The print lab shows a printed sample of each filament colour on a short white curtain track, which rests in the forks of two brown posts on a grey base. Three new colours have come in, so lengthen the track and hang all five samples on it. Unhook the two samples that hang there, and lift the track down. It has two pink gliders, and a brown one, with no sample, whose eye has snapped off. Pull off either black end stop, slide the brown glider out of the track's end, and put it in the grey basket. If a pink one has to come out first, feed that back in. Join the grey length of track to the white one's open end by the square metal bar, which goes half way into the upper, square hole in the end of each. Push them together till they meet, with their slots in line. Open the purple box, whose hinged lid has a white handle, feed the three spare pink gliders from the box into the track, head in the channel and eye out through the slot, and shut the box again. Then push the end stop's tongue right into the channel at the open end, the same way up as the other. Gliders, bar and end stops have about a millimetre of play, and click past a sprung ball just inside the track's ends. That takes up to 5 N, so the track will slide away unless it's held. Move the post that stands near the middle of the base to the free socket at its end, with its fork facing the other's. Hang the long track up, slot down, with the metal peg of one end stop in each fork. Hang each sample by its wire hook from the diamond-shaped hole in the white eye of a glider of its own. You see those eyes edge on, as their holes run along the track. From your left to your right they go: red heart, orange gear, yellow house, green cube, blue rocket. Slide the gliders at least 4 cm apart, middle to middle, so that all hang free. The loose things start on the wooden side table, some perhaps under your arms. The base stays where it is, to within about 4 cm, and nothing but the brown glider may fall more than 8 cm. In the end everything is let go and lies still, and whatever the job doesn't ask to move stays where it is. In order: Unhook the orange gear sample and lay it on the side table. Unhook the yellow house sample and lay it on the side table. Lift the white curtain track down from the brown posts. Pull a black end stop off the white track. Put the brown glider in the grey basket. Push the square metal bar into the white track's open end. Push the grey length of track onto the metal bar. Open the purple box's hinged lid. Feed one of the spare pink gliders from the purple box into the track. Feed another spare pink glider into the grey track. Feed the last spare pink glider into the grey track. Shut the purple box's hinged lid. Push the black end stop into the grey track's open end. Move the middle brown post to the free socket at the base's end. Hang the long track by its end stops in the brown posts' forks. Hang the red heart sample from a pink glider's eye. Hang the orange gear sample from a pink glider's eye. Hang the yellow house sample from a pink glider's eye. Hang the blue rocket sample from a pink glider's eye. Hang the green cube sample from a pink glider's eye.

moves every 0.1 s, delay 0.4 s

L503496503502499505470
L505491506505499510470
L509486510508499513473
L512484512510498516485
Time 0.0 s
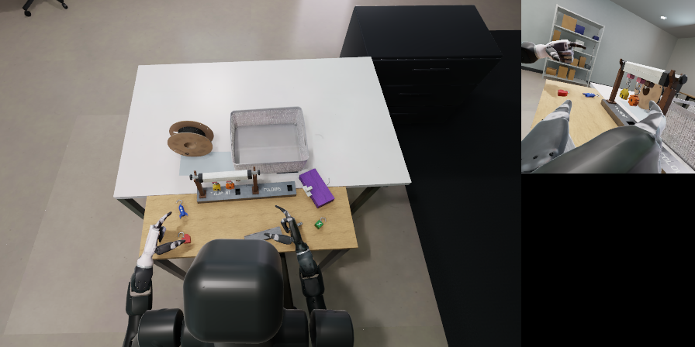C563 R513766337405485529532470590095e555786243 L427758328587513548467443575097e402780229

L513484513511498517495
L513485513511498517500
L513486513511498517500
L514486512511499516500e489497519
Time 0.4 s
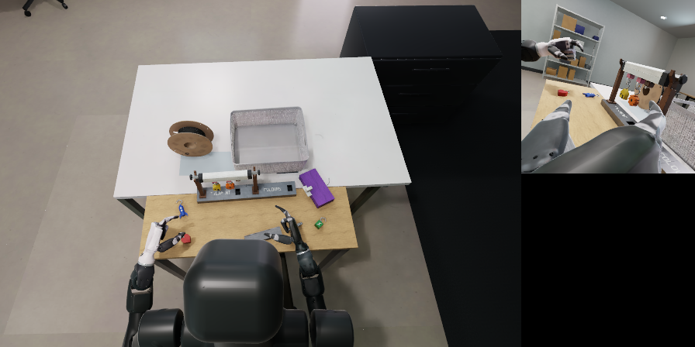C563 R513766337405485529532470590095e555786243 L430756330583523550475434571055e402780232

L514487512511499516500e485494518
L514490511510499518500
L513491511511499518500
L513492512511499517500
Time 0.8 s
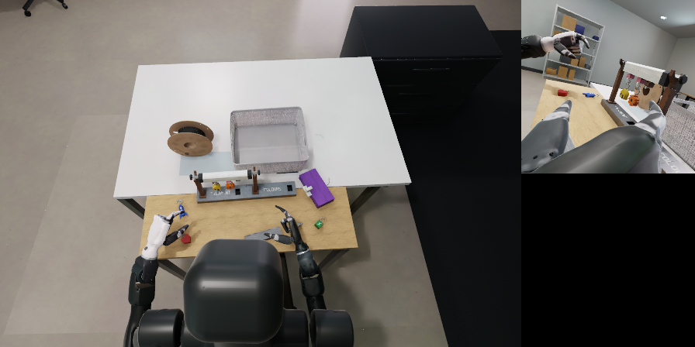C563 R513766337405485529532470590095e555786243 L435753335574534557490421560052e401781239

L514492512511499516500e483490518
L514493511511499517500e479487517
L515497509510499519500
L514497510510499518500
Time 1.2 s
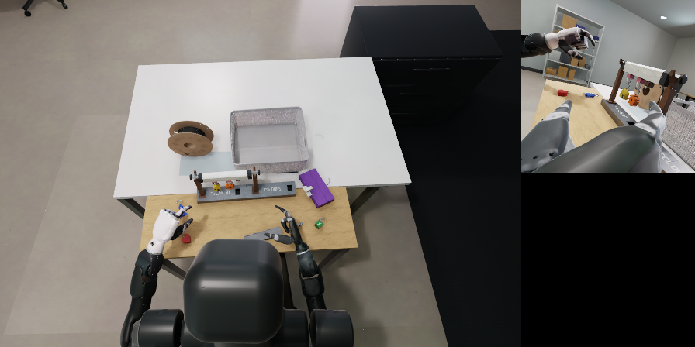C563 R513766337405485529532470590095e555786243 L439751339563543565509413548052e398780245

L514497511510499517500e487490520
L513499513510499517500e485488520
L513501512510499518500
L513501512510499518500
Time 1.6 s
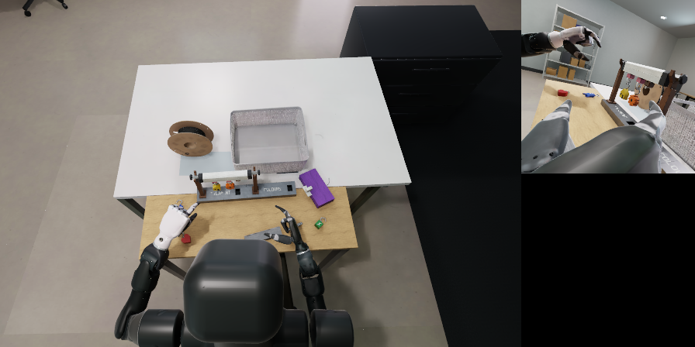C563 R513766337405485529532470590095e555786243 L445750344550547573530412536052e394777252

L513502512510498517500e496494519
L514503512510498516500e495493519
L514504512510499517500
L514505512510499517500
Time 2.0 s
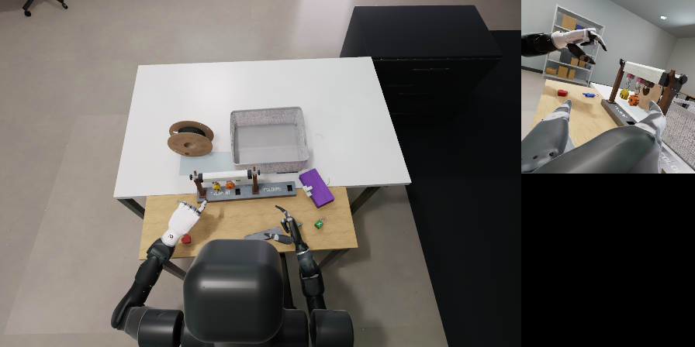C563 R513766337405485529532470590095e555786243 L450752348536547581551418525052e392775258

L514506513510499517500
L515507513509499517500
L515509513509499517500e503497518
L515509513509499516500e504497518
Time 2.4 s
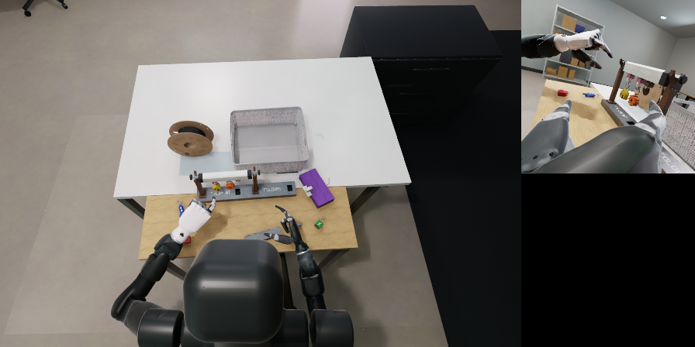C563 R513766337405485529532470590095e555786243 L454755352522542588569429517052e392774264

L514511514510498516500
L513511515510498516500
L515514514509498516500
L515514514509498517500
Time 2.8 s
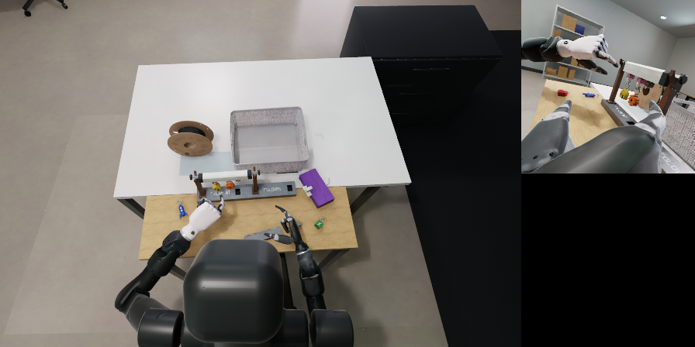C563 R513766337405485529532470590095e555786243 L460759356511533594584446509052e394774270

L516515515509499516500
L514515515509499515500
L510509510505499509500
L509507508504499507500
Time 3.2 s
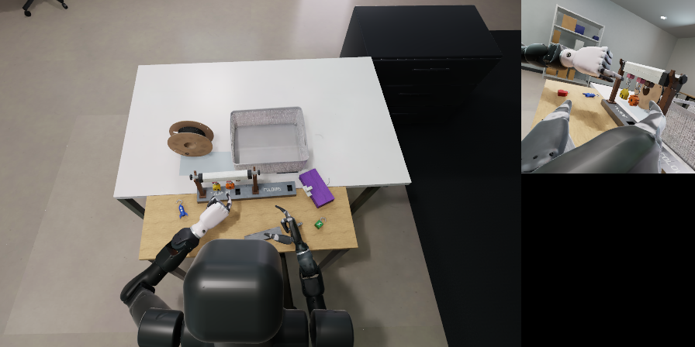C563 R513766337405485529532470590095e555786243 L464765362500521598594467507052e397774275

L507507508505499508500
L506509508504499507500
L506506507504499506500
L505503506503500504500e499494511
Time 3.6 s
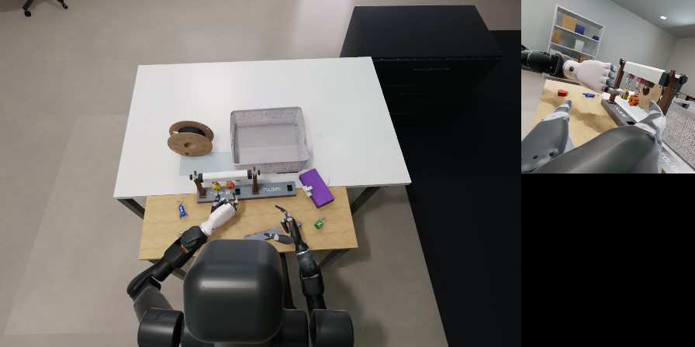C563 R513766337405485529532470590095e555786243 L468771366496511599598484506052e401775279

L504502505503500504500e497492512
L503501505503500505500
L501502506503499505500
L502503506503499505500
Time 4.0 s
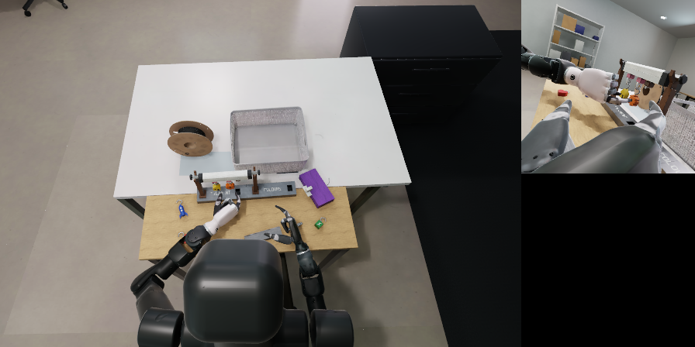C563 R513766337405485529532470590095e555786243 L470775368494505600599492507052e403776281

L502502504502499503500
L503499502e497494508
L502497502e496493508
L500496502
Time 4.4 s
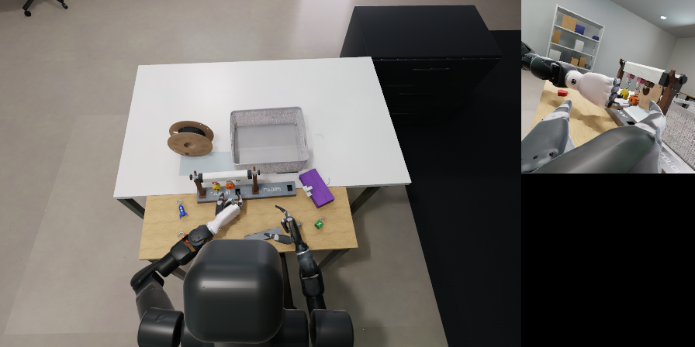C563 R513766337405485529532470590095e555786243 L471777369493502600600498507052e403774284

L498496503
L498497502
L499498501
hold
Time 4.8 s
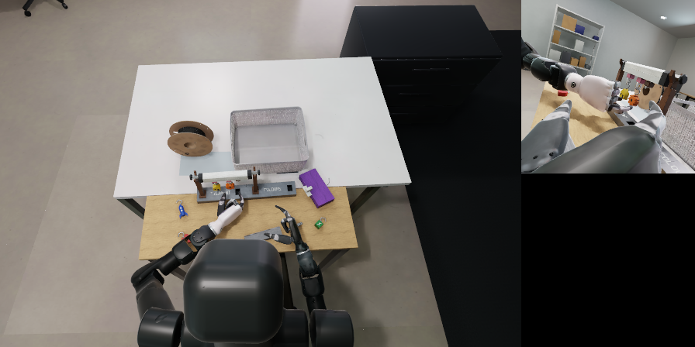C563 R513766337405485529532470590095e555786243 L473778369493501600600499507052e403773285

hold
hold
hold
hold
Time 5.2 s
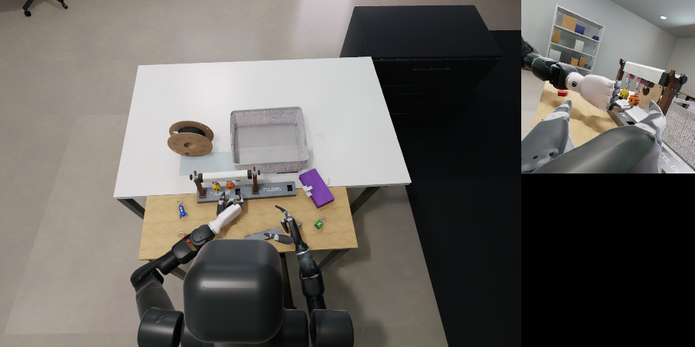C563 R513766337405485529532470590095e555786243 L472777370493500600600499507052e403773286

L498498510501501500500
L497496519
L497496519
L499496513
L501498508
L502500506
L503499503500500499463
L503499501500500499463e499497504
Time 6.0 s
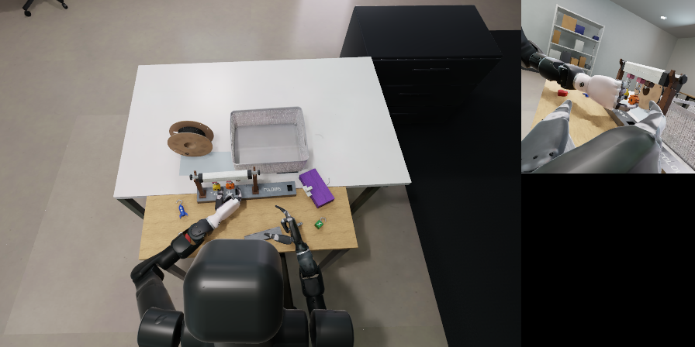C563 R513766337405485529532470590095e555786243 L471777376492499600600500508052e403771289

L503500499500501499484e498497504
L503500499500501500484
L499500500500500501484
L501500500499500500490
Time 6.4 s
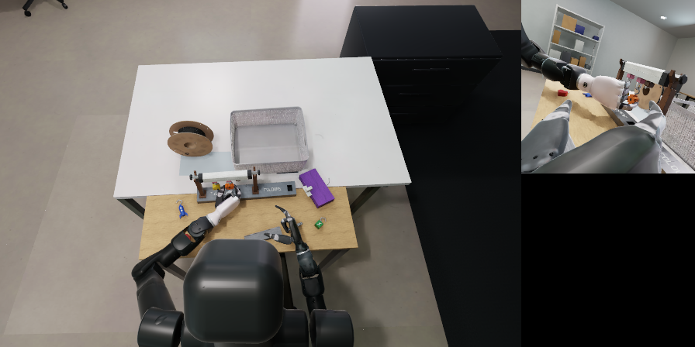C563 R513766337405485529532470590095e555786243 L471776378492499600600499508034e404770291

L502500500498500500490
L503499499498500500490
L502498499498500500490
L501498499497500500490
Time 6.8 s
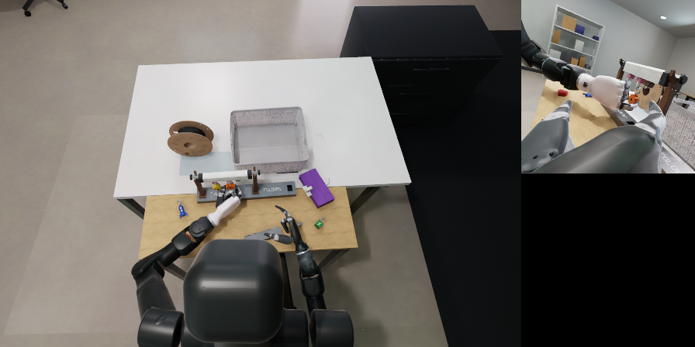C563 R513766337405485529532470590095e555786243 L471776377493499600600499507034e404770291

hold
L501498499498500500490
L502498499497500500490e496494505
L502498499e497494505
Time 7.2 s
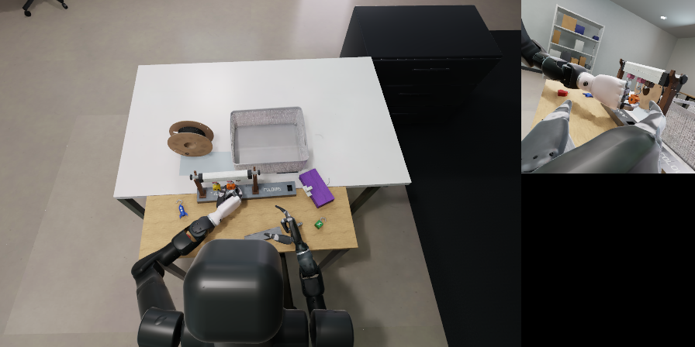C563 R513766337405485529532470590095e555786243 L472776377493502600600499507034e404769292

L502497500498500501490
L502498499497500500490
L503497499498501500490
L503498500498500500490
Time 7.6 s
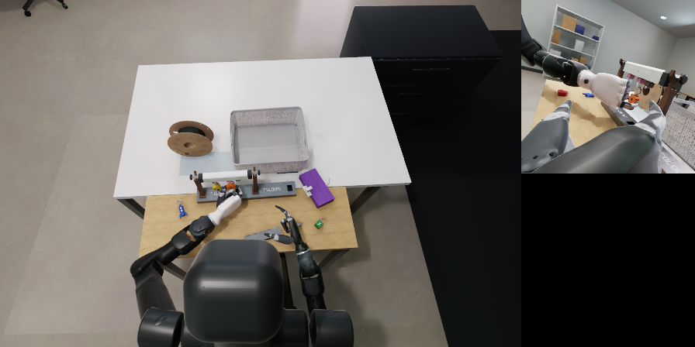C563 R513766337405485529532470590095e555786243 L472775377492506600600499508034e403768293

L503498500497500500490
L504497499497500499490
L504496499497500499490
L504496500
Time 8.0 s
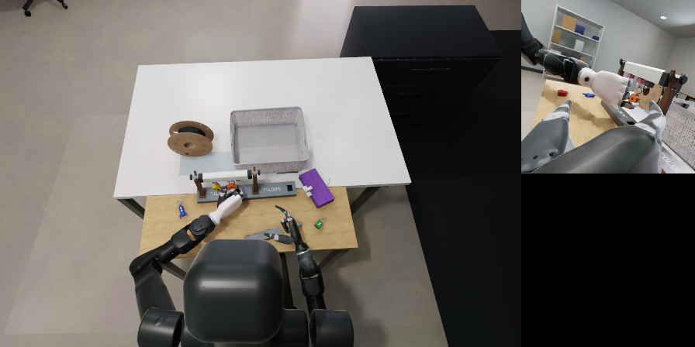C563 R513766337405485529532470590095e555786243 L473775377493509599600500507034e403767294

L504495500498500500490
L506496500
L508496500499501499490
L509497500e502495508
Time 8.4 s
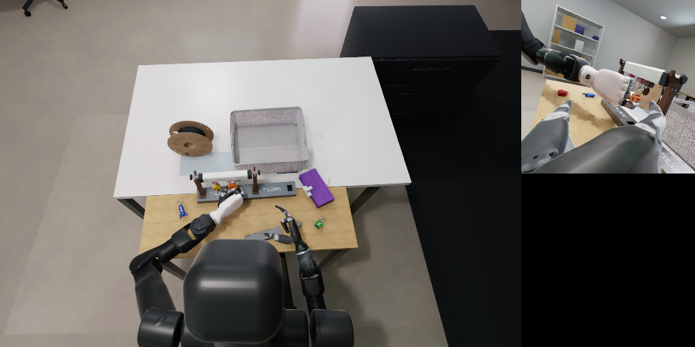C563 R513766337405485529532470590095e555786243 L474775377492513599600500508034e403766295

L509497499499501499490e501494508
L507497500
L503498500
hold
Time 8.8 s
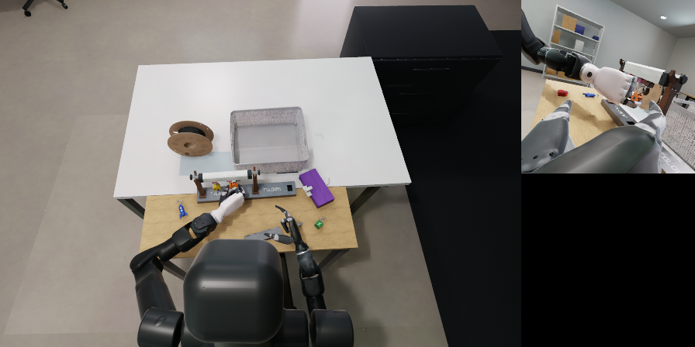C563 R513766337405485529532470590095e555786243 L475774377492516598600500508034e403766296

hold
hold
L501501486
L501501474499500501490
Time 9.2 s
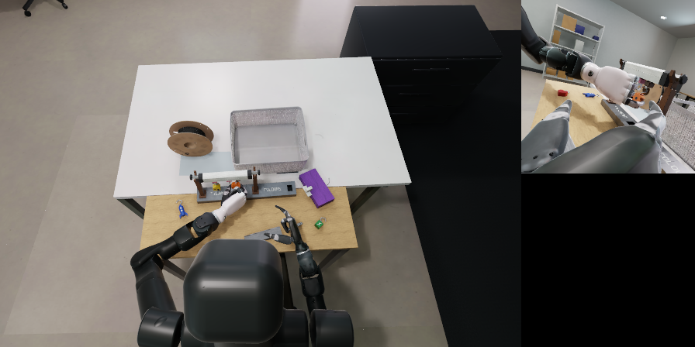C563 R513766337405485529532470590095e555786243 L477773377493516598600500507034e403764298

L500506467493499500490
L497509467487498498490
L496508470483498497490e486491498
L495506474483498497490e485485504
L495502478484499498490
L496500479484499498490
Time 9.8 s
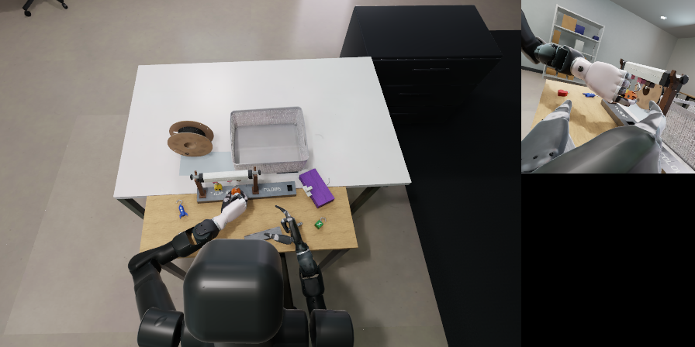C563 R513766337405485529532470590095e555786243 L478773368492523597600499509034e401765295

L495500479484498497490
L495501479484498497490e488480510
L495502479483498497490e487476513
L494500481484498498490
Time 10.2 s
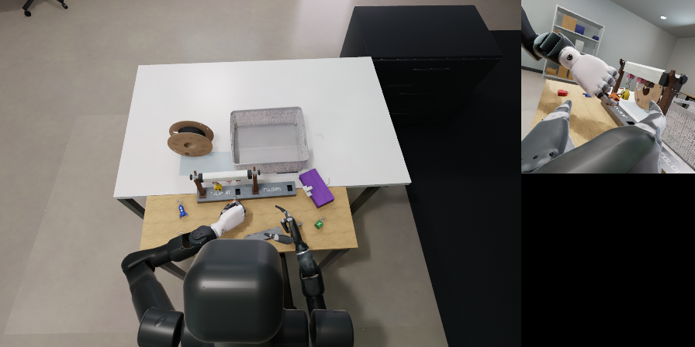C563 R513766337405485529532470590095e555786243 L476777357490549587599498512034e397762295

L494500482484497497490
L495502480483497497490
L495504480483497497490e492486504
L495505480484498497490e491486503
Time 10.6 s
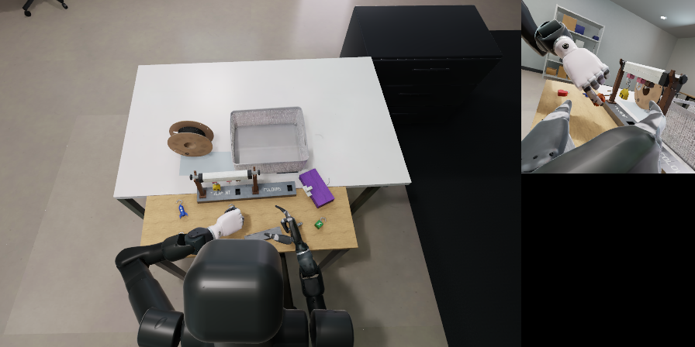C563 R513766337405485529532470590095e555786243 L474780347490571570599498516034e394756298

L493507481484498498490
L493510480482497497490
L493512480482496497490
L493513481482496497490
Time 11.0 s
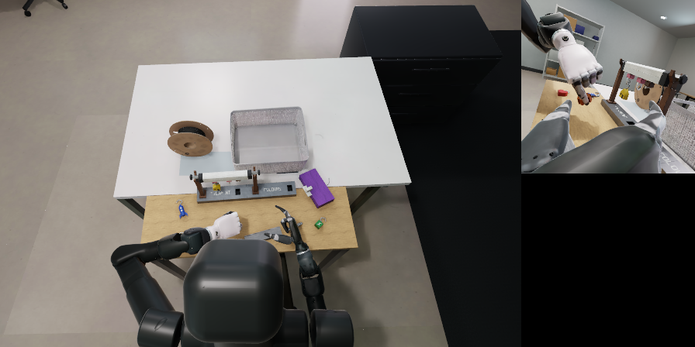C563 R513766337405485529532470590095e555786243 L472781338491587548598498520034e391753299

L494515480483497497490
L494514483486497498490
L496510489491498499490
L498510493495499499490
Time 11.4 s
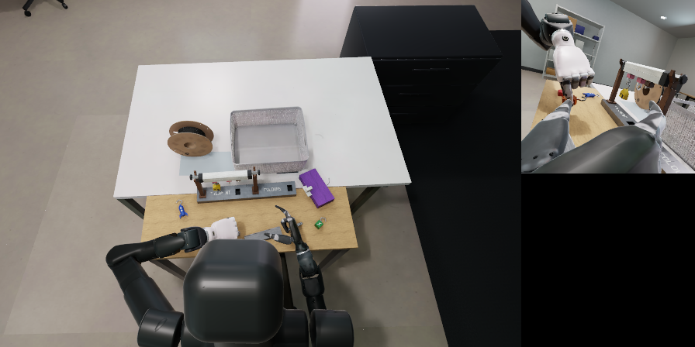C563 R513766337405485529532470590095e555786243 L470785329494597524597501523034e389750298

L499511493496500499490
L499512492495500499490
L499509493496500500490
L499508496
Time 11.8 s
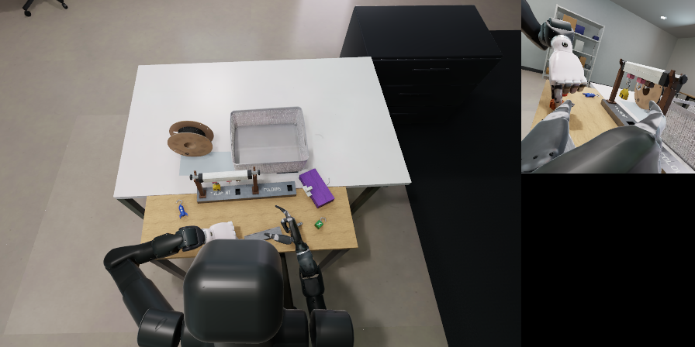C563 R513766337405485529532470590095e555786243 L469789324495600507597503526034e388751296

L500508497
L501509498
L501510498
L502507497
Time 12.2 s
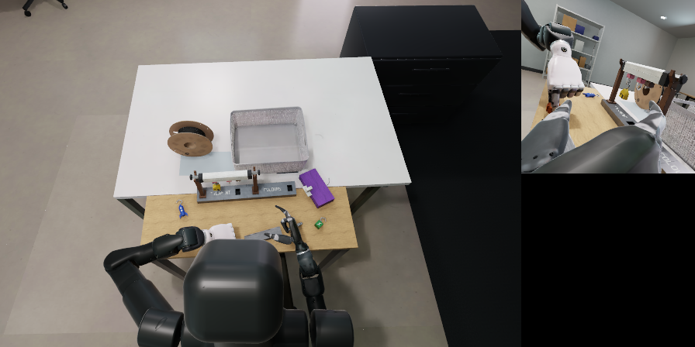C563 R513766337405485529532470590095e555786243 L468793322495600503596504527034e387752295

L502504497499501499522e499497501
L501502498499501499522e498496502
L500501500500501500510
hold
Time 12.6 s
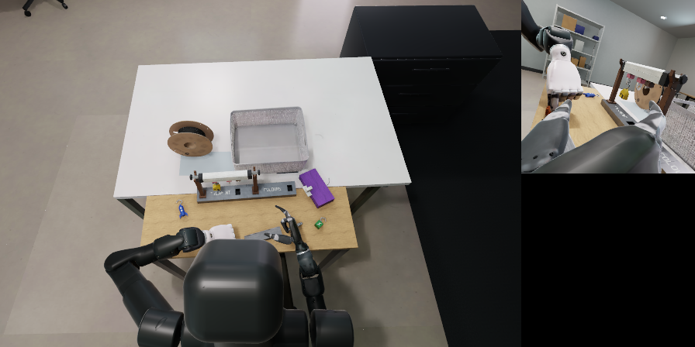C563 R513766337405485529532470590095e555786243 L468795322495600502596504527034e387753294

hold
hold
hold
hold
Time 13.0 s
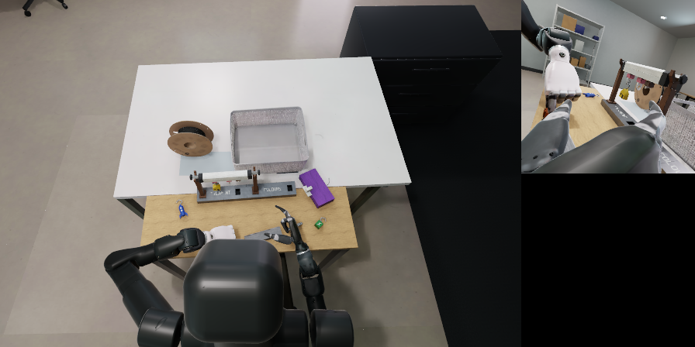C563 R513766337405485529532470590095e555786243 L469796321496600501597503525043e387752295

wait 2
L499487501
L498472502501499501500
L497467518510500501496
L496469531516502502500
L494478534518502503500
L495482535520503503500
L495489530519503504500
L494492527518502504500
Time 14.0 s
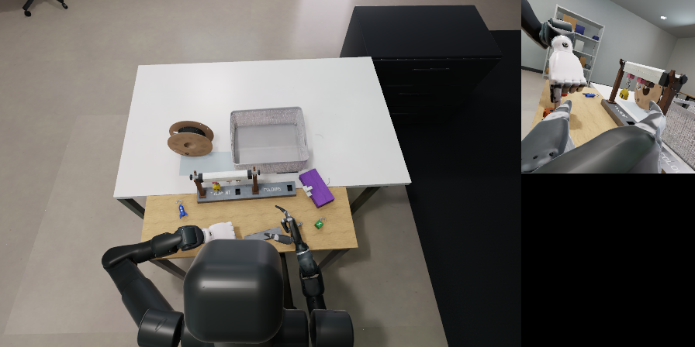C563 R513766337405485529532470590095e555786243 L468788325495600507597503526043e387749297

L495493525518503503500
L495494523518503503500
L494497521517502504500
L494500519517502504500e496497497
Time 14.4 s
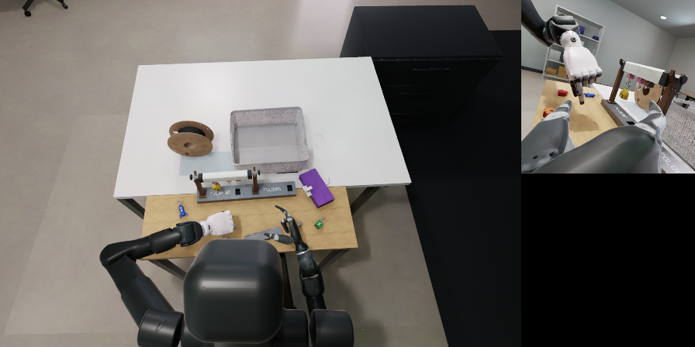C563 R513766337405485529532470590095e555786243 L466782339491593534597501523043e386746299

L495500517517503503500e496499496
L495500517517502503500
L495499517518501502500
L496503513517502503500
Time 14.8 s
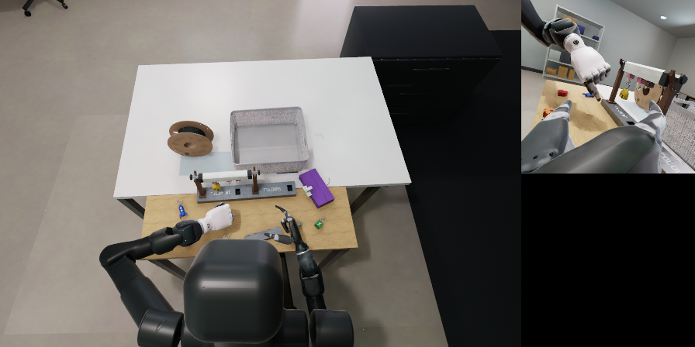C563 R513766337405485529532470590095e555786243 L464780349489580559598498520043e386746298

L496505511516503503500
L496505511516502503500
L495505511516502503500
L497505509516502502500
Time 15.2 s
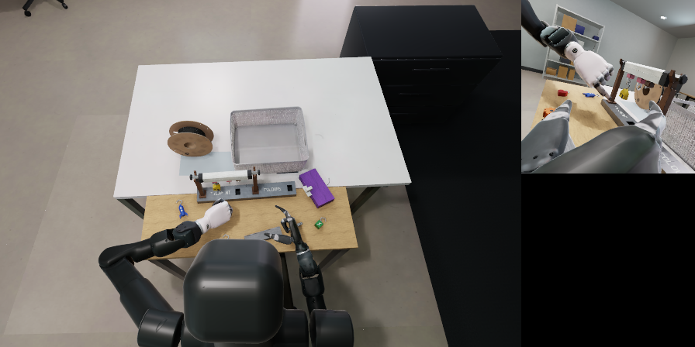C563 R513766337405485529532470590095e555786243 L462778358488559580599498516043e385748296

L498505504509501501500
L499506503507501501500
L499500506511502502500
L498502506510501501500
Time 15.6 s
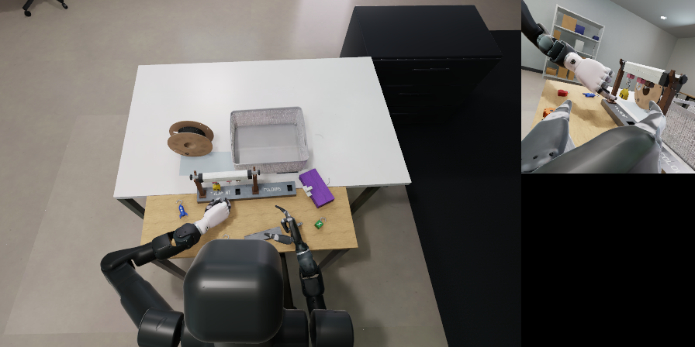C563 R513766337405485529532470590095e555786243 L460778364489536593599498512043e385752293

L498502504510501501500e507518489
L499502504511502502500e508520487
L498503503509501501500
L498503503508500500500
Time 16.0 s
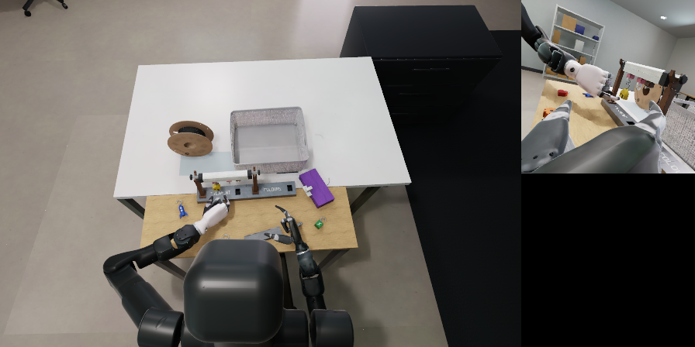C563 R513766337405485529532470590095e555786243 L459778367490521597599499510043e386755291

L498500503509501500500e509516489
L500500501505501500500e507514491
L500503499
L502501498
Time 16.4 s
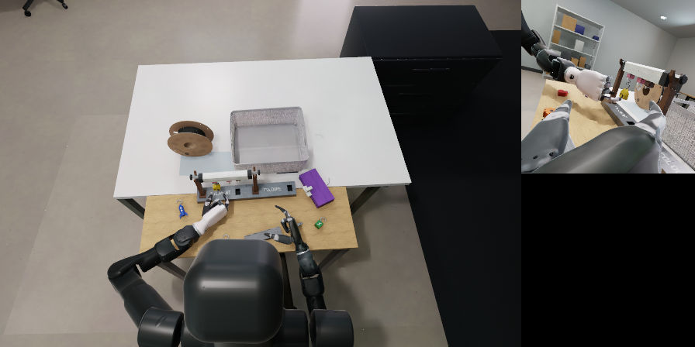C563 R513766337405485529532470590095e555786243 L458779369492505600600500508043e388760287

L502499499
hold
hold
hold
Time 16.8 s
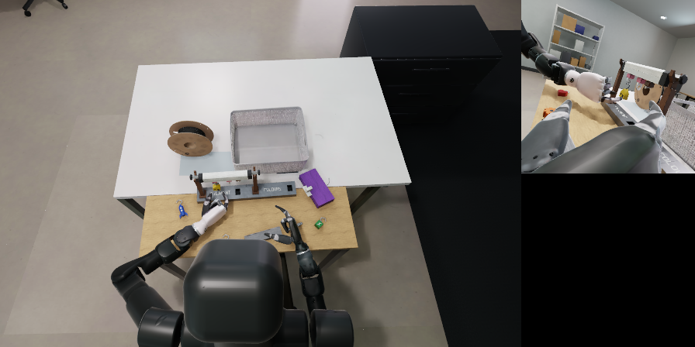C563 R513766337405485529532470590095e555786243 L458779369493499600600500507043e390763285

hold
L499497509
L497494519501500499500
L497493517
L499492513e509508501
L500495510e510510498
L499500508
L499502505
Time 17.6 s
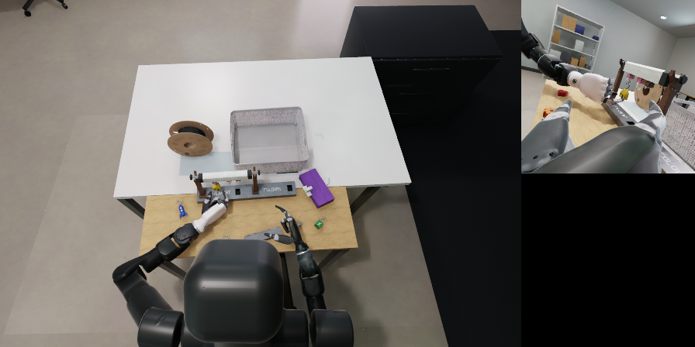C563 R513766337405485529532470590095e555786243 L457779372493500600600500507043e391764286

L500501503499499500466
L499499502500499500466e503503499
L500499501500500500486
L500500500500500500486
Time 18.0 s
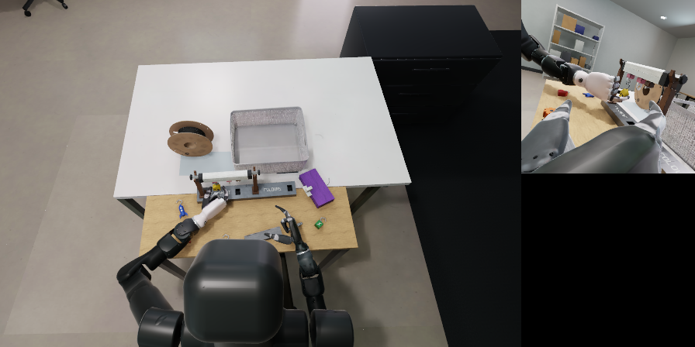C563 R513766337405485529532470590095e555786243 L457777376493498600600498507043e394766287

L499501500500500500486
L500500500499500500490
L500500499498500501490
L501499499498500500490
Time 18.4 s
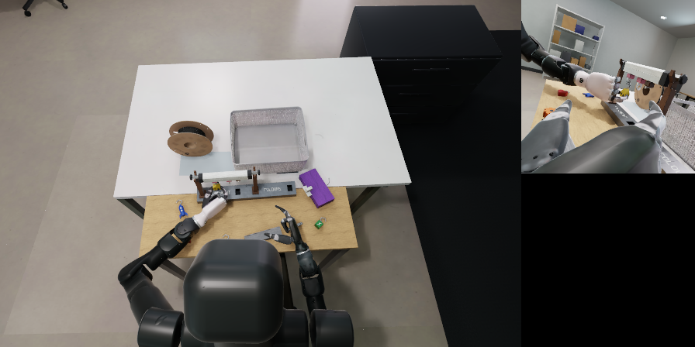C563 R513766337405485529532470590095e555786243 L457777377493499600600499507027e395766287

L501498500497499500490
L501498499497500500490
L501498499497500500490e501503498
L501498500e502503498
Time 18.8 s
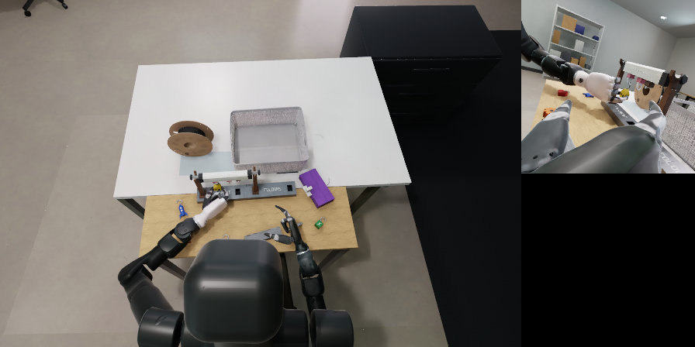C563 R513766337405485529532470590095e555786243 L458777376493500600600499507027e395766287

L502497499498500500490
L503499498497501500490
L502498499
L502498500497500500490
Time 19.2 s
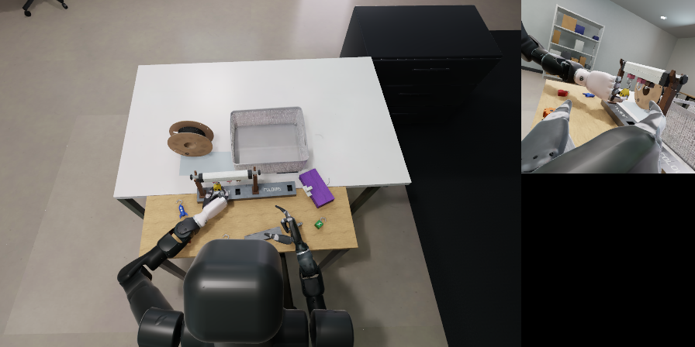C563 R513766337405485529532470590095e555786243 L458776376492504600600500508027e394766287

L502498500497500500490
L502497500497500500490
L501496500
L502496500497500501490
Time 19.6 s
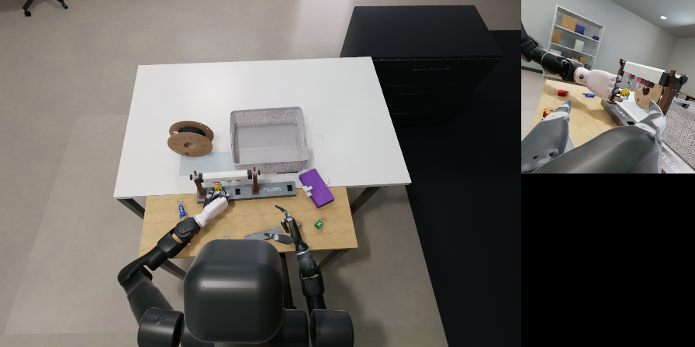C563 R513766337405485529532470590095e555786243 L459776375493507600600499507028e395766287

L502496500497500500490
L503495500498500500490
L503495500498500500490
L505494501
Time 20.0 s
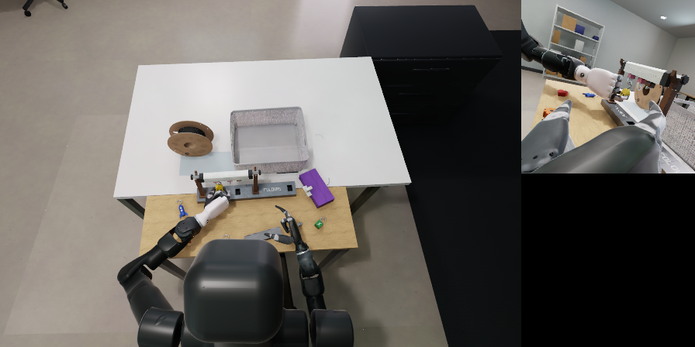C563 R513766337405485529532470590095e555786243 L460776375493511599600499507028e395766287

L506494501499500500490
L507495501
L508495501
L506496501
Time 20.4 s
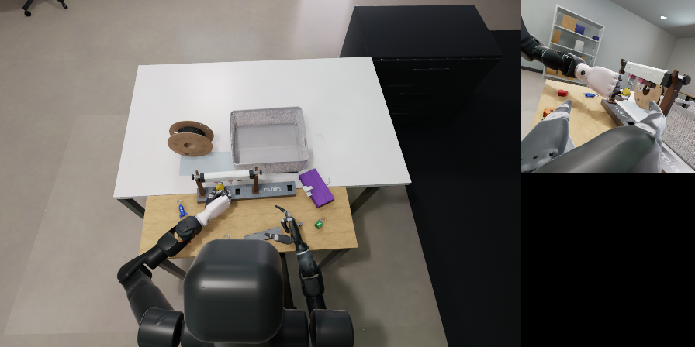C563 R513766337405485529532470590095e555786243 L461775375493515599600499507028e395765288

L503497501
L501498500
L501498500
L501498500
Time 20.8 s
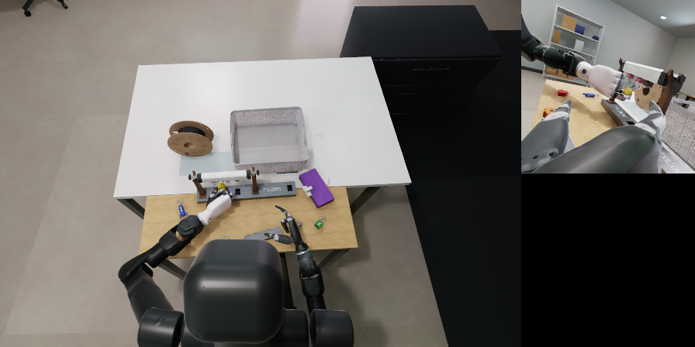C563 R513766337405485529532470590095e555786243 L463774375492516598600500508028e395765289

L501498500
hold
hold
hold
hold
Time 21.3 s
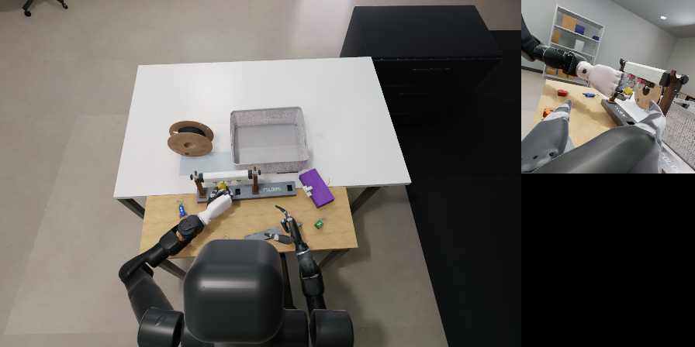C563 R513766337405485529532470590095e555786243 L463774375492516598600499508028e396765290

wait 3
L500501487499500500490
L500502473
L498506466493498498490
L493511467486496496490
L493508471483496494490e484490492
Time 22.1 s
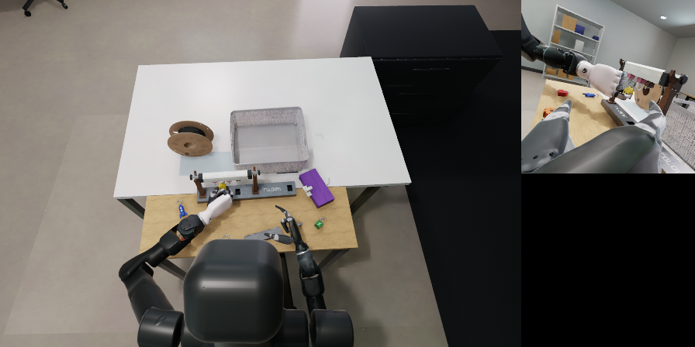C563 R513766337405485529532470590095e555786243 L464773375492516598600499508028e395765289

L491506476483495494490e483485498
L491504478484495496490
L492501479484495495490
L492500479484495494490e487484502
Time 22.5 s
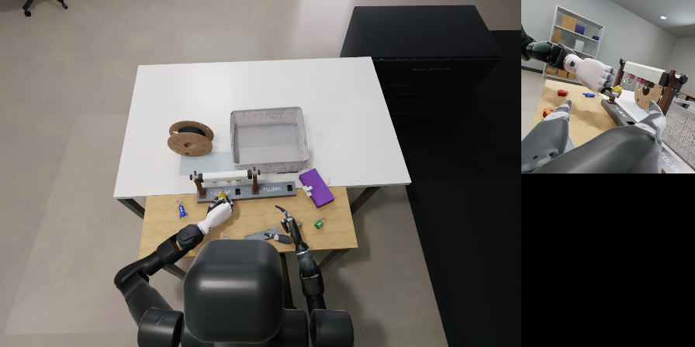C563 R513766337405485529532470590095e555786243 L463775363490530595599496512028e392766284

L491501480484495494490e485480504
L490500482484495495490
L491500482484494494490
L492501482484494494490
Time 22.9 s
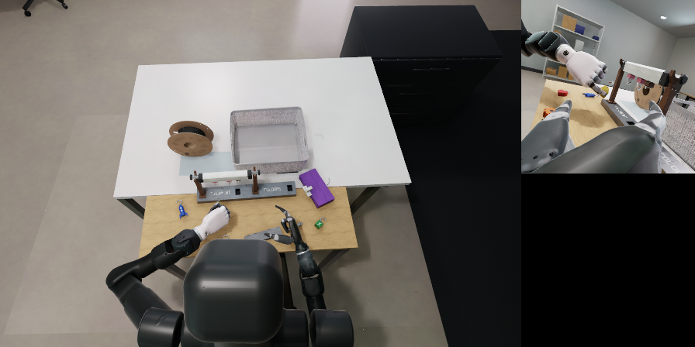C563 R513766337405485529532470590095e555786243 L460778354487555582598492521028e387761284

L491502481484494494490e489485499
L491504481484494494490e488485498
L490504481484495495490
L490507481483494495490
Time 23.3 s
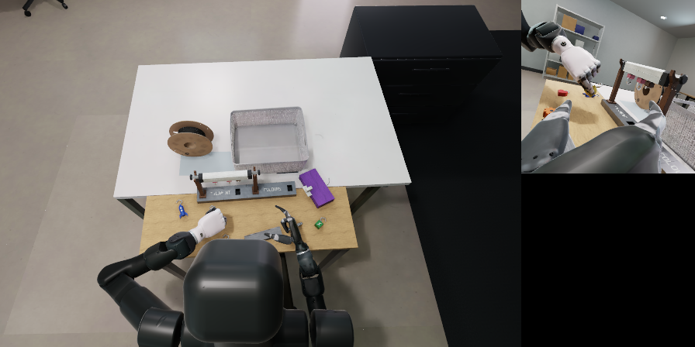C563 R513766337405485529532470590095e555786243 L457780345486576564595492530028e383756284

L489508483483493494490
L489510482483493494490
L488512481483493495490
L489514481483494495490
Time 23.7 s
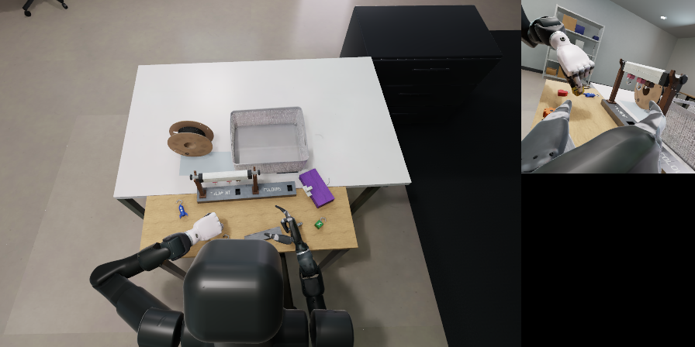C563 R513766337405485529532470590095e555786243 L454782336490591541592493539028e379752284

L490514483485494496490
L492510490491495498490
L495510493494497498490
L496511494495498498490
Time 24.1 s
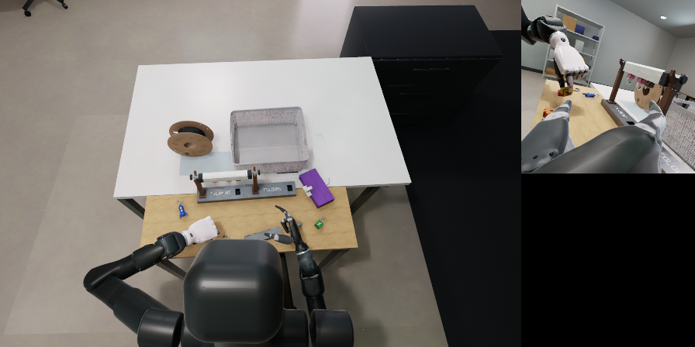C563 R513766337405485529532470590095e555786243 L452785328495599516588497547028e376749281

L497512494496499499490
L498509495497499499490e501507493
L499508497e502507494
L500509499
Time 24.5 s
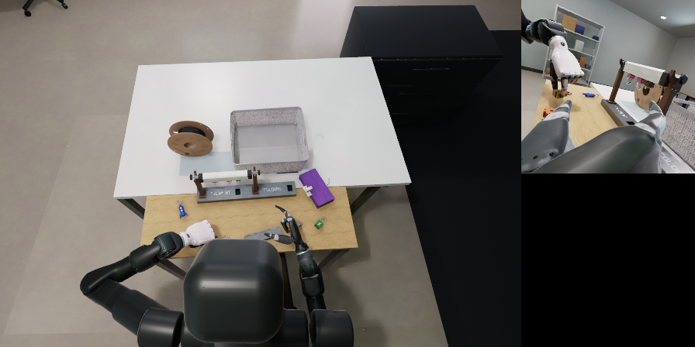C563 R513766337405485529532470590095e555786243 L449789324498600503586500551028e375749278

L501510499
L501509499
L501508498
L501506498499500499522
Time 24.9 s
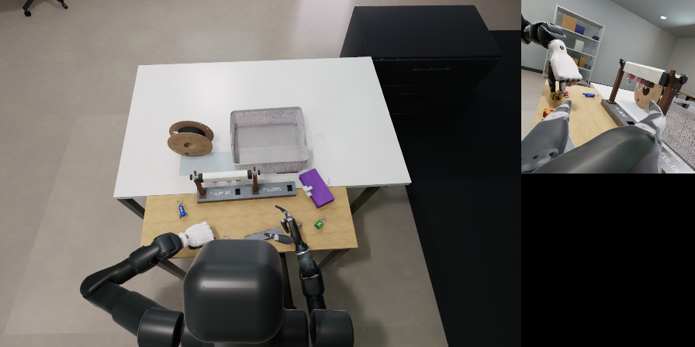C563 R513766337405485529532470590095e555786243 L448792323499600500585501552028e375751277

L500503499499500499522
L500502499500500500510
hold
hold
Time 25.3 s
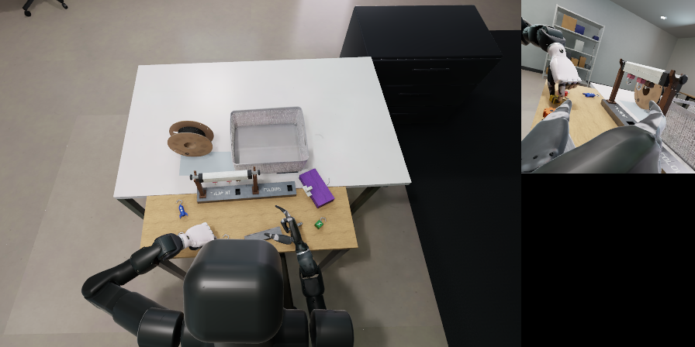C563 R513766337405485529532470590095e555786243 L448794323499600500585501552028e375752276

hold
hold
hold
hold
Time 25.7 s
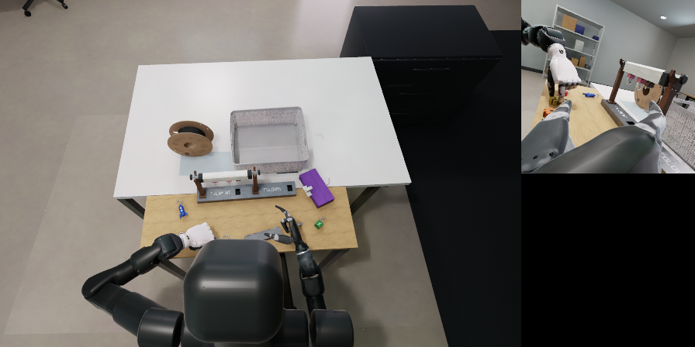C563 R513766337405485529532470590095e555786243 L448795323499600500585501552037e375752276

hold
L500486501
L499471502500499500500
L500463512507498496512
L500463520513497493512
L502470519514496492508
L504476519515496491500
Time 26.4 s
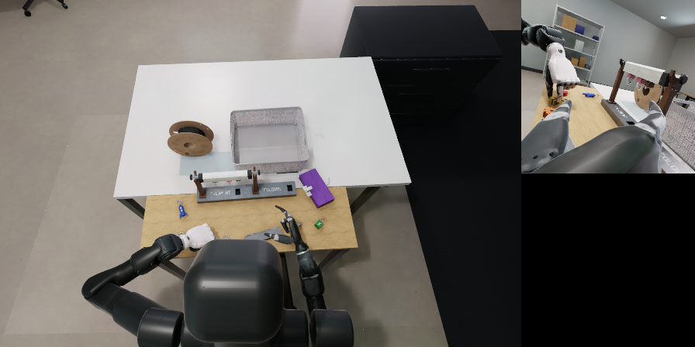C563 R513766337405485529532470590095e555786243 L449793321500600498585502552037e375752276

L504481518514496490500
L503484518514495490500
L503486517514495489500
L504487517513495489500
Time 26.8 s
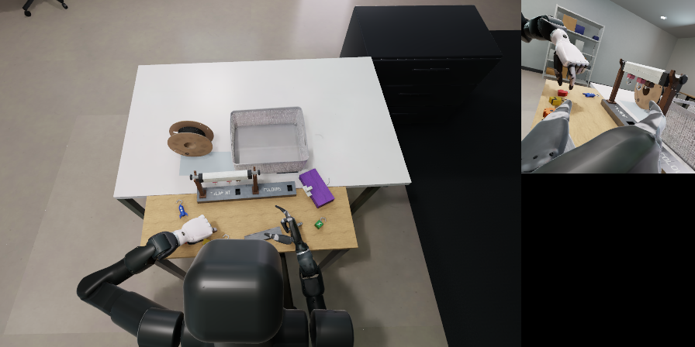C563 R513766337405485529532470590095e555786243 L451779329510598515583483554046e374749275

L504489517513495490500
L505488518513496489500e515525490
L505490518513496489500e518526490
L506491518514495489500
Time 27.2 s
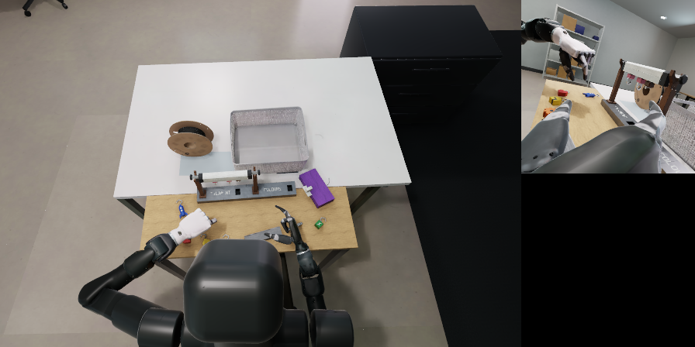C563 R513766337405485529532470590095e555786243 L453772336523590536575459552047e375753271

L506492517513496488500
L506492518513496488500
L505491521514495489500
L506490522514495489500
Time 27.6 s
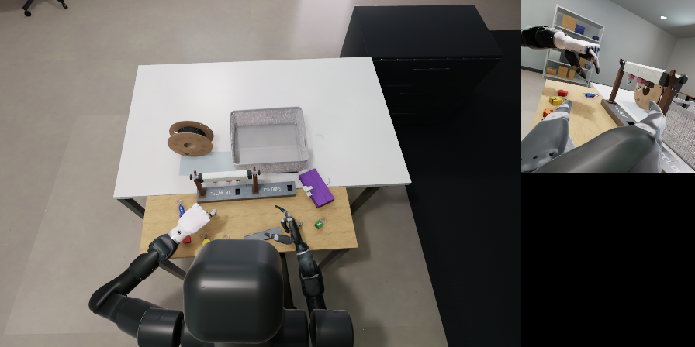C563 R513766337405485529532470590095e555786243 L455766344533576556565439545047e380762268

L506490524514495488500
L507490524514495488500
L508489525514496489500
L508488524513496490500
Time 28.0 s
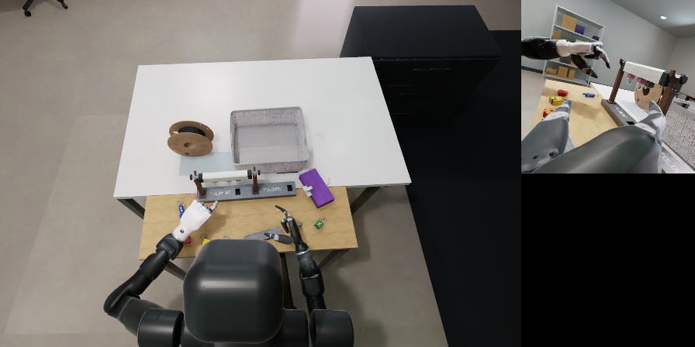C563 R513766337405485529532470590095e555786243 L458762351541557572551421534047e388770267

L505491518508497493500
L504491514507498494500
L503491514508498495500
L503492514506498495500
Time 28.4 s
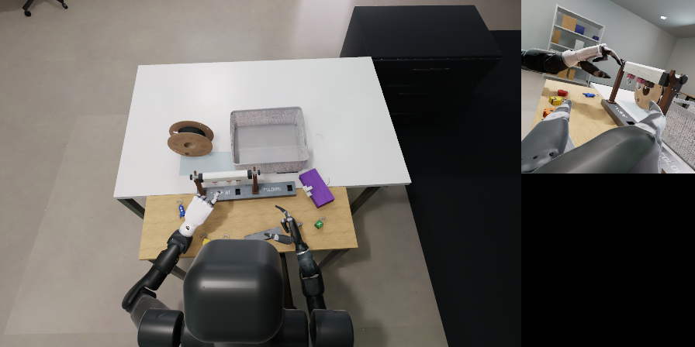C563 R513766337405485529532470590095e555786243 L460758360543535583536409519047e399777270

L503493512505498496500
L502493509504498497500
L502494508504499497500
L501494508504499497500
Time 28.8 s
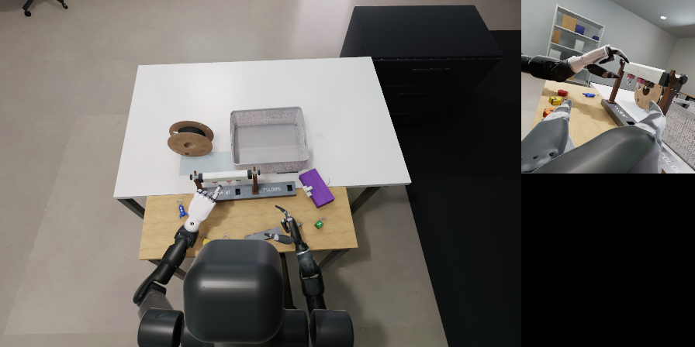C563 R513766337405485529532470590095e555786243 L462756365543522587528405511047e406780274

L501495509504499498500
L502494508504498498500
L501495506503499498500
L501496503
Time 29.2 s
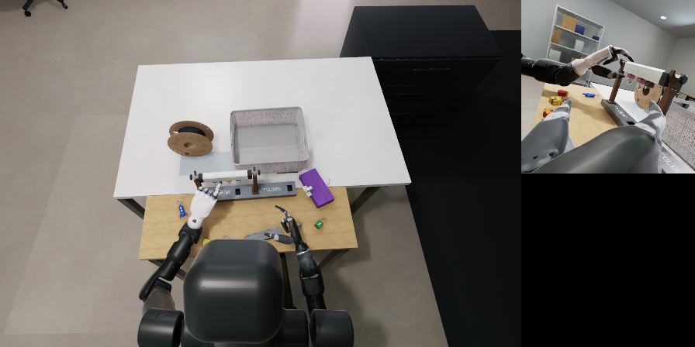C563 R513766337405485529532470590095e555786243 L463754368543516589523403506047e410781277

L499497502
L499497502
L499498502
L499498501
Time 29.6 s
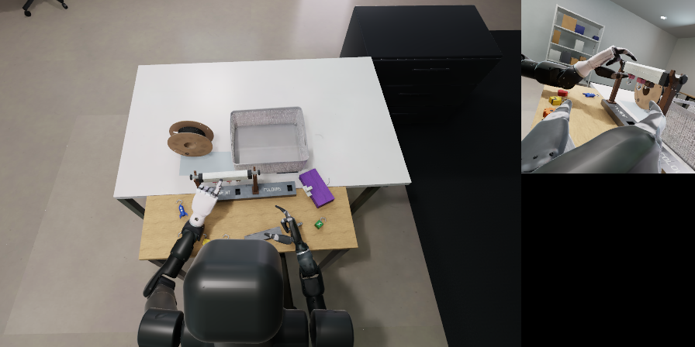C563 R513766337405485529532470590095e555786243 L464754370542511590521402502047e413781279

L500498501
hold
hold
hold
hold
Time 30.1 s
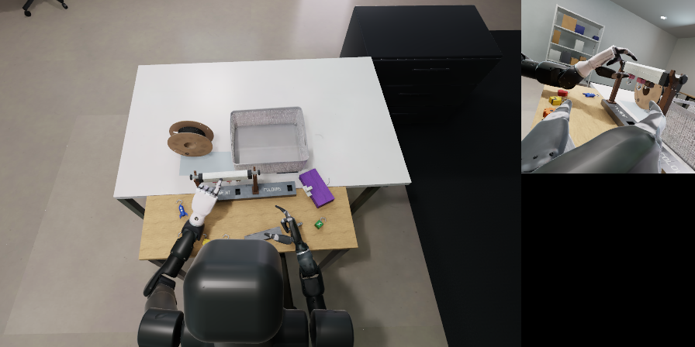C563 R513766337405485529532470590095e555786243 L463753370542510590520402502047e413781279

L502501505
L504501510
L506500511499501500500
L505499507
L504500506
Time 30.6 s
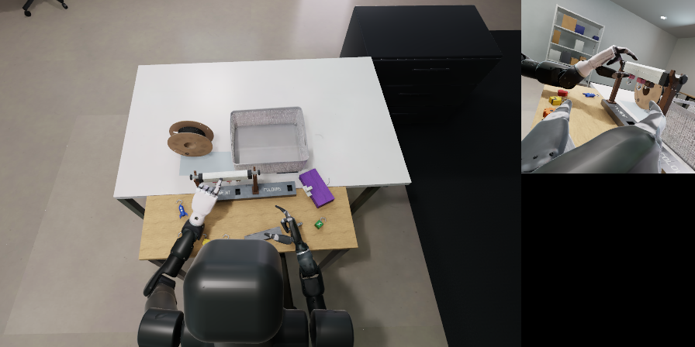C563 R513766337405485529532470590095e555786243 L463753370542510590521402502047e413781280

L503501507
L504501507
L504500507
L504500506
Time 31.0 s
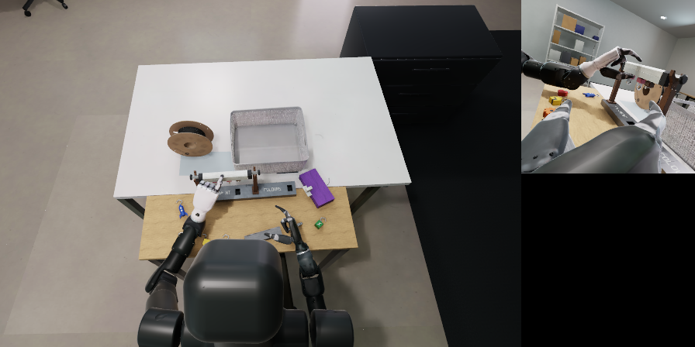C563 R513766337405485529532470590095e555786243 L465753374542511590521402502047e414780283

L502500503500500500464
L502500501500500500464
L501501500500500500483
L501501500500500500483
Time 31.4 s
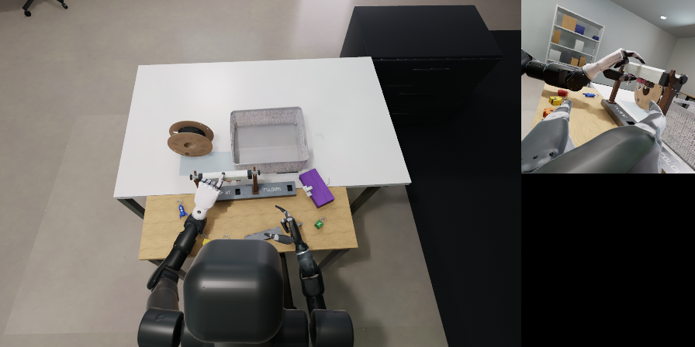C563 R513766337405485529532470590095e555786243 L465754377542511590521402503047e416779285

L501501500500500500483
hold
hold
hold
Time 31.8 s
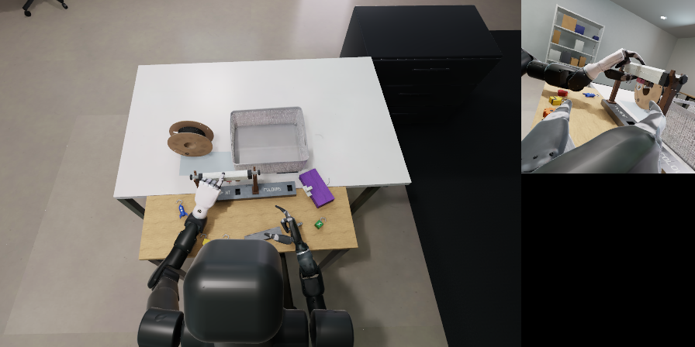C563 R513766337405485529532470590095e555786243 L466753377542511590520402502037e416779286

hold
L498489500
L496477501500499501490
L498473491
L497472482
L500486470500500499490
L501499463497500499490
L500503471
L497508484493500499490
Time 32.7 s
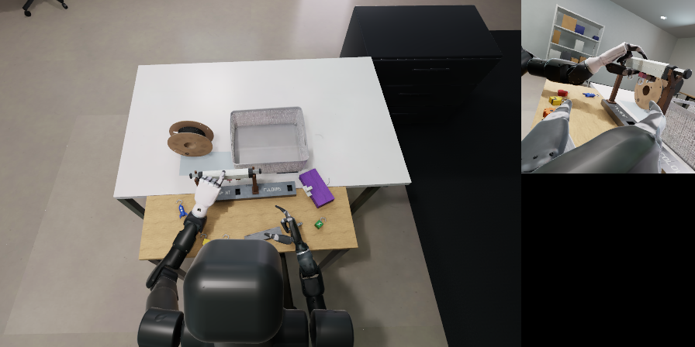C563 R513766337405485529532470590095e555786243 L467747376542513590522402504037e414779285

L494512493487499498490e503507483
L495511493485499498490e505508483
L496510492485499497490
L498510492486500497490
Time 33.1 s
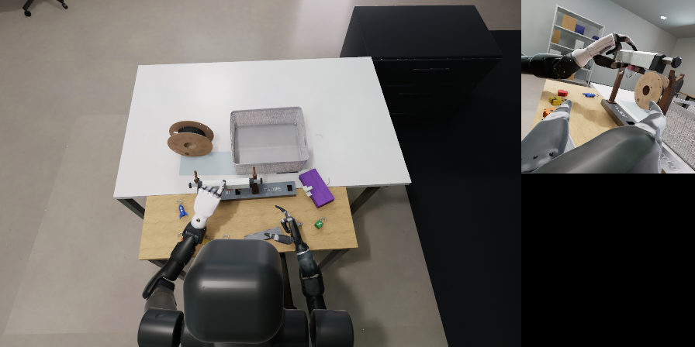C563 R513766337405485529532470590095e555786243 L468747365543517589521403509037e412781277

L497508494486500497490
L497507495486500497490
L497505495487500498490e509505495
L497506495486499498490e513506496
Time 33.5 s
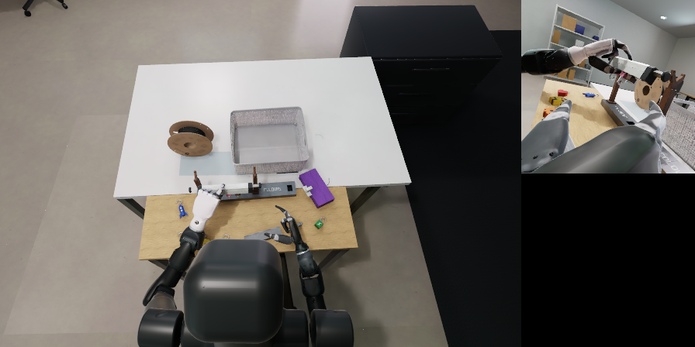C563 R513766337405485529532470590095e555786243 L466754363542537583520407531037e412783272

L498506495486499496490
L499507494486500497490
L497507495486500498490
L498506496487500498490e516504504
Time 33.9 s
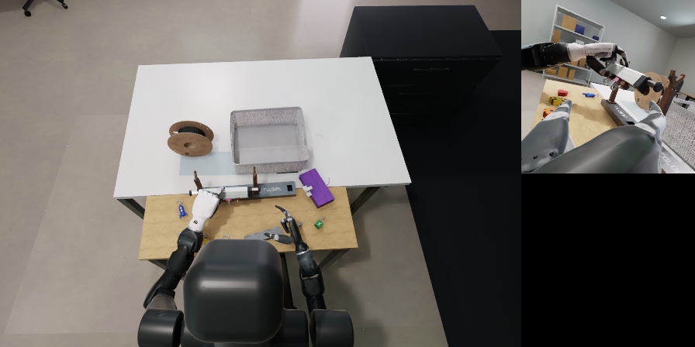C563 R513766337405485529532470590095e555786243 L466759362542555572519417552037e413784270

L498504498487499498490e522505505
L500505498487499496490
L501505497487500496490
L498508498486499497490e516501510
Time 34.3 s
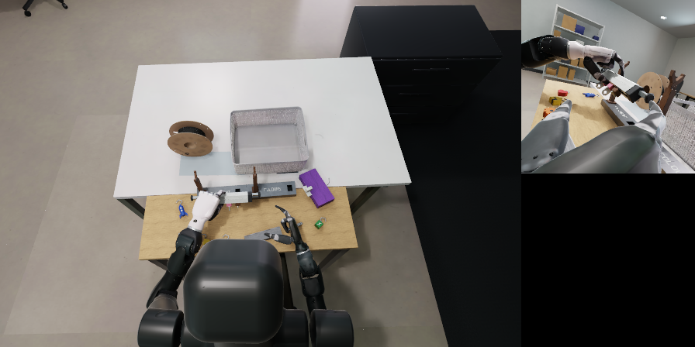C563 R513766337405485529532470590095e555786243 L465765359544570557518431571037e416785270

L498509499486499498490e521502510
L500509499487499497490
L500510499487500497490
L499512499486500497490e513498512
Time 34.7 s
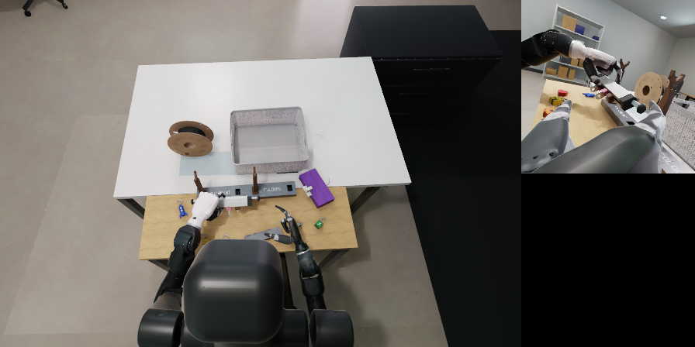C563 R513766337405485529532470590095e555786243 L465771357545580540516449585037e421786272

L498514500485499498490e515498512
L500515500486499497490
L500516500486500497490
L498517499486500498490
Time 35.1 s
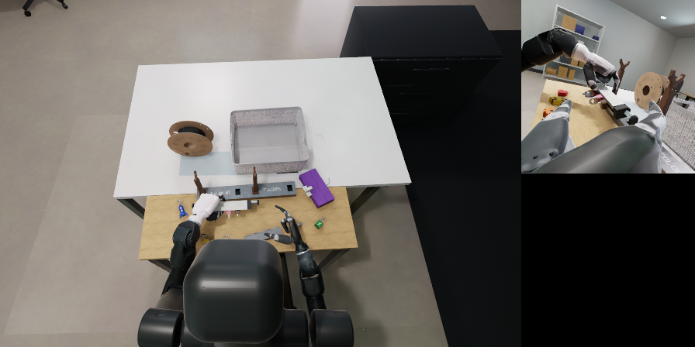C563 R513766337405485529532470590095e555786243 L464778356546586521515469594037e426786276

L498515500489499499490
L498508502494499499490e506499505
L499506501497500499490e507500501
L502506501
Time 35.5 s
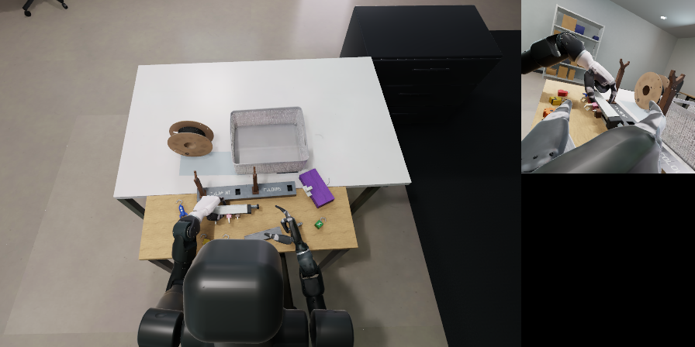C563 R513766337405485529532470590095e555786243 L464786354548588501515491598037e430785279

L502507500499500499490
L501506499
L500505499
L500505500
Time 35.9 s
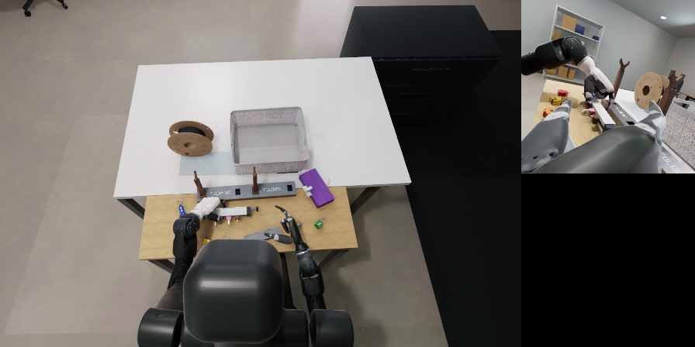C563 R513766337405485529532470590095e555786243 L464791354548587492514501599037e431785280

L500506500500501500490
L500507499
L500504500
L499503499
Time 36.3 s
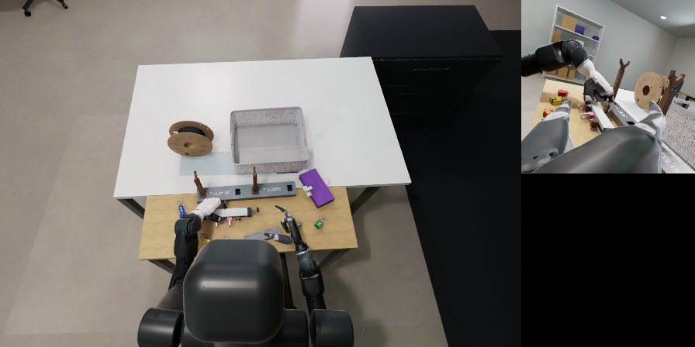C563 R513766337405485529532470590095e555786243 L464794354549587492514502599037e432785280

L499503499
L499503499
L499503499
L499503499
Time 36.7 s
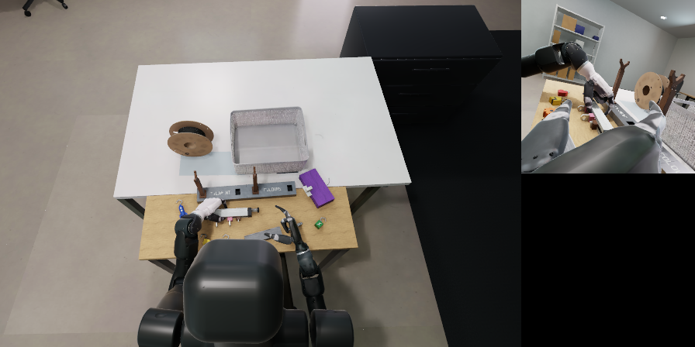C563 R513766337405485529532470590095e555786243 L465795355549587492515501599037e432785279

L499502498
L499502498
R498504503499499495460 L499502499
R496507506498498491460 L499502499
R495510508498497486484 L499502499
R494510511498496483500 L499502499
R494510513497496482500 L500502499
R494510514498496482500 L499502499
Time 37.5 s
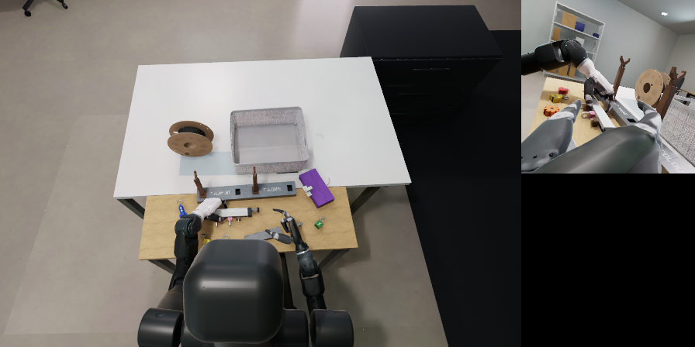C563 R513767338405489529531470590064e556786244 L465795355549587492515500599037e432785279

R494509514498496483500 L499502499
R495509514498496482500 L500502499
R495509514498496482500
R495510515498496482500 L499502499
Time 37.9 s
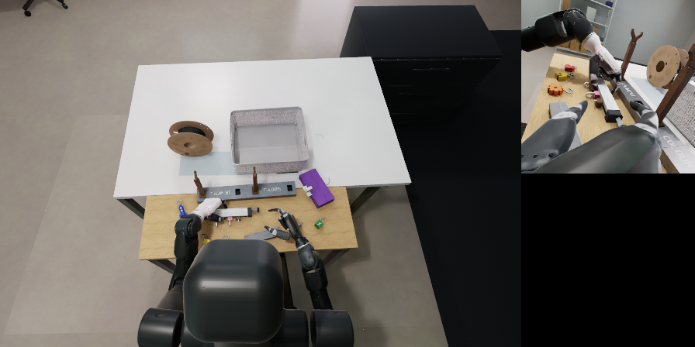C563 R510773342404513525520471594055e561785249 L465795355549587492515500599037e432785279

R495510516498496482500 L499502499
R495508516498496482500
R495507517498496483500e490495528
R495505516499496485500e484497524
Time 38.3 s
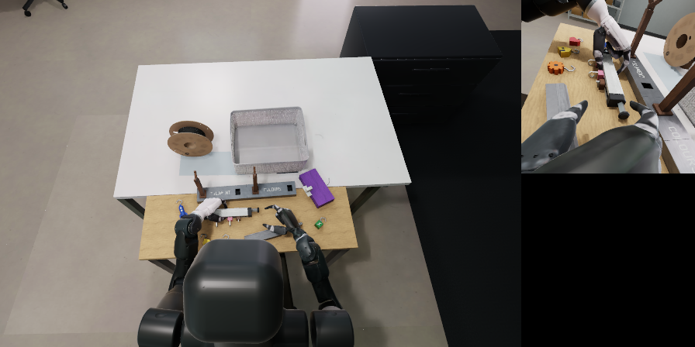C563 R507780346409537518508474596055e565784259 L465795355549587492515500599037e432786279

R491502511499498492500
R488501506499497493500
R494504507499498492500
R496503508499498493500e482500509
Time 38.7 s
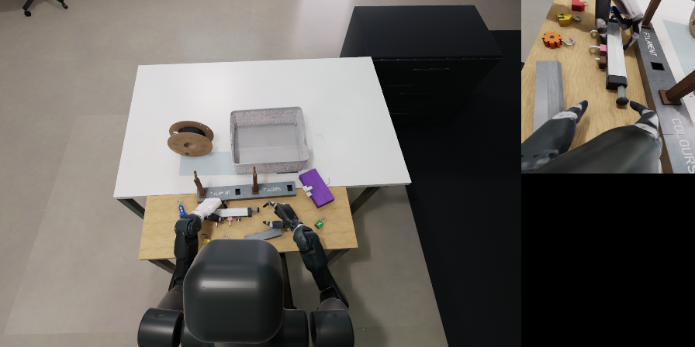C563 R507785351421561510496479598055e567781269 L465795355549587492515500599037e432786279

R498502508499499493500e477502506
R490501502499499498500
R488500500499497498500
R494503504499498495500
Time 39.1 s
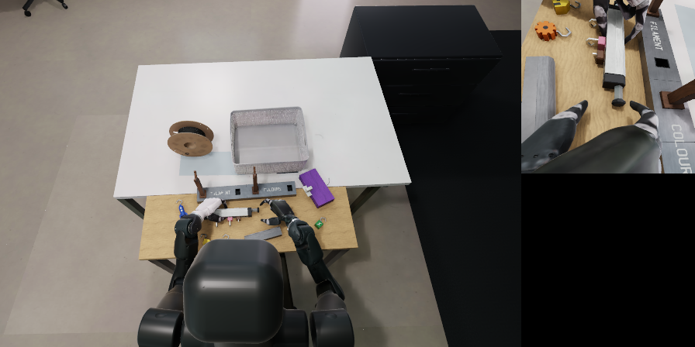C563 R505788354429570507491482598055e563780275 L465795355549587492515500599037e432786279

R496502505499499495500e480500505
R498500504e481502501
R491499498
R493500497
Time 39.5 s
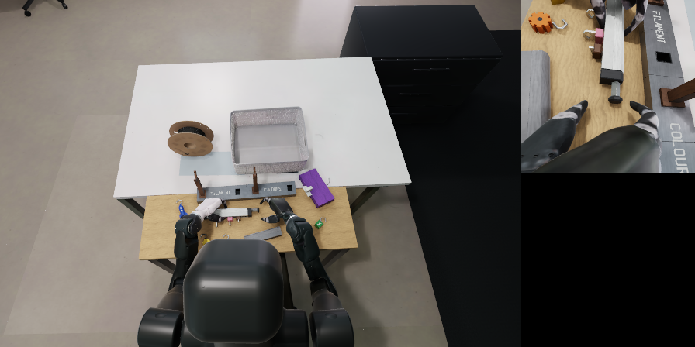C563 R504789355433574504489484598055e558780276 L465795355549587492515500599037e432786279

R498500499
hold
hold
hold
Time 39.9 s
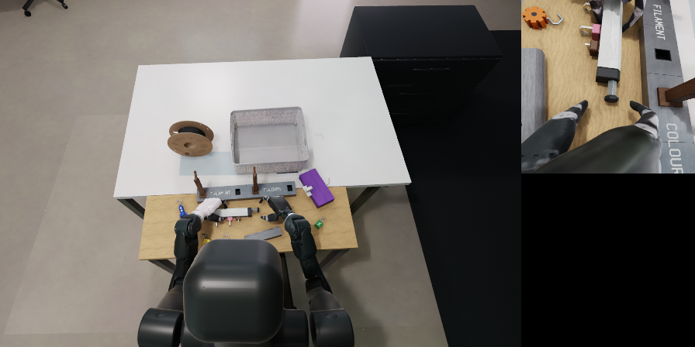C563 R504789357436577504488485598055e554780278 L465795355549587492515500599037e432786279

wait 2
R489498499
R480497499501499500500
R480496499
R484499501e470503494
R488504502e469503491
R480505495499499503500
R484505494
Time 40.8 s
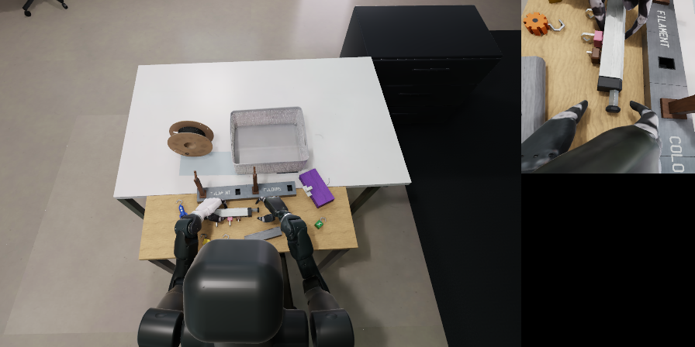C563 R499789356436577502486485598055e551781278 L465795355549587492515500599037e432786279

R493505499
R496506501
R495507500e489501495
R495507500e489501495
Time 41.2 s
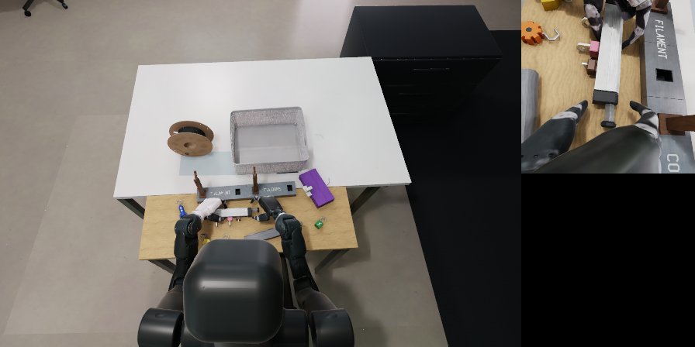C563 R494790357435576503486484598055e543781277 L465795355549587492515500599037e432786279

R493506499
R496504500
R499502500501501500460
R501501500501501499460
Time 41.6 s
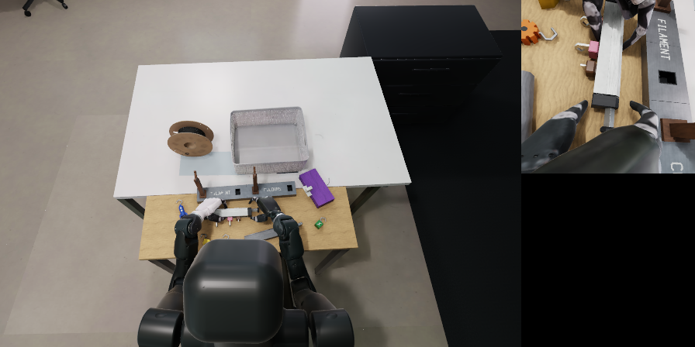C563 R492792357435576503486484598055e540781276 L465795355549587492515500599037e432786279

R501500501500501500482 L500501498
R501501501500500500482 L500501498
R500500501501500500482 L500501498
L501501498
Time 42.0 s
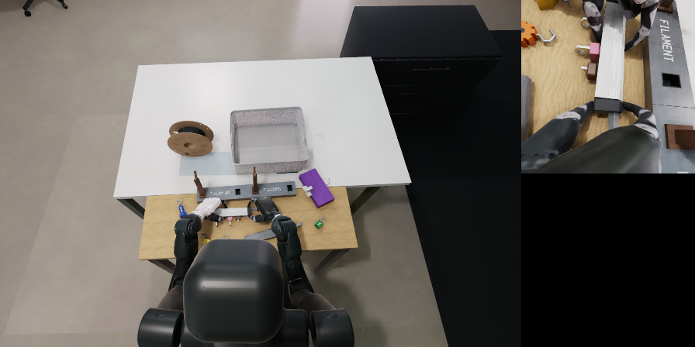C563 R491793357435576503486484598036e538781275 L465795355550587493515500599037e432786279

L501501498
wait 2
L500501498
hold
L500501498
L500501498
R502499501500502500490 L498502499499500501490
R503499501 L495504499
R504500501500503500490 L495504498499499502490
R506500501500504500490 L495505498
R508501501500504500490 L494506498
R509501501 L493506498
R510501501 L493507499
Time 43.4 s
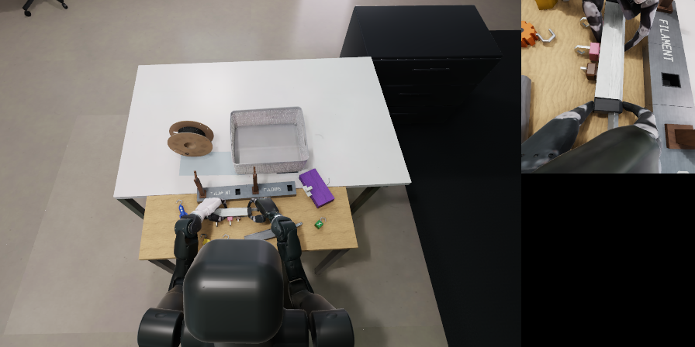C563 R491793357435576504487484598036e538782275 L464795355549587493515500599037e432786279

R511500501 L493507498498499502490
R512500501 L493507498498498502490
R511500501 L493507498498498501490
R510501501 L493507498498498501490
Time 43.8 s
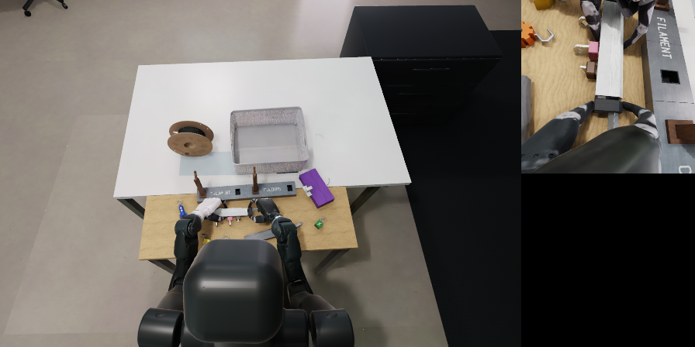C563 R492793356435575506490484598036e538782274 L464795355549587493515499599037e432786279

R511501501 L493506498498498502490
R511501501 L493507498498499502490
R510501500 L493507498498499501490
R508501499e501501499 L493506498497498501490
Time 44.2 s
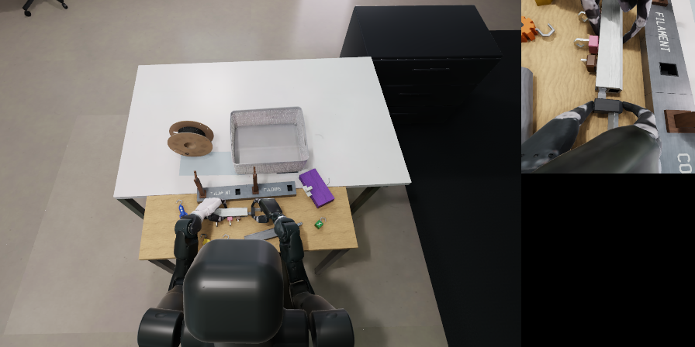C563 R495793357435575506491484598036e540782273 L464795355549587493515499599037e432786279

R508501499e500500499 L493507498497498501490
R506501498 L494507498498498502490
R506501497 L494507498498499502490
R507500498 L493506499498498501490
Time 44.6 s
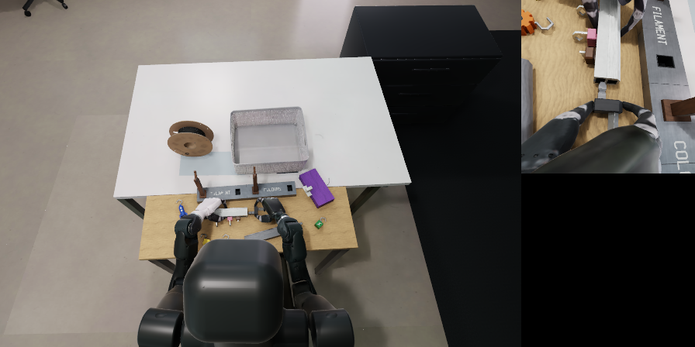C563 R498793357435575507492483598036e541782273 L464795355549587493515499599037e431786279

R505501498 L493507499498498501490
R502501498 L494507498498498501490
R501501498 L494507498498498501490
R501501498 L494507498498499501490
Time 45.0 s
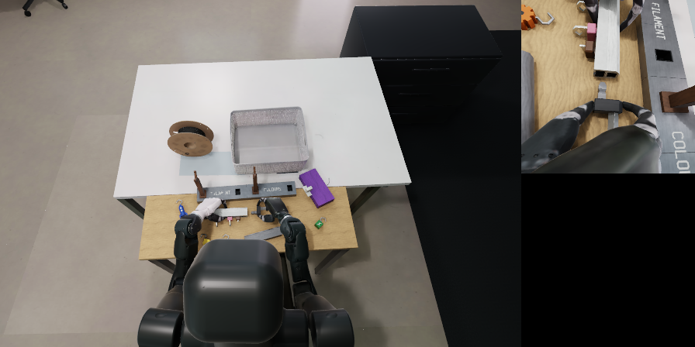C563 R501793358435575508492483598036e542782273 L464795355549587493515499599037e431786279

R501501498 L494507498498499501490
L494507498497498501490
L493506499498498501490
L493506499498498502490
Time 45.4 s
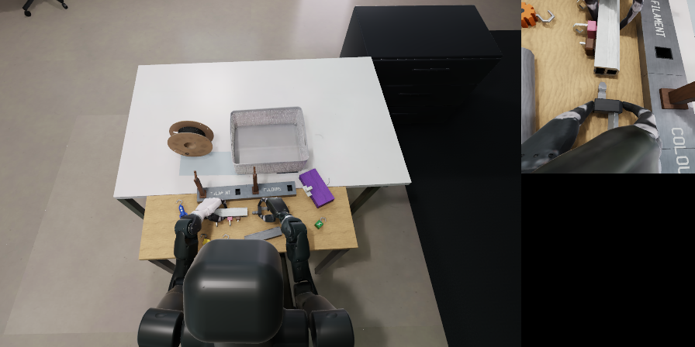C563 R501793358435576508492483598036e542782273 L464795355549587493515499599037e431786279

L494507498498498502490
R505489501 L498504498498499501490
R511479503500501499490 L503501498498501500490
R524480505502504499490 L502502498
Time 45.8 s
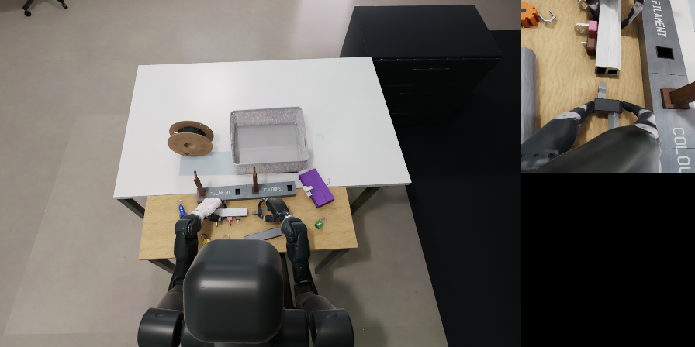C563 R502793357435575507491483598036e543782273 L464795355549587493515499599037e431786279

R533486504502505500490 L502502499
R536494501501506500490 L501502499
R536496494501506499490 L501502499
R535496487500505499490 L501502499
R535497485500505499490e512504483 L500502499
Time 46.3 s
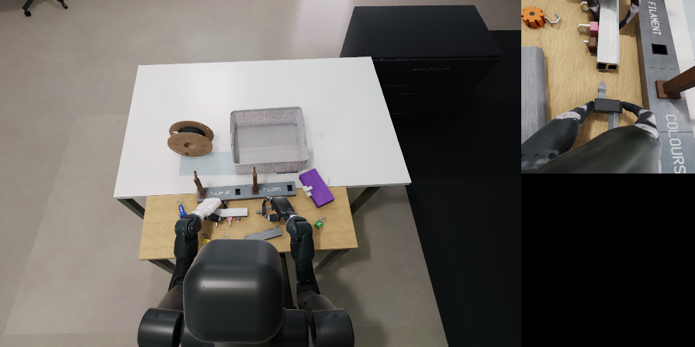C563 R508788357435576508493484599036e545782274 L464795355549587493515500599037e432786279

R534498481500505499490e510505480 L500502499
R529499476500504499490 L501502499
R527501475500504499490 L501502499
R528503474500504499490 L501502499
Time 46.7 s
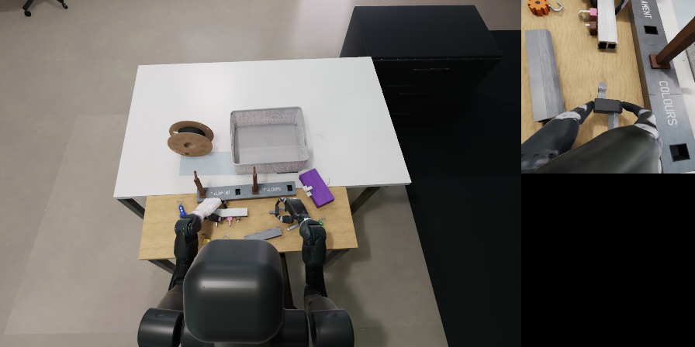C563 R521785354436575514501483599036e552783270 L464795355549587493515500599037e432785279

R528505471500504499490 L501502499
R527507471500503499490 L501502499
R524508472499503499490 L501502499
R520508475499503499490 L501502499
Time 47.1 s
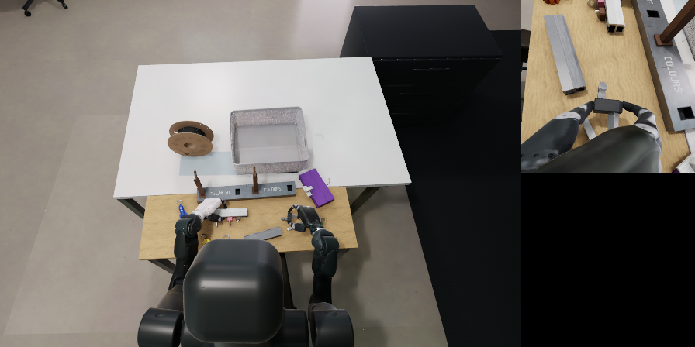C563 R533784346437575518507482598036e556785261 L464795355549587492515500599037e432785279

R516507478500503499490 L500502499
R511506485e511498478 L500502499
R508508489e510497482 L501502499
R508509491 L501502499
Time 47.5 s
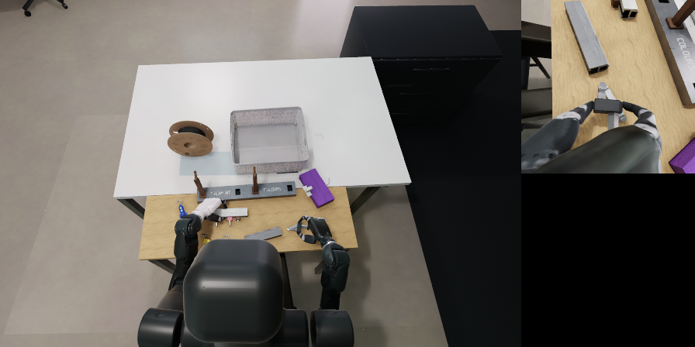C563 R542785335438576520510482598036e560785250 L464795355549587492515500599037e432785279

R507509492 L501502499
R505507495499502500490 L501502499
R502507498 L501502499
R500507500 L501502499
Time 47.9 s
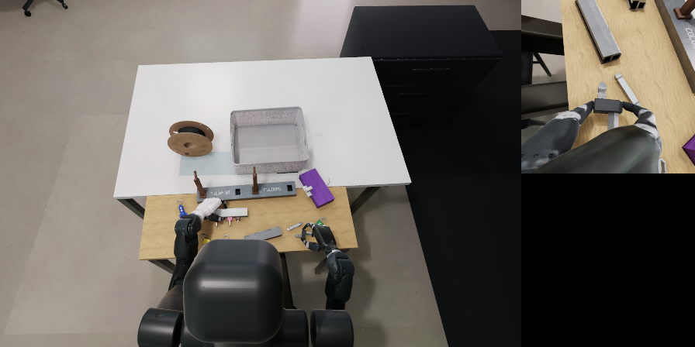C563 R545787329439576522512481598036e563785242 L464795355549587492515500599037e432785279

R499508500 L500502499
R498508500 L500502499
R498506500 L501502499
R499503501500500500520 L501502499
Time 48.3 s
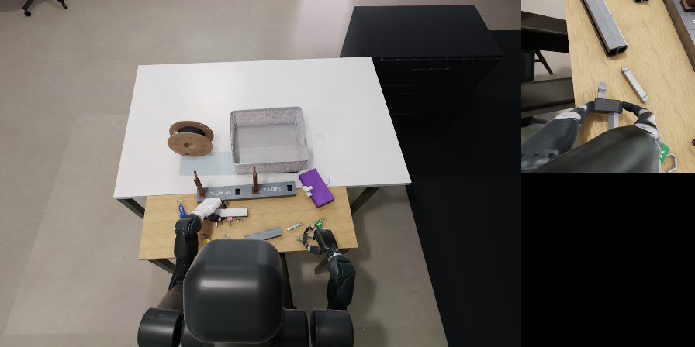C563 R547790327439576522513482598036e563785239 L464795355549587492515500599037e432785279

R499501501501500500520 L501502499
R498500502501500500510 L501502499
R498500501 L501502499
L501502499
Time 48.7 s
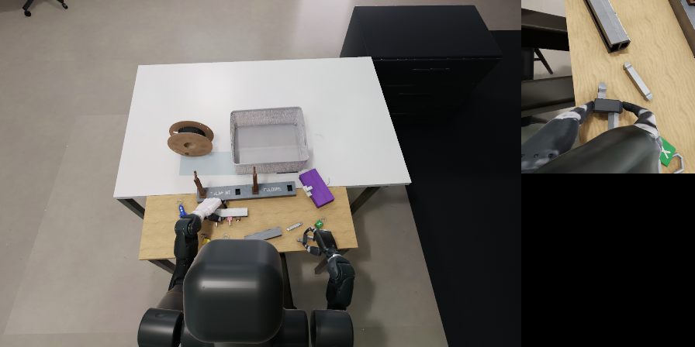C563 R547793327439576522513483598036e563785237 L464795355549587492515500599037e432785279

L501502499
L500502499
L500502499
L501502499
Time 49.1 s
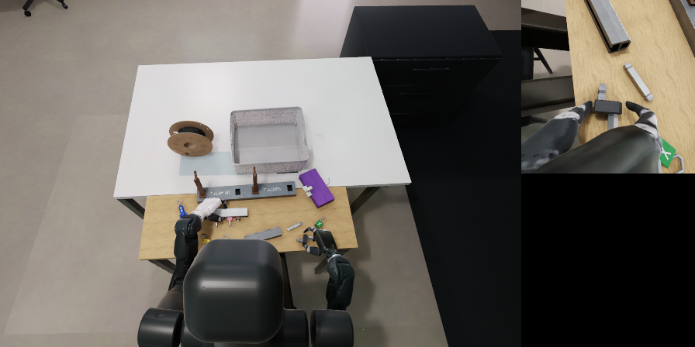C563 R547793327439576522513482598044e563785237 L464795355549587492515500599037e432785279

L501502499
L501502499
L501502499
L501502499
L500502499
L500502499
R509488498 L501502499
R517476496501499500500 L501502499
R509473498506494495485 L501502499
R496476500509488491485 L501502499
R484480503511485490494 L501502499
R483483505512486490500e518495511 L500502499
R482486506512487491500e515496511 L501502499
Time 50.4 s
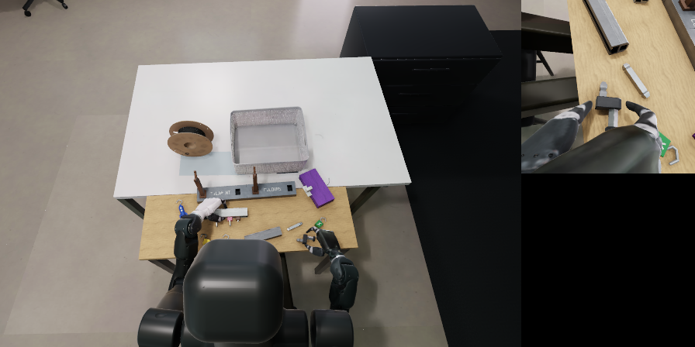C563 R549788326439576523513481597044e565784238 L464795355549587492515500599037e432785279

R484488506512487490500 L501502499
R482490506511487490500 L501502499
R480491507511487490500 L500502499
R480492507512486491500 L500502499
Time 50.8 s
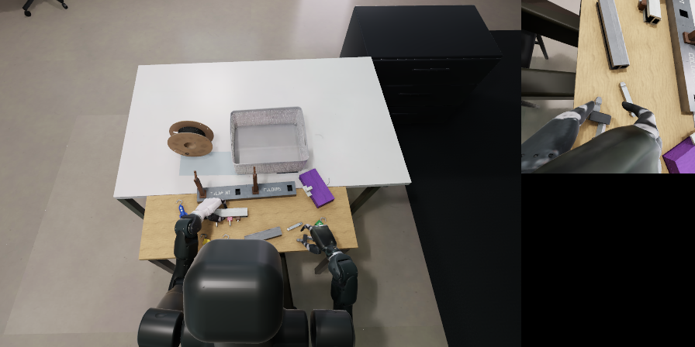C563 R542781327444580522491467594036e571783241 L464795355549587492515500599037e432785279

R479492507512486491500e520491519 L501502499
R478494508511487491500e524489521 L501502499
R482494509512488490500 L501502499
R483495510513488490500 L501502499
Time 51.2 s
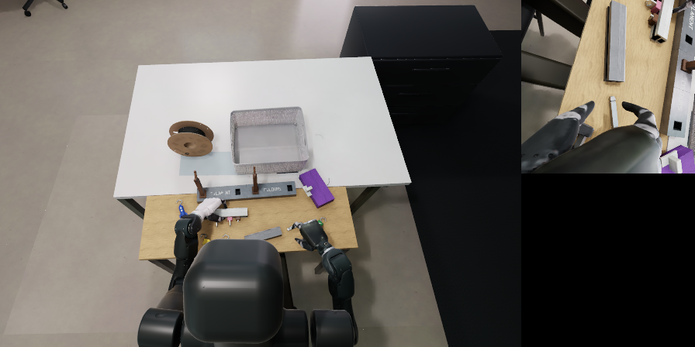C563 R534778328451584525469457584036e574782246 L464795355549587492515500599037e432785279

R477496508512486491500e514490527 L501502499
R476498509511486492500e516487530 L501502499
R482497512512487490500 L501502499
R482499513513488490500 L500502499
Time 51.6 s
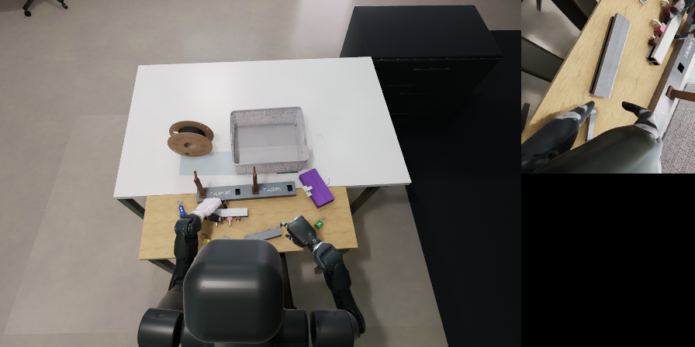C563 R524777331457585529448450569036e579779253 L464795355549587492515500599037e432785279

R476499510513487491500e506487533 L500502499
R475501509512487492500e508484535 L501502499
R480499514513487491500 L501502499
R481500516513488490500 L501502499
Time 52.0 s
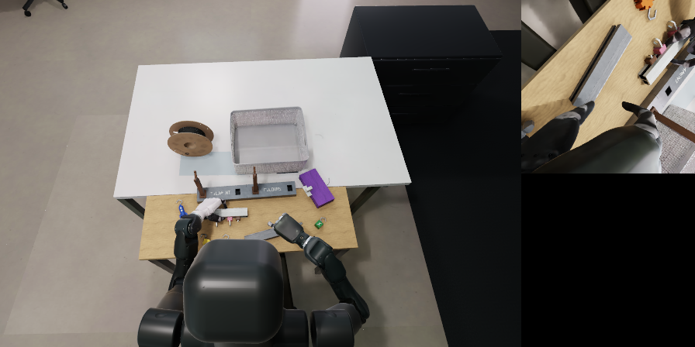C563 R514778333461586534429449549036e582776263 L464795355549587492515500599037e432785279

R475502511512487491500 L501502499
R473503511511487492500e496482539 L501502499
R472503512511486492500e495478541 L500502499
R477500518514487491500 L500502499
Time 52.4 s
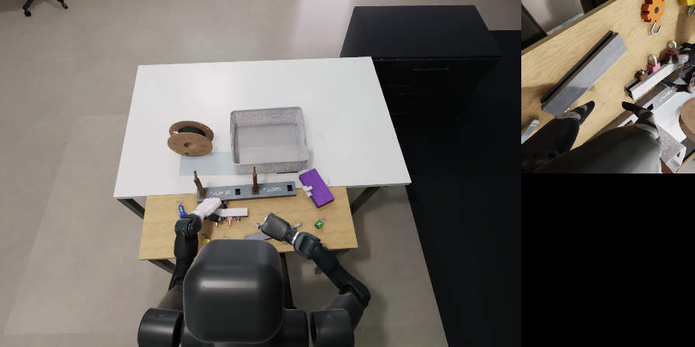C563 R504780335465585540416453526036e583772274 L464795355549587492515500599037e432785279

R479500518513489492500 L501502499
R483501509507492495500e494482527 L501502499
R485499508506494497500e496481526 L501502499
R489497512507494497500 L501502499
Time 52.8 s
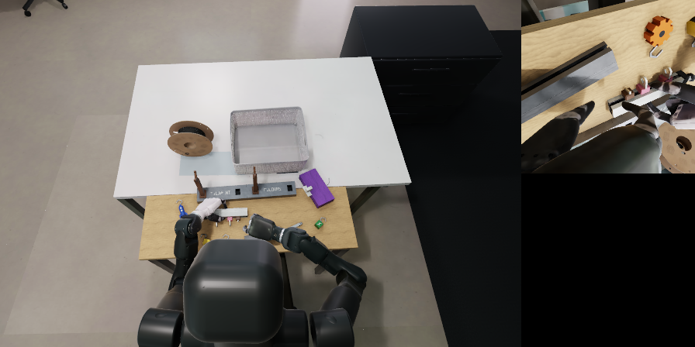C563 R493785337468583545407463503036e581768286 L464795355549587492515500599037e432785279

R491498512507495496500 L501502499
R491500509505496497500 L501502499
R492501503503496498500e498483518 L500502499
R493501503503497498500e499480519 L500502499
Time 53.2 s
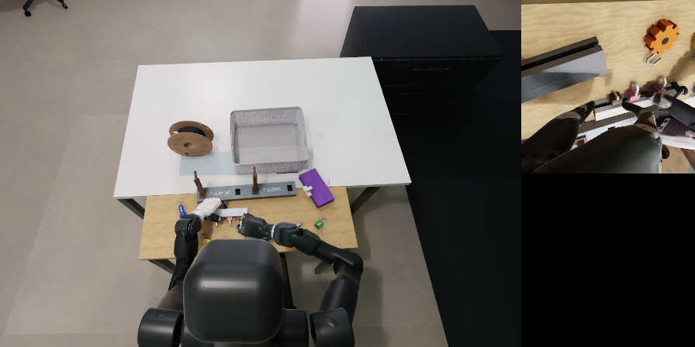C563 R486787339468581549405470487036e578762296 L464795355549587492515500599037e432785279

R496495510505498498500 L501502499
R496495513505498498500 L501502499
R495501506503497498500e496484515 L501502499
R496501504e498482515 L501502499
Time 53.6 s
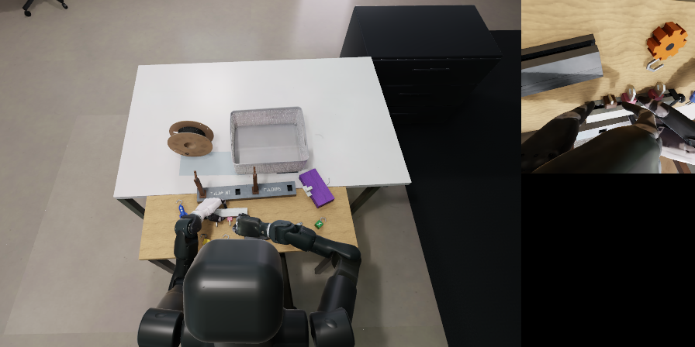C563 R482790340468580551405475480036e576758301 L464795355549587492515500599037e432785279

R498493507 L501502499
R500491508 L501502499
R502497504 L500502499
R502499502 L500502499
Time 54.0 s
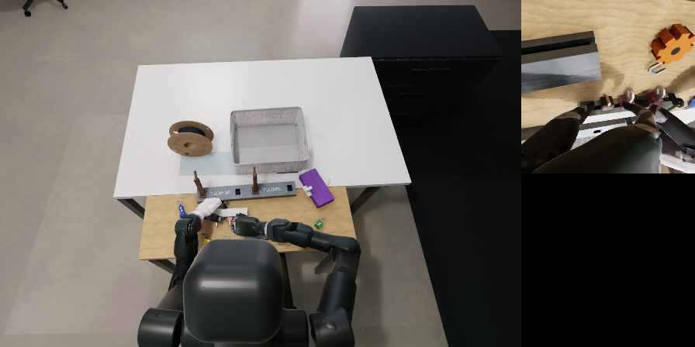C563 R481791341469579553405479475036e575754306 L464795355549587492515500599037e432785279

R501499502 L501502499
R501499502 L501502499
L501502499
L501502499
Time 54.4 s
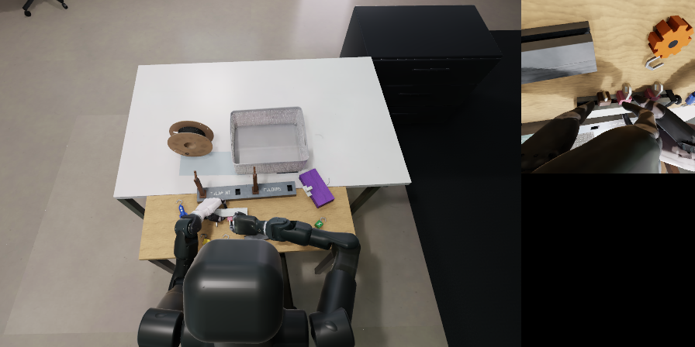C563 R480790342468578554406479474036e575751308 L464795355549587492515500599037e432785279

L500502499
L500502499
R501506502 L501502499
R502511503 L501502499
R502512503500500499500e498494505 L501502499
R499510503e496491508 L501502499
R497503507 L501502499
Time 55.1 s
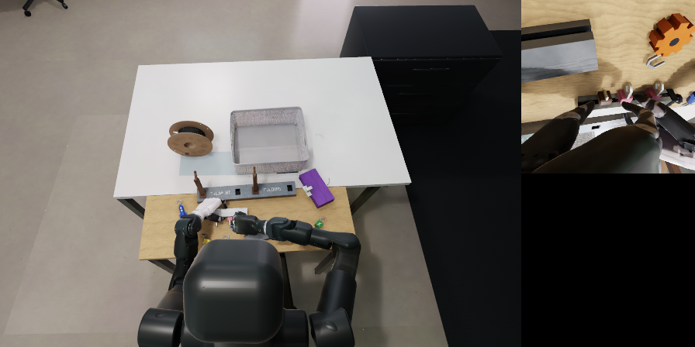C563 R480789343468578554406479475036e575751308 L464795355549587492515500599037e432785279

R495497511 L501502499
R496502507 L501502499
R495503505 L500502499
R495503503e494494507 L500502499
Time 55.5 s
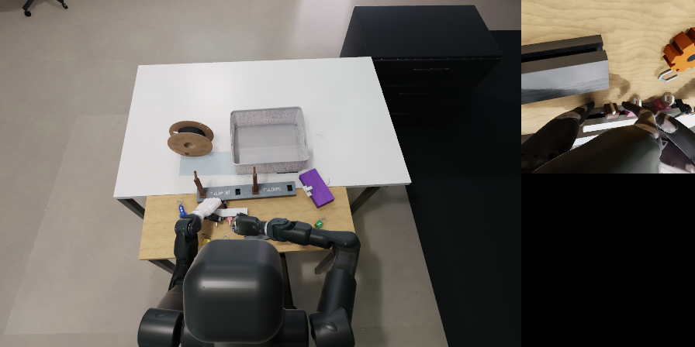C563 R482795344470579553405480475036e574750309 L464795355549587492515500599037e432785279

R496501501500499499467e495494506 L501502499
R498499502501499499467 L501502499
R498500499500499500484 L501502499
R498500499500500500484 L501502499
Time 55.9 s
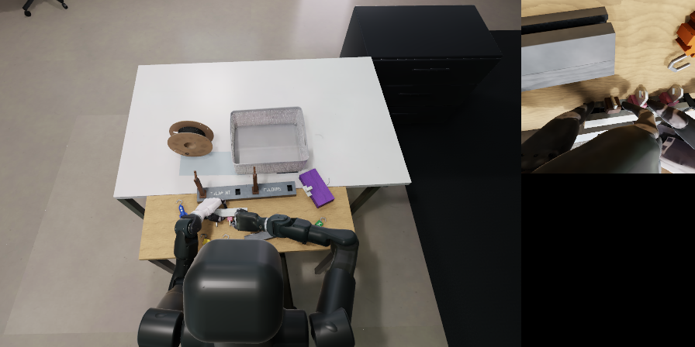C563 R481795347469578554405480476036e573749311 L464795355549587492515500599037e432785279

R498500499500500500484 L501502499
R498500499 L501502499
L501502499
L501502499
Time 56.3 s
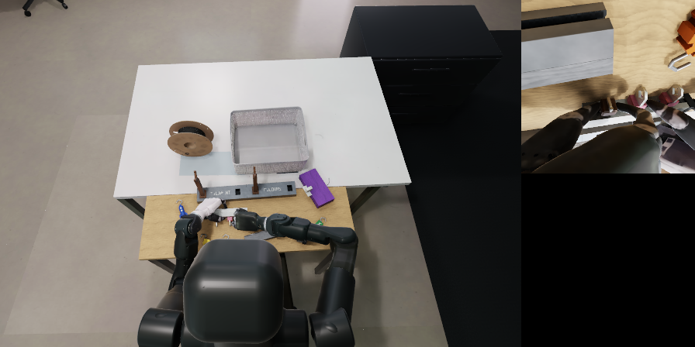C563 R481795348470579554405480475020e573747312 L464795355549587492515500599037e432785279

L501502499
L501502499
L501502499
L501502499
L501502499
R508500500 L501502499
R516501500 L501502499
R520500501 L500502499
R522500502 L500502499
R521500502 L501502499
R521500503 L500502499
R521500503e515489499 L500502499
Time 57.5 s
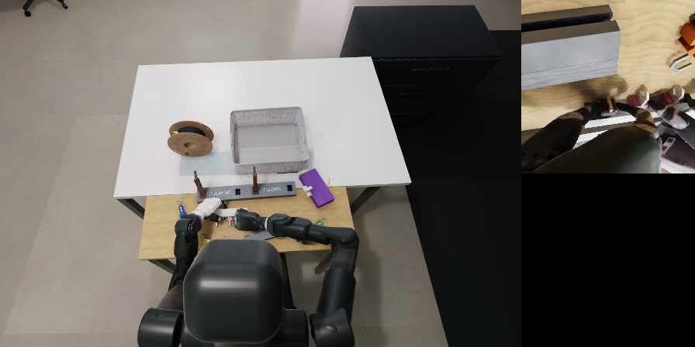C563 R483795348469579554405480475020e574747312 L464795355549587492515500599037e432785279

R519500503e514489500 L500502500
R517500503 L500502500
R514499502 L499502500
R511499501 L499502499
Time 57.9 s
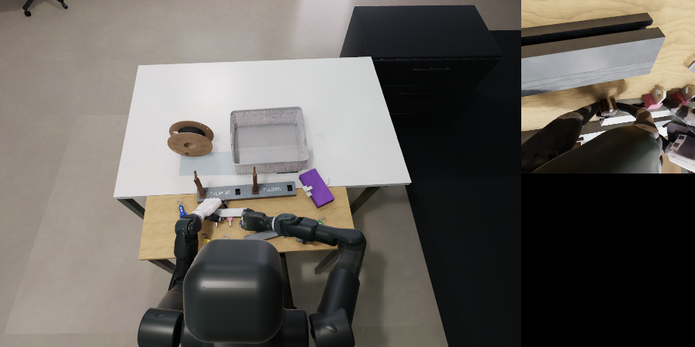C563 R489795348469578554405480475020e579746310 L465795354549587492516500599037e432785279

R511499501
R510499501
R511499500 L500502500
R508500500 L500502500
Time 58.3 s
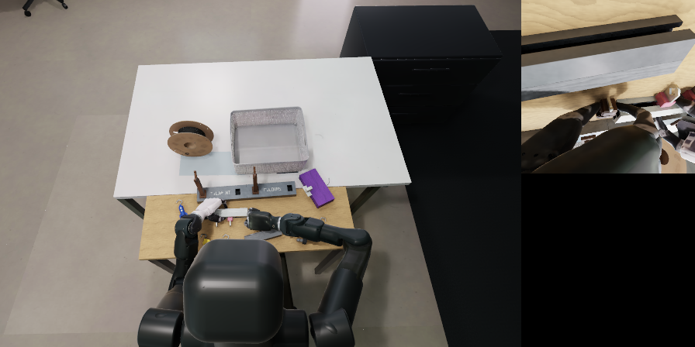C563 R494795348469578554405480475020e583743309 L465795354549587492516500599037e432785279

R505501500 L500502499
R503501499 L500502500
R502501499 L499502500
R502501499 L499502500
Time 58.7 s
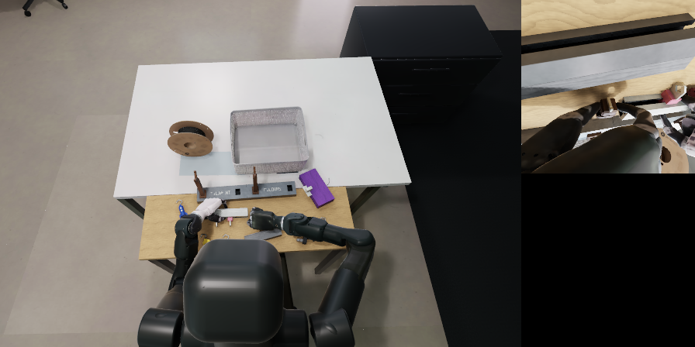C563 R497794349469578554405480475020e585742309 L465795354549587492516500599037e432785279

R502501499 L500502500
L500502499
L500502500
L500502500
L500502500
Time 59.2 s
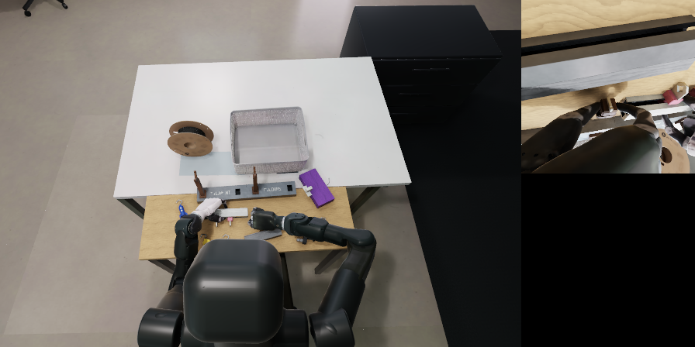C563 R498794349469578554405480475020e585742309 L465795354549587492516500599037e432785279

R502487502500501501490 L499502500
R505474505499502501490 L499502500
R510464518498508503490 L500502499
R514459529497513505490 L500502499
R517464532495516506490 L500502500
R518469533494517506490 L499502500
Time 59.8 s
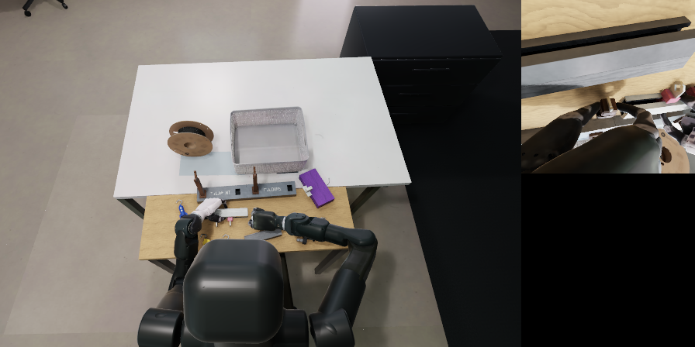C563 R498792348469579553405478476020e586741309 L465795354549587492516500599037e432785279

R517473532494517506490 L499502500
R516474532494517506490 L500502500
R514476532494516507490
R512477531494516507490 L500502500
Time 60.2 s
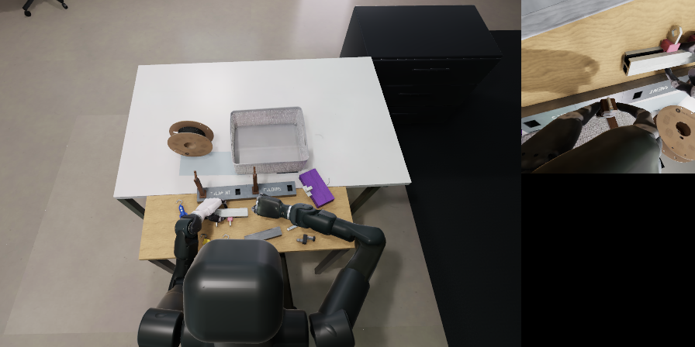C563 R502778357471581551405469495020e590735309 L465795354549587492516500599037e432785279

R513480531493517507490 L499502500
R513481531494516507490 L499502500
R513484531494516507490 L500502500
R512486530493516507490
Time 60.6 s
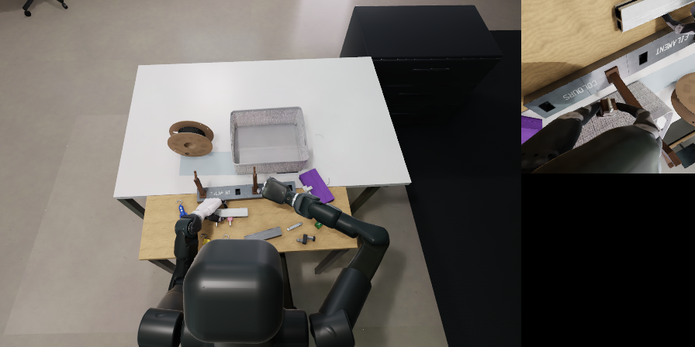C563 R508767369474583549411460520020e592732310 L465795354549587492516500599037e432785279

R511488530492516507490 L500502500
R509489529493516507490 L499502499
R509491530493516507490 L499502499
R508493529492515507490 L500502500
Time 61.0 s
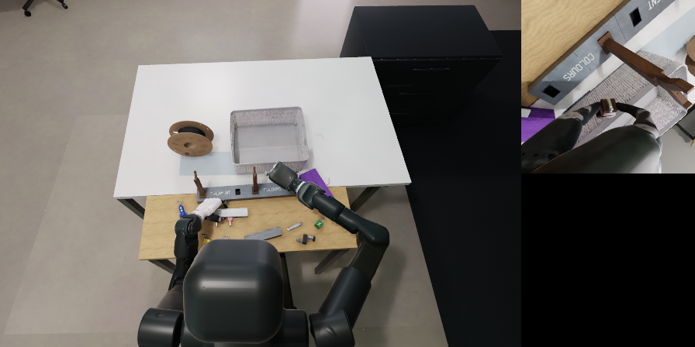C563 R515760381476585547423454544020e591730311 L465795354549587492516500599037e432785279

R508495529493516507490 L500502500
R508496530493516508490e478507509 L500502500
R506499529492515508490e475508509 L499502500
R505505527492515507490 L499502500
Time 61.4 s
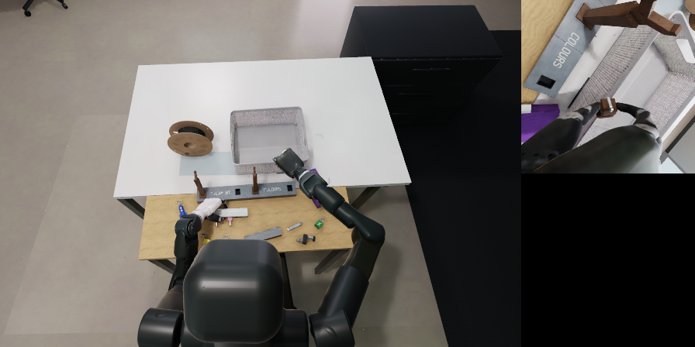C563 R521756393478587543440453565020e587730314 L465795354549587492516500599037e432785279

R504507527492515507490 L500502499
R503503527492514508490 L500502499
R499501517495509505490
R497501514496507504490 L500502500
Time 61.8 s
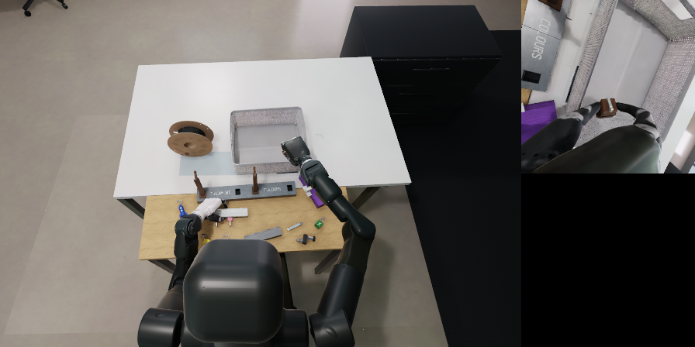C563 R528754406478589540463454581020e580730317 L465795354549587492516500599037e432785279

R499504514496508505490 L500502500
R501505515496508505490e476500506 L499502499
R497503510497505503490
R493508504497502501490 L500502500
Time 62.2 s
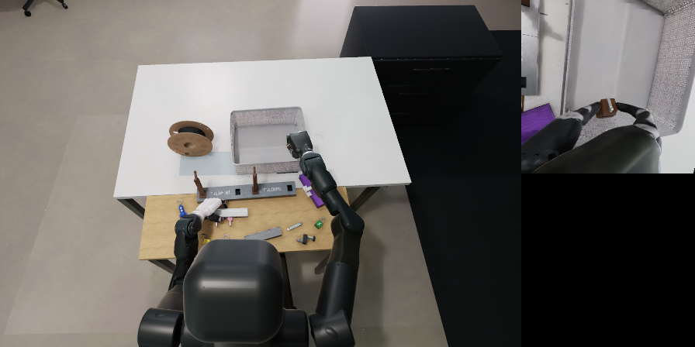C563 R532756415477590537481459589020e572730321 L465795354549587492516500599037e432785279

R493510501 L500502500
R496509501
R498509501 L500502500
R498510501499501501490 L500502500
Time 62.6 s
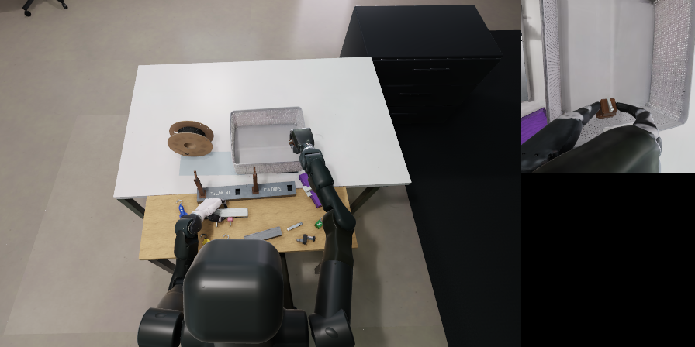C563 R534757420475590535493462592020e565729323 L465795354549587492516500599037e432785279

R498510501
R497508500 L499502500
R497505499499500500522 L499502500
R497503499500500500522 L500502499
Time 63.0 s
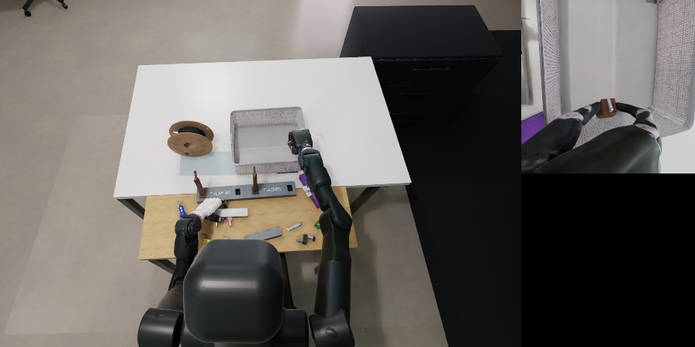C563 R533760420475590535493463593020e563729324 L465795354549587492516500599037e432785279

R498503499500500500512
R499503499500500500505 L500502500
R498502499 L499502500
L499502500
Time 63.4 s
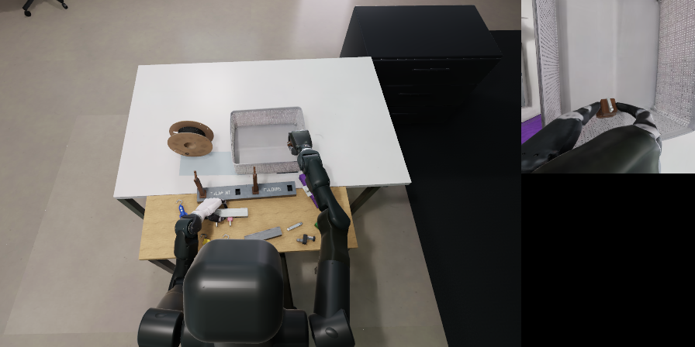C563 R533762421475591534494463593024e562730324 L465795354549587492516500599037e432785279

L500502499
L500502499
hold
L500502500
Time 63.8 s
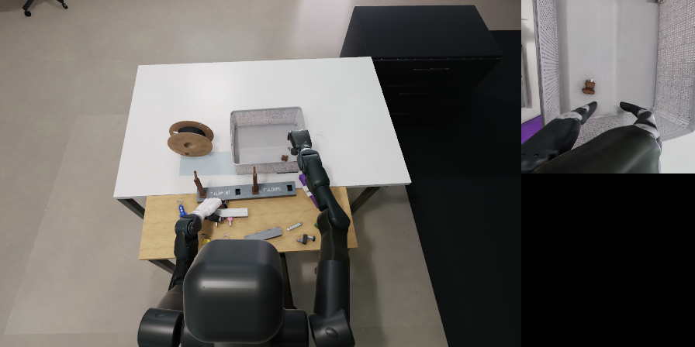C563 R532762421475590535494463593030e561730324 L465795354549587492516500599037e432785279

hold
L499502500
L499502500
L500502500
L500502499
R502486498 L500502499
R505471496
R510474483498496501492 L500502500
R519485473497493501492 L500502500
R523493468497492501500 L499502500
R527509466494493500500 L499502500
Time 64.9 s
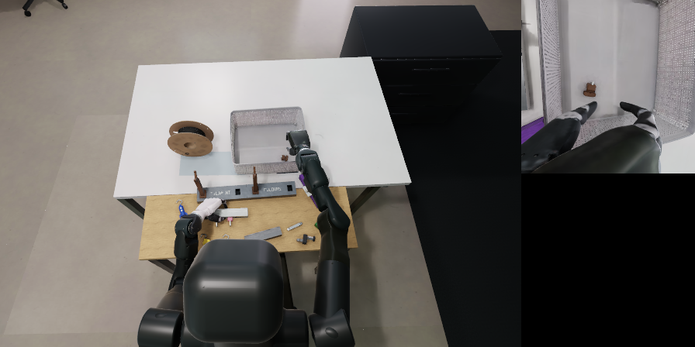C563 R531760419474591534493464593030e563730323 L465795354549587492516500599037e432785279

R526515466494493500500e534517479 L500502499
R522516465494492500500e530518479
R516517476495495499500 L500502500
R514519476495495499500 L499502500
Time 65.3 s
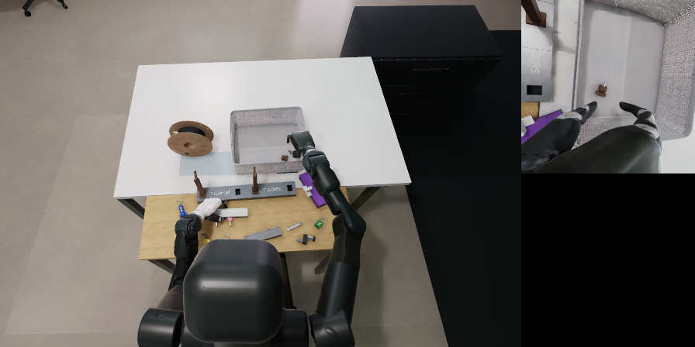C563 R532753409469591528484466593029e575730319 L465795354549587492516500599037e432785279

R512517471494493500500 L499502500
R513518466494492500500 L500502499
R514516477495495500500
R513517477495496500500 L500502500
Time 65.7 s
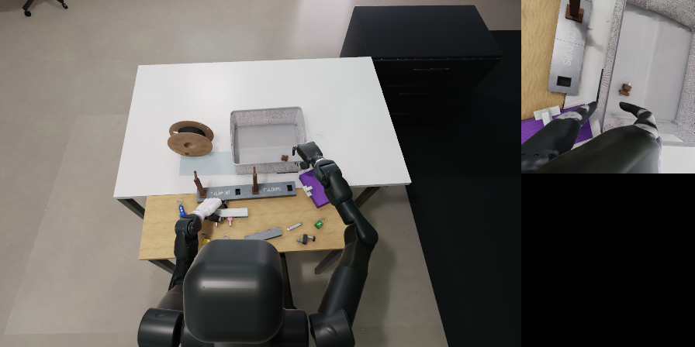C563 R537757398466592519475472593029e584735313 L465795354549587492516500599037e432785279

R511518472494494500500 L500502500
R511521467493492500500 L500502500
R511516478495496500500 L499502500
R511516478495497500500 L499502500
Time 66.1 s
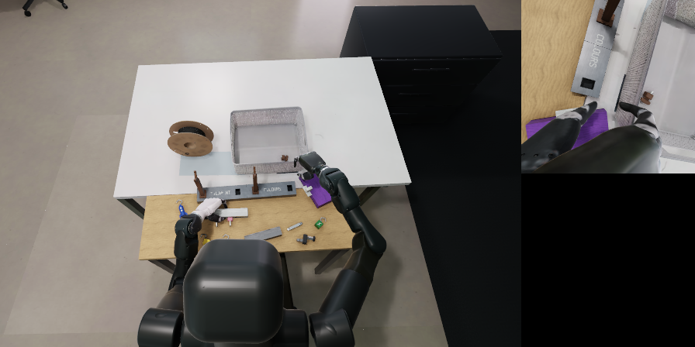C563 R539762388463592510467476591029e591738307 L465795354549587492516500599037e432785279

R508518471494494501500
R510523466492493500500
R510517477494496500500
R509517478495496500500
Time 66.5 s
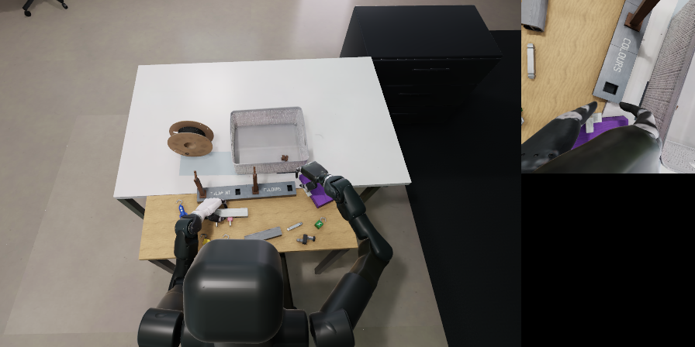C563 R541768378461592501460482590029e595740302 L465795354549587492516500599037e432785279

R507519472494494501500 L500502499
R507523466492494501500
R507518476494496500500
R507517477494497500500 L500502500
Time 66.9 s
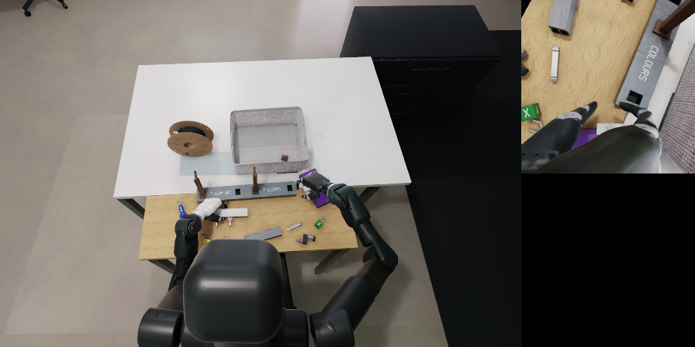C563 R543774368460591492453487587029e599742296 L465795354549587492516500599037e432785279

R506516476494496500500
R506516476495496500500 L500502499
R505514479495497501500 L499502500
R504510484496497501500 L499502500
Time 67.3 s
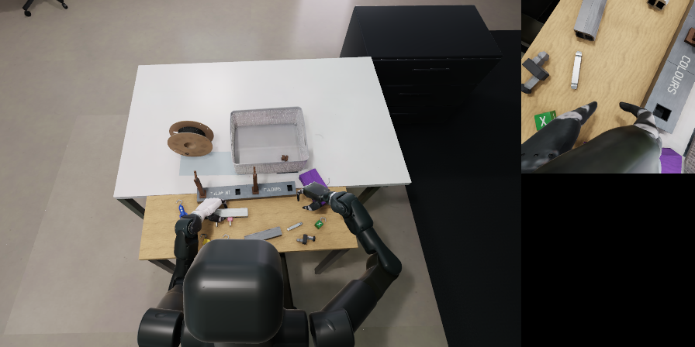C563 R544781359459590483447492585029e602745292 L465795354549587492516500599037e432785279

R504509487497498500500 L500502499
R503507489
R503506490498499500500
R503506491497498500500 L499502500
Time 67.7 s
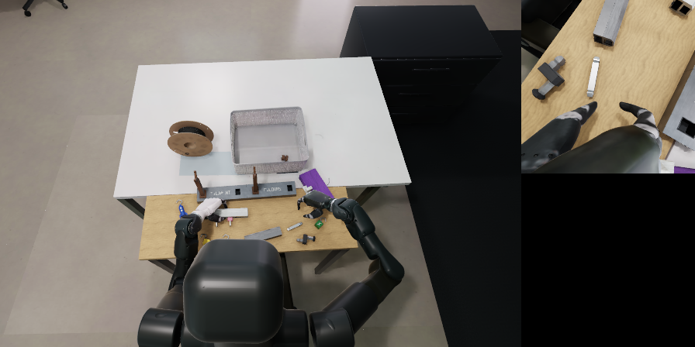C563 R545786351459588476443496582029e604746288 L465795354549587492516500599037e432785279

R502505492 L499502500
R502505492498499501500
R503505492e505495498
R503503494e505494499
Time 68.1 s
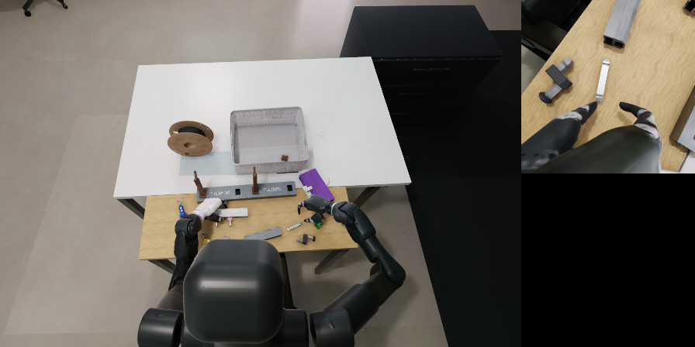C563 R545788348460587473442498581029e604747286 L465795354549587492516500599037e432785279

R504499499
R502497502 L500502499
R501498501
R500498500 L500502499
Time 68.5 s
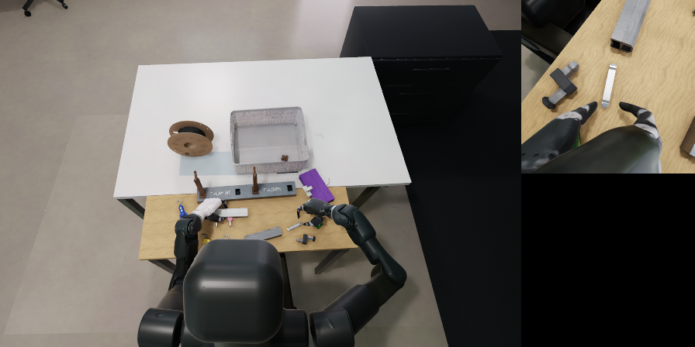C563 R545791344459586470441500580029e605747285 L465795354549587492516500599037e432785279

hold
L500502500
hold
L500502500
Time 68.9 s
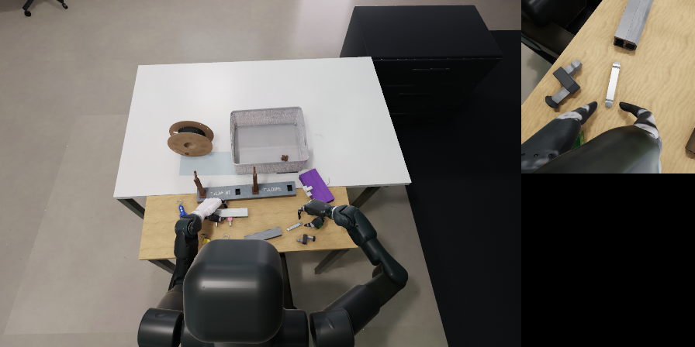C563 R546791344459586470441500581029e606746284 L465795354549587492516500599037e432785279

R497505500 L500502500
R495509500 L499502500
R494511499 L499502500
R494510498
R494508497
R495509497
R495510496
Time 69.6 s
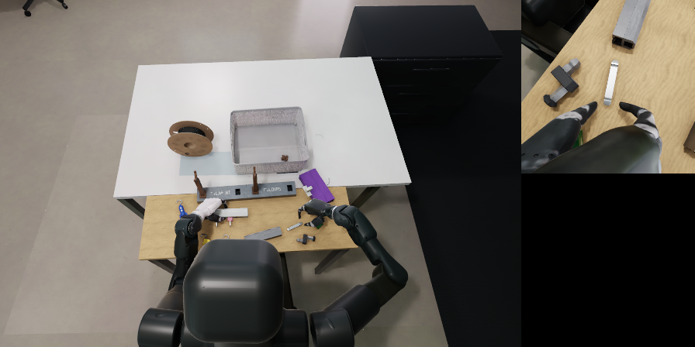C563 R545791345459586471441499581029e605746284 L465795354549587492516500599037e432785279

R495510495e499500501
R497508496e501498501
R500503500499500499474
R500502500499500500474
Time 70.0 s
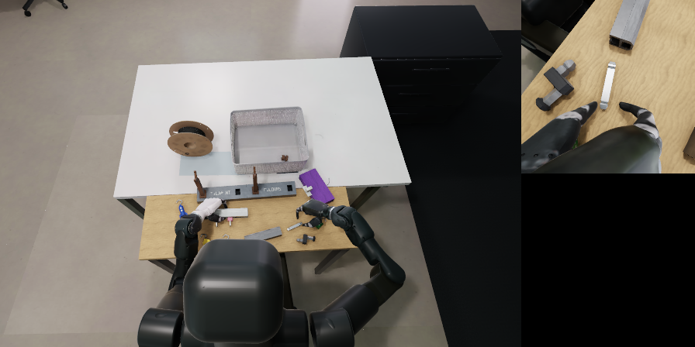C563 R544793345459587471441499581029e604748285 L465795354549587492516500599037e432785279

R500501500500501500494
R500501500500500500494
R500501500500500499494
hold
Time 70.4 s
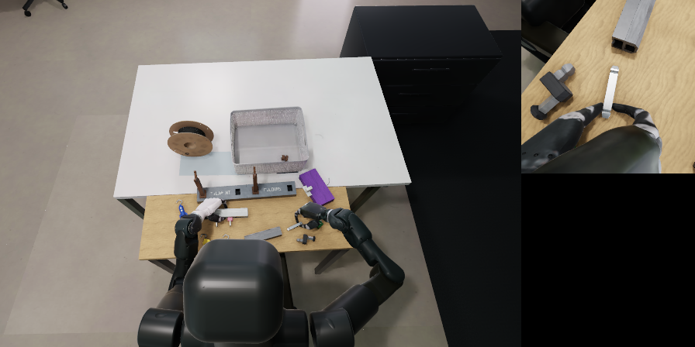C563 R542796343459586470440500580011e604748285 L465795354549587492516500599037e432785279

hold
hold
L500502499
hold
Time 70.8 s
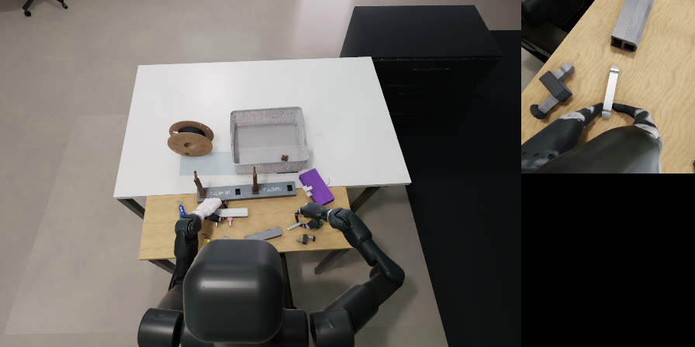C563 R542796343459586470441500581011e604748285 L465795354549587492516500599037e432785279

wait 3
R499486501
R498471502500501500494
R485472509501505501494 L500502500
R474481515502509500494 L500502500
R465487513501509501494 L500502499
R470491506501504502494 L500502500
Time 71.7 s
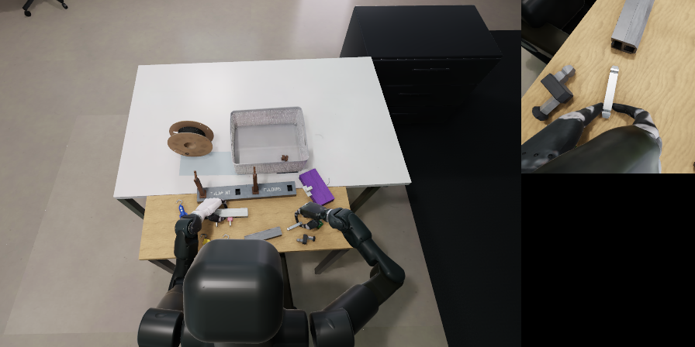C563 R542794343459586469441501581011e604748285 L465795354549587492516500599037e432785279

R469497508500504502494 L499502500
R467503512500508501494 L499502500
R459502513500509502494
R466499508501505502494
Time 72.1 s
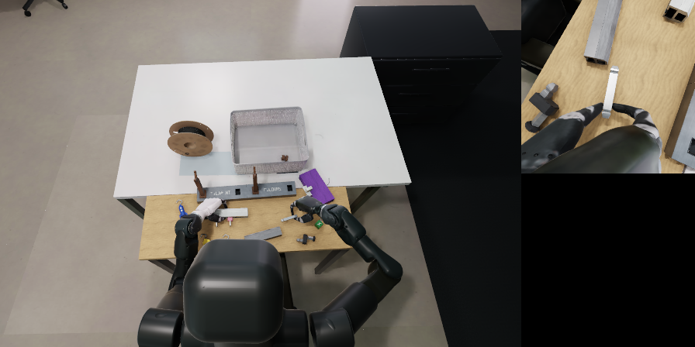C563 R535787348456587476452500588011e602747289 L465795354549587492516500599037e432785279

R466501507501504502494e470521506
R468505508501505502494e461532500
R465509502498504503494
R466515494496502503494
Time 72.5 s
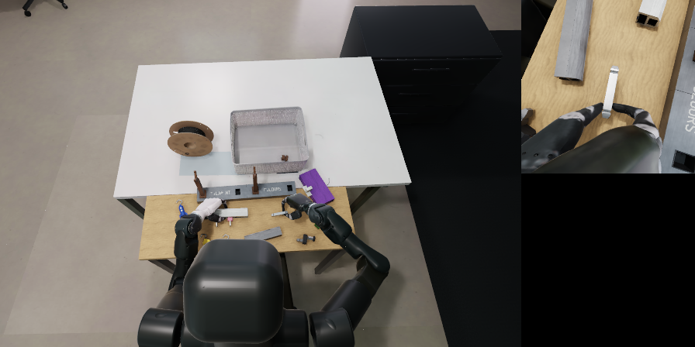C563 R525789353455587481464501593011e594752293 L465795354549587492516500599037e432785279

R472511494497501504494
R478507497498501503494e473518494
R484505499498502501494e475516494
R483506496
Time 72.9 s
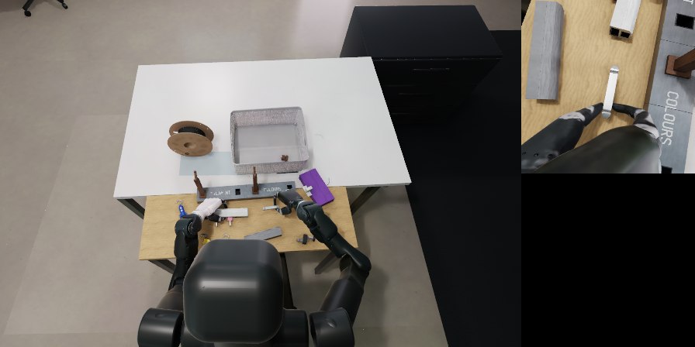C563 R516789359454588488470498596011e582761295 L465795354549587492516500599037e432785279

R484506495498500502494 L500502499
R489504499e481511494
R490503500500501501494e478512492
R485505496
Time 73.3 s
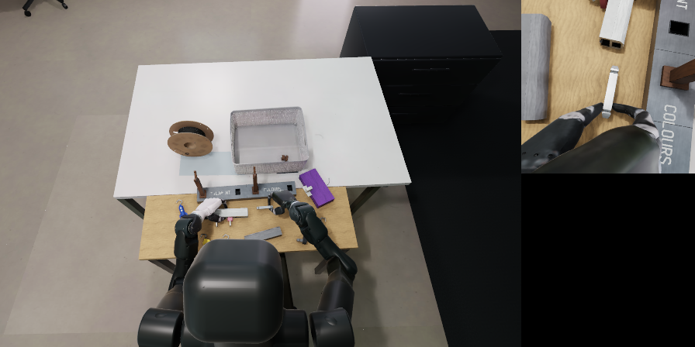C563 R511791360453587489474498597011e573767293 L465795354549587492516500599037e432785279

R487506494
R495503498
R498501498e491505496
R499501499e492505496
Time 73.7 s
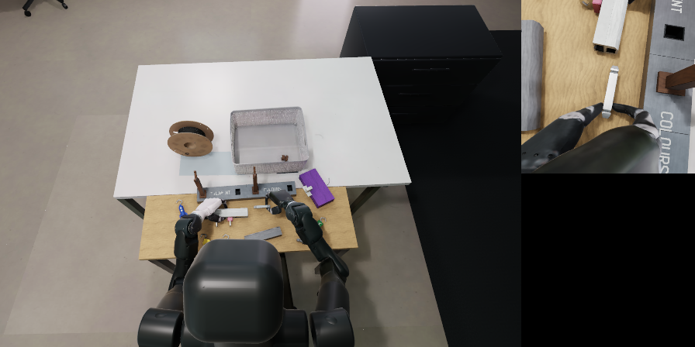C563 R508792361452587490476498597011e567770292 L465795354549587492516500599037e432785279

R495502496
R497501497 L500502500
hold
L500502500
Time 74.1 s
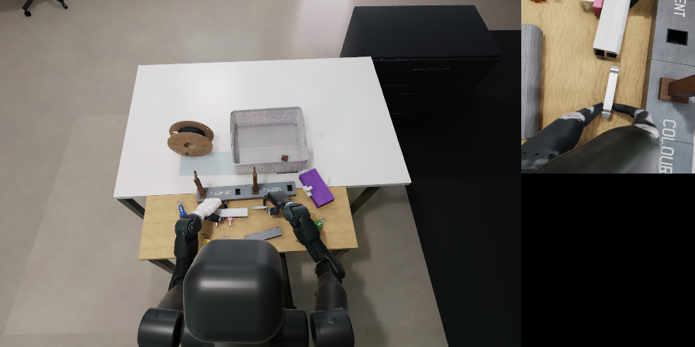C563 R506793361452587490476498597011e564771292 L465795354549587492516500599037e432785279

L500502500
L499502500
L499502500
hold
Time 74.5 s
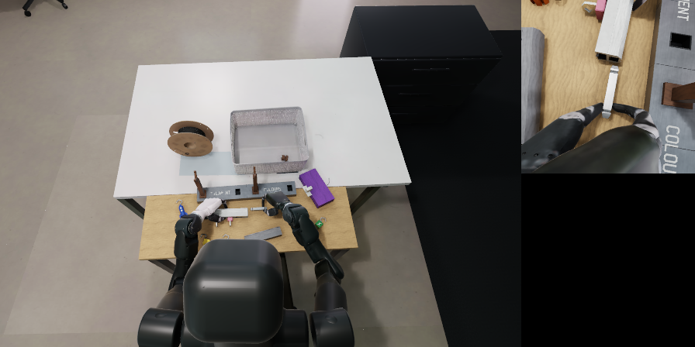C563 R505793360451587489475499597011e563772291 L465795354549587492516500599037e432785279

R499501498500501501494
R498502496500501503494
R497503495499501504494
R496504495499501504494e482512486
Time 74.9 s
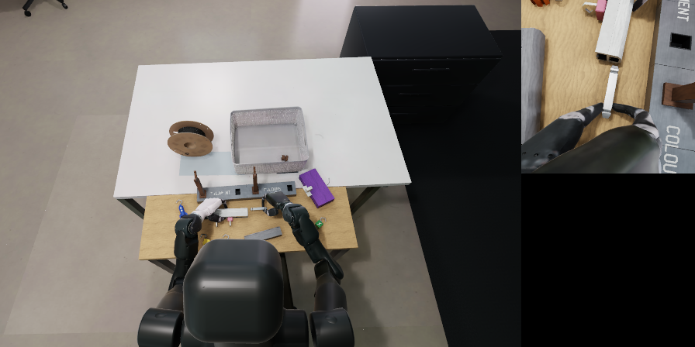C563 R505793360451587488475499597011e563772291 L465795354549587492516500599037e432785279

R496502497e483510489
R491504493
R493502494 L500502499
R498500499
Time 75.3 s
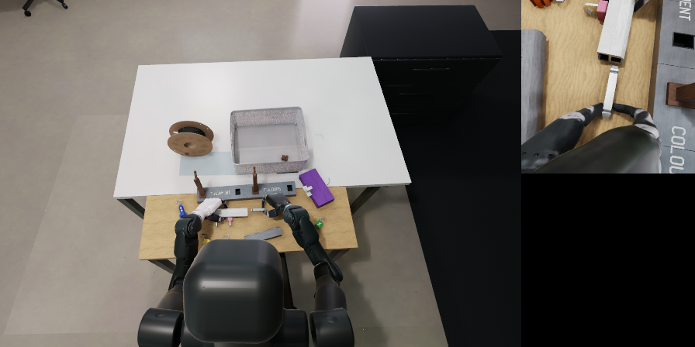C563 R506794359449585490477498597011e562773289 L465795354549587492516500599037e432785279

hold
hold
hold
hold
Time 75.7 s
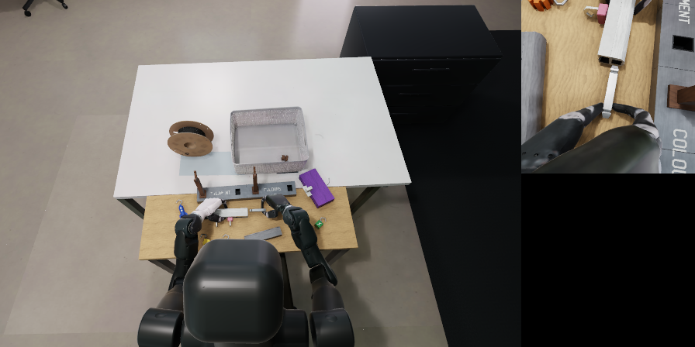C563 R504794358447584489477498597011e558776287 L465795354549587492516500599037e432785279

hold
R497500500 L499502500
R495501500500501499494 L498503500
R494501501 L499503500
R494500501e480505495 L500503500
R495500501e478506494 L500503500
R487501497 L499503500
R486503495 L499503500
R490501499 L500503500
R493500500e485502496 L500503500
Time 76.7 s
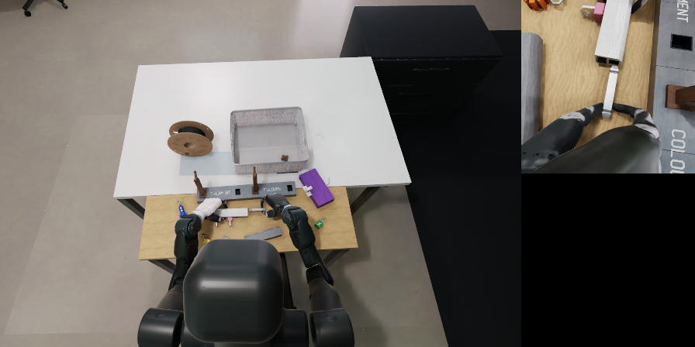C563 R504794359448585490478498598011e554776287 L465795354549587492516500599037e432785279

R493500500e483502496 L500502500
R489500499 L499503500
R490500499 L499503499
R492500500 L500503499
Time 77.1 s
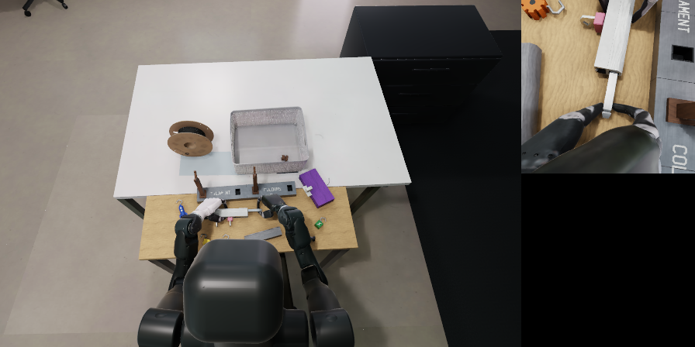C563 R500795358448585489477499597011e550777286 L465795355549587492516500599037e432785279

R492499500 L500503499
R493500499 L500503499
R493499498 L502502499
R492499498501499500494e490501497 L504501499
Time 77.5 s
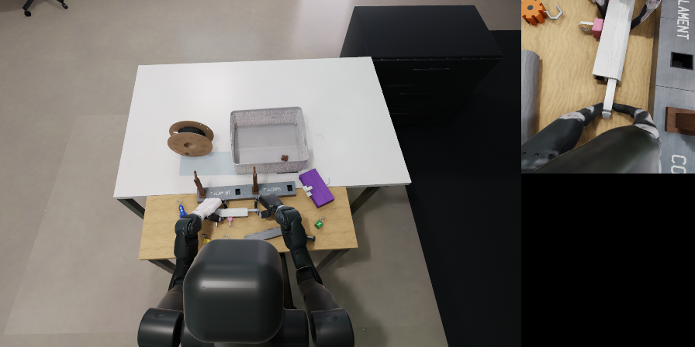C563 R497795358447584489477499597011e545777285 L465795355549587492516500599037e432785279

R491498497501498501494e490501498 L504501498499501500490
R488498496 L506501498
R489498496 L508501497499502499490
R489497496500498501494 L509501497
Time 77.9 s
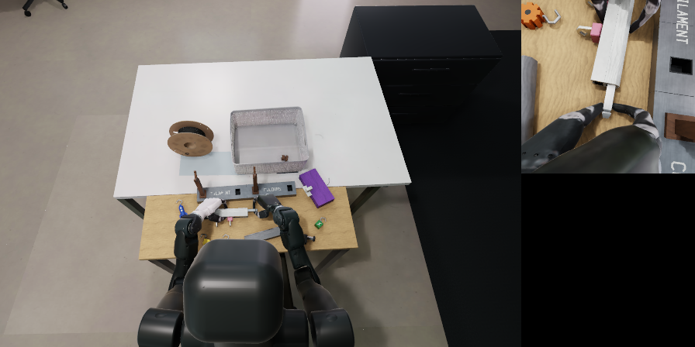C563 R495795358448585489477498597011e544777285 L465795355549587492516500599037e432785279

R489497496500497502494 L507501498
R486497496500497502494 L507501498
R485497495500497502494 L507501498
R486497494500497502494 L507501498
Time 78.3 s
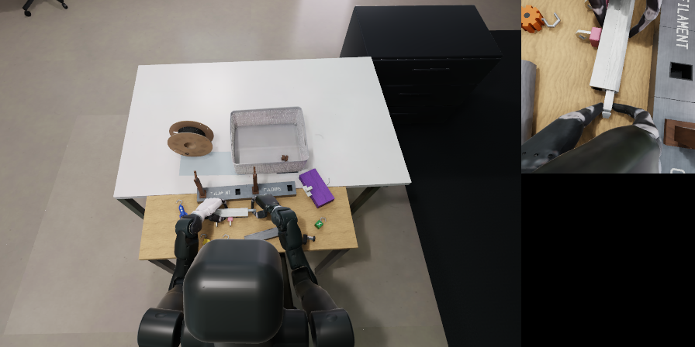C563 R494795358448585489477498597011e541777285 L465795354548587492516500599037e432785279

R486498494500497502494 L507501498
R486497494500497502494 L507501498
R486497494500497502494 L507501498
R486497494500497502494 L507501498
R486497494500497502494 L507501498
R486497494500497502494 L507501498
R486498494500497502494 L507501498
R491498495 L504502497
R495499496500498501494 L502503497499501500490
R497499497 L500503497
R498499498500499501494 L499504497498500500490
R500500499 L498504497
R503500501500500500494 L497504497
R505500502 L496505497498500501490
R505500502501501499494 L496505497
R504500501501500499521 L497505497
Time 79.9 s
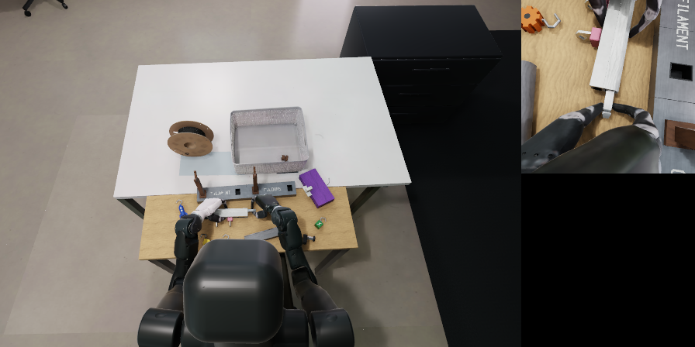C563 R494795358447584489477498597011e541778285 L465795354548587492516500599037e432785279

R503500501501500499521 L497504497
R503499502501501499511 L497504497
R503500501500501500505 L497505497
R503500501 L497505497
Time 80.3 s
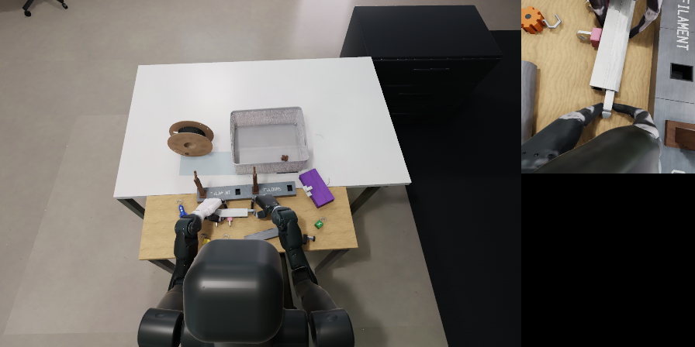C563 R494795358447584489477498597011e541778285 L465795354548587492516500599037e431785279

R502500501 L497504497
R502500501 L497505497
L497505497
L497504497
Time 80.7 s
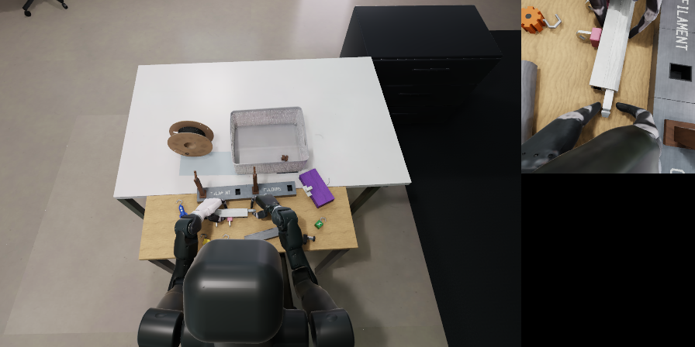C563 R494794358447584489477498597020e542778285 L465795354548587492516500599037e431785279

L497504497
L497505497
L497505497
L497504497
L497504497
L497505497
R507487502 L497505497
R514474504 L497505497
R523463498503498500529 L497504497
R527455491506495499529 L497504497
R527470481506494498515 L497505497
R524487474506493498505 L497505497
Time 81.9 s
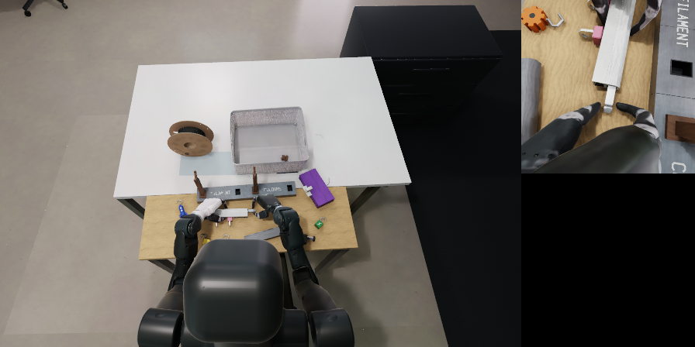C563 R496792357447584488477499597020e543777285 L465795354548587492516500599037e431785279

R521496468506492498500 L497504497
R516503478502496498500e530503486 L497504497
R512513479501496498500e529503483 L497505497
R511516478502495498500 L497504497
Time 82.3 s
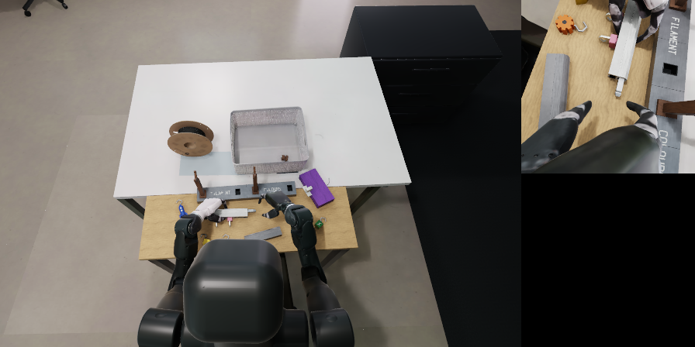C563 R504778352448585491470492595046e551776287 L465795354548587492516500599037e431785279

R511518476501496498500 L497504497
R507516478500496499500 L497505497
R504512482500497499500e521500485 L497505497
R503511486500497499500e522498489 L497505497
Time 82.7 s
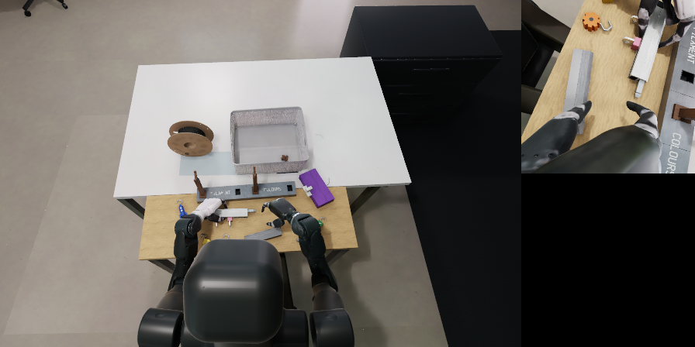C563 R508778343449586491462487592046e560778281 L465795354548587492516500599037e431785279

R507510491 L497504497
R507509493500499499500 L497504497
R502507492 L497505497
R501507492500498500500 L497505497
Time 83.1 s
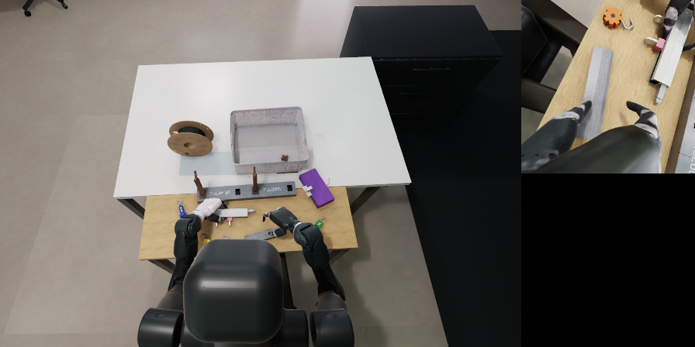C563 R509782335451586489457486589046e565780274 L465795354548587492516500599037e431785279

R501507492e512498494 L497504497
R501507491500498500500e513497494 L497504497
R504505495 L497505497
R503503498 L497505497
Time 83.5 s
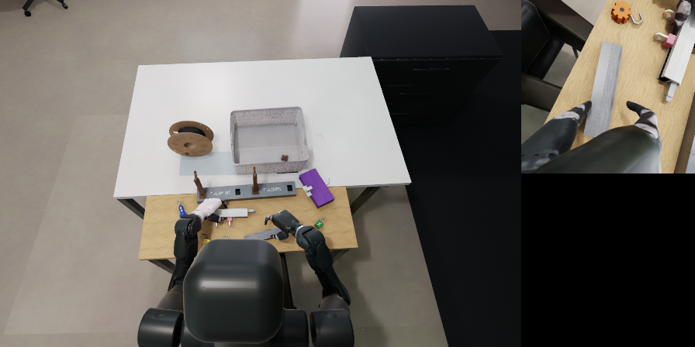C563 R511785333452587490456486589046e569780271 L465795354548587492516500599037e431785279

R500501498 L497504497
L497504497
R499501498 L497504497
R499501498 L497505497
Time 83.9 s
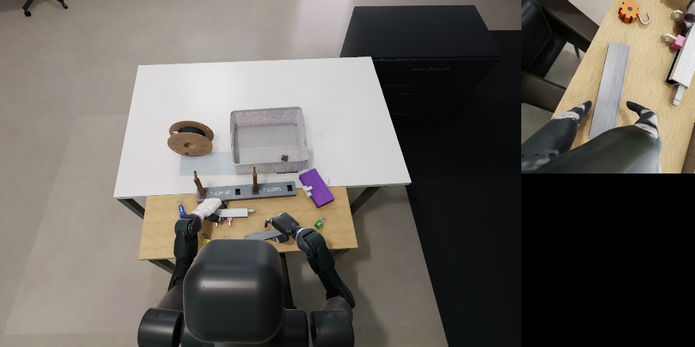C563 R511787331452587489454486588046e572779269 L465795354548587492516500599037e431785279

L497505497
L497504497
L497505497
L497505497
R491502500 L497504497
R483503500 L497504497
R485501502500501501500 L497505497
R488503501 L497505497
R491507500 L497504497
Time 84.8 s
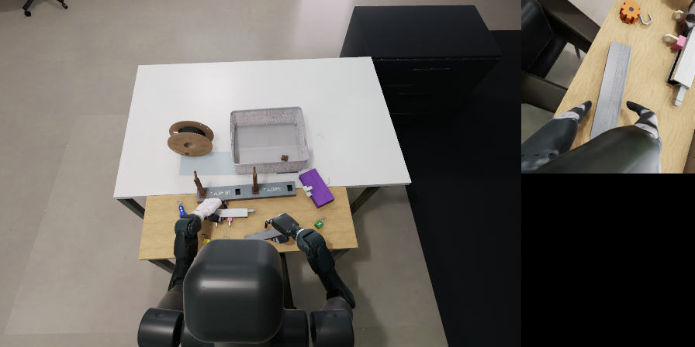C563 R511787331452587489453486587046e572779269 L465795354548587492516500599037e431785279

R491509498 L497504497
R494507499 L497505497
R495506499 L497505497
R496506500 L497504497
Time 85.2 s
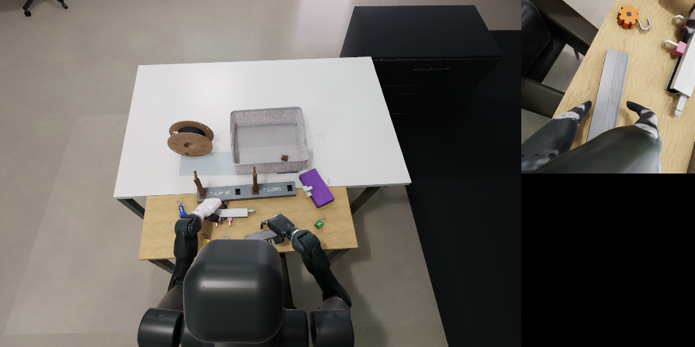C563 R506789331452587489454486588046e569780269 L465795354548587492516500599037e431785279

R495507499 L497504497
R495507499 L497505497
R496506499 L497505497
R498504500500500500465 L497504497
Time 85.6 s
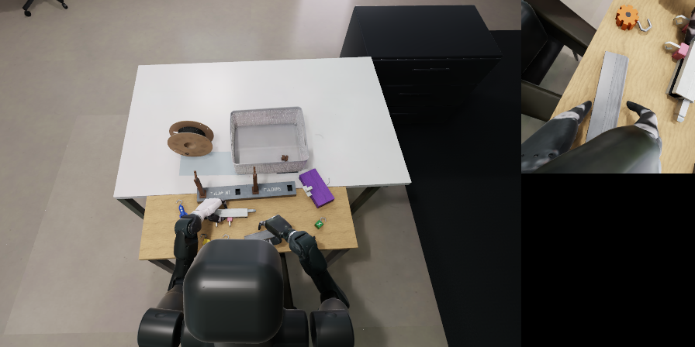C563 R504791330452587489454486588046e567781268 L465795354548587492516500599037e431785279

R499502501500500500464 L497504497
R499501500500500500481 L497505497
R499501500500500500481 L497505497
R499500500500500500481 L497504497
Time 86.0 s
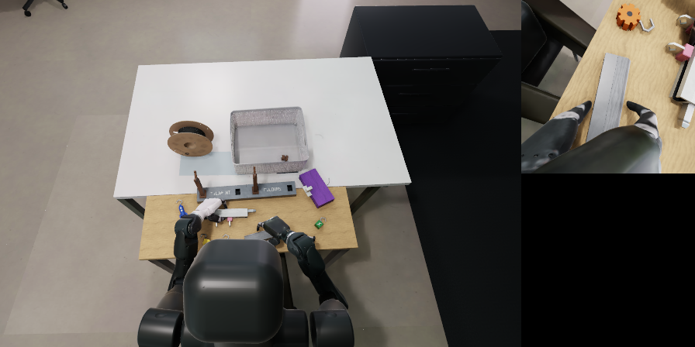C563 R503793330451587489454486588042e566782266 L465795354548587492516500599037e431785279

L497504497
L497505497
L497505497
L497504497
L497505497
L497505497
L497504497
L497504497
R501488501 L497505497
R502475502 L497505497
R509475515501503500490 L497504497
R515477528502506500490 L497504497
R515486525501506500490 L497504497
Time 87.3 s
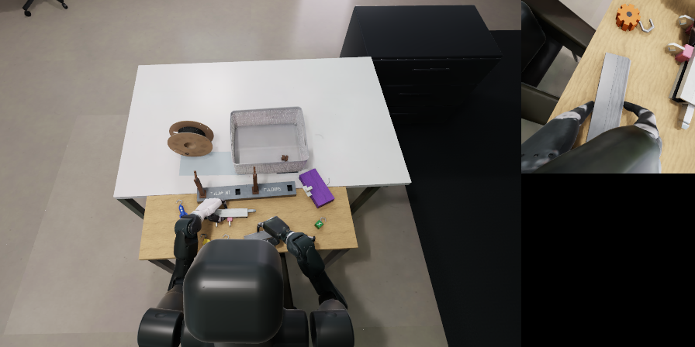C563 R503793329452587488454486588038e566782267 L465795354548587492516500599037e431785279

R516493526502506500490 L497505497
R519498529501507500490 L497505497
R520499530501507500490 L497504497
R515502527502506500490 L497504497
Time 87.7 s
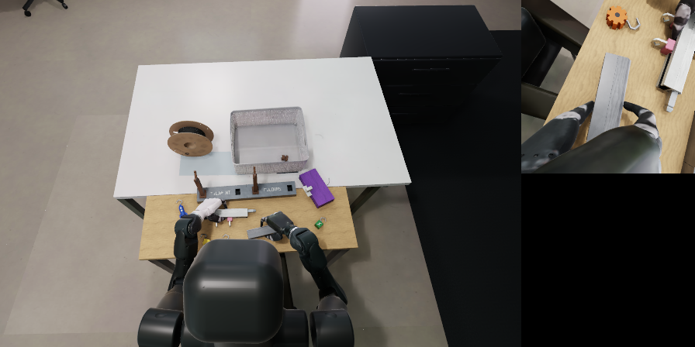C563 R507787334451587490459487590038e566780271 L465795354548587492516500599037e431785279

R510505523502505500490 L497505497
R507506519501504500490e491501504 L497505497
R505505517501504500490e489502503 L497504497
R499503511 L497504497
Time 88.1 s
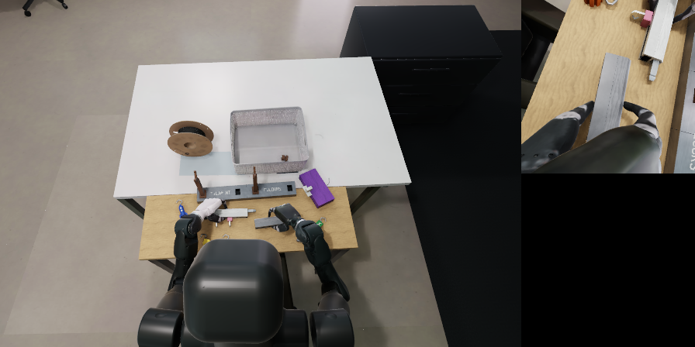C563 R514787344450587495468487594038e568779275 L465795354548587492517500599037e431785279

R495502508501501502490 L497505497
R497501509 L497505497
R497502508501501500490 L497504497
R498501508501502500490 L497504497
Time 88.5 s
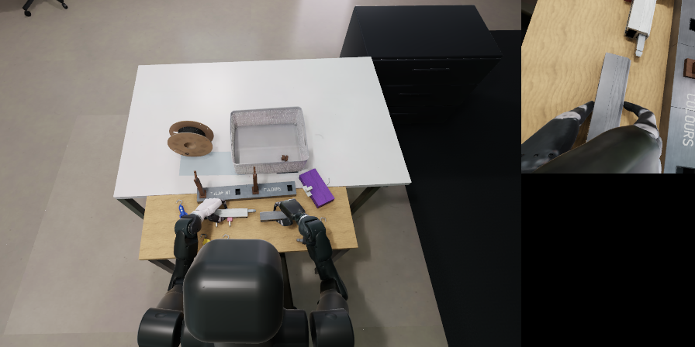C563 R518791351451587499474487596038e567779276 L465795354548587492517500599037e431785279

R497501508 L497504497
R497501508e489502502 L497505497
R498500506e489502502 L497504497
R496499502 L497504497
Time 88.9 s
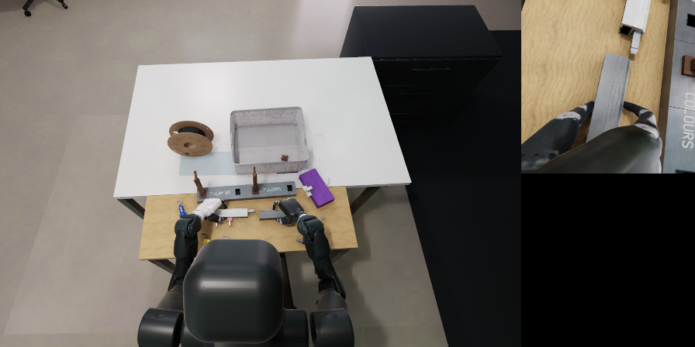C563 R518793353451587500476486596038e565779276 L465795354548587492517500599037e431785279

R496499500 L497505497
L497505497
L497504497
L497504497
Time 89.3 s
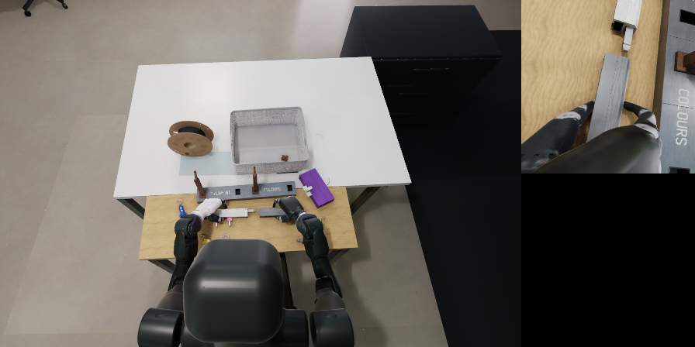C563 R518793356450587502477485596038e563779277 L465795354548587492517500599037e431785279

L497505497
L497505497
L497504497
R497499500500501501490 L498504497
R494500499499501502490 L498504497
R493501499 L498504497
R494500500 L498504497
R495500500 L498504497
R495499500 L498504497
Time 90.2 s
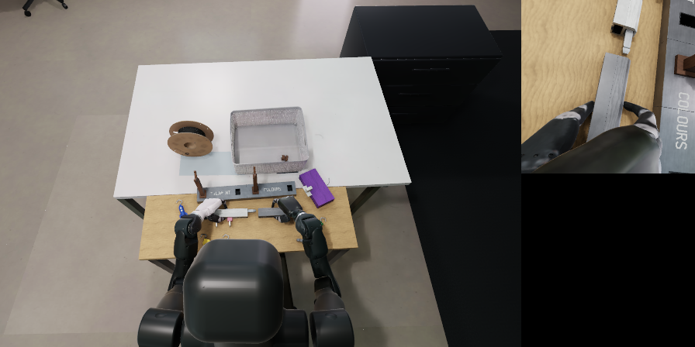C563 R516793356450586501477485596038e561779277 L465795354548587492517500599037e431785279

R494499500 L498504497
R492499500 L498504497
R491500500 L498504497
R490501500e487502499 L498504497
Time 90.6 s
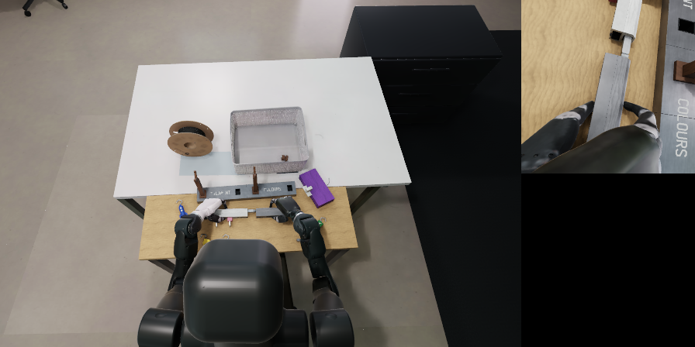C563 R514793356449586501477485596038e560780277 L465795354548587492517500599037e431785279

R490500500e486502499 L498504497
R487500499 L498504497
R487499498 L499504497
R488498498500499501490 L499504497
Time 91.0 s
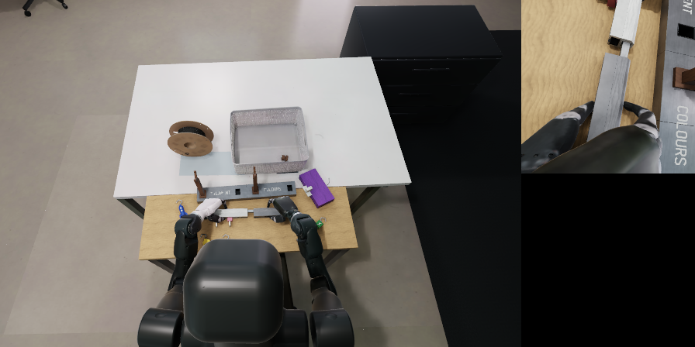C563 R512793356449586501477485596037e558780278 L465795354548587492517500599037e431785279

R489498498 L502504496498501500490
R489498497500498502490 L506503496
R491498497 L506502496
R490498497 L507502496498502499490
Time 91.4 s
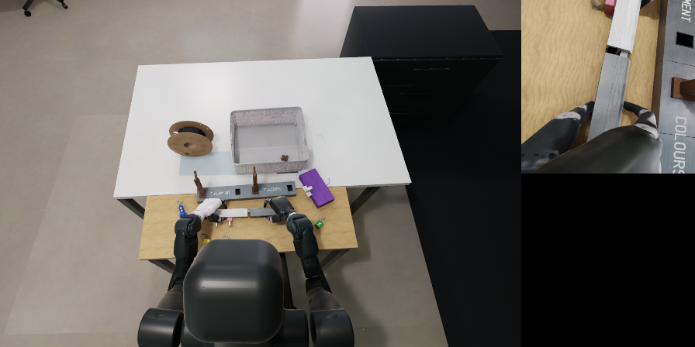C563 R508793356449586501477485596037e554780278 L465795354548587492517500599037e431785279

R489498496 L509502496499503499490
R489498496500498502490 L509502496499502499490
R487497496500497502490 L509502496
R485497495500496502490e489501499 L508502496
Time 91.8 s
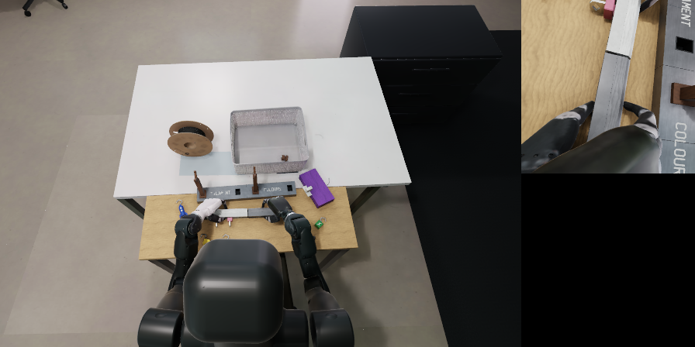C563 R506793355449586501477486596037e552781278 L465795354548587492516501599037e431785279

R484497495500496502490e488501499 L508502496498502499490
R483496495500497502490 L509502496498502499490
R484496494500497503490 L509502496499502499490
R485496494500496503490 L509502496499503499490
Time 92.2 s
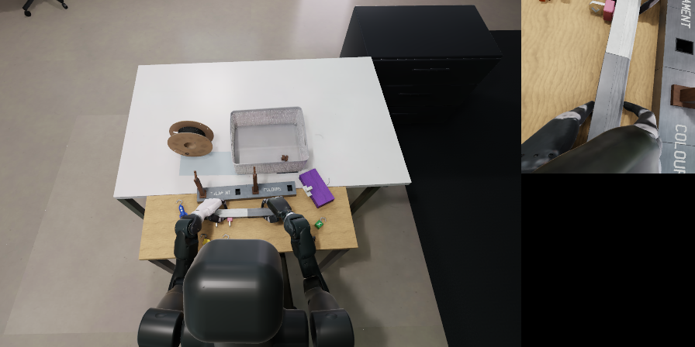C563 R506793355449586501477486596037e552781278 L465795354548587492516501599037e431786279

R485497494500496503490 L509502496498503498490
R485497494500496503490 L509502496498503498490
R485497494500496503490 L509502496499503499490
R485496494500496503490 L510502496499503499490
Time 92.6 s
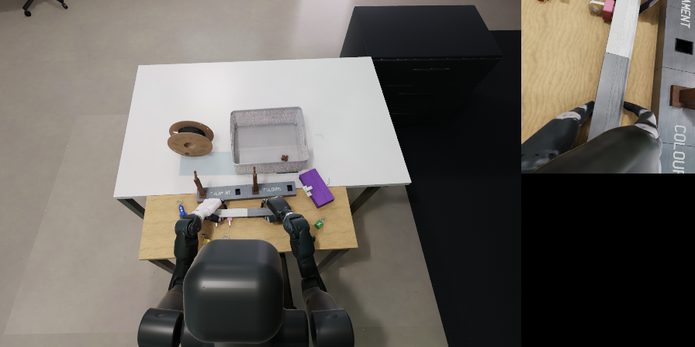C563 R505793356449586501477486596037e550781278 L464795354548587492516501599037e431786279

R485496494500496503490 L509502496499503499490
R489497495500497502490 L506503496498502499490
R493498497 L503503496498501500490
R496499498500498501490 L501504496
R497499498 L500504496
R499500499500500500490 L499504497
R502500500 L498504497498500501490
R504501501 L497504497
R505501501500501499490 L497504497
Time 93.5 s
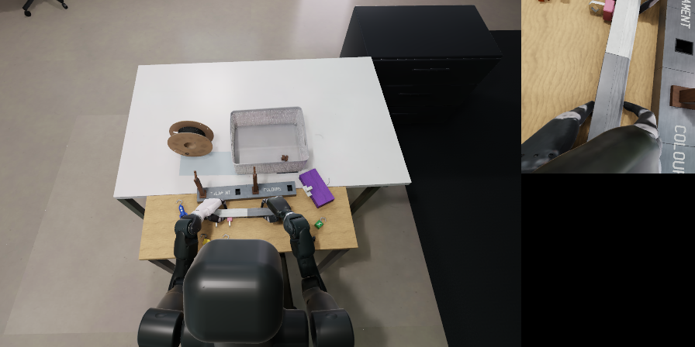C563 R505793356449586501477486596037e550781278 L464795354548587492516501599037e431786279

R504500501500501500522 L498504497
R503500501500501500522 L498504497
R503501501500501500511 L498504497
R502500501 L498504497
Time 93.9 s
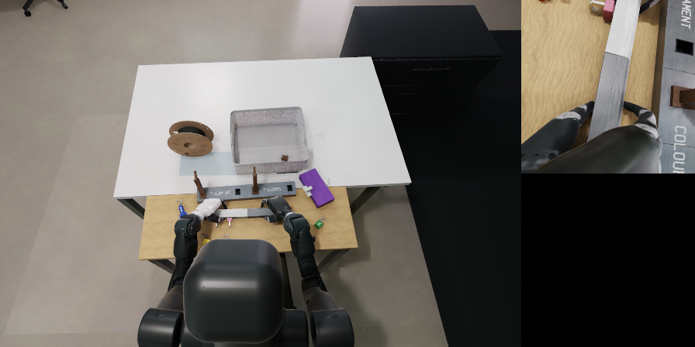C563 R505793356449586500477486596037e550781278 L464795354548587491517501599037e431785279

R502500500 L498504497
R502500500 L498504497
R502501500 L498504497
L498504497
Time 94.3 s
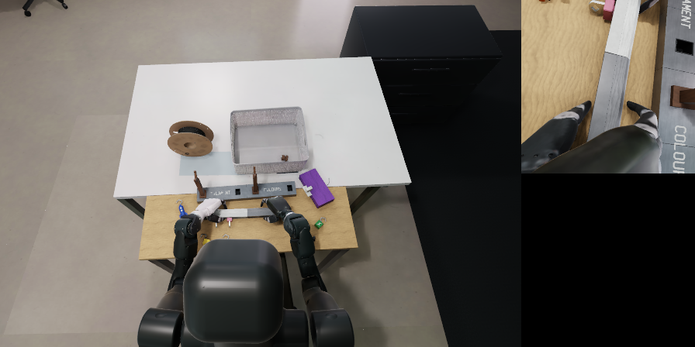C563 R506794356449586500477486596047e550781278 L464795354548587491517501599037e431785279

L498504497
L498504497
L498504497
L498504497
L498504497
L498504497
R507487501 L498504497
R513475501 L498504497
R518469513504500495500 L498504497
R519467524508500489500 L498504497
R519470531511502485500 L498504497
R517474532512502483500 L498504497
R514479529511501484500 L498504497
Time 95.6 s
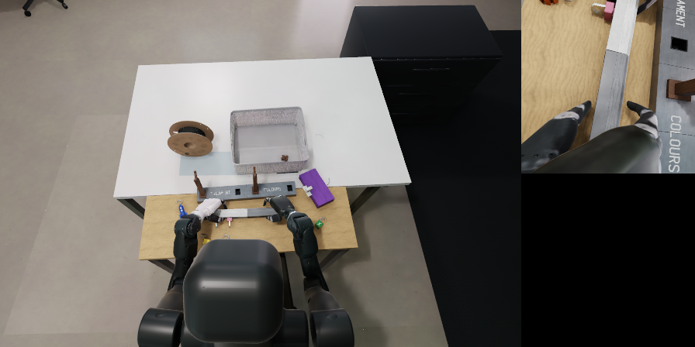C563 R509789356449586500478486597047e552780280 L464795354548587491517501599037e431785279

R514482527511502484500 L498504497
R514487524511502484500 L498504497
R511490522511502484500 L498504497
R512494519511502484500 L498504497
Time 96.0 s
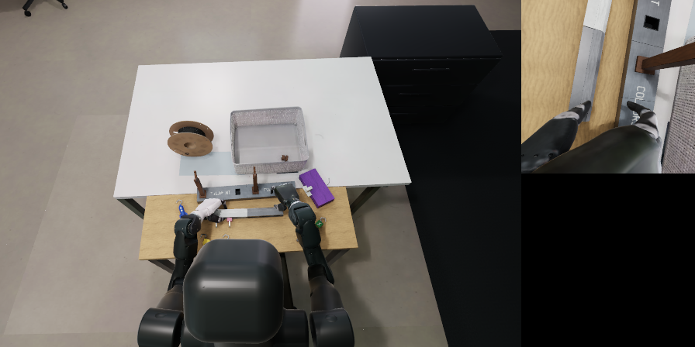C563 R516779366468594513477479595047e556774289 L464795354548587491517501599037e431785279

R511497516510502484500 L498504497
R512502513510503484500 L498504497
R512505511510503484500 L498504497
R512509508509502485500 L498504497
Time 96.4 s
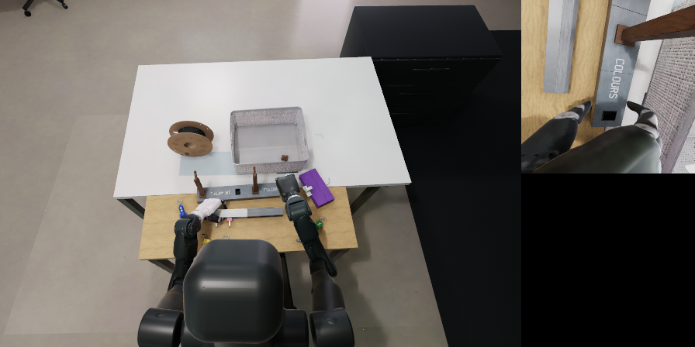C563 R522775375491596528474471592047e558771294 L464795354548587491517501599037e431785279

R513511506508503485500e496508490 L498504497
R516515504508503485500e496510486 L498504497
R513518500507502486500 L498504497
R506516497503501491500 L498504497
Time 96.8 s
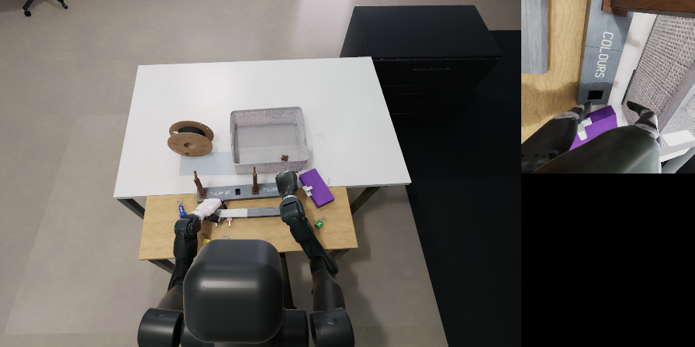C563 R526774380515589543469463588047e558770295 L464795354548587491517501599037e431785279

R507514497502502494500 L498504497
R508510498504502493500 L498504497
R507511497503501493500 L498504497
R507511498502501494500e494508488 L498504497
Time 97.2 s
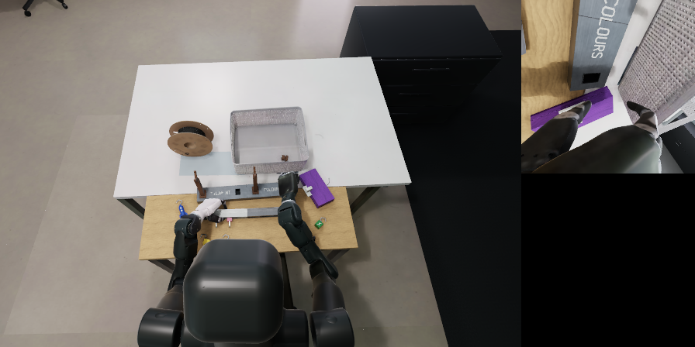C563 R533778382534578552464459584047e559773291 L464795354548587491517501599037e431785279

R505508498501501496500e492507489 L498504498
R501511496500500498500 L498504497
R500510496501499497500 L498504497
R505509496501501495500 L498504497
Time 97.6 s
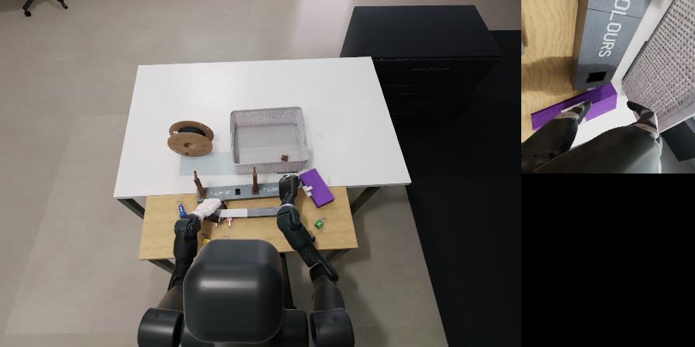C563 R536780382543571556462458582047e559774288 L464795354548587491517501599037e431785279

R505508497501501496500e494506491 L498504497
R502506498e494505493 L498504497
R498507497 L498504497
R496505497 L498504497
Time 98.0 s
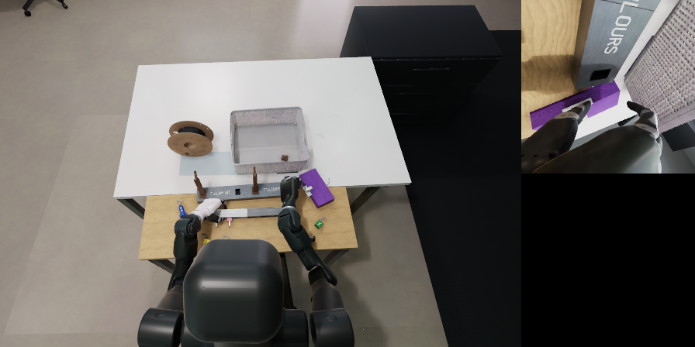C563 R538782382547567558461457581047e558776286 L464795354548587491517501599037e431785279

R497503498 L498504497
R498503499 L498504497
R498503499 L498504497
R498502499 L498504497
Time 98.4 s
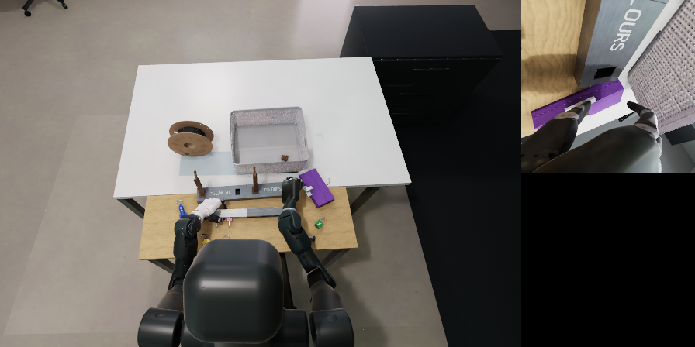C563 R540783382549565558461457581047e557777284 L464795354548587491517501599037e431785279

R499502499 L498504497
L498504497
L498504497
L498504497
L498504497
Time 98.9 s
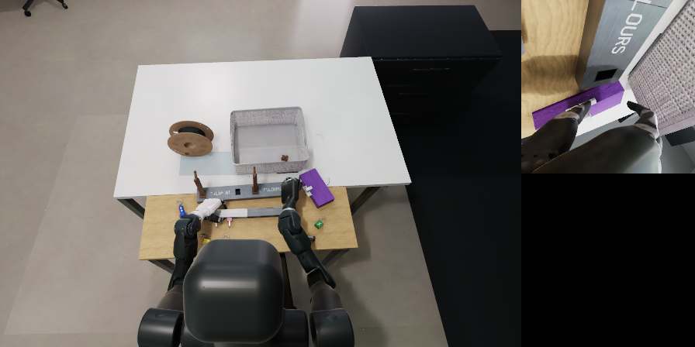C563 R539783381548566558460457581047e556777284 L464795354548587491517501599037e431785279

R508509501 L498504497
R515519502 L498504497
R522519504 L498504497
R526513507 L498504497
R522496508e505499501 L498504497
R517484507e504498503 L498504497
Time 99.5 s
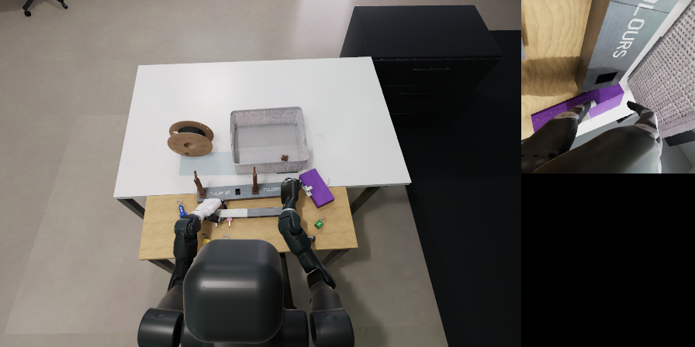C563 R539785382548565559459457581047e557778283 L464795354548587491517501599037e431785279

R510471506 L498504497
R512463507 L498504498
R521458512 L498504497
R526459515 L498504497
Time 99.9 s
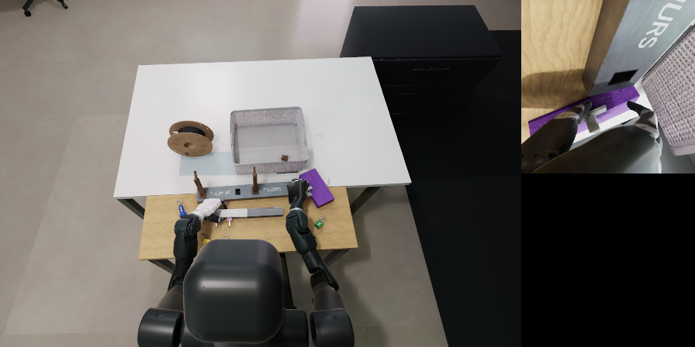C563 R547789383548567557460459582047e560777283 L464795354548587491517501599037e431785279

R531465517 L498504497
R534471518 L498504497
R525480513 L498504497
R523486512 L498504497
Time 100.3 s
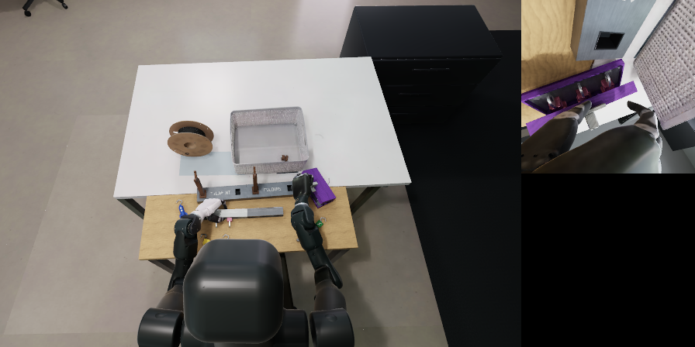C563 R551779385547568556460460582047e563775285 L464795354548587491517501599037e431785279

R521490512 L498504497
R523490511 L498504497
R519491509 L498504498
R512493506e513491505 L498504497
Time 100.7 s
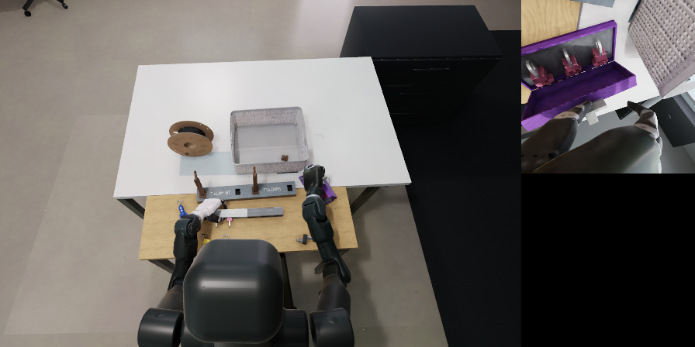C563 R561771390548567557460459582047e570770290 L464795354548587491517501599037e431785279

R511494505e512492504 L498504497
R513494506 L498504497
R513496506 L498504497
R511496505 L498504497
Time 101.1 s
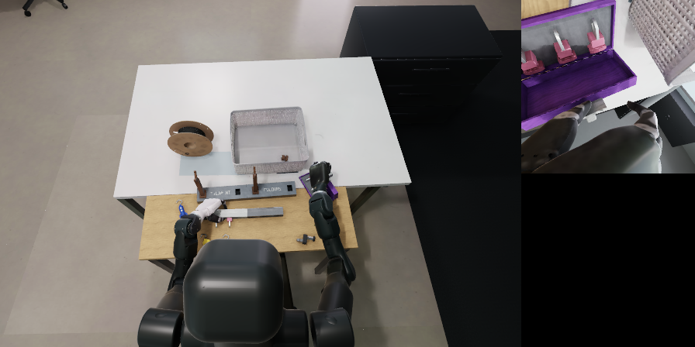C563 R567770393548567557460459582047e573768292 L464795354548587491517501599037e431785279

R511496505 L498504497
R511497505 L498504497
R509497504 L498504498
R506496502 L498504497
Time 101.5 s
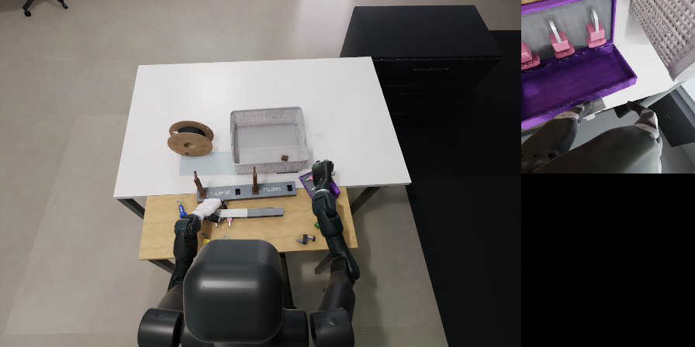C563 R569770394548566557459459582047e576766292 L464795354548587491517501599037e431785279

R504496502 L498504497
R504496502 L498504497
R503496501 L498504497
R503496501 L498504498
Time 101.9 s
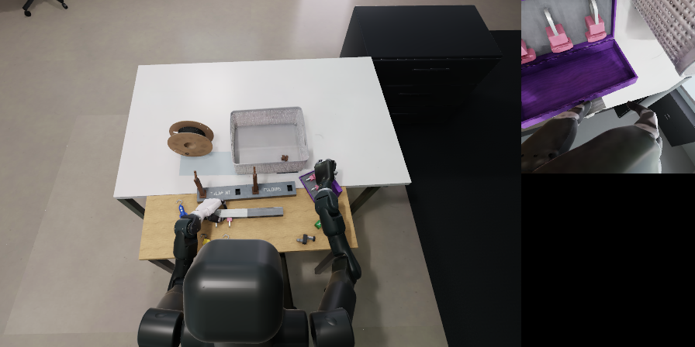C563 R572770395548566557459459582047e577765293 L464795354548587491517501599037e431785279

R502497501 L498504498
R502497501 L498504497
R501498501 L498504497
L498504497
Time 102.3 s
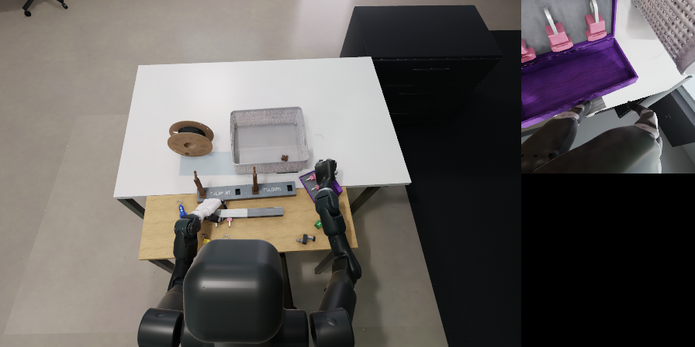C563 R572770395548566557460459582048e577765293 L464795354548587491517501599037e431785279

L498504497
L498504497
L498504497
R488491495 L498504498
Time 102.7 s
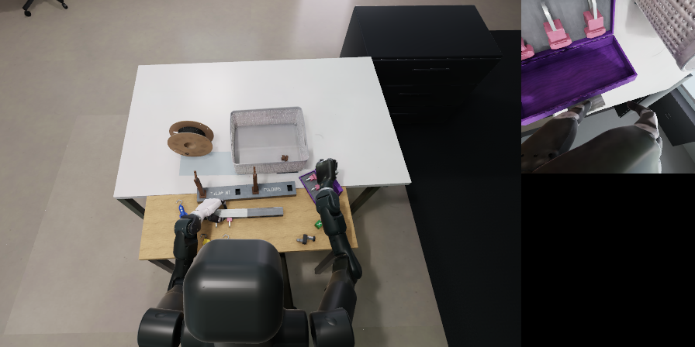C563 R573769395549566557460459582048e577765293 L464795354548587491517501599037e431785279

R477482490500499500500 L498504498
R476483484496498496481 L498504497
R480490481491499492481 L498504497
R496502483488501489492 L498504497
R506509488488501488500e518484507 L498504497
R506509493492500492500e520483506 L498504497
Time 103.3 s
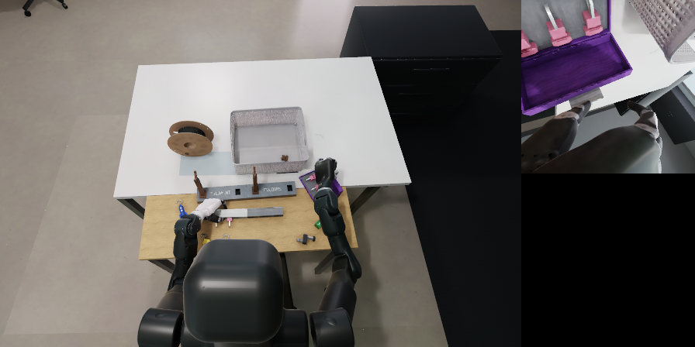C563 R570765393550566556460460583046e577764293 L464795354548587491517501599037e431785279

R517502497495502493500 L498504498
R518503497495503493500 L498504498
R510509495493501493500 L498504497
R507509496494500494500e513487504 L498504497
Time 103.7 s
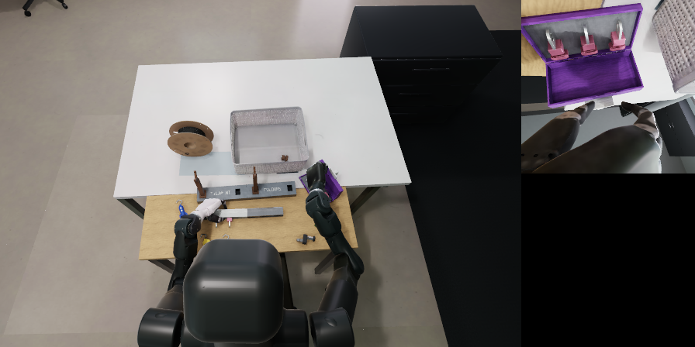C563 R565768387557568545455480587034e579762295 L464795354548587491517501599037e431785279

R507507497496501496500e514486504 L498504497
R511498500499502497500 L498504497
R510498499498502496500 L498504497
R505504496496501496500 L498504498
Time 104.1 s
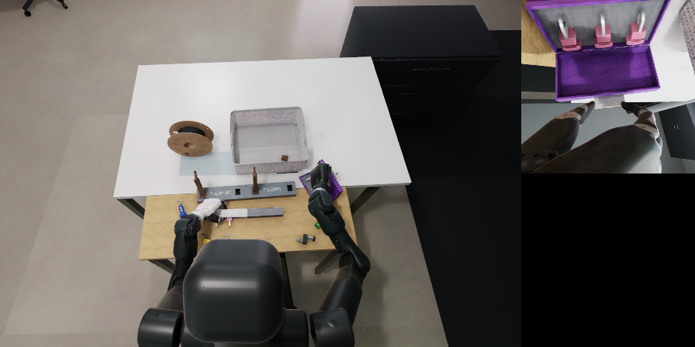C563 R569770385563567539456490589034e583759296 L464795354548587491517501599037e431785279

R504507495495500496500 L498504498
R503506496496500496500e508489504 L498504497
R503504498497500497500e507490504 L498504497
R506496501 L498504497
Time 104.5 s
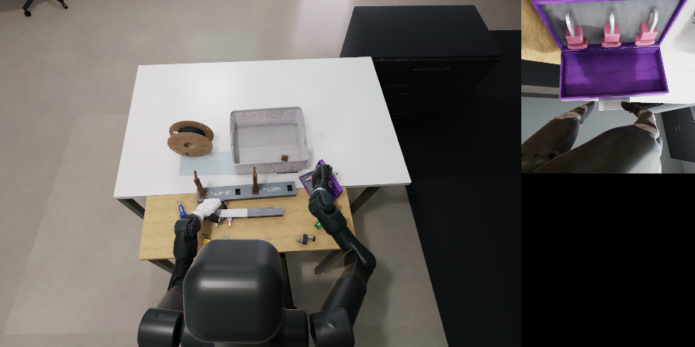C563 R572771384566566536457494590034e587755297 L464795354548587491517501599037e431785279

R504495501 L498504498
L498504497
L498504497
L498504497
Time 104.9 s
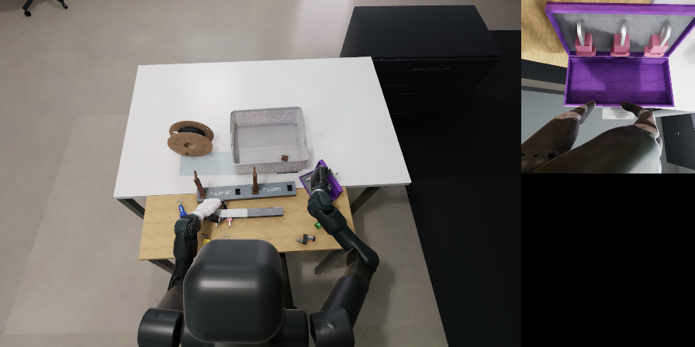C563 R572773383568565533456500590034e588753298 L464795354548587491517501599037e431785279

L498504497
L498504498
L498504497
L498504497
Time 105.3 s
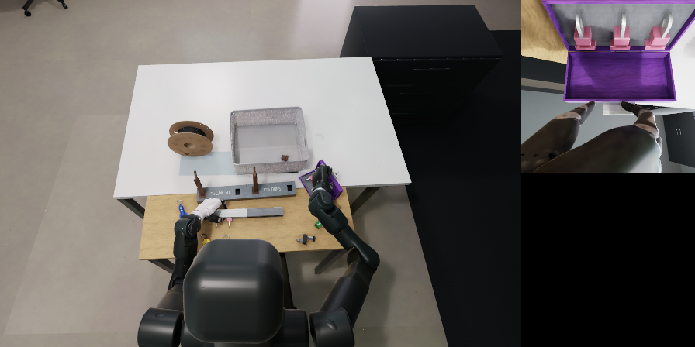C563 R573773383569565533457500590034e588753299 L464795354548587491517501599037e431785279

R489508504 L498504498
R477515508501500501500 L498504498
R467520510 L498504497
R461521510500498503500 L498504497
R463519510 L498504498
R466517510 L498504497
R470514509 L498504497
R474512507 L498504498
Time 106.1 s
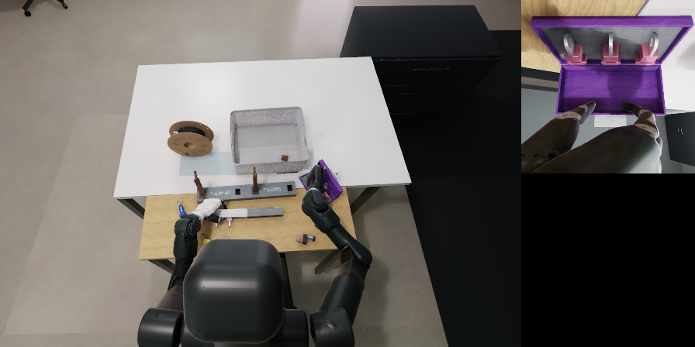C563 R568778386570564532458501591034e582755300 L464795354548587491517501599037e431785279

R478509506 L498504497
R482507505 L498504497
R486505504 L498504497
R488504503 L498504498
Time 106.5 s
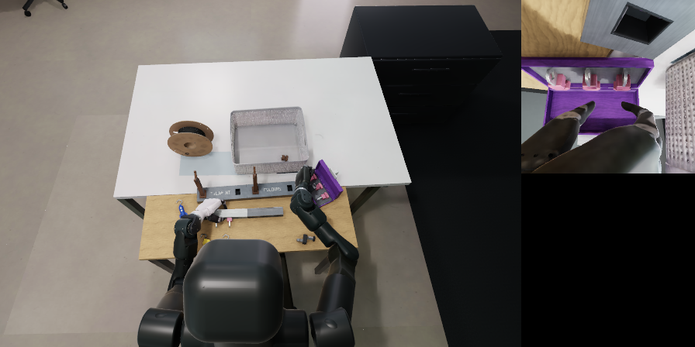C563 R558785389569565532457501590034e573758303 L464795354548587491517501599037e431785279

R490503503 L498504498
R490503503 L498504497
R490503504 L498504497
R490503504 L498504498
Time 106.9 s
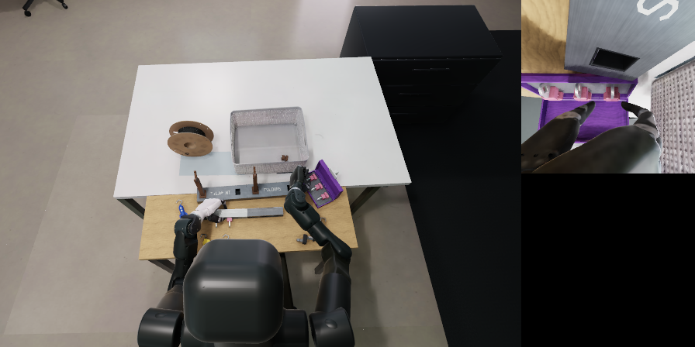C563 R553788391569565532457501590034e568759305 L464795354548587491517501599037e431785279

R492502503 L498504498
R494500502 L498504497
R497499501 L498504497
R498499501 L498504497
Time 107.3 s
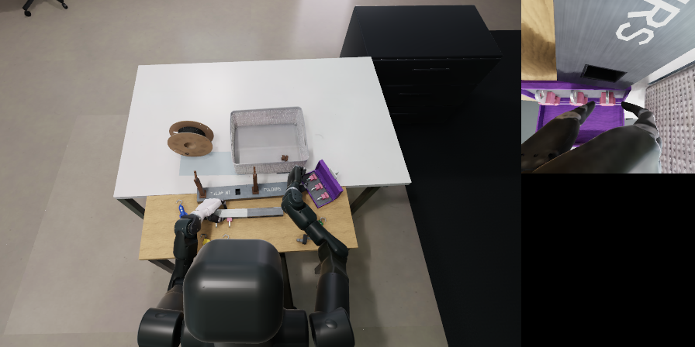C563 R550790392569565532457501590034e565759306 L464795354548587491517501599037e431785279

R498499501 L498504498
R498499501 L498504497
L498504497
L498504498
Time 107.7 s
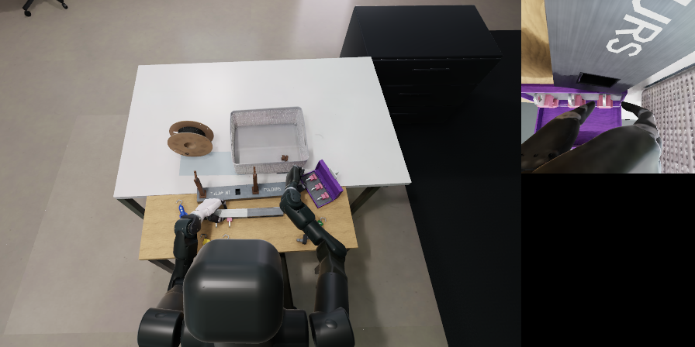C563 R549791392569565532457501590034e564759306 L464795354548587491517501599037e431785279

L498504498
L498504497
R511501501 L498504497
R519502502500500499500 L498504498
R520504500 L498504497
R519506501 L498504497
R516508502 L498504497
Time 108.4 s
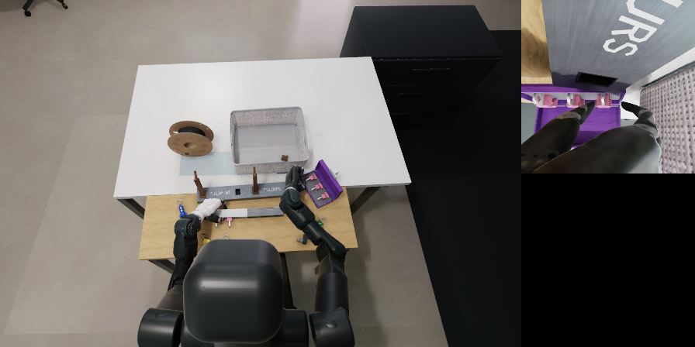C563 R548790392568565533456500590034e564759306 L464795354548587491517501599037e431785279

R515509502 L498504498
R512507500 L498504497
R510506500 L498504497
R509507501 L498504498
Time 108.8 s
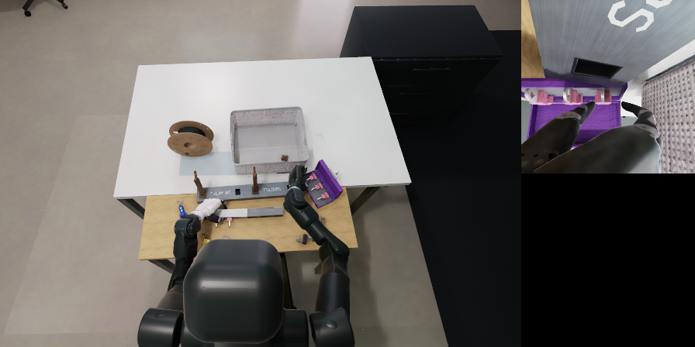C563 R553790394568564535455499589034e566758306 L464795354548587491517501599037e431785279

R510507501 L498504498
R509507501 L498504497
R509507501 L498504497
R507505500499501501467 L498504497
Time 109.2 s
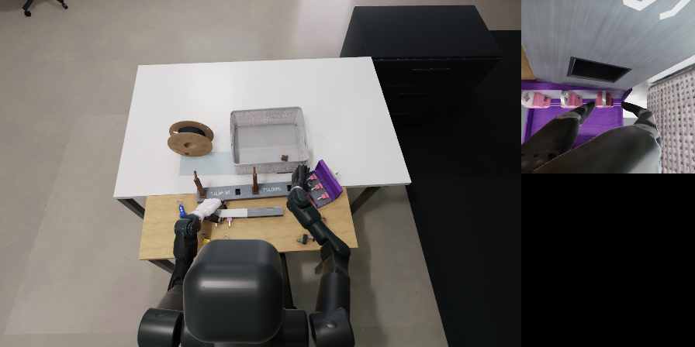C563 R556792395569564535455500589034e567758305 L464795354548587491517501599037e431785279

R504503499499501501467 L498504498
R504502498500501501485 L498504498
R503502498500501500485 L498504497
R503502498499501500485 L498504497
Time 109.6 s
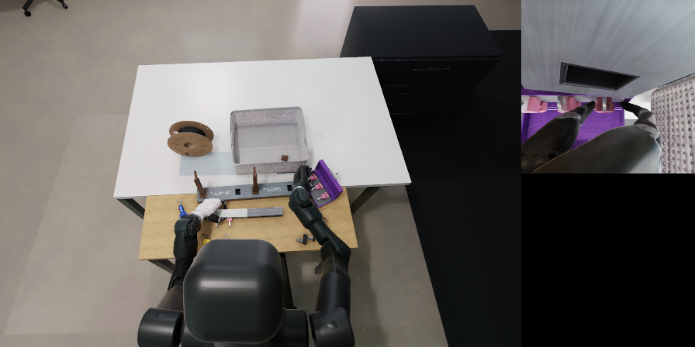C563 R558794396569564535455500589027e567758305 L464795354548587491517501599037e431785279

R504503498 L498504498
R503502499 L498504498
R502501499 L498504497
L498504497
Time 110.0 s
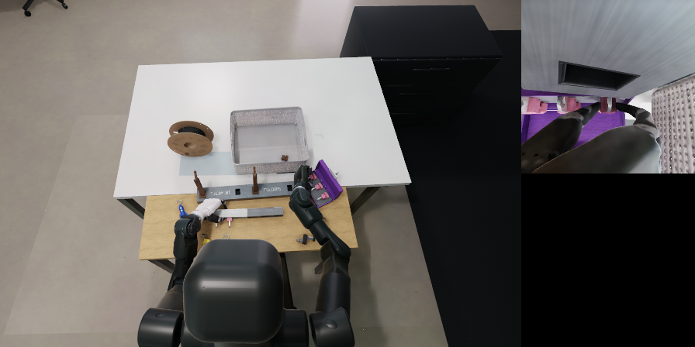C563 R558794396569564535455499590019e567758305 L464795354548587491517501599037e431785279

L498504498
L498504498
L498504497
L498504497
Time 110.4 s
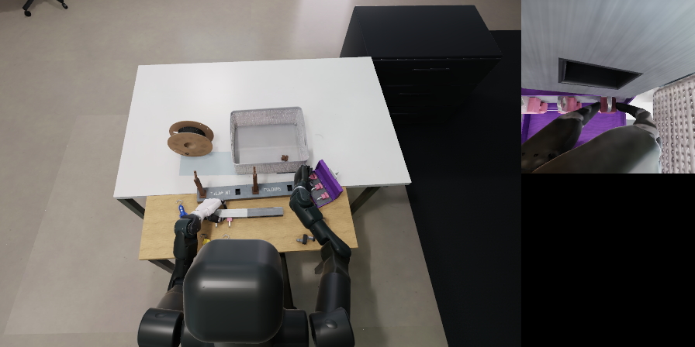C563 R558794396569564534456499590019e568758305 L464795354548587491517501599037e431785279

R499487498 L498504498
R498472497500499500490 L498504498
R495472487504492499490 L498504497
R494480475506488498490 L498504498
R499493471503489497490 L498504498
R502500467503488496490 L498504497
R499496466505485496490 L498504497
R499498473504488497490 L498504498
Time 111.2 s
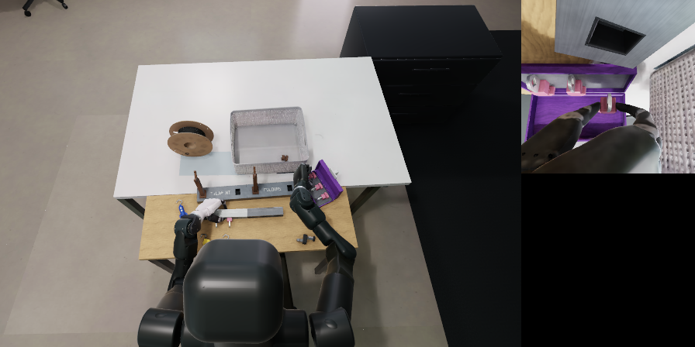C563 R555786392566564540450497587019e573758303 L464795354548587491517501599037e431785279

R501499473504488497490 L498504497
R496497468506484497490 L498504497
R499499477504489498490 L498504498
R502502478503490497490 L498504498
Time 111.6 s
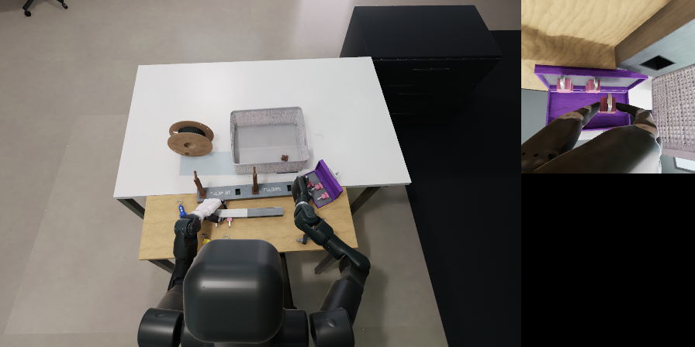C563 R552784380559560554435496576019e584760293 L464795354548587491517501599037e431785279

R496500475505485497490 L498504497
R491500472506481497490 L498504497
R495505472506481496490 L498504497
R494506476506482496490 L498504498
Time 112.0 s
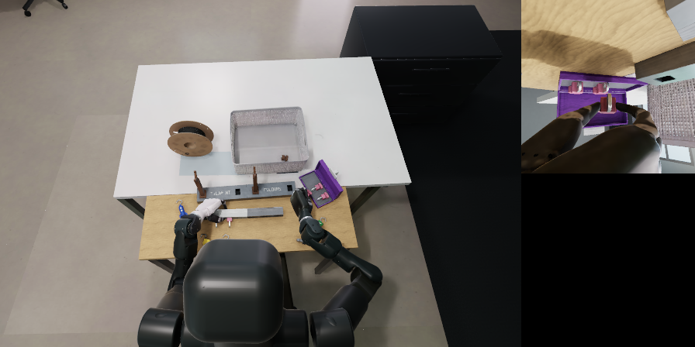C563 R550784369551555567423495563019e593760284 L464795354548587491517501599037e431785279

R494507478505482496490 L498504498
R490508481505482496490 L498504497
R489507486506483496490 L498504497
R493505493504489498490 L498504498
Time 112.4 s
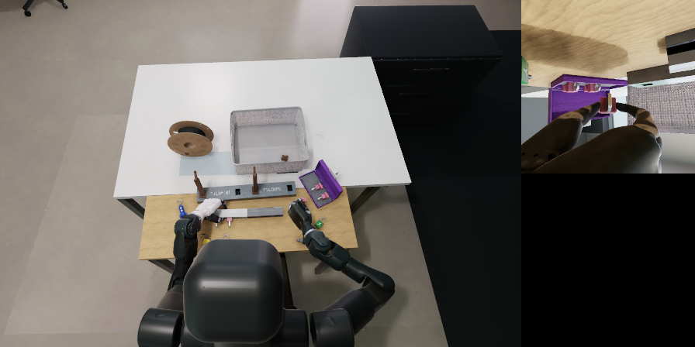C563 R544785360533547582409494540019e600758277 L464795354548587491517501599037e431785279

R492503496503492498490 L498504498
R489502497504490498490 L498504497
R487502497504490499490 L498504497
R490500500504492499490e496504499 L498504498
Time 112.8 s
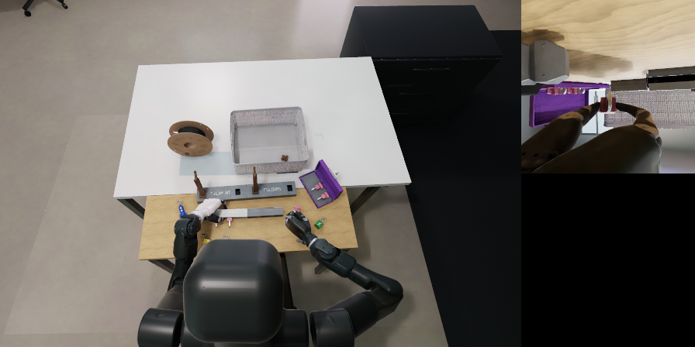C563 R539788352513540590401496516019e604756273 L464795354548587491517501599037e431785279

R492498500503495500490e496505498 L498504498
R492500499502496500490 L498504497
R490503497502495500490 L498504497
R490502499502495500490 L498504498
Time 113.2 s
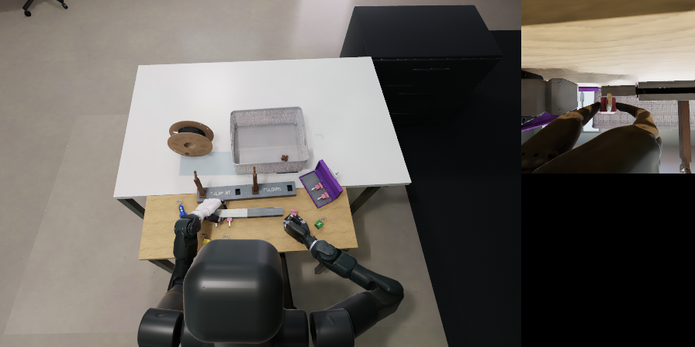C563 R536790350504537593400498505019e605756272 L464795354548587491517501599037e431785279

R489500500502495500490 L498504497
R489499500502495500490 L498504497
R492497500502497501490e496505499 L498504498
R495496501502498501490e497504498 L498504498
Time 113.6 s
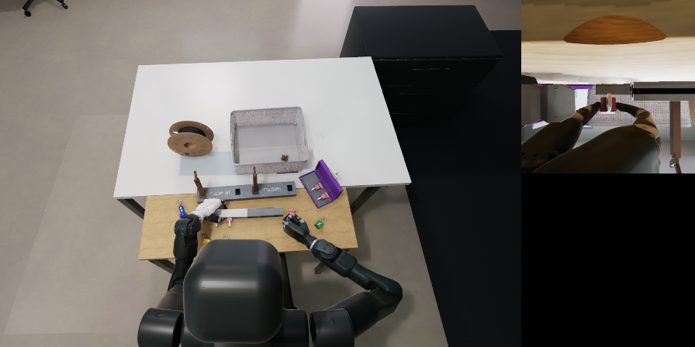C563 R535791350500535594400499500019e604757272 L464795354548587491517501599037e431785279

R496498500 L498504497
R496501498 L498504497
R496500499 L498504498
R496499499 L498504498
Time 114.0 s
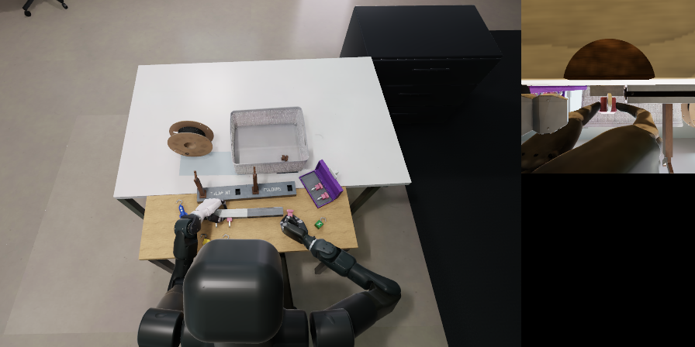C563 R533791351496534594400499496019e603757273 L464795354548587491517501599037e431785279

R497499499 L498504497
R498499500 L498504498
L498504498
L498504497
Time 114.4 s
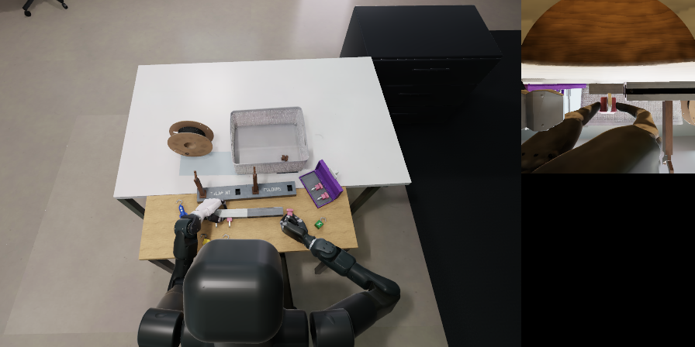C563 R532791351495534594400499496019e603758273 L464795354548587491517501599037e431785279

L498504497
L498504497
R501500500496500499490 L498504497
R502501500492500499490 L498504498
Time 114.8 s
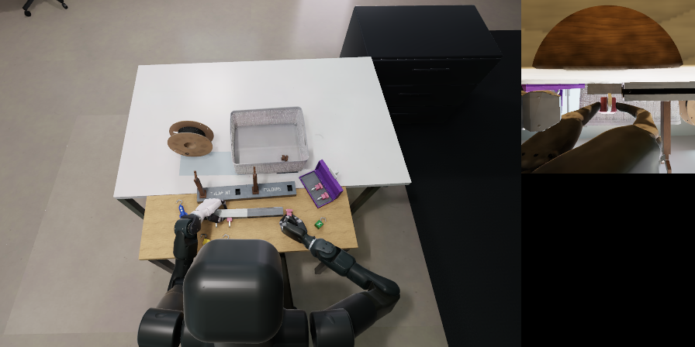C563 R532791350495533594400499495019e603758273 L464795354548587491517501599037e431785279

R502501500491500500490 L498504498
R503499502491500500490 L498504497
R503500502491500500490 L498504497
R503499502491499500490 L498504498
R503499502491499500490 L498504498
R504499503491500499490 L498504498
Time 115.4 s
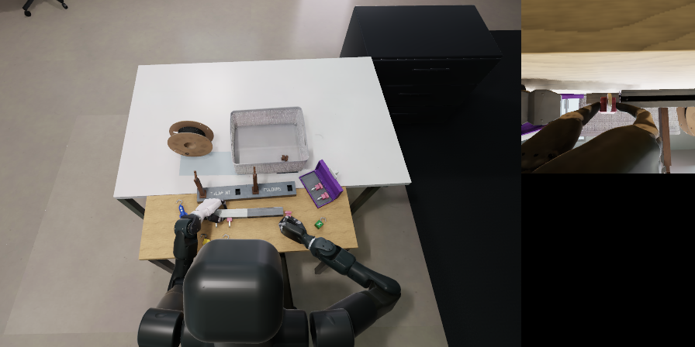C563 R531793349494545589400498494019e603756274 L464795354548587491517501599037e431785279

R504499503491500500490 L498504497
R503499503491500500490 L498504498
R500499502494500500490e502487514 L498504498
R498500502496500499490e501488514 L498504497
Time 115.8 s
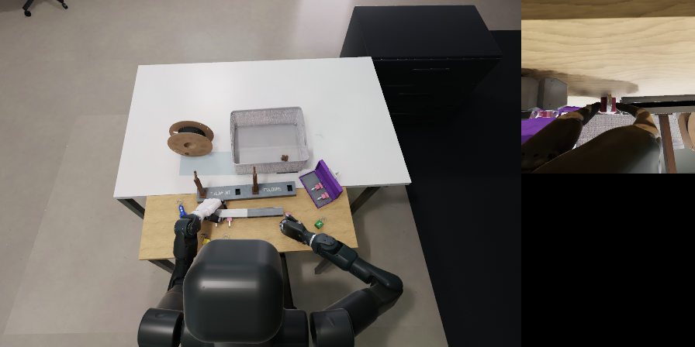C563 R532795348493558581400496494019e604754277 L464795354548587491517501599037e431785279

R499499504 L498504497
R500498504 L498504498
R501500502 L498504498
R502500501 L498504497
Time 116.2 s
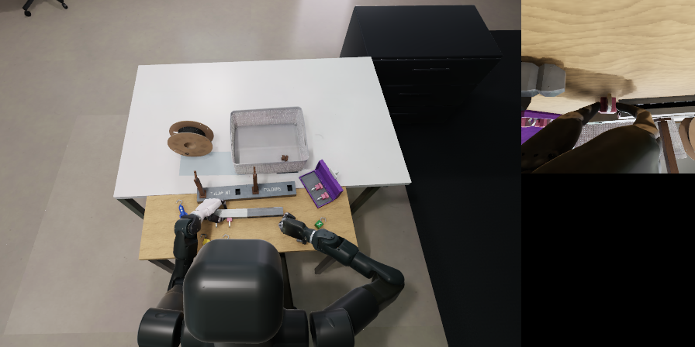C563 R530795347490566574400494493019e605750281 L464795354548587491517501599037e431785279

R502500501 L498504497
R502500501 L498504498
R502500501 L498504498
L498504497
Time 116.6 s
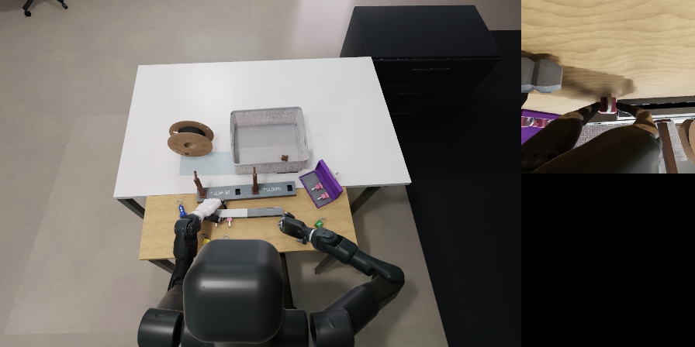C563 R530795348491567574400495493019e605749282 L464795354548587491517501599037e431785279

L498504497
R500498502 L498504498
R499495503 L498504498
R500495503 L498504497
R497497501 L498504497
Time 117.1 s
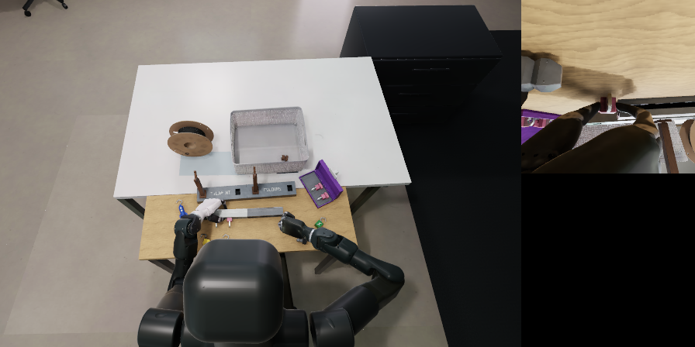C563 R530795348491567574400495493019e605749283 L464795354548587491517501599037e431785279

R496499500e500493508 L498504498
R494499499e499493509 L498504498
R495496502 L498504497
R493498501 L498504497
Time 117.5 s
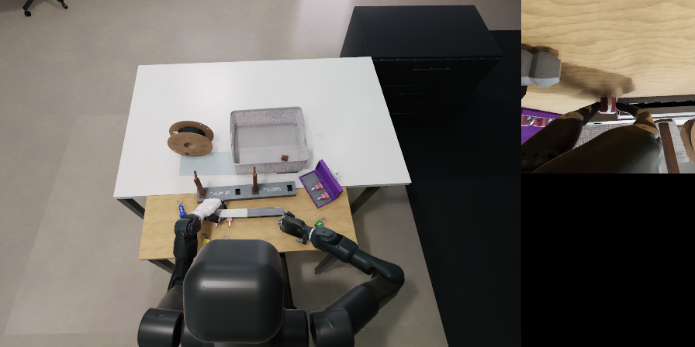C563 R530795349492568573400495494019e605748283 L464795354548587491517501599037e431785279

R491498501 L498504498
R493498500 L498504498
R491498500 L498504497
R491499499e496498507 L498504497
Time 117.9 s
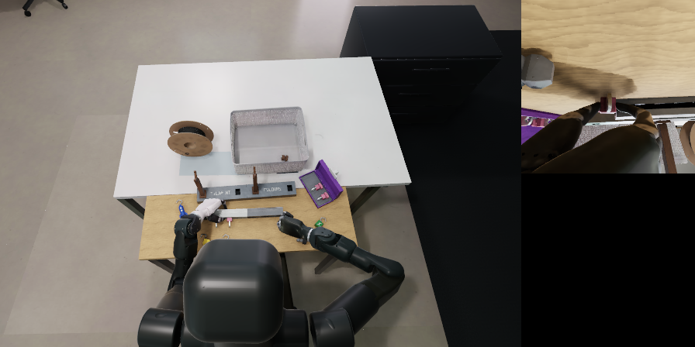C563 R529795348493568573400496494019e604747285 L464795354548587491517501599037e431785279

R489499499e496497508 L498504498
R488499499 L498504498
R488499498 L499504497
R490499498 L499504497
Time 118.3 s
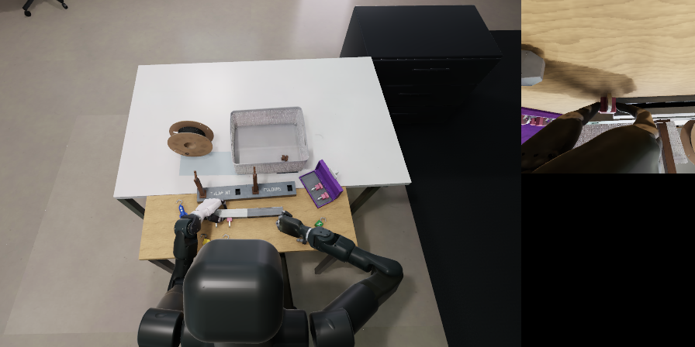C563 R528795349494567574400496495019e604747286 L464795354548587491517501599037e431785279

R489500498 L499504497
R488500498 L499504497
R487500497 L499504498
R485500496500497502490 L499504497
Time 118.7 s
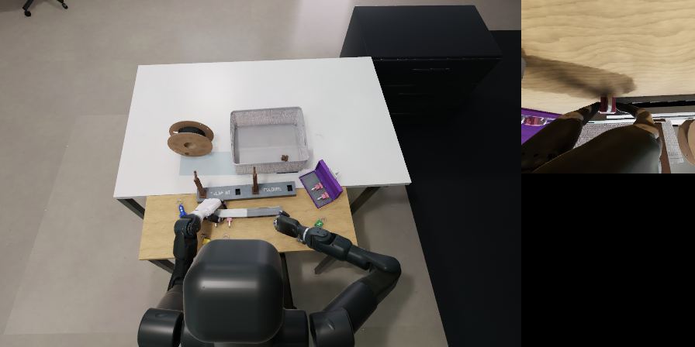C563 R525795349494567574400496495019e602747288 L464795354548587491517501599037e431785279

R484499495499497502490 L500504497
R500500500500500500490 L501504497
R500500500 L502504497
L502504497
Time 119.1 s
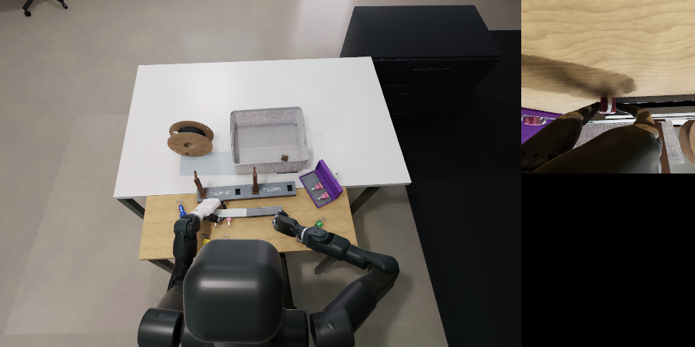C563 R525795350495567574400497496019e601747289 L463795354548587492516501599037e431785279

L502504497
R498500497 L501504497
R498500496 L501504497
R495500496 L502504497
R492499498 L502504497
R490499498 L502504496
R488499498 L502504497
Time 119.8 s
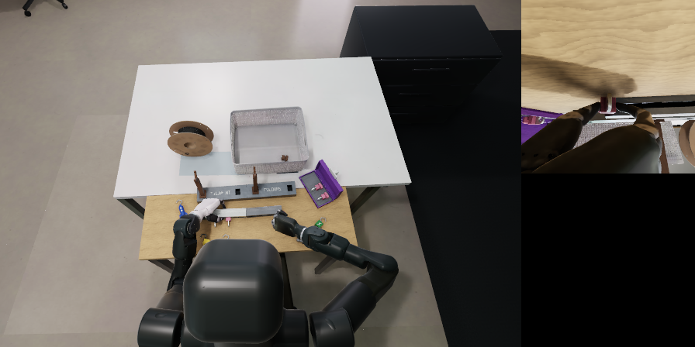C563 R524795350496567574400497496019e601748290 L463795354548588492515501599037e430785279

R486500497500498501490e493499508 L502504497
R485500496499497501490e493499509 L502504496
R500500500500500500490 L502504496
R500500500 L503504496
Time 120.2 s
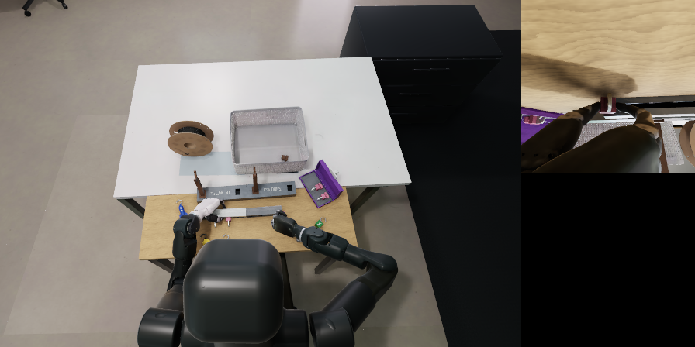C563 R524795350497567574400498498019e601748290 L463795354548588492515501599037e430785279

L503504496
L503504496
R498500498 L503504496
R497500497 L503504496
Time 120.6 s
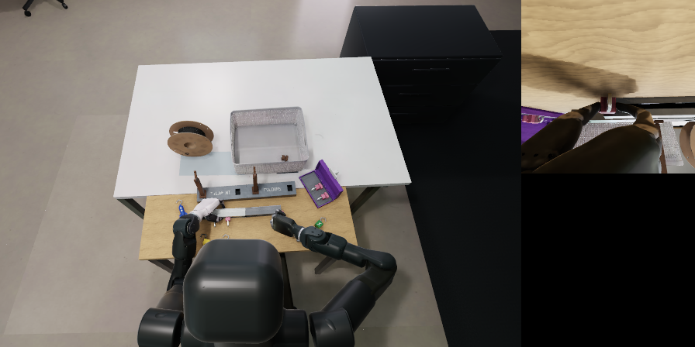C563 R523795350498567575400499498019e600747291 L462795354547588492515501599037e430785279

R494500497500499500490 L503504496
R491499497 L503504496
R490499498 L503504496
R488499497 L503504496
R486500496499497501490 L503504496
R484500496499497502490 L504504496
R483499496499497502490 L504504496
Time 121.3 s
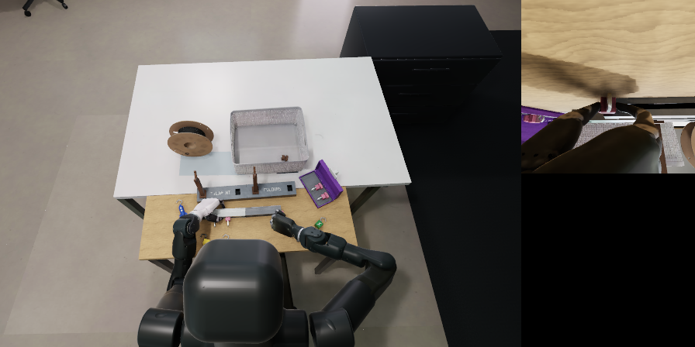C563 R523795350499567575400500499019e600747291 L462795354547588492515501599037e430785279

R481499495499497502490 L505504495
R500500500500500500490 L507504495
R500500500 L508504495498503499490
L508504495498503499490
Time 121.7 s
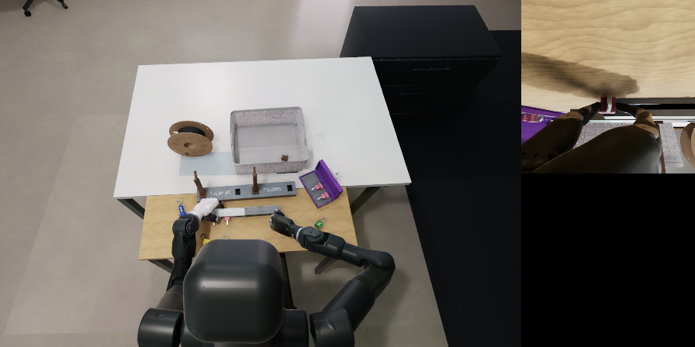C563 R522795351500566575400501499019e599748292 L461795355547588493514501599037e430785279

L508504495498503499490
L508504494498503499490
R499500498 L508504494498503499490
R500499497 L508504495498503499490
R497499497 L508504495498503499490
R494499498 L508504494498503499490
R491498499 L508504495498502499490
R491498499 L508504495498502499490
R489499498 L508504495498502499490
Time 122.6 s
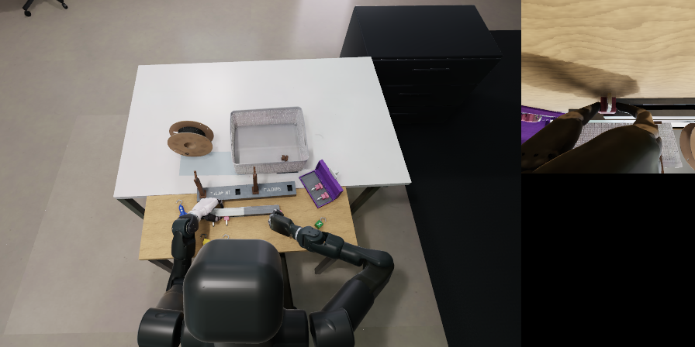C563 R521795351500567575400501499019e598748293 L461795355547588493514501599037e430785279

R486500498 L508504495498502499490
R486500498499497502490e493499508 L508504495498503499490
R484499497499497502490e492499508 L509504494498503499490
R500500500500500500490 L510504494498503499490
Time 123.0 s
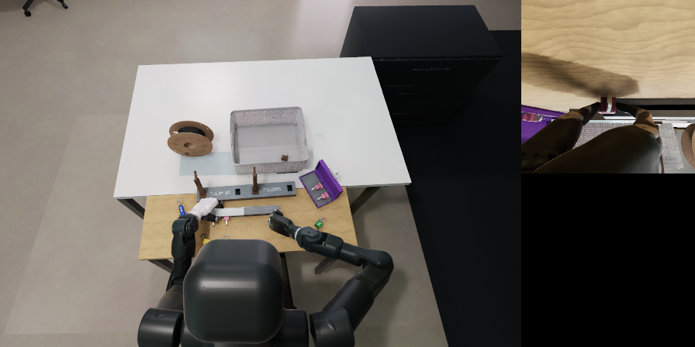C563 R521795351501566575400502501019e598748293 L461795355547588493514501599037e430785279

R500500500 L511504494498503499490
R498500499 L511504494498503499490
L511504494498503499490
R500500498 L511504494498503499490
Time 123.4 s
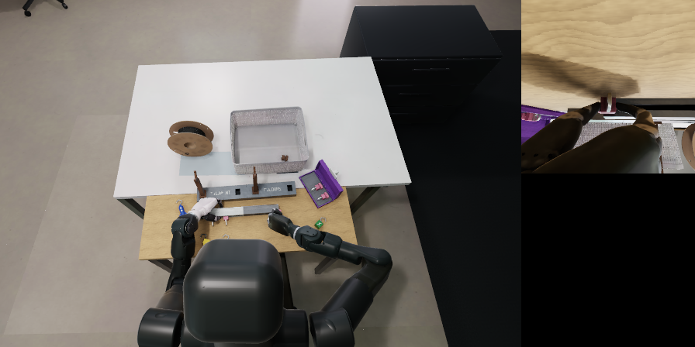C563 R520795352502566575400502501019e597748294 L460795355547588494513501599037e429785279

R500499497 L511504494498503499490
R497499498 L511504494498503499490
R494500499500499500490 L511504494498503499490
R492500498 L511504494498503499490
R492500498 L511504494498503499490
R489500498499498501490 L511504494498503499490
R486500497499497501490 L511504494498503499490
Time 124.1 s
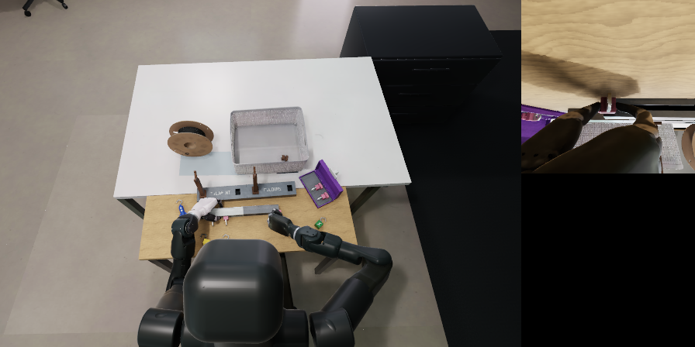C563 R520795351502566575400502501019e597748294 L460795355547588494513500599037e429785279

R485500497500497502490 L511504494498503499490
R483500496499497502490 L511504493498504499490
R481500494499497502490 L512504493498504499490
R480500494499497502490 L513504493498504498490
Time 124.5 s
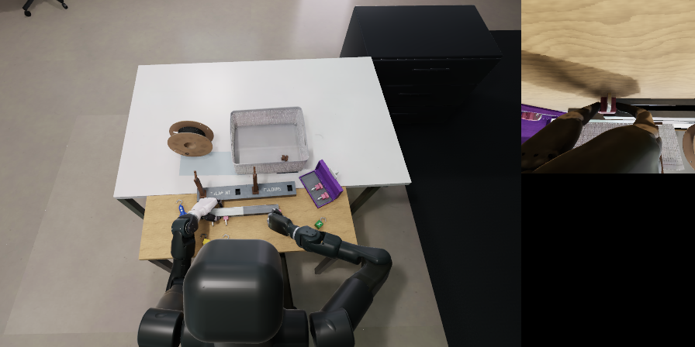C563 R520795352503566575400503502019e597748295 L460795355546588494513500599037e429785279

R478500493499496503490 L513504493498504498490
R476500492499495503490 L514504492498505498490
R476500490499495503490 L515504492497505498490
R500500500500500500490 L516504492497505498490
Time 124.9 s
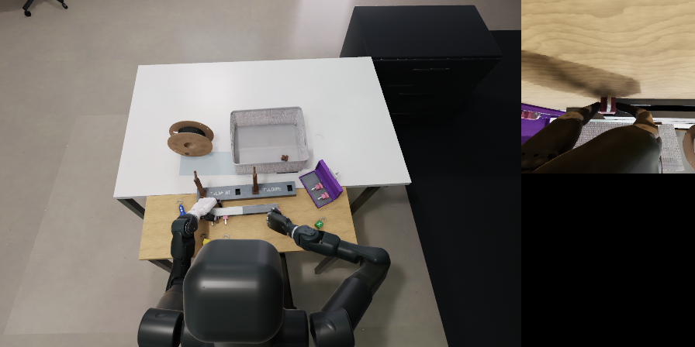C563 R520795353504566575400504502019e596748295 L459795356546589494512500599037e429785279

R500500500 L517504491497505498490
R497500498 L517504491497505498490
R497500499 L517504491497505498490
R497500499 L517504492497505498490
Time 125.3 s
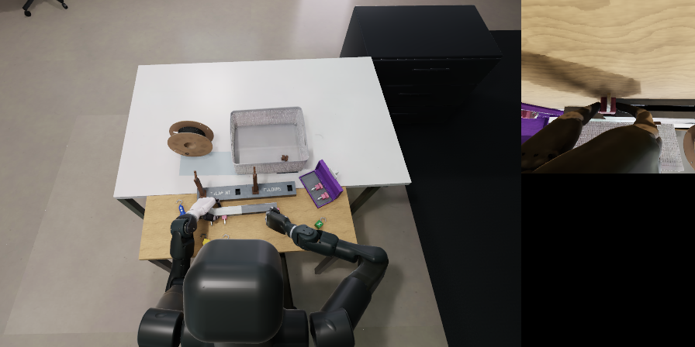C563 R519795353505565575400504503019e595748296 L458795356546589495511500599037e429785279

R497499497 L517504492497505498490
R497498495 L517504491497505498490
R495499496 L517504491497505498490
R491499497499498501490 L517504492497505498490
R489499497 L517504492497505498490
R489499497 L517504492497505498490
R486499496500498502490 L517504492497505498490
R483499496500497503490 L517504492497505498490
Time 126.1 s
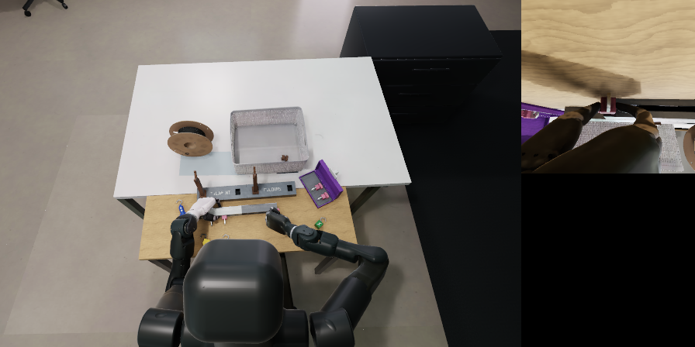C563 R519795353505566575400504503019e595748296 L458795356546589495511500599037e429785279

R482499495500496503490 L517504492497505498490
R480499494499496503490 L517504491497505498490
R500500500500500500490 L517504492497506498490
R500500500 L518504491497506498490
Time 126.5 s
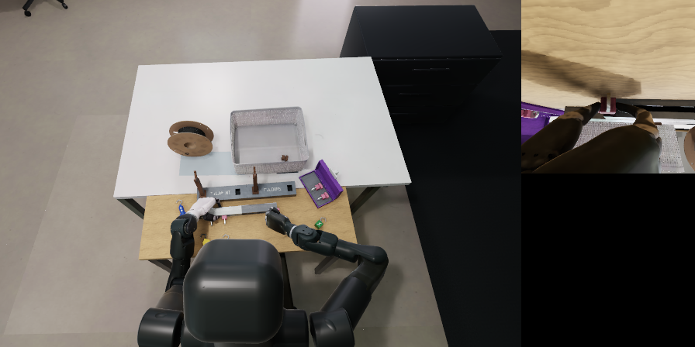C563 R519795353506565575400505503019e595748296 L458795356546589495511500599037e429785279

R498500499 L518504491497506498490
R498500499 L518504491497506498490
R498499497 L518504491497506498490
R498498496 L518504491497506498490
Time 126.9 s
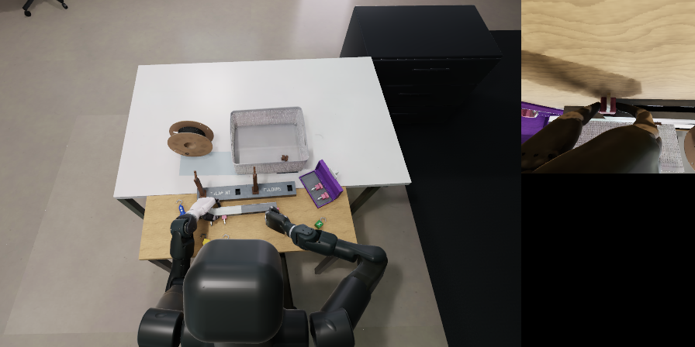C563 R518795354506565576400505504019e594749297 L458795356546589495510500599037e429785279

R494499496499498501490 L518504491497506498490
R490499497 L517504491497506498490
R489499497 L517504491497506498490
R485499497500498502490 L517504491497506498490
R482499496499497503490 L517504491497506498490
R478498495499496503490e490501508 L517504491497506498490
R475498494499495504490 L518504491497506498490
R473499493499495504490 L519504491497506498490
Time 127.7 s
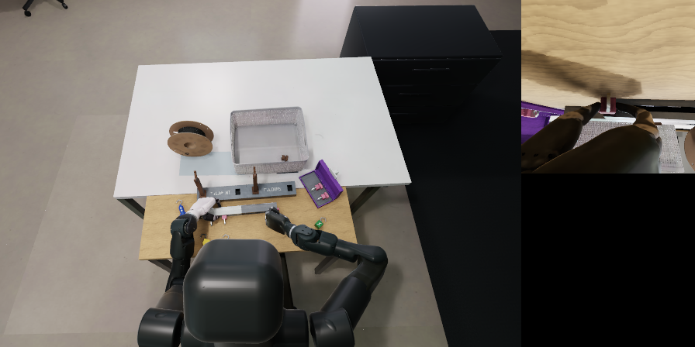C563 R519795354507565576400506504019e594748297 L458795356546589495510500599037e429785279

R500500500500500500490 L520504491497506498490
R500500500 L521504491497507498490
R497500499 L521504490497507498490
R497500499 L521504490497507498490
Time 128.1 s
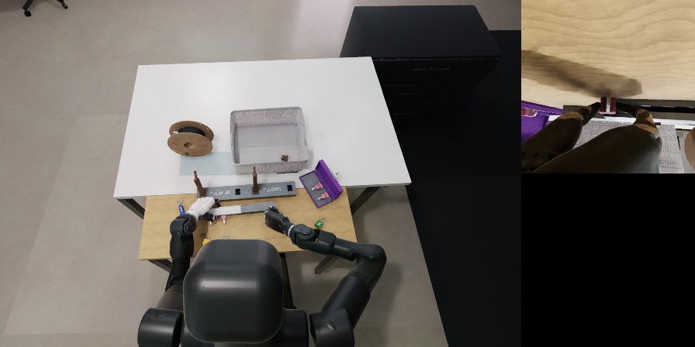C563 R518795355507565576400506504019e593748298 L457795356546589496510500600037e429785279

R497500499 L521504490497507498490
R497499498 L521504490497507498490
R497497496 L521504490497507498490
R494498496499498501490 L521504490497507498490
R489499496499497502490 L520504490497507498490
R487499497500497502490 L520504491497506498490
R484499496500497502490 L520504491497506498490
R480499495499496503490 L520504490497506498490
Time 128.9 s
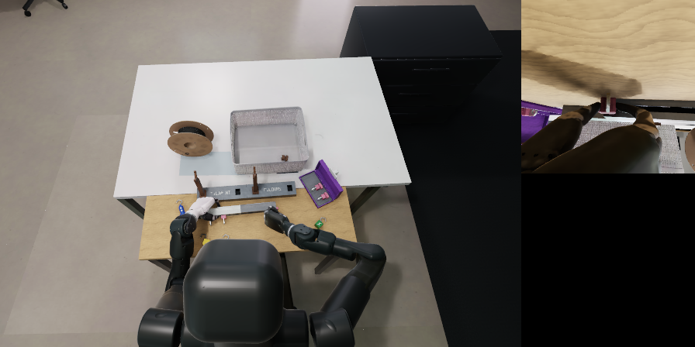C563 R518795354508565576400507505019e593748298 L457795356546589496510500600037e429785279

R477499494499495503490 L520504490497506498490
R474499493499495504490 L521504490497507498490
R500500500500500500490 L521504490497507497490
R500500500 L522504490497507497490
R497500499 L523504490497508497490
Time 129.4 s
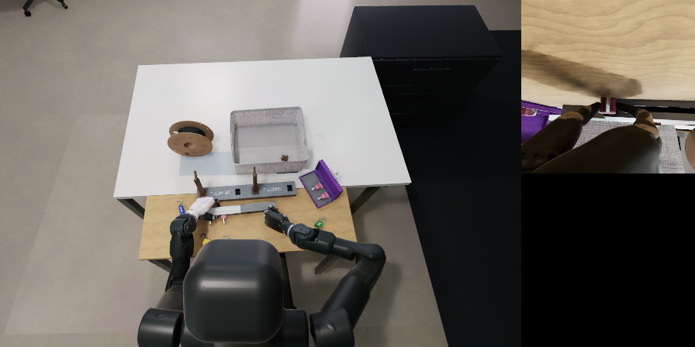C563 R517795355508565576400507505019e593748298 L457795356545589496509500600037e429785279

R497500499 L522504490497507497490
R497500499 L522504490497507497490
R500499498500499502490 L522504490497507497490
R504498496499498504490 L522504490497507497490
R506498495499497504490 L522504490497507497490
R506497496499497504490 L521504490497507497490
R506497496499497504490 L519504491497506498490
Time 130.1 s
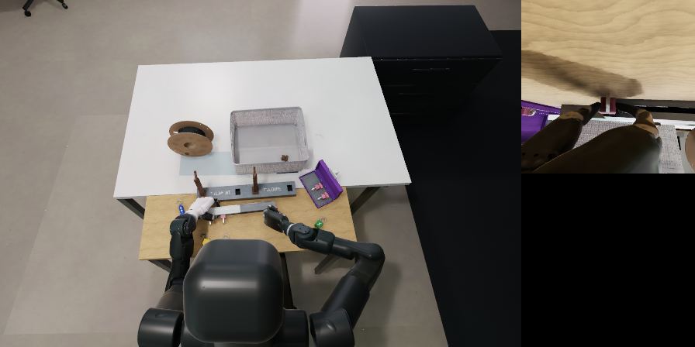C563 R517795355508565576400507505019e593748299 L457795356545589496509500600037e429785279

R507498497500498504490 L516504492498505498490
R508497499500498503490 L514504493498504498490
R509497498500498503490 L513504494498504499490
R511498499500499503490 L510504494498503499490
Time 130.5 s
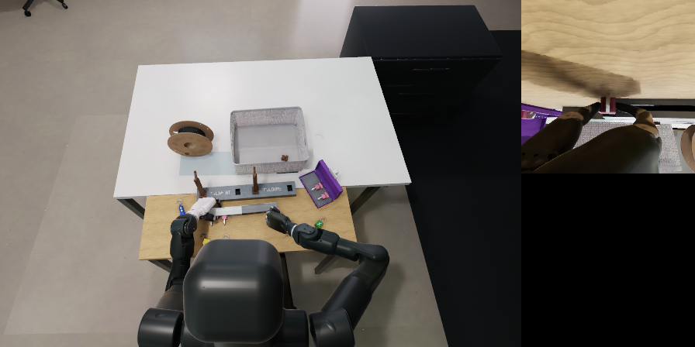C563 R519795353502566575400503500019e595747297 L459795356546589494512500599037e429785279

R513499500499499502490 L508504495498502499490
R510498501 L507504496
R510497502500500501490 L505504496
R511498501500500502490 L504504496
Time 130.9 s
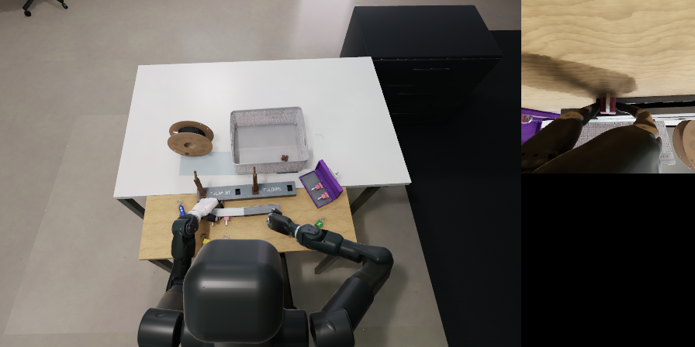C563 R519794351495567574400498495019e598746295 L461795355547588493514500599037e430785279

R509497502 L503504497
R507497503 L502504497
R506497504 L501504497
R506498504 L501504498
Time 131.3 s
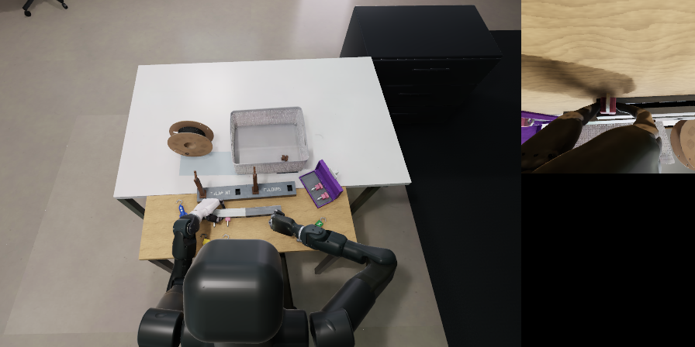C563 R521795350491568573400495492019e600745294 L463795354547588492516500599037e430785279

R506498504 L501504498
R505497504 L500504498
R504498504 L500504498
R504498504 L499504498
R503499504 L499504498
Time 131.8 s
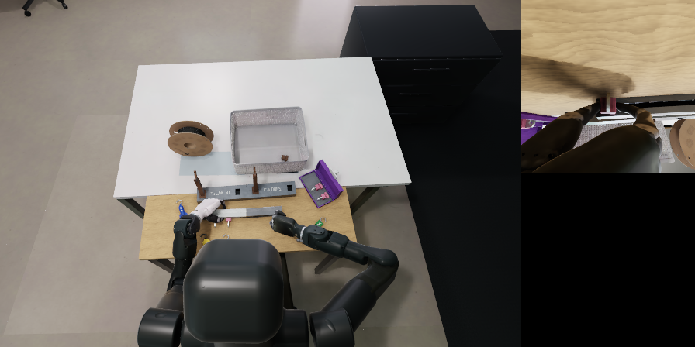C563 R522795349489568573401494491019e601744293 L463795354547588492516500599037e430785279

R503499503 L499504498
R500499502501500500516 L499504498
R497500500500500500516 L499504498
R495500499500500500512 L499504498
R493503495 L499504498
R492504494 L499504498
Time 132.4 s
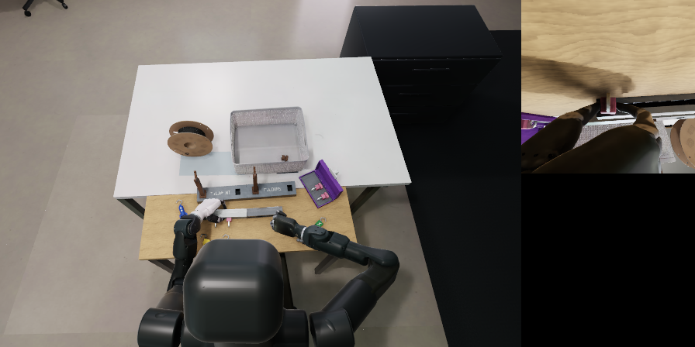C563 R522795349489568572401494491019e601744292 L464795354548588492517500599037e430785279

R494504494 L499504498
R494503495 L499504498
R494503495 L499504498
R495504495 L499504498
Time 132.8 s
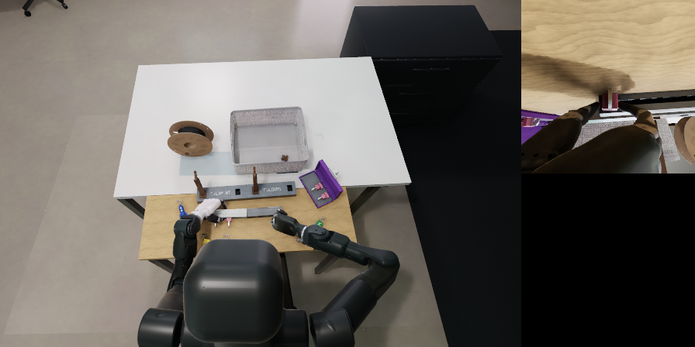C563 R523794350491567573400494494024e601744292 L464795354548588492517500599037e430785279

R495503495 L499503498
R497501497 L499504498
R498501498 L499504498
R499501498 L499504498
L499504498
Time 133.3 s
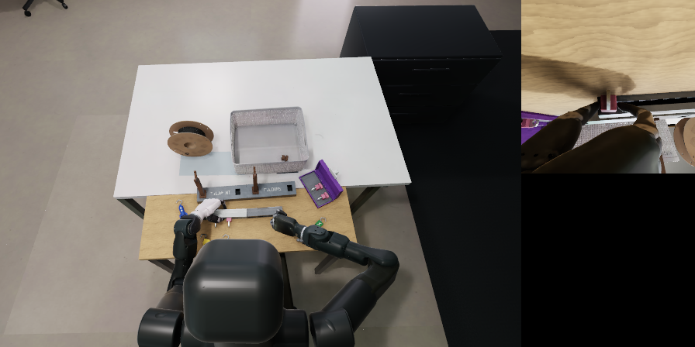C563 R522794350491568573400494493024e601745292 L464795354548588492517500599037e430785279

L499504498
L499504498
R501503500 L499504498
R503505501 L499504498
R503505501500499500500 L499504498
R502502501501500500472 L499504498
R501500501501500500472 L498504498
R501500501500500500485 L498504498
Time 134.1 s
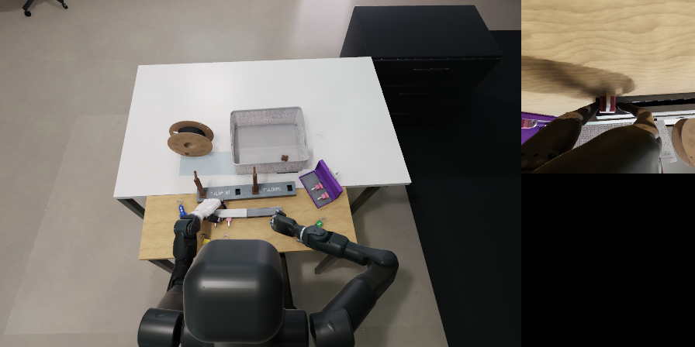C563 R522795349490568573400494492024e601745293 L464795354548588492517500599037e430785279

R501500501500501500485 L499504498
R501500501500501500485 L499504498
L499504498
L499504498
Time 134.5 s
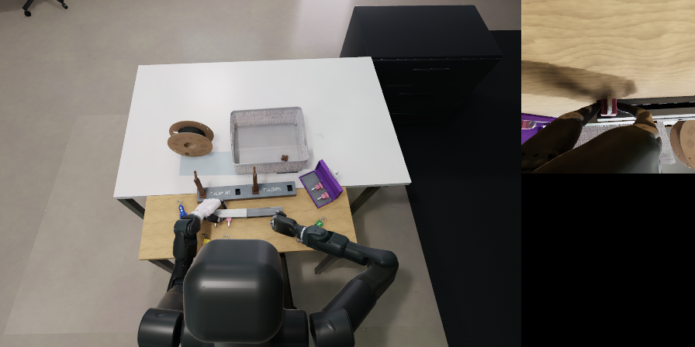C563 R522796349490567573401495491019e601745293 L464795354548588492517500599037e430785279

L499504498
L499504498
L499504498
L499503498
L499504498
L499504498
R497499500 L499504498
R494499500 L499504498
R492499499 L499504498
R490499498 L499504498
R489500498 L499504498
R490500498 L499504498
R490501497 L499504498
R491501497 L499504498
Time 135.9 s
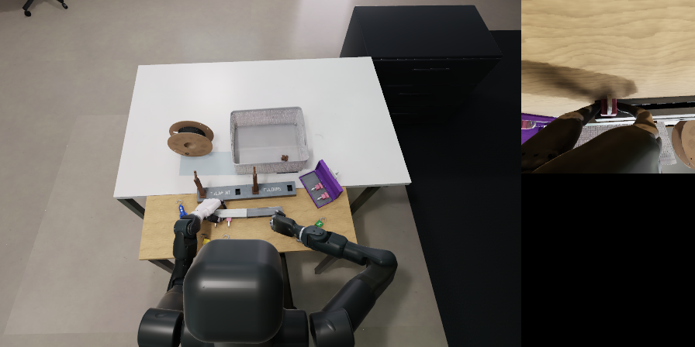C563 R521796350491567573400495493019e600746293 L464795354548588492517500599037e430785279

R491501497 L499504498
R491501497 L498504498
R490501497 L499504498
R491501497 L499504498
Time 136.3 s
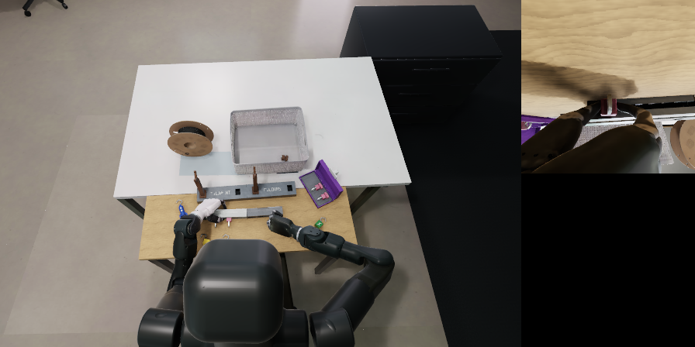C563 R519796350491567573400494493019e598747294 L464795354548588492517500599037e430785279

R491501497 L499504498
R490501497 L499504498
R491501497 L499504498
R491501497 L499504498
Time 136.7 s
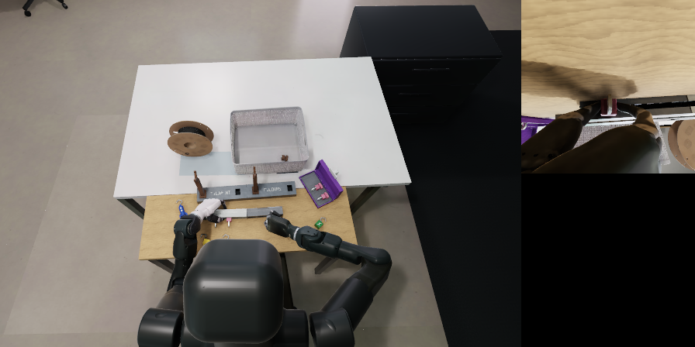C563 R516796349491568573400494493019e597748295 L464795354548588492517500599037e430785279

R490501498 L499504498
R491501497 L499504498
R491501497 L499504498
R491501497500498500490 L499504498
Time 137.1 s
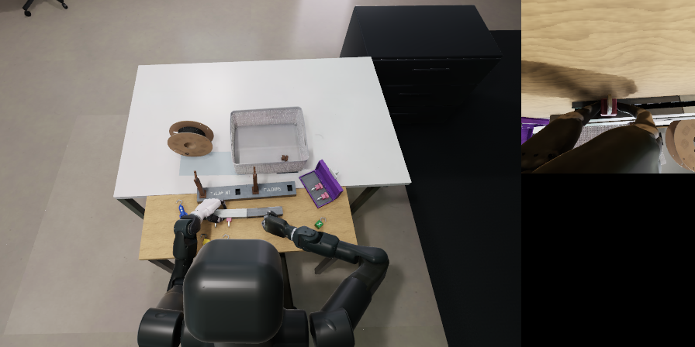C563 R513796349491568573400494493019e595749295 L464795354548588492517500599037e430785279

R491501497 L499504498
R491501498 L499504498
R490500498 L499504498
R491500498 L499504498
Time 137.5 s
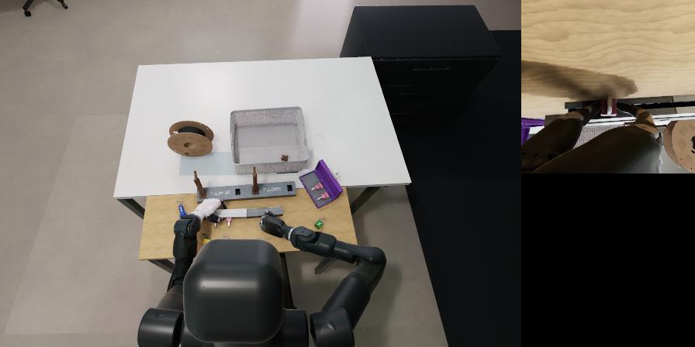C563 R511796349491568573400494493019e593750296 L464795354548588492517500599037e430785279

R491501498 L499503498
R491501498 L498504498
R492501498 L499504498
R492501498 L499504498
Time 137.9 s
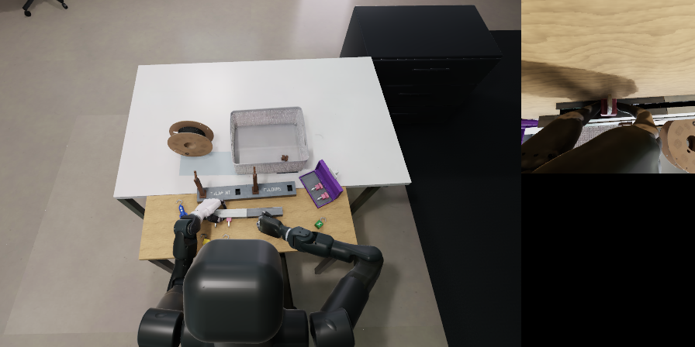C563 R508796349490568573400493493019e591751297 L464795354548588492517500599037e430785279

R491501499 L499503498
R492501499 L499503498
R492501498 L499504498
R491501498 L499504498
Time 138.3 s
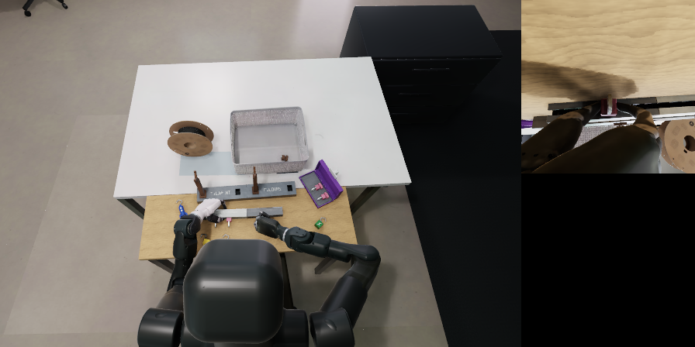C563 R505796348490567573401493492019e590752298 L464795354548588492517500599037e430785279

R491501498 L499504498
R491501498 L499504498
R491501498 L499504498
R492501498 L499504498
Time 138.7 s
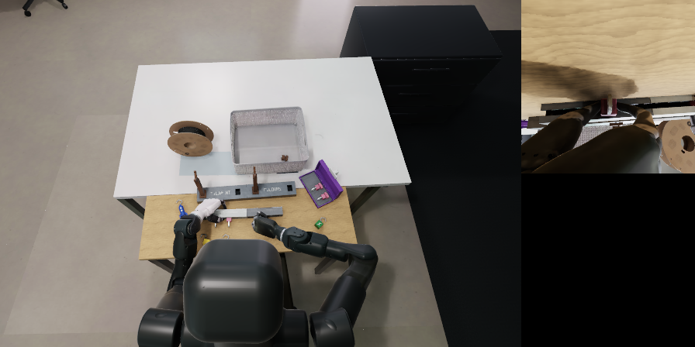C563 R503796348490567573401493492019e588752299 L464795354548588492517500599037e430785279

R492501498 L499504498
R491501498 L499504498
R492501498 L499504498
R491501498 L499504498
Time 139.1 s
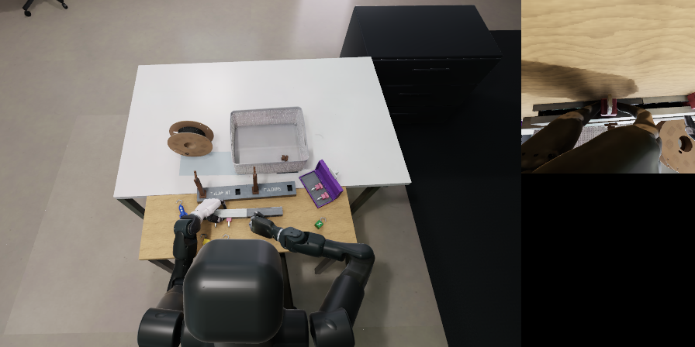C563 R500796348490567573401493492019e586753300 L464795354548588492517500599037e430785279

R491501498 L499504498
R492501498 L499504498
R492501498 L499504498
R491501498 L499504498
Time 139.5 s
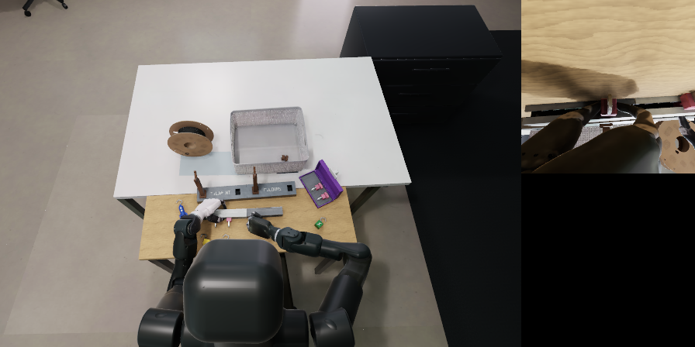C563 R498796348490568573401493492019e584754300 L464795354548588492517500599037e430785279

R492501498 L499503498
R491501498 L499504498
R491501498 L499504498
R492501498 L499504498
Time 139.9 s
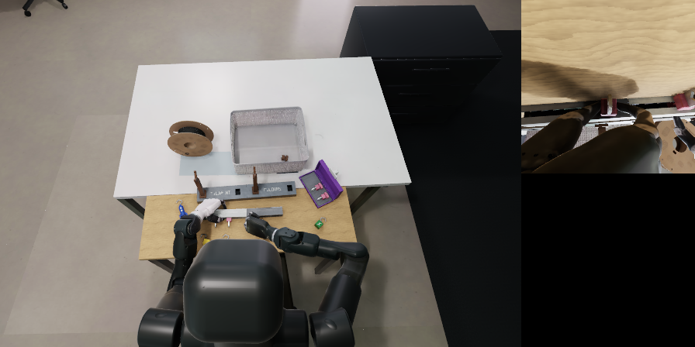C563 R495796348490568573401493492019e582755301 L464795354548588492517500599037e430785279

R491501498 L499504498
R491501498500500499490 L499504498
R491501498 L499504498
R490501498 L499504498
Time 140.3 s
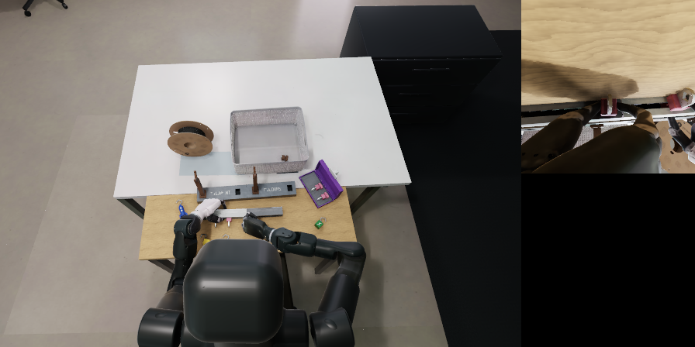C563 R493796348490568573401493492019e579756302 L464795354548588492517500599037e430785279

R490501498500500499490 L499504498
R491500498 L499504498
R491500499500500500490 L499504498
R490501498 L499504498
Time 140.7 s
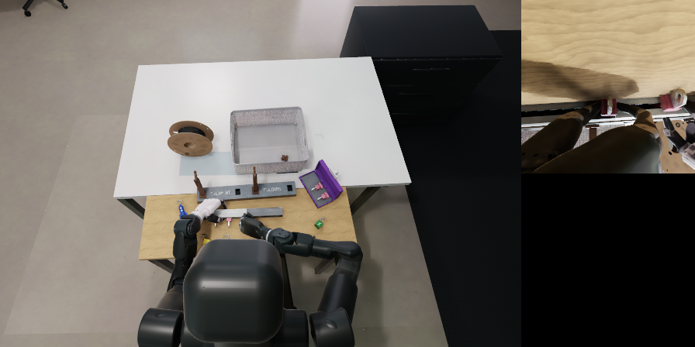C563 R490796348491568573400493493019e577757302 L464795354547588492517500599037e430785279

R490500498501500500490 L499504498
R490500499 L499504498
R491501499 L499504498
R492501499 L499504498
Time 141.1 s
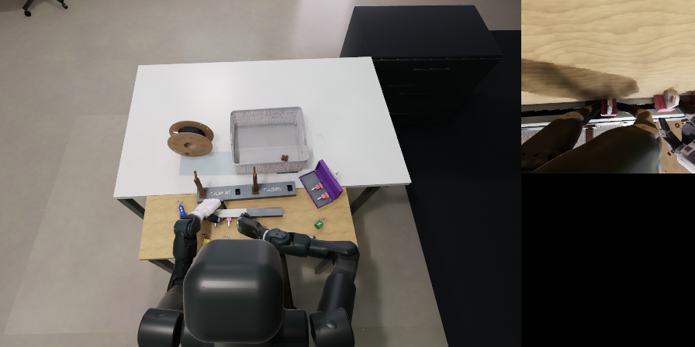C563 R488796347492568573400494495019e575757303 L464795354547588492517500599037e430785279

R494501499500500500517 L499504498
R497500499500500500517 L499504498
R498501499500500499513 L499503498
R499500499500499499505 L499504498
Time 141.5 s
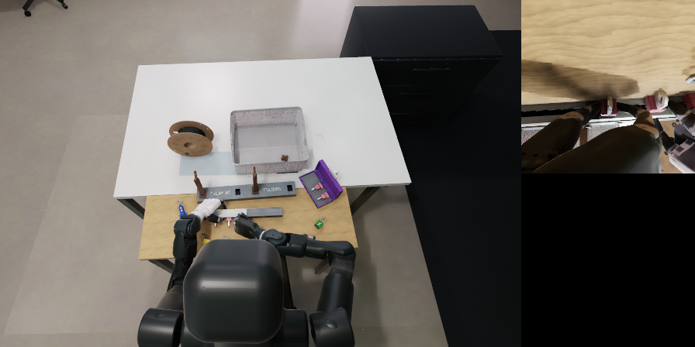C563 R485796347492567574400494495019e572758303 L464795354547588492517500599037e430785279

R498500499 L499504498
L499503498
L499504498
L499504498
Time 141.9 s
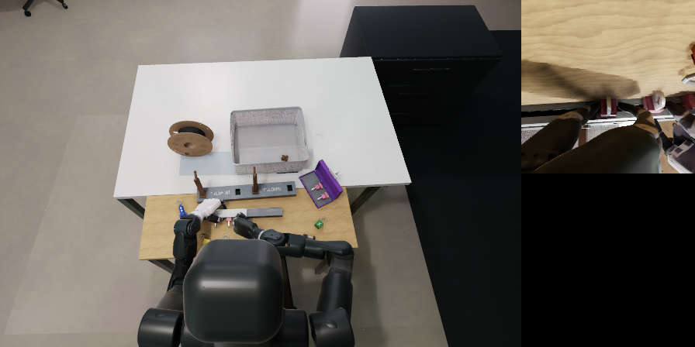C563 R484796347493567574400494496025e571759303 L464795354547588492517500599037e430785279

L499504498
L499504498
L499503498
L499504498
L499504498
L499504498
L499504498
R503491489 L499503498
R506482479 L499503498
R517480488499506501500 L499504498
R531484502498513500500 L499504498
R530489507498512500500 L499504498
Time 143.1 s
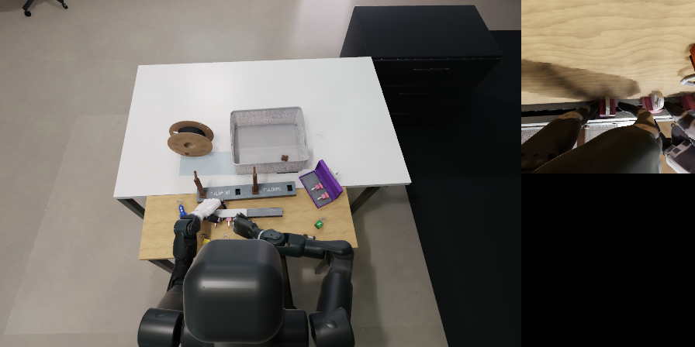C563 R484795347493567574400495495025e571758304 L464795354547588492517500599037e430785279

R530494509498511501500 L499504498
R534495515498514500500 L499504498
R535495516498515499500 L499504498
R534496516498514500500 L499503498
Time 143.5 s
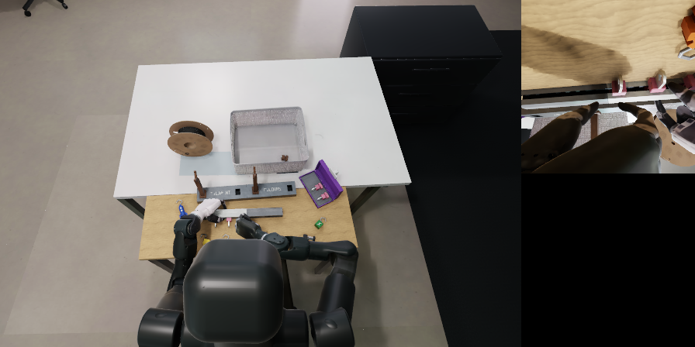C563 R489787344499567574400494504025e575757303 L464795354547588492517500599037e430785279

R534497518498514500500 L499504498
R535498519498514499500 L499504498
R535497520498514500500 L499503498
R536497521498515500500 L499504498
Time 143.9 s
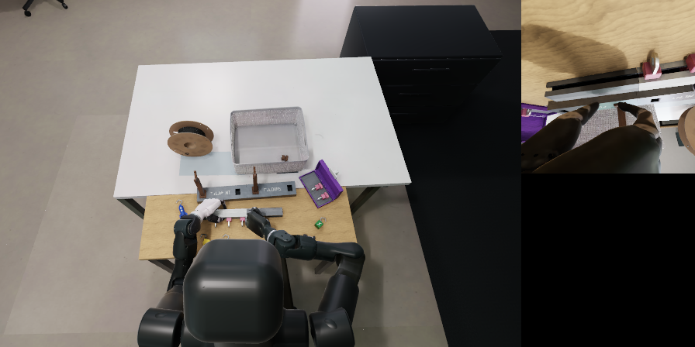C563 R500784349511569572402494521025e579756301 L464795354547588492517500599037e430785279

R535498521499515499500 L499504498
R534499521499514499500 L499503498
R534499521498514500500 L499503498
R534498521498514500500 L499504498
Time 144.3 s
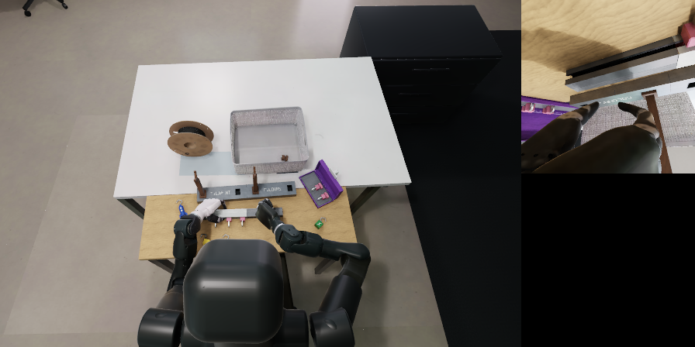C563 R512782356523571567408494538025e583755300 L464795354547588492517500599037e430785279

R534498522499515500500 L499504498
R534497523499515500500 L499504498
R533498523498514500500 L499504498
R533497523499514500500 L500503498
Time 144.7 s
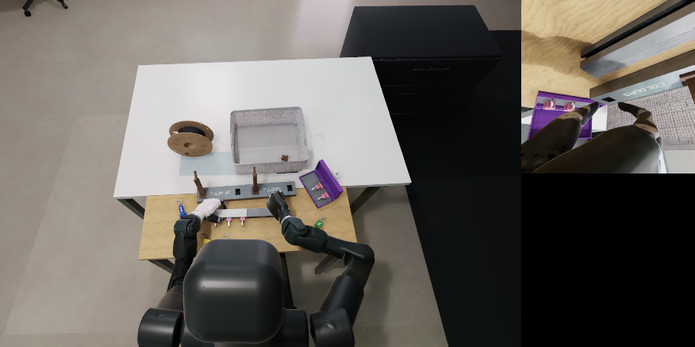C563 R525782363535572560416495554025e586753300 L464795354547588492517500599037e430785279

R533496524499515500500e497499503 L499503498
R530497521499514500500e496499503 L499504498
R526500517498512500500 L499504498
R521499515498510500500 L499503498
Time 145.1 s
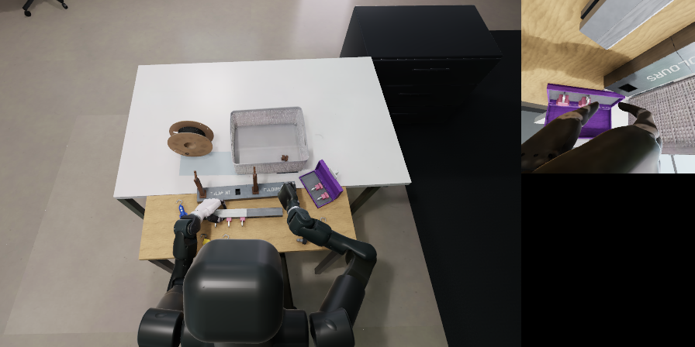C563 R537782372545574551428497569025e587751301 L464795354547588492517500599037e430785279

R520495515499510501500 L499503498
R515496512500508501500 L500504498
R511497509500506500500 L499504498
R509498507499505500500 L499503498
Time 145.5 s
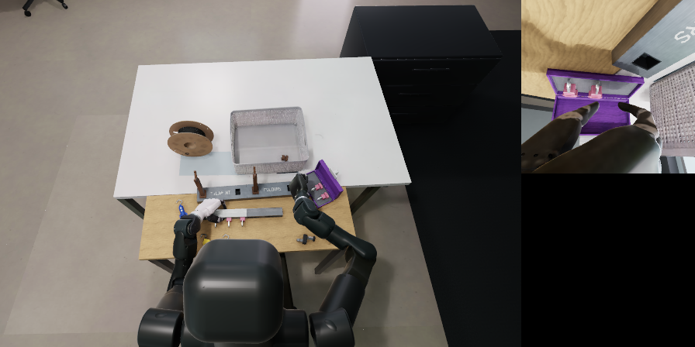C563 R550782380554574541441499581025e586750302 L464795354547588492517500599037e430785279

R508497506500505501500 L499504498
R507497505500504501500e497502500 L499504498
R507499504500503501500 L499504498
R507501503499503500500 L499504498
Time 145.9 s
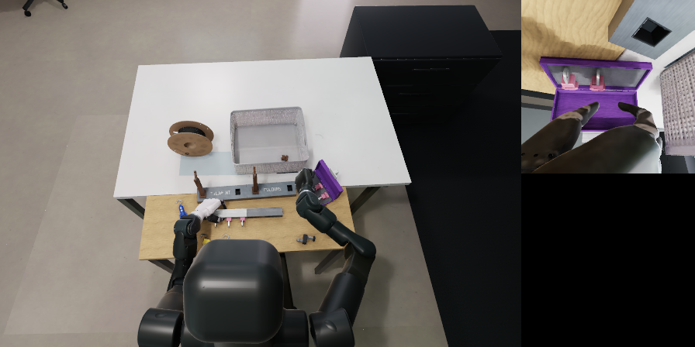C563 R556781384557574535449499586025e585748304 L464795354547588492517500599037e430785279

R507501503499503499500 L499503498
R505500503500503500500 L499503498
R502499502 L499504498
L499504498
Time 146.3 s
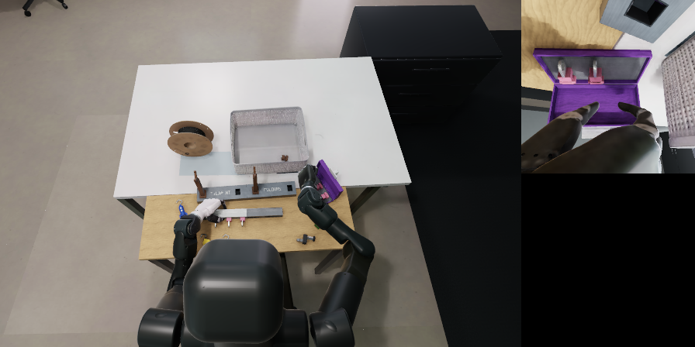C563 R558779386558575532453498588025e584748305 L464795354547588492517500599037e430785279

L500503498
L499504498
L499504498
L499504498
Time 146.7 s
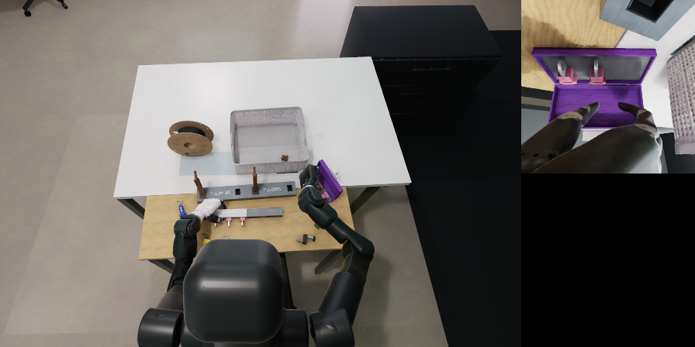C563 R560780387559575530455500589025e584748305 L464795354547588492517500599037e430785279

L499503498
L499503498
R506488504499500500506 L499504498
R511477509499500499506 L499504498
R514471514 L499504498
R517472517 L499504498
R511483511 L499504498
R505491505 L499504498
L499503498
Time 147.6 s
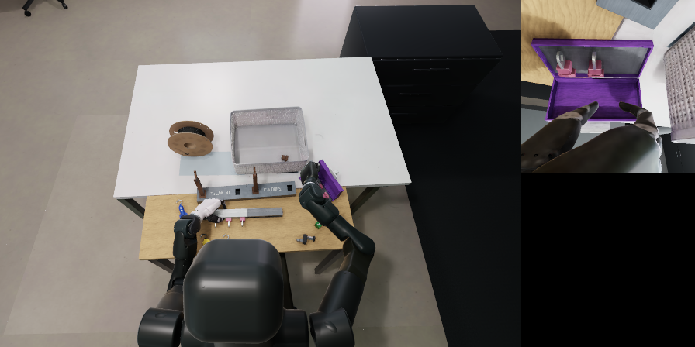C563 R561776388559575529455500589028e584746307 L464795354547588492517500599037e430785279

L499503498
L499504498
L499504498
L499503498
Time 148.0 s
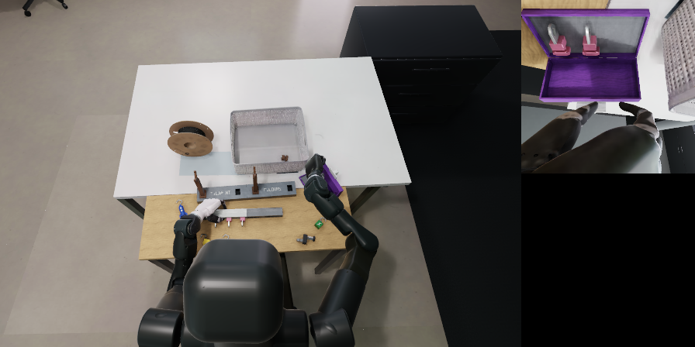C563 R565770392560575529456500590028e586741309 L464795354547588492517500599037e430785279

L499503498
L500504498
R495509496 L500504498
R492515492 L499503498
R490517491 L499504498
R490518491 L499504498
R492516492 L499504498
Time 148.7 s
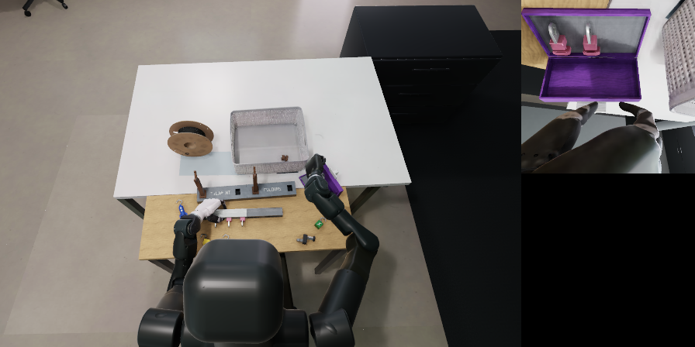C563 R565770392560575529456500590028e586741309 L464795354547588492517500599037e430785279

R495513493 L499504498
R496511493 L499503498
R496510494 L499504498
R496509494 L499504498
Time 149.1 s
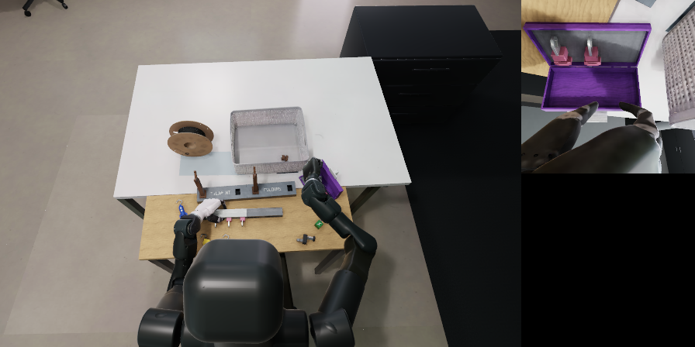C563 R562774390560574530455499589028e585744308 L464795354547588492517500599037e430785279

R496510494 L499504498
R497508495 L499504498
R498506496 L499503498
R499504498 L499503498
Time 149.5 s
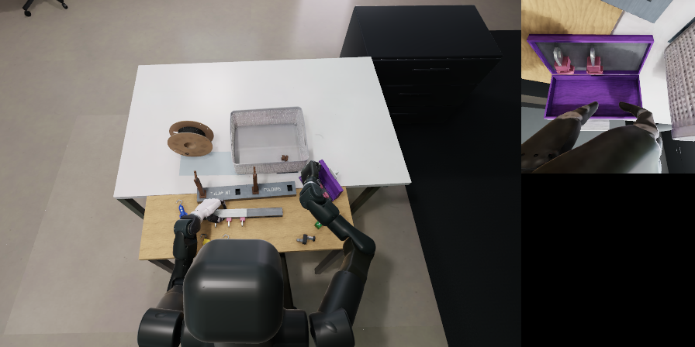C563 R561777388560574530455500589028e584746306 L464795354547588492517500599037e430785279

R499502498 L499504498
R499502498 L499504498
R499502499 L499504498
L499504498
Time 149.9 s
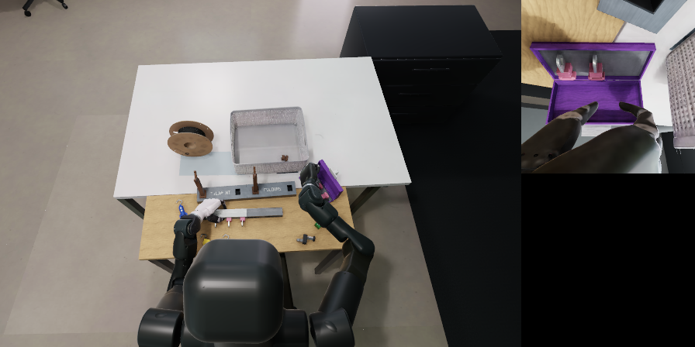C563 R560779387560574530455500589028e584747306 L464795354547588492517500599037e430785279

L500503498
L499503498
L499504498
R511491501 L499504498
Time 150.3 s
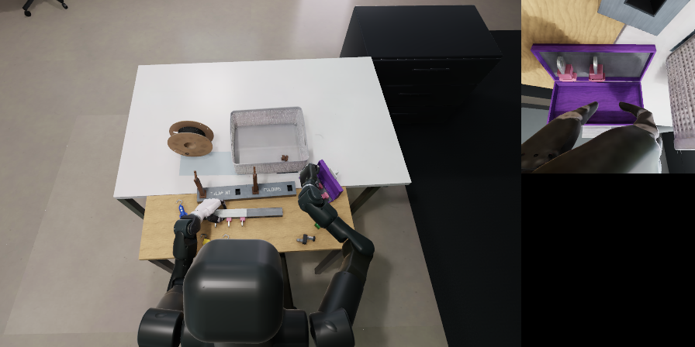C563 R560779387560574530455500589028e584748306 L464795354547588492517500599037e430785279

R522482503 L499504498
R524484503 L499503498
R521489503 L499503498
R512494501 L500504498
R509496501 L500504498
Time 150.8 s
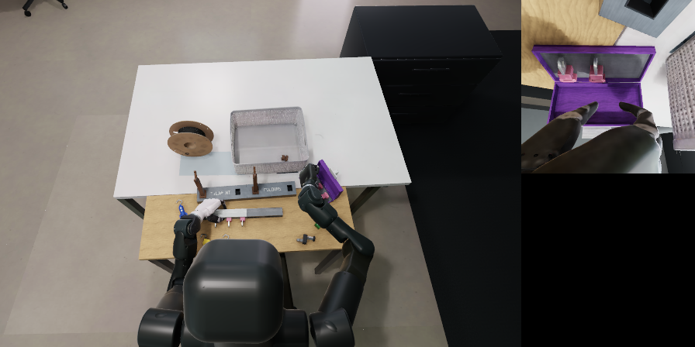C563 R561779387559575530455500589028e585747305 L464795354547588492517500599037e430785279

R509496501 L499503498
R509496501 L499504498
R508497501 L499504498
R505497501 L499503498
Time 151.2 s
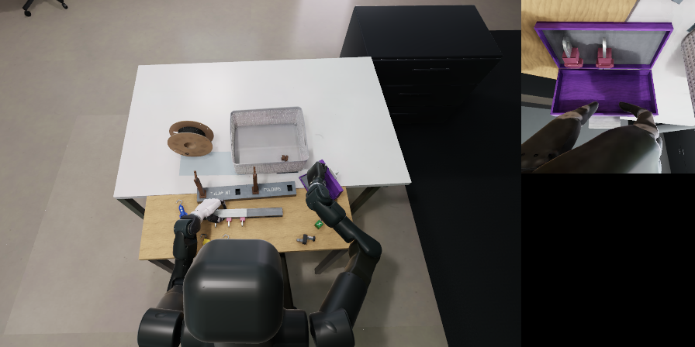C563 R567776387560575529456500590028e589745304 L464795354547588492517500599037e430785279

R502498500 L499504498
L499504498
L499503498
L499504498
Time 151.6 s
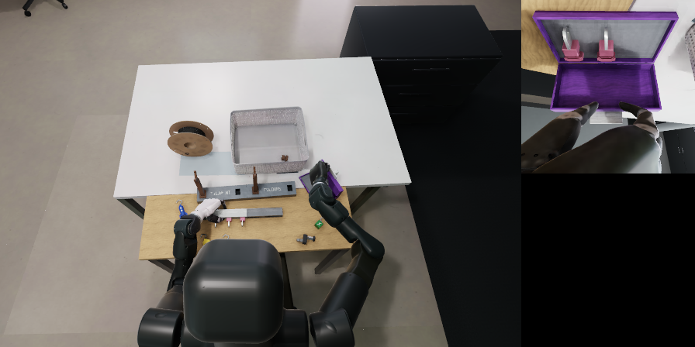C563 R570775387560574530456500590028e590744304 L464795354547588492517500599037e430785279

L499504498
L499504498
L499503498
L499503498
R492504500 L499504498
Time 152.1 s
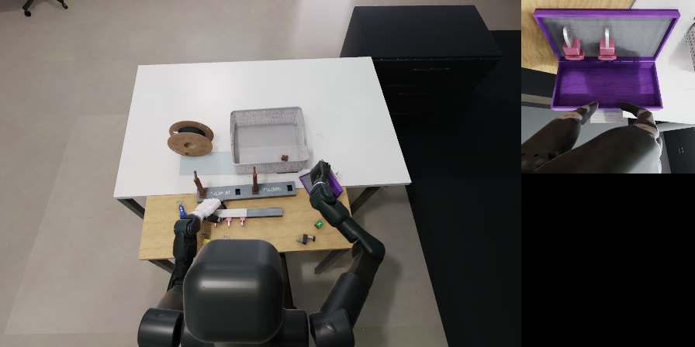C563 R570774387560574530456500590028e590744304 L464795354547588492517500599037e430785279

R485508500 L499504498
R483510500 L499503498
R484509499 L499503498
R487507499 L500504498
R490506499499501500500 L500504498
R491506499 L499504498
R491505499 L499503498
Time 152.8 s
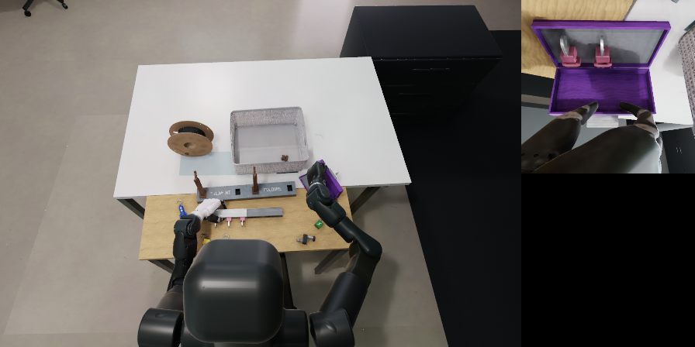C563 R566776387560574530455499589028e588745304 L464795354547588492517500599037e430785279

R491504499 L499503498
R491504500 L499504498
R493503500 L499504498
R496502500 L499503498
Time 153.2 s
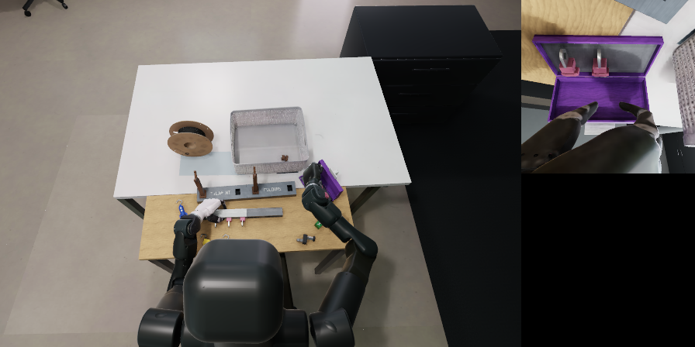C563 R563778387559575529455500590028e586747305 L464795354547588492517500599037e430785279

L499504498
L499504498
L499504498
L499503498
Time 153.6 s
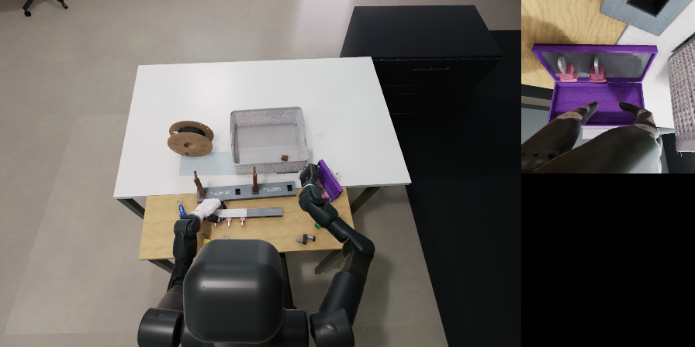C563 R560779387559575529455500589028e584748306 L464795354547588492517500599037e430785279

L499503498
L499504498
L500504498
L500503498
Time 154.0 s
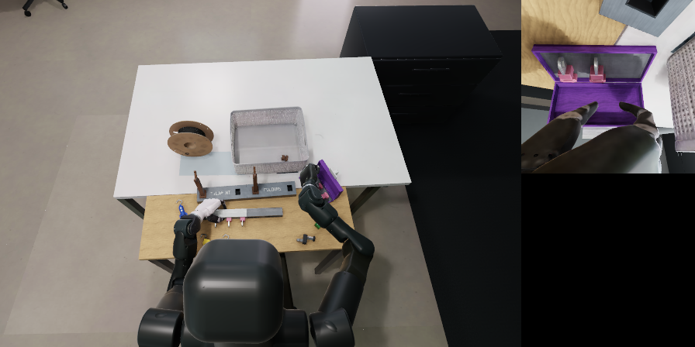C563 R560779387559575529455500590028e584747306 L464795354547588492517500599037e430785279

R505486505501501499500 L499504498
R510473510 L499504498
R512469515 L499503498
R516468519 L499503498
R511481512 L499504498
R505489506 L499504498
R501496502 L499504498
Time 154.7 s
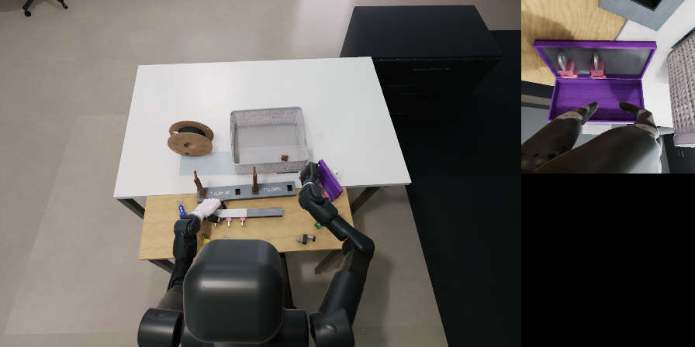C563 R561776388560575528456501590028e584746307 L464795354547588492517500599037e430785279

L499504498
L499503498
L499503498
L499504498
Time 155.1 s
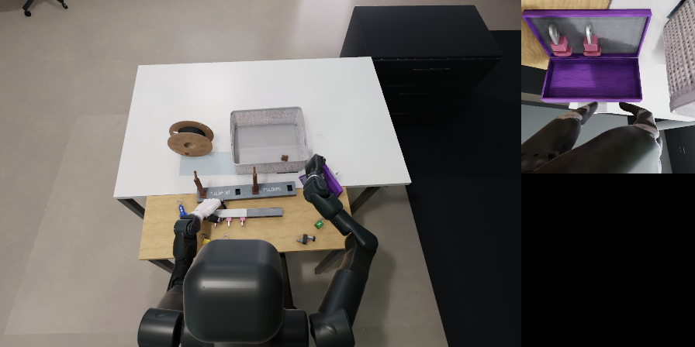C563 R565770392561574528457500590028e585741309 L464795354547588492517500599037e430785279

L500504498
L499503498
R496511494500499501500 L499503498
R492523489 L499504498
R491533484500499500500 L499504498
R492542480 L499504498
R492537482 L499504498
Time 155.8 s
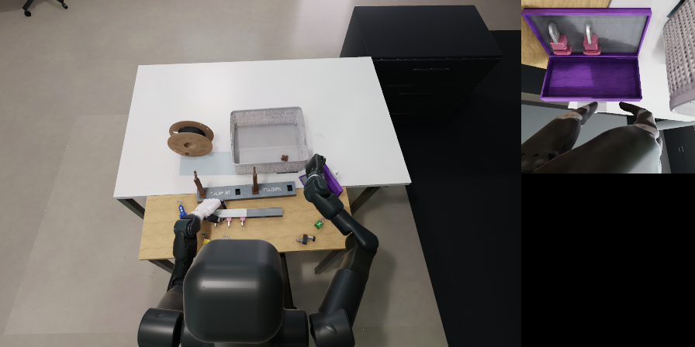C563 R565770392560574529456500590028e585742309 L464795354547588492517500599037e430785279

R493534483 L499503498
R493530485 L499503498
R493528486 L499504498
R499523492 L499504498
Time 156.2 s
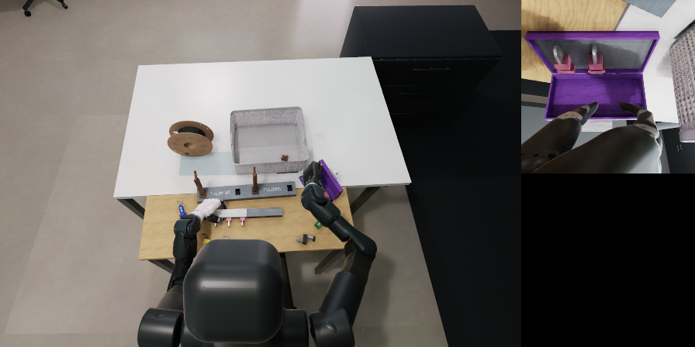C563 R563779388561573530456499590028e585747305 L464795354547588492517500599037e430785279

R504518497499501501500e495513491 L499503498
R508513499e496511493 L500503498
R503513497 L500504498
R501512498 L499504498
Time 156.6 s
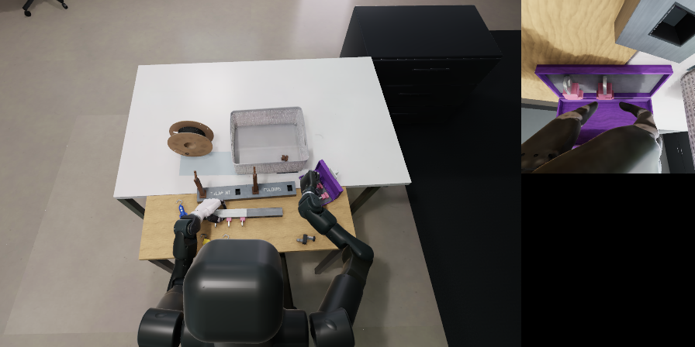C563 R561788384560574531455499589028e584753301 L464795354547588492517500599037e430785279

R502509500 L499504498
R503508500 L499503498
R504508500 L499504498
R504508501 L499504498
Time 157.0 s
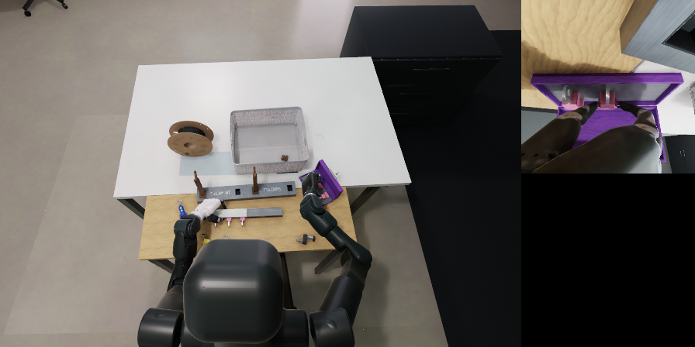C563 R564792384560575530457499590028e583755299 L464795354547588492517500599037e430785279

R502507500 L499503498
R500504499500500500468 L499504498
R498503498500500500468 L499504498
R498503498500500500485e496506497 L499503498
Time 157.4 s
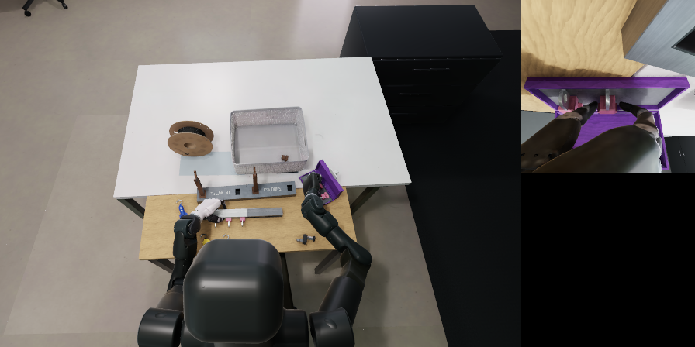C563 R565794385560574530456499590028e583756299 L464795354547588492517500599037e430785279

R499503499500500499485 L499503498
R497504497499500500485 L499504498
R498503498 L499504498
L499503498
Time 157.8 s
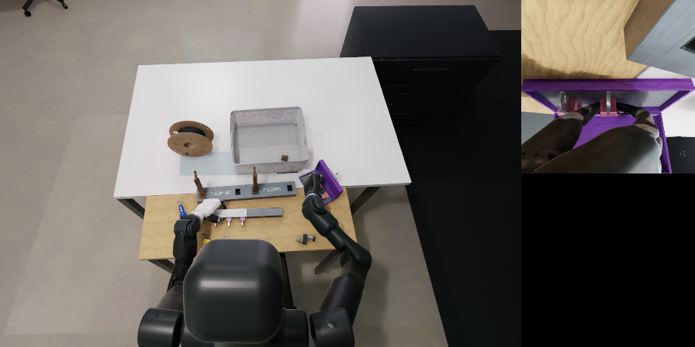C563 R566795385560574530457499590019e583756299 L464795354547588492517500599037e430785279

L499504498
L500504498
L499504498
L499503498
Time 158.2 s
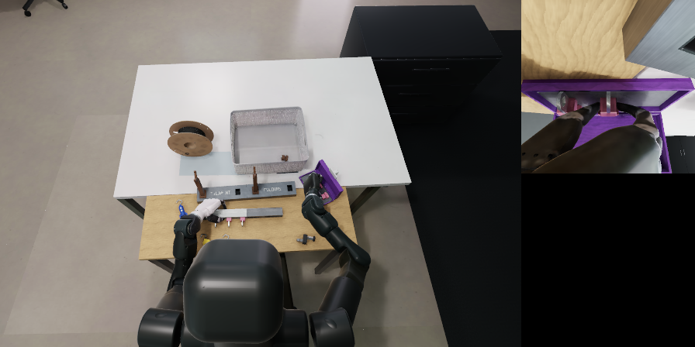C563 R566795385560574530457499590019e583757299 L464795354547588492517500599037e430785279

L499503498
L499503498
R499487499 L499504498
R498473499500499500490 L499504498
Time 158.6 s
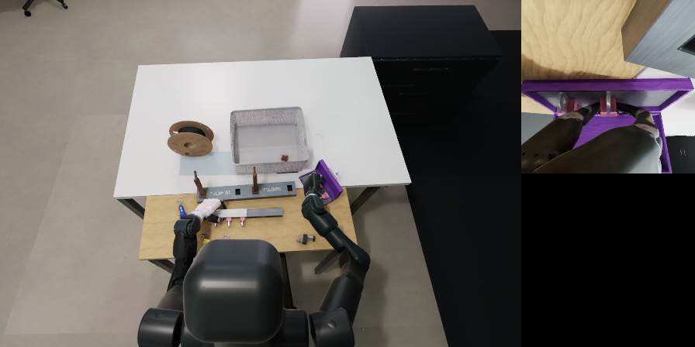C563 R566795385560574530457499590019e583757298 L464795354547588492517500599037e430785279

R495471496504492498490 L499503498
R494475492508487496490 L499504498
R494483486509485495490 L500504498
R495491482508485495490 L500503498
R497494481507485496490 L499504498
R497494481508485496490 L499504498
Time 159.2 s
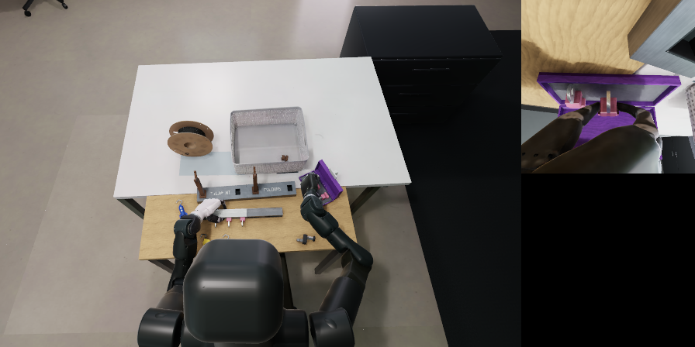C563 R561789382558574535450499586019e585756297 L464795354547588492517500599037e430785279

R498495482508485495490 L499504498
R497498481508485495490 L499503498
R497498482508485496490 L499504498
R496499482508485496490 L499504498
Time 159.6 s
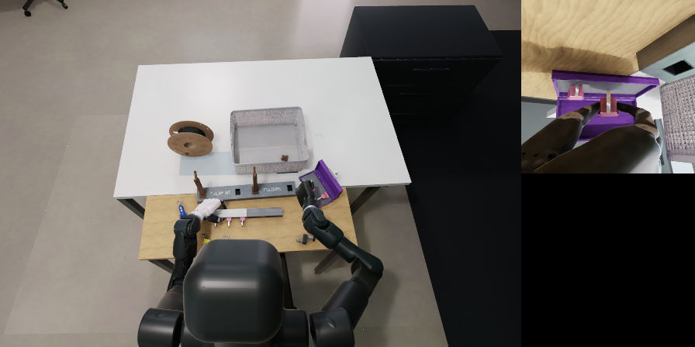C563 R555786375551566556431493572019e593756291 L464795354547588492517500599037e430785279

R495501482508485495490 L499504498
R494502482508485496490 L499504498
R493503483507485496490 L499503498
R492505484507485495490 L499503498
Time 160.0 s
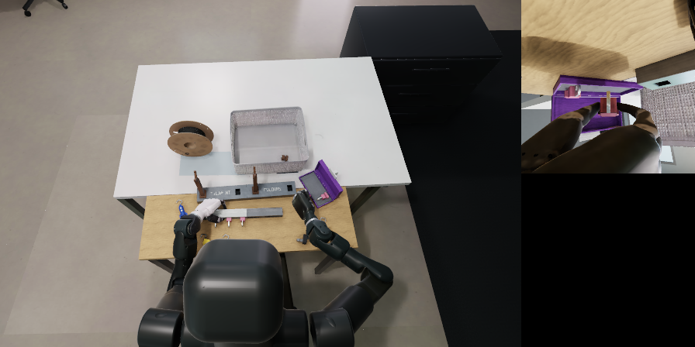C563 R549786368539556573415491552019e599755283 L464795354547588492517500599037e430785279

R489505484508485496490 L499504498
R489505485508486497490e502506487 L499504498
R494503491505491498490e500506489 L499503498
R495505492503494498490 L499504498
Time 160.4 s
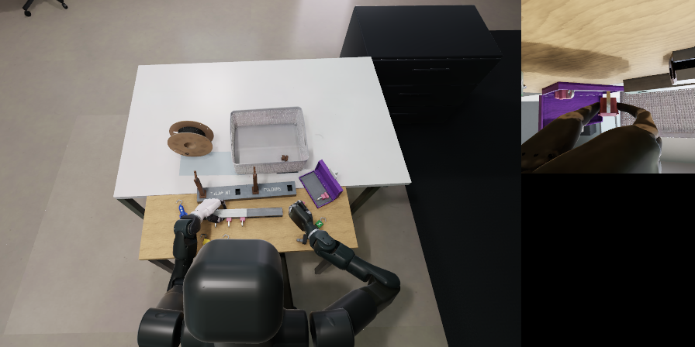C563 R543788360523546586405493530019e603755278 L464795354547588492517500599037e430785279

R491503492504493498490 L499504498
R490502494504493498490 L499503498
R492500496504494499490 L499503498
R495498498503496500490e497507494 L500504498
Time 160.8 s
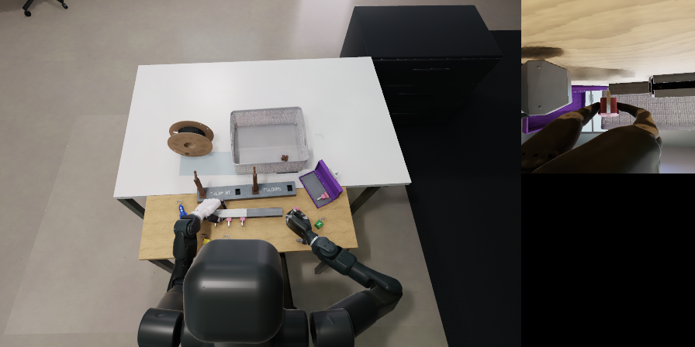C563 R539790354510538592401495512019e604756274 L464795354547588492517500599037e430785279

R496498499503497500490e496508493 L500503498
R494501497502496499490 L499504498
R493502496502496499490 L499504498
R495499499503496499490 L499503498
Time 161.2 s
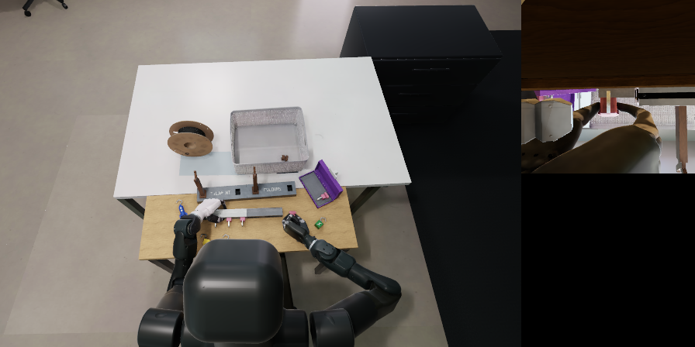C563 R535792351502535594400498503019e603757273 L464795354547588492517500599037e430785279

R495498499502497500490 L499504498
R498497501e497505496 L499504498
R499496502e498504496 L499503498
L499503498
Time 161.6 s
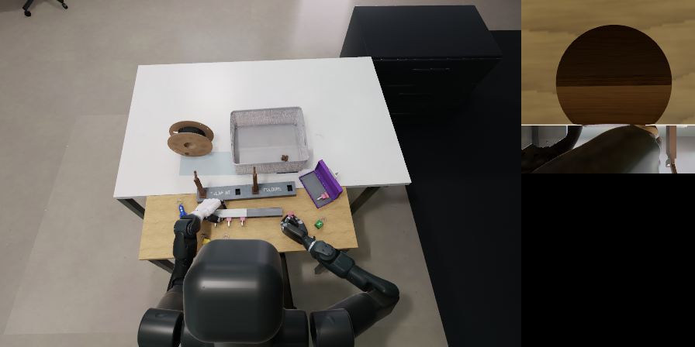C563 R533793350498533594400499498019e602759271 L464795354547588492517500599037e430785279

L499504498
R500497502 L499504498
R500497502 L499503498
R500497502 L499503498
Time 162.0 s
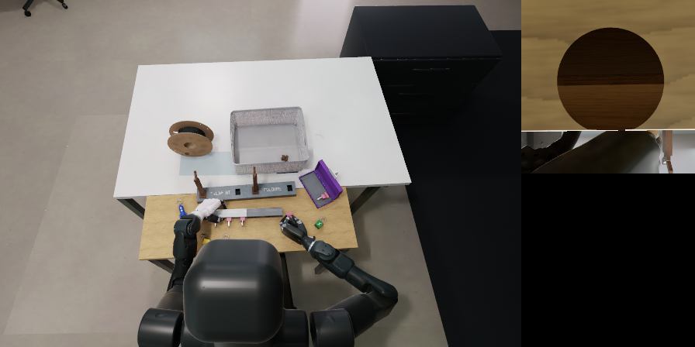C563 R532792350497532595400498497019e601760270 L464795354547588492517500599037e430785279

R500498501 L499504498
L500504498
L500503498
R502499502497500499490 L499504498
R503500503493500499490 L499504498
R502500503490500499490 L499503498
R503500503490500499490 L499504498
R503500504490500499490 L499504498
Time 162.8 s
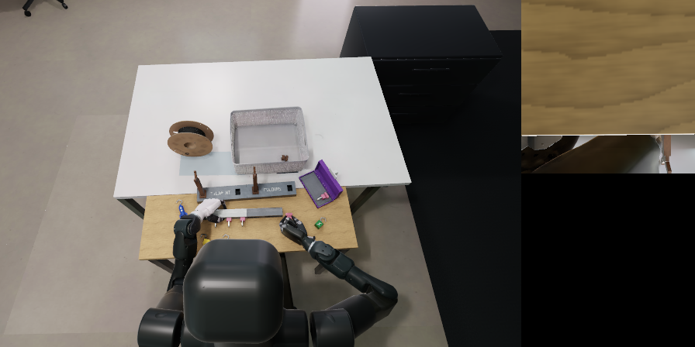C563 R532793349496533594400499496019e601760270 L464795354547588492517500599037e430785279

R503500504490501499490 L499504498
R503500504491501498490 L499504498
R504501505490501498490 L499503498
R504500505490501499490 L499503498
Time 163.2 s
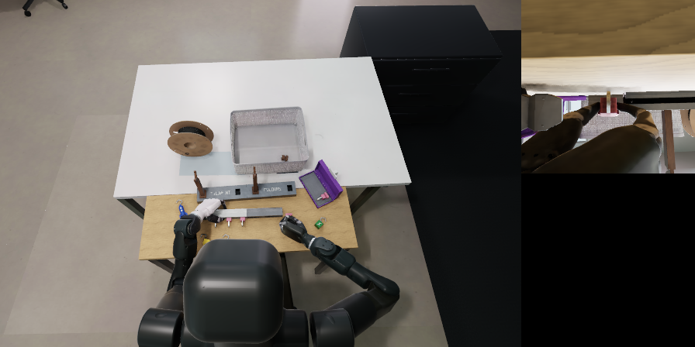C563 R532794350495546589400498496019e602758273 L464795354547588492517500599037e430785279

R503500505491501499490 L499504498
R503500505490501498490e503480520 L499503498
R503500506490501498490e504477523 L499503498
R503497508492500498490 L499504498
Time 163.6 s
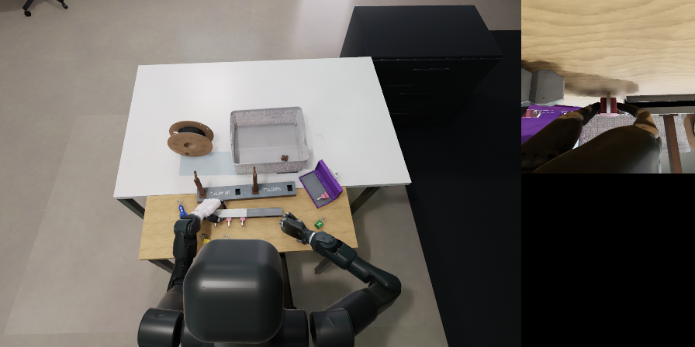C563 R532795350496559581400497497019e603754278 L464795354547588492517500599037e430785279

R503496509493500499490 L500504498
R501501505495500499490e500484516 L499503498
R500504503497500499490e500486514 L499504498
R502502504 L499504498
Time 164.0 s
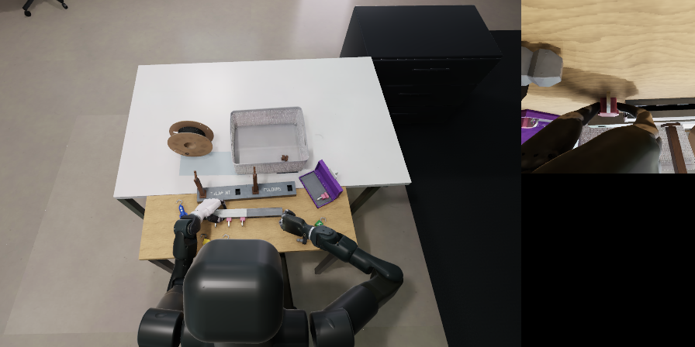C563 R532796350496571571400497497019e604749284 L464795354547588492517500599037e430785279

R503502503500501499516 L499503498
R502502501499501500516 L499503498
R502502500499501500512 L499504498
L499504498
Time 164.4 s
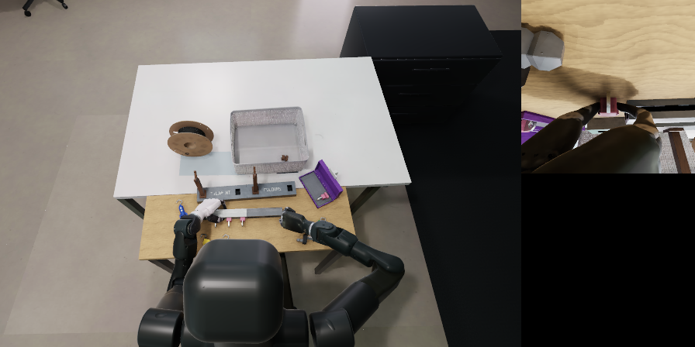C563 R532796351496575566400497497019e604744289 L464795354547588492517500599037e430785279

L499503498
L499503498
L500503498
R501500498 L500503498
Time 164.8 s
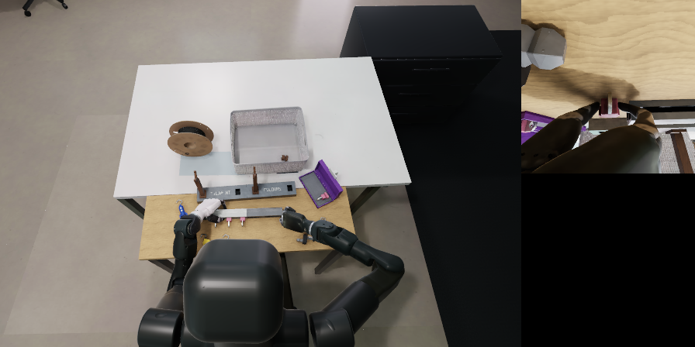C563 R533797352496575566400498497023e604744289 L464795354547588492517500599037e430785279

R502498496 L499504498
R502497494e504489503 L499504498
R502497494e505488504 L499504498
R502495499 L499503498
R501496501 L499503498
L499504498
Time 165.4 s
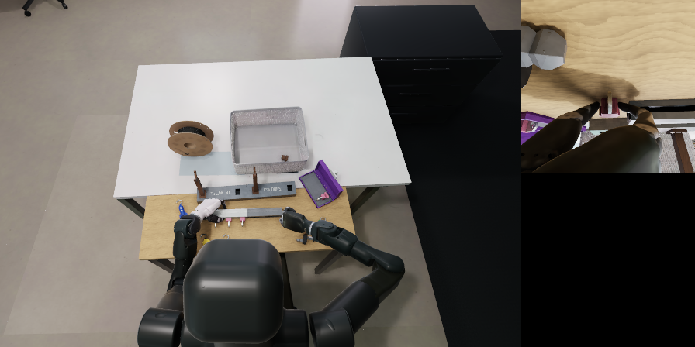C563 R533797351497575566400497498024e604743289 L464795354547588492517500599037e430785279

L500504498
L499503498
L499503498
L499504498
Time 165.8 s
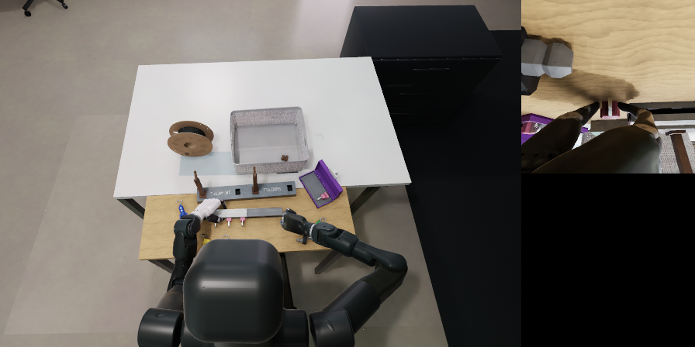C563 R533796349497576565400498498024e605741290 L464795354547588492517500599037e430785279

L499504498
L499503498
L499503498
R498500502 L500503498
R497500504 L500503498
R497500503501500500472 L499504498
R498500502501500500472 L499504498
R498501500500500500485 L499504498
R498500500500500500485 L499503498
R498500500500500500485 L499503498
L499504498
L499504498
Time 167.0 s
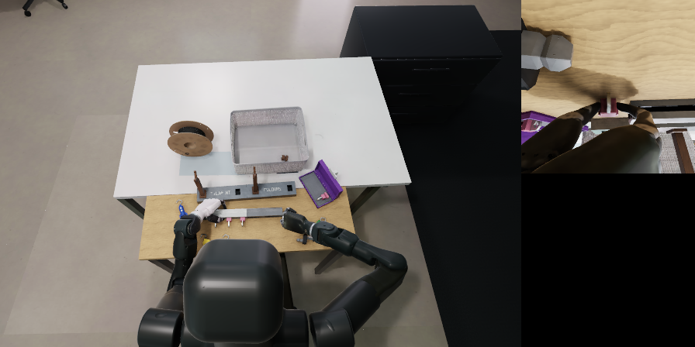C563 R533796350497576565400498498019e605741290 L464795354547588492517500599037e430785279

L500503498
L500503498
L499504498
L499504498
L499503498
L499503498
R500500498500499500490 L499504498
R500499496500497499490 L499504498
R499498496500497499490 L499504498
R498497495501497500490 L499503498
R495498497 L499503498
R494499498e498493507 L499504498
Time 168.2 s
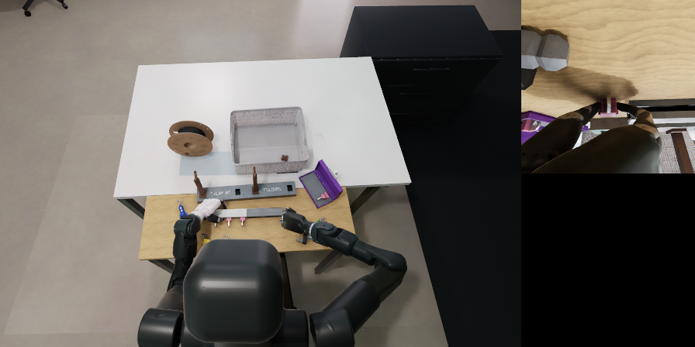C563 R533796350497576565400498498019e605741290 L464795354547588492517500599037e430785279

R495500498e498492508 L500504498
R498496502 L500503498
R500497502 L499503498
R500498501 L499504498
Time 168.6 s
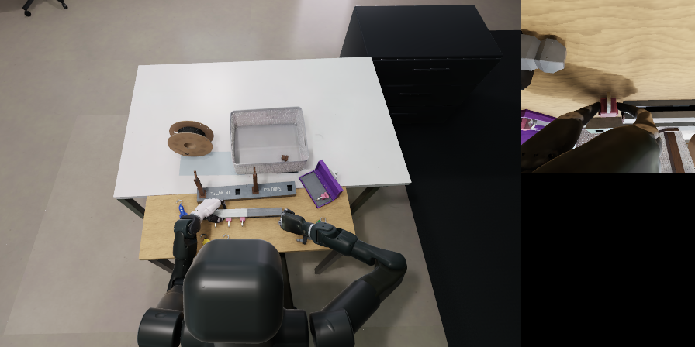C563 R531796349496575566400498495019e605741291 L464795354547588492517500599037e430785279

L499504498
L499503498
L499503498
L499504498
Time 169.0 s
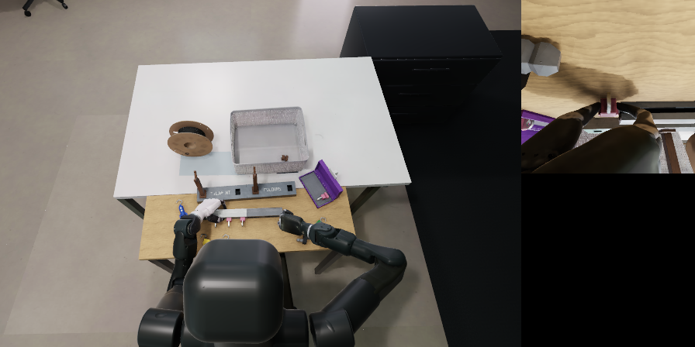C563 R530796349495575566400499495019e605739293 L464795354547588492517500599037e430785279

L499503498
R498500500499499500490 L499503498
R496499500 L500504498
R494499501 L500504498
R494500499 L499503498
R493502499 L499504498
R493502498 L499504498
R492501498 L499503498
R491501499 L499503498
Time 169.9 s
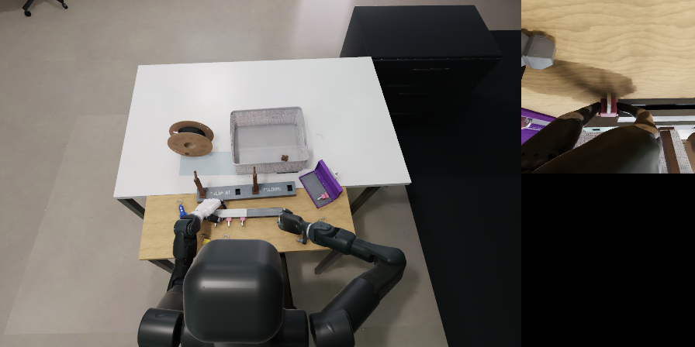C563 R529795349495575566400498495019e604739293 L464795354547588492517500599037e430785279

R491501499 L499504498
R491501499 L499504498
R491501499e495498507 L499503498
R491500498e495498507 L499503498
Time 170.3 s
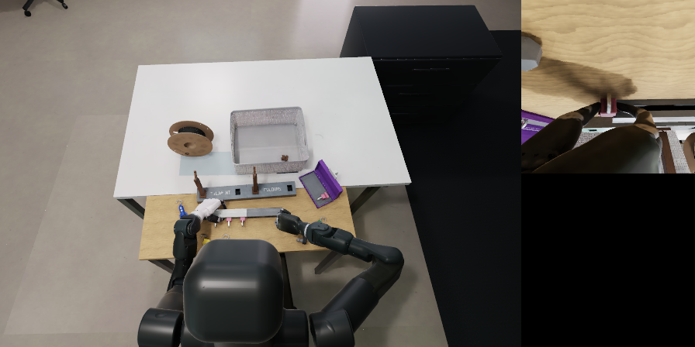C563 R527795349495575566400498495019e603740294 L464795354547588492517500599037e430785279

R490499498 L499503498
R489500498 L500503498
R490500498 L500504498
R489500498 L499503498
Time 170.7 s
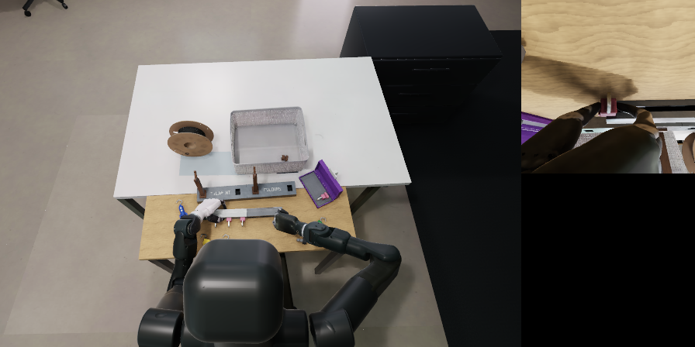C563 R525795349496575566400499495019e601740296 L464795354547588492517500599037e430785279

R489500498 L499503498
R490500497 L499504498
R490500497 L499504498
R490501498 L499503498
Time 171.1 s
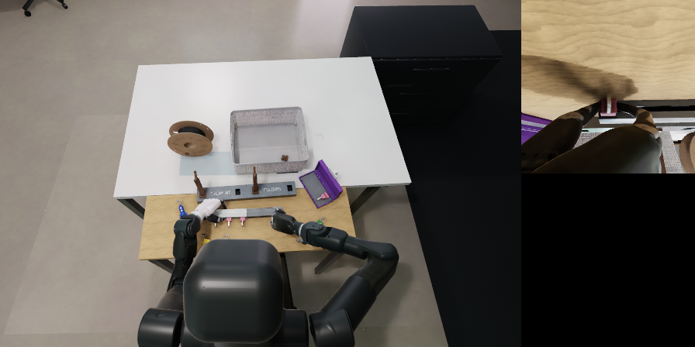C563 R522795349496575566400499495019e600740297 L464795354547588492517500599037e430785279

R491501498 L499503498
R491500498 L499503498
R491501498 L499504498
R492501498 L499503498
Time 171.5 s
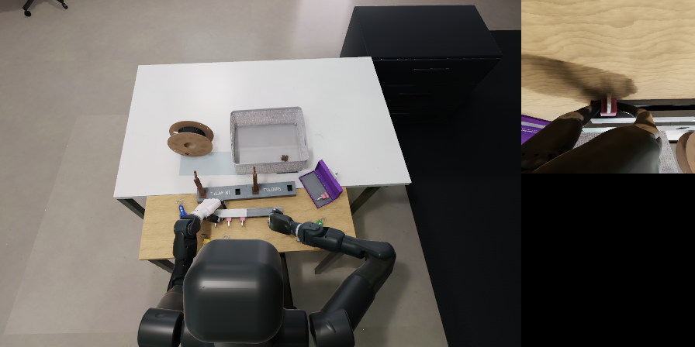C563 R519795349495575566400498495019e598741298 L464795354547588492517500599037e430785279

R492501498 L499503498
R491501498 L499504498
R492500498 L500504498
R491500498 L500503498
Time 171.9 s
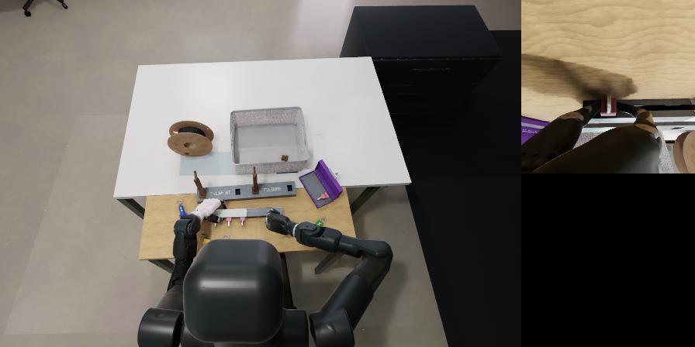C563 R517795349495575566400498495019e596742299 L464795354547588492517500599037e430785279

R491501498 L499503498
R492501498 L499504498
R492501498 L499503498
R491501499 L499503498
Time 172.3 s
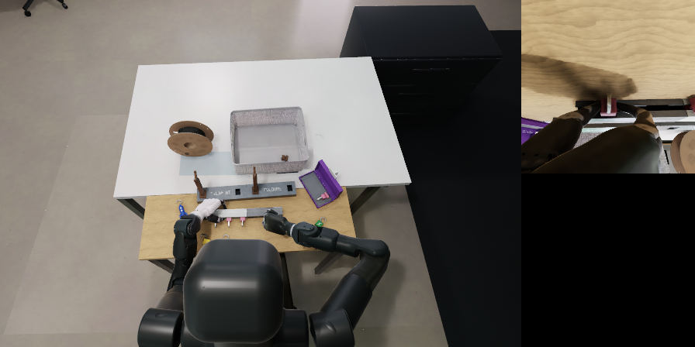C563 R514795349495575566400498495019e595743300 L464795354547588492517500599037e430785279

R492501499 L499503498
R492501499 L499504498
R492501499 L500504498
R493501499 L499503498
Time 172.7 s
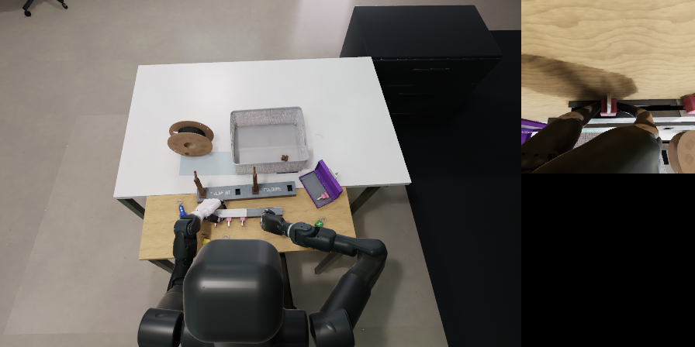C563 R512795349495575566400498495019e593744301 L464795354547588492517500599037e430785279

R492501499 L499503498
R492501499 L499504498
R492501499 L499504498
R492501499 L499503498
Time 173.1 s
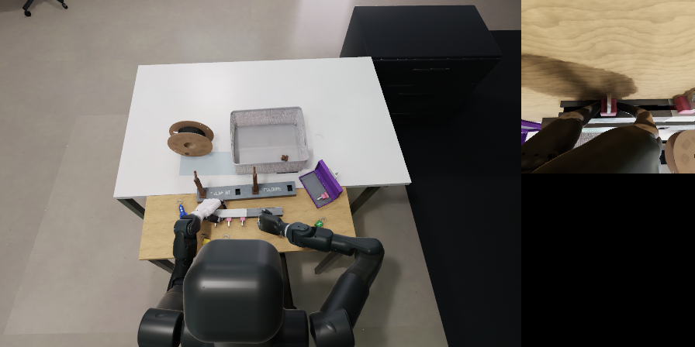C563 R509795348495575566400498494019e591745302 L464795354547588492517500599037e430785279

R492501499 L499503498
R492501499 L499504498
R492501499 L500503498
R492501499 L500503498
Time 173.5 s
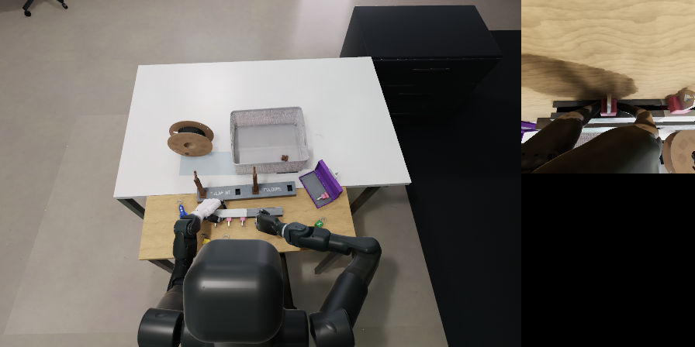C563 R507795348495575566400498494019e589746303 L464795354547588492517500599037e430785279

R493501499 L499504498
R492501498 L499504498
R491501499 L499503498
R492501499e493499506 L499503498
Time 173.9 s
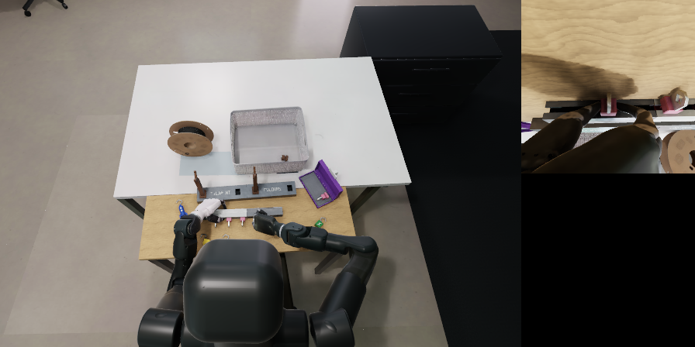C563 R504795348495575566400498494019e587746304 L464795354547588492517500599037e430785279

R492501499 L499504498
R492500500 L499504498
R492500499 L500503498
R495500499500500500517 L500503498
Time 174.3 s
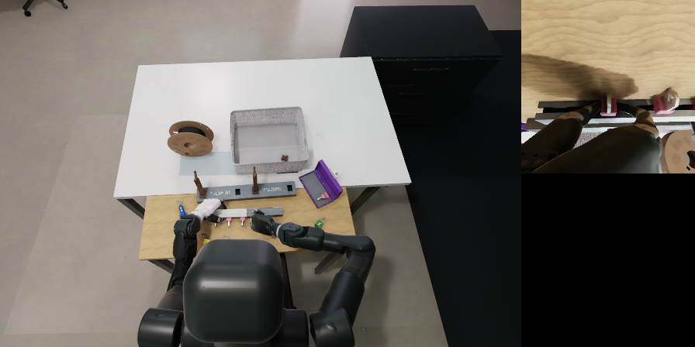C563 R502795348495575566400498494019e585747305 L464795354547588492517500599037e430785279

R498501499500500500517 L499504498
R499501500500500500513 L499504498
R499501500500500500505 L499503498
L499503498
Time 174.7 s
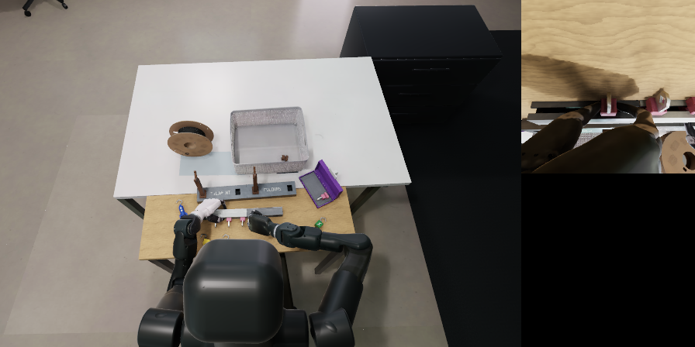C563 R499795348495575565400498494019e583747306 L464795354547588492517500599037e430785279

L499504498
L499504498
L499503498
L499503498
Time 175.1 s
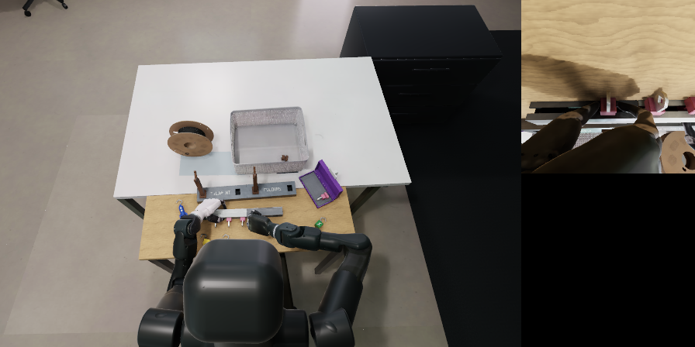C563 R499795348495575565400498494025e583747306 L464795354547588492517500599037e430785279

L499503498
L499504498
L500503498
L500503498
L499504498
L499504498
R501493487 L499503498
R502487475 L499503498
R516477481500506500500 L499504498
R534473495500514500500 L500503498
R540477506500516500500 L499503498
R540485509500515499500 L499504498
R536490510500514499500 L499504498
R535491512500514499500 L499503498
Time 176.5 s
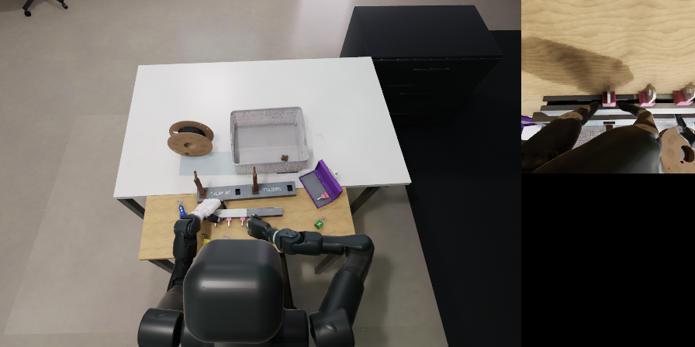C563 R501789342499575566400498500025e586746305 L464795354547588492517500599037e430785279

R536492513499514499500 L499503498
R534493513499513499500 L500504498
R535495514500514499500e513500488 L500503498
R536496516500515499500e512502487 L499503498
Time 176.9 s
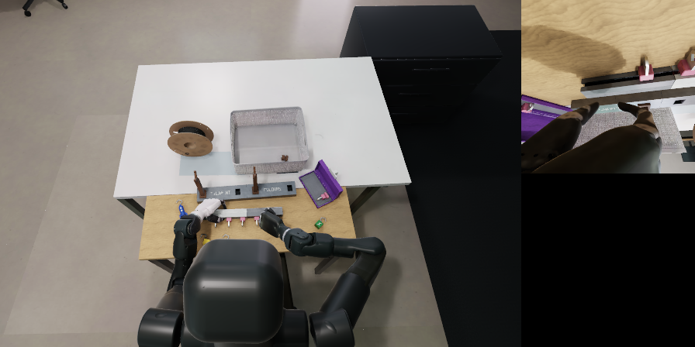C563 R514782345512575565402498520025e593743302 L464795354547588492517500599037e430785279

R535501513499514499500 L499504498
R535503513499513499500 L499504498
R536500517500514499500 L499503498
R535500517499514499500 L499503498
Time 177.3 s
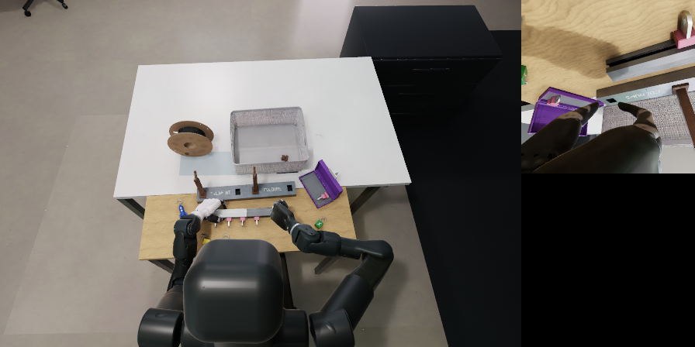C563 R526778352524575562408497539025e597742299 L464795354547588492517500599037e430785279

R534501518499514499500e504505491 L499504498
R535502519500515499500e502509491 L499504498
R533509514499514499500 L499503498
R532511513499513499500 L499503498
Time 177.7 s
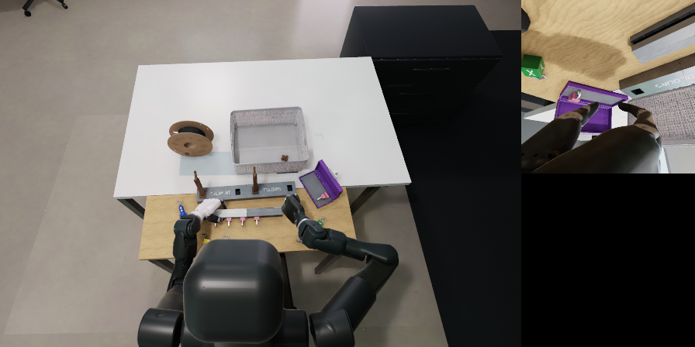C563 R539778357535575556416498554025e600742296 L464795354547588492517500599037e430785279

R532506518500514500500 L500504498
R530506517500513500500 L500503498
R527506515500512500500e495511496 L499503498
R523506513499511500500e494513496 L499504498
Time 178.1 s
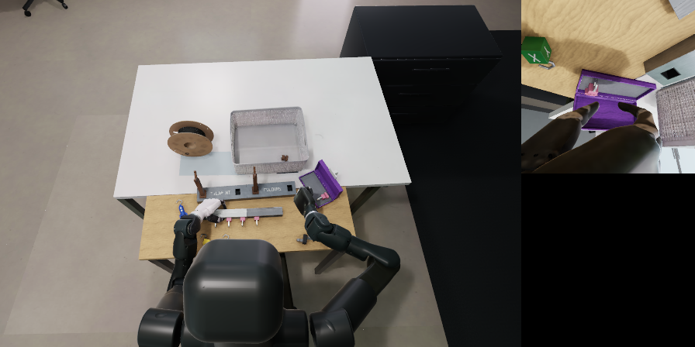C563 R552779364546575548428499570025e601743294 L464795354547588492517500599037e430785279

R518511507498508500500 L499503498
R514511505498506500500 L499503498
R512505505500505500500 L499504498
R509503505500504500500 L499503498
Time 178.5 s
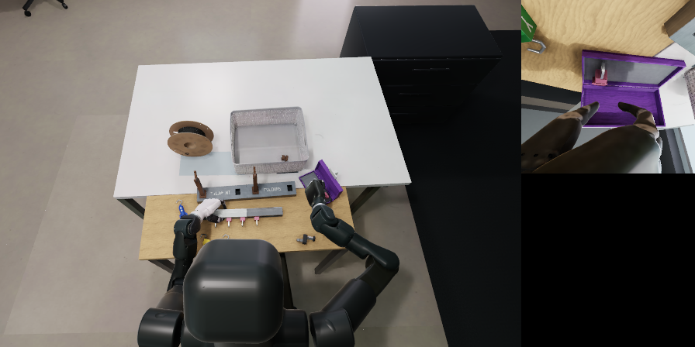C563 R565779372554574540443497582025e600744293 L464795354547588492517500599037e430785279

R507502505500503500500e495508498 L499503498
R506501505501503500500e495509498 L499504498
R504505502500503500500 L500504498
R504507500 L500503498
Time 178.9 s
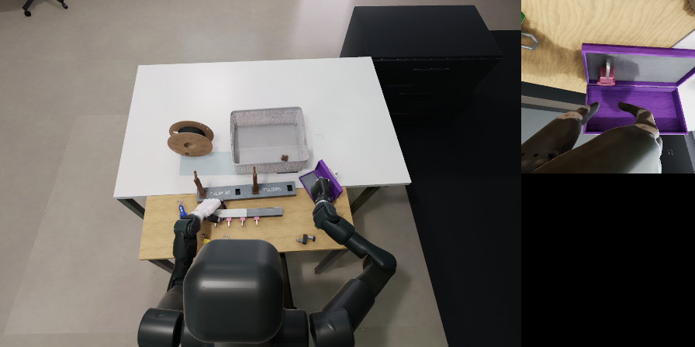C563 R571783373557575533450500586025e599747293 L464795354547588492517500599037e430785279

R506504502500502500500 L499503498
R506502503500502500500 L499504498
R503501502 L499504498
Re497505499 L499503498
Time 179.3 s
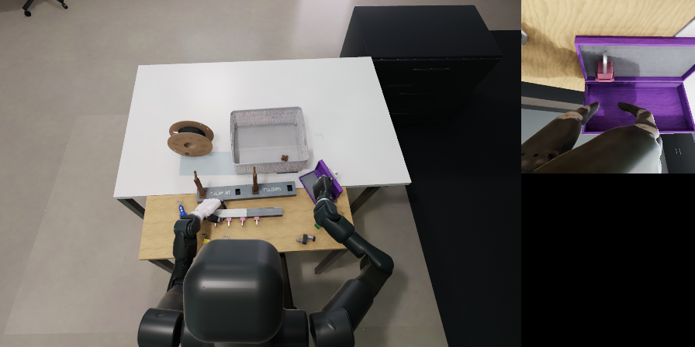C563 R573783375559575532454499589025e597749293 L464795354547588492517500599037e430785279

R500498501 L499503498
L499503498
R499502499 L499503498
L499503498
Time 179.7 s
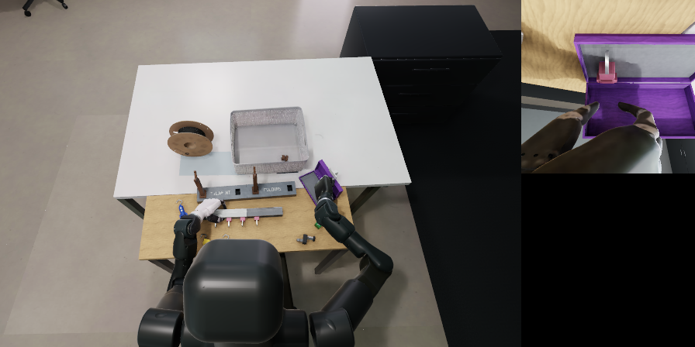C563 R575784376559575530456499590025e597749293 L464795354547588492517500599037e430785279

L500504498
L500503498
L499503498
L499504498
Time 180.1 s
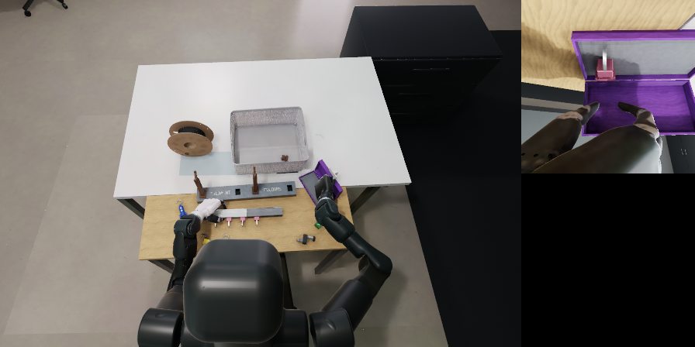C563 R575784376559575530456499590025e597750293 L464795354547588492517500599037e430785279

R490506493 L499503498
R482511487 L499503498
R479514486 L499504498
R484516489498500501500 L499504498
R490515493 L499503498
R492514494499501500500e488516493 L499503498
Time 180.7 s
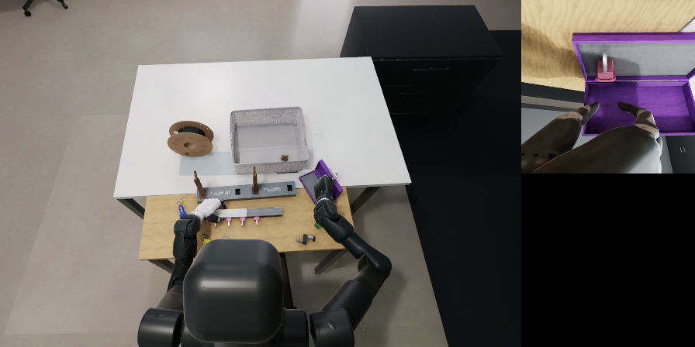C563 R573784375560574531456499590025e596751292 L464795354547588492517500599037e430785279

R495510495e489515493 L500504498
R497513496 L500503498
R502512498 L499503498
R505507501 L499504498
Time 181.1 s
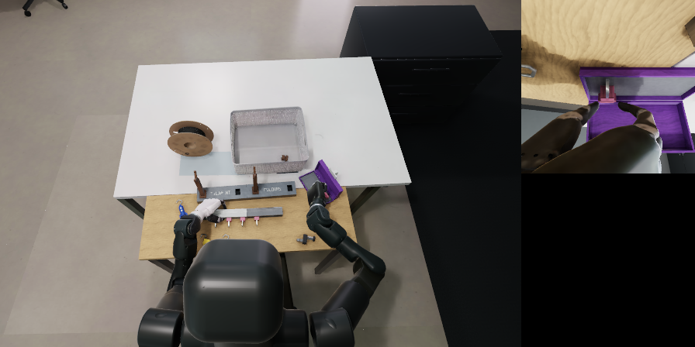C563 R568789372560574531455499589025e593755291 L464795354547588492517500599037e430785279

R505505502 L499503498
R505505503 L499503498
R505506503 L499504498
R504504501500501500471 L499503498
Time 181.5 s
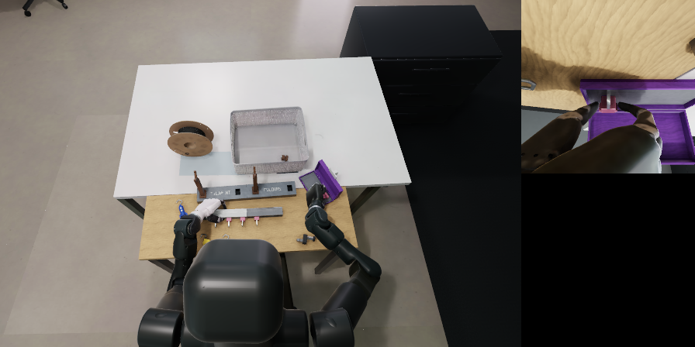C563 R567793371560575530456500590025e591759290 L464795354547588492517500599037e430785279

R502501500500501500471e498504497 L499503498
R501499500501500500485 L500503498
R499501499500500501485 L500504498
R500502499499500501485 L499504498
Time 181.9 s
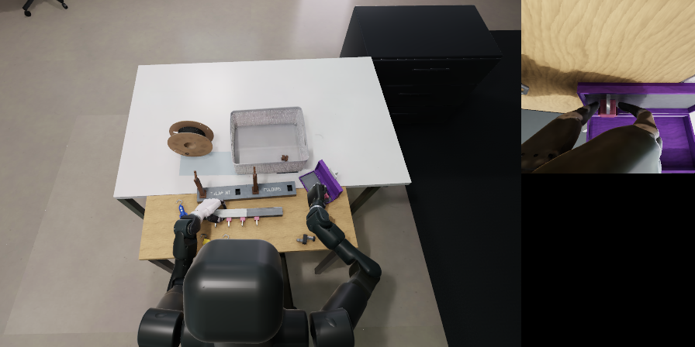C563 R569795372560574529456500590022e591759289 L464795354547588492517500599037e430785279

L499503498
L499503498
L499504498
L499503498
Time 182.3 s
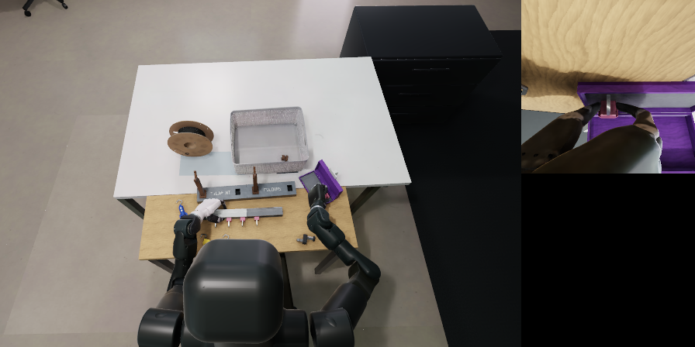C563 R570795372560574530456500590019e590760288 L464795354547588492517500599037e430785279

L499503498
L499504498
L500503498
L500503498
R500486500 L499503498
R500472500500499499490 L499504498
R495473497504493497490 L499504498
R490477495508487496490 L499503498
R488488489507484495490 L499503498
R489496485506484495490 L499504498
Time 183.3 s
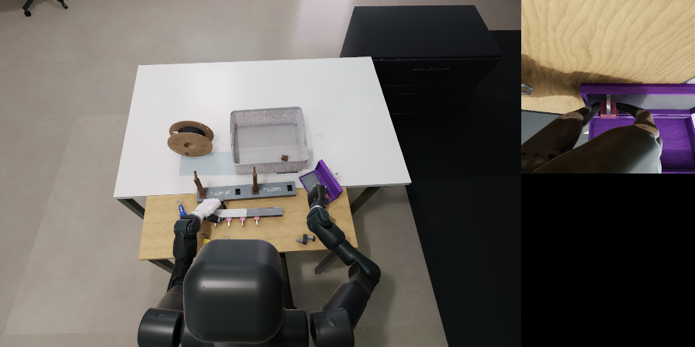C563 R569794371559576528456501590019e591759288 L464795354547588492517500599037e430785279

R491498485507484495490 L499503498
R491499485507485495490 L500503498
R492501485507485495490 L500503498
R491502485507484495490 L499503498
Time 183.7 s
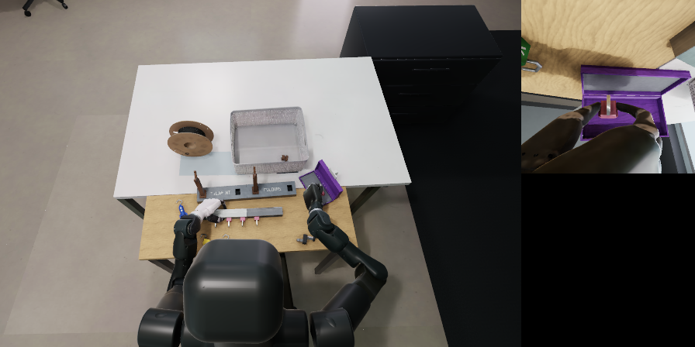C563 R562785370555570546439495579019e595757287 L464795354547588492517500599037e430785279

R492505485506484495490 L499504498
R492506486506485495490 L499504498
R491506487507485495490 L499503498
R489507487507485496490 L499503498
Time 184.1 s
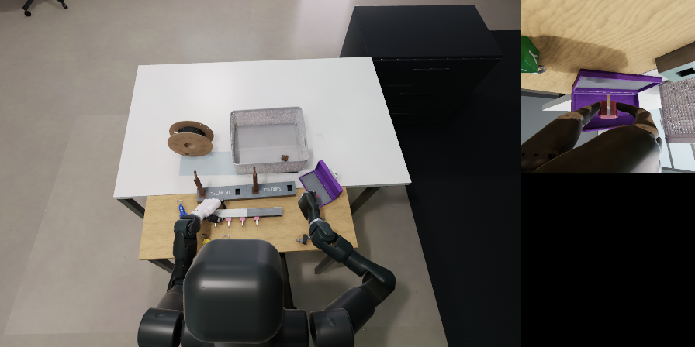C563 R556784365545560566422491562019e600756281 L464795354547588492517500599037e430785279

R488509487506485496490 L499504498
R486509487506485495490 L499504498
R484509488507484495490 L499503498
R482508489508485496490 L499503498
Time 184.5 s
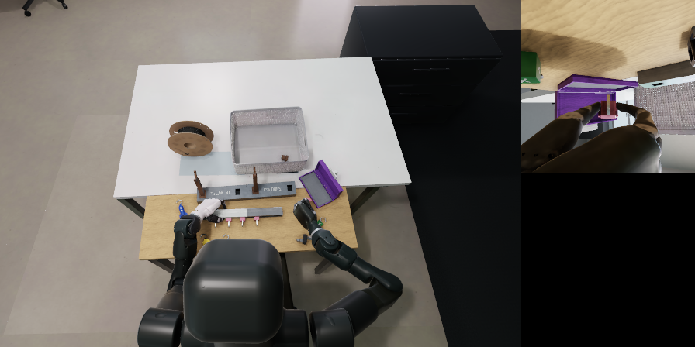C563 R549785360530550581409491540019e604755276 L464795354547588492517500599037e430785279

R491506494505491497490e497507494 L500503498
R491505495503493498490e496508494 L500503498
R487508493503493498490 L499503498
R486510491502493499490 L499504498
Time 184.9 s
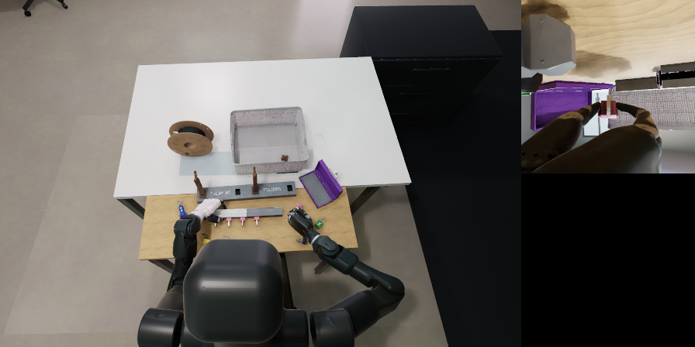C563 R541788355513540591401495516019e605755274 L464795354547588492517500599037e430785279

R489506494502494499490 L499504498
R493502497502496499490 L499503498
R494502498502497500490 L499503498
R493501498502497500490e495508495 L499503498
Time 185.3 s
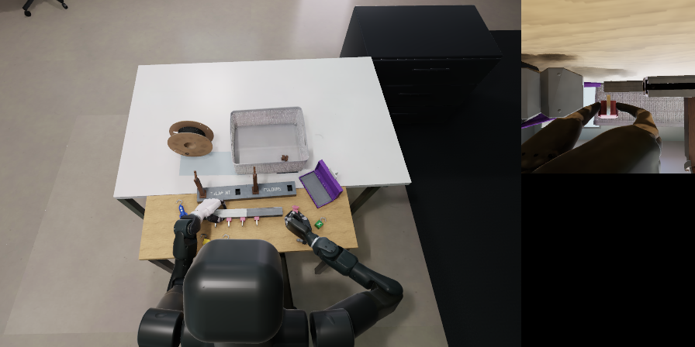C563 R537790353504535594400498505019e604756273 L464795354547588492517500599037e430785279

R492503497502496500490e494509495 L500503498
R491505495501497500490 L500503498
R492507494500497499490 L499503498
R494502497 L499504498
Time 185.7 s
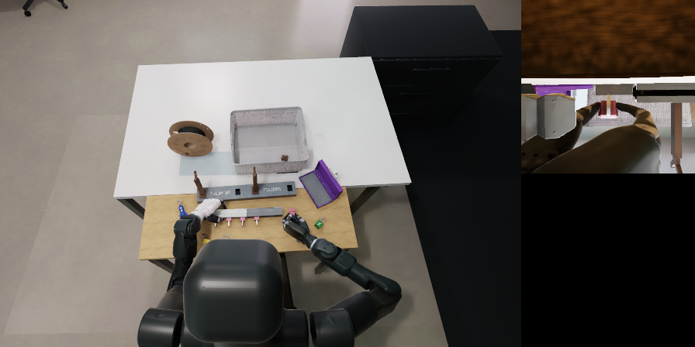C563 R535791352499533594400499499019e603757273 L464795354547588492517500599037e430785279

R497501499 L499503498
Re498504497 L499503498
Re498504497 L499504498
R499501498 L500504498
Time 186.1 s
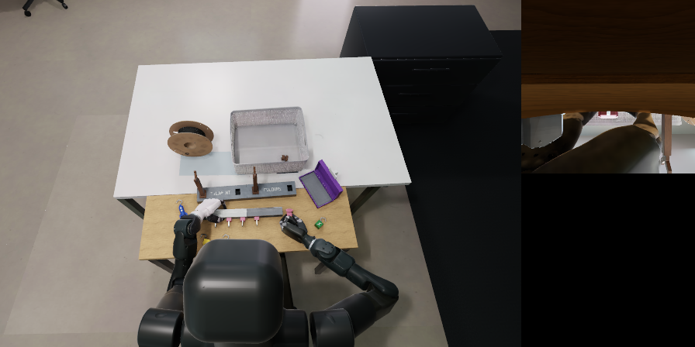C563 R532792351495532595400500495019e602759272 L464795354547588492517500599037e430785279

R499502497 L499503498
L499503498
L499504498
L499503498
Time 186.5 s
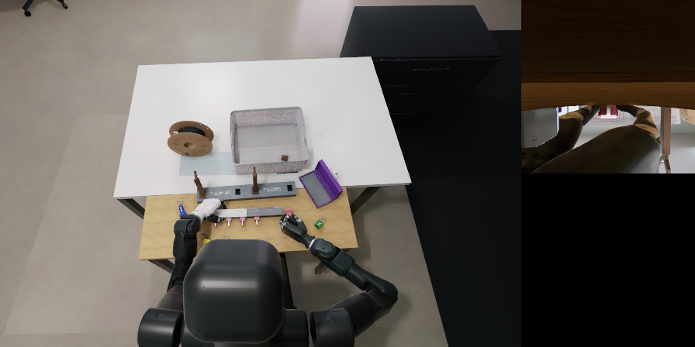C563 R532791351495531595400500495019e601760272 L464795354547588492517500599037e430785279

L499503498
L500503498
R502501501496500500490 L500503498
R503501501492500499490 L499503498
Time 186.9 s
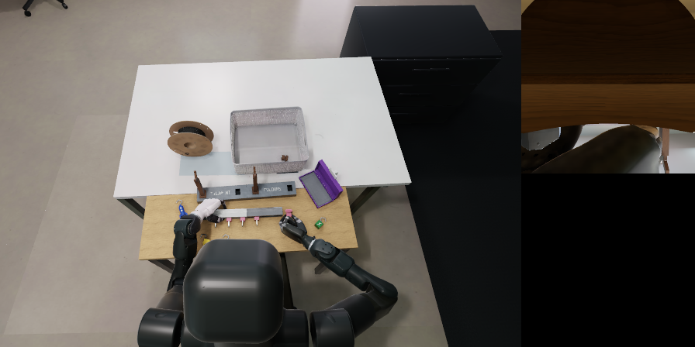C563 R532792351495532595400500494019e601760271 L464795354547588492517500599037e430785279

R503500501490500499490 L499504498
R503497502490500499490 L499504498
R504497503490500499490 L499503498
R504497503490500498490 L499503498
R505498504490500498490 L499504498
R505499504490500498490 L499504498
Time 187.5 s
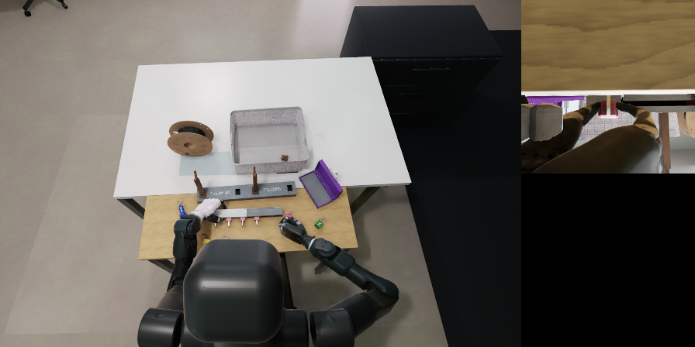C563 R532795349494544590400499494019e602758273 L464795354547588492517500599037e430785279

R505499504489500498490 L500503498
R504499503489500498490e505477522 L499503498
R504499503490500499490e506474523 L499504498
R506497506491499498490 L499503498
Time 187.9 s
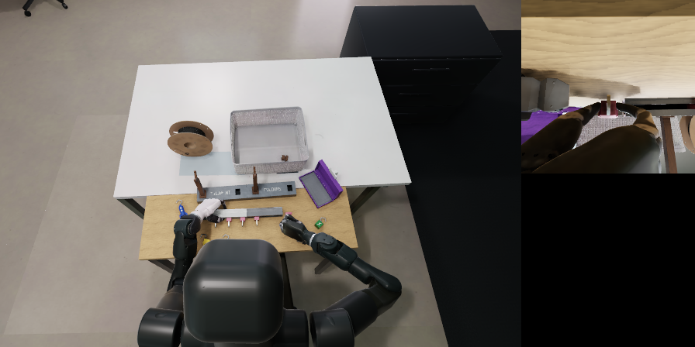C563 R532796348494558581400498494019e604755277 L464795354547588492517500599037e430785279

R503496507495500498490 L500503498
R499499504497500498490 L500503498
R496500501e499486515 L499503498
R498499501e500486513 L499504498
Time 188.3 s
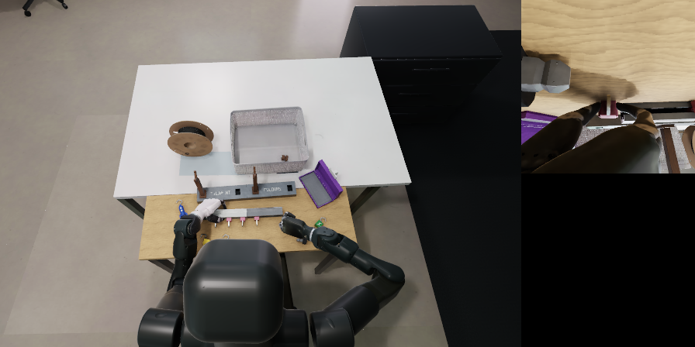C563 R532796348493571570400497493019e605748283 L464795354547588492517500599037e430785279

R501495505 L499504498
R502497504 L499503498
R502499501 L499503498
R502499501 L499503498
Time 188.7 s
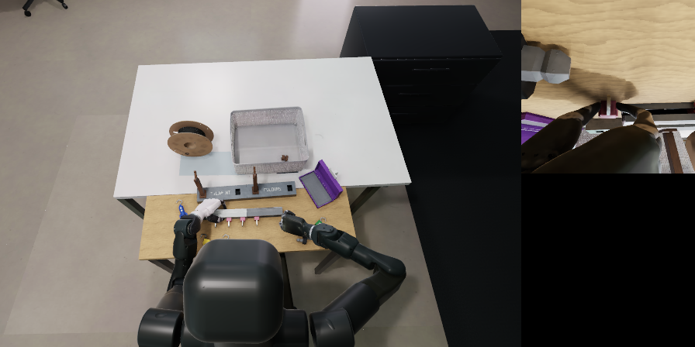C563 R531796348494574567400498493019e605745287 L464795354547588492517500599037e430785279

L499504498
L499503498
L500504498
L500504498
L499503498
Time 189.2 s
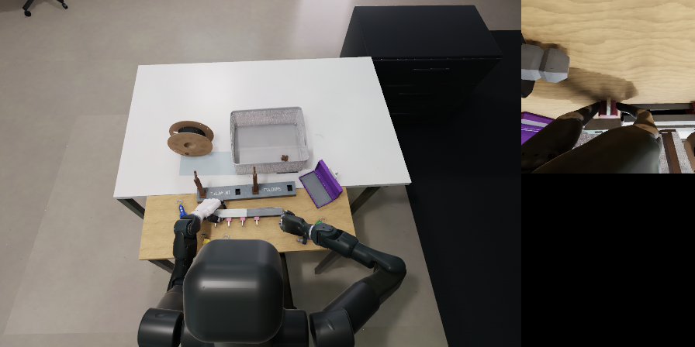C563 R531796348494574567400498493019e605743288 L464795354547588492517500599037e430785279

L499503498
R497500501499499500490 L499503498
R495500501 L499504498
R493499501 L499504498
R493499500e497492510 L499503498
R492500499500498501490e497491511 L499503498
R493497501 L500503498
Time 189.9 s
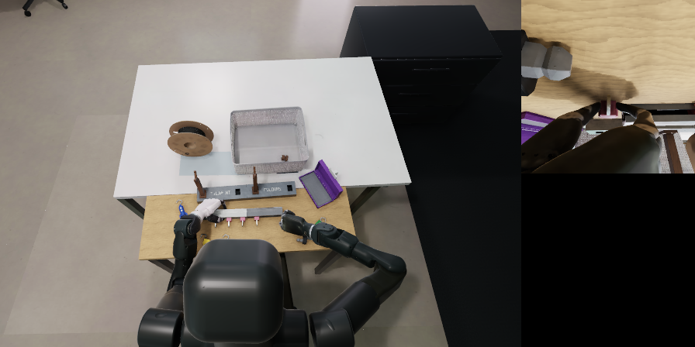C563 R532796349495575566400499493019e605743289 L464795354547588492517500599037e430785279

R492497502 L500504498
R491500500500498500490 L499503498
R490500500 L499503498
R489499500500497501490e494496510 L499503498
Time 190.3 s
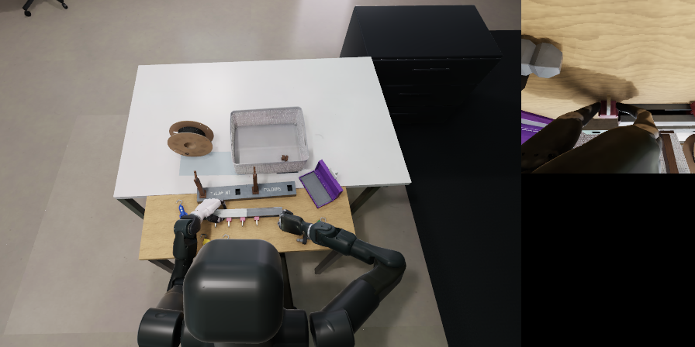C563 R530796349494575566400499492019e604741292 L464795354547588492517500599037e430785279

R490500499e495495510 L499503498
R489499498 L500503498
R486499498 L500503498
R485501496 L500504498
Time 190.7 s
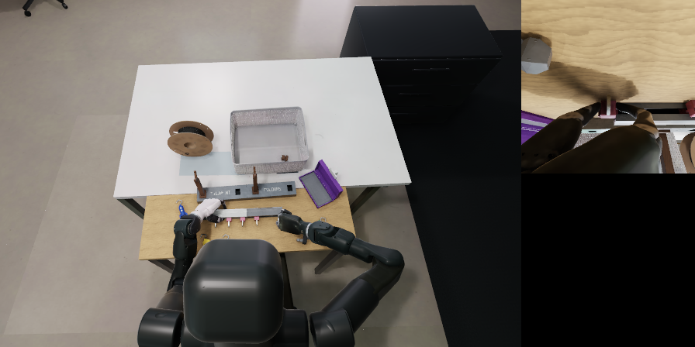C563 R528796349493575566400499491019e603740293 L464795354547588492517500599037e430785279

R483501495 L501504498
R482501493 L501503498
R482501493499498502490 L501503497
R480501492498498503490 L502504497
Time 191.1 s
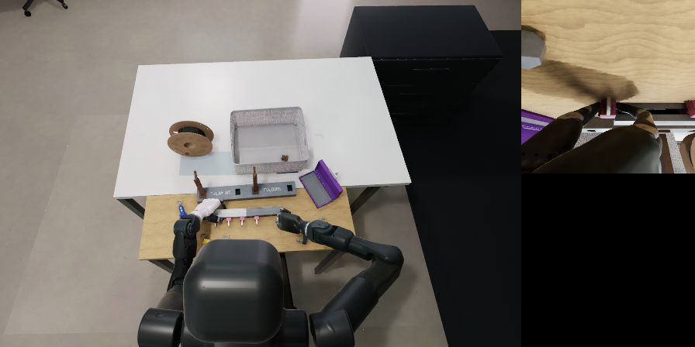C563 R528796350495575566400500491019e603739295 L463795354547588492516501599037e430785279

R479501491498499503490e491504507 L503504497
R480501492499499503490e491503507 L503504497
R486499496 L503504497
R487499497 L503504497
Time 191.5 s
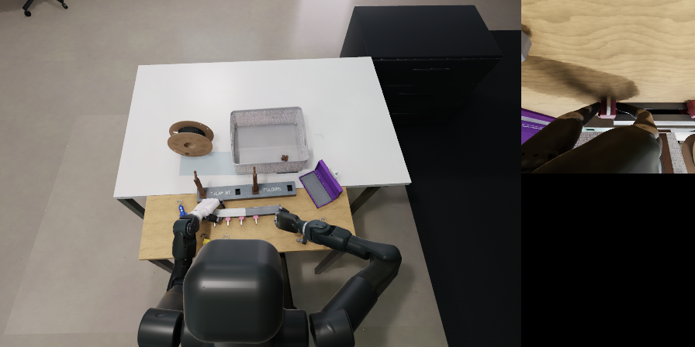C563 R526796351496574567400501493019e601740296 L462795354547588492515501599037e430785279

R488500496 L503504497
R488501495 L503504497
R487501495 L503504497
R488501495 L503504497
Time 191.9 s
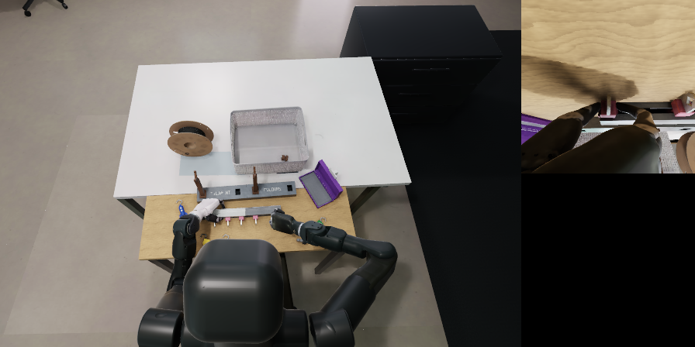C563 R521796350495575566400499493019e599740298 L462795354547588492515501599037e430785279

R488501495 L503504497
R489501497 L503504497
R489501497 L503504497
R492501497499499500517 L503504497
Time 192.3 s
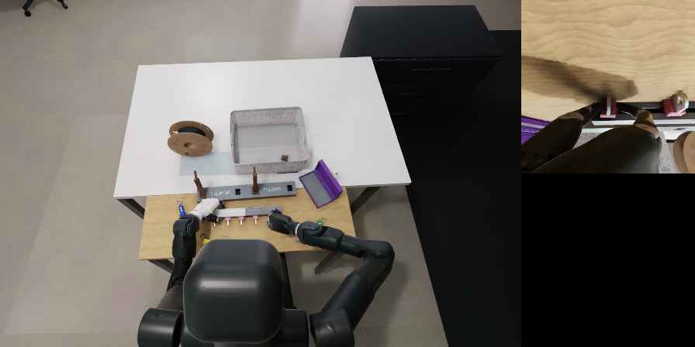C563 R519796350494575566400498493019e597741299 L462795354547588492515501599037e430785279

R496501497499500500517 L503504497
R497501497500500500513 L503504497
R497501498500499500505 L503504497
R497501498 L503504497
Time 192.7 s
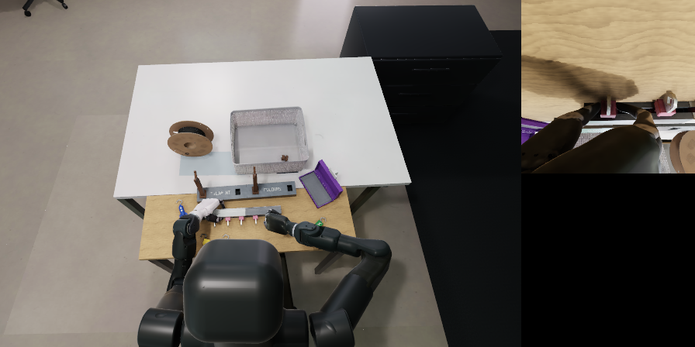C563 R516796349494575566400498493019e596742300 L462795354547588492515501599037e430785279

R498500499 L503504497
L503504497
L503504497
L503503497
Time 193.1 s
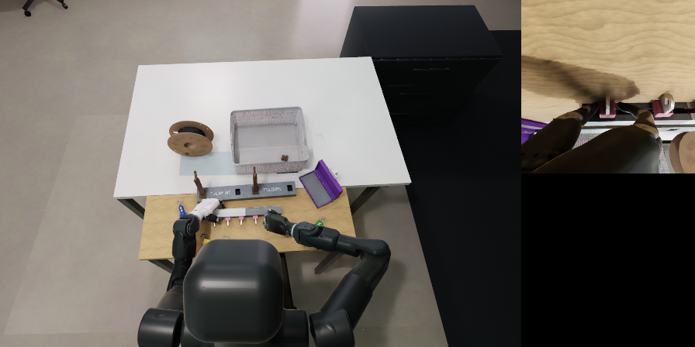C563 R515796349494575566400498493025e595742300 L462795354547588492515501599037e430785279

L503503497
L503504497
L503504497
L503504497
L503504497
L503504497
R504489491499501500500 L503504497
R507479482 L503504497
R515468483495506505526 L503504497
R525463489492510509526 L503504497
R531466494490512510513 L503504497
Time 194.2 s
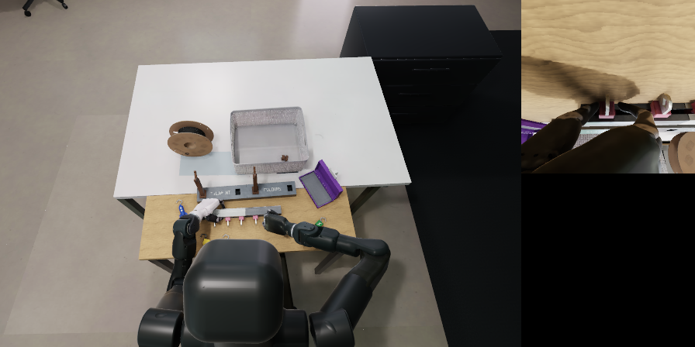C563 R514796348494575565400498492025e596742300 L462795354547588492515501599037e430785279

R534472497488513509505 L503503497
R534476500489513509500 L503504497
R532476501489513509500 L503504497
R533480502488514509500 L503504497
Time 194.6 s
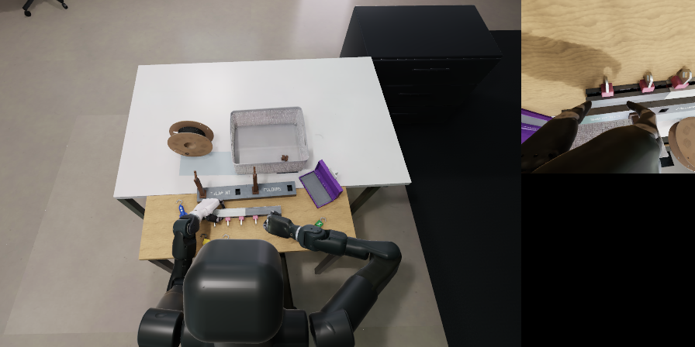C563 R517783341489580559401487499047e602737297 L462795354547588492515501599037e430785279

R533480505489514509500 L503504497
R533483505488513509500 L503504497
R533483506488513510500 L503504497
R533485508489514509500 L503504497
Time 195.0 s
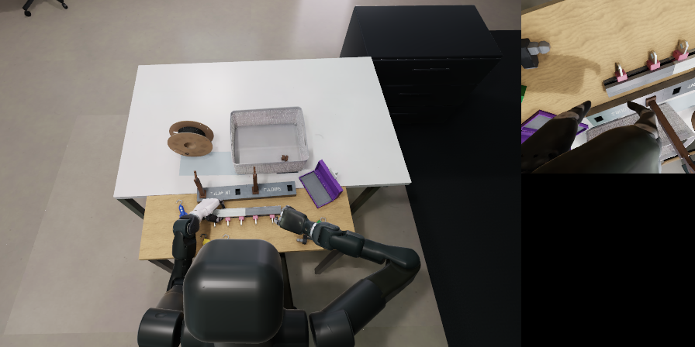C563 R527772340485587546405473519048e611729290 L462795354547588492515501599037e430785279

R532488507488513509500 L503503497
R531490507488513509500 L503504497
R532490509488513509500 L503504497
R531492510488513509500 L503504497
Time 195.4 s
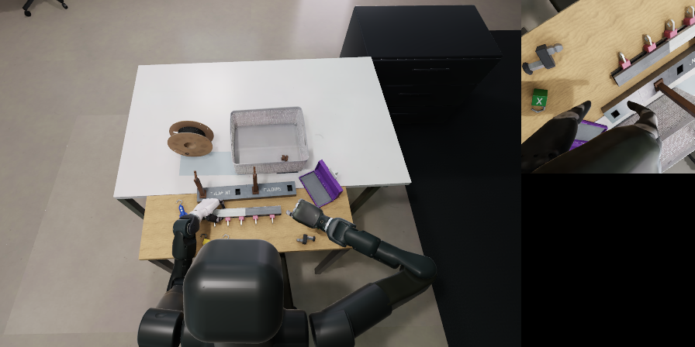C563 R536764341476591534416463539048e617722283 L462795354547588492515501599037e430785279

R531493511488513509500e507495486 L503504497
R529495511488512510500e505497488 L503504497
R529502509486512510500 L503504497
R528503511486513509500 L503504497
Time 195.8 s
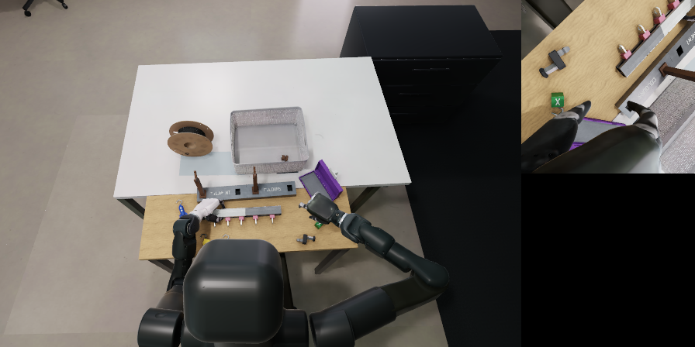C563 R546759344465591523430459558048e620717278 L462795354547588492515501599037e430785279

R527499514488513509500 L503504497
R526500514488512510500 L503503497
R526503514488511510500 L503503497
R525506515487512510500 L503504497
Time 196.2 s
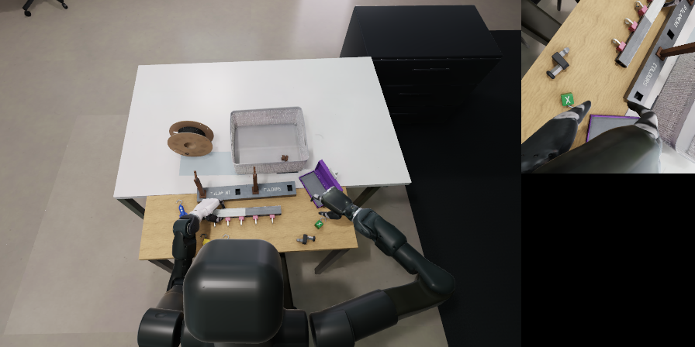C563 R555757348453587514448460575048e622716274 L462795354547588492515501599037e430785279

R523507516487512511500 L503504497
R521509516488511512500 L503504497
R521511517488511511500 L503504497
R521514517487511511500 L503504497
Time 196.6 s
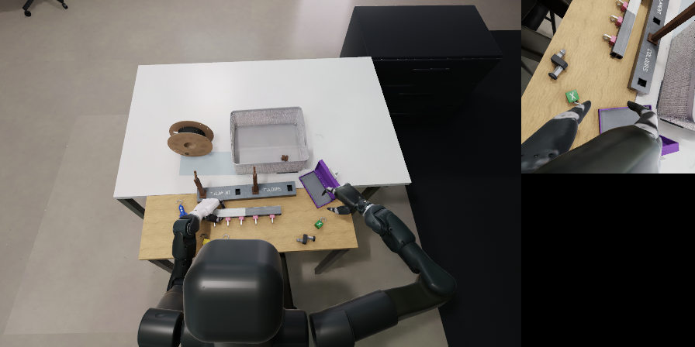C563 R566757353442581508467467589048e622716274 L462795354547588492515501599037e430785279

R521514518487511512500e492522509 L503504497
R520516519487511511500e489525511 L503504497
R516521516487510511500 L503503497
R508520508490506507500 L503504497
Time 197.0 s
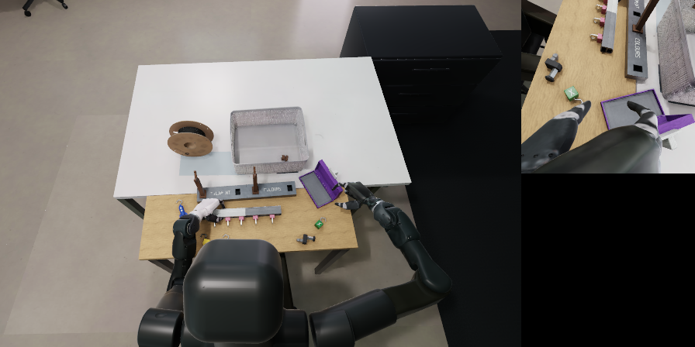C563 R575760359430571506487479597048e621719276 L462795354547588492515501599037e430785279

R506513509493505506500 L503504497
R507510510494505507500 L503504497
R508510511494505506500 L503504497
R504507509496504505500 L503504497
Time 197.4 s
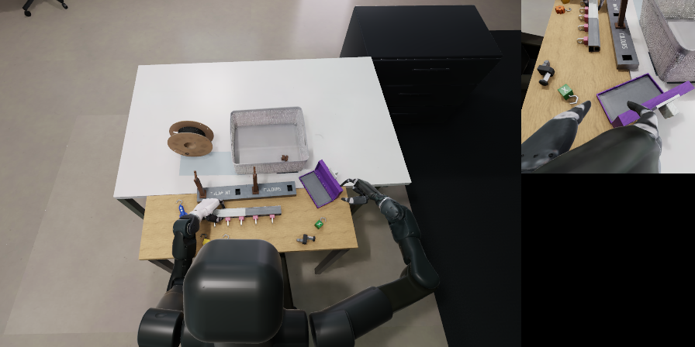C563 R584765366421562506503493600048e618726280 L462795354547588492515501599037e430785279

R501503507498502504500e492512506 L503504497
R501503505497501503500e493511505 L503504497
R501509503496502503500 L503504497
R501510503496502502500 L503504497
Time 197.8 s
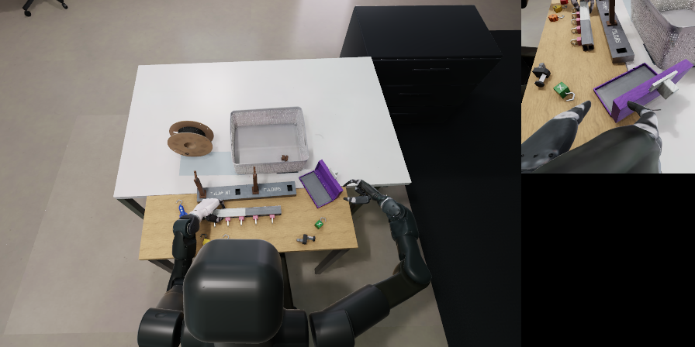C563 R588770369417556507510503599048e615730283 L462795354547588492515501599037e430785279

R502506504497502503500 L503504497
R503504505497502503500 L503504497
R501502504498502502500 L503504497
R498498503 L503504497
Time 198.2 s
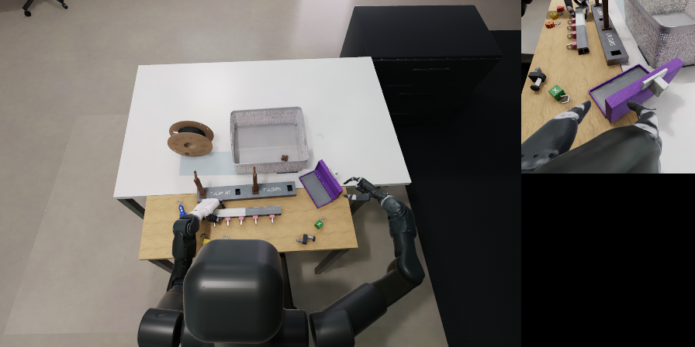C563 R589771371415553508512505599048e612733286 L462795354547588492515501599037e430785279

R499497501 L503504497
R500498501 L503504497
R500498501 L503504497
R500498501 L503504497
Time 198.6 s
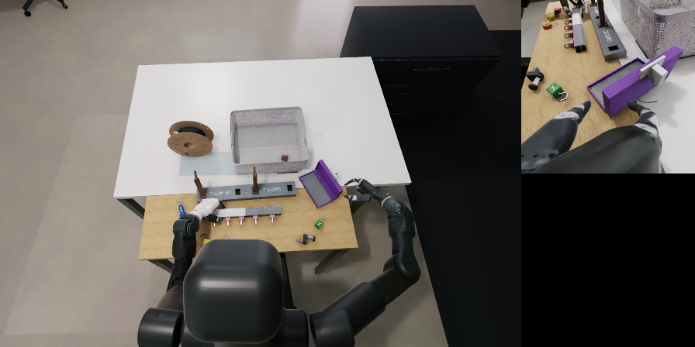C563 R590774372415552508515509598048e611734287 L462795354547588492515501599037e430785279

L503504497
L503504497
L503504497
L503504497
R493509496 L503504497
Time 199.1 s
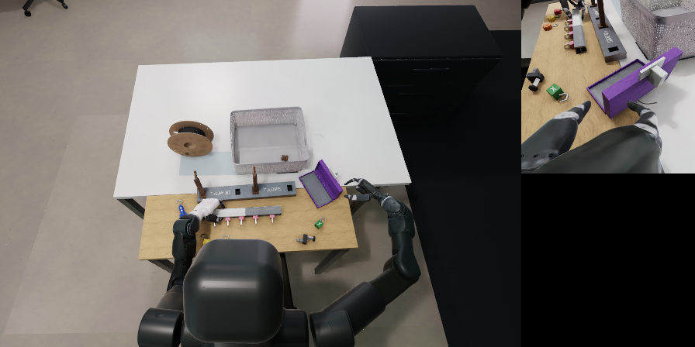C563 R590774372414551508515509598048e611734287 L462795354547588492515501599037e430785279

R487519493 L503503497
R477514486 L503504497
R471508479 L503504497
R479502481 L503504497
R483507481 L503504497
R478511482 L503504497
R480511483 L503503497
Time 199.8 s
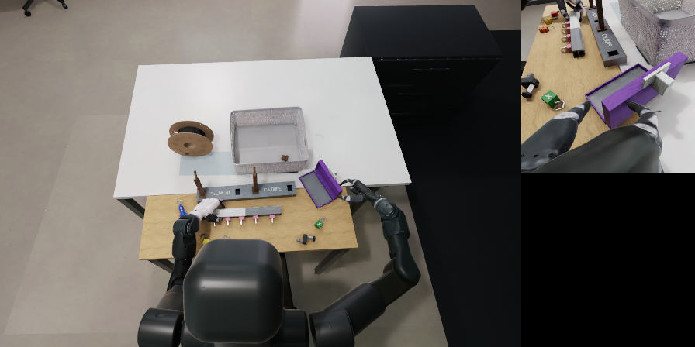C563 R582775371414550510516508598048e611736285 L462795354547588492515501599037e430785279

R481518484e498515489 L503504497
R480526485e494520490 L503504497
R481525485 L503504497
R485529486497499501500 L503504497
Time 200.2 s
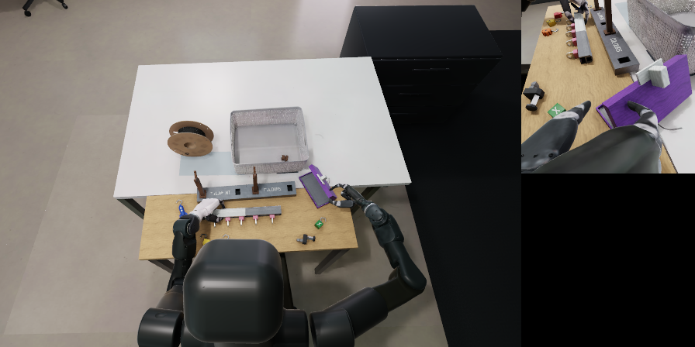C563 R573776366414550510516508598048e614737279 L462795354547588492515501599037e430785279

R490529491 L503504497
R493522493 L503504497
R496512495 L503503497
R499490497 L503504497
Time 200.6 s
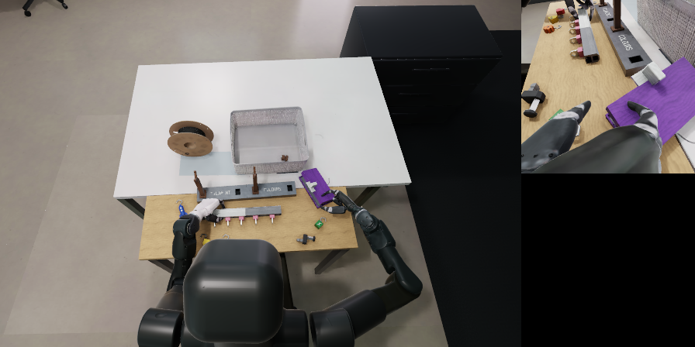C563 R567782362414550509515508599048e612742277 L462795354547588492515501599037e430785279

R499475496 L503504497
R499468497 L503504497
R504467499 L503504497
R504480500 L503504497
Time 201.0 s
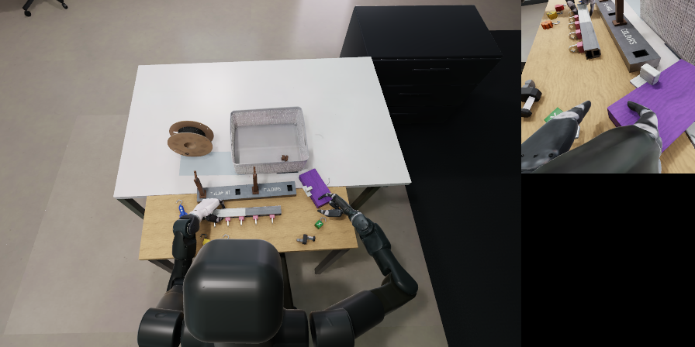C563 R564787361414550509515509598048e611744276 L462795354547588492515501599037e430785279

R504491501 L503503497
R503498500 L503504497
R502500500 L503504497
R502500500 L503504497
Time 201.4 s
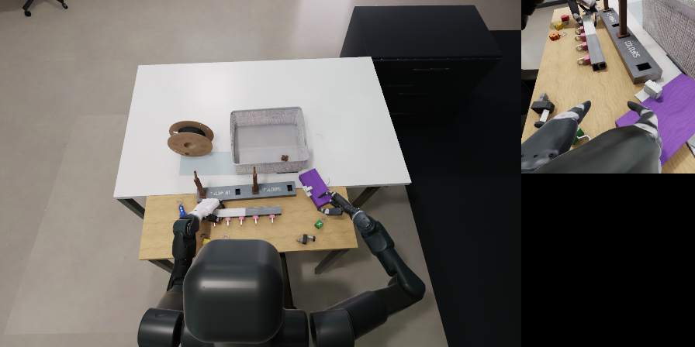C563 R563778360413549508515510598048e614740275 L462795354547588492515501599037e430785279

L503504497
L503504497
L503503497
L503504497
R497501498500499500500e499502499 L503504497
R488502493501496500500e497508498 L503504497
R475505486502492500500e493517496 L503503497
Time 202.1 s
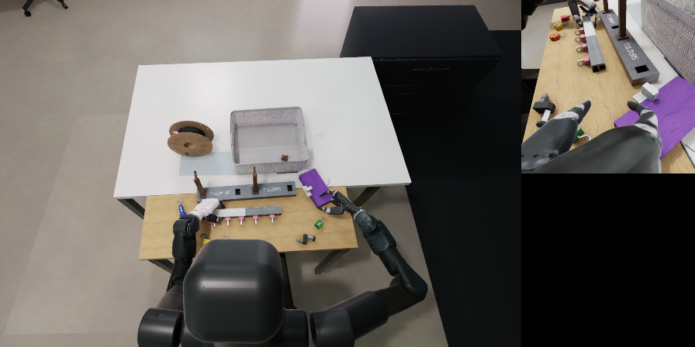C563 R564776360414550508515509598048e615739275 L462795354547588492515501599037e430785279

R463509477503488501500e488527493 L503504497
R455514469503486502500e483536489 L503504497
R452514466504486502500e478543485 L503504497
R453513464505487501500e473547480 L503504497
R458513463506490501500e468549474 L503503497
R466513464507494500500e465549468 L503504497
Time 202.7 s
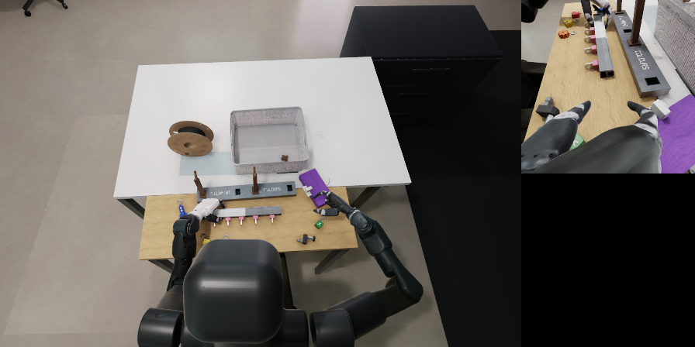C563 R555775356415552502504502600048e612745273 L462795354547588492515501599037e430785279

R475515467506499498500e461547463 L503504497
R485515470505504497500e458543459 L503504497
R495516472503508496500e456538457 L503504497
R504518474501511495500e455533456 L503504497
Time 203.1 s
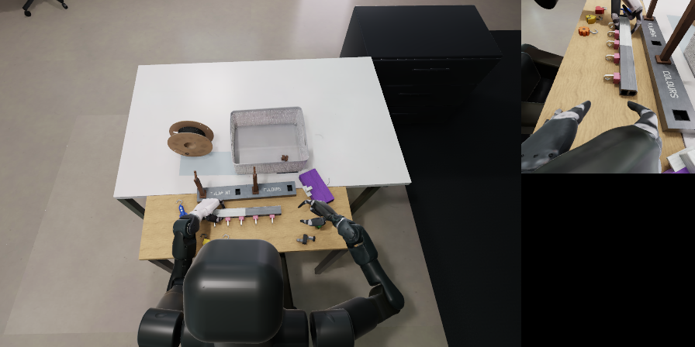C563 R541776346417556496488490599048e602760267 L462795354547588492515501599037e430785279

R511518475499514495500e456527457 L503504497
R515518475497516495500e458521460 L503504497
R517518475496516496500e462516464 L503503497
R516516477495514497500e467511469 L503504497
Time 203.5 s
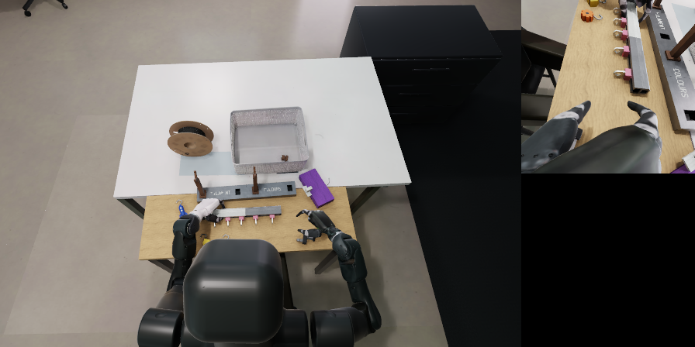C563 R541780338425565509494481598048e588774254 L462795354547588492515501599037e430785279

R512514480495511497500e474507477 L503504497
R505509486497506499500e483504485 L503504497
R500505493498503501500e491502492 L503504497
R500503497 L503504497
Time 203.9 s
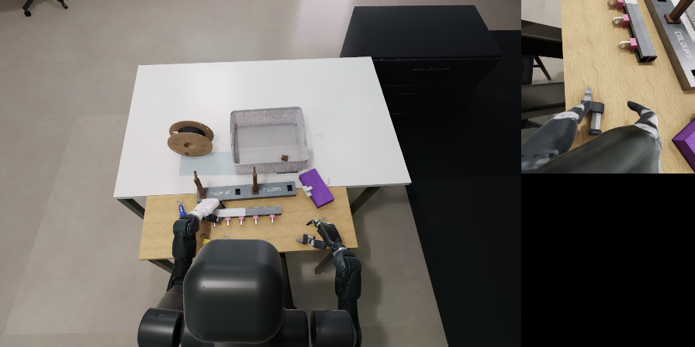C563 R550785330436573523514482597048e574781242 L462795354547588492515501599037e430785279

R500502498 L503504497
R500502498 L503503497
R500502498 L503503497
R500502499 L503504497
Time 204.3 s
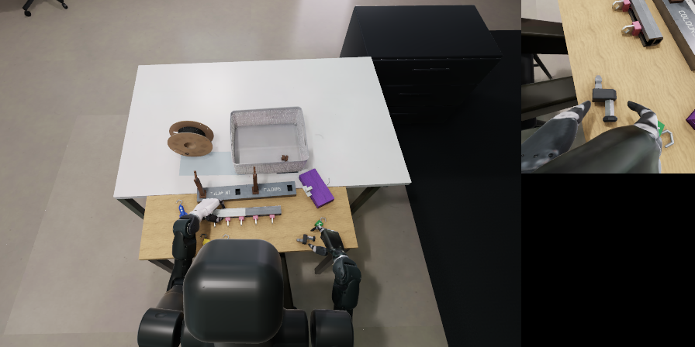C563 R553787327439575525521485597048e569783237 L462795354547588492515501599037e430785279

R500501499 L503504497
L503504497
L503504497
L503504497
R496505500 L503504497
R493509501 L503504497
R491510501 L503503497
R494508501501499500500e484504501 L503504497
R495506501e483504502 L503504497
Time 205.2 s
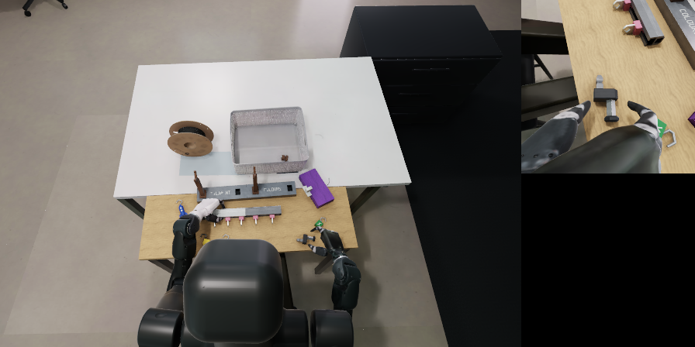C563 R553788326439575525522485596048e568783236 L462795354547588492515501599037e430785279

R493506502 L503504497
R491505502 L503504497
R493505502 L503504497
R494504503 L503503497
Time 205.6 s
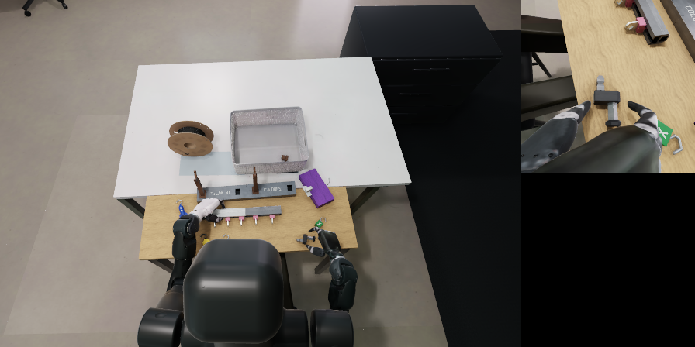C563 R551791326440576525521484596048e564784236 L462795354547588492515501599037e430785279

R497502502500500500461 L503504497
R498500501500500500461 L503504497
R499499501501499500481 L503503497
R499499501501499500481 L503503497
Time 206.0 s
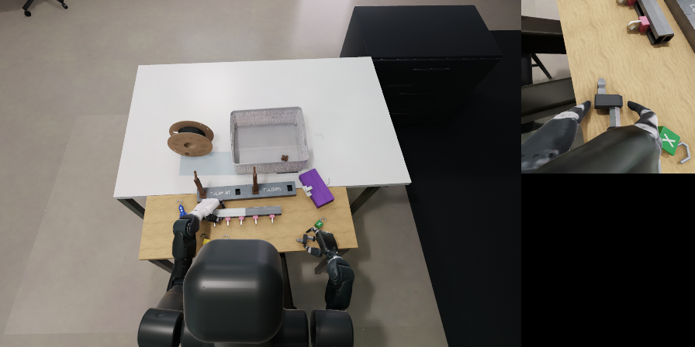C563 R549794327439575525521485597049e561785236 L462795354547588492515501599037e430785279

R499499501500500500481e496501502 L503504497
Re496501502 L503504497
L503504497
L503504497
L503504497
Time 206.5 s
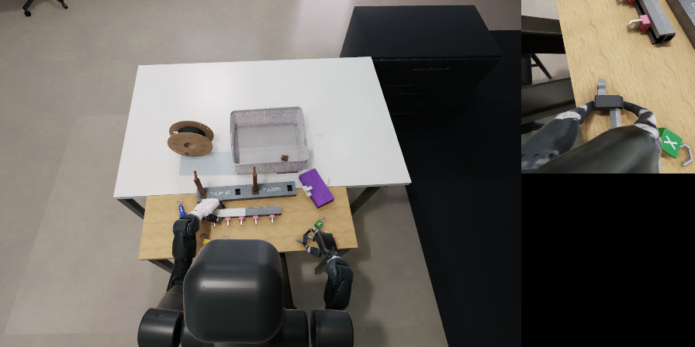C563 R548794327439575525521486597037e560785236 L462795354547588492515501599037e430785279

L503503497
L503503497
L503504497
L503504497
R501487501 L503503497
R502474503 L503504497
R496474519503495500490 L503504497
R490481532504491500490 L503504497
R488487534503491501490 L503504497
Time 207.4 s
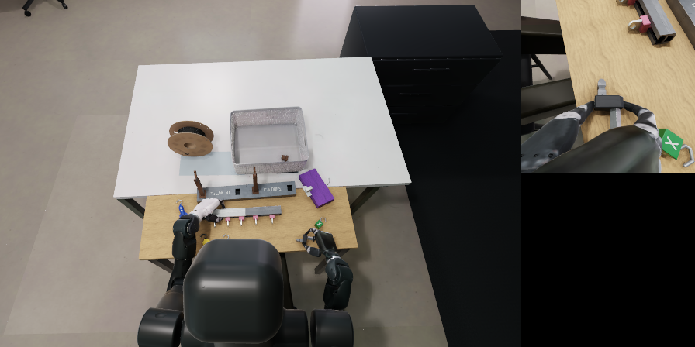C563 R548794326439575524521487597037e560785237 L462795354547588492515501599037e430785279

R489490537503491501490 L503504497
R490496539502491500490 L503504497
R491497540503491500490 L503503497
R491498537503493500490 L503504497
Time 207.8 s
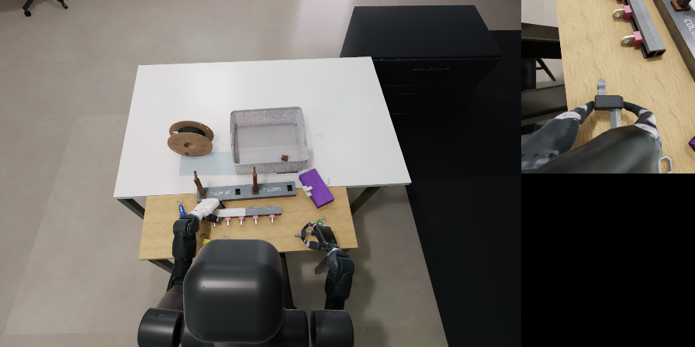C563 R545788332436575520515487598037e563785246 L462795354547588492515501599037e430785279

R491501531502495499490 L503504497
R491502525502496500490e507493523 L503504497
R493501520502497500490e508493518 L503503497
R498500515 L503504497
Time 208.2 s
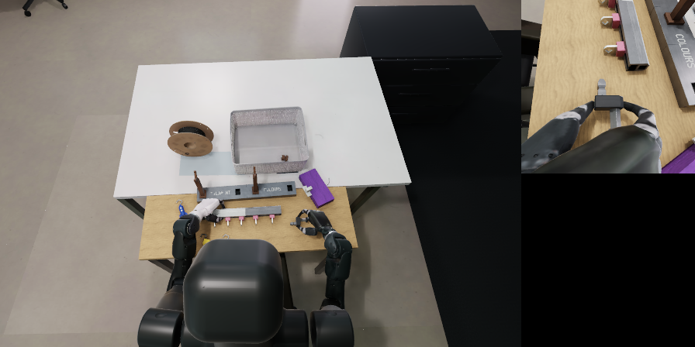C563 R541789345434574512503487599036e566783260 L462795354547588492515501599037e430785279

R498499513502499499490 L503504497
R495501510 L503504497
R496501509501499500490 L503504497
R497500508 L503503497
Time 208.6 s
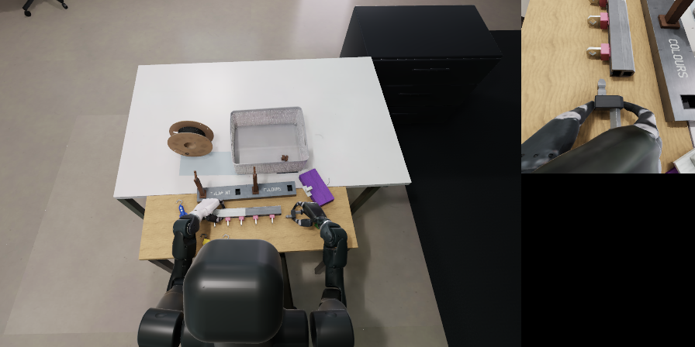C563 R538792353434574508497487599036e567781268 L462795354547588492515501599037e430785279

R496500508501499499490 L503503497
R496500509 L503504497
R497499508 L503504497
R498498505 L503504497
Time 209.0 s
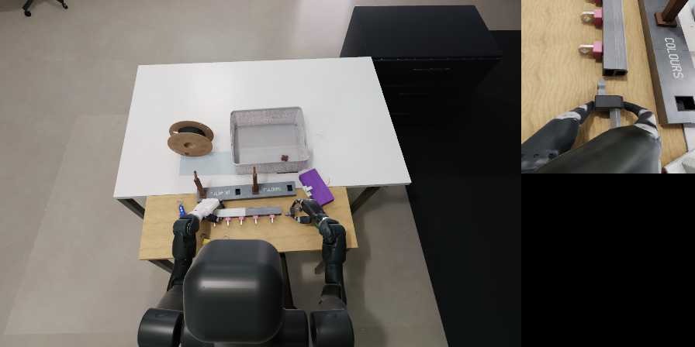C563 R537793356434575507496487599036e567780271 L462795354547588492515501599037e430785279

R498498502 L503503497
R499498502 L503504497
R499498502 L503504497
R499498502 L503503497
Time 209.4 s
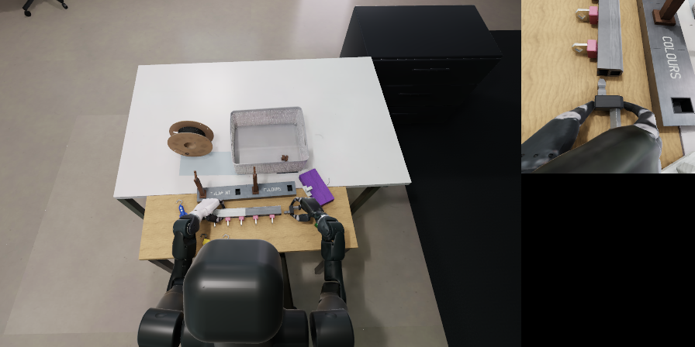C563 R536794358435576507495487599036e567780273 L462795354547588492515501599037e430785279

R500498501 L503504497
L503504497
L503503497
R497500500 L503503497
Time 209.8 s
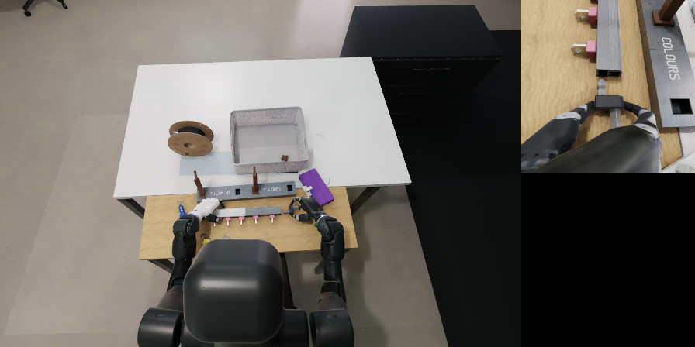C563 R536794358435576507495486599036e567780273 L462795354547588492515501599037e430785279

R495500499 L504503497
R493500498 L504503497
R494500498 L504503497
R494501498 L504503496
R494501499 L504503497
R494501499 L504503497
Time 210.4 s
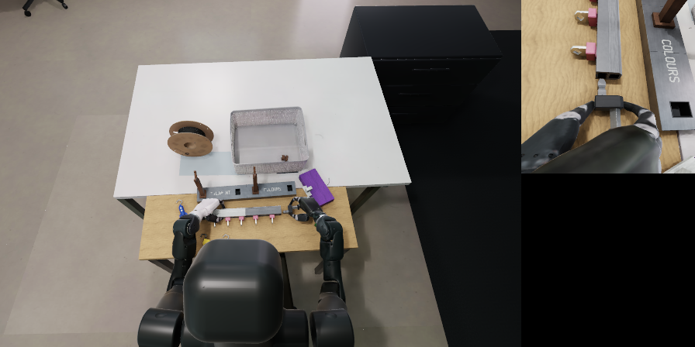C563 R534794359435576507494486599036e566780273 L462795354547588492515501599037e430785279

R494500499 L504503497
R493500499 L504503497
R492499499501500501490 L504503497
R492499500 L504503497
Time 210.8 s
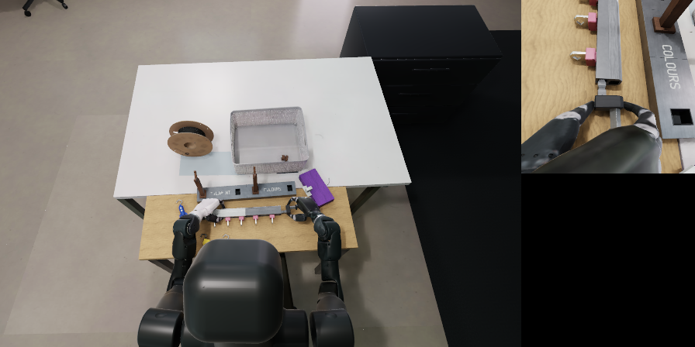C563 R532794358435576507494486599036e565780273 L462795354547588492515501599037e430785279

R492500499 L507503496498502499490
R491500498499499501490 L509502496498502499490
R490499497 L510502496498502499490
R491499497500498501490 L511501496498503499490
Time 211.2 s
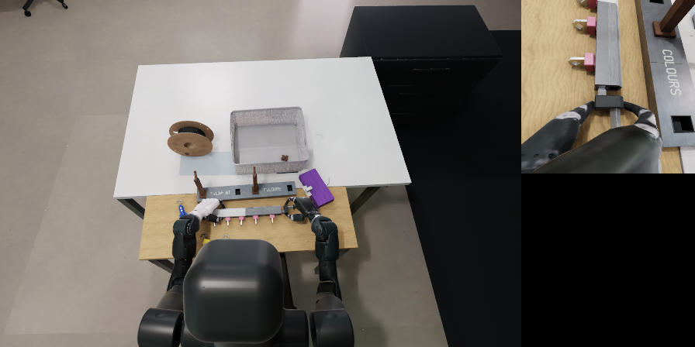C563 R530794359435576508494485599036e563781273 L462795354547588492515501599037e430785279

R490498497 L512501496499503499490
R492498498 L512501496499503498490
R490498497500498502490 L511501496499503498490
R487498496500497502490 L511501496499503499490
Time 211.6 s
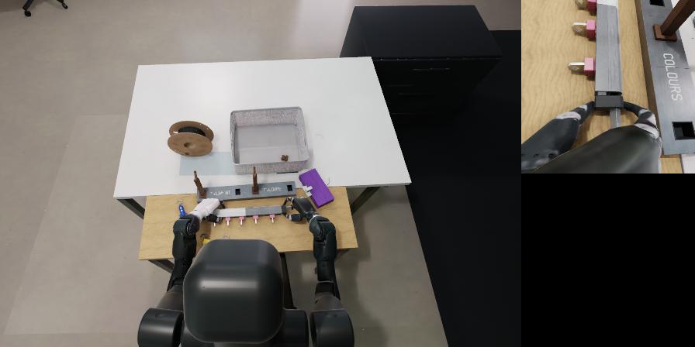C563 R528794358435576507494485599036e562781273 L463795354547588492515501599037e430785279

R486498495499497502490 L511501496499503499490
R486498496499497502490 L511501496499503498490
R486497496500497502490 L511501496499503498490
R486497496500497502490 L511501496499503499490
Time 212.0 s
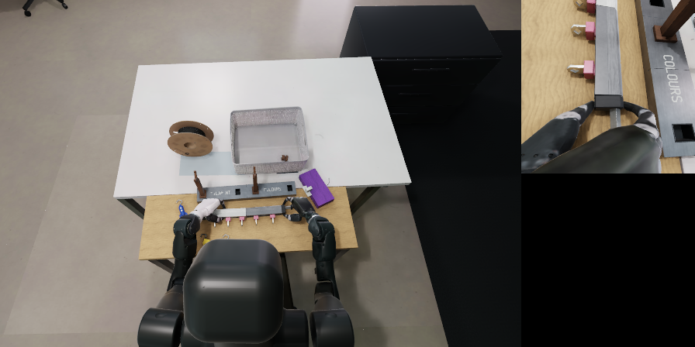C563 R528794358436576508494485599036e561781273 L463795354547588492515501599037e430785279

R486497496500497502490 L511501496499503499490
R486497496500497502490 L511501496499503498490
R486497496500496503490 L511501496499503498490
R486497495500496503490 L511501496499503499490
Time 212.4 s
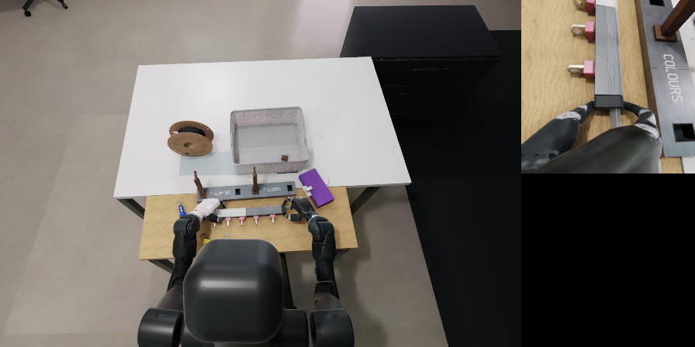C563 R528794359436576508495485599036e561781273 L463795354547588492515501599037e430785279

R486497495500496502490 L511501496499503499490
R486497496500497502490 L511501496499503498490
R486497496500497502490 L511501496499503498490
R491498496500497502490 L507502496498502499490
R494499497 L504503496
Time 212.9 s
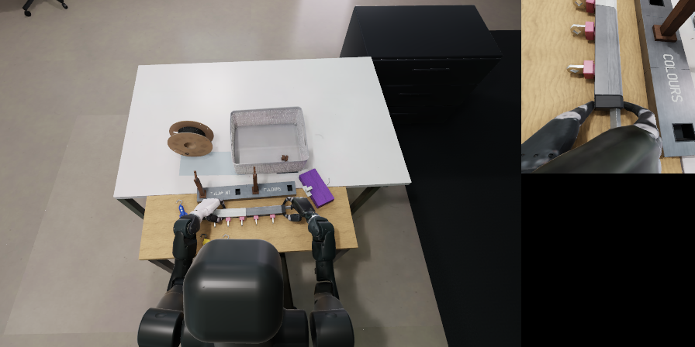C563 R528794359436576508495485599036e561781273 L463795354547588492515501599037e430785279

R496499498500498501490 L502504496498501500490
R498500498 L501504497
R500500499 L499504497
R503501500500500500490 L498504497498500500490
R505501501 L497505497
R504500501 L496505497
R502500500500500500521 L497505497
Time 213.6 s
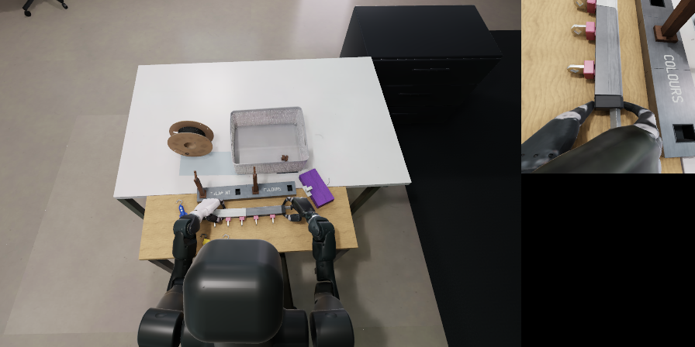C563 R527794358435576507494485599036e561781273 L463795354547588492516501599037e430785279

R502500500500501500521 L497505497
R502500500500501500511 L497505497
R502501499500500500505 L497505498
R502501499 L497505497
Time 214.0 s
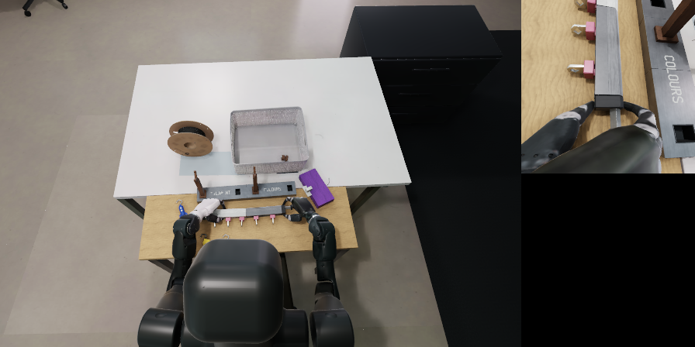C563 R527794358435576507493485599037e562781273 L463795354547588491516501599037e430785279

L497504497
L497505497
L497505497
L497505498
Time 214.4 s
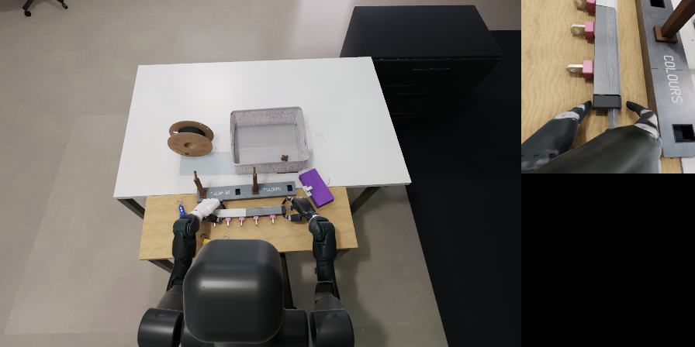C563 R528794358435576508494485599046e562781273 L463795354547588491516501599037e430785279

L497505498
L497505497
L497505497
L497505497
L497505498
L497504498
R507490500 L497504498
R515480499 L497505497
R510473509499500503485 L497505497
R501470518497499507485 L497504498
R486472524497498509494 L497505498
R477477526498498509500 L497505497
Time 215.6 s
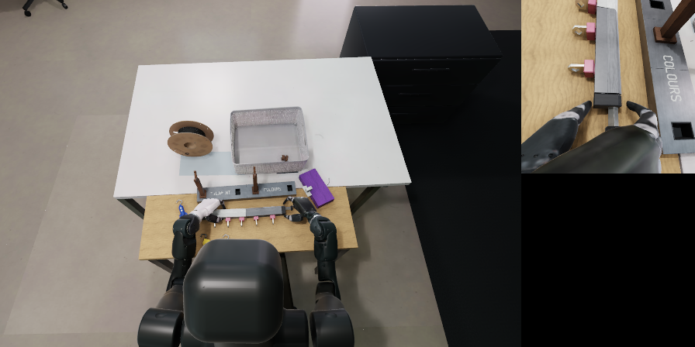C563 R529792358435575507494485599046e563780274 L463795354547588491517501599037e430785279

R472481524497498510500 L497504498
R467484522496498510500 L498504498
R464485522497498509500 L497505497
R464486520497497508500 L497505497
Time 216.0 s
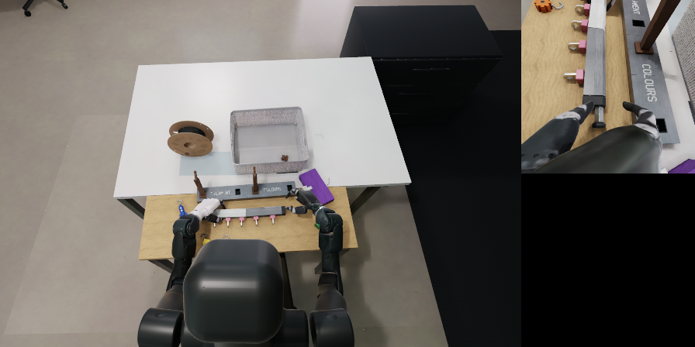C563 R530783364428569504494488599038e564777281 L463795354547588491517501599037e430785279

R466488517497498507500 L498504498
R471490514498499506500 L498504498
R474492510498498505500 L497505497
R478494507498498504500 L498505497
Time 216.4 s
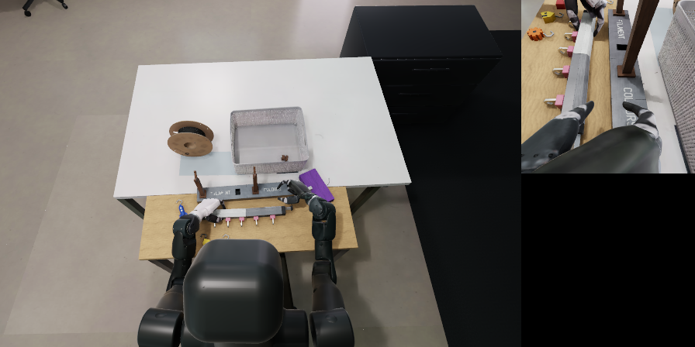C563 R520779372420560499494493600038e558773290 L463795354547588491517501599037e430785279

R483495506499499503500 L498504498
R485495505499499503500 L497504498
R487497504 L497504497
R488497503499500501500 L498505497
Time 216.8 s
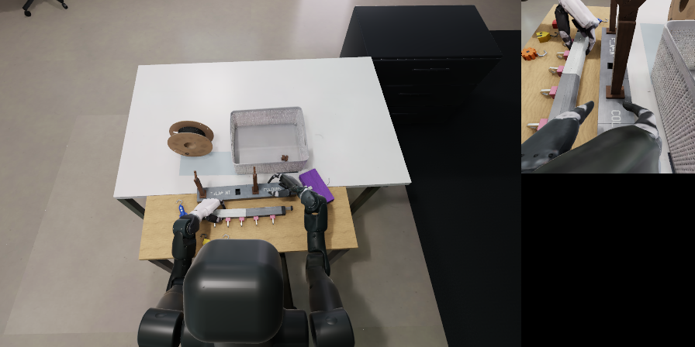C563 R511776377416554496493496600038e553770296 L463795354547588491517501599037e430785279

R489497503499500501500 L498504498
R489497503499499502500 L497504498
R489498503 L497505497
R492498502 L498504497
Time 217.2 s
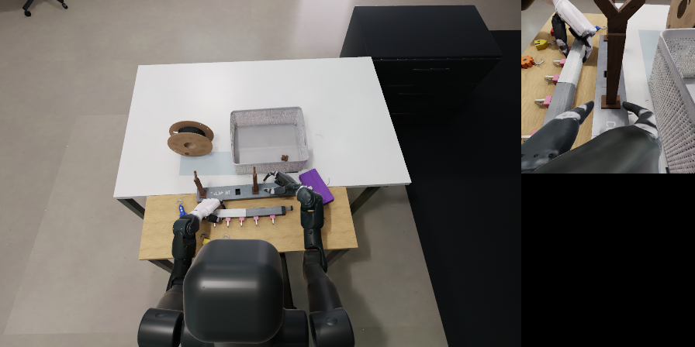C563 R507775379414551495492497600038e550769299 L463795354547588491517501599037e430785279

R494498501 L498504498
R496498500e492499501 L497505498
R497499500e493500500 L497505497
R494500498 L498504497
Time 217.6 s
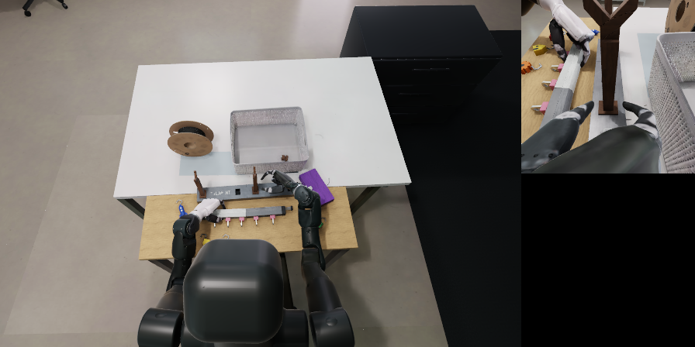C563 R505775380414550494492499600038e548768300 L463795354547588491517501599037e430785279

R495499498 L497504498
L497505498
L498505497
L498504497
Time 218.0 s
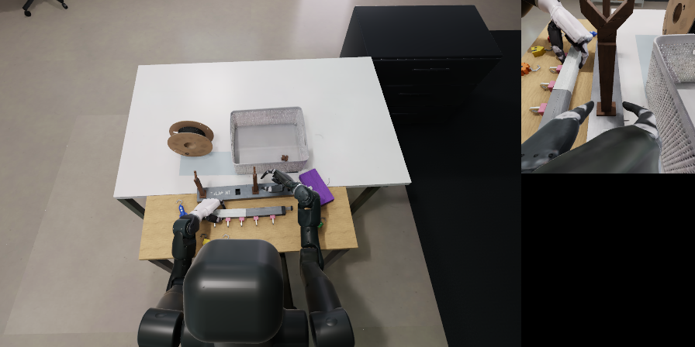C563 R504774381413549494493498600038e547767300 L463795354547588491517501599037e430785279

L497504498
L498505498
L498504498
R495504500 L498504498
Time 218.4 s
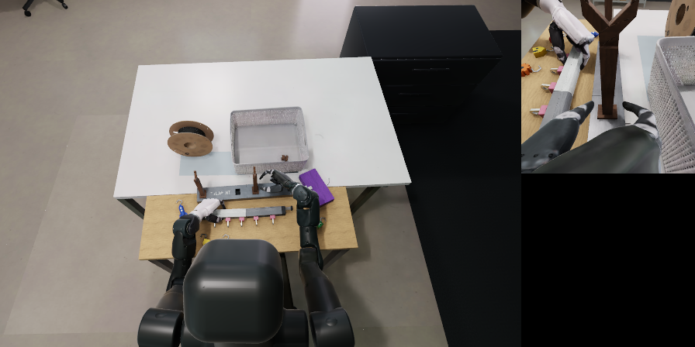C563 R503774380413549493492498600038e547767300 L463795354547588491517501599037e430785279

R491507500 L497504498
R489508499 L498505497
R491506499499499500500 L498504497
R492505499 L497504498
R493505499 L498505498
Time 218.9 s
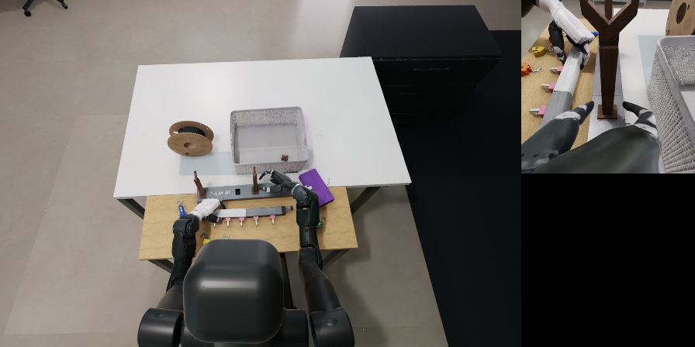C563 R503775380413550494492499600038e546767300 L463795354547588491517501599037e430785279

R493504499 L498505497
R493505499 L497504498
R494505499 L497504498
R496504499500500500464 L498504497
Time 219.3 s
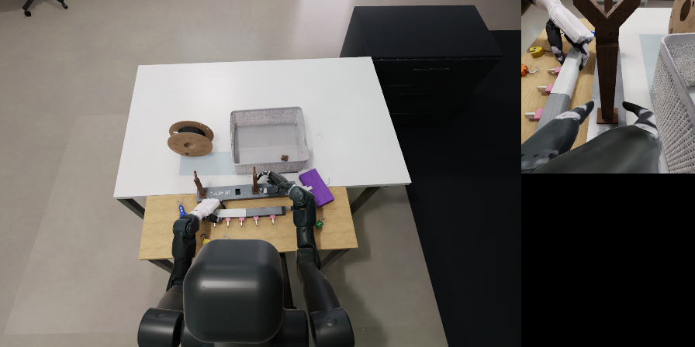C563 R500777380413549492491500600038e544768300 L463795354547588491517501599037e430785279

R498502499500500500464 L498505498
R499502500500500500487 L497504498
R500502500500500500487 L497504497
R500502500500500500487 L498505497
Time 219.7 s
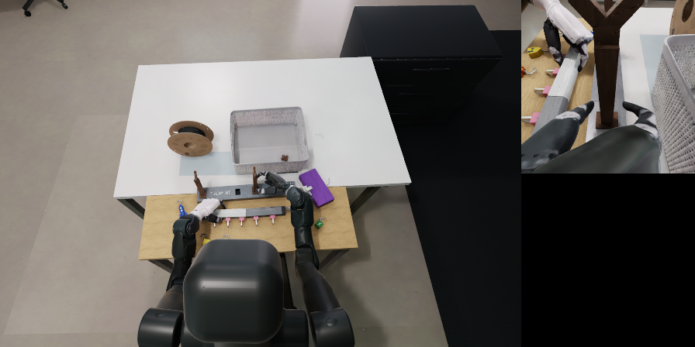C563 R497778380413549492491499600027e543768300 L463795354547588491517501599037e430785279

L498504498
L497505498
L497505498
L498504498
L498504497
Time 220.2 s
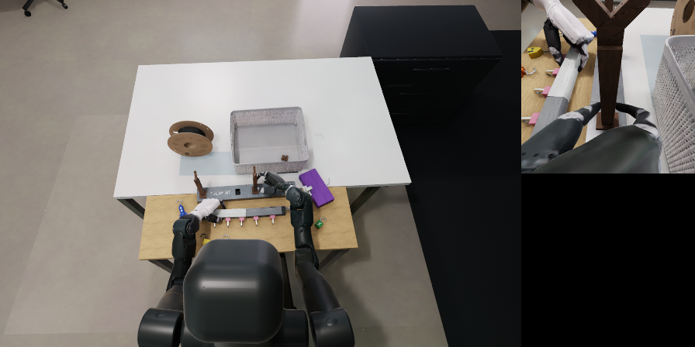C563 R497778380413549492491499600017e543768300 L463795354547588491517501599037e430785279

L497505497
L497505498
L498504498
R502489501 L498504498
R503477502500501500490 L497505497
R511475503 L498504497
R518477504 L498504498
R532486507500500499490 L497505498
R540493508 L498504497
R536496508 L498504497
R537498506 L497504498
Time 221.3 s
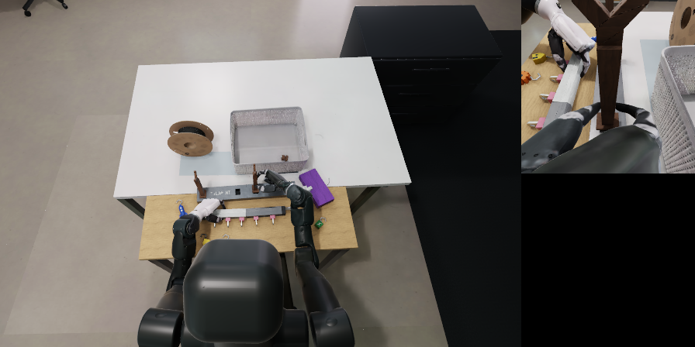C563 R498773380413549492490500600017e543767301 L463795354547588491517501599037e430785279

R539498505 L498504498
R536498506 L498505497
R534500504 L497505497
R530500503500501500490 L497504498
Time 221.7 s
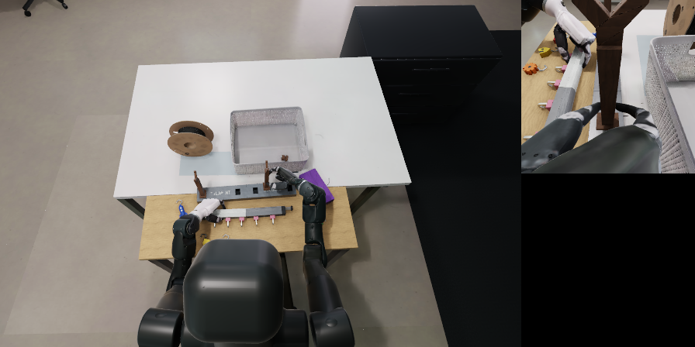C563 R510771382414549491491501600017e551765303 L463795354547588491517501599037e430785279

R528500503 L498504498
R524500501e522496499 L498505497
R517499501e520497498 L497504497
R519500502 L498504498
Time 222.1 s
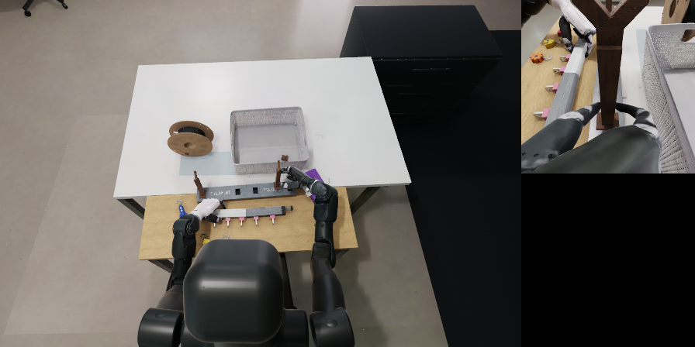C563 R522772382413549492491501600017e558763303 L463795354547588491517501599037e430785279

R517499502501502500490 L498505498
R513499501 L497505497
R511499501 L497504498
R511500501 L498504498
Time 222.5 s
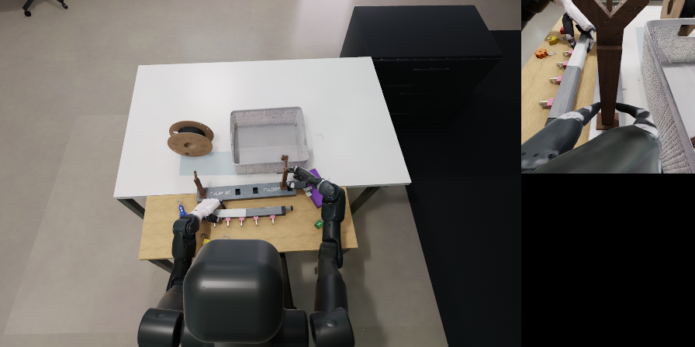C563 R528772383413549491491501600017e564762303 L463795354547588491517501599037e430785279

R511499501e513497498 L497504498
R510498501e513497497 L498504497
R511499501 L498504497
R507498501 L497505498
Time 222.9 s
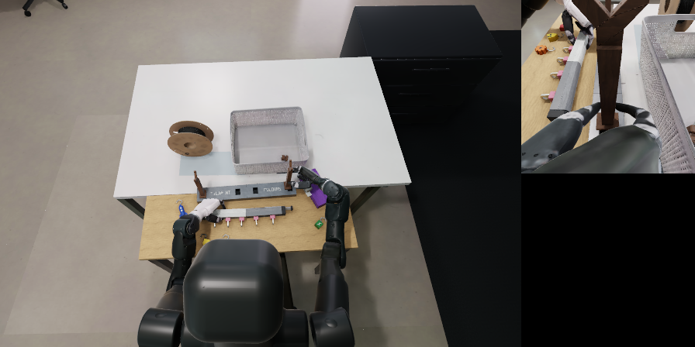C563 R532772383413549492491501600017e567761303 L463795354547588491517501599037e430785279

R503498500 L498505498
R502498500 L498504497
R502498500 L497504498
R502499500 L497505498
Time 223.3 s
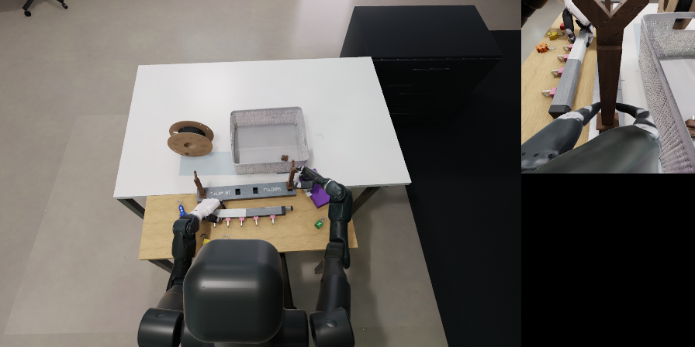C563 R534772383413549492492500600017e569760303 L463795354547588491517501599037e430785279

L498505497
L498504498
L498504498
L498505497
R499501500501501500490 L498505497
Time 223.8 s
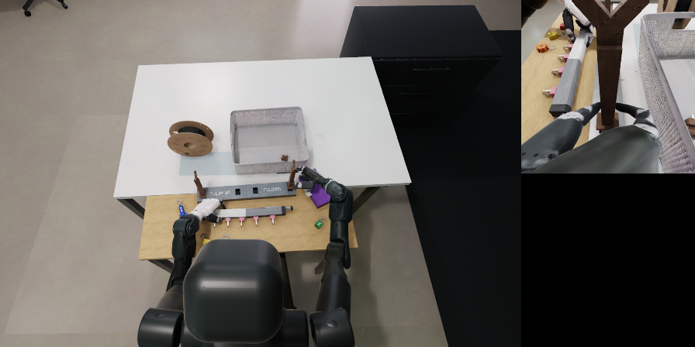C563 R535772383413549493492500600017e570760303 L463795354547588491517501599037e430785279

R498502500501502500490 L498504498
R498504500501503500490 L497504498
R499505500 L498505497
R498504499 L498505497
R499502499 L497505498
R499504500 L497504498
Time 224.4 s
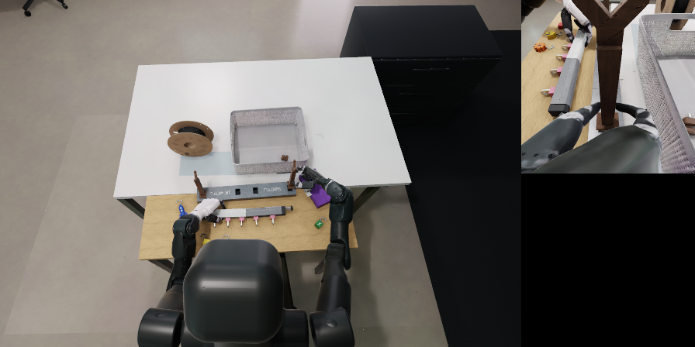C563 R535772383413549495494499600017e570761302 L463795354547588491517501599037e430785279

R499506500 L498504497
R498507500 L498505497
R498508499 L497505498
R498509499 L497504498
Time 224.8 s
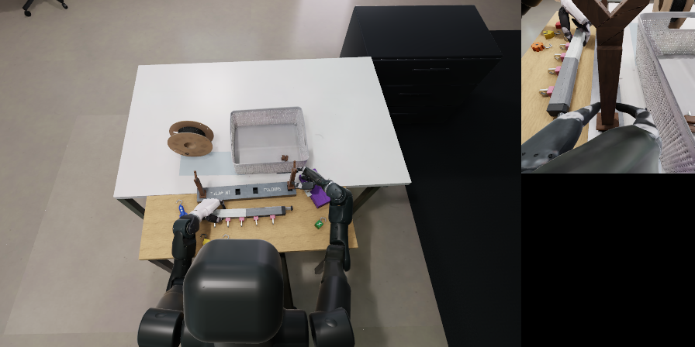C563 R535773383413549496495498600017e570762301 L463795354547588491517501599037e430785279

R498511499 L498504497
R499511500 L498504497
R500500500500500500490 L498505498
L498505498
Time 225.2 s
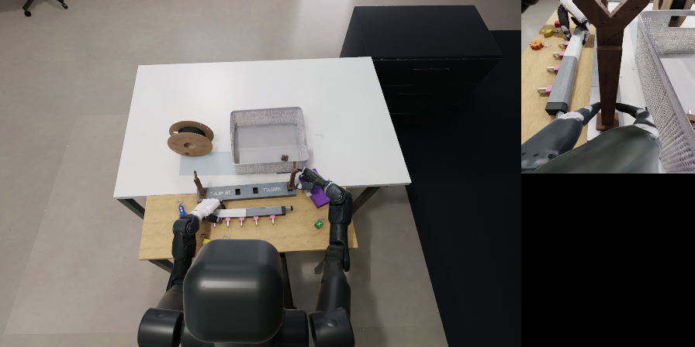C563 R535774383413549497495498600017e570762301 L463795354547588491517501599037e430785279

L498504498
R499502500 L498504498
R498498500498500499490 L497505497
R496494500497501499490 L498504498
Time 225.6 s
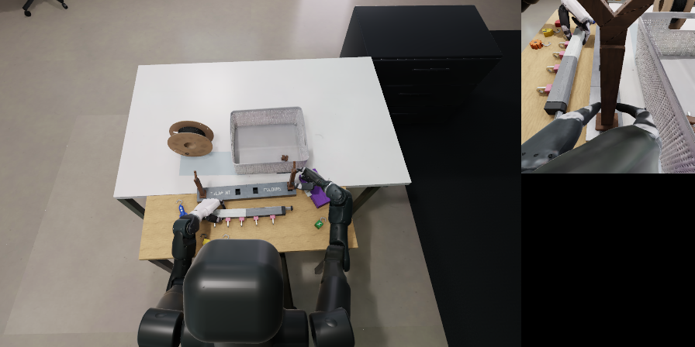C563 R535774383413549497494496600017e569762301 L463795354547588491517501599037e430785279

R497495500 L498504498
R497498500 L497505497
R498500500 L498505497
R498500500 L498504498
R498500500 L497504498
R498500500 L498504497
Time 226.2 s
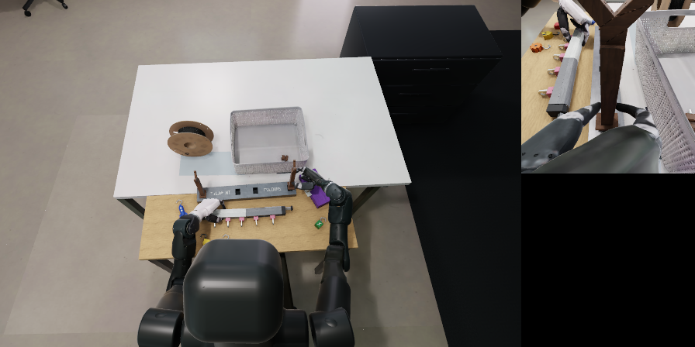C563 R535773383413549497496499600017e569762301 L463795354547588491517501599037e430785279

R498500500 L498505497
L498504498
L497504498
L497504498
L498505497
R501500499 L498504498
R501501499501500501490 L498504498
R502501499502499501490 L498504498
R502501499 L498504498
R502499500 L497504498
R502499500 L498505497
R501501500 L498504497
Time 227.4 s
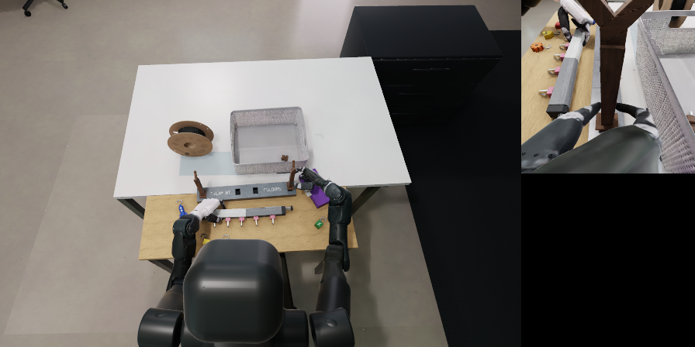C563 R535773383413549496495499600017e569762301 L463795354547588491517501599037e430785279

R501503500 L498505498
R500505500 L497505498
R500506500 L498504498
R500508499 L498504497
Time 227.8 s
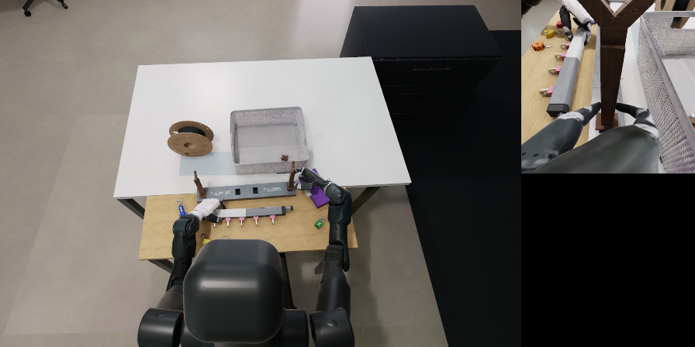C563 R534774383413549496494498600017e569762301 L463795354547588491517501599037e430785279

R500509499 L498504498
R500508500 L497505498
R500507499 L497505497
R500508499 L498504498
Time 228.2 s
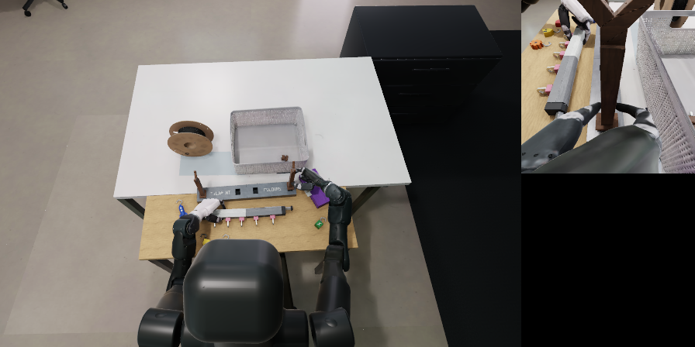C563 R535775383413549496494497600017e569762301 L463795354547588491517501599037e430785279

R500508499 L498504498
R500508499499500499490 L497504498
R500508499 L498504498
R500508499 L498504497
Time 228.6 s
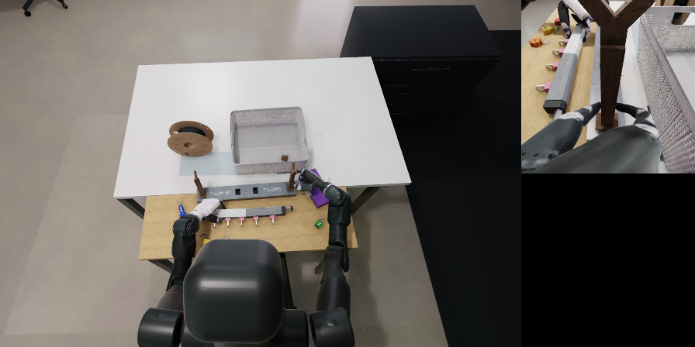C563 R535777383413549496494497600017e569763300 L463795354547588491517501599037e430785279

R500508499 L498504497
R500500500500500500490 L498505498
L498505498
L497504498
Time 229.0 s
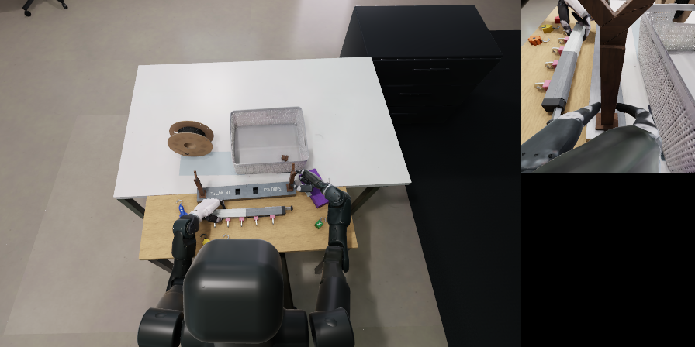C563 R535778383413549496494496600017e569763300 L463795354547588491517501599037e430785279

L498504497
R501501499 L498504498
R501499499 L498504498
R501500499499500500522 L497504498
R501500500500500500522 L498504497
R501500499500500500512 L498504498
R500500499500500500505 L498504498
L498504497
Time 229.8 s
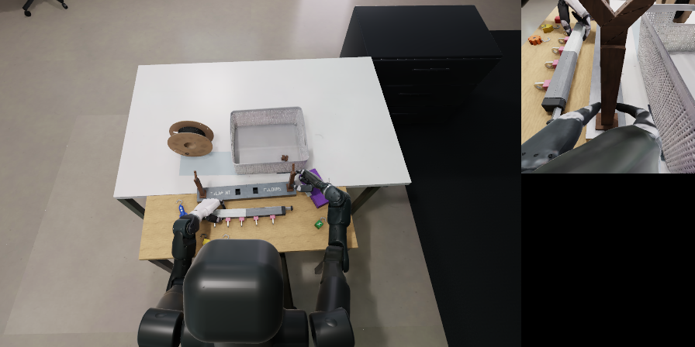C563 R535778383413548496494497600017e569763300 L463795354547588491517501599037e430785279

L497504498
L498504498
L498504497
L497505498
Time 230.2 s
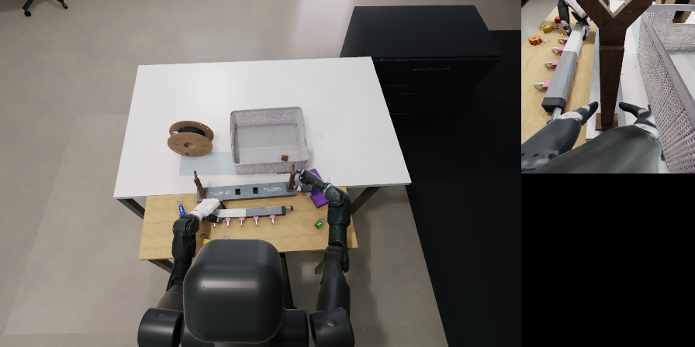C563 R535778383413548496494497600028e569763300 L463795354547588491517501599037e430785279

L497505498
L498504498
L498504497
L498504497
L498505498
L497505498
R514494502 L498504498
R528488504 L498504497
R525488505 L497505497
R516491490503500495520 L497505498
R507495473503497491520 L498504498
R505502470501497492511 L498504498
R498512470499498491505 L497505498
R490512469501497490500e512513475 L498505498
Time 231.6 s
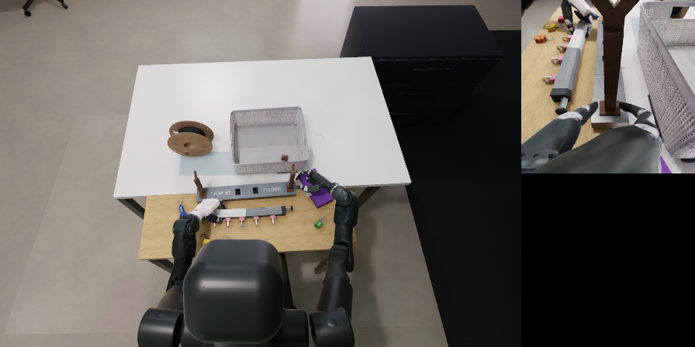C563 R542776382413549496494498600032e573762299 L463795354547588491517501599037e430785279

R483510466502495490500e512512476 L498504497
R491508476501498493500 L498504498
R489509481501499492500 L498505498
R479512480502496489500 L498505498
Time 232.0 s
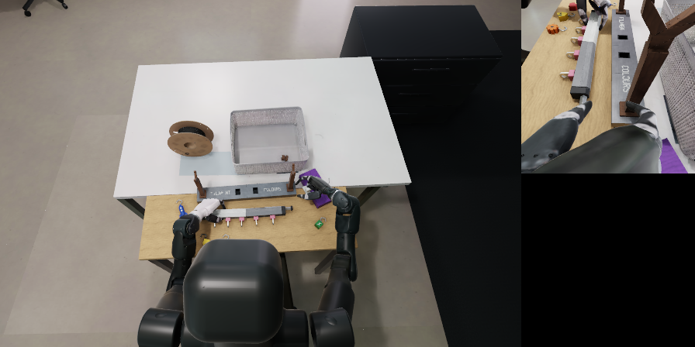C563 R539776371420559493489497599045e576766292 L463795354547588491517501599037e430785279

R472511478502495489500 L497504498
R479507485501497494500 L498504498
R478505491502497494500 L498504497
R478508495502497492500 L497505497
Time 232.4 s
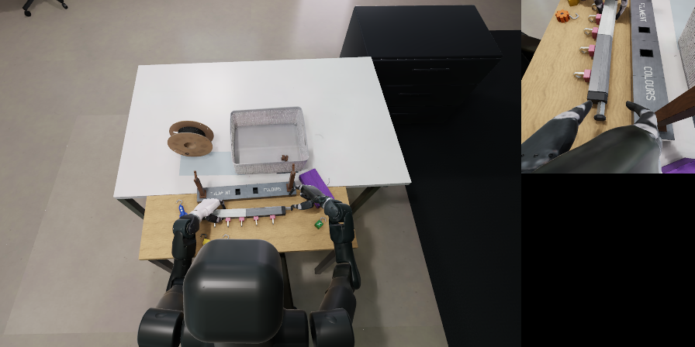C563 R533779362429569491484497599045e577770286 L463795354547588491517501599037e430785279

R475505495502495494500 L498505498
R480502498502497495500 L498504498
R483500500502498496500 L497504498
R489498501 L498505498
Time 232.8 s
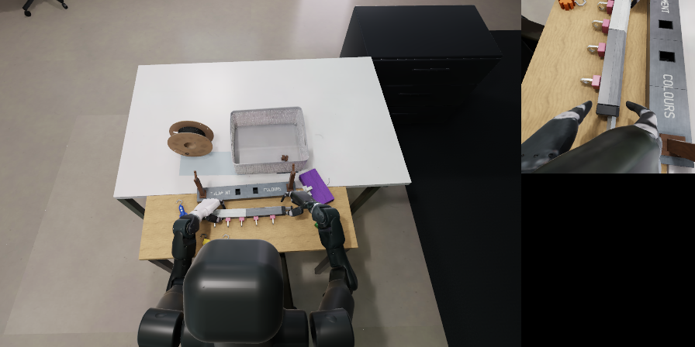C563 R525784357439578488479498598045e574772285 L463795354547588491517501599037e430785279

R491498502501498498500 L498504497
R492500503501499497500 L497504498
R491500504501499497500e486502505 L498504498
R491501504501499497500e484502505 L498504497
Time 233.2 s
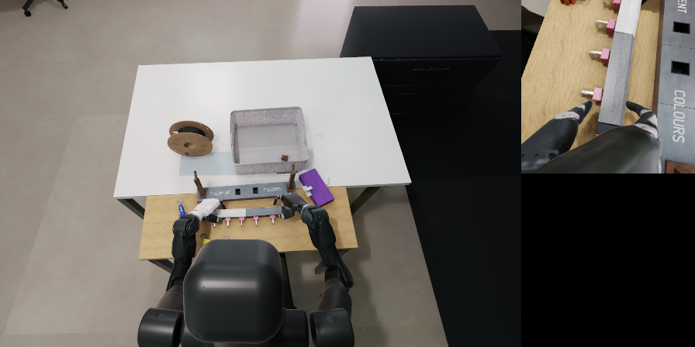C563 R518786355445583487476499597045e571772286 L463795354547588491517501599037e430785279

R488501503501498498500 L498505498
R488501502501497498500 L497505498
R492499502 L497504498
R496498502 L498504498
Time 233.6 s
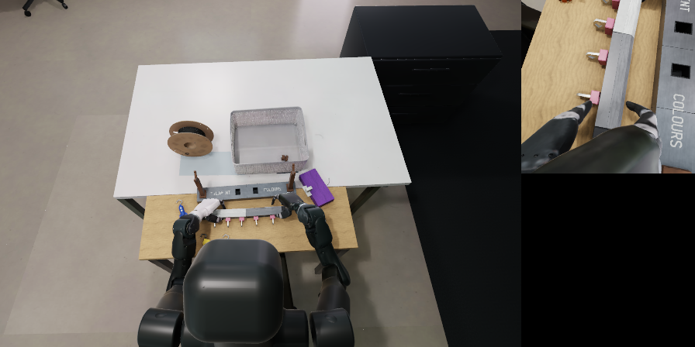C563 R517787356449585487475500597045e568772287 L463795354547588491517501599037e430785279

R498499502 L498504498
R498499502 L498504498
R498499501 L497505497
R498499501 L498504498
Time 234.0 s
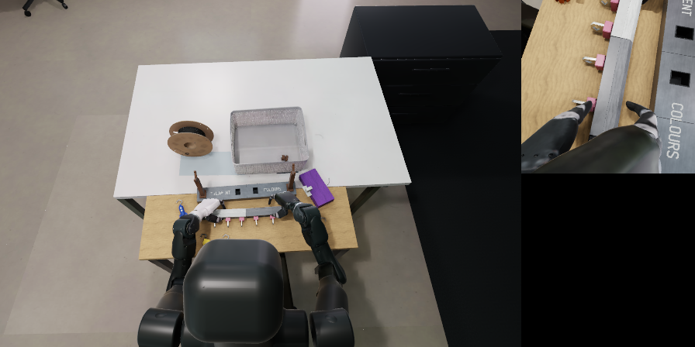C563 R514788357451586486473500596045e566773289 L463795354547588491517501599037e430785279

L498504498
L497504498
L498504498
L498504498
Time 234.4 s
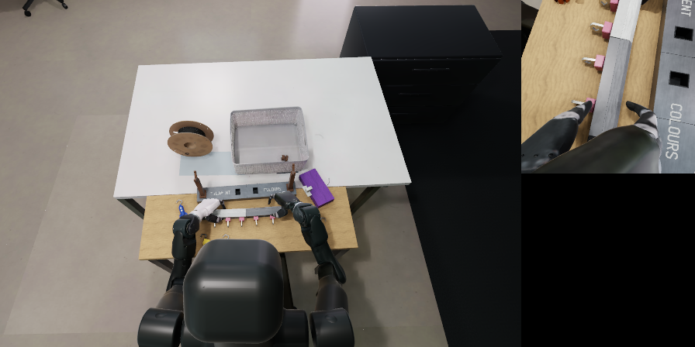C563 R513787357451586486473500596045e565772289 L463795354547588491517501599037e430785279

L498505498
R492501501 L497504498
R484502501 L497504498
R484500500 L498504498
R488503500 L498504497
R492508500e485506494 L498504498
R493510498e485507493 L498505498
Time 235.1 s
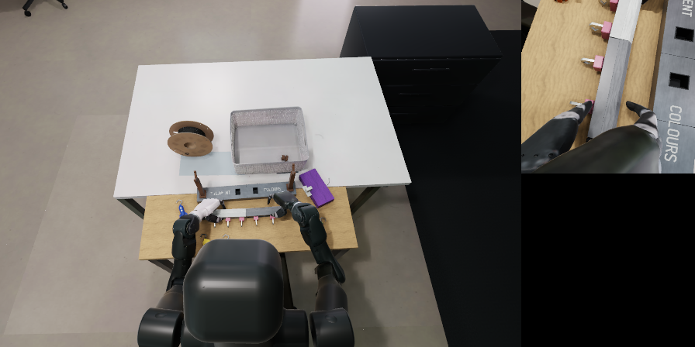C563 R512788357452587486472500596045e564773289 L463795354547588491517501599037e430785279

R492508495 L497504498
R495509495 L497504497
R496512495 L498505497
R496514494 L498505498
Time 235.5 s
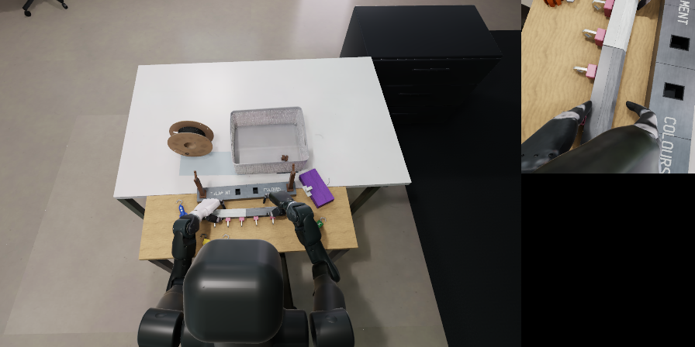C563 R508789358452587488472498596045e560773290 L463795354547588491517501599037e430785279

R496517493497500499500e490506492 L498504498
R496518493496500499500e489507491 L498504498
R496518492496500499465 L498505497
R498518491495500499465 L499504497
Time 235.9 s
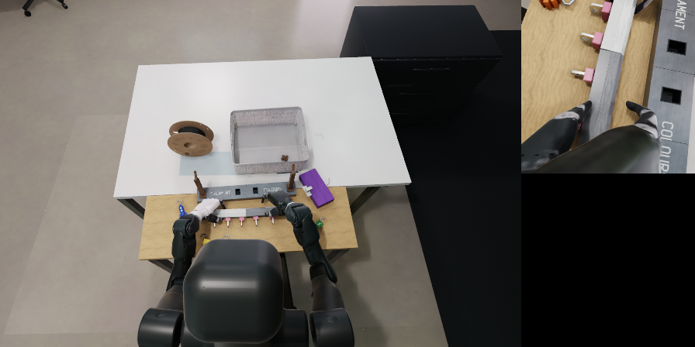C563 R507789359451587490472496596045e558774289 L463795354547588491517501599037e430785279

R499516491495500499486 L499504497
R502515492496500499500e500504494 L499505497
R502512493497500499500 L500505497
R502512493496500499500 L499505497
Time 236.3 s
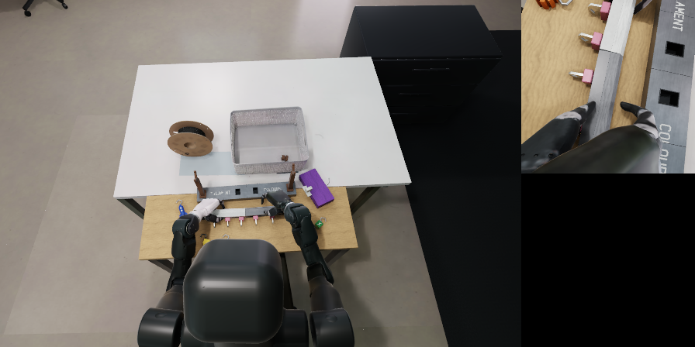C563 R505790359451587490472495596023e555775288 L462795354547588492516501599037e430785279

R502512493496501499500 L499505497
R502512493496501499500 L499504497
R502512493496500499500 L499505497
R502512493496500499500 L499505497
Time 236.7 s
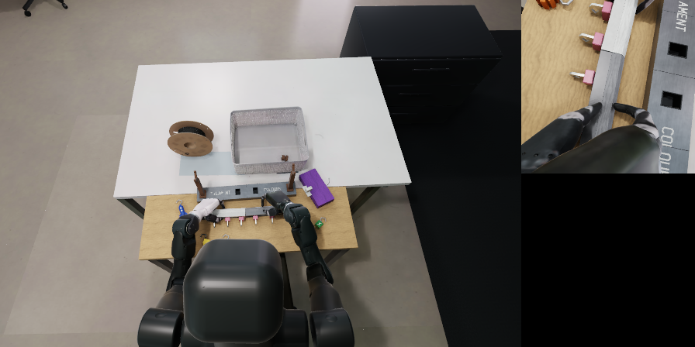C563 R505790359451587490472495596015e555775288 L462795354547588492516501599037e430785279

R502512493496500499500 L499504497
R502512493496500499500 L499505497
R502512493496500499500 L499505497
R502512493496500499500 L499504497
R502512493496500499500 L499504497
R501500496498501499516 L499505497
R500488499500502499516 L500505497
R500490498499504497530 L499505497
R499495498499506497525 L499505497
R497497496499505497520e483504495 L499504497
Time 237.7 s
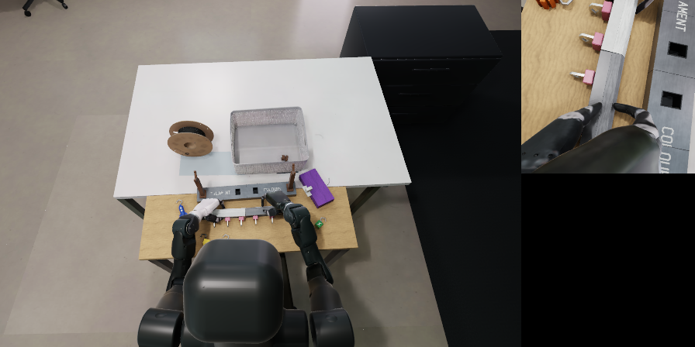C563 R505790359451587490472495596016e555775288 L462795354547588492516501599037e430785279

R496498495499505497512e479505493 L499504497
R493498495499502500507 L499505497
R493499495 L500505497
R498501497 L499505497
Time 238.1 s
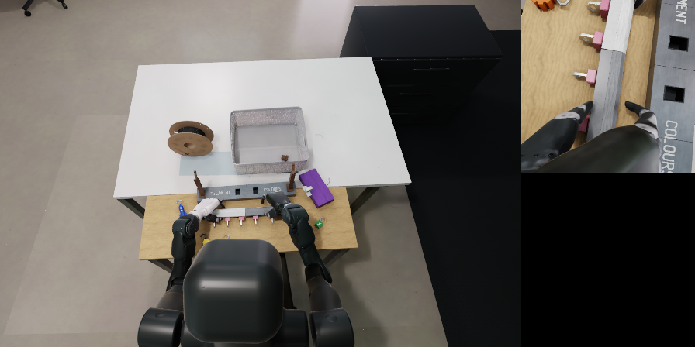C563 R506789358456589491478499598045e553775288 L462795354547588492516501599037e430785279

R500501498 L500504497
R500501498 L499505497
R501501499 L499505497
L499504497
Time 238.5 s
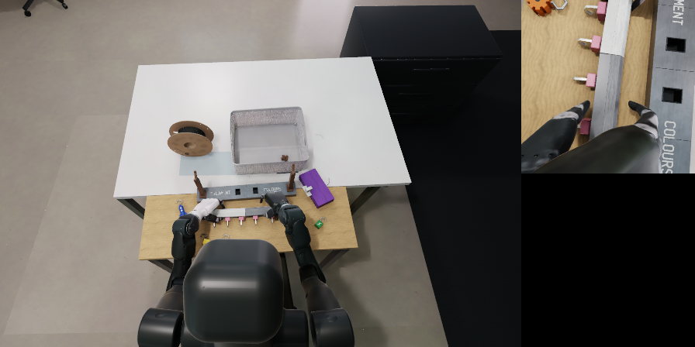C563 R505788357457590492481499598051e549776288 L462795354547588492516501599037e430785279

L499505497
L499505497
L499505497
L499504497
L499505497
R499505500501500500506 L499505497
R498509499501500500506 L499505497
R498511499500500500505 L499505497
R497510498e487505491 L499504497
R497508499e486504492 L499505497
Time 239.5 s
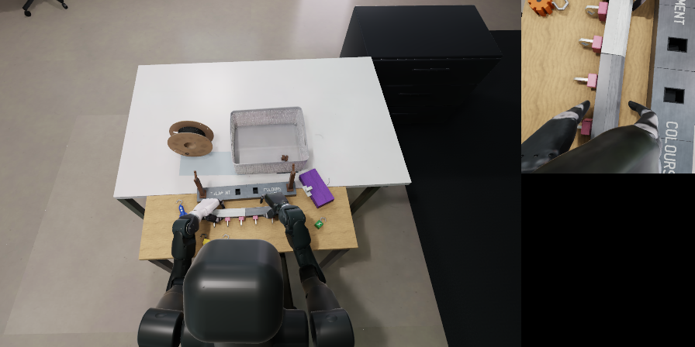C563 R505788357457590492481499598051e548776287 L462795354547588492516501599037e430785279

R494508498 L499505497
R495509498 L500504497
R498506500 L499505497
R498503500501500499460 L499504497
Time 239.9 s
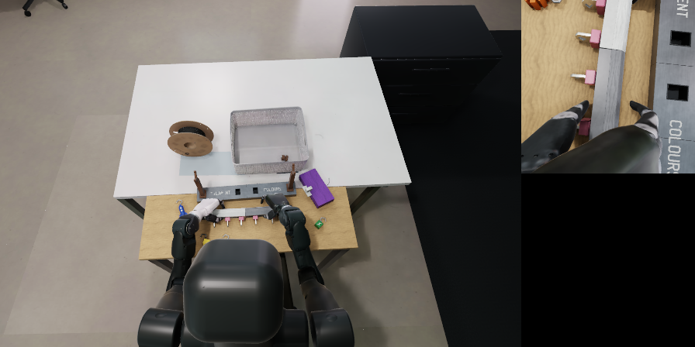C563 R505791357457590493482499598054e547777285 L462795354547588492516501599037e430785279

R498501500501500499460 L499504497
R498500500501500500481 L500505497
R498500500501499500481 L499505497
R499501500501499500481 L499505497
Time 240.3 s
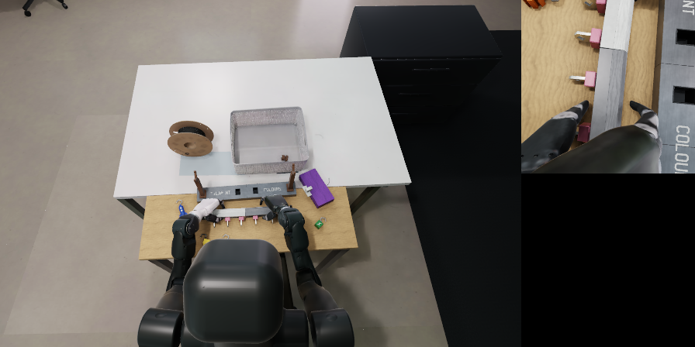C563 R504794357456590492482500598045e545778284 L462795354547588492516501599037e430785279

L500504497
L500504497
L500505497
L500505497
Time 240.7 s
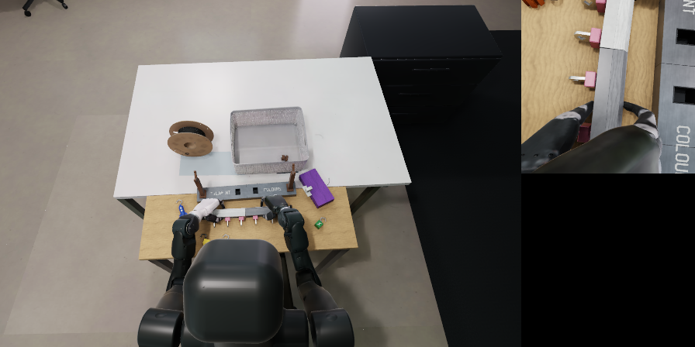C563 R504794357456590493482499598037e545778283 L462795354547588492516501599037e430785279

L500504497
L500504497
L500505497
L500505497
R499495500504500500490 L501497498503500501490
R499490500509500500490 L503489500509500501490
R500486500512500501490 L503485500512500501490
R501484500512500502490 L503483500513500500490
R501483501513500501490 L503481501514500500490
R501483501513500501490 L502481501513500501490
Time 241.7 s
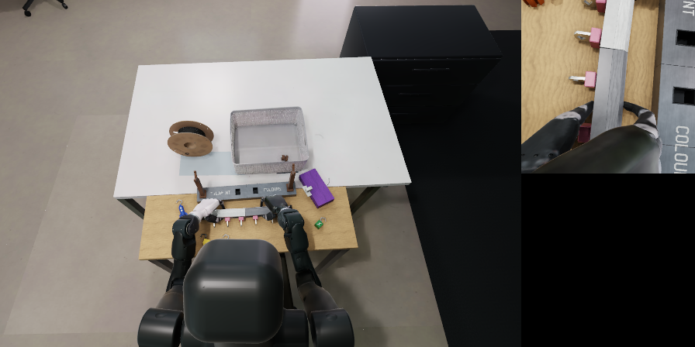C563 R504793356457590495482497598037e545779282 L462795354547588494516499599037e430786278

R501481502514500502490 L503479502515500501490
R501480503516499502490 L504477504517500501490
R502479504518499502490 L505477504518500501490
R503479504518500502490e503505486 L505476504519500501490
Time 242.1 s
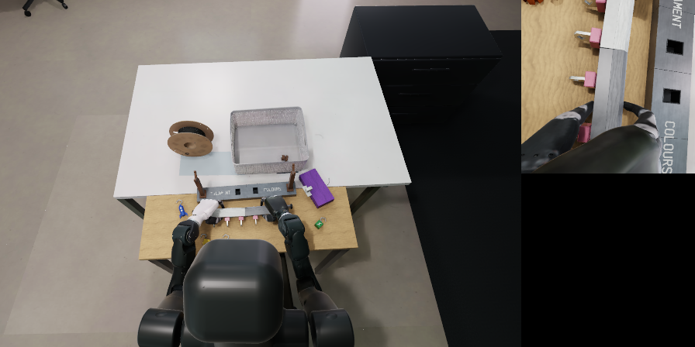C563 R504789356456590509482482597037e546781277 L462791353546589507516484597037e430787273

R503478504519500502490e503504486 L505477504519501500490
R502478503519499502490 L505477504519501500490
R503480503518499502490 L504477504519500501490
R503481503518500502490 L505478503519500501490
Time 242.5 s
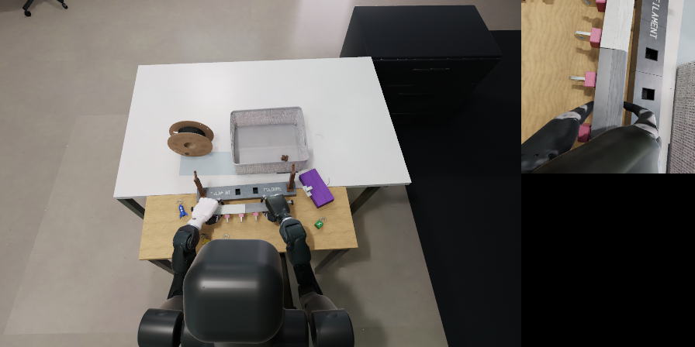C563 R505782358455585528481461590037e547783272 L462784355544586527516463592037e430789268

R503480504518500502490 L505477503519500501490
R503480503518499502490 L505478503518500501490
R503480503518499501490 L505477503518501501490e492500496
R503480503518499501490 L506477503519501501490e488499498
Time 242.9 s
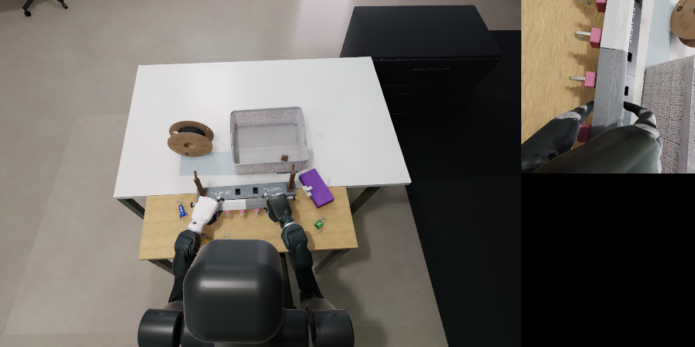C563 R506774359453574548482439577037e549784268 L463776357543576548516441579037e431790264

R502479504519499501490 L504477503520501502490
R503478505519500501490 L504476503519501502490
R503478504518500502490 L505476503519500502490
R503478504519499502490e512497509 L506475503520501502490e488497508
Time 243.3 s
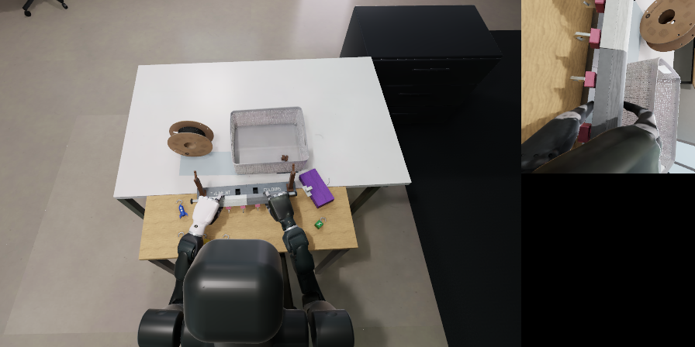C563 R507767361452559565483421559037e550785265 L465769358542563566516424563037e431790261

R502477504519499502490e512496512 L506476503519501501490e485496511
R502477505519499501490 L505476503519501503490
R502475505520500501490 L504474504520501502490
R502475505520500501490 L505474504520501501490
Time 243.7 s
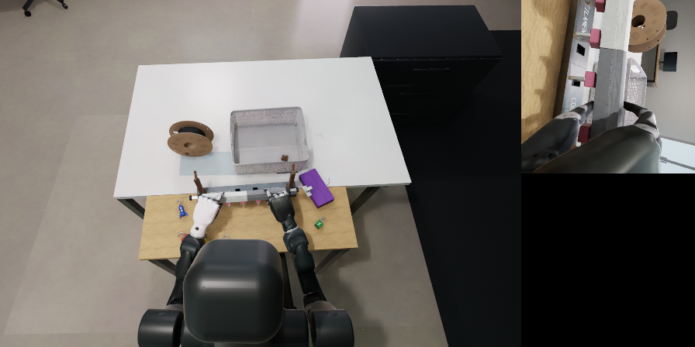C563 R508760362451540577485409538037e552785265 L465762360540545580517411542037e429790261

R500474515516499502490 L503472514517501501490
R499472525512499502490 L501470523514500501490e492489536
R497472527508500501490 L499471526509500501490e490487537
R497474523506500500490 L499474522506501501490
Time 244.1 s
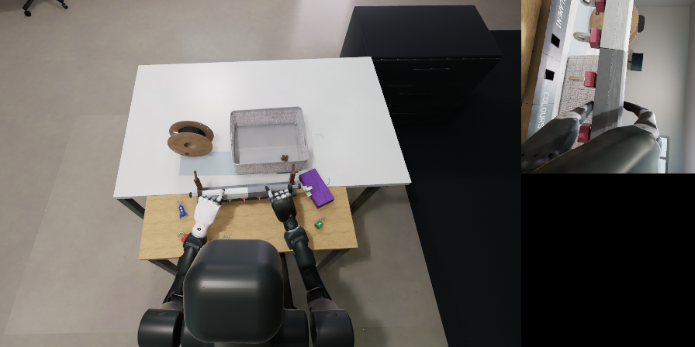C563 R509754362450519584486402514037e555783269 L466756361540525588518403519037e426789265

R497479518504499500490e502489525 L498478517505501500490
R498482515503499501490 L499481514504501500490
R499484510504500500490 L500483509504501500490
R499487508503500501490 L501486507504500500490
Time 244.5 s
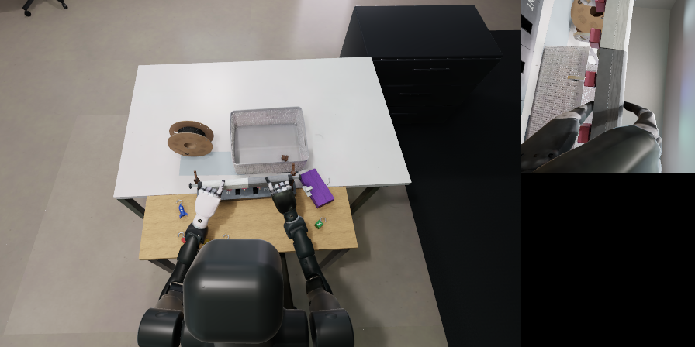C563 R509749370450510586486401503037e554780278 L466751369539515591519402508037e424786274

R499489507503500501490 L501488506503500499490
R498491508 L501489507503501499490
R499491508 L500489507504501499490e495494512
R499491508 L501489507503500500490e495493512
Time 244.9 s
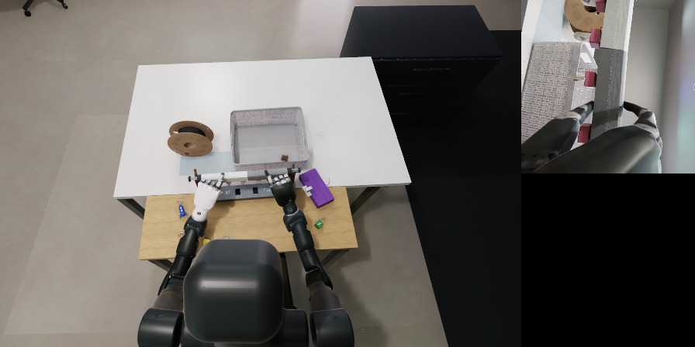C563 R508746376450509586486401502037e554778283 L466748374539514591519402507037e424784280

R499491507 L502489506503500500490
R500491505 L501488503504501499490
R500491502 L501489502503501499490
R500492501 L502490501
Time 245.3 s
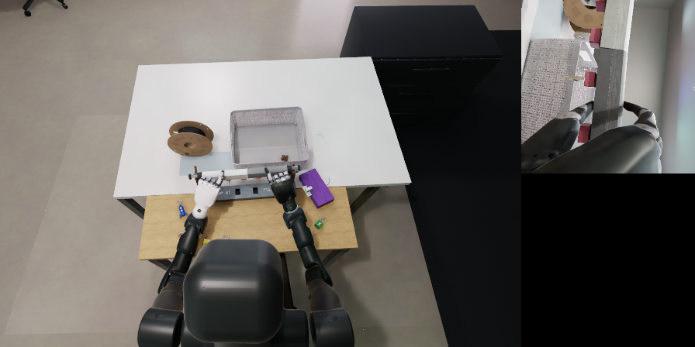C563 R508747378450509586486401502037e554777286 L466749377539514591519402507037e424783282

R500493501 L502490500
R500493501 L501490500
R500493501 L501490500
R500494501 L501492500
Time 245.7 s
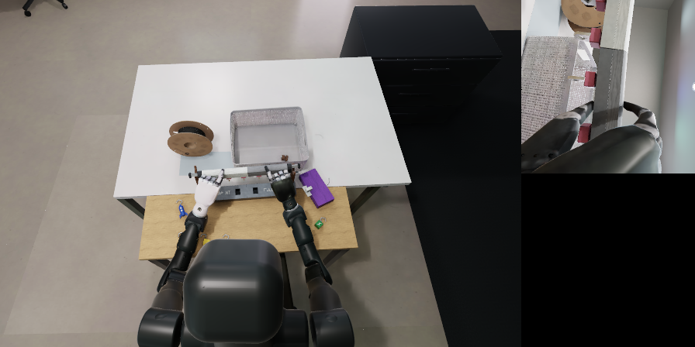C563 R508746380450508586486401501037e554776287 L466748378539513591519402506037e423782283

R500496500 L501494499
R500497500 L501496499
L500497499
L500498499
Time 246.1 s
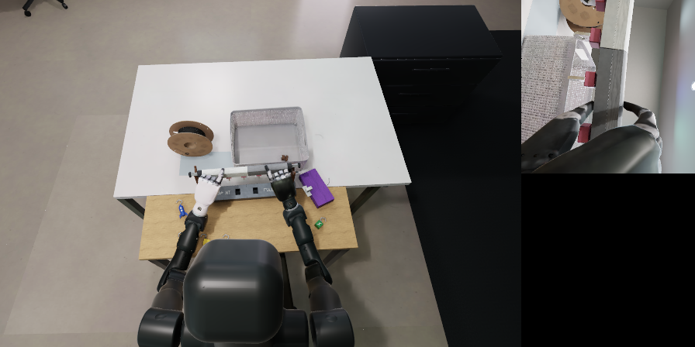C563 R508745380450507586486401500037e554775288 L466747378539512591519402505037e423782284

hold
hold
hold
hold
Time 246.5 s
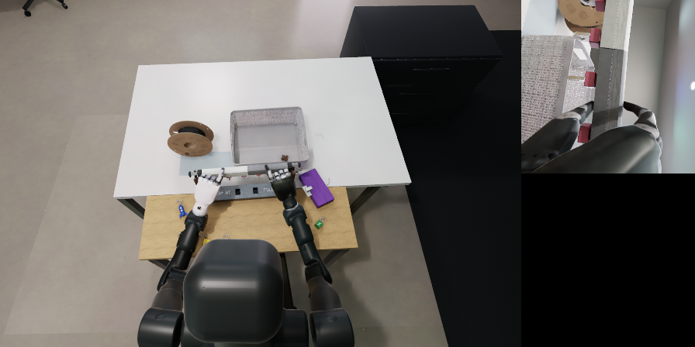C563 R508744380450507586486401500037e554775288 L466747378540512591519402505037e423782284

hold
hold
hold
hold
hold
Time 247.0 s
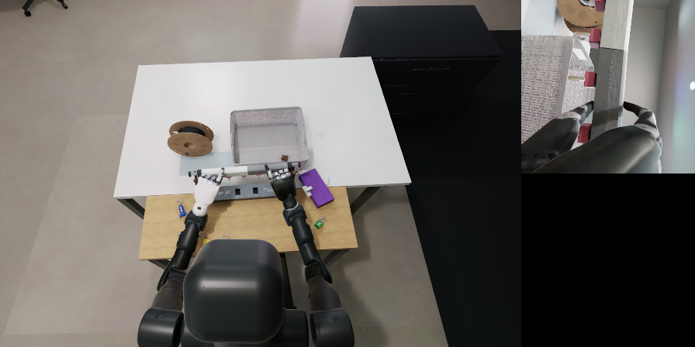C563 R508744380450507586486401500037e554775288 L466747378540512591519402505037e423782284

R499507499 L500506499500500501490
R499513498 L499511498500500502490
R499514499499500501490 L499512499
R498515499 L499512499
R498514499 L500512499
R499514500 L501512500
R499513500 L501512500
R499512499 L500512500
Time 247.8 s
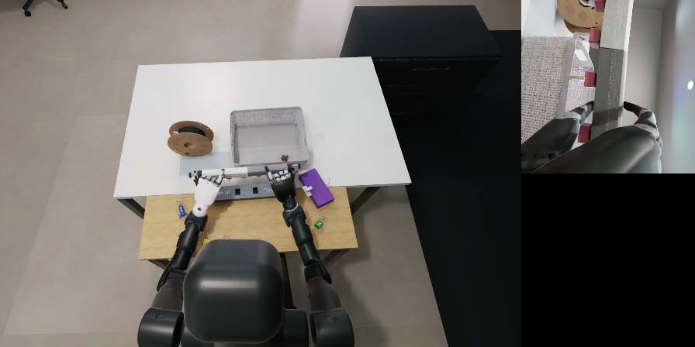C563 R508746380449505586488401498037e553776288 L466748378540511591520402503037e423782284

R499512499 L500512500
R499511499 L501510500
R500508500499500499526 L500507500499500500523
R499505499499500499526 L500505500499500500523
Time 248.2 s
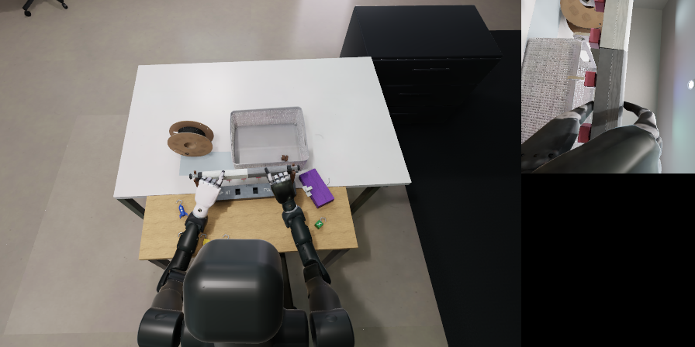C563 R508749380449505586488401499037e553776288 L466751378540511591520402503037e423782283

R499504499499500499515 L500504500499500500511
R500505500499501499505 L499504501
R500505500 L498504501
R500505500 L498504501
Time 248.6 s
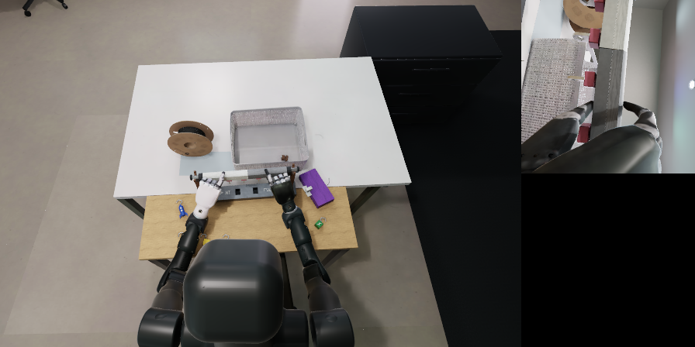C563 R508751379449505586489401499044e552776287 L466753377540511591520402503042e423782283

R499504500 L498503501
R500503500 L499502501
hold
hold
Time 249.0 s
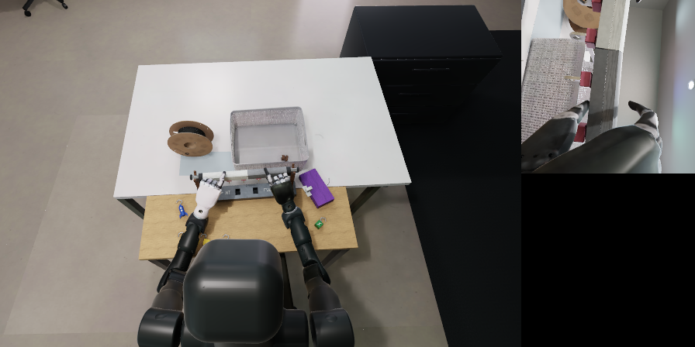C563 R508751379449505586488401498051e552776287 L466753377540511591520402503047e423782283

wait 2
R506500488 L495499486
R512499475 L490497473500499500500
R518504468497499498491 L485502465497498503500
R523509467494499496491 L481508465493498505500
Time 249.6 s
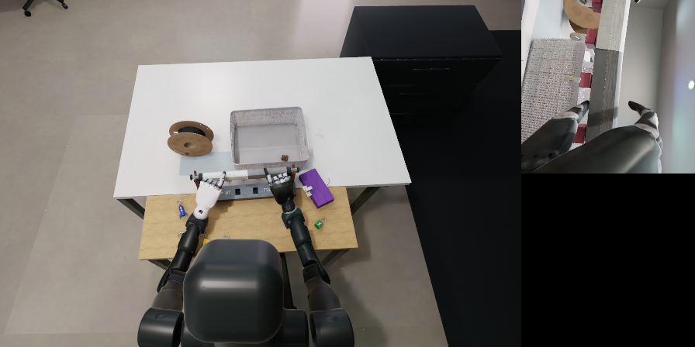C563 R508751379450505586488401498051e552776287 L466754377540511591520402503047e423783282

R521509475494500496500 L484508473494498504500
R525514479491500493500 L482512475490498506500
R529516480487499490500e543498476 L480516474485498509500
R524511485491500492500e537495484 L483510480491499507500
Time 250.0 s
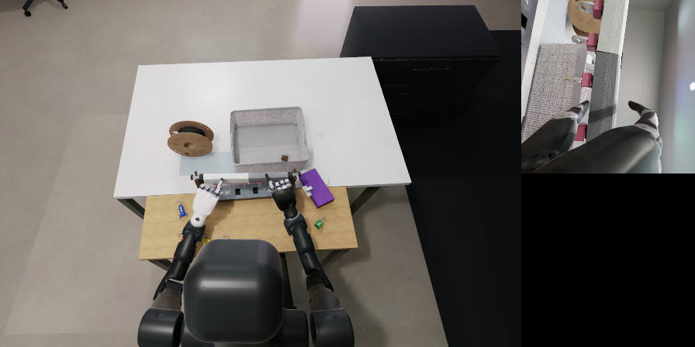C563 R510750371449508586487401501050e556779279 L464753368539515591522403506047e419785274

R525512486491500491500 L483511481490499507500
R528515485487499489500 L480515479485498509500
R530515482485498487500 L477516477484497511500
R532515484485499487500 L476517478484497511500
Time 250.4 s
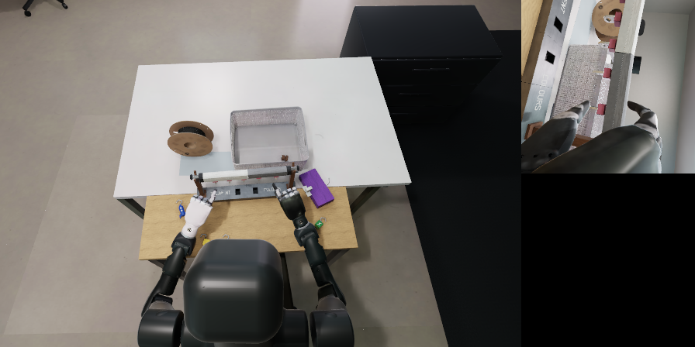C563 R517754363449523583479403514049e567781270 L457758359535532588531407521047e411785263

R531515485486499487500e547477492 L478517480484498511500
R529515486485499487500e547473496 L478516482484498511500
R532513490485499485500 L478514485484498511500
R531510492486499486500 L479513486485498511500
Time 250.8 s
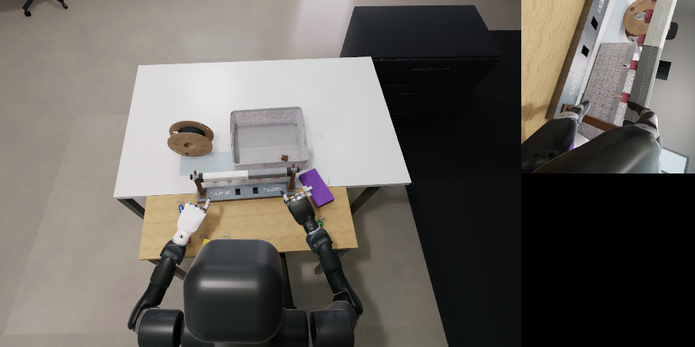C563 R526760357452545575467411532049e580777264 L450764352527553580541418540047e402782255

R528511493487498487500 L480514487485498511500
R526511493487498487500 L481515487484498511500
R527512494486498486500e530467511 L481515488484498511500
R527512495486498487500e528465513 L481513490485498511500
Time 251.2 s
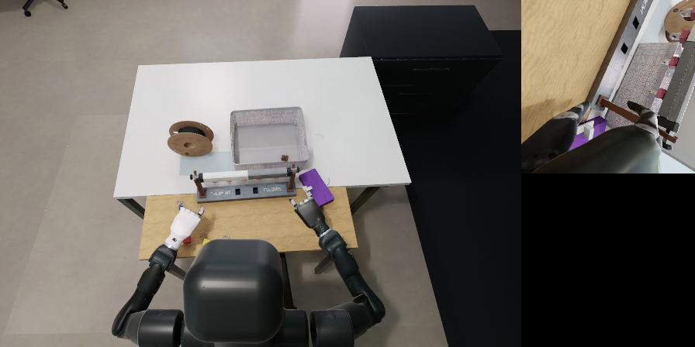C563 R535767352460569560454428551049e594769262 L442772345516574565551437559048e392776252

R531509498487499486500 L481513490485498511500
R531509499487500486500 L481513490485498511500
R527511497486499487500 L481512490485498511500
R524510497487498489500 L483510491487499509500
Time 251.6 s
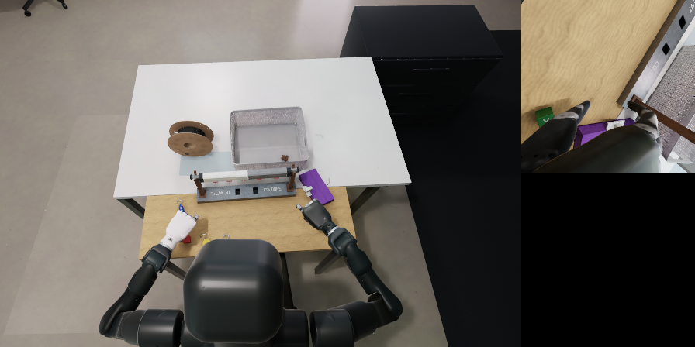C563 R543775347470586541442449564049e604760264 L434780339501589545556462574048e385770253

R517503501493499493500e511476511 L489504496493500506500
R515502501495500494500e510478510 L491502498496499504500
R515501501495500494500 L494502497496500503500
R515501502495500494500 L495502498496500503500
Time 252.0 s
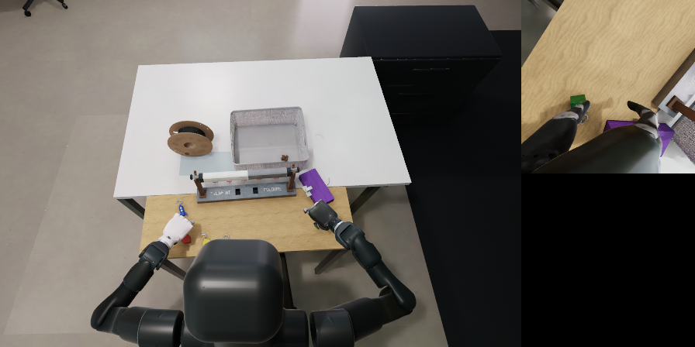C563 R553782344484597520435474572049e610750268 L426786334486596524557489581048e380765257

R511502500495499496500 L495501499497500503500
R507501500497499497500 L497500500
R506501500498500497500e505487506 L498499500
R505502498497500498500e505485506 Le493491504
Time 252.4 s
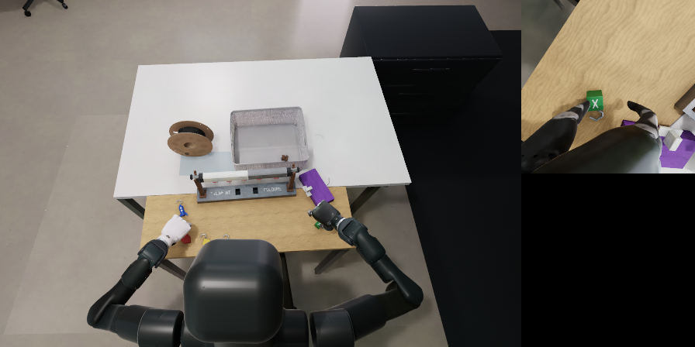C563 R558785343492599510433488573049e613744271 L423788332480597516557498582048e379763259

R508497502498500498500 Le493490504
R509497504499500497500 L498498501
R506500501 L499497502
R502499500 L500498501
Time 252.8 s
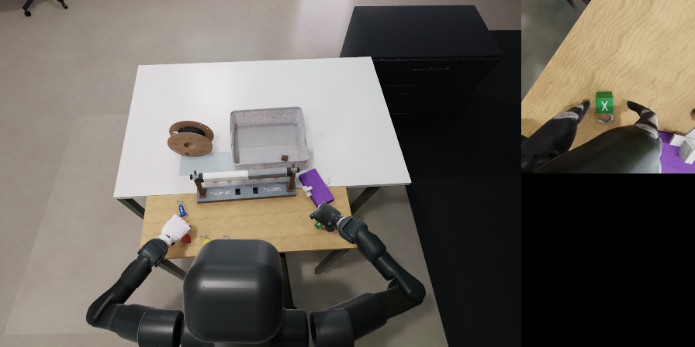C563 R560788341497600502431496573049e614741273 L422789332478597514557501582048e378762260

R501498500e502494503
Re502494503
R501496502
R501495503
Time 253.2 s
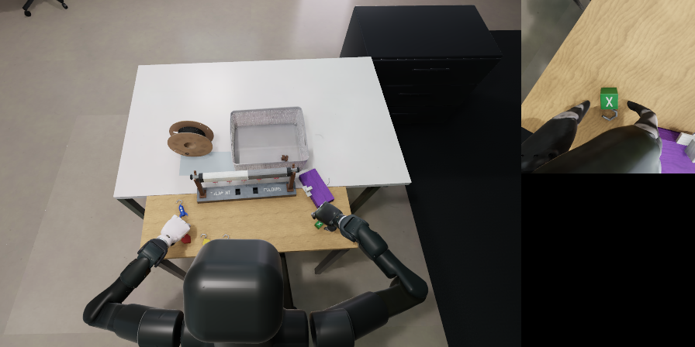C563 R563788341499600501432499573049e615739274 L422789332478597514557501582048e377760260

R500498501
hold
hold
hold
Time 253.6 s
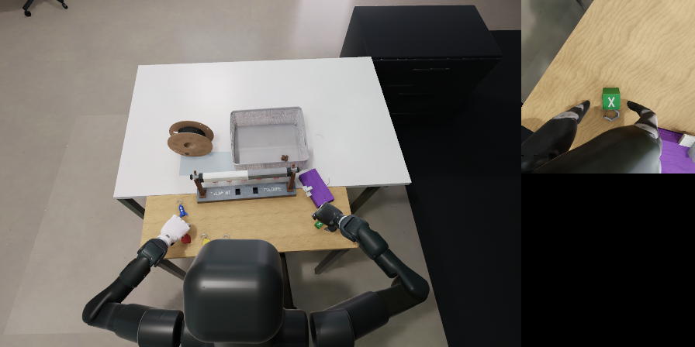C563 R563788341500600500431500573049e615738274 L422789332478596514557501582048e376760260

hold
hold
L508501494
L515501488
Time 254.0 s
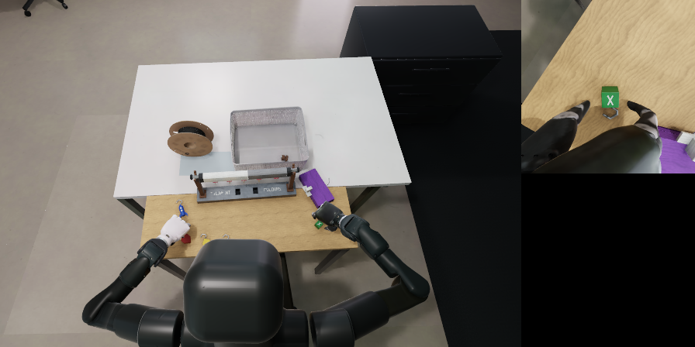C563 R563788341499600501431499573049e616737274 L422789332478596514557501582048e376760260

L515502488
L510509492
L505513495
L504515494
L502510496
L500509497
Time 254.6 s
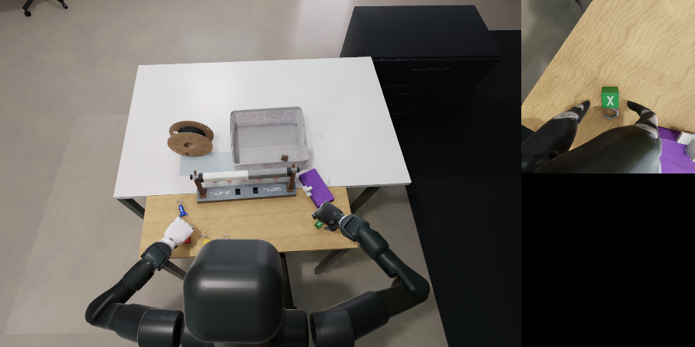C563 R563788341499600501431499573049e616737274 L426788329478596515558500582048e378762260

L499509499
L499510499
L499511499
L498510499
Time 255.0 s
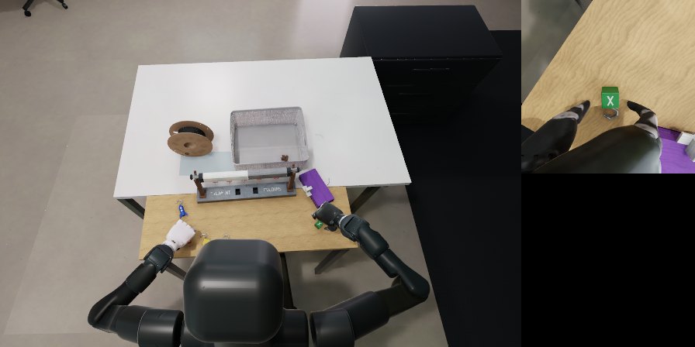C563 R563788341499600501431499573049e616737274 L427792328478596515557500582048e379764258

L499508498498500500461
L500505498498500500461
L500502499499500500484
L500502499499500500484
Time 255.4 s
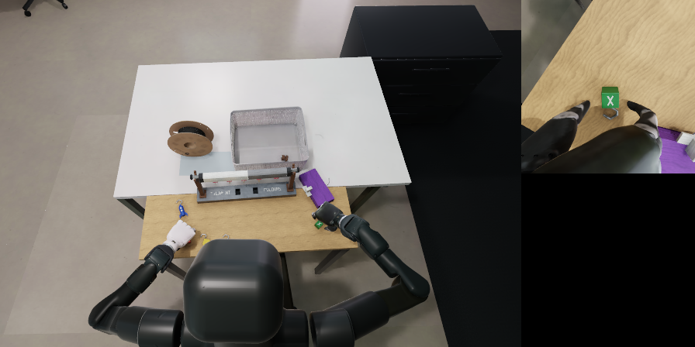C563 R563788341499600501431499573049e616737274 L426794329478596515557500582048e380764257

L500502499499500500484
L500503498
L500502499
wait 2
L500502499
L500502499
L500487501501500501490
L500472503
L506468517508505505490
L510469532515509509490
L516477533516511510490
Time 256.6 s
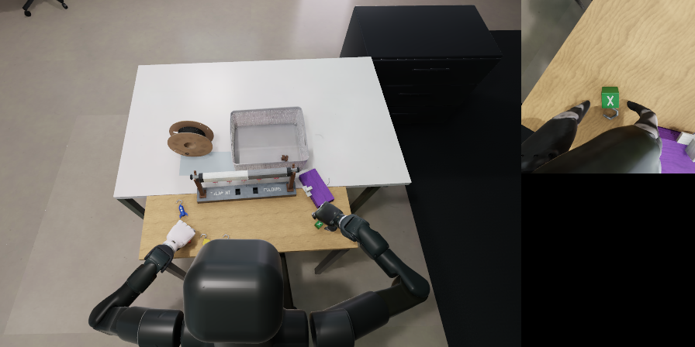C563 R563788341499600501431499573049e616737274 L426795328478597514557502582034e380764258

L518480531516511509490
L518483528515511509490e506499521
L517485526515511510490
L517486524515511510490
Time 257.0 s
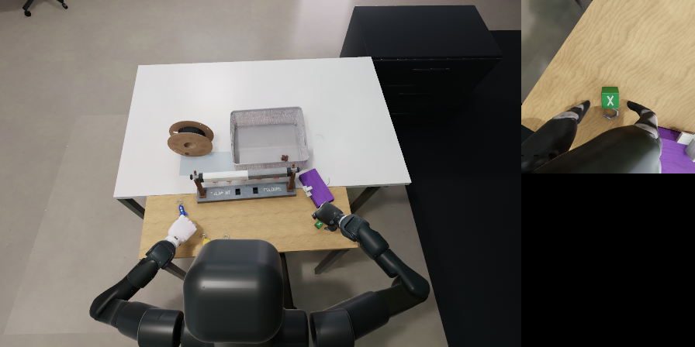C563 R563788341499600501431499573049e616737274 L428787334471593524563500578034e380763264

L518487522515511509490
L518488520514511510490
L517490519514511510490e500493515
L517490518515511509490e498491515
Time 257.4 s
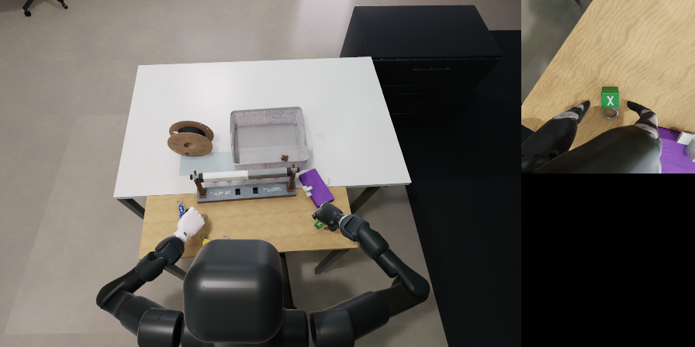C563 R563788341499600501431499573049e616737274 L434782344464580547574495567034e383764271

L515490517515510510490
L514490516514510510490
L516490515514510510490
L516491514514510510490
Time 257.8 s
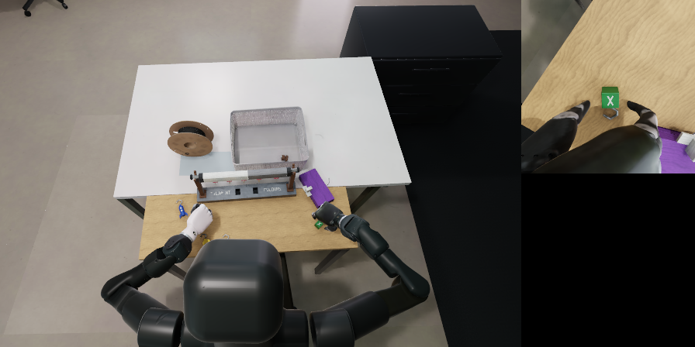C563 R563788341499600501431499573049e616737274 L442779352463564567584493553034e385764276

L517493513514511510490e500493513
L516493513514511510490e499492513
L516491513515511510490
L514490514515510510490
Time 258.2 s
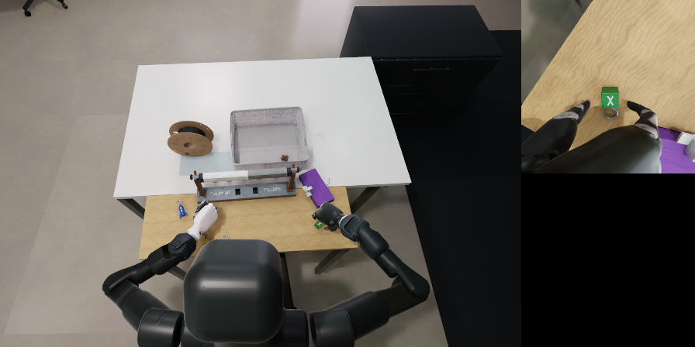C563 R563788341499600501431499573049e616737274 L447777358465543583591497540034e386763279

L515492513514510510490
L515491513514510510490
L514491512513510509490
L510492508509507505490
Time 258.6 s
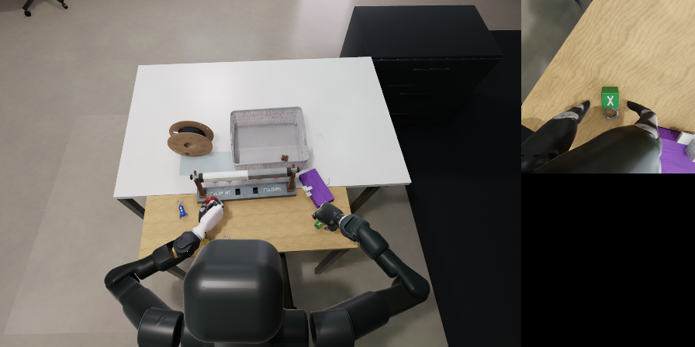C563 R563788341499600501431499573048e616737274 L453775362474520594596504526034e387761283

L508492507508505504490
L509491506508506504490
L509492506507506504490
L508492505507505504490
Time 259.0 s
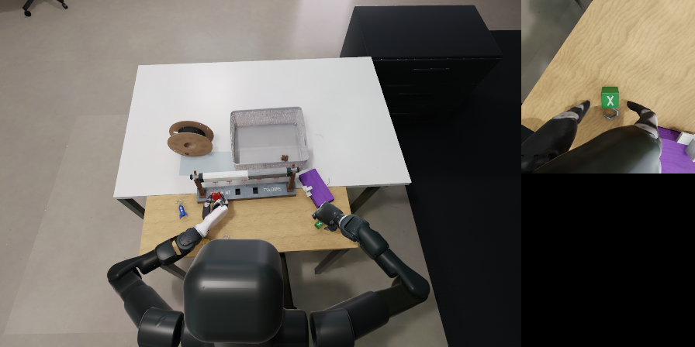C563 R563788341499600501431499573048e616737274 L458774366485501599598513515034e388760287

L506492503505503502490e499491510
L506493503505503502490e499490511
L507491504506505504490
L504491505506504504490
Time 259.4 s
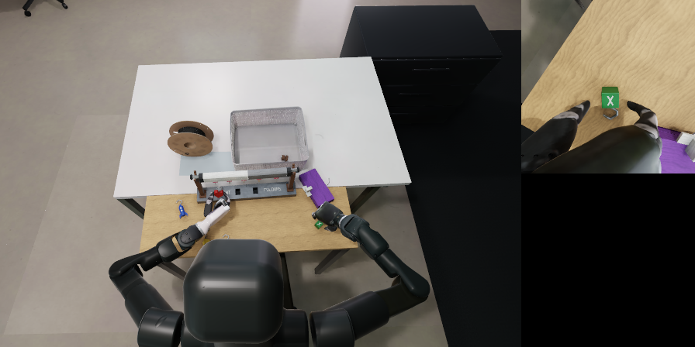C563 R563788341499600501431499573048e616737274 L461773369491491599598518510034e389759289

L502492503504502502490
L501494501
L501495500
L501495500
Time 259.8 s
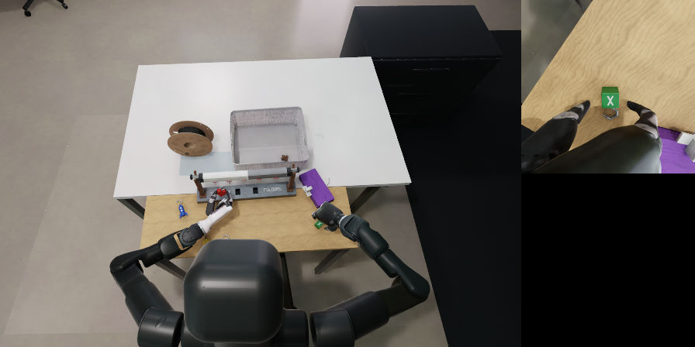C563 R563788341499600501431499573048e616737274 L463772370496486599598521507034e390758292

L501495499
L501496499
L500497500
hold
hold
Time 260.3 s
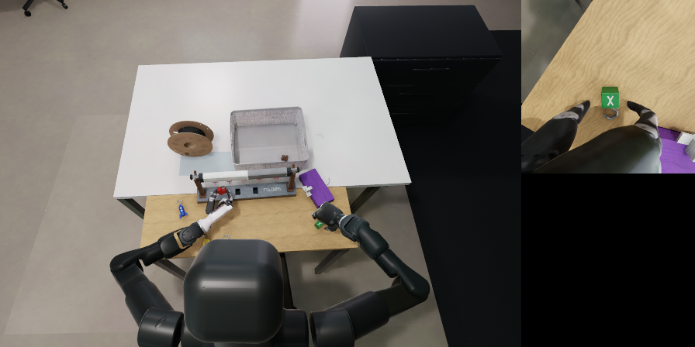C563 R563788341499600501431499573048e616737274 L463772370497484599597522507034e390757293

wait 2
L498499506499501499490
L497497511
L495497512
L496497510499500500490
L496499508
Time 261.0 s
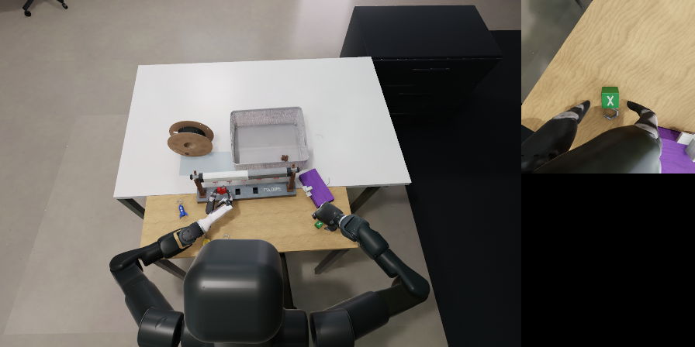C563 R563788341499600500431499573048e616737274 L464771370498483599597522505034e390757293

L495498509
L496499507
L495501504
L494503501
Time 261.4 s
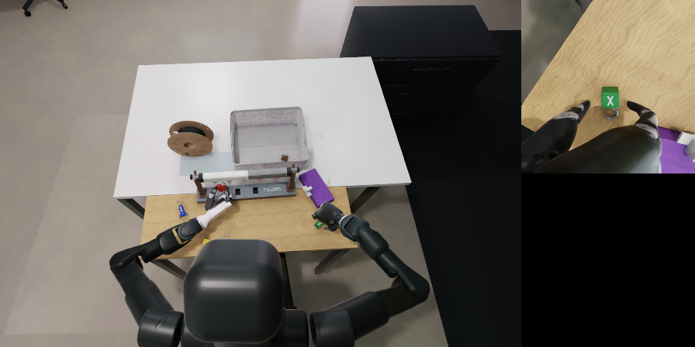C563 R563788341499600501431499573048e616737274 L463770374500485599598522504034e390755295

L494504500499499500490
L496503500
L497503500
L497503500
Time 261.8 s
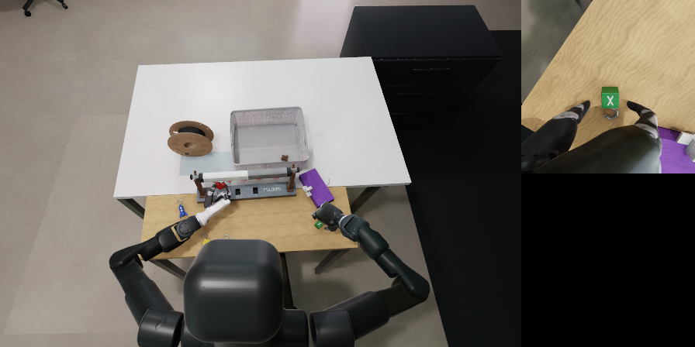C563 R563788341499600500431499573048e616737274 L462770376500484599598522504034e390754296

L498503500
L498502500
hold
hold
hold
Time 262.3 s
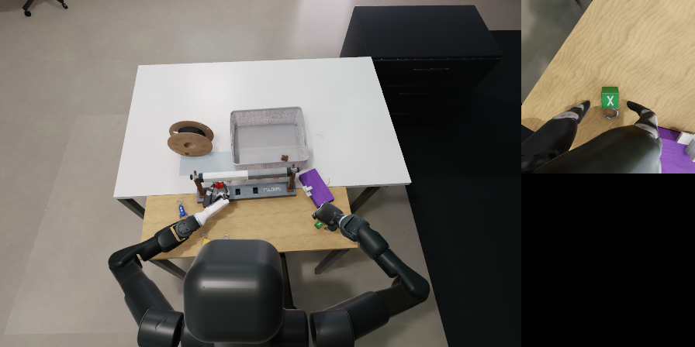C563 R563788341499600500431499573048e616737274 L461770376499484599598522504034e389754295

hold
L500501500499500501490
L501502500499500502490
L501501500
L502501499500500502490
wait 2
L500499501
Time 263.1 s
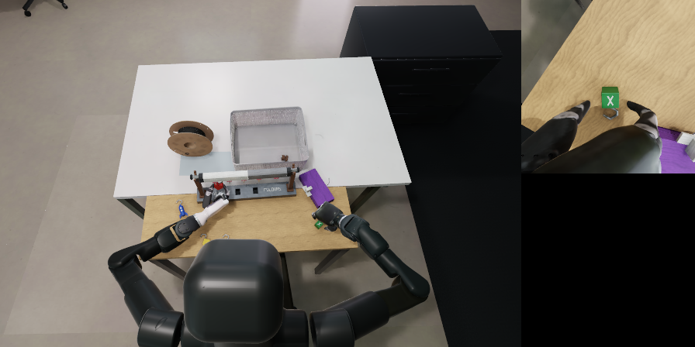C563 R563788341499600500431499573048e616737274 L460771376499486599597523504034e389754295

L498499501
L497500500
L496500500
L496501500
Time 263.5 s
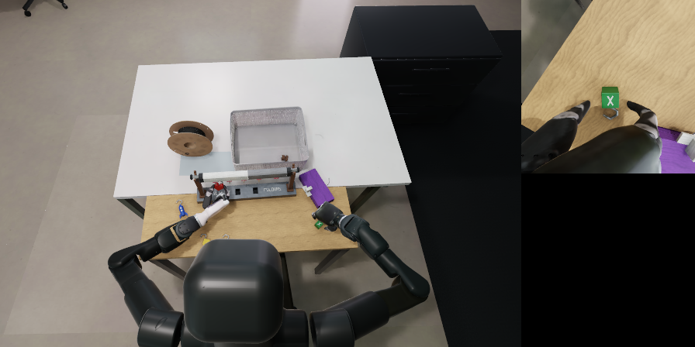C563 R563788341499600500431499573048e616737274 L460772376499487599597524504034e389754295

L496502499
L494503499
L493505499
L493507498
L494508498
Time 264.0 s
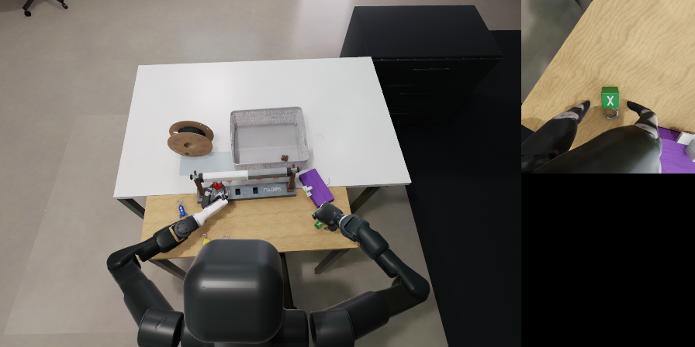C563 R563788341499600500431499573048e616737274 L459771376499486599597524505034e388754295

L496506498
L498507498
L501508498
L502510498500501499490
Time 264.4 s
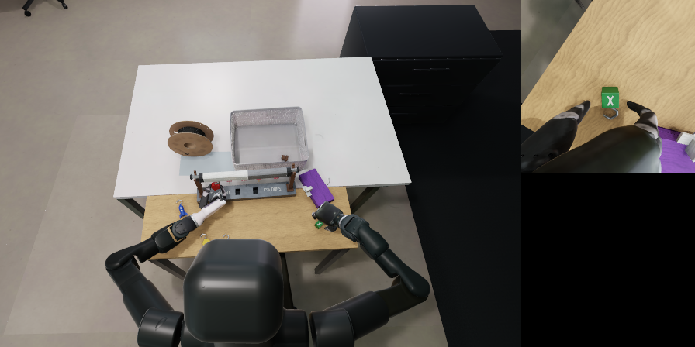C563 R563788341499600500431499573048e616737274 L457773376499486599597524505034e388753294

L503507498e504508496
L502507498
L501506498
L501506498
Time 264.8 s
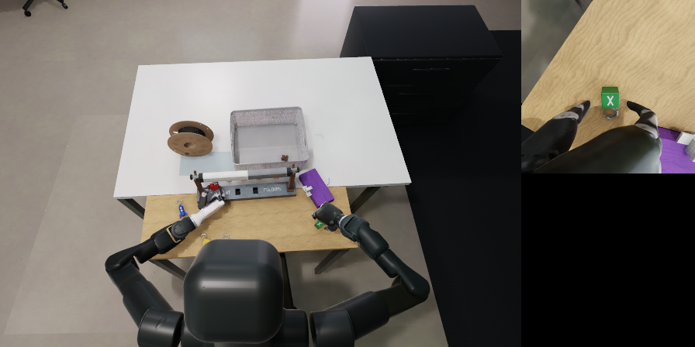C563 R563788341499600500431499573048e616737274 L455774376499485599597524505034e387754293

L501506499
L501506498
L501506498
L501505499
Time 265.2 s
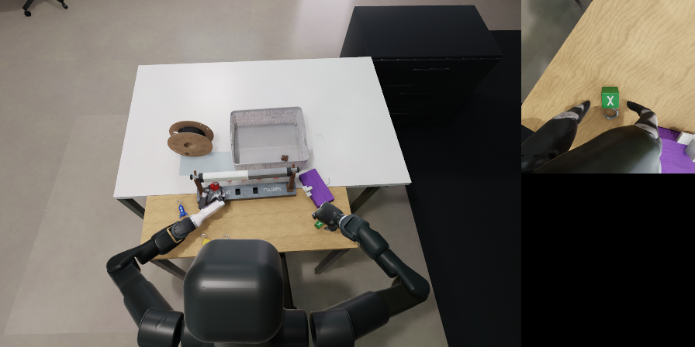C563 R563788341499600500431499573048e616737274 L456774376499484599597523505034e388756293

L501505499
L500505499
L499504499
L499504499
L499504499
L498500500
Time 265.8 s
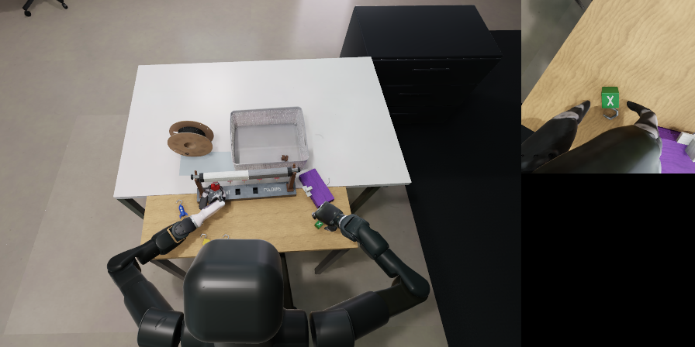C563 R563788341499600500431499573048e616737274 L456774376499484599597523504034e388756293

L497496501
L500497501499499501514
L503498501500500501513
L504499501500500501508
L503497501501500500508
L502496501501500500508
L502493501502500499506
L501491502
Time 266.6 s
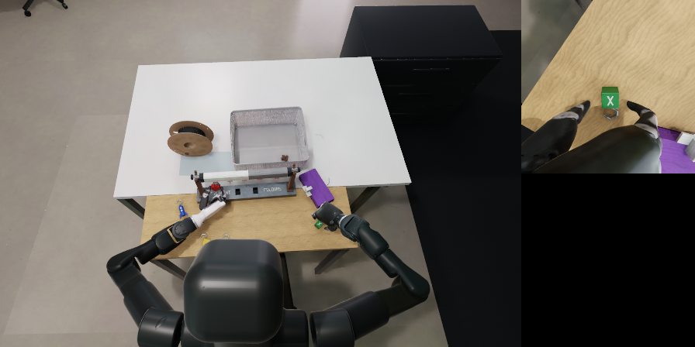C563 R563788341499600500431499573048e616737274 L456775375499486599597524504036e388756293

L501491502
L501492502
L500494501
L500496501
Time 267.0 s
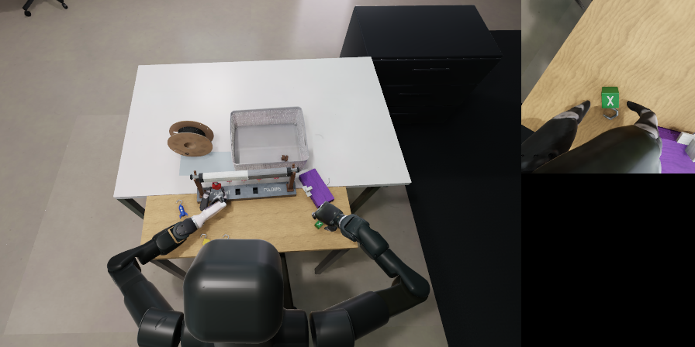C563 R563788341499600500431499573048e616737274 L457776375499487599597525504040e388756293

L500497501
L500498501
hold
hold
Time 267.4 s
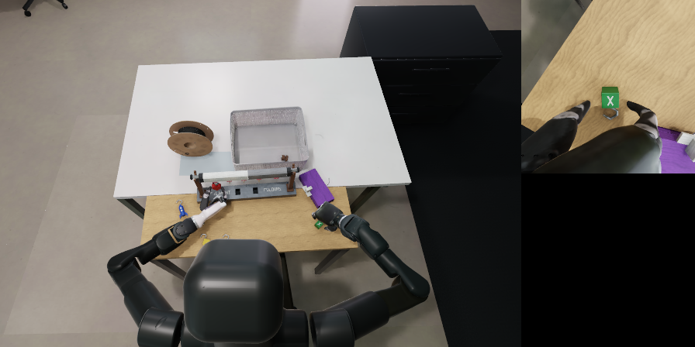C563 R563788341499600500431499573048e616737274 L457776375499486599597525504041e388756293

hold
hold
L499502487
L498505473
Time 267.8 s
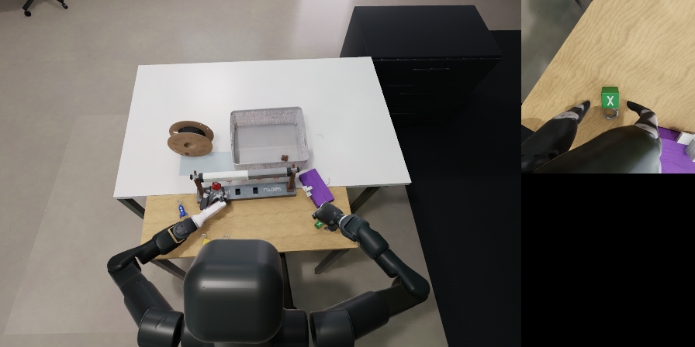C563 R563788341499600500431499573048e616737274 L457775375499486599597524504041e388756292

L499505468493499499508
L499505470486497497508
L503496477484497496505
L505492483484497495500
L505491486484497495500
L506489488484497495500
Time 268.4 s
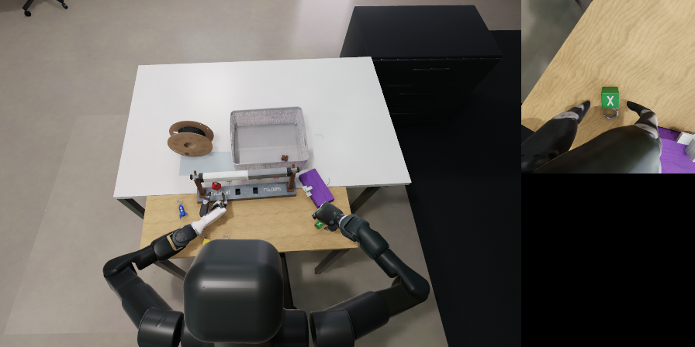C563 R563788341499600500431499573048e616737274 L458775367498490600597523505044e385755289

L506490488484497495500
L507491489485497495500
L508493488485497495500e499479518
L509493488485497495500e499475521
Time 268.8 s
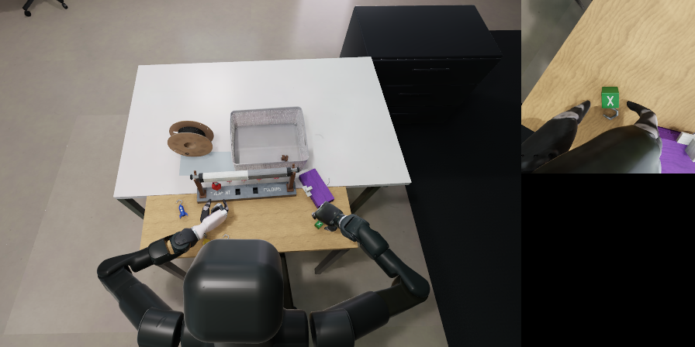C563 R563788341499600500431499573048e616737274 L459773360492517598598517505045e383752289

L507492489485498496500
L506493489485497495500
L506496488485497495500
L507498486485497495500e501482514
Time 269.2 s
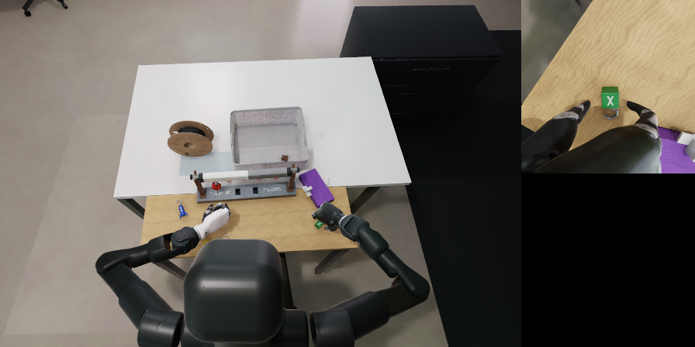C563 R563788341499600500431499573048e616737274 L461772354488542590599511507045e383748293

L507499485484497495500e501482513
L506500484484497496500
L505501483485496495500
L507504480484496495500
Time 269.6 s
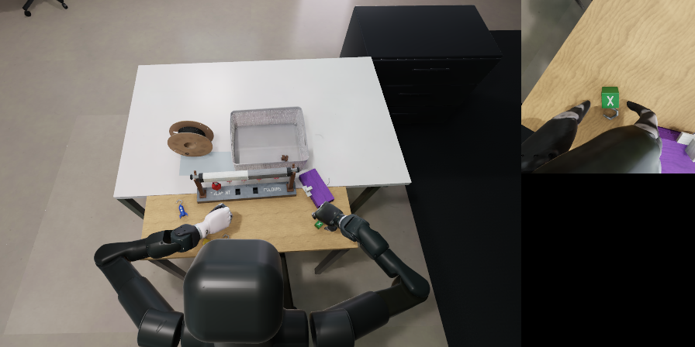C563 R563788341499600500431499573048e616737274 L464771349488564576599507511045e383742298

L507507477483497495500
L508508476484497494500
L505505485491498496500
L504506486492499497500
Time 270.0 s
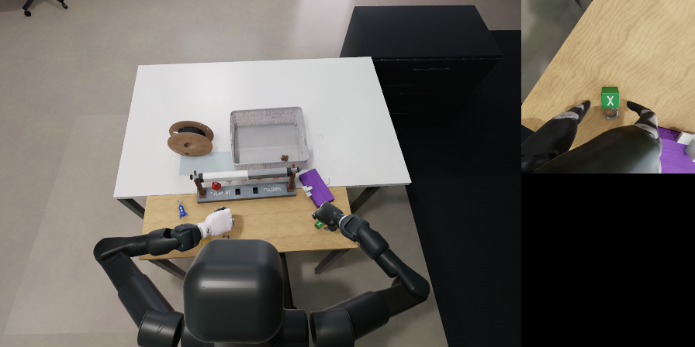C563 R563788341499600500431499573048e616737274 L465773341488581557599504515045e384738302

L503508483491498497500
L503507484492498498500
L503507486492499498500
L503505491495500498500
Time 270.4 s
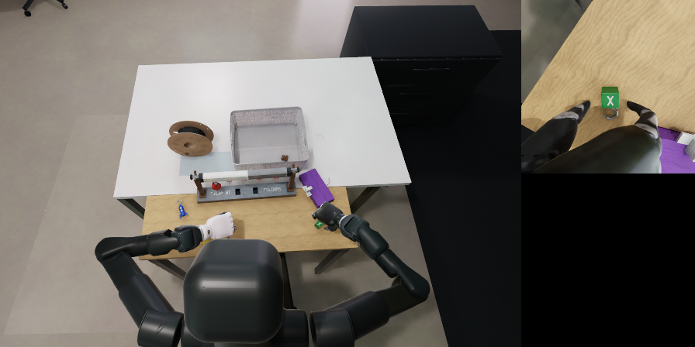C563 R563788341499600500431499573048e616737274 L467774334491590542598502518045e385739302

L502504493496499499500
L502504492496499499500
L503504491496500498500
L502505490496500498500
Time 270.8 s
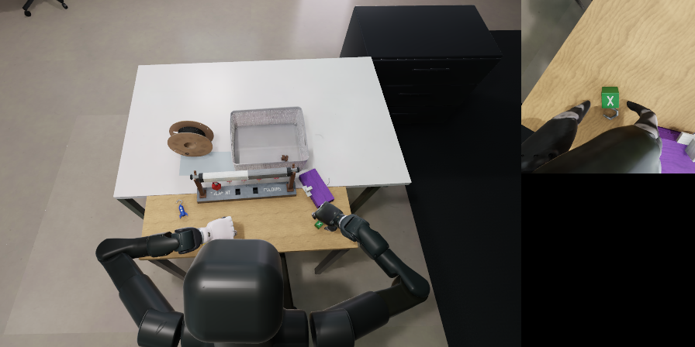C563 R563788341499600500431499573048e616737274 L468777329492594532598501520045e385740301

L502505490495499499500
L502504493496499499500
L501502496
L500502497
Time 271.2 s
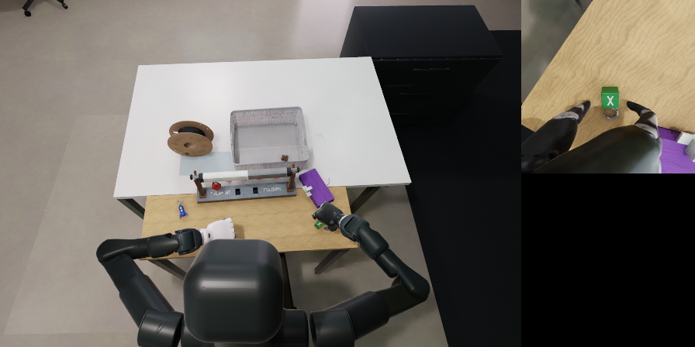C563 R563788341499600500431499573048e616737274 L468778327493596528598501521046e385741301

L501502498
L500502498
L500501498
L500501498
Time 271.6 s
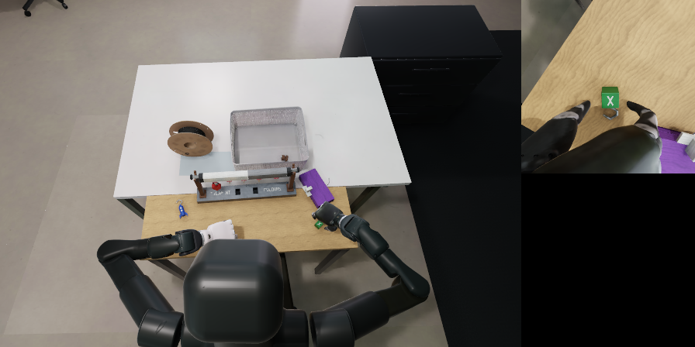C563 R563788341499600500431499573048e616737274 L468778325493597525597501522046e385742301

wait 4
L501513493
L502523488501501500500
L502522485
L502520488
L501518494
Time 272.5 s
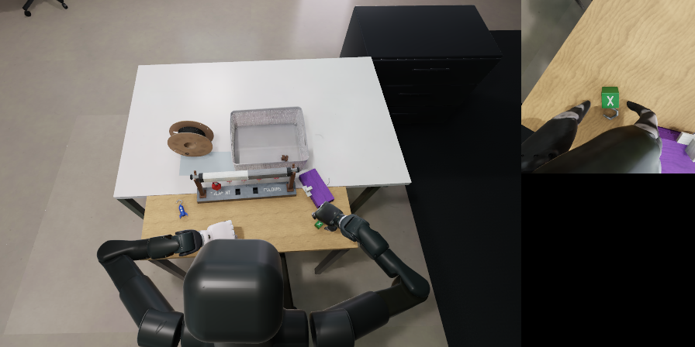C563 R563788341499600500431499573048e616737274 L468779325493597525597501523046e385743300

L500518495
L500514496
L500511498
L501510500
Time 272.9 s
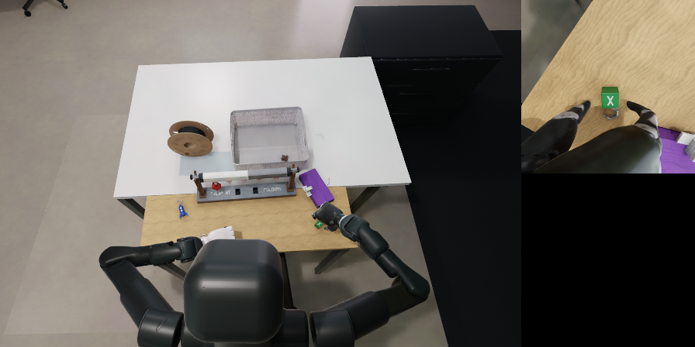C563 R563788341499600500431499573048e616737274 L469786322494596526598500522046e385748296

L500509501
L500509501
L500508501
L500509501
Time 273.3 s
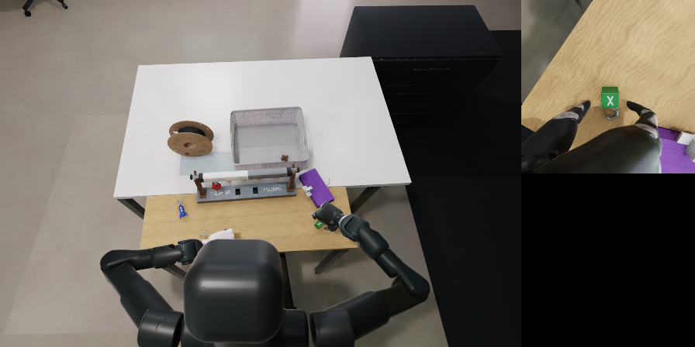C563 R563788341499600500431499573048e616737274 L468791321494597525598500522046e385750294

L501505500e503507497
L501502500500501501463e503506497
L501501500500500500463
L501501500500500500484
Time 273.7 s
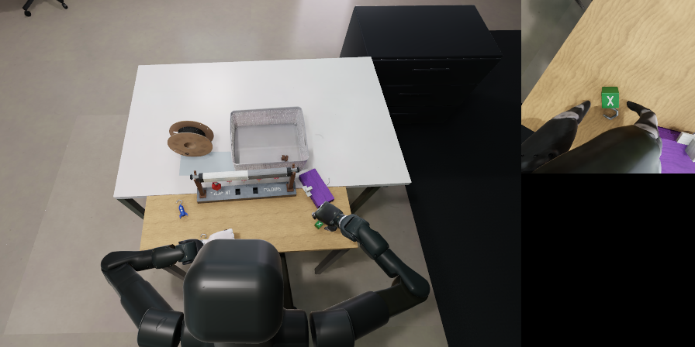C563 R563788341499600500431499573048e616737274 L468794322494597525598500522046e385752293

L500501500500500500484
L500500500500500500484
hold
hold
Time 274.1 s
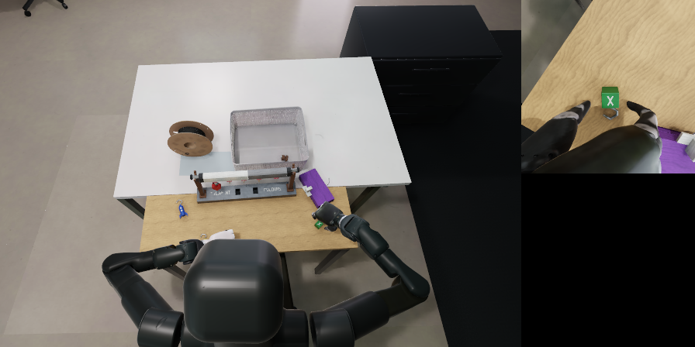C563 R563788341499600500431499573048e616737274 L468795321494597525598501522034e386753292

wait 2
L500487502
L499473504501500501490
L501468520509502502490
L503470536515504503490
L503477540517505505490
L504480540519505505490
L504487524511503503490
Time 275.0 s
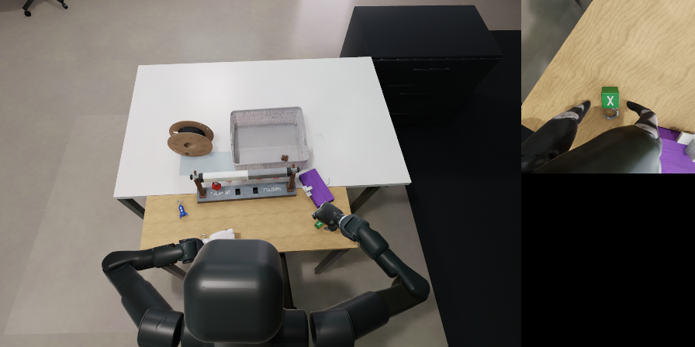C563 R563788341499600500431499573048e616737274 L469790322493597525598502521034e386751294

L504490520510503503490
L504489526515505504490
L506488529518505505490
L506489527517505505490
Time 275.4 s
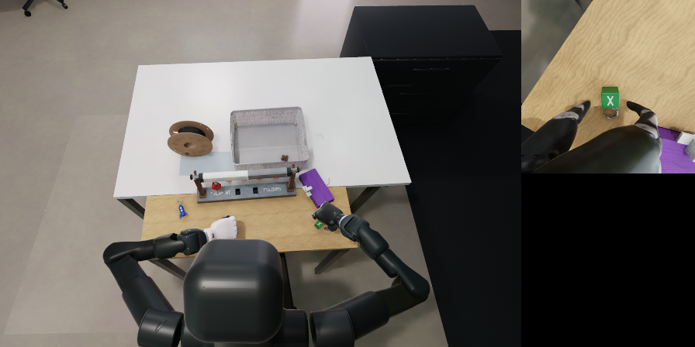C563 R563788341499600500431499573048e616737274 L469782336490588546599503516034e388747300

L507491523517506505490e505491510
L505493523517505505490e504490510
L505493521517505505490
L505493521517505505490
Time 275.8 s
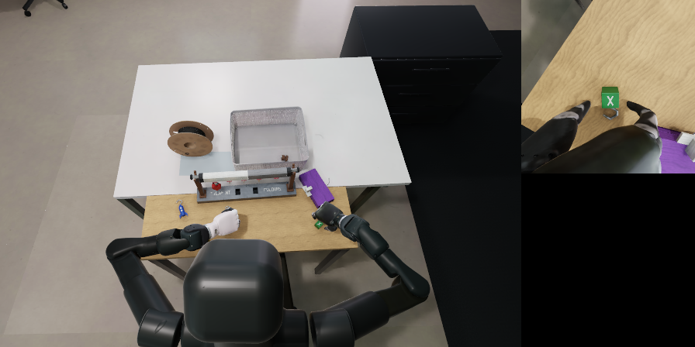C563 R563788341499600500431499573048e616737274 L471779346488575565599506512034e390746303

L506495519516505504490
L505496518516505505490
L504496517516504505490
L504496515515504504490
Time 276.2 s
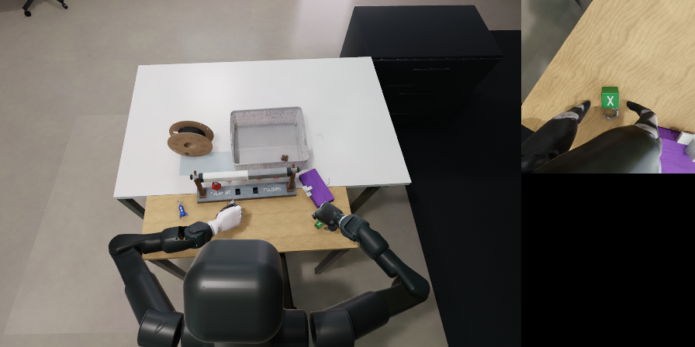C563 R563788341499600500431499573048e616737274 L473776355489555583599510506034e392744306

L504497511510503502490e503497505
L503499508507502502490e503496504
L503496509508503503490
L503494509508503502490
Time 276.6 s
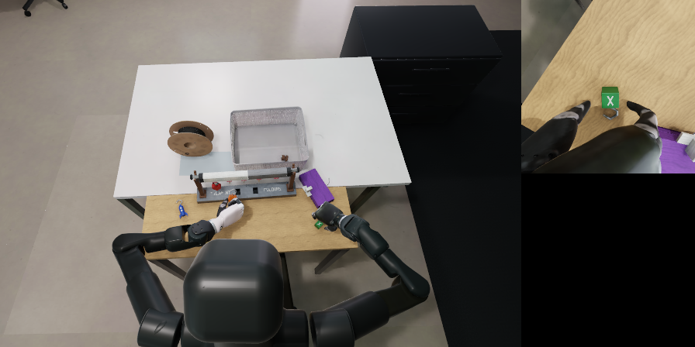C563 R563788341499600500431499573048e616737274 L475773363492532594599516503034e394745306

L502495508507502502490
L502496505504502501490
L503496505505502501490
L503494507507502501490
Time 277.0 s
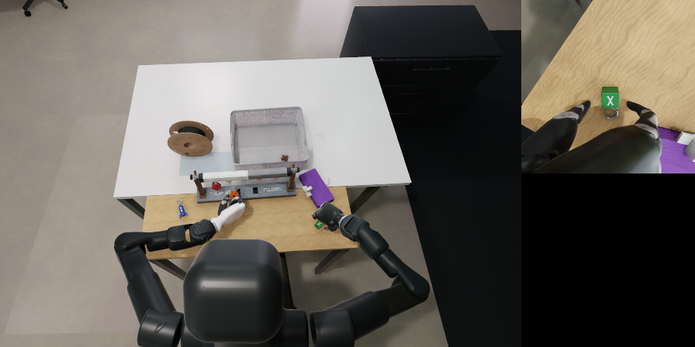C563 R563788341499600500431499573048e616737274 L476773366494521598598519502034e395745307

L503496506505502501490
L502497503
L501497501
L501497500
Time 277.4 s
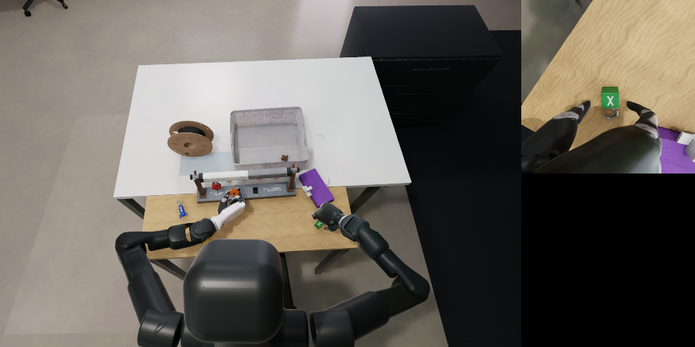C563 R563788341499600500431499573048e616737274 L476772368496513599598521501034e395745308

L502497500
L501497500
L501498500
hold
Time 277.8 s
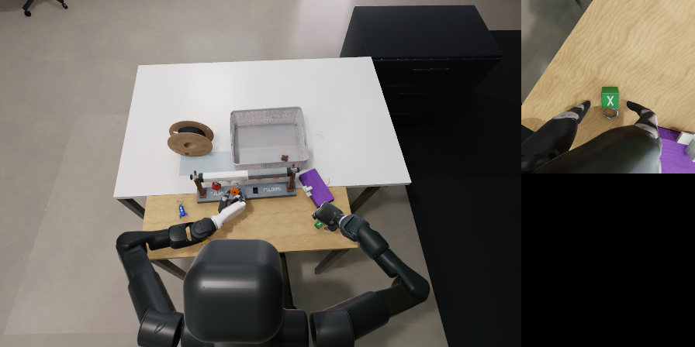C563 R563788341499600500431499573047e616737274 L476772369497510599598522501034e396745308

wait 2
L499500506501500500490
L498500511502499499490
L497500512
L499501509
L500500506501500500490
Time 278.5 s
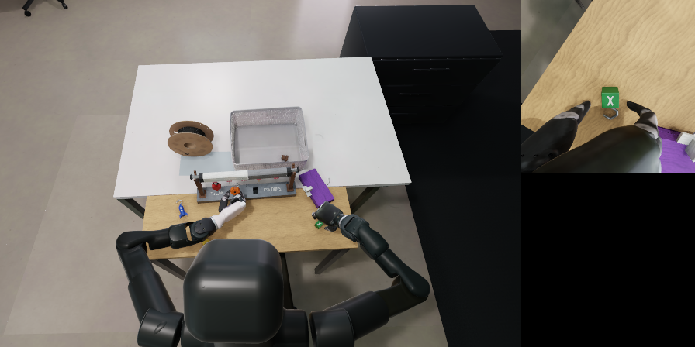C563 R563788341499600500431499573047e616737274 L477772370498509600598521500034e396745308

L498501504
L496503502
L494504502
L493505501
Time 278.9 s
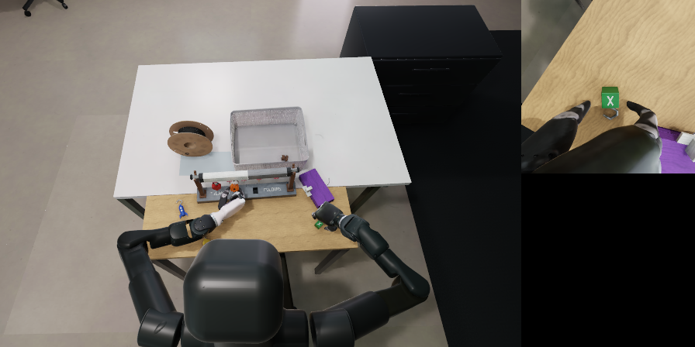C563 R563788341499600500431499573047e616737274 L476772373497508600598521501034e397745309

L494504501
L496504500
L498503499
L498503499
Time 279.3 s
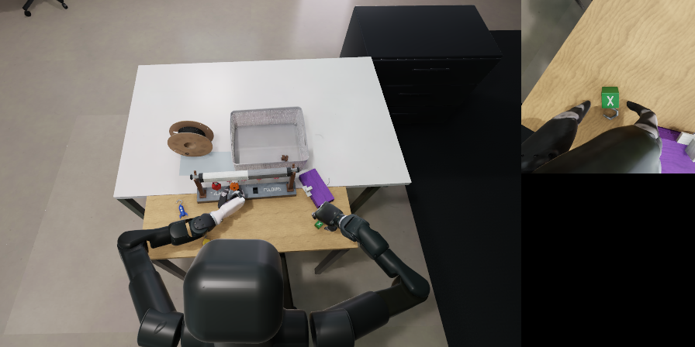C563 R563788341499600500431499573047e616737274 L476772374498506600598520501034e397745309

L498502500
L498502500
L498502500
L499502500
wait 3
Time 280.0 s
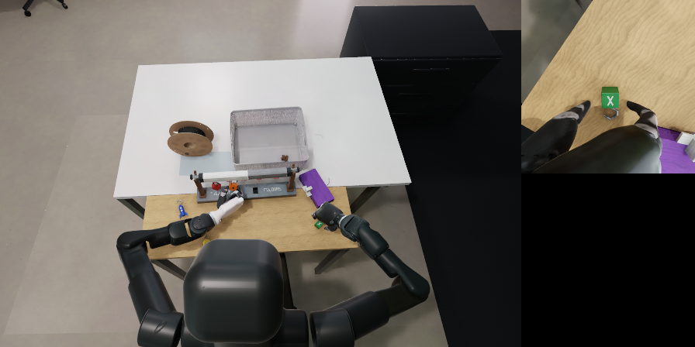C563 R563788341499600500431499573047e616737274 L475773374498507600598520501034e396745308

L500500499
L500500498
L499500498
L498500499499500500490
L497501499
L496501499
L496501499
L496502499499499501490
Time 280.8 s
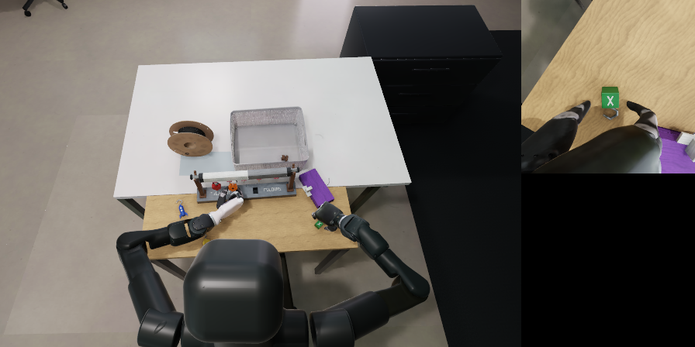C563 R563788341499600500431499573047e616737274 L474773374497507600598520501034e396746308

L494503499
L493504499
L493504499
L495504499
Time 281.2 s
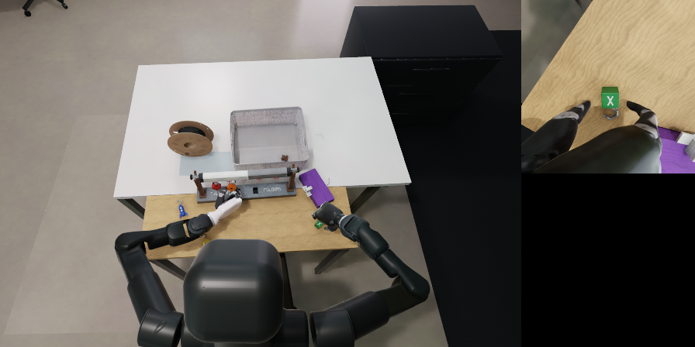C563 R563788341499600500431499573047e616737274 L473774374497508600598521501034e395745307

L495505498
L495504499
L498506499
L501507499e502510495
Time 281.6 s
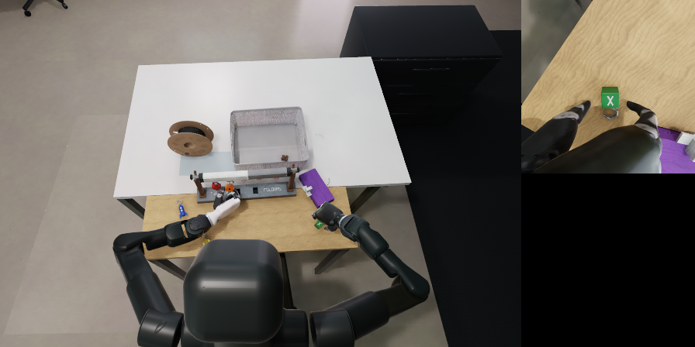C563 R563788341499600500431499573047e616737274 L471774374496508600598521502034e394745306

L502507499e502511494
L502506498
L501505499
L501505499
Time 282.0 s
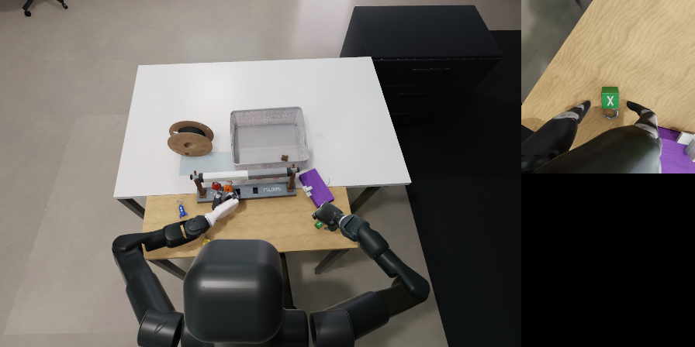C563 R563788341499600500431499573047e616737274 L469776374496508600598521502034e393746305

L501505499
L501505498
L500504499
L500504499
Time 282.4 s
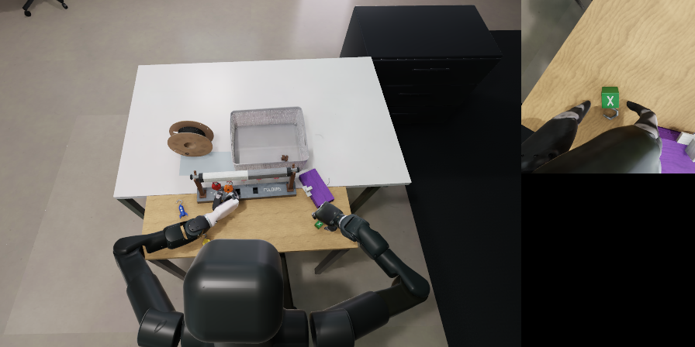C563 R563788341499600500431499573047e616737274 L469776374496507600598520502034e393748304

L500504499
L500503499
L500503499
L500503499
L498499500
L497495500
L500496501500500501514
L504497501501500500514
L504497501501500500514
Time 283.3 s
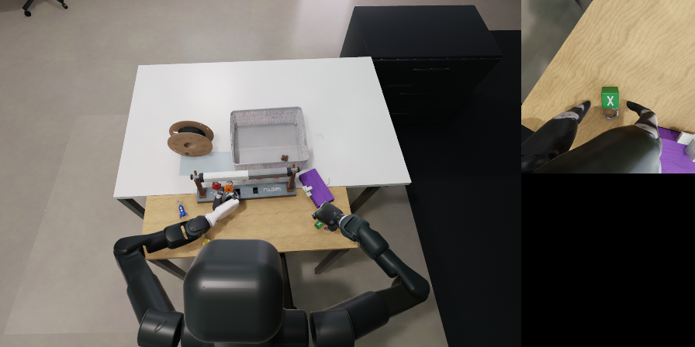C563 R563788341499600500431499573047e616737274 L470776374496507600598520502034e393748304

L503495502502500499508
L501491503502500498505
L501491503
L501491503
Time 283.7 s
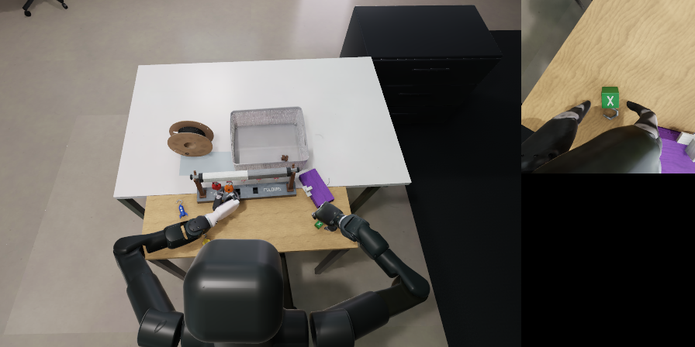C563 R563788341499600500431499573047e616737274 L470777373496509600597522502037e393748304

L501491503
L501492502
L501495501
L500496501
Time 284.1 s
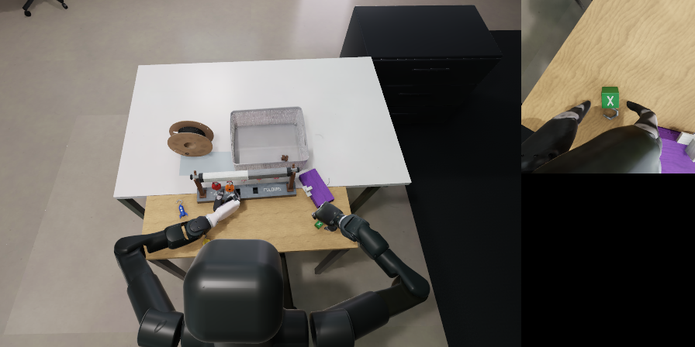C563 R563788341499600500431499573047e616737274 L470778373496510599597523502040e394748305

L500497501
L500498501
hold
hold
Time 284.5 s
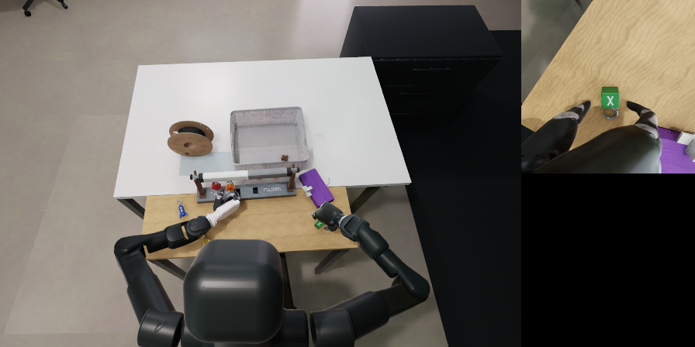C563 R563788341499600500431499573047e616737274 L470777373496509600598522502040e394748305

hold
hold
hold
hold
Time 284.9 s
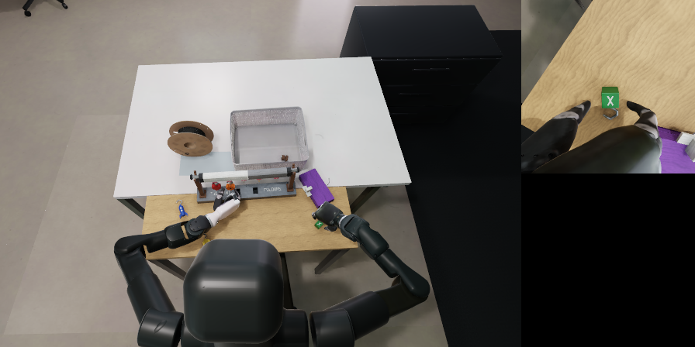C563 R563788341499600500431499573047e616737274 L470777374496509600598521502040e394748305

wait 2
L500500486
L500500472
L495501467494498499500
L489505469488495497500
L486502477487493494500
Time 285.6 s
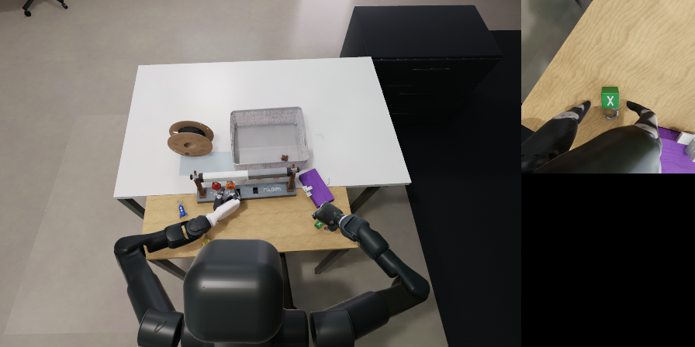C563 R563788341499600500431499573047e616737274 L471776373496508600598521502040e393748304

L484502483486492493500
L482503485485492493500
L483502486485492493500
L483501486485492493500
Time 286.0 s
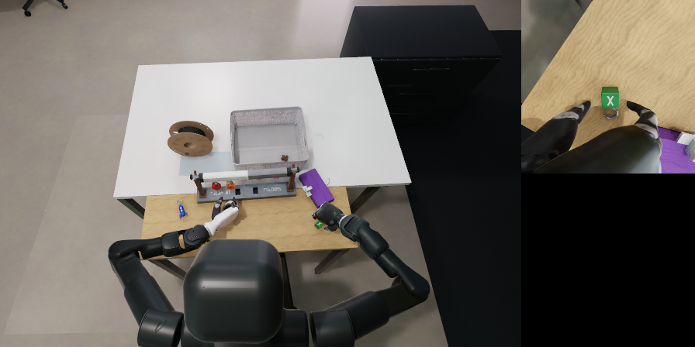C563 R563788341499600500431499573047e616737274 L469775363492517598598517505040e389748301

L483501487485492493500
L482501486485492493500
L482501486486492494500
L482501485486492493500
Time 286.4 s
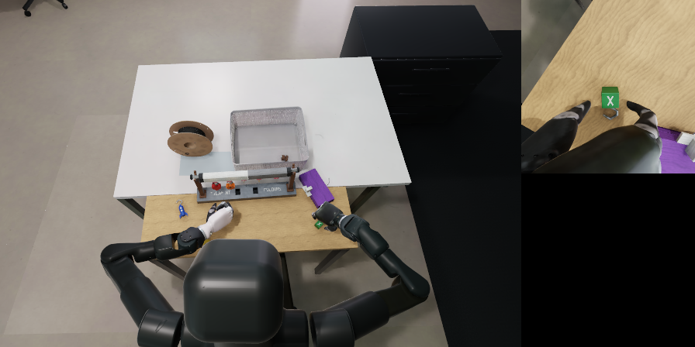C563 R563788341499600500431499573047e616737274 L463775357484540590599509513040e385746298

L482502485485492493500e489496487
L481502483485491494500e489495486
L482502481485491494500
L483502479485492493500
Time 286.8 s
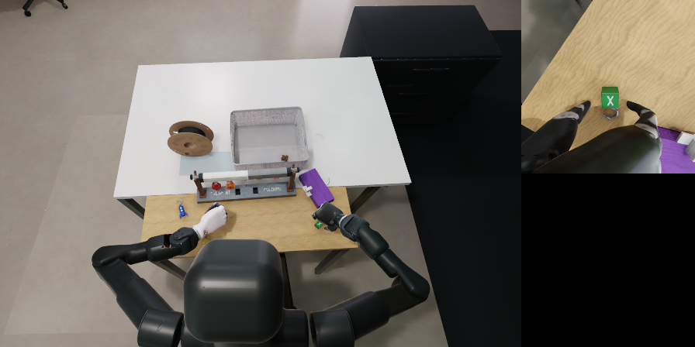C563 R563788341499600500431499573047e616737274 L457776352480561577597503523040e381743295

L482502479486492493500
L481503476485491494500
L481503474485491494500
L487501484492495497500
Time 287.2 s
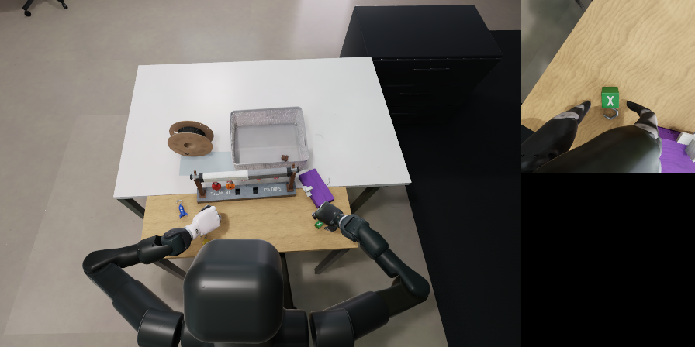C563 R563788341499600500431499573047e616737274 L451776345479579558594500533040e377740291

L489502486494496498500
L492503483492496497500e494501486
L491503483492496497500e494501485
L492503485494497498500
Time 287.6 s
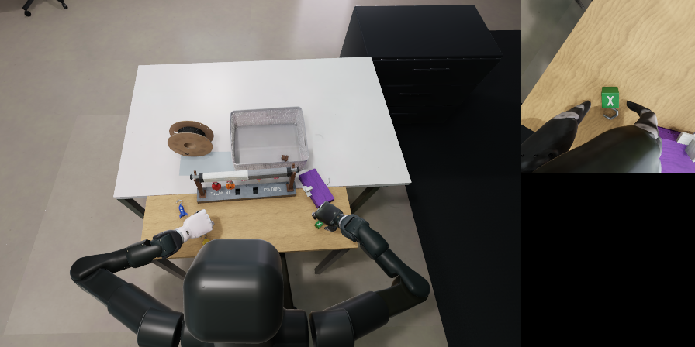C563 R563788341499600500431499573047e616737274 L445777337482590539590499544040e372736286

L494503490496498499500
L496503491496498499500
L496502492496498499500
L496502491497499499500
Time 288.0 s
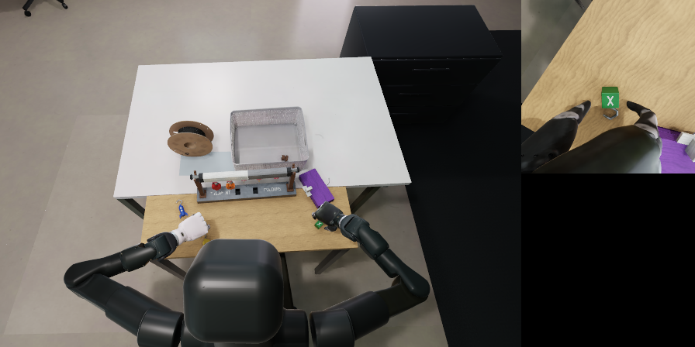C563 R563788341499600500431499573047e616737274 L442777332484594530588500548040e370735282

L496502491497499499500e498504490
L496502490496498499500e498505490
L497503492497499499500
L499503495
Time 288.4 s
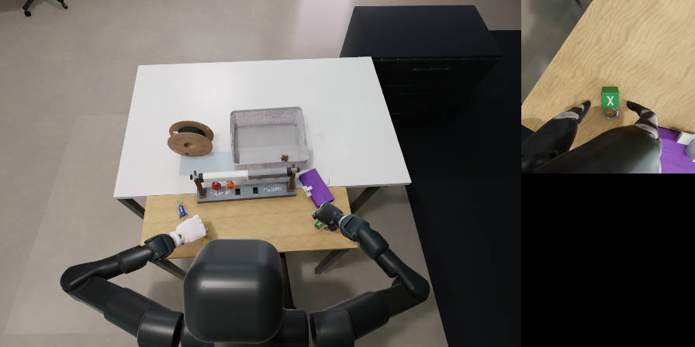C563 R563788341499600500431499573047e616737274 L440777329485595525587501550041e368734280

L499503497
L499502497
L500502497
L500502498
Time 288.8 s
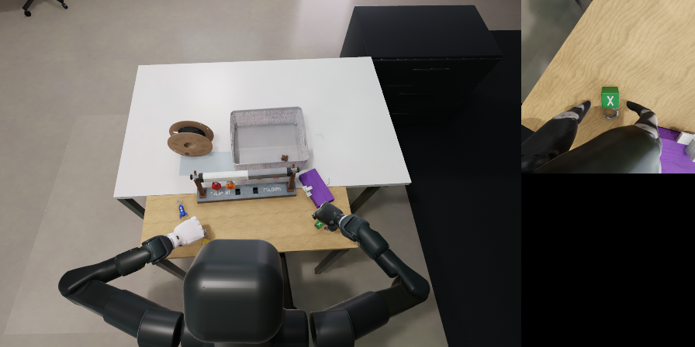C563 R563788341499600500431499573047e616737274 L439777327485596522586501552041e368734277

L500501498
hold
hold
hold
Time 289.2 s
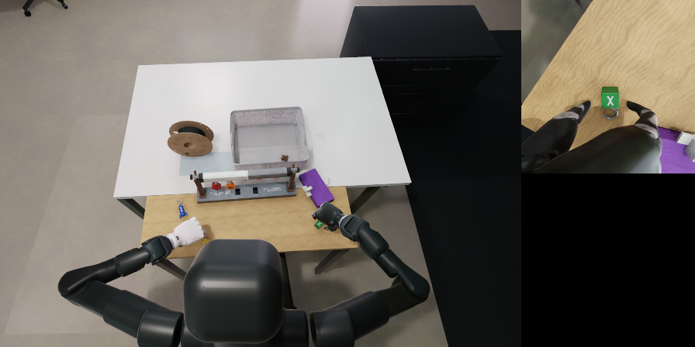C563 R563788341499600500431499573047e616737274 L439777326485596522585501552041e368735277

hold
L509509496
L518518493
L526523489
L526522488
L521518490e518537496
L514517494e515532491
L510516497499499497500
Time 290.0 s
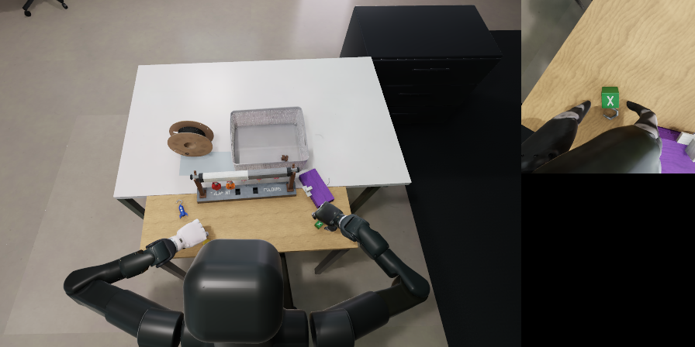C563 R563788341499600500431499573047e616737274 L442781325484596523585502552041e370740277

L505515499
L503510499
L502508500
L501508500e505511494
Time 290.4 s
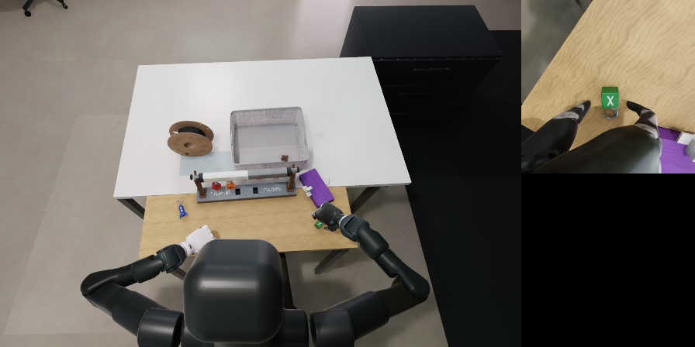C563 R563788341499600500431499573047e616737274 L448788322485596522586501551041e375751277

L501509501e505511493
L501509500
L501508501
L501506501
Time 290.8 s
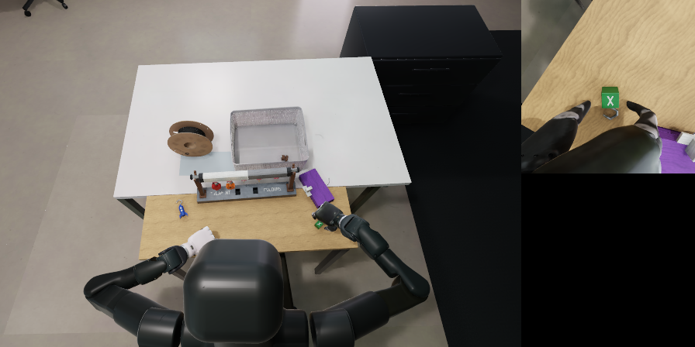C563 R563788341499600500431499573047e616737274 L449792322486596522586501552041e376754274

L501503501500500500464
L501501500500500500464
L501501500500500500486
L501501501500500500486
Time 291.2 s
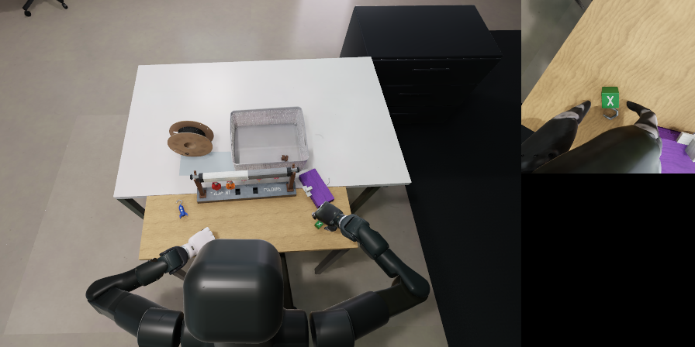C563 R563788341499600500431499573047e616737274 L449795322486597522585501552041e377756272

L501501501500500500486
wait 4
L500487501
L499474503
L506470517507503503490
L511473531513505505490
L513481525510505503490
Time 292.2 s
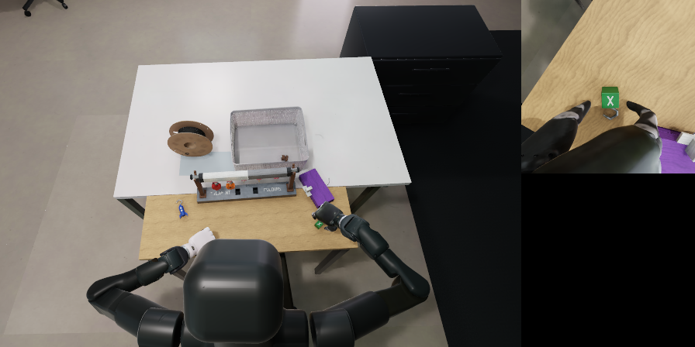C563 R563788341499600500431499573047e616737274 L449795322486597521585501552028e378756273

L515484525511506504490
L516485530513507506490
L515488523510506503490
L516488523511506504490e514505517
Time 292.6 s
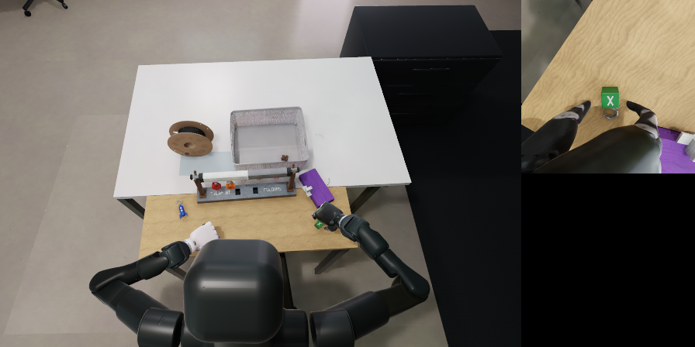C563 R563788341499600500431499573047e616737274 L451787327483594528587501549028e379755280

L518488527514507506490
L524487528515509506490
L524488527516509506490
L523489525516509506490
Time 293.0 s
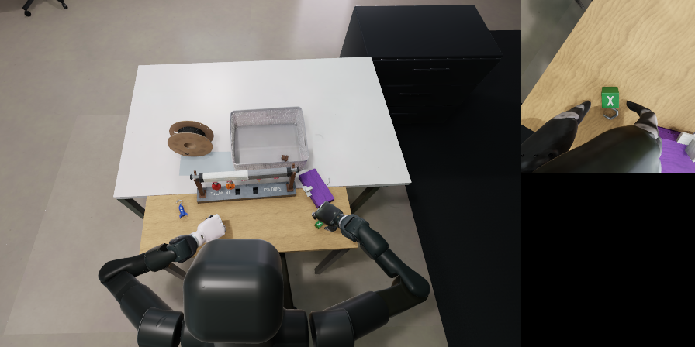C563 R563788341499600500431499573047e616737274 L456783336480588543591501542028e385756288

L523492522515509507490e512492522
L523492521515509507490e511489522
L522491521516509507490
L522491521516509507490
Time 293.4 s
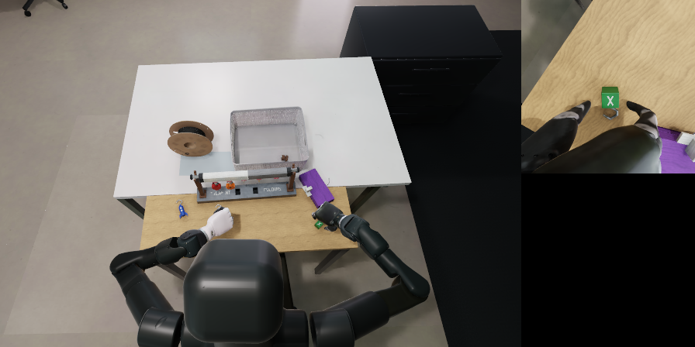C563 R563788341499600500431499573047e616737274 L464780347478574564595502531028e391757294

L522494518514509507490e512491518
L522494518515508506490e512489519
L521491519516508506490
L521492518515508506490
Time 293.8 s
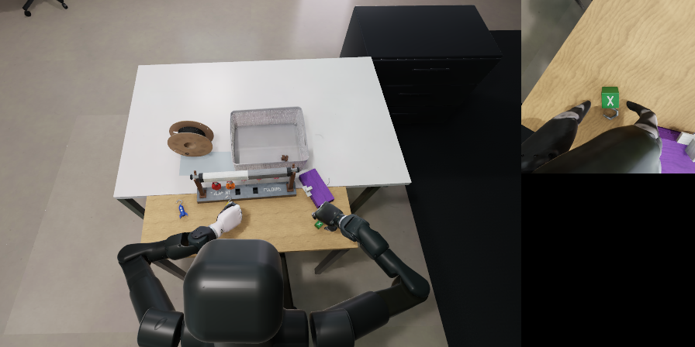C563 R563788341499600500431499573047e616737274 L472778355480555581598505520028e396755301

L519492516513507506490
L514494511509505504490
L512493509508505503490
L511494509508504502490
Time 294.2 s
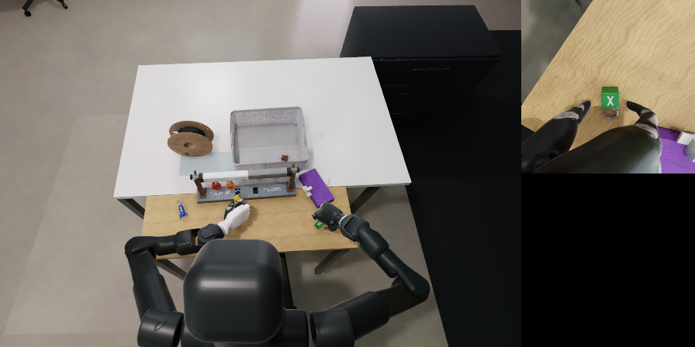C563 R563788341499600500431499573047e616737274 L481777362486535593599511511028e401753306

L509494509507503502490e506492509
L508494507505503502490e505491509
L507493506505503501490
L507492505505503501490
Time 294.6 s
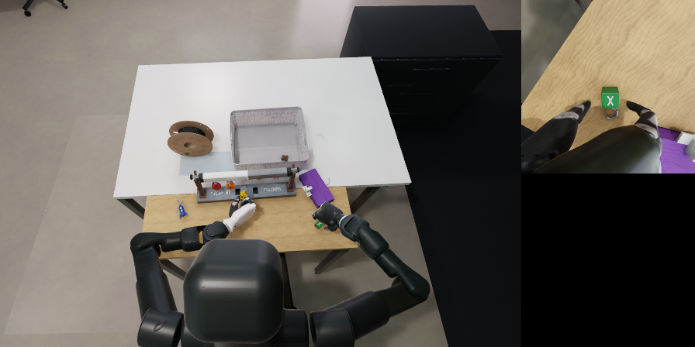C563 R563788341499600500431499573047e616737274 L486775366491522597598517505028e405753309

L506494505505503501490
L507494505505503501490
L505495504504502501490
L504495502
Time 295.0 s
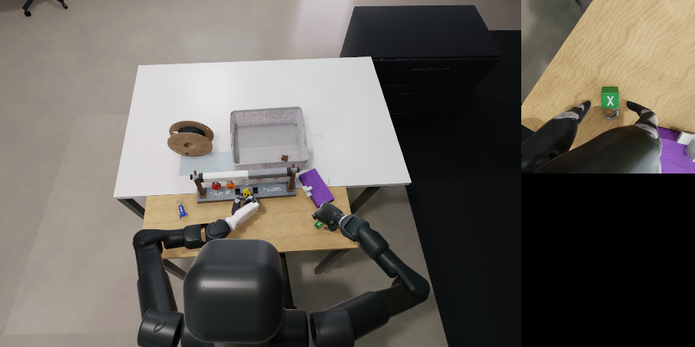C563 R563788341499600500431499573047e616737274 L489775368494515599598519503028e407751312

L502495501
L501495501
L501495500
L501496500
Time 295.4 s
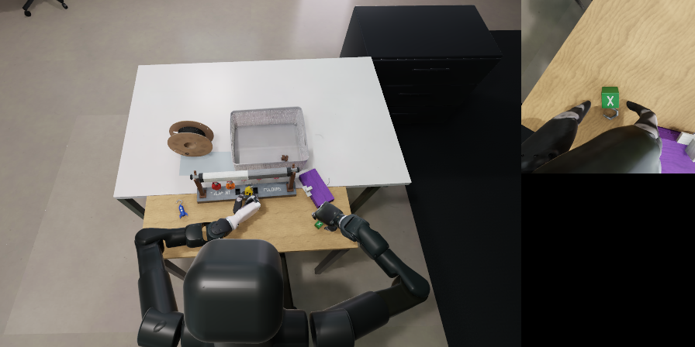C563 R563788341499600500431499573047e616737274 L490775370497510599598522501028e408751312

L500498500
hold
hold
hold
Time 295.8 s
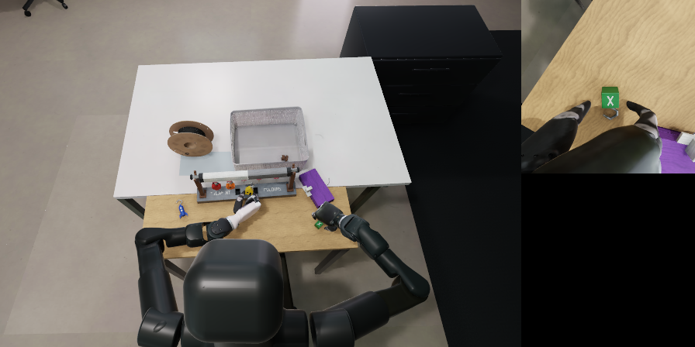C563 R563788341499600500431499573047e616737274 L491774370497509600598521501028e408750313

L498500506500499499490
L497500511
L497500511500499499490
L498500510
L498501508500499499490
L498501508
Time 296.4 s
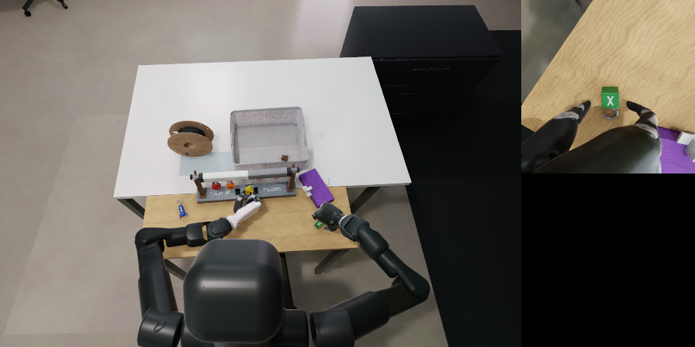C563 R563788341499600500431499573047e616737274 L491773371497509600598521501028e408750313

L500501505
L498502501
L496503499
L494504498
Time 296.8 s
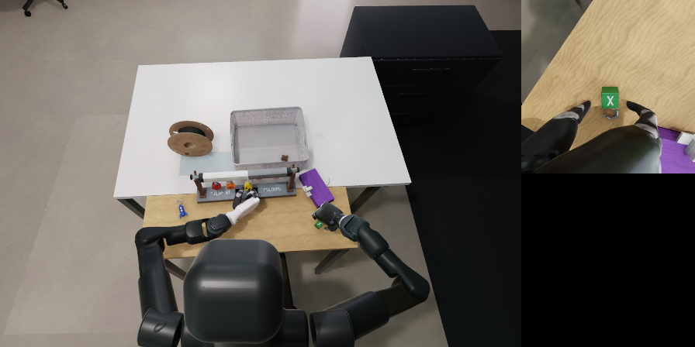C563 R563788341499600500431499573047e616737274 L489773374496508600598520502028e408750313

L495505499
L497504499
L498503499
L498503499
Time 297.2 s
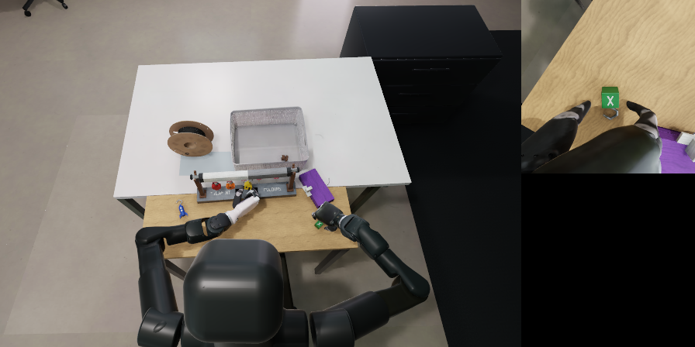C563 R563788341499600500431499573047e616737274 L489773375496508600598519502028e408750313

L498503499
L498503499
L499502500
hold
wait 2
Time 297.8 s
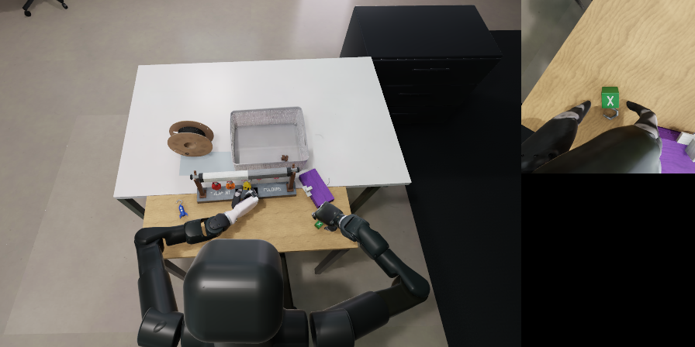C563 R563788341499600500431499573047e616737274 L488774375496508600598519502028e408750313

L499501500500499501490
L499503500499499502490
L499502500
hold
L499500500
L498500500
L497501499
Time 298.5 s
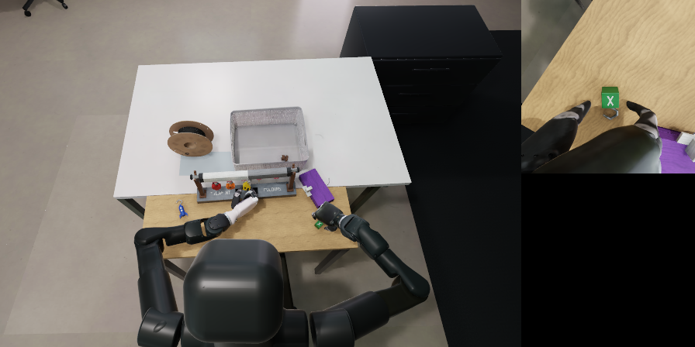C563 R563788341499600500431499573047e616737274 L488775375496509600598520502028e408750313

L496501499
L495502499
L495502499
L494503499
L493504498
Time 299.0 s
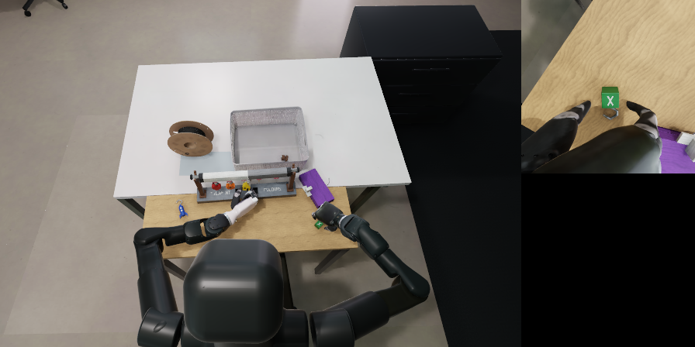C563 R563788341499600500431499573047e616737274 L488775375496509600598520502028e407750312

L492506499
L493506499
L494505500
L497506500
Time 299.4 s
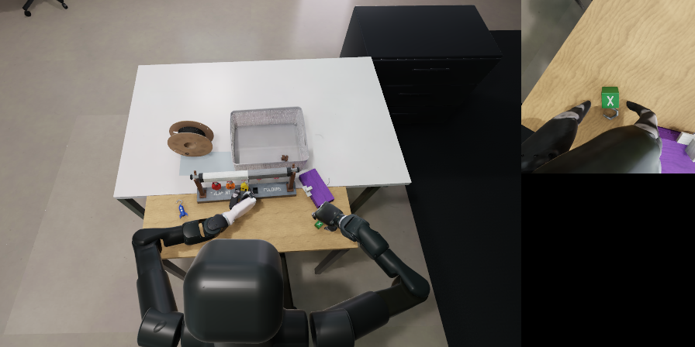C563 R563788341499600500431499573047e616737274 L486776374495509599598520503028e406750312

L500507500
L501508499500500499490
L500507499
L500506499
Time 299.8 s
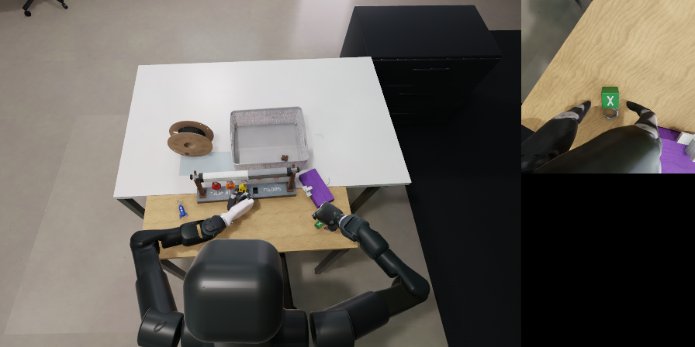C563 R563788341499600500431499573047e616737274 L484777374496509600598520503028e404751310

L500506499
L500505499
L500505499
L499505499
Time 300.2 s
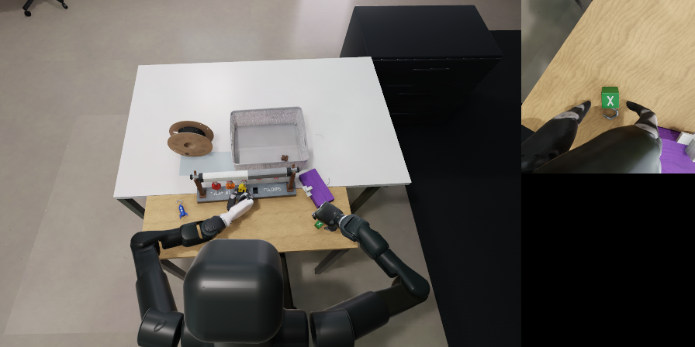C563 R563788341499600500431499573047e616737274 L483778374496507600598519503028e404752310

L499505499
L499505499
L498501500
L497497500499499502490
L500498501499499502514
L504499501500500501514
L503499501500500500514
L503495501501501499508
L502492502502501499505
L502492502
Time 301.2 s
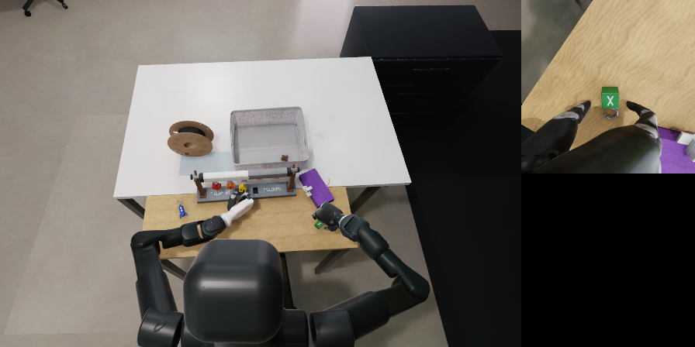C563 R563788341499600500431499573047e616737274 L484778374495509599598520503029e405751310

L502491502
L502491502
L501493502
L501495501
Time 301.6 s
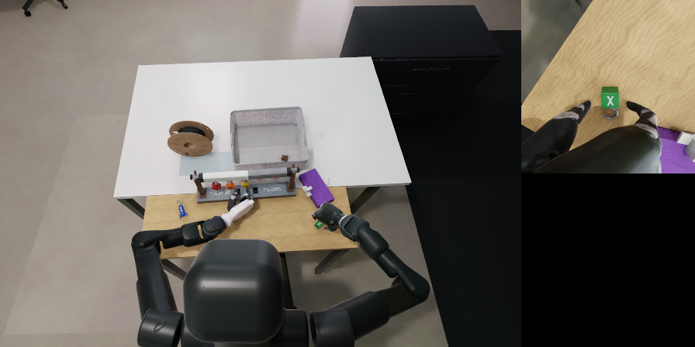C563 R563788341499600500431499573047e616737274 L484780374495510599598521503034e405752310

L501495501
L501497501
hold
hold
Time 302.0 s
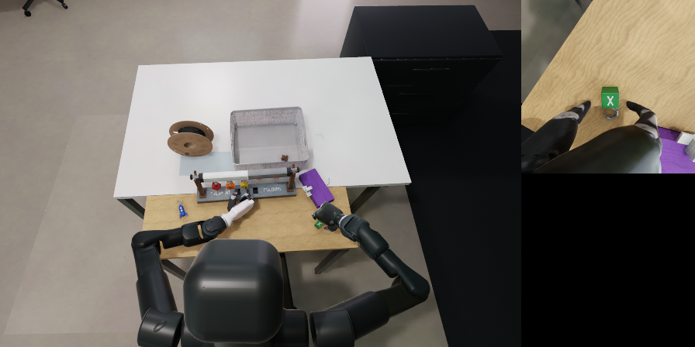C563 R563788341499600500431499573047e616737274 L484780374495510599598521503034e405752310

hold
hold
L500500485
L500499470
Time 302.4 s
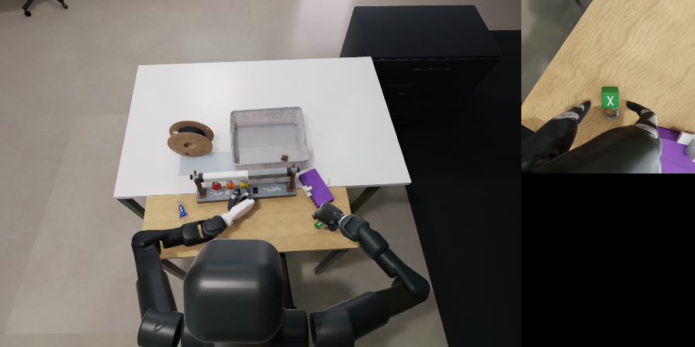C563 R563788341499600500431499573047e616737274 L484779374495509599598521503034e405751310

L487503467495498499496
L473508472490495498500
L471507481491494498500
L468507486491494498500
L464509487489494497500
L459508488489492496500
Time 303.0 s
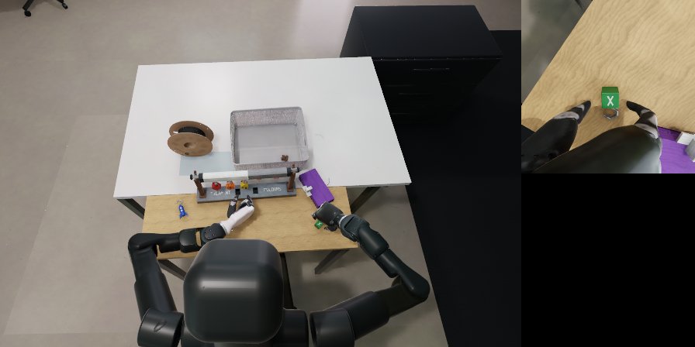C563 R563788341499600500431499573047e616737274 L483777365495511599598518503034e401752308

L471506492493494498500
L472507492494495498500
L466509490491494496500e479496478
L459510489490493496500
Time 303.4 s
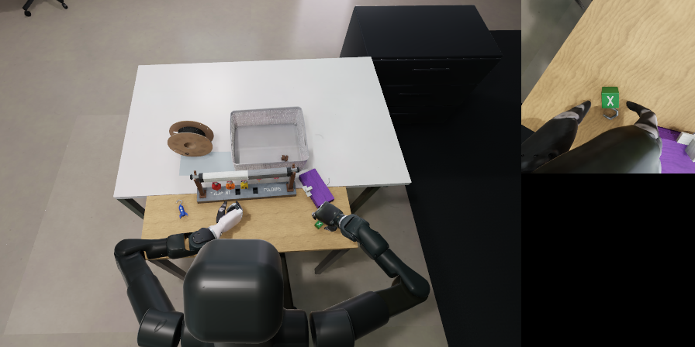C563 R563788341499600500431499573047e616737274 L471778360488525596598515508034e392750302

L471508492493495498500
L471508492493495498500
L468509490492494496500
L460510490491492497500
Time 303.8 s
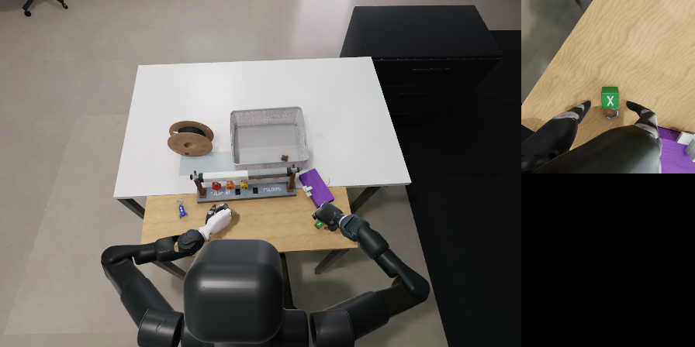C563 R563788341499600500431499573047e616737274 L459780357483536592598511514034e385747296

L469509492493494499500
L469507491494494498500
L466508489492494495500
L460510487491493495500
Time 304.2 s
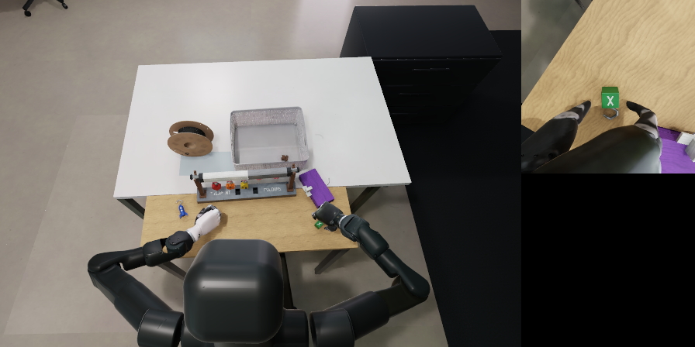C563 R563788341499600500431499573047e616737274 L448782355478546586598508520034e378744289

L469508491494494498500e489495478
L470508490494494499500e490496478
L472510487493494496500
L471511486493494497500
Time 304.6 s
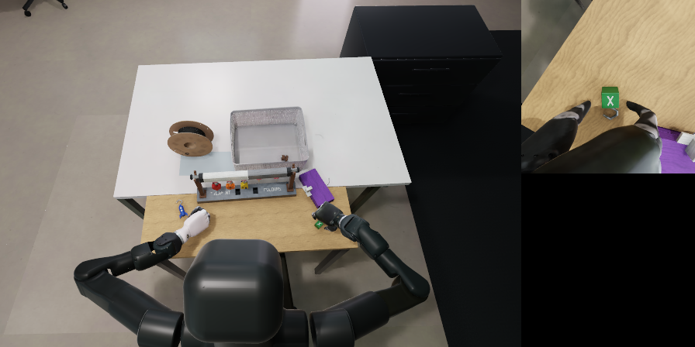C563 R563788341499600500431499573047e616737274 L437784352476556579596504526034e372739283

L475509489494495498500
L481506491496497499500
L484505493497497499500
L487506493497497499500e497500488
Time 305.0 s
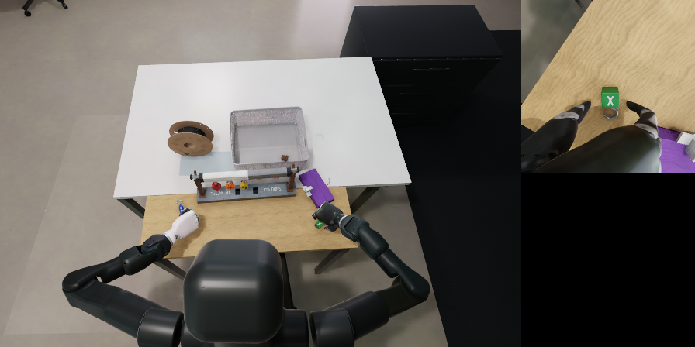C563 R563788341499600500431499573047e616737274 L427786349473563573594502533034e368736276

L489506493497498499500e498502488
L491507492497498499500
L490507492497498499500
L491506493497498499500
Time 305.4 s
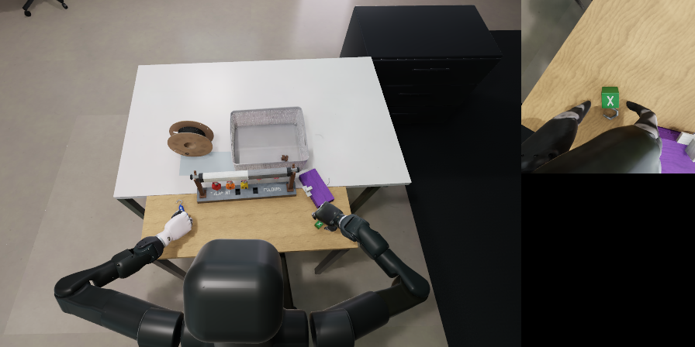C563 R563788341499600500431499573047e616737274 L420787347472567569593501537034e365733272

L490505494497498499500
L493503496
L495503497
L498502498
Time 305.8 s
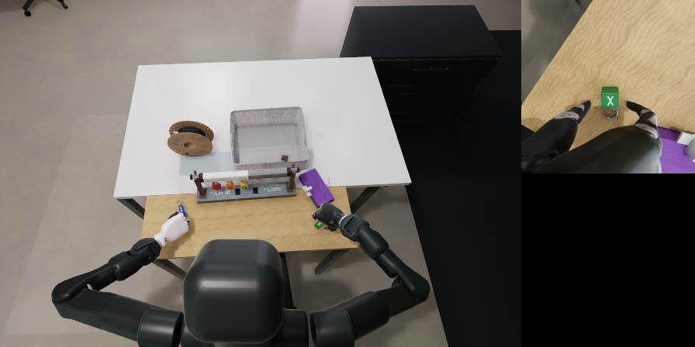C563 R563788341499600500431499573047e616737274 L418789346472569567592500538034e365733269

L498503498
L498502498
L498502498
L499502499
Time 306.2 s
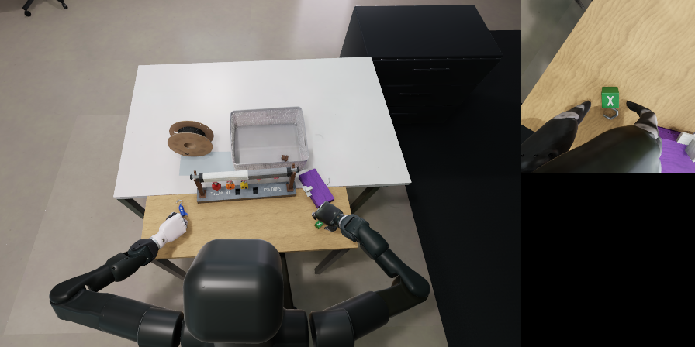C563 R563788341499600500431499573047e616737274 L416789345472570565592500539034e364732268

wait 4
L506501508
L511502518
L515502525
L514501525
L511500519
L506502515
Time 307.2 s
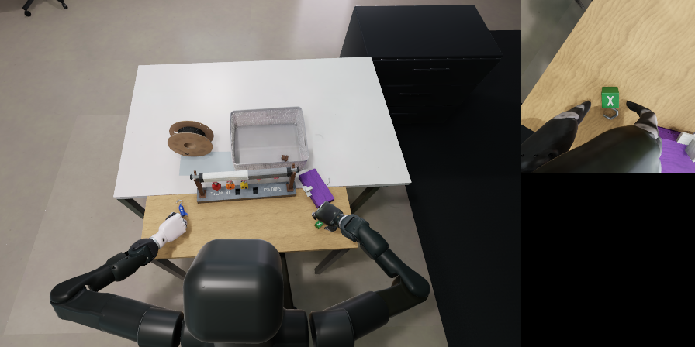C563 R563788341499600500431499573047e616737274 L416790346471571564591501540034e365733269

L503504512
L502505511
L503503507
L502502506
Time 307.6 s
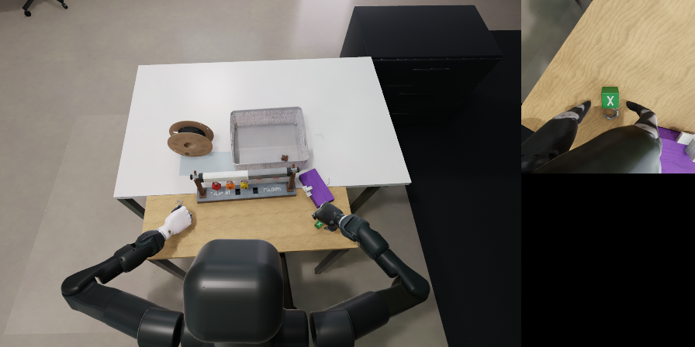C563 R563788341499600500431499573047e616737274 L419792353471571564591501541034e368738275

L501503506
L500504506
L500505506
L501504506
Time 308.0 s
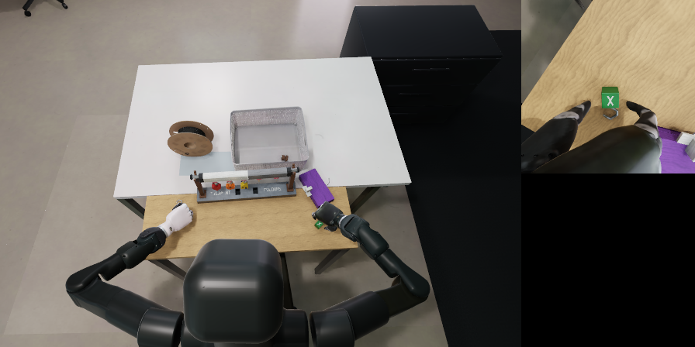C563 R563788341499600500431499573047e616737274 L419794356471571564591501541034e369739277

L502501504501501500466
L502499502501501500466
L502498502500501500489
L502499501500501500488
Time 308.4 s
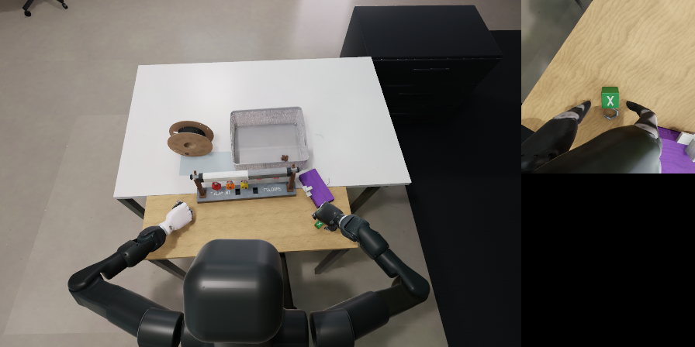C563 R563788341499600500431499573047e616737274 L418796358471571564591501541034e370740278

L502498502501501500488
L502498502
hold
hold
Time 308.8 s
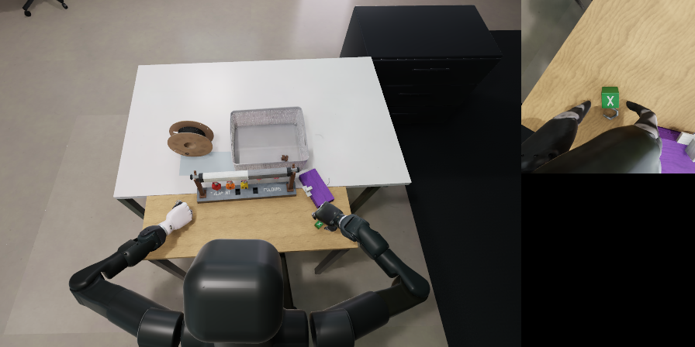C563 R563788341499600500431499573047e616737274 L418796359471571564591501541017e370741278

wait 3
L501486499
L502471499500500501490
L513470497503500502490
L525476496506501503490
L535484492505503503490
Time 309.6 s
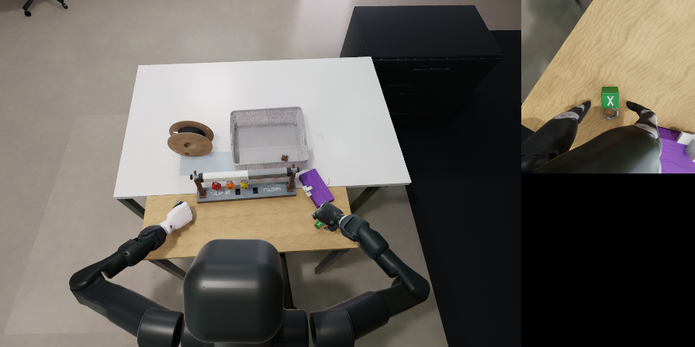C563 R563788341499600500431499573047e616737274 L419795359472571565592500540017e370740278

L525492494502502501490
L526492495503502501490
L530492495504502503490
L541491492504504502490
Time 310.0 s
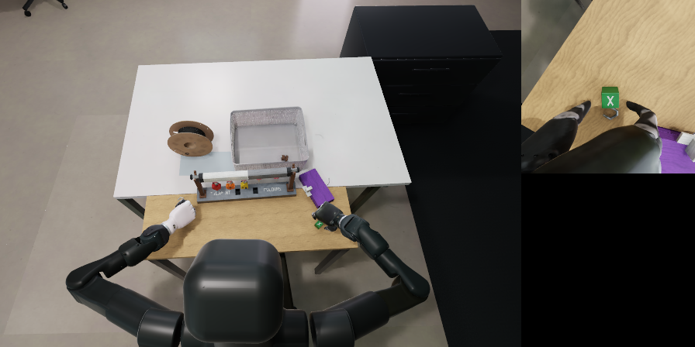C563 R563788341499600500431499573047e616737274 L425786357469567568592503540017e370738280

L530493494503503501490
L530494495504504501490e514518509
L533494496505504503490e519522511
L541494494505504502490
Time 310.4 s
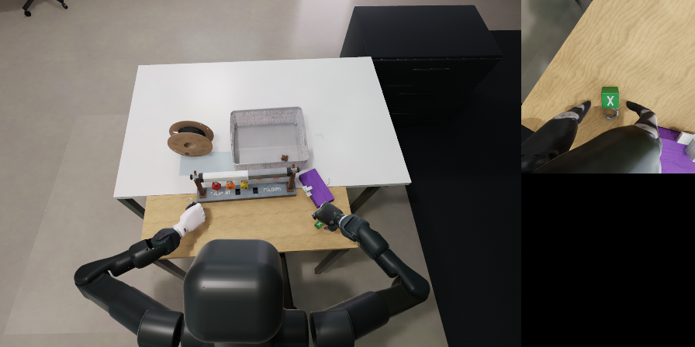C563 R563788341499600500431499573047e616737274 L435783355468562571593505538017e373742283

L531497494503503501490
L531497496504504501490
L533495498507504503490
L541495497507505503490
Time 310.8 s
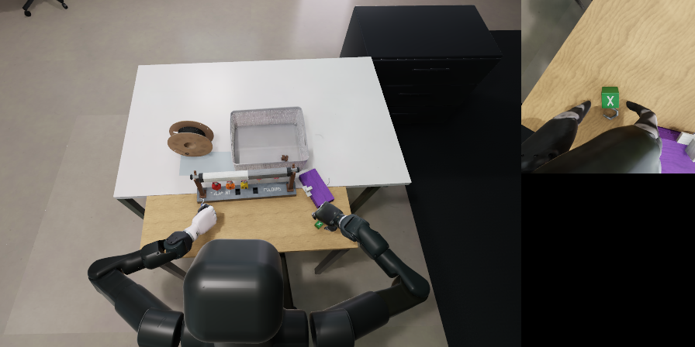C563 R563788341499600500431499573047e616737274 L447780353468555577594506534017e379749287

L531497496504504501490
L531497499504505501490
L533497501507505504490e523505519
L539496501508506504490e529505522
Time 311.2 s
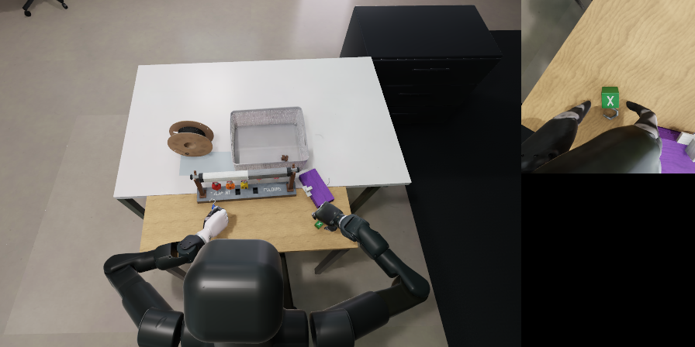C563 R563788341499600500431499573047e616737274 L459779351470547583595507531017e387755292

L529497501505504502490
L528496503506504501490
L532497506508505503490
L539498505508507503490e528501519
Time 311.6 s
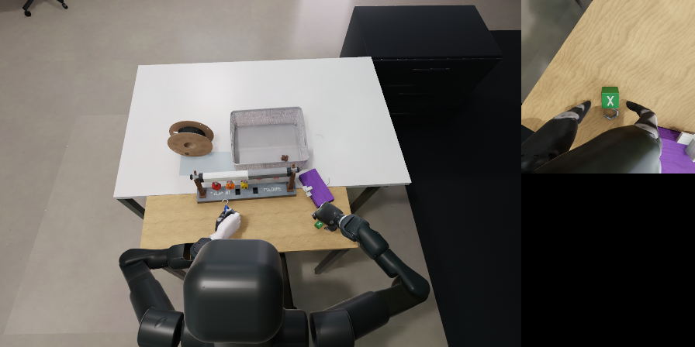C563 R563788341499600500431499573047e616737274 L471778351474539588596509525017e396759297

L529498503506506502490e520497517
L529496506507506502490
L532495510509506502490
L537496511510506502490
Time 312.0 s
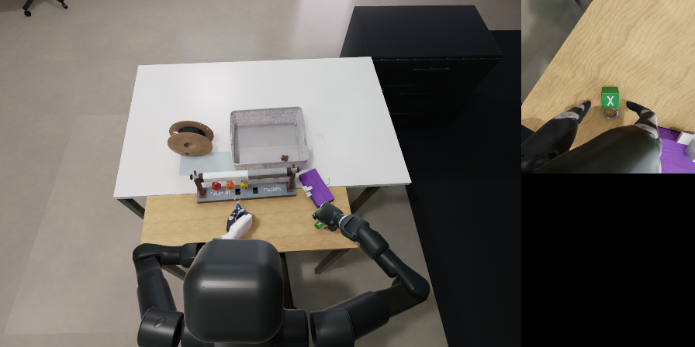C563 R563788341499600500431499573047e616737274 L483777352478529593598510520017e405761302

L526497507507504501490
L526498509507505501490
L530496513509507501490
L534497516510507502490
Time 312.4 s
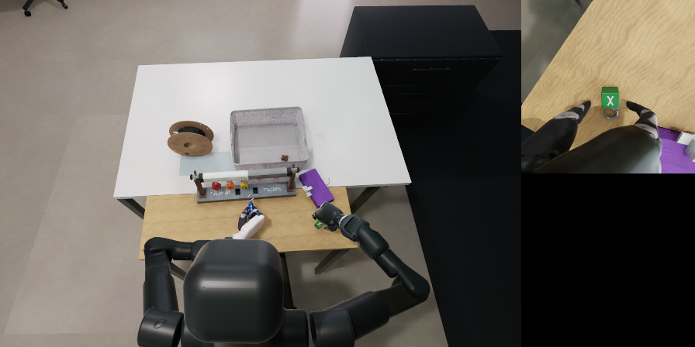C563 R563788341499600500431499573047e616737274 L495775355485517598599511513017e414761307

L523497510507504501490
L521497511506504501490
L522496514507505501490
L521496515507504501490
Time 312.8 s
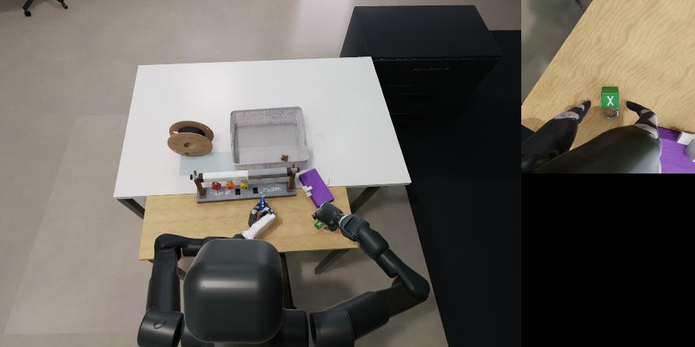C563 R563788341499600500431499573047e616737274 L506775359494504600599512506017e422761310

L518496512506504501490
L513498508505503500490
L510498507504502500490
L509499506503502500490
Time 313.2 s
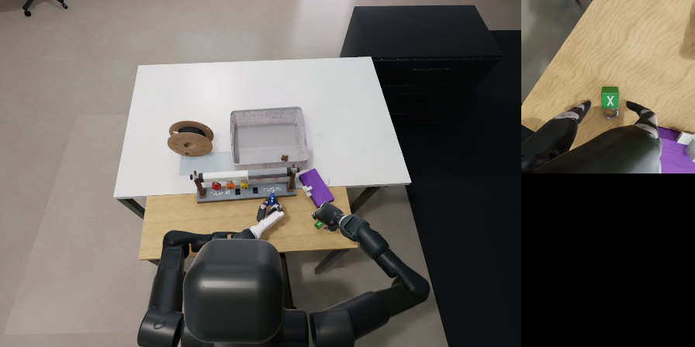C563 R563788341499600500431499573047e616737274 L515774363500495600599513501017e429760313

L508498506
L507498506502501500490
L507498505502501500490
L506498505502502500490
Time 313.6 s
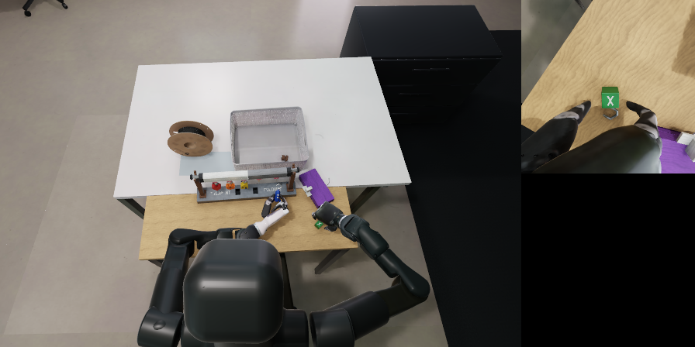C563 R563788341499600500431499573047e616737274 L520773366504488599599513497017e433759314

L506498504502502500490
L503498503
L502499501
hold
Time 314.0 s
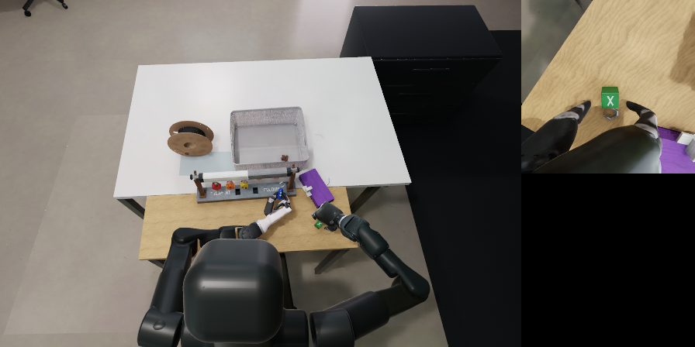C563 R563788341499600500431499573047e616737274 L523773369506485599599513496017e436759315

hold
hold
L498499507
L496500512
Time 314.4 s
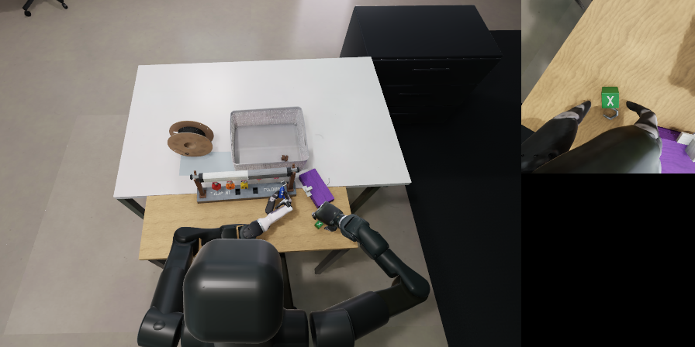C563 R563788341499600500431499573047e616737274 L524772370507484598599514495017e437758315

L494500514500500499490
L495500512
L495500511500501499490
L496501510
L496500510
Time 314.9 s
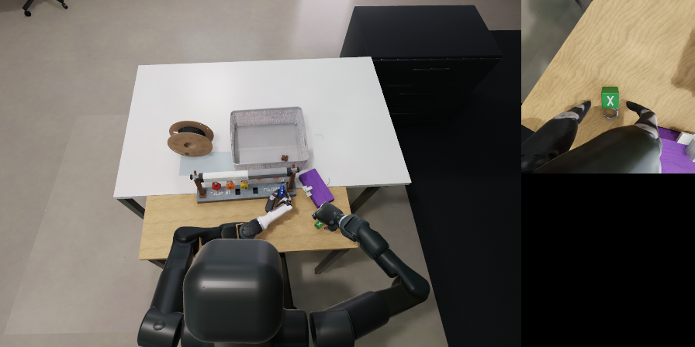C563 R563788341499600500431499573046e616737274 L524772372509483598599514493017e437758316

L495502505e497506495
L494502500500500500490e494508493
L494506498
L495506498
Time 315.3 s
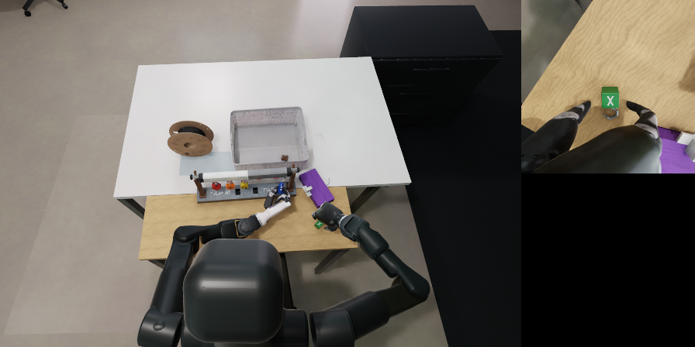C563 R563788341499600500431499573046e616737274 L523773375510483598599513492017e437757316

L495504500
L497502500
L497503501
L497502501
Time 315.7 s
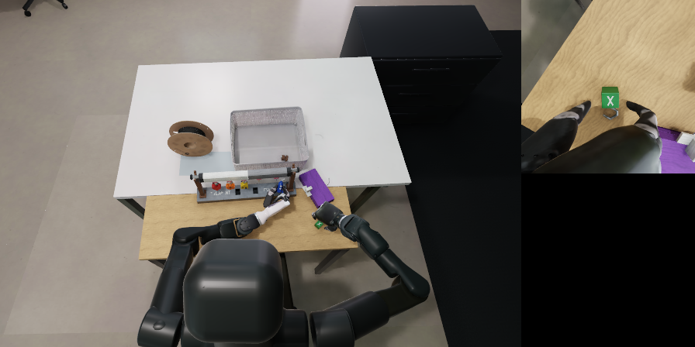C563 R563788341499600500431499573046e616737274 L522772376511483598599512491017e437759315

L497502500
L497502500
L498502500
hold
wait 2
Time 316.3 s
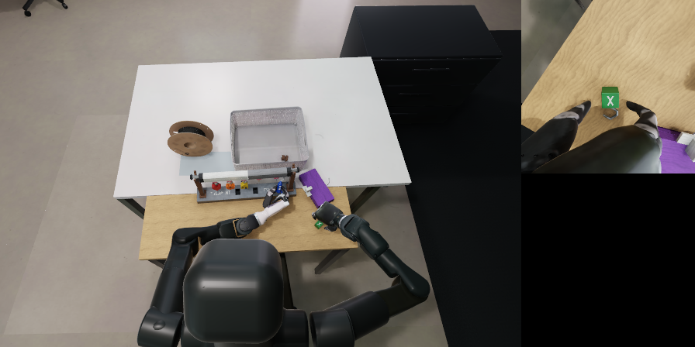C563 R563788341499600500431499573046e616737274 L522773375511483598599512491017e436759315

L498499502499500500490
L497499503498500501490
L498498502
L500497501
L500498500
L499500499
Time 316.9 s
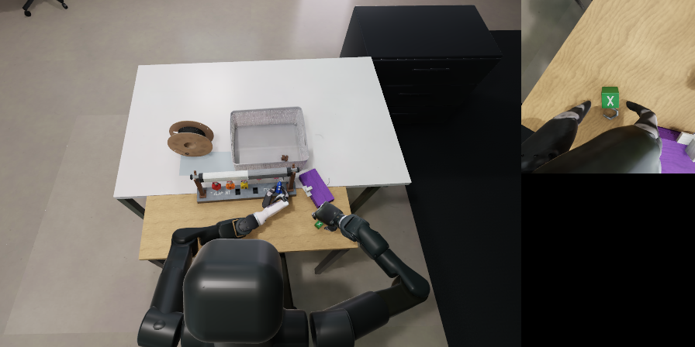C563 R563788341499600500431499573046e616737274 L521774376510484598599513492017e436759315

L498501498
L497501498
L497501498
L497501498
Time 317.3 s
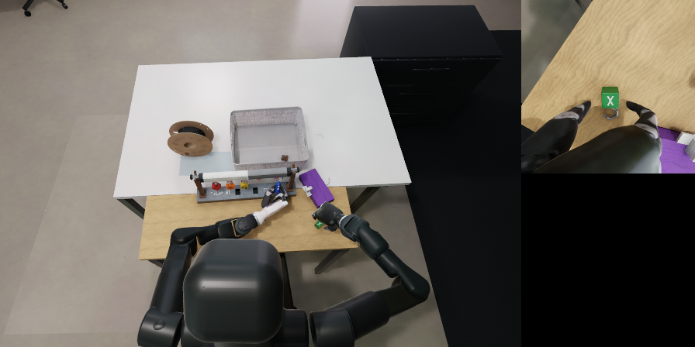C563 R563788341499600500431499573046e616737274 L520774376510485598599513492017e435759315

L495503498e495506494
L493505497e494507493
L492507497
L494507497
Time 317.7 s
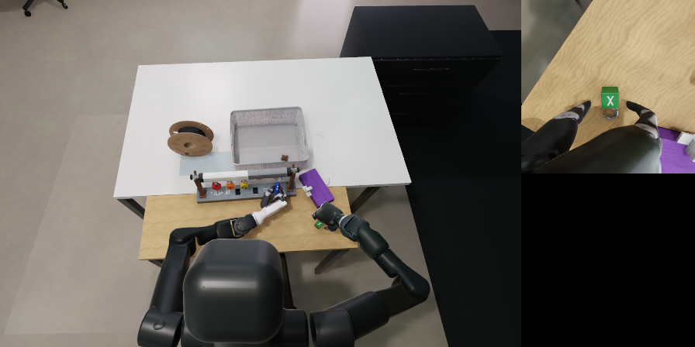C563 R563788341499600500431499573046e616737274 L519774376511485598599513491017e434759315

L497504498
L500505498
L501507499
L502507499
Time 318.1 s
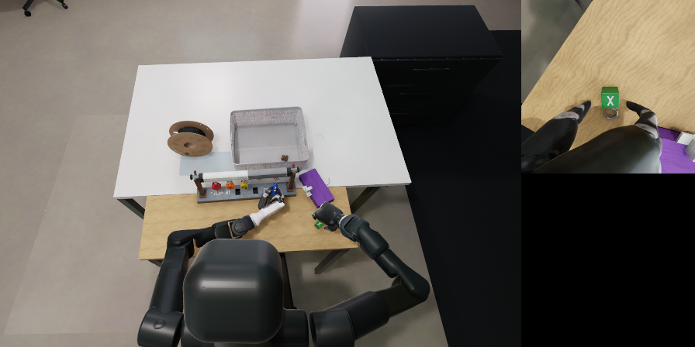C563 R563788341499600500431499573046e616737274 L517775375510485598599513492017e432761313

L502506498
L502505498
L502505498
L502505498
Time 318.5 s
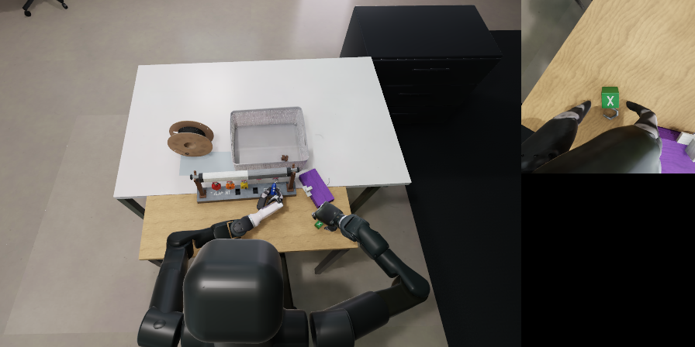C563 R563788341499600500431499573046e616737274 L516776375510484598599513492017e431761312

L502505498
L501504498
L501504499
L500504499
L499500500
L497497501
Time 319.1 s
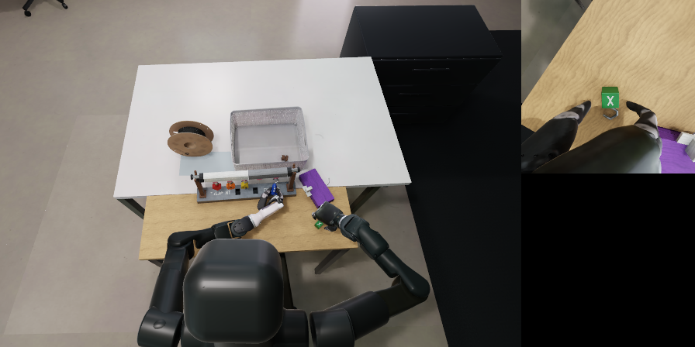C563 R563788341499600500431499573046e616737274 L516776375510484598599512492017e432762312

L500497502499500500514
L503498503500500500513
L503498502500500501513
L502495501501500500508
L502491501502500498506
L502490502
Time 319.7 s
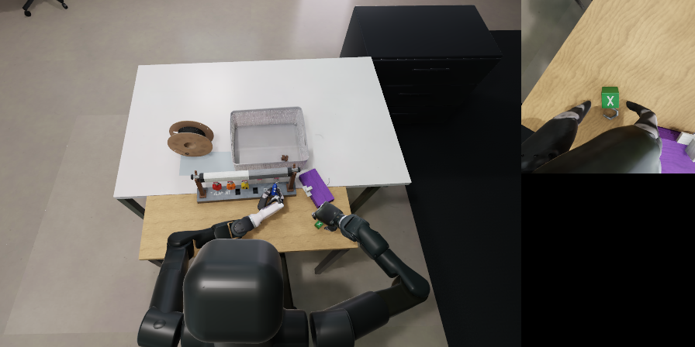C563 R563788341499600500431499573046e616737274 L517777375510486598599512491018e432761312

L502490502
L501490502
L501492502
L500494501
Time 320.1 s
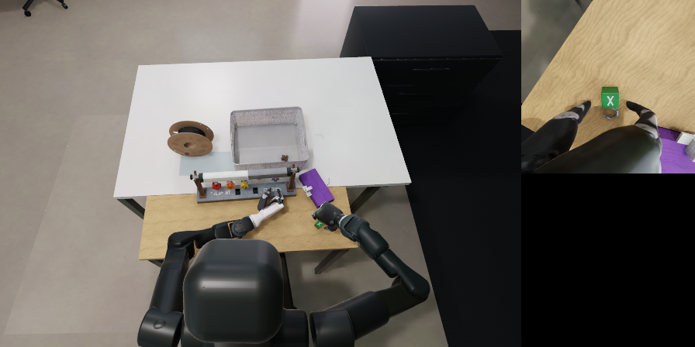C563 R563788341499600500431499573046e616737274 L517779375510487599599514491023e432762312

L500496501
L500497501
hold
hold
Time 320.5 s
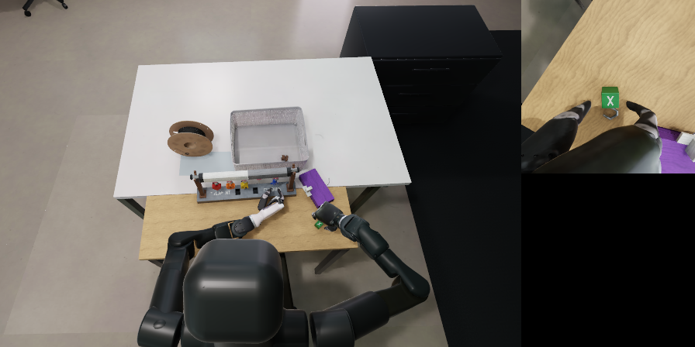C563 R563788341499600500431499573046e616737274 L517778375510486599599513491024e432762312

hold
hold
hold
hold
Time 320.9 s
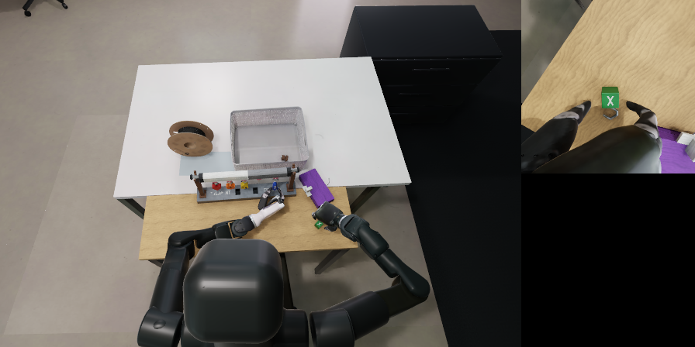C563 R563788341499600500431499573046e616737274 L517777375510486598599513491024e432761312

hold
hold
hold
hold
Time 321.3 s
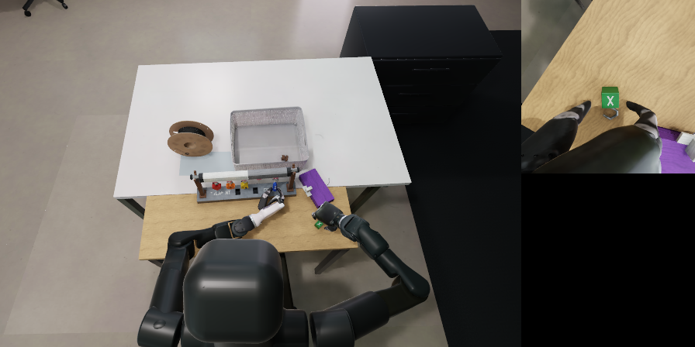C563 R563788341499600500431499573046e616737274 L517777375510486598599513491024e432761312

hold
hold
hold
hold
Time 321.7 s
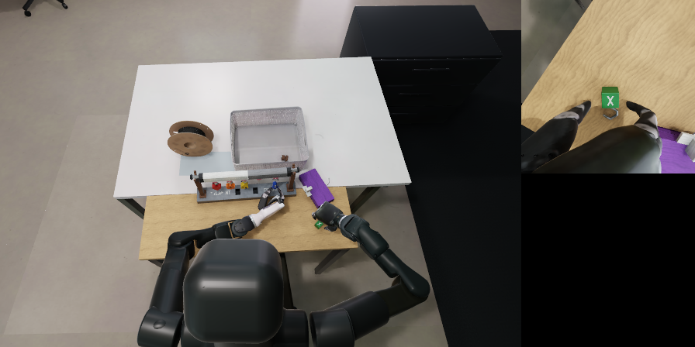C563 R563788341499600500431499573046e616737274 L517777375510486598599513491024e432761312

hold
hold
hold
hold
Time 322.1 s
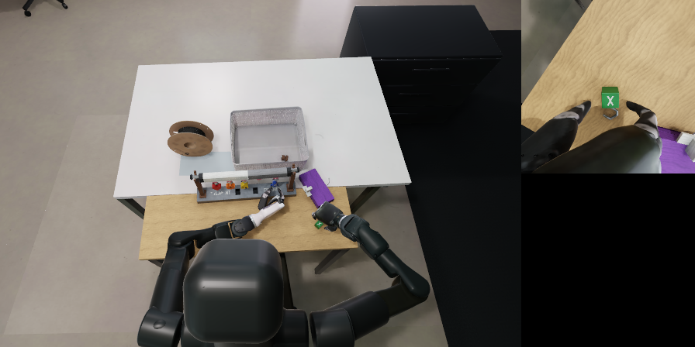C563 R563788341499600500431499573046e616737274 L517777375510486598599513491024e432761312

hold
hold
hold
hold
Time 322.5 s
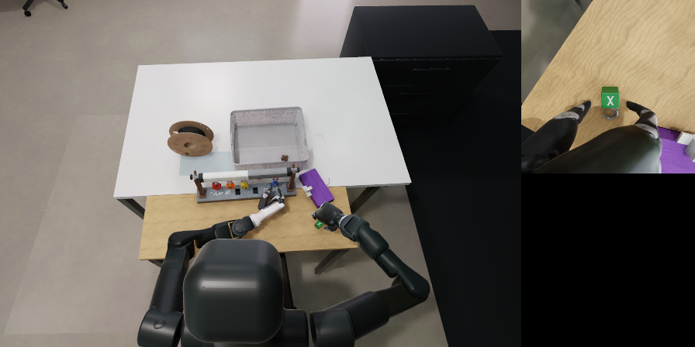C563 R563788341499600500431499573046e616737274 L517777375510486598599513491024e432761312

hold
hold
hold
hold
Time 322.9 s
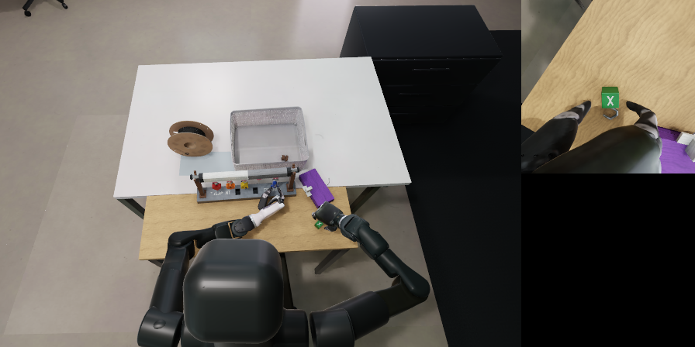C563 R563788341499600500431499573046e616737274 L517777375510486598599513491024e432761312

R499498499502500497500 L498503486
R498495498506501493500 L496506472
R497493496508500492500 L486507467496501497500
R496492495508499492500 L474506471494500494500
R498495495506500493500 L472503479495499494500
R498497495505500495500 L469502484494500493500
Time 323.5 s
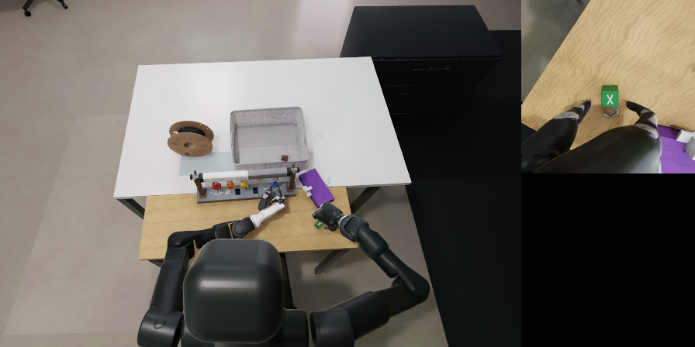C563 R563787342503600503432499573046e616737274 L517775372510484598599512492024e431762312

R499498496504500495500 L465499485493500491500
R499499496503500496500 L461498486493499491500
R499499498 L474502491495500495500
R499501498 L474501491495500494500e478510474
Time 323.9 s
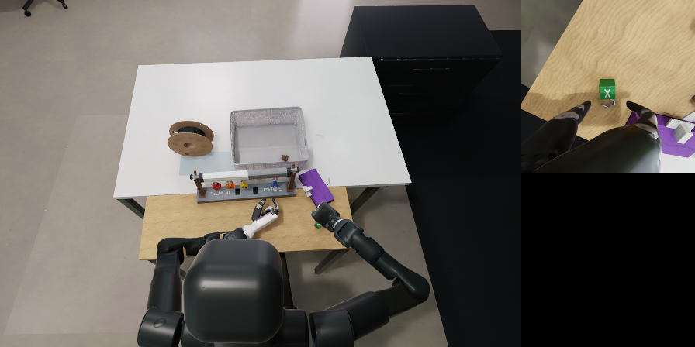C563 R562783341513598515432499573046e616737274 L510775362510489599599504490024e421764307

R500502498 L468498490494500492500e475513467
R500502498 L460500488492498490500
R501502499 L471504492494498495500
R501502499 L473501492495499494500
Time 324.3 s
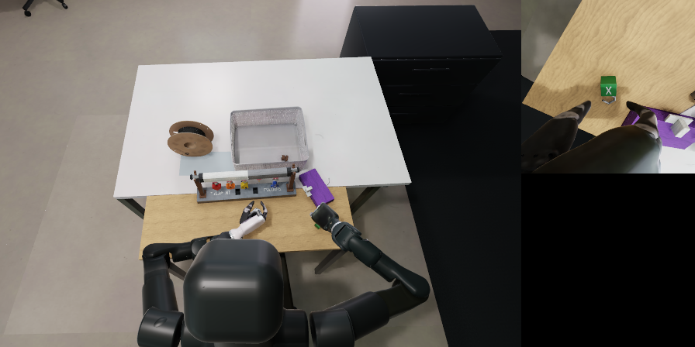C563 R562782341518597518432499573046e616738274 L498773358510495599599492490024e410765301

L468498490494500491500e480507467
L461497489493500491500e477508460
L472505492494499495500
L473504493494499495500
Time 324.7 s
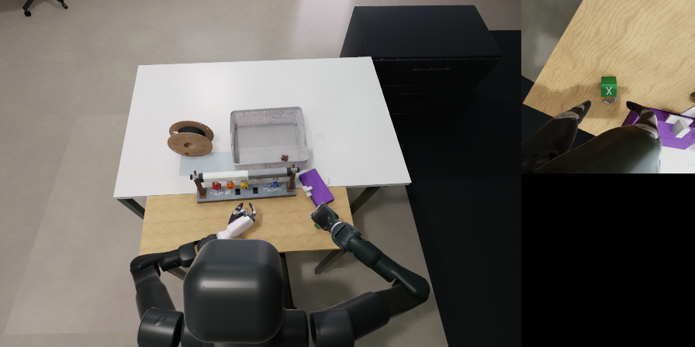C563 R562782341518597518432499573046e616738274 L487771356508502600598480492024e401767292

L469498492493500491500
L461494492494499490500e482501465
L474499494496499495500e493508468
L473502493494498494500
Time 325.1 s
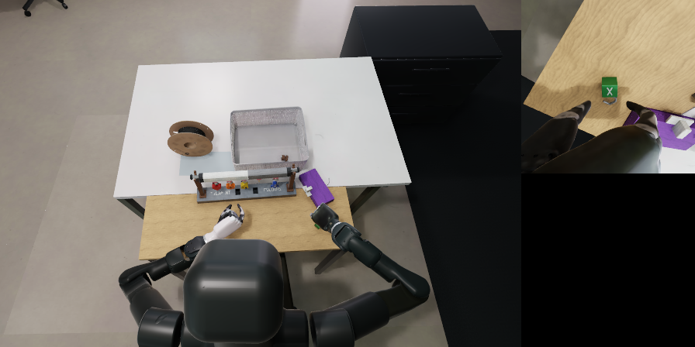C563 R562783340518597518432499573046e616738273 L476769353509508599595469494024e394768282

L469499491492500491500
L461494492493500490500e485495470
L474498495496499495500e496504475
L474501494495498494500
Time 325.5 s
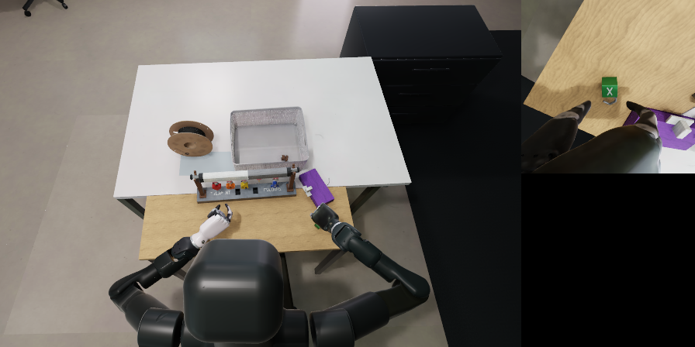C563 R562783340518597518432499573046e616738273 L465766352510514598590457496024e388768273

L471499492493500491500
L463496493493500491500
L474499496496499495500e498501479
L474499496496499495500e500504478
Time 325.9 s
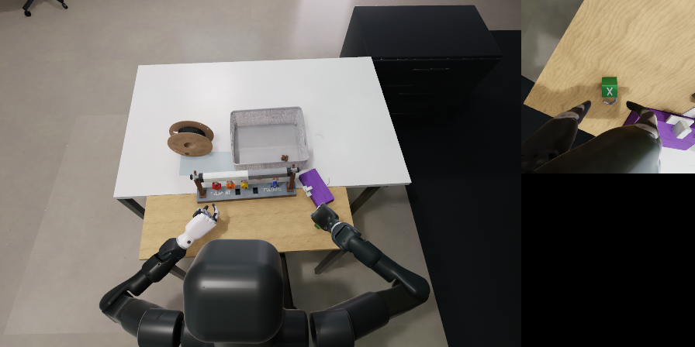C563 R562783340518597518432499573046e616738273 L453764351512521597585447501024e384767265

L470498493493500490500
L463496493493499490500
L475499495496499496500
L476500494495500496500
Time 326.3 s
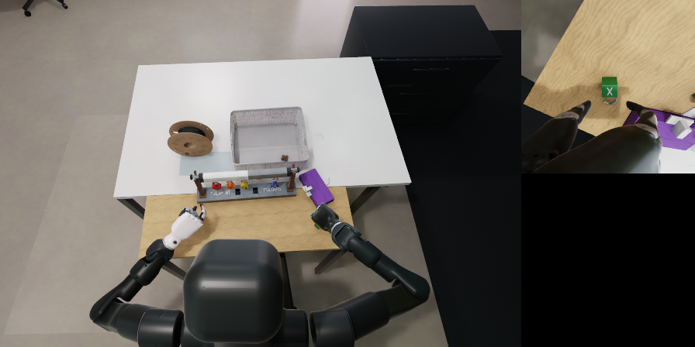C563 R562783340518597518432499573046e616738273 L443761350515526595578438504024e379764259

L471497493493501491500e491488485
L462494493493500491500e489485483
L475498494496499495500
L477499494496499496500
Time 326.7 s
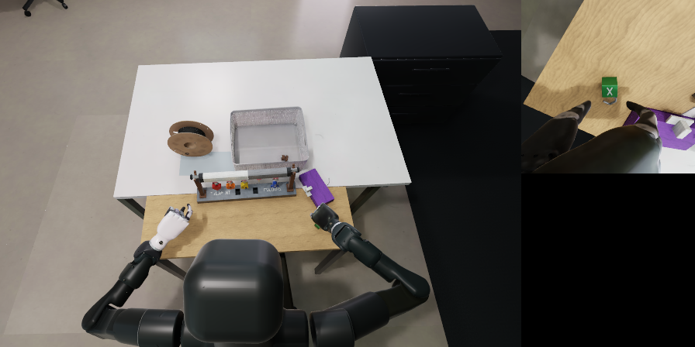C563 R562783340518597518432499573046e616738273 L432759348518531593570429510024e376761254

L477498493495500493500
L475498494495500494500
L479499495495500496500
L484500496496500497500
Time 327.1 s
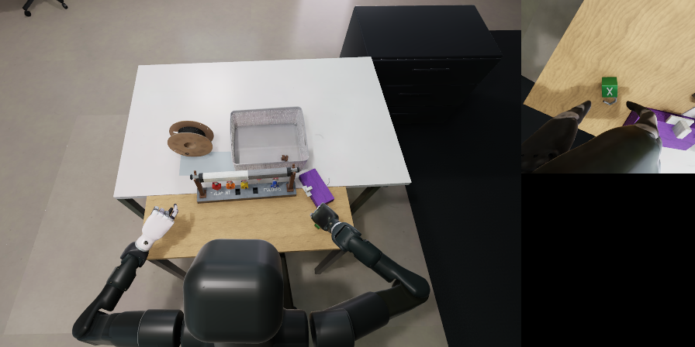C563 R562783340518597518432499573046e616738273 L421756347522535591561423515024e373756250

L488499496498500497500
L490500496498500497500
L491500496498500498500
L492500496498501498500
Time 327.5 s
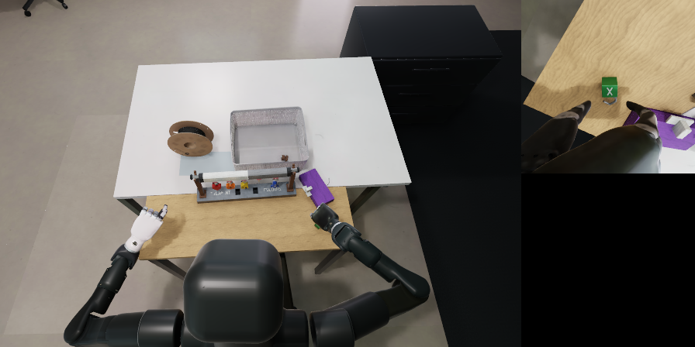C563 R562783340518597518432499573046e616738273 L413755346525539589555419520024e370752247

L492500497498501498500
L492501497498500498500
L493500497e494488499
L496501497e494489500
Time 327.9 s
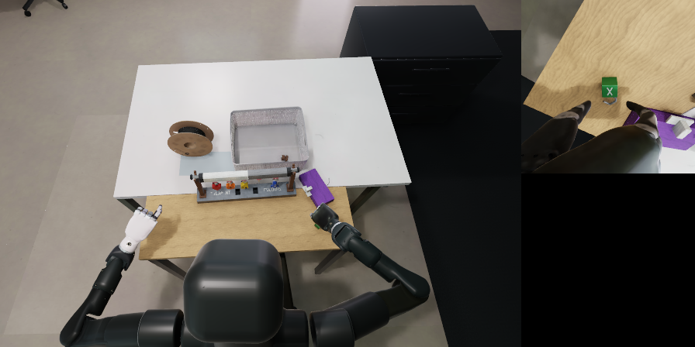C563 R562783340518597518432499573046e616738273 L409754345527540588551417522024e369750246

L498502498
hold
hold
hold
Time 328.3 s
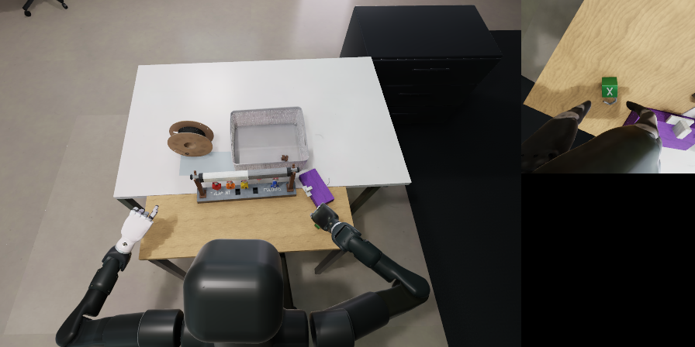C563 R562783340518597518432499573046e616738273 L406753345528540587549416523024e368748245

R498510500
R496518501
R495516500
R497513501
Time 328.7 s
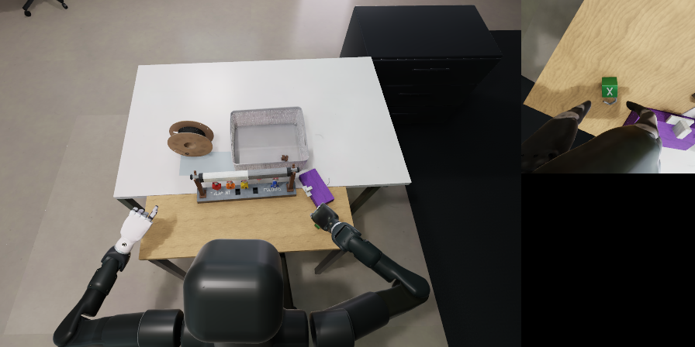C563 R562783340518597518432499573046e616738273 L406753344528541587550416523024e367746246

R499513502
R500513500
R498509499
R499507500
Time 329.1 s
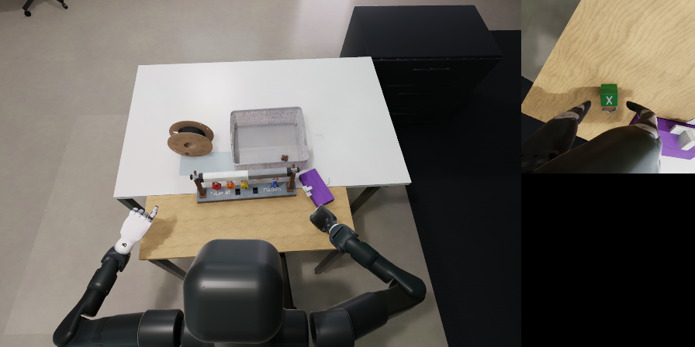C563 R562788341519597518432500573046e614741273 L406754344528541587550416523024e367746245

R500507501
R501508501
R500508501
R500508501
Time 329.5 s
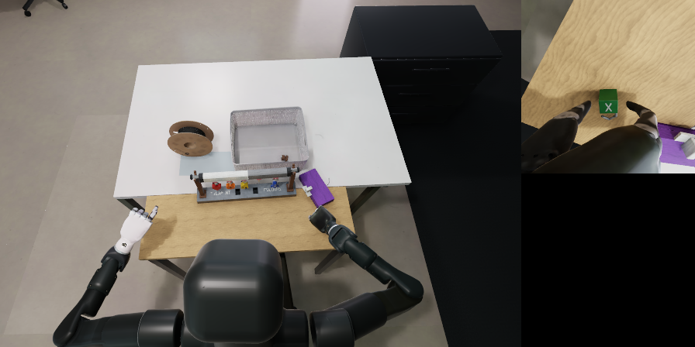C563 R562792341519597518432499574046e613743273 L406754344528541587550416523024e367746245

R499505501
R499502500500500500460
R499500500500499500460
R499499500500499500486
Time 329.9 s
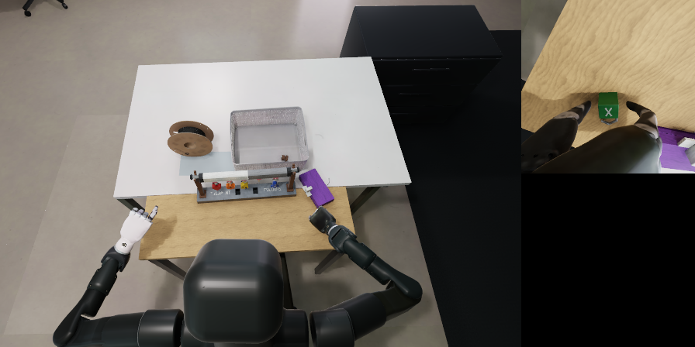C563 R562795342519597518432499574046e613744272 L406754344528541587550416523024e367746245

R499499500500500500486
R499499500500500500486
hold
hold
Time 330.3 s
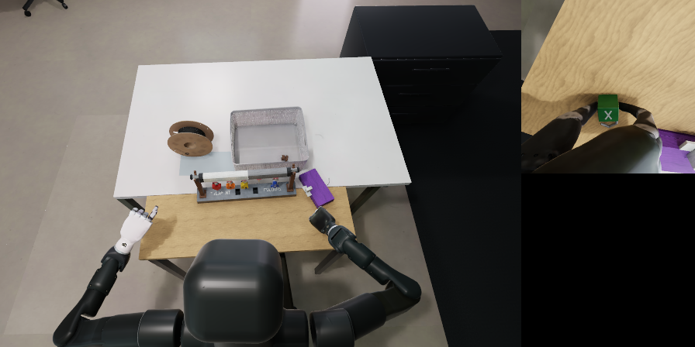C563 R562796342519597518432500574024e613744272 L406754344528541587550416523024e367746245

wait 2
R499486501501500500490
R499471503502499500490
R487469507508494498490
R480472513513491494490
R471480511514488494490
R465482512515487495490
R465485511515487495490
R465487509515487495490
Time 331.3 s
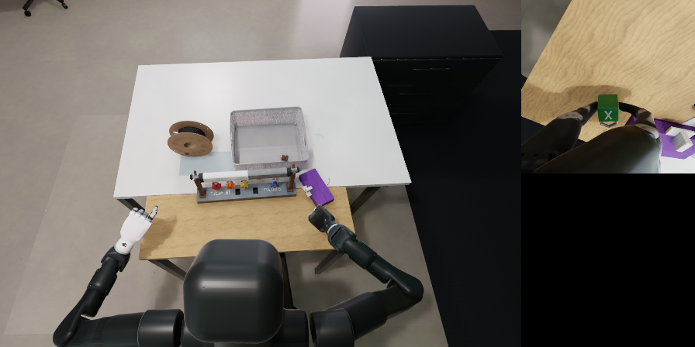C563 R560788342521595524429499570024e613743274 L406754344528541587550416523024e367746245

R465489509514487494490
R465490508514488495490
R465489509515488495490
R466491509514487495490
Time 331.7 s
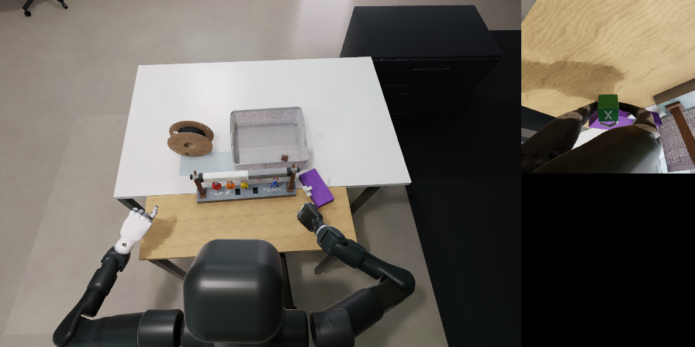C563 R549783347526585546418494557024e609745279 L406754344528541587550416523024e367746245

R465492509514487495490
R467492510514488494490
R466494510514487494490
R466493512514487495490
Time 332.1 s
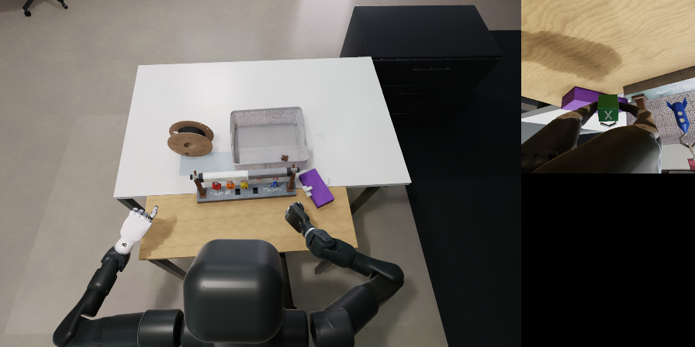C563 R538780350525571565409494541024e603749284 L406754344528541587550416523025e367746245

R467493513514488495490
R467492513515488495490
R466493514515487494490e483495521
R467493515514488494490e482493523
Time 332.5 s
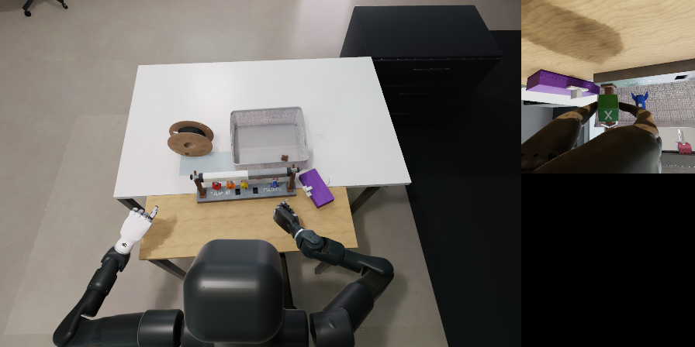C563 R526778354519554582403498524024e598752289 L406754344528541587550416523025e367746245

R467487521515488494490
R468486521515489495490
R477492513510492497490
R481493511507494498490
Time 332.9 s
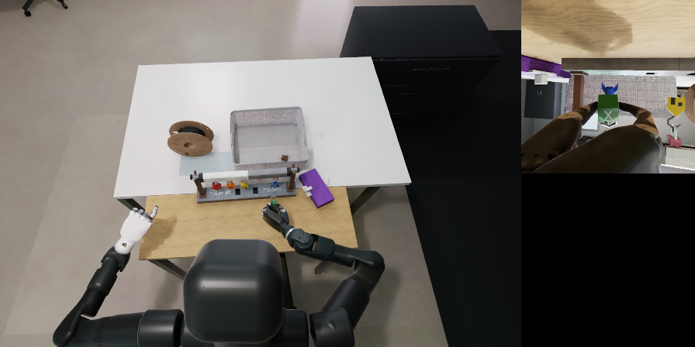C563 R515778358509536593400506507024e592753294 L406754344528541587550416523025e367746245

R483494511507494497490
R484493510507494498490
R486493509506495499490
R489496506504496499490
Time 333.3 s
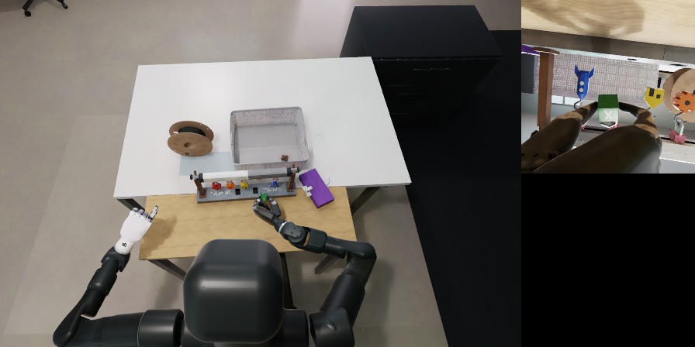C563 R506775365499521598401513496024e586751301 L406754344528541587550416523025e367746245

R491496505504497499490
R492496504504497499490
R492496505503496499490
R492496505503496498490
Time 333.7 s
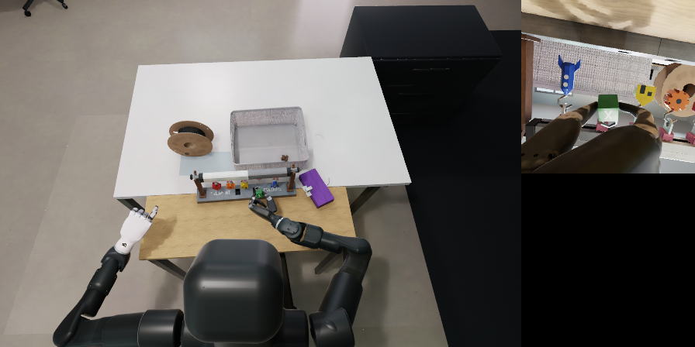C563 R501774369493513599402517491024e583750304 L406754344528541587550416523025e367746245

R492495506504497498490
R493496503503498499490
R496497501
R498498500
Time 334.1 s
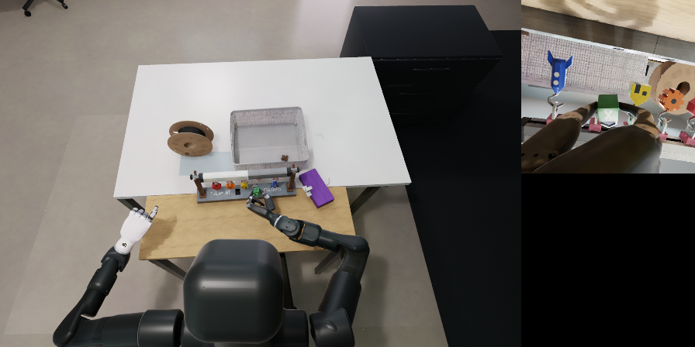C563 R499774370490510599403519488024e581750306 L406754344528541587550416523025e367746245

R499498500
R499498500
R498498500
hold
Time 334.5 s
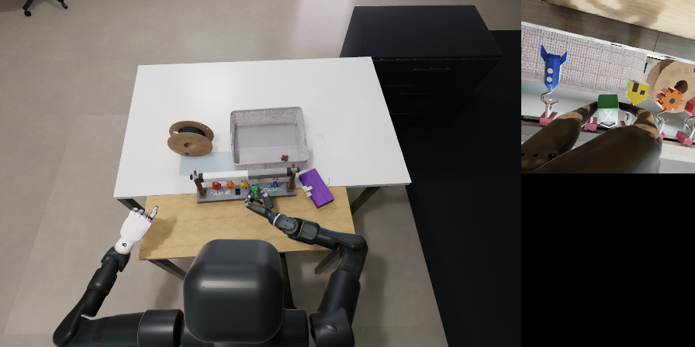C563 R497773372489508599403521487024e580749307 L406754344528541587550416523025e367746245

hold
hold
hold
R500499507498501500490
R500498512497501499490
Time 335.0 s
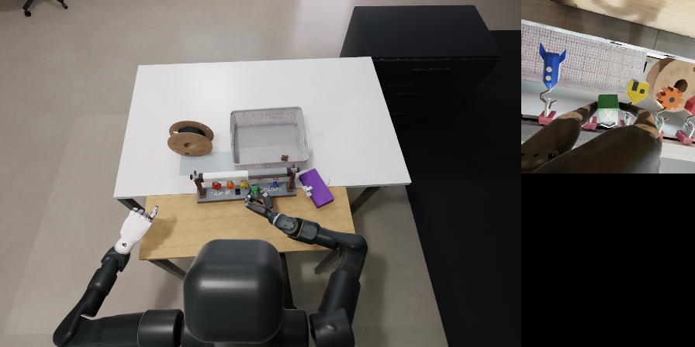C563 R497773372488507599403521487024e580749307 L406754344528541587550416523025e367746245

R500497511497501499490
R500496510
R500497510498501500490
R500498510497502500490
R499498507
R502499503
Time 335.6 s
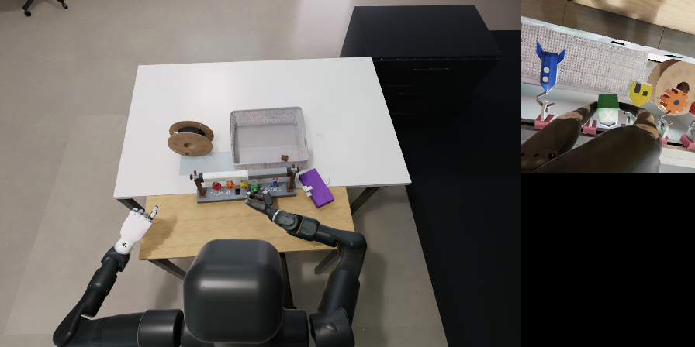C563 R497772375488510599403522486024e579747309 L406754344528541587550416523025e367746245

R506501501
R508502501
R506502501
R505502501
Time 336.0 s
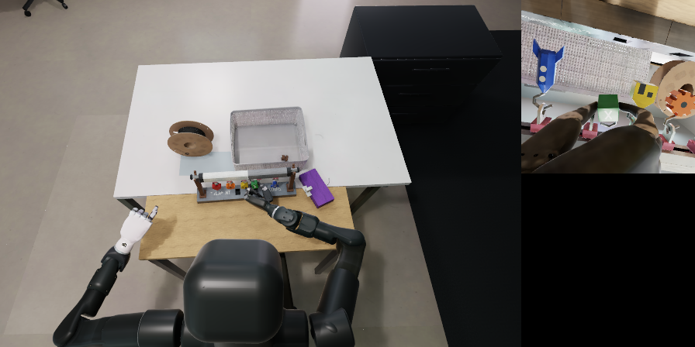C563 R497772377489512599403521487024e578746310 L406754344528541587550416523025e367746245

R504501501
R504501501
R503501501
R503501501
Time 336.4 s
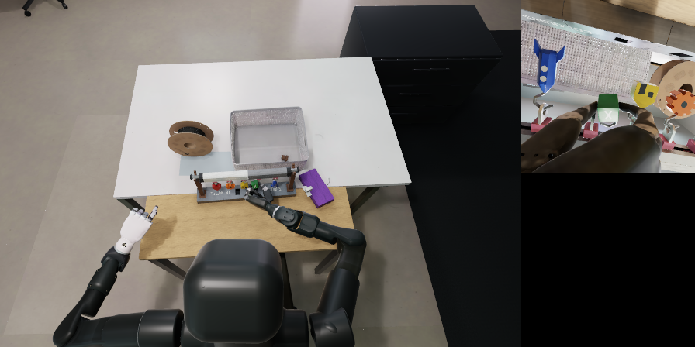C563 R497772377489512599403522486024e578746310 L406754344528541587550416523025e367746245

R502500501
R502501501
hold
hold
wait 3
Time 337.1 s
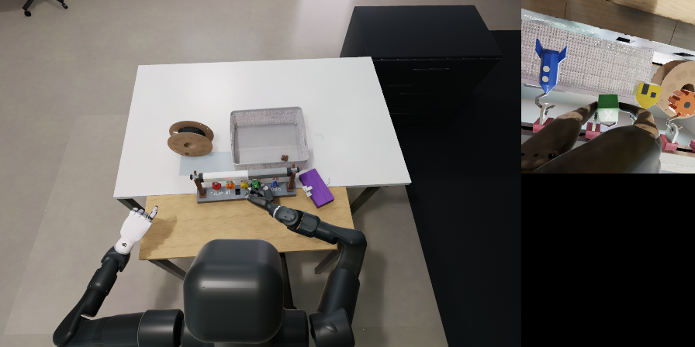C563 R498772378489512599403521487024e579746310 L406754344528541587550416523025e367746245

R500502500501500499490
R501502499
R502503499
R501502499
hold
R501501499
R503502499
R504502499
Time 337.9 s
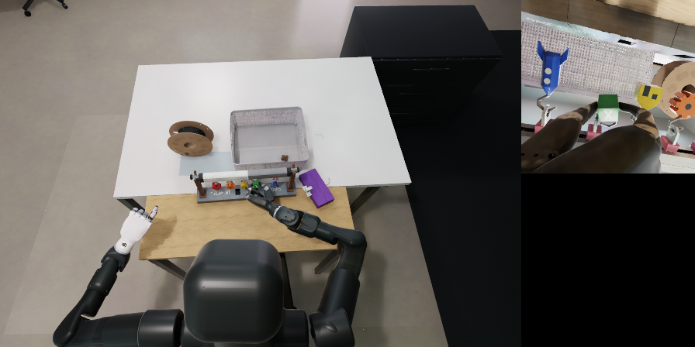C563 R498772378490512599403521487024e579746310 L406754344528541587550416523025e367746245

R504502500
R503502499
R504502499
R506504499
R507505499
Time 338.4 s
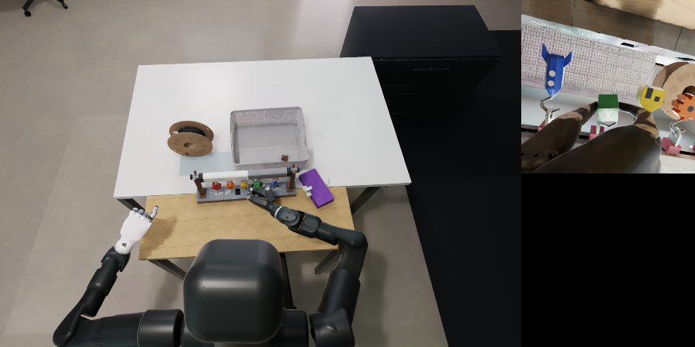C563 R500773378490512599403522488024e580746309 L406754344528541587550416523025e367746245

R507506499
R507507500
R505505500
R502506499
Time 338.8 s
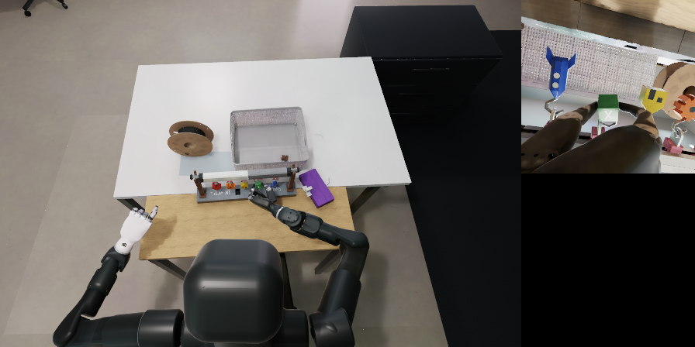C563 R501773378490512599403521487024e581746308 L406754344528541587550416523025e367746245

R499507498
R497508498
R498506498
R498505498
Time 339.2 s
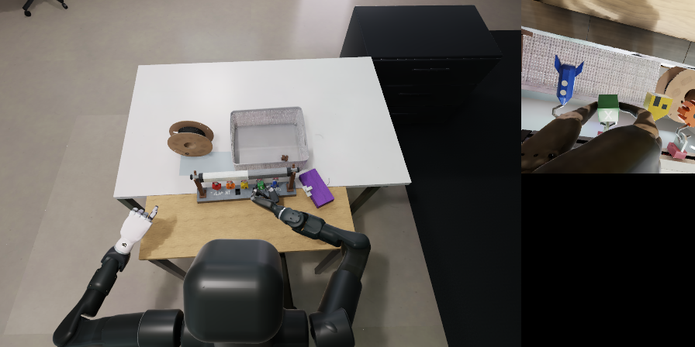C563 R503775378490512599403522488024e582747307 L406754344528541587550416523025e367746245

R499505498
R499505498
R499505498
R499505498
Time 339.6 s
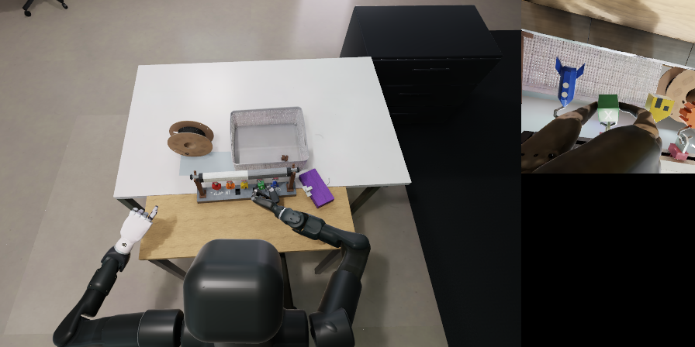C563 R504775378490510599403521488024e582748307 L406754344528541587550416523025e367746245

R499505498
R500504498
R500504498
R501504499
R501503499
R502499500
R503496501
R500497500500500499514
R496498500501500500511
R496498500501500500507
R498496502501500500508
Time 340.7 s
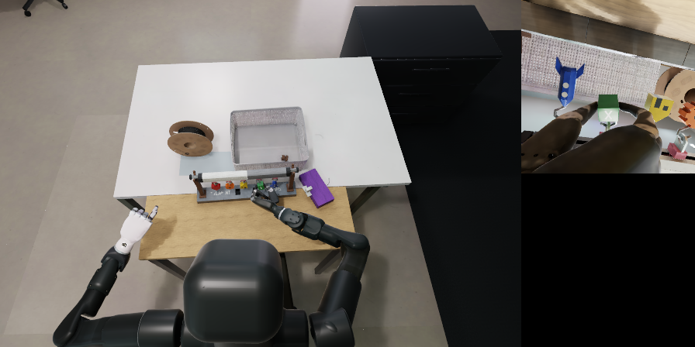C563 R503775378490511599403521488024e581748307 L406754344528541587550416523025e367746245

R498494502501500501507
R499491503501500502505
R499490503
R498490504
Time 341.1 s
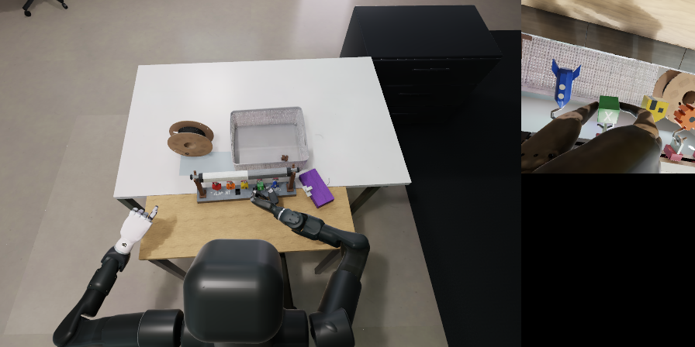C563 R503777377490512599404523487026e581748307 L406754344528541587550416523025e367746245

R499491503
R499494502
R500497501
R500498501
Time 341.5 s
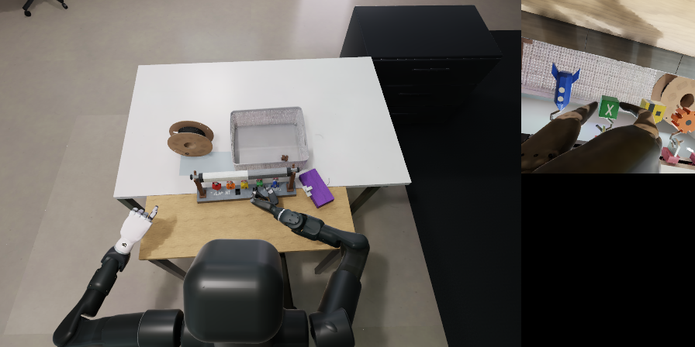C563 R503778377490512599404523487028e581748307 L406754344528541587550416523025e367746245

hold
hold
hold
hold
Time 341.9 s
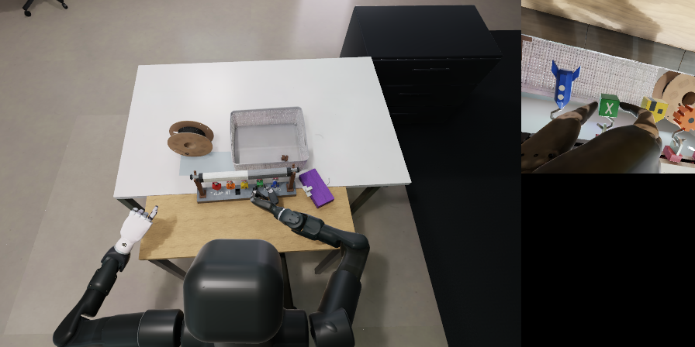C563 R503777377490512599403523487028e581748307 L406754344528541587550416523025e367746245

R502500486
R505500472
R510499465498501502513
R518503464495502505513
R517503474495502504507
R521502477493503508500
R524496475491503514500
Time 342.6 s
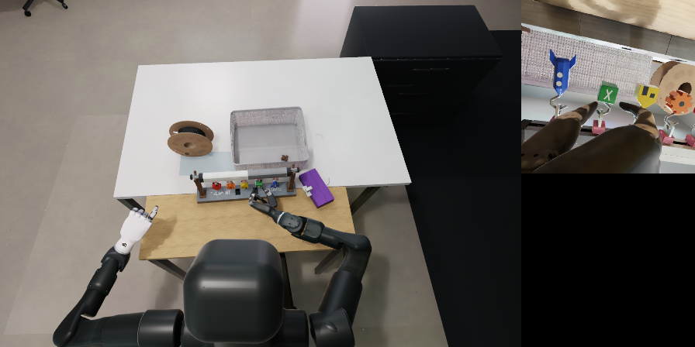C563 R501773371488510599403520487031e583748305 L406754344528541587550416523025e367746245

R527499476489503515500
R529503480489503514500
R528501484489503514500
R526502487490503513500e518510467
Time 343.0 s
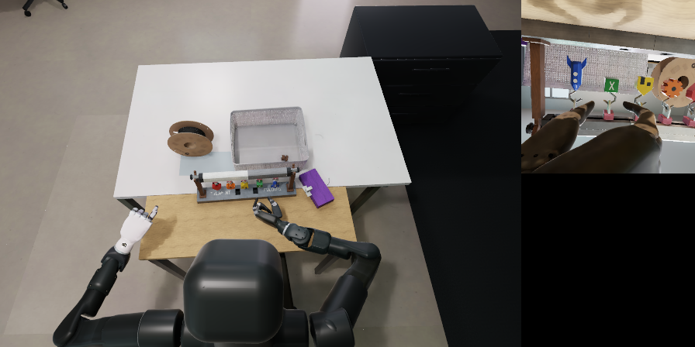C563 R506771360488516598401507487038e591750298 L406754344528541587550416523025e367746245

R518503492494502507500e510513472
R514511488492502506500
R511510487492501506500
R512502492495501506500
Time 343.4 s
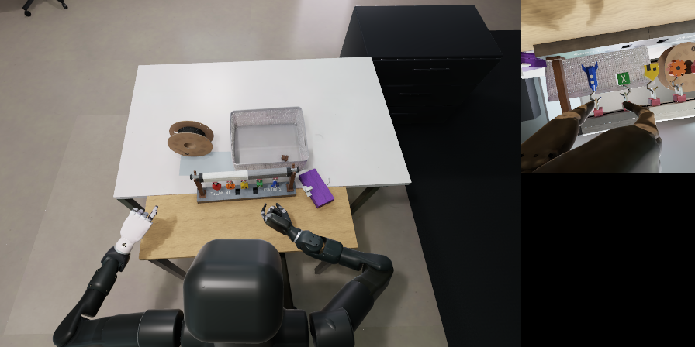C563 R514768354486525596402482491038e599751289 L406754344528541587550416523025e367746245

R510502494496501505500e503510480
R508502496497501503500e500513481
R504509491495501503500
R503509489495500504500
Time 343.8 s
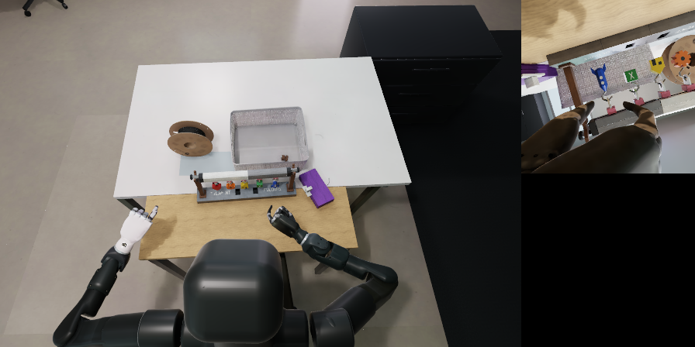C563 R519768351485531594405471494038e602754281 L406754344528541587550416523025e367746245

R505502493496500505500
R505501495497500503500e500508485
R504501497e498508488
R500508494
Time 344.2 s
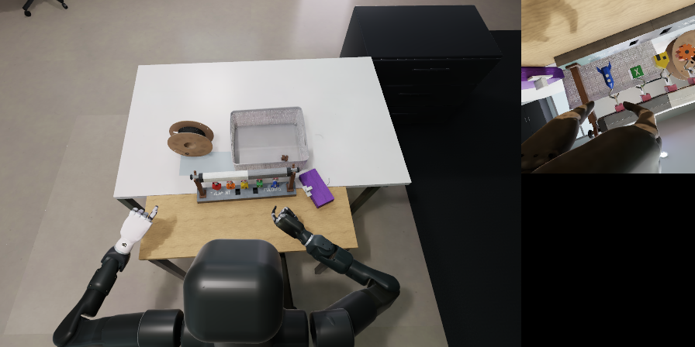C563 R523768349485534593406465497038e602756275 L406754344528541587550416523025e367746245

R497508494
R498503497
R498503498
R499503498
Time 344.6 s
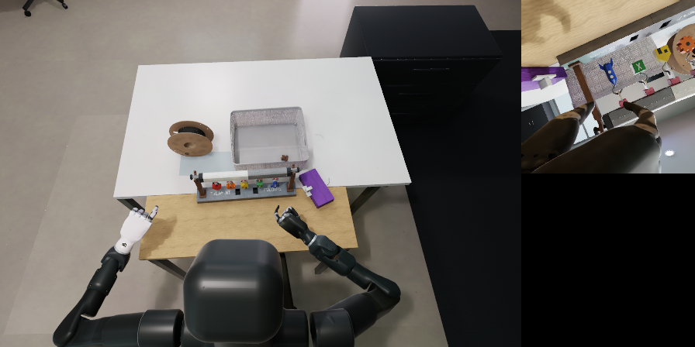C563 R525766349484534592408461498038e603758272 L406754344528541587550416523025e367746245

R499502498
R499502499
hold
hold
hold
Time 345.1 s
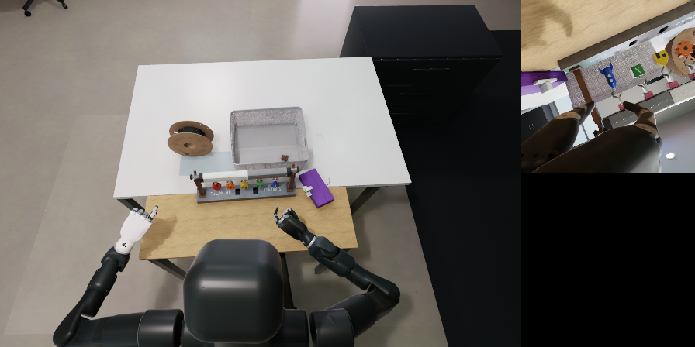C563 R524767348483535592408461498038e602759271 L406754344528541587550416523025e367746245

hold
hold
hold
hold
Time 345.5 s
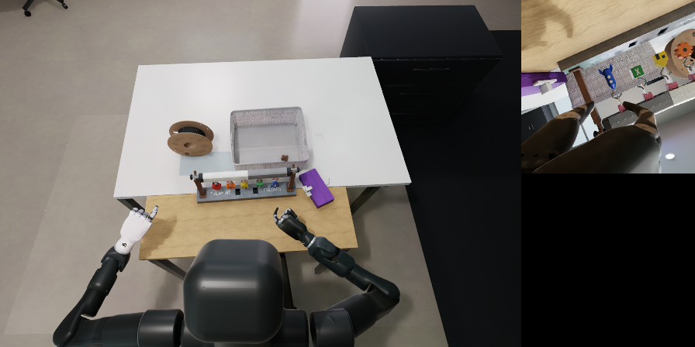C563 R524768348483536592408461498038e602759271 L406754344528541587550416523025e367746245

hold
hold
hold
hold
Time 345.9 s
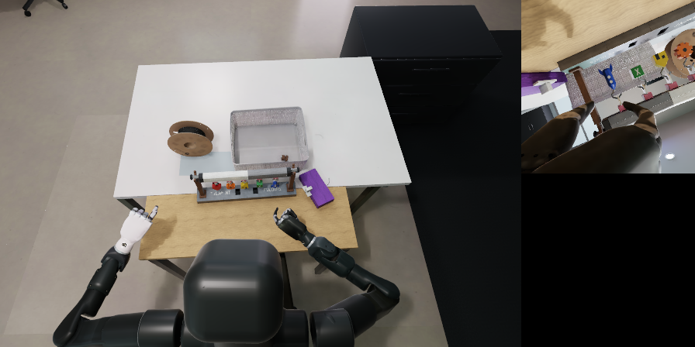C563 R524768348483536592408461498038e602759271 L406754344528541587550416523025e367746245

hold
hold
hold
hold
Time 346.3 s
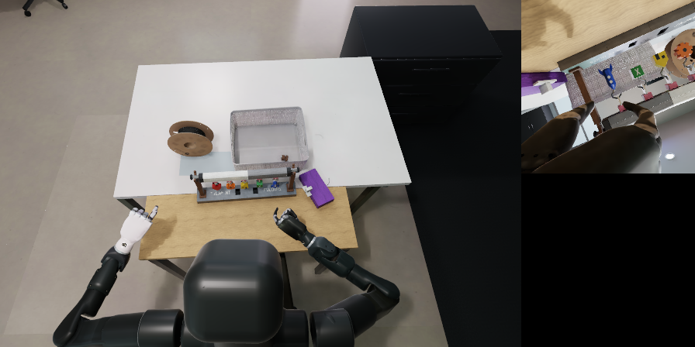C563 R524768348483536592408461498038e602759271 L406754344528541587550416523025e367746245

done
